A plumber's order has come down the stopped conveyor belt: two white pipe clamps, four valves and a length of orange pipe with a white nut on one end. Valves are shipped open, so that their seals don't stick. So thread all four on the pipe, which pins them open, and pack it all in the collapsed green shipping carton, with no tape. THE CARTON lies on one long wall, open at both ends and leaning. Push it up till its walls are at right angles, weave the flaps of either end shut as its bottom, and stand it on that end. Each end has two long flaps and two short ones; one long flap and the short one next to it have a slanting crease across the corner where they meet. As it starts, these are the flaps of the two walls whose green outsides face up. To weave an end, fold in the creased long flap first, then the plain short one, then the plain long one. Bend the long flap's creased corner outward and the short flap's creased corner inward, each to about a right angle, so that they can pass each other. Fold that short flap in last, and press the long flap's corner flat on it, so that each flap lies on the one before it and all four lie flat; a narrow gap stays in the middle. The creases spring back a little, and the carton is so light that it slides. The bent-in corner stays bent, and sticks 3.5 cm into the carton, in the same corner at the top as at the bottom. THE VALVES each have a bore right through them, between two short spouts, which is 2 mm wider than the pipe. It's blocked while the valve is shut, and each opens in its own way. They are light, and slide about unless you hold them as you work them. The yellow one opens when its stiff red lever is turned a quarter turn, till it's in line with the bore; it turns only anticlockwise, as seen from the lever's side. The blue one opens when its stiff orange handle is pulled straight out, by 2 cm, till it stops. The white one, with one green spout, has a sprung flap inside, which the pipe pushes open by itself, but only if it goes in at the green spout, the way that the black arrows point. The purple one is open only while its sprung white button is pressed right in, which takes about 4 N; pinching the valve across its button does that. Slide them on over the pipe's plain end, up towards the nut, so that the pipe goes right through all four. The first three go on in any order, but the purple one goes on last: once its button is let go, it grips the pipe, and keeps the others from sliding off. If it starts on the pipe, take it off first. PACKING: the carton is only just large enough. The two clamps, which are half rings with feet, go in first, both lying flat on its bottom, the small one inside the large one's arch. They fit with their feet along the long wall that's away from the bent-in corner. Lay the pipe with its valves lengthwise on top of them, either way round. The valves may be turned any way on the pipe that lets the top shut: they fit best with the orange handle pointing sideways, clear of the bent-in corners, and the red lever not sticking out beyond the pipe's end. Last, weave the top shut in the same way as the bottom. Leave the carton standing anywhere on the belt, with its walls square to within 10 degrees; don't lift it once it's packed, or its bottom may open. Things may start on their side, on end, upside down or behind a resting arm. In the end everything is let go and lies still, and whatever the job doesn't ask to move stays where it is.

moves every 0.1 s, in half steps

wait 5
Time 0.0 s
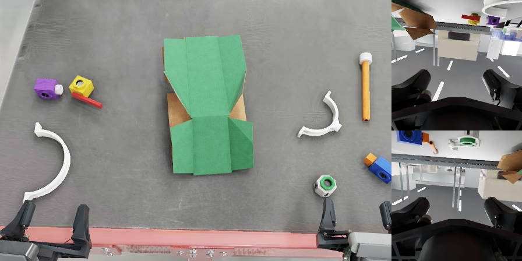C562 R580679308510515598401508509086 L437677307512506599401512511086

L498468516490498506500
L494436530479496512500
L492408552472496517492
L490390568472496522492
L490402585470498522492
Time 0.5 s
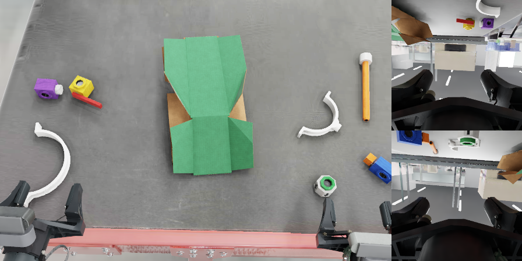C562 R580679308510515598401508509086 L436667315508526596400505507077

L488414597467500521500
L492436585474502516494
L496454563485502510500
L502464544491504505500
L500466532495502504500
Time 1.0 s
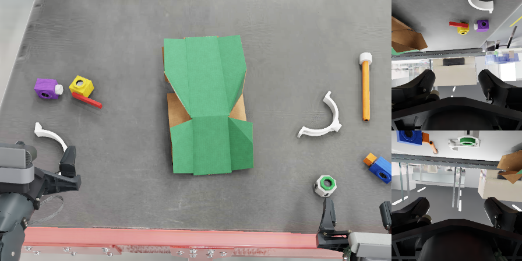C562 R580679308510515598401508509086 L434660329504544590400496507071

L500466522
L502466516503502501500
L502468516503502501500
L501464519503502503500
L501464519503502501500
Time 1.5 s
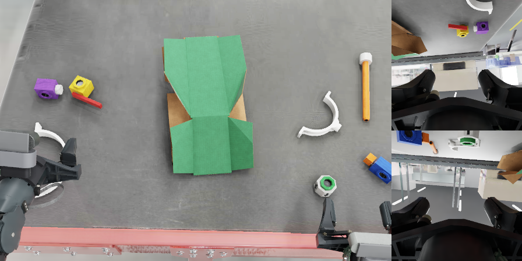C562 R580679308510515598401508509086 L434661333504549587400495508071

L501464515
L502466510
L502466510504502500500
L503466507
L504466505
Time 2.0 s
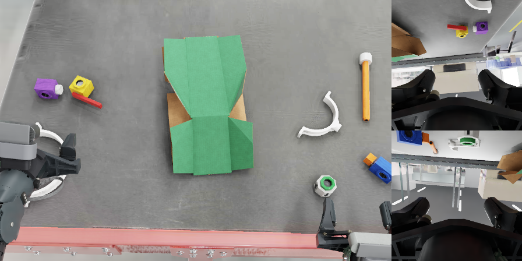C562 R580679308510515598401508509086 L434660335504551586401494508071

L505466502506500500500
L505466502508500499500
L505466502507500497500
L503466501508502499500
L505466502508502499500
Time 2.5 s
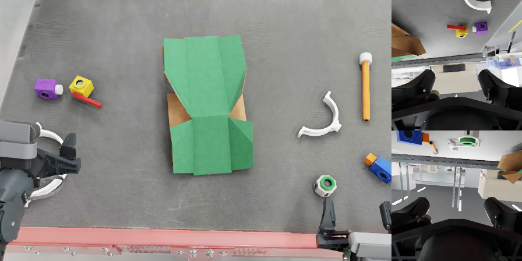C562 R580679308510515598401508509086 L434660335504551586401493508071

L505466502508502499500
L504466500507502497500
L504466500508502499500
L504466500508502499500
L505466502508500499500
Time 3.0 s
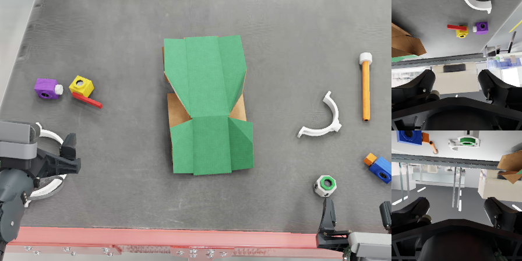C562 R580679308510515598401508509086 L434660335504551586401494508071

L505466502508500499500
L505466502507500497500
L503466501508502499500
L504466500508502499500
L504466500508502499500
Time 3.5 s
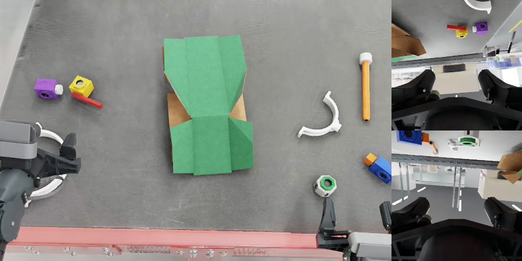C562 R580679308510515598401508509086 L434660335504551586401493508071

L504466500507502497500
L504466500507502497500
L504466500508502499500
L505466502508500499500
L503466503508500499500
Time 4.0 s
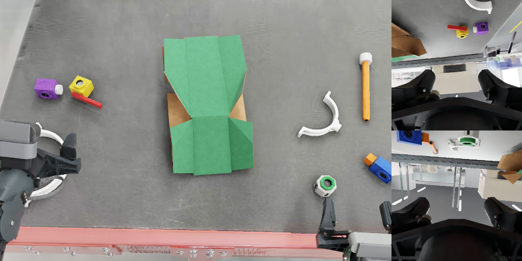C562 R580679308510515598401508509086 L434660335504551586401494508071

L505466502508500499500
L505464502508502499500
L505464502508502499500
L504464500508502499500
L504466500508502499500
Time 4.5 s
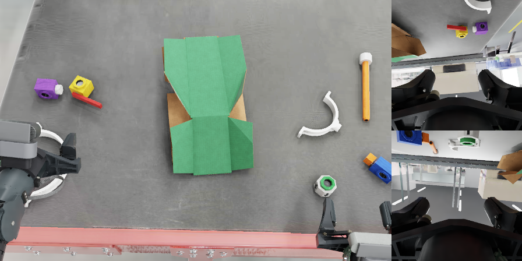C562 R580679308510515598401508509086 L434660335504551586401493508071

L504466500508502499500
L503466501508502499500
L503466501507500497500
L503466501507500497500
L504466500507500497500
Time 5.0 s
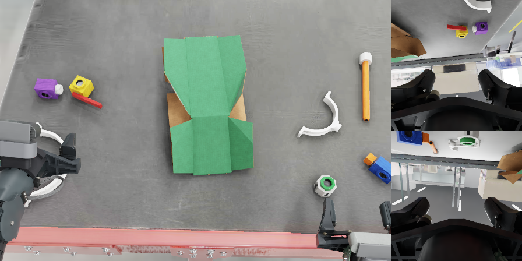C562 R580679308510515598401508509086 L434660335504551586401493508071

L504466500508500499500
L504466500508502499500
L504466500508502499500
L504466500508502499500
L504466500507502497500
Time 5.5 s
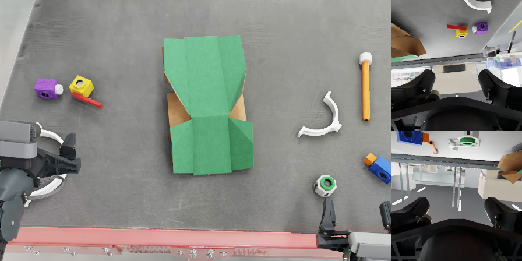C562 R580679308510515598401508509086 L434660335504551586401493508071

L504466500508502499500
L504466500508500499500
L504466500508500499500
L504466500507500497500
L504466500508502499500
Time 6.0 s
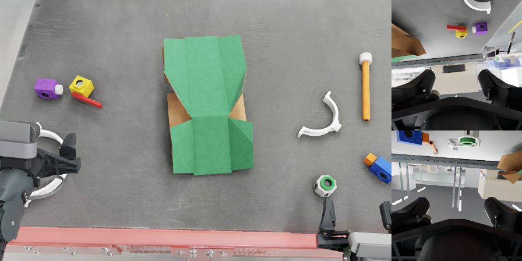C562 R580679308510515598401508509086 L434660335503551586401493508071

L505466502508502499500
L505466502508502499500
L504466500510502498500
L504466500510502498500
L504466500508502499500
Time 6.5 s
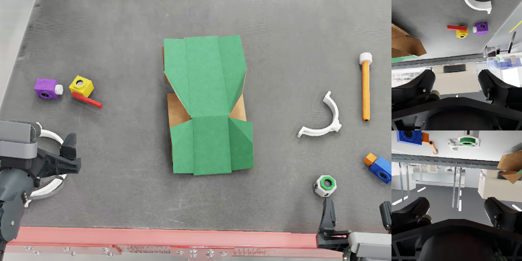C562 R580679308510515598401508509086 L434660335504551586401493509071

L503466501508500499500
L503466501509500496500
L503466501509500496500
L503466501508500499500
L504466500508502499500
L504466500508502499500
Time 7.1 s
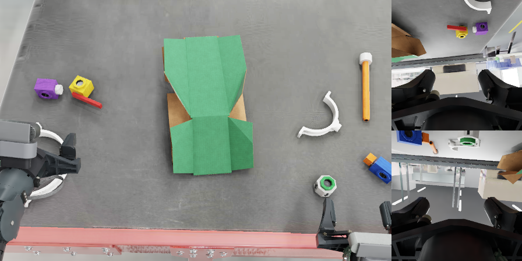C562 R580679308510515598401508509086 L434660335504551586401493508071

L504466500508502499500
L503466501508500499500
L503466501508500499500
L503466501509500496500
L505466502509502496500
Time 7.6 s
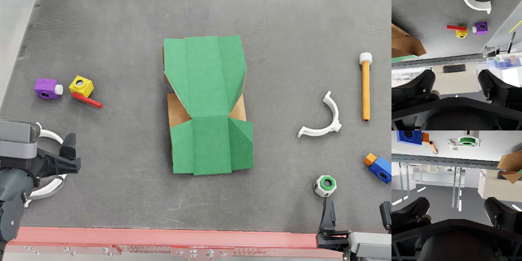C562 R580679308510515598401508509086 L434660335504551586401493508071

L505466502508502499500
L504466500508502499500
L504466500508500499500
L504466500508500499500
L504466500508500499500
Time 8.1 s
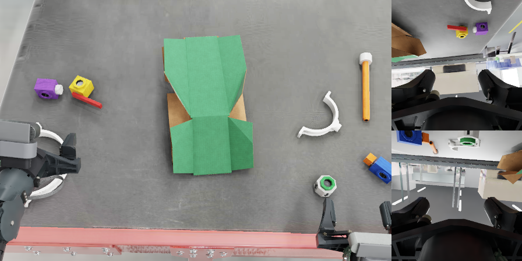C562 R580679308510515598401508509086 L434660335504551586401494508071

L504466500508502499500
L505466502508502499500
L505466502508502499500
L504466500510502498500
L504466500510502498500
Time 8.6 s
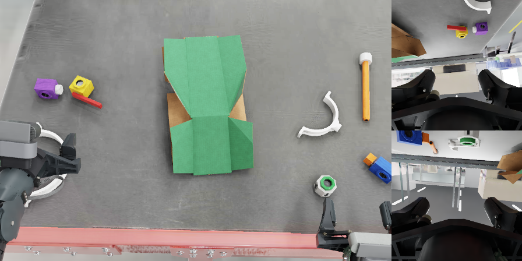C562 R580679308510515598401508509086 L434660335504551586401493508071

L504466500508502499500
L506468498508500499500
L506468498508500499500
L506466498509500496500
L504466499510502498500
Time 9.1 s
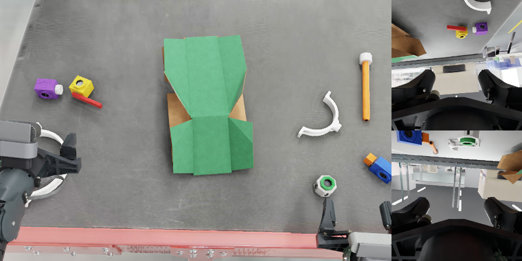C562 R580679308510515598401508509086 L434660335503552586401493508071

L506466498510502498500
L504466499508502499500
L504466499508500499500
L504466499508500499500
L504466499510500498500
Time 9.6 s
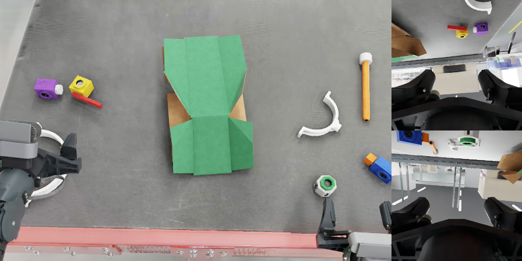C562 R580679308510515598401508509086 L434660335503552586401493508071

L504466499510502498500
L506466498510502498500
L506466498508502499500
L504466499508502499500
L504466499510502498500
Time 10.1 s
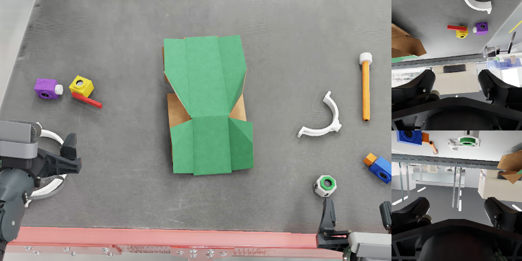C562 R580679308510515598401508509086 L434660335504552586401493508071

L503464518506502500500
L503462535503504501500
L504460544
L504460539503504501500
L505462524
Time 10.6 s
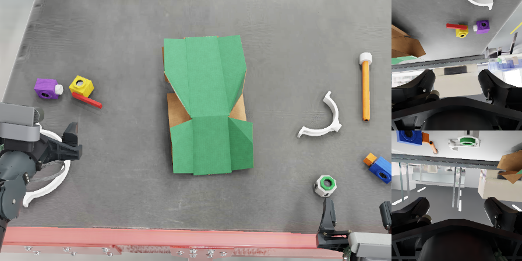C562 R580679308510515598401508509086 L434660342504554584401492510071

L503460518
L502460516506504498500
L503460518506504498500
L505460518506504500500
L506460515506502500500
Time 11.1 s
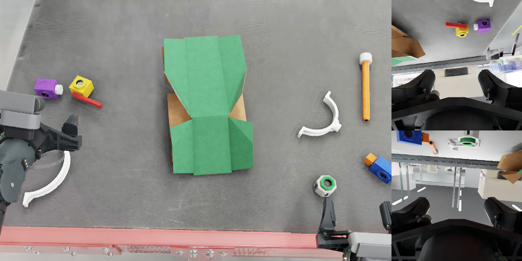C562 R580679308510515598401508509086 L433660346505556583401492512071

L505458513506502500500
L507458512506502500500
L507460506506502500500
L507460502508502499500
L507460497508502499500
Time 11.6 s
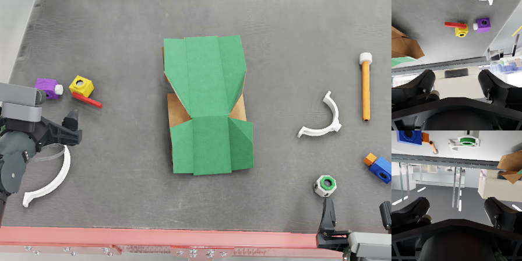C562 R580679308510515598401508509086 L433660348505558582401491512071

L507460497510502498500
L507460497510502498500
L507460497510502498500
L507460497509502496500
L507460497509502496500
L507464497508502499500
L505468496508502499500
L505470496508502499500
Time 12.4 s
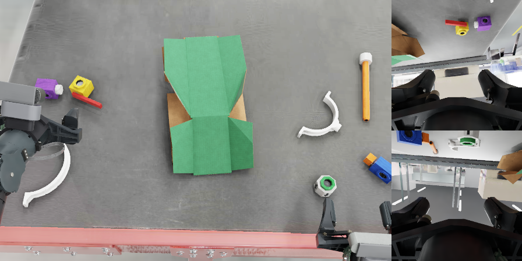C562 R580679308510515598401508509086 L434658348505557582401492512071

L505470496506502500500
L505470496506502500500
L505470496507500497500
L505470496507500497500
L505470496507500497500
L505470496508502499500
L505470496508502499500
L505470496508502499500
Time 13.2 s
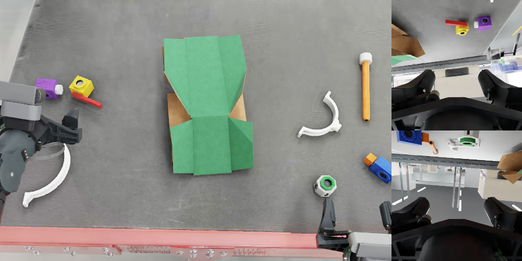C562 R580679308510515598401508509086 L434658348506557582401492512071

L505470496508500499500
L503470497507500497500
L503470497507500497500
L503470497508500499500
L503470497507500497500
L503470497507500497500
L503470497508502499500
L503470497507500497500
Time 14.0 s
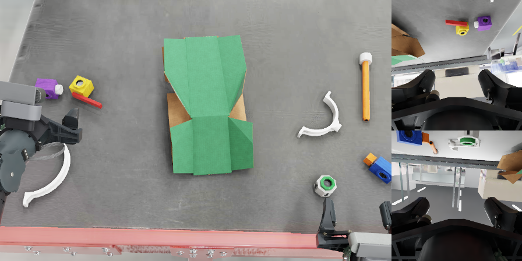C562 R580679308510515598401508509086 L434658348506557582401492513071

L503470497508500499500
L503470497508500499500
L503470497508500499500
L503470497508500499500
L503470497508500499500
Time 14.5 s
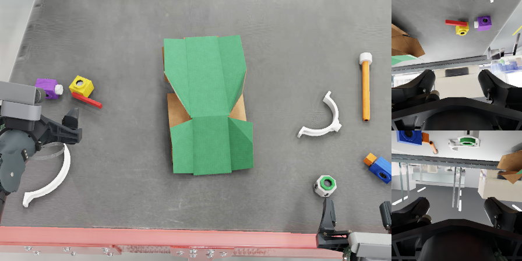C562 R580679308510515598401508509086 L434658348506557582401492512071

L505470496506502500500
L505470496508502499500
L505470496508502499500
L505470496508502499500
L505470496507500497500
L503470497507500497500
L503470497507500497500
L503470497508500499500
L503470497507500497500
L503470497507500497500
L505470496508500499500
L503470497507500497500
L503470497507500497500
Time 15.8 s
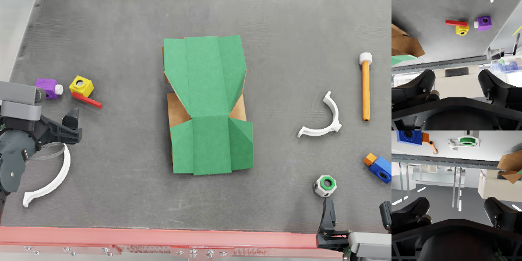C562 R580679308510515598401508509086 L434658348506557582401492512071

L503470497508502499500
L503470497508502499500
L503470497506500500500
L503470497508500499500
L503470497507500497500
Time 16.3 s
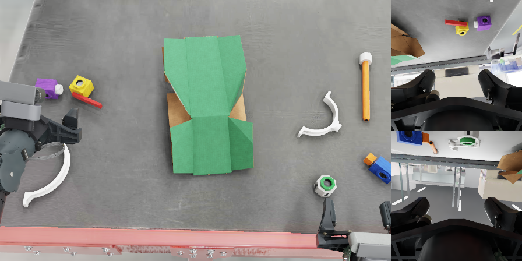C562 R580679308510515598401508509086 L434658348505557582401491512071

L505472496507500497500
L506472493507500497500
L505472492507500497500
L506472493506502500500
L506472493506502500500
L505472492508502499500
L506472493508502499500
L506472493508502499500
L506472493508502499500
L506472493506502500500
L506472493508502499500
L506472493508500499500
L506472493508500499500
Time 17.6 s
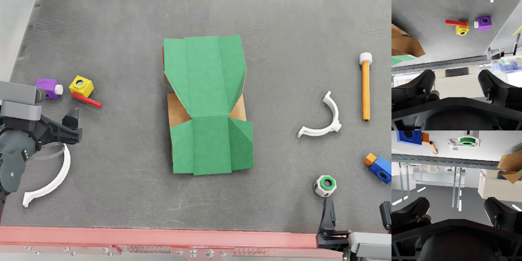C562 R580679308510515598401508509086 L434658348505557582401492512071

L506472493508502499500
L504472494508502499500
L503472492508502499500
L503472492508500499500
L502472493507500497500
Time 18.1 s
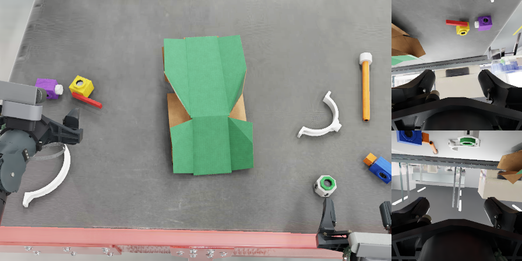C562 R580679308510515598401508509086 L434658348506557582401491513071

L502472493507500497500
L502472493508500499500
L503472492508500499500
L503472492508500499500
L503472492508500499500
L503472492508500499500
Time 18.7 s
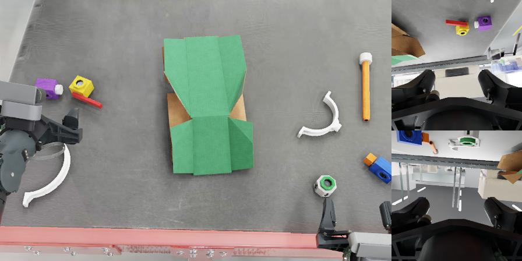C562 R580679308510515598401508509086 L434658348506557582401492512071

L504472494508502499500
L504472494508502499500
L503472492508502499500
L503472492508500499500
L503472492508500499500
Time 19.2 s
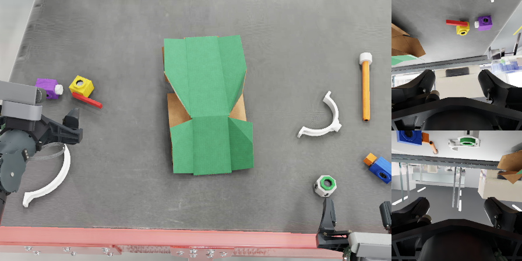C562 R580679308510515598401508509086 L434658348506557582401492513071

L503472492507500497500
L503472492508500499500
L503472492508500499500
L503472492507500497500
L504472494508500499500
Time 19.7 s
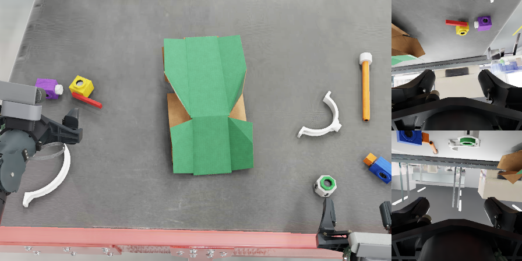C562 R580679308510515598401508509086 L434658348506557582401492512071

L504472494508502499500
L503472492508502499500
L503472492508500499500
L503472492508500499500
L503472492507500497500
L503472492508500499500
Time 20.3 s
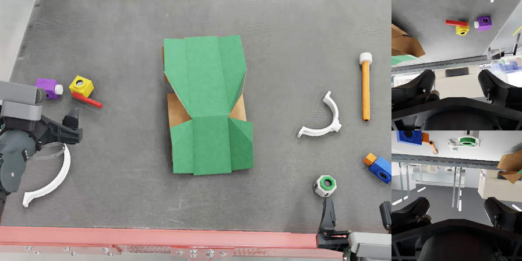C562 R580679308510515598401508509086 L434658348506557582401492513071

L503472492508500499500
L504478509502502499492
L502482523498504501492
L501486530496504501500
L500486528496504501500
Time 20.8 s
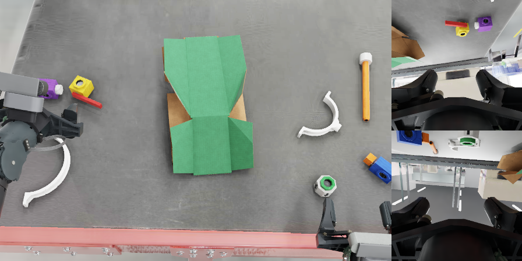C562 R580679308510515598401508509086 L434660352506560580401491514063

L500482517
L502478512
L502478512502504499500
L502478512
L502478512502504499500
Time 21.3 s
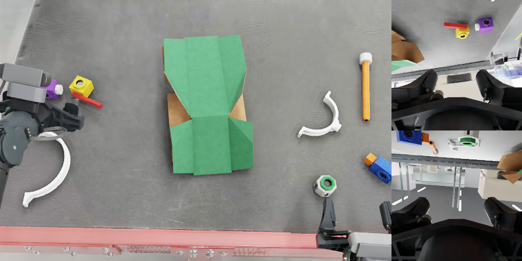C562 R580679308510515598401508509086 L433661356507563577402491516063

L503476507
L503474507502502499500
L502474506
L503472503
L502470499
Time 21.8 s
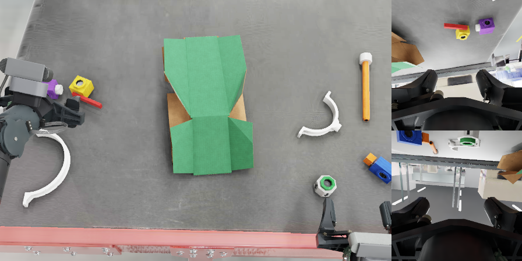C562 R580679308510515598401508509086 L433663358507565576402491517063

L502468495
L502468495506502498500
L502470495506502498500
L502468495506502498500
L504470494506500498500
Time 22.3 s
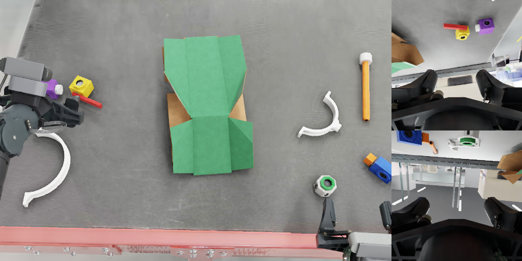C562 R580679308510515598401508509086 L433662358507565576402491517063

L504470494506500498500
L504470494506500498500
L504468494506502500500
L504468494506502500500
L504468494506500498500
L504470494507500497500
L504470494507500497500
L504470494506500500500
L504470494506500498500
L504470494507500497500
L507470495507502497500
L507470495507502497500
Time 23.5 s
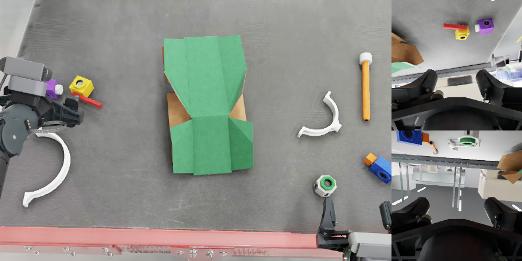C562 R580679308510515598401508509086 L433662358507565576402491517063

L507470495507500497500
L504470494506500500500
L504470494506500500500
L504470494508502499500
L507470495507502497500
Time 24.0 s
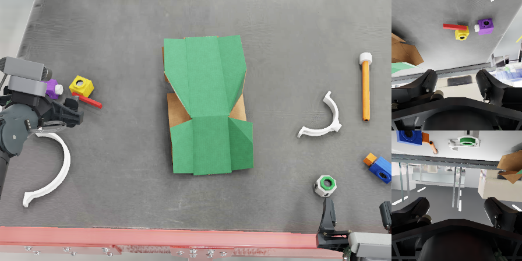C562 R580679308510515598401508509086 L433662358507565576402491517063

L507470495507502497500
L506470493507500497500
L504470494506500498500
L504470494507500497500
L504470494508500499500
L505470496506500500500
L504470494506500498500
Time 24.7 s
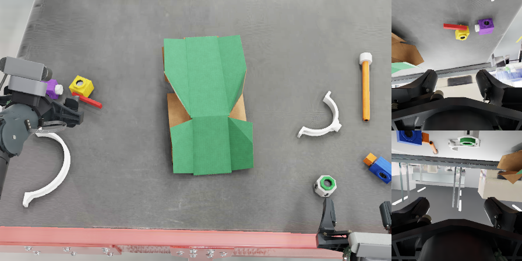C562 R580679308510515598401508509086 L433662358507565576402491517063

L506470493507502497500
L507470495507502497500
L507470495507502497500
L504470494507500497500
L504470494506500500500
L504470494506500500500
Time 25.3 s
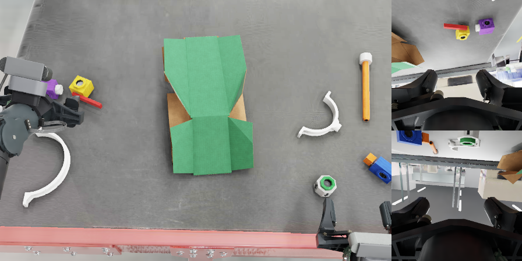C562 R580679308510515598401508509086 L433662358507565576402491517063

L504470494508500499500
L507470495507502497500
L507470495507502497500
L507470495507502497500
L504470494507500497500
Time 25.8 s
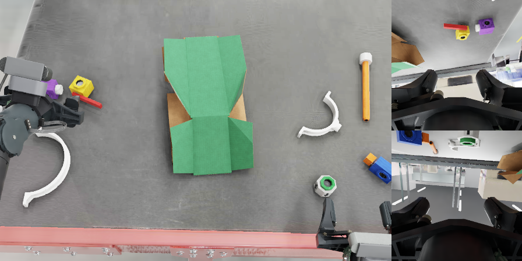C562 R580679308510515598401508509086 L433662358507565576402491517063

L504470494507500497500
L504470494507500497500
L504470494506500498500
L504470494506500498500
L504470494507500497500
L505470492508500499500
L505470492506502500500
L505470492506502500500
L507470491508502499500
L507470491507500497500
L505470492507500497500
L505470492507500497500
L507470491506502500500
L507470491506502500500
L507470491508502499500
L507470491507502497500
L507470491507500497500
L505470492507500497500
L505470492507500497500
L505470492506502500500
L505470492506502500500
L507470491507500497500
L505470492507500497500
L505470492506500498500
L507470491506502500500
L507470491508502499500
L507470491508502499500
L507470491506500498500
L505470492507500497500
L507470491508502499500
L507470491506502500500
L507470491507502497500
L507470491507502497500
L505470492508502499500
L505470492506500500500
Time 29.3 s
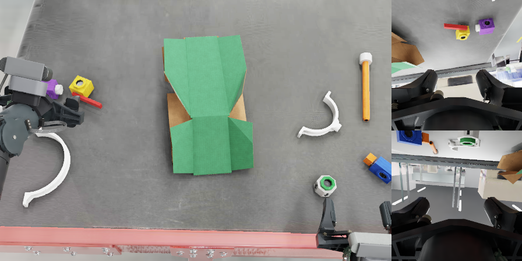C562 R580679308510515598401508509086 L433662358507565576402491517063

L505470492506500498500
L505470492507500497500
L505470492507502497500
L505470492507502497500
L505470492507500497500
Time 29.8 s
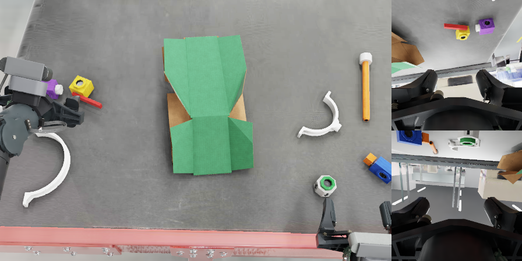C562 R580679308510515598401508509086 L433662358507565576402491517063

L505470492506500498500
L505470492506500498500
L503478507504502499500
L503484518500504500500
L501486525498506501500
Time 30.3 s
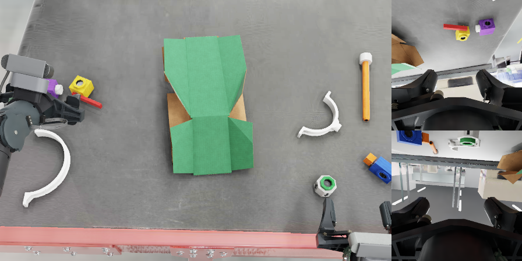C562 R580679308510515598401508509086 L433664360507567574402491518063

L502484523
L502476512
L504472509504504499500
L503470507504502499500
L504470509502502499500
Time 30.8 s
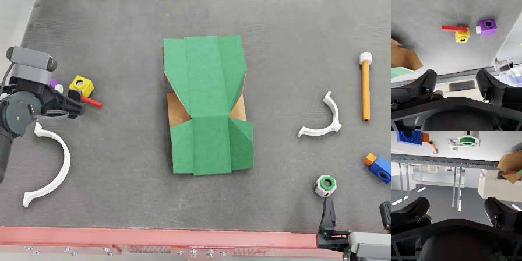C562 R580679308510515598401508509086 L432667365508569572402491520063

L505472507
L505470502504502499500
L504470500504504499500
L503468503
L504466499
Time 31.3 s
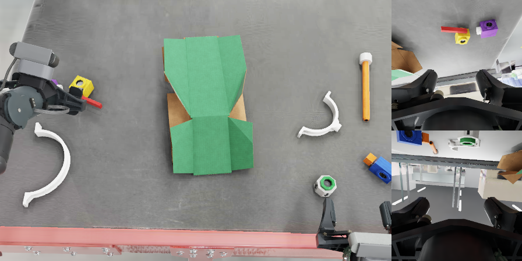C562 R580679308510515598401508509086 L432668367509571570403491521063

L505464496506502498500
L505462492506502498500
L505460492507502497500
L507460491507502497500
L507460491507500497500
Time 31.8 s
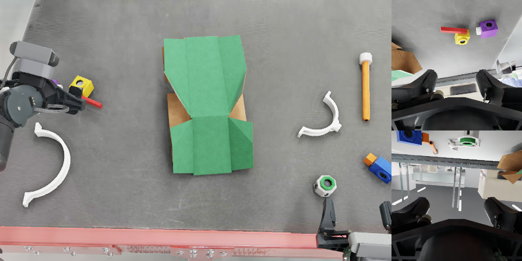C562 R580679308510515598401508509086 L432669368509571569403491522063

L505460492507500497500
L507460491507500497500
L507460491507502497500
L507460491507502497500
L507460491507502497500
L507460491507500497500
L507460491507500497500
L500500500500500500500
hold
L501492497
L502478493
L503468492508500499500
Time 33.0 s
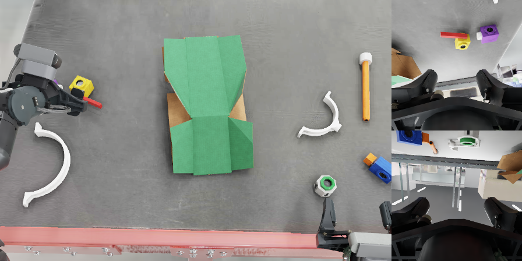C562 R580679308510515598401508509086 L431673369508574567403491522063

L503468492508500499500
L506474489506500498500
L506474487506500498500
L506472487506500498500
L506470489508502499500
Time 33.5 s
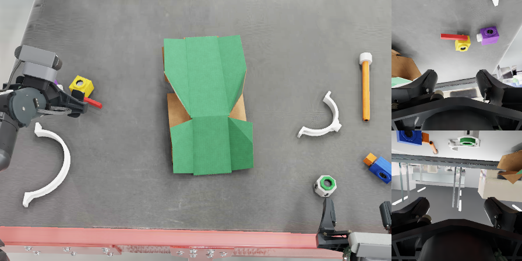C562 R580679308510515598401508509086 L431674368508574567403491522063

L507466491508502499500
L505466492508500499500
L507464491508500499500
L507464491507500497500
L507464491507502497500
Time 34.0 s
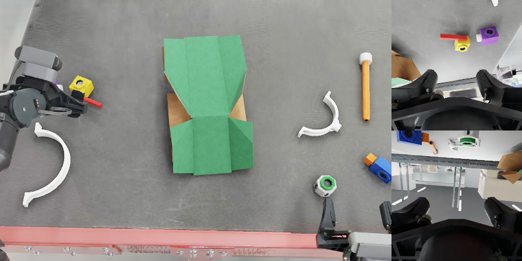C562 R580679308510515598401508509086 L431674368508574567403491522063

L507464491508502499500
L507464491507502497500
L507464491507500497500
L507464491507500497500
L507464491507500497500
L507464491507502497500
L507464491507502497500
L507464491507500497500
L506464489507500497500
L506464489507500497500
L507464491508500499500
L507464491507500497500
L507464491507500497500
L507464491508502499500
L507464491508502499500
L507464491507502497500
L507464491507500497500
L506464489507500497500
L506464489507500497500
L507464491507502497500
L507464491507502497500
L506464489507500497500
L506462489507500497500
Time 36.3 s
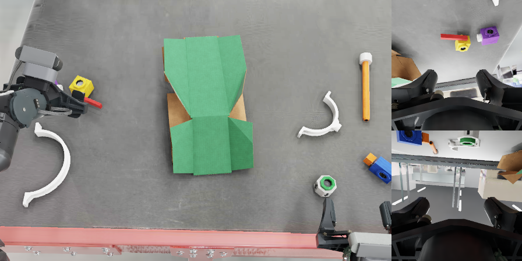C562 R580679308510515598401508509086 L431674368508574567403491522063

L505464490507500497500
L506464489508500499500
L506464489508500499500
L507462491507500497500
L507460491507502497500
L507460491508502499500
L507462491507500497500
L507460491507500497500
L507460491507500497500
L507460491507502497500
L507460491507502497500
L507460491508502499500
L507460491507500497500
L507462491507500497500
L507460491507500497500
L507460491508502499500
L507460491508502499500
L507462491507502497500
L507460491507500497500
L507460491507500497500
L507460491507500497500
L507460491508502499500
L507462491508502499500
L507460491508502499500
L507460491507500497500
L507462491507500497500
L507462491507500497500
L507460491508502499500
L507460491508502499500
L507462491507502497500
L507460491507500497500
L507460491507500497500
L507460491507500497500
L507460491508502499500
L507460491508502499500
L507460491507502497500
L507462491507500497500
L507462491507500497500
L507460491507500497500
L507460491508502499500
L507462491508502499500
L507460491507502497500
L507460491507500497500
L507460491507500497500
L507462491507500497500
L507462491508502499500
L507460491508502499500
L507460491507500497500
L507460491507500497500
L507462491507500497500
L507460491508502499500
L507460491508502499500
L507460491508502499500
L507460491507500497500
L507462491507500497500
L507464491507500497500
L505464492506502498500
L505464492506502498500
L505464492506500498500
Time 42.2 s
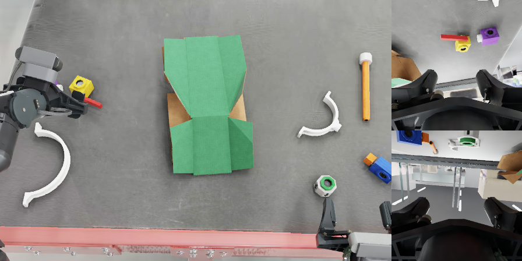C562 R580679308510515598401508509086 L431674368508574567403491522063

L505464492508500499500
L506464493507500497500
L506464493508500499500
L506464493508500499500
L506466493508500499500
L506466493508502499500
L506464493508502499500
L506464493508500499500
L506466493508500499500
L506466493507500497500
L506466493508502499500
L506466493508500499500
L506464493508500499500
L506466493507500497500
L506466493508500499500
L503464492508502499500
L504466494508502499500
L506466493508500499500
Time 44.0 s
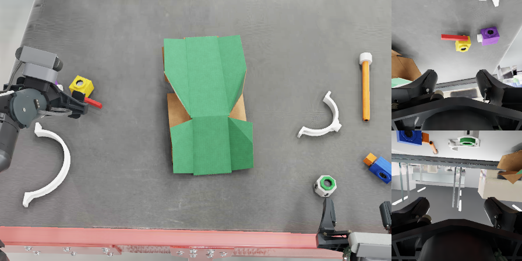C562 R580679308510515598401508509086 L432674368508574567403491522063

L503464492507500497500
L503466492507500497500
L503466492508500499500
L504466494507500497500
L504466494507500497500
L503466492507500497500
L503466492507500497500
L503466492508500499500
L503466492508500499500
L503466492507500497500
L504466494507500497500
L504466494506500500500
L503466492508500499500
L503466492507500497500
L504466494506500500500
L504466494507500497500
L504466494507500497500
L504466494508500499500
L504466494507500497500
L504466494507500497500
L504466494507500497500
L503466492507500497500
L504466494507500497500
L504466494507500497500
L503466492508500499500
L503466492508500499500
L504466494507500497500
L504468494506500498500
L504468494506500498500
L504468494507500497500
L504468494508500499500
L504466494506500500500
L504468494506500498500
L503468492507500497500
L504466494508500499500
L504466494507500497500
L504468494507500497500
L504468494506500498500
L504468494506500498500
L504466494507500497500
L504466494507500497500
L504468494507500497500
L504468494507500497500
L504468494506500498500
L504466494506500498500
L504466494507500497500
L505468492507500497500
L506468489506500498500
L506468489506500498500
L505468490506500498500
L505468490506500500500
L506468489506500500500
L506468489506500498500
L506470489506500498500
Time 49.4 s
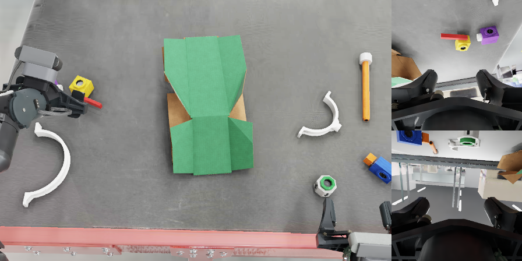C562 R580679308510515598401508509086 L432673368508574567403491522063

L506470489506502498500
L506470489506502498500
L506470489506500498500
L505470490506500498500
L506470489506500498500
L506470489506502498500
L505470490506500498500
L505472490506500498500
L505472490506500498500
L505470490506500498500
L506470489506500498500
L505470490506500498500
L505472490506500498500
L505472490506500498500
L506470489506500498500
L505472490506500498500
L505470490506502498500
L505470490506502498500
L505472490506500498500
L505472490506500498500
L505472490506500498500
L505472490506500498500
L505472490506500498500
L505472490506500498500
L505472490506500498500
L505472490506500498500
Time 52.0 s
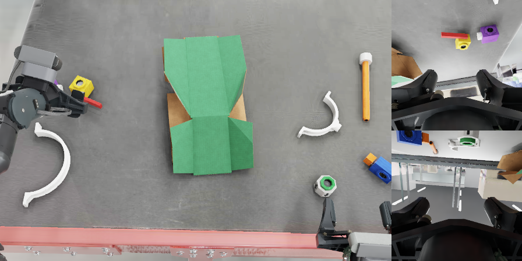C562 R580679308510515598401508509086 L432672368508573568403491522063

L505478492
L504488494
L503496497
hold
hold
L501492504
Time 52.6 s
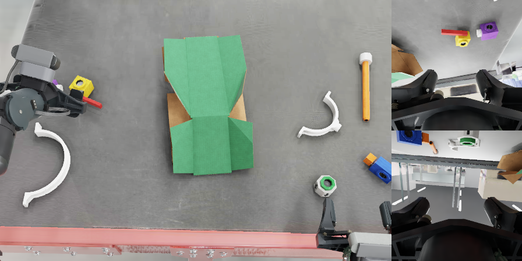C562 R580679308510515598401508509086 L432670367509572569403491522063

L502488510
L498504535493504498500
L495526560489508498500
L492540563485510499500
L491554561483512500500
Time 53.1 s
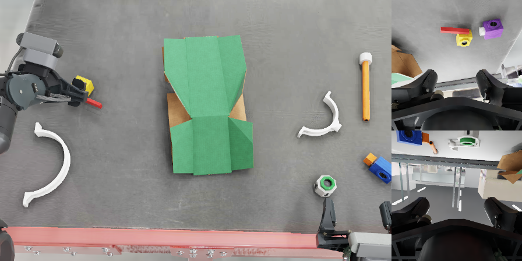C562 R580679308510515598401508509086 L432673375512576564404494526063

L491556561483514500500
L493550554485512501500
L494554552485514499500
L494554545487514499500
L494550541489514498500
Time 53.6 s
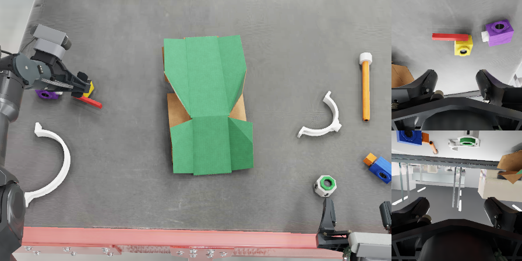C562 R580679308510515598401508509086 L430686386517582554406497535063

L497530525493508498500
L498520518495508498500
L499516515495508498500
L499514513494508496500
L500514511494508496500
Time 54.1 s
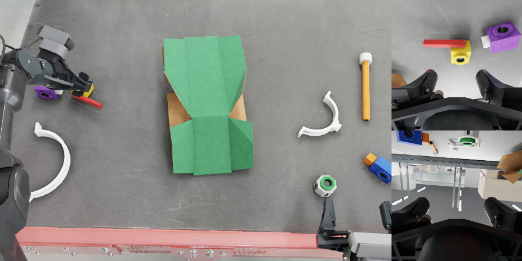C562 R580679308510515598401508509086 L429694391520585549408499539063

L501504504497506497500
L503498501
L503496501499504496500
L504498505499504496500
L502498506499506496500
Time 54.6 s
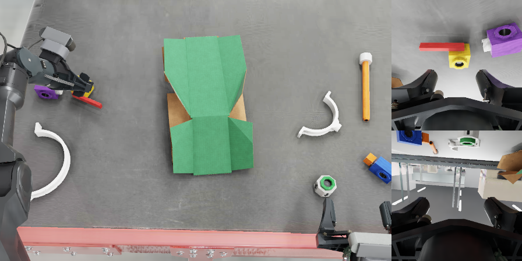C562 R580679308510515598401508509086 L429698393521585547408501540063

L503498501497506497500
L502496499497506497500
L503490497
L505484496
L507482495
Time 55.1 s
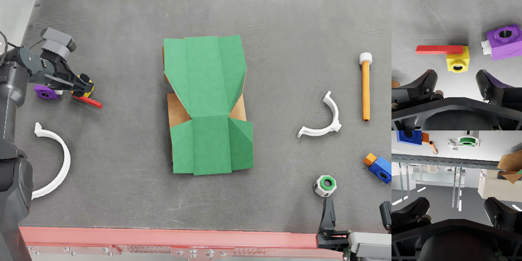C562 R580679308510515598401508509086 L428700393522586545409502541063

L504482494
L504482494
L506482493
L506482493
L504482494
L504484494
L506484493
L506482493
L506482493
L504482494
L506484493
L506484493
L504482494
L506482493
L506482493
L504482494
L504482494
L506482493
L506484493
L504484494
L506496504501502497500
L508508514504502499500
L510520520
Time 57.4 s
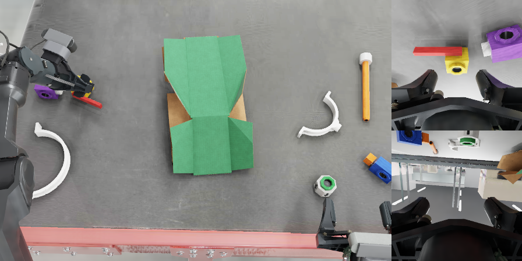C562 R580679308510515598401508509086 L428702395522586545409502541063

L514522525
L516522526504506499500
L516518526504506499500
L516506520504506499500
L514492514
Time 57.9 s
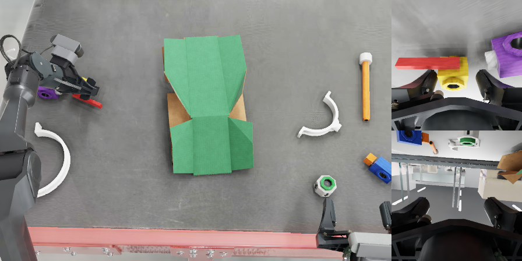C562 R580679308510515598401508509086 L429712399522587544409502542063

L514480508
L512474504506502498500
L511472502506502498460
L511472502504502499460
L511474500504502499460
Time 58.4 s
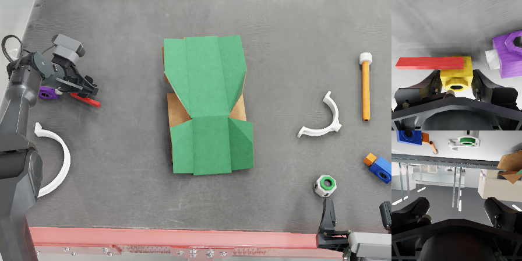C562 R580679308510515598401508509086 L429712400522586545409501542042

L510474498504502499460
L510474498504502499460
L510474498504502499460
L508452493
L508430488501504497490
L507414485
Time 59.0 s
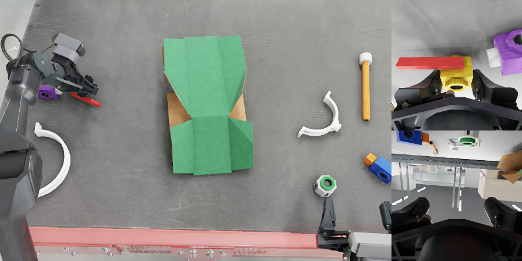C562 R580679308510515598401508509086 L430710399523587544410502543042

L505404485
L523426470503512501490
L544454453501524502490
L556474446499530503490
L569486439496534501490
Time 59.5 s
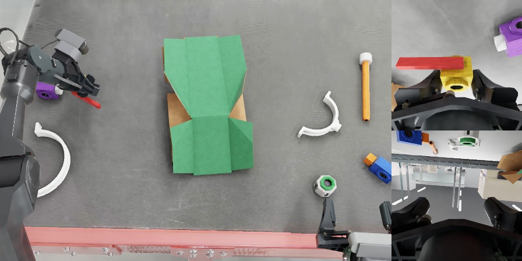C562 R580679308510515598401508509086 L435703393527587541415501553042

L574488435497536499490
L569486439499534498490
L566486436499534498490
L565486434499534496490
L562488433499534496490
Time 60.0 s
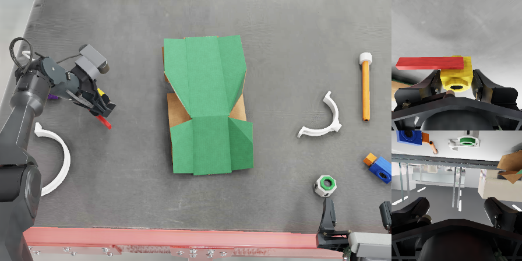C562 R580679308510515598401508509086 L447703380534588532429502571042

L562492427499534496490
L562494423496536495490
L562496421496536495490
L560498417495536493490
L558502411495536493490
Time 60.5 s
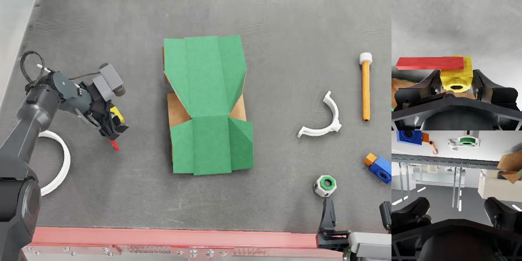C562 R580679308510515598401508509086 L457704366541588522447503585042

L554502413495534493490
L543500432495524493490
L537500441493520492490
L532502445493518492490
L531504445493518492490
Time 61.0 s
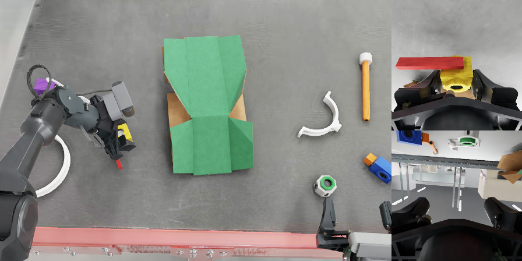C562 R580679308510515598401508509086 L463704355545588517460503592042

L529504448493518492490
L524502461491514493490
L522500464491512493490
L522502464491510493490
L524502461491510493490
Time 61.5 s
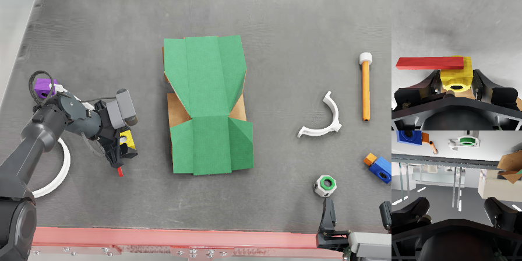C562 R580679308510515598401508509086 L465704351546588514466502594042

L524502461491510493490
L521502464489510494490
L519502467489510494490
L519504465489508494490
L518504468489508494490
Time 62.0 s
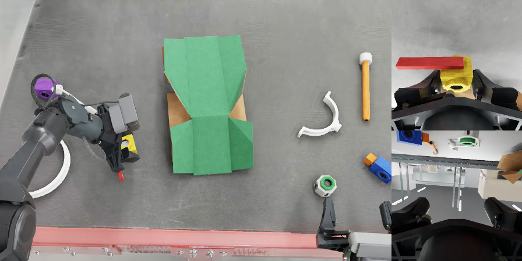C562 R580679308510515598401508509086 L466705349546588513470502595042

L517502472489506494490
L514502475491506493490
L515502477491504493490
L515502477489504494490
L515502477489504494490
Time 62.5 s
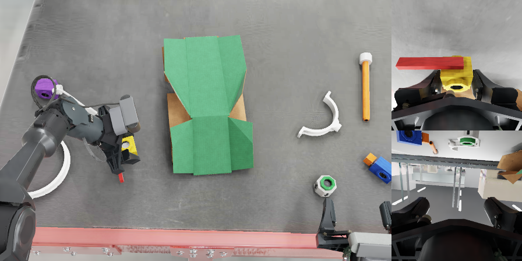C562 R580679308510515598401508509086 L467705348547588512471502596042

L515502477489504494490
L513502478489504494490
L513502478489504494490
L513502478489504494490
L514502480489504494490
L514502480489504494490
L512502480489504494490
L510502481490504495490
L510502481492504495490
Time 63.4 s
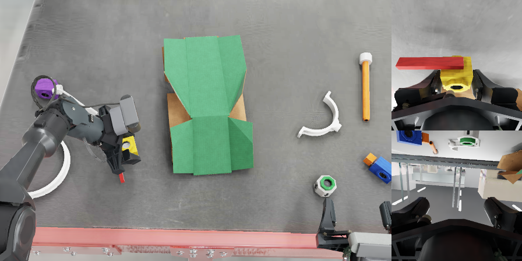C562 R580679308510515598401508509086 L467704348547587512470503596042

L510502481492504495490
L510502481492504495490
L508504482492502495490
L508504482490502495490
L508504482490504495490
L509502484492504495490
L509502484492502495490
L509502484492502497490
L508502482492502497490
L509502484492502495490
L509502484490502495490
L509502484492502497490
L509502484492502497490
L509504484490504495490
L509502484490502495490
L507502485492502497490
L507502485492502497490
L507502485492502497490
L517508455492514495490
L528512427492524495490
L535514412493532494490
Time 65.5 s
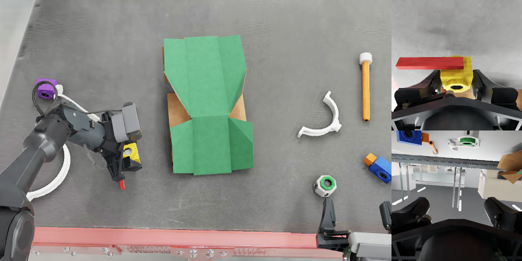C562 R580679308510515598401508509086 L469705342549587508477504597042

L528526434492524497490
L518540459492514497490
L510546477492506497490
L507548485492504497490
L507544485490504497490
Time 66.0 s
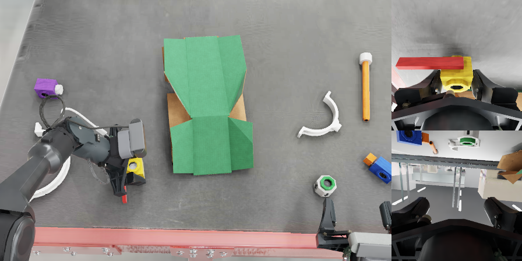C562 R580679308510515598401508509086 L471711337550586505484503599042

L507538485490504497490
L507528485490504497520
L506522483490504497520
L506518483489502498516
L505518481488502496500
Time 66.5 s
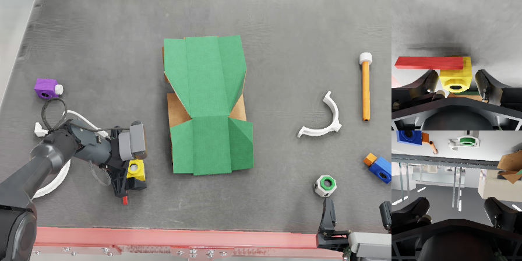C562 R580679308510515598401508509086 L471712337550586506484502599060

L505518481488502496500
L505518481489504498500
L504518481489504498500
L494494479489504498500
L483472479489504498500
L479462478489504498500
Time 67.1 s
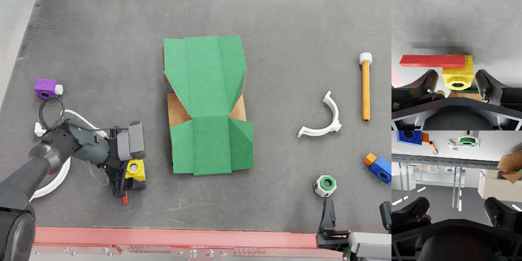C562 R580679308510515598401508509086 L470710336551586505485503599060

L478460481490504497500
L483470483490502497500
L487480483490502497500
L492490484490502497500
L494494485490504497500
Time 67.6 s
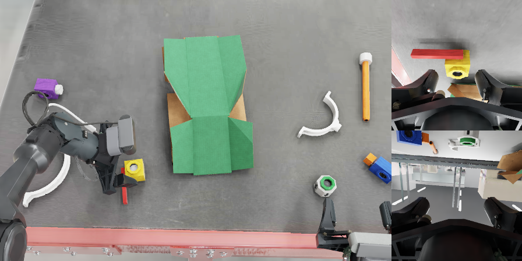C562 R580679308510515598401508509086 L467704336551586505485503599060

L499498485490504497500
L499500487491504499500
L501502487491502499500
L501502487490502497500
L501502487490502497500
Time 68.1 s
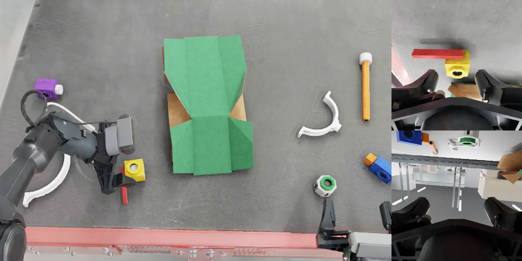C562 R580679308510515598401508509086 L466704336551586505485503599060

L501504487490502497500
L503504486490502497500
L501504487490502497500
L501504487490502497500
L503502486490502497500
L503504486490502497500
L501504487490502497500
L501504487490504497500
L501504487490504497500
L503504486490502497500
L501504487490502497500
L501504487490502497500
L501504487490502497500
L501504487490502497500
L501504487490502497500
L502504489491502499500
L502504493493502498500
L501504497
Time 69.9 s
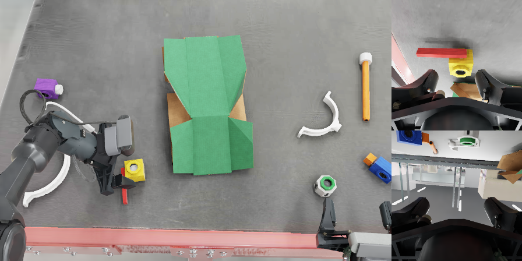C562 R580679308510515598401508509086 L467703335552586502486506599060

L501506497
L501506497
L501508497
L501508497
L501508497
L501508497
R490488508492494497500 L496478501507492497500
R480476514485486493500 L491446505518484495500
R477466517482484492500 L488434507523480493500
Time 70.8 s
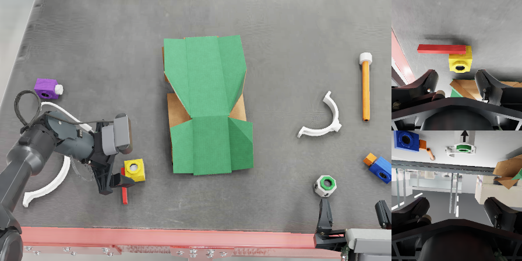C562 R579681309506522597400509504086 L466699335552585508483502598060

R474450521485482489500 L489424500524480491500
R474450523487482488500 L490422491521480488500
R476454522488484485500 L493422488521482488500
R483458517491488488500 L496440491515486490500
R485460516494490490495 L498452488511488489500
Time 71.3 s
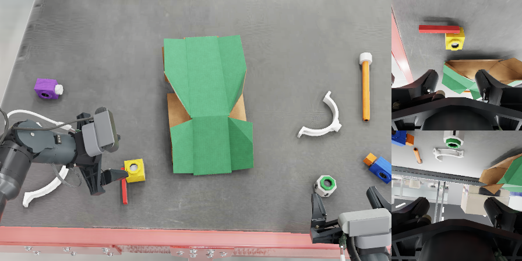C562 R574677312497534594401514492085 L464684333555579526473488595060

R485464516495490491495 L498460488509488490500
R485464516496490491500 L498464490509488490500
R489464515497492493500 L500468494510490492500
R494466511500494494500 L500480500506492493500
R494468511502496493500 L501484502504492494500
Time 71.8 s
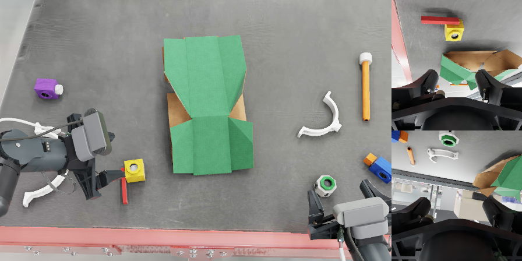C562 R571676314493539592403517485082 L463677331557576532468484593060

R494468511502496495500 L501486502504492494500
R494468511502496495500 L501484502504492494500
R494466511502496495500 L499484503504492494500
R495468508502496495500 L500488504504492494500
R497468508 L500490504504492494500
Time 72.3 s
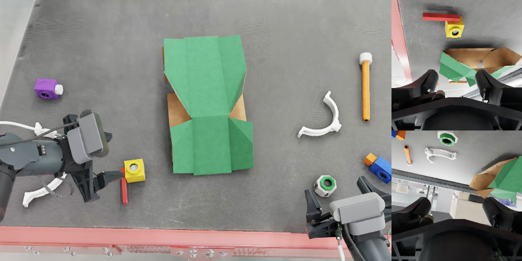C562 R570676315491541591404519482082 L463674329557575535467482593060

R497468508503498497500 L500490506504492494500
R499468509 L501494508504492494500
R499468509 L502496510502494495500
R500468506 L502500510500494496500
R500468506 L500500511500494496500
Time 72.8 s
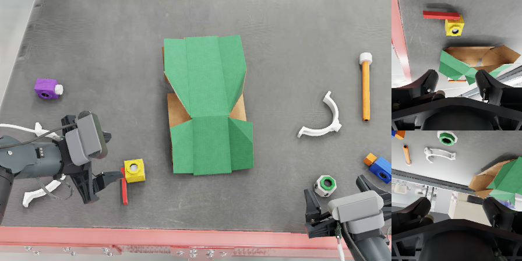C562 R569675315491542590404520481082 L463673329557574536466482592060

R500470506 L501500513500494496500
R500470506 L501500513502494495500
R500470506 L502500512502494495500
R500470506 L502500512502494495500
R500470506 L501500513500494496500
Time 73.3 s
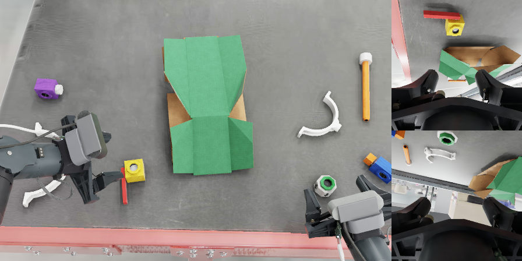C562 R569675315491542590404520481082 L463673329557574536465482592060

R500470506 L501500513503496497500
R500470506 L501500513503496497500
R500470506 L501500513503496497500
R500470506 L501500513501494497500
R500470506 L502500512501494497500
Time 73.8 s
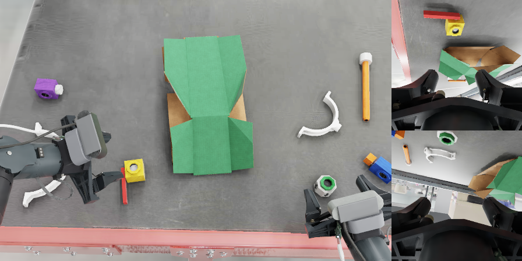C562 R569675315491542590404520481082 L463673329557574536465482592060

R500470506 L502500512503496497500
R502470506 L502500512
R502470506 L502500512
R502470506 L502500512
R500470506 L501500513
R500470506 L500500511
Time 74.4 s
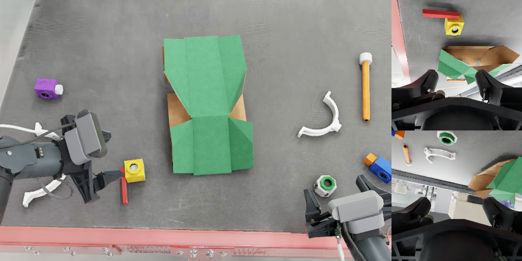C562 R569675315491542590404520481082 L463673329558573537464482592060

R500470506 L501500508
R502470506 L500502506
R502470506 L498502507
R502470506 L500502506
R502470506 L500502506
R500470506 L500500506
R500470506 L500500506
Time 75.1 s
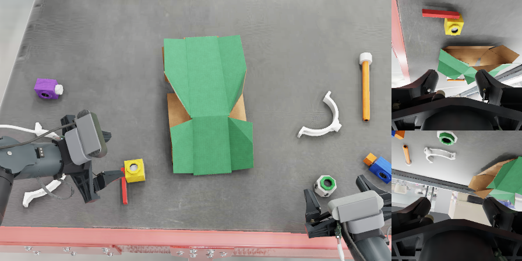C562 R569675315491542590404520481082 L463673329558573537464482592060

R502470506 L500500506
R502470506 L500500506
R502470506 L500500506
R502470506 L500500506
R502470506 L500502504
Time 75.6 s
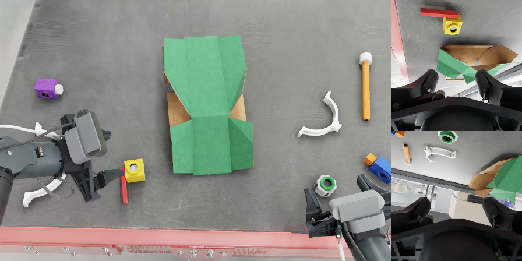C562 R569674315491542590404520481082 L463673330558572538463481591060

R502476506
R501486504
R501494502
R487490511495494498500 L499476485506496498500
R476484522489488494500 L497452469513494495500
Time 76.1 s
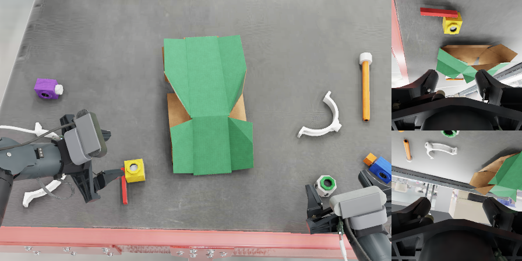C562 R569671317490542590404521480082 L463671329558571540463479591060

R468480529488484492500 L495434459519492493500
R473484525491486493500 L496440461516492492500
R475490518492486495500 L499452464512492491500
R475494514492488495500 L500462468510492492500
R478496510492488497500 L500468472508492493500
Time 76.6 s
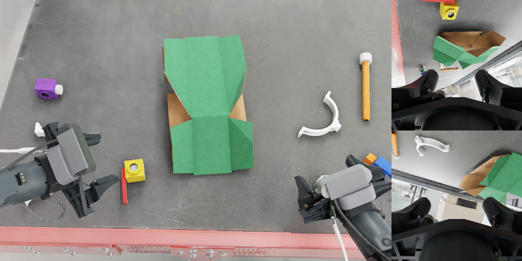C562 R563669321484550585408524469082 L462660321558563551458469585060

R481496507495490498500 L498472479508492493500
R487496505497492497500 L498480488504494494500
R489494504 L499484492502494495500
R491494504497496499500 L499488492502496495500
R491494504 L497486493502494495500
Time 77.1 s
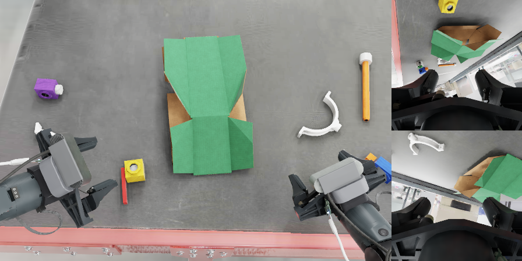C562 R561669323481553583410525464082 L462656318558559556455466583060

R491494504497496499500 L498488494502494495500
R492494501 L499490498500496496500
R494494500497496499500 L497492499500496496500
R494494500 L497492499500496494500
R494496500 L498494501500496496500
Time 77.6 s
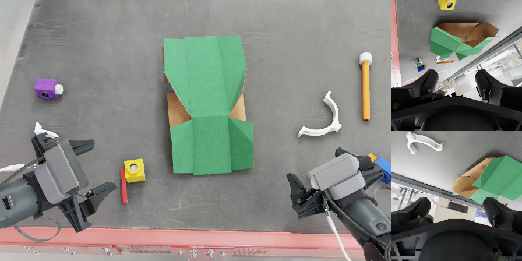C562 R559669324480555581411526461082 L462653316558557558454465581060

R496496500 L500498504
R497496499 L498500507
R499494498 L499500509
R499494498 L498500507
R499494498 L499500509
R499494498 L499500509
R499494498 L499500509
R499494498 L499500509
R499494498 L497500510
R499496498 L497500508
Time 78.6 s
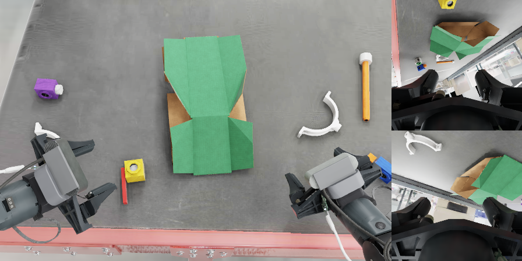C562 R559669324480555581412525461082 L462653315559556558453465581060

L497500508
L497500508
L497500508
L497500508
L497500508
L497500508
L498500507
L500500504
hold
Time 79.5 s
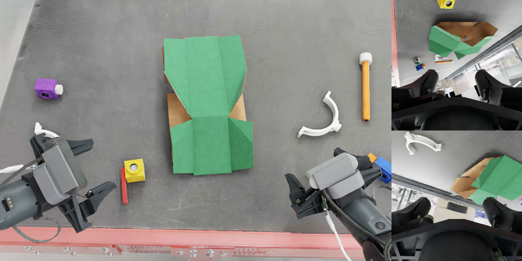C562 R559669324480555581412525461082 L462653316558556559452465580060

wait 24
R502500499
R504500499
R504500499
hold
hold
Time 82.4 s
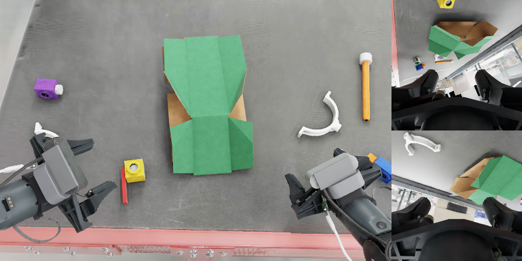C562 R559669323480556581411524461082 L462653316558556559452465580060

hold
hold
hold
hold
hold
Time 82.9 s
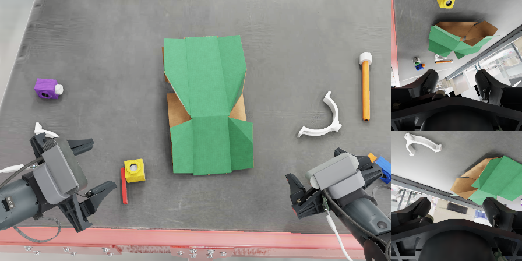C562 R559669323480556581411525461082 L462653316558556559452465580060

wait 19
R498502501497500499500
hold
hold
hold
hold
hold
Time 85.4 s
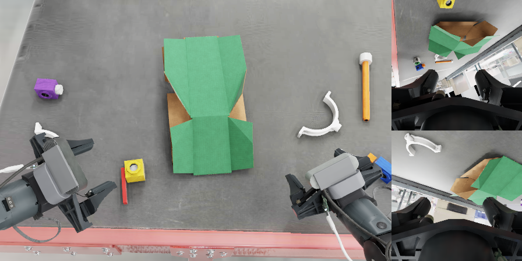C562 R559669323480556580411525461082 L462653316558556559452465580060

R482506509494490496495 L504490473502496495500
R464512518490482491495 L508482443505492492500
R453516522487476488500 L513480422505490490500
R436518522483470489500 L514506437492488490500
R426516520480466488500 L512538459475486490500
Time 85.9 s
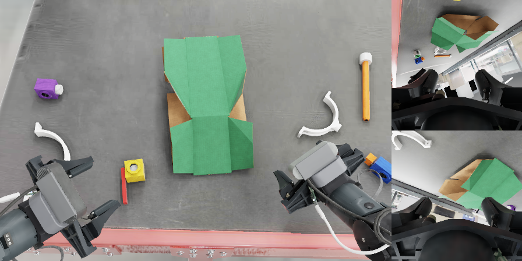C562 R551671327473563573420527447077 L465650306559552562446468578060

R416516515479462489500 L509566484462482495500
R412518510479460489500 L507580502457480499500
R410516505479460491495 L513580506463480504500
R410518500480460493495 L517582511466480507500
R438514494485472495500 L509556512479484508500
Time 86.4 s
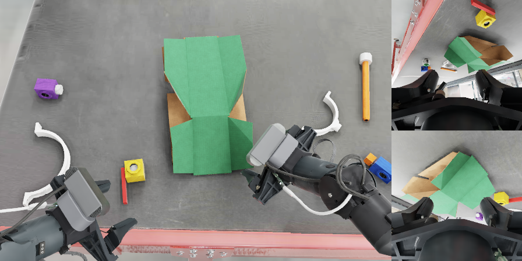C562 R533675331462575554439524424073 L470665302555567550438492578060

R438514489486472497500 L513546512488486509500
R430514486485468495500 L525544510495490508500
R440512484488472496500 L520534512498492507500
R438512479487472499500 L525530510502494506500
R439512476487472499500 L532522505507498506500
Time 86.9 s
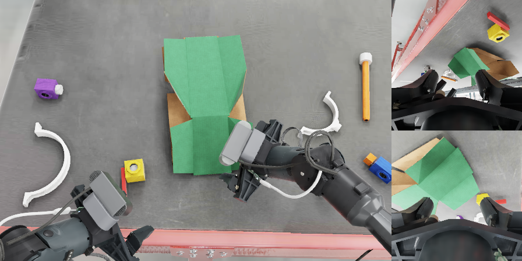C562 R521679332456580541455520413073 L477673300552573544436500576060

R441510475487472499500 L534520504508498503500
R460504475489480500500 L518510513512498504500
R468502474490484502500 L503500520514498503500
R470500473490484502500 L496496523515500505500
R470500473490484502500 L493494522517502506500
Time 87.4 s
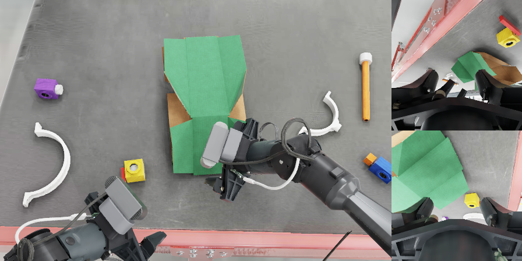C562 R513682331454583532467517407073 L481677299552574543434503575060

R474498471491486504500 L493494522517502506500
R483494472493490503500 L493492522517502506500
R486492473493490503500 L492492523515500507500
R484492474493490503500 L492492523515502505500
R483492472493490503500 L492492523515502507500
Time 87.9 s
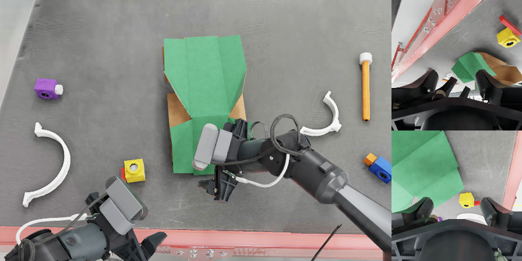C562 R509683331453584528472516405073 L481677299552574543434503575060

R485492472493492503500 L492492523517502506500
R487490473493492503500 L492492523517502506500
R490490474491492504500 L493492522517502506500
R494488474493494505500 L493492520515502505500
R496488474493494505500 L493492520515502505500
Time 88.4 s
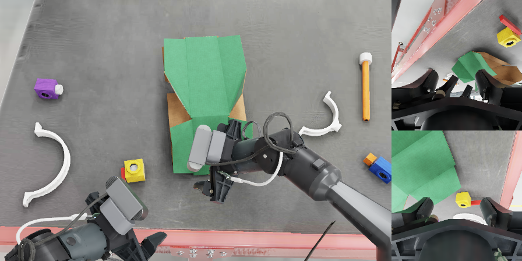C562 R507684330452584525475515404073 L481677299552574543434502575060

R499486475493496505500 L492492523515500505500
R500486477493496505500 L492492523517500506500
R501486476493496505500 L492492523515500507500
R501486474493496505500 L492492523515502505500
R499486475495498504500 L492492523517502506500
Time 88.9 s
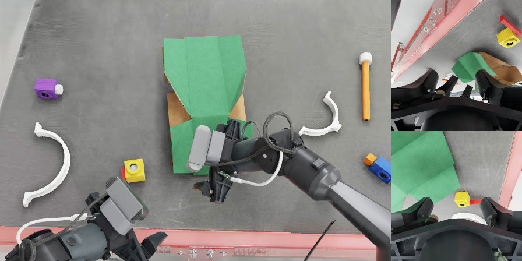C562 R506684330452584525476515404073 L481677299552574543434503575060

R501486476495498504500 L492492523517502506500
R501486476493498505500 L492492523517502506500
R502486478495498504500 L491492521517502506500
R501486476495498504500 L491492521515502505500
R501486476495498504500 L491492521515502505500
R502486478495498504500 L492492523517502506500
R502486478495498504500 L492492523517502506500
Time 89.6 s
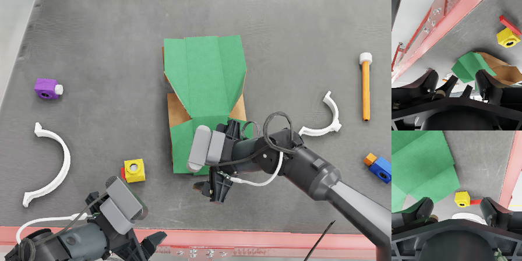C562 R506684330452584524476514404073 L481677299552574543434503575060

R502486478495498504500 L492490523517502506500
R501486476495498504500 L493492520515502505500
R502486478495498504500 L493492520515500505500
R502488478494498502500 L492492523517502506500
R502488478495498504500 L491492521517502506500
R503486480495498504500 L491492521517502506500
R501486480 L491492521515502507500
R501488480 L492490523517502506500
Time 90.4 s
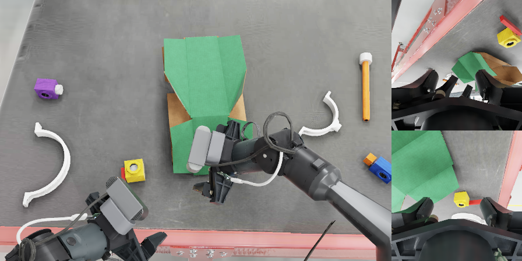C562 R506684329452584524476514404073 L481677299552574543434503575060

R501486480 L492490523517502504500
R502486482 L492490523517500504500
R501486480 L492490523517502506500
R501486480 L491492521515502507500
R501486480 L491492521515502505500
R504486481 L491490521517500504500
R502486482 L491492521517502506500
R502490484 L491492521515502507500
R501492487 L492490523517502506500
R501490487 L492490523517502506500
R501490487 L492490523517502506500
R501492487 L491490521517502506500
R501490487 L492490523517502506500
R501492487 L492490523515502507500
R501490487 L491490521515502507500
R501490487 L492490523517502506500
R501492487 L492490523517502506500
R501492487 L492490523517502506500
R504490488 L491490521515502505500
R504490488 L491490521515502505500
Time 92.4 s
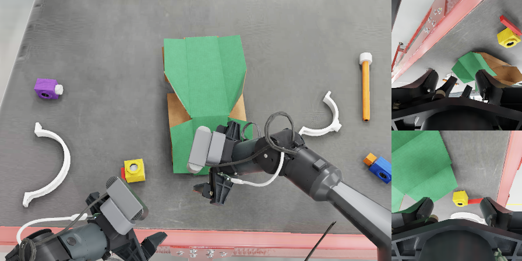C562 R506684328451584523477513404073 L481677299552574542434503575060

R501492487 L492490523517502506500
R501492487 L492490523517500506500
R501492487 L492490523517500506500
R502492489 L491490521517500504500
R501492487 L491490521517502506500
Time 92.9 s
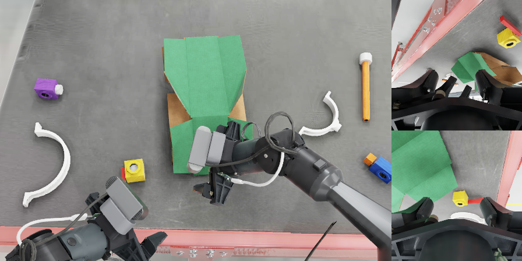C562 R506684328451584523477513404073 L481677299551574543434503575060

R501492487 L491490521517502506500
R501492487 L491490521517502506500
R502492489 L491490521515502507500
R504492488 L491490521515502505500
R502494489 L491490521517502504500
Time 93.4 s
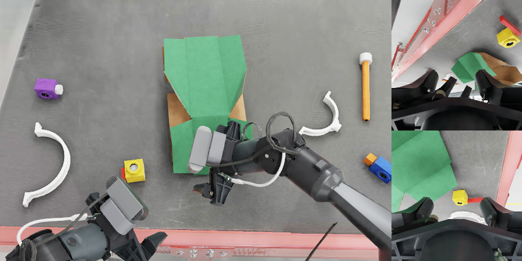C562 R506683328451584523477513404073 L481677299551574543434503575060

R502496489 L492490523517502506500
R502498489 L492490523517502506500
R479516484495488498500 L488490520517502506500
R455534479490478495500 L483490517517502506500
R442544477489474494500 L480490516518504508500
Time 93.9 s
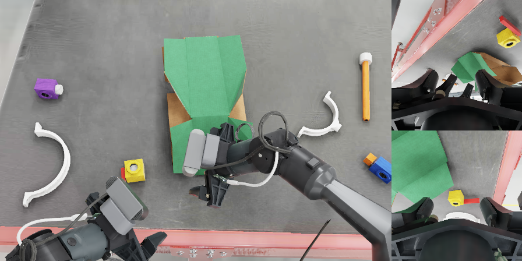C562 R502686327451585518483511402073 L481677299551574543434502575060

R433542470487470494500 L483488517518504508500
R434532467488470496500 L484488519518502508500
R440522465487470499500 L484488519515502507500
R463512471490480502500 L486488518517502506500
R470508473492482501500 L486488518517502506500
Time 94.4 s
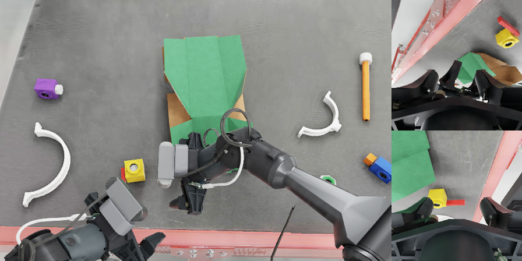C562 R491693323451587504500505400073 L481677299551575543435501576060

R472506472492484501500 L487486518517500504500
R472506472492484501500 L487486518517500504500
R477506473492486501500 L487486518517502504500
R487500477492490501500 L486486518517502506500
R490498478494490500500 L486486518517502506500
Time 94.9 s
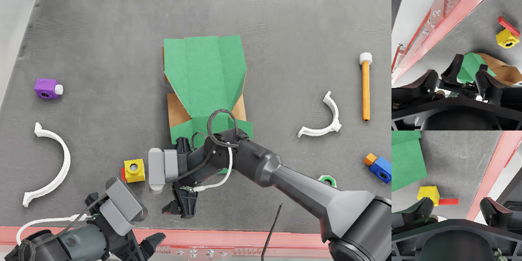C562 R486695321451587499508503400073 L481677298551575543434502576060

R489498476494490500500 L486486520517502506500
R486498475492490501500 L486486520517502504500
R487498477492490501500 L486486520517502504500
R490496478492492501500 L486486518517502506500
R490496478494492502500 L487486518517502504500
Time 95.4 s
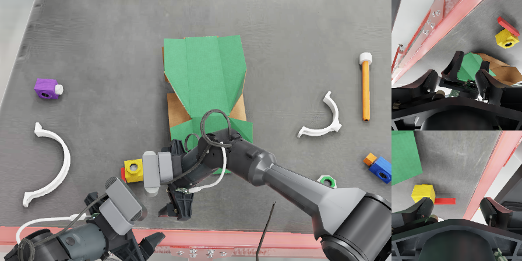C562 R484697319451587496512502401073 L480677299551575543435501576060

R494494479494494502500 L487486518517500504500
R497492482494494502500 L487486518517500504500
R499490485494496502500 L487486518517502504500
R499490485494496502500 L488486520517502506500
R501490485494496500500 L486486520517502506500
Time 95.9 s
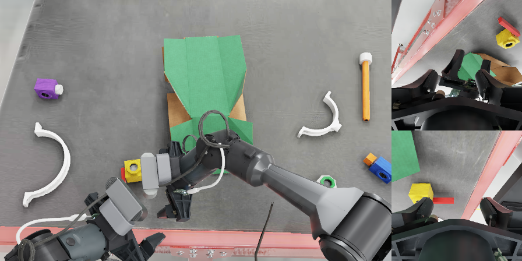C562 R483697319451587495513502401073 L481677298551575542435502576060

R501490485494496500500 L486486520517502506500
R501490485494498500500 L487486518517502504500
R503492486 L486486520517502506500
R502492484 L486486520517500506500
R502492484 L486486520517500506500
R503492486 L486486520517502504500
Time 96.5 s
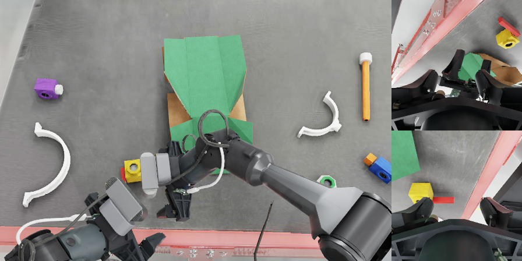C562 R483697319451587495513501401073 L481677298551575542435502576060

R503492486 L488486520517502504500
R502492484 L488486520517502506500
R502492484 L487486518517502504500
R503492486 L487486518517502504500
R503492486 L488486520517502506500
R502492484 L488486520517500504500
R502492484 L487486518517500504500
R503492486 L487486518517500504500
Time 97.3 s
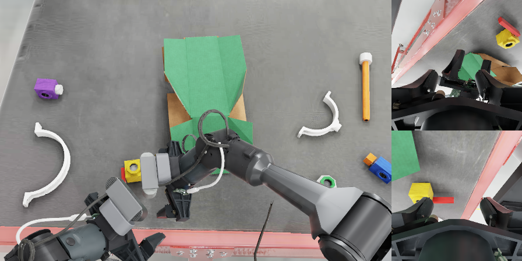C562 R483697319451587495513501401073 L481677298551575542435502576060

R503492486 L488486520517502504500
R502492484 L486486520517502506500
R502492484 L486486520517502506500
R503492486 L488486520517502506500
R502492484 L488486520517502506500
R503492486 L488486520517502506500
R503492486 L487486518517502504500
R502492484 L487486518517502504500
R502492484 L488486520517502506500
R503492486 L488486520517502506500
R487496511 L486486518517502506500
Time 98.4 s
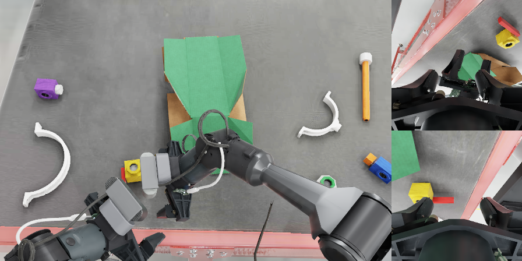C562 R482697319451587494514501401073 L481677298551575542435502576060

R473502536496498501500 L487486518517502504500
R475500535 L487484518517502504500
R476502543 L486486520517502506500
R473500551496498501500 L486486520517502506500
R478496543 L486486518517500504500
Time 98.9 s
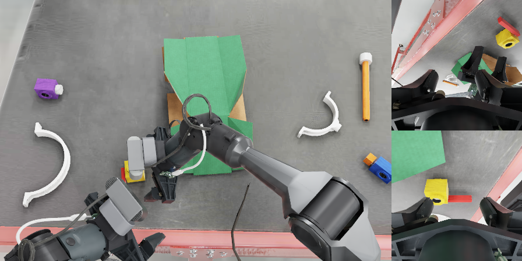C562 R475701330450586494513501401073 L481678298551575542435501576060

R475504542499498503500 L486484518517500504500
R470508544 L488484520517500504500
R475502531 L488486520517502506500
R482502515 L487486518517502506500
R482500505499498503500 L487486518517502504500
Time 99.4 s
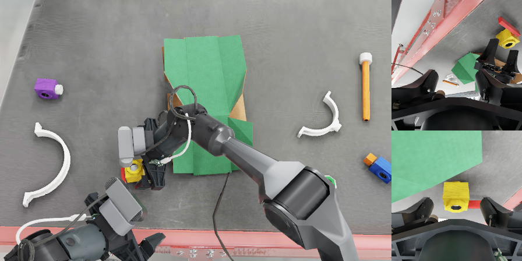C562 R469707338450586494514502401073 L481677298551575542435502576060

R480502499 L487486518517502504500
R479504495 L486486520517500504500
R481496495 L486486520517500506500
R483484494502500506500 L486486520517500506500
R490472495502500506500 L488486520517502504500
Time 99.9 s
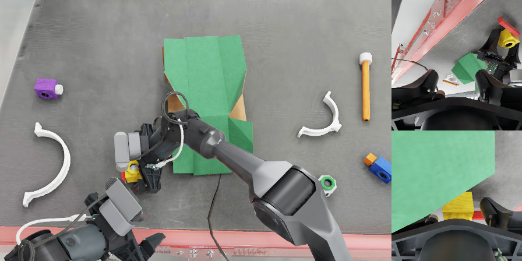C562 R466714338451587494514501401073 L481677298551575542434502576060

R492464497503500507500 L486486520517502504500
R495464498500500506460 L486486520517502506500
R497464497500500506460 L487486518517502506500
R496464495500500506460 L487486518517502504500
R498464494500500506460 L487486518517502504500
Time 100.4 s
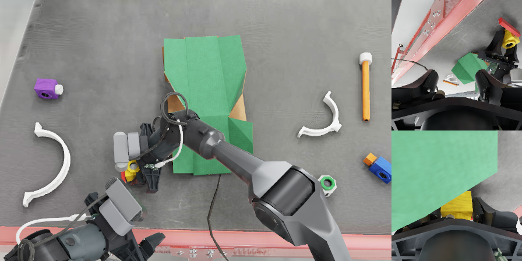C562 R466714338451587494514501401042 L480677298551575542435501576060

R498464494500500506460 L488486520517500504500
R498464494500500506460 L488486520517500504500
R502442493 L488486520517500504500
R505418490 L487486518517502504500
R508406488 L487486518517502506500
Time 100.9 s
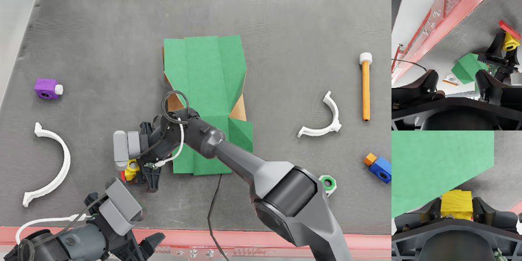C562 R466711338450586494514501401042 L480677298551575542434502575060

R509400490 L488486520517502506500
R488404513509498514490 L483474513511504502495
R467412532519498523490 L479462506504506499495
R462424536522498524490 L479458506503508497500
R453416544529500530490 L493444498502516489493
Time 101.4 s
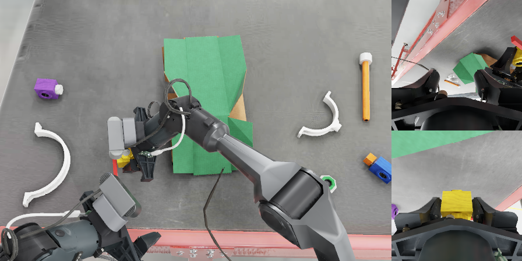C562 R462699342443582500514510402042 L479674297554576537436508577054

R445404553535502536490 L503434492504522481494
R444396556538502537490 L518434497505526479491
R445388553538502537490 L529442504506528476494
R456396542532502533490 L529456508505524481500
R462394540532504533490 L533466524505522479500
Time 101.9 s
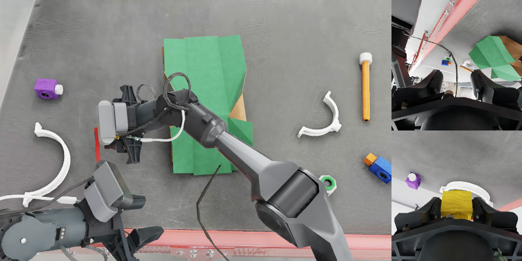C562 R453688352430569516511532406042 L484663297572564527451520585044

R463386542534504534490 L540470538501520476500
R466388539531506531490 L538474539501518476500
R481378535529508532490 L532474544505514474500
R496368534527508530490 L526472546507512474500
R505356535529510530490 L523468549508510471500
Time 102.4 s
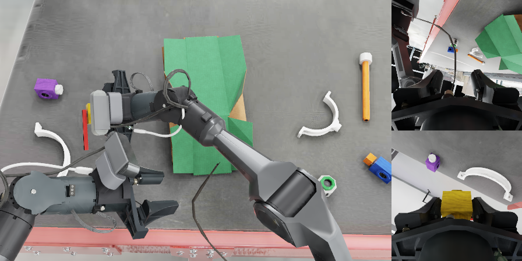C562 R448679358422557526505547412042 L491660308583551521461528588044

R509360529526508529490 L519472533507510478500
R528352528523512527490 L511478511505510485500
R542348527521512526490 L506482493503508492500
R550352524518514525490 L503484486503508497500
R560358518515514522490 L502484484503508497500
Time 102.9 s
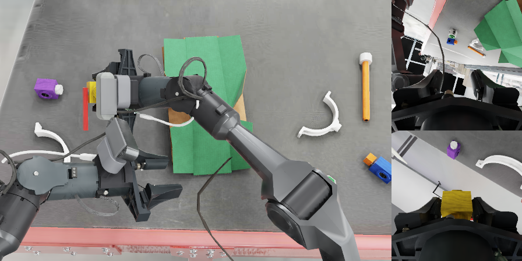C562 R452663362419548533498554416042 L493658313586545522462529588044

R566366511512512521490 L502486484503508497500
R566374505510510520490 L502486482503508497500
R568376500510510520490 L502486482503508497500
R571380494507510519490 L502486482503508497500
R569386491506510517490 L502486482503508497500
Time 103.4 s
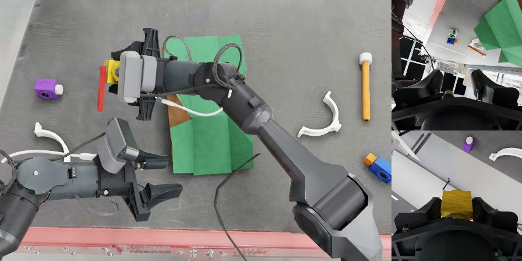C562 R464648363418542539490556418042 L493658313587545522463529588044

R572390487506510517490 L502486482503508497500
R575394484506510517490 L502488484501508497500
R571400484506510517490 L501490487502506499500
R571402479506510517490 L501492491
R574404474506508517490 L500494494
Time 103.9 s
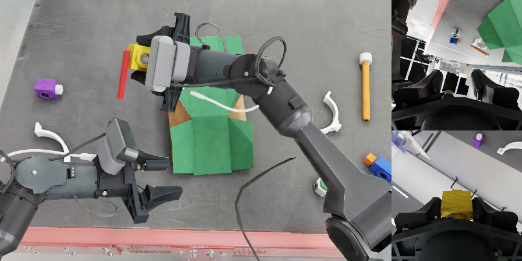C562 R477635361418537544482557419042 L493657312588544519465529589044

R570410475506508517490 L500494494
R570412471506508517490 L500494494
R571416468506510517490 L500494494
R567424468506508515490 L500494494
R567428463506508515490 L500494494
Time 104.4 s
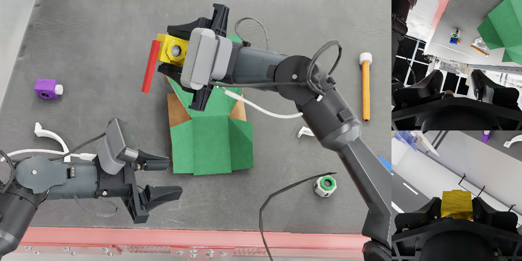C562 R491623356418531549475557422042 L493657312588544519466529589044

R569432461506508515490 L500496494
R564438460505508513490 L500498496
R563440459506508515490
R564444454506510515490
R558452456503508514490
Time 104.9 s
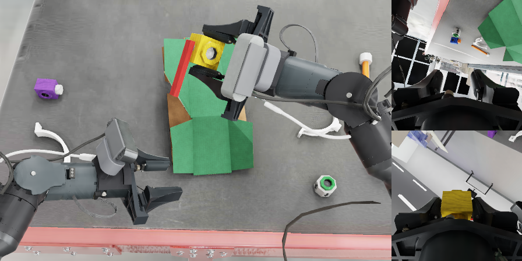C562 R504613347420525554468559426042 L493657312588544519466529589044

R557456453503508514490
R558460450503508514490
R553464454503508514490
R552468450503508514490
R550474447503508514490
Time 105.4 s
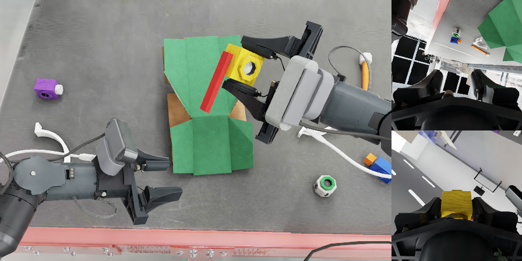C562 R517606335421518559462560430042 L493657312588544519466529590044

R545480451503508514490
R542486447503508514490
R541490446503508514490
R536494450502508512490
R532500449502508512490
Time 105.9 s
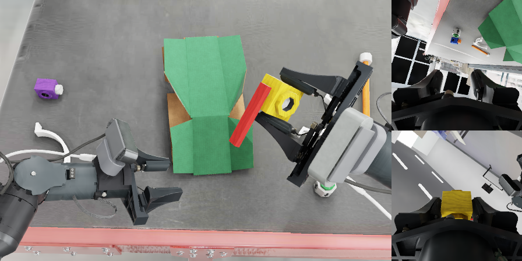C562 R526603319424510564455563436042 L493657311588544519466529590044

R531506445501508515490
R526510451501508513490
R523516453501508513490
R520522452502508512490
R518524459501508513490
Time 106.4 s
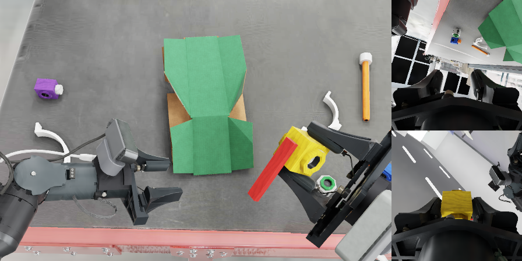C562 R532604300426501567450566444042 L493657311588544519466529590044

R526540479495518515490
R533554498491526514490
R527556515485524512490
R533556541478524510490
R542556565470526511490
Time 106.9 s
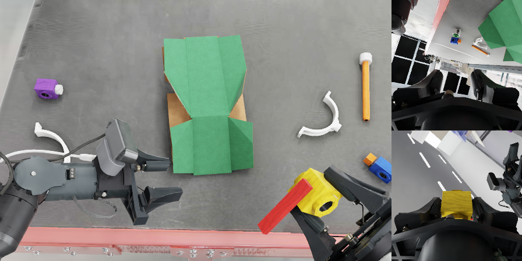C562 R538614293436499577441565452042 L493657311588544519466529590044

R541550574470526511490
R548546587469530510490
R553544593471530509490
R553542593471530509490
R558546600473532508490
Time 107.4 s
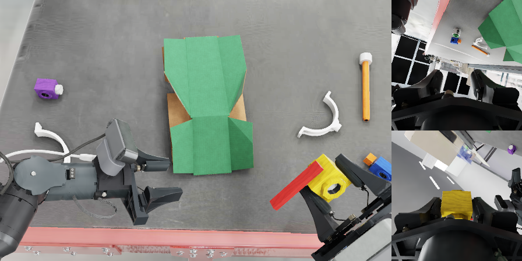C562 R546623302449510586433558453042 L493657311588544519466529590044

R560548601475536507490
R560542595479534506490
R561540599482536505490
R565540602486538503490
R560536595490536502490
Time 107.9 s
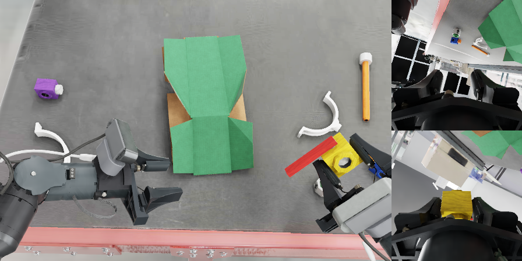C562 R556631314466519592425554461042 L493657311588544519466529590044

R532530601500526500490
R505526607507516497490
R492518602511510496490
R466514586518500495490
R445510575521490494490
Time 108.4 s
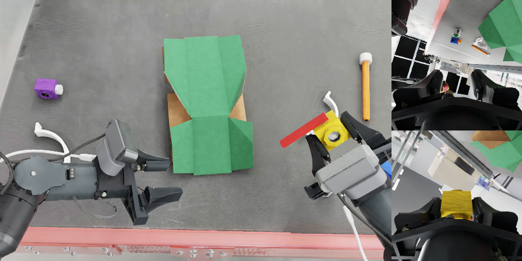C562 R555638328471519594424555466042 L493657311588544519466529590044

R430510568524484495490
R422512558524482495490
R417512547526480496490
R414514539528480496490
R414512527529478497490
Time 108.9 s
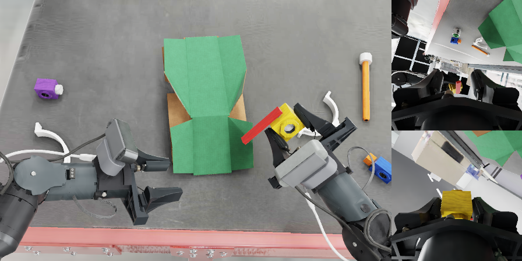C562 R539645335458512590431560459042 L493657311588544519466529590044

R412512517529478497490
R411512508530476499490
R411514498530476499490
R411514487530474501490
R417510480530476501490
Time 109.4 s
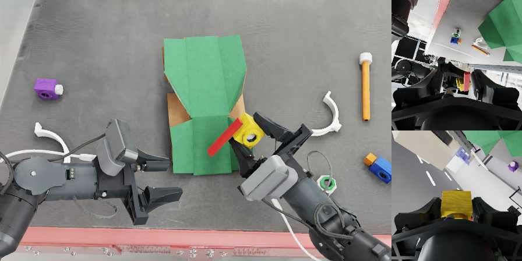C562 R523653334444504583439566456042 L493657311588544519466529590044

R438500483527482503490
R448496481525484503490
R456494480523484504490
R457496478521486505490
R460494479521486505490
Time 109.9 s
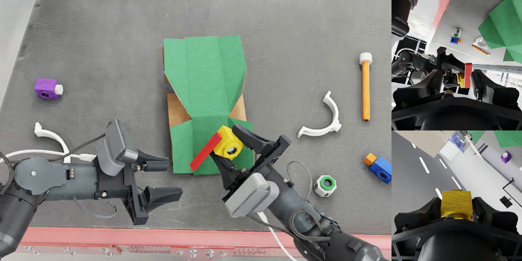C562 R515657330437498577443569455042 L493657311588544519466529590044

R465492481519488504490
R473488485517490504490
R473488487517490504490
R473488487517490506490
R473488487517490506490
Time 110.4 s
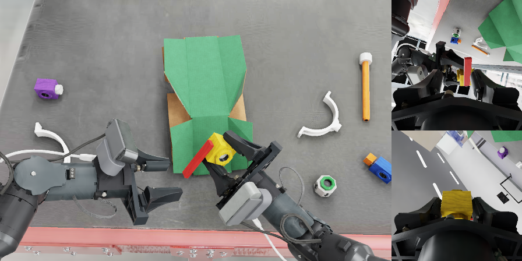C562 R511658328434496575445571456042 L493657311588544519466529590044

R475488484517490504490
R478486487515492505490
R483484489515492505490
R486482492513494506490
R487480494513494506490
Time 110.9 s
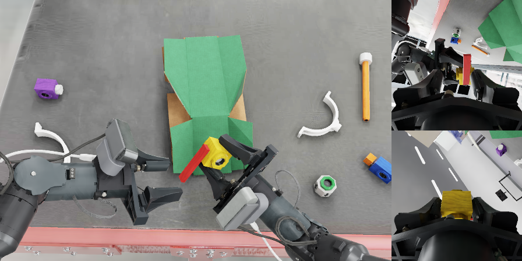C562 R510659327432494573446571456042 L493657311588544519466529590044

R487482494512494504490
R487482494511494506490
R487482494510494505490
R487482494510494505490
R487482494513494506490
R487482494511494506490
R487482494510494505490
R487482494510494505490
R488482496510494505490
R488482496510494505490
R487482494510494505490
R488482496511496506490
R488482496511496506490
R490482495510496505490
R490482497510496505490
R490482497511496506490
R490482497511496506490
R490482497511496506490
R490480495511496506490
R490480495511496506490
R489480498511496506490 L503516518497498497500
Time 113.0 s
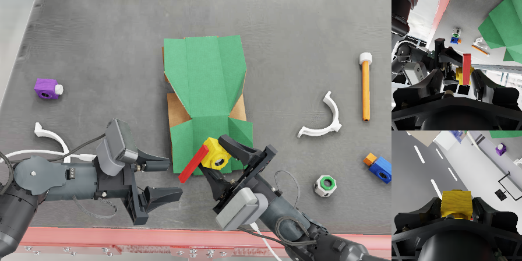C562 R509659327432494573446572456042 L493657311588544519466529590044

R489478498511496506490 L508534538494496496500
R486476497511496506490 L519538538494496496500
R484476498510496505490 L529534530495496498500
R484476498510496505490 L536526516
R483476500510496505490 L540522508
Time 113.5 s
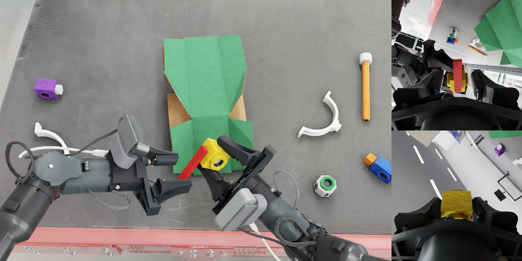C562 R509659326432495573447572455042 L497662317588543521464530588044

R483474500511498506490 L530518506
R482472498511498506490 L521514505
R483472500511498506490 L511510502
R483474500511496506490 L506506500
R485476499511496506490 L504506499500504500460
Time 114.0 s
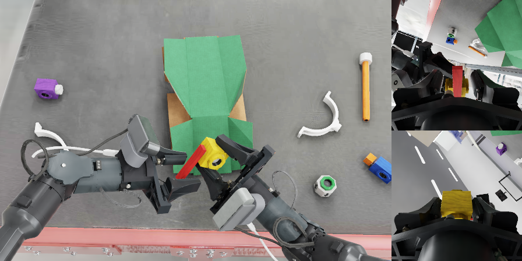C562 R508658326432494573446572456042 L501664318588543521464531588036

R485478499510496505490 L503504497500504500460
R485478499510496505490 L503504497500504500471
R485478499510496505490 L503504497500504500486
R485478499510496505490 L503504497500504500486
R485478499510496505490 L502504495500504500486
R485478499510496505490 L503500490489494498490
R485478499510496505490 L506496487478482498490
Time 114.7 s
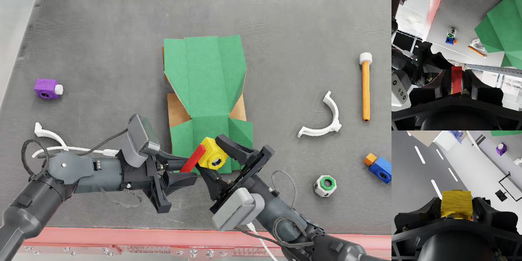C562 R508658326433494574446572456042 L501664318587543522462533586014

R487478499510496505490 L507494485469474497490
R489480498508496505490 L509494484466472496490
R490482495507496506490 L508490488468472495490
R492484495505496507490 L509488490468470495490
R492482495505496507490 L510484492468470495490
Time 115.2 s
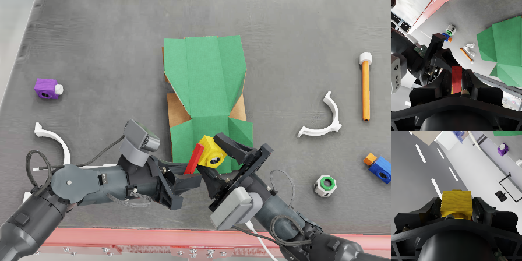C562 R507658327433493574447573458042 L502662316584546529447554565014

R492482495505496507490 L511482496471468496490
R493480494505496507490 L511478500473468496490
R493480494505496507490 L510474505474468495490
R493482494505496507490 L512472508476468494490
R493482494505496507490 L511470513477468492490
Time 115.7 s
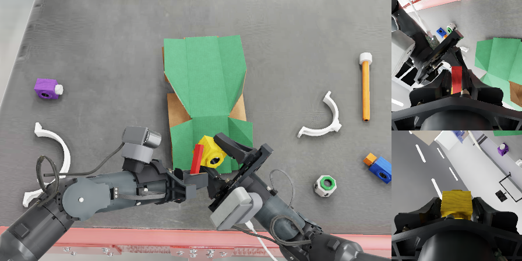C562 R507658327433493574447573458042 L504659314578552534438570536014

R493482494505496507490 L514472514477468492490
R493482494505496507490 L515472516478468493490
R493482494505496507490 L515468518477468492490
R494484496503496507490 L519466521477468490490
R494488496502498506490 L517468523475468490490
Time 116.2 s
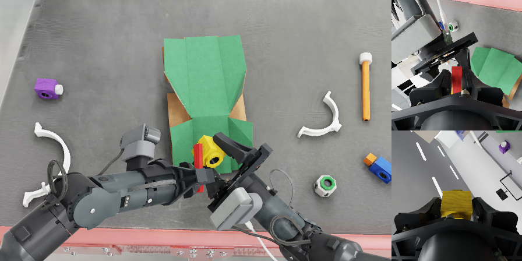C562 R507657327432492573446573458042 L506656313573558537436577506014

R497490497 L520468524475466490490
R496490495 L519468527477466490490
R496490495 L519468527477466490490
R497490497 L518468530477468490490
R497492497 L518468531479468489490
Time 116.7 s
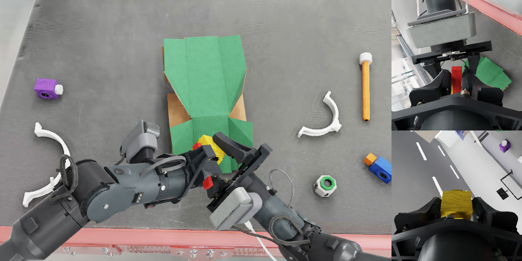C562 R507657327432491573445572458042 L508652314567565536441576472014

R499492496 L514474531490476491490
R499492496 L514474531490476491490
R499492496 L514472531488476492490
R499492496 L512474532491478493490
R499492496 L513474534488476492490
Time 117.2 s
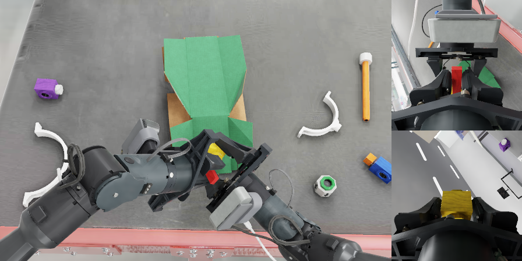C562 R507657327432491573444571456042 L510651315563570533446571454014

R499492496 L514472535483470489490
R499492498507498497490 L512472536486470486490
R499492498510500494490 L511474534492472484490
R499494498512500491490 L511476534495474482490
R501494497512500491490 L511476534497474482490
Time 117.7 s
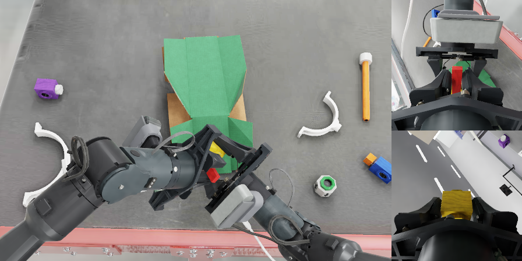C562 R506657327432491573442567454042 L510650315561573531446567449015

R501494497512500491490 L511476534498476484490
R501496497512500491490 L511476534498476484490
R501494497512502491490 L511476534498476484490
R501494497512502491490 L511476534497476482490
R501496497512500491490 L511476534497476482490
R501496497514500491490 L511476534498476484490
R501494497512502491490 L511476534498476484490
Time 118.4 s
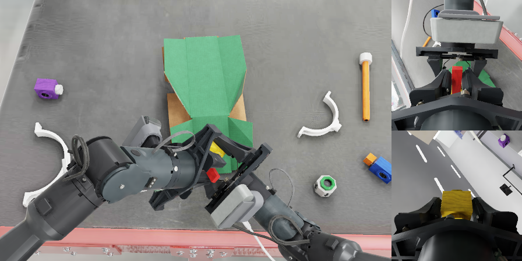C562 R506657327432491573442567454042 L510650315560574531446566448015

R501494497512502491490 L511476534497476482490
R501496497514500491490 L511476534497476482490
R501494497514500491490 L511478534500476483490
R500500500500500500490 L500500500500500500490
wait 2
L502498506
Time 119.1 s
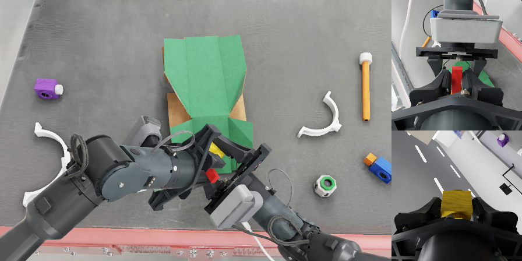C562 R506657326431491572442566453042 L509650315560574530445566448015

L502498506
L500490511507496497490
L493478520516496496490
L490472523520496497490
L490472523520496497490
L492476523518496495490
L492478523516494496490
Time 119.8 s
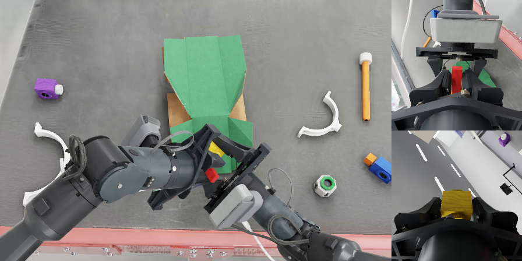C562 R506656327432490572442567454042 L509650315561573531445567449015

R502504499 L492478523516494496490
L492478523514494497490
R502504499 L492478523516494496490
L492478523516494496490
L492478523516494496490
L493478522514494497490
L492478523516494496490
L492478523516494496490
L493478522514494497490
L492478523514494497490
L492478523516494496490
R497500499501498502490 L492478523516494496490
R492494495505496507490 L493478522514494497490
R488490496507496508490 L492478523514494497490
R490492495505496507490 L492478524514494497490
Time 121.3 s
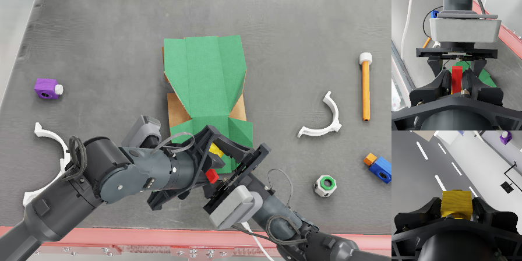C562 R506656326431488572441567454042 L509650314560574531444567451014

R492492497504496505490 L492476524513494495490
R495492498 L492476524513492495490
R495492498 L494476524513492495490
R495492498 L494476524512492493490
R495492498 L494476524512492493490
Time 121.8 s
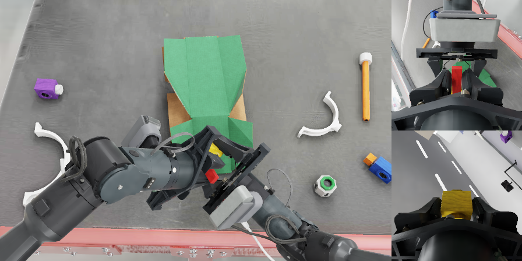C562 R505656326431488571441567454042 L509650314560574531444566451014

R495492498 L494476524513492495490
R495492498 L492476524513492495490
R495492498 L494476524512492493490
R495492498 L494476524512492493490
R495492498 L494476524512492493490
R497494497 L494476524512492493490
R497494497 L494476524512492493490
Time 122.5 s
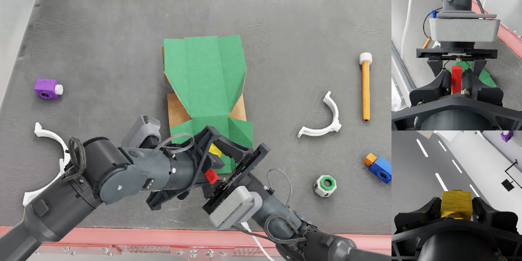C562 R505656326431487571441567455042 L509650314560574531444567451014

R497494499 L494478524510492494490
R497496499 L494478524510492494490
R497496499 L496478523510492494490
R497496499 L496478523510492494490
R497496499 L496478523510492494490
R497496499 L496478523510492494490
R497496499 L496478523510492494490
R497496499 L496478523510492494490
L496480523510492494490
L497482520509494495490
L499484520509494495490
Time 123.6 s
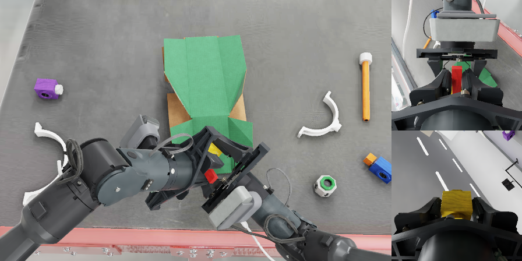C562 R505655326430486570441567455042 L509649314560573532444567452014

L499486520507494495490
L499486520507494495490
L499486520507494495490
L499486520507494495490
L499486520507494495490
L499486520507494495490
L499486520507494495490
L500486517506494493490
L500486517506494493490
L500486517507494495490
L500486517507494495490
L500486517506494493490
L500488517504494494490
L500488517505494496490
L500488517507494495490
L500488517504494494490
L500488517504496494490
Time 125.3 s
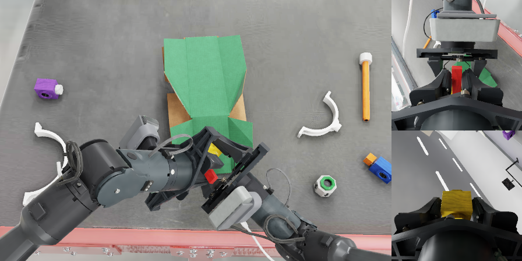C562 R505655326430485570441567455042 L509649314560573533444567452014

R501508502497500499531 L501488519506496493490
R500512500497500497531 L500488517507496495490
R513514489497502497526 L500488517507496495490
R528522485496504495507 L501500497504506505490
R536526482495504493500 L502504489503510507490
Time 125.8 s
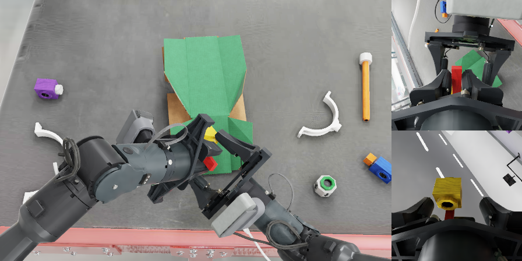C562 R505653322429483568440566455072 L508646319561569539452571449014

R531528492495506493500 L501504487503512507490
R529528497495506493500 L501508485503512507490
R527526498495506493500 L502512482502512510490
R528524500495506493500 L501514480502512510490
R524522501495506493500 L501514480500512511490
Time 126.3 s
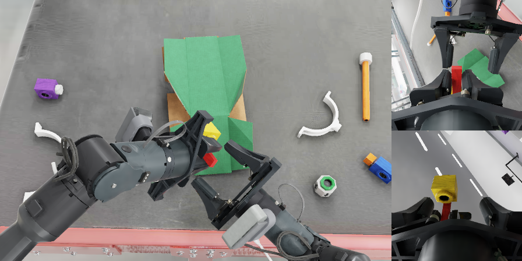C562 R509655319429483568441566454072 L508645320562568540453573449014

R522524502495506493500 L503514480500514511490
R522526500495506493500 L502514478500514511490
R519526504495506493500 L502516478500514511490
R515522507495506493500 L502516478500514511490
R517522511495508493500 L502516478500514511490
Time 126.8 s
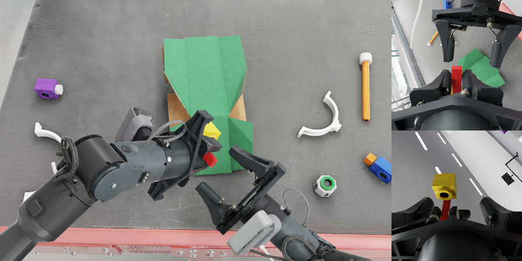C562 R511655316428483567441566454072 L508645320562568540454573449014

R515522511495508491500 L502516478500514511490
R514524514495508491500 L502516478500514511490
R512524515493508492500 L501514480499512509490
R513528517493508492500 L502512482498508507490
R513528517493508492500 L502508489498506505490
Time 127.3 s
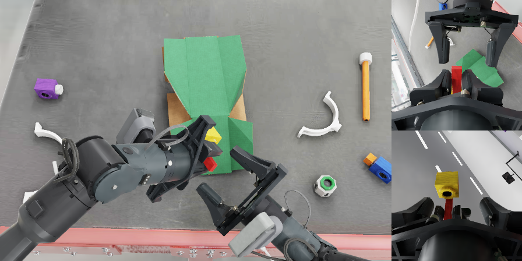C562 R511654316428482567441566455072 L508646318561569538449571452014

R511528517493508492500 L501506491
R511528517493508492500 L500506494
R511526517493508492500 L500504496
R511526517493508492500 L500504496
R511526517493508492500 L500504496
R511528517493508492500 L500504496
R511528517493508492500 L501504497
R511526517493508492500 L501504497
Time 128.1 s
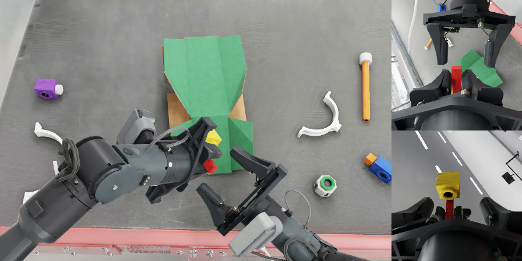C562 R511654316428482567441566454072 L508647318561570537448571452014

R511526517493508492500 L501502497
R511526517493508492500
R511528517493508492500
R511528517494508490500
R509526514495506491500
R508524514495506491500
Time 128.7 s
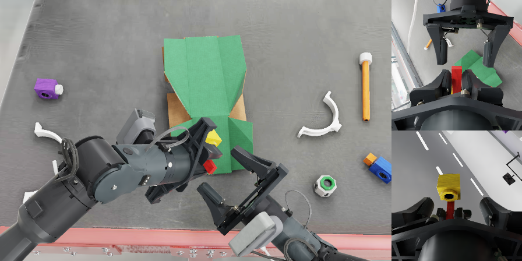C562 R511655316429482568440566455072 L508646317561570537447571452014

R508524514493506492500
R507524512495504491500
R507524512495504491500
R507524512493506492500
R506522510493504492500
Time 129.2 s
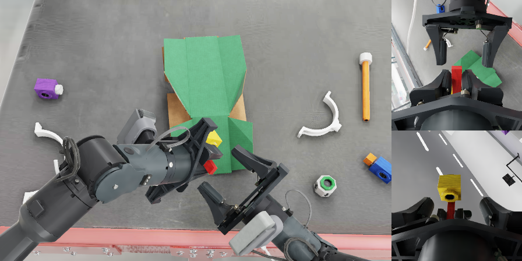C562 R512655316429483568440566455072 L508647317561571537447570452014

R506522510493504494500
R506522510495504493500
R506520510495504493500
R506520510495504493500
R506520510495504493500
R506520510495504493500
R506520510495504493500
R505520509495504493500
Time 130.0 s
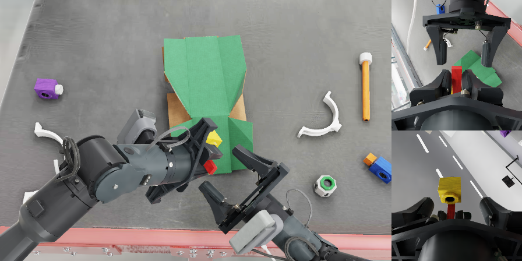C562 R512656317430484569441567455072 L508647317561571537447570452014

R502516506496502495500
R501510504
R501508504
R499508503
R499508503
R499508503
R499506503
R499506503
R499508503 L490516523505502509490
R499508503 L480532548511502517490
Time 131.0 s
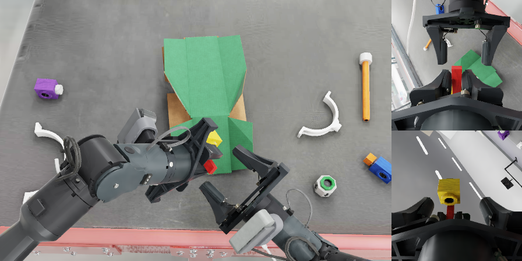C562 R512657317430485570441567455072 L508648319560571537445570454014

R499506503 L472542562516504524490
R499506503 L466546569514506527490
R499508503 L461546571515506528490
R499508503 L458544570515506528490
R499506503 L453542567513508529490
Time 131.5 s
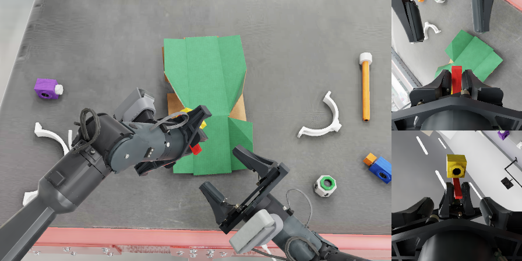C562 R512657317430485570441567455072 L501658332548578540432562462014

R499506503 L450542564513508529490
R499508503 L446540561511508530490
R499506503 L442542556510510531490
R499506503 L440542555510510531490
R499508503 L438542551507510529490
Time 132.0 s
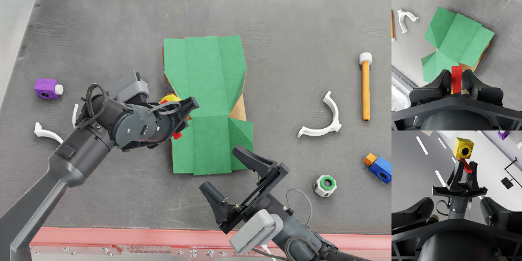C562 R512657317430485570441567455072 L492667344536584541419550470014

R499508503 L435542548505510530490
R499506503 L432540547505512530490
R499506503 L429540544505512530490
R499508503 L427540539503512529490
R499506503 L426540535500512528490
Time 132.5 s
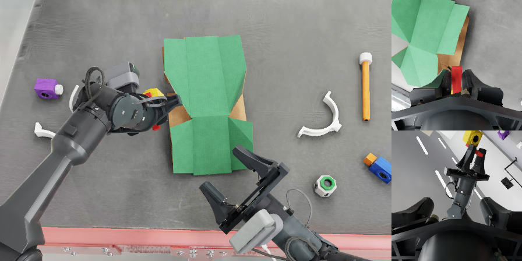C562 R512657317430485570441567455072 L481678354525588540409535478014

R499506503 L425538533500512528490
R499506503 L422538532498514529490
R499508503 L421536528496514527490
R499508503 L425532522495512526490
R499506503 L442520510497508520490
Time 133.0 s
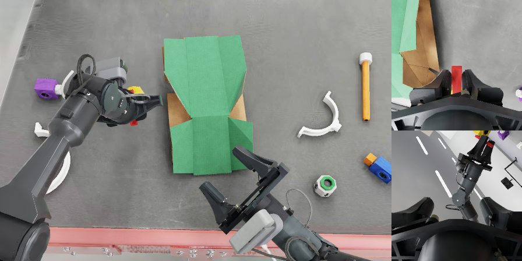C562 R512657317430485570441567455072 L468687362514592535403520486014

R501506502 L449514502498508516490
R501506502 L453510501497508514490
R499506503 L452512499495506515490
R501506502 L456512498495504515490
R501506502 L466502494497502510490
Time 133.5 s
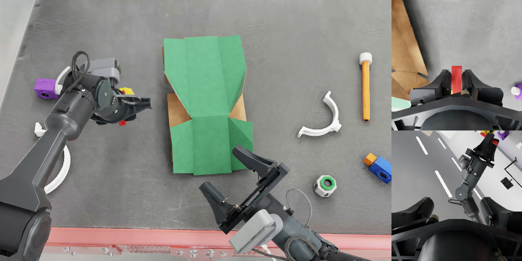C562 R512657317430486570441567455072 L461692364510594533401514491014

R499506503 L471498492497502510490
R499506503 L474496493497502510490
R501506502 L471498492497502510490
R501506502 L469500492497502510490
R501506502 L473496491497502508490
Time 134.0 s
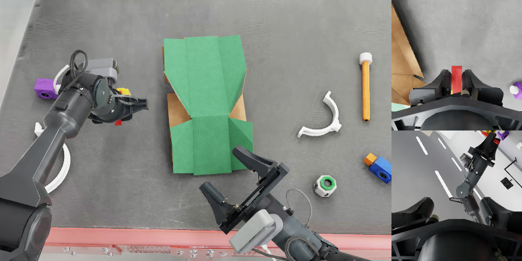C562 R512657317430486570441567455072 L459694365508594532401511493015

R501506502 L475496490497502508490
R499506503 L475496490497502508490
R499504503 L478492487498500507490
R501504502 L480490486498500507490
L482490487
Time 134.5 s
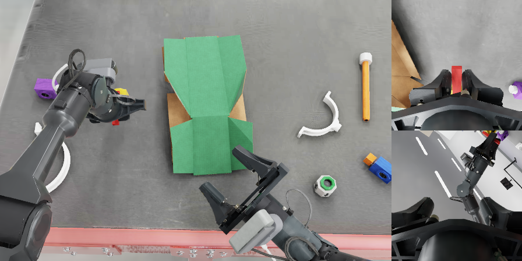C562 R512657317430486570442567454072 L458695366507595531401510494015

L484490487
L484488487
L484488485
L484490487
L484490487
L484488487
L484488487
L484490487
L484488487
L484488487
L484490487
L484490487
L484488487
L484488487
L484490487
L484488487
L484488487
L484488487
L484488487
L484488487
L487490488
L492488490
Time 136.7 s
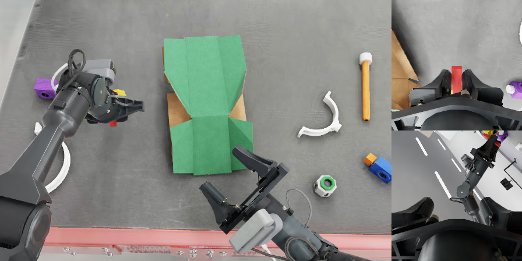C562 R513658318430486570442567454072 L456695365505595530400507495015

L495490493
L495494493
L497494493
L498494494
L498494494
L498494494
L498496494
L498494494
L498496494
L498498494
L498498494
L498498494
L498498494
L498498494
L499500496
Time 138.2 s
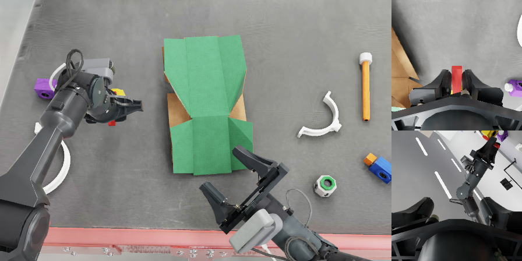C562 R513658318430486570442567454072 L456693364505595531400507495015

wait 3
L503510507501498497490
L508518516500498496490
L508516516
L508514514
L480526516497504503490
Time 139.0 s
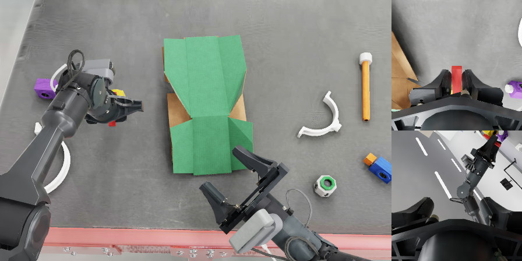C562 R513658318430486570442567454072 L456695365505595530400507494015

L456540519495510508490
L437548520491514514490
L454552515494512511490
L478552509496508506490
L495546504
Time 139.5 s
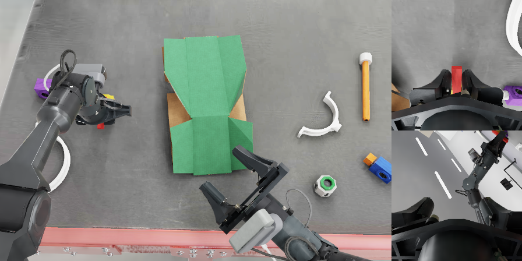C562 R513658318430486570442567454072 L447704367502597526400502498015

L501546502
L500538500
L500532500
L500520500500502500530
L500514500500502500530
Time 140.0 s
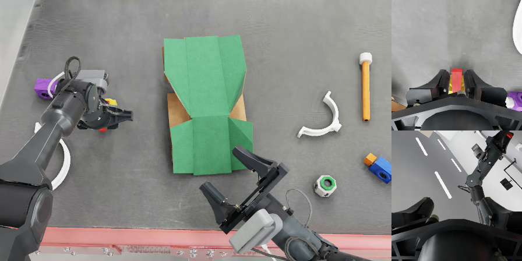C562 R513658318430486570442567454072 L447709368502596527400502499031

L499512498498502501522
L499512496
L499512496
L499512496
L500512496
L500486489
L500458483
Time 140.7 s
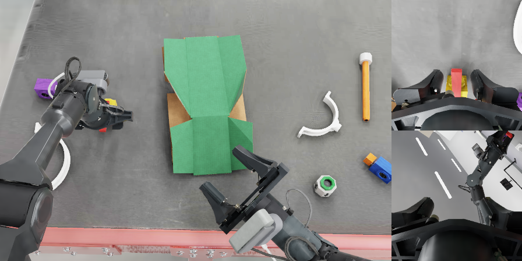C562 R513658318430486570442567454072 L447709367502597526400502499043

L499448481
L500442483
L502452489
L502464489
L503474492
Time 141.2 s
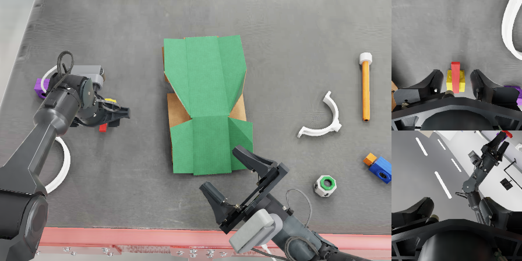C562 R513658318430486570442567454072 L447701365501597525400502499043

L502480495
L503484497
L503486497
L503488497
L503488497
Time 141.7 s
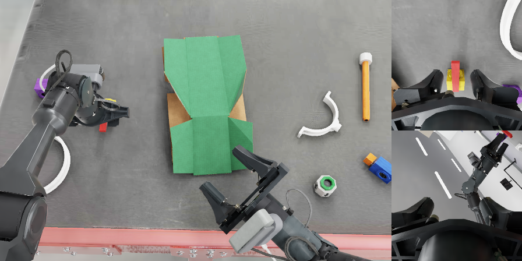C562 R513658318430486570442567454072 L447700364501597525400502499043

L504490499
L504492499
L504494499
L504494499
L504494499
L504494499
L504494499
L504494499
L502496499
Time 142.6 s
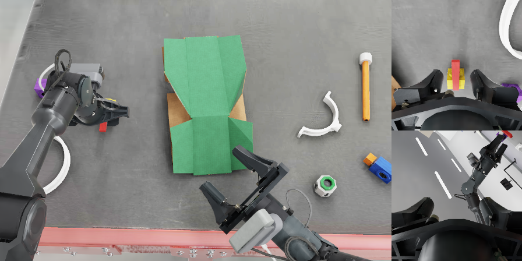C562 R513658318430486570442567454072 L447699364501597526400502499043

hold
hold
hold
R504510516485502506500
R510520531469506510500
R515526539460508513500
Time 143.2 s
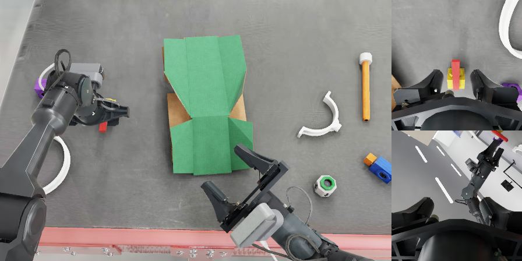C562 R514661320431492572439561449072 L447699364501597526400502500043

R518524542457510516500
R522522541458512520500
R524520540459514522500
R525518538459514522500
R527518537459516522500
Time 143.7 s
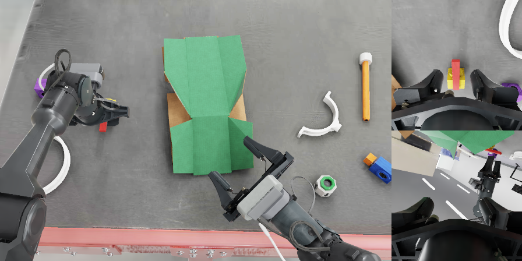C562 R519668328439509579428536440072 L447699364501597526400502500043

R529518536461516521500
R530516533462518523500
R531514531464520524500
R530512529464518524500
R534512528466520524500
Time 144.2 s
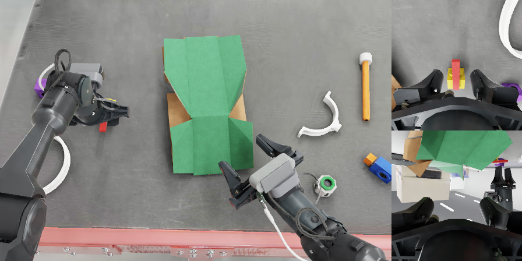C562 R526675334448524582417507445072 L447699364501597526400502500043

R535512525467522526500
R533512519468522523500
R533510519469522525500
R536508521469524525500
R537506518470526527500
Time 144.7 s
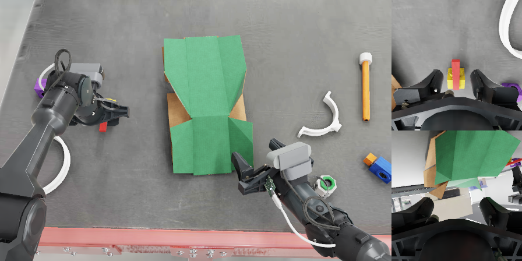C562 R534681337458538582409481462072 L447699364501597526400502500043

R535506514471524524500
R537508514471526524500
R538506511473528525500
R536504510474526523500
R537504507475528525500
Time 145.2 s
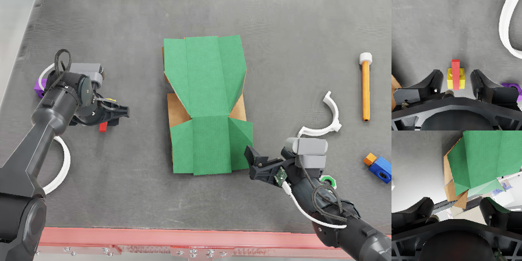C562 R542687339467551579409461488072 L447699364501597526400502500043

R538504505473530525500
R537506503474530523500
R539504500474530523500
R538504498475532525500
R537504496475532525500
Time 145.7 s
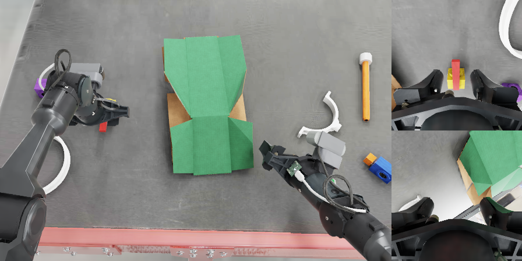C562 R550691339476563574417447518072 L447699364501597526400502500043

R536506495477532524500
R538506492476532522500
R536506488476534522500
R535504486476534522500
R535504485476534520500
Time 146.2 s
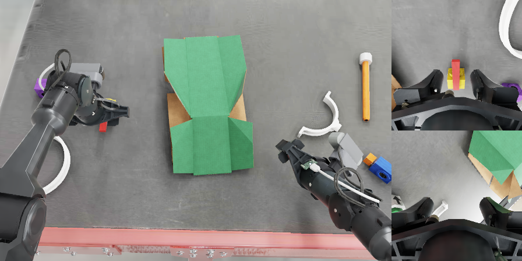C562 R558694337483572567436440548072 L447699364501597526400502500043

R537506484477534517500
R536506482477534517500
R536506478477534517500
R536506476477534517500
R532506473475534518500
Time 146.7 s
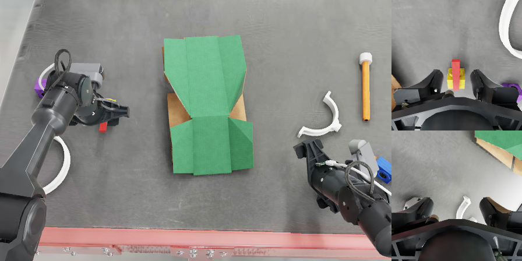C562 R565697334490580559459443571072 L447699364501597526400502500043

R527506470476536520500
R525504469474536521500
R521504466474536523500
R516504464474536523500
R510504460473536525500
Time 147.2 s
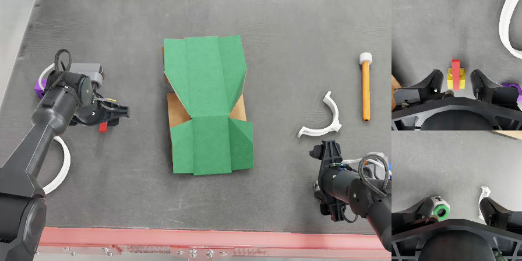C562 R570698329492587549489451586072 L447699364501597526400502500043

R508504459473534525500
R502502467479522519500
R499500468481520518500
R497498469481518518500
R496498467479520519500
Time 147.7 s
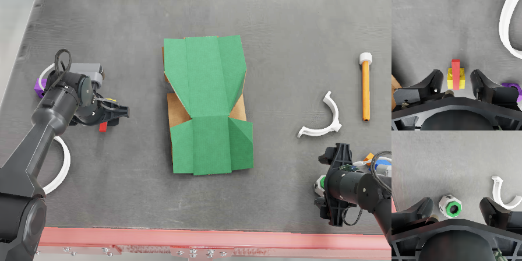C562 R572699326490590542512460591072 L447699364501597526400502500043

R493498464479518519500
R491498465479518519500
R492500467480514516500
R490500469482512515500
R489500472485506512500
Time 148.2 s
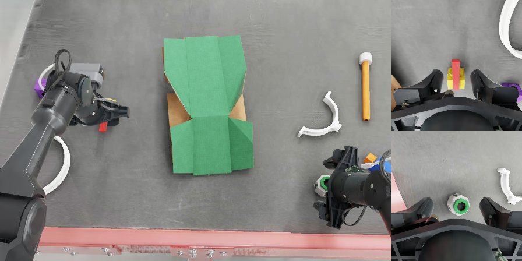C562 R573698323487592537528468591072 L447699364501597526400502500043

R487500473486502509500
R488500475488500507500
R487500477490498506500
R488498479491496505500
R488498479491496504500
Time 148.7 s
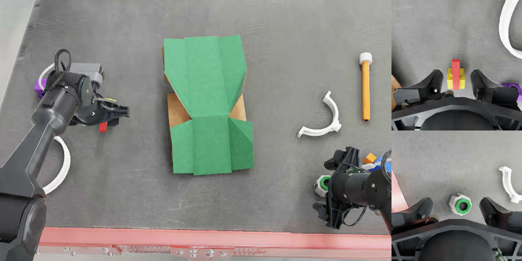C562 R573698323486592536530469590072 L447699364501597526400502500043

R490500478491496504500
R490500478491496504500
R488500479491494504500
R490500478491494504500
R490500478491494504500
R490500478491494504500
R490500478491494504500
R488500479491494504500
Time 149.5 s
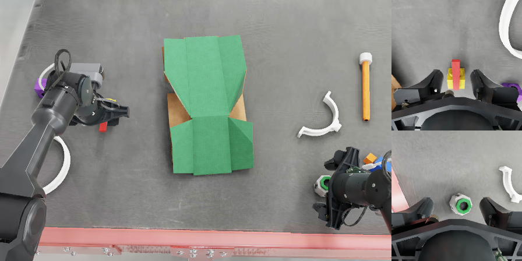C562 R572698322486593535531470591072 L447699364501597526400502500043

R488500481491496504500
R492502486494496502500
R494502490
R494502490
R494502490
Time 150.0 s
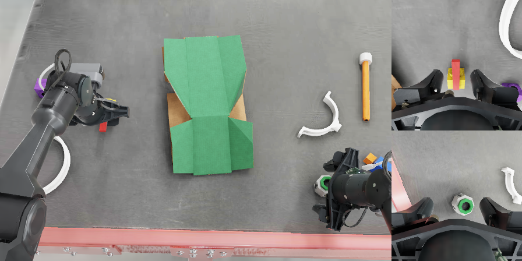C562 R572698321485593534530471591072 L447699364501597526400502500043

R494502490
R494502490
R494502490
R494502490
R495502491
R495502493
R497502497
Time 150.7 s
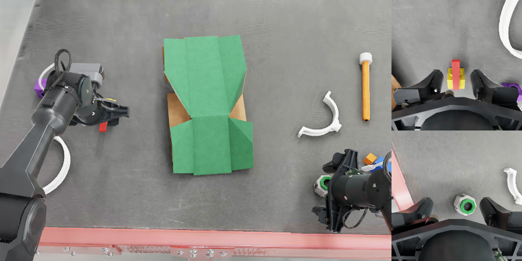C562 R571698320484593533529473592072 L447699364501597526400502500043

R497502497
R497502497
R497502497
R497502497
R497502497
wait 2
R506498500497516508500
R513492501496530512500
R510490494489538521500
R503488486484540525500
R495488481481538529500
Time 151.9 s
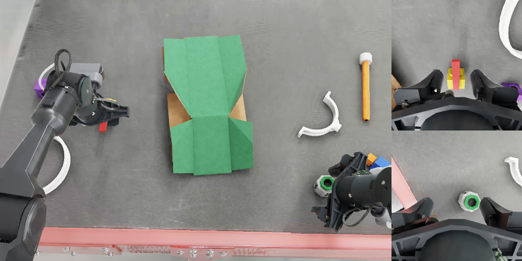C562 R572697319480593530548483586072 L447699364501597526400502500043

R489486476479538529500
R499500492477536530500
R509514507478534532500
R521528520485524523500
R522534524490512512500
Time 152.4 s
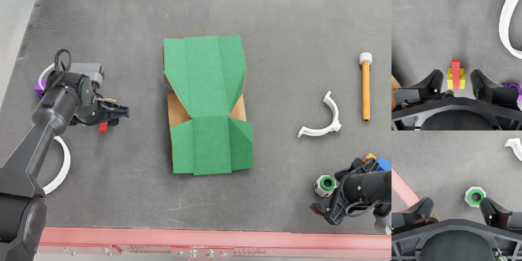C562 R574698319470592524567502574072 L447699364501597526400502500043

R522530524496506506500
R519524523
R512516515
R509514514
R509514512
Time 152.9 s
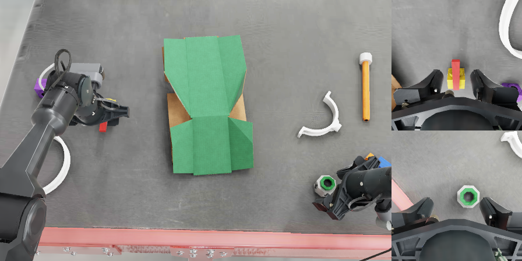C562 R577702322470592524568503574072 L447699364501597526400502500043

R511514511
R511514511
R510510509
R508510510
R508510510
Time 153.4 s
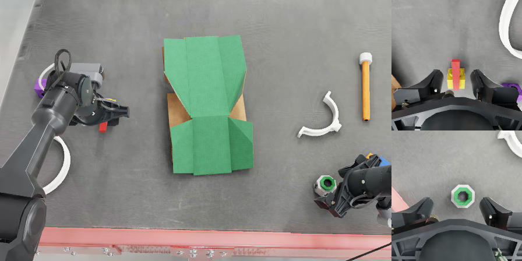C562 R579704324470592524568503574072 L447699364501597526400502500043

R505508507
R501504504
hold
hold
hold
R498514505501502502500
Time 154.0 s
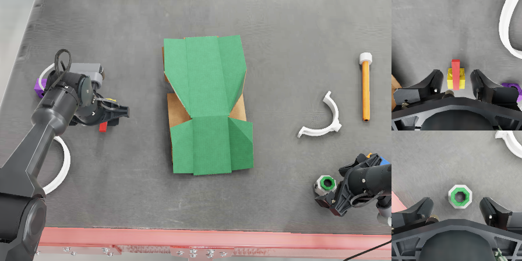C562 R579705325470592524568503573072 L447699364501597526400502500043

R495528508
R493538509502502499500
R490544508
R488544507
R488542509499500498500
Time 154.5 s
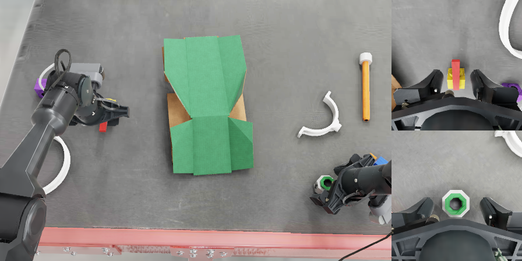C562 R578712328471592526569501572072 L447699364501597526400502500043

R489532504
R491524499
R493514494
R493508492
R494506490498498501460
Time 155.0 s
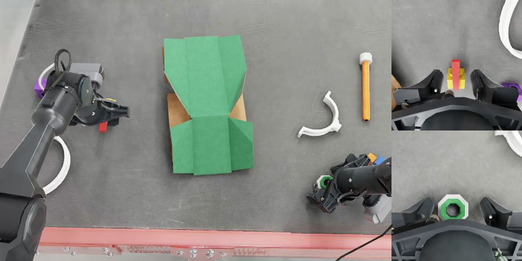C562 R578715329472592527569500572065 L447699364501597526400502500043

R494506490498498501460
R494506490498498501460
R495504491498498501460
R494504490496498501460
R494504490496498501460
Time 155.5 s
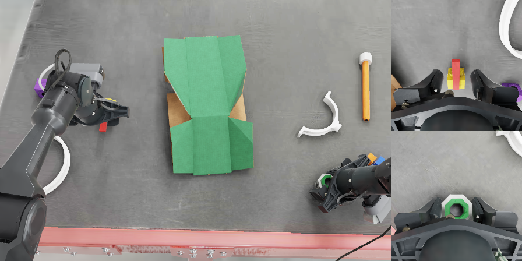C562 R578715329472592527569500572042 L447699364501597526400502500043

R495482491
R497458493500498500490
R499442492
R499432492
R509408484499500503490
R517384478
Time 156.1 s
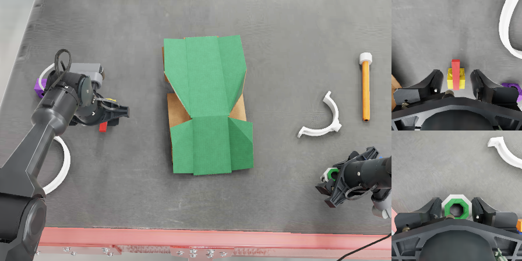C562 R579702329471592528569500572042 L447699364501597526400502500043

R521386483507490495490
R518400491512480487490
R511438513518472480490
R508468531524468478490
R501484542527466475490
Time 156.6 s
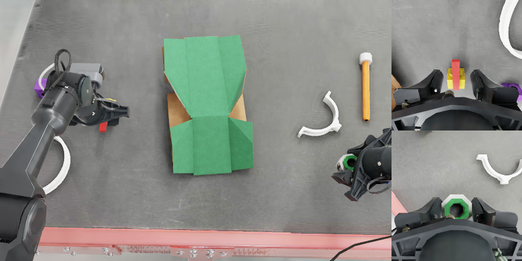C562 R582688331474591533557487581042 L447699364501597526400502500043

R499488552530464473490
R498486556530466471490
R499486558530466471490
R498484556530468471490
R498484550529472474490
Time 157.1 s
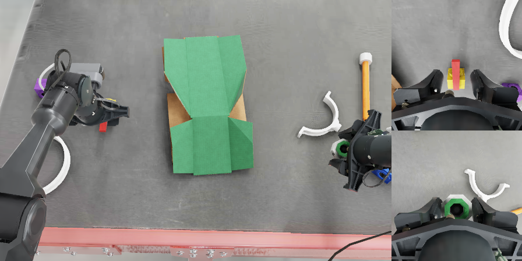C562 R580687340479588542532465588042 L447699364501597526400502500043

R500482545526478477490
R504484533520486484490
R503484529517490487490
R503482529517490487490
R501480532518490487490
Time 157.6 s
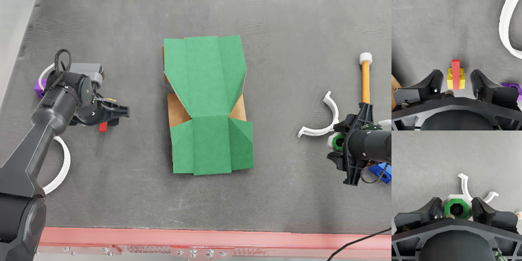C562 R579687344481586547519457588042 L447699364501597526400502500043

R503480529517492487490
R504478528517492487490
R504478528517492487490
R506480528517494487490
R506480526515496490490
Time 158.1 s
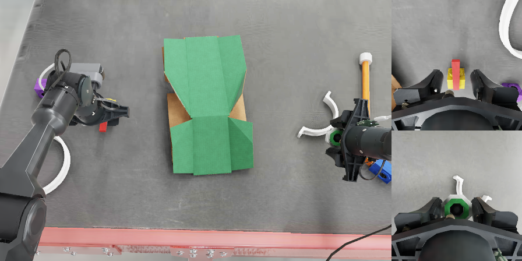C562 R578686347481585549513452587042 L447699364501597526400502500043

R508480521514498491490
R509482518512498491490
R508482516512500493490
R508482516512500493490
R508482516512500493490
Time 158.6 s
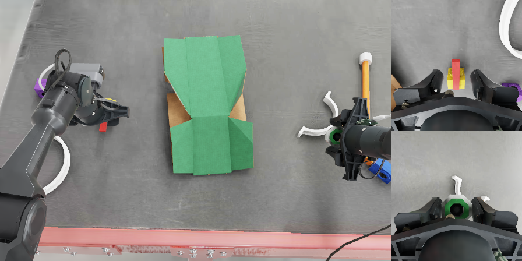C562 R578686347482585550511451587042 L447699364501597526400502500043

R508482516510500494490
R508482514510500494490
R508482514510500494490
R508482514510500494490
R508482514510500494490
R508482514510502494490
R508482514510502494490
R507484512509502496490
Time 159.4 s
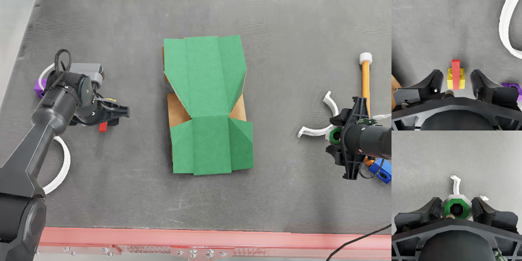C562 R578686348482584551510450586042 L447699364501597526400502500043

R506484510507502497490
R506484510507502497490
R506484510507502497490
R506484510507502497490
R506484510507502497490
R506486510507502497490
R506486510507502497490
R505486509507502497490
R505488509507502497490
R505488507506500498490
R505488507506500498490
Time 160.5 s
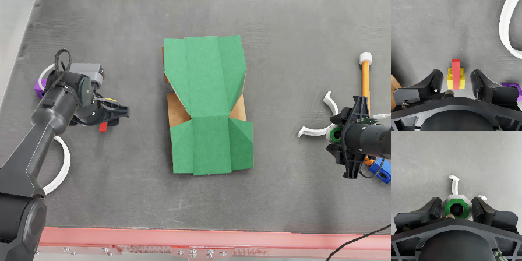C562 R578686348483584552510449586042 L447699364501597526400502500043

R505488507506500498490
R505488507506502498490
R504490505
R504490505
R504488505
R504488505
R504490505
R504490505
R504490505
R505488507
R505490507
R504490505
R504490505
R504490505
R492488512509488490490
R482486520514476482490
R479480534522468472490
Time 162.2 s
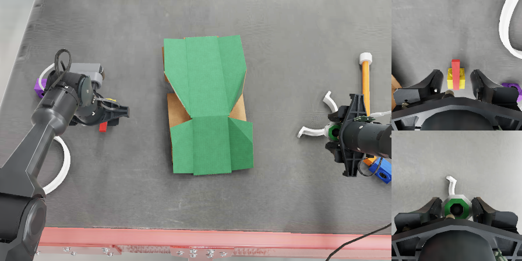C562 R576685350483583554502446584042 L447699364501597526400502500043

R478476543526466468490
R481476546529470470490
R486480542526474473490
R488482537523478476490
R495486526515486484490
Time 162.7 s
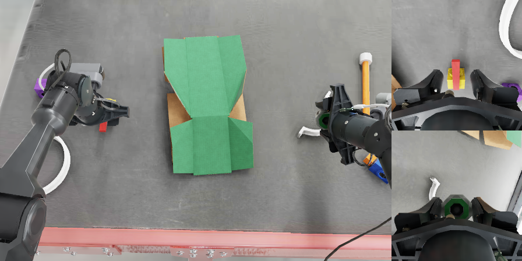C562 R572682357485576563476436573042 L447699364501597526400502500043

R496486523514490486490
R495484521513492489490
R494482524514490486490
R497484520515492488490
R498484522515492488490
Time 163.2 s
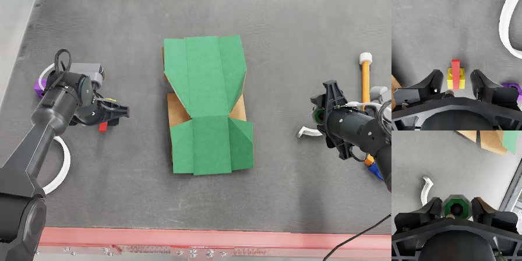C562 R570680359485574566468433568042 L447699364501597526400502500043

R498484522514492486490
R498486518511492489490
R499486515512494491490
R503484514510496492490
R503486514509500495490
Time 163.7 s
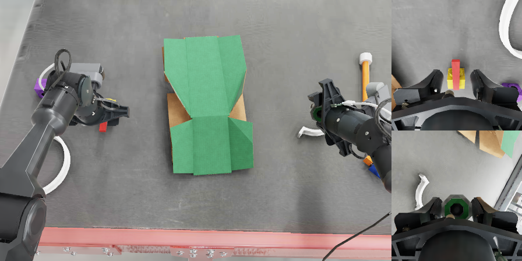C562 R570680361485572567463433564042 L447699364501597526400502500043

R502488512507500497490
R504488511507500497490
R504486511507500497490
R506486510507500497490
R506486510507502497490
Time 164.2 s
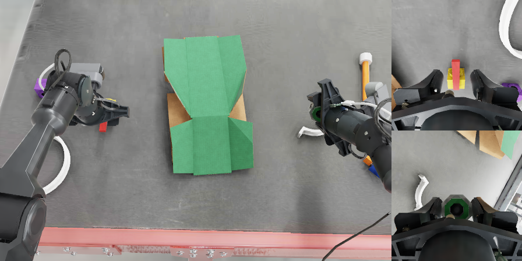C562 R569680361485572567462433564042 L447699364501597526400502500043

R506486510507502497490
R506486510507502497490
R506486510507502497490
R506486510507502497490
R506486510507502497490
R506486510507502497490
R506486510507502497490
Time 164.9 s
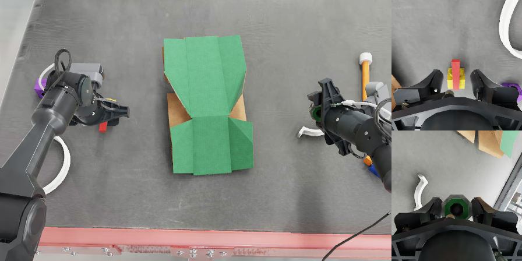C562 R570680361485572568463432563042 L447699364501597526400502500043

R504488509506500498490
R502492506
R501494502
hold
hold
R488500509506490489490
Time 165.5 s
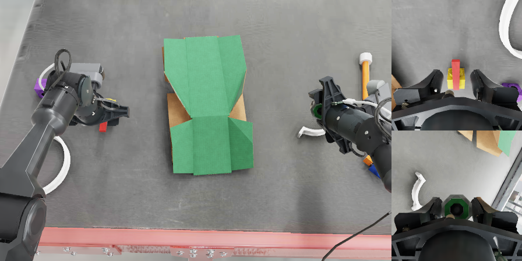C562 R570679362486571569462432562042 L447699364501597526400502500043

R475502518511478479490
R468494527519472471490
R465486533524470467490
R466474534528472468490
R466468534530474467490
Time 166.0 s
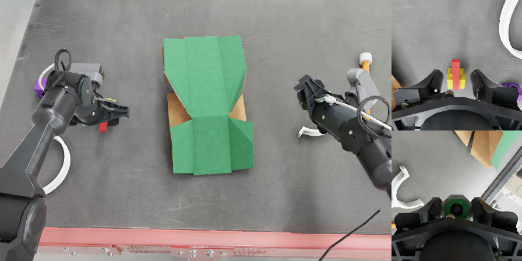C562 R563677367484564575439434543042 L447699364501597526400502500043

R463464533530476467490
R463462533531476469490
R463460531532476466490
R462458530534476466490
R461454528537480467490
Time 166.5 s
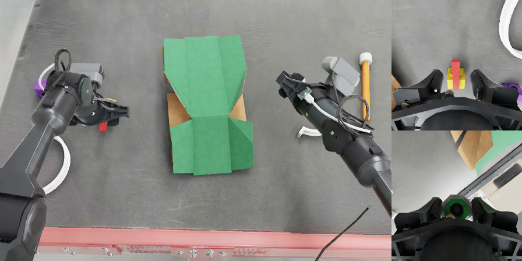C562 R555672373483552583420443519042 L447699364501597526400502500043

R459450527537480467490
R458448525538480466490
R457448521538480464490
R455444517540482463490
R455440517540484463490
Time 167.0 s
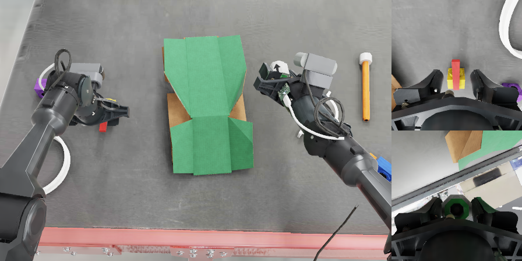C562 R545666377479539590407463495042 L447699364501597526400502500043

R456438515540486465490
R457436510541486467490
R453434505544486468490
R452432503544486468490
R441428497547484471490
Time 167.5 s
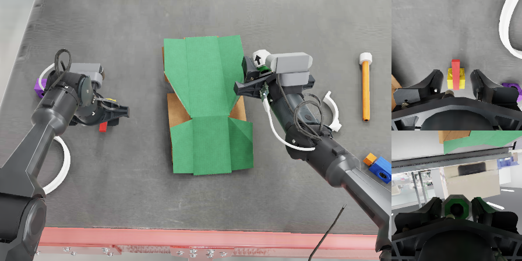C562 R535658379475523594403486478042 L447699364501597526400502500043

R432424490546480476490
R424426480543474484490
R420428475539470491490
R432438475532474499490
R430442469527470503490
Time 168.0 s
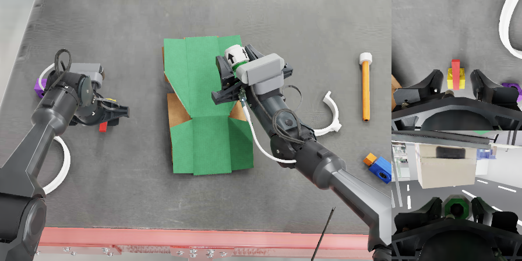C562 R520651376460508591409503459042 L447699364501597526400502500043

R427446461525468503490
R433448464523470504490
R430454456521468505490
R427456449519464505490
R436460452515468507490
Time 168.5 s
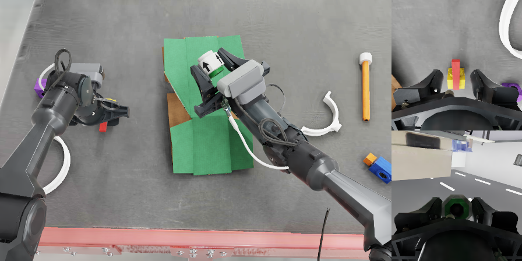C562 R506649369441502581420509441042 L447699364501597526400502500043

R434466446513466506490
R435470441510464505490
R443472447508468505490
R443476440508466505490
R441482435506464504490
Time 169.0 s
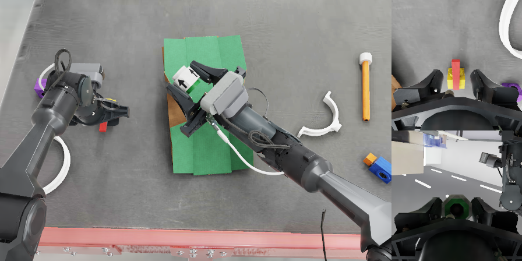C562 R494649359425502566435514425042 L447699364501597526400502500043

R449482440504468505490
R450490438499466503490
R451496433498466501490
R458494441496470501490
R460502436496470500490
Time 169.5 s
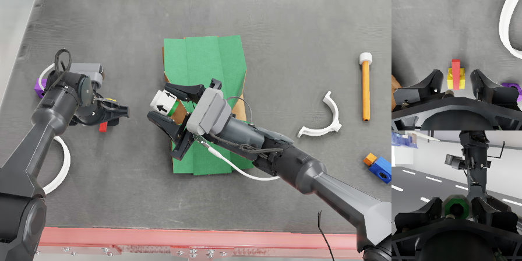C562 R484652348412507547454516413042 L447699364501597526400502500043

R461506431492468497490
R467504442493474498490
R471512441490474497490
R474514444490474495490
R477514447490476495490
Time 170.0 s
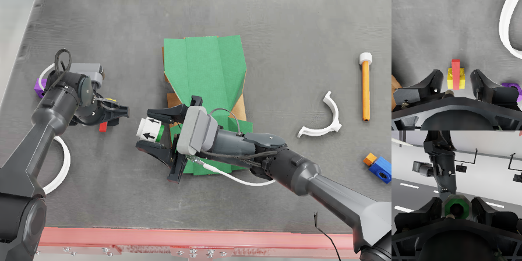C562 R478658335405515528475516405042 L447699364501597526400502500043

R481514456490482495490
R483510468489488498490
R485506478489492500490
R487502483489494500490
R491496493493498503490
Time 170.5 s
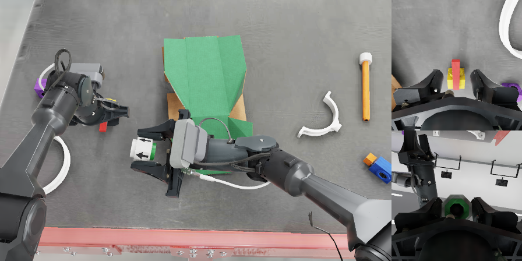C562 R474663328404522516487514402042 L447699364501597526400502500043

R493492494493500503490
R493492494493500503490
R492494495491500504490
R492496495491500504490
R492494497491502504490
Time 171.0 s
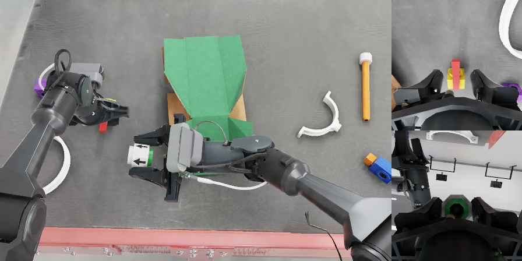C562 R473665326404525512491513401042 L447699364501597526400502500043

R493492498493502505490
R496486501493504505490
R497484503494506507490
R500484504494506507490
R500484506494506507490
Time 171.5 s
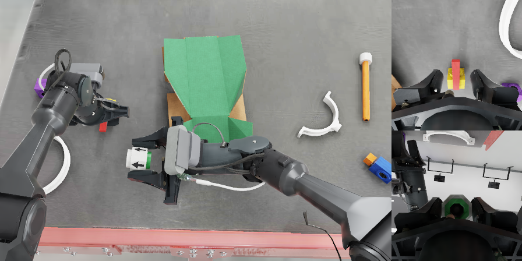C562 R472666325404525510493512401042 L447699364501597526400502500043

R500482506494506507490
R500482506494506507490
R500482506494506507490
R501482508494506507490
R499482509494508507490
R498482507494506507490
R501484508496506506490
R501484508496506506490
R500484506496506506490
R500484506496506506490
R500484506496506506490
R501484508496506506490
R501486508496506506490
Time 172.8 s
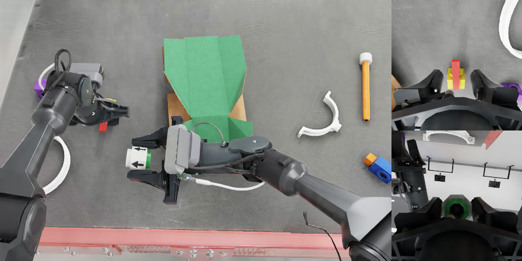C562 R472666325404525511492511401042 L447699364501597526400502500043

R500486506496506506490
R500488504497504503490
R501490504
R501490504
R501490504
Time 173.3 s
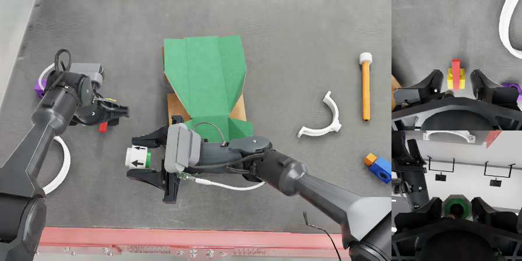C562 R472666325404524511491510401042 L447699364501597526400502500043

R501490504
R501490504
R501490504
R501492504
R501492504
R501492504
R501492504
R501492504
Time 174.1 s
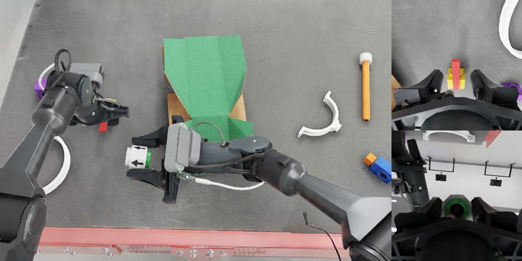C562 R472665326404524511491509401042 L447699364501597526400502500043

R501494502
R501496502
hold
hold
hold
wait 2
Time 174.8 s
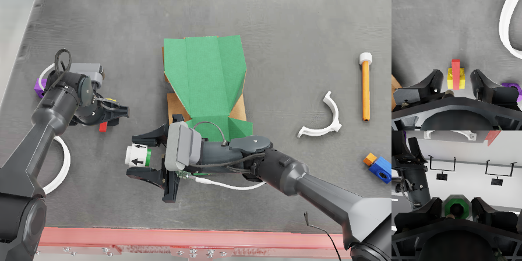C562 R472664326404523512490509401042 L447699364501597526400502500043

hold
R484526498499498496490
R468552495499494492490
R455574494497490486490
R460572496497492486490
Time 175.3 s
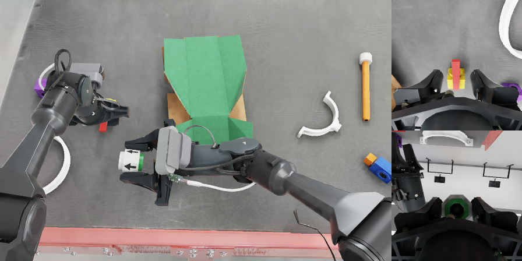C562 R468670325404527509493508401042 L447699364501597526400502500043

R457570499498494490490
R451570500499494492490
R444572500497494493490
R461552500498496494490
R462550495
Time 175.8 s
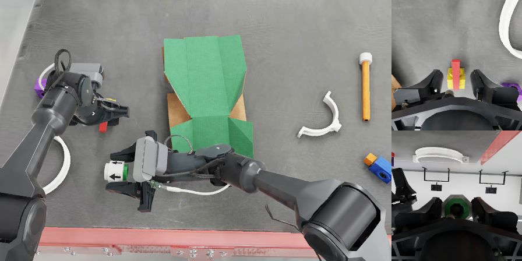C562 R459684325406532506495505400042 L447699364501597526400502500043

R457554493499496496490
R451562491
R453570488498496494490
R454572486500496494490
R455566483500494496490
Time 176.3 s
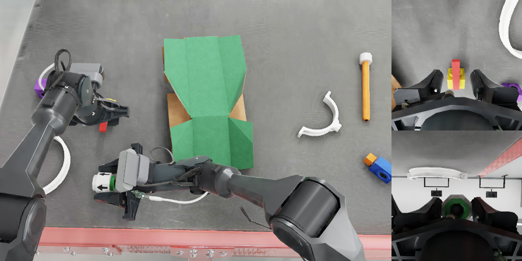C562 R450699324407537505495502400042 L447699364501597526400502500043

R468552484502492499490
R482538486503492503490
R491526488504492505490
R493518488505492507490
R492508486505490507490
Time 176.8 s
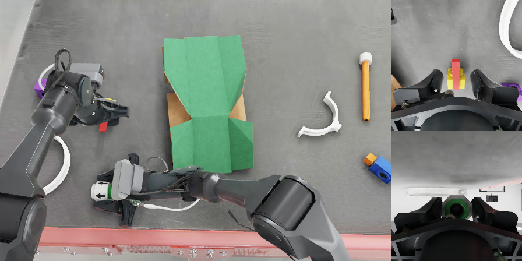C562 R447710324408540505495501400042 L447699364501597526400502500043

R492502486503490507490
R494492485504490509531
R494484485504490509531
R494478485505490509526
R495482487505492507507
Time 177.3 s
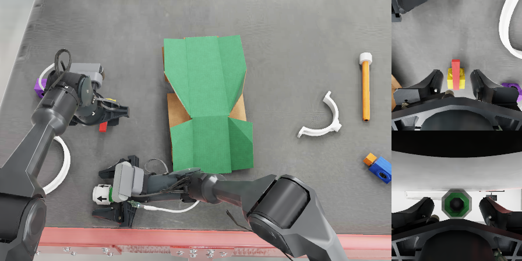C562 R447712323408539505495501400071 L447699364501597526400502500043

R497482486505492507500
R497482486503490507500
R496484484502490506500
R513478482502490506500
R528474483504490505500
R535470480504490505500
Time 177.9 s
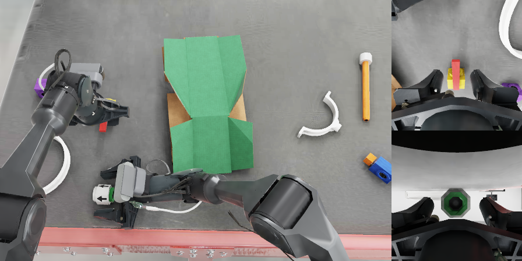C562 R449711323408539505495501400071 L447699364501597526400502500043

R530470482505490507500
R525472482505490507500
R523474481504488505500
R523476481504490505500
R519478482504490505500
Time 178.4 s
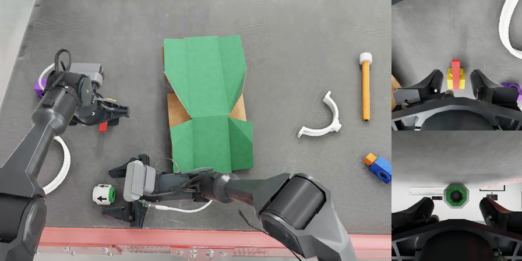C562 R454709323408539505495501400071 L447699364501597526400502500043

R519480482504490505500
R519480482504490505500
R516480481504488505500
R512482480504488505500
R510482481504488505500
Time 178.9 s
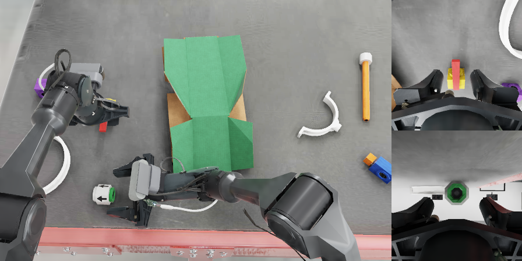C562 R456708323408539505495501400071 L447699364501597526400502500043

R507484480504490505500
R505484481502490506500
R505486481502490506500
R504486481502490506500
R504486483502490506500
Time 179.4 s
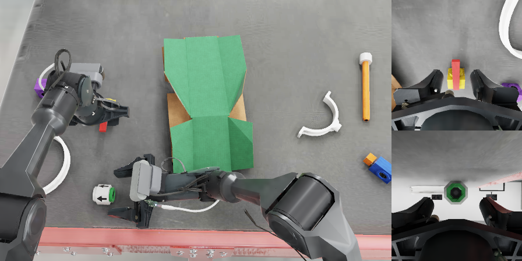C562 R456708323408539505495501400071 L447699364501597526400502500043

R504486483504490505500
R504486483504490505500
R504486483504490505500
R504486483502490506500
R504486483502490506500
R502488484501492504500
R501490487503492503500
R501492487503492501500
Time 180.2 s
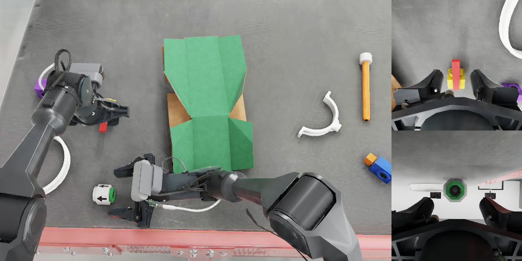C562 R457707322407537504496502400071 L447699364501597526400502500043

R501492487503492501500
R502492489501494502500
R500492489501494504500
R500492489501494504500
R500492489501494504500
R501492491
R500492489
R500492489
R501494491
R501492491
R501492491
R501494491
R500494489
R501492491
R501494491
R501492491
R500492489
R500494489
R501494491
R501492491
R501494491
R524458506500496506500
R545424523499496509500
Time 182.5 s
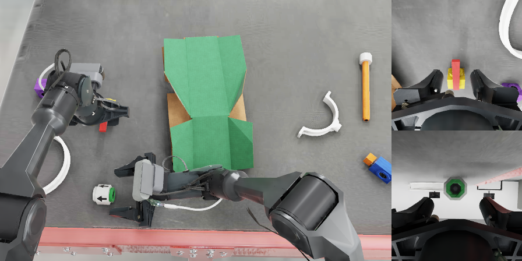C562 R458704323407537504497503400071 L447699364501597526400502500043

R569400534497496510500
R577396535497494508500
R587406527496496501495
R594418522496496495495
R594422533500504496495
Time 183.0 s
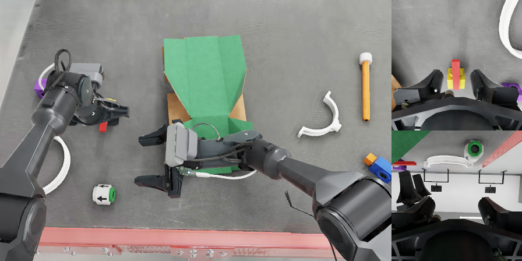C562 R475682333406533505496503400067 L447699364501597526400502500043

R592426544504512499500
R571430569513522506500
R553432587520530512500
R533446592522532513500
R525456598523534515500
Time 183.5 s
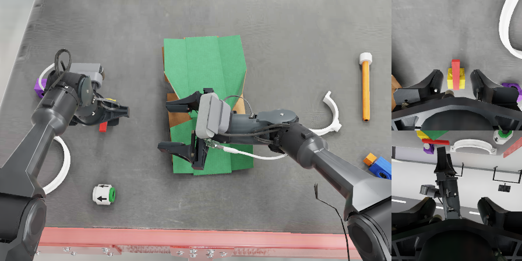C562 R487667346406526521482514403065 L447699364501597526400502500043

R518472581517528511500
R520476580517528511494
R524476585517532511494
R524484579514528508500
R531484580513532506500
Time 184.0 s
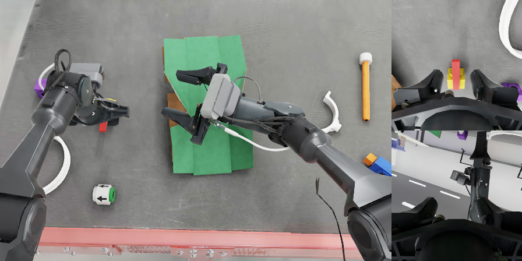C562 R491659359409513540465526410060 L447699364501597526400502500043

R536482583514532508500
R535484574513530506500
R540484577512532504500
R545482577514532503500
R542486570512530504500
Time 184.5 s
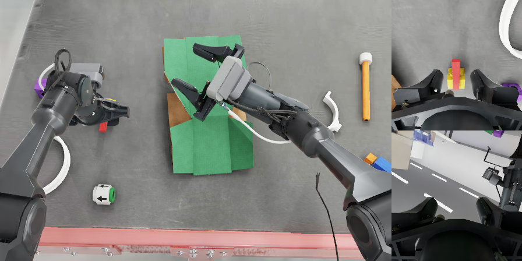C562 R498654373419504558447534422060 L447699364501597526400502500043

R546486570511530502494
R553486572511532502494
R550486564511530500500
R555488565510532498500
R559488563510532498500
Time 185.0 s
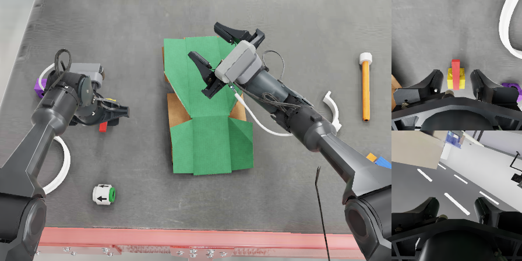C562 R508650385433499574431539439055 L447699364501597526400502500043

R554490558510530498500
R561492558507530497500
R565492557507532495500
R562492551507530495500
R566494550504530494494
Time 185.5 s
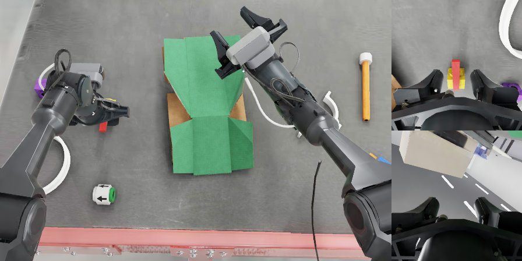C562 R521650396452498588420542457053 L447699364501597526400502500043

R571496550503530492494
R569498546503528492500
R570504544499528492500
R570510544496526491500
R572512543495526491500
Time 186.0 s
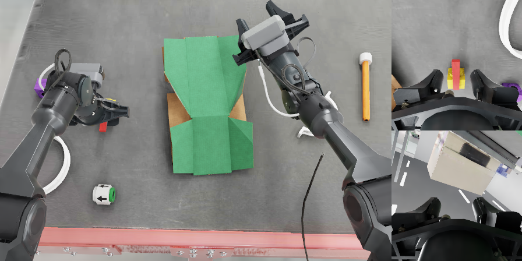C562 R536653405472504596414543473049 L447699364501597526400502500043

R571520541489522494500
R569526540485518493500
R568528538481516495500
R544514526490510495500
R547516523490508495500
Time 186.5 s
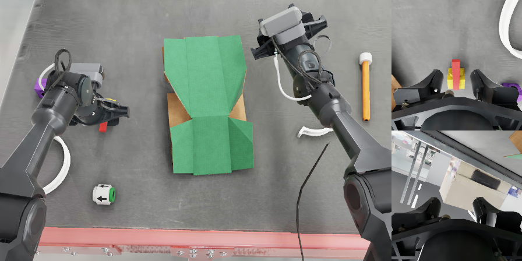C562 R549661412485520597411539478049 L447699364501597526400502500043

R552520525488508496500
R562526528484510498500
R569530525480512497500
R572532521478512498500
R571530518480512497500
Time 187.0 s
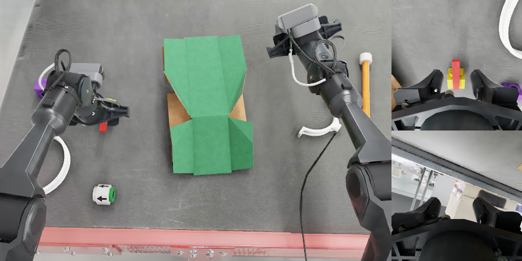C562 R562671416493537593408533479049 L447699364501597526400502500043

R573530513478514498500
R576530509478514500500
R575528506478514500500
R577528500478514498500
R580530497477516500500
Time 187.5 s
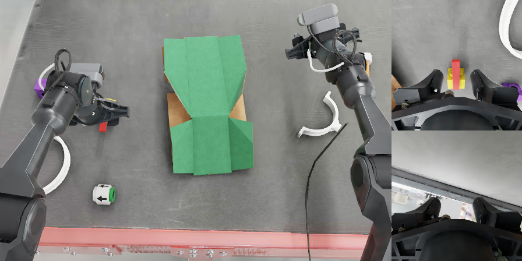C562 R576681416500555584405526483049 L447699364501597526400502500043

R575528495478516500500
R577528490477516500500
R580530484475516501500
R578526481477516500500
R581526476477518500500
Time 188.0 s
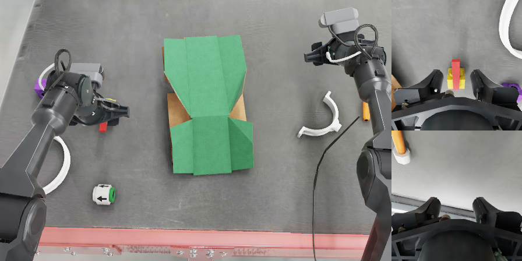C562 R590690413506570571402518490049 L447699364501597526400502500043

R581528471475520503500
R574526470475518503500
R576526462473518502500
R576528458471520503500
R570524458473518502500
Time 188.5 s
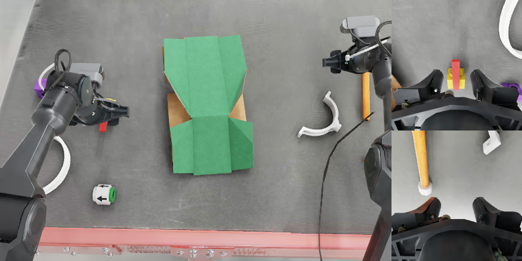C562 R602697406509582556401511501049 L447699364501597526400502500043

R571526451471520503500
R572524447471518503500
R567522446473518502500
R551512459480512499500
R541510463482512498500
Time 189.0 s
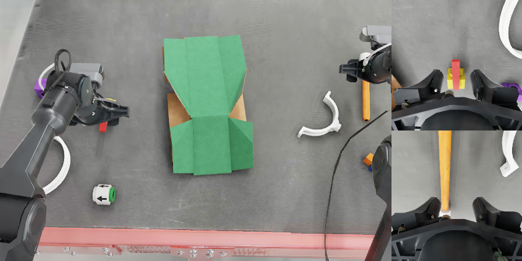C562 R612702399510590542401506510049 L447699364501597526400502500043

R537508462482510498500
R536508460482510498500
R537506462482510498500
R531504469486506497500
R528502472488506496500
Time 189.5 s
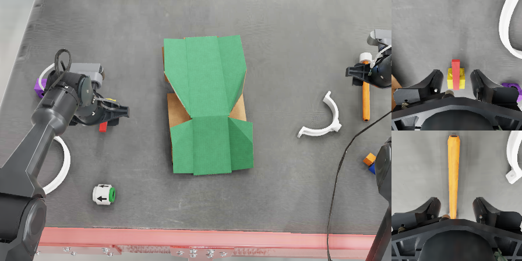C562 R616704395509593536401504515049 L447699364501597526400502500043

R526502473488504496500
R525504471486506497500
R526504468486506497500
R525504471486506497500
R525502471488506496500
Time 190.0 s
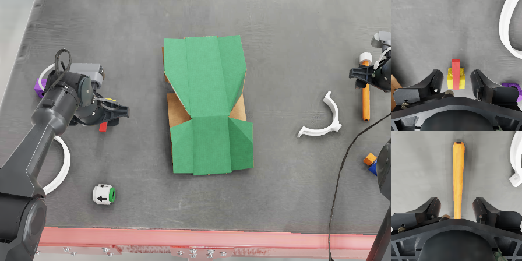C562 R618705393508594532402503517049 L447699364501597526400502500043

R522502474490504495500
R519500478490502495500
R517500478492502495500
R516500479492502495500
R516500479492502495500
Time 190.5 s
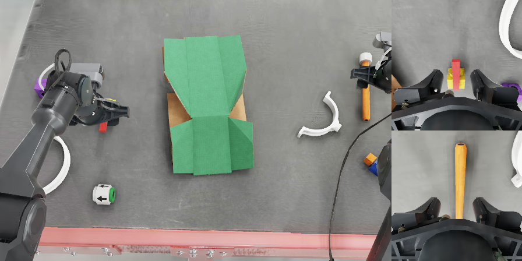C562 R618705393508595531402503518049 L447699364501597526400502500043

R516500479492502495500
R516500479492502495500
R516500479492502495500
R514500480492502495500
R516500479492502495500
R513498482492500495500
R513498482492500495500
R513498482493500494500
R513498484493500494500
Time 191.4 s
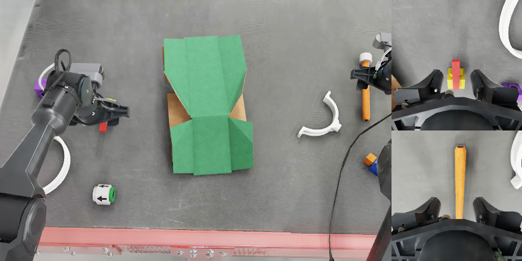C562 R618705392508595530402502519049 L447699364501597526400502500043

R514498486493500494500
R514496486495502493500
R514496486495502493500
R514498486493500494500
R514496486496500495500
R515494488496500495500
R515496488495500493500
R513494489495500493500
R513494489495500493500
R511494489496500495500
R511494489496500495500
R511494489496500495500
R513494489495500493500
R513494489495500493500
R511496489496500495500
R509496490
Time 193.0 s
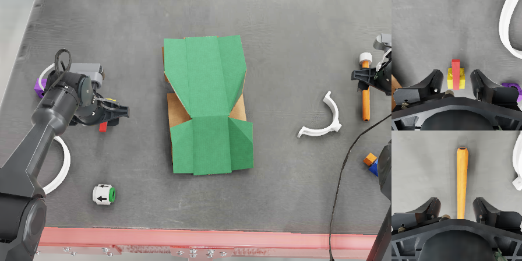C562 R619706392509595529402503519049 L447699364501597526400502500043

R509494490
R509494490
R509494490
R509496490
R509496490
R507496491
R507494491
R507494491
R507496491
R507496491
R505494492
R505496492
R505496492
R505496492
R505496492
R505496492
R506496493
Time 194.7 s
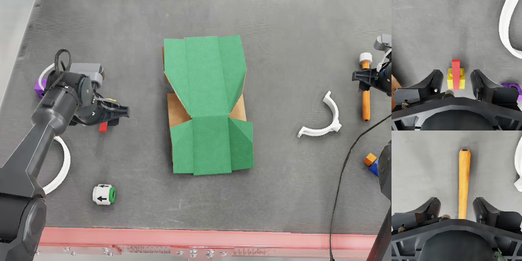C562 R620705391510595529402504519049 L447699364501597526400502500043

R504496494
R503496497
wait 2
R489516511503500503500
R474534523507500508500
R478540528507500508500
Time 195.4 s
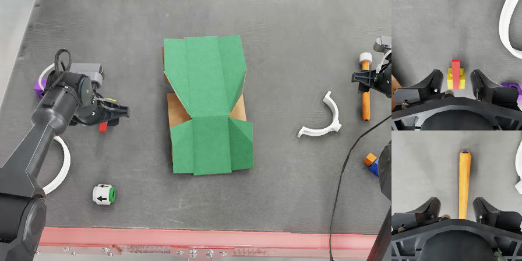C562 R619707391509595529402504519049 L447699364501597526400502500043

R482542532507500506500
R487544528505500502500
R494542528
R493530526505500502500
R493524522
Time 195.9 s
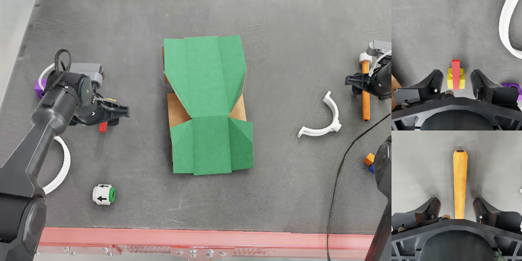C562 R619714394508595529402503519049 L447699364501597526400502500043

R494514517
R493506515
R493504515507500502460
R493504515507500502460
R492504514505500502465
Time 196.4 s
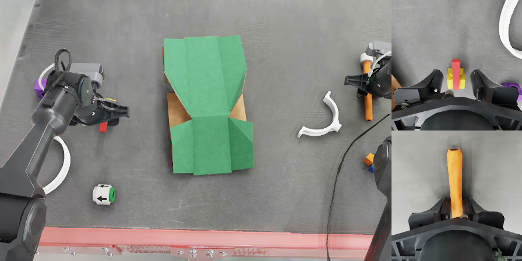C562 R619715395508595530402503519016 L447699364501597526400502500043

R491504510503500503484
R491504510503500501485
R491504510503500501485
R491504510
R490482506507498502490
R491460504509498501490
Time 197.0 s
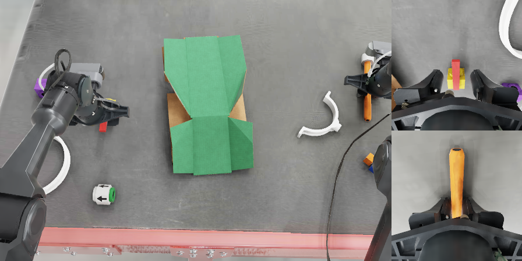C562 R618715394508595530402502519016 L447699364501597526400502500043

R493444503511500500490
R493432505515500499490
R469440491510510503490
R445454478505522507490
R443468479503524507490
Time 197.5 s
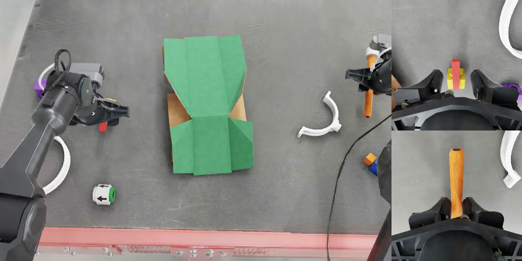C562 R614705391509594532403500526016 L447699364501597526400502500043

R436472478503526507490
R435474469503528507490
R448478471502526506490
R448480466502528506490
R446482459501530504490
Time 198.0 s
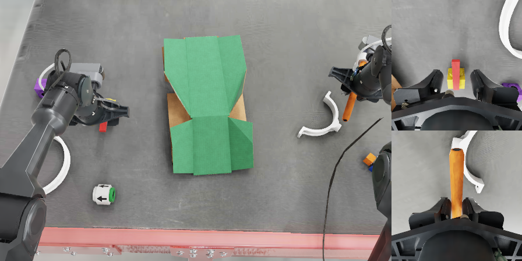C562 R601700383510595529410496544016 L447699364501597526400502500043

R450488459501526504490
R451492457501528504490
R452498454501526504490
R457502454499526503490
R472506472500516500490
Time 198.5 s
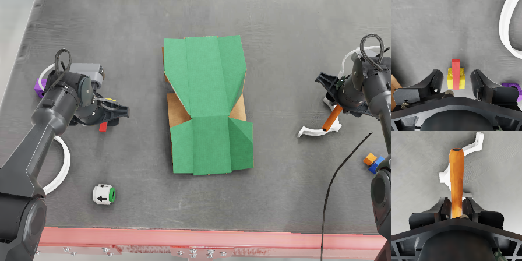C562 R590696373512596527421493561016 L447699364501597526400502500043

R479512478499514498490
R481516479497512499490
R481520479496512500490
R483518483497510499490
R491518488497504497490
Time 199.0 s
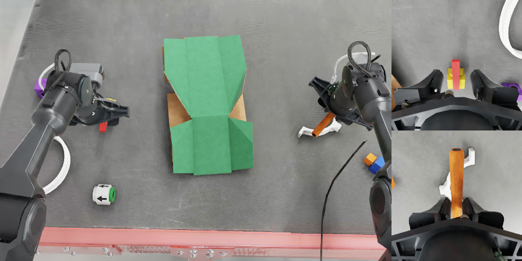C562 R585697368513596525427492568016 L447699364501597526400502500043

R494518490497504497490
R495518491
R492518490497504497490
R492518490496504495490
R493518492496504495490
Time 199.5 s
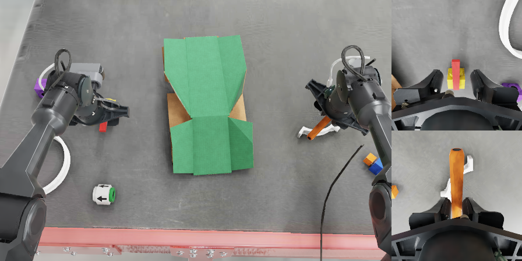C562 R583697366514596524430492571016 L447699364501597526400502500043

R495520491494502496490
R500518494494500496490
R502518495496498495490
R505518496496498495490
R505518496496498495490
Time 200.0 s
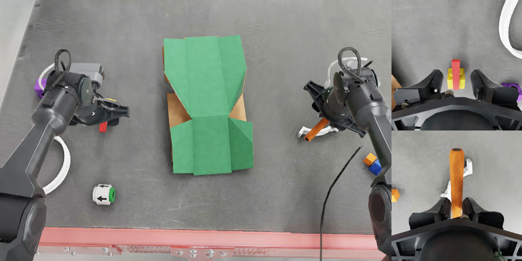C562 R582697365514596523431492572016 L447699364501597526400502500043

R504518500496498495490
R504518500496498495490
R504518500496498495490
R504516500496498495490
R504516500496498495490
R504518500496496495490
R504518500496496495490
R504518500496498495490
R504518500496498495490
R504518500496498495490
R504518500496496495490
R504518500496496495490
R504518500496498495490
R504516500496498495490
R504518500496498495490
R504518500496496495490
R504518500496496495490
R504518500496498495490
R504518500496498495490
R504518500496498495490
R504516500496496495490
R504516500496496495490
R504518500496498495490
R504518500496498495490
R504518500496498495490
R504518500496496495490
R504518500496496495490
R504516500496498495490
R504518500496498495490
R504518500496498495490
R504518500496496495490
R504516500496496495490
R504518500496498495490
R504518500496498495490
R506516498496498495490
R505516496496496495490
R505516496496496495490
R506516498496498495490
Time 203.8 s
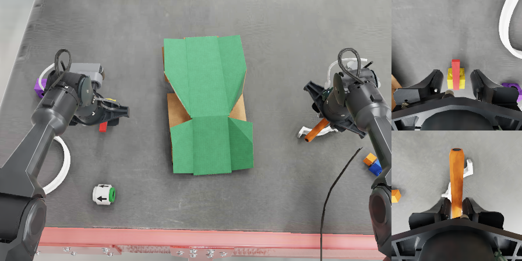C562 R582697364514596523431492572016 L447699364501597526400502500043

R504518500496498495490
R504518500496498495490
R504518500496498495490
R504518500496496495490
R504518500496496495490
R504518500496498495490
R504518500496498495490
R504518500496498495490
R504518500496496495490
R504518500496496495490
R504518500496496495490
R504518500496498495490
R504518500496498495490
R504518500496498495490
R504518500496496495490
R504518500496496495490
R504516500
R504516500
R504516500
R504516500
R504516500
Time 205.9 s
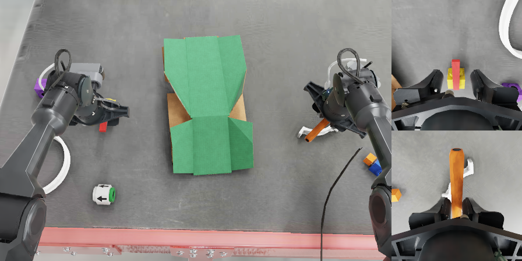C562 R582697364515596524431493572016 L447699364501597526400502500043

R503516501
R502514499
R500510500
R500506500
R500506500
R500506500
R500506500
R500506500
R478514481494510502490
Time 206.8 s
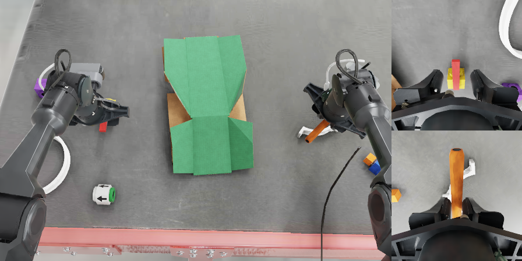C562 R582698364516596523431494572016 L447699364501597526400502500043

R455520461491520505490
R444524449490528506490
R444524438490530502490
R450524431488532496490
R458526428487532494490
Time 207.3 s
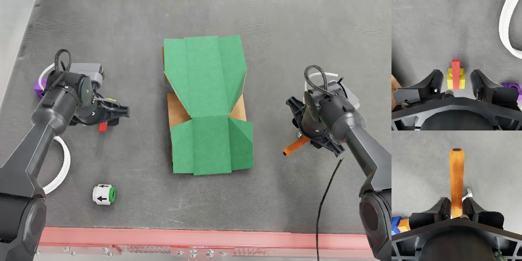C562 R570704355517597515443497582016 L447699364501597526400502500043

R464526424488534490490
R469526418489536487490
R476524421488534485490
R481522417491534482490
R485522411492534479490
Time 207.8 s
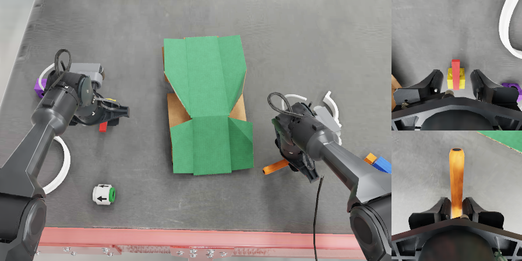C562 R561710342525596508461502592016 L447699364501597526400502500043

R496518418492532479490
R506528444492522484490
R513538467493512488490
R519542478491506488490
R516548481490504491490
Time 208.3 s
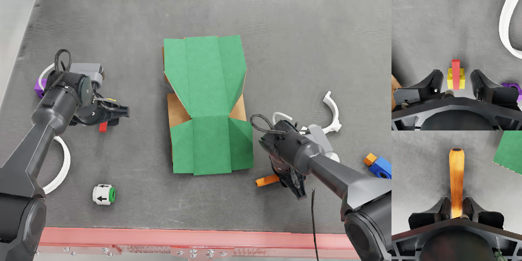C562 R559715336530595507471503596016 L447699364501597526400502500043

R516542479490502491490
R517534478490502491490
R517532478488502490531
R517530476486502491531
R518528474486504491523
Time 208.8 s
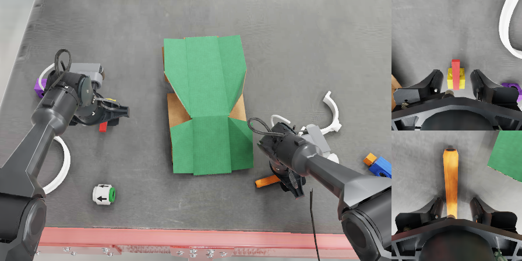C562 R559716338529595511469499595042 L447699364501597526400502500043

R521530464483506489505
R522530462481506490500
R522530462481506490500
R522530462481506490500
R515504462483506489500
R509478462483506489500
R507468461483506489500
R502460467486506491500
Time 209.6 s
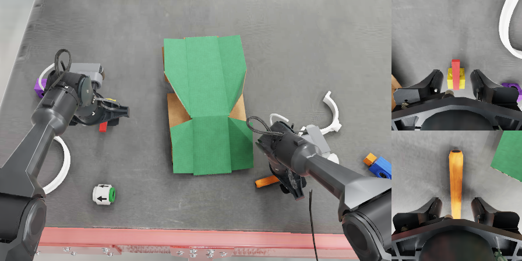C562 R558713336530595508471502596045 L447699364501597526400502500043

R503464473488504492500
R505472474488504492500
R510482475488504492500
R512486476488504492500
R513492478488504492500
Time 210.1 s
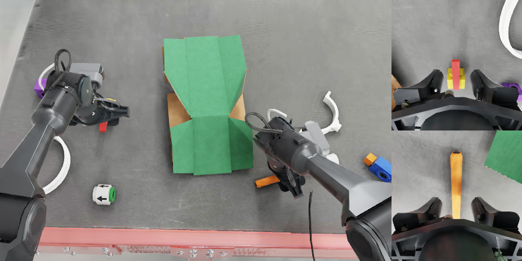C562 R556709335530595507471502596045 L447699364501597526400502500043

R513494478488504492500
R514496480490504491500
R516498479490504491500
R516498479490504491500
R516498479490504491500
R516498479490504491500
R516498479490504491500
R514498482491504493500
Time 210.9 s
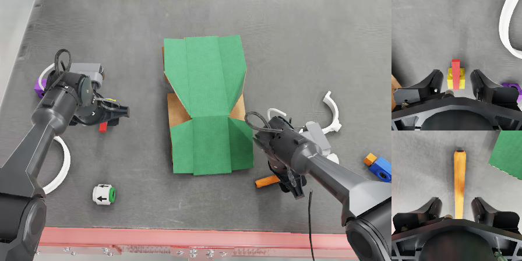C562 R557709334532595505471505596045 L447699364501597526400502500043

R510498488493502494500
R506500493
R503500497
R503500497
R503500497
R503500497
R503500497
R503502497
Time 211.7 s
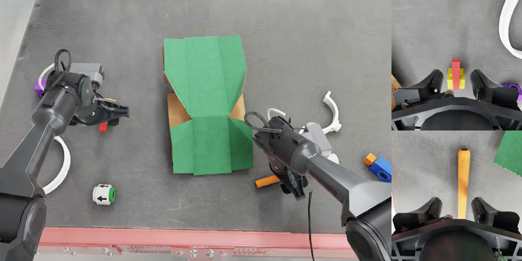C562 R558708333534594503472506596045 L447699364501597526400502500043

R503502497
hold
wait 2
R520500501493486503500
R534496504490472506500
R545492504486460509500
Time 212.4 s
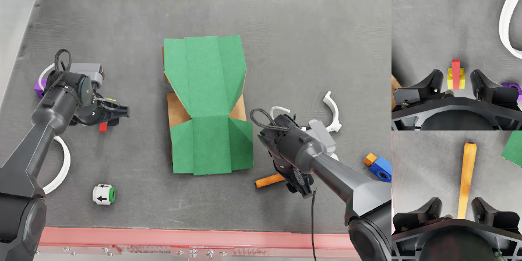C562 R561707333533594502464510593045 L447699364501597526400502500043

R546490504487456511500
R545490504490452512500
R545490504492452512500
R543490505494452511500
R543490505496450512500
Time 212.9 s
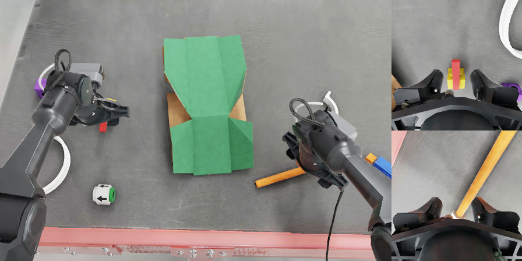C562 R572704333526597503436515575045 L447699364501597526400502500043

R543490505498450511500
R541488506500450511500
R539488507503450507500
R539488507505450507500
R538488509507450506500
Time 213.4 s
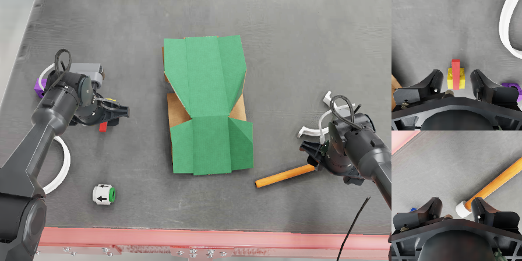C562 R582701332520598506414515549045 L447699364501597526400502500043

R537488512506450504500
R532490522506452504500
R527492532505452502500
R522496541503452503500
R519496549501452504500
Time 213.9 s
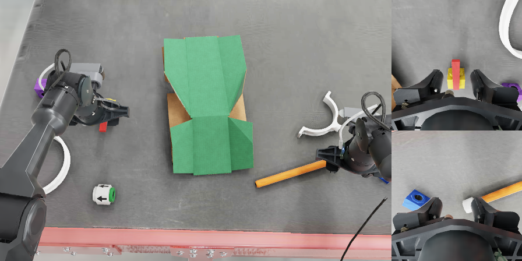C562 R589698333517598509403515517045 L447699364501597526400502500043

R519502555501452504500
R516506554500454504500
R518506553500454504500
R518506553500454504500
R519506550500454504500
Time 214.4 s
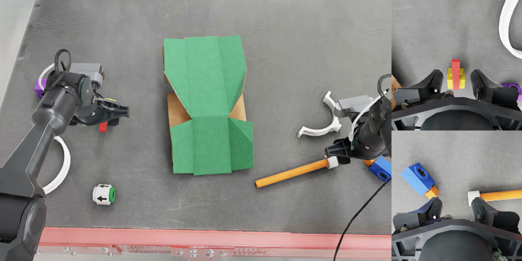C562 R594699341513599509402514483045 L447699364501597526400502500043

R519504550501454504500
R521504550502454506500
R523504549504454505500
R522504547504456505500
R518504542507462506500
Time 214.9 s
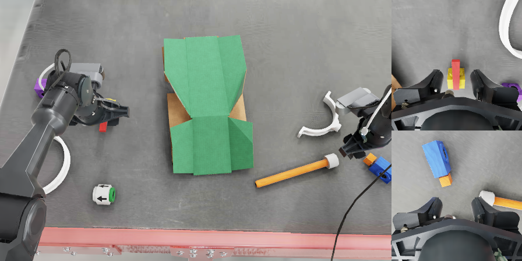C562 R600701348509599509413512451045 L447699364501597526400502500043

R514502537507470506500
R507500529508482505500
R504498528508486505500
R504496528508486505500
R507496529508484505500
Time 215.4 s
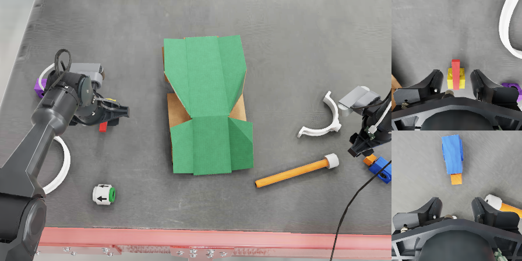C562 R603702351507599509422511438045 L447699364501597526400502500043

R507498529510486505500
R506498528511488506500
R503496525511492506500
R501494525511494506500
R498492522510498505500
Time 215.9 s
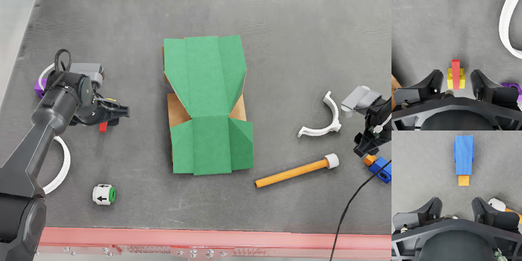C562 R604702353505599509428510431045 L447699364501597526400502500043

R495492521510500505500
R495494519510502505500
R495494519510502505500
R495494519510502505500
R495494519510502505500
R495494519510502505500
R496494517508502505500
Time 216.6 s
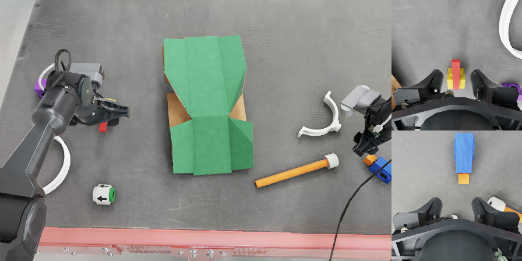C562 R604702353504599510428509431045 L447699364501597526400502500043

R499494513508502503500
R502496510507502502500
R502496510
R501498508
R500498506
R500498506
R500498506
R500498506
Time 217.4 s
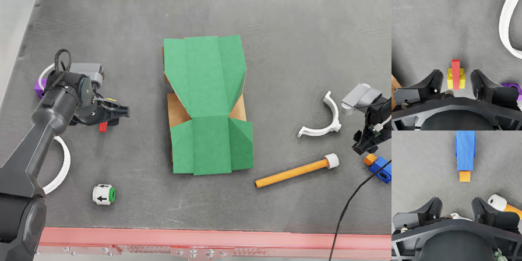C562 R604702354503599511427510432045 L447699364501597526400502500043

R500498506
R500498504
hold
hold
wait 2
R508510471487496501500
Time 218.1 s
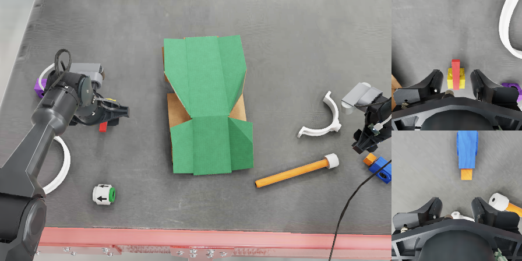C562 R604702355503599513427511432045 L447699364501597526400502500043

R517522444477492502500
R520528428471490503500
R516542440475490501500
R508554460483492500500
R506560476489494500500
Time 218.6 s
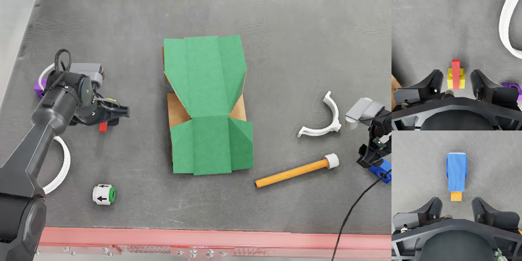C562 R606708346501600502430502429045 L447699364501597526400502500043

R506562487491496499500
R505546492493498498500
R503532492495498498500
R501518491
R501512491
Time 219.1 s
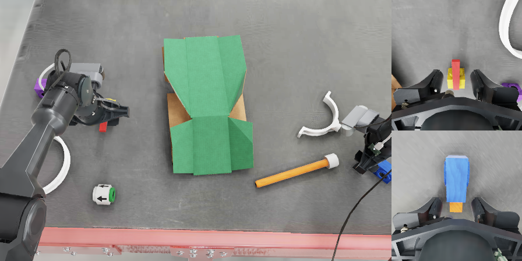C562 R607714346501600502430502428045 L447699364501597526400502500043

R501510491494498500460
R500510489494498500460
R500510489494498500470
R501508491494498500483
R500508489494498500483
R500508489493498498483
R501484491497498497490
R501460491501498497490
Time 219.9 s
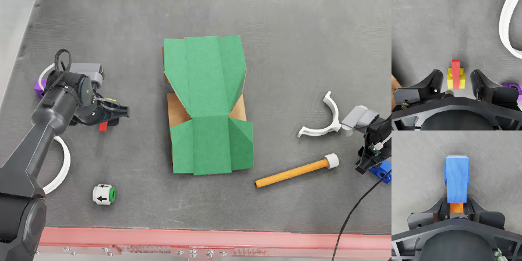C562 R607714346501600503430503428018 L447699364501597526400502500043

R502444495505498496490
R502434493505498496490
R478444509508510499490 L516490502514500497500
R452458525512520504490 L530482506525498493500
R445472530513524506490 L534480506529498491500
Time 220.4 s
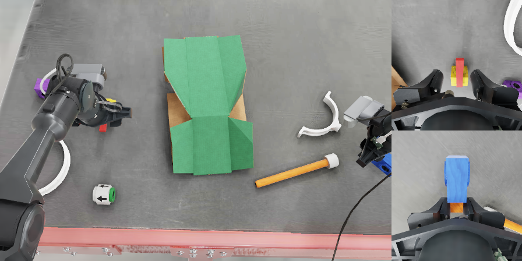C562 R603705348502600509427508433018 L450697364503595532400504500043

R434474534514526509490 L539474507531496486507
R426472537517530511490 L540468504535496485507
R437474533515526511490 L534472504531496486500
R433472532516528513490 L537468503532498483500
R428472530516530515490 L539464502533498481500
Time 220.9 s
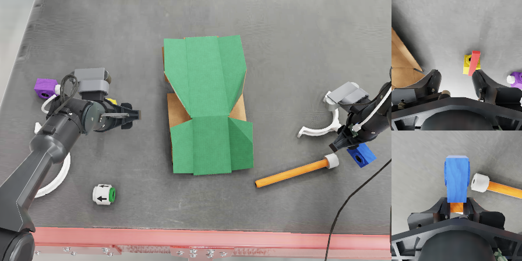C562 R590701354498598518415508448018 L456692363510586550401512500050

R433474528516528513490 L535466502530498484500
R429472527515528518490 L539462500531498482508
R425468527516528520490 L539460496534498478508
R434470523513526518490 L535464497531498480500
R429468521514526520490 L535460495532500477500
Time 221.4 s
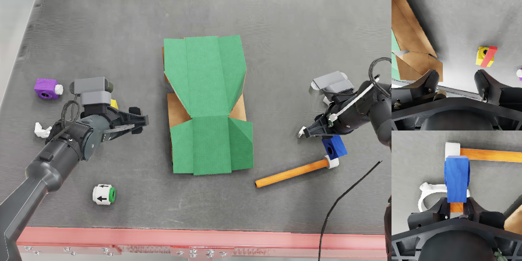C562 R577696358492596526406501465018 L463686360519574564403524502058

R422466521513528523490 L538456492534500476500
R432468519512524521490 L532460494531502480500
R428466519513526523490 L534456489531500475507
R421462517514528525490 L533454485533502474507
R432464518513526523490 L530458489529502476500
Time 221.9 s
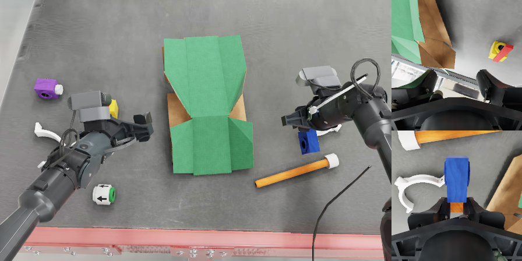C562 R563692360484593533402490482018 L468679355528559575407536507064

R428462515510526526490 L530456484531504475505
R423458512511526528490 L532452477532504473500
R434462512509522524490 L527458481529504474500
R429458510511524528490 L524454478530504471500
R421454507510526531490 L523452472531504469500
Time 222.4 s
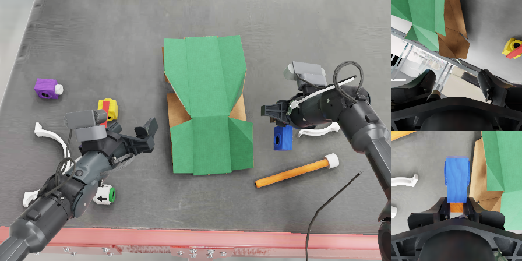C562 R550687360476590537403475498018 L472673347538543582414548514069

R433458509508522527490 L521458477528504472500
R429454506508524531490 L521454471528506472500
R424452503507524534490 L521452464528506468500
R438454505507522529490 L519458471525506471500
R432452500506522532490 L519458465525510469500
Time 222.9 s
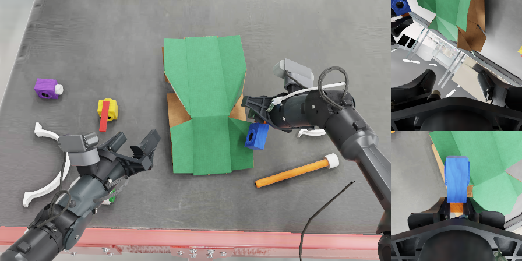C562 R537682358467585541410459513018 L475667339546525585423559525069

R426450496505522535490 L520458456525512465500
R438454500505520530490 L520464462522512472500
R435450497504520533490 L531466458520518473500
R429446493501522536490 L539466451518522469500
R442452499503520531490 L536472460515520473500
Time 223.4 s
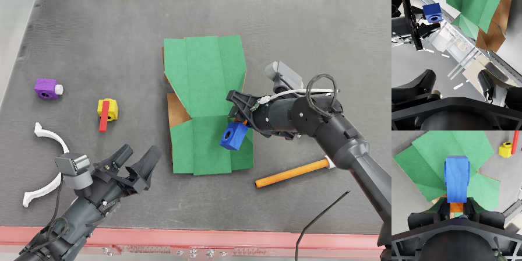C562 R525676354458580542421445526018 L478663328557508582438569536069

R443452496501518532490 L557476480513516478500
R444452494501518532490 L573480500512514480500
R444450494501518532490 L578486509513512482500
R457456499503514525490 L553486516512504487500
R465460503504512522490 L543488518512498491500
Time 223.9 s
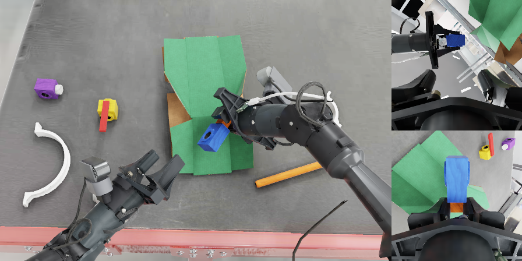C562 R516672350451576543433436537018 L490662325565501576448573544069

R467462504503510520490 L540494521511496496500
R467462504505510519490 L538498522512494498500
R469462503505510519490 L533496519512494498500
R478464509508508514490 L522490517512496498500
R480466510508506514490 L519488516512496498500
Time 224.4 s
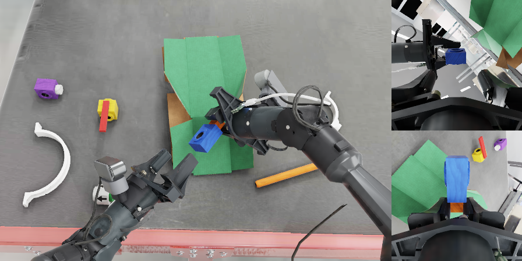C562 R513670348448574542439433542018 L495665327564501577446573543069

R480466510508506514490 L521490516512496498500
R478466510508506514490 L523492515512496498500
R478466509508508514490 L521492516512496498500
R481468512509506512490 L516488513512496498500
R483468513509506512490 L516486513514496497500
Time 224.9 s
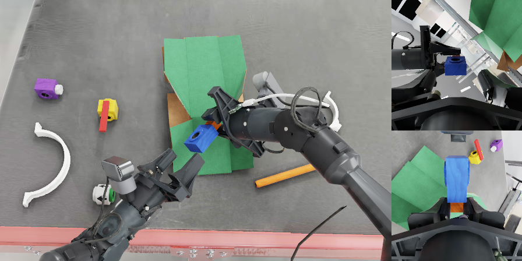C562 R511669347446573542442432545018 L498666328563502578445572543069

R483468513511506511490 L516486513514496497500
R486468514511506511490 L513486512512496498500
R486470514510504509490 L511484511511498496500
R491472514510504509490 L508484510511498496500
R491472514510504509490 L508486510511498496500
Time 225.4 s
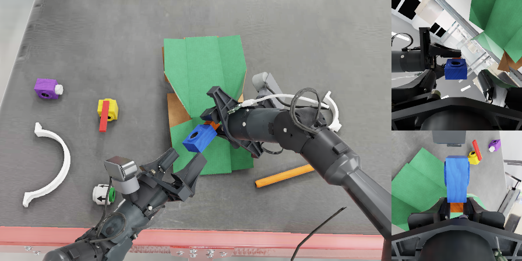C562 R510669346446572542444431545018 L499666328562502578445572543069

R489472515511504506490 L508484510511498496500
R489472515511502506490 L508484510511498496500
R491474516511502506490 L507484508511498496500
R491472516511502506490 L507484508511498496500
R489472515511502506490 L508484510511498496500
R489472515511502506490 L506484510512498498500
R489472515511502506490 L506484510512498498500
R491472514511502506490 L506484510511498496500
R491472516511502506490 L506484510511498496500
R491472516511502506490 L506484510511498496500
R489472515511502506490 L506484510511498496500
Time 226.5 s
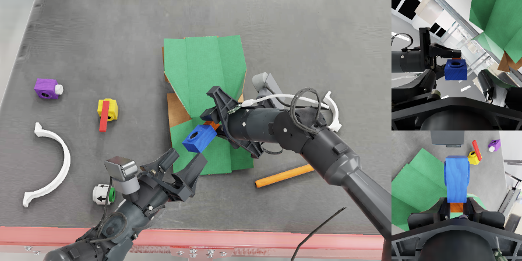C562 R510669346446572542444431546018 L499666328562501578445572543069

R489472515511502506490 L506484510511498496500
R489472515511502506490 L505484507511498496500
R489472515511502506490 L503486503509498496500
R491472514511502506490 L501490502
R491474514511502506490 L502494499
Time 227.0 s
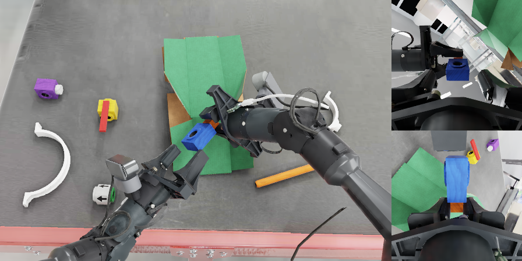C562 R510668347445571544444430545018 L499665329562497579446571545069

R494480513508502505490 L502494499
R495482510506502504490 L502494499
R495484508506502504490 L502494499
R495484508506502504490 L502494499
R495484508506502504490 L502496499
R497484508506502504490 L500496500
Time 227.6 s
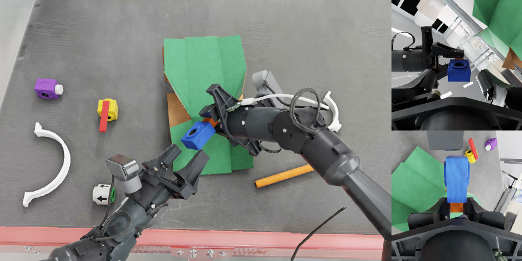C562 R509668348445570545445429544018 L500664329562497579446571546069

R497484508506502504490
R498486505
R498488505
R497490503
R497490503
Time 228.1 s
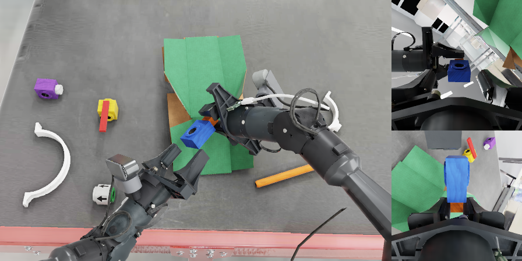C562 R509667348445570546446428543018 L500664329562496579446571546069

R497490503
R498490505
R498490505
R498490505
R502502495496498500490 L497510493493502505500
R506514487490498497490 L493520488486504508500
R504512488490496497490 L493520488486504508500
R503508492493498498490 L493512492491502504500
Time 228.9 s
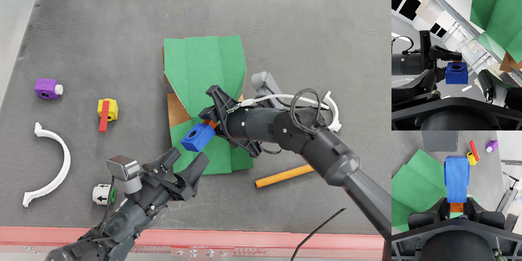C562 R509668346445571543444430545018 L500666328563502578444571544069

R502504495 L502504510
R499500498 L511498528497498497500
R499500496 L519496538
R496500495500500500490 L525496542499500496500
R496500495 L518496530
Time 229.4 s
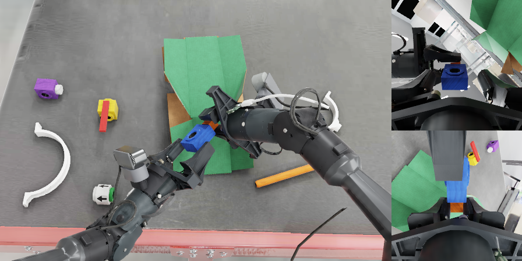C562 R509668346445572542445430546018 L503666334562502578445572542069

R496500495 L512498519
R496500495 L504496509
R497500497 L500496504
L499496503499500496460
L499496503499500496460
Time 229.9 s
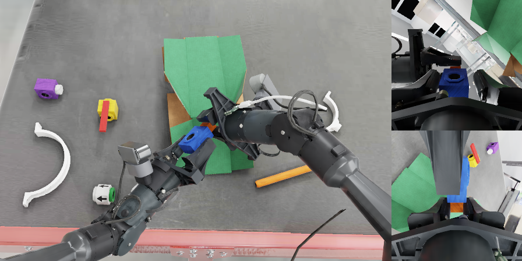C562 R508668345445572542445431546018 L504666335563502578445572543048

L498494501499500498460
L494498502497500499460
L494498502497500499460
L494498502497500499460
R503500503 L490498495
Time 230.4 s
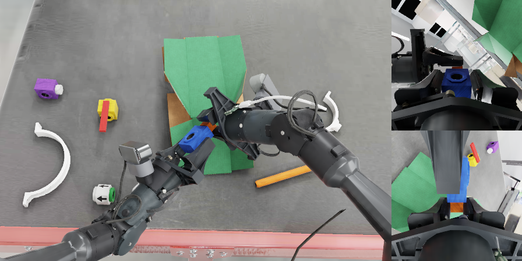C562 R508668345445572542445430546018 L505666335563501578445572543042

R507502508 L485498489
R511504511 L482500486
R511504513 L478500483
R515504518499500498490 L478502481
R521504522 L478504481
R522506524 L478504481
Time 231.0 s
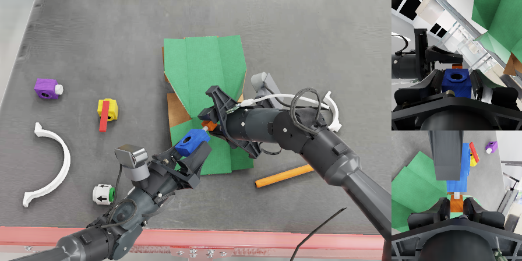C562 R509668346444571542445430546018 L503665333563501577445572544042

R520504524 L478506481
R516504520 L479506484
R516502520 L482504487
R519502523 L486502491
R519502523 L486504492
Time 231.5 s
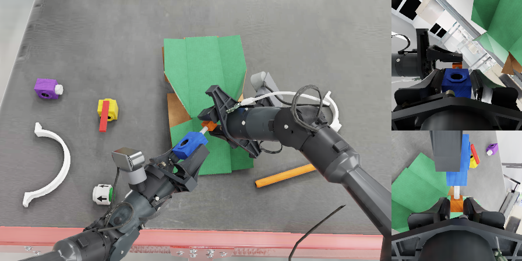C562 R509668346443572540445431546018 L502666332563501577446572543042

R518500519 L490504497
R515500516 L494502500
R511498513 L498502505
R510498509506504498490 L500502511
R507498508506504498490 L502500512
R505498507 L499498509
R502500506 L498500505
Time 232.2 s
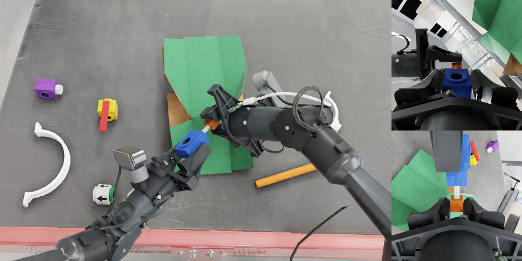C562 R510668346444572542445430546018 L503665332563501577446572543042

R502502506 L498502505
R502502506 L496502506
R502502506 L496502506
R502500506 L495502504
R502500506 L495502504
R502500506 L495502504
R501500504 L495502504
R501500504 L495502504
R501500504 L497502503
R501500504 L497502503
R501500504 L497502503
R501500504 L497502503
R501500504 L497502503
L497502503
R501504502500500500531 L497502503
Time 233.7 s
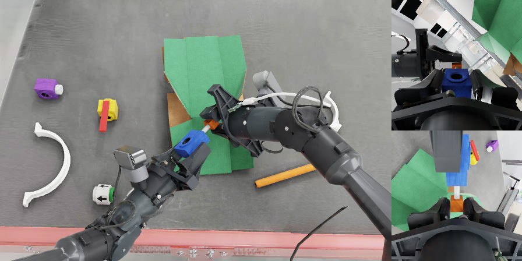C562 R510668347445571543445430545021 L503666333563501577446572543042

R502508499499498498531 L497502503
R514494486497498497523
R526484473492496497505 L502494499
R530478467492496497500 L503492497
R528478468492496497500 L503490497
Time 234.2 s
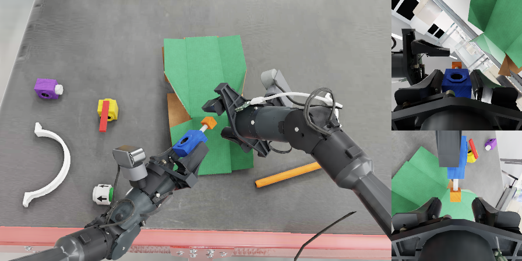C562 R513664345445571544445430545047 L502667334562503578445573541042

R520484475493496498500 L503490497
R516490481493498498500 L503490497
R509494486493498498500 L503490497
R506498487493496498500 L503490497
R505502490493498498500 L503490497
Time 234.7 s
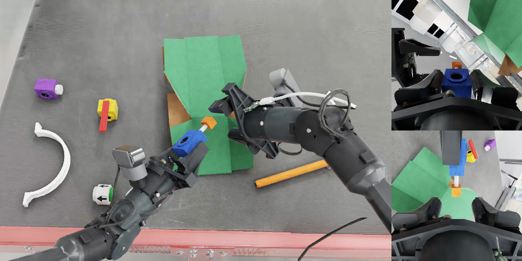C562 R516661343445571543444430545047 L502667334562504578445573541042

R503504490493498498500 L503490497
R501504491493498498500 L503490497
R501506491493496498500 L503490497
R499506492493496498500 L503490497
R499506492495496498500 L503492497
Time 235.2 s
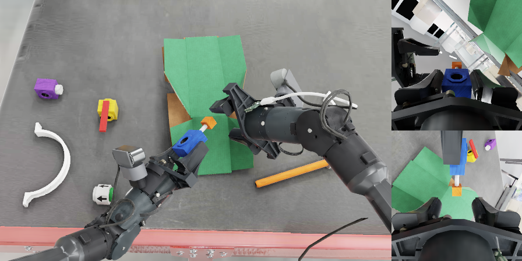C562 R516661343445572543444430545047 L502667334562504578445573541042

R499504492496496500500 L503492497
R499506492496496500500 L503490497
R499506492495496498500 L503490497
R500508494493498498500 L503490497
R500508494493498498500 L503492497
R499508492493498498500 L503492497
R497508493493496498500 L501492497
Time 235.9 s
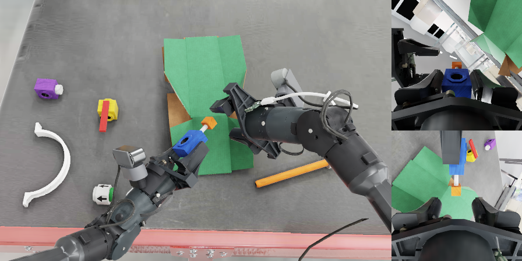C562 R516660343445571544444430545047 L502667334562503578445573541042

R497508493494496500500 L501492497
R517494487497492493500 L501492497
R537480479501486485500 L502492499
R543498488506476476500 L502492499
R540522499509470469500 L501492497
R537542507510466464500 L501492497
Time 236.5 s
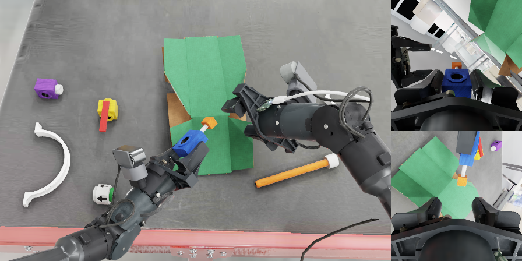C562 R523658343449574544432434533047 L502667334563503578445573541042

R534550511507466463500 L501492497
R534556511505464462505 L501492497
R534558511505464462505 L499494498
R535558508503462464500 L500492500
R537556507503462464500 L500492500
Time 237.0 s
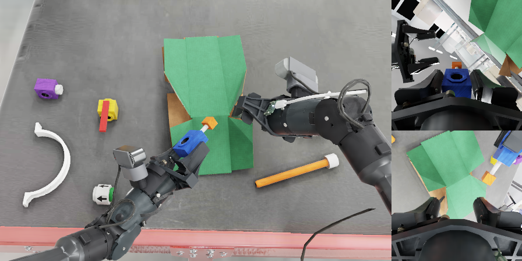C562 R530665346458580542414450508051 L502667334563503578445573541042

R540558504499462464500 L500492500
R539560500497462465500 L499494498
R540562498497460465500 L499494498
R540560498495460465500 L499494498
R543560494493460466500 L499494498
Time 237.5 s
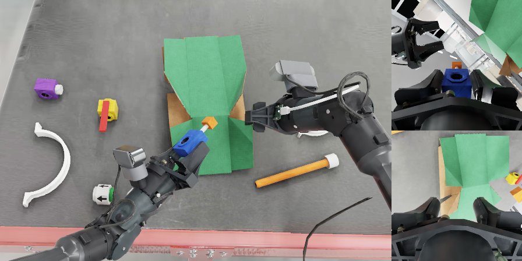C562 R538671349467586539406472482051 L502667334563503578445573541042

R544562492492460467500 L499494498
R543560490490458469505 L499494498
R544562485490458469505 L500494500
R530552482487470477500 L500494500
R527548481486472480500 L499494498
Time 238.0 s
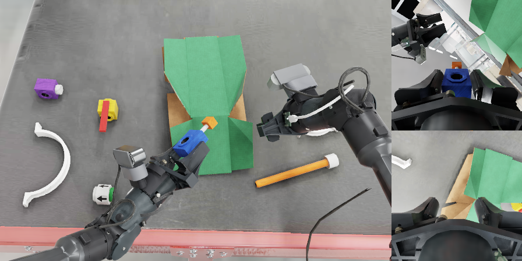C562 R546678351474590536409491459055 L502667334563503578445573541042

R526546479485474482500 L499494498
R528546478485474482500 L499494498
R521540477482480487500 L499496498
R519540476480484488500 L499494498
R517538476481484490500 L499496498
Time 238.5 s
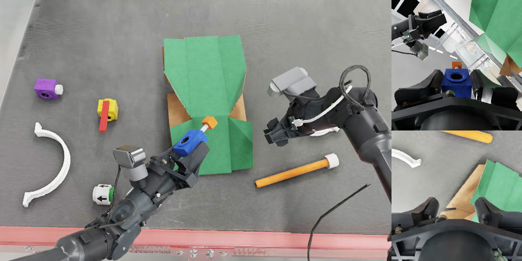C562 R550681351478592533415499447055 L502667334563503578445573541042

R519538476483484489500 L500496500
R515534477484486491500 L499496498
R514534475482488492500 L499496498
R516536475482488492500 L499496498
R513534473480490493500 L499496498
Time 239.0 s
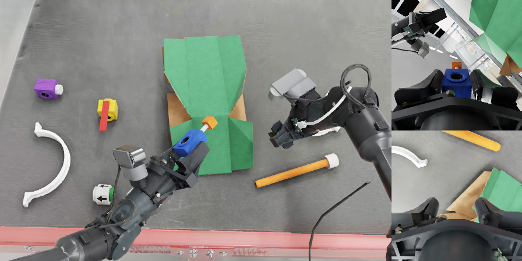C562 R552682352480593532420504440055 L502667334563503578445573541042

R512532474481490495500 L499496498
R507530474481494496500
R505528474481496496500
R503526473480498499500
R503526473480498499500
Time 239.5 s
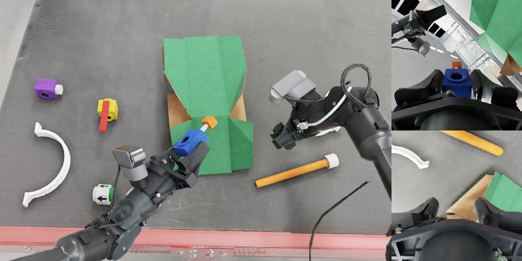C562 R553683352481593531422505438055 L502666334563502578445573542042

R503526473480498499500
R503526473482498498500
R503524473482498498500
R503524475483498500500
R501524476483498500500
R501524474483498500500
R501524474483498500500
R501524474483498500500
R501524474481498501500
R501524474481500501500
R501524474483500500500
R501524474483500500500
R501524474481500501500
R501524474481500501500
R501524474483500500500
R501524474483500500500
R501524474483500500500
R501524474481500501500
R501524476483500500500
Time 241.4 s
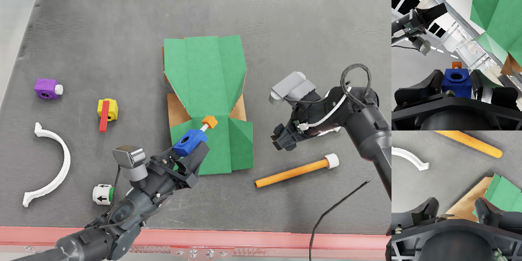C562 R553684351481594530422505438055 L502666333563502578446573542042

R500520478485500499500
R501518480485500501500
R501518480485500501500
R501518480485500501500
R499518481485500501500
R499518481485500501500
R499518481487500501500
R499518481487500501500
R499518481487500501500
R500516483487500501500
R500516483487500501500
R499514485487500501500
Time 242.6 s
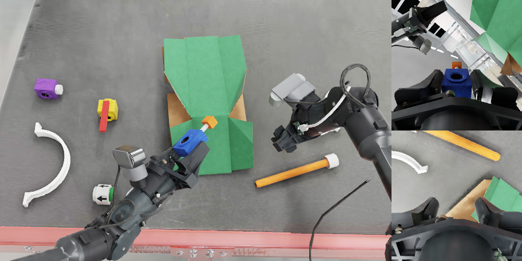C562 R553685350482594528422503438055 L502666333563502578446573542042

R499512487489500500500
R499512487490500502500
R498508488492500501500
R500508489492500501500
R498508490492500501500
R498508490492500501500
R498508490492500501500
R498508490492500501500
R498508490492500501500
R498508490492500501500
R498508490492500501500
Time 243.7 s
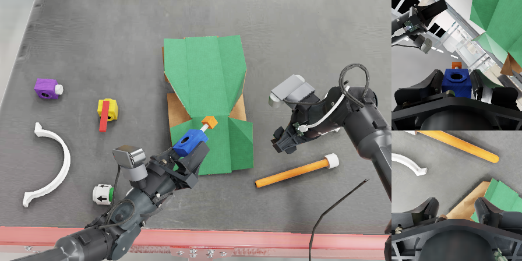C562 R554686349482595526422502437055 L502666333563502578446573542042

R498506490494500500500
R500502494
hold
hold
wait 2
R513502512506488493500
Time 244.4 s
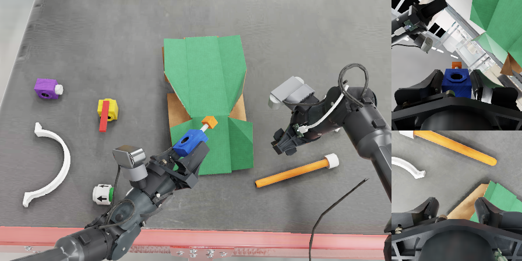C562 R554686349482595524422501437055 L502666333563502578446573542042

R526502529516474485500
R539512524514462480500
R546522514508456476500
R550528507501454474500
R549530500498454473500
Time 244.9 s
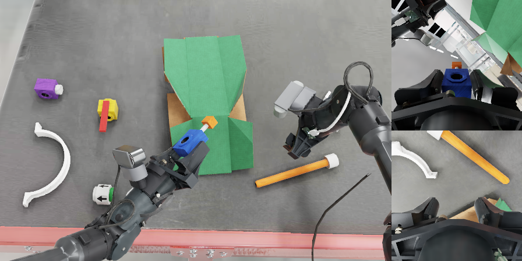C562 R560690351487596523441511420055 L502666333563502578446573542042

R550530496494452474500
R550530491493452477500
R551530489491452478500
R551530487491452478500
R551530483490450478500
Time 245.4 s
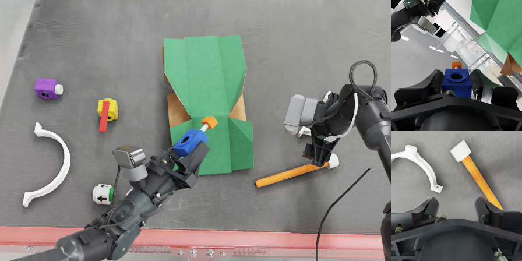C562 R569696350493598517471514406055 L502666333563502578446573542042

R552530480488450479500
R551532476484450480500
R552532474482450481500
R538524477486464486500
R534520476487468488500
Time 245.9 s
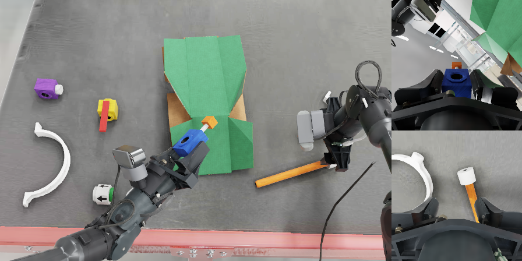C562 R577700348498599510500510401055 L502666333563502578446573542042

R531518475488468490500
R535520474485468489500
R527516475486476491500
R524516474486480492500
R522514474486480492500
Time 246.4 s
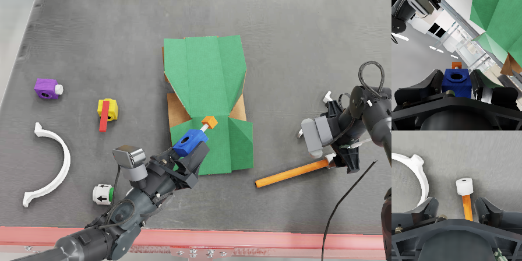C562 R581703347500600507516507401055 L502666333563502578446573542042

R524514474486480492500
R522512474487482494500
R520512475487484494500
R520512473486484492500
R518512474487486494500
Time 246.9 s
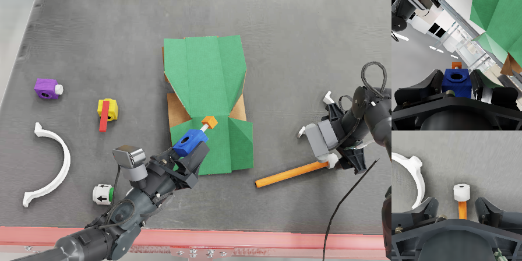C562 R583704346501600505525504403055 L502666333563502578446573542042

R518510474489488494500
R514508475490490495500
R512508476490494495500
R511506479490494495500
R511506479490496495500
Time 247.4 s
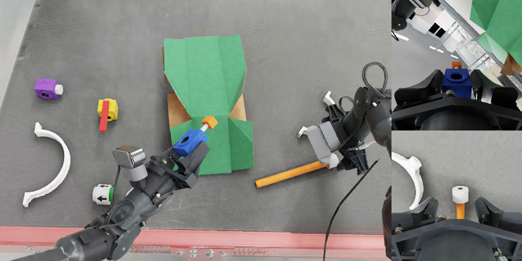C562 R584704346501600504527503404055 L502666333563502578446573542042

R509506479490496495500
R509506479492496495500
R509506479492496495500
R509506479492496495500
R509506479492496495500
R509506479492496495500
R506504483492496497500
R504502483493496498500
R504502483493498498500
R504502483493498498500
R505502485493498498500
R505502485493498498500
R505502485493498498500
R505502485493498498500
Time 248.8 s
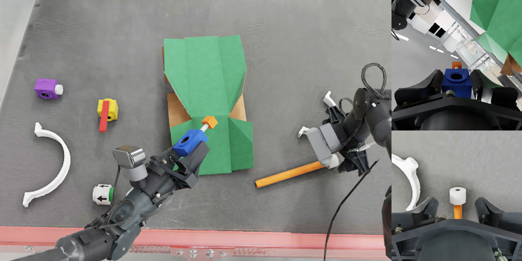C562 R584705345502600502528502404056 L502666333563502578446573542042

R505502485495498498500
R504502488
R503502492
R504500494
R502500495
R502500495
R502500495
R502500495
R502500495
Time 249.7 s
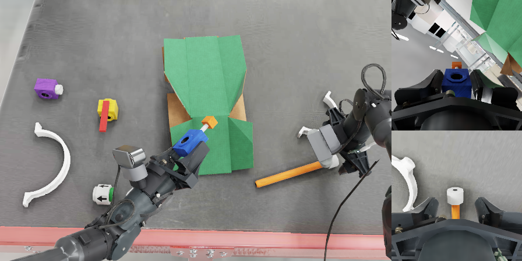C562 R585705344503600501528500404056 L502666333563502578446573542042

R502500495
R500498496
hold
hold
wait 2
R498510505503498501500
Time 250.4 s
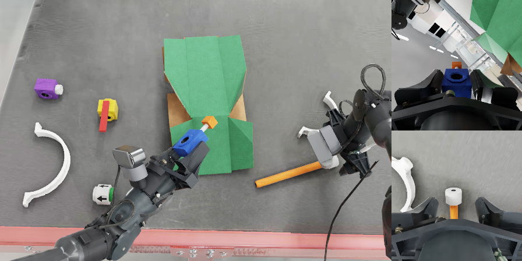C562 R585706343503600500529499404056 L502666333563502578446573542042

R496522512504498500500
R496534517506498500500
R495542521509500501500
R495548521507500502500
R495548521506500500500
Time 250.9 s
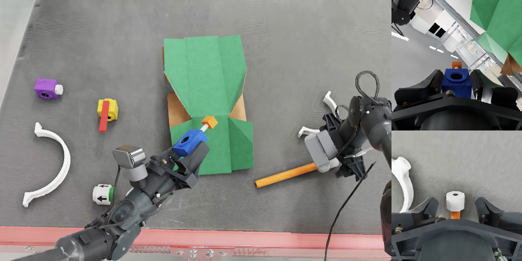C562 R585712344503600502530501405056 L502666333563502578446573542042

R496536517
R495528515
R498516511
R498510511
R497508510504500500460
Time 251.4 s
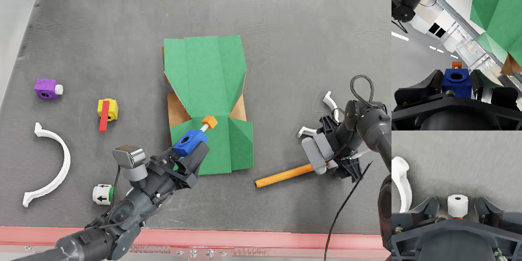C562 R584715345503600503530502405049 L502666333563502578446573542042

R497508510504502500460
R497508510503502501460
R497506510503502501471
R497506510503502501471
R498506511503502501471
R497482510
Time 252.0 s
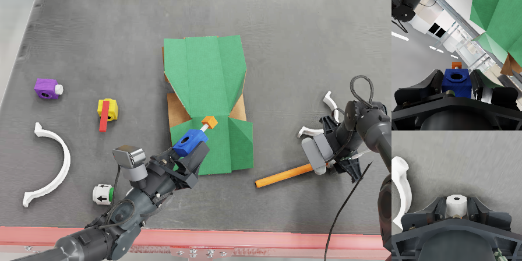C562 R584715345503600503530502405030 L502666333563502578446573542042

R497456510504502500490
R497440510
R497430510
R502418482511502500490 L472470494503502490490
R506412455517500500490 L441438486504504481490
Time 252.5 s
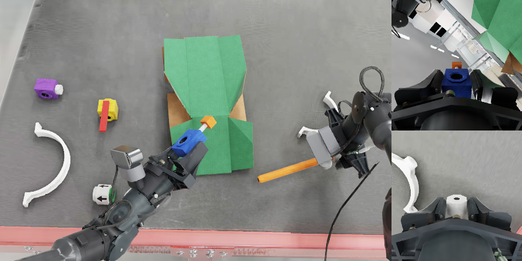C562 R585703343504600505530504405030 L500663333563499578448574543042

R503412445528504500490 L420424475504506477490
R496422450534508500490 L413428469503508480490
R484452480533510502490 L429460471499506487490
R480476510527512504490 L451486478496502495490
R477492530524510506490 L467504487493500498490
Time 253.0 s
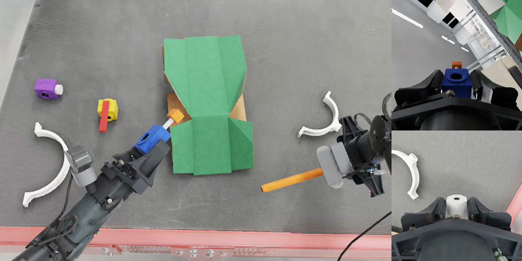C562 R584691333505598520527518406030 L485649326565487575459576550042

R479496534519510505490 L473510496491498499490
R484496532517506504490 L482512503491496499490
R485496529515506505490 L484514504491496499490
R487496528515506505490 L481514507491496499490
R485496529517506504490 L479514506491496499490
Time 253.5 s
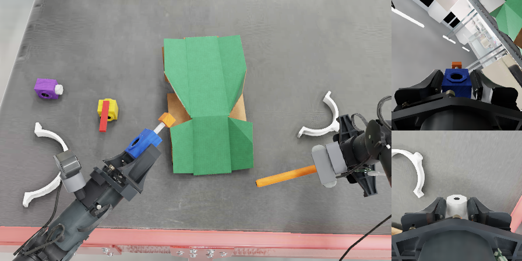C562 R582691335505597525525523406030 L481648324565486574459576550042

R484494532517506504490 L481512505491496499490
R486494531517506504490 L483514506491496499490
R488494530515506505490 L485516510489496500490
R492494529514506503490 L488518513489494498490
R491494527512504504490 L491518514489494498490
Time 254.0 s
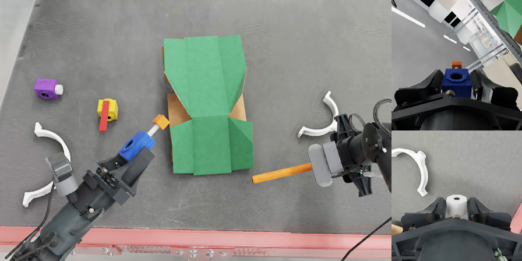C562 R580691335504596528522526406030 L479647322566485574459576551042

R493494526512504504490 L492520518489494498490
R495496526511502502490 L494518517489494498490
R496496527511502502490 L494518517489494498490
R496494527510502503490 L494520517489494498490
R495494526510502503490 L494518517489494500490
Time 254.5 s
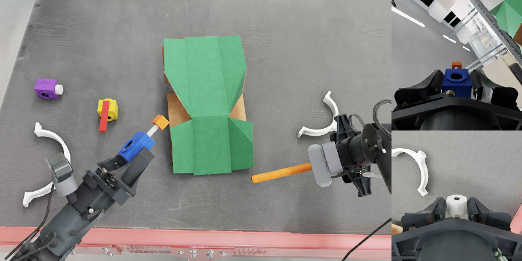C562 R580691335504596528522527406030 L479647322565485574459576551042

R495494526510502503490 L494518517489496500490
R496494527510502503490 L494518517489496498490
R496494527510502503490 L494516517490496497490
R496494527510502503490 L494516517490494497490
R496494527510502503490 L494514517490494497490
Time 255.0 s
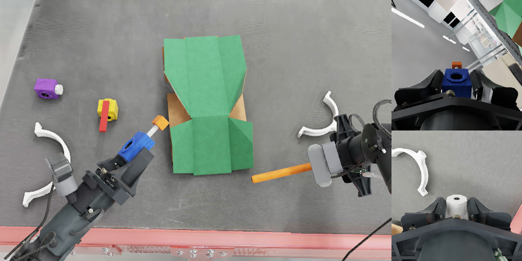C562 R580691336504596528522527406030 L479647322566486574459576551042

R496494527510502503490 L494516517490494497490
R497494525510502503490 L494516517490496497490
R496498519507502502490 L496516517490496497490
R497500510 L494516517490496497490
R498502507 L496516517490496497490
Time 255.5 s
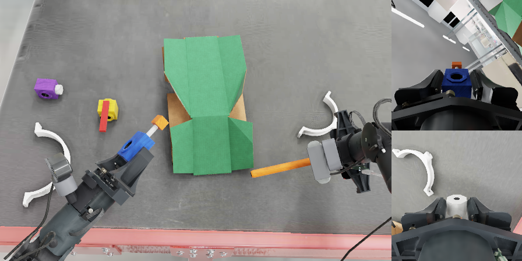C562 R580690338504595532521530407030 L479647322565486574459576551042

R498502507 L496516517490496497490
R498502507 L496516517490494497490
R498502507 L496516517490494497490
R498502507 L496516517490496497490
R498502507 L494516517489496498490
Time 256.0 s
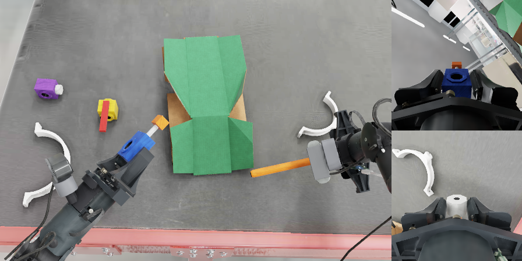C562 R579690338504595532521530407030 L479647322565486574459576551042

R500500504 L494516517489496498490
L494516517489494498490
L494516517490494497490
L495516519490494497490
R480502510508508505490 L464508512494486500490
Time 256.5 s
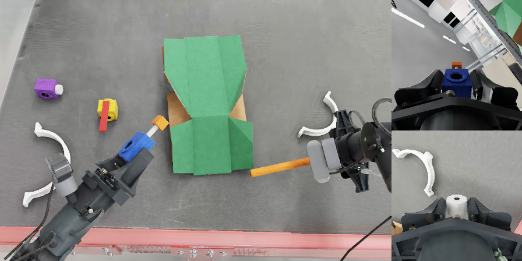C562 R579690339504595532521531407030 L479647322565486574459575551042

R461504517515514511490 L436502505496478501490
R457506516516514515490 L429500504495476504490
R446502521522516519490 L433488515500470504490
R436494529530518523490 L436474529504466505490
R450490526524514519490 L452482531501472504490
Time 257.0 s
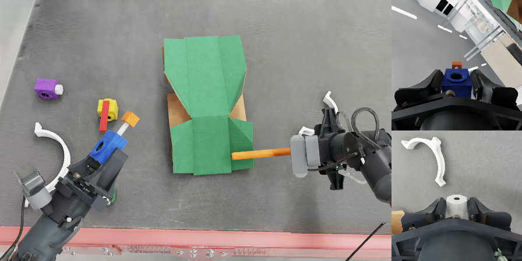C562 R569692343498590544507544411030 L467641320554481582448569550042

R445484525526514522490 L453474544501470504490
R438480528530516527490 L454466554502466506490
R423474527533518535490 L460456558502466512490
R418468527535518540490 L474458559498470516490
R422464521532514539490 L510460548492484523490
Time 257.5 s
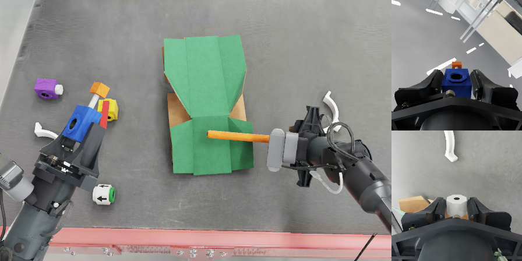C562 R555691347487580558489557419030 L460628325540475588434559546042

R429462516530512538490 L540464538486498531490
R444464515526510533490 L548478531485504527490
R444460511524510534490 L557480521485510529490
R442456510525508538490 L568480515486516531490
R449458507524506534490 L560482511488514526490
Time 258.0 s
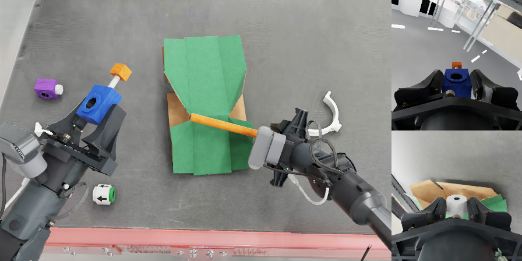C562 R543688348476570567470561426030 L470618326548486586426547549042

R446454504524504534490 L562480504491516527490
R441450501522506541490 L567478496491518531490
R450450504521506537490 L558484499492516529490
R448446499521506539490 L557484491494518530490
R444442494521504543490 L563480485496520534490
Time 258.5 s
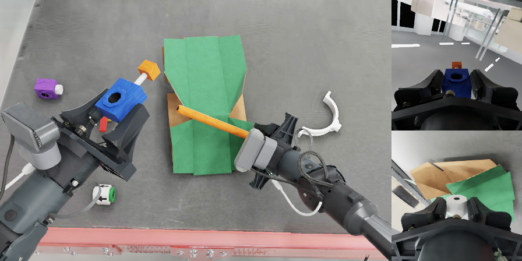C562 R532685346465560572456557431030 L480610322560496580425533558042

R456446498519504538490 L554490490493518526490
R453442494518504542490 L553488482496520527490
R448438488520500546490 L556484474497522531490
R458442490518500536490 L550492481495518526490
R456438485518498540490 L548492475497520527490
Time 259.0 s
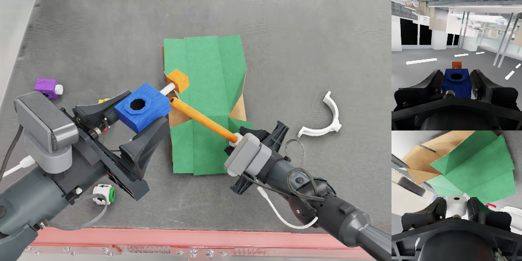C562 R523681343454549574443548433030 L488603314571504570430519569042

R449434479517496545490 L548490469500522532490
R444428472514496554490 L542498480499518526490
R442424466515494556490 L532508494495510515490
R447422462513494557490 L525518510492504507490
R450420459511492558490 L525520514490502506490
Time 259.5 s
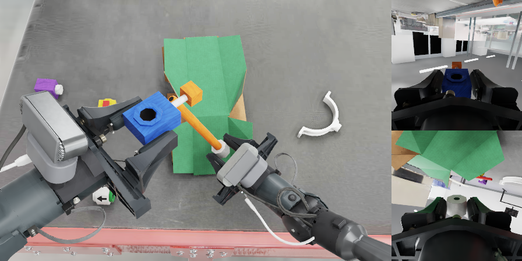C562 R513676336441534573433530432030 L491599308576510565435509575042

R456420457510490558490 L523520515491500505490
R459420456508490559490 L521518516491500504490
R473430468511492545490 L521518516491500504490
R477432468509492541490 L521518516491500504490
R482434469509492539490 L521518516491500504490
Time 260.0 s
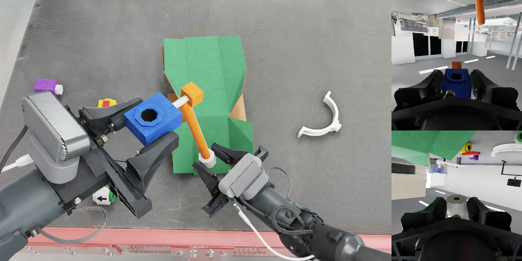C562 R506671328431520570430509429030 L491600308576511564435509575042

R482434469509492539490 L521516516491502504490
R487438477510494532490 L521516516493502503490
R490440480511494530490 L519516516493500503490
R493444481511494528490 L521516516493500503490
R494444479511494528490 L521516516493500503490
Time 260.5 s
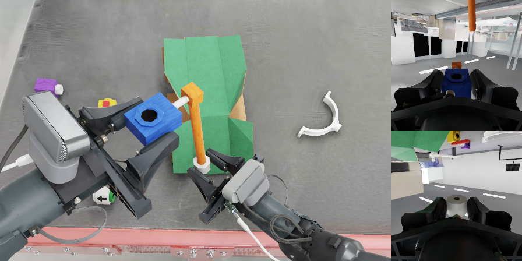C562 R504668324427513567432497427030 L491600308576511564435509575042

R494446479512494525490 L521516516493500503490
R492446479512494525490 L521516516492500501490
R495446481512494525490 L521516516490500502490
R496448484511496524490 L521516516490500502490
R498450488512496521490 L521518516493500503490
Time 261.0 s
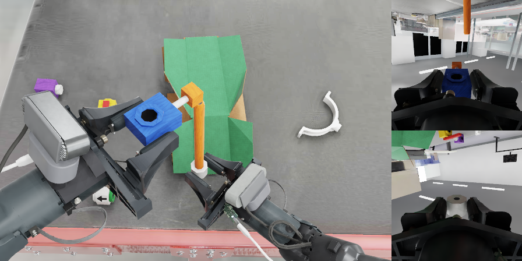C562 R502666321425509565434491425030 L491600308576511564435509575042

R498450488513498518490 L521516516493502503490
R501452491513498517490 L521516516493502503490
R502454493513498517490 L519516516493500503490
R502456495512500515490 L521516516493500503490
R503458497514500514490 L519516516493500503490
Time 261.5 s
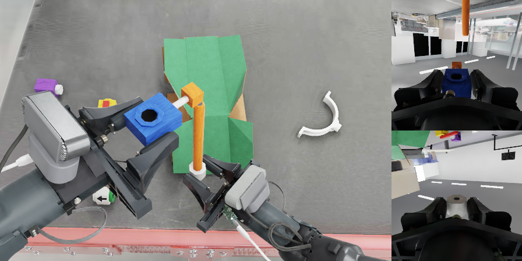C562 R502665320424508564435490424030 L491600308576511564435509575042

R503458497514500514490 L521516516493500503490
R503458497514500514490 L521516516493500503490
R503456497514500514490 L521516516493500503490
R503458497514500514490 L521516516492500501490
R503458497514500514490 L521516516490500502490
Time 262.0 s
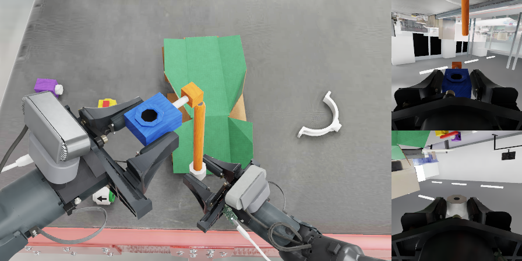C562 R502665320424508564435490424030 L491600308576511564435509575042

R503458497514500514490 L521516516490502502490
R503456497514500514490 L521516516493502503490
R503456497514500514490 L519516516493500503490
R504462499513500512490 L519518516493500503490
R504466499511500511490 L519518516493500503490
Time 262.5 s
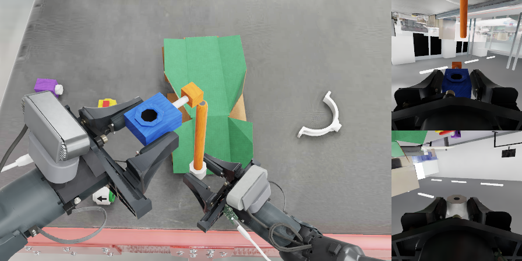C562 R502664320424506564435490424030 L491600308576511564435509575042

R503468497511500511490 L521516516493500503490
R501468497510500509490 L521516516493500503490
R501470497510500509490 L521516516493500503490
R502468499510500509490 L521516516493500503490
R502468499510500509490 L521516516492500501490
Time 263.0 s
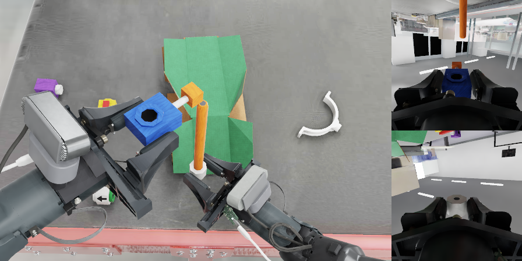C562 R502664320424505564435490424030 L491600308576511564435508575042

R502470499510500509490 L521516516490502502490
R502468499510500509490 L521516516490502502490
R501468497510500509490 L521516516493500503490
R501470497510500509490 L521516516493500503490
R502470499510500509490 L521516516493500503490
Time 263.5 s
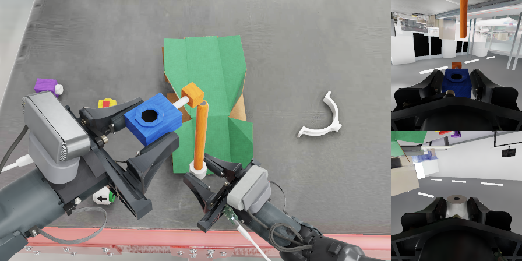C562 R502664320424505564435490424030 L491600308576511564435509575042

R502470499510500509490 L519516516493500503490
R502470499510500509490 L521516516493500503490
R501470497510500509490 L521516516493500503490
R501470497510500509490 L521516516493500503490
R502470499510500509490 L521516516493500503490
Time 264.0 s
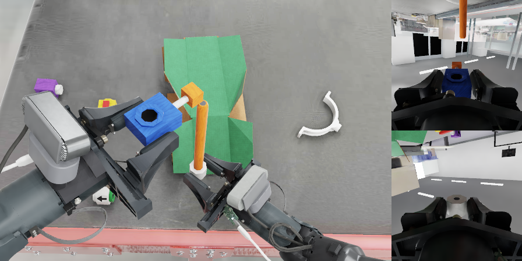C562 R502664320424505564436490424030 L491600308576511565435508575042

R502470499510500509490 L521516516492502501490
R502470499510500509490 L521516516492502501490
R501470497510500509490 L519516516493500503490
R501470497510500509490 L517514517493500503490
R502470499510500509490 L540514536494500500490
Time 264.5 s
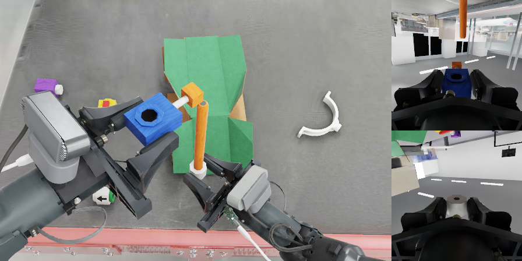C562 R502664320424505564436490424030 L491600309576511564435508575042

R502470499510500509490 L559514554495500498490
R502470499510500509490 L576514569
R501470497510500509490 L578514571
R501470497510500509490 L559512552
R502470499510500509490 L549508545497500497490
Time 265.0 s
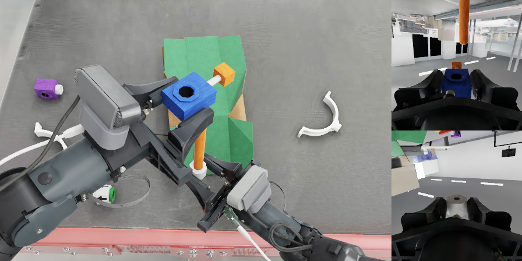C562 R502664320424505564436490424030 L502602318576512564435508575042

R502470499510500509490 L543504539
R502470499510500509490 L543502539
R501470497510500509490 L537504535
R501470497510500509490 L527504526
R502470499510500509490 L521508520
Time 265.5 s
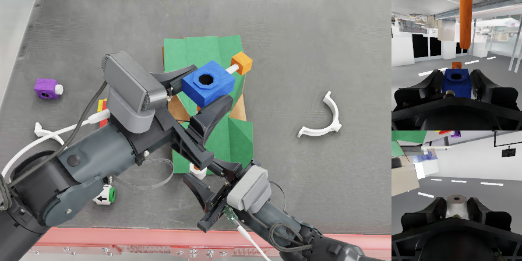C562 R502664320424505564436490424030 L508603323576511564435508575042

R502470499510500509490 L517508517
R502470499510500509490 L517512517
R501470497510500509490 L517514517
R501470497510500509490 L517520517
R502470499510500509490 L519524516493500498490
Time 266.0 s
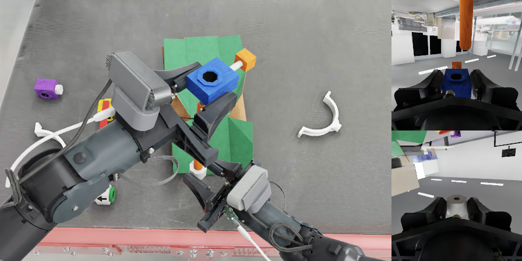C562 R502664320424505564436489424030 L509603324576510565435508575042

R502470499510500509490 L517524517493500498490
R502470499510500509490 L516520515493500498490
R501470497510500509490 L513518512493500498490
R502470499510500509490 L511514511495500498490
R502470499510500509490 L510512509495500498490
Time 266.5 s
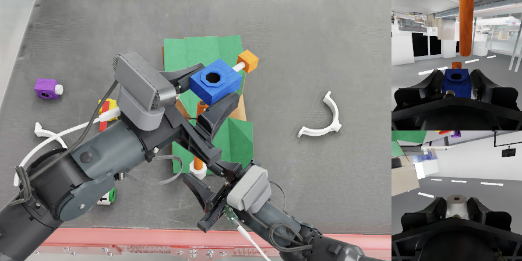C562 R502664320424505564436489424030 L510605325576510565435508575042

R502470499510500509490 L510512509495500498490
R501470497510500509490 L510510509493500498490
R501470497510500509490 L510510509493500498490
R502474499509500507490 L509510507493500498490
R502476499507500508490 L509510507493500498490
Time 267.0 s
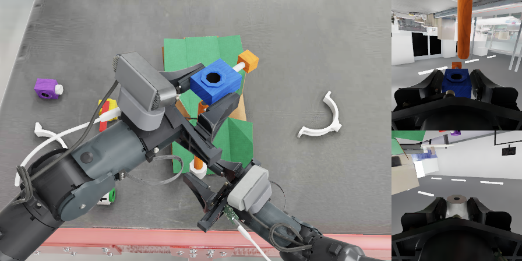C562 R502663320424504564436490424030 L510605325576510565435508575042

R502476499507500508490 L507510508493500498490
R501476497507500508490 L507510508
R501478497507500506490 L510510509
R502478499507500506490 L510510509
R502478499507500506490 L509510507
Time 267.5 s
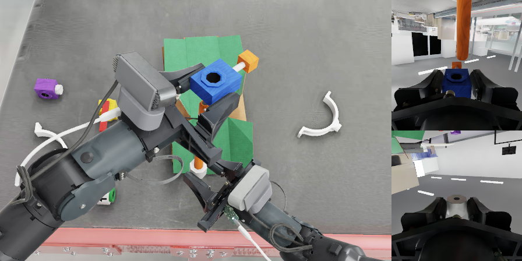C562 R502662320424503564436490424030 L510605325576510565435509575042

R502480499507500506490 L507510508
R501480497507500506490 L509510507
R501480497507500506490 L509510507
R502480499507500506490 L507510508
R502480499507500506490 L507510508
R502480499507500506490 L509510507
R501480497507500506490 L509510507
R499480498507500506490 L509510507
R502480499507500506490 L507510508
R502480499507500506490 L507510508
R502480499507500506490 L507508508
R501480497507500506490 L507506506
R501480497507500506490 L507506506
R502480499507500506490 L507506506
R502480499507500506490 L504504505
R502480499507500506490 L504504505
R499480498507500506490 L504504505
R501480497507500506490 L504504505
R502480499507500506490 L504504505
R502480499507500506490 L504504505
R502480499507500506490 L504504505
R502480499507500506490 L504504505
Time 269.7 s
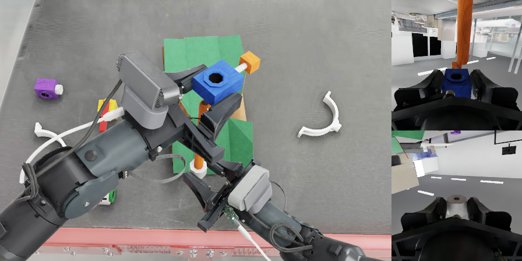C562 R502662320424503564436490424030 L511607326576511564435510575042

R501480497507500506490
R499480498507500506490
R502480499507500506490
R502480499507500506490 L498496501
R502480499507500506490
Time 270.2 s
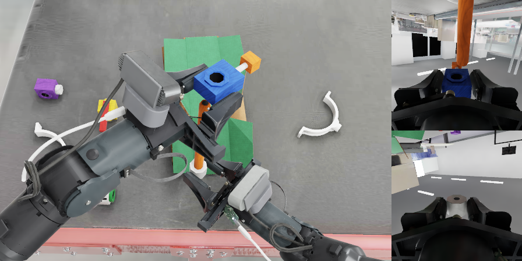C562 R502662320424503564436490424030 L511607326576511564435511575042

R501480497507500506490
R501480497507500506490
R502480499507500506490
R502480499507500506490
R502480499507500506490
R501480497507500506490
R499480498507500506490
R502480499507500506490
R502480499507500506490
R502482499507500506490
R504484499507500506490
R504482499507500506490
R504482499507500506490
R504482499507500506490
R502482499507500506490
R502480499507500506490
R502480499507500506490
R502480499507500506490
R502480499507500506490
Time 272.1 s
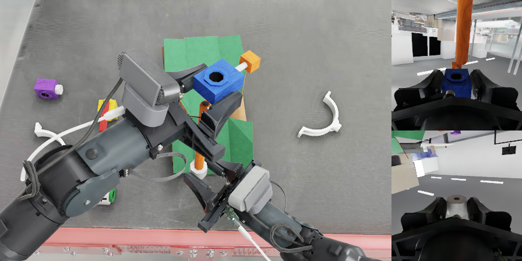C562 R502663320424503564436490424030 L511606327576511564435511575042

R502480499507500506490
R502484499506500504490
R502490499
R502494499
hold
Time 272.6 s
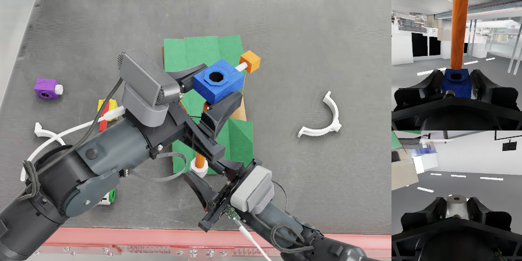C562 R502660320424500565436490424030 L511606327576511564435511575042

hold
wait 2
L498498494504500500490
L495496491508500503490
L491494486510500505490
L489492483512500504490
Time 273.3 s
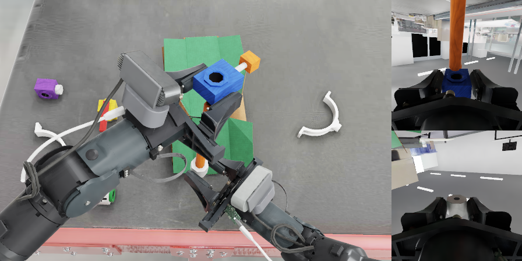C562 R502660320424500565436490424030 L511607326576511565435509575042

L490494485510500503490
L493496488506500500490
L496496489
L496498491
L496496491
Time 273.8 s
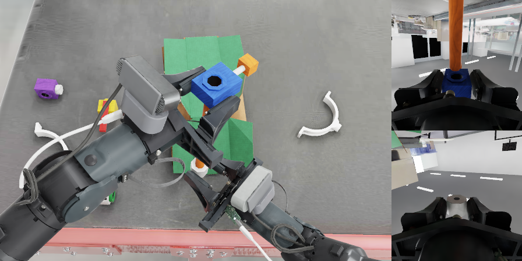C562 R503660320424500565436490424030 L510607325575511565434506575042

L495494491
L495494491
L495494491
L495494491
L495494491
L495492491
L495492493
L497492493
L496492491
L495492491
L495494491
L495492491
L495494493
L495492493
L496488489506502498490
L495484487507504497490
L495486487507504495490
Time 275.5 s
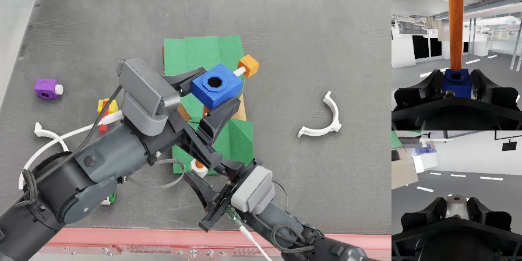C562 R503660320424500565436490424030 L510607325576511564435505576042

L493490488505502496490
L493494492
L493496494
L493496494
L493496494
L493496494
L493496494
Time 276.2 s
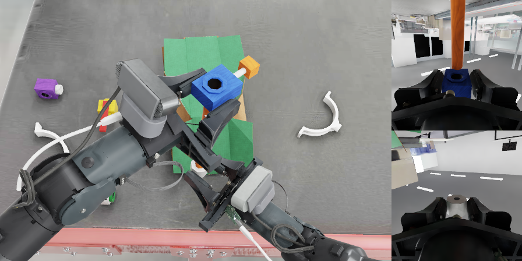C562 R503660320424500565436490424030 L510607324576510564436505576042

L493494494
L493494494
L493494494
L493494494
L493494494
L493494494
L493494494
L493494494
L496494495
L499496498
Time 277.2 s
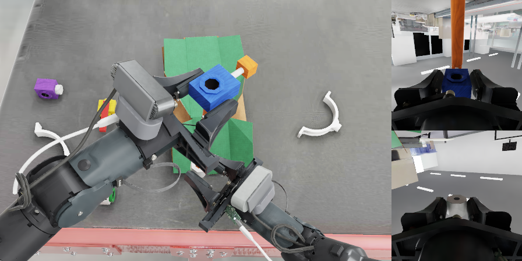C562 R503660320424500565436490424030 L509606324576508564436505576042

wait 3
L505504502498500501490
L509506507497500503490
L509506507
L508508505
L508510505
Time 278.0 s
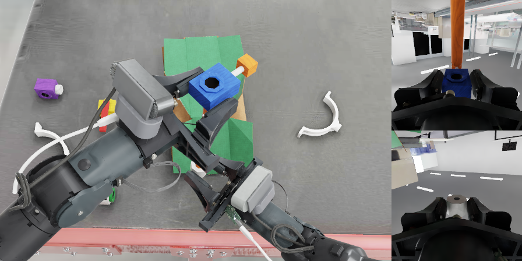C562 R503660320424500565436490424030 L509605324576508564435505576042

L508512503
L508512503
L508512503
L508512503
L508512503
L508512503
L507512506
L507512506
L506512504
L506512504
L506510504
L506512504
L506512504
L506510504
L506510504
L506512504
L506512504
L509518507495500504490
L510524509495500504490
L507526508495500504490
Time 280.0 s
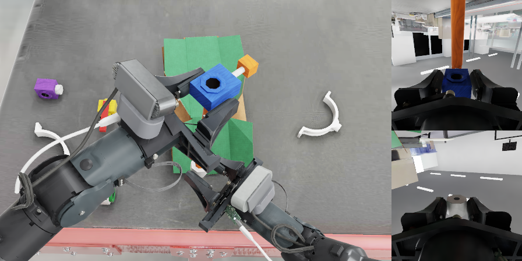C562 R503660320424500565436490424030 L510607324576509564435506576042

L506524504
L503518503
L501512502
L501512502
L500510500
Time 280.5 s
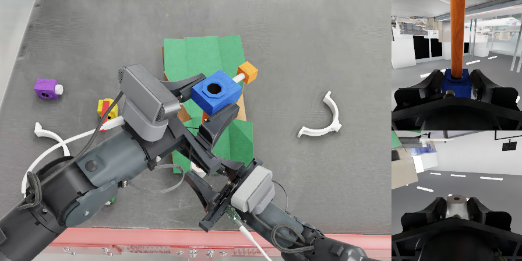C562 R503660320424500565436490424030 L510610324576511564435506576042

L500510500
L499508498
L499510498
L499514498
L499520498
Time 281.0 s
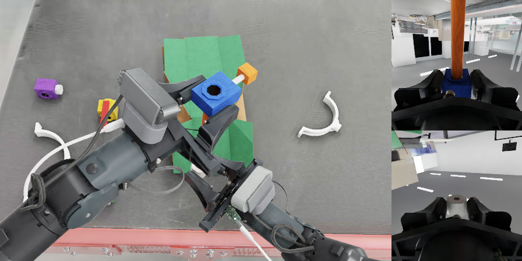C562 R503661320424500565436490424030 L510611324576510564435506576042

L499524498
L501522497
L501522497
L502524499
L501516497
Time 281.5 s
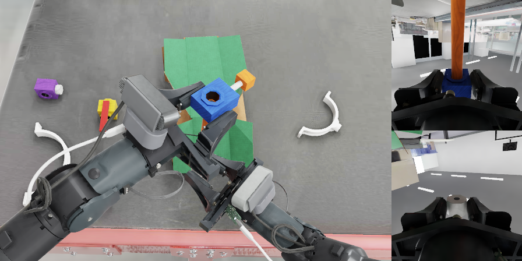C562 R503661320424500565436490424030 L510615324576511564435506576042

L501510497
L499506498
hold
hold
hold
L501516497500500500509
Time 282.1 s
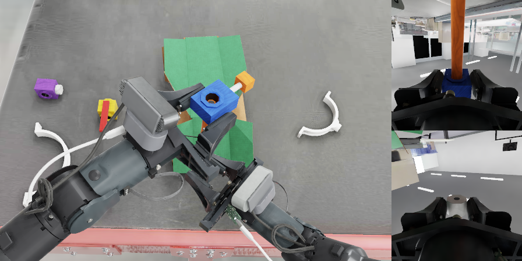C562 R503661320424500565436490424030 L510615324576511564435506576042

L501530497
L501538497
L501540497
L500554496
L500570496
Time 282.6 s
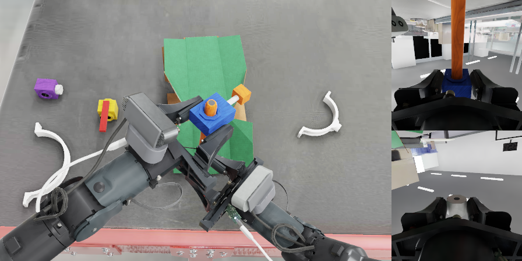C562 R503660320424500565435490424030 L509624323576511564435506576042

L500580494500502500500
L500580494
L500574494
L499564496
L499554498
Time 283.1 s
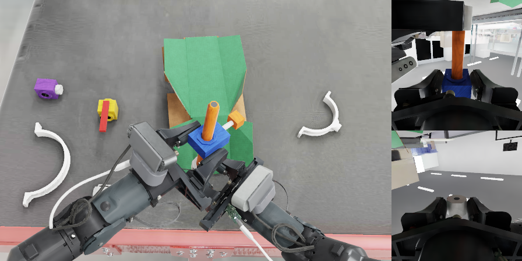C562 R503660320424500565435491424030 L509640322577511563436505577042

L500546500
L502538499
L504532499
L504528500498502501500
L505526502
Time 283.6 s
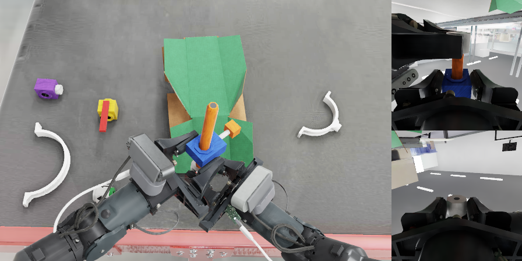C562 R503660320424500565436491424030 L508646321577509563436506577042

L507526502
L507530502
L507536502495500504500
L508536503494500507500
L508534503494500507500
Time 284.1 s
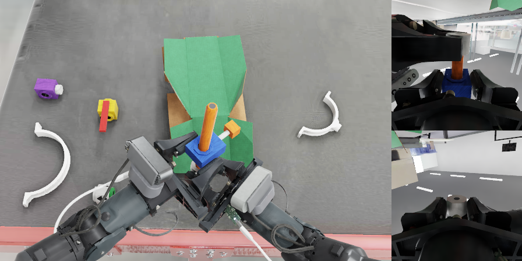C562 R503660320424500564436491424030 L508646321577506563436505577042

L508534503492500507500
L507534502492500507500
L507534502492502507500
L508534503492502507500
L508534503491500505500
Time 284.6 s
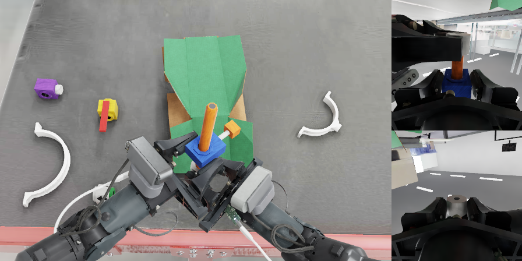C562 R503660320424500564436491424030 L508646321577506563436505577042

L508534503492500507500
L507534502492500507500
L507534502492500507500
L508534503492502507500
L508534503492502507500
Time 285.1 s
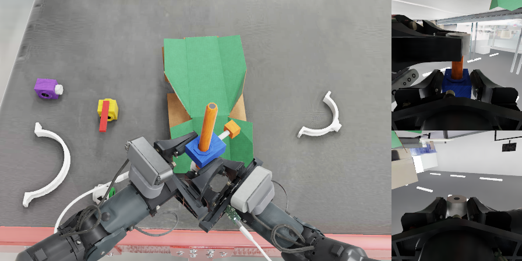C562 R503660320424500564436491424030 L508646321577506563436505577042

L508534503491500505500
L508534503492500507500
L508534503492500507500
L507538502490500508519
L507542502489500511519
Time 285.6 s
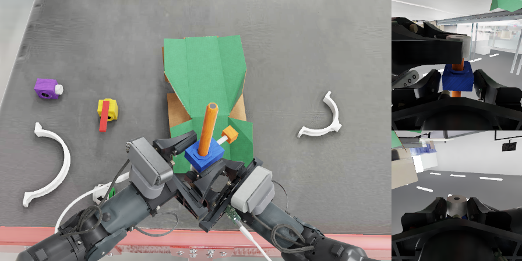C562 R503660320424500564436491424030 L508647320577507563436505577055

L486538486489500511510
L468532474491500510500
L459524464493500509500
L468516474494500507500
L475514480494500507500
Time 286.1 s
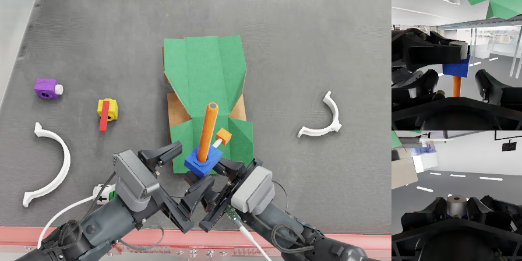C562 R503660320424500564436491424030 L502649315577511563436505577060

L478516483493500505500
L480518482493500505500
L484520485493500505500
L490520491494500507500
L493520492494500507500
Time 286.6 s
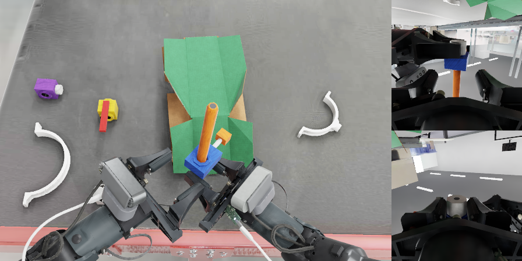C562 R503660320424500564436491424030 L498649312577511563436506577060

L493520492494500507500
L490520491494500507500
L493522494494500507500
L496522495494500507500
L496522495494502507500
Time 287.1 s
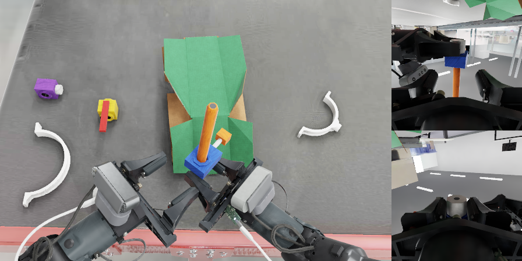C562 R503660320424500564436491424030 L496648310577511563436506577060

L499522498494502507500
L502522499494502507500
L503522503494500507500
L501522504494500507500
L501522504494500507500
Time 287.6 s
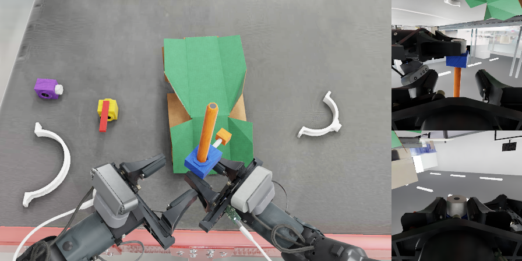C562 R503660320424500564436491424030 L496648310577511563437505577060

L501522504493500505500
L502522506494498507500
L502522506494498507500
L502520506494498507500
L502520506494498507500
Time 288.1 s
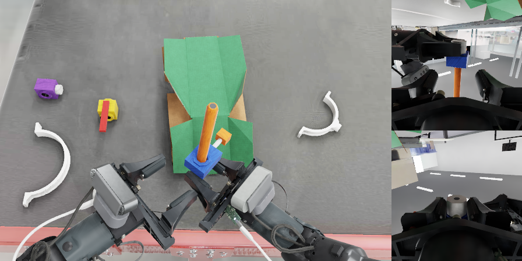C562 R503660320424500564436491424030 L496649309577512563437506577060

L502520506494500507500
L502520506496500506500
L504518505495500504500
L502518506493500505500
L502518506495498504500
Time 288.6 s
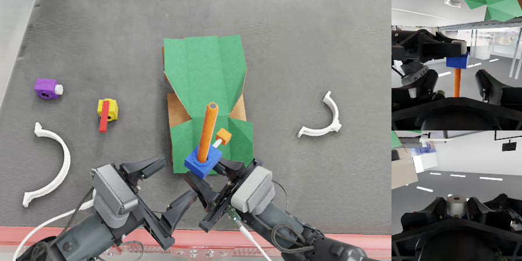C562 R503660320424500564436491424030 L496649309577512562437506577060

L502518506495498504500
L502518506496498506500
L502518506496498506500
L502518506495500504500
L504518505495500504500
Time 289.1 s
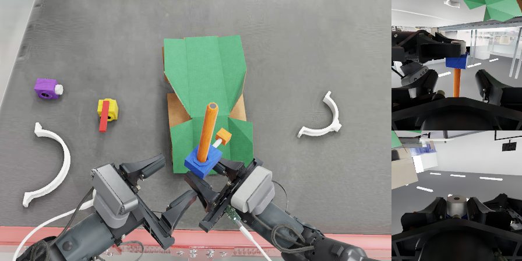C562 R503660320424500564436491424030 L495649310577512563436506577060

L504518505495500504500
L504516505495500504500
L502516506495500504500
L502516506495500504500
L502516506495498504500
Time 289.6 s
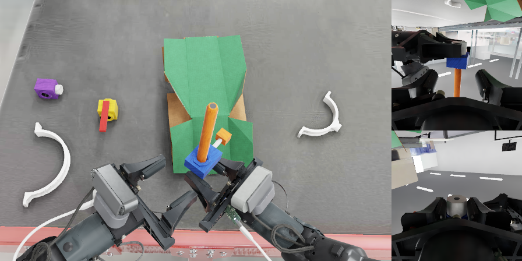C562 R503660320424500564436491424030 L496649309577512562437506577060

L502516506495498504500
L500516506496498506500
L502516506496498506500
L502518506496498506500
L502518506495498504500
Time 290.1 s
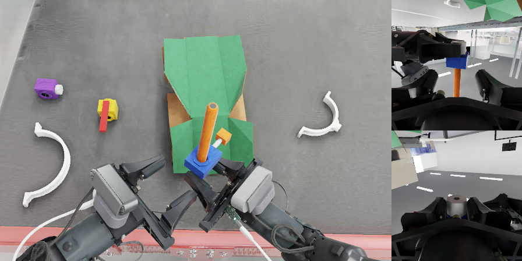C562 R503660320424500564436491424030 L495649309577512563437505577060

L502518506495500504500
L504516505495500504500
L504516505495500504500
L504516505495500504500
L504516505495500504500
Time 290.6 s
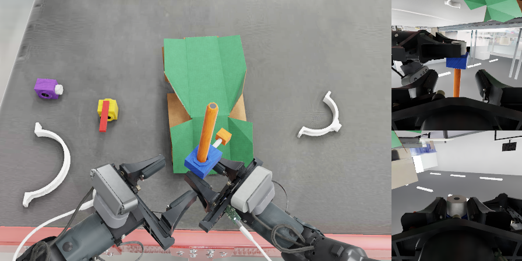C562 R503660320424500564436491424030 L495649309577512562437506577060

L502516506496500506500
L502516506496498506500
L502516506495498504500
L502516506495498504500
L502516506495498504500
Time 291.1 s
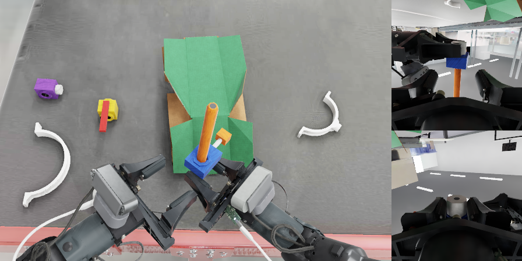C562 R503660320424500564436491424030 L495649309577512562437506577060

L502516506496498506500
L504516505496500506500
L504516505495500504500
L504516505495500504500
L504516505495500504500
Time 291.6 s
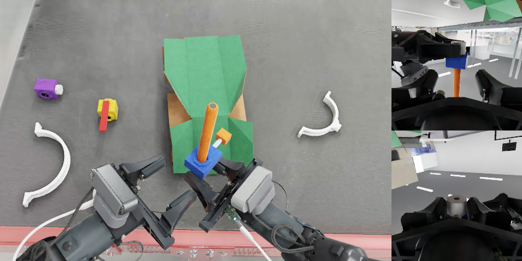C562 R503660320424500564436491424030 L495649310577512563436506577060

L504516505495500504500
L504516505495500504500
L504516505495500504500
L502516506495500504500
L502516506496498506500
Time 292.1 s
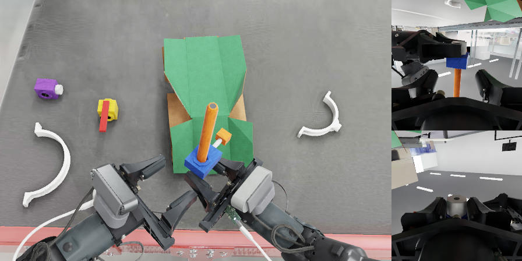C562 R503660320424500564436491424030 L496649309577512562437506577060

L502516506496498506500
R521510520500508496490 L497502527485492501500
R543520539501518491490 L492490546474484499500
R540518536501516491490 L493490543476486499500
R548524535501518487490 L490500547468482500500
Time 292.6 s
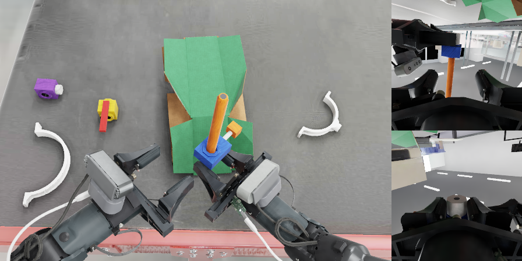C562 R508661325429501570430492429030 L494645314573514566432513572060

R558530540500520483490 L483510551461480500500
R547524529501516487490 L489516543466484500500
R526518512501508491490 L484516542463480499500
R508512499502500493490 L479514545461478498500
R503508497 L468510551455472496500
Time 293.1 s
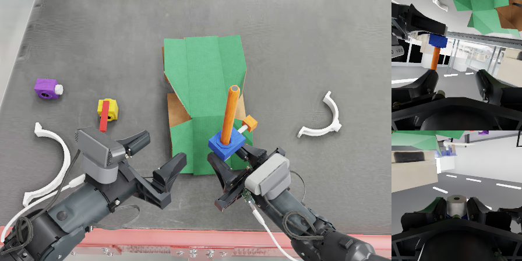C562 R514664330435504576424496435030 L489643322565526572424530558060

R503508497 L462510551456470498500
R502508495 L461510545454470496505
R502508495 L459512539453472494505
R502508495 L459512533453472494500
R501508497 L461512526452474493500
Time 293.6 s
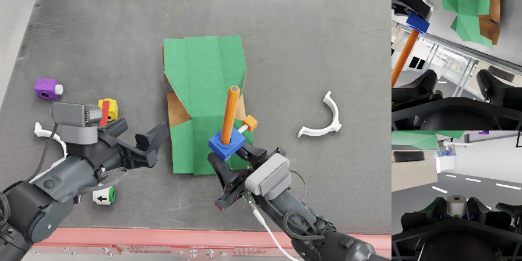C562 R514663330435504576424497435030 L480640330552541575417547531065

R501508497 L464512518449474490500
R503510497 L465512514449474490500
R500508496 L465514509448476488500
R500508496 L465516505448476488500
R500508496 L471532503448476488500
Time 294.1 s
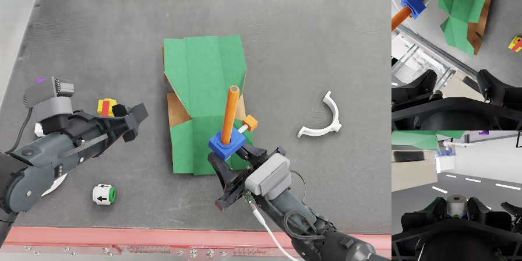C562 R514663330435504576424497435030 L471637332543557570420560500065

R500508496 L475546503448476488500
R500508496 L478574504447474490505
R500508496 L481594507445474491505
R500508496 L484600504448474492500
R501506497 L487598501451478495500
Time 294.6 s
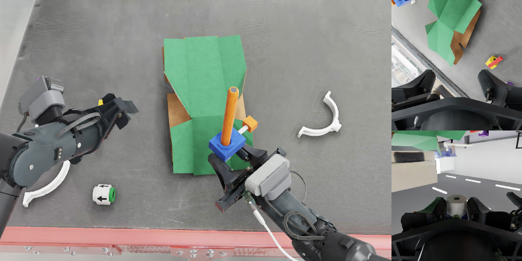C562 R514664330435505576424497435030 L467647335536571561428563470069

R501504497 L488590496456482498500
L491568493466488500500
L492562490470490499500
L493558488470490501500
L492558486470490501500
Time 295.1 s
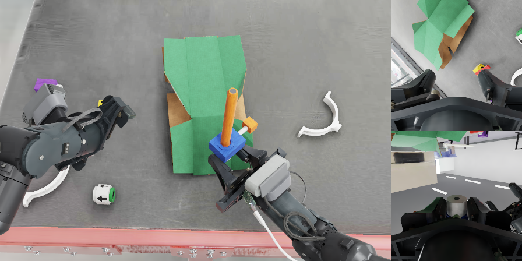C562 R514665330435505575424498435030 L465655336533577555433560456069

L494556485470492501500
L494550485475494501500
L492548484475496503500
L492548484475494503500
L492550484473494502500
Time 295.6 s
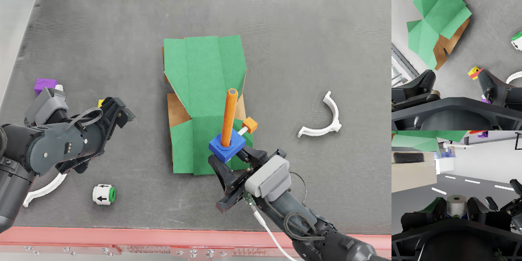C562 R514665329434505575425498434030 L464658336531579553436559451069

L492548484473494502500
L492546484475496503500
L495542482477498502500
L497538480480500503500
L497536482480500503500
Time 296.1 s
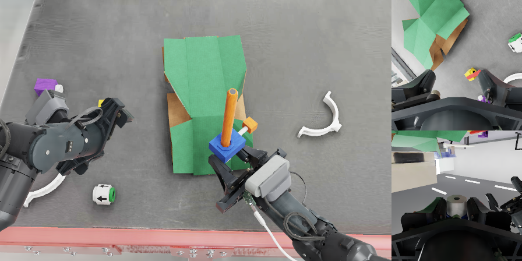C562 R514665330434505575424498434030 L464660336530580551437557448069

L497534482480500503500
L497534482480500503500
L497532482480500503500
L497532482482500503500
L497532482482500503500
L497532482482500503500
L497532482482500503500
L497532482482500503500
L498526484484500502500
L498518488488500502500
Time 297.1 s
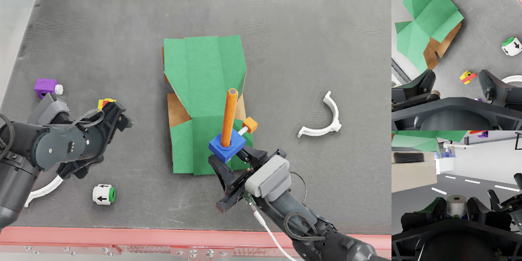C562 R514665330434505575424498434030 L463663335529584546436553444069

L500510494494500500500
L500506496
L500504496
L500504496
L500504496
L500504496
L499504496
L499504496
L499504498
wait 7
R498494501501502502490 L495518508493490498500
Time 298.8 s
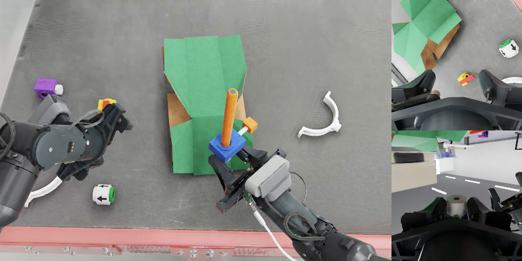C562 R514665330434505575424498434030 L463664334529585545437552442069

R497490499 L487536518488478496500
R497490499 L480558510477468496500
R498492501 L477572500471464496500
R498496501 L471576492468464500500
L468576484466464500500
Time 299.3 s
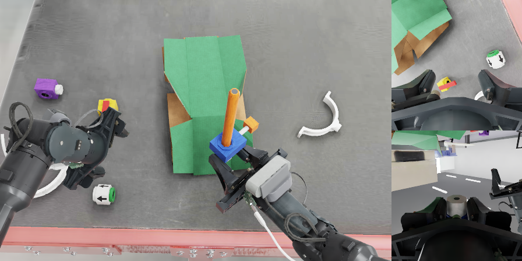C562 R515664329435504576424498435030 L459678334523591533452540422069

L468576478464464501500
L468574474464464501500
L467574465463464504500
L468572461461464504500
L475548469472476504500
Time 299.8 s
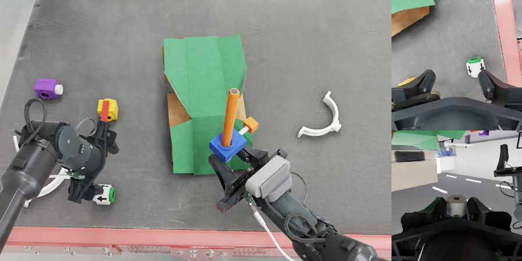C562 R515664329435505576424498435030 L454692330517597517473521406069

L476542466474478506500
L478538464474480506500
L476542460472478506500
L481530467479484506500
L482524469481486505500
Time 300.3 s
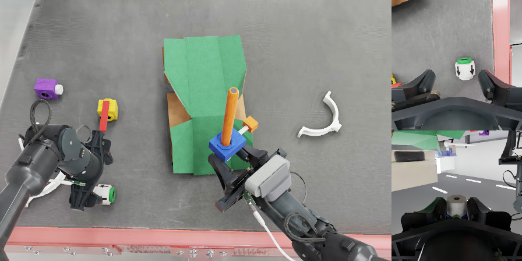C562 R514663329435505576424498435030 L451699327515599508486510402069

L483522468481488505500
L483522466479488506500
L485520465481490505500
L485518465481490505500
L485518465481490505500
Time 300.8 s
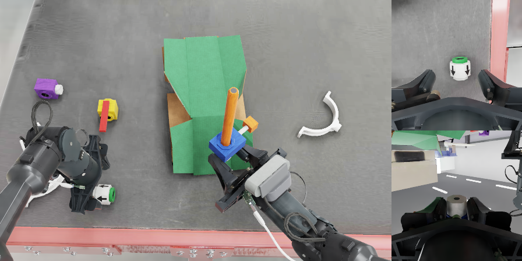C562 R514663329435505576424498435030 L450702325514599503493504400069

L485516467481492505500
L488514468483494506500
L488510468485496506500
L490508469485496506500
L491506471487498505500
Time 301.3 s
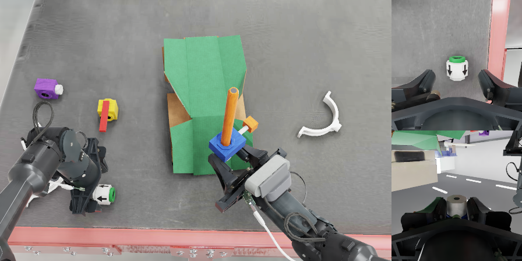C562 R514663329435505576424498435030 L449704324513599501497501400069

L492504473487500505500
L492504473487500505500
L492504473489500504500
L492504473489500504500
L492502473489500504500
L493502475489500504500
L493502475489500504500
L493502475489500504500
L493502475489500504500
L493502475489500504500
L494502479491500504500
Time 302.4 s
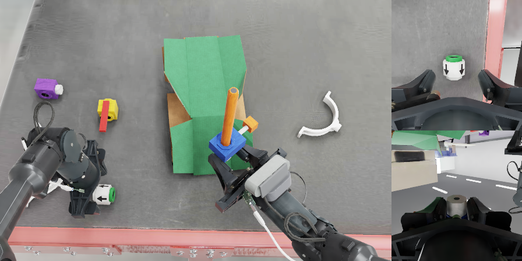C562 R514663329435505576424498435030 L448704322512599497497498400069

L496502484494500502500
L498500490
L498500494
L499498496
L499498496
L498498494
L499498496
L499498496
L499498496
L499498496
L499498496
L499498496
hold
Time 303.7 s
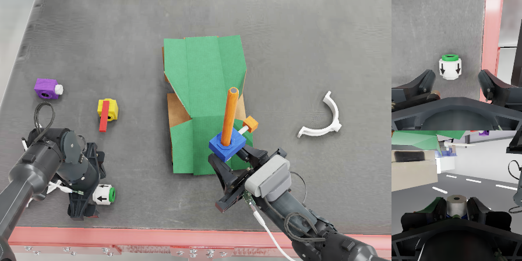C562 R514663329435505576424498435030 L448705321511599496497496400069

hold
hold
hold
L504512516507500497500
L508526533516498496500
L508536533514498497500
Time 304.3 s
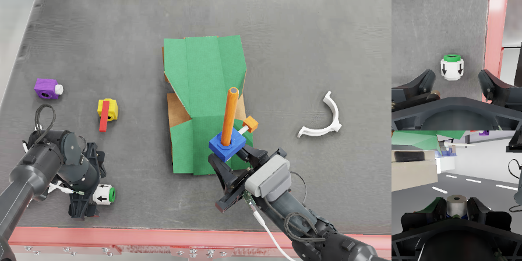C562 R514663329435505576424498435030 L448706323511599499498499400069

L509542524510498498500
L511544513
L514546508
L514536508
L512526508
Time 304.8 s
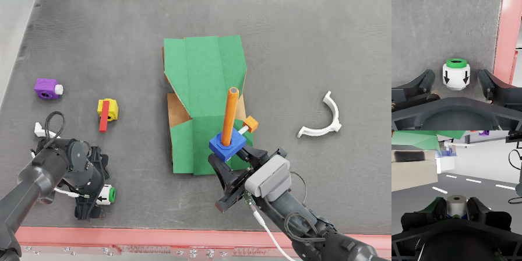C562 R514663329435505576424498435030 L448714324511599501499501400069

L510516509
L510510509
L509508507501502497460
L509506507501502497460
L509506507501500497460
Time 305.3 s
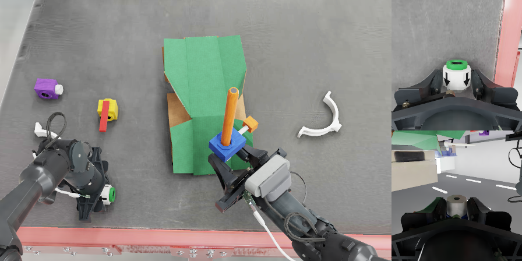C562 R514663329435505576424498435030 L448715324511599501498501400042

L509506507503500497460
L509506507503500497460
L509506507501500497460
L507482506
L507458506503502497490
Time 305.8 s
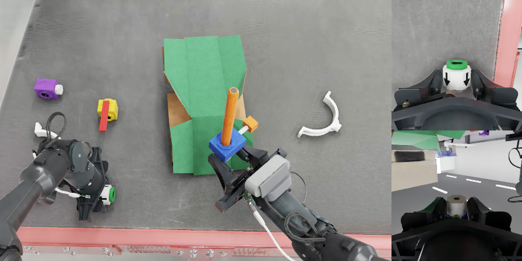C562 R514663329435505576424498435030 L448714324511599500498501400042

L507440506
L506430510
L515430533518510495490
L523430555529522493490
L526436563534526493490
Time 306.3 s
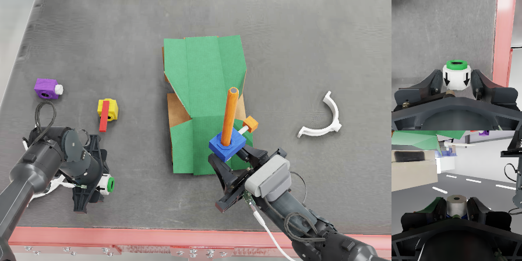C562 R514663329435505576424498435030 L450702327513599506492507401042

L529442558532528494490
L527452548528520494490
L525458542524516495490
L520466535519510495490
L518470530518508495490
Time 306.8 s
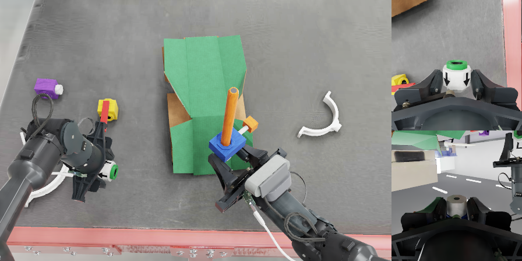C562 R514663329435505576424498435030 L452697332515598514480516403042

L514476527515506494490
L513478523513504495490
L513480523513502495490
L513480523513500495490
L513480523513500495490
L513480523513500495490
L513480523513500495490
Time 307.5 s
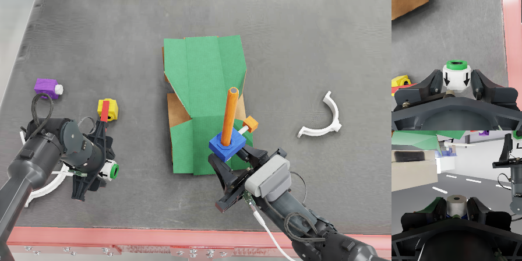C562 R514663329435505576424498435030 L453697333516598514479517404042

L513480523513500495490
L510482520511500496490
L507488512507500497490
L505494507
L502496506
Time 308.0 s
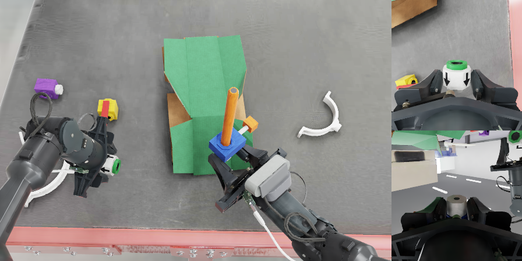C562 R514663329435505576424498435030 L454695335517597518479522405042

L502496506
L502498506
L501498504
L501498504
L501498504
L501498504
L501498504
L501498504
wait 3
L507488508504514500490
L515476516507526502490
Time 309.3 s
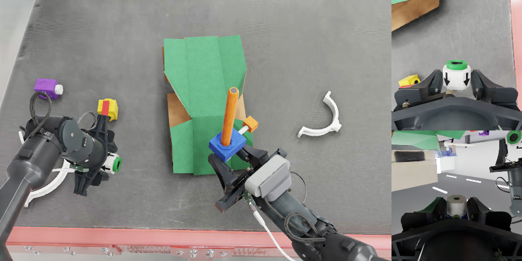C562 R514663329435505576424498435030 L455693336518596520476525406042

L522454530520534503490
L527440537529534502490
L529432542532534500490
L531422546537534501490
L531414546541534501490
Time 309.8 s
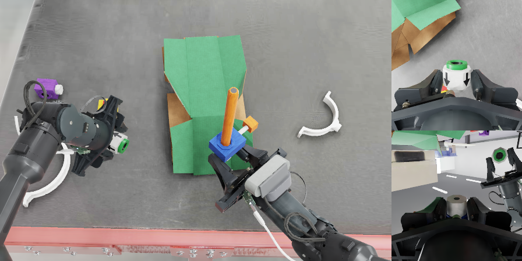C562 R514663329435505576424498435030 L460681344524591533455541421042

L529410542541532501490
L528408541542532503490
L530404538544532502490
L528402534545530504490
L529398532546530504490
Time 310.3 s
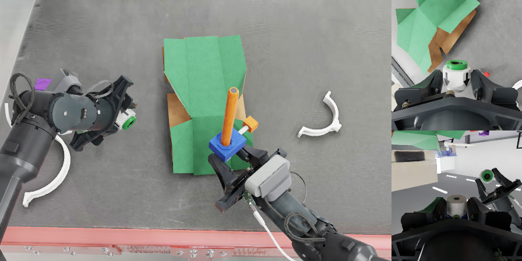C562 R514663329435505576424498435030 L466665351531582548437556445042

L529392530547528506490
L528388528549528505490
L528388523551526504490
L527386520551526504490
L531388514552526506490
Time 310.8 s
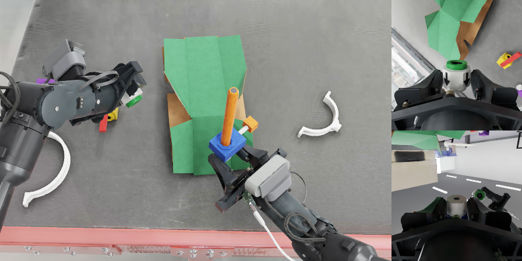C562 R514663329435505576424498435030 L472647353539570560426562476042

L536390510552526508490
L541396501550524509490
L546400497550524509490
L547404493553524510490
L548404490553524510490
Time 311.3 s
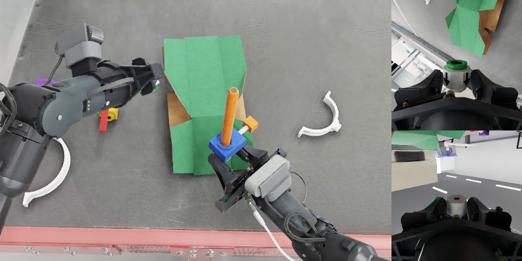C562 R514663329435505576424498435030 L482634350548558566419558507042

L548402486555522509490
L549398481554522507490
L547396478556522506490
L546392476557522504490
L543392473557522504490
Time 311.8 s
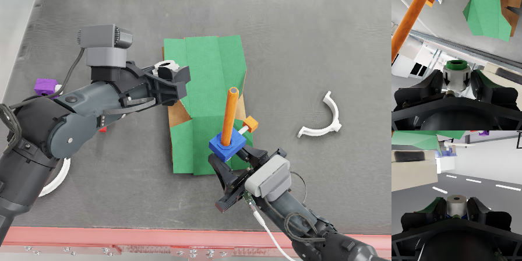C562 R514663329435505576424498435030 L493622343557545569419545537042

L542390469558520501490
L540388463558520501490
L538384460559520499490
L536382454561520498490
L533382451561518496490
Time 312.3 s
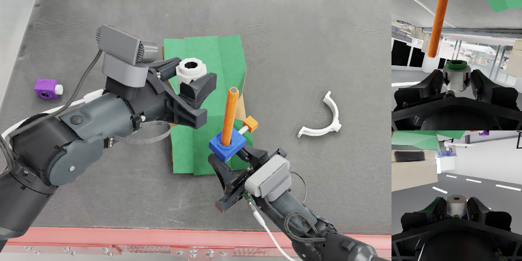C562 R514663329435505576424498435030 L503609333568529567426526562042

L529382448560518494490
L526382445559516492490
L531410482546510491490
L537436512532504488490
L530454529524498489490
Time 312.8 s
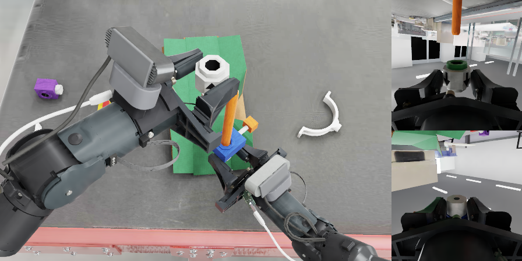C562 R514663329435505576424498435030 L510597326575516564434511574042

L536470538517498489490
L533472537515498490490
L530466533517498487490
L523462527517498487490
L514458520517498487490
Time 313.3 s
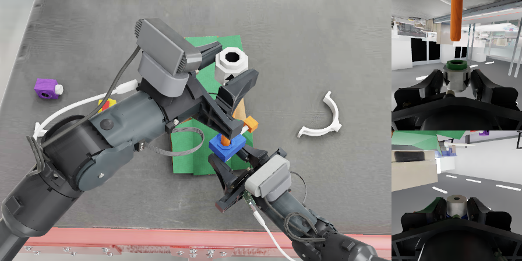C562 R514663329435505576424498435030 L516600331575517564434510574042

L508462514517498487490
L507466512517498487490
L507470512517498487490
L507476512515498488490
L507478512515498490490
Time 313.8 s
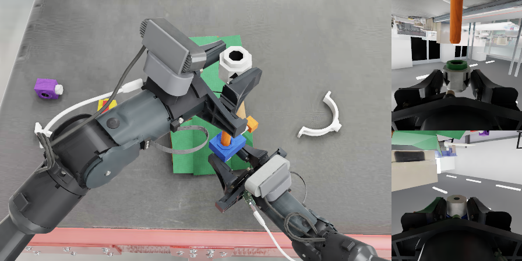C562 R514663329435505576424498435030 L517601332575515565434509574042

L506474510515498490490
L504470509515498488490
L503468507515498488490
L503466507515498488490
L500464506515498488490
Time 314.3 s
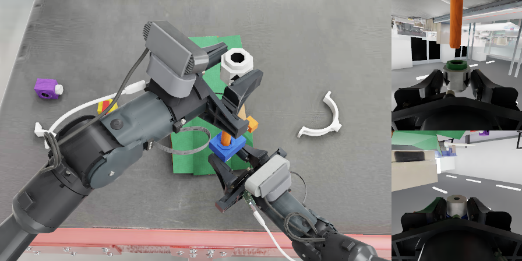C562 R514663329435505576424498435030 L517603332575515564434509574042

L500464506515498488490
L500464506515498488490
L500462506515498488490
L500462506515498488490
L500462506515498488490
L500462506515498488490
L500462506515498488490
L500462506515498488490
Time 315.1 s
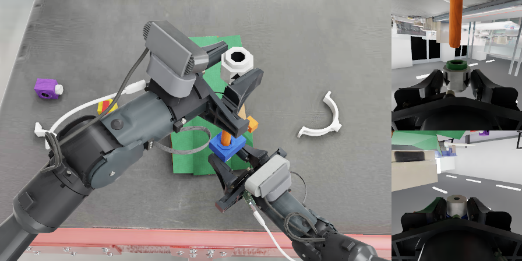C562 R514663329435505576424498435030 L517602333575514565434509574042

L500466504514498491490
L501474502510500492490
L501482502504500494490
L501486502
L501488502
L500488500
L500486500
L501488502
L500488500
L500488500
L500486500
L501488502
L500488500
L500486500
L501488502
L500488500
L500488500
L501488502
L500486500
L500488500
L501488502
L500486500
L500488500
L498494494504502499490
L498500490503502501490
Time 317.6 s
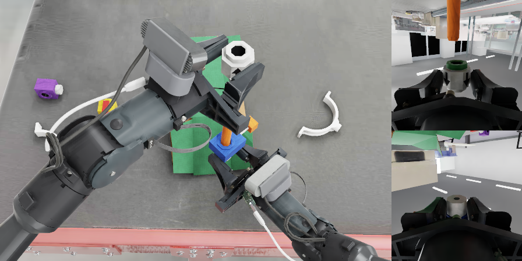C562 R514663329435505576424498435030 L518600333575511566434507574042

L498504488
L497502486503502501490
L495500487503502501490
L495498487503502501490
L493500488503502503490
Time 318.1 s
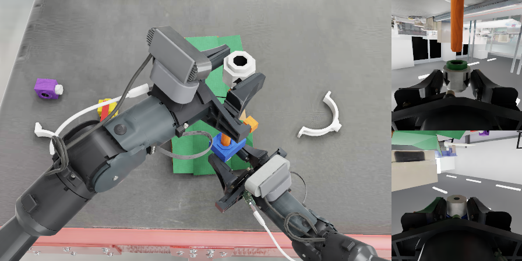C562 R514663329435505576424498435030 L518604332575514564435507575042

L494498490
L495494491
L495488493
L493488494
L493488494505502496490
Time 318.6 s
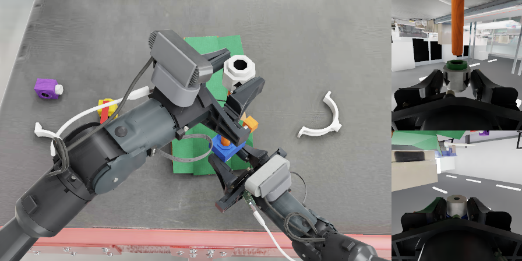C562 R514663329435505576424498435030 L518605331575515564435506576042

L493488494505502496490
L493484494505500496490
L492480497504500494490
L492480497504500494490
L492480497504500494490
L490478497506498493490
L490480497504498494490
L492480497504500494490
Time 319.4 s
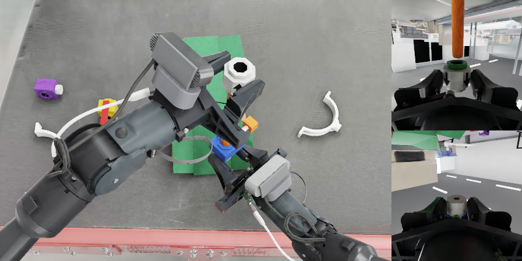C562 R514663329435505576424498435030 L519606331576516563435505576042

L492480497504500494490
L492480497505500496490
L492480497505500496490
L492480497505500496490
L492480497504500494490
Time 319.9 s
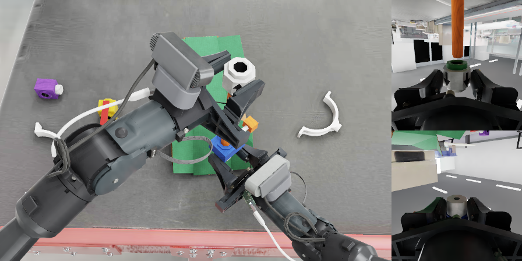C562 R514663329435505576424498435030 L519606331576516563435505576042

L492480497504500494490
L492480497504500494490
L488476496505498496490
L485472495505498496490
L485476495504498494490
L487478494504498494490
L490478495504500494490
L492482497504500494490
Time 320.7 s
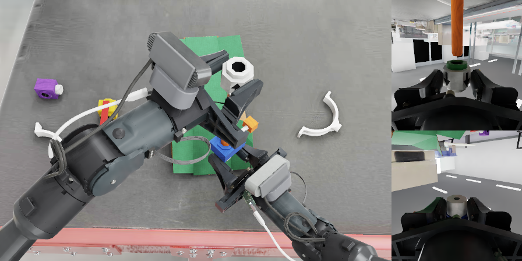C562 R514663329435505576424498435030 L518605331576515564435505576042

L492484497505500496490
L492484497505500496490
L492482497504500494490
L492482497504498494490
L492482497504498494490
L492482497504500494490
L492482497504500494490
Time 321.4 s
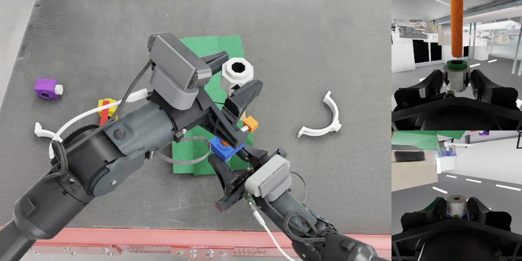C562 R514663329435505576424498435030 L518606331575516564435505576042

L492480497507500495490
L492480497504500494490
L492480497504500494490
L492480497504500494490
L492480497504500494490
L492480497505500496490
L492480497505500496490
L492480497504500494490
L491482499504500494490
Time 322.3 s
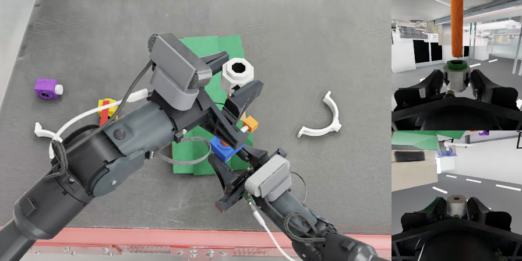C562 R514663329435505576424498435030 L518606331576516564435505576042

L491484499504500494490
L491488499504500494490
L491490499504500494490
L491492499506498493490
L491492499506498493490
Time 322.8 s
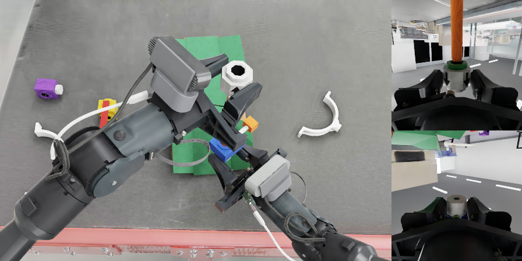C562 R514663329435505576424498435030 L518608331576516563435505576042

L491490499504498494490
L492490497504500494490
L492490497504500494490
L492490497507500495490
L493490498504500494490
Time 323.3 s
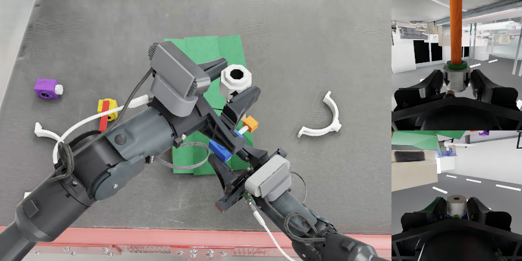C562 R514663329435505576424498435030 L518610331576516564435505576042

L493490498504500494490
L493492498504498494490
L491494499504498494490
L493496498503498492490
L493498498504500494490
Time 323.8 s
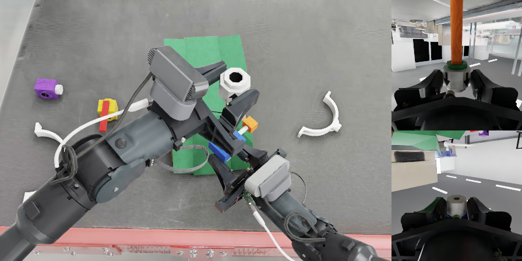C562 R514664329435505576424498435030 L518611331576514564435505576042

L495502498
L495506498
L496504500
L496500500
L496496500
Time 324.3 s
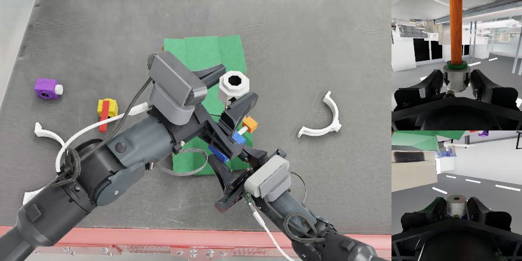C562 R514664329435505576424498435030 L517613331576513564435505576042

L496496500
L496494500
L496494500
L496496500
L496494500
L496494500
L496496500
L496494500
L496494500
L496494500
L498504501495500504509
L503512501490500512500
L500510500493500503500
L500510500496500491500
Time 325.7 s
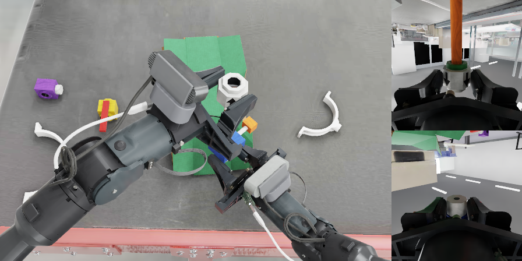C562 R514664329435505576424498435030 L517614330576517563435505576042

L503512501506498487500
L501510502514498486500
L500510500510500498500
L502510499506500510500
L500510500499500509500
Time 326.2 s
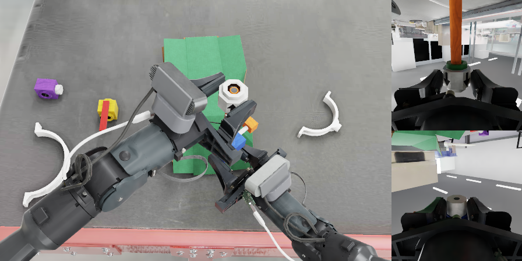C562 R514663329435505576424497435030 L518618331576514564435504576042

L499510498496500501500
L500526500
L499546498
L499560498
L499560498
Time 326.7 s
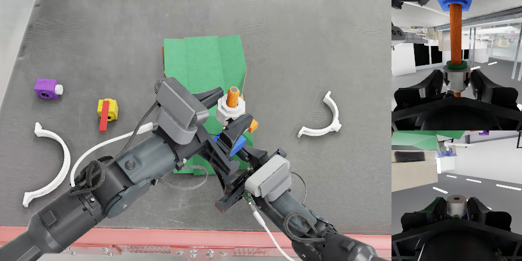C562 R514663329435505576424497435030 L518629330575517564435505576042

L499552498504502494500
L501546497504502494500
L499534498504502494500
L499522498504500494500
L500516500
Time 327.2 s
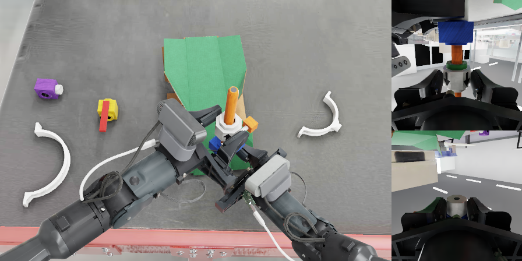C562 R514663329435505576424497435030 L518640330576517563436505576042

L500512500
L500510500
L501510502
L501510502502500499500
L503512501
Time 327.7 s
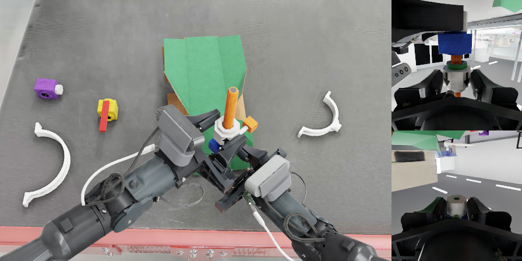C562 R514663329435505576424498435030 L517643329576515563435505576042

L503512501
L503510501
L503506503
L503504503
L503502503
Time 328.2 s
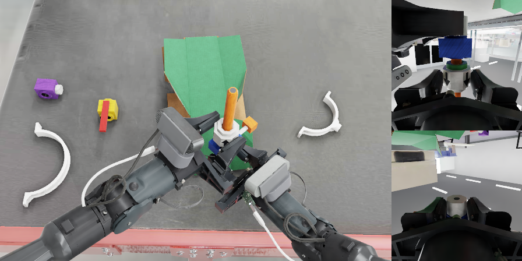C562 R514663329435505576424498435030 L517644329576515563436505576042

L503502503
L503502503
L503502503
L503502503
L503502503
L503502503
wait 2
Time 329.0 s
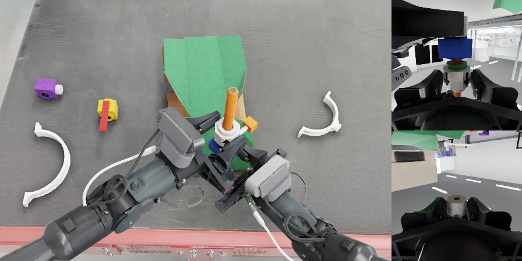C562 R514663329435505576424498435030 L518644329576515563436505576042

hold
L500506500498500501519
L500512500497500503519
L480510482497500503510
L463508469495500504500
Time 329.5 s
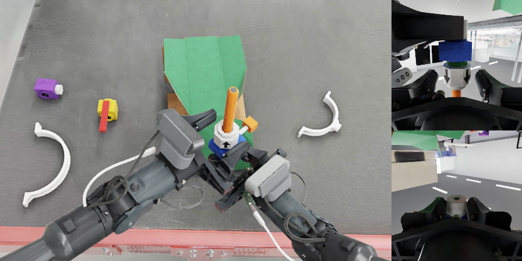C562 R514663329435505576424497435030 L517645329576516563436505576060

L453502462
L463494469
L468494474
L472500477497500503500
L472504478
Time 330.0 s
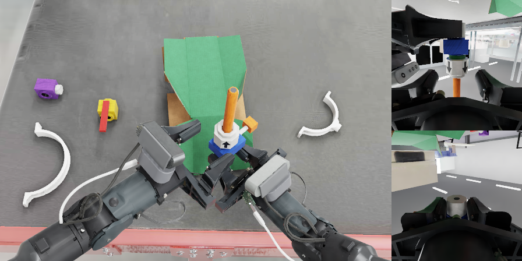C562 R514663329435505576424497435030 L510644323576516563436506576060

L476504481
L482506487
L485506489
L485506489
L482506487
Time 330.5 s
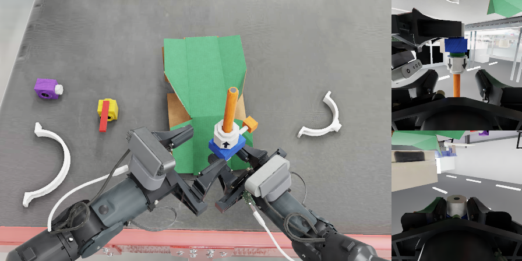C562 R514663329435505576424498435030 L507643320576516563436505576060

L486508491
L488508492496500506500
L489510494496500506500
L492508495
L494506496
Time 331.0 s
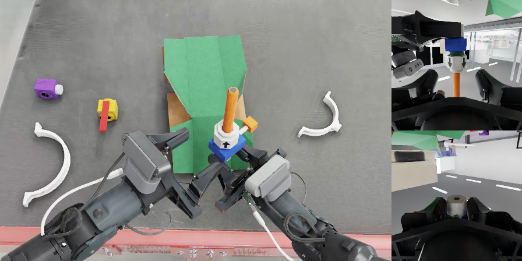C562 R514663329435505576424498435030 L505643319576517563436505576060

L495508498
L497508497
L497508499
L497508499
L497508499
L497508499
L497510499
L497508499
L497508499
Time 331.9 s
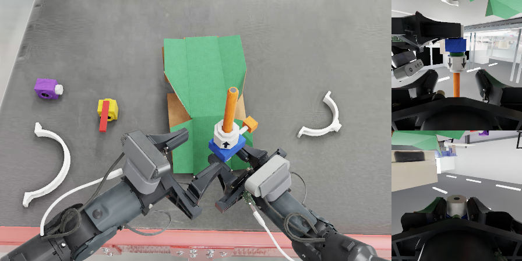C562 R514663329435505576424498435030 L505644319576518563436505576060

L497506499
L497506499
L497506499
L497506499
L497506499
L497506499
L497506499
L497506499
L497504499
hold
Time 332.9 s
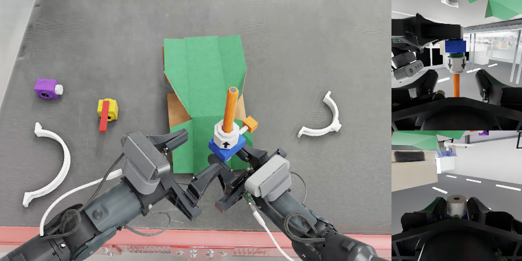C562 R514663329435505576424498435030 L505644319576518563435505576060

hold
hold
R502528499499500498490 L489496528495492504500
R503556497498498494490 L477490556491482510500
R503562497496498495490 L476486561491482510500
R503546497496498495490 L469500565488480513500
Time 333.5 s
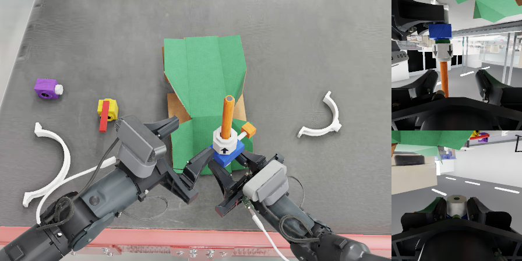C562 R514670329435507575424499435030 L501642326569524568429505570060

R502522499 L463512570483478517500
R503508501 L466516562482482515500
R503508501 L459516561480480516505
R504508500 L453518561479480517505
R502508499 L456514553480482514500
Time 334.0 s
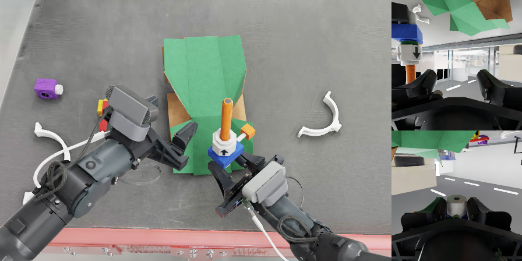C562 R514671329434507575425500434030 L492645338555540573419504558065

R502508499 L448516550478482515500
R502508499 L444518549474482516500
R502508499 L451516540477486513500
R502508499 L447522542475486512500
R502508499 L444526543471484513500
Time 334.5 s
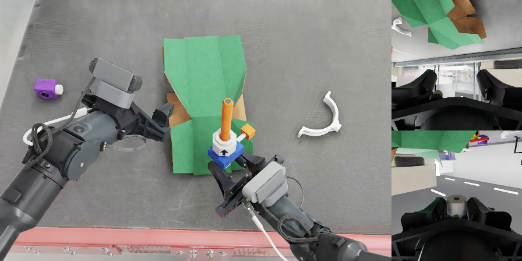C562 R514671329434507575425499434030 L481648348541556572412505547065

R502506499 L453524535474486510500
L457532540473486508506
L461538543473488508506
L463542544475488507500
L476530526482492505500
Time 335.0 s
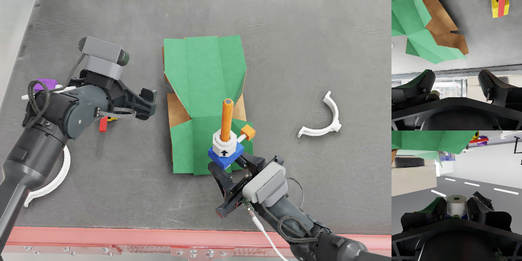C562 R515671329434507575425499434030 L471655358529570566407505536070

L484524519486494503500
L487520518488494502500
L486520518487494501500
L484520515488494502500
L490512506490496502500
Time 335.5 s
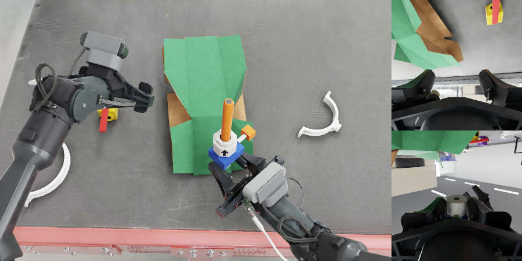C562 R515671329435508575425499434030 L469660363525575562405506532070

L493508503492496501500
L490506502494496500500
L489506504494496500500
L489508504492496501500
L489504500494496500500
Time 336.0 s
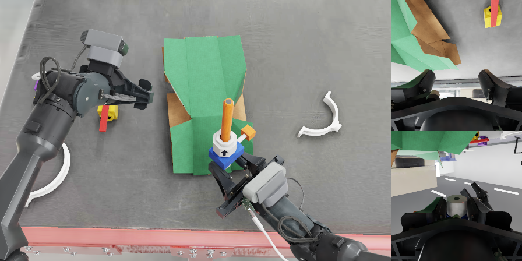C562 R515671329435508575425499434030 L468663365524576560405506530070

L490502497494496500500
L490500497494498500500
L492498497
L493498494
L496496491
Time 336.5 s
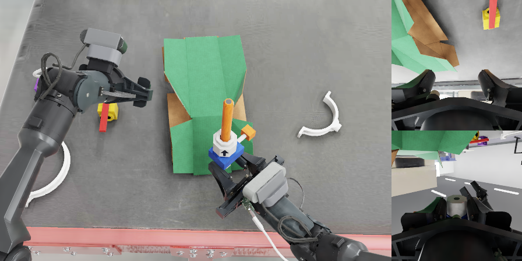C562 R515671329435508575425499434030 L467664367522578559404506528070

L496494491
L496494491
L496494491
L496494489
L496494489
L496494491
L499492492
L499492492
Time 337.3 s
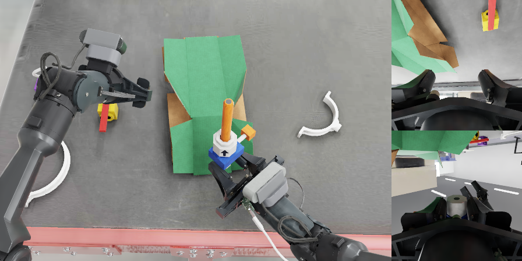C562 R515671329435508575425499434030 L467664366522578558404506528070

L500492494
L500494494
L500492494
L500492494
L500494494
L500492494
L500492494
L500494494
L500492494
L500492494
L500492494
L500494494
L500492494
R500498500 L491514514494494502500
R500496500 L481536533489490504500
R500494500500502500490 L473552542485488506500
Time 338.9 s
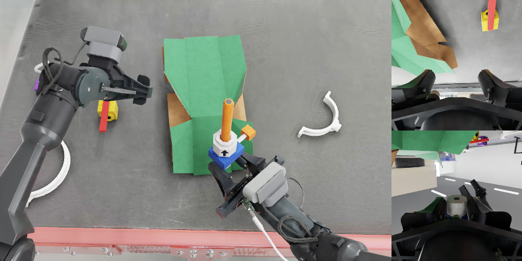C562 R515671329435508575425499434030 L466667369520580556404507526070

R500492500 L475552535485488506500
R500494500 L475544525487490505500
R503494501 L477532519489490504500
R500492500 L480526514491492504500
R500492500 L480522510491492504500
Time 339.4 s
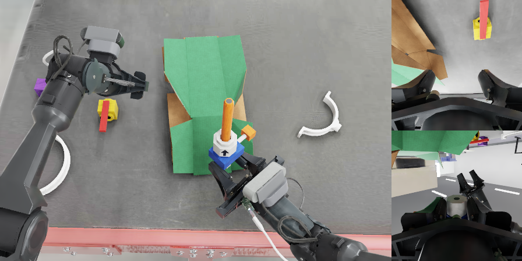C562 R515672329435508575424498435030 L462676375515585551402506519070

R500492500 L484514504494494502500
R500492500 L485510501494494502500
R500492500 L487508501494496502500
R500492500 L488510502494496502500
R500492500 L485512501494496502500
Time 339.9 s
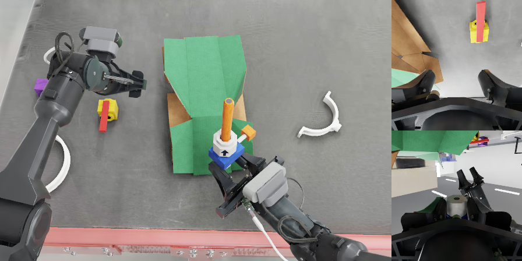C562 R515672329435508575424498435030 L460679377513586549402505516070

R500492500 L489506500494496502500
R500492500 L489504498494496502500
R500492500 L490504497494496502500
R500492500 L490502495
R500492500 L492500495
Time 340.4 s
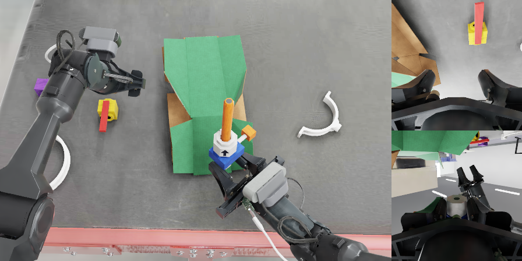C562 R515672329435508576424499435030 L459681378512588547401505515070

R500492500 L493496492
R500494500 L495494491
R500494500 L495496491
R500494500 L495496491
R500494500 L495494491
R500494500 L495496491
R500494500 L495496491
R500494500 L495494491
R498496501 L495494491
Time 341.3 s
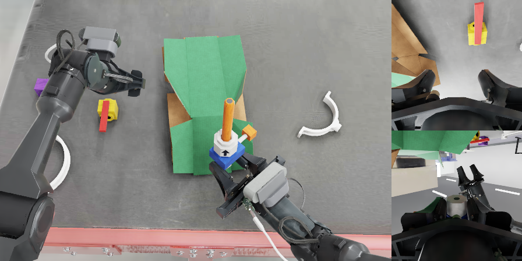C562 R515671329435508576424499435030 L459681378512588547401505515070

L495494493
L495496491
R499496503 L495496491
R499496503 L495496491
L495496491
L495496491
L495496491
L495496491
L495496493
L496496495
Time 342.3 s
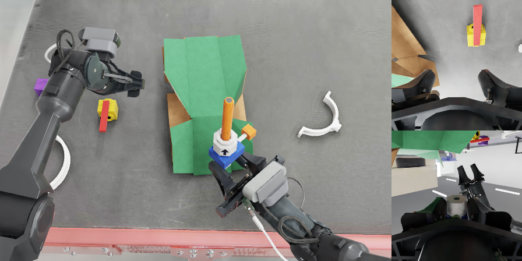C562 R515671329435508576424499435030 L458681378511588546401505514070

L499494496
L499494496
L499494496
L499494498
L499494496
L499494496
R500504500 L486518509496496501500
R500506500497500499490 L473542523493490503500
R500508500 L463562533487488505500
R500508500 L470554527489490504500
R500506500 L467556521486488503500
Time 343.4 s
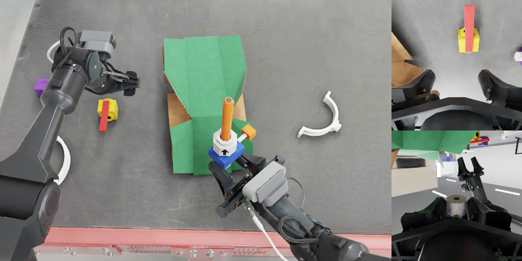C562 R515671329435508576424499435030 L453690383506591541400504508070

R500506500 L461556517484486504500
R500506500 L457560516482486505500
R500506500 L468562484481490505500
R500506500 L480556452482496505500
R500506500 L491536450486498503500
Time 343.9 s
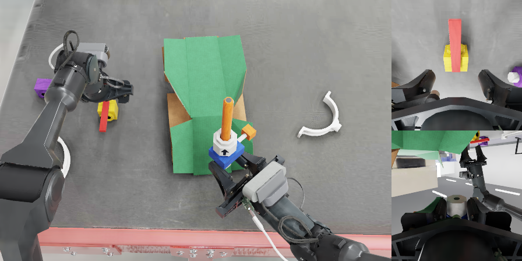C562 R515671329435508576424499435030 L447704381501596529400501501070

R500506500 L499532470492500501500
R500504500 L502530493
R500506500 L501534504
R500506500 L501542504
R500504500 L502538499
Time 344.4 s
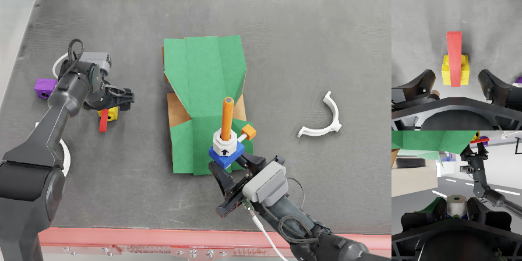C562 R515671329435508576424499435030 L447710381501596529400501500070

R500504500 L500530496
R500506500 L500516494
R500506500 L500508494
R500504500 L499506492498500501460
R500506500 L499504492498500501460
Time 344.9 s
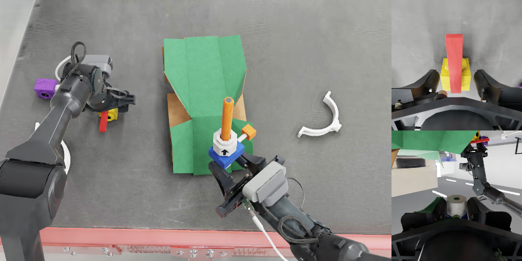C562 R515671329435508576424499435030 L447713382502596529400501501049

R500506500 L499504492496500501460
R500504500 L498504490496500501460
R500504500 L498504490496500501460
R500506500 L500504489496500501460
R500506500 L499478487
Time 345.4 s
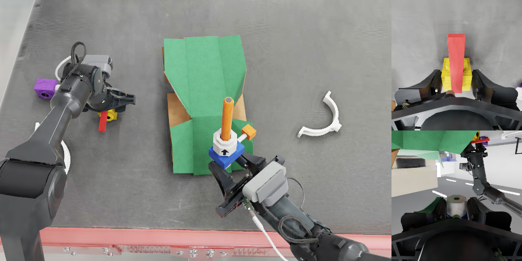C562 R515671329435508576424499435030 L447713382502596529400501500042

R500506500 L499454485
R500504500 L498436484
R500504500 L499426485
R500504500 L512412498512504498490
R500504500 L523406508521508492490
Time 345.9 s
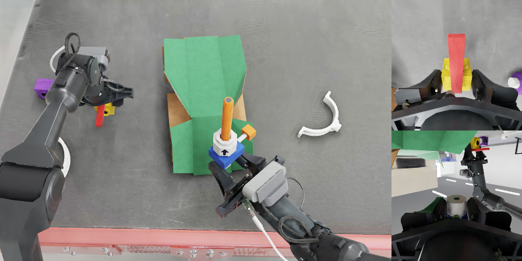C562 R515671329435508576424499435030 L447703381501596529400501500042

R500504500 L533402519526512490490
R500504500 L532420518522512491490
R500504500 L534416517524512491490
R500504500 L538408515528512489490
R500504500 L541396517532514488490
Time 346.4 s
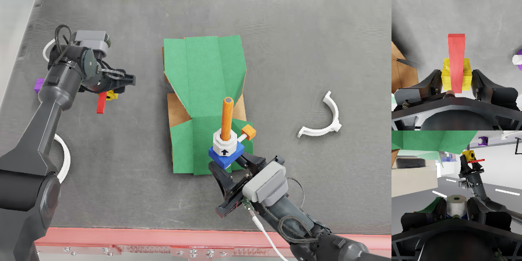C562 R515671329435508576424499435030 L452691385508591541400506506042

L535408514528512489490
L537404512528512489490
L538400511530512489490
L541388512534514487490
L533404509528512489490
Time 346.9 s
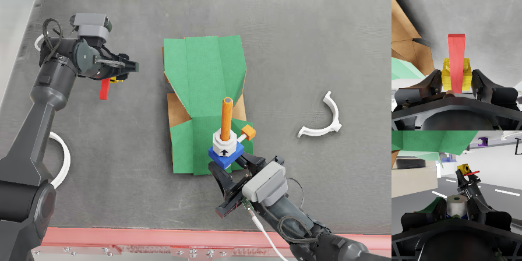C562 R515671329435509576424499435030 L457676387516583553401510514042

L533402507528510489490
L536396503530512489490
L540384504534512487490
L533400502531510490490
L532396500532510490490
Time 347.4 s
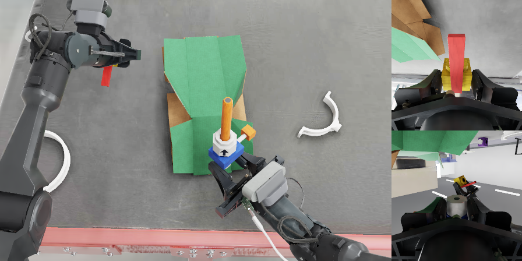C562 R515671329435509576424499435030 L461663388523575562403512520042

L533390498534512489490
L537378496535512486490
L531394497532510488490
L531392492532510488490
L530388489534510489490
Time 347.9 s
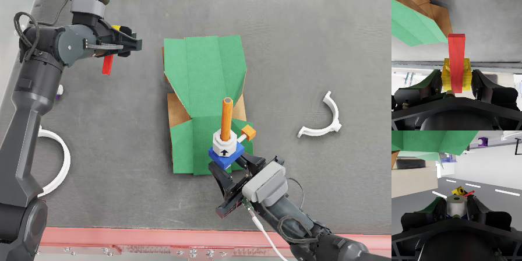C562 R515672329435509576424499435030 L464650388529566570405513527042

L534376487538512488490
L528394489532510488490
L527392486534510487490
L527388481534510487490
L528376478538510488490
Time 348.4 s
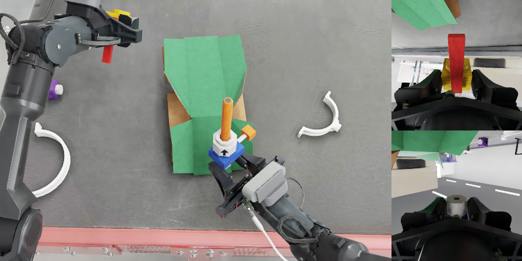C562 R515671329435509576424499435030 L467636385535555576407513534042

L534368472542508486490
L538368466544508485490
L538376466541506484490
L546394459540504482490
L555414453542500482490
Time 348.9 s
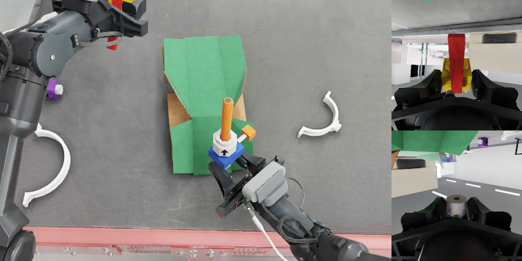C562 R515671329435509576424499435030 L474618378541536584409510540042

L555426453540498481490
L558436450538502481490
L558442446537506479490
L563448440538510481490
L544454459530508484490
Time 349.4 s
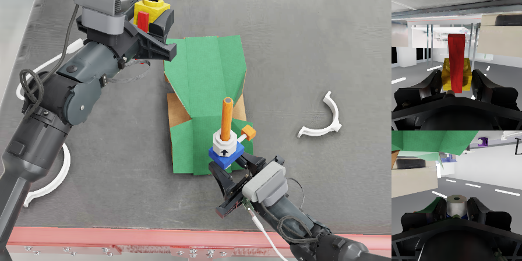C562 R515671329435509576424499435030 L486613367546518587411510545042

L543456456528510485490
L546458446530514484490
L556458434531518482490
L540460453527512486490
L536462450527514486490
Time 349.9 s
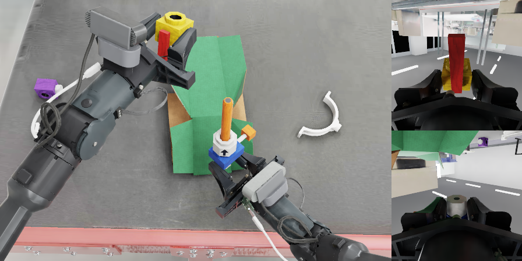C562 R515671329435509576424499435030 L495611357554506584416510554042

L539466440526516484490
L547468426529520480490
L544468419528522478490
L539470417528522478490
L535474414527522477490
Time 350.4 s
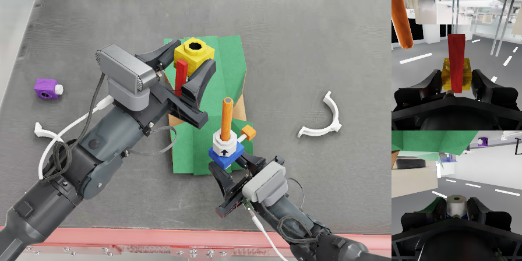C562 R515671329435509576424499435030 L503611341565492576425509565042

L530478411527522477490
L528480410526522477490
L523482410524522478490
L514482441519514482490
L525474486514508486490
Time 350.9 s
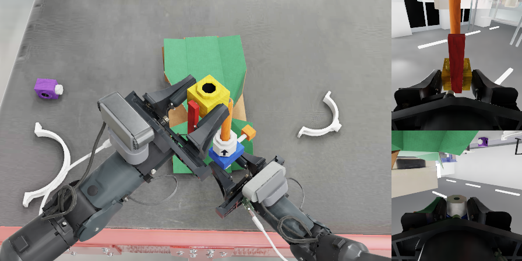C562 R515671329435509576424499435030 L507610325573478564436508576042

L535470519510502488490
L537474524509502490490
L540478527508502493490
L538480526508502493490
L535478523507500491490
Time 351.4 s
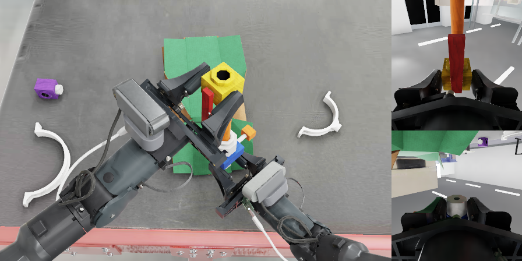C562 R515671329435509576424499435030 L512608329573476564436508576042

L529478521507500491490
L525478514508500493490
L519484510507502491490
L516492509508502493490
L515494507508502493490
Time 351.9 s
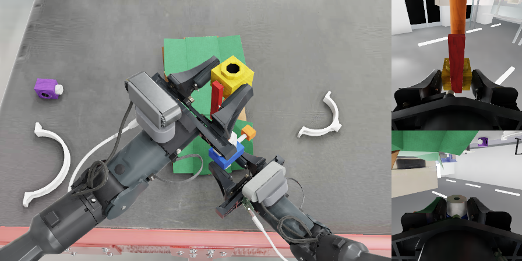C562 R515671329435509576424499435030 L515608331573476564436509577042

L513494506508500493490
L513496506506500493490
L513496506506500493490
L512496504506500493490
L510494503506500493490
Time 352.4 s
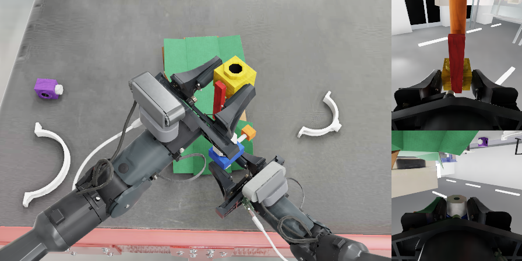C562 R515671329435509576424499435030 L516609332573476564436508577042

L510492503506500493490
L510492503506502493490
L510492503506502493490
L510492503506502493490
L508492503506500493490
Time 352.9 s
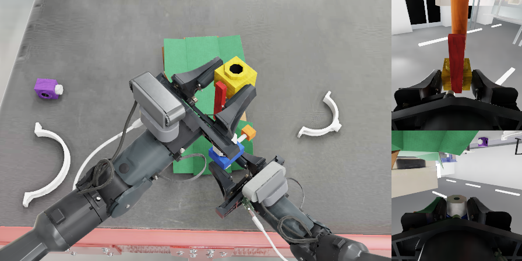C562 R515671329435509576424499435030 L516609332574476563437509577042

L508492503508500493490
L508492503508500493490
L508492503506500493490
L508494503506500493490
L508494503507500495490
L508494503507500495490
L508494503506500493490
L508494503506500493490
L508494503507500495490
L508494503507500495490
L508494503506500493490
L508494503506500493490
L507502506504500494490
L507508506504500494490
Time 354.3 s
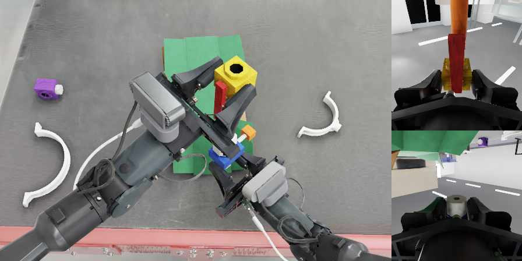C562 R515671329435509576424499435030 L516609332573475563437508577042

L507508508504498494490
L505508509503498492490
L506508510505498492490
L507508508506500493490
L507506506506500493490
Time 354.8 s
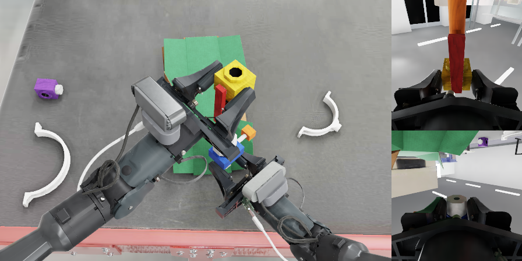C562 R515671329435509576424499435030 L517612333573476564436509576042

L507502506506500493490
L506498504506500493490
L504498505506500493490
L504496505506498493490
L504496505506498493490
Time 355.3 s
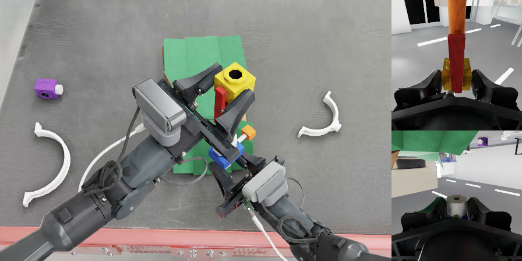C562 R515671329435509576424499435030 L517613333573476564436509576042

L506494504507500495490
L506494504506500493490
L506494504506500493490
L506494504506500493490
L506494504506500493490
L506494504506500493490
L506494504506500493490
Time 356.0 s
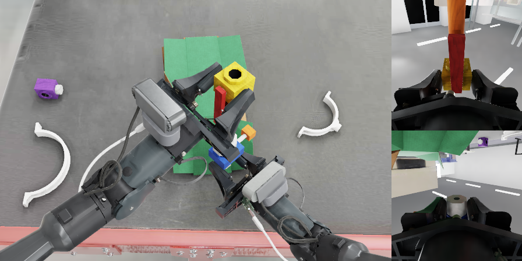C562 R515671329435509576424499435030 L517613333573475564436510576042

L506494504506500493490
L505494502505500496490
L502494499
L499496498
L499496498
L499496498
L499496498
L499496498
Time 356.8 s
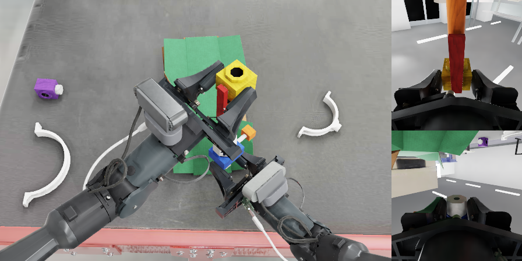C562 R515671329435509576424499435030 L517613333572473564436510576042

L499496498
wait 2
L497492497498500501490
L493486492497500503490
L493490494
L493488492
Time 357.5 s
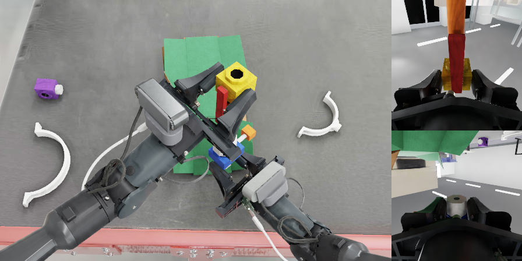C562 R515671329435509576424499435030 L517614333573476564436510576042

L493484492
L493484494
L493486494
L493486494
L493486494
L493488494
L493486494
L496488495
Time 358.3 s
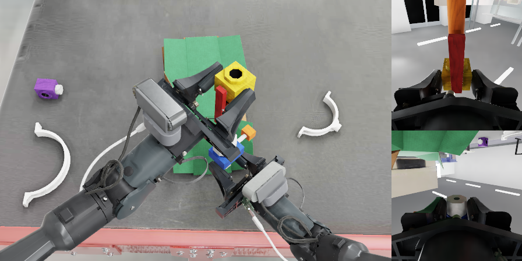C562 R515671329435509576424499435030 L517613333573475564436510576042

L497492497
L497492497
L499492496
L497492497
L497492497
L499492496
L499492496
L497492497
L499492496
L499492496
L499496496
L499500498
L499502498
L499506496
L499510498
L501510497
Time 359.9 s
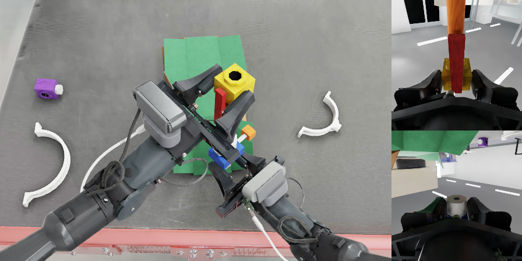C562 R515671329435509576424499435030 L517615333573475564436509576042

L501508497500502500490
L501510497
L502514499
L502516499
L501518502
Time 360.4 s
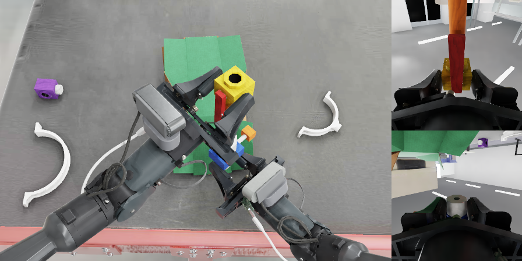C562 R515672329435509576424499435030 L517615332573473563437509577042

L503522501
L503528503
L506532504495500504490
L506534504493500505490
L508538503494500507490
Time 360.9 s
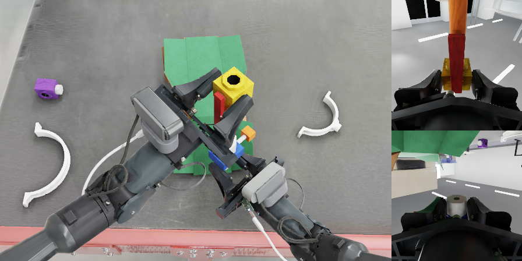C562 R515672329435510575424499435030 L516615332572471563437509577042

L508544503494500507490
R500496500 L508544505492500507490
R500494500 L510542505492500507490
R500494500 L511540506491500510490
R500494500 L511540506491500510490
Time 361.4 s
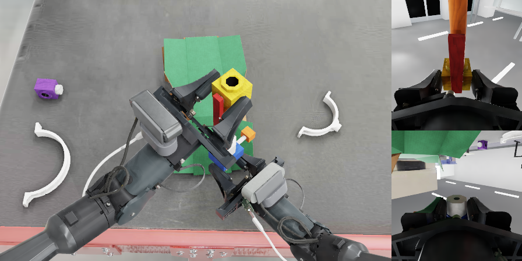C562 R515673329435510575424499435030 L516616331572470562437509577042

R500492500 L511540506491500510490
R500492500 L511540506491500510490
R500492500 L511540506491500510490
R500492500 L511540506490500508490
R500492500 L511538506490500508490
R501492502 L510536505490502508490
R499490503 L512534504492502507490
R499490503 L510534505492502507490
R499490503 L511534506492500507490
R498490501 L510534505490502508490
R498490501 L510534505490502508490
R501492502 L512536504492502507490
R498492501 L511534506492500507490
R498490501 L511534506493500509490
R501490502 L510534505493502509490
R498492501 L510520505490502512490
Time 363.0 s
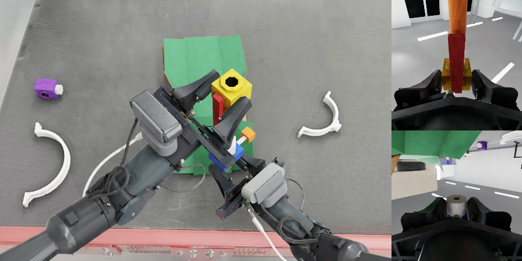C562 R515673328435511575424499435030 L516616332572470563437509577042

R498490501 L506506504484502515490
R499490503 L507496506492500512490
R498492501 L504486505502500506490
R498490501 L501478504507498495490
R498492501 L502470506506498489490
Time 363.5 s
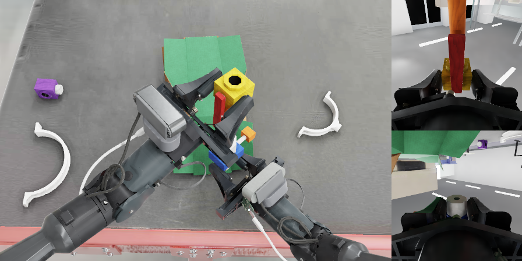C562 R515672329435510575424499435030 L517616332573475563436508577042

R500494500 L498462505502498493490
L496454501496500500490
L496462500
L495470498
L492474497
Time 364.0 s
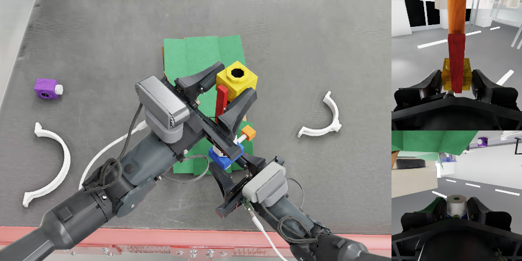C562 R515672329435509576424499435030 L517614333573478564436510576042

L492472497504500494490
L492470495504500494490
L492470495504500494490
R500504500 L492470495504500494490
R500504500 L490470497504500494490
R500504500 L490470495504500494490
R500504500 L490472495504498494490
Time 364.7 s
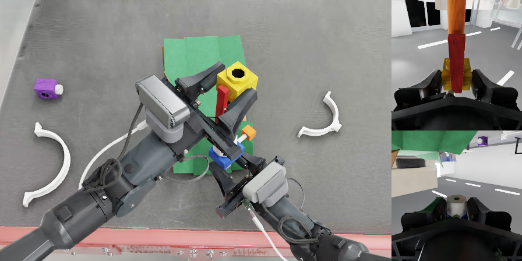C562 R515671329435508576424499435030 L518614333574479564436510577042

R500504500 L490472497504498494490
R500504500 L490472497507498495490
R500504500 L492472495504500494490
R500504500 L492472495504500494490
R500504500 L492472495504500494490
R500504500 L492472495504500494490
R500504500 L492472495504500494490
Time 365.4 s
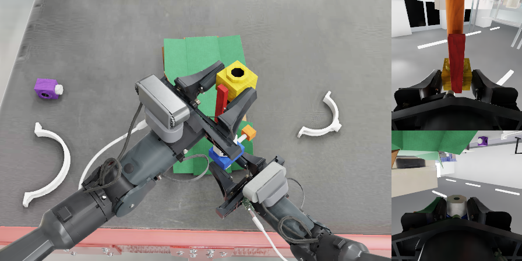C562 R515671329435508576424499435030 L517613333573478564436509576042

L492474497504500494490
R500504500 L492476497504500494490
R500504500 L492478497502500495490
L492478497504500494490
L492478497505500496490
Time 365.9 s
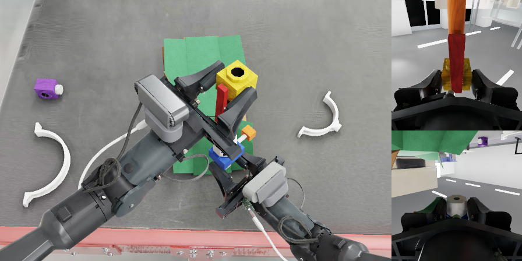C562 R515671329435508576424499435030 L517613333574478564436510576042

L492478497505498496490
L492478497505498496490
L492478497505498496490
L494478496502500495490
L494478496502500495490
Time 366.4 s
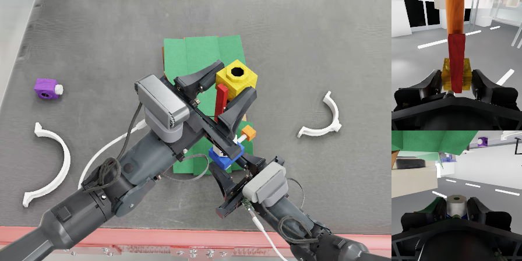C562 R515671329435509576424499435030 L517613333573478564436509576042

L494478496502500495490
L494480496
L494480496
L494480496
L494480496
L494480496
L494480496
L494484496
L495486498
L497488497
L497488497
L497488497
L497488497
L497488497
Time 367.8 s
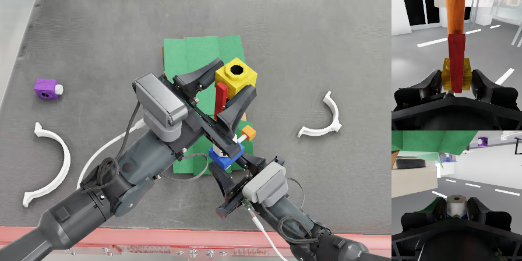C562 R515671329435509576424499435030 L517611333573477564436509576042

L497490497
L497492499
hold
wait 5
L503508501
L503516503
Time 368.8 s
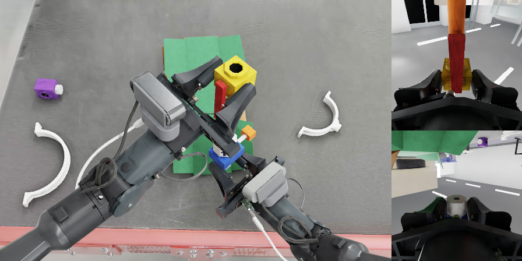C562 R515671329435509576424499435030 L516610333573476564436510576042

L504518505
L507524506
L507530508
L508532510
L508532510
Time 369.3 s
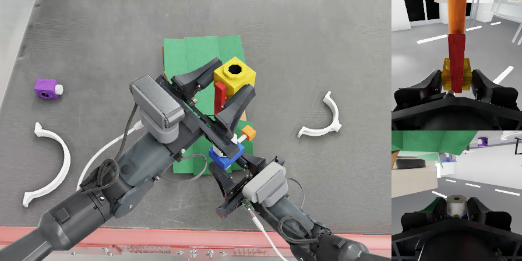C562 R515671329435509576424499435030 L516611333572474564436510576042

L508530510
L507530508
L507528508
L507526508
L507524508
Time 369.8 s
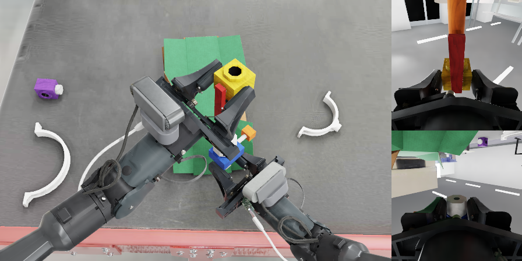C562 R515671329435509576424499435030 L516612333572474564436510576042

L507524508
L507522508
L504514505
L501504502
hold
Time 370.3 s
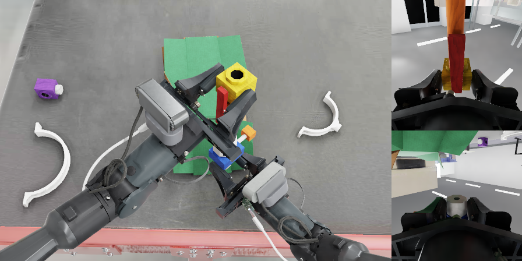C562 R515671329435509576424499435030 L517615334573476564436510576042

hold
L495486498
L492472495
L492476495
L492480495
L492482495
L492484495
L492484495
L492484495
L492484495
L492484495
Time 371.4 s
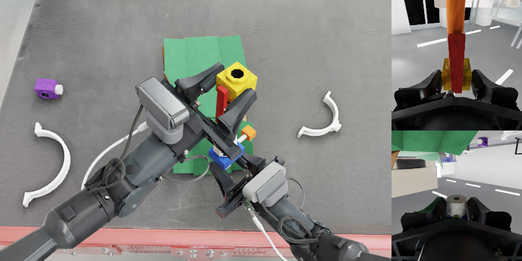C562 R515671329435509576424498435030 L517614334573477564436510576042

L492486495
L494490496
L497494499
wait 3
L503504501
L503508503
L506510504
L508514505
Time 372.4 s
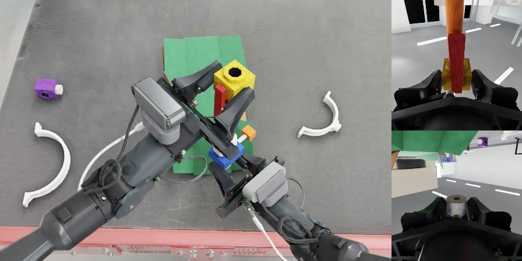C562 R515671329435509576424498435030 L516613333573475564436510576042

L508518505
L508524505
L508530505
L510532505
L510530505
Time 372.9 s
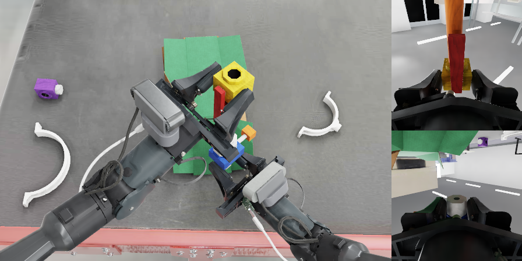C562 R515671329435509576424498435030 L516614333572474564436509576042

L510530505
L510530505
L510530505
L510532503
L510532503
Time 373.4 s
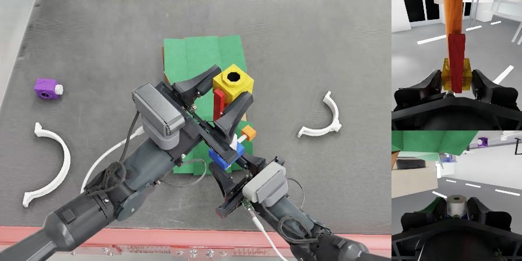C562 R515672329435509576424498435030 L516615333572473564436509576042

L510536505496500506490
L512542504496500506490
L512546504493502505490
L512552504493502505490
L514550503491502505490
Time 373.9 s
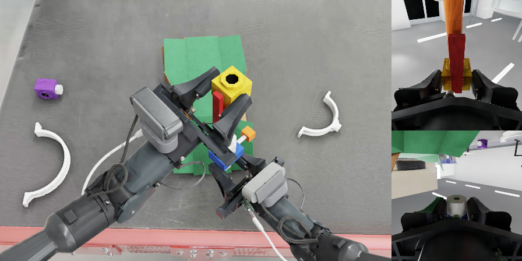C562 R515672329435510575424499435030 L516616332572471563436508576042

R500494500 L515546505492502507490
R501494502 L515546507490502508490
R500494500 L515546507490502508490
R498494501 L515546507490502508490
R501494502 L515546507490502508490
R500494500 L515546507490502508490
R498494501 L515546507490502508490
R501494502 L515546507490500508490
R498492501 L515542507490500508490
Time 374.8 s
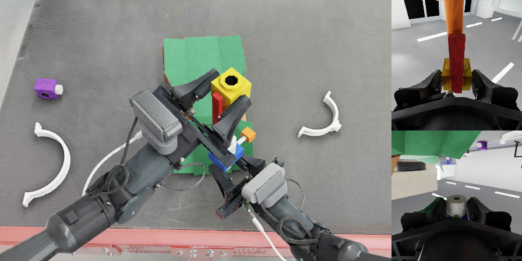C562 R515673328435511575424499435030 L516617332571470563436509576042

R498490501 L515538505492502507490
R499486503 L514534503492502507490
R499486503 L514534503493502509490
R499486503 L514534503493502509490
R499486503 L514534503492502507490
R499486503 L514534503492502507490
R499486503 L514534503492502507490
R499486503 L514534503492502507490
R499486503 L514534503492502507490
R499486503 L514532503495502508490
R498486501 L511530502494502507490
R498486501 L510528503494502507490
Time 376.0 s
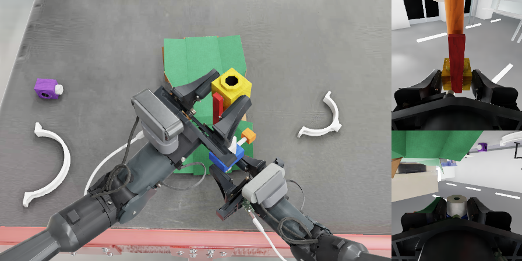C562 R515674328435512575424498435030 L516618333571471564436509576042

R496484501 L511526500494502507490
R497482503506500504490 L509524501497500508490
R497482503506500504490 L509524501497500508490
R497482503504500505490 L509524501497500508490
R496480501506500504490 L511524500496502506490
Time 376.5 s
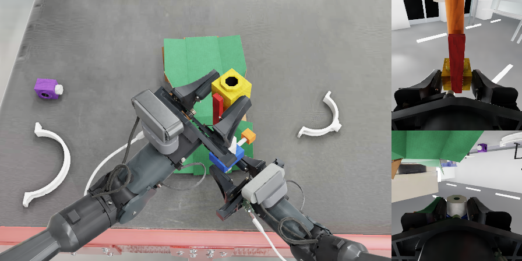C562 R515675328436513575424498435030 L516618333571471564436509576042

R496480501506500504490 L511522500496502506490
R497480503506500504490 L509522501496502506490
R497480503506500504490 L509522501496502506490
R497480503506500504490 L509522501496500506490
R496480501506500504490 L509522501497500508490
R496480501506500504490 L509522501497500508490
R496480501506500504490 L508508499493502509490
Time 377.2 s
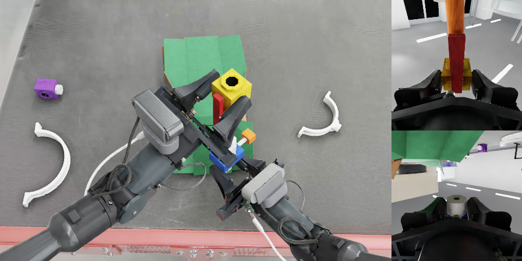C562 R515675328436513575424498435030 L516618333572471564436509576042

R497480503506500504490 L506492498490502512490
R497480503506500504490 L506484500495502510490
R497480503506500504490 L502474499506500504490
R496480501505498502490 L499466498509500495490
R496482501505498502490 L496458500508498488490
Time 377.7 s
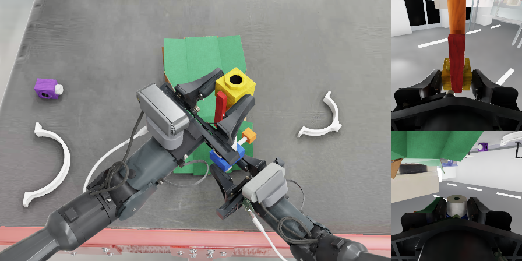C562 R515674329436512576423497436030 L517618333573476564436509576042

R496484500505498502490 L494448500505498492490
R497486499505498502490 L492440497501498497490
R497488497 L490444495
R499492496 L485450495
R499496496 L483452494508498493490
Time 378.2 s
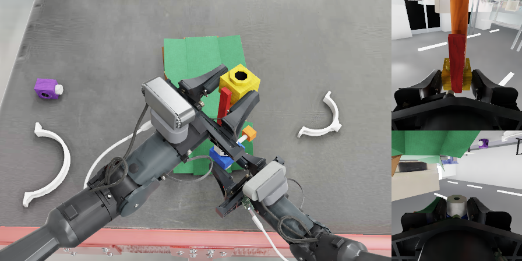C562 R515673329436510576423496436030 L519616334574481565436509576042

R499496496 L483452494509498490490
R499494496 L483452494509498490490
R499494496 L483452494509498490490
R499496496 L483452494509498490490
R499496496 L483452494509498490490
R499496496 L483452494509498490490
R499496496 L483456494508498493490
R499500496 L485460493508498493490
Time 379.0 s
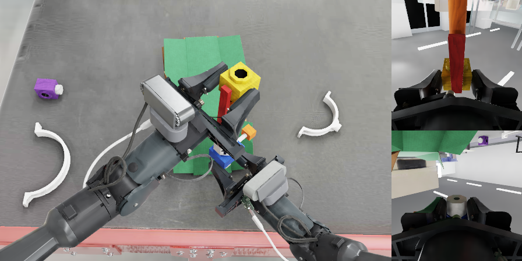C562 R515671329435508576424497435030 L519615334574480564436509576042

R500504496 L485468495506498493490
R500508496 L486472497506498493490
R501508497 L486472497506498493490
R501510497 L488472496506498493490
R501510497 L488472496506498493490
R501510497 L488472496506498493490
R501510497 L488472496506500493490
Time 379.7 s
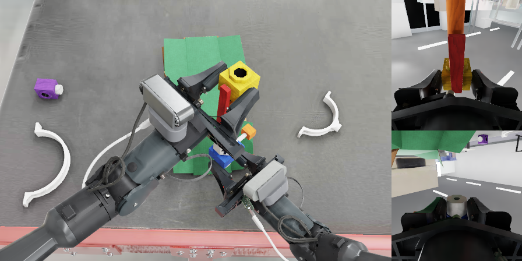C562 R515671329435507576424497435030 L518614334574479565436509576042

R501510497 L488472496506500493490
R501510497 L488472496504500494490
R501510497 L488472496506498493490
R501510497 L488472496506498493490
R501510497 L487472494507498495490
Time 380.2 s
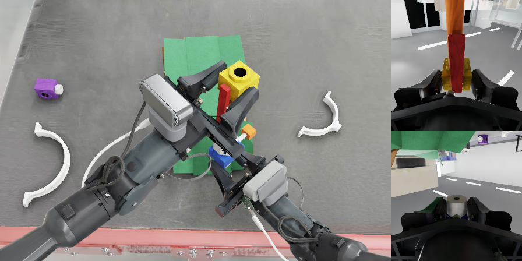C562 R515671329435507576424497435030 L518614334574480564436509576042

R501510497 L489472494506498493490
R501510497 L490472495506498493490
R501508497 L489472494506500493490
R501508497 L489472494506500493490
R501508497 L489472494506500493490
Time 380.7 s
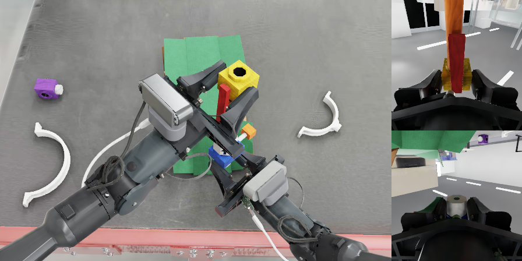C562 R515671329435507576424497435030 L518614334573479565436509576042

R501510497 L489472494506500493490
R501510497 L489472494506500493490
R501510497 L489472494506500493490
R501510497 L487472494506498493490
R501510497 L488472496506498493490
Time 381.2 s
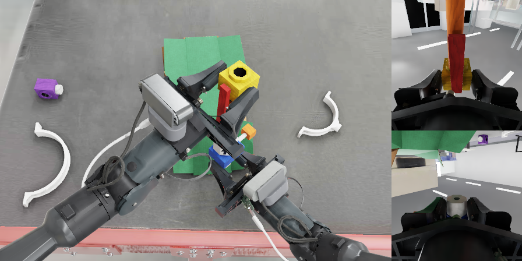C562 R515671329435507576424497435030 L518614334574479565436509576042

R501508497 L489472494507498495490
R501506497 L489472494506498493490
R501506497 L489474494506500493490
R501504497 L489472494506500493490
R502504499 L491472493506500493490
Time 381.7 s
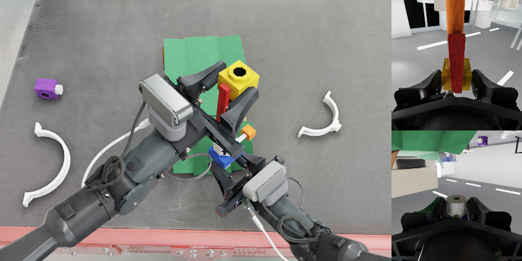C562 R515671329435508576424498435030 L518614334573479565436509576042

R502504499 L489474494506500493490
R502504499 L489474494506500493490
R499504498 L489472494506500493490
R499504498 L489472494506498493490
L488472496506498493490
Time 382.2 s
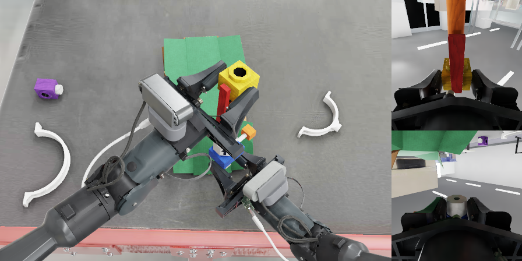C562 R515671329435508576424498435030 L518614334574479565436509576042

L489472494507498495490
L489472494506500493490
L489474494506500493490
L489472494506500493490
L489472494506500493490
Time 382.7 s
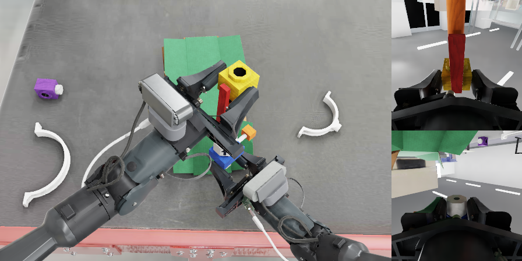C562 R515671329435509576424498435030 L518614334574479565436510576042

L489474494507498495490
L488472496506498493490
L489472494507498495490
L488474492506500493490
L490476491506500493490
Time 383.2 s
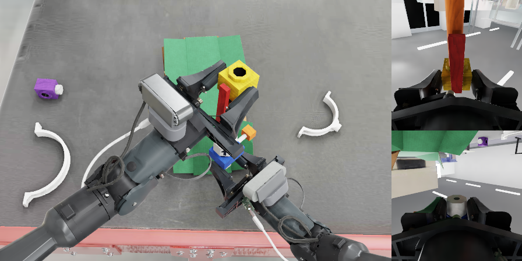C562 R515671329435509576424498435030 L518614334573479565436509576042

L490476491506500493490
L490476491506500493490
L490476491506500493490
L490476491506500493490
L490476491506500493490
L490478491506500493490
L490478491506500493490
L493480492505500496490
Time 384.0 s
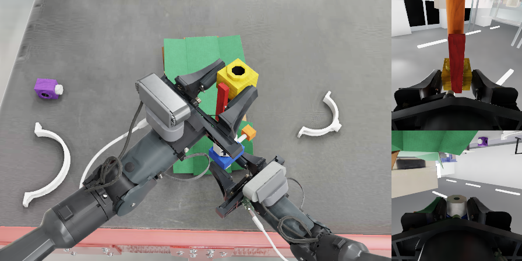C562 R515671329435509576424498435030 L518613334573478564436509576042

L494486496
L494488496
L494488496
L494490496
L495490498
L497490497
L495490498
L495490498
L495490498
L495490498
L495490498
L495490498
L495490498
L495492498
L497492497
L497492497
L497492499
L497492497
L497492497
L497492497
L497492497
L482492486
L469492475
L464494473500498500490
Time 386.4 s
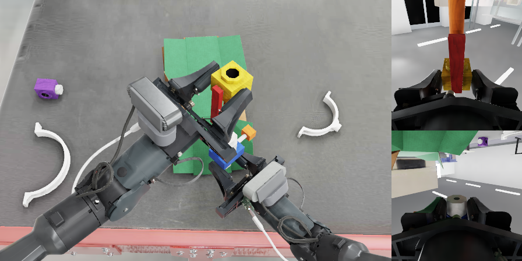C562 R515671329435509576424498435030 L515611331573476564436509576042

L474498482
L480502488
L483508489
L483510489
L486508491
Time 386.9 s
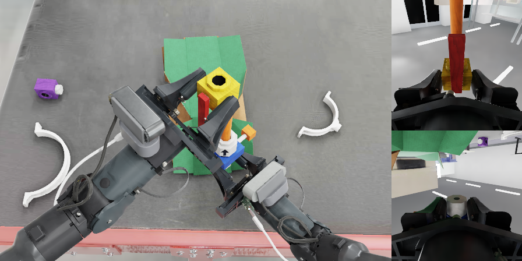C562 R515671329435509576424498435030 L510610327573476564436509576042

L486508492
L487508494
L490510495
L493510498
L494510502
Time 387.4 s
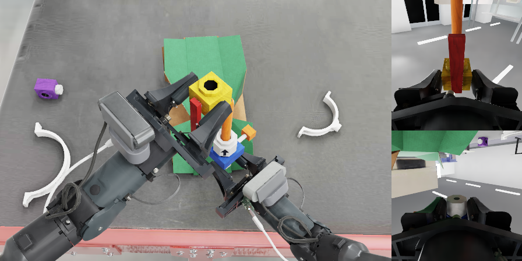C562 R515671329435509576424498435030 L507609325572475564436509576042

L497512503
L500512504
L502512506
L503512507
L502512506
L502512506
L503512507
L503512507
L502512506
L502512506
L503512507
L503512507
L503512507
L502512506
L502512506
L504510505
L502510506
L502510506
L504508505
L504508505
L504510505
L504508505
L504508505
L503506503
L503504501
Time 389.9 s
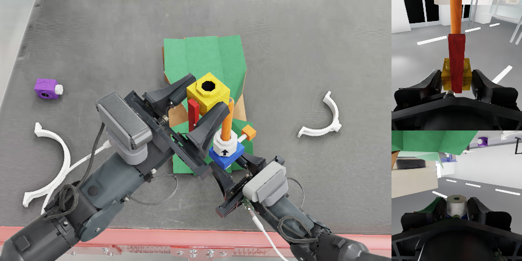C562 R515671329435509576424498435030 L507609325572476565436509576042

L521498516
L534492528
L537492529
L537498529
L534500528
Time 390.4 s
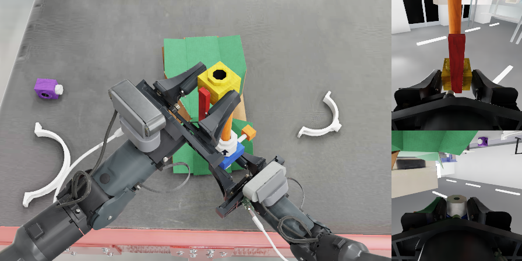C562 R515671329435509576424498435030 L511608329572476565435509576042

L533496524
L528496522500502500490
L524496517
L518502513
L515508511
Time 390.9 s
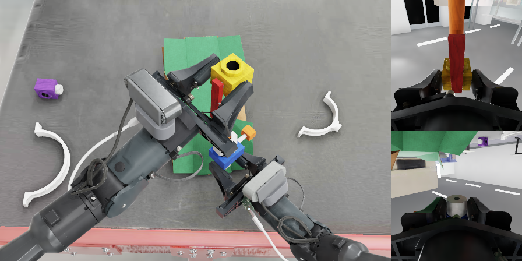C562 R515671329435509576424498435030 L515608332573477564436509576042

L510508509
L509504507
L508504505
L507504506
L506506504
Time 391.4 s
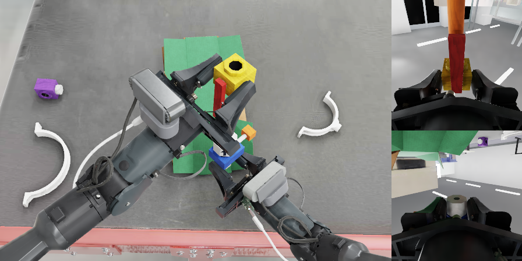C562 R515671329435509576424498435030 L516609333573477564436509576042

L506504504
L505504502
L505506502
L505504502
L505504502
L505506502
L505506502
L505504502
L505506502
L505506502
L505506502
L505506502
L505506502
L505504502
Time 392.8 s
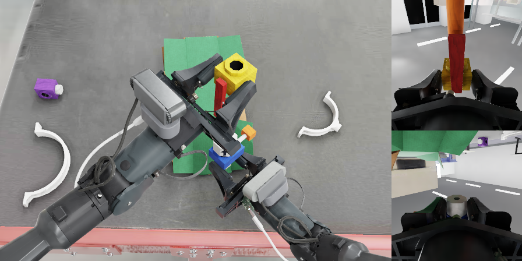C562 R515671329435509576424498435030 L517609333573476564436509576042

L503502501
L502500499
L503506501
L504512500
L504514500
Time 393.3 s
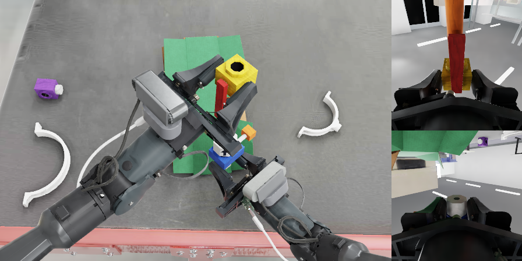C562 R515671329435509576424498435030 L517610333573476564436508576042

L504514500
L505514502
L504512500
L503510501
L502506499
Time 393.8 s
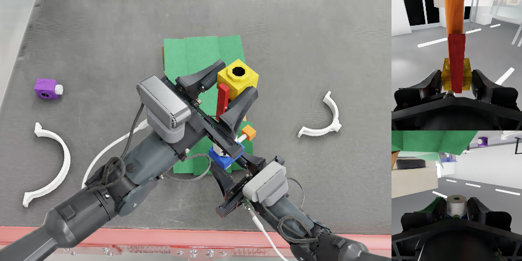C562 R515671329435509576424498435030 L518613334573476564436508576042

hold
L499502498
hold
hold
hold
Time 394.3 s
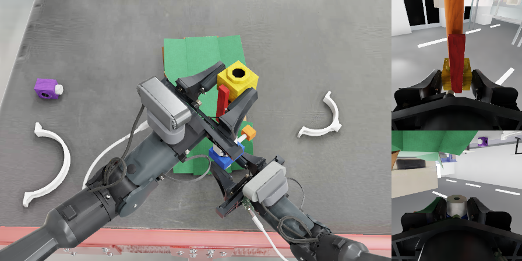C562 R515671329435509576424498435030 L518614334573476564436508576042

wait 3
L497490497
L493480494501502497490
L493484494
L494488496
L492488497
L492490497
L492490497
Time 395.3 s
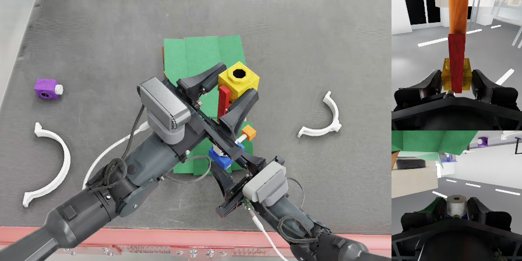C562 R515671329435509576424498435030 L518614333573476564437510577042

L490490497
L490490497
L492490497
L492488497
L490488497
L492488497
L492488497
L490488497
L490488497
L492488497
L490488497
L490488497
L492488497
L490488497
L489480498
L484472498504496499490
L484476498
L486478497
L488482496
L490484495
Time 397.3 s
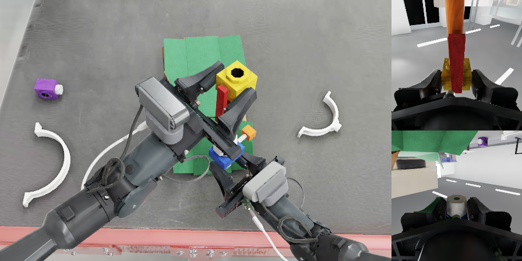C562 R515671329435509576424498435030 L517614334573476564436509576042

L492484495
L492486497
L492486497
L492486495
L492486497
L492486497
L492486495
L492486495
L492486497
L492486497
L492486495
L492486497
L492486497
L492486495
L492486495
L492488497
L494490496503502497490
L494494496
L494498496
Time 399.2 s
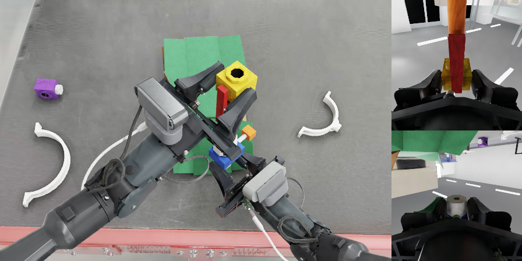C562 R515671329435509576424498435030 L517614333573475564436510577042

L495502498
L493502498
L495502498
L496504500
L496506500
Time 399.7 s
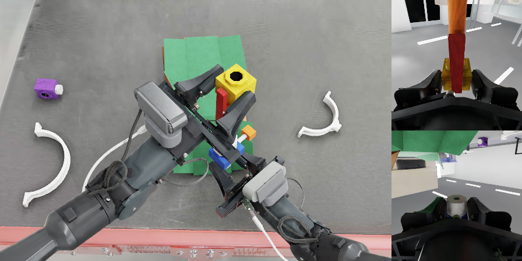C562 R515672329435509576424498435030 L517615333573474564437510577042

L497508499
L498512501
L500516500
L501520502
L503526501498500505490
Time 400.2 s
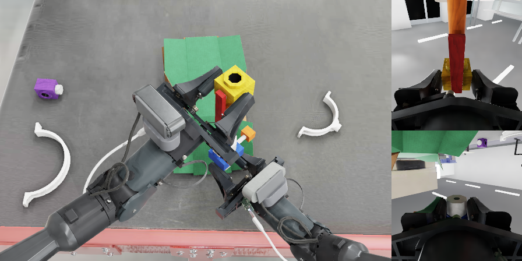C562 R515672329435509575424498435030 L517615332572472563437510577042

L503526503496500506490
R501496502 L503530503496500506490
R501494502 L505536502497500508490
R501494502 L505536502497500508490
R501494502 L506534504495500508490
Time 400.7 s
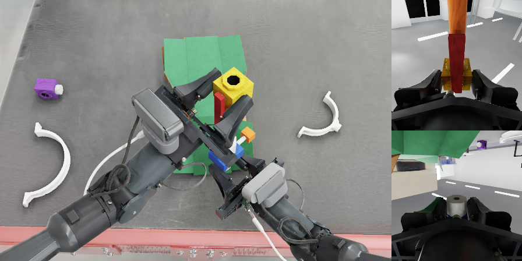C562 R515673328435511575424498435030 L516616332572470563437509577042

R501492502 L507532506493500509490
R501490502 L507530506493500509490
R499490503 L508530505493500509490
R499490503 L507530506493500509490
R501490502 L507530506493500509490
R499490503 L508530505493500509490
R499490503 L507530506493500509490
R501490502 L507530506493500509490
R499490503 L508530505493500509490
R500490504 L508530505493500509490
R499490503 L508530503493500509490
R499490503 L508530505493500509490
R501490504 L506516504492500512490
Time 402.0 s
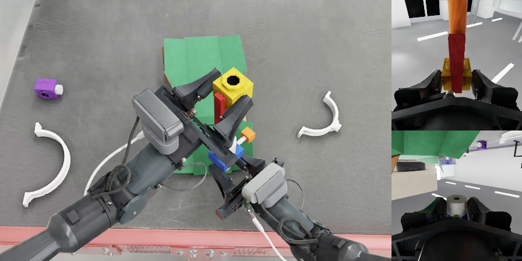C562 R515673328435511575424498435030 L516616332572470563437510577042

R499490503 L503500503489500515490
R499490503 L503492503494500513490
R499490503 L501482504503500507490
R499490503 L499472503507498497490
R499490503 L497464503507498491490
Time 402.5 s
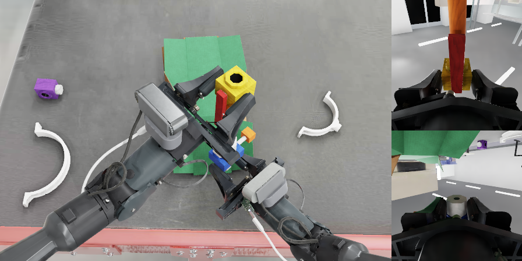C562 R515673328435511575424498435030 L517615333573474563436508577042

R499490503 L495458504502498495490
R499490503 L494456500496500501490
R499490503 L496468500
R499490503 L496482500
R499492503 L493486498
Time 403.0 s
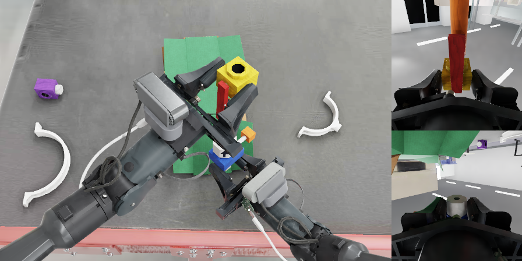C562 R515673329435510575424498435030 L517611333573476564436510576042

R501492502 L491484499
R501494502 L490482497
R501496502 L490484497
R500496500 L493486498
L493486498
R500496500 L493488498
L493488498
L493488498
L493488498
L493488498
L493488498
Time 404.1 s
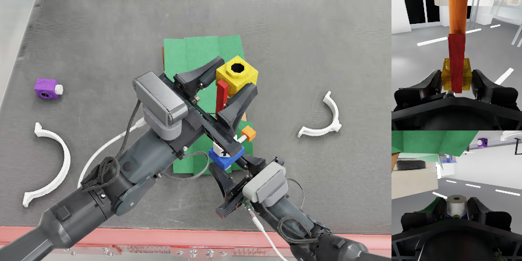C562 R515672329435509576424498435030 L517610333573476564436510576042

L494490500
L496492500
L498496501
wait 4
L503510501
L505518502
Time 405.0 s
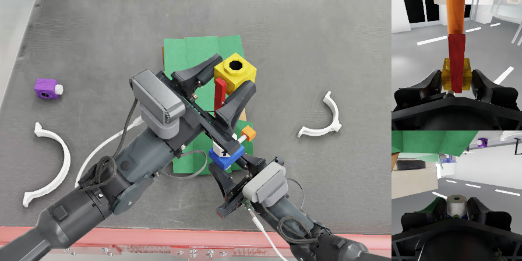C562 R515672329435509575424498435030 L516609333573475564436510576042

L508522503
L510526505
L510530505499500503490
L513534506
L514534508496500506490
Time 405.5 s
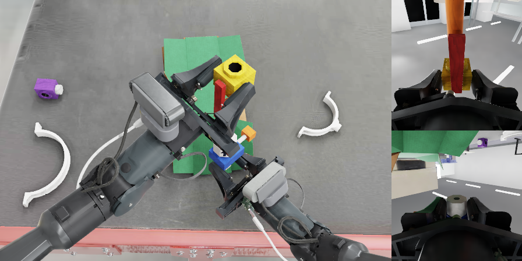C562 R515672329435509575424498435030 L516610333572474564436509576042

L513532506
L513530506
L512530504
L512530504
L512530504
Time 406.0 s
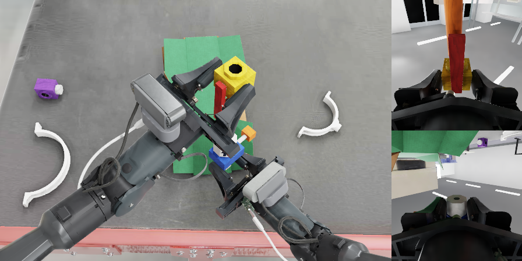C562 R515672329435509576424498435030 L516611333572475564436509576042

L512528504
L512526504
L510524505
L512524504
L512524504
L510522505
L512522504
L510524505
L510522505
L512522504
L512522504
L510522505
L510522505
L510522505
L514526503
L518530502495502504490
L518530502
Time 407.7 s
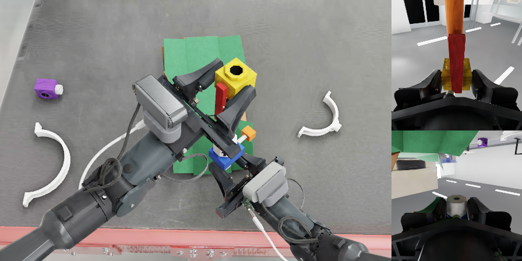C562 R515672329435509576424498435030 L517612333573475564436509576042

L516530502
L512530504
L512530504
L512528504
L511526502
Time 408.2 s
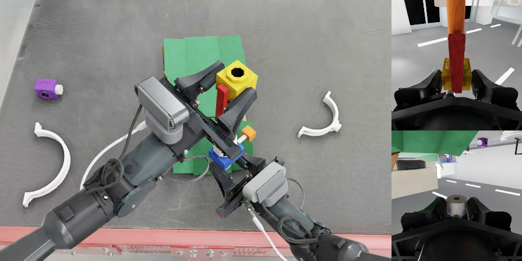C562 R515672329435509576424498435030 L517613333573476564436509576042

L510524503
L510522503
L510522503
L510520503
L510520503
L510520503
L510520503
L510520503
L510518503
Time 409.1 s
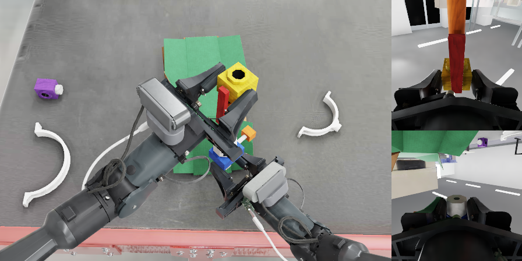C562 R515672329435509576424498435030 L518615333573477564436509576042

L507514502
L503506501
L502504499
L502506499
L502504499
L502504499
L502504499
L502504499
L502504499
L502504499
L503504501
L502504499
L497490497501500497490
L492474497
L492478497
L492482497
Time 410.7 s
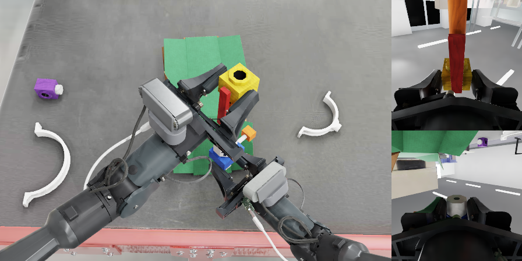C562 R515672329435509576424498435030 L518615334573478564436509576042

L492484497
L492486497
L492486497503500497490
L492486497
L492486497
L492486497
L492488497
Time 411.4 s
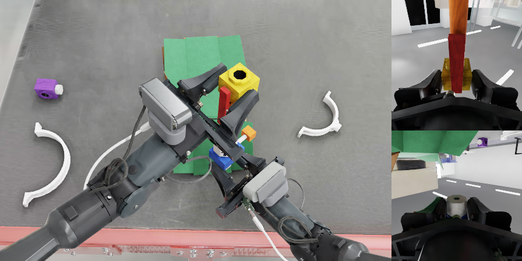C562 R515672329435509576424498435030 L518615333573477564436510577042

L492488497
L492488497
L492490497
L492490497
L492490497
L492490497
L492490497
L495492498
L497494499
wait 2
L499504503
L500508506499498503490
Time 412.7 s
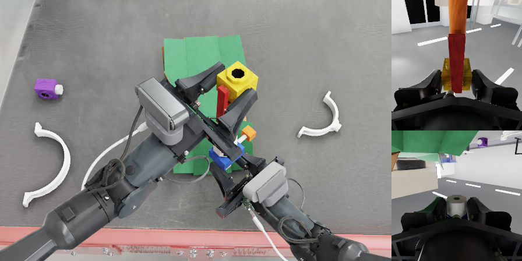C562 R515672329435509576424498435030 L518614333573476564436510576042

L500510506
L501514504
L503518503
L503518503
L503518503
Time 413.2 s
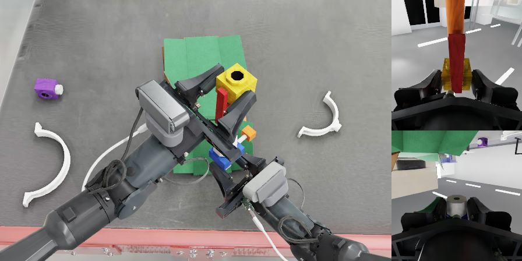C562 R515672329435509576424498435030 L517615333573476564436509576042

L503518503
L505520502
L505522502
L508526503
L508530503
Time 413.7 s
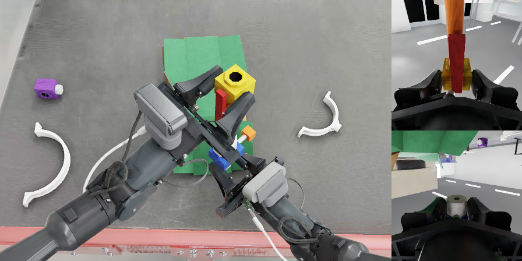C562 R515672329435509575424498435030 L517615333572473564436509576042

L508536503495502504490
L510540505496502506490
L510540505494502507490
L513546506492502507490
L513550506493500509490
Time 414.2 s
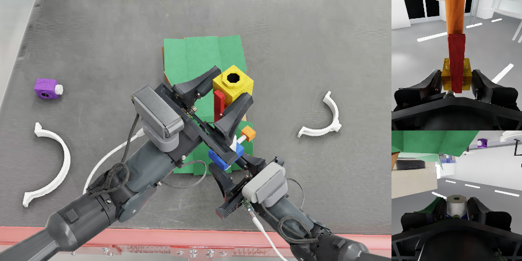C562 R515672329435510575424499435030 L516615333572470563436509577042

L515550505493500509490
L515550507492502512490
L517548506490502512490
R501496502 L517548506489502511490
L515548507490502512490
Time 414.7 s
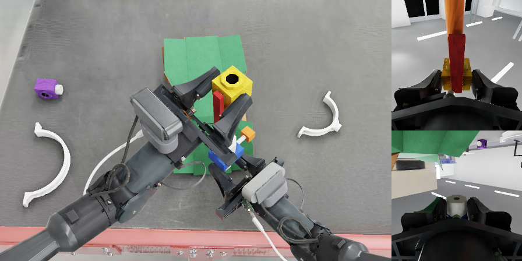C562 R515672328435510575424499435030 L516616332571469563436509577042

L515548507490502512490
L516548509489502511490
L516548509490500512490
L515548507490500512490
L517548506490500512490
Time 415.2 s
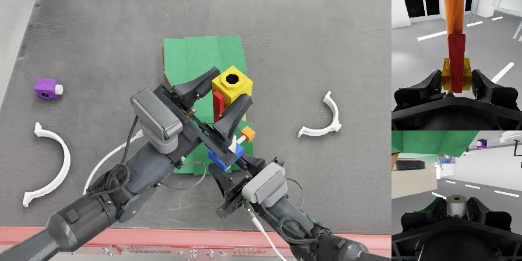C562 R515672328435510575424499435030 L516616332572469563436509577042

L517548506490502512490
L517548506490502512490
L517548506489502511490
L516548509489500511490
L500500500500500500490
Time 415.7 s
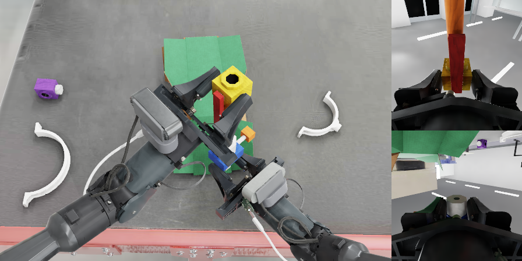C562 R515672328435510575424498435030 L516616332571469563436509577042

hold
L503506501
L503508503
L503510503
L502488506
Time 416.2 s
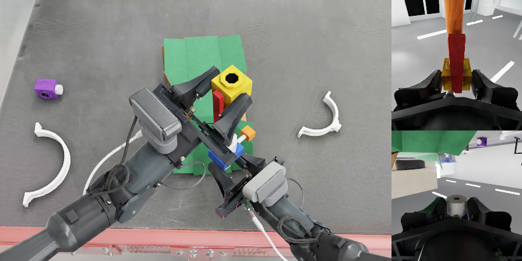C562 R515672329435509575424497435030 L516615332571468563436509577042

L500448504500500500490
L496428506
R502508499 L496444501
R502508499 L498472501
R502508499 L501496502
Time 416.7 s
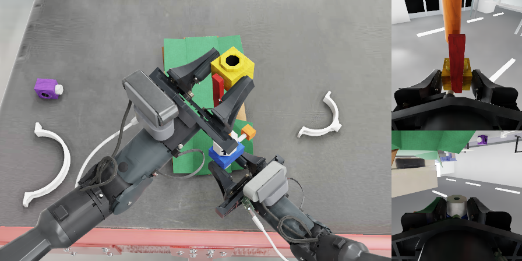C562 R515671329435508575424497435030 L515605333571467562437509577042

R502508499 L503502503
R500508500 L503502503
R499508498 L501502504
R502508499 L501500504
R499508498 L501500504
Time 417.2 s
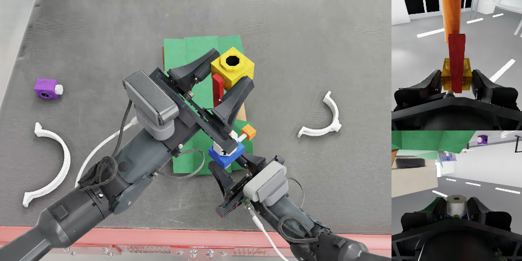C562 R515671329435508576424497435030 L515606333571467562437509577042

R499508498 L503500503
R499508498
R499508498
R499508498
R499508498 L503500503
R499508498
R499508498
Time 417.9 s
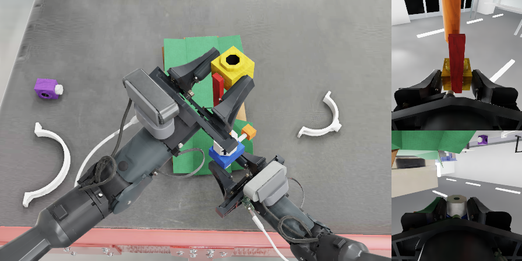C562 R515671329435508576424497435030 L515605333571468562436509577042

R499508498 L503502501
R499508498 L503502501
R499508498 L476502505498496507490
R499508498 L450502509495492515490
R499508498 L454526526492488524490
R499508498 L473554540490484530490
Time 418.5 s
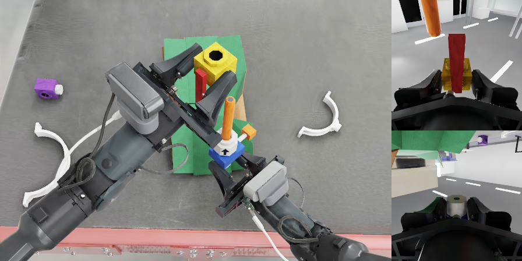C562 R515671329435508576424497435030 L509606335570475566432504573042

R499508498 L491566544489486528490
R499508498 L494576547488486530490
R499508498 L493586554487486533490
R499508498 L495578549490488530490
R499508498 L493582548489488532490
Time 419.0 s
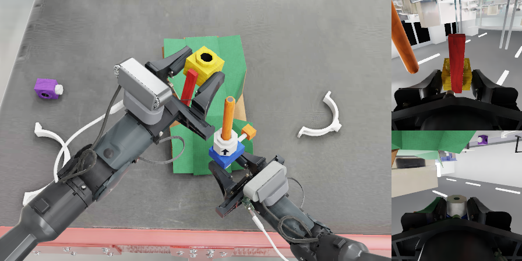C562 R515671329435508576424497435030 L506618343567492574426494567042

R499508498 L489586545489488532490
R499508498 L490576540490488530490
R499508498 L485582540489488532490
R499508498 L481588539485488534490
R499508498 L481578535485490529490
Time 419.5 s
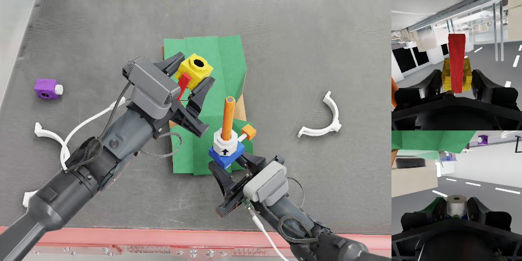C562 R515671329435508576424498435030 L502631351561510579423482562042

R499508498 L477582535485490529490
R499508498 L474584533484490532490
R499508498 L475576529487492528490
R499508498 L471582526484494532490
R499508498 L466584524485494534490
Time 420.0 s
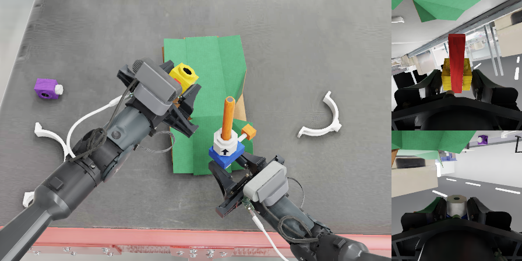C562 R515671329435508576424498435030 L497645356552528581424472559042

R499508498 L469580520484494530490
R499508498 L466582517481494529490
R499508498 L461588515480494531490
R499508498 L464580512482496531490
R499508498 L461584509479496529490
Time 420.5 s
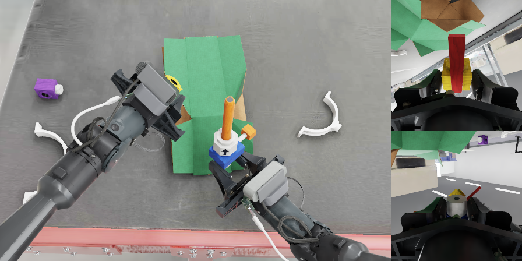C562 R515671329435508576424498435030 L489659360542546578428464560042

R499508498 L456588504478496532490
R499508498 L460580502479498529490
R499508498 L457586495475500531490
R499508498 L456592491472502532490
R499508498 L461584487474502527490
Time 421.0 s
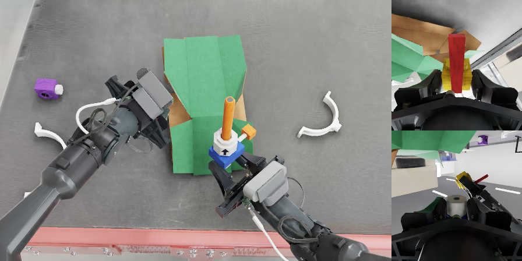C562 R515671329435508576424498435030 L481672360531563571436458564042

R499508498 L462588480470504527490
R499508498 L461590472465508526490
R499508498 L466580472468508523490
R499508498 L470580467467510521490
R499508498 L473574463468510517490
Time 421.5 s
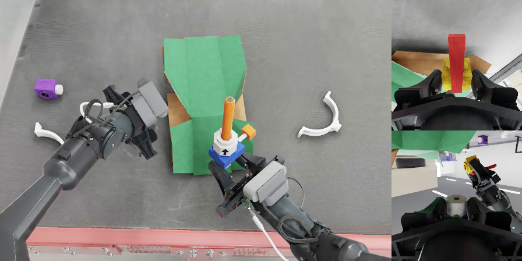C562 R515671329435508576424498435030 L475684357524577559446460574042

R499506498 L474572461468510517490
R499508498 L480560465473508513490
R499508498 L484556463472508511490
R499508498 L486552463473506508490
R499506498 L487550460473506508490
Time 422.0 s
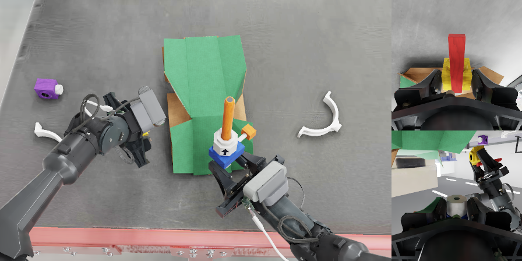C562 R515671329435508576424498435030 L472691354522585548453465581042

R499506498 L488546462475506507490
R499508498 L490538468479504506490
R499508498 L490538468480504503490
R499506498 L492538467480502503490
R499506498 L491540465478504504490
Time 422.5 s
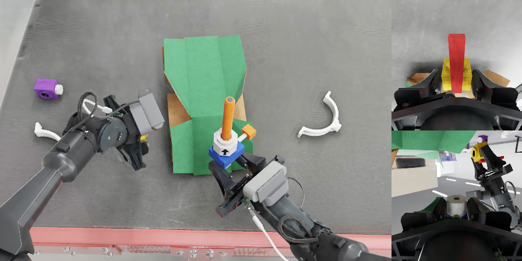C562 R515671329435508576424498435030 L471693352522587544457468584042

R499506498 L491540465478502504490
R499508498 L491538465478502504490
R499508498 L493536466478502504490
R499506498 L493534466480502503490
R499506498 L495530470482500503490
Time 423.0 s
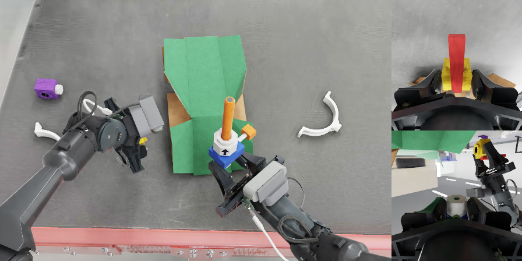C562 R515671329435508576424498435030 L471695351521589540459470586042

R499506498 L496526472484500502490
R499508498 L496526472484498502490
R499508498 L496526472484498502490
R499506498 L496526472484498502490
R499506498 L496526472484500502490
R500506500 L496526472484500502490
R500506500 L496526472484500502490
R499506498 L496526472484498502490
R499506498 L496526472484498502490
R500506500 L495524476485498501490
R500506500 L496520478487500501490
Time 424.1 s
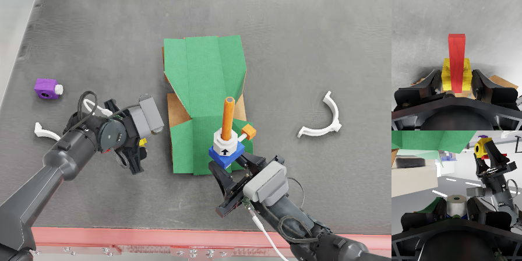C562 R515671329435508576424498435030 L470696350521590539459472587042

R499506498 L497520480490500502490
R499506498 L497520480490500502490
R500506500 L497520480490500502490
R500506500 L497518480490500502490
R499506498 L497518480490500502490
R499506498 L497518482490500502490
R499506498 L497518482490500502490
R500506500 L497518482490500502490
R502506499 L497518482490500502490
R500506500 L497518482490500502490
R499506498 L497516482492500501490
R499506498 L499512485494500500490
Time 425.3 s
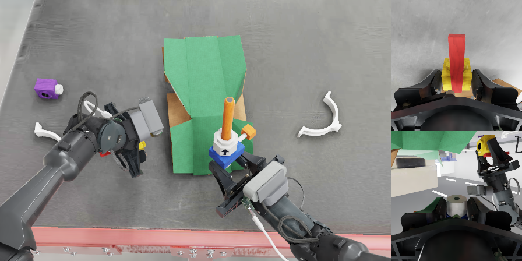C562 R515671329435508576424498435030 L470698348520591536459475588042

R499506498 L499506492
R500506500 L500502496
R500506500 L500502496
R500506500 L500502496
R499506498 L500502496
R499506498
R499506498 L500502496
R500506500 L500502496
R500506500
R499506498
R499506498
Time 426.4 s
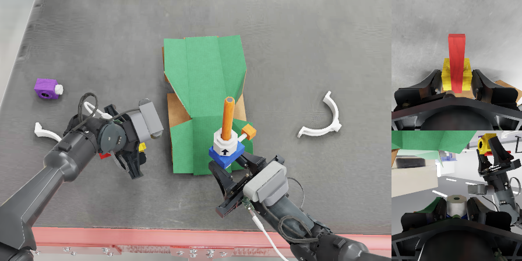C562 R515671329435508576424498435030 L470698347520592535459476588042

R500506500 L497514493490508502490
R500506500 L492528486482516505490
R500506500 L489542466472524504490
R500506500 L488544453466530500490
R500506500 L495538442462532495490
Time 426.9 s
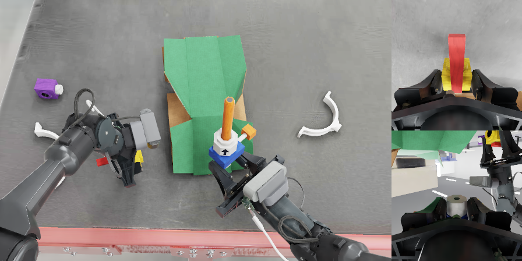C562 R515671329435508576424498435030 L468705341522596517472490595042

R499506498 L499532436460534492490
R499506498 L502536454472524494490
R500506500 L503540473485512495490
R500506500 L503542486492504497490
R499506498 L501544487493500498490
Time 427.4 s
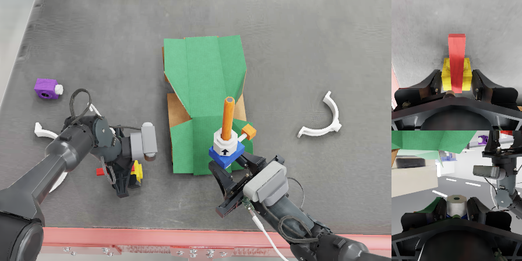C562 R515671329435508576424498435030 L468712335526597503483502599042

R499506498 L502536489493500498490
R500506500 L500532489493500498490
R502506499 L499532487491500499531
R500506500 L499530485491500499531
R499506498 L499530485492500501525
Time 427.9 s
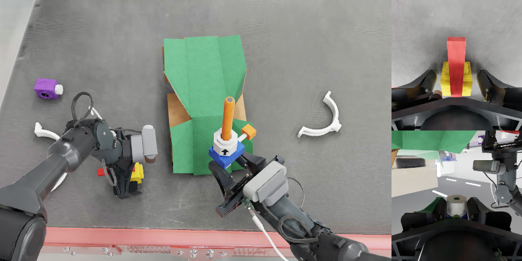C562 R515671329435508576424498435030 L468715336526596503484502599068

R499506498 L501516485491500499506
R500506500 L501508485493500498500
R500506500 L501506485491500499500
R499506498 L501506485491500499500
R499506498 L495480482493500498500
R500506500 L490454485493500498500
R500506500 L487444483493500498500
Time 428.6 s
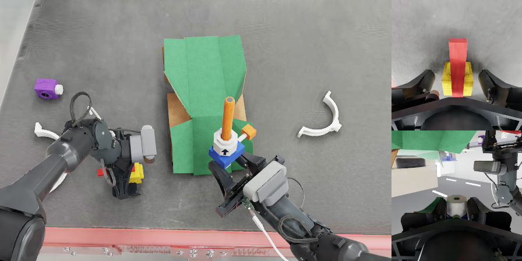C562 R515671329435508576424498435030 L467713335527596502484502599071

R500506500 L488444485
R500506500 L488458485
R499506498 L492468484494500500500
R499506498 L492476486
R500506500 L495482487
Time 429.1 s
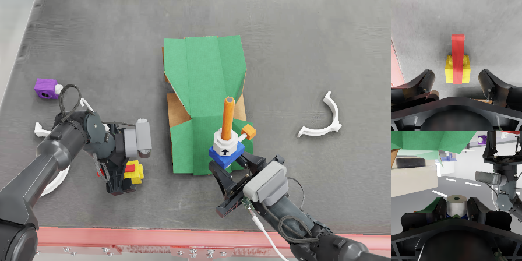C562 R515671329435508576424498435030 L466707335527596502484502599071

R500506500 L496486489
R499506498 L498490488
R499506498 L498490490
R500506500 L498492490
R500506500 L498492490
R500506500 L498492488
R499506498 L498492488
R499506498 L498492488
R500506500 L498492488
R500506500 L498492488
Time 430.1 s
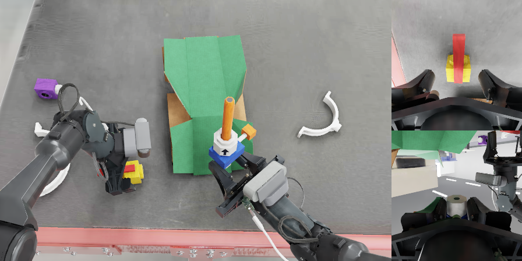C562 R515671329435508576424498435030 L465706334527596501484503599071

R500506500 L499494492
R499506498 L499496496
R499506498
R499506498
R500506500
R500506500
R477488502501496502490 L495496498497484499500
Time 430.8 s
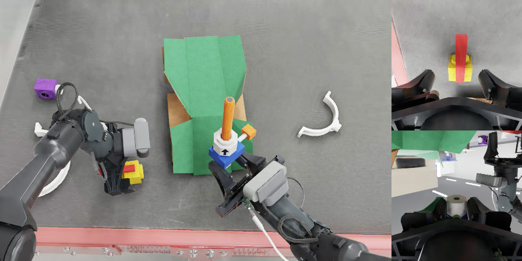C562 R515671329435508575424498435030 L465705334527596500483504598071

R454470503500490506490 L491490499497468497500
R437454503502488510490 L488486502496456495500
R432446502502486512490 L488486502495452493500
R454464503499490509490 L487488501495450491500
R477484502498496505490 L489488500495450491500
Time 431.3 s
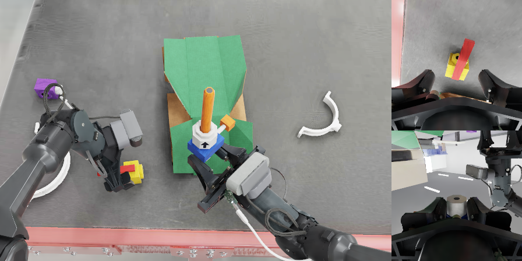C562 R504663329429503571429495429030 L462701335528596506456508589071

R492498501 L490488502495450491500
R496500501 L491488504496450489500
R496498501 L491488504496450489500
R496498501 L491488505496450489500
R497498503 L491488505496450489500
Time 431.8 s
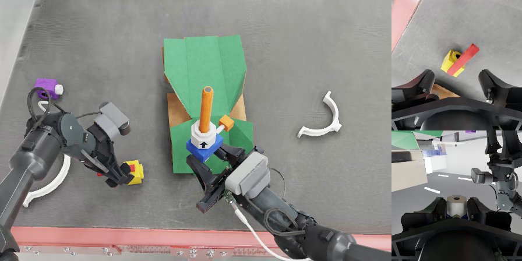C562 R504663329429503570430495429030 L460697335530595513429513569071

R497498503 L490490506495450487500
R497496503 L490490506495450487500
R499496503 L490488506495452487500
R499496503 L490488506497452486500
R496496501 L490490506497450486500
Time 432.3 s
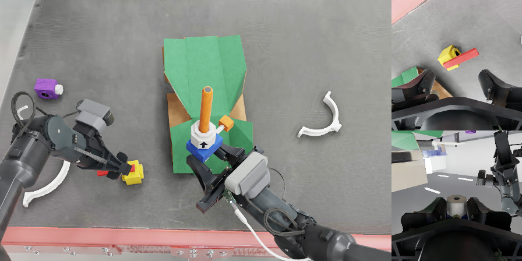C562 R504663329429503570429495429030 L457693335531593519411521541071

R496496501 L490490508496450484500
R499496503 L490490508496450484500
R499496503 L488490509496452484500
R496496501 L488490509496452484500
R496496501 L491494510496452484500
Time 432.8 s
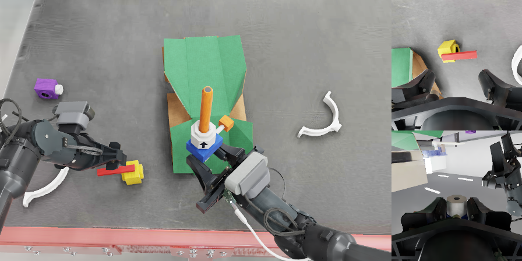C562 R504663329429503570429495429030 L454689335531591526405530509071

R499496503 L494496511494452483500
R499496503 L498506511490454485500
R496496501 L503512514485454484500
R496496501 L508518514482454486500
R499496503 L510522515480456486500
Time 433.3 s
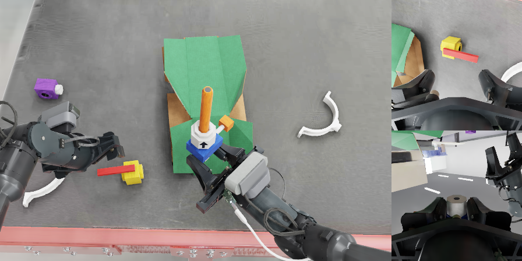C562 R504663329429503570429495429030 L453689336531591527411538475071

R499496503 L514526514478458487500
R496496501 L514528514479460489500
R496496501 L515528511477460490500
R499496503 L514530509476460492500
R499496503 L514530509476460492500
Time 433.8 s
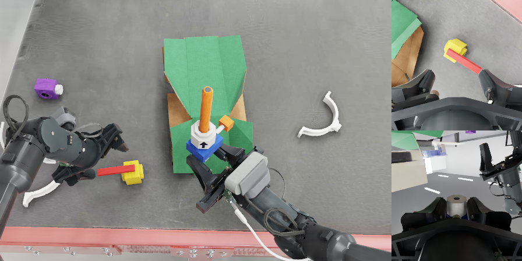C562 R504663329429503570430495429030 L455692336531592522426538445071

R499496503 L512530510476460494500
R496496501 L512530508476460494500
R496496501 L514530508476458494500
R498496501 L513530506477458496500
R499496503 L513530506477458496500
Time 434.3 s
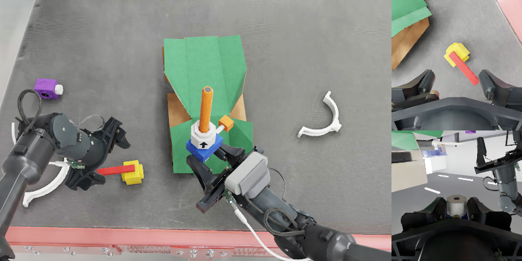C562 R504663329429503570429495429030 L457695337530594517449531420071

R499496503 L513530506477460496500
R499496503 L512532504475460497500
R496496501 L512532504476460499500
R496496501 L513532501476458499500
R498496501 L513532499477458500500
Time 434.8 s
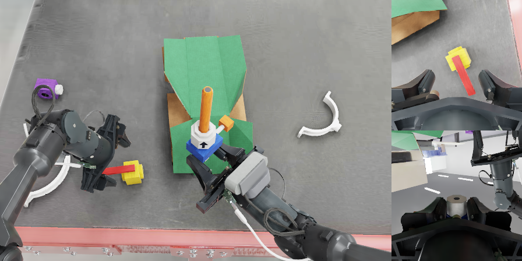C562 R504663329429503570429495429030 L459699338528595513476519405071

R499496503 L513532499477458500500
R499496503 L511530500477460500500
R499496503 L510530498477462502500
R499496503 L508526499482472503500
R498496501 L507524497484476504500
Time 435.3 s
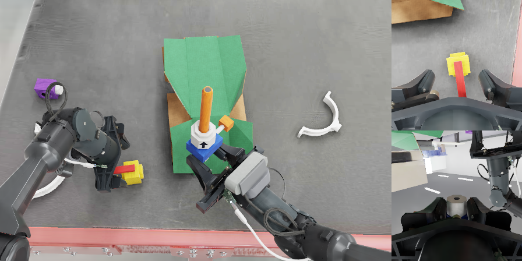C562 R504663329429503570429495429030 L461702338526596508504507400071

R496496501 L507524497486478503500
R496496501 L505522496486482503500
R499496503 L505522496488484502500
R499496503 L503520497491490504500
R499496503 L503518497493494503500
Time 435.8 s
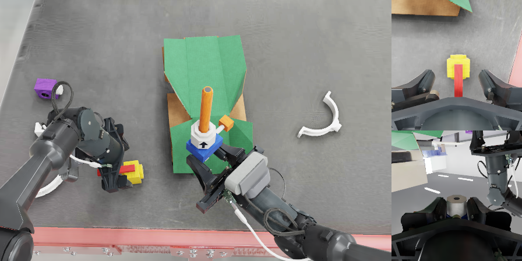C562 R504663329429503570429495429030 L462704337525597506516502401071

R498496501 L501516497494498502500
R496496501 L500514496
R496496501 L500514496
R499496503 L501514497
R499496503 L500514496
R499496503 L500514496
R498496501 L501514497
R498496501 L501514497
R498496501 L500514496
R498496501 L500514496
R498496501 L501514497
R498496501 L500514496
R499496503 L500514496
R499496503 L500514496
R499496503 L501514497
L501514497
L501512497
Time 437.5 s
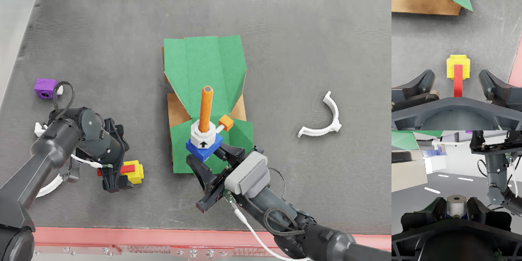C562 R504663329429503570430495429030 L462705337525597505517501402071

L501510497
L501510497
L499508498
L499504498
hold
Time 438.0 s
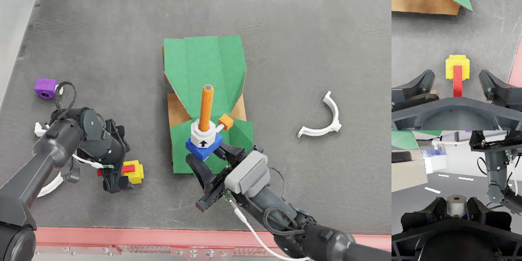C562 R504663329429503570430494429030 L462706337524597504517500401071

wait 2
L498492501503500501500
L497484503506500500500
L499484503
L499484503
L503506503
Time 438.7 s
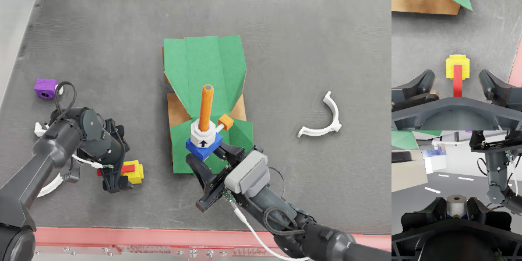C562 R504663329429503570430494429030 L462705337524597505517500401071

L505526502502500499500
L510538503
L511546500
L513548499
L515546499
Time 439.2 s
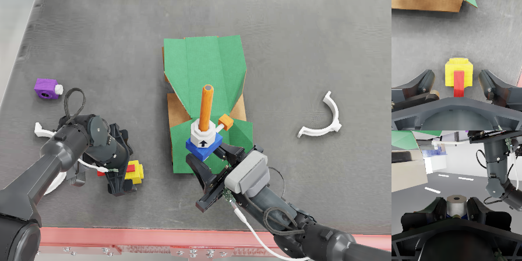C562 R504663329429503570430494429030 L464712338523597505517501402071

L512536498
L508524499
L506512498
L504506499
L503504497500500500460
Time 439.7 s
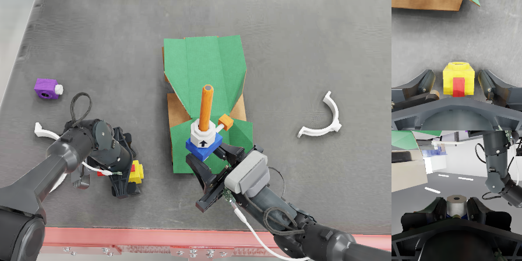C562 R503663329429503570430494429030 L465716338524597506517501402064

L501504497500500500460
L501504497500500500460
L499504498500500500460
L499504498500500500460
L499504498500500500460
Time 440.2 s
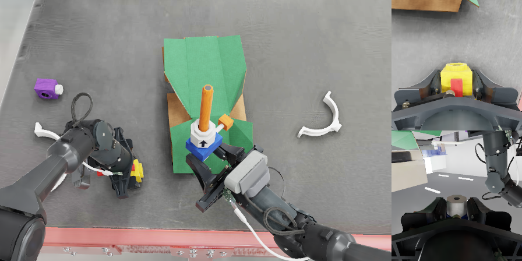C562 R503663329429503570430494429030 L465716338524597505517501401042

L499480498
L499456498502500499490
L497438497
L496424500
L502420512516512498490
L510418522526522496490
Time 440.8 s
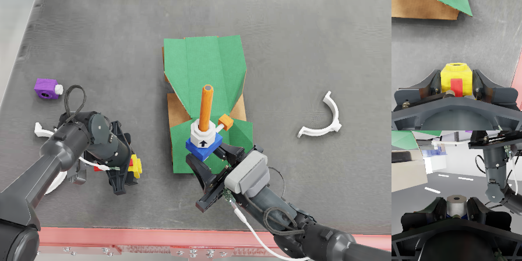C562 R503663329429503570430494429030 L465706338524597507515503401042

L516416530535530497490
L520412531540536498490
L522408528542536499490
L522406528545536500490
L521402526545536500490
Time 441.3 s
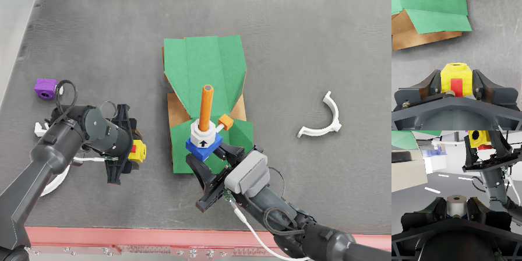C562 R503663329429503570430494429030 L469692342529593521492524403042

L521402526548534501490
L517408523543530501490
L515416522539524500490
L510428522534518500490
L510438520530514499490
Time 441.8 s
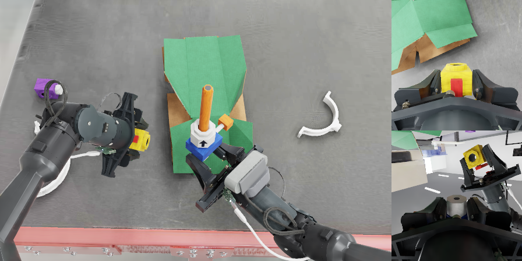C562 R503663329429503570430494429030 L472681344533589532475540412042

L507448519525510499490
L505454519523506498490
L503460520521504498490
L503464520518502497490
L503464520518502497490
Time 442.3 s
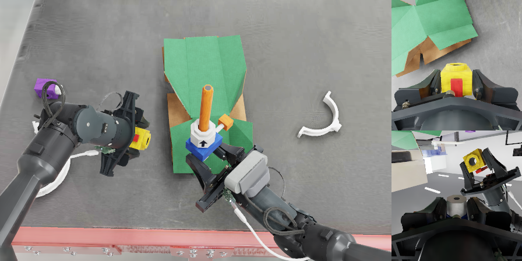C562 R503663329429503570430494429030 L473679344533588533471543414042

L503464520518500497490
L503464520518500495490
L503464520518500495490
L503466520518500495490
L503466520516500496490
L503466520516500496490
L503466520516500496490
L503468520516500496490
L503468518516500496490
L502472516514500497490
L501474515512500498490
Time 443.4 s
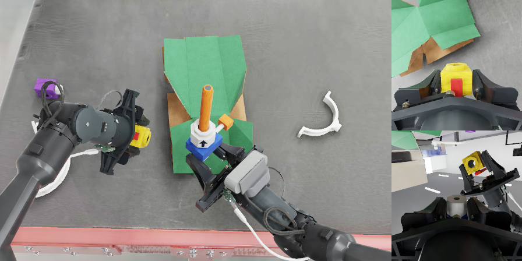C562 R503663329429503570430494429030 L473678344533587535471545415042

L501476515512500498490
L501476515512500498490
L501476515512500498490
L501478515512500498490
L501478515512500498490
L500480511510500498490
L502482510508500499490
L501484508508500499490
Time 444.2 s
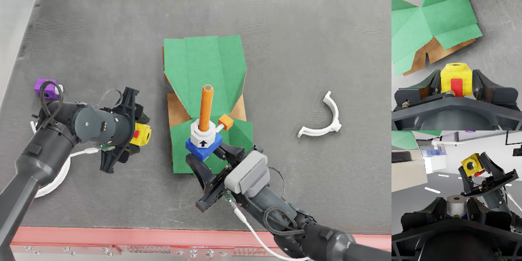C562 R503663329429503570430494429030 L473677345534587537471547416042

L501484508507500497490
L501486508507500497490
L501488508507500497490
L501488508506500498490
L501488508506498498490
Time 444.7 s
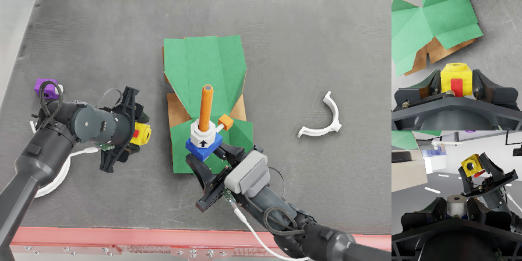C562 R503663329429503570430494429030 L473676345534586537471547417042

L501488508506498498490
L501488508506498498490
L501488508506498498490
L501488508506498498490
L500488506506498498490
L500490504
L499494503
L499496503
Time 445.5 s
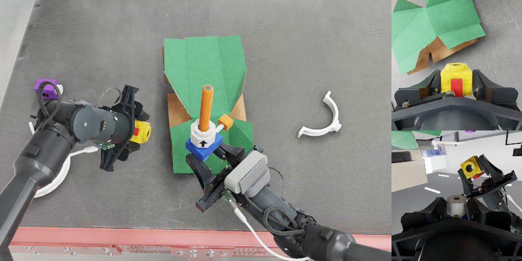C562 R503663329429503570430494429030 L473675346534585539472549418042

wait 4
L503480490507510502490
L507462478512522504490
L512440480524530508490
L515428484531534508490
L518422487535532508490
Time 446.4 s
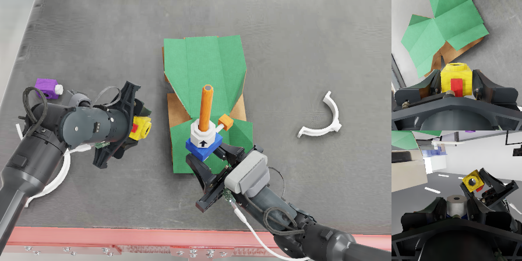C562 R503663329429503570430494429030 L474665344538580546459559431042

L515420490538532509490
L515420490538530509490
L514420491540530510490
L512418487540528510490
L512418487543528511490
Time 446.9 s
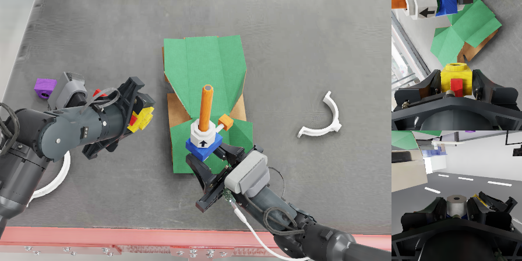C562 R503663329429503570430494429030 L477648341545569557444571457042

L511418485543526511490
L509416486546526513490
L513420489544526513490
L516422492542526516490
L525432497539526519490
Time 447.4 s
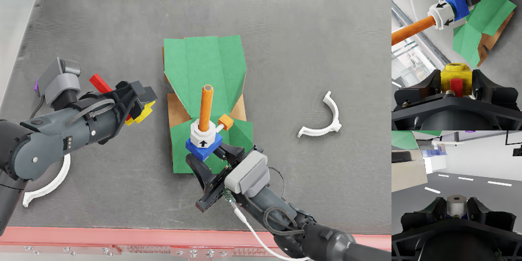C562 R503663329429503570430494429030 L480631336551557564433573489042

L530444501538526522490
L534450504537526524490
L534452506535526525490
L538450509535526525490
L540454510536526527490
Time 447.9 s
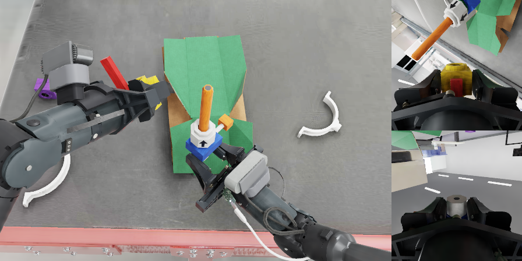C562 R503663329429503570430494429030 L485619333556549567424562519042

L542456510538526526490
L540456508538524526490
L539454507540524525490
L541454506539522524490
L540452504541522523490
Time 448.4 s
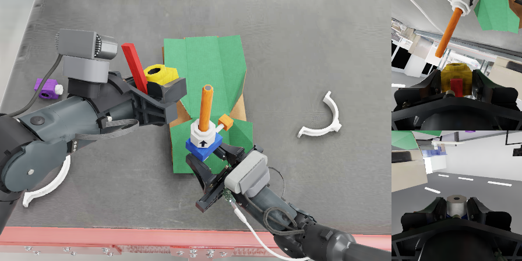C562 R503663329429503570430494429030 L492608330562542567422541546042

L540450504541522523490
L539450500543522524490
L538450498543520522490
L538450498543518522490
L537448496545518521490
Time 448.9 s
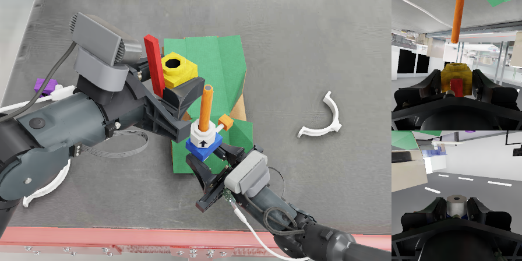C562 R503663329429503570430494429030 L498598325567534566427515567042

L544472520534512515490
L549494539522506507490
L546506547511500502490
L545508545510500498490
L539504541509500496490
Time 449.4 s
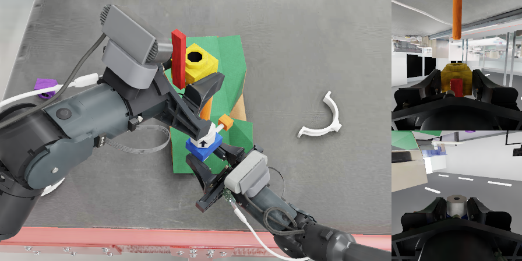C562 R503663329429503570430494429030 L504598328568532565430505571042

L533498537509498496490
L530500533509498496490
L527500530509498496490
L523494526509498495490
L519500523509500495490
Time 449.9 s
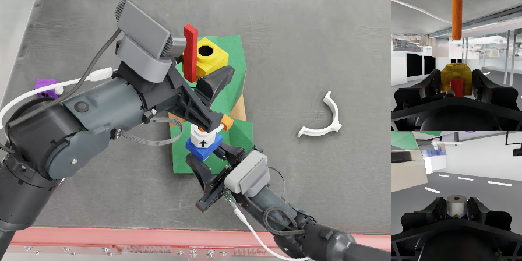C562 R503663329429503570430494429030 L507599331569531566430505571042

L519506521507500495490
L516506520509500496490
L513500517509498496490
L509492514509498495490
L506486510510498494490
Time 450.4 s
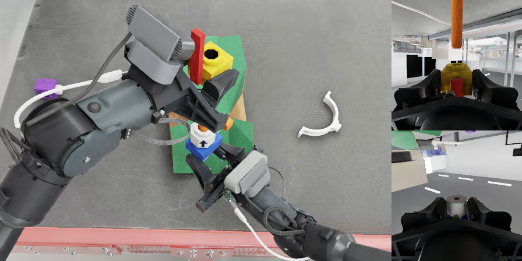C562 R503663329429503570430494429030 L509603333568532566430505571042

L505484509510500494490
L505484509510500494490
L503482507510500494490
L503480507510498494490
L501480508510498494490
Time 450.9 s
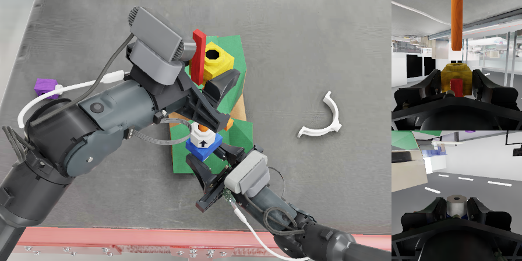C562 R503663329429503570430494429030 L510604333568532566430505571042

L500480506509498495490
L502480506509500495490
L502480506509500495490
L502480506509500495490
L500480506510498494490
L500480506510498494490
L503480507509500495490
L503480507509500495490
L501480508511498496490
L501478508510498494490
L503480507509498495490
L503480507509500495490
L503478507509500495490
L503480507509500495490
L501480508509498495490
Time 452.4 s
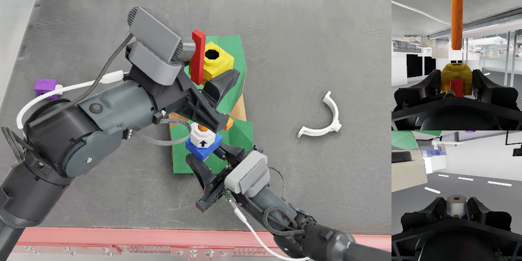C562 R503663329429503570430494429030 L510603333568532566430505571042

L503488507511498496490
L502492506511500496490
L503498503511500496490
L503492503513500495490
L502488506513500495490
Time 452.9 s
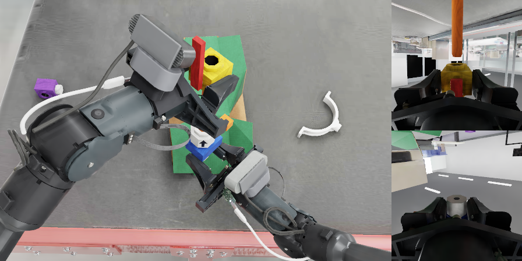C562 R503663329429503570430494429030 L509606333568532565430505571042

L504484505512500493490
L502484506510500494490
L503484507511500496490
L503482507511500496490
L503482507511500496490
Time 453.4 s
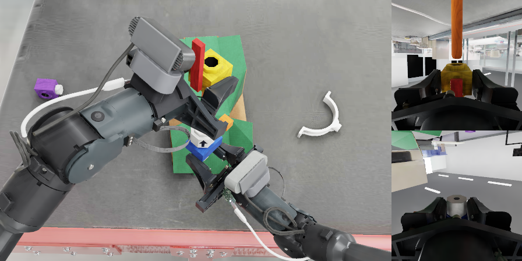C562 R503663329429503570430494429030 L509606333569531566430504571042

L503482507510500494490
L503482507510498494490
L503482507510498494490
L503480507510498494490
L502480506510500494490
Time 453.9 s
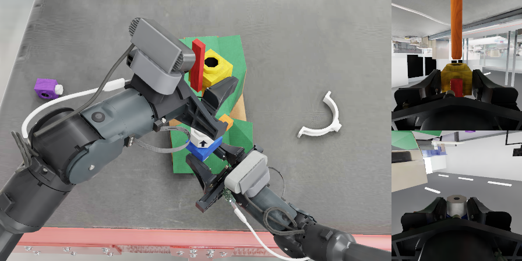C562 R503663329429503570430494429030 L509607333569531566430504571042

L504480505509500495490
L504480505509500495490
L503480507510500494490
L503480507510500494490
L503480507509500495490
L503480507509498495490
L503480507509498495490
L503480507509498495490
L502484506509500495490
L503484503509500495490
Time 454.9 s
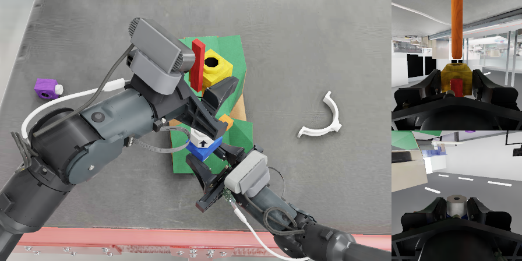C562 R503663329429503570430494429030 L509607333569531566430504571042

L504488505509500495490
L502492506510500494490
L503492507510500494490
L503492507510500494490
L503490507510500494490
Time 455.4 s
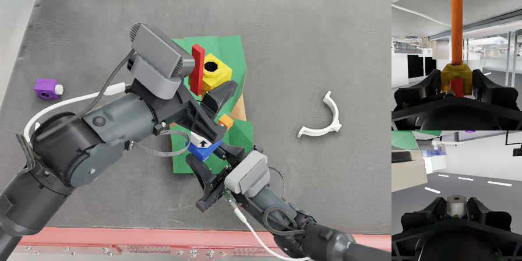C562 R503663329429503570430494429030 L509609332569531565430504572042

L503490507510500494490
L503490507509500495490
L503492507509500495490
L503492507510498494490
L503492507510498494490
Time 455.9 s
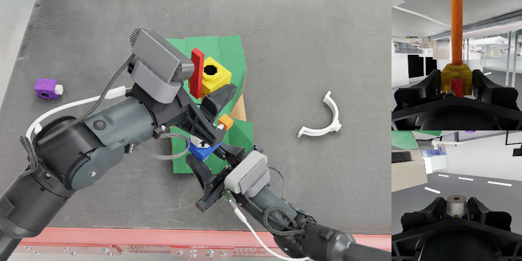C562 R503663329429503570430494429030 L509611332569531565430503572042

L503498507509500495490
L505500507509500495490
L505492507509500495490
L503492507510500494490
L503494507510500494490
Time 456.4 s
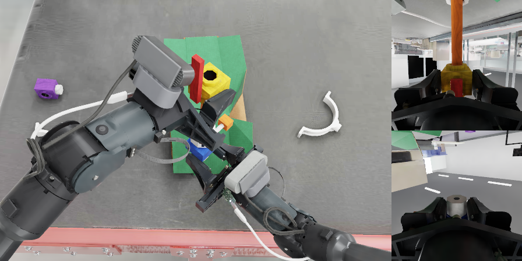C562 R503663329429503570430494429030 L509614332569531565430503572042

L503492507510500494490
L503486507509498495490
L503482507509498495490
L503482507508498493490
L505482507510500492490
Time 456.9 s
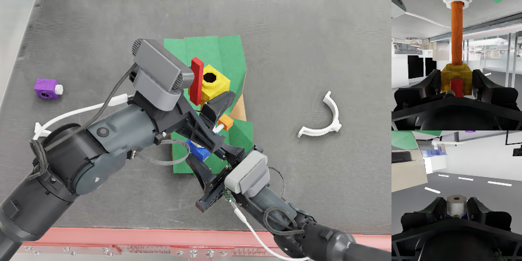C562 R503663329429503570430494429030 L509615332569531565430504572042

L505482507510500494490
L503480507510500494490
L505482507509500495490
L503480507509500496490
L503480507509500495490
L503480507509500495490
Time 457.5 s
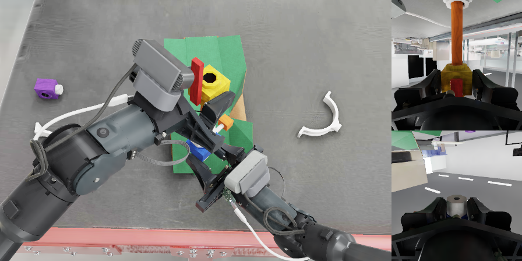C562 R503663329429503570430494429030 L509615332569531565430504572042

L503482507509500495490
L503480507509498495490
L503480507509498495490
L505490507504500500509
L507500508498500505500
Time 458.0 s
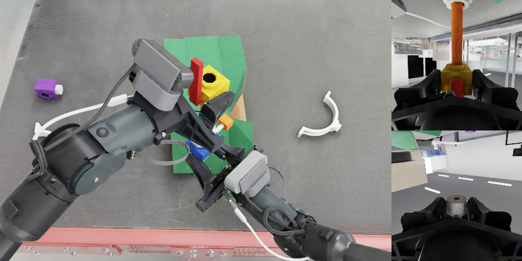C562 R503663329429503570430494429030 L509615332569532565430504572042

L507500506503500497500
L505500509508500486500
L506502510515498484500
L505496509524498484500
L505496509519500495500
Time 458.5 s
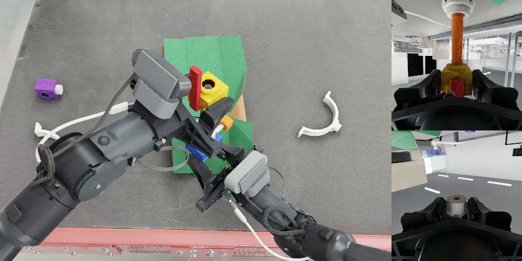C562 R503663329429503570430494429030 L509619332569529566430505571042

L507500508511500506500
L507500508506500504500
L507502506504500499500
L507520508504500494500
L507536508506500493500
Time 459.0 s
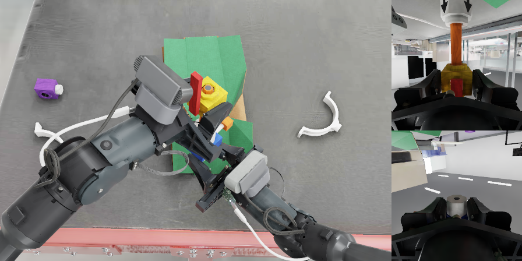C562 R503663329429503570430494429030 L509623332569531566430503572042

L507536506508500493500
L505524507508500493500
L505514507510500492500
L504506505510500492500
L505502507510500494500
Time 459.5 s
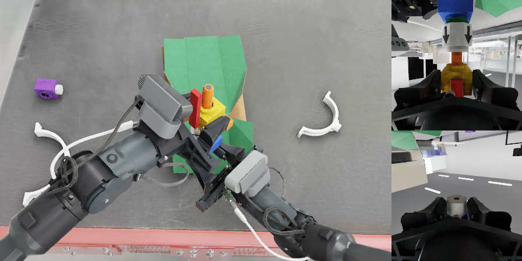C562 R504663329429503570430494429030 L509631331569531565430504572042

L505500507509500495500
L505500507509500495500
L505502507509500495500
L505502507509500495500
L505496507509500495500
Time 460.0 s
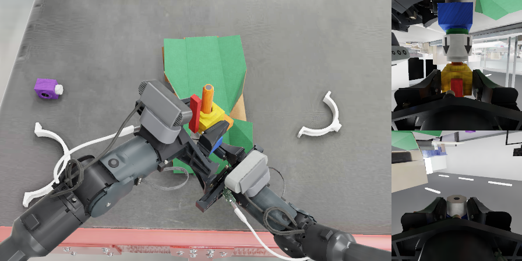C562 R504663329429503570429494429030 L509635331569531565430504572042

L505490507509500495500
L505486507510500494500
L505486507509500495500
L504486505509500495500
L504486505507500495500
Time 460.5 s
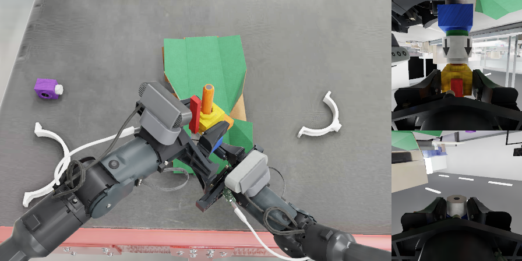C562 R504663329429503571429494429030 L509635331569530566430504572042

L504486505507500495500
L504486505507500495500
L504486505507500495500
L504486505507500497500
L504486505507500497500
L504486505507500495500
L504486505507500495500
L504492505506500498519
L504496505506500498519
L486494486503500501510
L470490473
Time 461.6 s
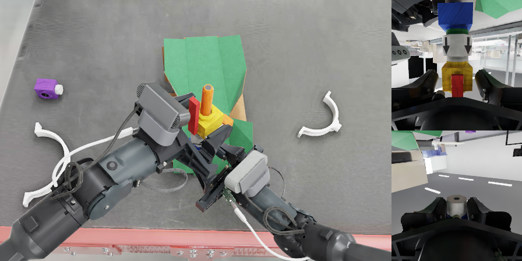C562 R504663329429503570429494429030 L508634330569530566430504572060

L464492467
L476498477
L483502483500500504500
L486504486
L486504486
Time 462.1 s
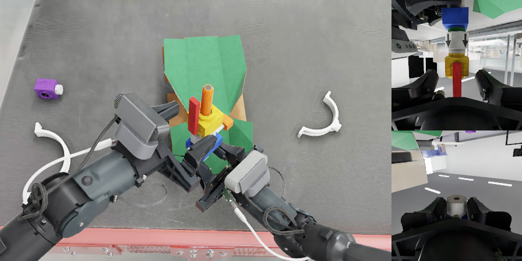C562 R504663329429503570429494429030 L502631324569530566430503572060

L489504487
L495508493
L497510497
L497510497
L496510495
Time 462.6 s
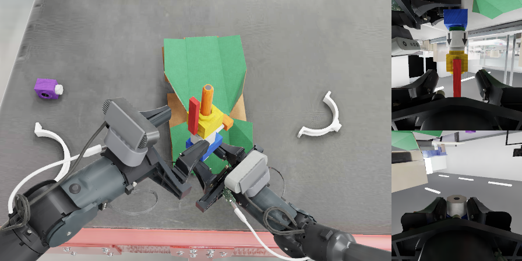C562 R504663329429503570429494429030 L499630322569529566430504572060

L497508499
L500510500
L501512502
L503512503
L506512504
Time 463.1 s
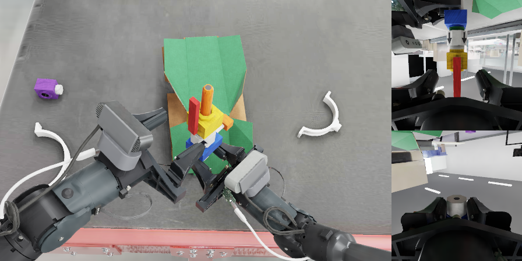C562 R504663329429503570429494429030 L497629320569529566430504572060

L507514506
L507514508
L507514508
L507514508
L507514508
L507512508
L507512508
L507512508
L507512508
L507512508
L507512508
L507512508
L507510508
L507510508
L507510508
L507510508
R499502498 L481508522497492508500
R501504497 L454506537495484510500
R503506497498498501490 L432502547494478513500
R503506497 L450496536497484510500
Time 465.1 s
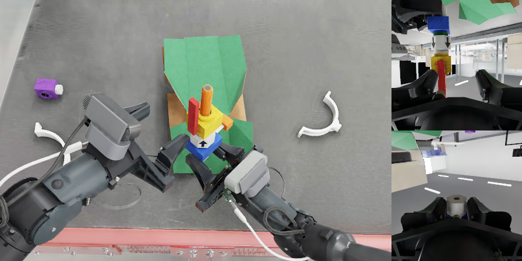C562 R503663329429503570430494429030 L490631325561535571424501565060

R501506497 L445494530495486508506
R504504500 L435496527493484509506
R505504502 L423496529492480512500
R505504502 L447496518495486508500
R505504502 L445496513494486507500
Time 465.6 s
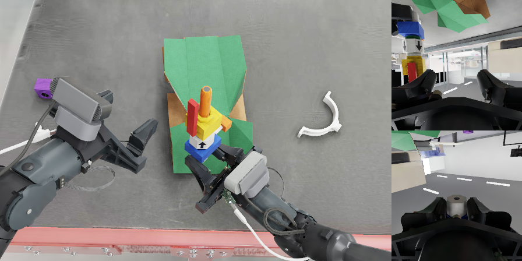C562 R503663329428503569431494428030 L476630331550542576417498556066

R505504502 L433494511492486507500
R505504502 L418494510490482508500
R505504502 L444494504492488507500
R505504502 L448502509490490506507
R504504500 L440508517486488508507
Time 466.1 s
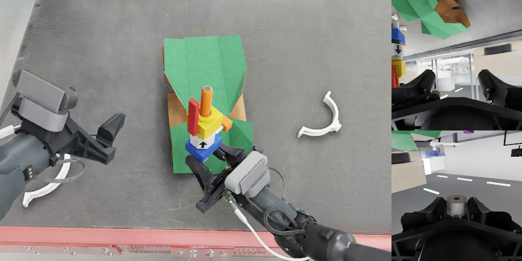C562 R503663329428504570430494428030 L462629332538549579411495546071

L427514522482484509500
L439526543481486507500
L453540561480488503500
L465546571479492502500
L471550575481492501507
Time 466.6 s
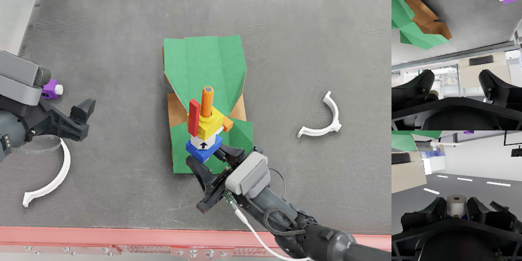C562 R504664329428504570430494429030 L448634341526558577407494536074

L475550574485494499507
L477548573486492497500
L474548572489492498500
L473550570488492496500
L474550566490492497500
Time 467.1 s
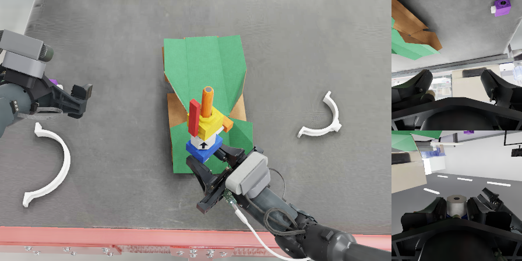C562 R504664329428504570430494429030 L442645355520566572405496531079

L470552563490492497506
L469552559490494497506
L468550555490494497500
L466550552490492497500
L465552550490492495500
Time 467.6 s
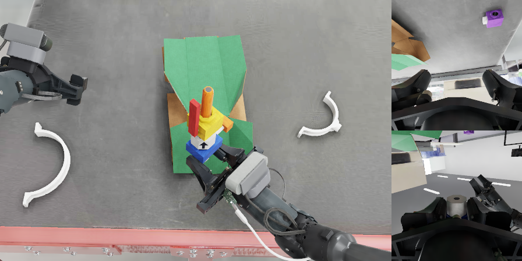C562 R504664329428504570430494429030 L434657367515572568403497525085

L468550544490492497500
L464552541490494497500
L463552538490494497500
L465548533492494497500
L478530521494496496500
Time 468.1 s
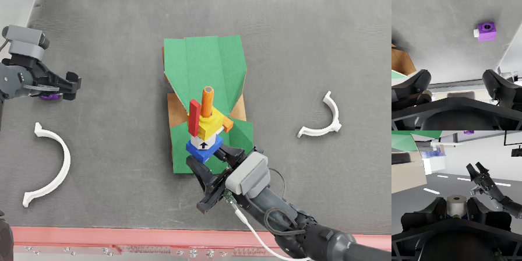C562 R504664329428504570430494429030 L426671376512578562402498521085

L482520515497496497500
L487514511499496496500
L486512509499496496500
L488512507
L493502503
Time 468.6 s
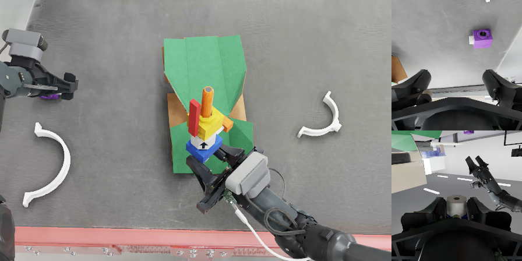C562 R504664329428504570430494429030 L423678379510579560402499518085

L494496502499500496500
L496496501
L497498499499498496500
L499500496
L500494496
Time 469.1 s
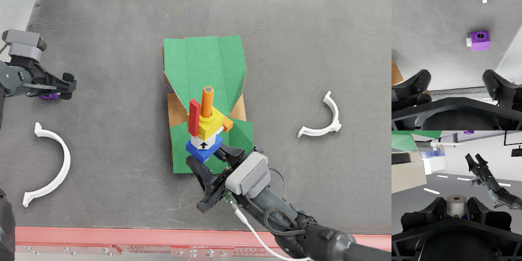C562 R504664329428504570430494429030 L421680380509580559402499518085

L499494496
L497494497499498496500
L499492496
L502488495
L503486492
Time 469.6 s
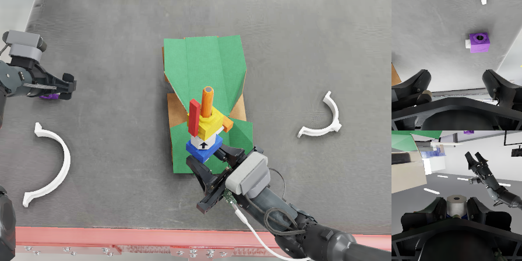C562 R504664329428504570430494429030 L420682381509581559401499517085

L503484492
L503482492
L503482492
L503482490
L503484490
L503484490
L503484490
L503484490
L503484490
L505484492
L505486492
L505486496
L505486496
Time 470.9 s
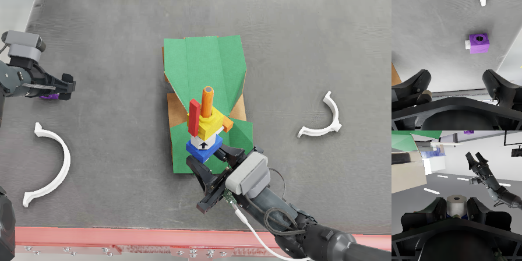C562 R504664329428504570430494429030 L420682381509581558401499517085

L505488496
L505486496
L505486496
L505486496
L503486497
L503486497
L504490499
L504492499
L504492499
L504492499
L504492499
L504492499
L504492499
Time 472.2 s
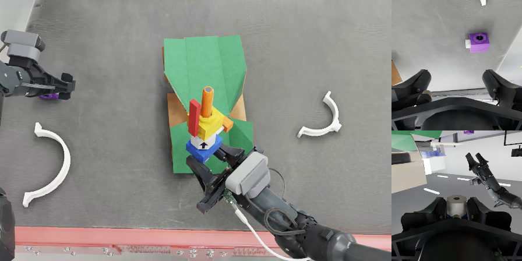C562 R504664329428504570430494429030 L420681380510581558401500517085

L504494499
L502496499
hold
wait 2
R500496500 L486526509497498499500
R500494500 L472550517494494500500
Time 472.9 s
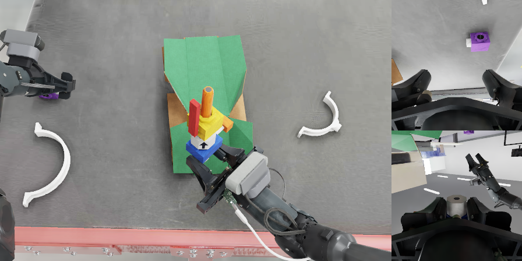C562 R504664329428504570430494429030 L420681380510581558401501516085

R499494503 L461572526492492501500
R499492503 L462570525492492501500
R499492503 L462572523490494502500
R498492501 L458574520491494504500
R498492501 L454582520489494504500
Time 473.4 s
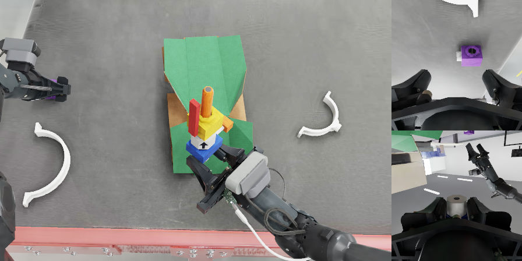C562 R504664329428504570430494429030 L413694384508584554401503511085

R498492501 L465564514493496503500
R498492501 L465546533495498504500
R498492501 L464532557
R498492501 L474522549
R498492501 L483530534
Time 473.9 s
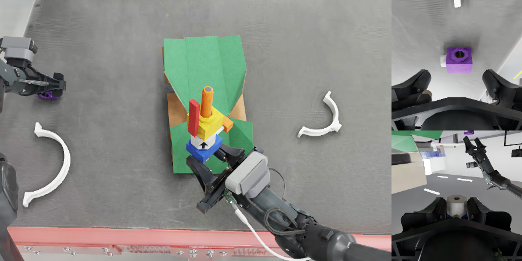C562 R504664329428504570430494429030 L407702393506585553400502508085

R498492501 L490536525499502503500
R500492500 L495540526
R500492500 L497540525
R500494500 L500528522
R500496500 L502516516
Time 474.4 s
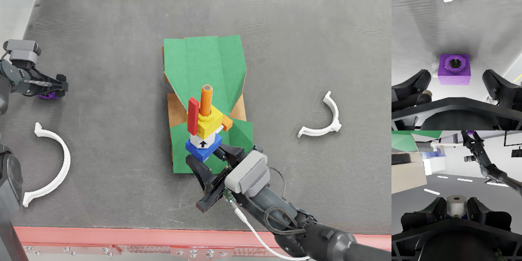C562 R503663329428504570430494429030 L405710397506586551400502508085

L504504511
L505498507
L506496504503504503460
L506496504501504504460
L505496502501502504460
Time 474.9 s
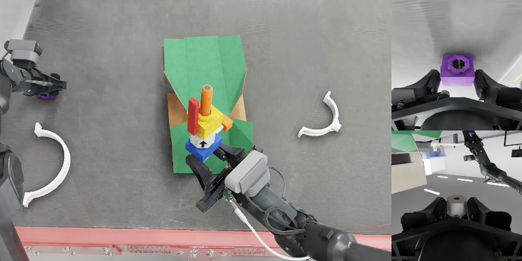C562 R503663329428504570430494429030 L405710398506585552400502508050

L505496502501502504460
L505496502501502504460
L505496502501504504460
L505496502501504504460
L505474496
L507452491
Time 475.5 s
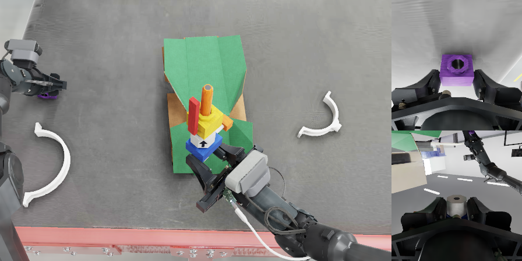C562 R503663329428504570430493429030 L406710398506586551400502508049

L506436487
L506422487
L523414500512504504490
L540414508522504507490
L555414515526506507490
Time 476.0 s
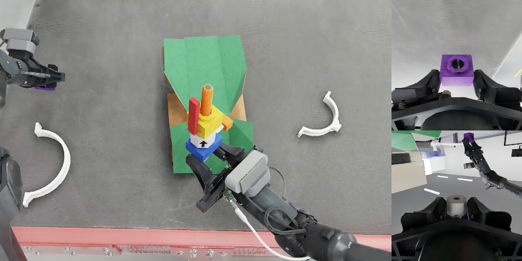C562 R503663329428504570430493429030 L409698397506583556401501510049

L564416516529506508490
L563416514530504506490
L560418511530504506490
L539438507524502506490
L538436505524504506490
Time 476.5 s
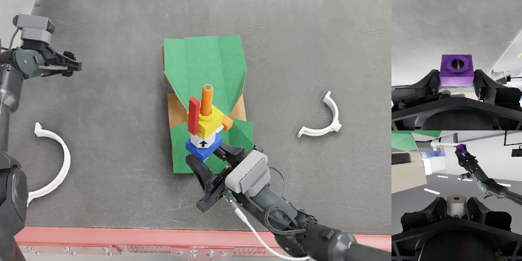C562 R503663329428504570430493429030 L421685400507573568401497513049

L544430502526504505490
L554420501529504504490
L540434504525504503490
L540432499527504504490
L544430496529504504490
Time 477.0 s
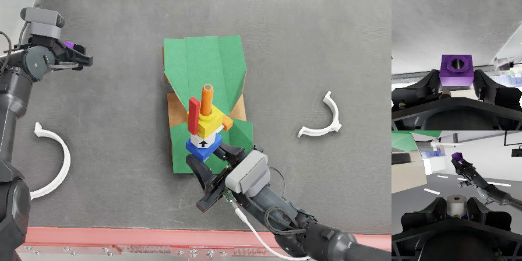C562 R504663329428504570430493429030 L430675399509564576401495515049

L554420494531504503490
L540432498526502501490
L538430494526502501490
L541428489529504502490
L550420485532504500490
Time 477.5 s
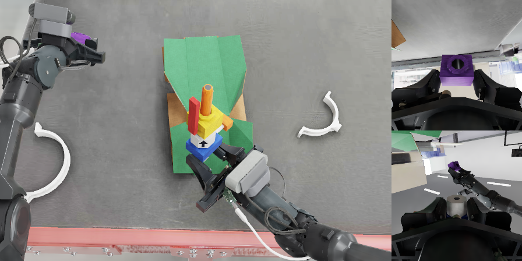C562 R504663329428504570430493429030 L440664397512554584402495517049

L536434493529504502490
L536432488528504500490
L539430483530504499490
L549422477533506498490
L553414471535506497490
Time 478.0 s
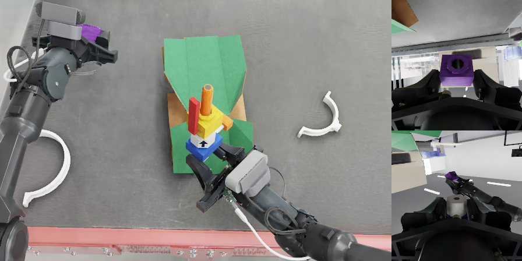C562 R504663329428504570430493429030 L449653392517541590402495521049

L552412467537506496490
L549414466536506495490
L546418463536506495490
L545420461535506495490
L542422458535506495490
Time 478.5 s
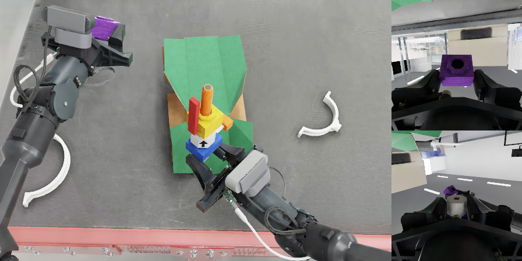C562 R504663329428504570430493429030 L460639383524523594403497525049

L539424455535506495490
L537426452536506493490
L537430452534506493490
L534430448535506491490
L532432445533508492490
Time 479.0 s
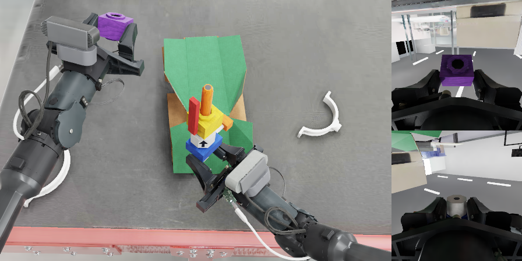C562 R504663329428504570430493429030 L468626372530505595405500530049

L532436443533508492490
L530438439532508490490
L530440437533508492490
L526444439532508490490
L525448437532510490490
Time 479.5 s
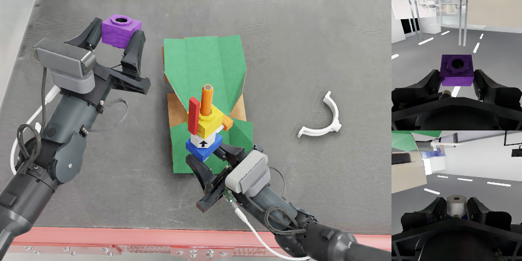C562 R504663329428504570430493429030 L473614357536486592407504537049

L524452435532512488490
L527456436530512489490
L534460433529518491490
L541464433527522492490
L542472441523524493490
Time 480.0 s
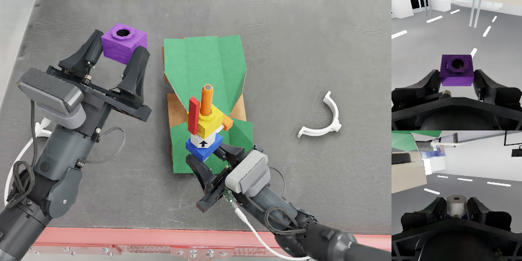C562 R504663329428504570430493429030 L477604342543467584413509548049

L551482442522528496490
L560490438518534497490
L557496448515530501490
L567506451513532501490
L578514453511534502490
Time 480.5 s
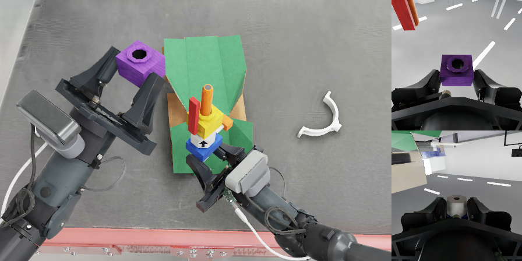C562 R504663329428504570430493429030 L484600329557458571424508565049

L580520457510534503490
L588530477508522505490
L595542498508510505490
L593548514507502506490
L582536535503500507490
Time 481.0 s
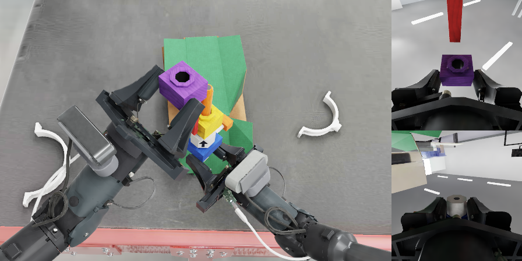C562 R504663329428504570430493429030 L498603323564456562433505574049

L567516541502498506490
L553500538504500505490
L546494532506500504490
L543498528506500504490
L542502527506500504490
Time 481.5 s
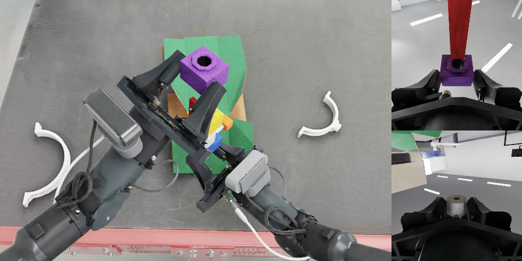C562 R504663329428504570430493429030 L504601328564456563432506573049

L540506525506500504490
L538506522506500504490
L535506519507502506490
L532512516506502504490
L531516514506502504490
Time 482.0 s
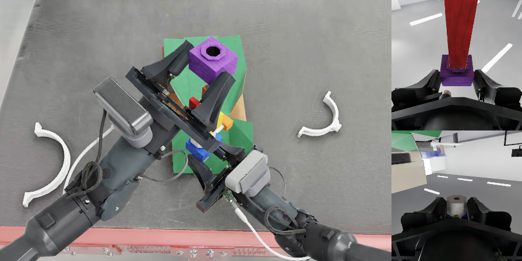C562 R504663329428504570430493429030 L507600331564456563432506573049

L528518513506500504490
L526516512508500503490
L524512508510500503490
L522508507510500503490
L521508505510500503490
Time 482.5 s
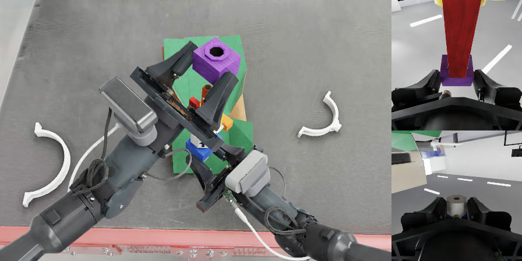C562 R504663329428504570430493429030 L508601332564456563432506573049

L521508505510500503490
L521508505510500503490
L521508505508500503490
L521508505508500503490
L521510505508502503490
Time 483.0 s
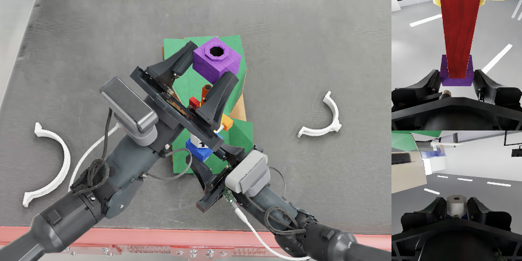C562 R504663329428504570430493429030 L508601332564456563432506573049

L521508505508502503490
L521508505508502503490
L519508505508500503490
L519510505508500503490
L519510505508500503490
L521508505508500503490
L521508505508500503490
L521508505508500503490
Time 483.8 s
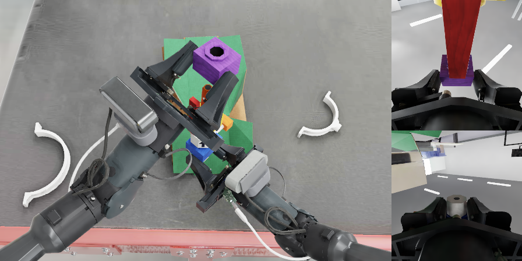C562 R504663329428504570430493429030 L508601332564456563432506573049

L521508505508500503490
L521508505508500503490
L516508502508502503490
L513504499507502502490
L511502500506502500490
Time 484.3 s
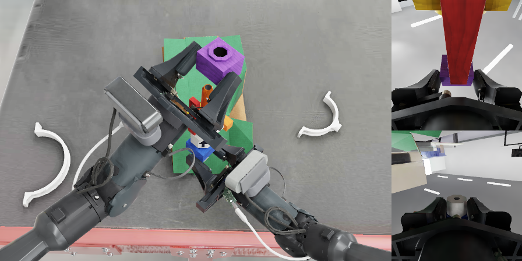C562 R504663329428504570430493429030 L509602333565456562432505573049

L511504502507500502490
L511504502
L511504502
L511506502
L511504502
L506502498503500503490
L499500496501500502490
hold
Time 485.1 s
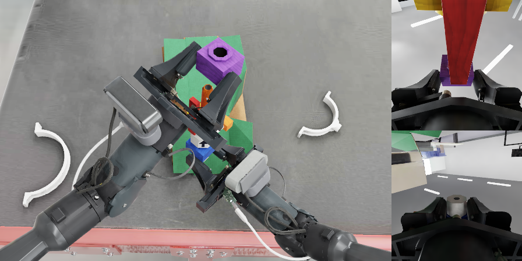C562 R504663329428504570430493429030 L509602332565457563432505573049

L501498497
L499506492506500500490
L498512488508500499490
L498512488508500499490
L497512486509500501490
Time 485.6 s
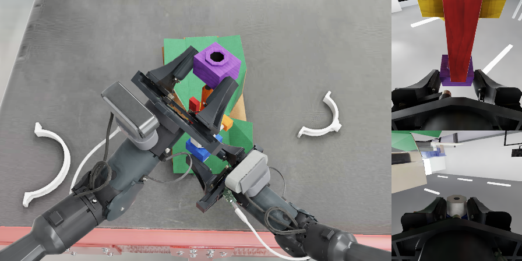C562 R504663329428504570430493429030 L508604332565456563432505573049

L497512486509502501490
L499514485509502501490
L499512487509502501490
L501510491509500501490
L502506493507500502490
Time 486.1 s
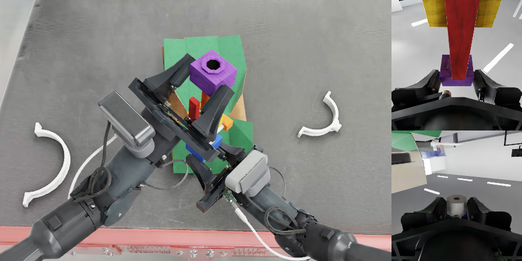C562 R504663329428504570430493429030 L507606330565455562433504574049

L502506495507500502490
L504506494507500502490
L505506496507500502490
L505506496507500502490
L505504496507500502490
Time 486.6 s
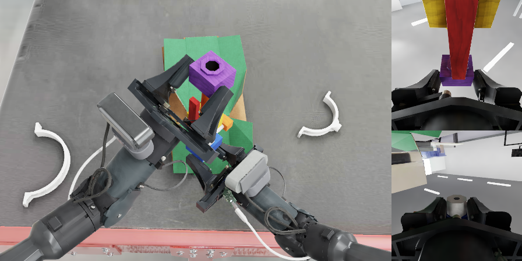C562 R503663329428504570430493429030 L507606330564454562432504574049

L507506495505500502490
L507506497505500502490
L507506497505502502490
L506506498
L506506498
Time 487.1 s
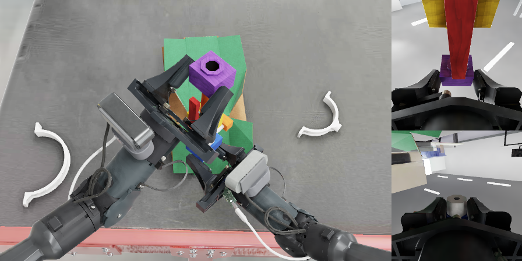C562 R503663329428504570430493429030 L507606330564454561432504574049

L506506498
L506506498
L506506498
L506506498
L506506498
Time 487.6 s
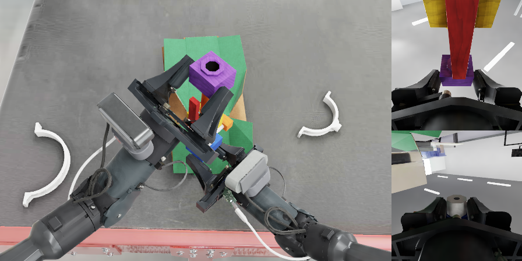C562 R503663329428504570430493429030 L507606329565454561433503574049

L506506498
L504506500
L503506503
L503506503
L504506505
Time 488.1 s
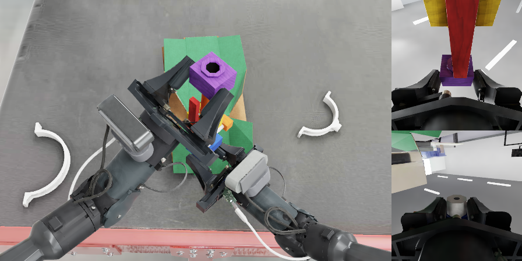C562 R503663329428504570430493429030 L507605329565453560433502574049

L503502507496498501490
L500498511494498500490
L501502508494498502490
L500502506
L500500504
L499500503
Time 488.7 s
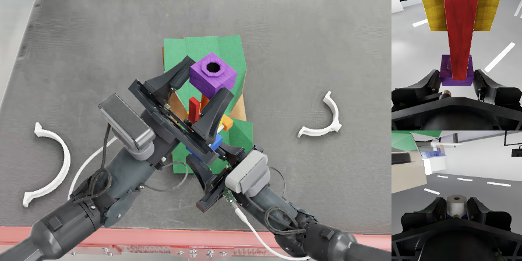C562 R503663329428504570430493429030 L507606330565455561433503574049

hold
hold
hold
hold
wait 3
L500498500501500497490
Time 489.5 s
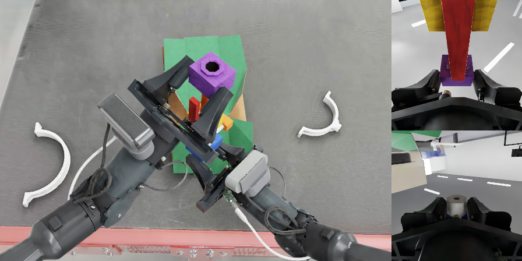C562 R503663329428504570430493429030 L507606330565455562432503573049

L497498497
L497502497
L499506498
L499510498
L499512498
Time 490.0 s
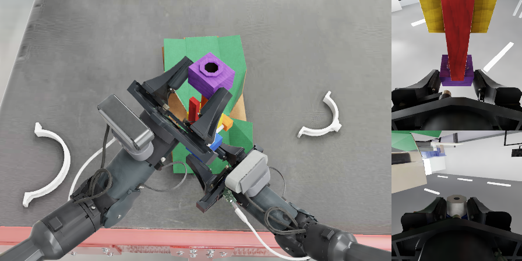C562 R503663329428504570430493429030 L506607330564454562432504573049

L501514497
L502516499
L502516499
L504518499
L504520500
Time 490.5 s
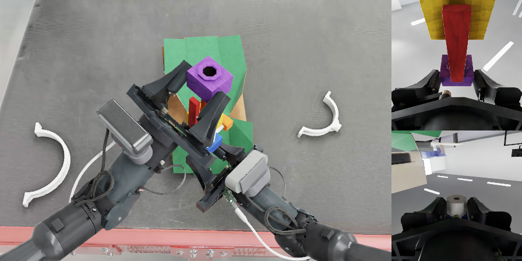C562 R503663329428504570430493429030 L506609329564454561432504573049

L505520502
L507524502498502501490
L508528503
L508528503
L508528503
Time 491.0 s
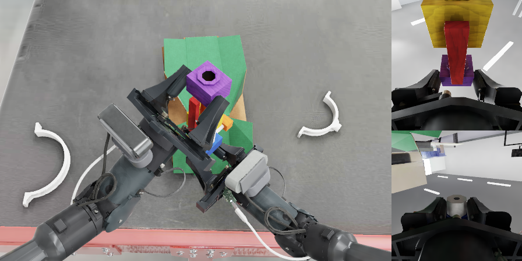C562 R503663329428504570430493429030 L506611329564453561432504573049

L508528503
L508524503
L508520503
L507516502
L507514502
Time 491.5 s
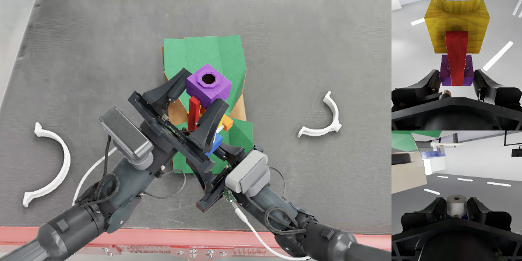C562 R504663329428504570430493429030 L506613329564453561432504573049

L507514502
L508514503
L508514503
L507512502
L505512502
L505512502
L505512502
L505510502
L505510502
L505508502
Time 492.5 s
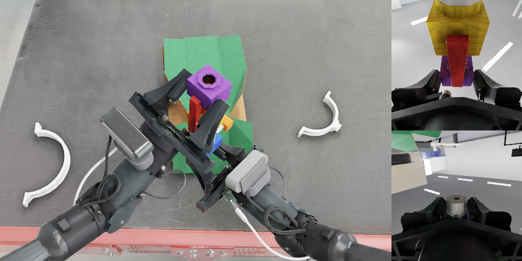C562 R504663329428504570430493429030 L506613329564453561432504574049

L505508502
L505508502
L505508502
L505508502
L504508500
L503506501
L503506501
L503506501
L503506501
L503506501
L503506501
L503506501
L503504501
L503504501
hold
L499508498494500507508
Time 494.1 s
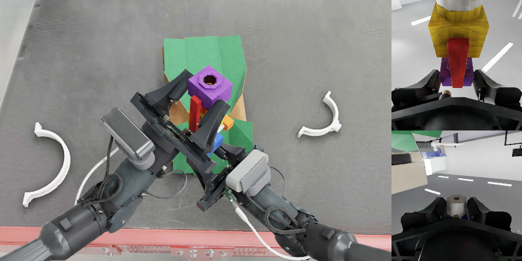C562 R504663329429504570430493429030 L506614330564454561433505574049

L499512496491500510500
L499518498498500507500
L499518496508500503500
L496514495512500493500
L497512497511500485500
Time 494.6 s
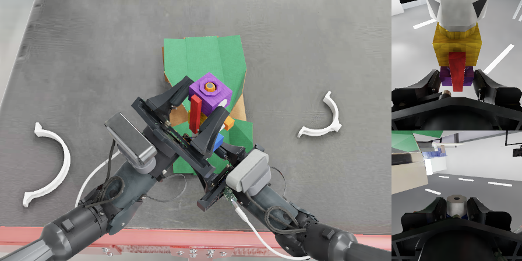C562 R504663330429504570430493429030 L507618329565454561433503574049

L496508495500500489500
L498506494490500497500
L499510496491500504500
L499514496498500505500
L499516496
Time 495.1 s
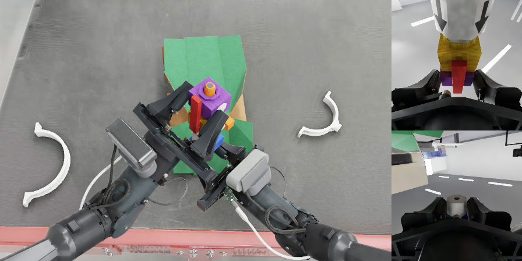C562 R504663330429504570430493429030 L506621329564454562433506574049

L497514497
L497512497
L499510498
L500514500
L501522502
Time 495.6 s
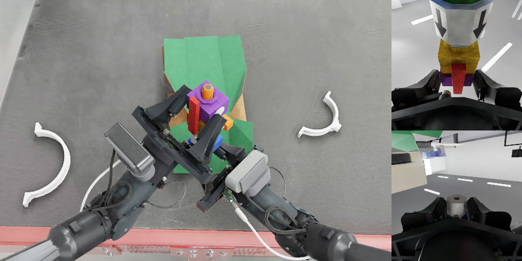C562 R504663329428504570430494429030 L506622328563452561433505574049

L501526502
L503526503498500505500
R503496501 L503524503496500506500
R503496501 L506522504494500507500
R503496501 L506522504495500508500
R503494503 L506520504497500508500
R503494501 L506520504494500507500
R503496501 L506522504494500507500
R501496502 L506522504495500508500
R503494503 L506520504497500508500
R503494501 L506522504494500507500
R501494502 L506520504494500507500
R501496502 L506520504494500507500
R503494501 L506522504495500508500
R503494501 L506520504497500508500
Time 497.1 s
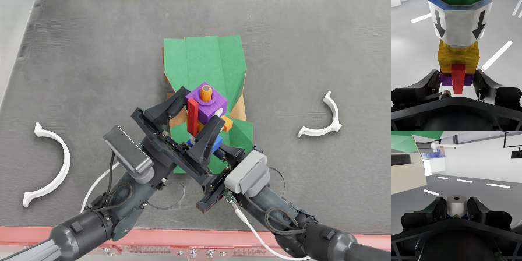C562 R504664329428505570430494429030 L505623328563451560433505574049

R503496501 L507526506495500508526
R503496503 L508530505493500509526
R501496504 L489538489493500509514
R501498502 L471532470
L461524459
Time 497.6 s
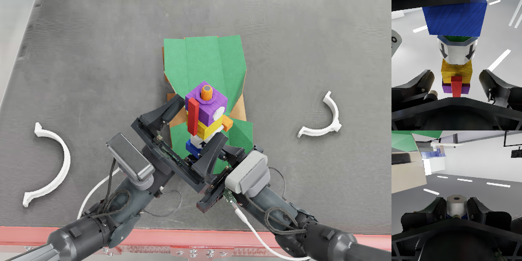C562 R504663329428504569430494428030 L504632327566459563432505574074

L466502468
R503498503 L471492470507500495500
R503498503 L472494472507500495500
L473496474505500496500
L476496477505500496500
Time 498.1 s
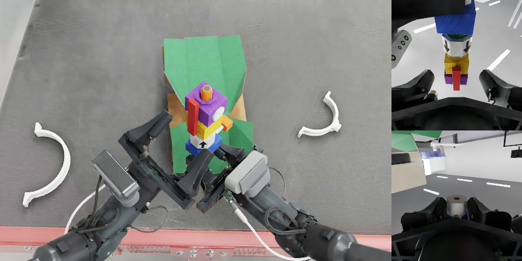C562 R503663329428504569430494428030 L499635322566459563432505574074

L483492483
L485490484
L485492484
L485494484
L486494486
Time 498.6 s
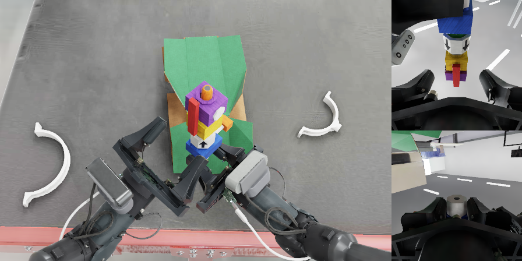C562 R504663329428504569430494428030 L497636320566459563432505574074

L488492485
L489490487
L489486489
L492484490
L493484492505500496500
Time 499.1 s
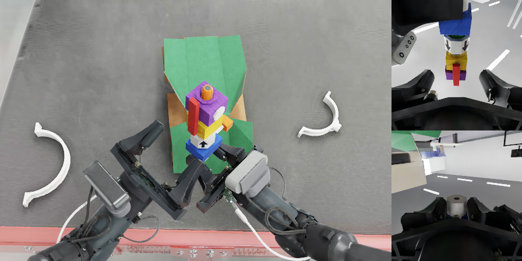C562 R503663329428504569430494428030 L496637319566459563432505574074

L493484492
L493484492
L495486493
L495488493
L495488493
L495488493
L495486493
L495486493
L496488495
L496488495
L496488495
L496488495
L496488495
R524494519496514506490 L496488495
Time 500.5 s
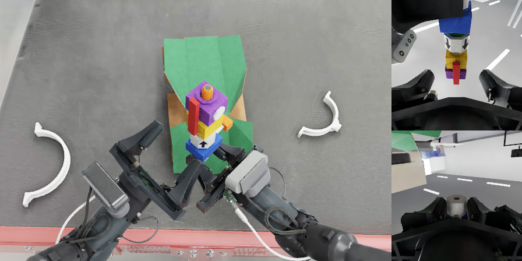C562 R504663329429504570430493429030 L496637319566458563432505574074

R548488537492526512490 L496488495
R546488536492524512490 L496488495
R554492539491526510490 L497490497
R560496539489528511490 L499492496
R545500528491520505490 L499494498
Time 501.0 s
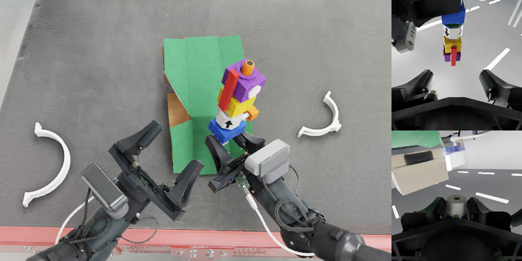C562 R515660337443502582419480445030 L495636319565458563432505574074

R550504530488522509490 L499494498
R559504531486524509490 L499494498
R543506522490518506490 L499494498
R549506522488520509490 L499494498
R556508523486524509490 L499494498
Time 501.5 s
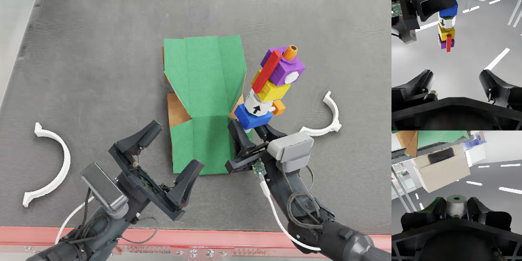C562 R527659343459503591413468462030 L495636319565458563432505574074

R570510527483528513490 L499494498
R574512525482530515490 L499494498
R572516521482528515490 L499494498
R570518516482526515490 L497494499
R568522510482524515490 L497494499
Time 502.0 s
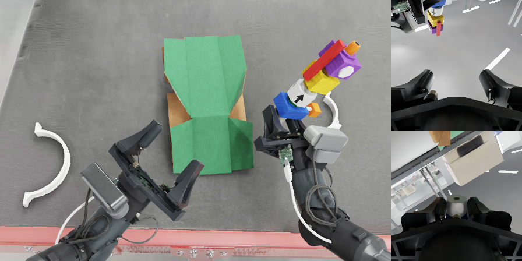C562 R545659348482508598414450488030 L496636319565458563432504574074

R565524507482524515490 L497494499
R562526504480522516490 L497496499
R558530501479520517490 L497496499
R553532499479520517490 L497496499
R548534497480518516490 L497496499
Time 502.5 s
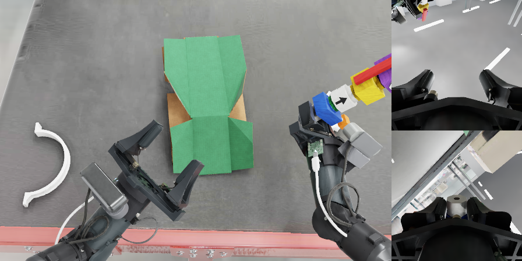C562 R562661348504516599428432514030 L495636319565458563432504574074

R542536492481516518490 L499496498
R538536492481512518490 L497496499
R531538490480510521490
R526540490481510522490
R519540488481508524490
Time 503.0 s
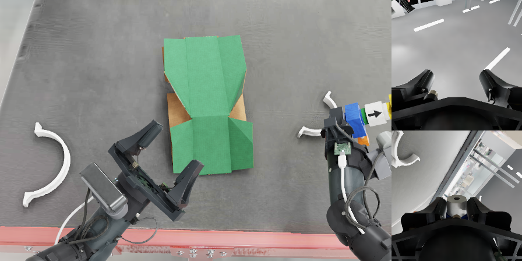C562 R575664345520526595452419532030 L495636318565457563432504574074

R515540488481506524490
R508538488484502525490
R502538489484500525490
R495536491487498528490
R488534492488496530490
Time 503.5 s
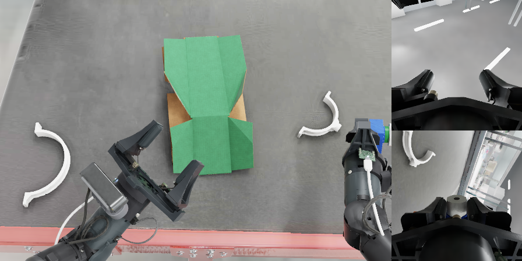C562 R585667340530535589483411541030 L495636318565457562433504574074

R480514503497492527490
R472494515507486525490
R456470532520478514490
R444454543526470505490
R429448549527460498490
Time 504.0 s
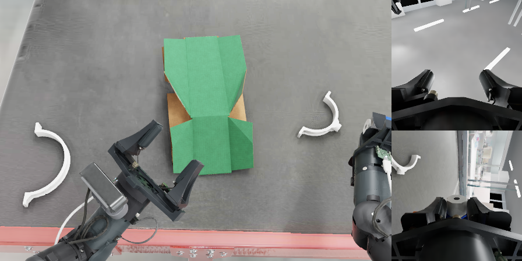C562 R587660341530526592506403525030 L495636318565457562432504574074

R420450548526456494490
R409460541521452494490
R403470537517452494490
R401484532509452495490
R401494527504452494490
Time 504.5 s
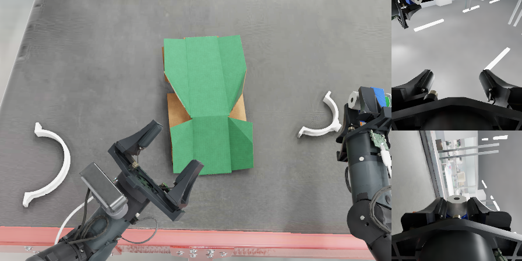C562 R574645347507503600512401502030 L495636318565457562432504574074

R406512523496454495490
R412526521490456495490
R442556529472470494490
R474578538458482490490
R509594539448498488490
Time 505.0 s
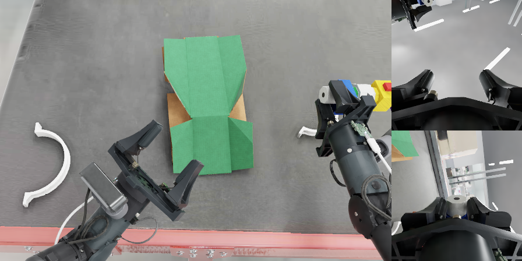C562 R564649351486512598517403514030 L495636318565457562432504574074

R530600538446508487490
R543600528445512485490
R549598522446514487490
R552596512446514487490
R553596505446514488490
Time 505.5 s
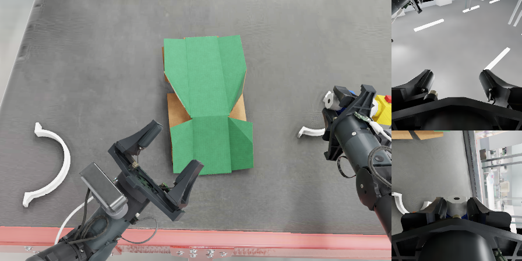C562 R573663355496543590520412543030 L495636318565457562432504574074

R554596494444514489490
R555596487443514490490
R539574485456508491490
R537570479459508492490
R534566476459506492490
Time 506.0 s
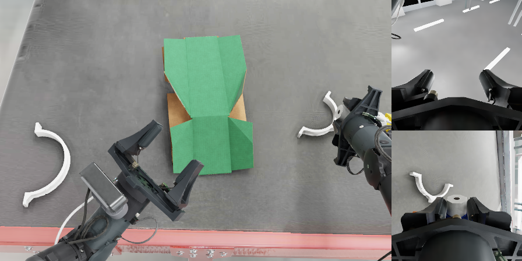C562 R581674354505564576526425561030 L495636318565457562432504574074

R535566474457508495490
R525558475466504494490
R522554472467502493490
R519550471468502495490
R520550469468502495490
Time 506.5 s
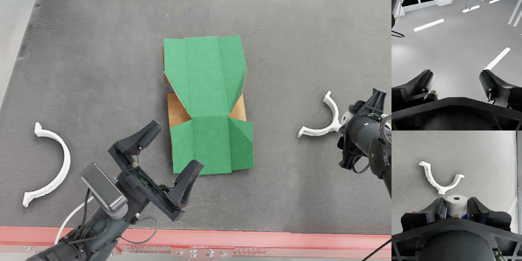C562 R585678353508573567530434569030 L495636318565457562432504574074

R520550469468502495490
R513544472472500494490
R513544472473500496490
R515544471473500496490
R516546468470498494490
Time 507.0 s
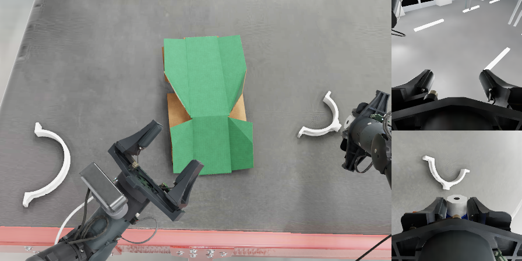C562 R587680351509577563533438571030 L495636318565457562432504574074

R512546470472498494490
R510544470473498496490
R508540471474496495490
R506538472476496494490
R504536473478496493490
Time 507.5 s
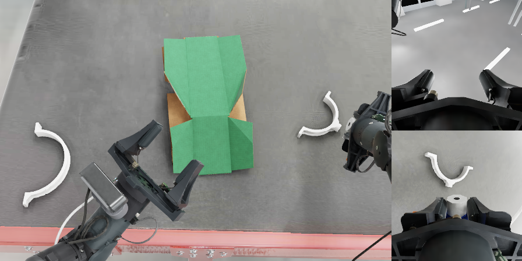C562 R588681351510579560534441573030 L495636318565457562432504574074

R504536473479496495490
R504536473479496495490
R504536473478494493490
R504536473478494493490
R504536473478494493490
R504536473478494493490
R504536473478494493490
R504532477481496495490
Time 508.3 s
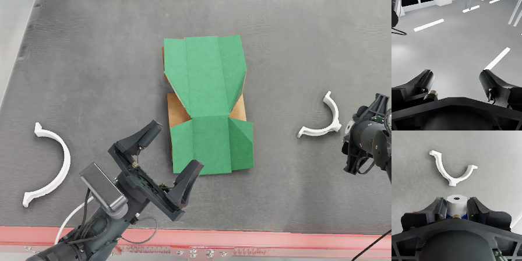C562 R588683349510582556533444576030 L495636318565457562432504574074

R504522481486498497490
R504514488492498497490
R503510490
R501508491
R501508491
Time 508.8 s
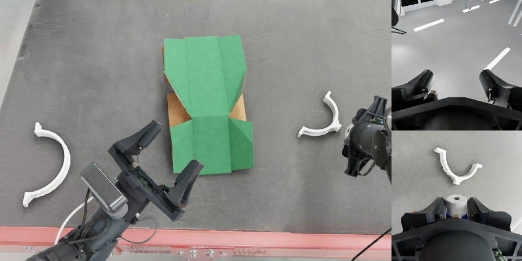C562 R589684348510583554532445578030 L495636318565457562432504574074

R501510491
R501508491
R501510491
R501510491
R501508491
R501508491
R501510491
R501510491
R501508491
R501508491
R501510491
R501510491
R501508491
R501508491
R501510491
R501510491
R501508491
R501510491
R501510491
R501508491
R501508491
R501510491
R501510491
R501508491
R501508491
R501508491
R501510491
R501510491
R501508491
R502508493
R501508491
R501508491
R516520485484510504490
R532530477473520508490
R540540459461526511490
R539542446455526511490
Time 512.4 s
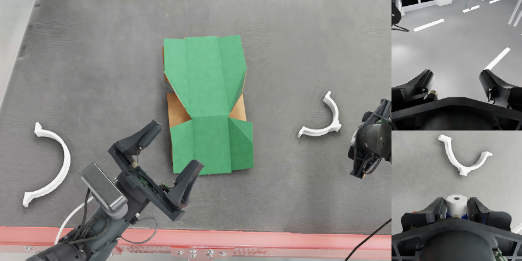C562 R594688345513590542539456581030 L495636318565457562432504574074

R533540434451526512490
R528536427449526513490
R521550449463520510490
R514566469475514507490
R510570494485508506490
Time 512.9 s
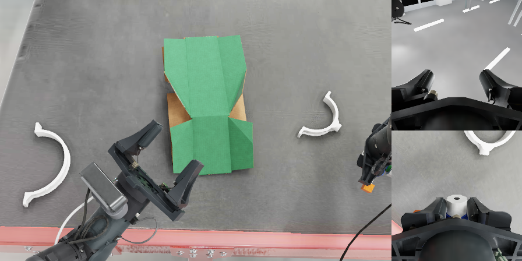C562 R600696340512597522550475583030 L495636318565457562432504574074

R512568504490506506490
R514556514493506505490
R515546516495504504490
R513540517494504502490
R513534517496504501490
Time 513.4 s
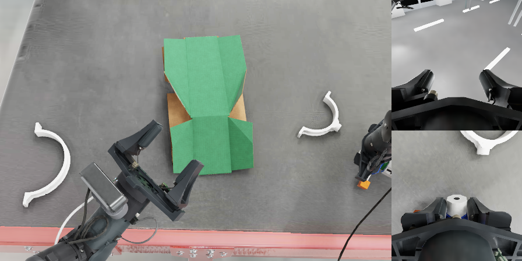C562 R603707346512597521551476583030 L495636318565457562432504574074

R511532511495504504490
R508532505494504502490
R506530500494504502490
R503528497497504503490
R500518489495504504521
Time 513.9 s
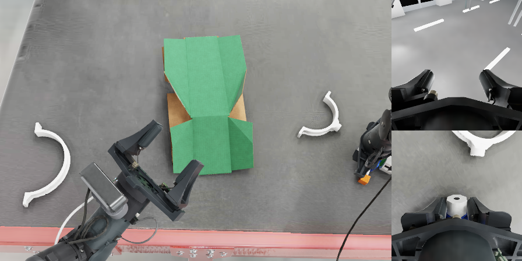C562 R606712350512597522550475583031 L495636318565457562432504574074

R496514484493504505521
R495512481493504503517
R493512477491506505500
R491512478491506505500
R493512475491506505500
R491512476491506505500
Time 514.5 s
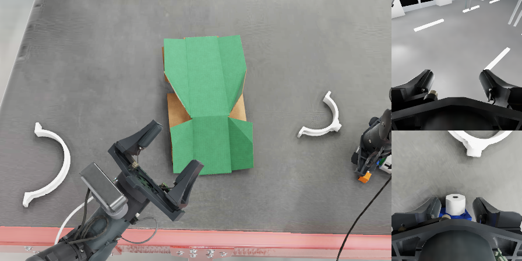C562 R606712351513596524550473582049 L495636318565457562432504574074

R486482465489506504500
R483452455489506504500
R481440451487506505500
R480440452489506504500
R479460457488504507500
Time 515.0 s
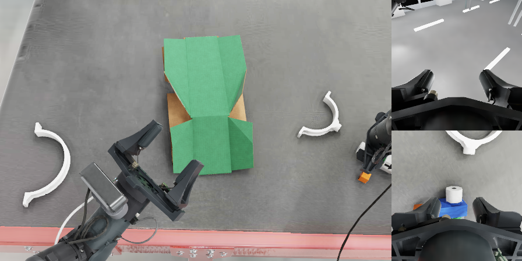C562 R606702349513596524550473582049 L495636318565457562432504574074

R480474458488504507500
R483486461488504507500
R482492464488504507500
R483498468488504507500
R484502470490506506500
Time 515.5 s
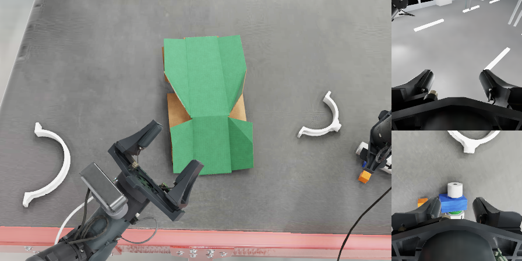C562 R605699348513596523550473583049 L495636318565457562432504574074

R484504470490506506500
R484506470490506506500
R484506470490506506500
R484508470488506507500
R484508470490506506500
R484506470490506506500
R485508472490506506500
R484508470488506507500
R484508470488506507500
R484508470490506506500
R485508472490506506500
R485508472490506506500
R487508471490506506500
R487508471490506506500
R485508472490506506500
R485508472490506506500
R487508471490506506500
R473504485488490502500 L503504480494502507500
R461502498488476496500 L508510460487504516500
R451498506488464492500 L519528476475506529500
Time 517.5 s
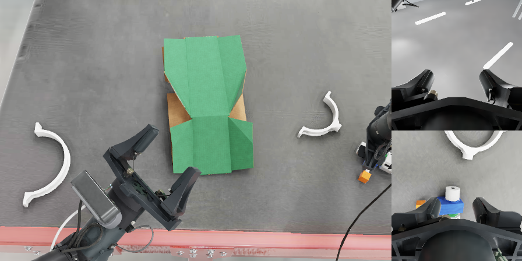C562 R602697350513596526541471586049 L494630313565452560434504575074

R450498509487458488500 L532562511460506545500
R450498509487458488496 L538588532451504555500
R452498508486458486500 L533596535447502557500
R449498507486458486500 L518596530447500557500
R448496505486458486500 L504596526449498556500
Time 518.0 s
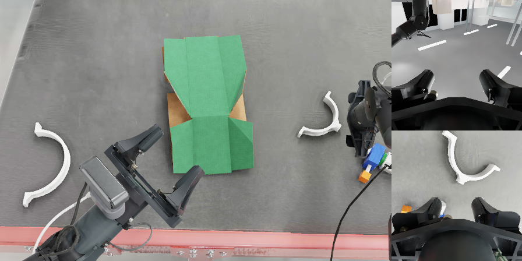C562 R593693358514594531508468594046 L496636316572481566433505574074

R446496506488458485500 L489596521449494556500
R446494504489458483500 L479596517449492556500
R446494504489460483495 L466596507449490556500
R446492504491460482495 L457596499448490554500
R446492504491460482495 L446596488445490553500
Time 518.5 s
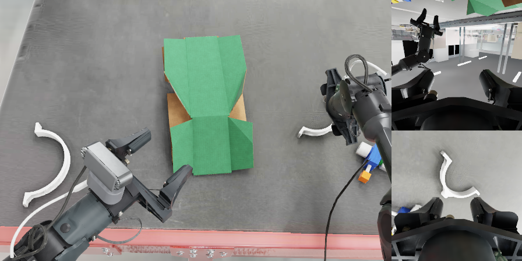C562 R581689365514592536474468591042 L490645319569515571428504569074

R445490502490460480500 L439596481445488551500
R445490502492460479500 L431594466443488552500
R444488500492460479500 L424592458443488552500
R444486500494460479500 L416588449443488552500
R445486497494462479500 L412586439442490550500
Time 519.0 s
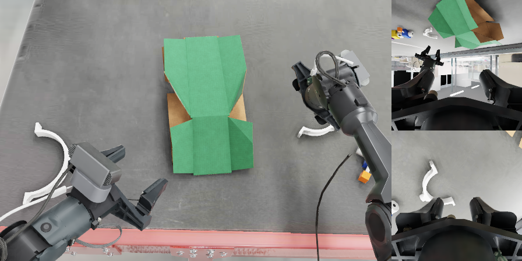C562 R568685371513590542443472577040 L479653315556546569421503562074

R462492491494474483500 L430576445452494542500
R462492491495474482495 L454564458461498532500
R456488491497470482495 L473554468469500525500
R444482494498464479500 L481550473474500521500
R438480496498460477500 L484550474474500521500
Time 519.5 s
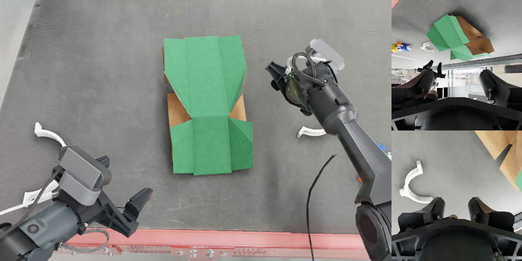C562 R557682373511587548423477559036 L473655312550555566420502560074

R438478494500460477500 L484550474476500520500
R439478491500462477500 L482548475476500520500
R437476488501462476500 L482550475476500520500
R437476488503462475500 L482550475474500521500
R437474486503462475500 L482550475474500521500
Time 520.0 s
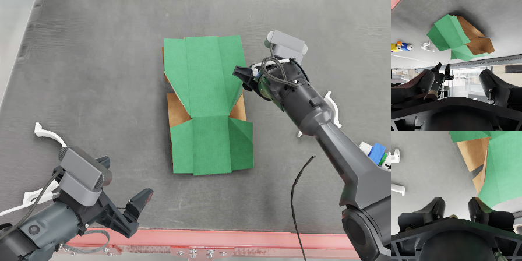C562 R541677375507583555406487531035 L474655312551555566420502560074

R436472484505462474500 L483550477476500520500
R435472482505464474500 L483550477476500520500
R435470480507464474500 L483550477476500520500
R434470478508464476500 L483550477476500520500
R436468478508464476500 L481550477476500520500
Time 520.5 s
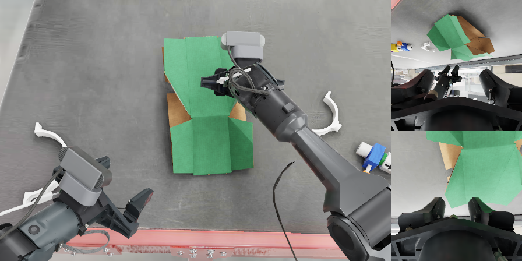C562 R524672374501579561400500500035 L474656312551556566420502560074

R441468475508466477500 L483550477476500520500
R452470476508472477500 L483548477475500518500
R463474476508478482500 L483546479477500517500
R483480483504490488500 L483546479477500517500
R490482485503492490500 L483544479477500519500
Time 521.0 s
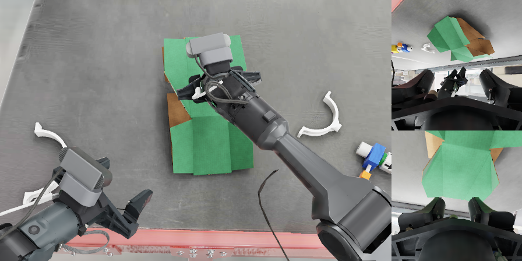C562 R512668372495576565403511480035 L473656311550556566420502560074

R492482484503494490500 L483544479477500519500
R492484484505494490500 L483544479477500517500
R492484484503494490500 L483546479477500517500
R499486485502498493500 L484546480477500517500
R503486486502498495500 L482546481477500519500
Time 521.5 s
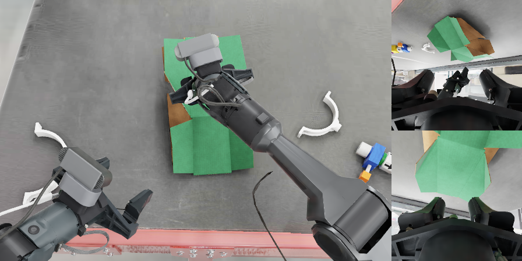C562 R508667371494575566405516473035 L473656311550557566420502560074

R503486486502500495500 L481546479477500519500
R499484485503498492500 L483546479477500517500
R499484485504498494500 L483546479477500517500
R503484486502500495500 L484546480477500517500
R509486490 L484546480477500517500
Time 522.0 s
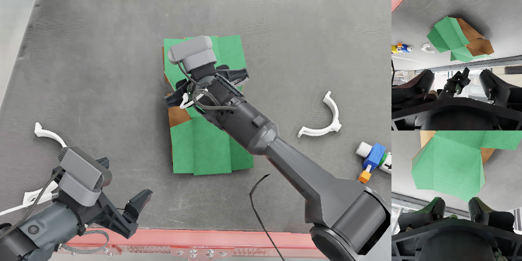C562 R506666370493574567406518470035 L473656312550557566420502559074

R512486491 L483546479477500517500
R514488491 L485546478477500517500
R515490490 L485546478477500517500
R514490491 L485546478477500517500
R514490491 L485546478477500517500
R515490490 L485546478477500517500
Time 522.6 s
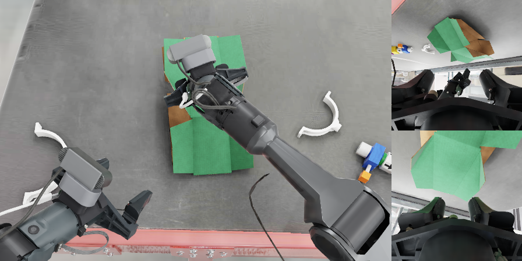C562 R505666370493574567407518469035 L473656311550558565420502560074

R515490490 L484542480479500517500
R515490490 L485540482480500516500
R515490490 L485540484480500516500
R515490490 L485540484480500516500
R515490490 L485540484480500516500
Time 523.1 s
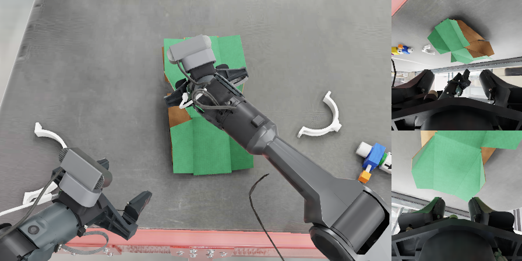C562 R506666370493574567407519470035 L473656311550558565420502560074

R514490491 L485540484480500516500
R510490492 L485540484480500516500
R507492495 L485542484480500516500
R503496497 L487538483482500513500
L488530485485500510500
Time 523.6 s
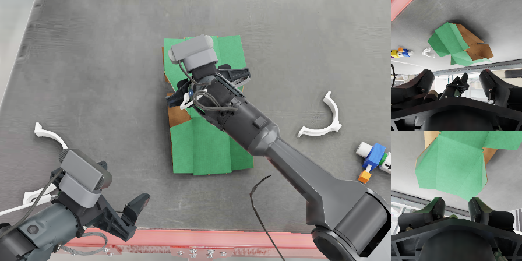C562 R507665369495574567406520471035 L472657310548560563420502560074

L491526486486500509500
L491526486488500509500
L491526486488500509500
L491526486488500509500
L491526486486500509500
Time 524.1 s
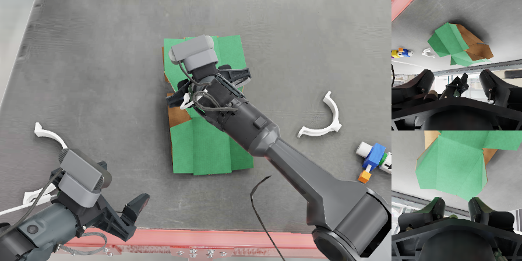C562 R507665369495574567406520471035 L472658310548560563420502560074

L491526486486500509500
L491526486488500509500
L491526486488500509500
L491526488488500509500
L491528488486500509500
L493528488486500509500
L491526488488500509500
L491526486488500509500
L491526486488500509500
L493526488488500509500
L491526488488500509500
L491526488488500509500
L491526488488500509500
L491526488488500509500
L491526488488500509500
L491524488488500509500
L495518491492500507500
L498512494495500504500
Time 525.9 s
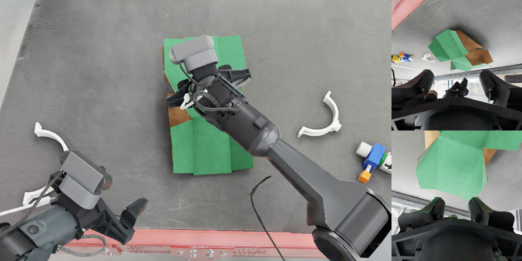C562 R507665369495574567406520471035 L471660309547564561420502560074

L499506498
L499506498
L499506498
R472510500500488494500 L496508495
R444522498502478489500 L495508493
R426528498502472484500 L495510491
R436546501496478484500 L496512491
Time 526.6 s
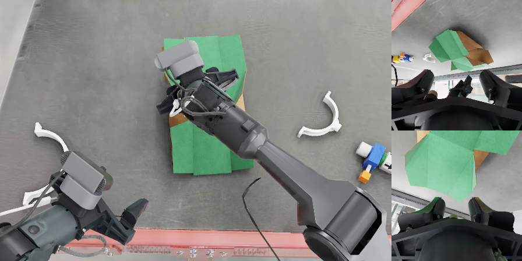C562 R500668368492574567410524463035 L471660309547565560420502560074

R455552506492486486500 L497514493
R471552509491494488500 L496512495
R481546505490498491500 L496512495
R486538503491500493500 L496512495
R487530501494500496500 L496512495
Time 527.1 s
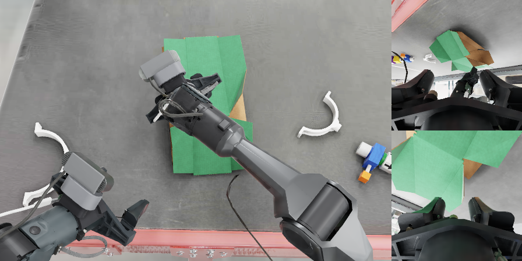C562 R495677369496578563414529458035 L471660308547565560420502560074

R489520500495498498500 L496512495
R491506499 L496512495
R494494500 L496510495
R496488500 L494510496
R497490499 L494510496
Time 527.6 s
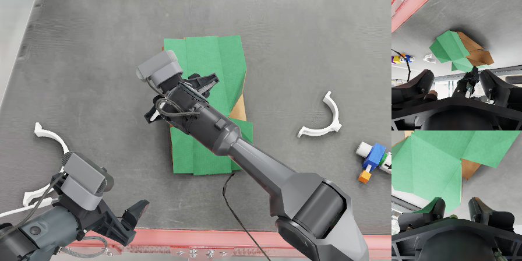C562 R494677369496578562414530458035 L472660308547565560420502560074

R497492499497500499500 L494510496
R497496499 L494510496
R495496498 L494510496
R495500498 L495510498
R495502498 L494510496
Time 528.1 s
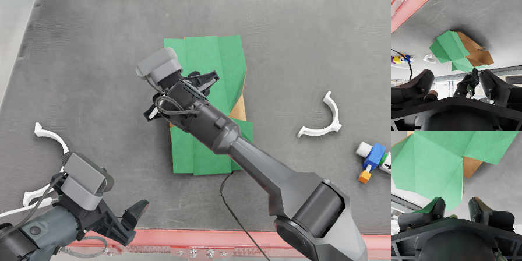C562 R494675369497578562414530458035 L471660308547565560420502560074

R495504498 L494510496
R495504498 L494510496
R495504498 L494510496
R495504498 L495510498
R495504498 L494510496
R496504500 L494510496
R496504500 L495510498
R497502499 L494510496
L494510496
L495510498
L495510498
R496508500 L494510496
R494512502 L494510496
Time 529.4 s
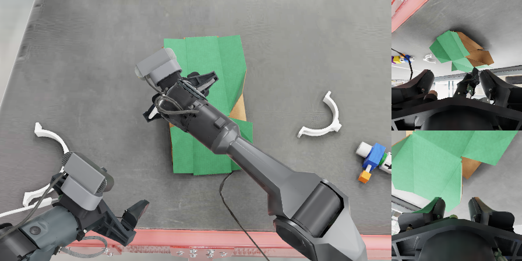C562 R494676369497579561415530457035 L471660308547565560420502560074

R494518502 L495510498
R494516502 L495510498
R493516503499500503500 L494510496
R491518505 L494510496
R493516505 L495510498
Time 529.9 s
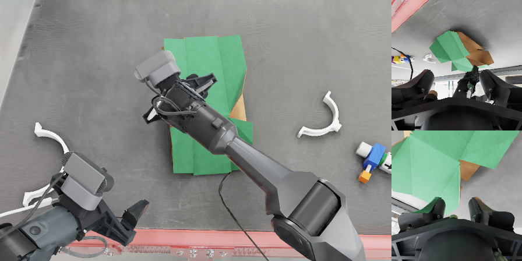C562 R494678369498580561415530457035 L471660308547565560420502560074

R493514505 L494510496
R494510502 L494510496
R494508502 L494510496
R497506503 L494510496
R497506503 L494510496
R496506501 L495510498
R496506501 L494510496
R497506503 L494510496
R497504503 L494510496
R497504503 L494510496
R497504503 L494510496
R496504501 L494510496
R496504501 L495510498
R496504501 L495510498
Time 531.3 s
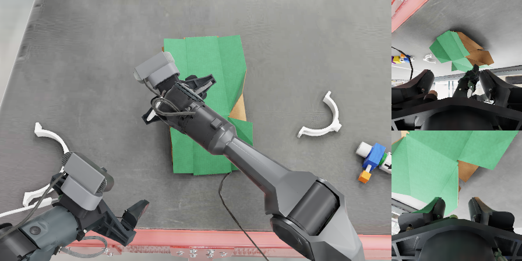C562 R493679369497580561415530457035 L471660308547565560420502560074

R498504501 L494510496
R498514511 L494510496
R497522520 L495510498
R495528526 L496510495
R497526531502500506500 L496510495
R498522533504500505500 L496510495
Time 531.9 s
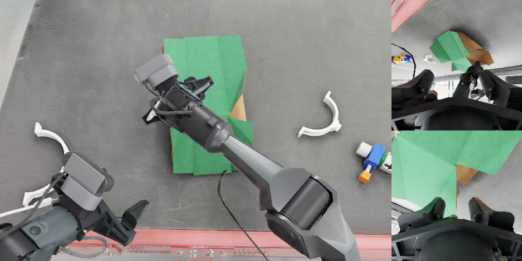C562 R492685372497580560415529457035 L472660308547565560420502560074

R498518533504500505500 L494510496
R497516527 L494510496
R497508520 L494510496
R499496513 L495510498
R497490510504500505500 L495510498
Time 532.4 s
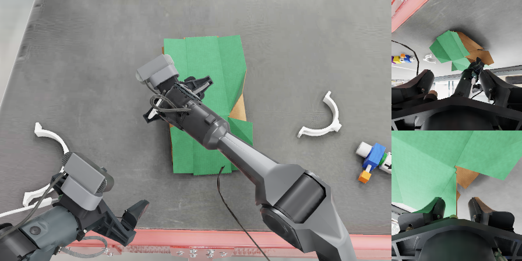C562 R492689375497580560415529457035 L471660308547565560420502560074

R498488507504500505465 L494510496
R498488507504500505465 L495510498
R500488506503500503480 L495510498
R502490506 L494510496
R502490506 L494510496
R502490506 L494510496
R497486497503490503498 L495510498
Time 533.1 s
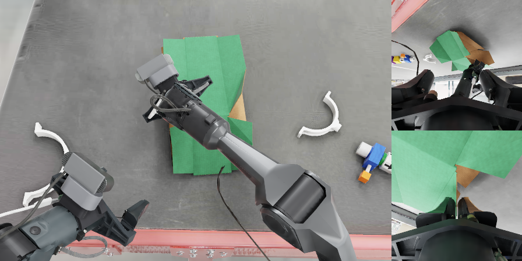C562 R492689375496580560415529457003 L471660308547565560420502560074

R493484488504478505498 L495510498
R490482480504468505498 L494510496
R488480479504464505498 L494510496
R485480478504462505498 L495510498
R485480478505460507498 L495510498
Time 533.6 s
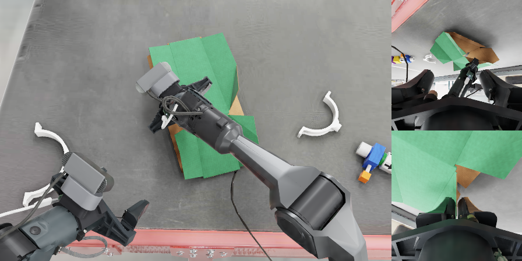C562 R491689371484580558426529439003 L471660308547565560420502560074

R485482478505460507498 L494510496
R485482478505462509498 L494510496
R485480478505462509498 L495510498
R487480477504462511498 L494510496
R490480478504462511498 L494510496
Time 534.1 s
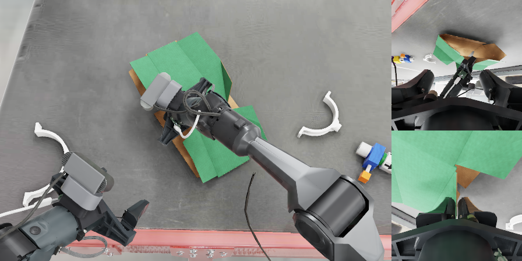C562 R490690366468580550445528421003 L471660308547565560420502560074

R490480478504462511498 L495510498
R491480478504464511498 L495510498
R493482477504464509498 L494510496
R495482476502462510498 L494510496
R496484474500462511498 L495510498
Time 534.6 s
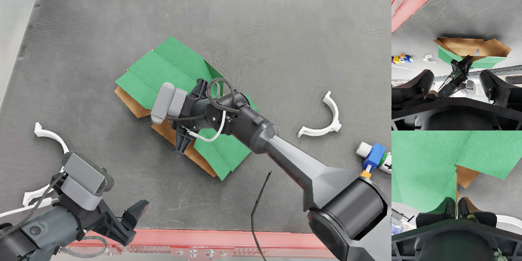C562 R491690361455580540470528409003 L471660308547565560420502560074

R497484471498460511498 L494510496
R499486468495460510498 L496510495
R499486468495460510498 L495510498
R498486467494458513498 L494510496
R497486465494456513498 L496510495
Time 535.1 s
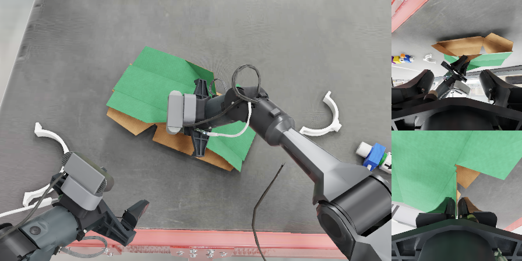C562 R493689356445580524499528404003 L471660308547565560420502560074

R497484465492456514498 L495510498
R497484465491456514498 L494510496
R495484465491454514498 L496510495
R491488471489468515530 L495510498
R484490476486484514530 L494510496
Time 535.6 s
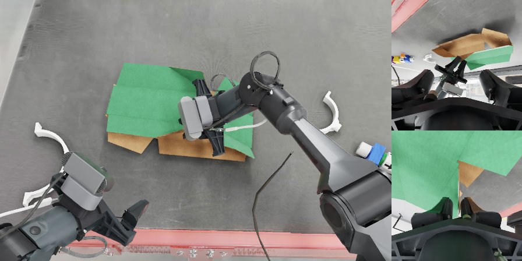C562 R496688353440579509526530408020 L471660308547565560420502560074

R479490480486496514520 L496510495
R478490481484500515500 L494510496
R479492480484500515500 L494510496
R479492480484500515500 L496510495
R480492482484500515500 L496510495
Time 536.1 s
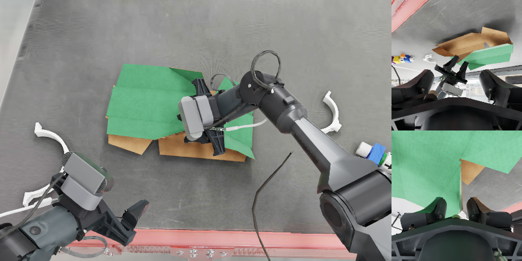C562 R496688353440579508527530409031 L471660308547565560420502560074

R492472479486500514500 L494510496
R506450476486500514500 L494510496
R510442477487500516500 L496510495
R510440477489498515500 L495510498
R505452479488498513500 L495510498
R498462479486498514500 L494510496
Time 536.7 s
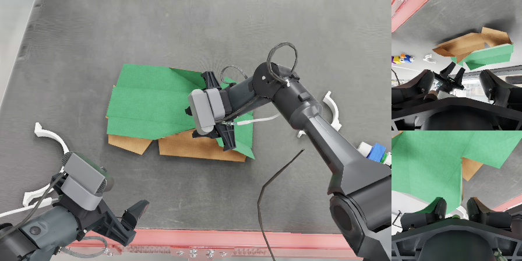C562 R501681353439579508527531409031 L471660308547565560420502560074

R494470479486500514500 L494510496
R490476480486500514500 L495510498
R486478480488500513500 L495510498
R484482480486500514500 L494510496
R484482480486500514500 L494510496
R484484480486500514500 L495510498
R482482481486500514500 L495510498
R482482481488500513500 L494510496
R482482481488500513500 L494510496
R482484481486500514500 L495510498
R481484479486500514500 L494510496
R481484479486500514500 L494510496
R481484479486500514500 L494510496
R481484479486500514500 L495510498
R481484479486500514500 L495510498
R481484479486500514500 L495510498
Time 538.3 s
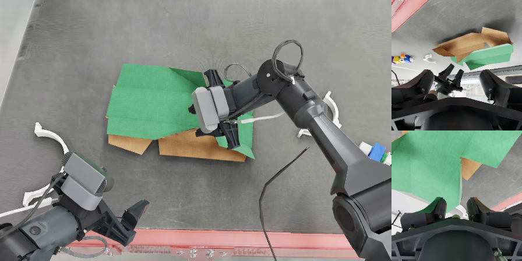C562 R502679352439579508527530409031 L471660308547565560420502560074

R481484479486500514500 L494510496
R483484483488500513500 L494510496
R485486489492500512500 L495510498
R489490494495500508500 L496510495
R492492495496500506500 L494510496
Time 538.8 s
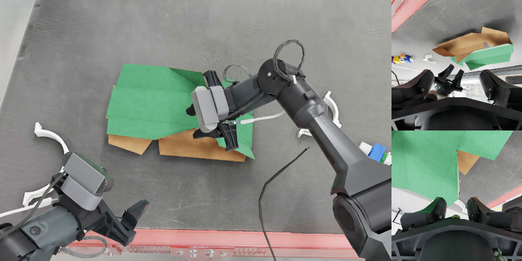C562 R501678351436577505526528408031 L471660308547565560420502560074

R494494496496500506500 L495510498
R492494497496500506500 L496510495
R492492497498500505500 L494510496
R492492497498500505500 L495510498
R492494495498500505500 L496510495
R503484503508504505500 L499504526500492496492
R516476513517508506500 L502498555502482489492
R525472520526512505500 L505490580506476483500
R519482521521510505500 L507492557505482485500
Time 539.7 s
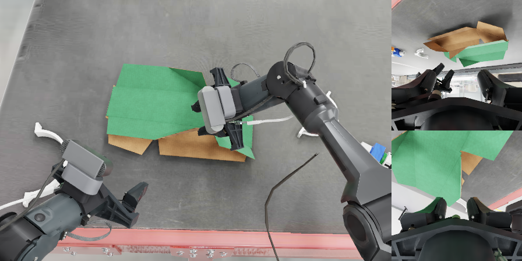C562 R504674351435575513523535409031 L471660316544562565415504553067

R513496517507514502500 L501488559507482485491
R510508515494520502500 L496484568508478482491
R510512515488524502500 L491482578510476481500
R508510514488522502500 L496482557509482484500
R505510513490518502495 L494480547509484484491
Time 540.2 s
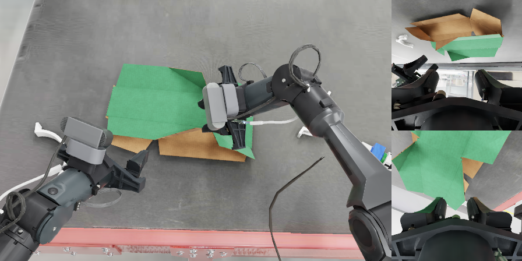C562 R507674353438576517514533406030 L471661329540556572410511541056

R504512511490516502495 L492480541509486486491
R502514512492516501500 L490480540510486488500
R502514512493514503500 L489480534508488488500
R501512513494510502500 L493480522507492491500
R500512511496508501500 L494480517508494493500
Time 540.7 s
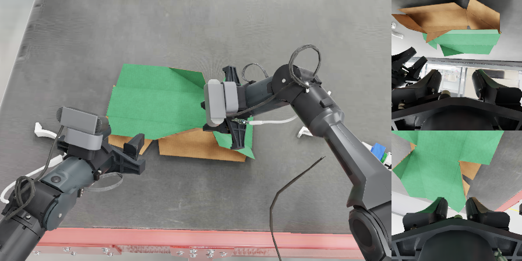C562 R508675353439577518507528404027 L469661336537553577407515534050

R500514511496508501500 L496478517508494493500
R500514511494508502500 L494478517508494493500
R500516511494510502500 L494478517508494493500
R500516511496508501500 L494478513509496495500
R498516511496508501500 L496478512509496495500
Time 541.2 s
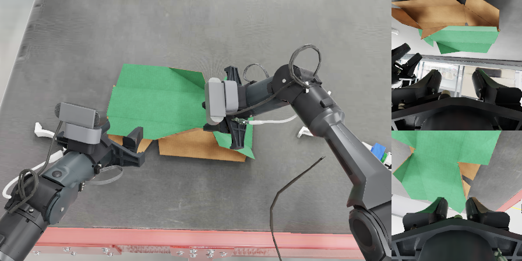C562 R508675353439577518504526403027 L468661340535551578407516532050

R498516511496508501500 L496476512508496493500
R498516511496506501500 L497476508508496493500
R498516511 L497476503507498495500
R498516511 L498478501507498495500
R497514510 L498478501507498497500
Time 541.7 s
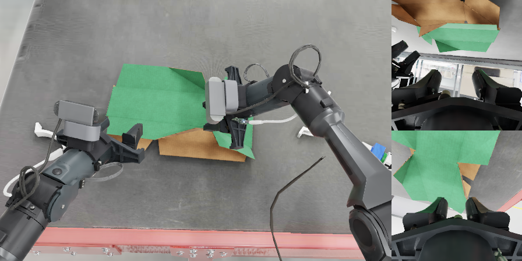C562 R508675354440578519503525403027 L468660341535550579406517530050

R497516510 L498480501507498497500
R497516510 L500480500507500497500
R497514510 L501480497507502497500
R497516510 L501480497506502498500
R497516510 L499480498506500498500
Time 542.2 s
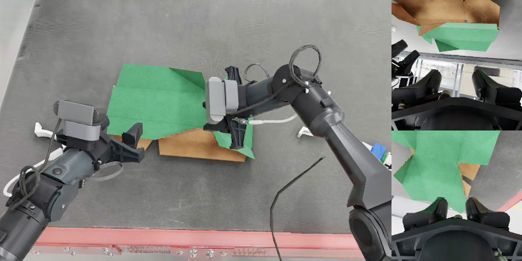C562 R508675354440578519503525403027 L468660341535550579406517530050

R497514510 L499480498506500498500
R497516510 L499482498506500498500
R497516510 L499482498506500498500
R497516510 L499482498506500498500
R497514510 L499480498506500498500
R497514510 L499480498506500498500
R497512510 L499480498506500498500
R497510510 L499482496506500498500
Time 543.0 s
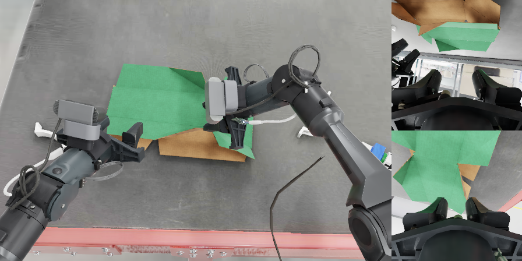C562 R508676354440578518503525403027 L468660341535550579406517530050

R497510510 L499482496506500498500
R497510508 L499482496
R497508508 L499482496
R498506505 L499482496
R498506505 L499484496
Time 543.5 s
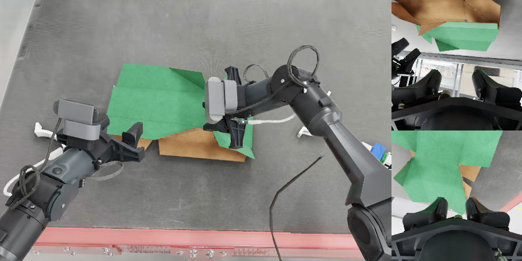C562 R508677354440578519502525403027 L468660341535550579406517530050

R497506503 L499484496
R497504503 L499484496
R497504503 L499484496
R497504503 L499484496
R497504503 L499484496
R497504503 L499484496
R499504503 L499484496
L499486498
L499488498
L499488498
L499488496
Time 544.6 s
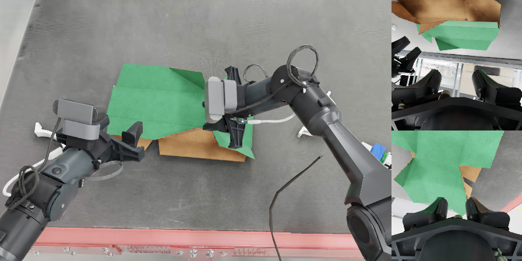C562 R508677355440578519501525403027 L468659341535549580406518530050

L499490496
L499490498
L499488498
L499490496
L499490496
L499490496
L499490498
L499490496
L499490496
L499490496
L499490498
L499490496
L499490496
L499490496
L499490496
L499490498
L499492498
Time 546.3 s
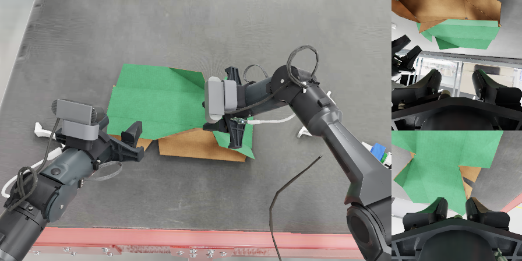C562 R508677355440578519501524403027 L468659341535549580406518530050

L500494500
L500496500
R506502500495508498500 L492498529503492492492
R513504499490514495500 L483500556508484486492
R515504501485518495500 L479502572509480484500
R513502499489514494500 L487506554504484488500
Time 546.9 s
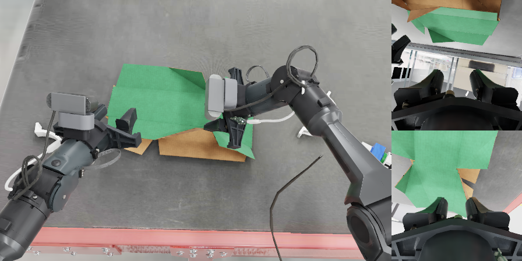C562 R509678355442579519494519402027 L465658348532544584406523524042

R511502500490512495495 L485504544505488490491
R511502500492510497495 L482500541505490492491
R509502501492510497500 L479498540508490493495
R509504501492508497500 L481498535508490493500
R507502502495506498500 L490496523505494496500
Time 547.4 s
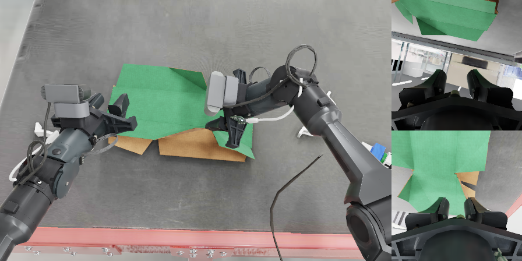C562 R511679356444581519486514402023 L462659356527539588405527518033

R506500500 L491498521504494494500
R506498500497504497500 L490498519503494497500
R506500500497504497500 L488498520505494496500
R506500500497504497500 L488496520505494496500
R506500500 L491496516505496496500
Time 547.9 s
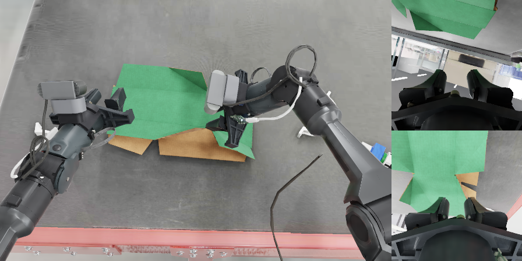C562 R511680356445581519483511402023 L460659359525538589405529514033

R507500502499502496500 L492496514
R507500502499502496500 L494496513504496499500
R506500500 L495496510
R504498500 L497494508
R504498500 L498494507
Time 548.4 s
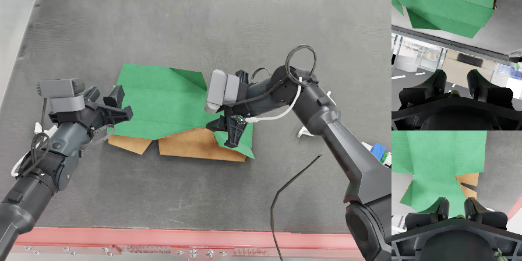C562 R511680356445581519481510402023 L459660360524537590406530513033

R504498500 L500494504
R504498500 L500494504
R504498500 L500494504
R504498500 L500494504
R504496500 L499494503
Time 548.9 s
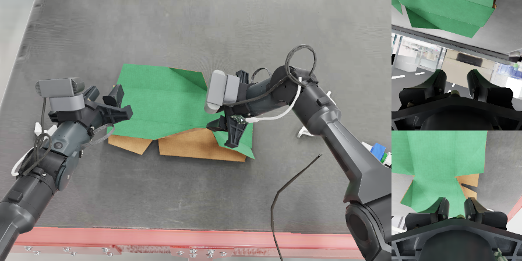C562 R511680356445582519482511402023 L459660360524537590405530513033

R502496499 L501496502
R502496499 L501496502
R502496499 L501496502
R502496499 L501496502
R502496499 L501496502
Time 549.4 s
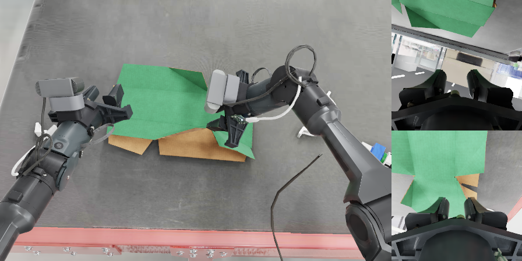C562 R511680356446582519481511402023 L459659361524536590405530513033

R502496499 L501496502
R502496499
hold
hold
hold
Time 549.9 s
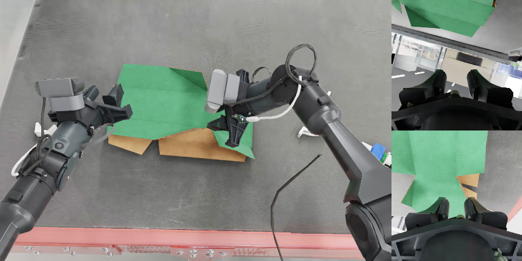C562 R512680356446582519482511402023 L459659361523536590405530512033

hold
R503506503494510500500 L481504524504494494492
R508510505489518500500 L465512548506486489492
R511514506485524499500 L450518564509480486500
R509512507489520500500 L460514547508484488500
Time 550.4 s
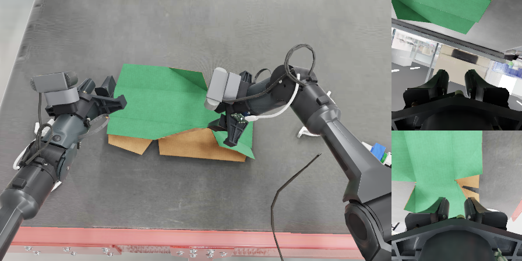C562 R513681356448583519473505404023 L454662368519533593406534507025

R509512507489520500495 L453506544510484488491
R512510508489522500495 L443500546514482486491
R513514512487526501500 L432500552518480485500
R516516513485530499500 L430504552518482480492
R516516515485532499500 L430504552519484476492
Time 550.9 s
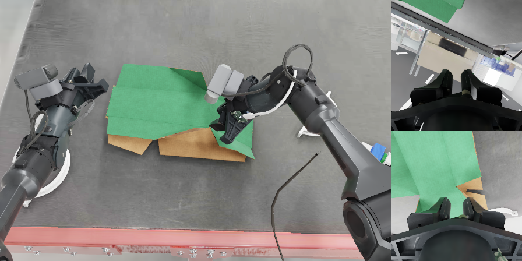C562 R515684357452586519458496409018 L441666379510524597410544498011

R516514513487530499500 L440502544519488476500
R518514514487532499495 L462510536515500471500
R521514516487536499495 L479516529512512465500
R524518517485542499495 L498524518505520462500
R524518519485544499500 L510530509500524461500
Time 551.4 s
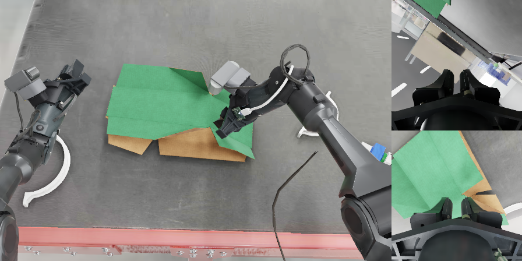C562 R518687359457588519437486424012 L435675386517518597422563502008

R525520520485544499500 L515532499494524462500
R525520520485544499500 L515532494491524461500
R525518520487544499500 L513532489486522463500
R526516522489544498500 L511532485484520463500
R528514522489544498500 L511532479480518465500
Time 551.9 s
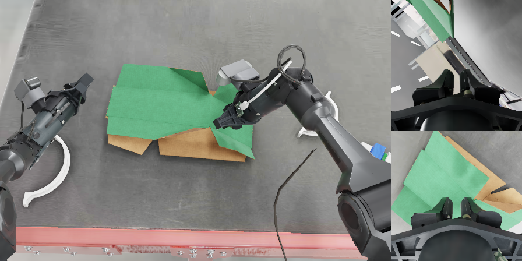C562 R522692360464591518417477449012 L438686384539522590442581505008

R528514522490544497500 L510534477478516466500
R529514521490544497495 L507534474476516466500
R529516521490544497495 L506534472474514467500
R529514521492544497500 L500514483483506479500
R529514521492546497500 L493496494493498488500
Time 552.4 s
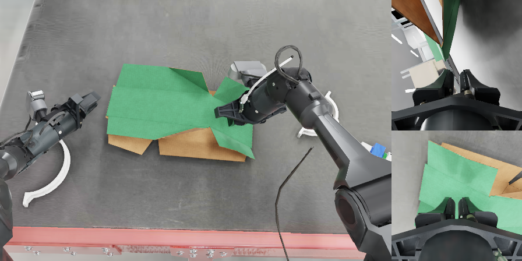C562 R527695362471594518405474481004 L442696379555528579459591496008

R529512521494544496496 L490482502500494496500
R529512521495544498500 L487480505503492497500
R532512522497544497500 L486480508504490499500
R534512521496544495500 L486480508504490499500
R534512521496546495500 L486480508504490499500
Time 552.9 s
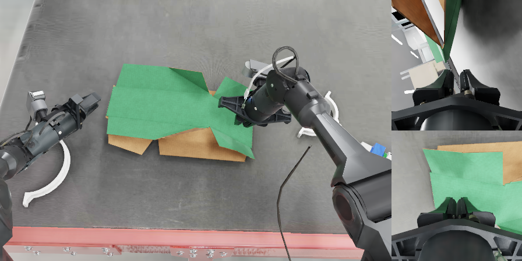C562 R531699364478596518404475514000 L442696378556528578460592496008

R535512523499546496500 L486480508504490499500
R534512521499544496500 L486480508504490499500
R534512521500544496500 L486480508504490499500
R536512521500544494500 L487482505504492499500
R536510522500544494500 L489486504504492499500
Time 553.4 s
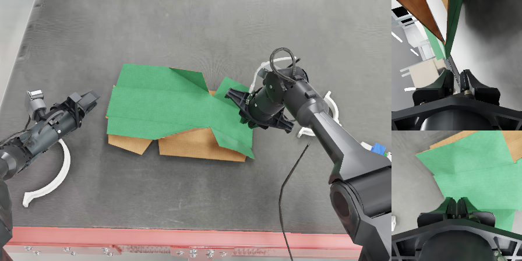C562 R535702365484597518414477546000 L441695379554526580461592496008

R536510522500544496500 L492490501
R538508520502544495500 L494494500
R538508520502544495500 L497496497
R538508520503544492500 L497496497
R538510520503544492500 L497496497
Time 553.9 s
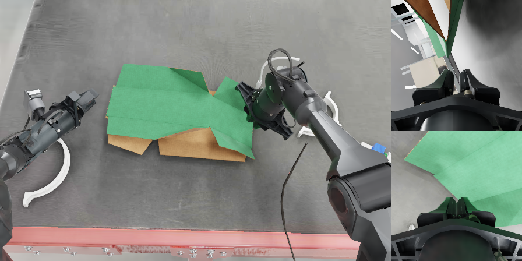C562 R540705367491598518435480573000 L441694379553526581462592496008

R540508521503544492500 L497496497
R538506522506542493500 L497496497
R540506521506542493500 L497496497
R534502517506528493500 L497498497
R532500518508524493500
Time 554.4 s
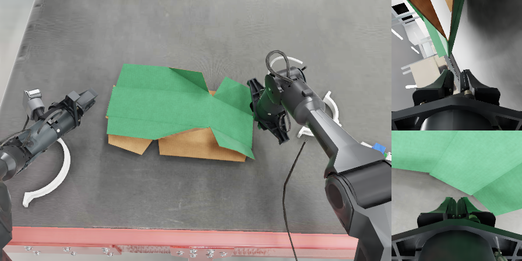C562 R543707368497598518459482589000 L441694379553525581462592496008

R532500518507524491500
R532500518507524491500
R532500518507524491500
R532500518507522491500
R532498516507518491500
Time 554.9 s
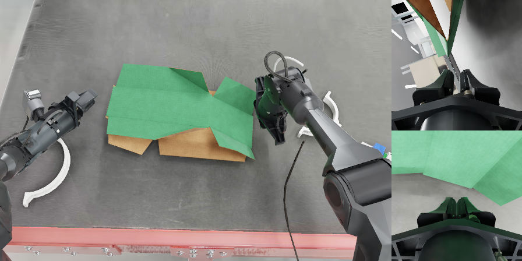C562 R546708369501598519477482596000 L440694379553526581461592496008

R531498514507514491500
R528496513507508491500
R526494512507504491500
R521494511506500489500
R521494511506498489500
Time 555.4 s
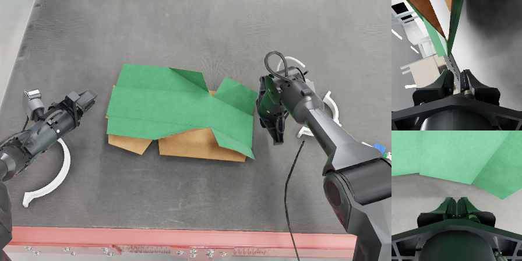C562 R547709370502598519485481597000 L440694379553526581461592496008

R521494511506496489500
R519494510506494489500
R519494510506494489500
R519494510505494492500
R519494510505494492500
R519494510506494489500
R519494510505494490500
R516494509505494492500
R516494509505494492500
R518494508505494490500
R518494508505494490500
R518494508505494492500
R518494508505494492500
R518492508505494490500
R518494508505494490500
R518494508505494492500
R518494508505494490500
R515506505505492490500 L504504500498502501500
R512518504503492490500 L508510499
R510526505505492490500 L512512498496504501500
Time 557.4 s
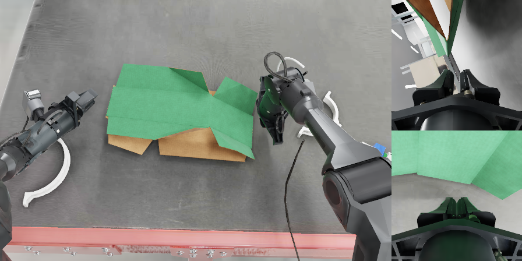C562 R547710370502598520486481597000 L440694379553526581461592496008

R508532503505490490500 L516516496494504502500
R506534504505490492500 L520520497494506502500
R505532507505490492500 L522522496493506503500
R508538493496492489500 L522522496493506503500
R512544476489494487500 L522524496493506503500
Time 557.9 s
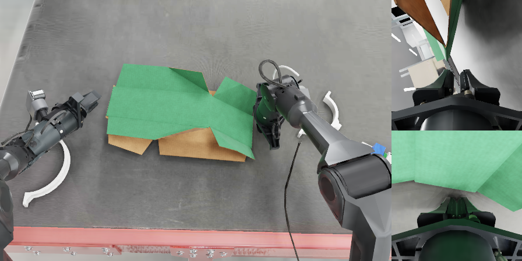C562 R546716370502598519485481597000 L443695379553528580459591495008

R515532477489494487500 L529522491494508500500
R515532477491494486500 L536520488496508500500
R514530480491492488500 L542518486496508500500
R513526484493492488500 L544514487496508501500
R514530482491492488500 L541508491498508501500
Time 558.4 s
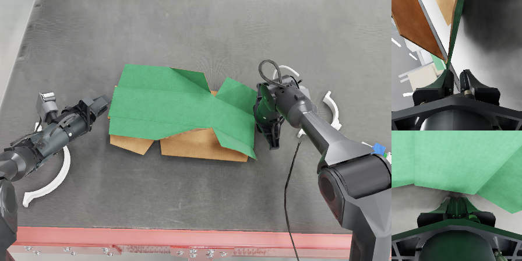C562 R546716370502598519486481597000 L449697377557530577459591495008

R513532478491492486500 L541506491500508500500
R514530480491492488500 L538492494500504500500
R513526482491492488500 L540482493
R513526482493492492500 L548474492
R510524481495492498500 L552472491497504499500
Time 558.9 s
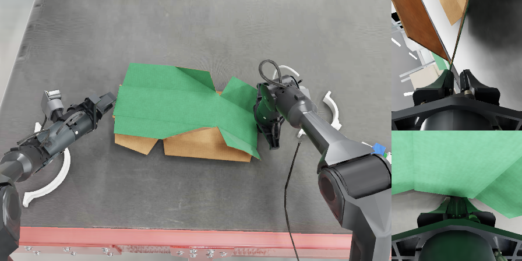C562 R546716370502598519486481597000 L452694377555530578458591495008

R508524477496490506500 L555474492
R507526474497490514500 L557478491
R506526470497488520500 L560480490
R505528468496488523500 L563482491
R501528470495490526500 L565484490
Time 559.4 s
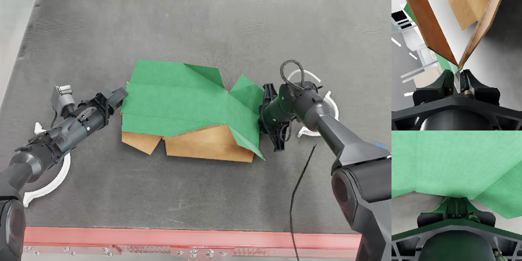C562 R547716370485596522489476596000 L460688376555530578458591495009

R500528472496490527500 L562484493498504501500
R497530469494490530500 L562484493
R494532468495490532500 L568484493
R492530469494490528500 L572488492502506499500
R489530470495492526500 L574492491502508499500
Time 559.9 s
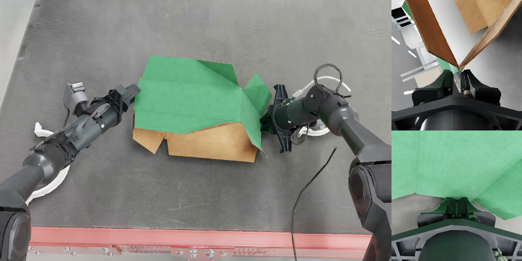C562 R547715370463589525495471596000 L468684376553529580459591494010

R487534466493490520500 L574496491501508502500
R484538463491488516500 L571502490499510503500
R483540461489488511500 L562508489499510503500
R483538466490488506500 L548514490497510503500
R483536466490488502500 L535518491498508505500
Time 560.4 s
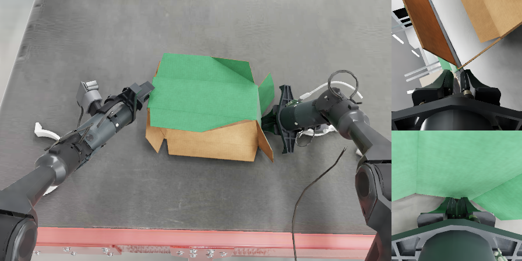C562 R548715370454584528499468595000 L475681375554527580461592496010

R482530469490488502500 L527520492498508505500
R480526469492488501500 L525520493496508506500
R478520472492490501500 L523520493496508506500
R477516474494490502500 L523520493496508506500
R476512477494490502500 L523520493496508506500
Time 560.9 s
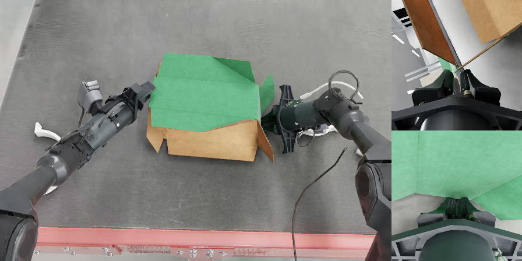C562 R548715370454584528499468595000 L476681375554527580461592496010

R477510479495492504500 L523522493496508506500
R477510479494492502500 L523522493496508506500
R476510477494490502500 L523520493496508506500
R479510478494490502500 L523520493496508506500
R478510476494490502500 L523522493496508506500
R478510476494490502500 L523522493496508506500
R479510478494490502500 L523522493496508506500
R478510476494490502500 L523520493496508506500
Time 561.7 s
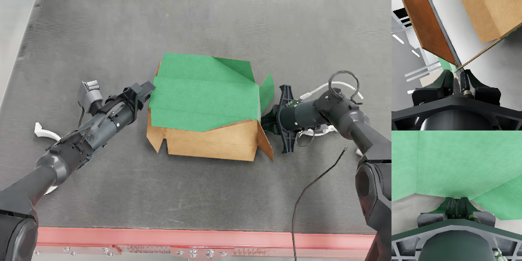C562 R548715370453584528499468595000 L476681375554527580461592496010

R478510476494490502500 L523520493496508506500
R478510476494490502500 L521520492496506506500
R478510476494490502500 L519520493498506505500
R478510476494490502500 L517522494497506503500
R479510478494490502500 L517522494496506506500
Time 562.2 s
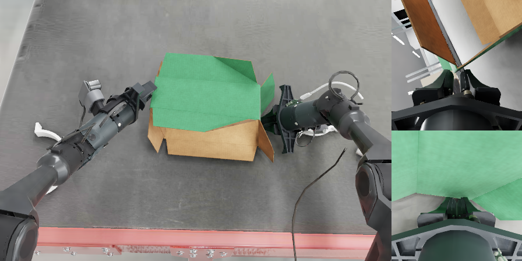C562 R547715370453584528499468595000 L477681375554527579460592496010

R479510480494492502500 L517522494495506504500
R482510481494492500500 L515522494495506504500
R484510480494494500500 L515522494495506504500
R485510482494494500500 L514522492495506504500
R485510482494494500500 L514522492495506504500
R485510482494494500500 L515522494495506504500
R485510482494494500500 L515522494495506504500
R484510480494494500500 L515522494496506506500
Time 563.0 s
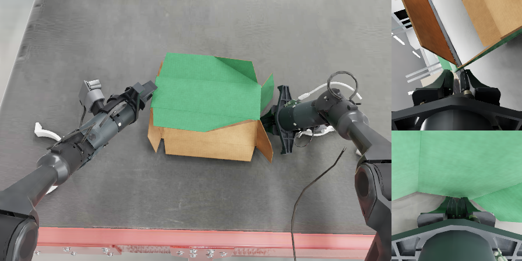C562 R546715370452584527498468595000 L477681375555527579460592497009

R489508483496494500500 L514524492496506506500
R495508487 L512524493495506504500
R498508488 L512524493495506504500
R498508488 L512524493495506504500
R498508488 L512524493495504504500
R498508488 L512524493495504504500
R498508488 L512524493496506506500
R498508488 L512524493496506506500
R498508488 L512524493495504504500
R498508488 L512524493496504506500
R498508488 L512524493496506506500
R498508488 L521524494496506506500
R498508488 L529526493495506504500
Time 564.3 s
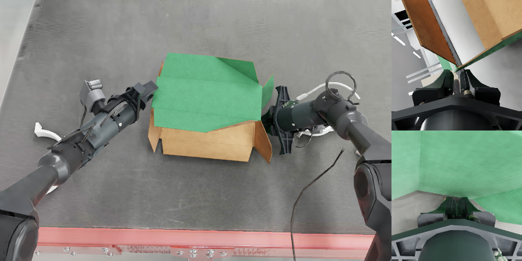C562 R545715369452584527497468595000 L478680375555527579460592497009

R498508488 L538526492495506504500
R498508488 L538526492496504506500
R498508488 L526526496496502506500
R498508488 L515526499496502506500
R498508488 L507526502495502504500
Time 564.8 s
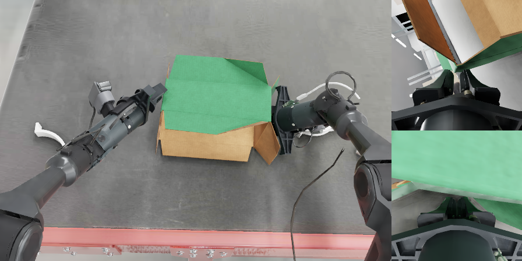C562 R545715369452584527497468595000 L482681374556527578460592498009

R498508488 L506526500495502504500
R498508488 L506526500495502504500
R498508488 L506526500495502504500
R498508488 L490524502495502504500
R498508488 L473524502495504504500
R508494488 L460526502495502504500
R517482489496500501500 L456526504495502504500
R524476491 L465518503
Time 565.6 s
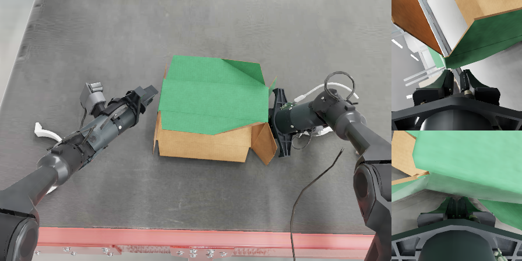C562 R543715366450584522494471596000 L476683374556530578458591495008

R534476504 L482508503
R542470514506508498500 L485506501
R546462521510510498500 L485506501
R550460524510512498500 L484508502
R548460524510512498500 L486508503
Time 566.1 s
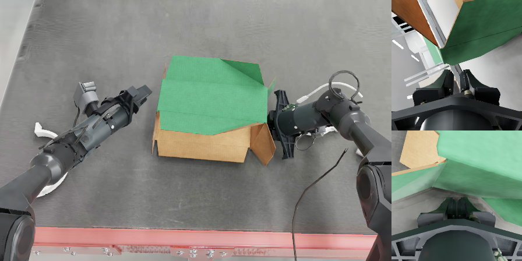C562 R545713364448584519492474596000 L473683375556529577458591496008

R546462525509510496500 L486508503
R546462525510510498500 L486508503497500499500
R543462528512512498500 L488508502
R542462531512512498500 L490508502
R540462532514512497500 L492506501
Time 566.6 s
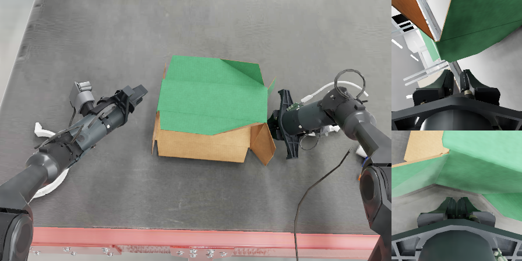C562 R546712363448584518492474596000 L471684375556530577458591496008

R539466530512512498500 L494506502
R537468531512512498500 L496506501
R537470529512510498500 L498504501
R535470529512510498500 L498504501
R535470529512510498500 L498504501
R536470531512510498500 L498504501
R536470531512510498500 L496504501
R536470531512512498500 L498504501
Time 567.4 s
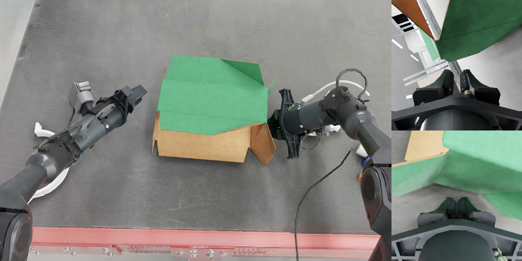C562 R547711363448583518493474596000 L471684375556530577458591496008

R536472531511512496500 L498504501
R536472531511512496500 L498506501
R536470531512512498500 L499504503
R534470532514510497500 L499506503
R534470532514510497500 L498504501
R500500500500500500500 L500500500
hold
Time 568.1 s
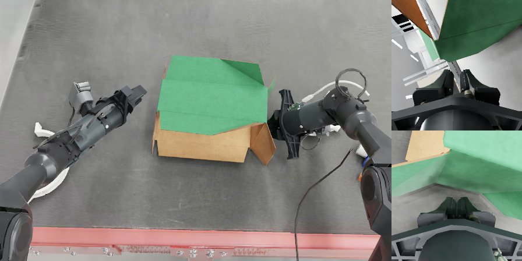C562 R546712362448584517492476597000 L471684375556530577459591495008

R506496504
R518492514504506499500
R527490520506508498500
R528490522506508498500 L498496501
R528490522506508498500 L498486501499500503500
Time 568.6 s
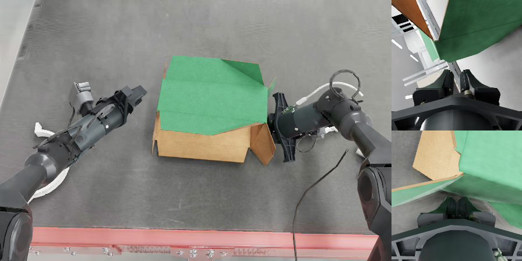C562 R543712360447584514489477597000 L471684375557530577459591495008

R528490522506510498500 L496480501
R528490523507510497500 L495480504
R528490523507510497500 L496478506
R528490523507510497500 L494482507505498502500
R528488523507510497500 L494484507505496502500
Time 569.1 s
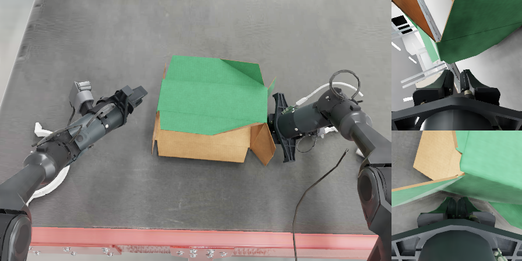C562 R543712360447584514489478597000 L471684374557532575458591494008

R528490523507510497500 L494484507
R528490522507508497500 L494484507
R526490522507508497500 L496484506
R526490522507508497500 L496484506
R526490522507508497500 L498486505
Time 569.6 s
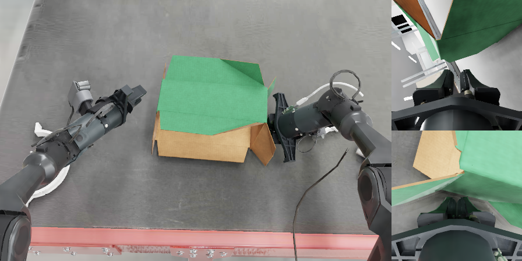C562 R544712360447584514489478597000 L470683374556532576457590494008

R526490522507508497500 L498488505
R526490522508508499500 L500488504
R521490520506508500500 L500488504
R512490515506504498500 L500488504
R507490512 L500488504
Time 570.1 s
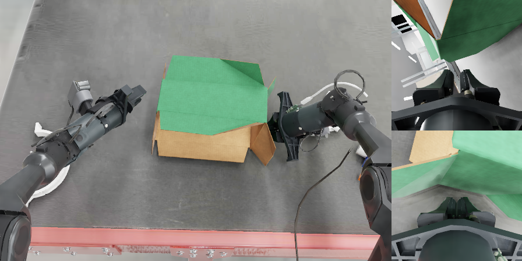C562 R546713362448584516492477597000 L470683374556532576457590494008

R506490510 L500488504
R504490511 L499490503
R504490511 L501494502
R504490511
R504490511
R506490510
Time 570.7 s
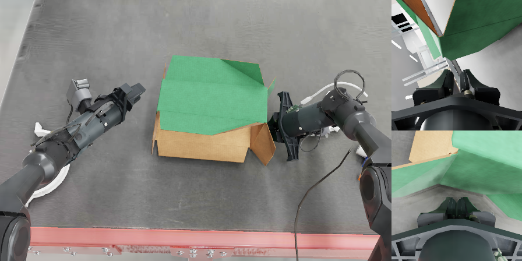C562 R546713362448584516492476597000 L470682375556531577457590495008

R504490511
R504490509
R503492507
R504492505
R504492505
R504494505
R504494505
R504494505
R504494505
R504492505
R504494505
R501494504
R501496504
R501494504
R501496504
R501496504
R501496504
R501496504
R501496504
R501496502
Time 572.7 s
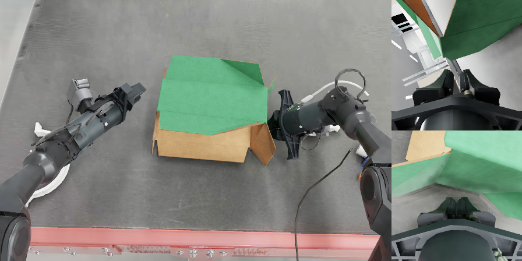C562 R547712363449584517492475597000 L470682375556531577457590495008

hold
hold
R494498490496498501500
R482496470491490504500
R476496460488488502500
R478498464489488504500
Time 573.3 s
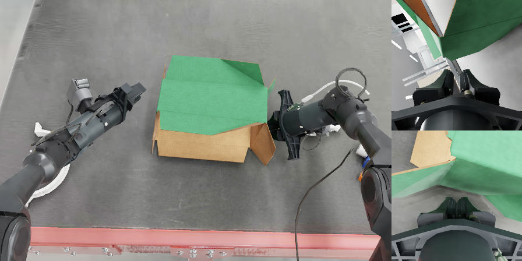C562 R546710361448584515490476597000 L470682375556531577457590495008

R483502472493492503500
R487506477493494503500
R488506481494494502500
R489506483494494502500
R488506481494494502500
R489506483494494502500
R491506482494496502500
R489506483494496502500
R489506483494494502500
R489506483494494502500
R491506482494496502500
R489506483494496502500
R489506483494496502500
R489506483494496502500
R491506482494496502500
R491506482494496502500
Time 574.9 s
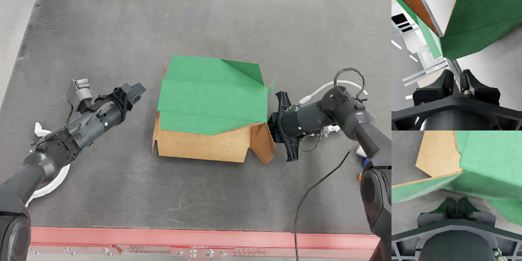C562 R545710360447584514489477597000 L470682375556531577457590495008

R492504486494496502500
R491504488496496501500
R491504488496496501500
R493502488496496501500
R493502488
R494504490
R494504490
R494504490
R514486475494496502500 L491486514508494503500
R532466462494498502500 L481472529515488507500
R547456456 L476464537521484509500
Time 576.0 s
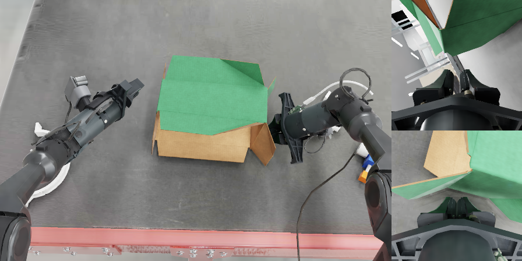C562 R547707357447584512489479597000 L469679378552528581455589498008

R550448457499500503500 L470462539523482510500
R547444456501500502500 L468466538522480513500
R540448459503500503500 L468472534520480512500
R533440468510502505500 L465476533518480513500
R526434479515504507500 L463478533516478515500
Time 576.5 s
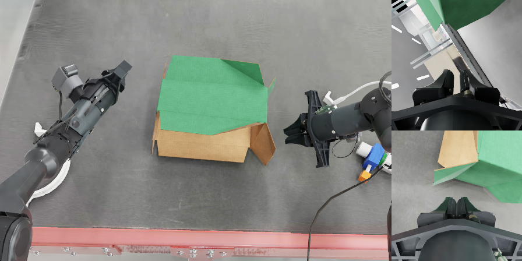C562 R556693351446582519491472596000 L461673385537520591448585503008

R518434487518504508500 L465478531515480516500
R512430493523506508500 L464482529513478518500
R510426498525508510500 L461484528512478519500
R509434501523508510500 L466486524509480518500
R508432499525508510500 L471490520503482520500
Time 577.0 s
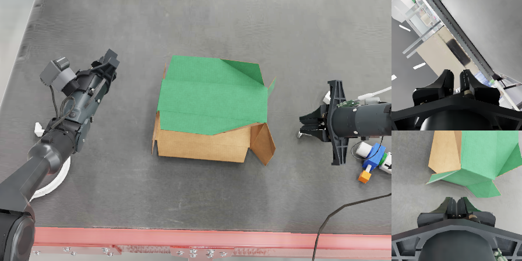C562 R560676349446576536496455589000 L453670390519518596438579497008

R508430499527510509500 L477492519500484523500
R506436500524508508500 L483494517500488522500
R508434499528510506500 L513496517496500523500
R510430498531510508500 L540498515490510523500
R508438499526510507500 L550498513490514523500
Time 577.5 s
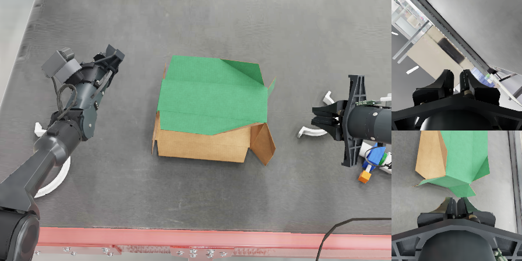C562 R562660346446566553500437578000 L454670393513527595429570490008

R504436494526512507500 L565496507490520523500
R500434489526514507500 L575494506489524521500
R500446494522514507500 L565492503492522518500
R485492501503514507500 L568492498492524518491
R471538507482516509500 L569490495492526518491
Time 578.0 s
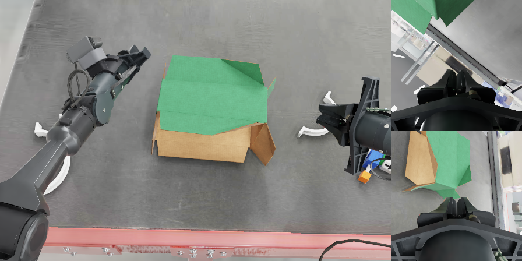C562 R558650340448558563504428570000 L468670393524538589422562495000

R470554511476516509500 L562492493494524517500
R471566513472514506500 L560492490494524517500
R472574515471514503500 L559492486495524519500
R470574518472514500500 L556490485495524519500
R468580517471514496500 L557490480495526519500
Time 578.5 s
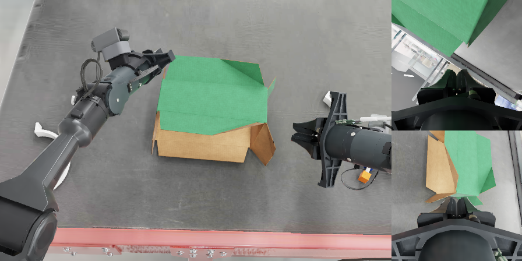C562 R549661336450569552507443582000 L482669390536547580418556503000

R463586514472514494500 L554490479495526519500
R462588512473514491500 L553490477495526519500
R457586510477514490500 L552490474496524517500
R452582508483512489500 L551490470496526517500
R450580509487510488500 L550492468496526519500
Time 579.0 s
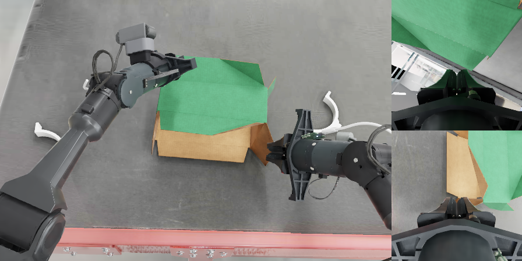C562 R539674331456580541508458590000 L494668384545556569414549516000

R447570535494508490500 L550492464495528519500
R444560562499508492500 L553490458495528519500
R454546571503506492500 L542492465496524517500
R472526560507504495500 L542494458495528519500
R487512546507504497500 L545498451495532521500
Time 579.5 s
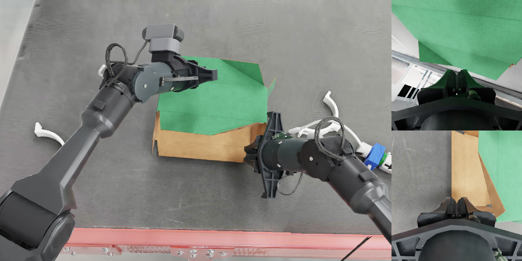C562 R530683335461584537508463593000 L506666375552564556415542531000

R495508536508502499500 L532500462496524517500
R496508534508502499500 L529528474499518513500
R498508533509502496500 L525554488500514511500
R498508533509502496500 L522558496499510509500
R498508533507502497500 L513556499500506504500
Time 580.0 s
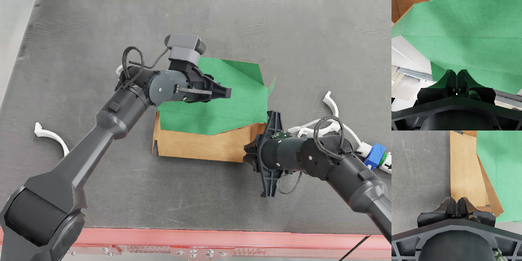C562 R530683335461584537509463592000 L513672370554570547417537542000

R497508531507502497500 L503548501
R493502543507500497500 L493554494495502508514
R488498554507500497500 L488566485486502514507
R486492559507500497500 L487564482484502515500
R490492557505500496500 L481576479481504518500
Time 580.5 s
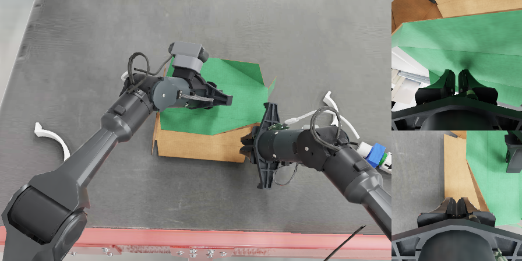C562 R528681339460583538509462592000 L514677370554570546417536543004

R487494556505502496500 L481574479481504518500
R485498557506502498500 L481574479481504518500
R482502558507502497500 L483570479480502516500
R477504558509502496500 L484568480482502515500
R482502554512502498500 L483572479480502516500
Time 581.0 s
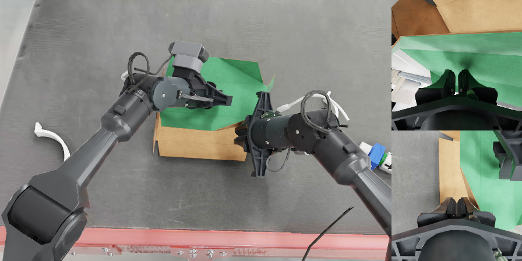C562 R525681344461585536507464593000 L513677370554570546417535544004

R488498547513504499500 L483574479479502517500
R499486524513504501500 L483572479480502516500
R507472506513504501500 L484568480482502515500
R510464494511502500500 L476564481482502513496
R513464484510502498500 L467562481482502513500
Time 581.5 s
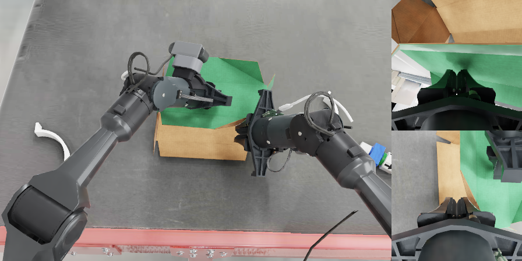C562 R526676343460583538509462592000 L513677370554571545417535544000

R510482492507502497500 L459562483482500513500
R506496504505502496500 L454564481482500513500
R501506515505500496500 L454564481482500513500
R501508519506500498500 L459564482482500513500
R500506522507500497500 L467566481482500513500
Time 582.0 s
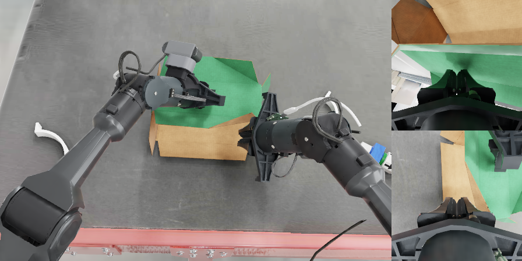C562 R527674340461584538509463592000 L510677370554571545417535544000

R500506522507500497500 L471566481482500513500
R500506522507500497500 L478544487486500509500
R500506522507500497500 L483526494491498504500
R500506522507500497500 L484516498494496502500
R500506522507500497500 L487508501498496501500
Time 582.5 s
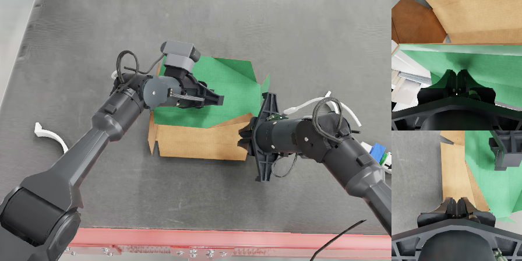C562 R527674340461584538509463592000 L509677370554571545417535544000

R500506522507500497500 L488502502500496500500
R500504522507500497500 L486496503
R498506518 L485490501
R498506511 L485484501499496498500
R499504509 L487484501
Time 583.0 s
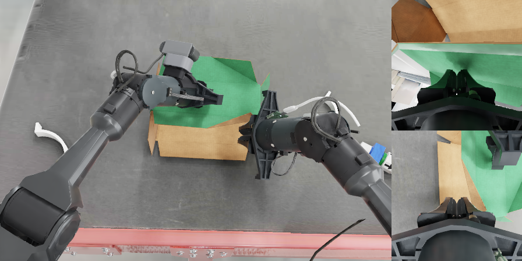C562 R527674341461583540509460591000 L509677370554571545417536543000

R498504507 L487478501
R498504507 L489474500
R498504507 L489474500
R498504507 L487478501
R498504507 L487482501
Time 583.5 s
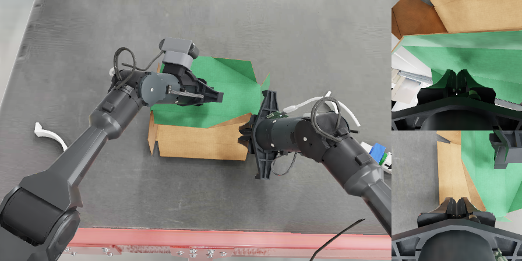C562 R527674341461583540509460591000 L509675370555570545418537543000

R498504507 L487484501
R498504505 L488486502
L488486502
L486486503
L485488501
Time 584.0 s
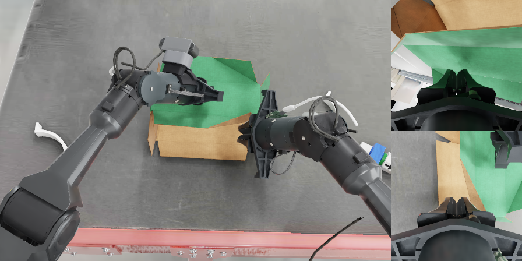C562 R527675342462583540509460591000 L509674370555570545418537543000

L485490501
L485490501
L487488501
L485490501
L487490501
L487488501
L487488501
L485490501
L487490501
L485488501
L485488501
L487490501
R530506499498504501500 L493492503498496507500
R559516497497506503500 L496496506494496511500
R577520494495508504500 L500500506489496515500
R573526485498510507500 L499510503486494518500
R564534478500512506500 L494512502486492520500
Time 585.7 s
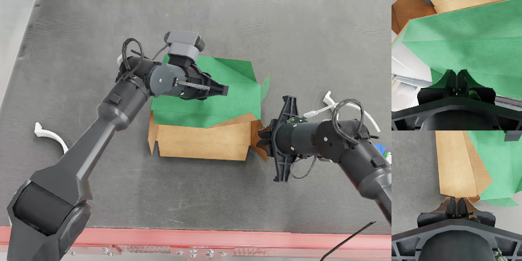C562 R539680341463584540513462592000 L510674372550576542415533540000

R558544473500512506500 L488510502486490520500
R538528481500508506500 L486516503492492514500
R516508492502504506500 L485526501497494508500
R501496497502502506500 L483550494492496512500
R499494496 L477572485485498516500
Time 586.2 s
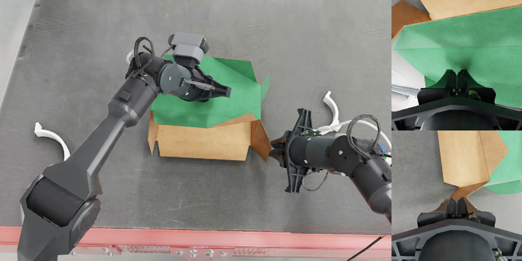C562 R545685339464583542517461591000 L510678372544581539412530536000

R492510507 L475568484484500519500
R486524518 L473576480480500521500
R471532520 L472576478480500521500
R460536513 L472576478480500521500
R454534509 L473572480480500521500
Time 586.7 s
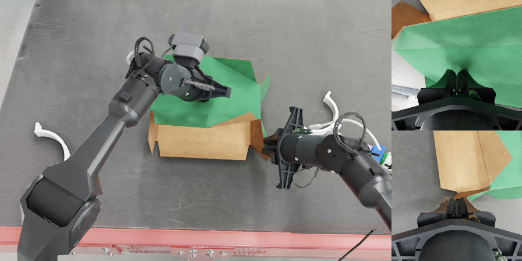C562 R541689342463582544517460590000 L510678372543581539412530537000

R454534509 L474570482482500520500
R464532518498502501500 L473572480480500521500
R472532528 L472576478480500521500
R483520522 L473572480480500521500
R491506514 L474568482481500518500
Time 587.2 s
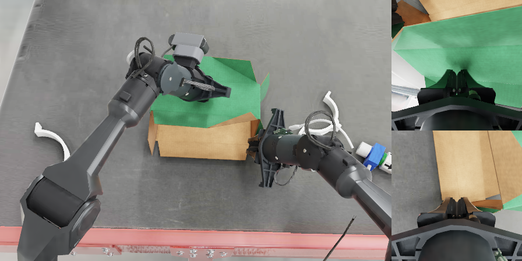C562 R534696345463583542517461591000 L510678372543581539412529537000

R500486478 L473572480479500519500
R506474448499502503500 L472576478480500521500
R507472440 L477552485486498514500
R507476446 L482534492491498510500
R506484455 L485522495495498508500
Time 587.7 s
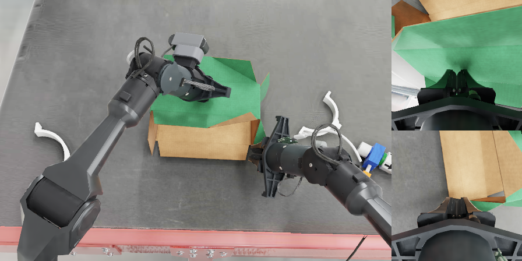C562 R535692338463582544518460590000 L510678372543581539412529537000

R505490462 L487512499498498505500
R504494466493500498500 L489504500501496502500
R503496473493500498500 L490500502
R503500480 L490494502
R502500484 L489490500501496502500
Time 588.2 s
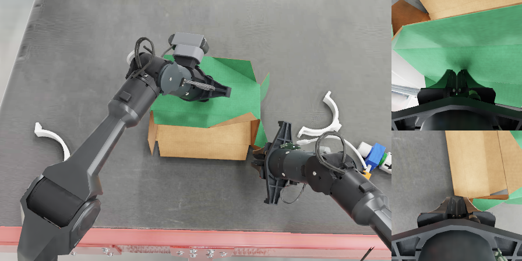C562 R536690335464582544518460590000 L510678372543581540412529537000

R501502487 L489484500
R502502489 L489484500
R502502489 L489482498
R502502489 L489482498
R502502489 L487486499
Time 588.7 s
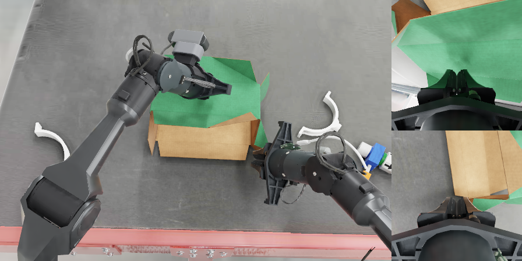C562 R536690334464582543518461590000 L510675372544581540412530536000

R502502489 L487488501
R501502491 L487494501
R502502493 L487496501
R502502493 L487498501
R502502493 L487498501
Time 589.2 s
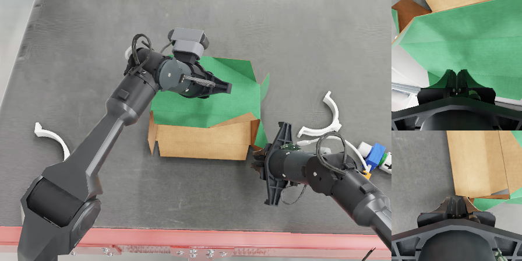C562 R536690334464583543518461590000 L510674372544581540412530536000

R502502493 L488498502
R502502493 L490498502
R500502494 L492496501
R500502496 L494496500
L494496500
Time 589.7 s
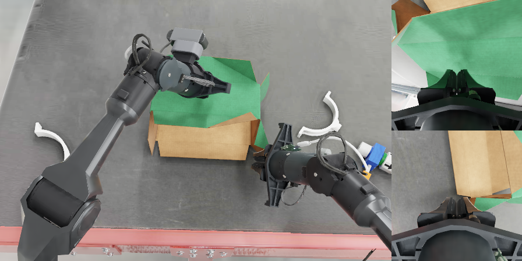C562 R536690333464583542518462591000 L509674372543581540411529536000

L494496500
L494496500
L496496500
L496496501
L498496501
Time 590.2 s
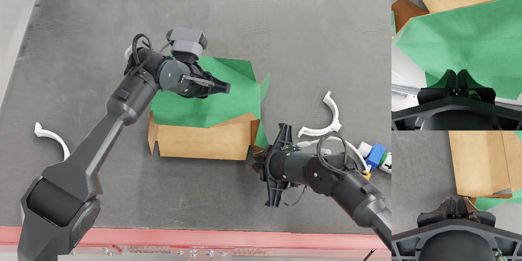C562 R536690333464583542518462591000 L509674372542581540411529535000

L498496501
L498496501
L498496501
L498496501
L498496501
L498496501
L498496501
R499472509507496497500 L498496501
R498442518515490494500
R497424525519490493500
R499414530524488491500
R502412533525490488500
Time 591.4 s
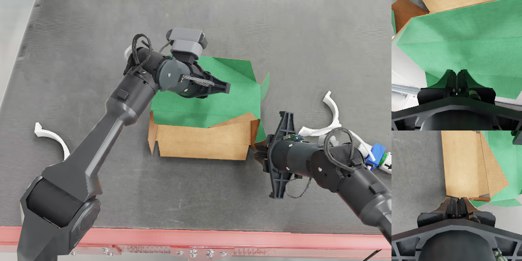C562 R536680336465581547511453588000 L509674372542581540411529535000

R504424528524492489500
R499432543529492487500 L503510501
R492438559533490485500 L507522502499502498500
R483446573539488485500 L510532503
R472454584541486484500 L511536502499504496500
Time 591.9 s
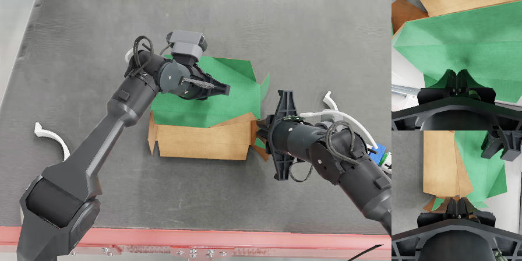C562 R535669344469575558499438579000 L509677372542581540411529535000

R478470564532490490500 L503552492491506504500
R484476542522494496500 L495568482483506511500
R485484538515498501500 L490576478478504515500
R481490546513498501500 L487586473474504516500
R478490554513498501500 L488586475474504516500
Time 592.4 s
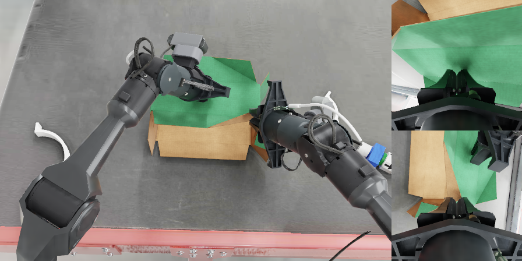C562 R532670351470572562494434574000 L509678372543581540411529536000

R477488556514498503500 L488586475474504516500
R477486556513498501500 L488582475476504516500
R477488558513498501500 L491578476478504515500
R478490555513498501500 L490582474476504516500
R478492554514498503500 L490586474474504516500
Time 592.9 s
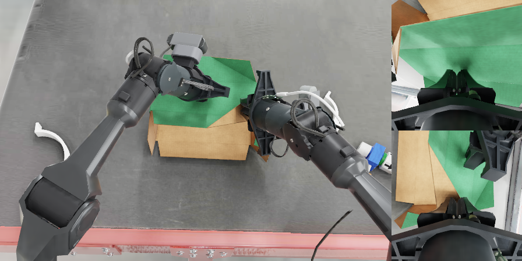C562 R528672358470572562494433574000 L509678372543581540411529536000

R484486542514498503500 L490582474476504516500
R489478532514498503500 L491580476478504515500
R495468504527498509500 L491582476476504516500
R497462482541498517500 L490586474474504516500
R499458464549494522500 L490582474476504516500
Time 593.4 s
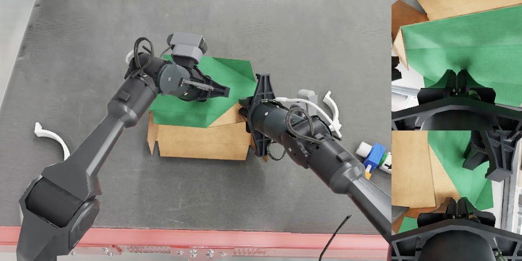C562 R528674358468565568497427568000 L509678372542581540411529536000

R497450458551490527500 L491580476478504515500
R495444465549488526500 L497558482484504508500
R493444477543490522500 L499540487489502504500
R495448487537492518500 L503528492493502503500
R497452493531494514500 L504520494496502500500
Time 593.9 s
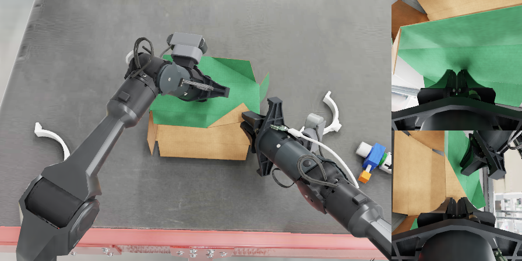C562 R529671349457546577503415553000 L509678372543581540411529536000

R499456496528496513500 L507512497497502499500
R498458501523498510500 L507510497
R498460505521498509500 L507504497
R497462510518500508500 L507498497
R497462510517500506500 L507494497497502497500
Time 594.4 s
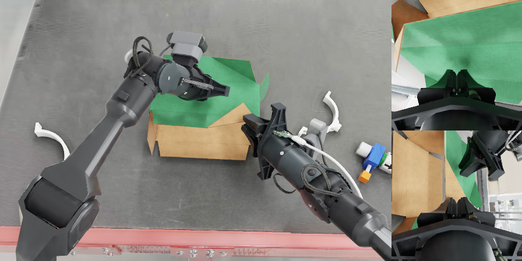C562 R529671348455542579505413549000 L509676372543581540412529537000

R498462511517500504500 L507500497
R495462510517498504500 L507502497
R495464510517498504500 L506498498
R495464510515498507500 L506498498
R495464510515498507500 L506502498
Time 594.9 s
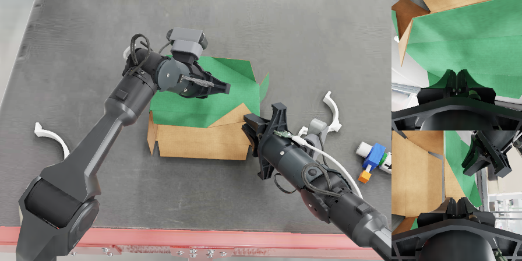C562 R529670348455541579506413549000 L509674372544580540412529537000

R495464510515500507500 L506510500
R495464510517500504500 L506512500
R495464510517498504500 L506512500
R495464510517498504500 L506514500
R493464509515498505500 L506514500
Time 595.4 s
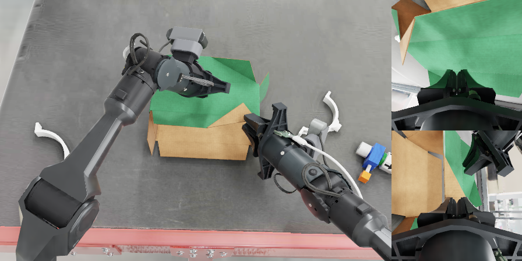C562 R529670348456541580506413548000 L509673371544580540412529537000

R494464511517498504500 L506514500
R494464511517498504500 L506514500
R493464509515498505500 L506514500
R493464509515498507500 L506514500
R494464511515498507500 L506514500
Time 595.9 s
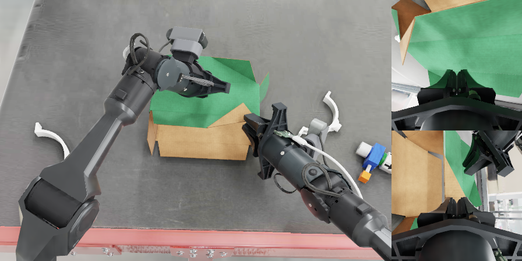C562 R529670348456541580506413548000 L509673371544580540412529537000

R494464511515498507500 L506514500
R495464510517498504500 L506514500
R495466510517498504500 L504512500
R495464510517498504500 L504508500
R495464510515500505500 L502504499
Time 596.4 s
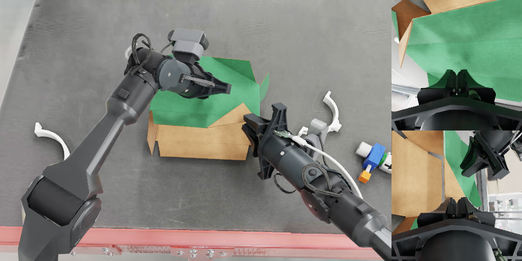C562 R529670348455541580505413548000 L510675372544581539412530537000

R495464510515500505500
R495464510515498505500
R495464510515498505500
R493466509515498505500
R495464510517498504500
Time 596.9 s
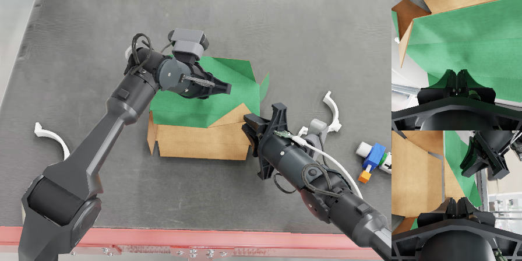C562 R529670348455541580506413548000 L510675371544581539412530537000

R495464510517498504500
R495464510515498505500
R495464510515498505500
R495464510515500505500
R495464510515500505500
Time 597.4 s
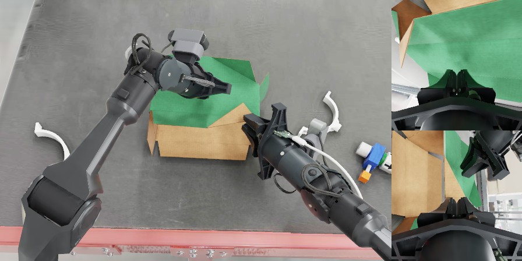C562 R529670348455541580506413548000 L510675371544581539412530537000

R495464510517498504500
R495464510515498505500
R494464511515498505500
R495464510515498505500
R495464510515498505500
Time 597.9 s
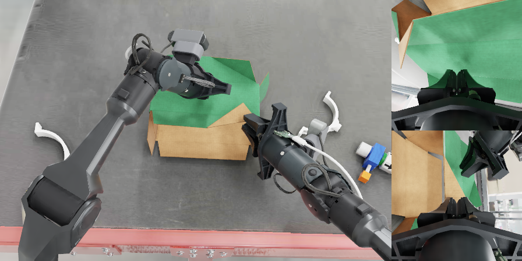C562 R529670348455541580506413548000 L510675371544581538412530536000

R495464510515500505500
R495464510515500505500
R495464510517498504500
R495464510515498505500
R494464511515498505500
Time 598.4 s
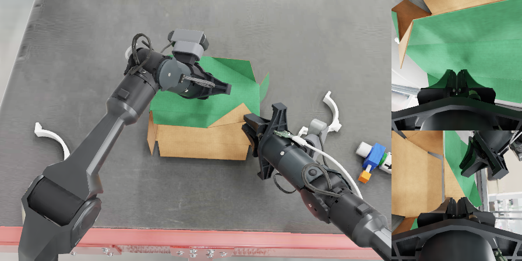C562 R529670348455541580506413548000 L510675371544581538412530536000

R495464510515498505500
R495464510517498504500
R495464510517498504500
R495464510517500504500
R495464510517500504500
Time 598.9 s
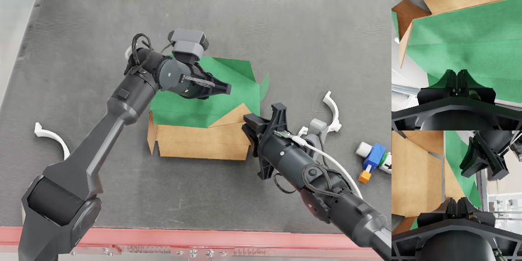C562 R529670348456541580506412548000 L510675371544581538412530537000

R495464510515498505500
R495464510515498505500
R493464509515498505500
R495464510515498505500
R495464510517498504500
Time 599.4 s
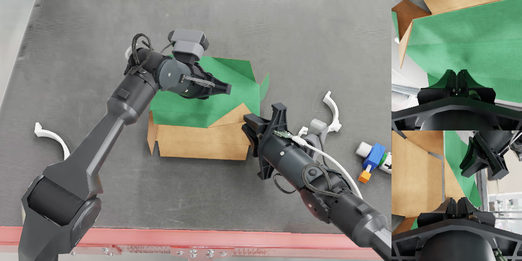C562 R529670348455541580506413548000 L510675371544581538412530537000

R495464510515498505500
R496464512515500505500
R496464512515500505500
R496464512517500504500
R495464510515498505500
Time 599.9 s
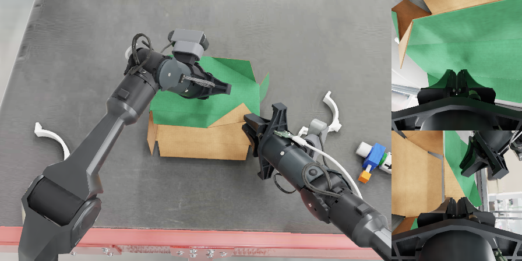C562 R529670348456541580506413548000 L510675371544581538412530537000

R495464510515498505500
R494464511515498505500
R495464510515498505500
R495464510517498504500
R496464512515500505500
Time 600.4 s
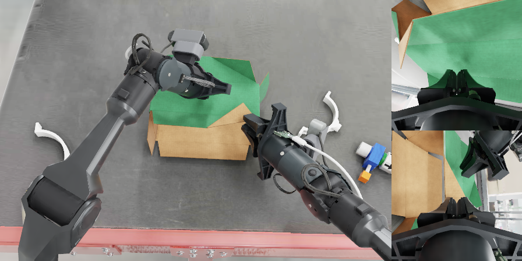C562 R529670348455541579506413548000 L510675371544581538412530537000

R495464510517500504500
R496466506517500504500
R494464507515498505500
R495464508515498505500
R493464509515498505500
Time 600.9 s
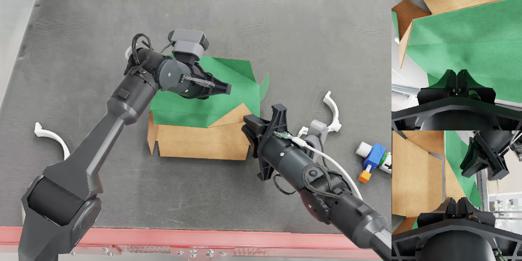C562 R529670347455541580506413548000 L510675371544581538412530537000

R495464510517498504500
R495464510517498504500
R495464510515498505500
R495464510515500505500
R495464510515500505500
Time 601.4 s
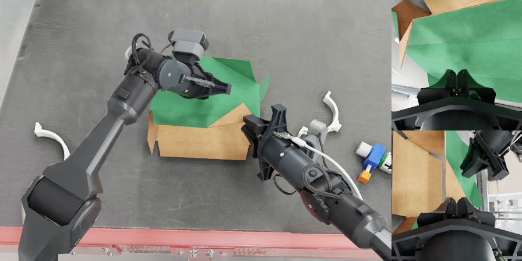C562 R529670347455541580506413548000 L510675371544581538412530537000

R495464510517498504500
R495464510515498505500
R495464510515498505500
R495464510515500505500
R495464510517500504500
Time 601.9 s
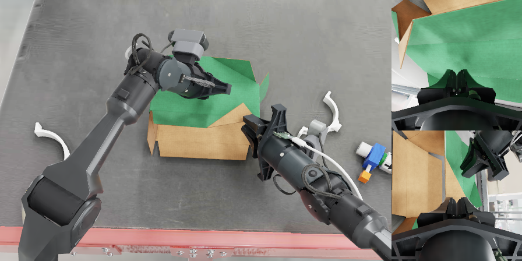C562 R529670347455541580506413548000 L510675371544581538412530537000

R495464510517498504500
R495464510515498505500
R495464510515498505500
R495464510515500505500
R495466510515500505500
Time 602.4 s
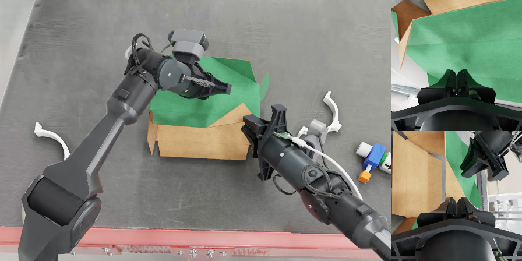C562 R529670347455541580506413548000 L510675371544581538412530537000

R495464510517500504500
R495464510515498505500
R495464510517498504500
R495466510515498505500
R495466510517498504500
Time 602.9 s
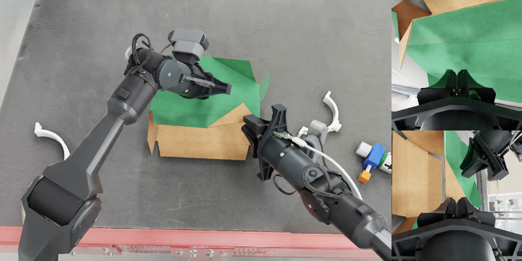C562 R529670347455541580506413548000 L510675371544581538412530537000

R495464510515498505500
R495464510515500505500
R496464512515500505500
R496464512517498504500
R495464510517498504500
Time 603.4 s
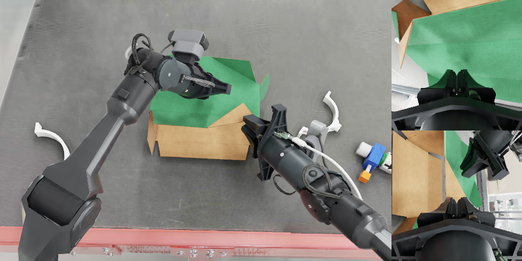C562 R529670347455541579506413548000 L510675371544581538412530537000

R495464510515498505500
R496464512515500505500
R496464512515500505500
R498464511517500504500
R495464510517500504500
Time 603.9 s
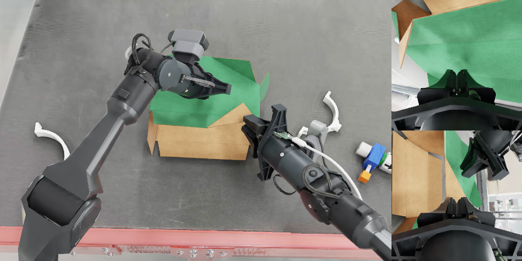C562 R529670347455541580506413548000 L510675371544581538412530537000

R495464510517498504500
R495464510515498505500
R495464510515498505500
R495464510515498505500
R496464512515498505500
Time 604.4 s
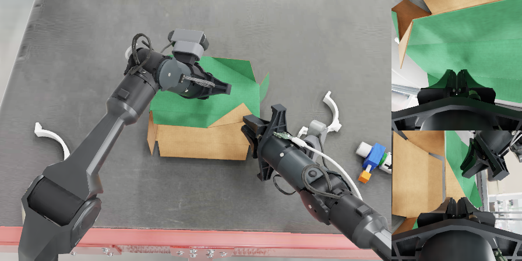C562 R529670347455541579506413548000 L510675371544581538412530537000

R496464512515498507500
R496464512515498507500
R496464512517498504500
R496464512517498504500
R496464512517498504500
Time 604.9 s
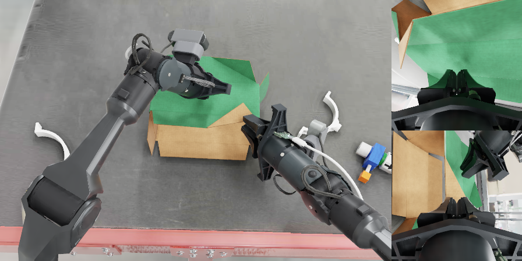C562 R529670347455541579506413548000 L510675371544581538412530537000

R496464512515498505500
R496464512515498505500
R496464512515498507500
R496464512515498505500
R494464513515498505500
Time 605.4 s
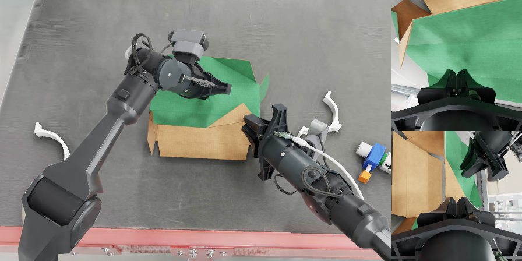C562 R529670347455541579506413548000 L510675371544581538412530537000

R494464511515498505500
R494464513515498505500
R494464513515498505500
R494464511515498507500
R503452529518500497500 L485474506505498496500
R510438543521502488500 L469450510507498491500
R516432552521504483500 L460434513510498488500
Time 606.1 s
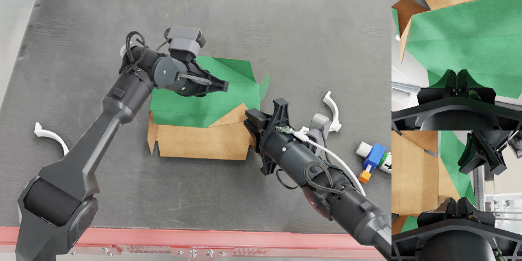C562 R530667350457540581502411545000 L508672372546579540413532537000

R513446544518502485500 L466442511508498488500
R513460540514502486500 L472450506507498491500
R512464536512502487500 L479458502505500492500
R513464534512502487500 L483462500505500492500
R510464532513500489500 L485466499505502492500
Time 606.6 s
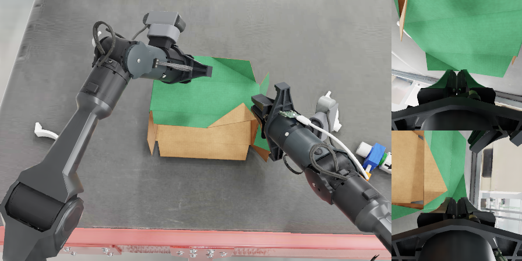C562 R533663355462543582493410544000 L501662375550574545414535537000

R506468526512500493500 L491476499
R505468524513500495500 L493482498
R505468524513500495500 L496484500501500497500
R505468524512500493500 L493482498500500496500
R505468524512498493500 L493476498502500495500
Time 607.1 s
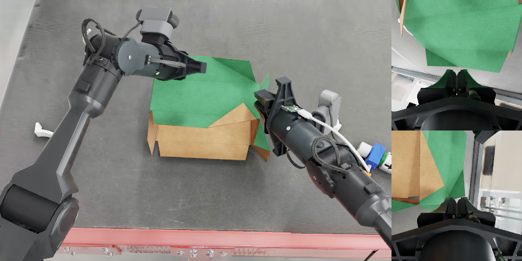C562 R535662357464544582490411544000 L499660375551573546414536537000

R502468523513498495500 L496478500
R502468521513498495500 L497478499
R502468521513498495500 L499480498502502495500
R502470521512500498500 L501482497
R501470519513500499500 L501486497
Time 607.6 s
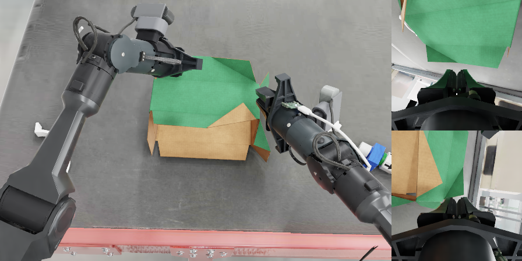C562 R535662358466546582486411544000 L498658375552572547415537537000

R500472517513500501500 L503490497
R499472515513500501500 L503492497
R498472516513500501500 L504492499
R498472516511498502500 L504494499
R498472516511498502500 L504494499
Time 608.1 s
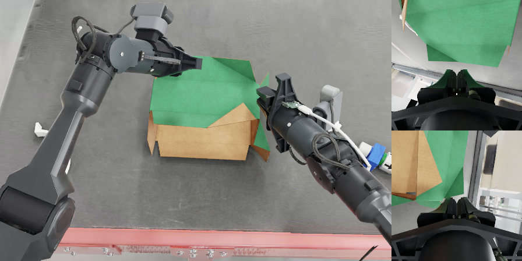C562 R536662358466546582486411543000 L498657375552571547415537537000

R497472514513498501500 L504494499
R498472516513498501500 L504494499
R498472516511498502500 L504494499
R498472516511500502500 L504494499
R498470516511500502500 L504494499
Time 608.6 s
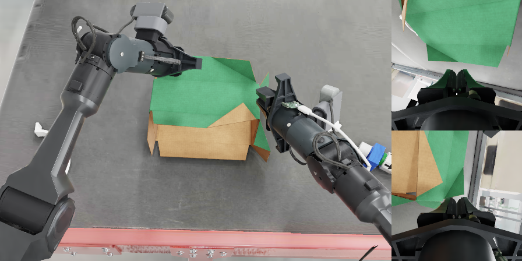C562 R536662358466546582486411544000 L498657375552571547415537537000

R498470516513500501500 L504494499
R498470516513500501500 L504496499
R498470516513498501500 L502496499
R497472514513498501500 L502496499
R497472514513498501500 L502496499
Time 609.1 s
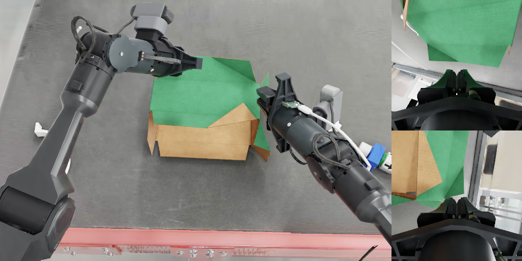C562 R536662358466546582486411544000 L498657375553571547415538537000

R497470514513498501500 L502496499
R495472515513498501500 L502496499
R497470514513498501500 L502496499
R497472514512498504500 L502496499
R495472515513498501500 L502496499
R497470514513498501500
R497470514513498501500
R497472514513498501500
R497472514513498501500
R497472514513498501500
R497472514513498501500
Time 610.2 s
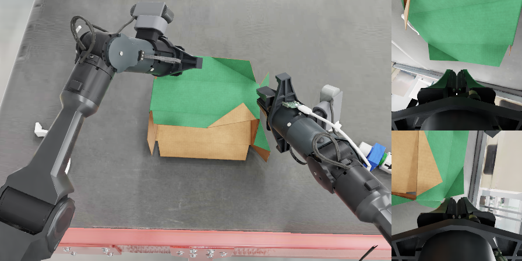C562 R536662358466546582486411543000 L498657375553571547416538538000

R497472514513498501500
R497474514511498502500
R496478512510500503500
R498486507
R498490505
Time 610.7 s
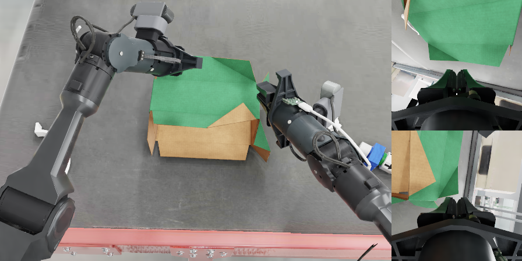C562 R536659359466542584486409540000 L498656375553571547416538538000

R499490503
R499492503
R499492503
R497492503
R497492503
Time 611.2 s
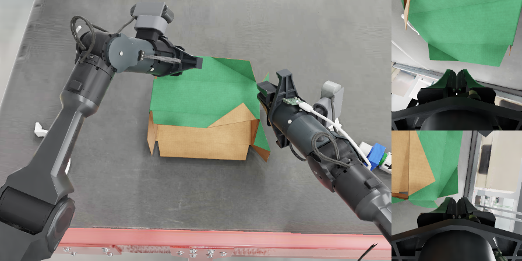C562 R536659360466542584486409540000 L498656375553571547416538538000

R497492503
R497492503
R496492501
R496492501
R508492510498500490500 L483476500506498498500
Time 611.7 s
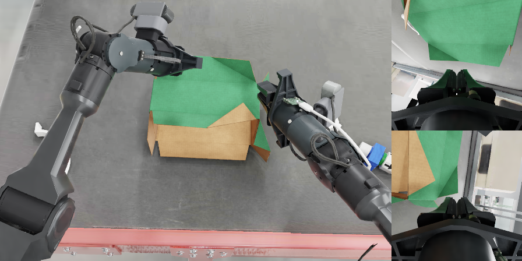C562 R536659360466542584486409539000 L498656375553571547416538538000

R521492516495500481500 L464452501509498495500
R531496520489500472500 L451434500512498491500
R536492521489498470500 L444424498515498490500
R536484521490496468500 L447422495517498487500
R534478521492496469500 L452426493517498487500
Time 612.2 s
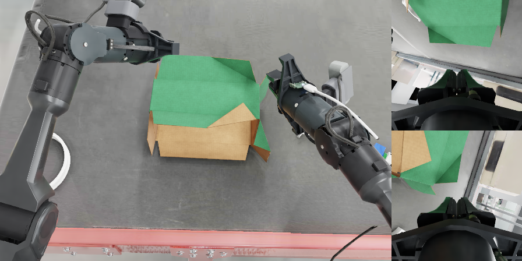C562 R542656365474551582468415543000 L488643375556562554417540540000

R525476516494492472500 L455430489515500488500
R520476512493486475500 L455434489515500490500
R515476507493484477500 L457438489514500491500
R507476502494480479500 L456434487517498489500
R499474498495476482500 L459432483517498489500
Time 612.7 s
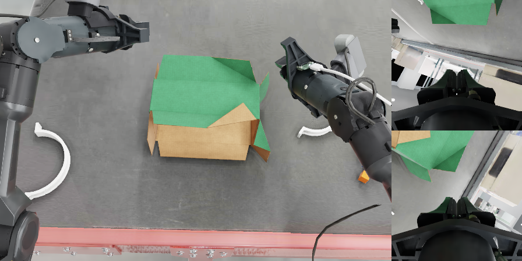C562 R546650368475558577450424541000 L478627373560552562420541544000

R494476496495476487500 L462438485518500491500
R493482494495482491500 L476462492510500492500
R491488493496484495500 L481474495509500495500
R488490492497486497500 L485478495506500493500
R488490492499486496500 L483478496507500495500
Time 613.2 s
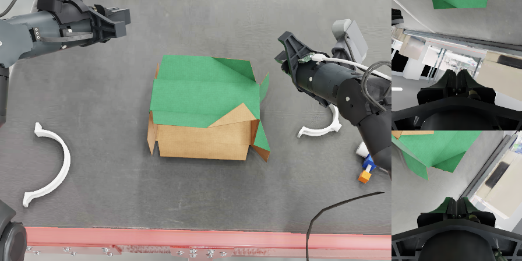C562 R545648369470561573439428534000 L472617369561543567421539547000

R488490492499488498500 L486482497504500494500
R490492491498492501500 L492494501
R490492491496494501500 L495496504500502496500
R490492491496494501500 L495494504502502495500
R490492491496494501500 L495492504
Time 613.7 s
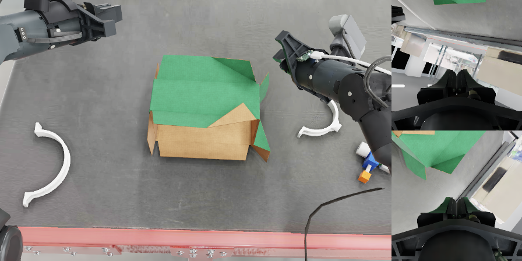C562 R544647369468561572435430531000 L469614368561540568421538548000

R492492490498494501500 L494490502502500495500
R492492490497494503500 L498496505
R492492490497496503500 L498496505
R492492490497496503500 L498498507502500495500
R492494490 L498500507
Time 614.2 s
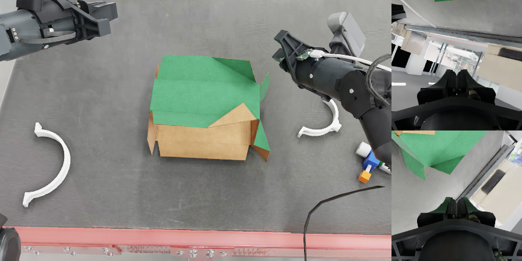C562 R543646369467562571434431529000 L468611366561539569421537549000

R492496490 L501502508
R495496491 L501508515
R492496490498498505500 L500512517
R492494490498498505500 L500512517
R494494490498498505500 L501512519496500495500
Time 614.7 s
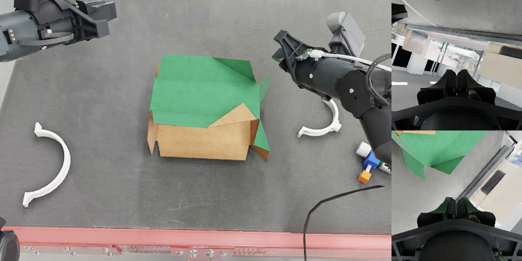C562 R543646369467562571433431529000 L468610366562538569421536550000

R494494490498498505500 L501512519496500495500
R494494490498498505500 L502512516496500495500
R495496491496498506500 L502514516496500495500
R495496491496500506500 L503514518496500495500
R494496490 L503514518496500495500
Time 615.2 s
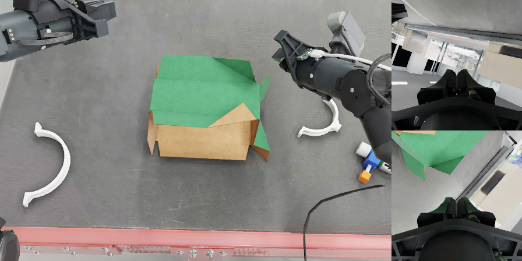C562 R543646369466562571433431528000 L468610366561538569421536550000

R494494490 L503514518496500495500
R494494490 L503514518496500495500
R494494490 L503514518496500495500
R494494490 L502514516
R494494490 L499512515
R493494492 L498510511
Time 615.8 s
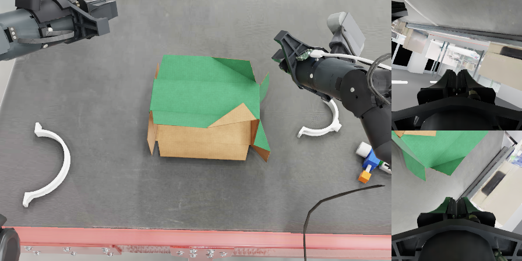C562 R543646368466563570434431529000 L468611367562537569422538550000

R493494494 L499508509
R496494495 L498508507
R496494495 L500508506
R496496495 L500508506
R496496495 L500508506
R496494495 L500508506
R496494495 L500508506
R496494495 L500506504
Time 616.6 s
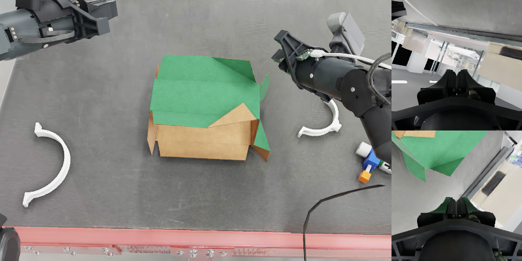C562 R543646368466563570434431530000 L468611367562537569422538550000

R496496495 L500504504
R496494495
R496496495
R497496497
R496494495
R496496495
R491500499502490493500 L490474485509498501500
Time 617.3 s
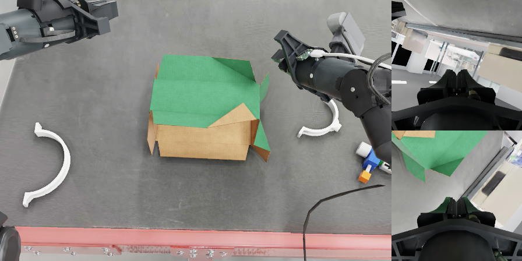C562 R543646368466563570434431530000 L468612368562537569422539549000

R484504502501482487500 L478450470517496500500
R478508504501476480500 L471430458526496501500
R482512503499480485500 L476436460523498500500
R470526505499478481500 L507450474530500499500
R456536508499474475500 L536468488536502499500
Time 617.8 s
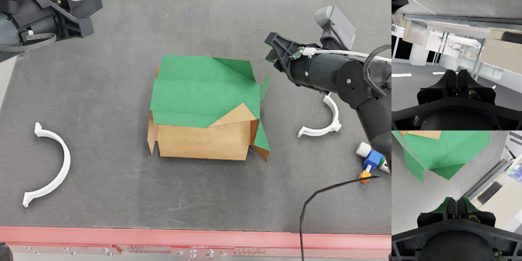C562 R539647369463566566424438520000 L465602363561526575421531553000

R450544509500472472500 L557498504535502502500
R453546507499474470500 L568518510530500506500
R462542506500476472500 L569530512524500508500
R464540505501478474500 L566540505521498511500
R465538503503478473500 L561546498523498515500
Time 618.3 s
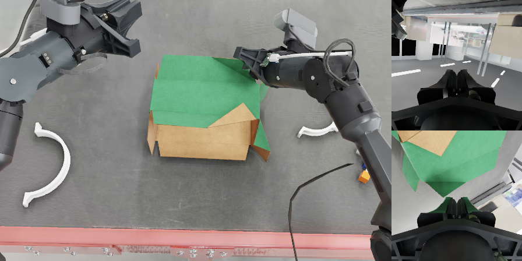C562 R530656371464572559413452506000 L479610366561516577421518559000

R464536501503478473500 L559546492521496516500
R463536499503478473500 L556546485522496519500
R464534501503478475500 L553548477522496519500
R465534498503478475500 L550550474524496523500
R465534498505476474500 L545552468523496527500
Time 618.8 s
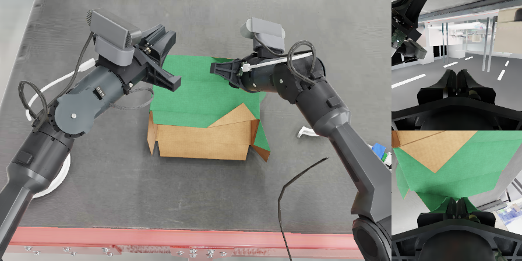C562 R521664372467577554407465492000 L492625363558514580419502558000

R464532497504476473500 L541552463524498529500
R466532496504476473500 L539552457525498531500
R479518495504484481500 L525528469522500524500
R478520493505484481500 L521526464523500526500
R474522493507480478500 L522532457526500529500
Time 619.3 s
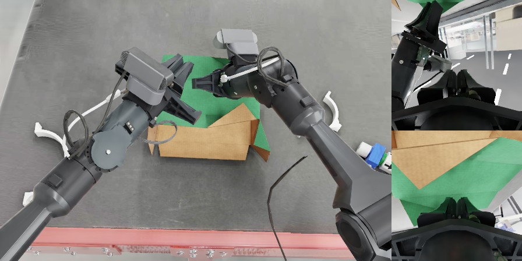C562 R514671371470581551405477479000 L498637357554514583419485556000

R473524496508480476500 L524536452529500532500
R481512496506484483500 L521544449529500536500
R495500498505492490500 L517546444530500538500
R504490499504496494500 L512532453526500533500
R508488499504498494500 L504536455524500536500
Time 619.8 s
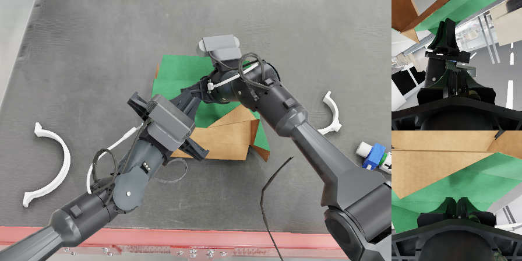C562 R509675371471582550405484472000 L501650348549515586423461551000

R509490496504498494500 L497542454523500538500
R509492496502498495500 L499530464519500533500
R510506498502498495500 L493534466516500537500
R508522499502498495500 L487542466514498542500
R506520500 L494530472513502534500
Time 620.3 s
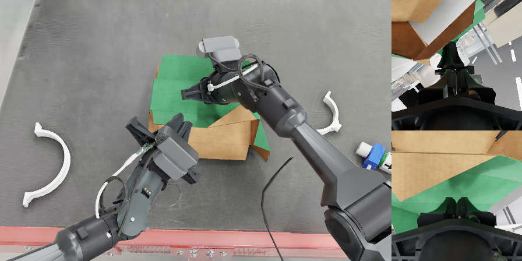C562 R509677371471582550405484471000 L497661342540521589431443544000

R513536489495498491500 L489534472510502537500
R519550478486500486500 L486540469509502539500
R522552474484500485500 L499532487508506533500
R525560471480500482500 L518520513509510522500
R525560471480500482500 L530506529511514511500
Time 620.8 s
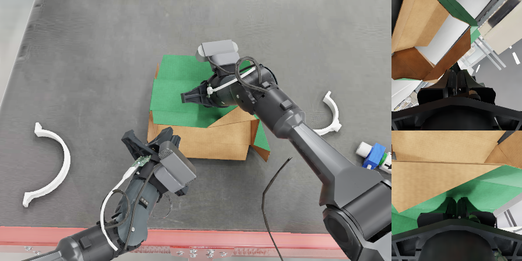C562 R509679371472583549405485471000 L491670340531528591439433541000

R525560469480500482500 L533506537510514509500
R525556471481500484500 L538500537508516505500
R524554474484500485500 L540498538508516505500
R525558471481500484500 L540498538510516505500
R525560469480500482500 L538498537510516505500
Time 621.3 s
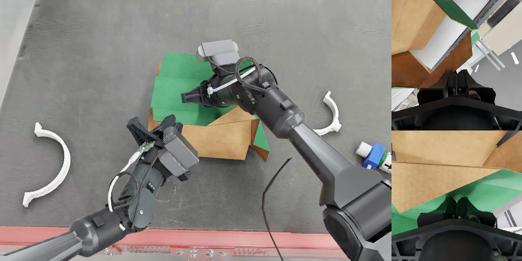C562 R510679371473583549405486471000 L493672349531526592438432540000

R523556470481500484500 L532516518508514505500
R521554471482500486500 L527534498507514508500
R521558471480500486500 L524546491505514509500
R522560468479500484500 L524552489505514507500
R520556469480500486500 L528548496507514506500
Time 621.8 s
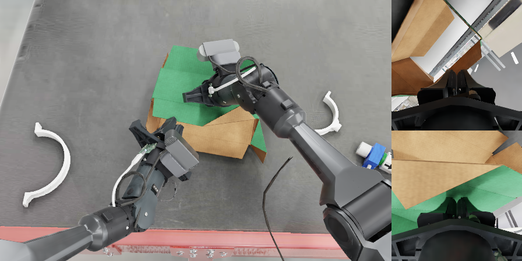C562 R511679371473583549405487471000 L493679350531526592438432540000

R519554471482500486500 L530544501508514503500
R518556469480500486500 L534538506508514503500
R519560467479500484500 L536534510510514503500
R518558468480500486500 L540530510509514501500
R516554468482500487500 L545524511511516500500
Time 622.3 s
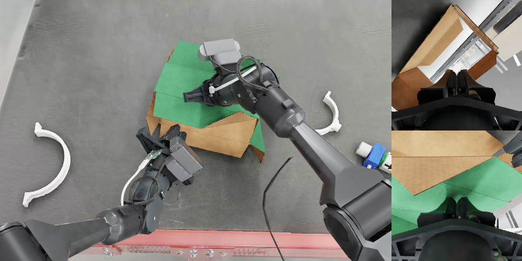C562 R511679371474583549405487472000 L495691352531527591439432541000

R516556468480500486500 L544518513511516500500
R517560466480500486500 L543512518512514498500
R518556468480498486500 L536504527514512497500
R516554468482498487500 L530498533513512495500
R516556468480500486500 L526486524514514497500
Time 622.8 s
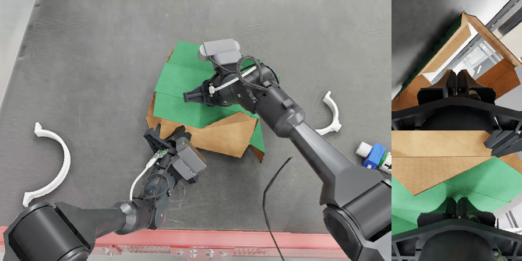C562 R511679371474583549405487471000 L497699357531527591439432541000

R517560466480500486500 L527476513512514498500
R518556468480500486500 L524470478512514498500
R516554468482500487500 L521466449511514496500
R510532477488500492500 L519468437509514496500
R507514485496500495500 L517466444509512496500
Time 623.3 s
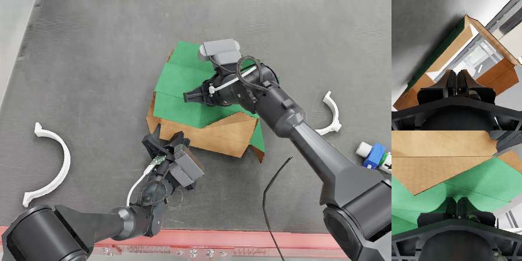C562 R511679371474583549405487471000 L496699352532527591440432542000

R504504488499498498500 L516466458509510496500
R501494491502498499500 L517468466512512498500
R502486493504500500500 L519470471510512498500
R502486495 L521472477510512498500
R502480495 L523472483510512498500
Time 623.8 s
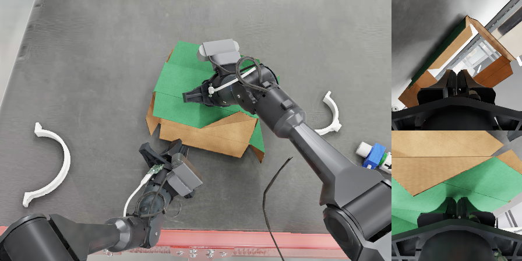C562 R510679371473583550405487471000 L495698347532527591439433542000

R504474494 L523472487510512498500
R504470494504500500500 L522472490510512498500
R504470494 L522474491511514500500
R505468492 L524474491511514500500
R505464492 L524474491511514500500
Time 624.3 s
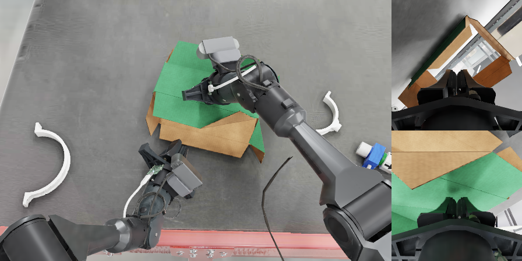C562 R510677372473582550405486471000 L495698347532527591439433541000

R507468491 L524474491511514500500
R507470491 L524474491511514500500
R507476491 L524474491510514498500
R505476492 L524474491510514498500
R505476492 L522478491510512498500
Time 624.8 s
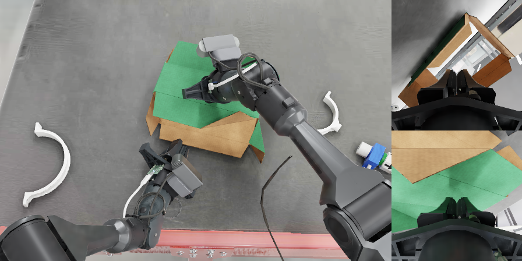C562 R510676372473582550405487471000 L495697347533526591439432541000

R505476492 L521482492508510499500
R505478492 L519482493508510499500
R505478492 L521484492506512500500
R505480492 L521484492506510500500
R507480491 L521486492506510500500
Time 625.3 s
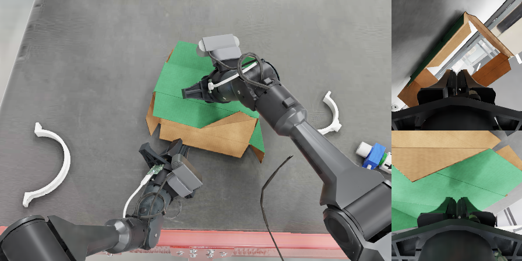C562 R510675371473582550405486471000 L495697347533525591439432541000

R506482493 L519484493506510500500
R506484493 L519484493506510500500
R506486493 L519484493506510500500
R506486493 L519486493506510500500
R506486493 L519484493506510500500
R506486493 L517486494506510500500
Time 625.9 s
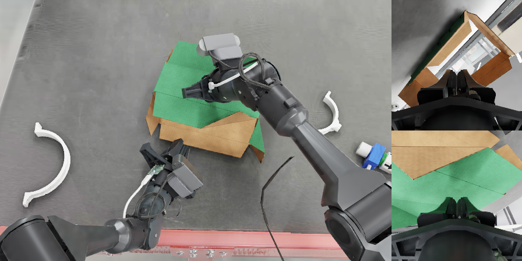C562 R510674371473582551405486471000 L496697347534525591440432541000

R505490496 L515488494506508498500
R506496498 L515488494504508499500
R504502499 L513488495504508499500
R504504499 L513490495504508499500
R504504500 L513490495504506499500
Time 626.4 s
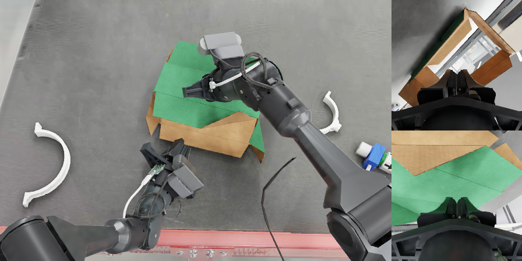C562 R510672371472581551405486471000 L496696347534524591440431541000

R504504500 L511492496504506499500
R503504501 L511492496504506499500
R503504501 L511492496504506499500
R503504501 L511492496504506499500
R503504501 L511492496504506499500
R503504501 L511492496504506499500
R503504501 L511492496504506499500
R502504499 L511492496504506499500
L507494497
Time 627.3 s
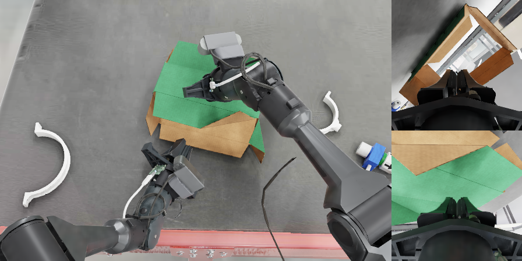C562 R511672371473581551405487471000 L497695346536523590441431541000

L503496497
L501498497
hold
hold
L502496499
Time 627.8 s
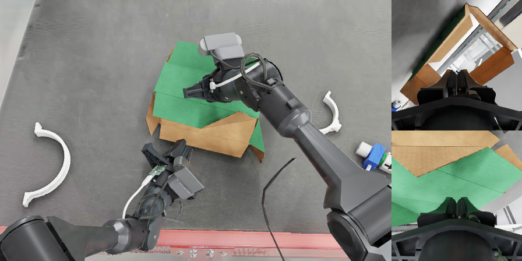C562 R511673371473582551405487471000 L498695346537523590441431542000

L502496499
hold
R501514525499502503500 L498478477501500502500
R504530550496506501500 L493460453
R501532553496506501500 L490464452500500504500
R504524537 L484470446496500506500
R501512515 L482472441494502507500
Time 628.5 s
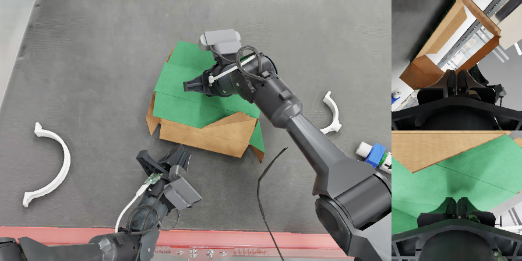C562 R511678377475583550404487474000 L496686337538520590441430540000

R498500507 L486478446494504507500
R498496505 L503468473498512505500
R500498504 L519454499500520506500
L524462508502522506500
L529468536504522509500
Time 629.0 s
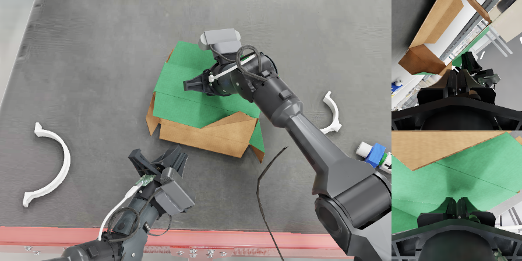C562 R511677377475582551404487474000 L496676334544519588444430544000

L529478559507520512500
L524488553504516511500
R500514504 L510500560502512516500
R498526505 L499506569500510522500
R497526503 L495508564499508520500
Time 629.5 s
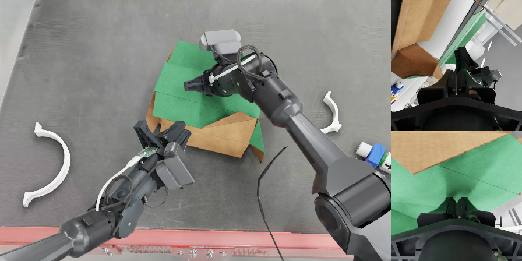C562 R511679377474582550404486474000 L497672346551519584454423545000

R502538495495500498500 L480512565497504520500
R507554485487500494500 L468516568496502523500
R512564476481500490500 L464518567496500523500
R515576473476500488500 L482514558497498514500
R518588468473500485500 L504512550
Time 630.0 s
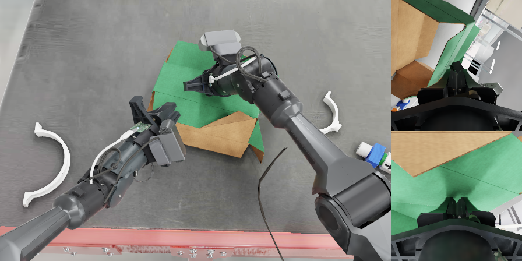C562 R511679378474582551405486473000 L492674357550526583467417546000

R518586468473502485500 L508528531
R518588468471502485500 L500546517
R516584468473502487500 L498554516
R516580470474502488500 L496558517
R516584468473502487500 L499556524499496498500
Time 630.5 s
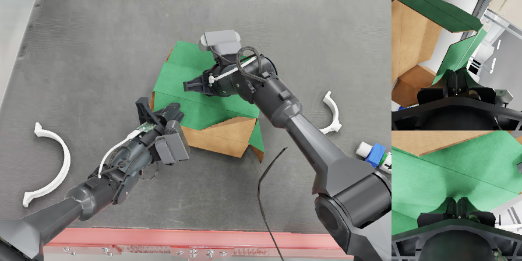C562 R511679378474582551405486473000 L494680360550525583467417545000

R518588468471502485500 L501556530
R518584468473502487500 L503556529
R516580470474502488500 L504556528497494497500
R516584468473502487500 L506552528499494496500
R518588468473502485500 L509548529499494496500
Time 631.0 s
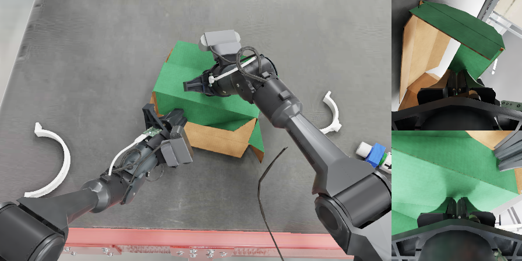C562 R511679378474582551405486473000 L496692363550526582468417545000

R518584468473502487500 L508534538500494496500
R516580470474502488500 L507524547500494496500
R516584468473502487500 L501512540500494496500
R517588466471502485500 L496500529500494496500
R515584466473500487500 L483492496502494495500
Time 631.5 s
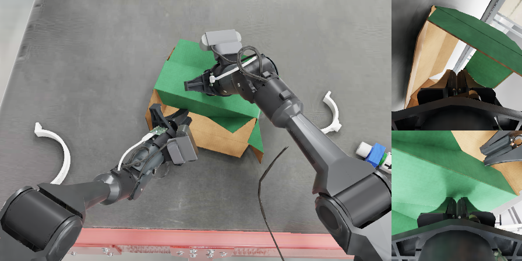C562 R511679378474582551405486474000 L498698366551526582468417546000

R513580467474500488500 L473490468502494495500
R508560477482500492500 L469492458500494496500
R504542483487500494500 L473486463501494497500
R502530489492500497500 L479484474503494497500
R501520491495500498500 L482486481503494497500
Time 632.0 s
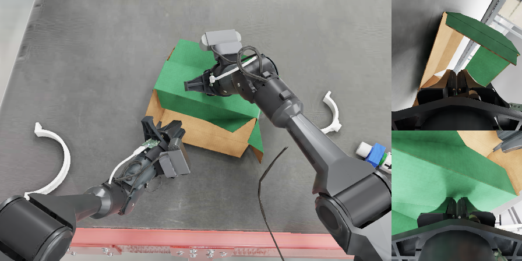C562 R511679378474582551405486474000 L494698358550527582468417547000

R500514494497500499500 L484488485501494497500
R499514496 L488490492
R498506494498500501500 L491490499
R498500494 L493492503
R498496494 L491492505
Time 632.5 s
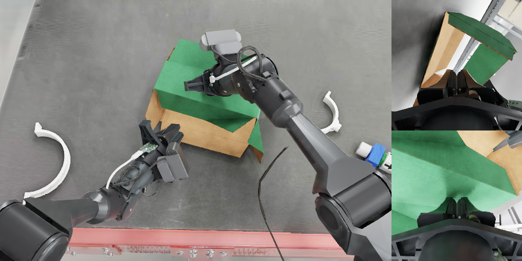C562 R511679378474582551405486474000 L493698356550527582468418547000

R500494494 L491492505
R498490494 L491492505
R499484496 L491492505
R497482499 L491492505
R497486499 L493494505
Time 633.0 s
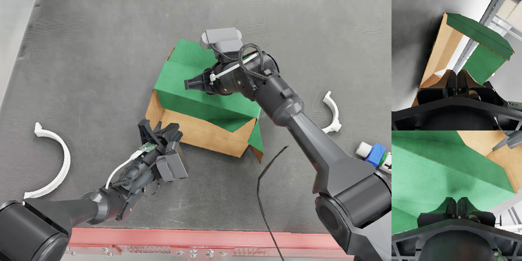C562 R512677378474582551405486474000 L492697357549526583467418546000

R497492499 L497496503
R497496497
R497496499
R497496499
R497496499
R497496499
R497496499
R497496499
R497496499
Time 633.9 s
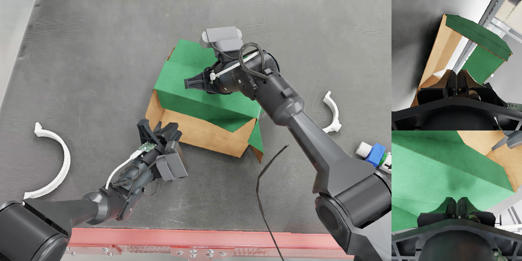C562 R511676378474582550405486474000 L492697357548526584466418546000

hold
hold
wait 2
L493472488
L484448474498500501500
L482446469
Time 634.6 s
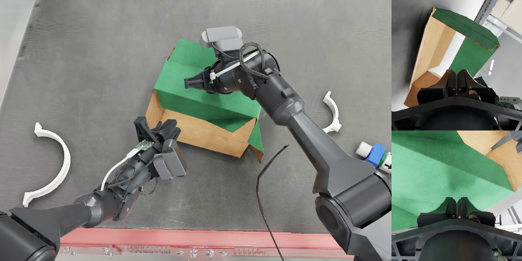C562 R511676378474582551405486474000 L491689355549523584465417543000

L470454477493500503500
L460456490494498502500
L457460495494498502500
L449472517
L441484536496496500500
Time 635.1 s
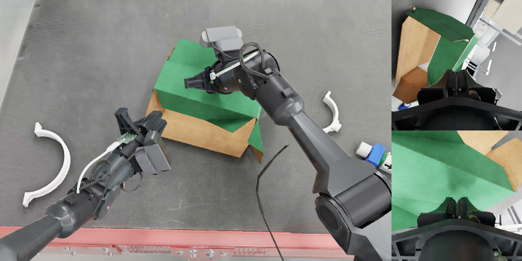C562 R511676378474582551405486474000 L483678355548523585464417543000

L437490548496496500500
L432498552496494500500
L428506553494494500500
L428518551492494501500
R497516503 L436546550489494500500
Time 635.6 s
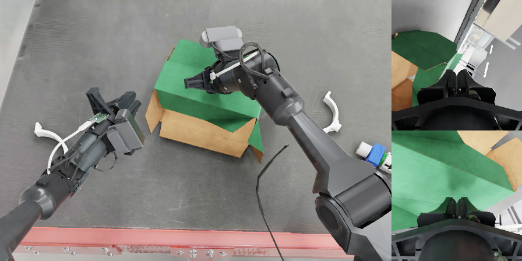C562 R511676378474582551405486474000 L469675364545523586463417541000

R497532508 L446570549489496500500
R495538508502502499500 L459572544489496500500
R498550501494502496500 L472582534491494499500
R505558492486502492500 L485588527496494500500
R511566483483502489500 L489592521498492501500
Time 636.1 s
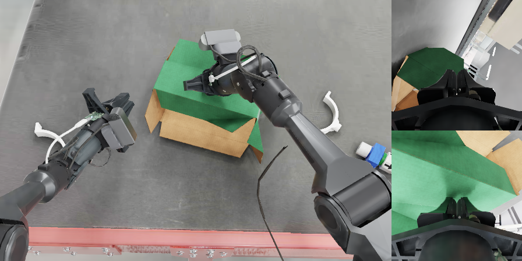C562 R511679378473582551405485474000 L465688371545525586464417543000

R513576478478502487500 L501570508496492500500
R516588475475502484500 L518544495494494500500
R516588475475502484500 L532522483495496498500
R517588472473502485500 L538518475
R516586475475502486500 L538520477496496500500
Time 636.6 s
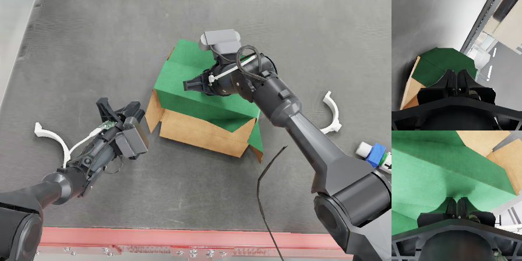C562 R511679378474582551405486474000 L471694368544526586464417543000

R515582477475502486500 L542518480496496500500
R516586475475502486500 L544516492
R517588472473502485500 L548518497
R516586475475502486500 L550524502497498499500
R514582475475502486500 L552528506
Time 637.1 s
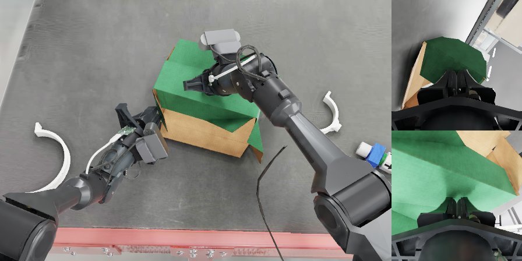C562 R511679378474582551405486474000 L481695366543525586464417543000

R516586475475502486500 L549528511
R517588472475502484500 L550526513500500500500
R516586475475502486500 L551516521
R514582475475502486500 L552510525
R516586475475502486500 L536504521
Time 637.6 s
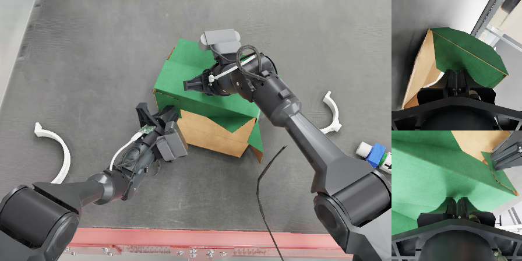C562 R511679378474582551405486474000 L491698369544525587463417542000

R517590472473502485500 L518506513
R513586473475502486500 L495504482
R513582473476502488500 L484502459
R508560482484502491500 L478504448
R505542490489502494500 L480502454
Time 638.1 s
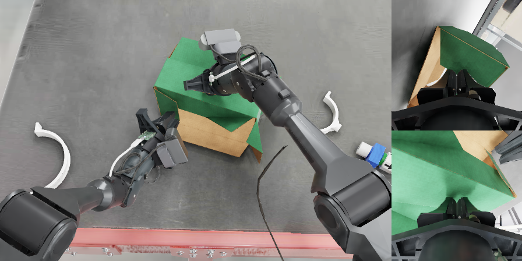C562 R511679378474582551405486474000 L490698364544526586464417543000

R502530495494502496500 L485500465
R501522497497502499500 L487502473
R498514501500502500500 L490504478
R498514501 L492504484
R500508500 L494504490
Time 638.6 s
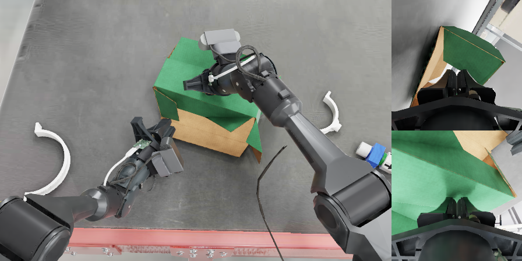C562 R511679378474582551405486474000 L488698360544525586464417542000

R500502500 L496504495
R502498499 L497506497
R502496499 L497506497
R501492502 L497506497
R501490502 L497506497
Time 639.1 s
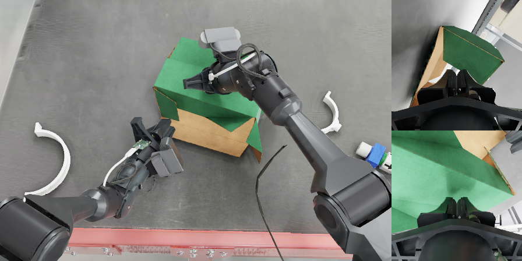C562 R511677378474582551404486474000 L488698360544525586464417542000

R500492500500502500500 L497506497
R500498500 L497506497
L497506497
L497506497
L497504497
L497504497
hold
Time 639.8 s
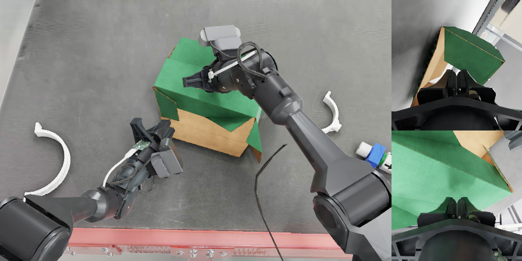C562 R511676378474582551404486474000 L488698360544525586464417542000

hold
hold
hold
L504512499488494492500
L507522497478490483500
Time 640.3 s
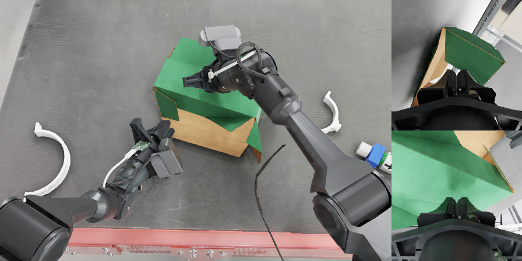C562 R511676378474582551404486475000 L488699359543526586462419544000

L509528495471486475500
L511530496469484469500
L515530494469484469500
L517530494469484469500
L516534492469484469500
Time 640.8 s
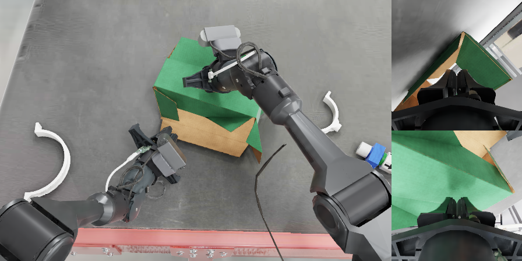C562 R511676378475582551404486475000 L489703357539535586442437552000

L517536489467484470500
L518538487468484472500
L520540486468484472500
L520540484468484472500
L521540481468484472500
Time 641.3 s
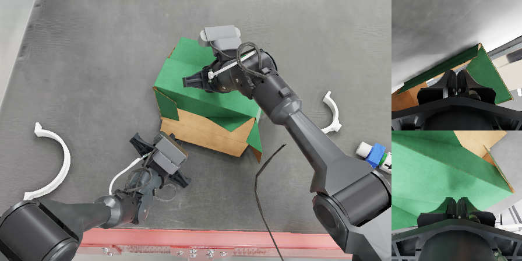C562 R511676378475582551404486475000 L491707354535543583424462552000

L522542479466484472500
L524542478466484472500
R500522506 L525542475467484474500
R501544513 L524542474467484474500
R507564502490500495500 L525542471467484474500
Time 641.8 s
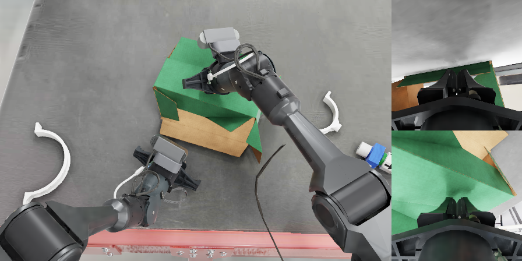C562 R510678379474582551404486474000 L494712350533551579411488545000

R512576487481500490500 L527542470467484474500
R517580478476500488500 L524538484475490484500
R520590473471500485500 L521534498485496493500
R520590473471500485500 L518528508491502499500
R520590473471500485500 L517528511494504502500
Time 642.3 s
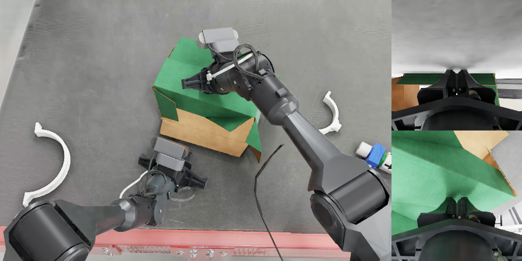C562 R510679379474582551404486474000 L497714350533555577407502538000

R520588473473500487500 L511528506494504502500
R519584476476500488500 L506528500493506505500
R520588473473500487500 L508526505491506505500
R522590472473500487500 L512526515491506505500
R520586473473500487500 L514524520491506505500
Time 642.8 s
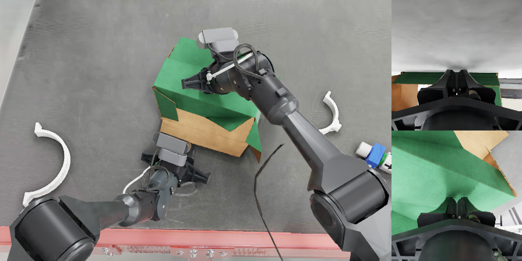C562 R510679379474582551404486474000 L499714353533554578407504537000

R518584474476500488500 L515522522491506505500
R520588473473500487500 L515524518492506507500
R522590472473500487500 L513524512494508507500
R520586473473500487500 L501508513494506507500
R519584476476500488500 L489492515493506505500
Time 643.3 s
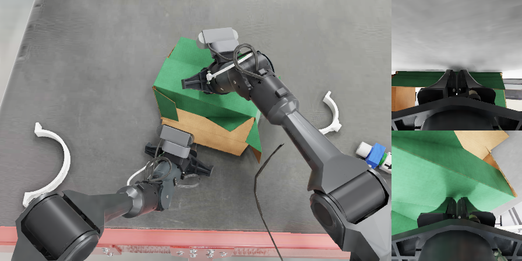C562 R510679379474582551404486474000 L500714358533555577407503537000

R520588473473500487500 L490482519495506504500
R521590471473500487500 L494472524497506503500
R520586473473500487500 L510470531499508503500
R519584476476500488500 L518468536499508503500
R520588473474502488500 L523470543501506502500
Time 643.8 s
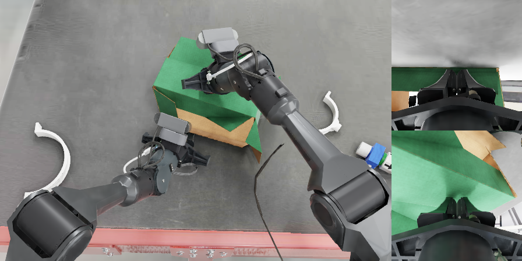C562 R510679379474582551404487474000 L499711363533557575408504538000

R521590471472502487500 L524472546501506502500
R520586473474502488500 L519482533501506502500
R518584474474502488500 L513488518501506504500
R516588470473500487500 L500488489503506503500
R518590468472500487500 L491486465503506503500
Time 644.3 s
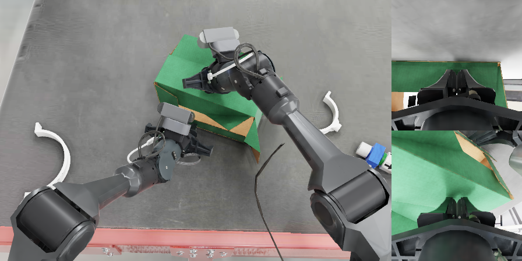C562 R511679380475582551404487474000 L500709366533557575407503538000

R512566476479500491500 L487488456
R509548484487500494500 L493494453
R506536489490500497500 L498498462499506503500
R504526494493500498500 L500500468499506503500
R503518497496500500500 L503500473499506503500
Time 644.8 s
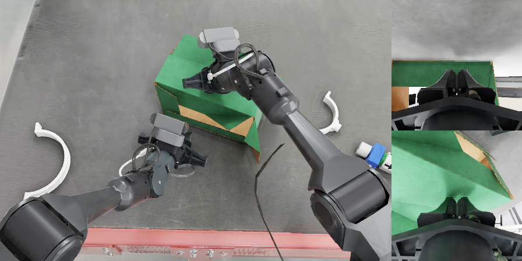C562 R511679380475582551404487474000 L497707359532556576407503537000

R501516497498500501500 L503502480499506503500
R501510497 L505502485496506501500
R501504497 L506502489496506501500
R503498497 L507504491496506501500
R502496495 L507506491496506501500
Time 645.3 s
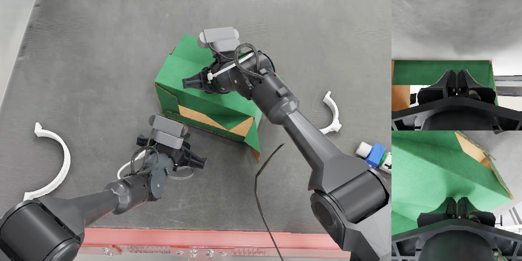C562 R511679379475582551404487474000 L496707359532555577407502537000

R501492497 L507506491496506501500
R499486498 L507506491497506503500
R500488500 L507506491497506503500
R499490498 L507506491497508503500
R499496498 L507506491497508503500
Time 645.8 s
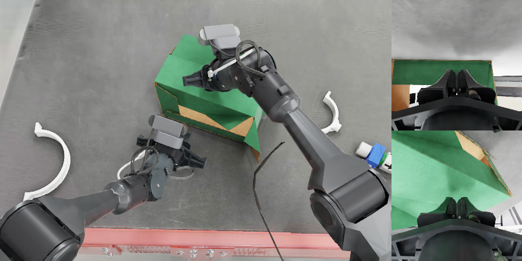C562 R511677379475583551404487474000 L496707358532555577407503537000

L507506491497506503500
L507506491497506503500
L507506491497506503500
L507506491497506503500
L507506491497506503500
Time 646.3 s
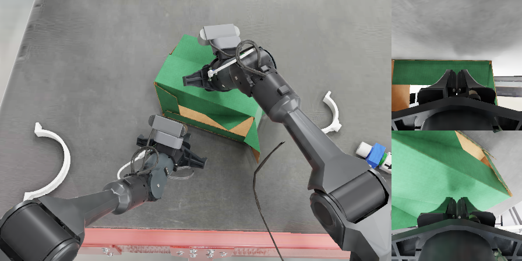C562 R511677379475583551404487474000 L496707358532555577407503537000

L507506491497508503500
L507506491497508503500
L507506491497506503500
L507506491497506503500
L507506491497506503500
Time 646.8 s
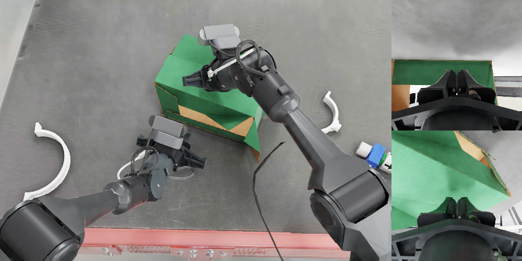C562 R511677379475583550404486474000 L496707358532555577407503537000

L507506491497506503500
L507506491497508503500
L507506491497508503500
L507506491497506503500
L505506492497506503500
L505506492497506503500
L507506491497506503500
R527488504503500501500 L499486470495508504500
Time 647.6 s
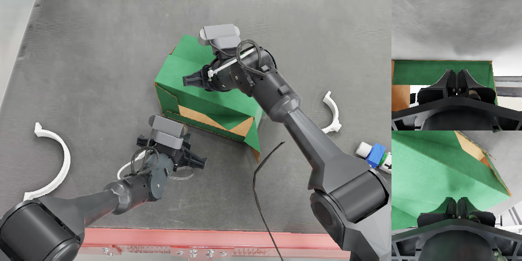C562 R511677379475583550404486474000 L496706358533555577407503537000

R555478509 L493468447496508506500
R568472510505500502500 L493462436494508507500
R574478521517500504500 L503464435493512503500
R573490528526500505500 L513466433491516499500
R573498539533502507500 L521466432490520495500
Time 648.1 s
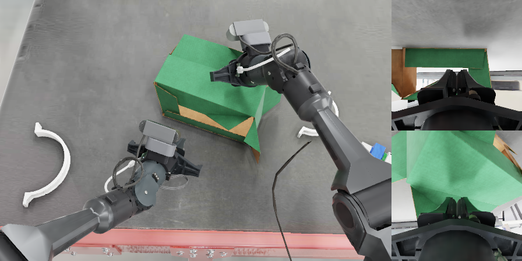C562 R526675383474579556404487474000 L494695349533554577407504537000

R546496532526502505500 L523484448490518497500
R547498523525506503500 L545482466491522493500
R556502517527508503500 L567474479491526488500
R571508518530510501500 L586460484491532482500
R558504518526510501500 L576464486494528483500
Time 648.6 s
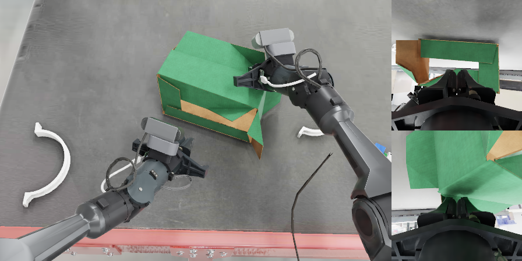C562 R539679386476570568404491475000 L499687346542552574410512542000

R559508508525512499500 L577468490494528483500
R563514497525514499500 L582470496492530484500
R574522491528516496500 L591466502491532482500
R556522496519512495500 L571486496490528491500
R554532484515512494500 L568490500488528492500
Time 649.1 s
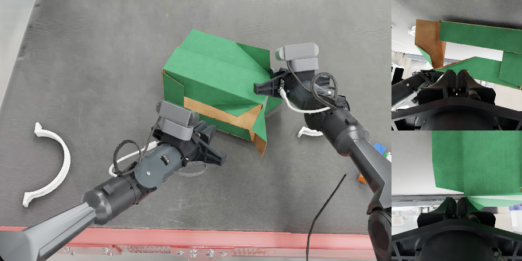C562 R551679385484557580402496483000 L511677349555546569417524550000

R557546470512512493500 L572484504488528490500
R568558459514514491500 L583474509486530486500
R552558467507510491500 L565484501488526492500
R543566456503508492500 L563484502485526493500
R536572443502506493500 L563482508483528496500
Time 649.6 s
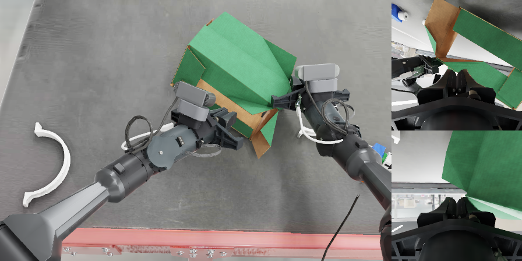C562 R562680380493545589400501492000 L522671354566544561425533557000

R533576436502504493500 L563480512481528495500
R525576441499502492500 L550486507484524498500
R508542459504496500500 L536494505483520500500
R493506477513494506500 L526498507484516502500
R483496483514492509500 L520500507482514505500
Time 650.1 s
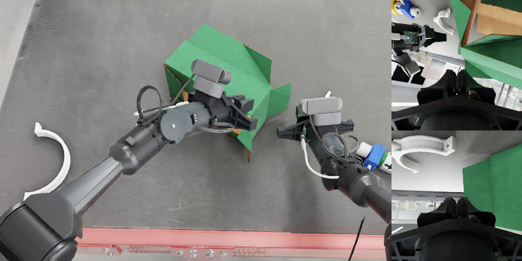C562 R566692368493548588400503491000 L530668359572546552431539561000

R482498486512492508500 L514502503485512506500
R486498492509494507500 L509502496489510504500
R489498494507494508500 L507502495491508504500
R489500494507494508500 L507498497490508502500
R486502491507494508500 L508496499488508502500
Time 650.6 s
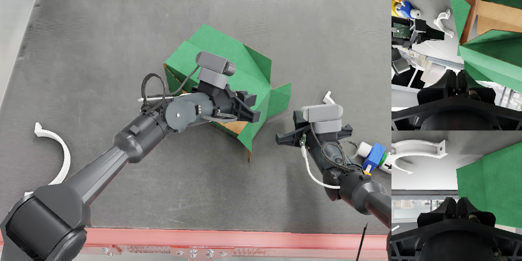C562 R564692365489545588401500487000 L531668362572550548432540561000

R486502492507494506500 L507496497490508502500
R489500494507496506500 L505498496490508502500
R490500495507496506500 L504496494490508502500
R491500499507496506500 L503496492492506501500
R492498501507498506500 L502496489494506502500
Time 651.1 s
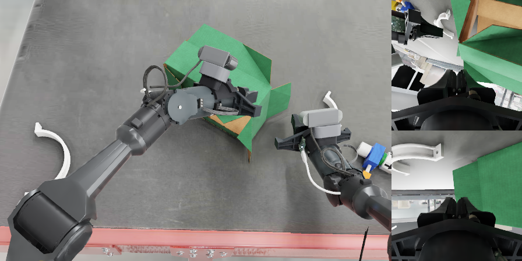C562 R563693363486544589401498485000 L532668363572552546432541560000

R493498503506498504500 L502496489494506502500
R494500502506498504500 L504496488496506500500
R495500504506498504500 L503496486496506500500
R495500504506498504500 L503496486496506500500
R495500504 L503496486496506500500
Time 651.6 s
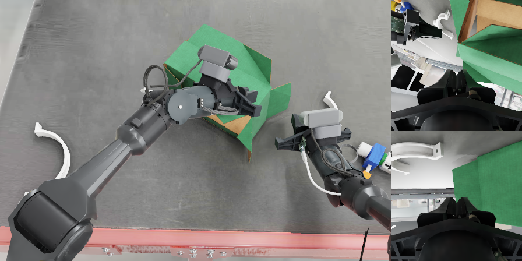C562 R563692363486543589401498485000 L532668363572552546432541560000

R494500502 L503496486496506500500
R494502502 L503496486496506500500
R494502502 L503496486496506500500
R494502502 L502496489496506500500
R495500504 L501494491
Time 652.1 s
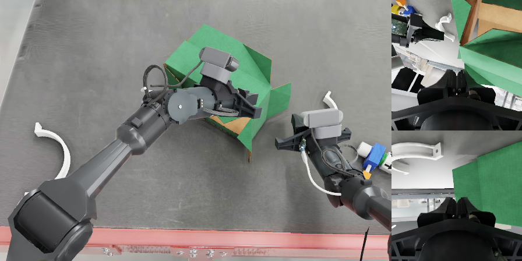C562 R563692363485543589401498485000 L532669362573553543433542561000

R495500504 L500492496
R495500504 L499492498
R493500505 L500492500
R493500505 L500490500
R494504502 L500490500
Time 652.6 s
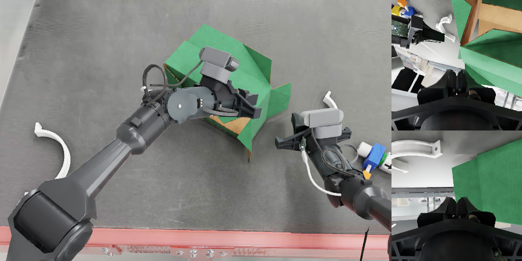C562 R563692363485542590401498485000 L532668362573554543433542561000

R496506501 L499492498
R496506501 L499494498
R496506501 L499494498
R496506501 L501494497
R496506501 L499494498
R496506501 L499494498
R496506501 L500494500
R496508501 L502494499
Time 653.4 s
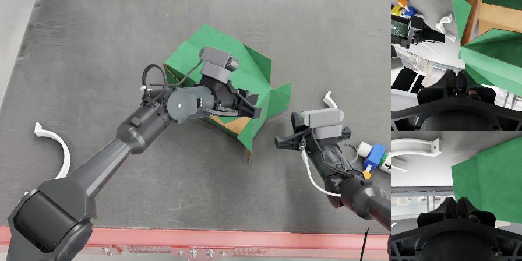C562 R562691364485541590401497484000 L532668362573554543433542561000

R498508501 L500494500
R498506501 L499494498
R498506501 L501496497
R500504500 L501496497
R498504501 L500496500
R500504500 L499496498
R500504500 L501496497
R500504500 L501496497
R500504500 L499496498
L501496497
L501496497
L501496497
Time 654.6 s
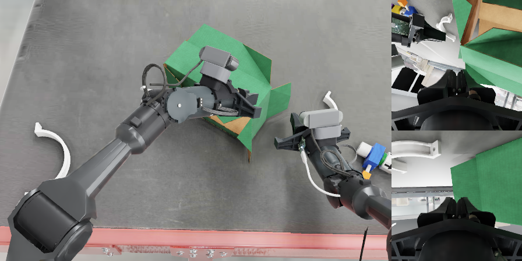C562 R562692364484541590401497484000 L532668362573553543433542561000

L501496497
L499496498
R481502484496492506500 L488502526494494507500
R464504467494484511500 L478510554490488512500
R454502458493480515500 L471516569487482516500
R450510453492478518500 L456528570484478521500
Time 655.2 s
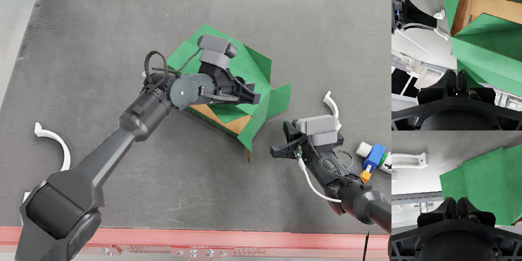C562 R557694359475544586403490477000 L529668370567559544428541555000

R447522450490478519500 L449532562483476524500
R454526453490480519500 L453526550486480520500
R459544466492486514500 L467524532492486512500
R466562479495490508500 L483522517498492505500
R471570485496492506500 L493520509
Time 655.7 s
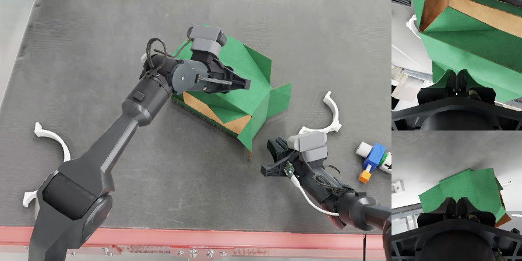C562 R548703351460545580409478466000 L523674377557569545419538545000

R485544493 L492544501497498508500
R493518498 L489568494489500515500
L489558494491502514500
R484504491 L488560490489502515500
R469508482 L486576486484504519500
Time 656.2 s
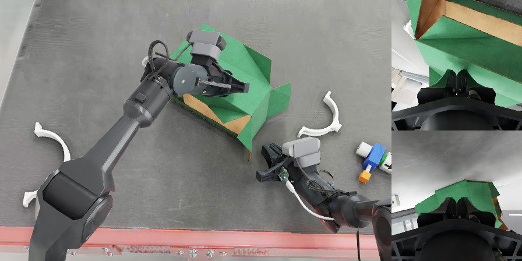C562 R545707350458545579409476465000 L523677377556570544418537544000

R455512479 L486576486484504519500
R452512482 L486576486484504519500
R452512493501500497500 L487572488486502518500
R451510502504500499500 L487568488487502516500
R450510510 L486572486485502516500
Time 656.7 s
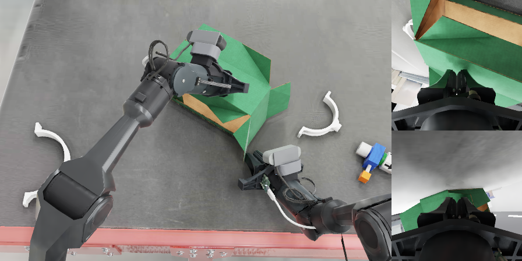C562 R536710347458545578409476465000 L522677377555571544418537544000

R450506519 L488576485483502517500
R447498523 L488572485485502516500
R447494523 L489568487487502516500
R444490521 L488572485485502516500
R445488519 L488576485483502517500
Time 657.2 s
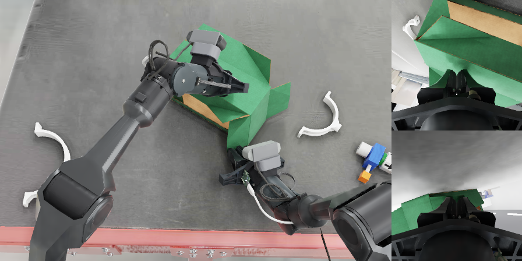C562 R525710350458544579409477464000 L522677377555571544418536544000

R449488524 L488572485485502516500
R456488532 L489568487486502514500
R472486543 L490572485484502515500
R483484551 L489578483483502517500
R497484555 L489572483482502515500
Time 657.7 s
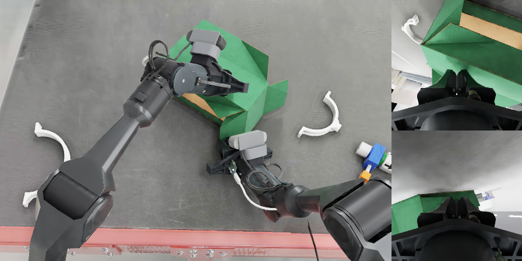C562 R520710357458545579409477465000 L522677377555571545418536545000

R509482557504498500500 L489568483484502515500
R508482542 L489572483482502515500
R506482528 L488578481480502516500
R501476491 L489572483482502515500
R498470462 L489568483484502515500
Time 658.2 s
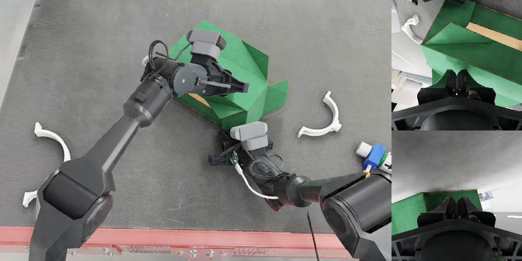C562 R521710360458545578409477465000 L522677377555571545418536545000

R494470440 L489572483482502515500
R491470431 L488576481480502516500
R490472442505498502500 L493550488489502511500
R493474453505498502500 L495528493494500507500
R493476466 L499514496497500503500
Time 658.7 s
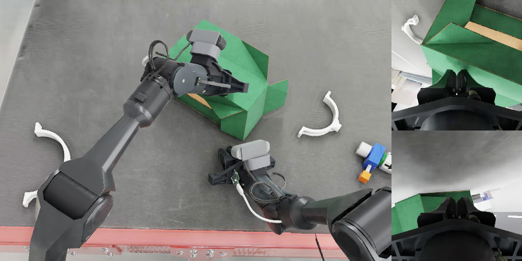C562 R521708348458546578409476465000 L522677377555571545418536545000

R494480472 L499504498500498500500
R494482479 L500496500503498497500
R494482483 L501490502
R495482491 L501484502
R494484496 L500480500
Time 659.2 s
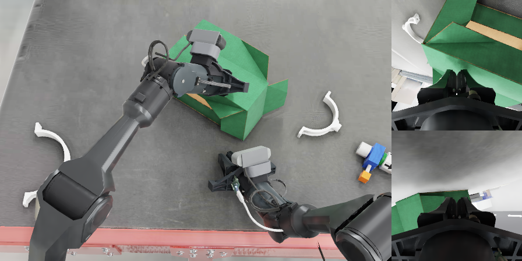C562 R520708345458545579409476465000 L522676377556570545418537544000

R495486498 L500476500504498499500
R495486498 L498480501
R495486498 L498480501
R495486498 L498474501
R495486498 L498474501
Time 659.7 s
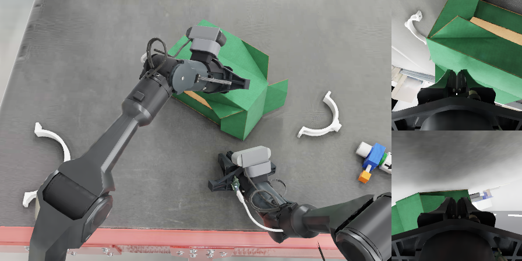C562 R520707345458545579409476465000 L523673377556569545418538544000

R495486498 L498480501
R495486498 L499488503
R495486498 L499492503
R497490497 L499494503
R499496496 L499496503
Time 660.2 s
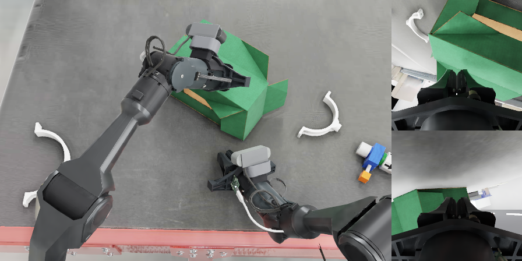C562 R520706345457543579410477464000 L523672377556569545419538544000

L499496503
L499496503
L499496503
L499496503
hold
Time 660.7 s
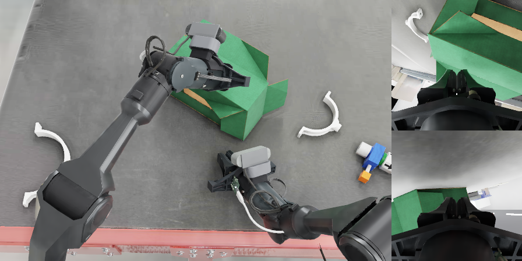C562 R520706345457544579410477464000 L522672377556569546418537544000

hold
hold
R513488499496496501500 L488498530512494498500
R525476499495492504500 L477498558519490495500
R535472497492490507500 L467500581527486492500
R526486494491492505500 L467504566520488497500
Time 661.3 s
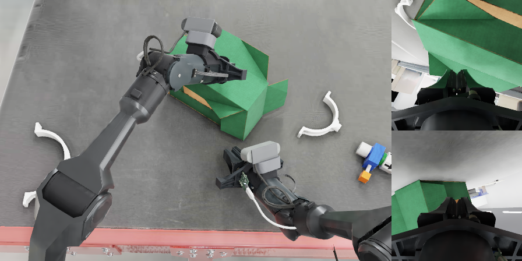C562 R523701345453542578412474461000 L520671385556563554417535544000

R531494492490494502500 L463500566522486496500
R540494493489494498500 L457494568524486495500
R554492494489496498500 L453486578530484495500
R559504514486498492500 L443484582533482496500
R563518531487500488500 L435482583533480496500
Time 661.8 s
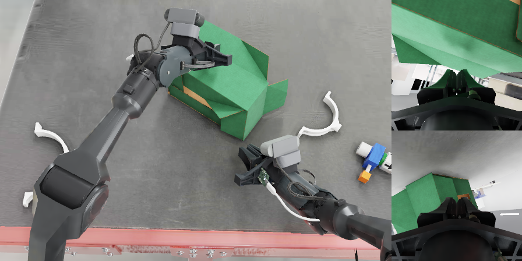C562 R532698345451546574413473459000 L512671398551552568414531541000

R565524546488502485500 L435480576533480498500
R558528561488504485500 L433478571532482499500
R554540569488506485500 L433476564532482500500
R554548574487506488500 L430474563533482502500
R542540554488506492500 L447476546526486501500
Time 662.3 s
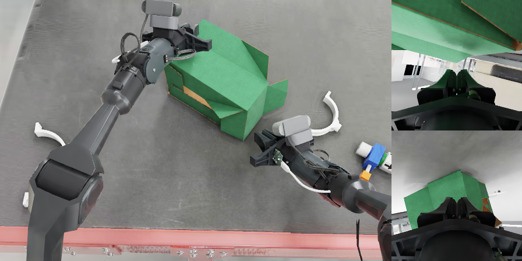C562 R542701357454552572411479459000 L500669411543539581410526535000

R545542551488508492500 L444474543529486502500
R554546556489510489500 L437472543529484504500
R566550565489510487500 L428468547533482502500
R553542548490510491500 L442470537526484501500
R536528527492508495500 L433468537529484504500
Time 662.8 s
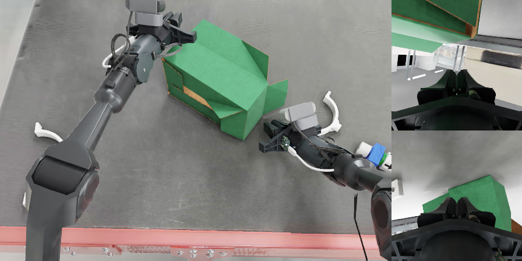C562 R549708366458557570410482461000 L490668419535527589407520531000

R522516513494508496500 L423464538532480505500
R519510510495508498500 L422462536533480507500
R518510508495508498500 L415462535535480508500
R518510508495508498500 L407460531535478508500
R518512508495508498500 L412460527534480506500
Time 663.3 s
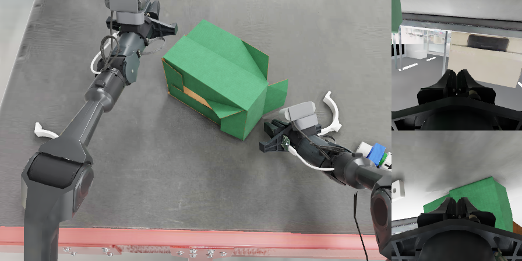C562 R549708367458558570410483460000 L476666426524513596403514522000

R518510508495508498500 L412456521536480510500
R520510507496510500500 L408454518540480510500
R520510507496510500500 L423454512536482510500
R520510507495510498500 L446452504540494508500
R518510508496510500500 L464448497541506508500
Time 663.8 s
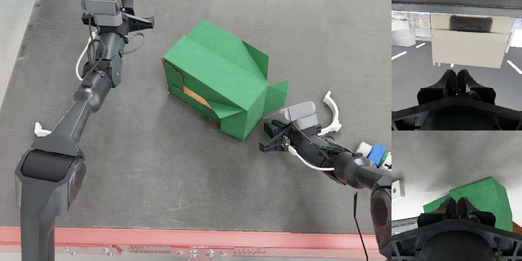C562 R549708367458558570410483460000 L461662430514495599401507514000

R518510508496510500500 L501456487536524503500
R518510508496510500500 L530468478529538502500
R518510508496508500500 L549488471515546501500
R518510508495508498500 L560502466506550500500
R518510508496510500500 L559518464497548499500
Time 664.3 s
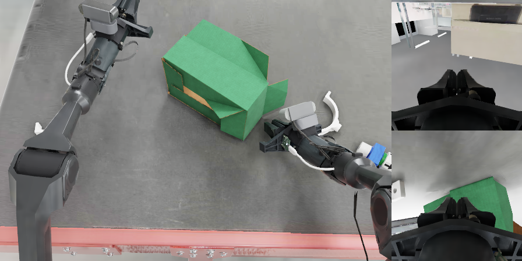C562 R549708367458558570410483460000 L467663427537487592408505538000

R518510508496508500500 L554528462490548497500
R518510508496508500500 L547540461484544498500
R518510508496510500500 L543548460478542500500
R518510508496508500500 L534556459472536500500
R516508509496508500500 L527560460470534501500
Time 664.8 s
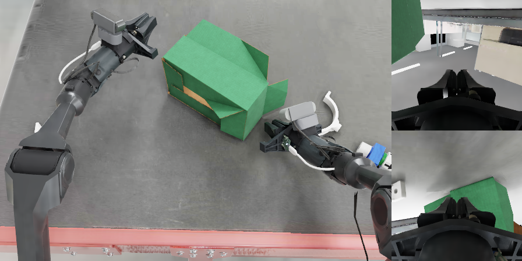C562 R550708367458558570410483460000 L477674419563500578422511562000

R516508509496508500500 L521566460467530502500
R516508509496508500500 L515570460465526503500
R516508509496508500500 L504548473474514499500
R516508509496508500500 L503552480474510499500
R516508509496508500500 L501556485477508500500
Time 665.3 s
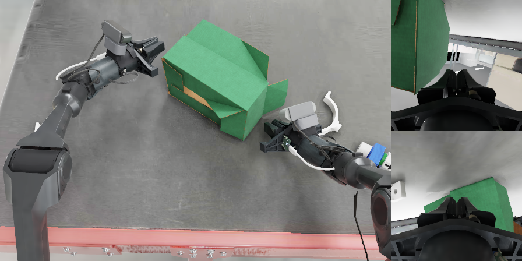C562 R550708367458558570410483460000 L481688412575517564433521571000

R518508508496508500500 L499556487477508500500
R518508508496510500500 L500546500484502498500
R518508508497510499500 L500532511492496497500
R516508509497508499500 L499520515498494494500
R516508509496508500500 L500512517500494494500
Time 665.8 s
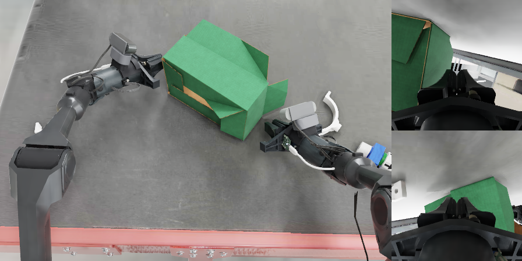C562 R550708367458558570410483460000 L482700410577525558436527572000

R515510507496508500500 L499498515502494495500
R515510507496508500500 L501494515502492495500
R515508507496508500500 L501490515502492495500
R515508507496508500500 L502492516502492495500
R515508507496508500500 L498496518502492493500
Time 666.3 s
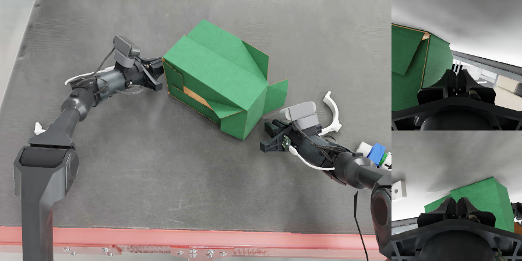C562 R550708367458558570410483460000 L484703410578526558437527573000

R515510507496508500500 L496494517502492493500
R515508507496508500500 L496492517502490495500
R515508507496508500500 L496490517502492495500
R515508507496508500500 L495484515502492495500
R515508507496508500500 L495482515502492495500
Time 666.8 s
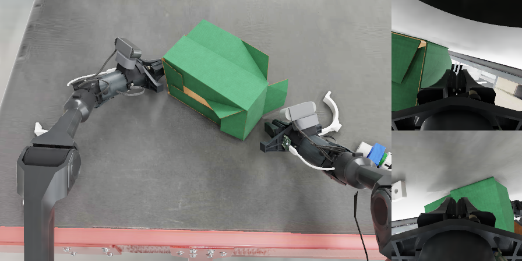C562 R550708367458558570410483460000 L484705411577526558437527573000

R515510507496508500500 L494480513502492495500
R515508507497508497500 L494480513502492495500
R515508507497508497500 L494482511502492493500
R515508507497508499500 L494482511502492493500
R514506508497506499500 L494482513502492495500
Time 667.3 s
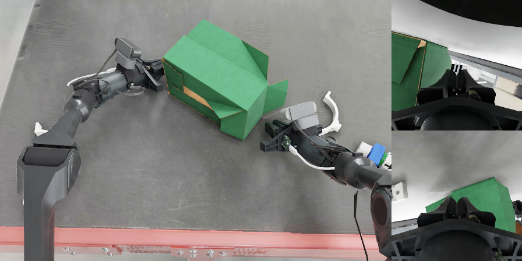C562 R550709367459558570409482461000 L484705411577526558437527573000

R513506506497506499500 L494482511502492495500
R513506506497506499500 L494482511502492495500
R513506506497506499500 L494480511502492495500
R513506506497506499500 L494480511502492493500
R513506506497506499500 L494480511502492493500
R513506506497506499500 L494480511502492493500
R513506506497506499500 L494482511502492493500
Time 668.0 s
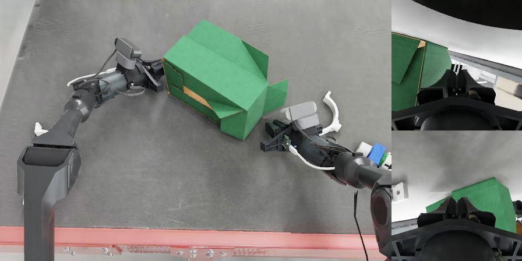C562 R550709367459559570409482462000 L484705411577525558437527573000

R511506506497506499500 L494482511502492495500
R508504505 L495484508500492496500
R505502502 L495488508501494497500
L497488508501494497500
L496486506501494497500
L496486506501494497500
L496488506501494497500
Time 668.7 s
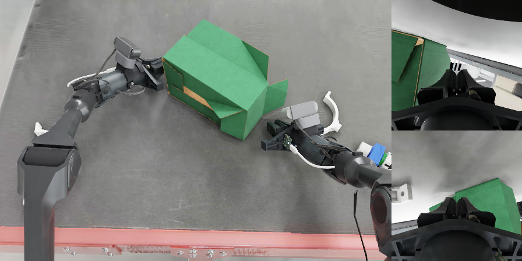C562 R551710368461559570409482464000 L484705412577525559436527572000

L496488506500494496500
L496488506500494496500
L496488506
L497490503
L497490503
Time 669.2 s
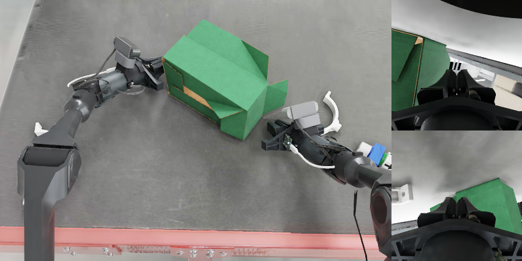C562 R552710368461560570408482464000 L484705412577524559436527572000

L495490504
L496488506
L496488506
L496488506
L496488506
L496488506
L497490503
L498490501
L500492500
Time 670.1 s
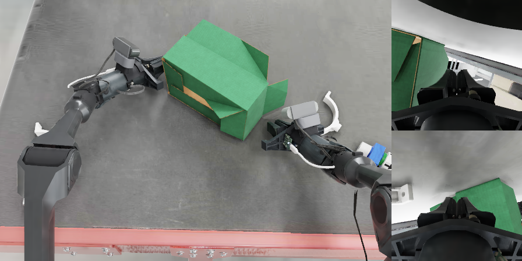C562 R552710368461560570408482464000 L484705413576524561435529570000

L500490500
L500488500
L500488500
L502488499
L502488499
L500488500
R484502504501496504500 L509498490501504504500
R468504506502492506500 L521508481502508506500
R456506508503490507500 L527508477502508506500
R447504512504490509500 L531504475504506505500
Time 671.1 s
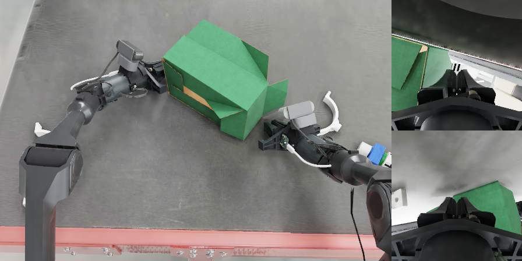C562 R549712369459560569409481463000 L486707410577526559436528571000

R449500517505492507500 L531496475505504502500
R453496522504494505500 L530490478
R468490510503496503500 L512490459504504499500
R478486498 L501494435503508497500
R479484491503496503500 L500498416503512497500
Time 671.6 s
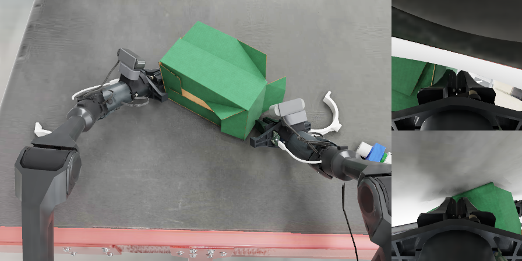C562 R545713371458559569410480462000 L485708405574527561433526569000

R480482486504494505500 L502498409502514495500
R477482485506494504500 L505498406504516494500
R476482483506494504500 L508498403504516494500
R475480486506492504500 L508500403504516494500
R471478485506492504500 L508500403503516492500
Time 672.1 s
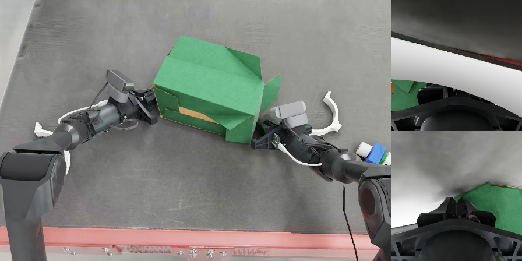C562 R546713369459560569409480463000 L480709389575528561434527570000

R469478486506492504500 L510502402503516492500
R467478487505492502500 L510502402503516492500
R465478488505492502500 L513502405503516492500
R463478488506492504500 L515502411503516492500
R465478488506492504500 L518500424503516492500
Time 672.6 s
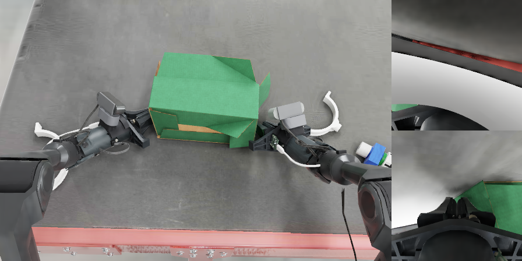C562 R544713368460560569409480464000 L476710374575528560434528570000

R466478489506490504500 L522498446505516492500
R469478491506490504500 L527496464505516492500
R482476492506490504500 L515492473503514492500
R492472490506490504500 L504490477503514492500
R501470491506490504500 L498490477503514492500
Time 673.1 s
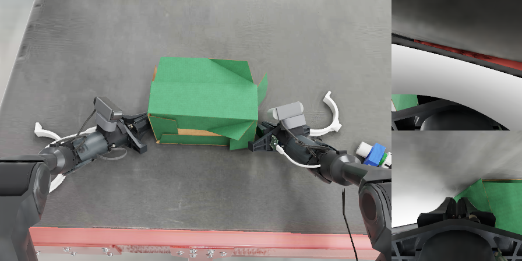C562 R544712368458560568410480462000 L475709372576526559435527571000

R499474492507492506500 L500494478502514493500
R503482492504496505500 L497498482500512494500
R505486492503496503500 L495498482500510494500
R508486493 L494496485500510494500
R510484492 L494496485500510494500
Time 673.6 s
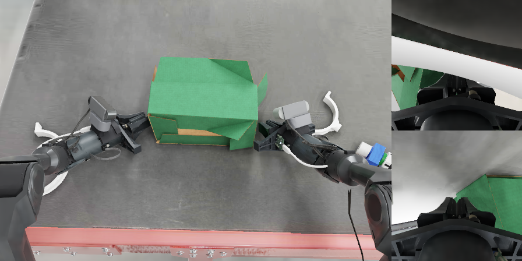C562 R547710368457559569410481460000 L472708371577526559436527572000

R510484492 L495496487499510492500
R507486491 L495496487500510494500
R501488491 L501496487502510493500
R495490491 L506498487502510493500
R493490492 L510500488502510493500
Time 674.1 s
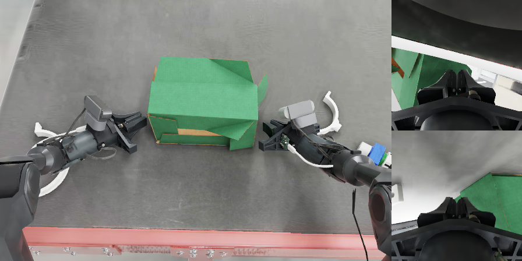C562 R549709368457559569410480460000 L470708371577526558436527572000

R493490492 L510500488500510494500
R493490492 L510500488500510494500
R493490492 L510502488500510494500
R493490492 L508502488500508494500
R493492494 L508500488502508493500
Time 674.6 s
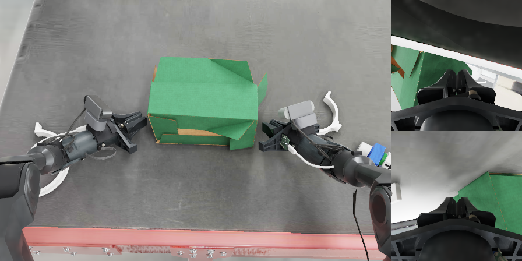C562 R548709367456558568411480459000 L470708371577526558436527572000

R495494498 L508502488500508494500
R497498499 L508502488500508494500
L508502488500508494500
L508502488500508494500
L508502488500508494500
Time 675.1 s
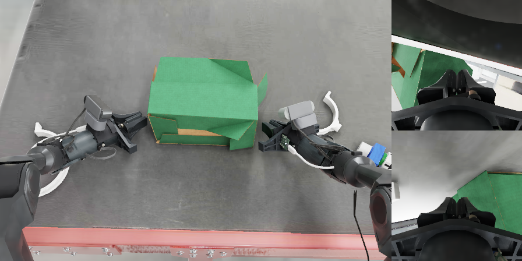C562 R548708367455558569411480459000 L471707371578525558437527573000

L508502488500508494500
L505506492499506496500
L502508495
L501510497
L502510499
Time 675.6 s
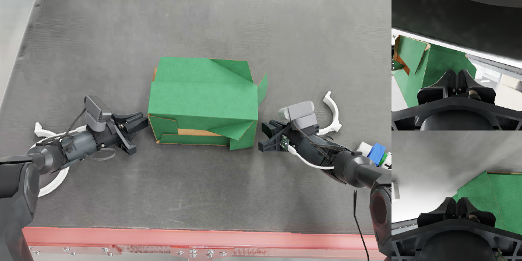C562 R548708367455557568411480459000 L471706370580524556439528575000

L500510500
L501510497
L501512497
L501512497
L501512497
L501512497
L501512497
L501508497
L500504500
hold
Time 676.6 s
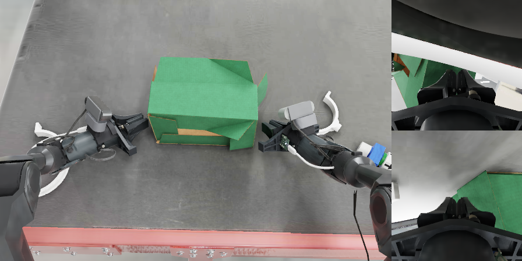C562 R548708367455557568411480459000 L472707369580524555440529575000

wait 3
R517474494 L490494519508492503500
R532450488499502503500 L480488538514484508500
R545436483 L473482553519478510500
R550434490504508499500 L467480560520474514500
R552432497509512495500 L467476560522474513500
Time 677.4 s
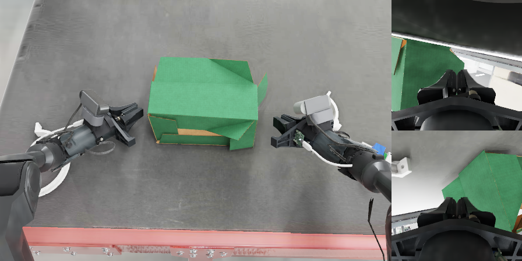C562 R553696365455555571411479460000 L467705377572522565431519570000

R553434503514512492500 L470476556520474514500
R548434518521516492500 L465470560523472515500
R542434531529520491500 L459466565524468517500
R533454530523518493500 L467472549518474514500
R538456532524522491500 L463468548516472515500
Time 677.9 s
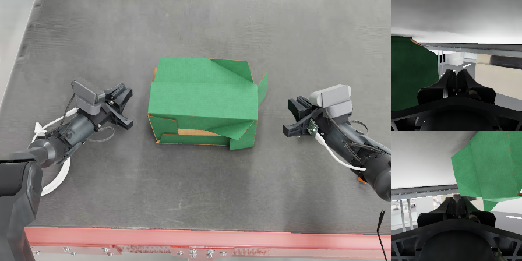C562 R559681368462542582408488463000 L460701388557518580418503557000

R540452536526526490500 L458464553517470517500
R532466528520520490500 L467466543514476514500
R540464525519524488500 L461460543515474516500
R546458525521528488500 L453456546515470518500
R537468518517522489500 L466460534514476514500
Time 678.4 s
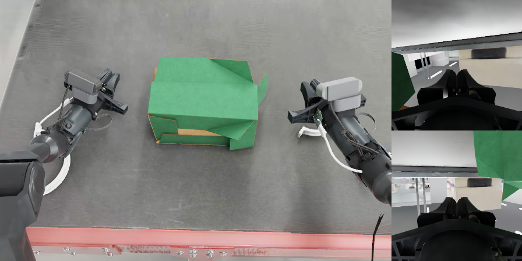C562 R565672373477529593403500476000 L451697398539516591409490540000

R542470514513524489500 L460456535512472515500
R547472510512528487500 L452452538511468517500
R553474505509532484500 L443448541508462521500
R556480500506534483500 L436446540506460521500
R527490486496524489500 L437448533501460519500
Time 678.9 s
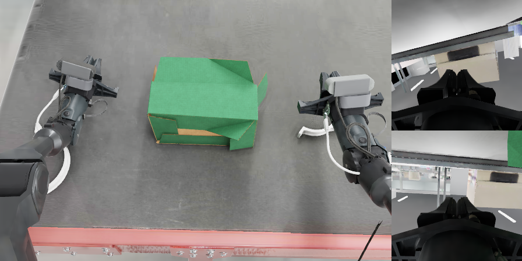C562 R574666373499524597400509496000 L438694406512517598404478516000

R494498474487514494500 L442450527496460519500
R457500467484500504500 L465456520490470512500
R433498466486488508500 L486460514488480507500
R423498465486480509500 L502460510485486501500
R445502478490484506500 L511456506493494503500
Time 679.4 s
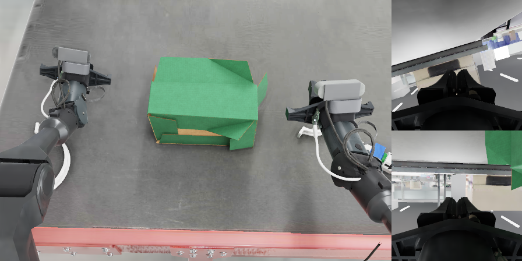C562 R565664366495531595400503494000 L430694410490529595403474498000

R444504477490484506500 L537448507494506496500
R437504469488482509500 L561440509495516491500
R425502460487478511500 L579436510492520486500
R447506473490482506500 L564440505496516491500
R447508469487482505500 L566438500498518490500
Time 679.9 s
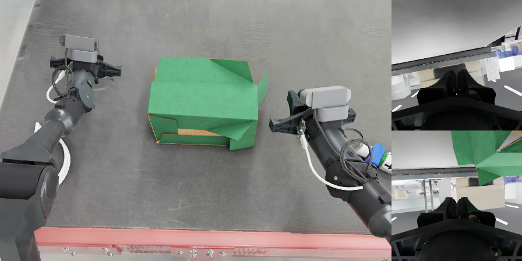C562 R553662359482536591402493483000 L438692412497537593401484503000

R443508462486482508500 L574434497498522488500
R430508452484478508500 L587428497496526484500
R448510466488484502500 L571434496498522490500
R447516469487484505500 L571434490496522491500
R440520465487482505500 L574430487496522489500
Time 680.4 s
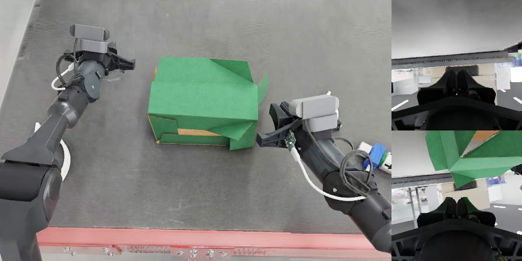C562 R542661350468540586405484472000 L450688413511543590401497514000

R426522458484478508500 L585426482495524487500
R444522470487484505500 L568430482498520490500
R440534484491488504500 L571430477496522491500
R434546495493490503500 L575428471494524490500
R422554502494490502500 L583424466493526488500
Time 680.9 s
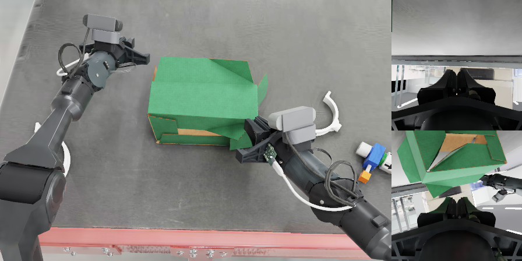C562 R528664344456541580410475463000 L463682411526548584403508525000

R441548508495494498500 L570430469496522489500
R450558509499498492500 L569430463494522490500
R450570509502500489500 L573428455491524488500
R445582508501502485500 L582424447486526486500
R458566508501500487500 L566432453492520490500
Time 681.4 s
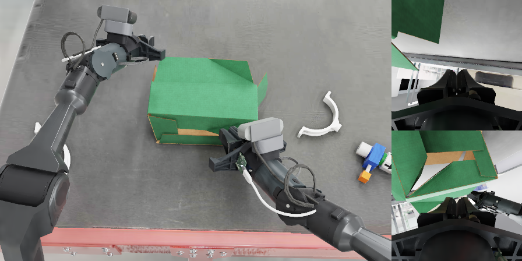C562 R518675344456542579410475464000 L476675406540552576408520535000

R477540507502498489500 L564432448491522493500
R490522506503496490500 L563432440489524494500
R491516505501496491500 L570428432486526492500
R491516504501494491500 L557438442491522493500
R491518504501494491500 L557442435490520495500
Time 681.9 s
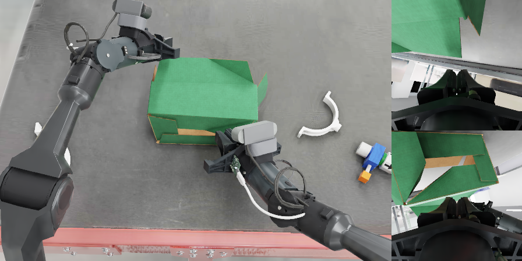C562 R517677344457542580410475465000 L487669399551555566414529543000

R491516504501494491500 L558444428488522496500
R491518504501494491500 L567442417483524496500
R491518504500494489500 L553448431490520497500
R491518504500494489500 L555464430489516500500
R491518504500494489500 L558480428487514501500
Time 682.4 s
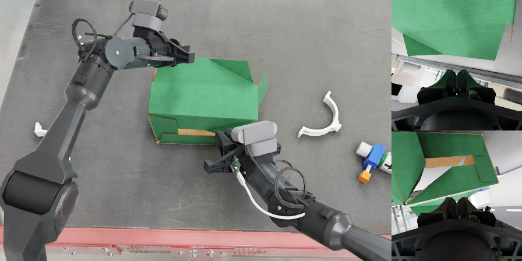C562 R517677344457542580410475465000 L497665390558560555419535547000

R489516504501494491500 L568488420484514502500
R488516502501494491500 L551486433488512502500
R488516502501494491500 L549496438491508504500
R491516504501494491500 L550508440491506505500
R491516504501494491500 L557518437492504507500
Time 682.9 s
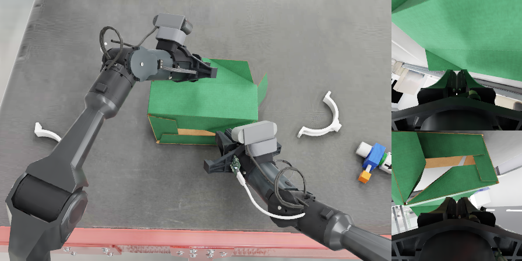C562 R517677344457542580410476465000 L509670381559566547420538547000

R491516504501494491500 L562522433492504507500
R489516504501494491500 L560522432494504507500
R489516504501494491500 L555520432495504508500
R489516504501494491500 L535504450498504505500
R488516502501494491500 L515504466
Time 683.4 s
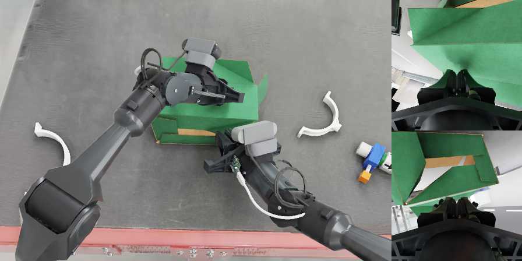C562 R517677344457543580410476465000 L520677371557570544419537546000

R488516502501494491500 L500514478
R495514519502496493500 L492542473492506512500
R500512534502496495500 L488568464482508520500
R500510534 L487572460478510521500
R502510540 L485584456475510525500
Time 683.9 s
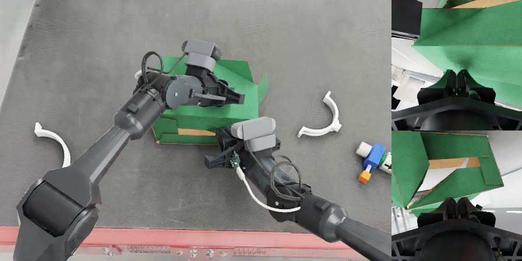C562 R517679348458543580409477464000 L520677371557568546419537546000

R504512544503496497500 L482598453472512528500
R507522523 L481598451472512528500
R506530498 L481598451471512526500
R509538490 L482594453473510525500
R514544492 L483590455473510525500
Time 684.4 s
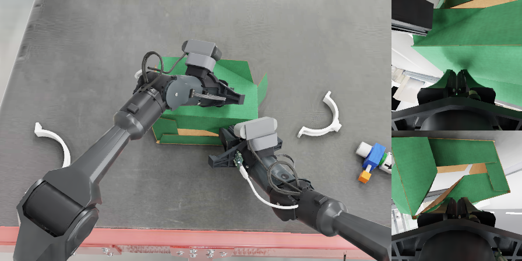C562 R520685349457544579410477464000 L520677371557568546419536546000

R513546501 L484596453473510525500
R514546509503498501500 L482600453471510526500
R511546513 L484596453473510525500
R509546514 L485590454473510523500
R507536523 L484594453471510524500
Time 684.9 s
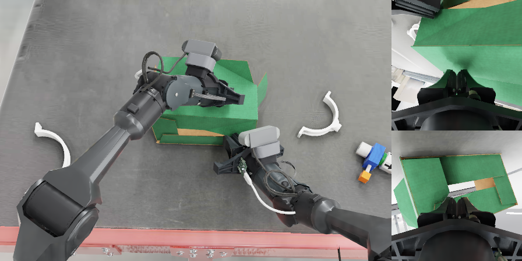C562 R522694350457543579410477463000 L520677371557569546419536546000

R508526531504498500500 L484600453471510526500
R510518543 L484594453473510525500
R512512553 L485590454473510523500
R508500542 L484594453471510524500
R504494528 L483598451471510526500
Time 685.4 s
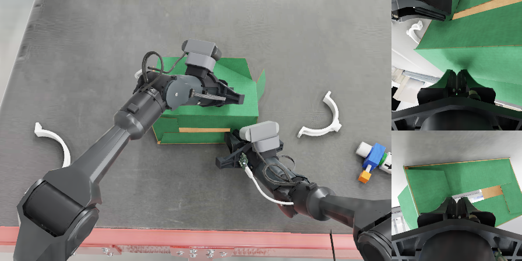C562 R523698355456544578410477463000 L520677371557569546419536547000

R507484491 L484594453471510524500
R513480461 L486592452473510523500
R512480459 L486590452473510523500
R508482459504500500500 L489566461479508517500
R505482464 L493548466483508513500
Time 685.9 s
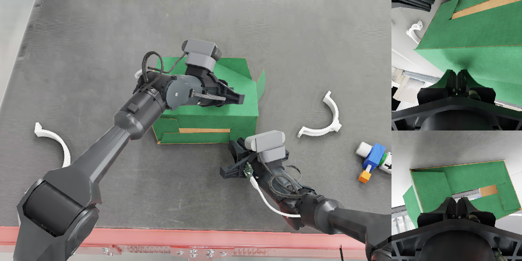C562 R526697348457545578410476464000 L520677371556569546419536547000

R506486466 L495534470487506511500
R506490470504498499500 L496524474490506508500
R504492477 L498516477493504505500
R502492484 L498514477493504505500
R499494492 L500508477493506505500
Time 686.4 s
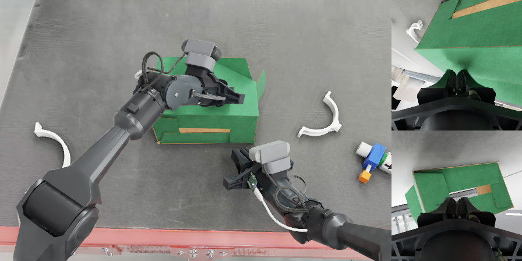C562 R527696342457544578410476463000 L520677372557568546419536546000

R499496498 L497504475494506507500
R498496501 L497498475494506507500
L497496475494506507500
L497490475494506507500
L498484477495504504500
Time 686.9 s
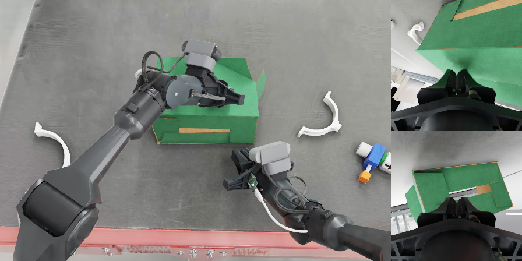C562 R527695342457544579410476463000 L520677371557569545419537546000

L499484481497504503500
L498482484
L498482484500504504500
L498486484500504504500
L499486485500504504500
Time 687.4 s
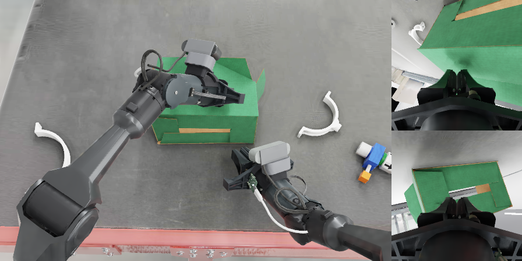C562 R527695342456543579410477463000 L520676370557570544419537545000

L499488485500506504500
L498488484500506504500
L498490484500504504500
L499490485500504504500
L499490485500504504500
L498490484500504504500
L498490484500506504500
L498490484500506504500
L498490484500506504500
L499490485501506504500
L499490485501504504500
L499490485501504504500
L499488485501504504500
L499490485501504504500
L499490485500504504500
R497482503497498497500 L470482494502508516500
R492462507493494494500 L444474504506510526500
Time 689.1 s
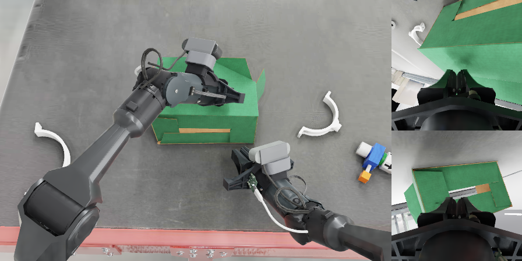C562 R527694342456544578410477462000 L519675370555571543419535546000

R491452510491492493500 L428470508506512532500
R507438512492494484500 L422476504507510540500
R527430513490500478500 L424484493507510547500
R527448509493502481500 L447492484505508536500
R535448502491502482500 L468508474507508536500
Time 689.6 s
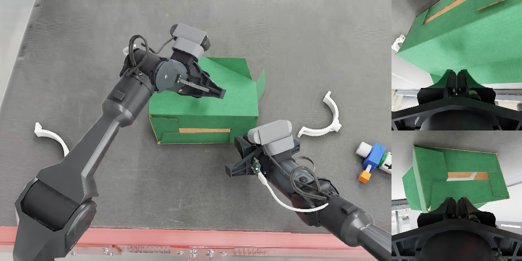C562 R528682344458552575410485460000 L507673373541580545415515551000

R543444494490504480500 L484516463511508539500
R540446493491504482500 L489514461509508535500
R546444487491506482500 L489498472507504523500
R551448483491508482500 L485486484505502513500
R552450478489508483500 L483480489505500509500
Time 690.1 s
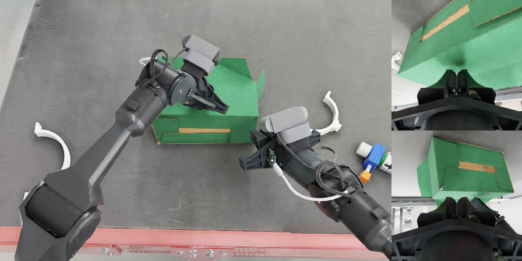C562 R535671342466559573408493462000 L508678369532583546417501555000

R537466486492506486500 L483482489503500507500
R532476483493504488500 L485482489503500507500
R530480484493502488500 L484482487503500507500
R530478484492502490500 L484482487503500507500
R527480486493502492500 L485482489503500507500
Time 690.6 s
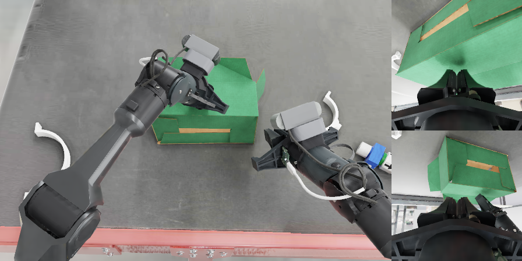C562 R540665339470563572407499462000 L507677370531583546417501555000

R519490488493504494500 L484484487502500506500
R515494490494504496500 L484484487502500506500
R515494490494504496500 L487482488503500507500
R515490490494504496500 L485482489503500507500
R517488489493504494500 L485482489503500507500
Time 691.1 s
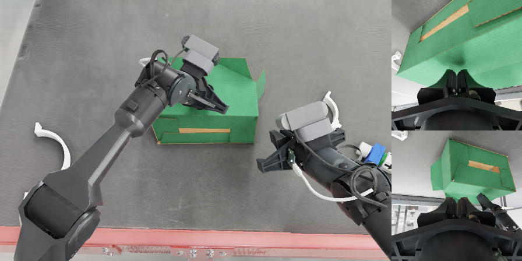C562 R542662337472564571407500463000 L507677369531583546416501555000

R516492492493502494500 L485482489503502507500
R516494492493502494500 L485482489503502507500
R513498495494502496500 L485482489503500507500
R509500496495502498500 L485482489503500507500
R507502497495504498500 L485482489502500506500
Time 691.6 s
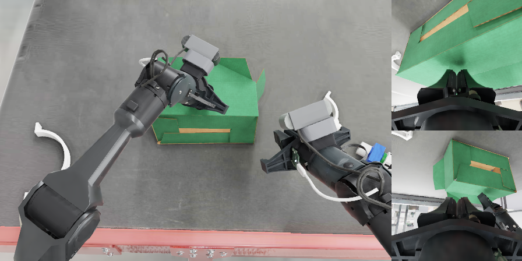C562 R544661336473565571407502463000 L507677369531583546416501555000

R507502497495504498500 L487482488502502506500
R506502498494504500500 L487482488503502507500
R506502498496502500500 L485482489503500507500
R506502498 L485482489503500507500
R506502498495502498500 L485482489503500507500
R506502500495502498500 L487482488503502507500
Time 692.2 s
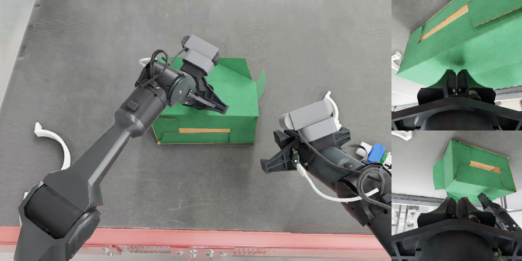C562 R544661336473565571407502463000 L507677369531583546416501555000

R506504498493504498500 L485482489502502506500
R507504497493504498500 L485482489502500506500
R506504498493504498500 L485482489503500507500
R506504500 L485482489503500507500
R506504500 L485482489503500507500
R506504500 L487494488502502506500
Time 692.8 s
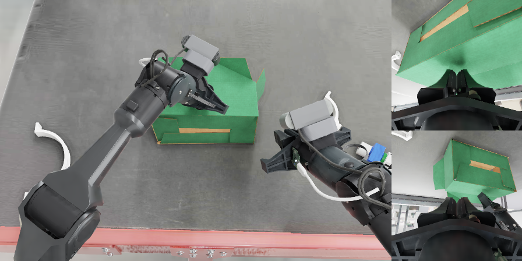C562 R544660336473566571407502463000 L507678369531583546416501555000

R506506498 L487508488504502505500
R506506498 L484522480498502507500
R506506498 L482528475492502512500
R506506500 L482538469484502515500
R506506498 L479550463479502519500
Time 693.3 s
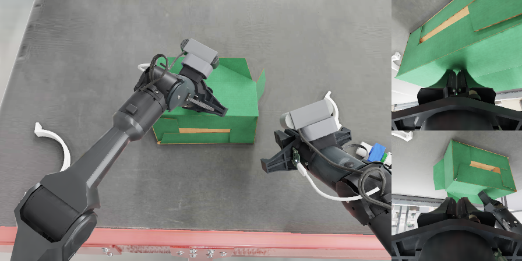C562 R544660336473566570407502463000 L507679369532582547416501555000

R506506500 L483540451484504515500
R504504500 L486532441490506512500
R504504500 L489534431494506511500
R504504500 L492534430495506510500
R504504500 L492536430497508510500
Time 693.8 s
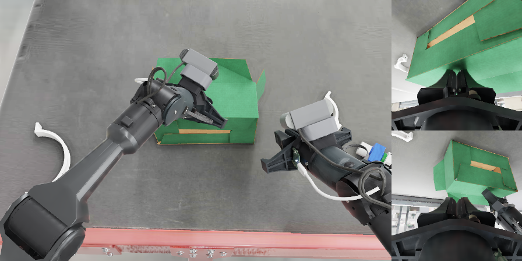C562 R544660336474566570407502464000 L508679363535580549418501557000

R504506500 L493538432497508510500
R504504500 L494542434497508510500
R503504501 L492544435497506510500
R503504501 L492548435497508510500
R503506501 L493550436497508510500
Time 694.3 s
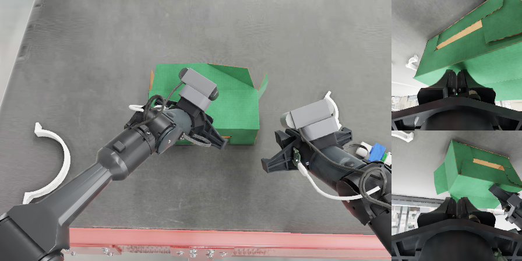C562 R544660336474566570407502464000 L509679353540575552420501560000

R503506501 L493550438501508508500
R503506501 L494548440502508506500
R503506501 L494548440504510505500
R503506501 L496546444506510504500
R503506501 L496546446508510503500
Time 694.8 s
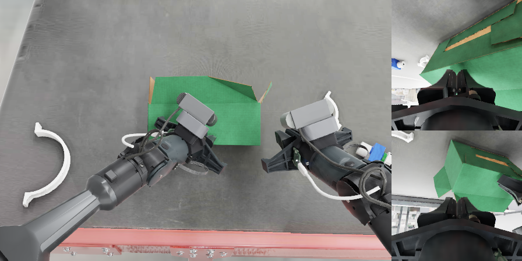C562 R544660336474567570407502464000 L510681343547569555423502564000

R503506501 L497544448509512501500
R503504501 L495544453509512501500
R501504502 L496536456511512500500
L496530461513510499500
R501504502 L495530464511508500500
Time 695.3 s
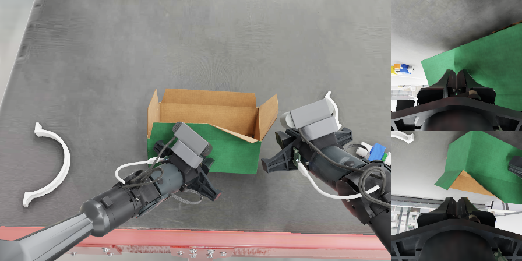C562 R544660336474567570407502464000 L509689334552565556426502567000

L495532464507510502500
L495534464504514500500
L497534465503518501500
L495538465503518501500
L492542469501516502500
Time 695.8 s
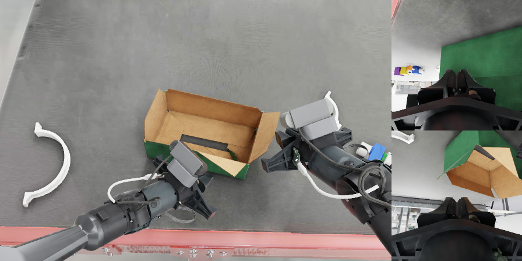C562 R544661336475567569407502464000 L509694327560561552432505573000

L491546471502516499500
L499542470508512499500
L498538477513502501500
L500542477520494503500
L497550475518496502500
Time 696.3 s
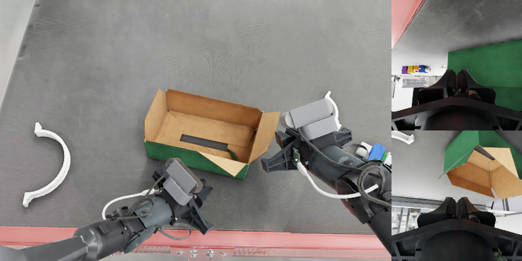C562 R544661336475567569407502464000 L509699322564554555433504574000

L496554474513502501500
L498554473510508498500
L503552469508512499500
L505552468507512497500
L506552466506514498500
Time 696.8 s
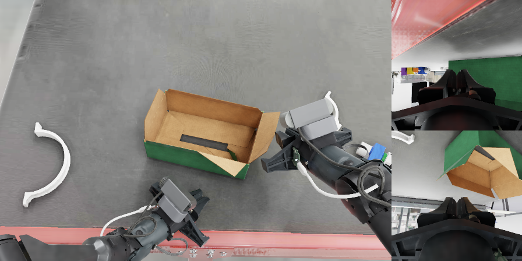C562 R544661336475567569407502464000 L507707319566547559433502574000

L507534452504512499500
L509514441503512501500
L509508450501510504500
L502506456501508504500
L502502456501506504500
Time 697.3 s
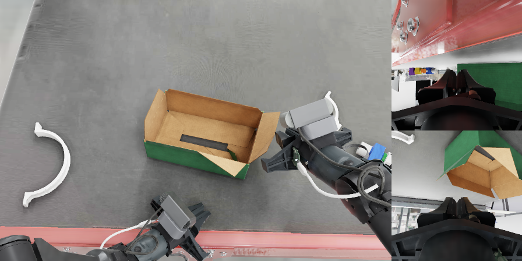C562 R544661336475567569407502464000 L508709311568546557435502576000

L502502454501508504500
L502504467502508506500
L501506470502508506500
L503508469502508506500
L502508467502508506500
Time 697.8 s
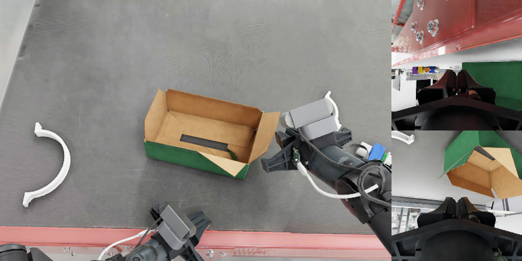C562 R544661336475567569407502464000 L508708307568546557435503576000

L502508471502508506500
L501506474504508505500
L502508471504508505500
L503508473502510506500
L502508478502510506500
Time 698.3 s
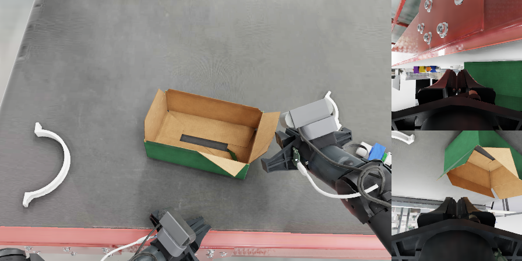C562 R544661336475567569407502464000 L508708304568545558434503575000

L502508482503510507500
L502512482503510507500
L502514482503510507500
L502514484501508508500
L502514484501508508500
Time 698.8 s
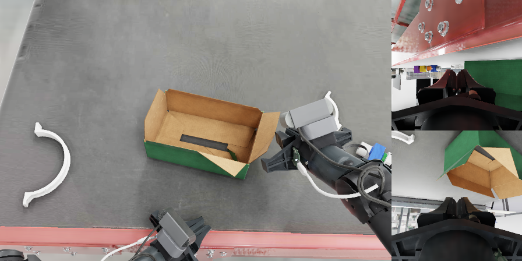C562 R544661336475567569407502464000 L508707304568545558434502575000

L502514484501510508500
L504514483500510506500
L504512483500510506500
L504512483500510506500
L504514483500510506500
L504514483500510506500
L504514483500510506500
L504514483500510506500
L504514483500510506500
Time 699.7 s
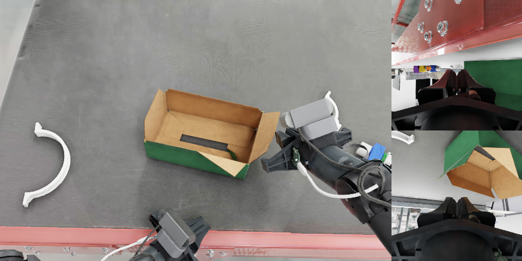C562 R544661336475567569407502464000 L508707304568545558434502575000

L503514486500510506500
L502512489500506506500
L500510494
L499510496
L499508498
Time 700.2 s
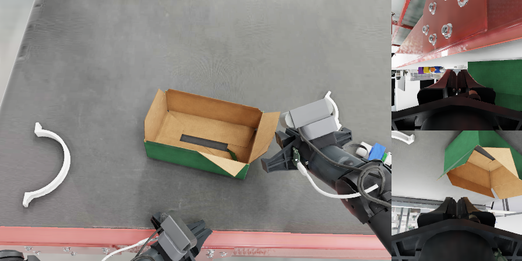C562 R544661336475567569407502464000 L509708302569545556437501578000

L497508499
L498508501
L498508501
L498508501
L498508501
R488506520 L490486519499496503514
R475514540 L483462539498490505508
R462518553 L478442554498486505500
R464510546 L486446546499488503500
R460510545505496502500 L489440534498494501507
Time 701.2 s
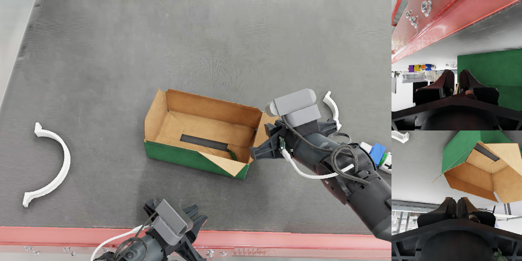C562 R540666343476570567406502465000 L505700309565548559432501573008

R455512549505496502500 L493430526496500500507
R452514553505496502500 L494420524496504500500
R450516549506496504500 L505418519492508497507
R447516546506496504500 L516418515492512495507
R446516542506496504500 L524416512489512494500
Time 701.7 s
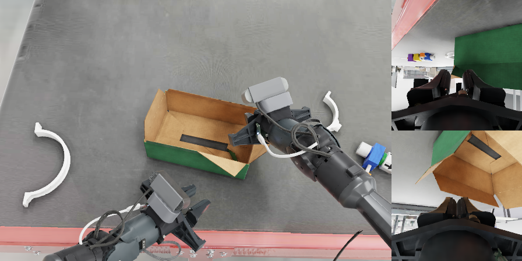C562 R531673354476571566407502464000 L506685313568548555434506575019

R445518540506496504500 L528420522487510499507
R443518537506494504500 L529424532483506500507
R445516534507494506500 L527428537482504503500
R461500521507496506500 L510442548480494510507
R478484510508496505500 L492452559480488514507
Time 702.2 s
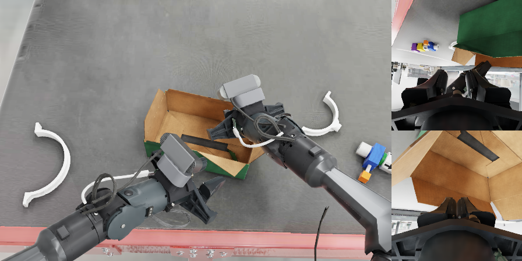C562 R522683360475572564408502462000 L511668321569553549436513576030

R490470502508498505500 L481458563480480516500
R494466500508498505500 L467462566485476516507
R495468498508498503500 L457464566487472516507
R495470498508498503500 L456470558491474514500
R495470498508498503500 L449472556492470514505
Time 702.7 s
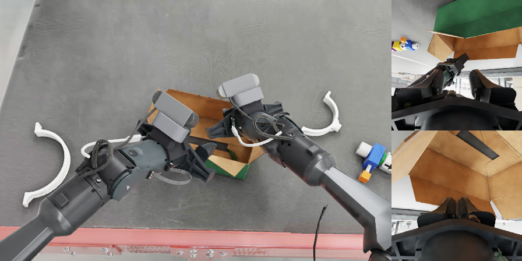C562 R522682361474572565408502462000 L504660334554564555423510563040

R497472497508498503500 L442472556492468514505
R497472497508498503500 L447476550494470511500
R497472497506498504500 L440480551495468510500
R496472495506498504500 L433484554496466512500
R496472495506498504500 L441486546495470510500
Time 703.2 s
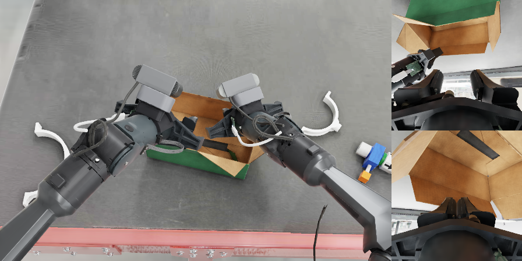C562 R522682361475571565407502462000 L494656345537569563411506545043

R494472496506498504500 L437502548494470513500
R496472495506498504500 L433516549494470513500
R496472495506498504500 L434522547494472513500
R496472495506498504500 L447540540492482512500
R496472495506498504500 L459556533491490510500
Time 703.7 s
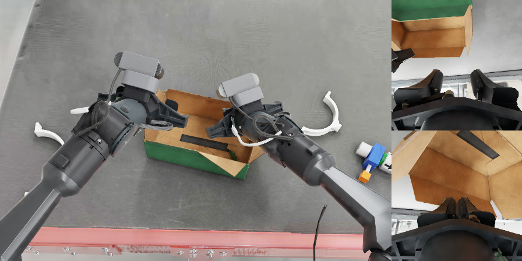C562 R522682361474571565407502462000 L483660354521573565405501530043

R496472495506498504500 L468564527490494508500
R497474497506498504500 L479552519492498507500
R497476497506498504500 L482546513493498505500
R497484497 L482540509495500504500
R497488499 L481538505495500504500
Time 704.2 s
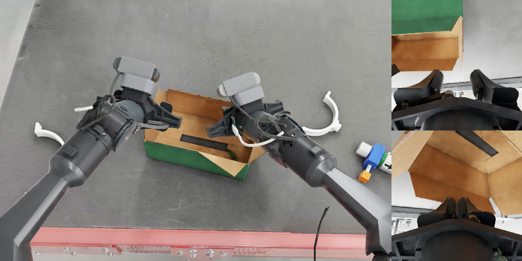C562 R521680361473570566408501462000 L480671357518576562404500528043

R499488498 L482534505493500505500
R499490498 L485522501494500502500
R499490498 L487518501
R499490498 L487516501496498501500
R499492498 L487518501
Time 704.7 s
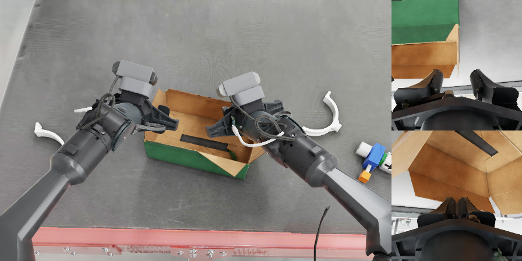C562 R521680361473570566408501461000 L478675358518578560404500528043

R499490498 L487520501495498504500
R499490498 L487516501495498504500
R499492498 L487514501
R499492498 L487512501
R499492498 L489508498
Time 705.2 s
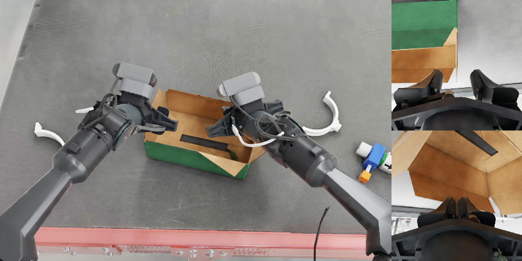C562 R521680361473570566408501461000 L478678359517578560404500528043

R499492498 L490506497
R499492498 L490504497
R499494498 L490504497
L490504497
L490502497
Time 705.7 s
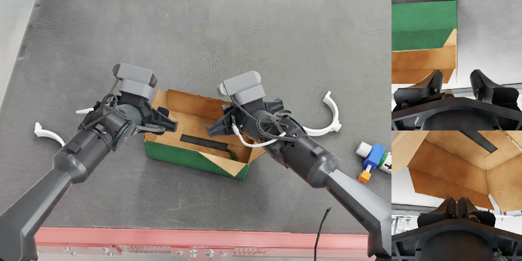C562 R521679361472569567408501461000 L478678359517578560404500528043

L490502497
L490502497
L490502497
L490502497
L490502497
L492502497
L495502498
L497502497
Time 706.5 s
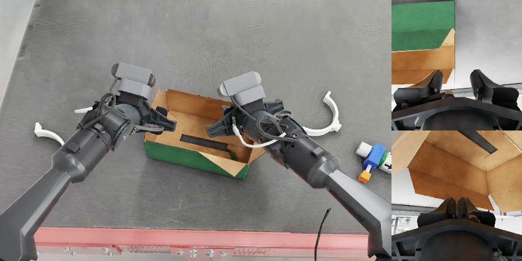C562 R521679361472569567408501461000 L477678359517579559404500528043

L497502497
L497502497
L499502496
L499502496
L497502497
L497502497
L499502496
L499502496
R499514498499500498500 L501510504
R499526496497500497500 L506518510497500499500
R499534496 L509524518
R499538498 L513524523501502497500
R498542501 L516520524
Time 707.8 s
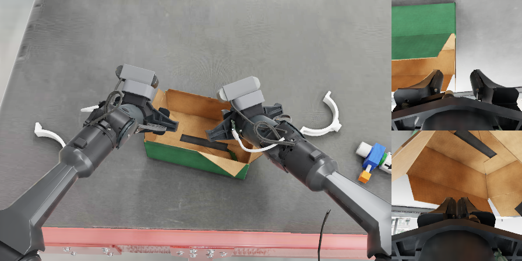C562 R521682360472569567408501461000 L478684361517580558404500528043

R498544501494500496500 L516516526504502494500
R498544501494500496500 L512510521502500495500
R498544501494502496500 L508502516
R498546501496502495500 L506494510
R498546501496502495500 L505486507505500496500
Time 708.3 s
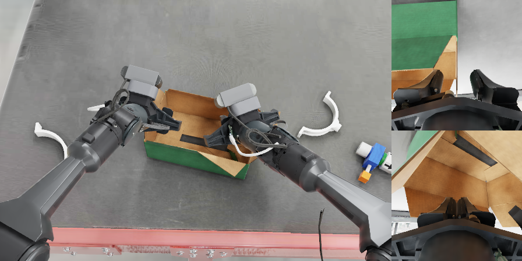C562 R521688360473571566408501462000 L479688364517580557404500529043

R500536500496500495500 L505484507505500496460
R502524499 L504484505505500496460
R503518501 L503484503503500497471
R504516500 L503486503503500497491
R504516500 L503486503
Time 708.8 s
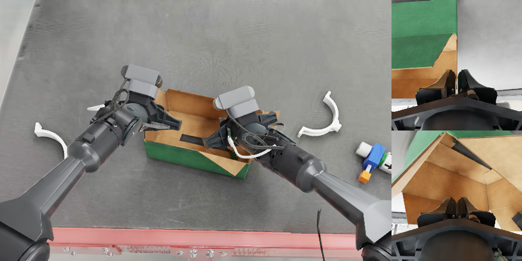C562 R520690360473571566408501461000 L479687364518580558404500529003

R504516499 L503486503
R504516499 L503486503
R505500513 L503486503
R508484527 L503486503
R511476541497502499500 L503486503
R518480547 L503486503
R519490549497502497500 L501488502
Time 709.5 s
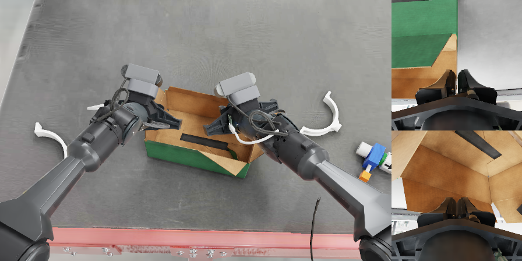C562 R520685366472570566408500460000 L480687364518579558404501529003

R517496551 L501490502
R514498554497502499500 L500492500
R513498557 L502492499
R511498558500502500500 L502492499
R510498558 L504492499
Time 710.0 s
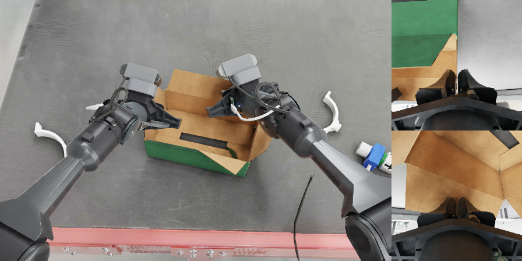C562 R522685376472570565408501460000 L479687365518579558404501528003

R511472534 L504492499
R512446508501502502500 L504492499
R514432491 L504492499
R511422485 L504492499
R509438490 L504492499
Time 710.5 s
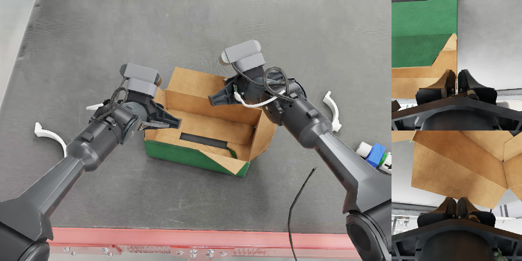C562 R523677378472570566408501460000 L479687365518579558404501528003

R506462493 L504494499
R505480496 L501494485502498499498
R503488497 L500492472502496499498
R504486499 L496496463500492500498
R504486499 L493502460499490503498
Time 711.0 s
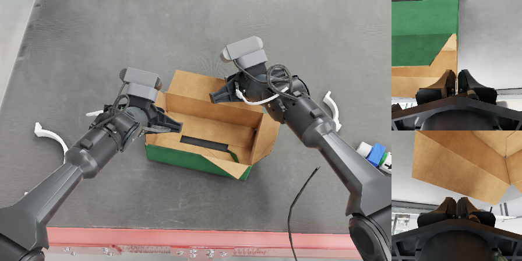C562 R523675377472570566408501460000 L480686361518579559404502526003

R504486499 L488508457498490505498
R504486499 L487514456496488506498
R504486499 L485516454496488506498
R504486499 L484514457496488506498
R504486499 L484514470496492506498
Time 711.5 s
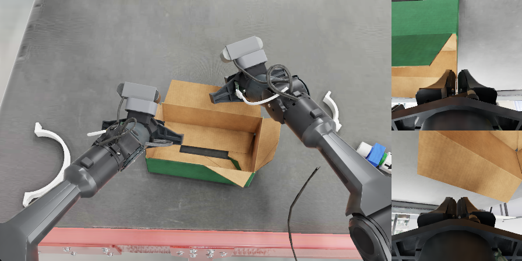C562 R523675377472570566408501460000 L479686353513579560402502519003

R504486499 L487512482498496507498
R504486499 L488512490498498507540
R503490501 L489512494497498508540
R503494501 L487512494497498508530
L487512494497498508510
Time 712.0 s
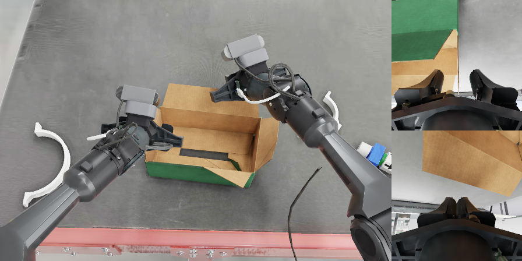C562 R523673377472570566408501460000 L479686352513579560402502519042

L490512495497498508500
L488512496497498508500
L488512496497500508500
L488512496497500508500
L486498486498498507500
L484486476496498506500
L483482472496498506500
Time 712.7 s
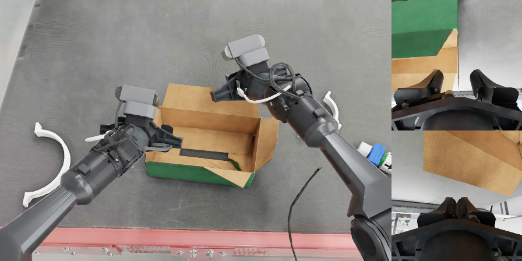C562 R524673377472570566408500461000 L479683351513579561402502519043

L485492478497498508500
L488494481497500508500
L489496483496500506500
L488494485496498506500
L489496487497498508500
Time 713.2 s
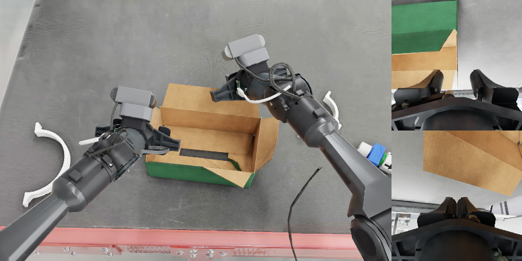C562 R524673377472570566408500461000 L478680348513579560402502519043

L489496487497500508500
L489496487496500506500
L489500489498498505500
L490502491496498506500
L491506493497498508500
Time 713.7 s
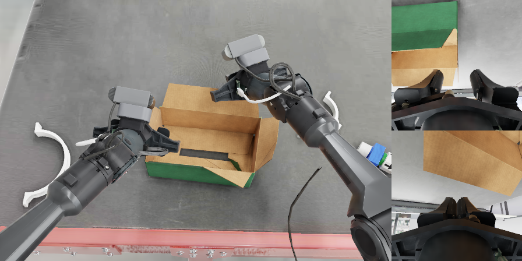C562 R524673377472570566408500461000 L478677346513579560402502519043

L490508495497498508500
L492508497496498506500
L490508497498498505500
L490510497498498507500
L490512497497498508500
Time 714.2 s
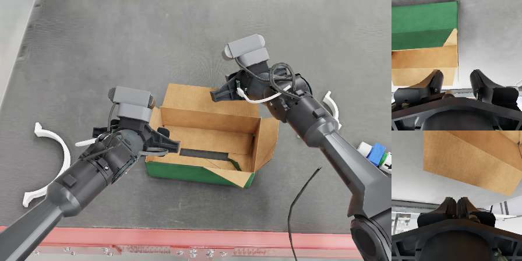C562 R524673377472570566408500461000 L478677346513579560402502519043

L490512497496498506500
L489512498497498508500
L489514500497498508500
L489512500496498506500
L489512500496498506500
L489512500497498508500
L489512500497498508500
L489512500497498508500
R527510509494502496514 L489512500497498508500
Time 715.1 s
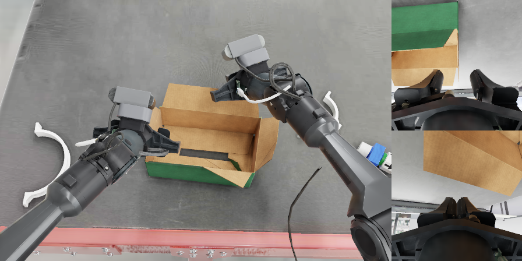C562 R524673377472570566408500461002 L478677345513579560402502519043

R555520515488506492510 L489512500497498508500
R576528520484508487506 L489512500497498508500
R557532515486506491500 L489512500498498505500
R557536510483506489509 L494510500
R565536507481506490509 L496508501
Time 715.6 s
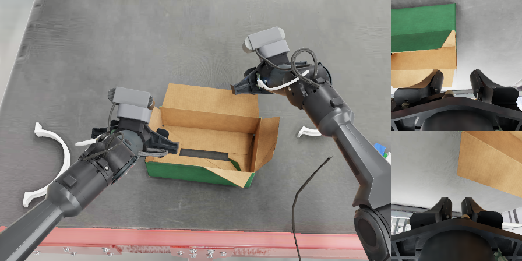C562 R537674381480576562406503465016 L477677345512579560402500519043

R578538509479506489505 L496510501
R558532506484504491500 L496508501
R556536502482504492511 L496508501
R564538499480504493511 L496510501
R578542498476506492505 L496510501
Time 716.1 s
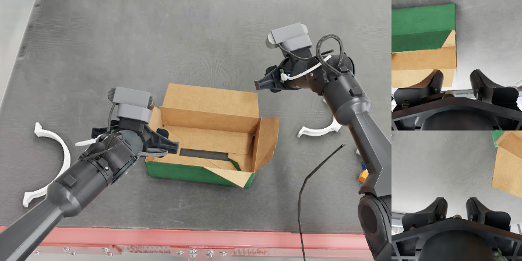C562 R552677382487582556405506469028 L477677345512579560402500519043

R556536496481504495500 L496508501
R553542493479504495510 L496508501
R557550493477504496510 L496508501
R570556492475504497505 L496510501
R576566490473506497500 L496508501
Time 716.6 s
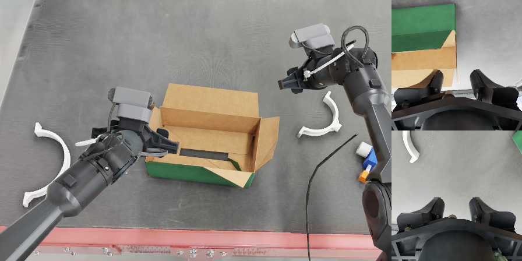C562 R566682383492588548404506472038 L477677345512579560402500519043

R571570490474504499500 L496508501
R567572489472504500500 L496508501
R565574486473504502500 L496508501
R563574480473504502500 L496508501
R558570478474502504500 L496508501
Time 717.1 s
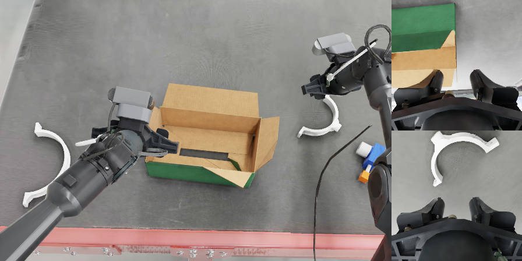C562 R582693383495593537403505476038 L477677345511579560402500519043

R537556479478502504500 L498508501
R528548478481500505500 L498506501
R523544476481500505500 L499504498
R520542475481500505500 L499504498
R518540474481502505500 L499504498
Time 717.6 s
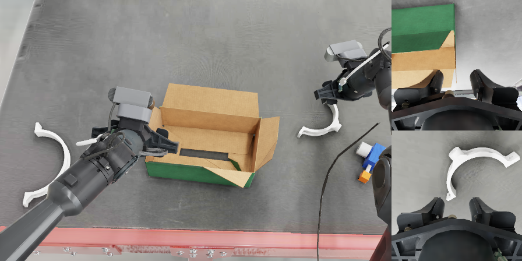C562 R590700382495595531403503477038 L477678345511579560402499519043

R508532476483500506500 L499504498
R503528475485500506500 L499504498
R501528476485500506500 L499504498
R501528476485500506500 L499504498
R503530475483500506500
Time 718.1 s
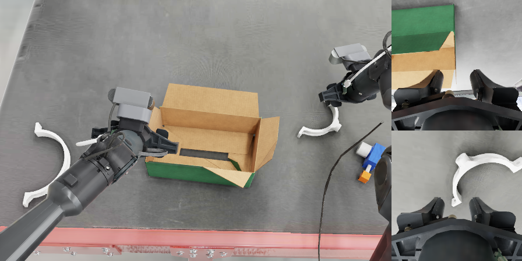C562 R593702382495596529403502478038 L477678345511580560402499519043

R501528476485500506500
R499526475486500508500
R497526475486500508500
R495524476485498506500
R491522478485498506500
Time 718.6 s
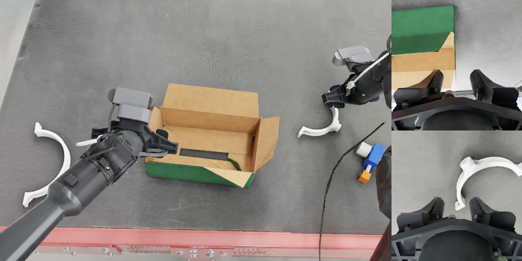C562 R595704381495596528402501478038 L477678345511580559402499519043

R489520476487498505500
R489518476487500505500
R489518476487500505500
R489518476488500507500
R489518476488500507500
R489518476487500505500
R489518476487500505500
R489518476487500505500
R489518476487500505500
R489518476487500505500
R489518476487500505500
R489518476487500505500
R490516480489500504500
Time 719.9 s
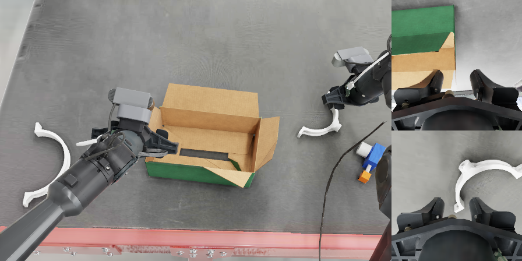C562 R595704380494597525403500478038 L477678345511580559402499519043

R492514486493500505500
R494510490
R495508491
R495506493
R503496507504500499500
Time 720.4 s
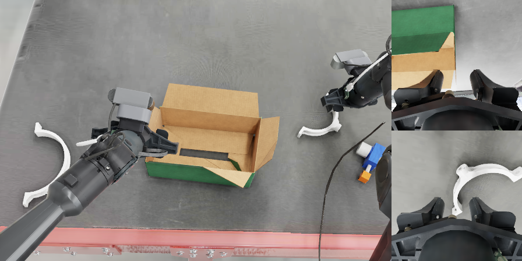C562 R594705379493597523403498478038 L477678345511580559402499519043

R508486521511500496500
R507486519511500496500
R506488517509500496500
R502508512506500498500
R502528510501502497500
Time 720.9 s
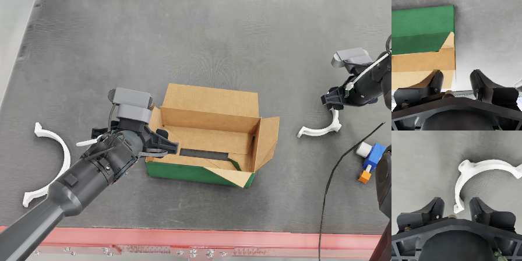C562 R595705381494596526402500478038 L477678345511580559402499519043

R501542513
R498552511499502496500
R498554511
R501550513498502494500
R500536511
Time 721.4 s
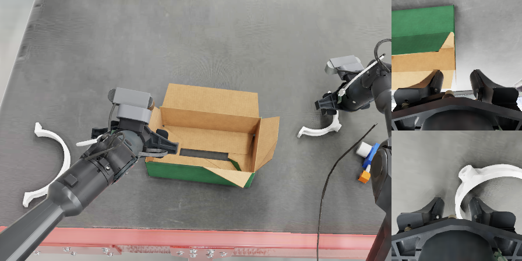C562 R594715382495597525402500480038 L477678345511580559402499519043

R501522508
R501510508
R503510507
R502510506501498497462
R502510506501498497462
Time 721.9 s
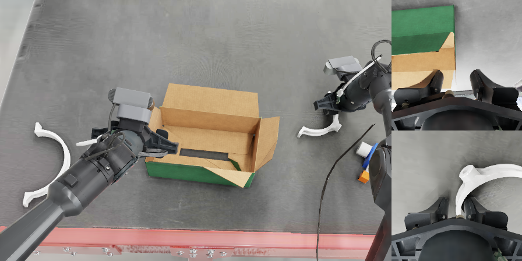C562 R594716383496597525402501480016 L477678345511580559402499519043

R501510504499498498477
R499510503499500498492
R499510503499500498493
R501510502499498498493
R500484500
R499458498
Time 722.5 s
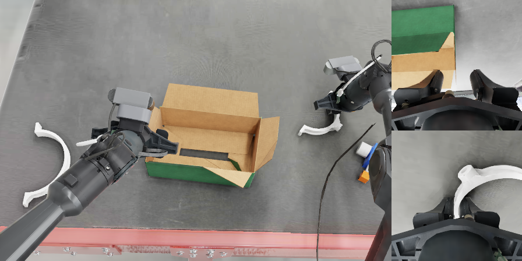C562 R594715383496597525402501480008 L477678345511580559402499519043

R500442496
R500430496
R484404508515510499493 L487468499
R466382524525518499493 L476438499501504497500
R457380527530522499493 L457432510504506494500
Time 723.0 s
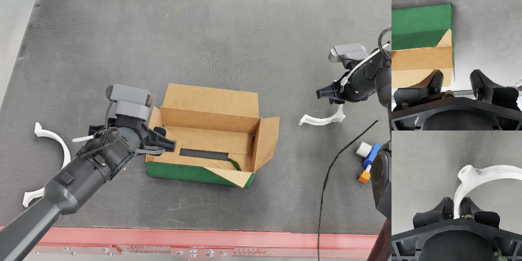C562 R592702384497596529401501486008 L475675346511580559402499519043

R454388524530520499493 L446434521507506491500
R461400521528518500493 L446446527509508490500
R465402520529518502493 L446468532512506491500
R466404517529520504493 L447482535516504492500
R466404517529518504493 L447492535518502491500
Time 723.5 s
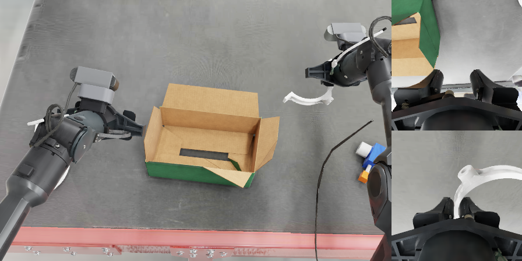C562 R582685386499591542400499499008 L461670352514577562402501521043

R465402515530518506493 L461520532512502491500
R464400512531518508493 L477540530510500492500
R466400513531516508493 L488550530508500493500
R466398511533516509493 L497536525504500494500
R465396509534516511493 L502514516503500492500
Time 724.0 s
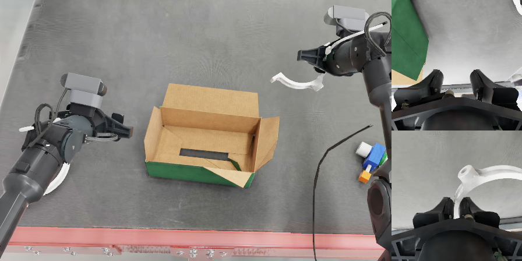C562 R574670385499585553401492511008 L455679356515575564403501522043

R467396508534516511493 L506496510503500492500
R463398504533516513493 L507490508503498492500
R460400501532516516493 L507490508503498492500
R461406500531514514493 L507492508503498492500
R449426496524516517493 L507490508504498494500
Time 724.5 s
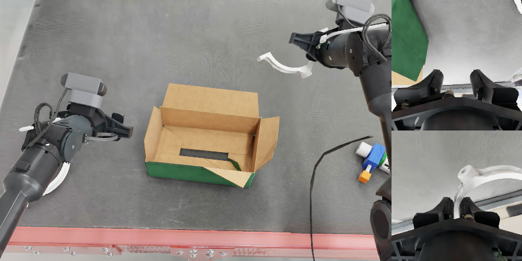C562 R565655382497578563404479520008 L455679356516575564403501523043

R436446490519518521493 L507490508503498492500
R441462491514518520493 L507490508503498492500
R442490488506516517493 L507492508503498492500
R442512488501516513493 L507490506503498492500
R442526488496516512493 L507490508503498492500
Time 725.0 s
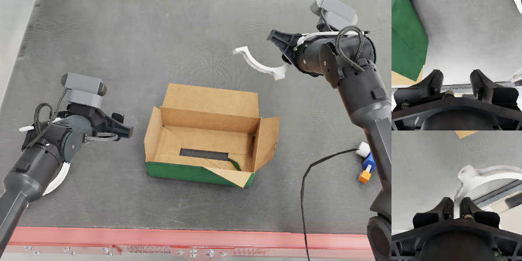C562 R551654377494578563412467533008 L455679356516575564403501523043

R440534484495516508493 L507492508503498492500
R440538484492516507493 L507490508503498492500
R442544484491516505493 L507490508504498494500
R443546481493516505493 L507492506503498492500
R444550477493518503493 L507490506503498492500
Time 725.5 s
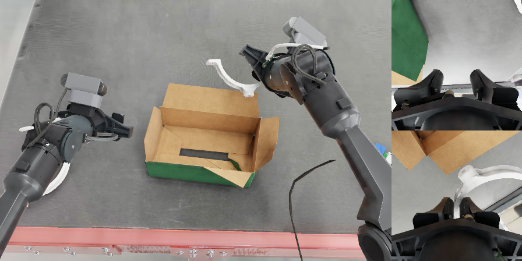C562 R538662369494583555419464547008 L455679356516575565403501523043

R446550478494518500493 L507490508503498492500
R448548475494518500493 L507492506503498492500
R451548472495518498493 L507492506503498492500
R457544472497518497493 L507492506503498492500
R473532485500512494493 L507492506503498492500
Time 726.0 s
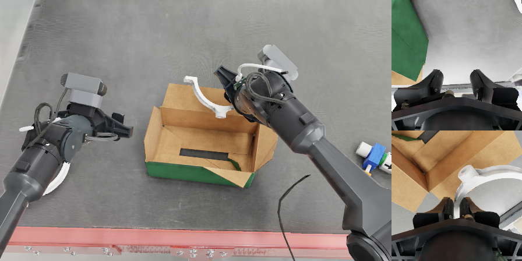C562 R526671360497587549428464560008 L455679356516575565403501522043

R480528488502510493493 L507492506503498492500
R486524491503508490493 L505492507502498495500
R488524492503508490493 L503494503
R489522494503506490493 L501496502
R496516501505504490493 L501496504
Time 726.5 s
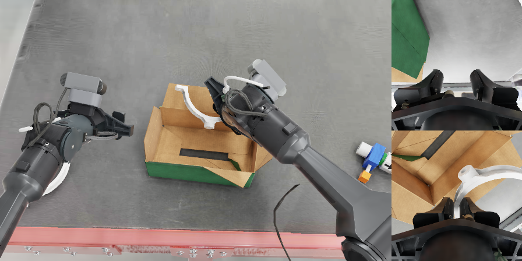C562 R521675355499588547433465565008 L456678357517574565402503522043

R500516504505504490493 L501496504
R500516504505502490493 L501496502
R499516503504502488493 L503496501
R499516503504502488493 L501496504
R502514506504500488493 L501496504
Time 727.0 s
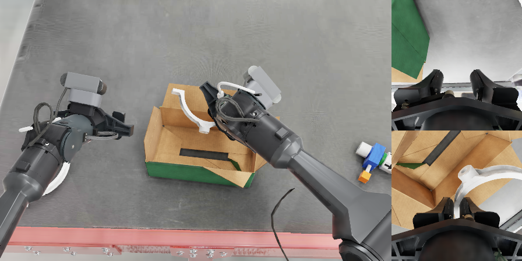C562 R519676353501589546435465568008 L456678357517574565402503522043

R505514507504500488493 L503496501
R505514507504500488493 L501496502
R505512509506500487493 L501496504
R508510510506500487493 L501496504
R509508514506498487493 L501496502
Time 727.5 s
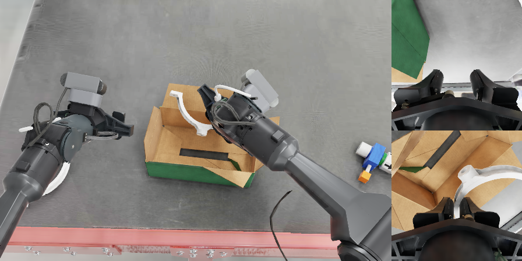C562 R518677352501589546437465569008 L456678357517574565402503522043

R509508514506498487493 L501496502
R509508514506498487493 L503496503
R509508514506498487493 L501496502
R511508513506498487493 L501496502
R512508515506498487493 L501496502
R509508514504496488493 L503496503
R510506515506496487493 L501496502
R509506514506496487493 L501496502
R509506514506496487493 L501496502
R509506514506496487493 L501496502
R509506514506496487493 L501496502
R510506515506496487493 L501496502
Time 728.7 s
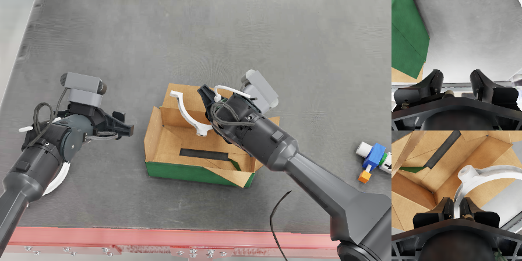C562 R518677352502589546437465569008 L456678357517574565402503522043

R510506515506496487493 L501496502
R509506512505498490493 L501496502
R508504510503498490493 L501496502
R508504510503498492493 L501496502
R508504510503498492493
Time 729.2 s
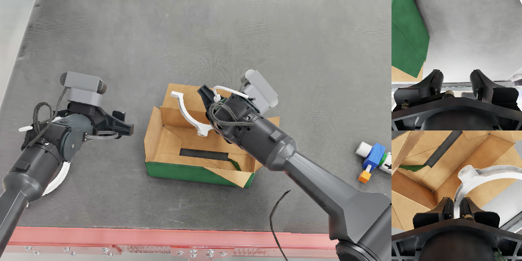C562 R519678352503589546436466569008 L456678357517573566402503522043

R506502510503496492493
R506502510503496492493
R505502509505496492493
R504502509503498492493
R505502509503498492493
R506502510503498492493
R506500510503498492493
R506500510505498492493
R506500510506498493493
R506500510504498494493
R501504515502496493493
R498508518497494493493
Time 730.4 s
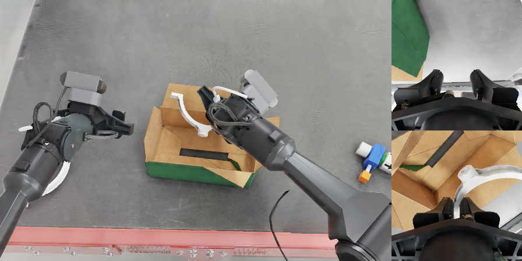C562 R519678352503589546435467569008 L456678357517573566402503522043

R499534515489494489493
R507558512486496486493
R511572511486498486493
R511574511489498487493
R511576513489498489493
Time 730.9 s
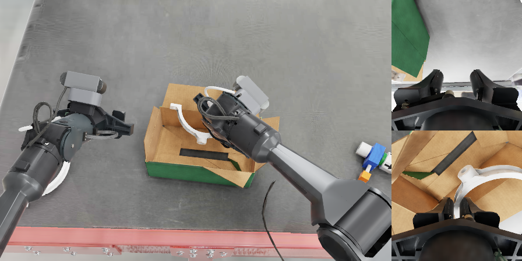C562 R519690353508593536433478571008 L456678357517573566402503522043

R511576517492498490493
R511574524497496493493
R511572528500496496493
R510556526
R509542524
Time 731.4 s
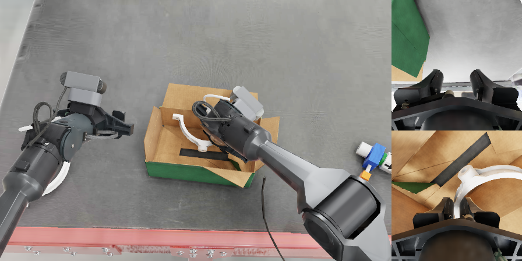C562 R519704355509594532432482571008 L456678357517573566402503522043

R510530520505498496493
R510526520505498496493
R510528520505498496493
R512528521504498494493
R511520517502498495517
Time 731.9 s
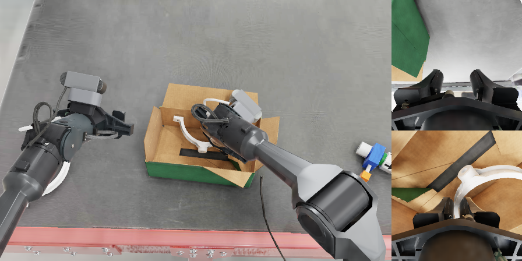C562 R520710357509594532432482571010 L456678357517573566402503522043

R511510513502498495517
R511502511505498496512
R508498510505498496500
R508498510
R509498507
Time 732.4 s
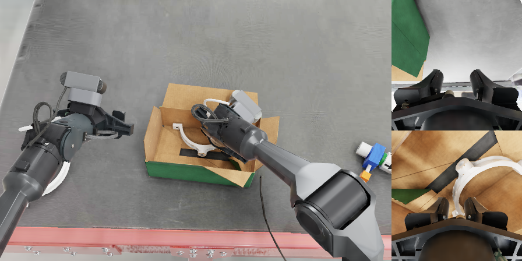C562 R520711358509594532432482571023 L456678357517573566402503522043

R509498507
R507466497
R506432489
R505410481505500496500
R501398476
R501398480508498499500
R501400485511498502500
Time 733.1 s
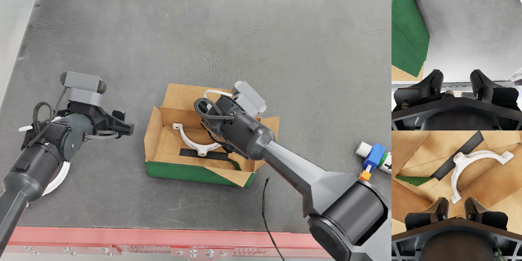C562 R519695354508593535433480571023 L456678357517573566402503522043

R503412492513498501500
R502422499513498501500
R503440503513498499500
R506452504510498498500
R507464506509498496500
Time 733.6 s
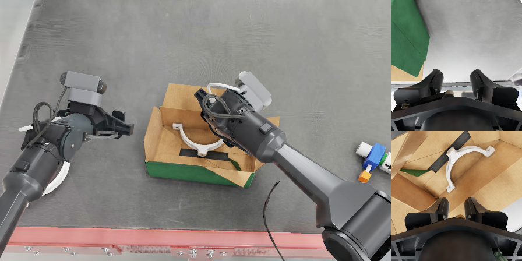C562 R518684353505592539434474570023 L456678357517573566402503522043

R507472508507498497500
R507478508507498497500
R507482508507498495500
R507484508507498495500
R507486508507498495500
R507486508507498495500
R507486508507498495500
R507486508507498495500
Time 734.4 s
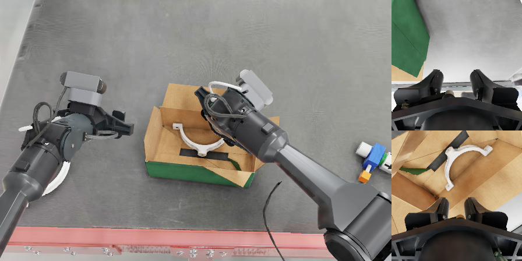C562 R518682353505591540434473570023 L456678357517573566402503522043

R507486508507498495500
R507488506505498496500
R504492505
R501496504
hold
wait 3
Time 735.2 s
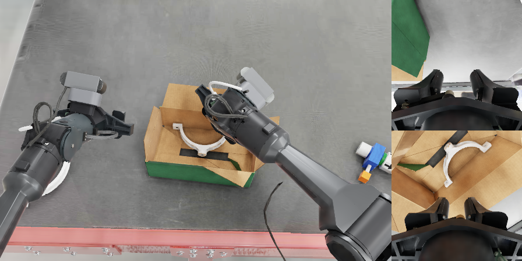C562 R519681354505590542433472568023 L456678357517573566402503522043

hold
hold
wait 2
R527496509501486497500 L489510504492490497500
R555490520500474496500 L478520509485480493500
R552490519501474497500 L477520507485480493500
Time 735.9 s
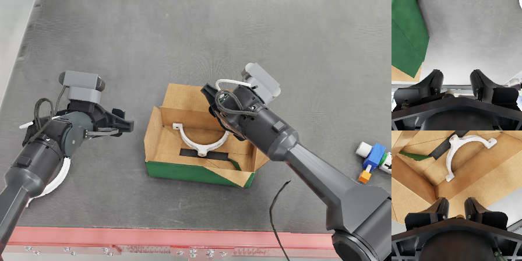C562 R524679356505590543426474562023 L455680358516576563401508515043

R557488521504472499500 L471522507485478495500
R559486520506468498500 L465524509483474496500
R547488516506472498500 L471520507486478497500
R551486517508472499500 L465522505484476498500
R558486518510470498500 L463524504484474498500
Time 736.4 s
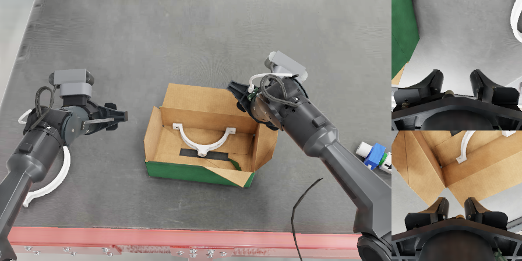C562 R538676359500589545414477546023 L450684360509582557401513497043

R547490516511474500500 L467520502487478499500
R550494517514474497500 L464522501486474497500
R557498519516472496500 L460522501484472498500
R545498517515478499500 L465518498485476499500
R550502517518478497500 L462520495485474499500
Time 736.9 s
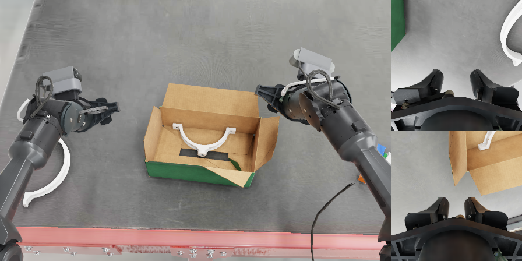C562 R552675361498587550406481528023 L444689362503587550404516477043

R555506520521478494500 L459520494485474501500
R548506520520482497500 L463518493485476501500
R554506518521484494500 L460518492485474501500
R561506515524484491500 L456520491484472502500
R558506516522486491500 L460518490486474503500
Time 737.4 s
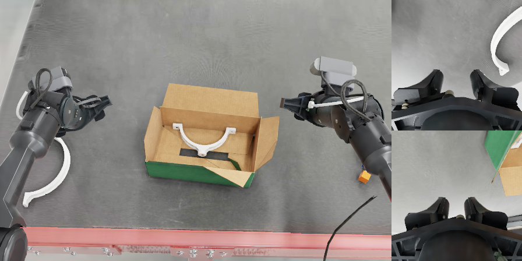C562 R566677361499582557401490512023 L438693363496590543410516459043

R561504513524490489500 L457518489484474504500
R560502511524492489500 L458516486484474504500
R557502510524494491500 L458514486486476503500
R540498515520496497500 L466510485489482504500
R517496517516500502500 L463512482487478505500
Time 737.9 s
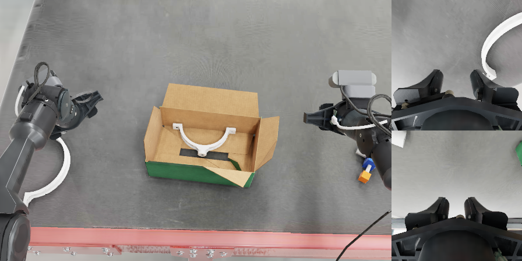C562 R578679359503577564400502502023 L432696363491593536419514443043

R503492518514504508500 L461512481485476506500
R496492519512506510500 L456514480485474506500
R496492519512506510500 L464508479488482507500
R496494519511506511500 L469506480488486509500
R496494519511506511500 L469504480488486509500
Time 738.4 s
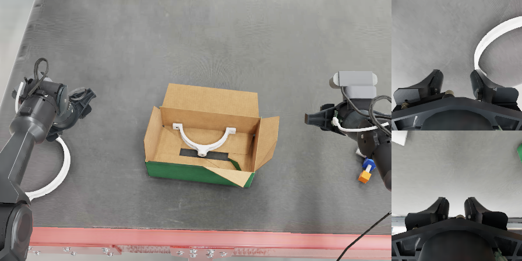C562 R578679359503576565400502502023 L428699363487594530427511432043

R496494519511506511500 L468504478488486507500
R498494518511506511500 L470502477490488506500
R498494518511506511500 L472502477490488508500
R498494518511508511500 L472502477490488508500
R496494519511508511500 L472502477490488508500
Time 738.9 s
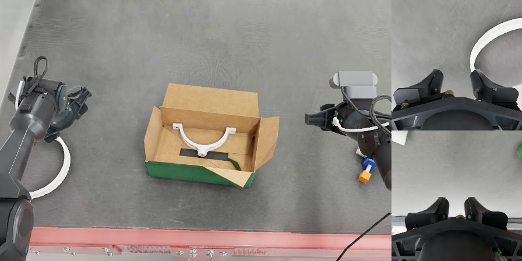C562 R578679359503576565400502501023 L425700363484595527433510426043

R496494519511508511500 L474500478490492508500
R496494519511506511500 L478498476490496508500
R496494519510506509500 L481496477490498508500
R496494519510506509500 L483496477490498508500
R496494519511506511500 L483496477490498508500
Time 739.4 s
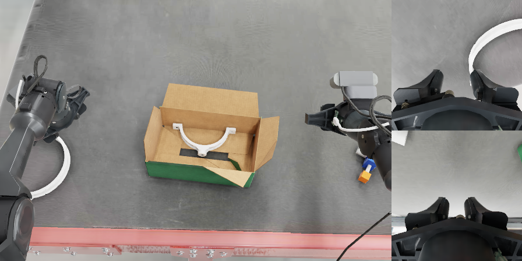C562 R578679359503576565400502502023 L425701363483595526435509424043

R495494519511506511500 L483496477492498507500
R496494519511506511500 L483494477492500507500
R496494519511506511500 L483494477492500507500
R496494519511506511500 L483496477492500507500
R496494519511506511500 L483496479492500507500
R496494519511506511500 L483494479492500507500
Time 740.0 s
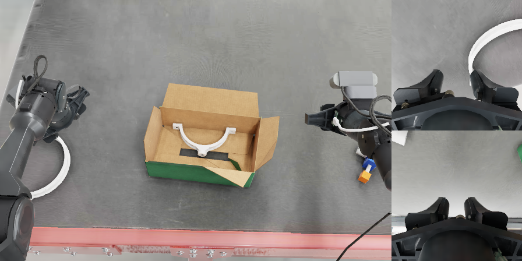C562 R578679359503576565400502501023 L424701363483595526435509424043

R496494519511508511500 L483494477492500507500
R496494519511508511500 L483494479492500507500
R496494519511508511500 L483496479492500507500
R496494519511506511500 L483494479492500507500
R496494519510506509500 L483496477492500507500
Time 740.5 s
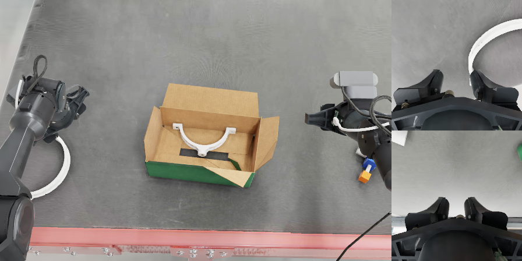C562 R578679359503576565400502502023 L424701363483595526436509424043

R496494519510506509500 L485496478492500507500
R496494519511506511500 L485496478492500507500
R495494519511506511500 L485494478492500507500
R495494519511506511500 L485496478492500507500
R496494519511506511500 L485496478492500507500
R496494519511506511500 L485496478492500507500
R496494519510506509500 L485496478492500507500
R496494519511506511500 L485494478492500507500
R496492519511506511500 L486496480492500507500
R496494519511506511500 L490496485495500504500
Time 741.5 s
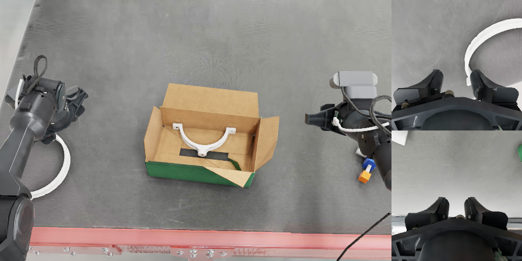C562 R578679359503576565400502501023 L423701362482595523435506424043

R496494519511506511500 L493494488
R496494519511508511500 L494494490
R496494519511508511500 L494494490
R496492519511508511500 L494494490
R496494519511506511500 L494494490
R496494519511506511500 L494494490
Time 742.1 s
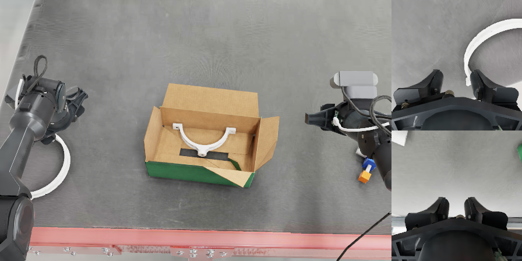C562 R578679359503576565400502502023 L423701361481596523435505424043

R496494519510506509500 L494494490
R496494519510506509500 L495496493
R496494519511506511500 L496498495
R496494519511506511500 L499500496
R496494519511506511500 L499500496
R496494519511506511500 L499500496
R496494519511506511500 L499500496
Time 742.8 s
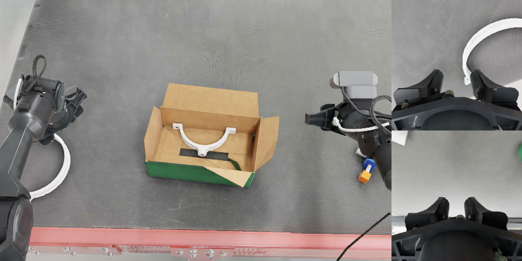C562 R578679359503576565400502501023 L423700361481596523436505424043

R496494519511506511500 L499500496
R496494519511506511500 L499500496
R496494519511508511500
R496494519511508511500
R499488520513510512500 L489516504497486499500
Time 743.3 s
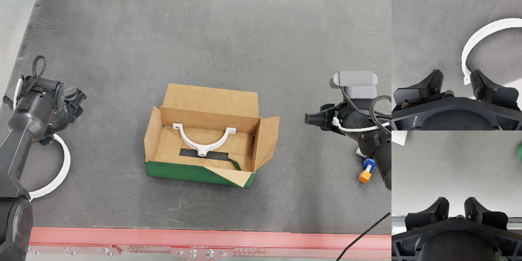C562 R578679359503576565400502502023 L422700361480596522435505424043

R500480522516510513500 L479530512497472497500
R499482520515508511500 L464534507493460498500
R499486520512508510500 L456534502492454501500
R499490520512508510500 L467536502494468502500
R499492520512508510500 L479540506496484501500
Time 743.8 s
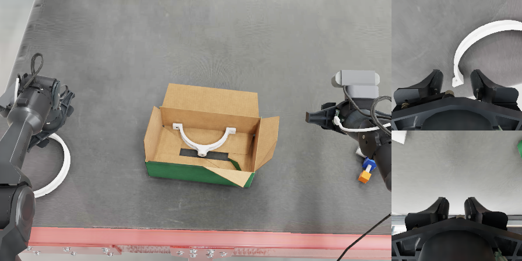C562 R578678360503575566400501503023 L416706361476596514454501411043

R497492520512506510500 L489544511
R496492519511506511500 L494546511
R496492519511506511500 L493548509500500500500
R496492519511506511500 L492550507
R496492519511506511500 L492540507
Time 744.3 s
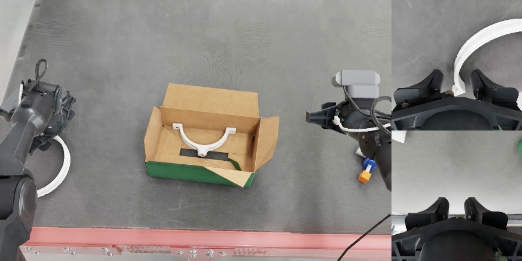C562 R578678360503575566400501503023 L414713362476596514453501412043

R496492519511506511500 L494530507
R496492519511506511500 L497520503
R498492518511506511500 L498514501
R498492518511506511500 L500512500500498500460
R498494516509506507500 L500512500500498500460
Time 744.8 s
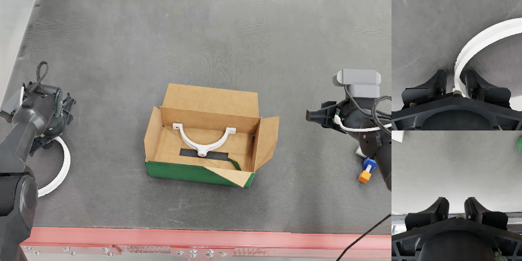C562 R578677360502574567400500504023 L414715363476596514453501412018

R499496515508504505500 L500510500500498500471
R497496514507504508500 L500510500500498500492
R497496514507504508500 L500510500499498498492
R499496513507504506500 L500510500499498498492
R499496513507504506500 L500484500
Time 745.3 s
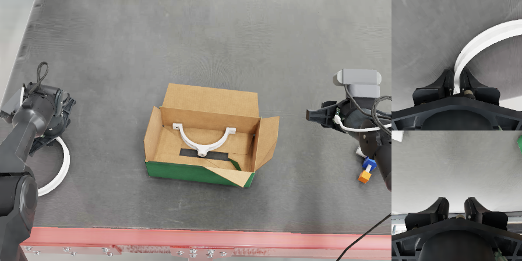C562 R578677360502574567400499504023 L414715363476596514453501412008

R499496513507504506500 L502460499
R499496513507504506500 L504442499
R499496513507504506500 L506430500
R497496514507504506500 L503424520519502499492
R499496513507504506500 L501424540534504500492
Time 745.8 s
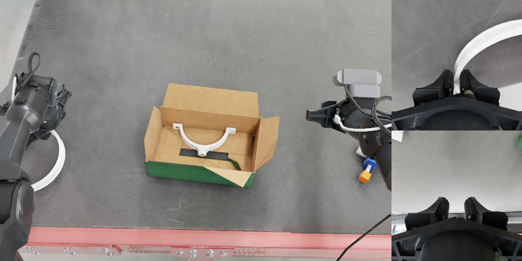C562 R578677360502574567400499504023 L413705363475595517453504412008

R499496513507504508500 L502442540532504500492
R499496513507504506500 L522446541529510502492
R499496513507504506500 L540446536524516501492
R499496513507504506500 L556438541527522503492
R497496514507504506500 L546448536522518502492
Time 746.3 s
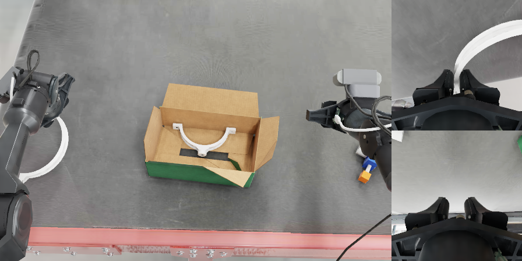C562 R578677360502574567400499504023 L419695369477591533446517417008

R497496514507504508500 L552446536522520502492
R499496513507504508500 L562442534524524501492
R497496514507504506500 L574430536527528503492
R499496513507504506500 L562436534524524501492
R499496513507506506500 L563436531524524501492
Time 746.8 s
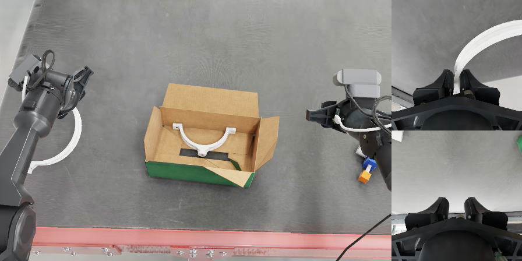C562 R578677360502574567400499504023 L430688372481588544435523427008

R499496513507504506500 L569434529526524501492
R497496514507504506500 L580426529528528500492
R497496514507504506500 L565436529525522499492
R497496514507504506500 L565434524525522499492
R497496514507504506500 L571430522525524499492
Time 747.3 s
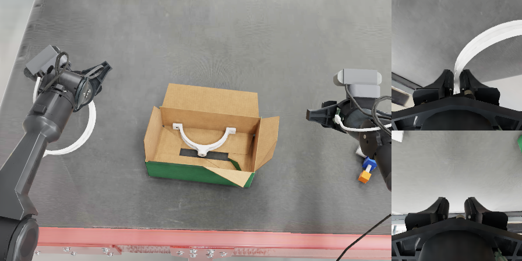C562 R578677360502574567400499504023 L441680373488584554426528439008

R497496514507504506500 L583420520530528499492
R497496514507504506500 L566430522527522498492
R497496514507504506500 L567428517527522498492
R497496514508502505500 L571424513527524498492
R497496514508502505500 L582418512529528497492
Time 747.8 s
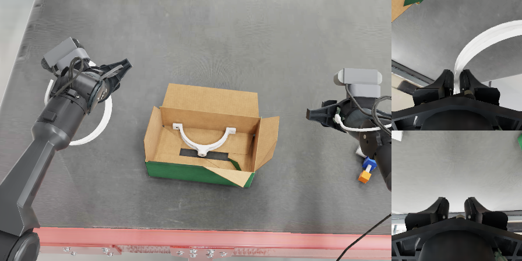C562 R578677361502573568400499505023 L454671373495578562418532453008

R498498511506502504500 L568426515528524496492
R497500510504502505500 L568424510528522496492
R497502508504502505500 L575422506530524495492
R497500508504502505500 L584414500530528495492
R498502507504502505500 L569422506528522494492
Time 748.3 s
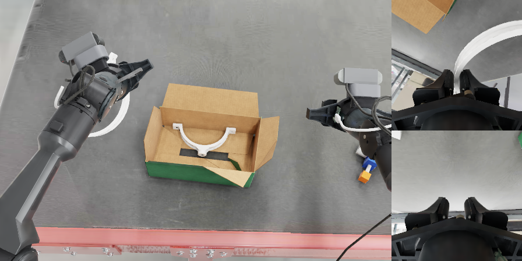C562 R578677361502573568400499505023 L466662370504573569412536468008

R498500507504502505500 L569422501528524494492
R498500507504502505500 L576420497528526494492
R499500509504504505500 L587416492529530493492
R499500509503504503500 L572424498527524492492
R499500509504504505500 L578434496525528493492
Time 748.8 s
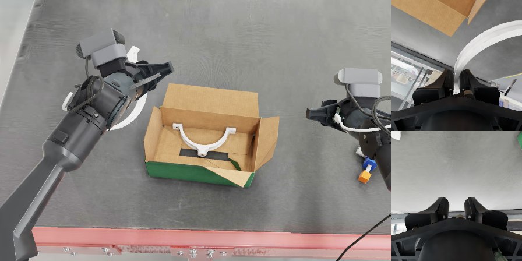C562 R578677361502573568400498505023 L477655367514567573408537484008

R497500510504502505500 L589440492522532496492
R497500510 L591442491522534496492
R497500508 L599454490518538497492
R499500509 L603470490513542501492
R499500509 L585476498511534500492
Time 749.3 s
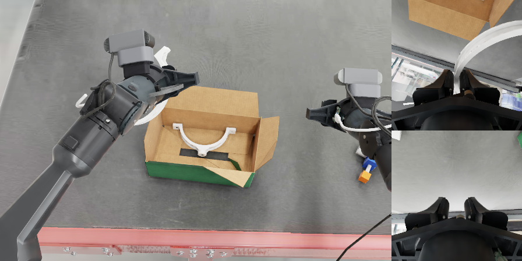C562 R578677361502573568400498505023 L491651362527565571406533506008

R499500509 L588484494511534500492
R499500509 L594486489509538501492
R499500509 L581482494510532498492
R499500509 L587480488511534496492
R499500509 L594480483511538496492
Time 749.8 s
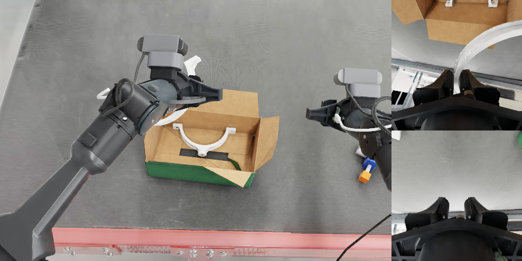C562 R578677361502573568400498505023 L503653358537568563407527526008

R499500509 L581476488510530494492
R499500509 L587476482511534496492
R500500506 L594476477513536495492
R500502504 L579474483512530493492
R501506502 L583480477510532492492
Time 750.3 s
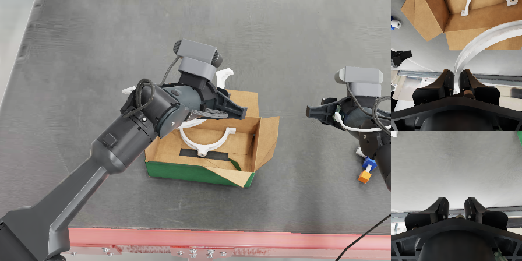C562 R578676362501572570400497506023 L515655353546570555414521546008

R501506502 L582484475508532493492
R501506502 L580484474508530493492
R501506502 L565494479502522493492
R501506502 L550500485500514494492
R501506502 L539500491498508494492
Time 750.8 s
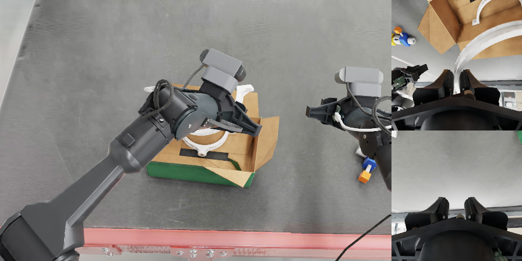C562 R578676362501572570400496506023 L523660348549574545420518558008

R501504502 L536496493497506493492
L533486496500504489492
L533482498502504489492
L533482498502504489492
L535484495502504489492
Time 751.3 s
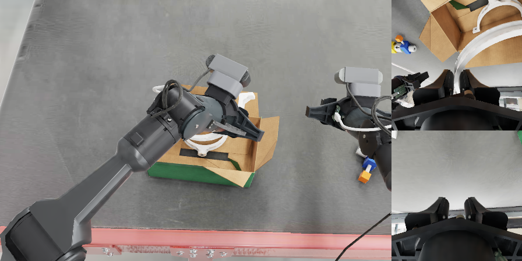C562 R578677362501572570400496506023 L524663346547578542420517558008

L535486495502504489492
L533486498502504489492
L532484499502502489492
L530480499504502488492
L530474501503502486492
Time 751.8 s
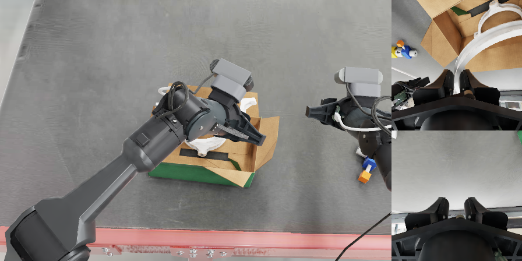C562 R578677362501572570400496506023 L525666345545580539421516559008

L529472502505502485492
L527472504505502485492
L527472504505502485492
L527472503505502485492
L527472503505502485492
L527472504505502485492
L527472503505502485492
L527472503505502485492
L527470504505502485492
L527472504505502485492
L527472504505502485492
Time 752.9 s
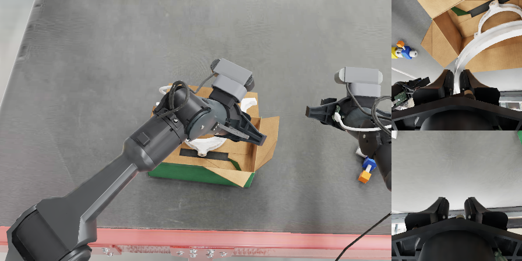C562 R578677362501572570400496506023 L525666345545580539421516559008

L527472503506500483492
L527472503506502483492
L527472504505502485492
L527468504507500485492
L527468503506500483492
L527470503506500483492
L527470503504500483492
L527470503506500483492
L527468503506500483492
L527468503506500483492
L527468503506500483492
L527468503506500483492
L527468503506500483492
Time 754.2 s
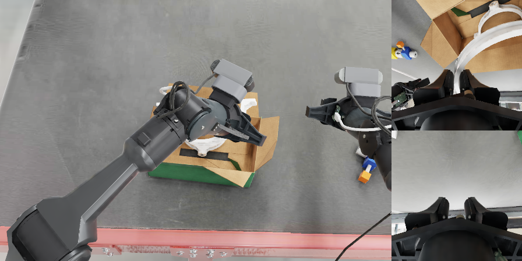C562 R578677362501572570400496506023 L525666345545580539421516559008

L527468503506500483492
L524472501505502485492
L517478500503502490492
L509482501502500493492
L507484502
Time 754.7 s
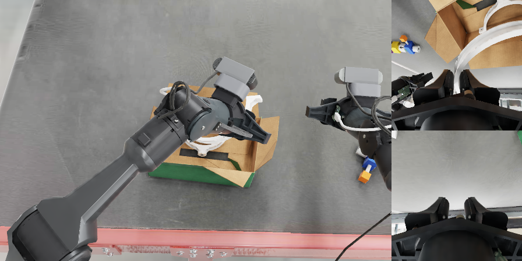C562 R578677362501572570400496506023 L527664346549577540422519559008

L507488502
L507488502
L506488500
L506488500
L507488502
L505488502
L505488502
L505488502
L505486502
L505488502
L504488500
L504490500
L504490500
L503490501
L503490503
L503492501
L503492501
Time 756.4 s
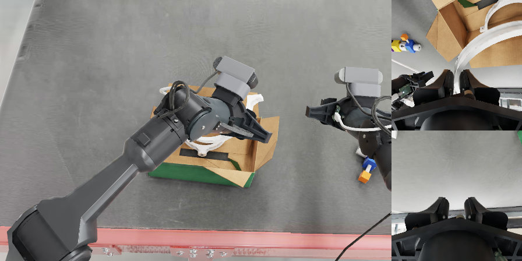C562 R578677362501572570400496506023 L528663346550577540422520559008

L503494501
L503494501
L503494501
L503494501
L503494501
L503494501
L503496501
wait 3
L487514499497500510492
L473530496494500517492
L473530496496500517492
L478524498497500514492
L491530504502500506492
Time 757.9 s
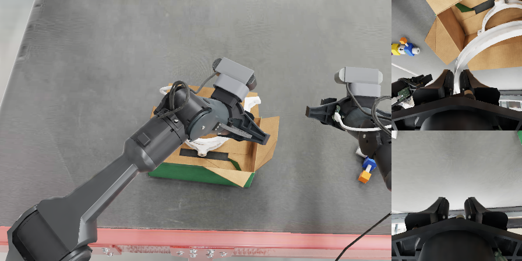C562 R578677362501572570400496506023 L526665345547579539421518559008

L498538505504498499492
L498562507502498499492
L496576506499498503492
L493584505497498508492
L491588505495500508492
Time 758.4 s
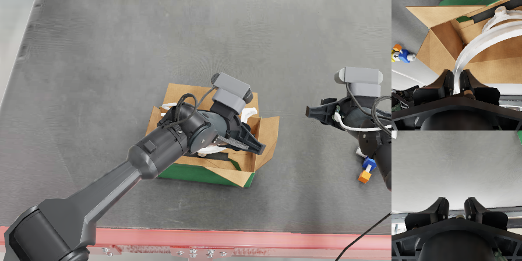C562 R578677362501572570400496506023 L526677345547579540421518558008

L491590510495500508492
L491598514493500509492
L490598519493500509492
L489596521493500509492
L490578519495500508492
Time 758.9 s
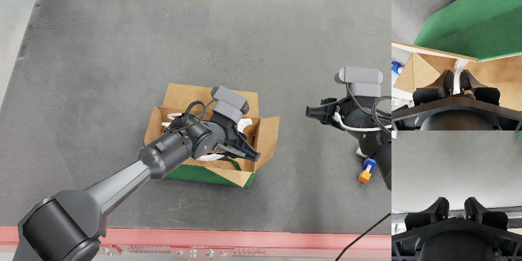C562 R578677362501572570400496506023 L526692348545581537420518557008

L489562515495500508492
L489550511497500508492
L488546509496500506492
L488546509496500506492
L486548509494502507492
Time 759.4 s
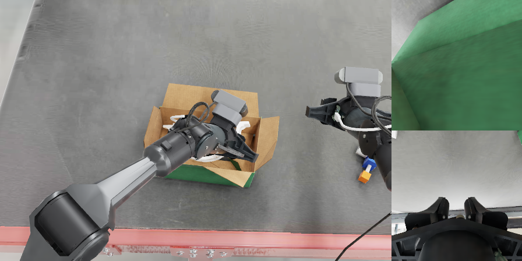C562 R578677362501572570400496506023 L526699351543582536420517557008

L487540505494502507517
L487528501496502506517
L489518500498500505512
L489516498
L489516498
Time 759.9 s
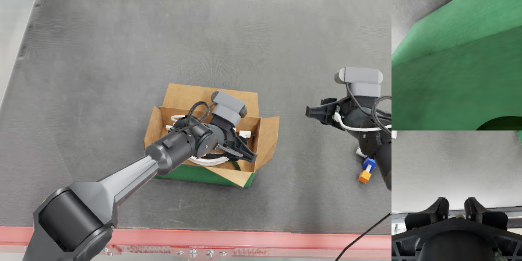C562 R578677362501572570400496506023 L526702351543583536420517557024

L489518498496500506500
L488484485499500503500
L488450475
L487424466503500501500
L490410463504500499500
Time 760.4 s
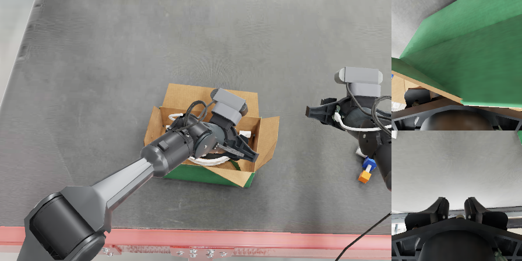C562 R578677362501572570400496506023 L526694349544582537420518557024

L491406471506500498500
L491408478504500499500
L491424486503500501500
L489438489503500501500
L491458493
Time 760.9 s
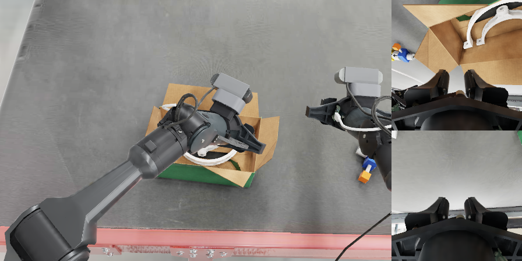C562 R578677362501572570400496506023 L527675346548578540421519558024

L491470493
L492482495500500504500
L490490495
L490496497
L490500497
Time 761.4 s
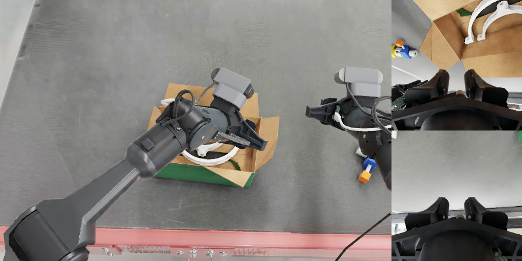C562 R578677362501572570400496506023 L527672346548578540421519558024

L490502497
L490504497
L490504497
L490504497
L490504497
L490504497
L493504498
L495504498
L497504499
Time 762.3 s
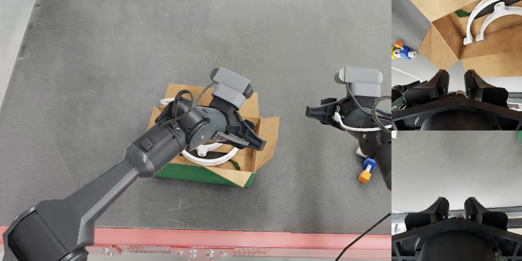C562 R578677362501572570400496506023 L526671345547578540420518558024

hold
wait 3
R520514497492494490510 L513510473505512502500
R541528495484490480510 L527516449510522503500
R540530493482490481506 L529516448511522502500
R544532487479486480511 L534516442514526503500
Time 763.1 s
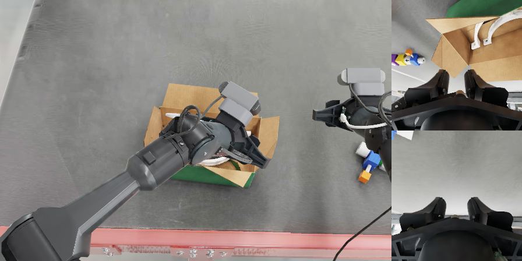C562 R584680362505576565400505501035 L529673338550578538426515566024

R549532483479482478510 L532516438514528503500
R541526484482484481505 L526514449514524503500
R542528482480484482511 L525516443514526503500
R545532478478482481511 L525518437514528503500
R539528479480484486505 L521516449513524501500
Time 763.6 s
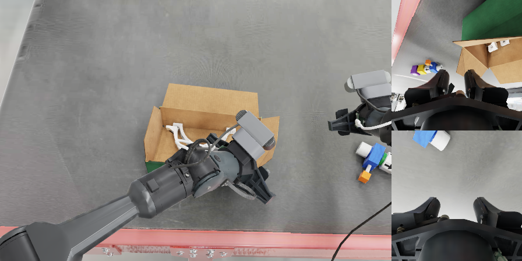C562 R594685360509582557402518488052 L534676324555576535439508579024

R540530476478480487511 L521518443513526501500
R543532473476478488510 L518522435515528501500
R535526474479482489505 L516520447513524501500
R537530467477478490511 L513514472509514501500
R543532462473474491511 L509508495504506500500
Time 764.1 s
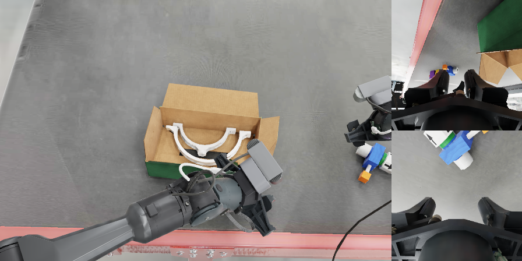C562 R603690357510587548407526473069 L536678313559575531451502587024

R550536453469466491515 L503506503
R549538449467464493511 L503506503
R544538447469462497505 L503508503
R541536444470460499500 L503508503
R537534439471458503500 L503508503
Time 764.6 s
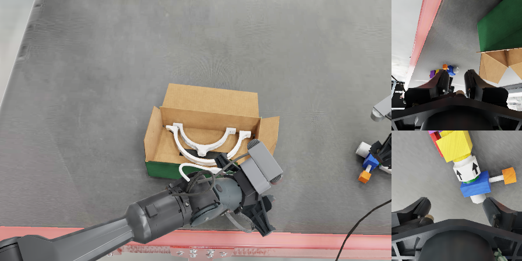C562 R617696350507594534420526446081 L536678313559574531451502587024

R531532437472458506500 L503508503
R511524451480470510500 L503508503
R504520454483472511500 L503508503
R500518455483474513500 L503508503
R501518452482474513500 L503508503
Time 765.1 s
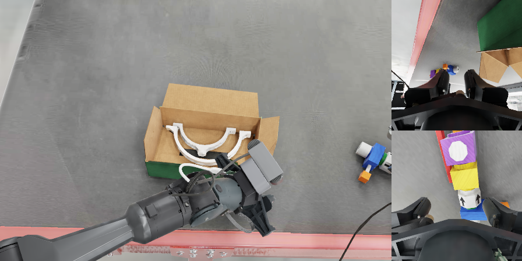C562 R625700343502596527433521429081 L536678314559574532452501588024

R491514459484480515500 L501508504
R485512461487482516500 L501508502
R482510464489484517500 L501508502
R481510462489484517500 L501508502
R480508465489486515500 L501508502
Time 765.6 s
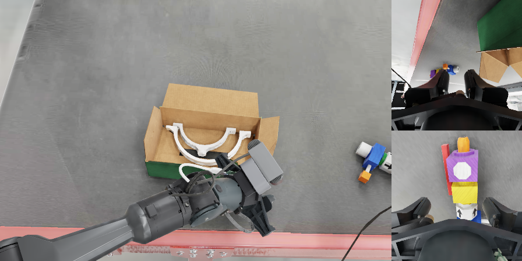C562 R629702339498597524441519421081 L536678314559574532452501588024

R478506466489486515500 L501508502
R476506466489488517500 L501506504
R475506469489490517500 L501506502
R472506472489492517500 L501506502
R470504473489492517500 L501506504
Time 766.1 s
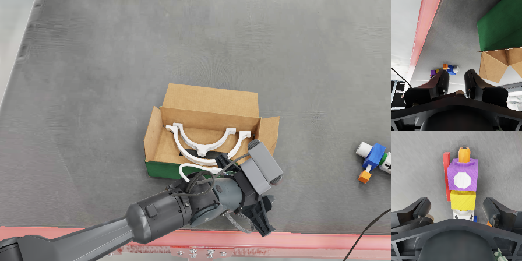C562 R631703337496597523446517418081 L537678314560574532452501588024

R467504476489494517500 L501506502
R465502477491496516500 L501506502
R465502477491498516500 L501506502
R465502477491498516500 L501506502
R465502477491498516500 L501506502
R464502479491498516500 L501506502
R464502479491498516500 L501506502
R464502478491498516500 L501504502
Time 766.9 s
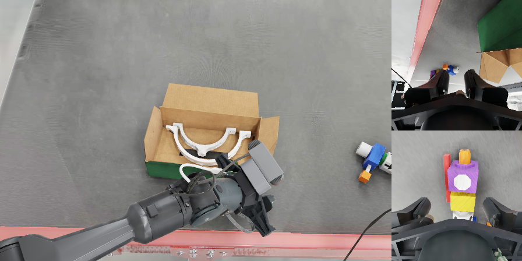C562 R631703337496597523447517417081 L537679314559574531452501588024

R464502478491498516500
R464502479491498516500
R464502478491498516500
R464500478491498516500
R464502478491498516500
R464502478491498516500
R464502478491498516500
R464502479491498516500
R464502478491498516500
R469502480492498514500
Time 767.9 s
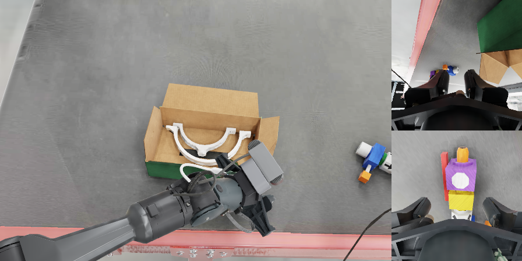C562 R630703337494597522447516417081 L537679314559574532452501588024

R471502481492498512500
R473502480492498512500
R473502480492498512500
R471500481492498512500
R473500480492498512500
R473500480492498512500
R480498486495498508500
R488494492498500505500 L499500498
R488494492 L499500498
R486496491 L502500499
R481512490496498506500 L501500497
R477530490495498508500 L501500497
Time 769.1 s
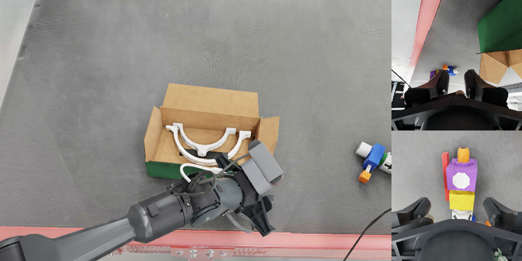C562 R631703337495597523447516417081 L537679314559574531452501588024

R473542491493498509500
R469550492492498512500
R466550496492498512500
R466548496494498511500
R469536492494498511500
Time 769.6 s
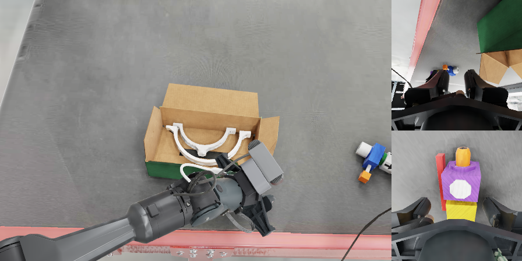C562 R630712338494597521447515417081 L537679314559574532452501588024

R471526492495498508500
R472516489495498508500
R472510489495498508500
R473508487494498511460
R473508487494498511460
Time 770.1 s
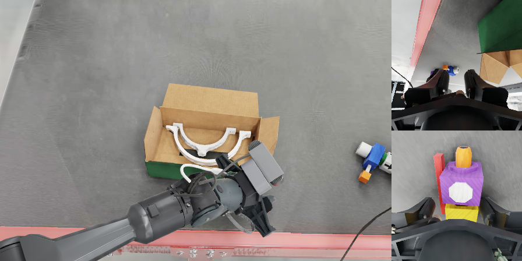C562 R630714339494597521446515417060 L537679314559574531452501588024

R473506487493498509460
R473504487495498508460
R473504487495498508460
R473504487495498508460
R473474487495498508490
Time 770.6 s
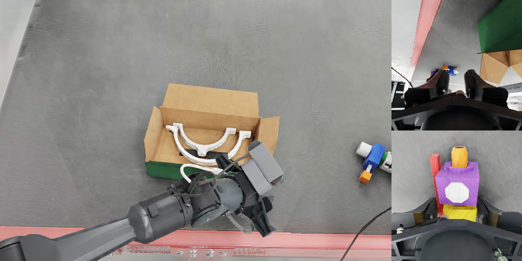C562 R630714339494597521447515417052 L537679314559574531452501588024

R473444487495498508490
R473424487497498508490
R475406486496498506490
R478402487498498505490
R477402485496500506490
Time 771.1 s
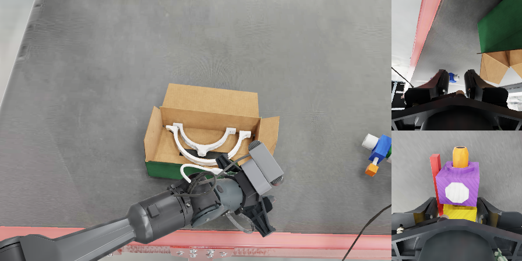C562 R629702339493597521447514416052 L537679314559574531452501588024

R459414499497496499490 L477484485501496502500
R441422514499494492490 L458470469502494506500
R431432522501492487490 L444462459502492506500
R416424532506490483490 L423448457505486507500
R409414537510490477490 L406444457507482506500
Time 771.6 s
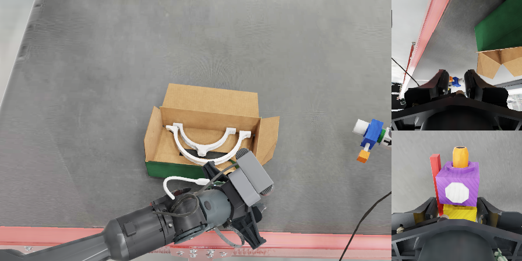C562 R619690345501597522454520413052 L528671307556574536448498585024

R413414531513492478490 L402448467508478505500
R423416527516494481490 L406456478510478505500
R436422522517496483490 L416468487510478505500
R439422519519496482490 L417472495510478503500
R439420519521496483490 L416474500511476502500
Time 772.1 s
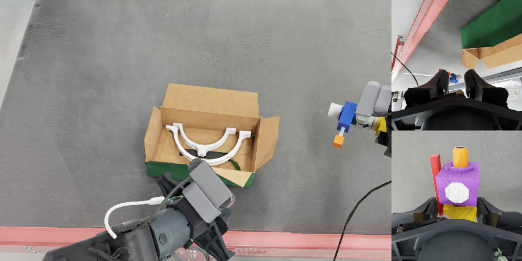C562 R603678351510595530463532413052 L511659301552570548436495577024

R441420518524496484490 L416476504511474502500
R440418517527496486490 L413480512511472502500
R441414514527496487490 L410486522511472502500
R441414514530496489490 L409490526512470504500
R440414512531496490490 L414508537509472507496
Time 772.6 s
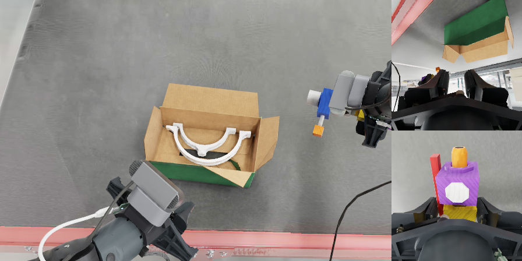C562 R589667354515589542470545416052 L495652302548564560424497565023

R438416511531494490490 L418526549506474510500
R436414512531494492490 L421540556503476514500
R461432511528498494490 L448536543503484514500
R457440512526498494490 L458544542499488513500
R447446514524496495490 L457556549495488515500
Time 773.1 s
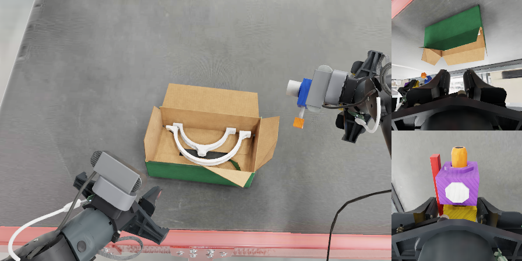C562 R577659355515584552475554420052 L481655309540564566415498553020

R434444517526492496490 L447566557491486516500
R451448517525494497490 L461554543493490515500
R450456519523496498490 L460550541494490511500
R443464520521496498490 L451552545495488508500
R434470523519494499490 L444556549494484507500
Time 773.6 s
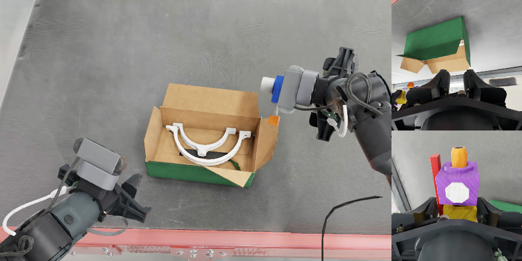C562 R563656356512581558480559422052 L471663317531568567410499544020

R447474523516494498490 L457548538494488507500
R455476522516494498490 L463540531496490506500
R464472518518496497490 L464534529495492504500
R466470517518496497490 L465532526497492503500
R472470515518498497490 L470530522497492503500
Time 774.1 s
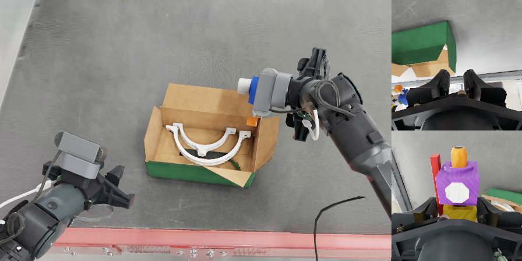C562 R553658357509579560483561422052 L462668322526568568407500536020

R482470515516498498490 L483526517495496504500
R487468516516498498490 L487524516495496504500
R489468517516498498490 L489524515495496504500
R487468516516498498490 L487526516494496502500
R487468516516498498490 L485528516494496502500
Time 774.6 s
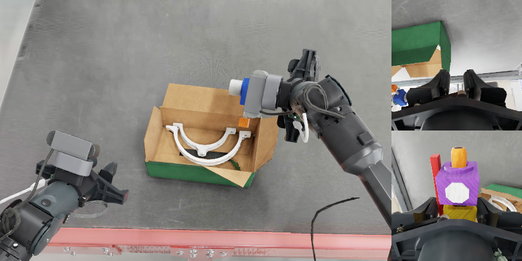C562 R549658357508579561484561423052 L459669324524568569405500533020

R489466515516500498490 L490526512494498502500
R491466516516500498490 L490526512494498502500
R493466515516500498490 L492524512494498502500
R497466514515500499490 L494522511
R499466515515500499490 L497522510
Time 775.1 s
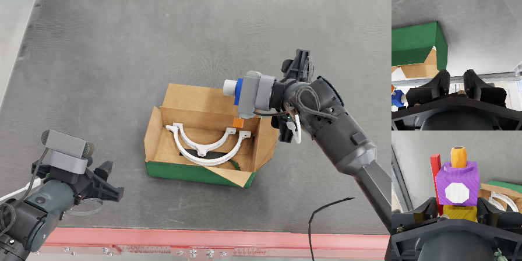C562 R546658358508579561485562423052 L457670325523568570405501531020

R504466516514500497490 L501520508
R503466514514500497490 L501520508
R505468513514500497490 L501520508
R504468511514500497490 L501520508
R506468510514500497490 L501520508
R506468510514500497490 L501520508
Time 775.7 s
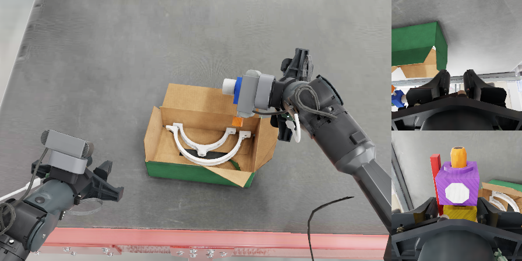C562 R546658358507578562484562423052 L457670325523568570405501531020

R507468512514500497490 L503520507
R507468512514500497490 L502516506
R504468511514500497490 L501514504
R504468511514500497490 L501512504
R504468511514500497490 L501512504
R507468512514500497490 L501512504
R507468512514500497490 L501512504
R506468510514500497490 L501512504
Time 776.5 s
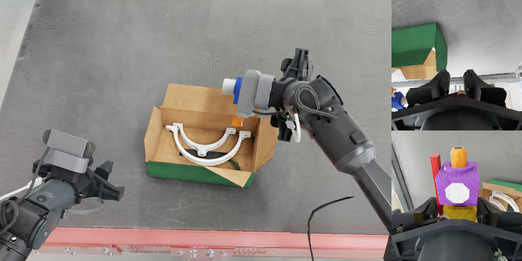C562 R546658358507578562484562423052 L457671326523569569405501531020

R504468511514500497490 L501510504
R504468511514500497490 L501506502
R506468510514500497490
R507468512514500497490
R507468512514500497490
R506468510514500497490
R504468511514500497490
R504468511514500497490
R504468511514500497490
R507468512514500497490
R507468512514500497490
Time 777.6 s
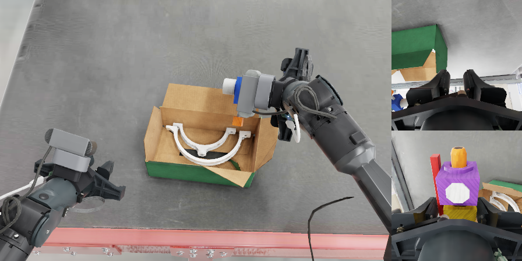C562 R546658358508578562485563423052 L457672326523570568405500531020

R504470511513500499490
R504472509513500499490
R504472509513500499490
R504472509513500499490
R503474507511500500490
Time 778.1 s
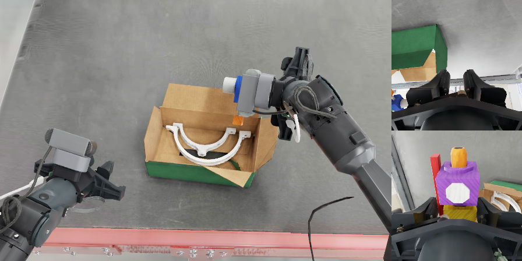C562 R546657359508577563485563424052 L457672326523570568405500531020

R503474507510500498490
R503474507510500498490
R503474507511500500490
R505474507510500498490
R505476507510500498490
R505474507510500498490
R505474507510500498490
R505474507510500498490
R505474507510500498490
R505476507510500498490
R505478507509500501490
R501482504507500502490
R501484502507500502490
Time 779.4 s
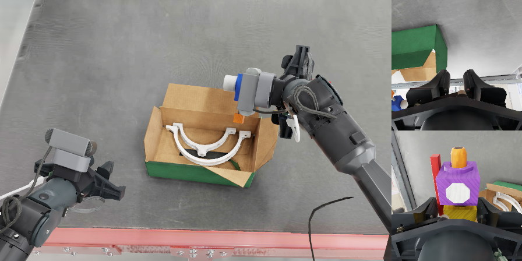C562 R546656359509576564486565425052 L457672326523570568405500531020

R501484502507500502490
R501484502507500502490
R503484501
R503486501
R503486501
R503486501
R503486501
R503486501
R502486499
R472488494504496505490 L472500506506490498500
R443490485505492509490 L447500512511482496500
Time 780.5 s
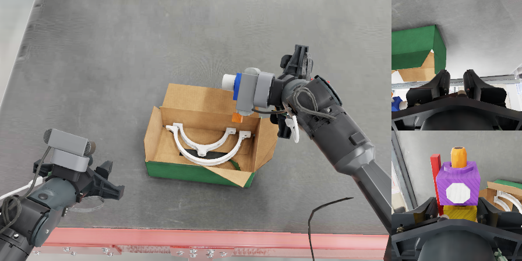C562 R544656359507576565486565425052 L455673327521569569404500528020

R420490481505490513490 L428498515515476494500
R434492485504492511490 L444488511515482494500
R434494489505492509490 L470486505511490496500
R428496491507492506490 L492486501507498497500
R426498492508492503490 L500486500506500498500
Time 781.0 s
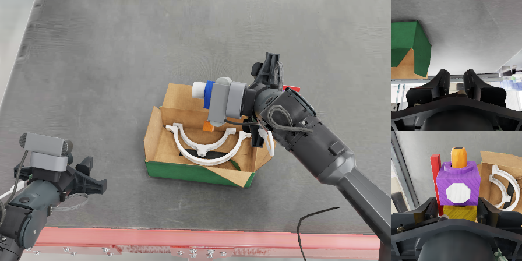C562 R529656355498575566487566426052 L446674329515566574402501519020

R442496494508492503490 L502488499
R455496494508494503490 L502488499
R461492493508496503490 L502488499
R464492495507496502490 L501488497
R468494495507496502490 L501488497
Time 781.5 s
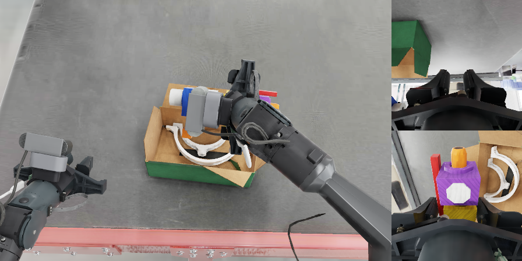C562 R519656352494573568489567427052 L446673329515565574402501519020

R480494499506498500490 L500490500
R485492501506498500490 L500492500
R485492501506498500490 L500492500
R483492500505498502490 L502492499
R483492500505498502490 L502492499
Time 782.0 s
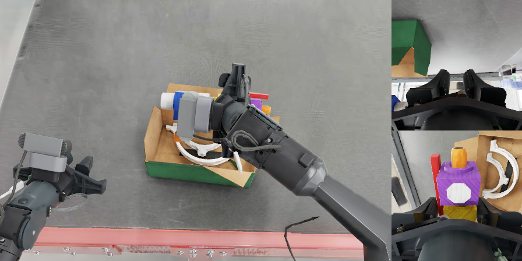C562 R516657351492573568491568427052 L446673329515565575402501519020

R488490502507498502490 L502492499
R488490502507498502490 L502494499
R488490502506498500490 L502494499
R493492503 L502494499
R497492503 L502494499
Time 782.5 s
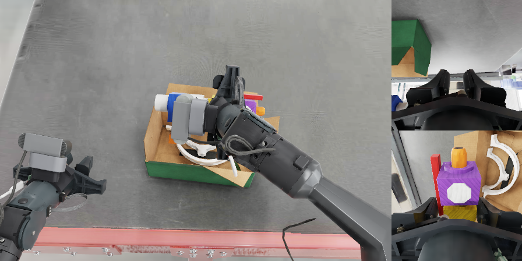C562 R513657350491572569491568427052 L446673329515565575402501519020

R501492504 L502494499
R502490506 L502494499
R502490506 L502496499
R502490506
R502490506
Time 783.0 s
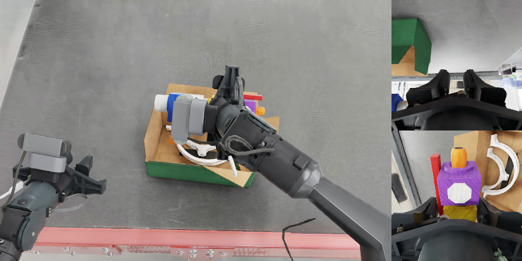C562 R513657350491572569491568428052 L446673329515564575402502519020

R502490506
R501492504
R501494502
R501496502
R501496502
R501496502
R498496501
R501496502
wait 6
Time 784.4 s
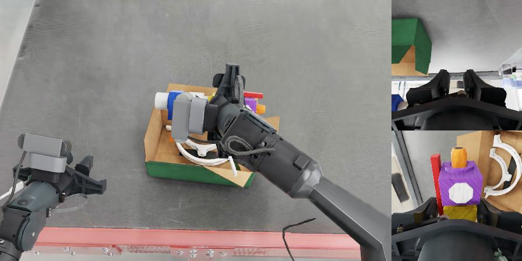C562 R513656351491571570492570429052 L446672328516564575402502519020

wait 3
R498522501486506509490
R495546504475510518490
R493566505464514524490
R491576505459514527490
R488578502458512529490
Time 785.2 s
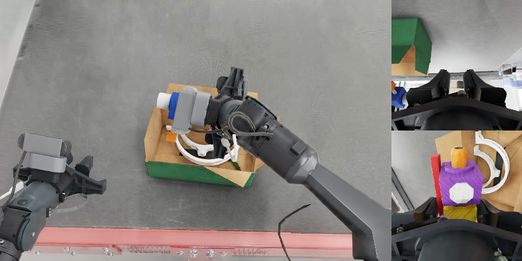C562 R514665352488581558478555419052 L446672328516564575402502519020

R485574501459512528490
R482572498458508529490
R480572493455506528490
R480568488454502526490
R479566484456500525490
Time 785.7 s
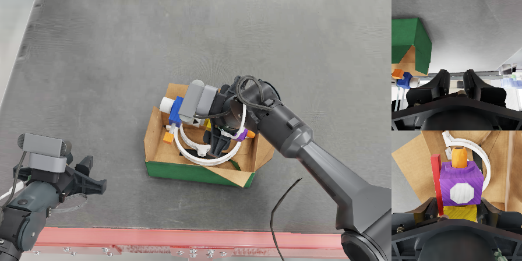C562 R513680354479591536465528411052 L446672328516564575402502519020

R481564484464498522490
R482564481469498518490
R481560484476496516490
R482558486480496514490
R482550486483494513490
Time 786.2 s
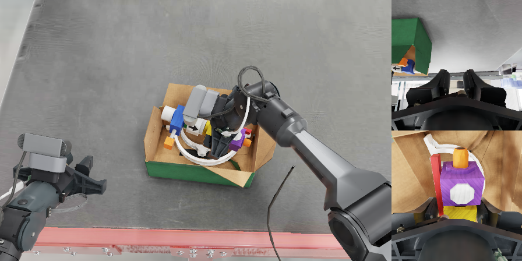C562 R513693354474594524465514407052 L446672328516564575402502519020

R482544487485492512490
R480534488492492512490
R481526490498490511490
R482522492502490512490
R480520493502490512490
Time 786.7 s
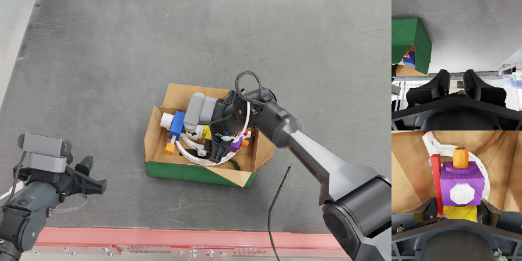C562 R512700356472593525472517405052 L446672328516564575402502519020

R481520495504490511490
R483520494504490511490
R484512491500494511514
R485506489495500510510
R487500488492504512507
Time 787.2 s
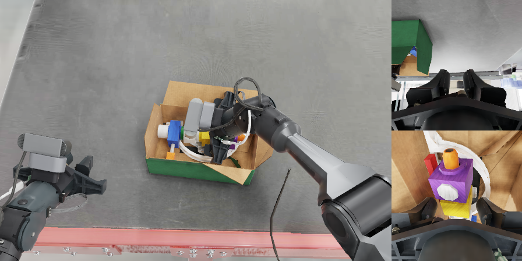C562 R511702358469591529479523405061 L446672328516564575402502519020

R490502485491504510500
R489502483491504510500
R489502483491504510500
R489466476487502511500
R489430470483500513500
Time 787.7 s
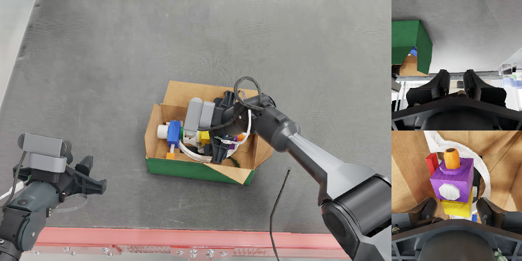C562 R510700358469590529479523405061 L446672328516564575402502519020

R490406463486504509500
R494402457490506506500
R502414454497512499500
R506424453504516494500
R508440459505518492500
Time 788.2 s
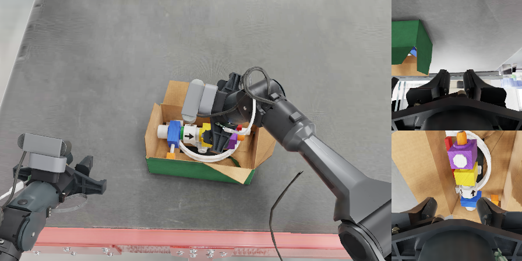C562 R511680356472588538473531409061 L446672328516564575402502519020

R508452465507518491500
R508470469503514492500
R508484471500510494500
R505494474496506495500
R504502477492504497500
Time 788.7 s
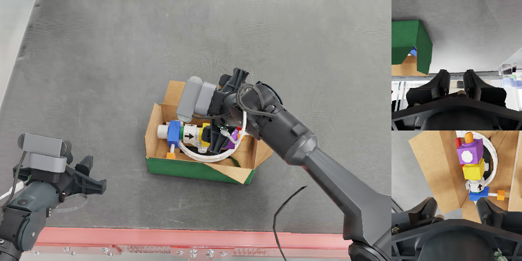C562 R512671355480585549468542415061 L446672328516564575402502519020

R502508478491504499500
R502512478489502500500
R502514478489500500500
R500518478489500500500
R500518478489500498500
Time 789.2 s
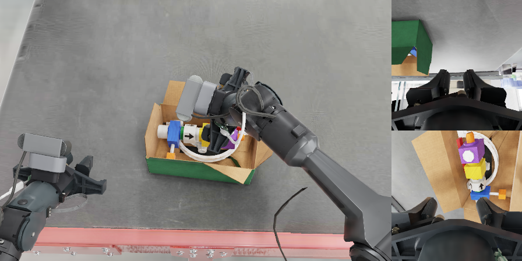C562 R512670355481584550467542416061 L446672328516564575402502519020

R500518478489500498500
R500520478487500499500
R500520478487500501500
R500518478487500501500
R500518478487500501500
R500520478487498501500
R500520478487498501500
R498518477487498501500
R498518477487500501500
R498518477487500501500
R498520477487498501500
R500518478487500501500
R500518478487498501500
R498518477487498501500
R498520477487498501500
R498518477487500501500
R498518477487498501500
R500518478487498501500
R500520478487498501500
R498520477487500501500
R498518477487500501500
R498518477487498501500
R500518478487498501500
R500520478487498501500
R498520477487500501500
R498520477487500501500
R498520477487498501500
R500520478487498501500
R500518478487498501500
R498518477487498501500
R498520477487500501500
R498520477487500501500
R498518479487498501500
R500518478487500501500
R500518478487498501500
R498518477487498501500
R498518477489498500500
R498520477487500501500
R500518478487498501500
R503516480487500501500
R502518478487498501500
R502518478487498501500
R502518478487498501500
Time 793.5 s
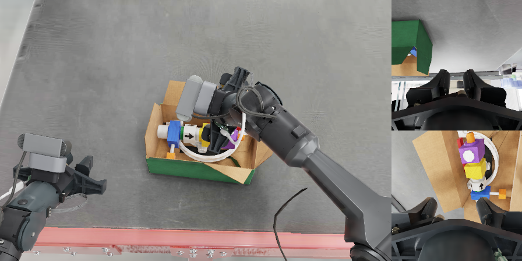C562 R512670354481584550467543416061 L446672328516564575402502519020

R502520478487500499500
R500520478487500499500
R502518482489500500500
R501516485491500499500
R501516485491498499500
R501516485491498499500
R501516485491498499500
R501516485491500499500
R501516485491500499500
R501516485491500499500
R501516485491500499500
R501516485491500499500
R501516485491500499500
R501516485491500499500
R501516485491500499500
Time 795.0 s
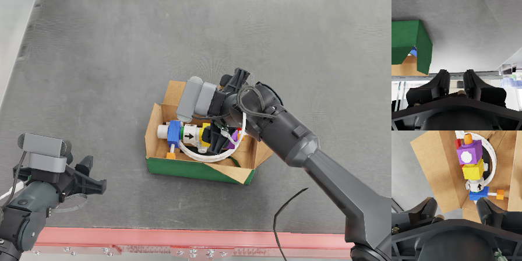C562 R513670353481585549467541415061 L446672328516564575402502519020

R501514485491500499500
R500512489494498500500
R500506494
R500504496
R517498476500500506480
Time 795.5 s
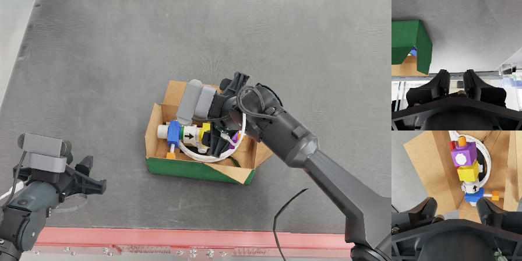C562 R513672351481587546467538414056 L446672328516564575402502519020

R532494454502498512480
R537498439502500516469
R534502433500500517478
R526508445497500514490
R523516444495500515478
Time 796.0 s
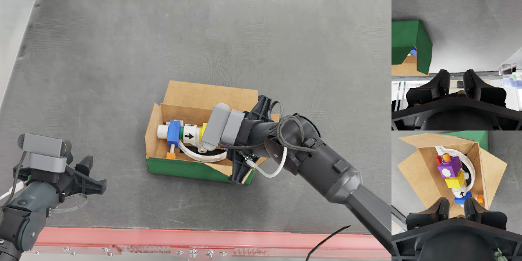C562 R522671338474585545464535414015 L446672328516564575402502519020

R524522439495500515479
R520524447494500513492
R517534449494502513500
R516544447494502513500
R514546452494502511500
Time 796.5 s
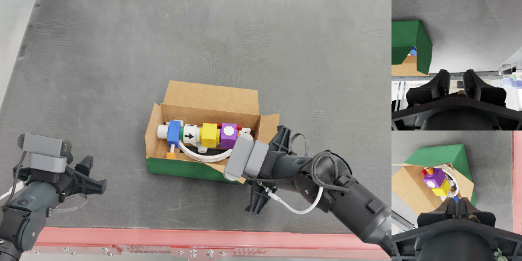C562 R528676324468584543461530413000 L446672328516564575402502519020

R503562463495502508500
R495576470
R489576476
R488552490
R490526502
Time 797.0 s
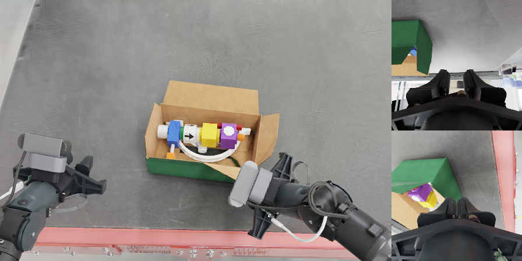C562 R529686317466584542459527413000 L446672328516564575402502519020

R483528513
R479544517497502499500
R474558516
R473566514
R473566513
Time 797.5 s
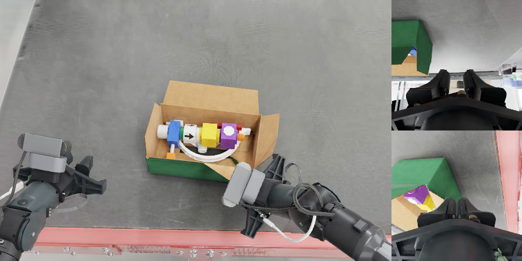C562 R526691319465583543459528413000 L446672328516564575402502519020

R474566510
R474562516
R476562520499500498500
R482548513
R488536507
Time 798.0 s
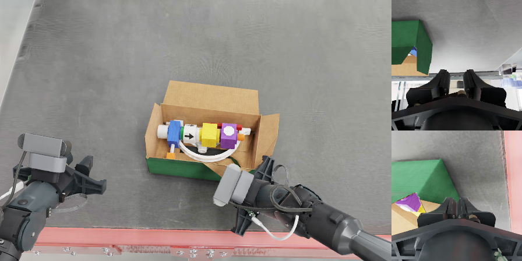C562 R523699322466583544458529414000 L446672328516564575402502519020

R500496494
R507462485
R511452479
R507452480495498498500
R504470483493498498500
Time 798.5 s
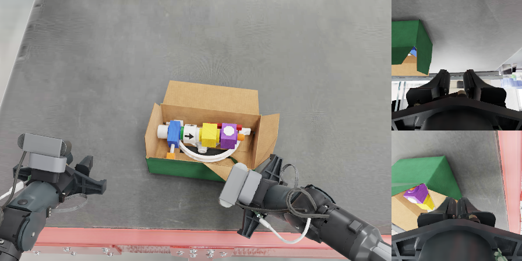C562 R526690319466583545458529414000 L446672328516564575402502519020

R502480489493498498500
R497492493495498498500
R495498498
R494504500
R492506501
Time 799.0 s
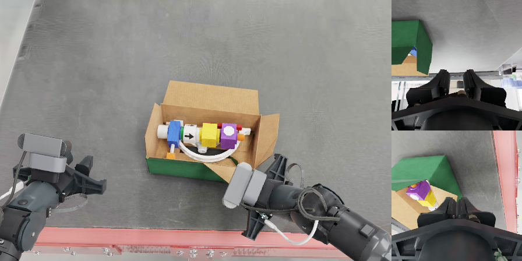C562 R527687317466583544458528414000 L446672328516564575402502519020

R490508502
R491508504
R491510504
R493510503
R491510504
R490510502
R490510502
R491510504
R493510503
R493510503
R490510502
R490510502
R490510502
R493510503
R493510503
R493510503
R491510504
R491510504
R493512503
R493512503
R492512501
R514504520506500498500
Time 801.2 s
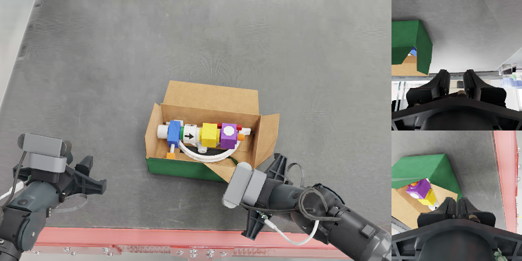C562 R527686317466583544459529414000 L446672328516564575402502519020

R537494540515502499500
R536494538515500501500
R542486542520502501500
R548482546523502498500
R538484539521502498500
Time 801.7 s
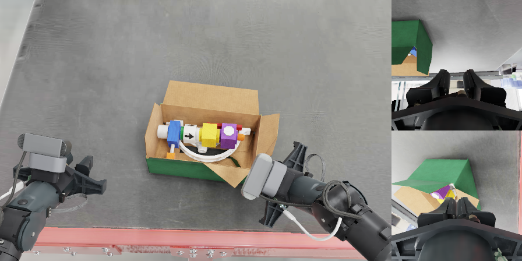C562 R536682325468577555458540419000 L446672328516564575402502519020

R538494543520504497500
R539502551522506496500
R527506541516504498500
R510504526508502499500
R494516530
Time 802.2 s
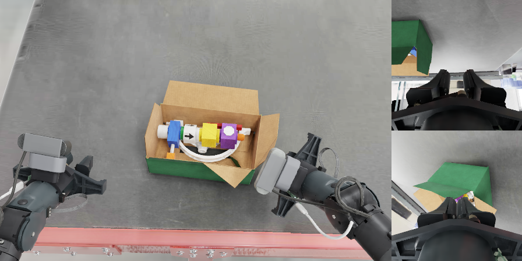C562 R543681330471572563459550424000 L446672328516564575402502519020

R487526544
R475522552503502503500
R463512555
R456508553504502505500
R455512551
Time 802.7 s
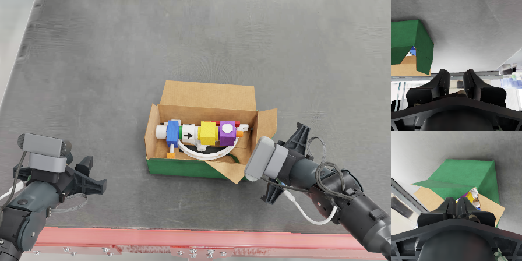C562 R538683338470571564458551425000 L446672328516564575402502519020

R464522552
R471526554
R480518542
R485510529
R497484508
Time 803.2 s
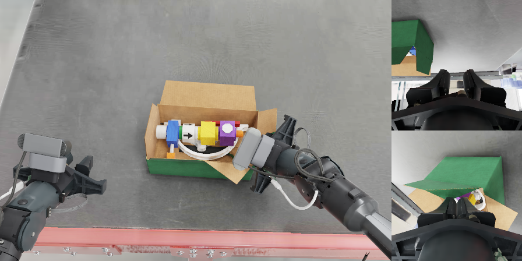C562 R534686343471572563458550424000 L446672328516564575402502519020

R501462491
R503456486
R502456484
R498466490
R498476494
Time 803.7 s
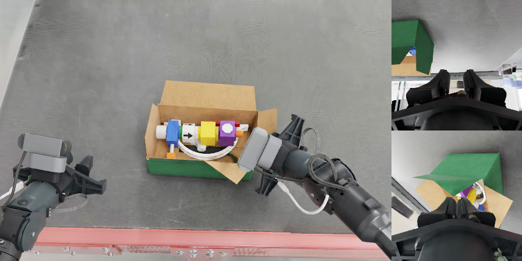C562 R536679339471571564458550425000 L446672328516564575402502519020

R496482500
R496488501
R496492506
R495494508
R495496508
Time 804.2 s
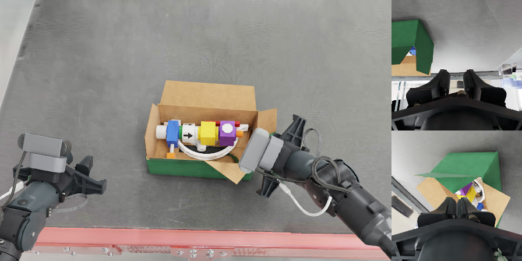C562 R536678338471571564458550424000 L446672328516564575402502519020

R495496508
R495496508
R495496508
R493496509
R495496508
R494498507
R496500506
R496502506
R496502506
R496502506
R496502506
R496502506
R496502506
R495502504
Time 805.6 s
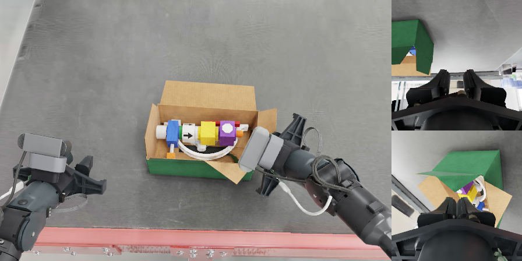C562 R536677339471571564458550425000 L446672328516564575402502519020

R495500504
R497500503
R497500503
R497500503
R497500503
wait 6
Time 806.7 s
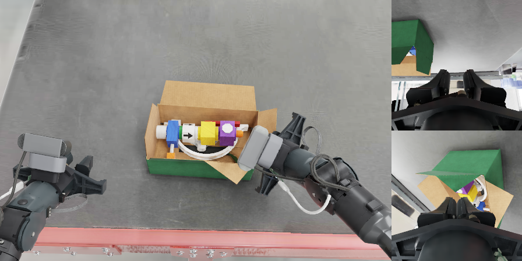C562 R535677339470571564457551425000 L446672328516564575402502519020

hold
hold
R499504475491508510500 L507528495493512505500
R500506451484516519500 L516558492489522511500
R503506452483516517500 L514552492489522511500
R509510441479520519500 L516562492489524511492
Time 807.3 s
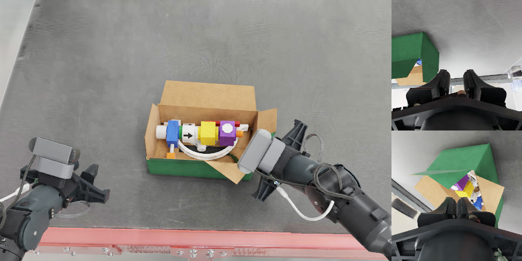C562 R534677335468571563449543426000 L448679327520568571404498529018

R510512432476522522500 L517568489489528511492
R513514422471526526500 L517580483490532512493
R514516420470528527500 L518582480489532511500
R517520421470530527500 L522576479489534511500
R519524420468530527500 L524572480489534511500
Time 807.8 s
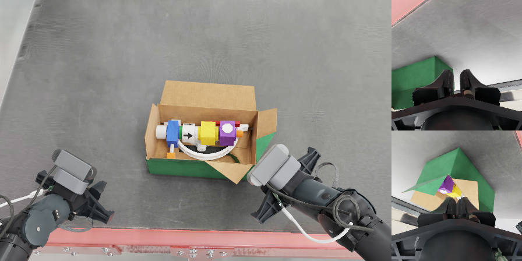C562 R535676322465573558430521432000 L452693323529573562414491550009

R519528422467530526500 L544552485489538511500
R522530423466530524500 L558536490489538511500
R518528446473522514500 L578518491487538511490
R513524467483512506500 L588502494487536511490
R509522484489504500500 L570496497488526509500
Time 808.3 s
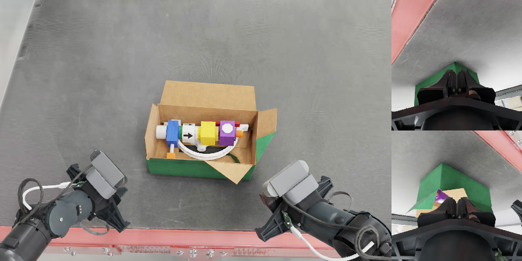C562 R538678312463575554419502441000 L464697322536579550432485572000

R506520487492502497500 L568494493490520508500
R506520489492502495500 L576494490492520512500
R507520491493502494500 L576492490492520512500
R510520492493502494500 L576488490496518512500
R510518494493500494500 L573486489499518513500
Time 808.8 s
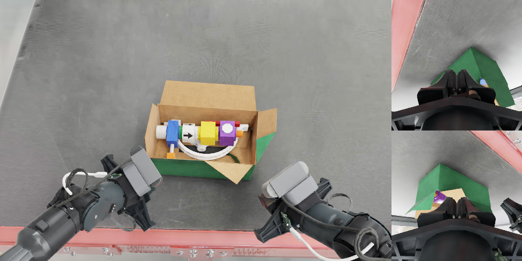C562 R537678311462575554419500442000 L480695322537582544445481581000

R510520494493500494500 L569486491501514513500
R510520492493500494500 L545490494499508509500
R510520492493500494500 L534492493500506506500
R510518492493500494500 L529492491500504506500
R510518492493500494500 L529490491502504506500
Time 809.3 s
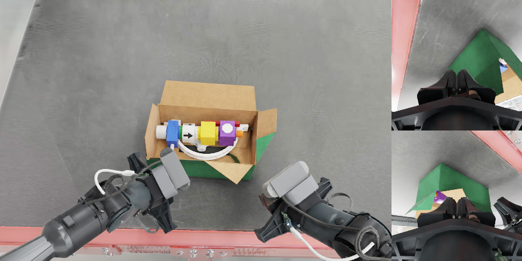C562 R537678311462575554419501442000 L490693321537582543452477585000

R510520492493500494500 L523490493502504506500
R510518492493502494500 L511492496
R510518492493502494500 L507494497
R507520491493502494500 L507494495500500506500
R510518492493500494500 L509492495502502506500
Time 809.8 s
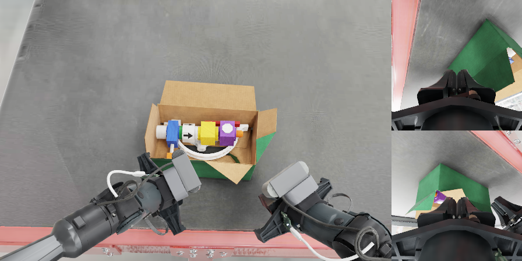C562 R537678311462575554418500442000 L495692320537582544455475585000

R510518494493500494500 L509492496502502506500
R510520494493500494500 L507492497
R510518492493500494500 L506492498
R510518492493500494500 L499494498
R508518493493500494500 L496494500
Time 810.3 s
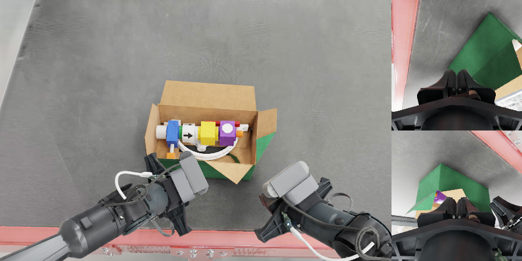C562 R537678311462575554419501442000 L497691320537582544456473586000

R508518493493502494500 L491496499
R510518492493502494500 L491496499
R510518492493502494500 L491496499
R510518492493500494500 L491496499
R510518492495500493500 L491496499
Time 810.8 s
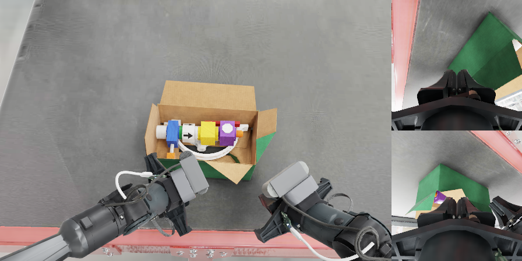C562 R537678311462575554419500442000 L497691320537582544456473586000

R510518492495500493500 L491496499
R510518492493500494500 L494494500
R510520494493500494500 L496494500
R510520494493500494500 L498496501
R508518493493500494500 L498496501
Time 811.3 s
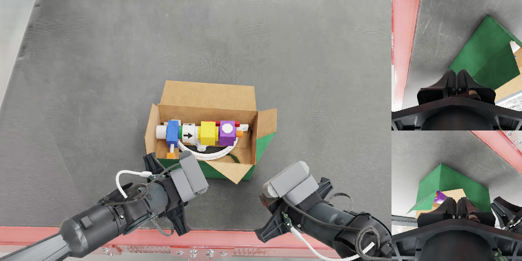C562 R537678311462575554419501442000 L497691320535583544456473586000

R508518493493500494500 L498496501
R508520493493502494500 L498496501
R508518493493502494500 L498496501
R508518493493502494500 L498496501
R510520492493500494500
R510520492493500494500
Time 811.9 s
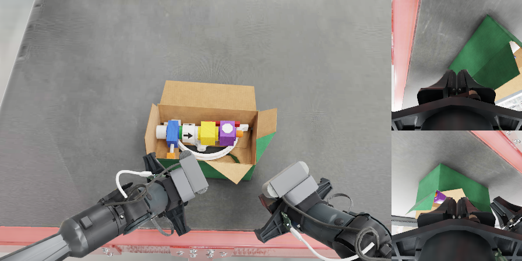C562 R537678311462575554419500442000 L497691320535583544456473586000

R510520492493500494500
R510520492493500494500
R518520491495502493500 L505500502504502499500
R526520490495506491500 L512504504505504496500
R522520491493506494500 L511504502503504497500
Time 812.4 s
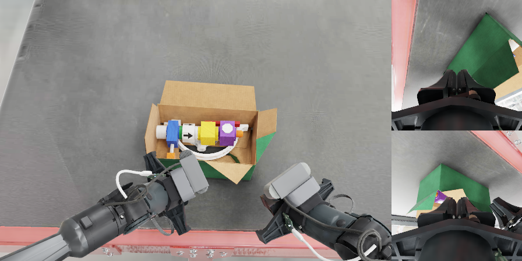C562 R538678311462575554418501442000 L497691320536582545456472586000

R519520493493504492500 L511504500
R516520492493502492500 L504502511
R514520492493502494500 L503496525
R512520493493502494500 L504486539
R510520494493502494500 L506480543
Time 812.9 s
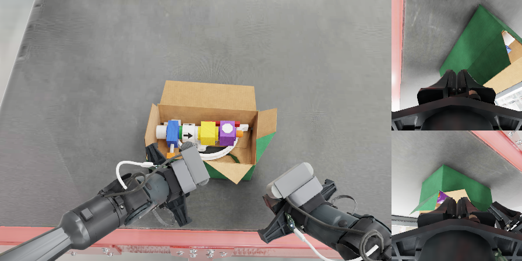C562 R539678311463575555418501443000 L498688325537581546457471586000

R510520492493500494500 L507482547497498499500
R510520492493500494500 L510486548
R510520492493500494500 L514492548
R510520492493502494500 L517494551501500497500
R510520492493502494500 L521498554
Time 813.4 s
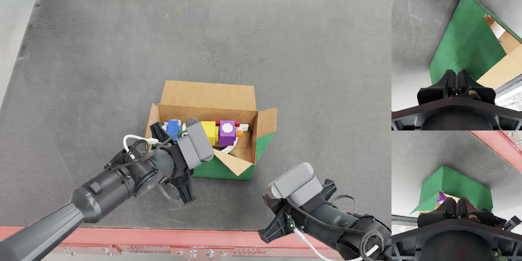C562 R539678311463575555418501443000 L500685334536581545457471586000

R510520492493502494500 L523500555502500495500
R510520492493500494500 L519502555503500492500
R510520492495500493500 L513504557503500492500
R510520492495500493500 L505506558503498492500
R510520492493500494500 L499506558504498494500
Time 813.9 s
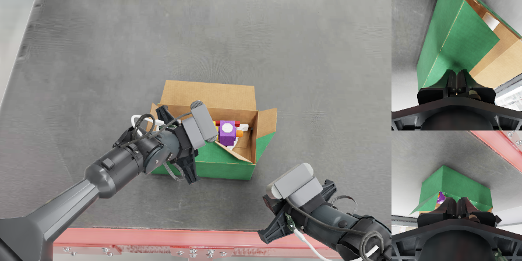C562 R539678311463575555418501443000 L502688345537581545457471586000

R510520494493500494500 L496516551504498494500
R510520494493500494500 L495526543502498495500
R510520494493500494500 L499518526502498493500
R508520493493502494500 L499510515
R508518493493502494500 L496484500
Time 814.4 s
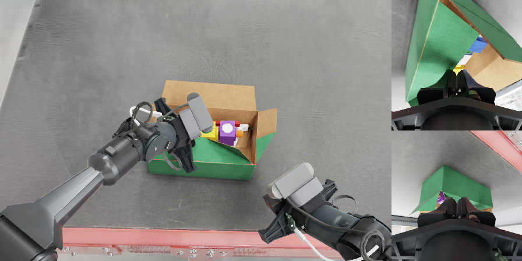C562 R539678311463575555418501443000 L501691351538580547457471585000

R508518493493502494500 L492468490
R510520494493500494500 L492460486
R510520494495500493500 L492458486
R510520494495500493500 L494454490502498495500
R508520493493500494500 L495456491502500495500
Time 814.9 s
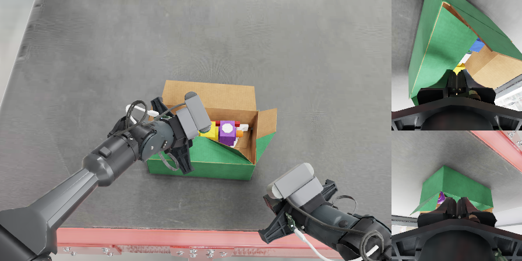C562 R539678311464575555417501444000 L499688349537581545457472586000

R508518493493500494500 L495458491502498495500
R508518493493500494500 L495462493504498494500
R508518493493500494500 L497462493503498492500
R508518493493500494500 L497462493503498492500
R508518493493500494500 L498466494502498495500
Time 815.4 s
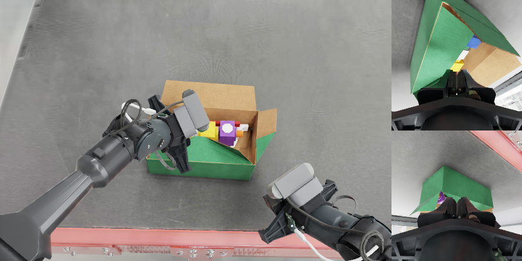C562 R539678311464576555417501444000 L498684348537581545458471586000

R508518493493500494500 L499470496502498495500
R506516493494500496500 L499474496502498493500
R505514496496500495500 L500476496502498493500
R503510497 L501476497503498492500
R501508497 L501478497503498492500
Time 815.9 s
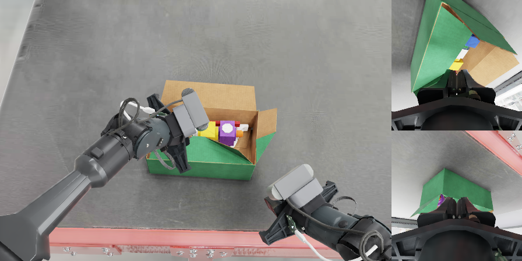C562 R540679310465577554418502443000 L498683348536581545458471586000

R501508497 L501478497503498492500
R502508499 L501480497502498493500
R504508499 L502482499502498493500
R504508499 L504482499502498493500
R502508499 L503482497502498493500
R502508499 L503482497502498493500
R504508499 L504482499502498493500
R504508499 L503482497502498493500
R502508499 L503482497502498493500
R502506499 L503482497502498493500
R502506499 L503482497502498493500
R502506499 L504482499502498493500
R502506499 L504484499502498495500
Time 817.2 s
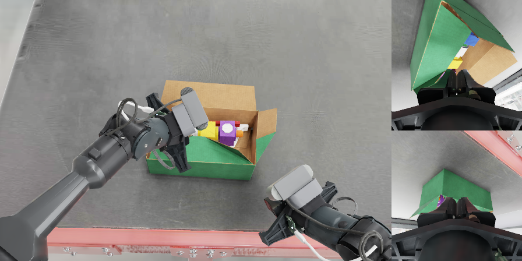C562 R540679310465577553418502443000 L498682348537581546457471586000

R503506501 L502490499
R503506501 L502492499
R502506499 L502492499
R502506499 L502492499
R503506501 L502492499
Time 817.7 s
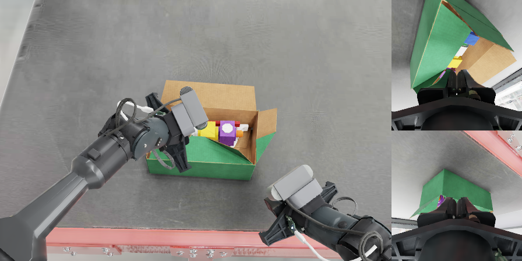C562 R540679310465577553418502443000 L497681348537580546456471585000

R502506499 L502494499
R502506499 L503496501
R502506499 L503496501
R503506501 L503496501
R503506501 L502496499
R502506499
R502506499
R502506499
R502506499
R502506499 L491464488
R502504499 L482430475499502498500
L452418482496502501500
L425424494493504505500
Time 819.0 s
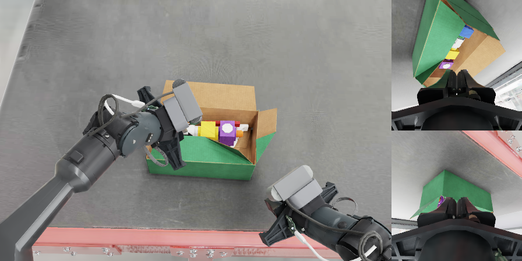C562 R540680310465577553418502443000 L493670345538580547456472585000

L413460514490506506500
L415490524488510507500
L432508524489512504500
L442524533492512501500
L447540542493512498500
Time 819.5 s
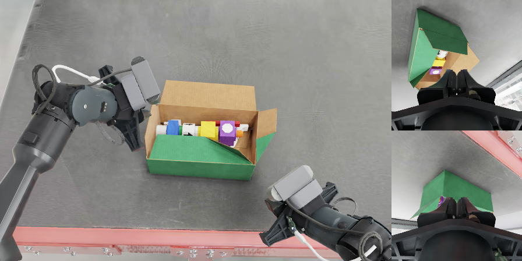C562 R540680310466577553418502443000 L476665351538582543460473587000

L454544541492512497500
L461558538494510496500
L468568538495508493500
L476570533495508493500
L489586521493504494500
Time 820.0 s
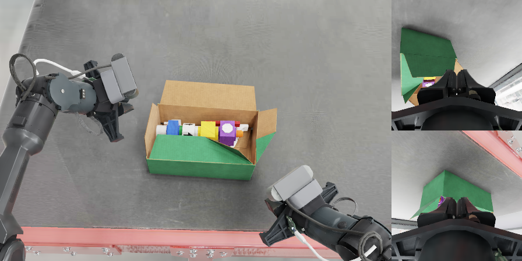C562 R540680310466577553418502443000 L467675360541581542464472589000

L501596508492502495500
L509596501492500495500
L523568498492500497500
L538538494494502496500
L552512491493502494500
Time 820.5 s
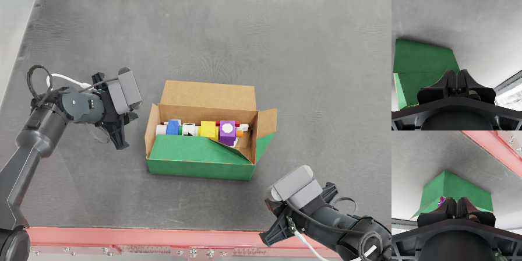C562 R540680310466577553418502443000 L469685361541581542464472589000

L556502489492502495500
L557504491492500497500
L555506492495500498500
L555516492495500498500
L555522492495500498500
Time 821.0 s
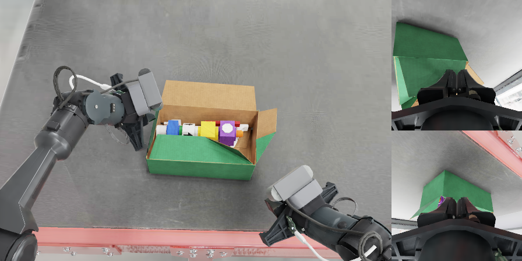C562 R540680310466577553418502443000 L479685360541581542464472589000

L555526494494500496500
L556526496495500498500
L554528496
L552530497
L540544493
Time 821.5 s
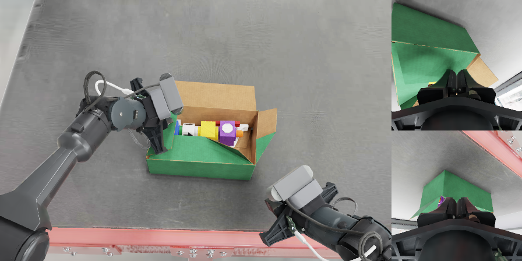C562 R540680310466577553418502443000 L488688360541581543464471589000

L531556490493500498500
L519550488493500498500
L512542487492500501500
L504504483491500499500
L500472478491502499500
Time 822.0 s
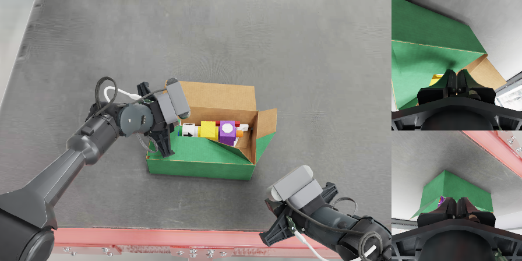C562 R540680310466577553418502443000 L491691359541580543464471589000

L496462478491502499500
L493454481
L493460488
L493472492
L495482493
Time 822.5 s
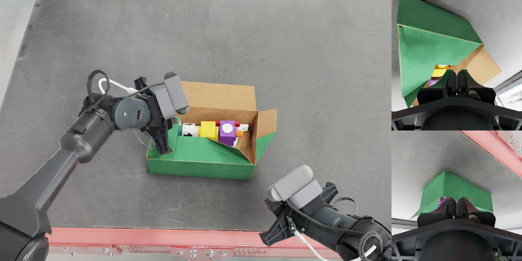C562 R540680310466577553418502443000 L490684357542581541464473589000

L495488493
L496492495
L496494495
L496496495
L498496494
L499496496
L499498496
L499498496
L498498494
L498498494
L499498496
L499498496
L499498496
L499498496
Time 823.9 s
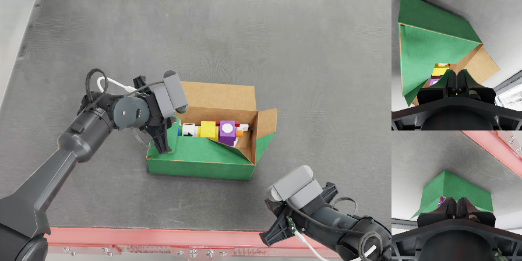C562 R540680310466577553418502443000 L490683357542581541464473589000

L502486523499502496500
L507474551502504493500
L510474558503504492500
L510472571505506490500
L510466582508510486500
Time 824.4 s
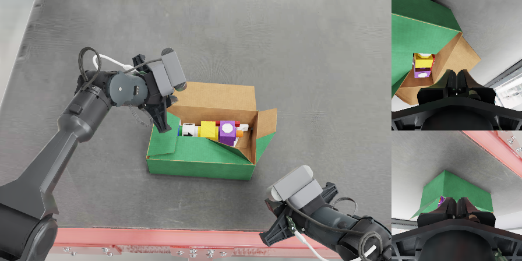C562 R540680310466577553418502443000 L491676369546577544464471589000

L515462584510512488500
L516464582510512488500
L516472564508510488500
L536486555507508491500
L552494553507508491500
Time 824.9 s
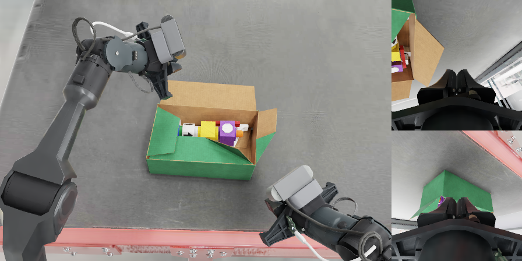C562 R540680310466577553418502443000 L493672386552571547467466588000

L552496540505506492500
L563506530502504495500
L573512523502502495500
L565506518502502495500
L543504494502500495500
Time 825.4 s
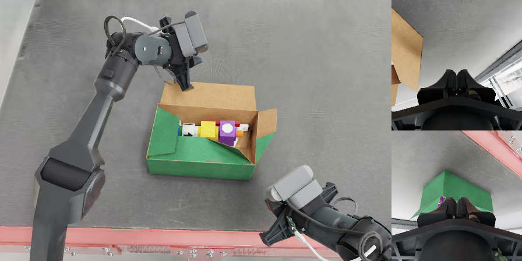C562 R540680310466577553418502443000 L504678394554570546468466588000

L519500478502500495500
L507486480506500493500
L506468489508500493500
L509466486510500492500
L508472477508500493500
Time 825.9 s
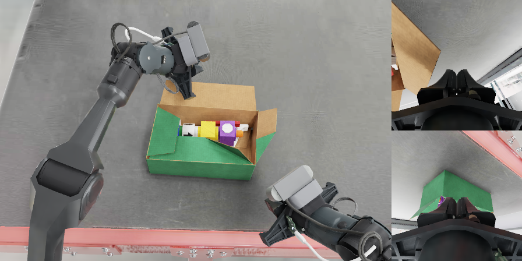C562 R540680310466577553418502443000 L504683391553571546467467588000

L511482472506502493500
L513486472506502493500
L509476469506502493500
L507468463504502494500
L507468457502504495500
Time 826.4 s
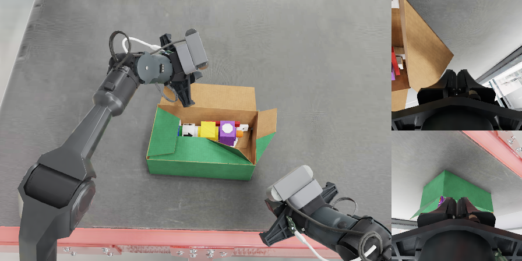C562 R540680310466577553418502443000 L504682387553570548466465588000

L506470455
L506478448499504496500
L506484442
L506494438
L506502438
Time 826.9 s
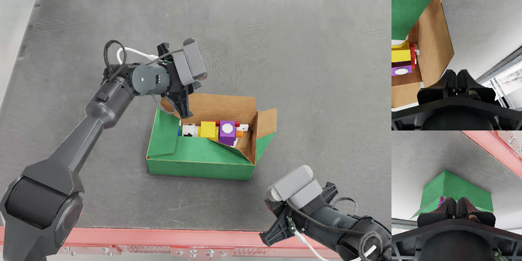C562 R540680310466577553418502443000 L503680377554570547467466588000

L507512440
L505518440497502499500
L497522443
L490522446
L491530454
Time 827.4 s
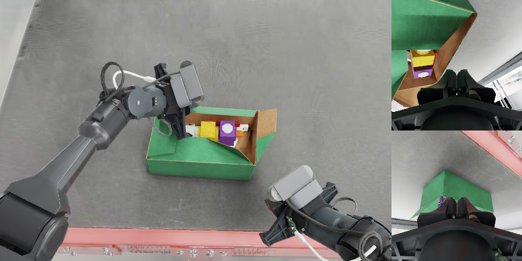C562 R540680310466577553418502443000 L501684367553570547467466588000

L498538462499502498500
L502552467496502500500
L508564469494504500500
L508550476494504500500
L507534480494504500500
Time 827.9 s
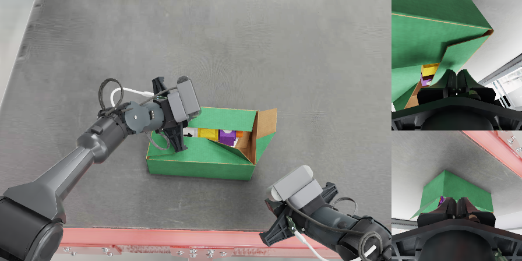C562 R540680310466577553418502443000 L501690364554569548467465588000

L508496482494504500500
L508466482494504500500
L508454482494504500500
L508444486
L505450492
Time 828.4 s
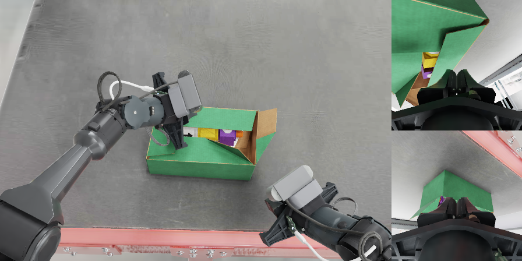C562 R540680310466577553418502443000 L501684363554571546468467589000

L506462493
L506474493
L506480493
L506486493
L506488493
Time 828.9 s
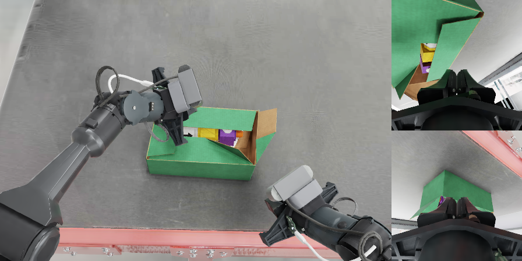C562 R540680310466577553418502443000 L501681363554571545468467589000

L506488493
L506488493
L507488495
L507488495
L507490495
L506490493
L506490493
L506492493
L506492493
L506490493
L506490493
L506492493
L506492493
L506492493
L506492493
L506492493
L505494496
L505496496
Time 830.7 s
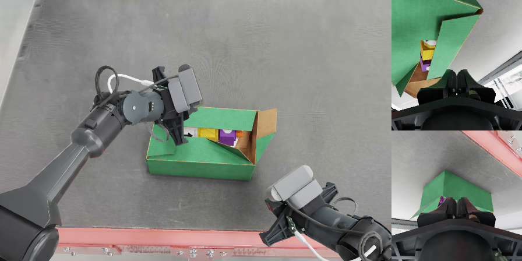C562 R540680310466577553418502443000 L501680363554571545469467589000

L503498497
R511474506498500501500 L513490472494494496500
R522446513496500500500 L522484446488486492500
R520446512 L522486445488486492500
R514460520492494501500 L521484443488484490500
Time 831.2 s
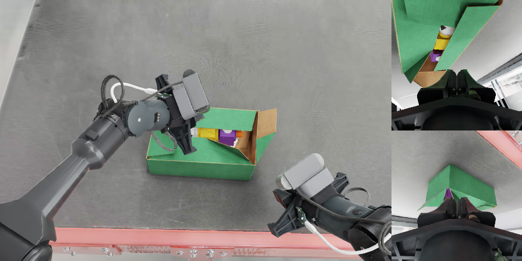C562 R544672312467578553417502444000 L505676355555571545463473589000

R510476526490492502500 L516484447490484491500
R507482529490488502500 L517482449490484491500
R498488518493490503500 L509490469495488493500
R498488518493492505500 L506494476496490495500
R498486518495494508500 L505498479496490495500
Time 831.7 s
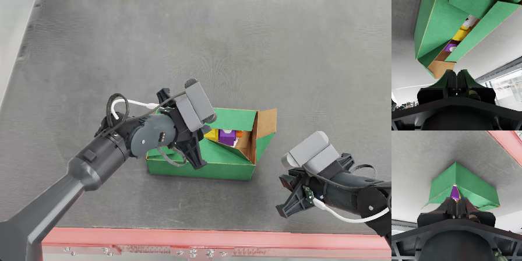C562 R547670319466581547420501441000 L508671345555570545454480586000

R498486518497494510500 L505498479496490495500
R497486514497492510500 L504498483499492496500
R493490505497494510500 L502504493
R493490503497494510500 L501504497502496499500
R490490502497496510500 L503504497502496499500
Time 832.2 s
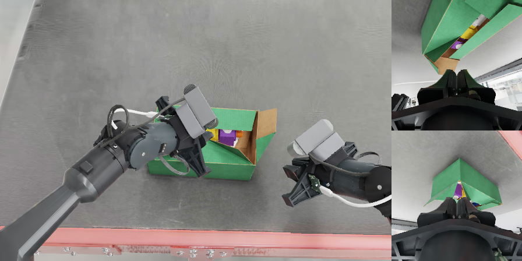C562 R548669323464581546421499438000 L508669341555570546450484585000

R491488504497496510500 L503504497501496497500
R490488502497496510500 L504504499
R490488502497496510500 L504504499502496499500
R489488500497496510500 L504506500
R488490496497496510500 L501508504
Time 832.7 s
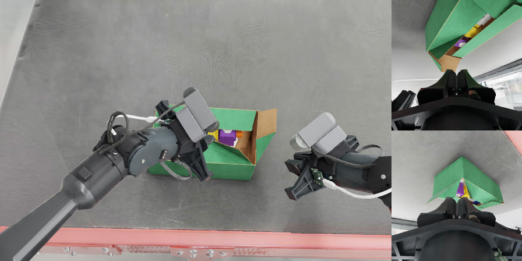C562 R549668325463581545422499437000 L509668338556569546448486584000

R486490492497496510500 L501510508
R486492491495498510500 L500510511
R485492489495498510500 L500510511
R485492489497498510500 L502510510
R486492491497498510500 L502510510
R486492491497498510500 L502510510
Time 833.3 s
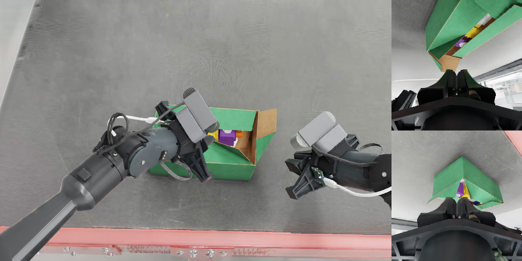C562 R549668325462581545422499437000 L509668338555569546447486584000

R486490491497498510500 L500510511
R486490491497498510500 L500510511
R483492489497498510500 L501510513
R483492489497498510500 L501512513
R485492489497498510500 L500512511
R485492489497498510500 L500512511
R483492489497498510500 L501512513
R485492489497498510500 L501510513
R485492489497498510500 L501510513
R485492489497498510500 L501510513
R483492489497498510500 L501510513
R485492489497498510500 L501510513
R488494490497498510500 L500510511
R488494492498498507500 L501512508
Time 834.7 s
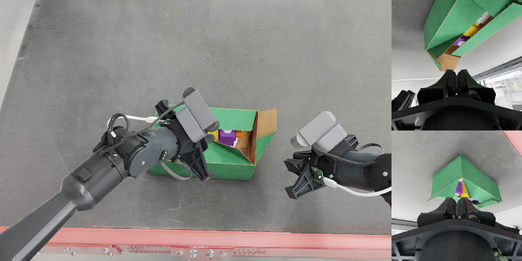C562 R549668325461581544423497437000 L509667339556568548447485583000

R490494491498500507500 L500512506
R490494491498500507500 L501512504
R491494493498500507500 L501512504
R491494493498500507500 L501512504
R490494491498500507500 L501512504
R490494491498500507500 L501512504
R491494493498500507500 L501510504
R491496493498500507500 L501508502
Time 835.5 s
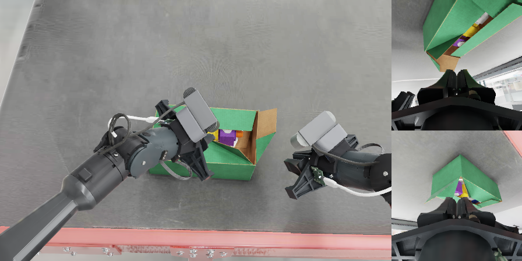C562 R549668325461581544423497437000 L509668339555568548447484583000

R490494491498500507500 L501508502
R490494491498500507500 L501508502
R491496493498500507500 L501508502
R491496493498500507500 L501508502
R491494493498500507500 L501506502
R491494493498500505500 L501504502
R491496493498500505500
R491494493498500507500
R491494493498498507500
R491496493
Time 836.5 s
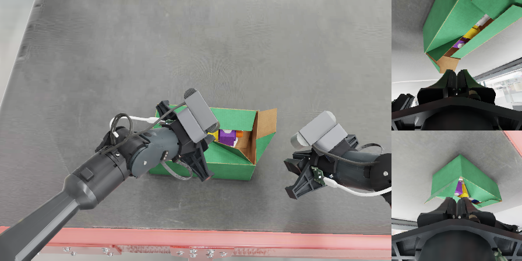C562 R549668325461580544423497437000 L509669339555569548447484583000

R490496491
R490496491
R490496491
R490496491
R490496491
R490496491
R493496492
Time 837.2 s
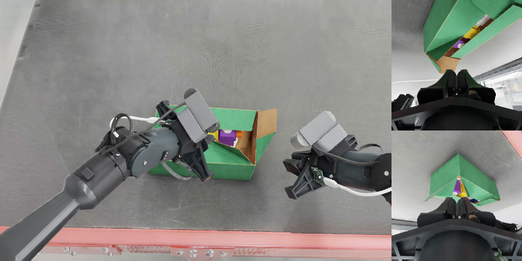C562 R548667325459580544423495437000 L509669339555569548447484583000

R496498495
R499498496
hold
R515500522500498500500 L501484474495492491500
R527500543501494502500 L501472452491488486500
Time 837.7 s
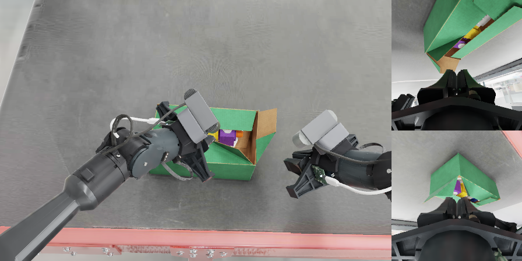C562 R549667326458580543423495436000 L509669338555569548445486583000

R532500554499492503500 L501464440487486483500
R520500542499492503500 L497468452491490488500
R512502532500494506500 L495478459492492490500
R508502527499494509500 L495488465493492492500
R506502528500494511500 L496490467495492493500
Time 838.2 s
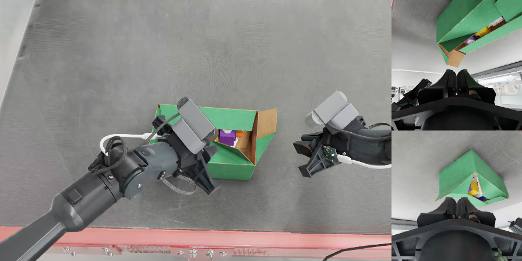C562 R554669336455579542425493434000 L510663330557566548438496579000

R504500522500496511500 L496490472495494493500
R500498511501496508500 L495492481
R497496508498496507500 L496492484
R497496508498496507500 L495494482499498498500
R497496508499496509500 L497494480499496496500
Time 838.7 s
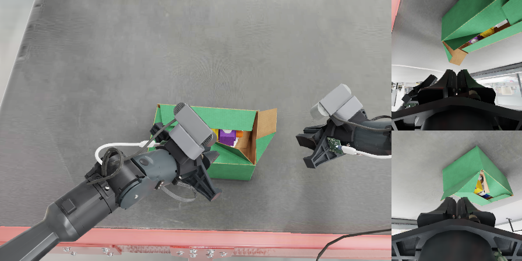C562 R556670340453577542426491433000 L510662326558565549436500577000

R496496506499496509500 L495494482
R495494504498496507500 L497494486499496498500
R494494502498496507500 L496494489
R493492498498496507500 L496498491
R490492495500496506500 L495500493
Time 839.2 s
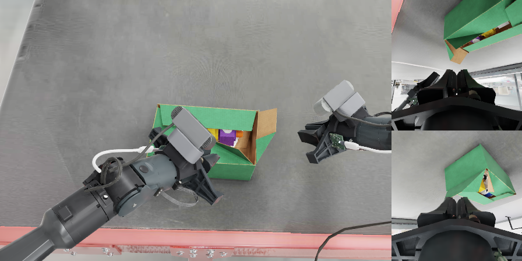C562 R558671342451577542426490433000 L510661325558564550434502575000

R489490494500496506500 L495502493
R488490492500496504500 L494502496
R488492492498496505500 L494500496
R488492492498496505500 L494500496
R488492490498496505500 L494500496
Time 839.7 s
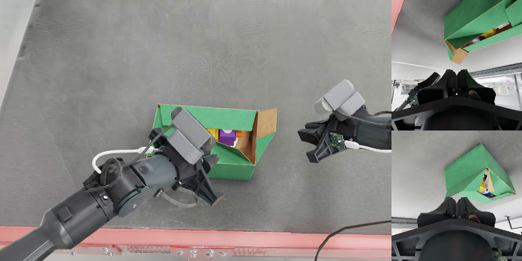C562 R558670343451576542427490433000 L510661324558564550434502575000

R489492489498498505500 L494500496
R489492489498498505500 L495502498
R489492489498498505500 L497502497
R489492489498496505500 L497502497
R488492490498496505500 L497502497
R490492491
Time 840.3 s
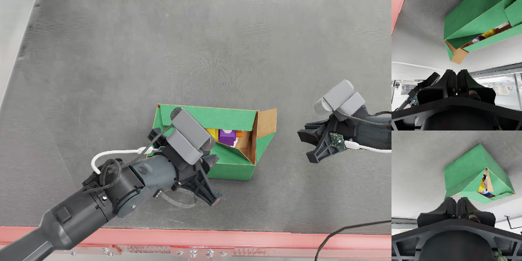C562 R557670342451576542427489433000 L510660324558564550434501575000

R491492493
R492492495
R492492495
R492492495
R492492495
R492492495
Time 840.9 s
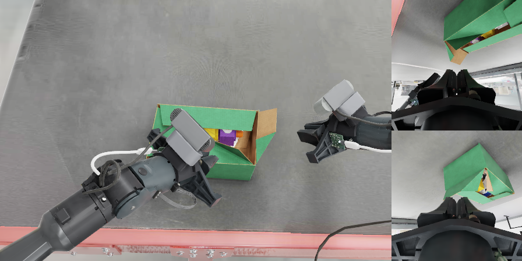C562 R557670342450576541427489433000 L509661324558565550434501575000

R493492494
R496494495
R497496497
R499496498
R499496498
R499496498
R499496498
R499496498
R499496498
R499496498
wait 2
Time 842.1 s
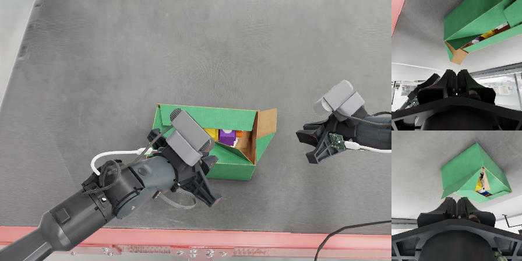C562 R556670342449576541428488432000 L509661324558565550434501575000

hold
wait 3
R513516523501502504500 L502496499499500496500
R526530546502504506500 L501494497
R535544564501504508500 L501492497499500496500
R530540557500504506500 L501492497
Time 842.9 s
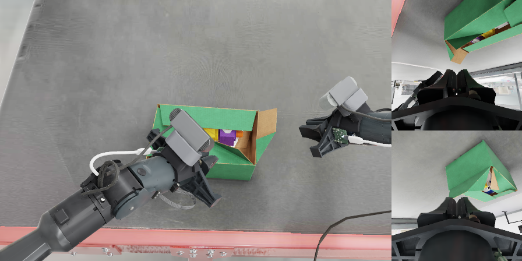C562 R560673347446574541428485433000 L509660324558564550434501575000

R518552553503502507500 L502494499
R503564548504500509500 L502496499
R496570545504500509500 L503496501
R482580526 L503496501
R468584512498500501500 L503494501
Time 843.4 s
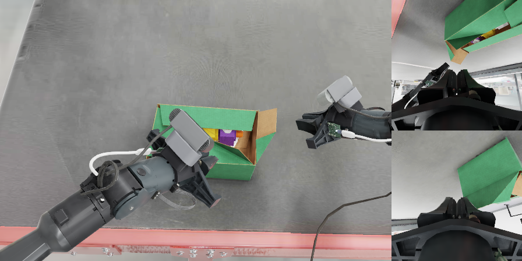C562 R561686356444570545427483434000 L509660323558565550434501575000

R458584501 L501496502
R457544499 L501496502
R460504501501496497500 L503496501
R461474500 L501494502
R463460499 L501496502
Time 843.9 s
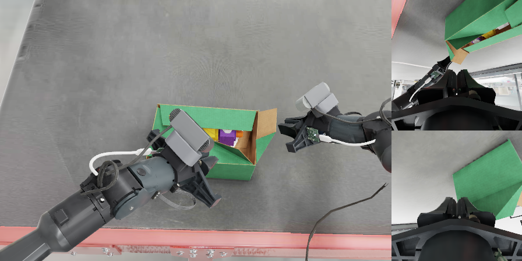C562 R553691358444570544427483434000 L509660323558565549434502575000

R461456500 L501496502
R460460501501500497500 L501496502
R453468501 L501494502
R452474503 L501494502
R450482509 L501496502
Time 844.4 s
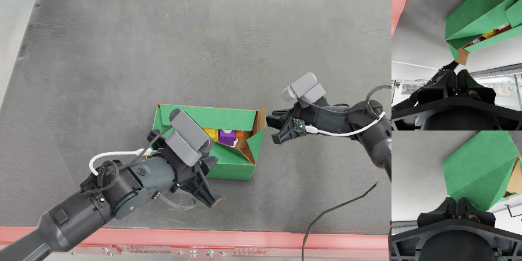C562 R544685359444570544426482435000 L509660323558565549434502575000

R451490512 L501496502
R451494517505500496500 L501496502
R451498519505500496500 L501496502
R451504517504500494500 L501496502
R452506514504500494500 L501496502
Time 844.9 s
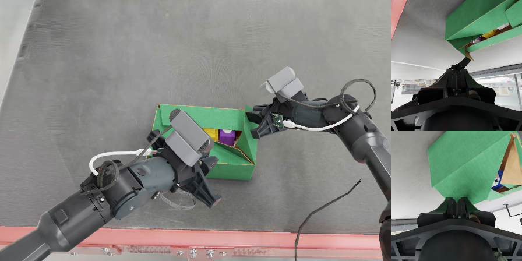C562 R533685362444570544427483434000 L509660323558565549434502575000

R455516505502500495500 L501496502
R455524496 L501496502
R459530488 L501496502
R463538482 L499496503
R473546485501498497500 L501496502
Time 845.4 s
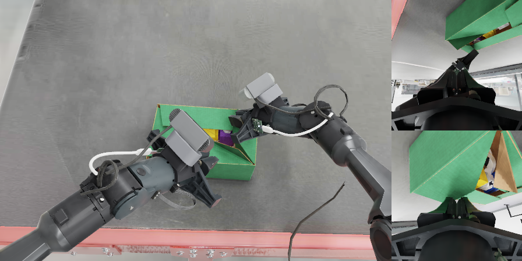C562 R525689361444570545426483435000 L509660323558565549434502575000

R482554486500496496500 L501496502
R491544488500496496500 L501496502
R496530489500496494500 L501496502
R504498483500496494500 L501496502
R512474480500496494500 L501496502
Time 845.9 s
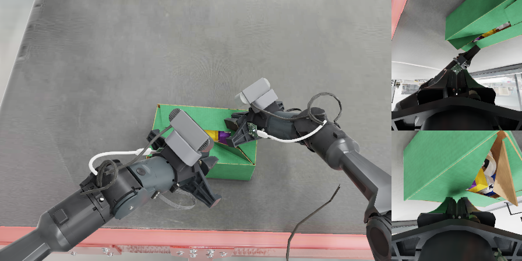C562 R523691360444568546426483435000 L509660323558565549434502575000

R512472480500496494500 L501496502
R514458480502496493500
R516448485504496494500
R518444491506498493500
R515458494507498495500
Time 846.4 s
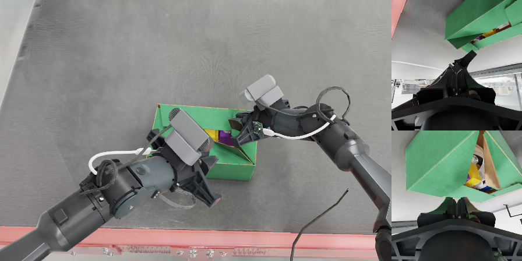C562 R525685357444570544427482435000 L509660323559564549434502575000

R513464495507498495500
R514466497507498495500
R514466497507500495500
R512468498507500495500
R513470499507500495500
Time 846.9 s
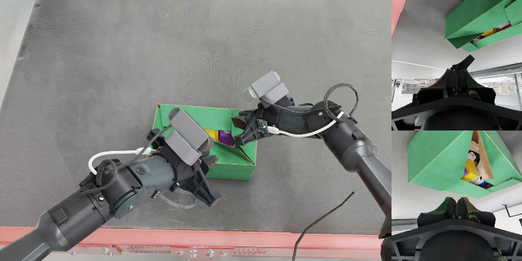C562 R526681356444570543427482434000 L509660323559564549434502575000

R513470499507500495500
R511472500507500495500
R511474500507500495500
R510478503507500495500
R510482503507500495500
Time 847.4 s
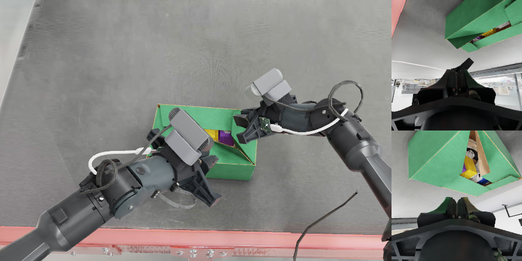C562 R527679356444570543427482434000 L509660323559564549434502575000

R508484503507500495500
R508484503507500495500
R508486503507502495500
R508486503509502495500
R508486503509500495500
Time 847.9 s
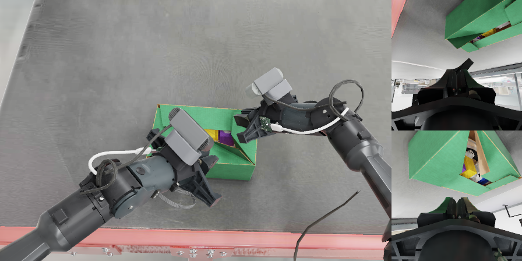C562 R527678355444571543427482434000 L509660323559564549434502575000

R508486503509500495500
R506488504509500495500
R506488504507500495500
R506488504507500495500
R506488504507500495500
R506488504509500495500
R506488504509500495500
R506490504507500497500
R504490505506502498500
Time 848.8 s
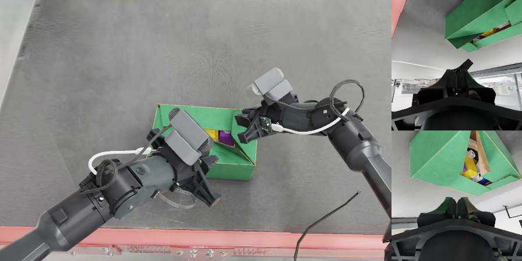C562 R527678355444571543427483434000 L509660323559564549434502575000

R504490505506502498500
R504490505506502498500
R504490505506500498500
R504490505506500498500
R504490505506500498500
R504490505506502498500
R504492505506502498500
R504492505506502498500
R504492505506500498500
R504492505506502498500
R504492505506502498500
R504492505506502498500
R504492505506502498500
R504492505506502498500
R504492505506502498500
R504492505
R503496503
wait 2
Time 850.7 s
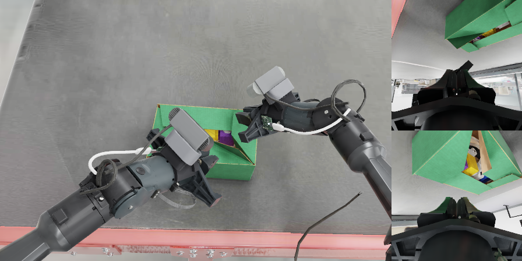C562 R528677356445570545426485434000 L509660323559564549434502575000

hold
hold
hold
hold
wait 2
R500474494497498499500 L472498511500494500500
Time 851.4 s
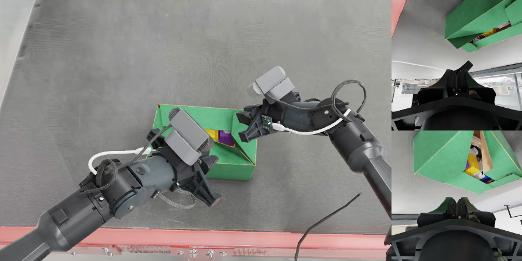C562 R528676356446570546426486434000 L509660324559564549434502575000

R498444488496498500500 L444496521498488501500
R494428483494496500500 L430496525496486501500
R487460460489498489500 L420502520495486504500
R483500440487500477500 L416506515493486505500
R483526434485502472500 L421508511493486505500
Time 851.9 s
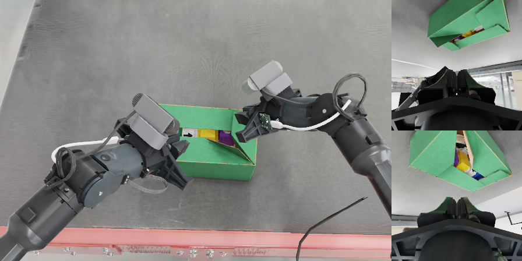C562 R526669350451576542426488434000 L494656330553564556426503567000

R486536435492504469500 L421508507493486505500
R487544439500504466500 L418508504493484503500
R490542446506504466500 L423510500493486503500
R489534459516502470500 L422512493493486503500
R487526466524500474500 L421512490490484502500
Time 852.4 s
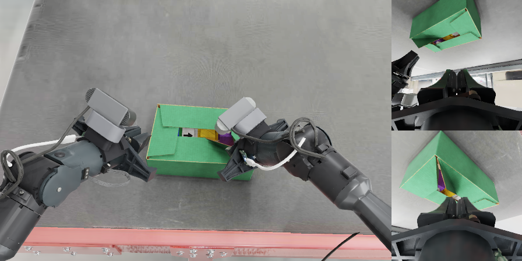C562 R522676334469585541425504434000 L477653331546564562419503558000

R487522473527498477500 L427514489490486502500
R488542490523496483500 L430514484489486500500
R487562505519496488500 L432516479491486499500
R485578512516494492500 L431518475491486499500
R488558513512494493500 L457520482491492499500
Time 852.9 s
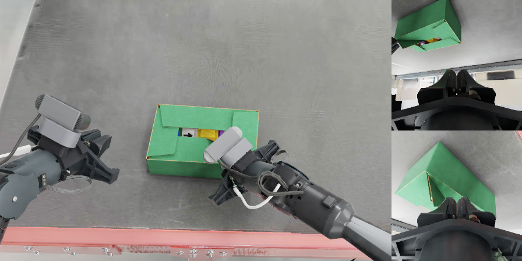C562 R520686330475583550425516435000 L460651329538564567412502547000

R495544521509494495500 L485540506489490500500
R502530527507494495500 L502558527489484500500
R504530528506492493500 L533564537494488500500
R509530529506492493500 L559562542496494500500
R507530525504494494500 L567556536496500501500
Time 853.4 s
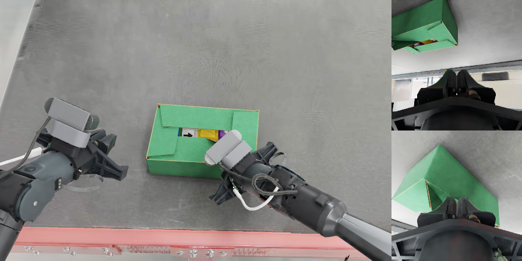C562 R521691332474582551426517435000 L464657332534563570410502543000

R509512535504496494500 L546544525
R513496546504496494500 L523534515
R511488558504496494500 L507528508494500502500
R509488563504496494500 L505526507494500502500
R509500563504496494500 L504528505494500502500
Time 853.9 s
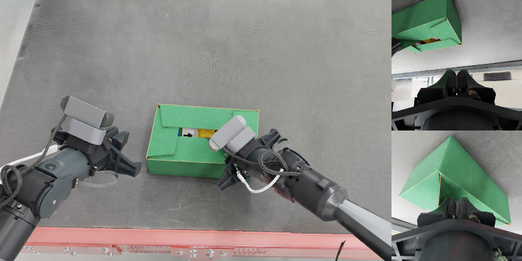C562 R522689339474582551425517436000 L468658334534563570409502542000

R509508563505496496500 L504528505493500503500
R518514559505496496500 L504528505493500503500
R525516559507496495500 L504526505493500503500
R530516557507496495500 L504526505493500503500
R533516554507496497500 L504526505493500503500
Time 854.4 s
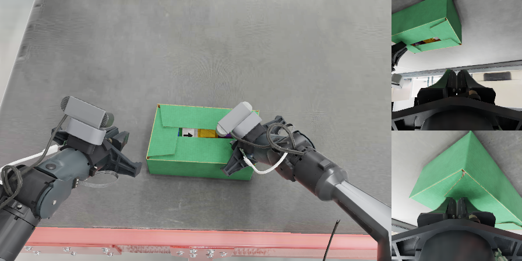C562 R527691348474582551426517435000 L468658334534563570409502542000

R527532541505496496500 L504526505493500503500
R522550528504496494500 L504526505493500503500
R515548518502496493500 L503522503
R514544509499498492500 L503514501
R518518497496498491500 L502508499
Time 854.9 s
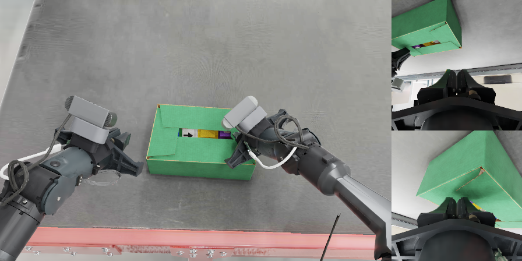C562 R528692353471579555426518436000 L468661335533565569409502542000

R520498490494498490500 L502506499
R523486487494498490500 L502506499
R522484490495498491500 L502506499
R516474496500498494500 L502506499
R512464504504498494500 L502506499
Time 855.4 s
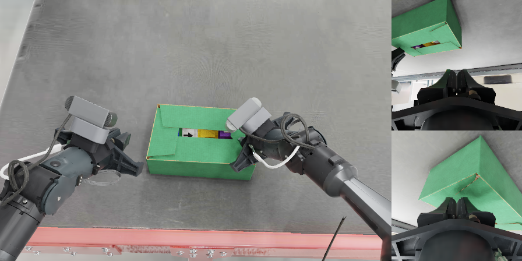C562 R531690349474583550426516435000 L468661335533565568409502542000

R509464507507498495500 L502506499
R509468507507500495500
R507478508505498496500
R505480509505498496500
R505478509505498496500
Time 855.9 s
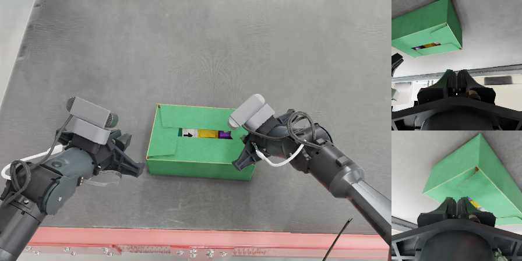C562 R531686348474583550426516435000 L469662335533565568410502542000

R506476510505498496500
R506480510507498495500
R506484510507498495500
R506486510505498496500
R504488511505498496500
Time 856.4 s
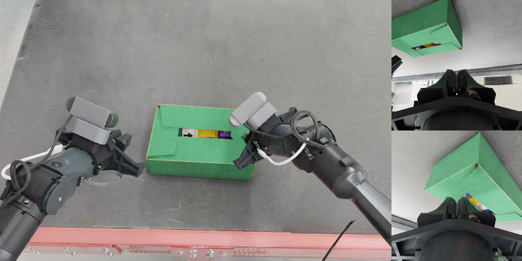C562 R532684347474583550426516435000 L469661335533565568409502542000

R504490511505498496500
R505490513507498495500
R505492513507498495500
R505492513507498495500
R503492514505498496500
R503492514505498496500
R505494513505498496500
R505494513505498496500
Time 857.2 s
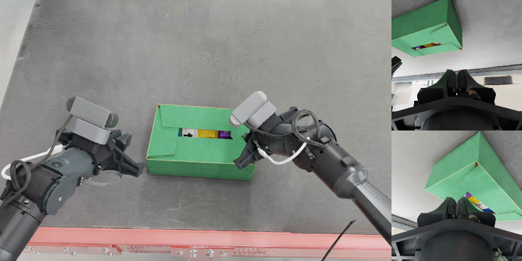C562 R532683347474583550426516435000 L469661335533565568409502542000

R505496513507498495500
R505496513507498495500
R505494513505498496500
R504496511505498496500
R505494513506498498500
R505494513507498495500
R505496513507498495500
R505496513505500496500
R504496511505500496500
R519490488504506500525 L499500498500500500540
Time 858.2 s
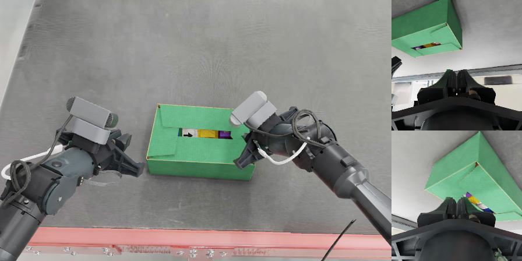C562 R532683347474583550426516435004 L469662335533565568410502542006

R535484463506512504525 L499498498500500500540
R538486460503512503516 L500498500501500502540
R543488456504516505528 L500498500500500500528
R547490450504520505526 L497498499500500500514
R544496458503518503514
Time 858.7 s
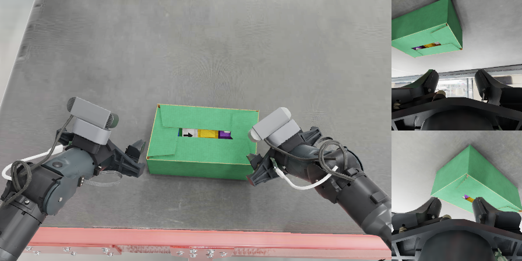C562 R539678335474580554418511444049 L469662335533565568409502542059

R544502458501518504512
R539506457501516504510
R539508457501516504505
R527510477502510499500
R524512484502508499500
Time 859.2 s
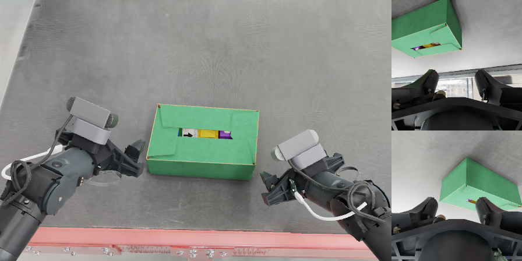C562 R546677325475578558411506454059 L468662335533565568409502542059

R521514488501506497500
R521516488501506497500
R521516492501508497500
R517514500500504496500
R514514503500504494500
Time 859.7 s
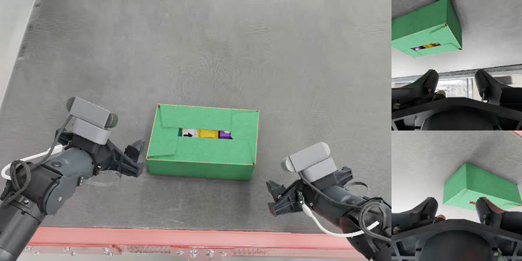C562 R548678321475576560409503459059 L468662335533565568409502542059

R513514501500504494500
R515514499500504496500
R513514499500502494500
R512514504500502494500
R510514505500502494500
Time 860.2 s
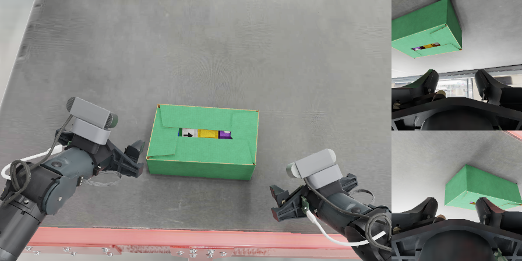C562 R550678318475576561408501461059 L468662335533566568409502542059

R510514509500502494500
R509512512499500492500
R508512514501500491500
R506512515501500491500
R505512513499500492500
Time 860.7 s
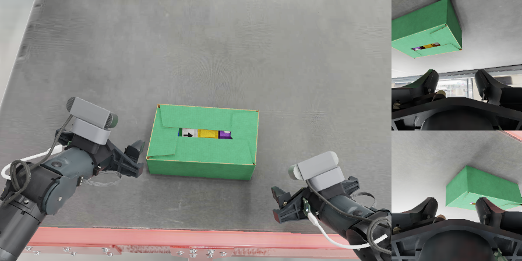C562 R551678317476576561407501462059 L468662335533566568409502542059

R503510514501498491500
R504510516501498491500
R504510516501498491500
R504512516501498491500
R504512516499498492500
R504510516501498491500
R504510516501498491500
R504510516499500492500
R503510514499498492500
R504510516499498492500
R504510516501498491500
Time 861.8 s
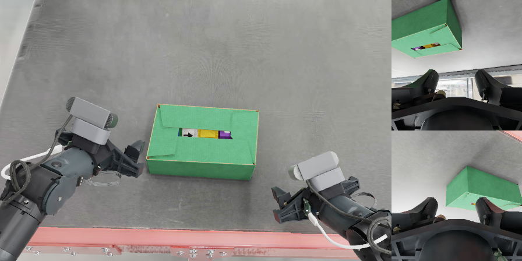C562 R551678317476576561408501462059 L468662335533566568409502542059

R504510516501500491500
R502510516499500492500
R502510516500500494500
R504510516501498491500
R504510516501498491500
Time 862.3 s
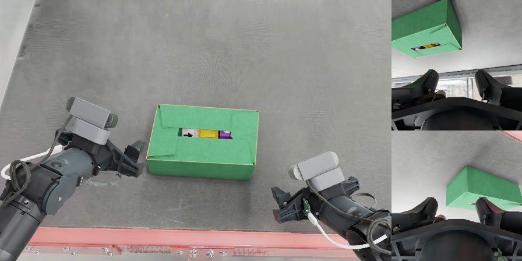C562 R551678317476576561407501462059 L468662335533566568409502542059

R504510516501498491500
R504510516499498492500
R504510516499498492500
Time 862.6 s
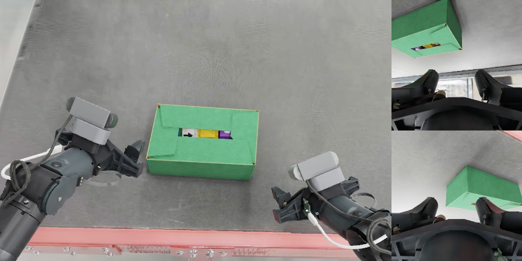C562 R551678317476576561407501462059 L468662335533566568409502542059

done
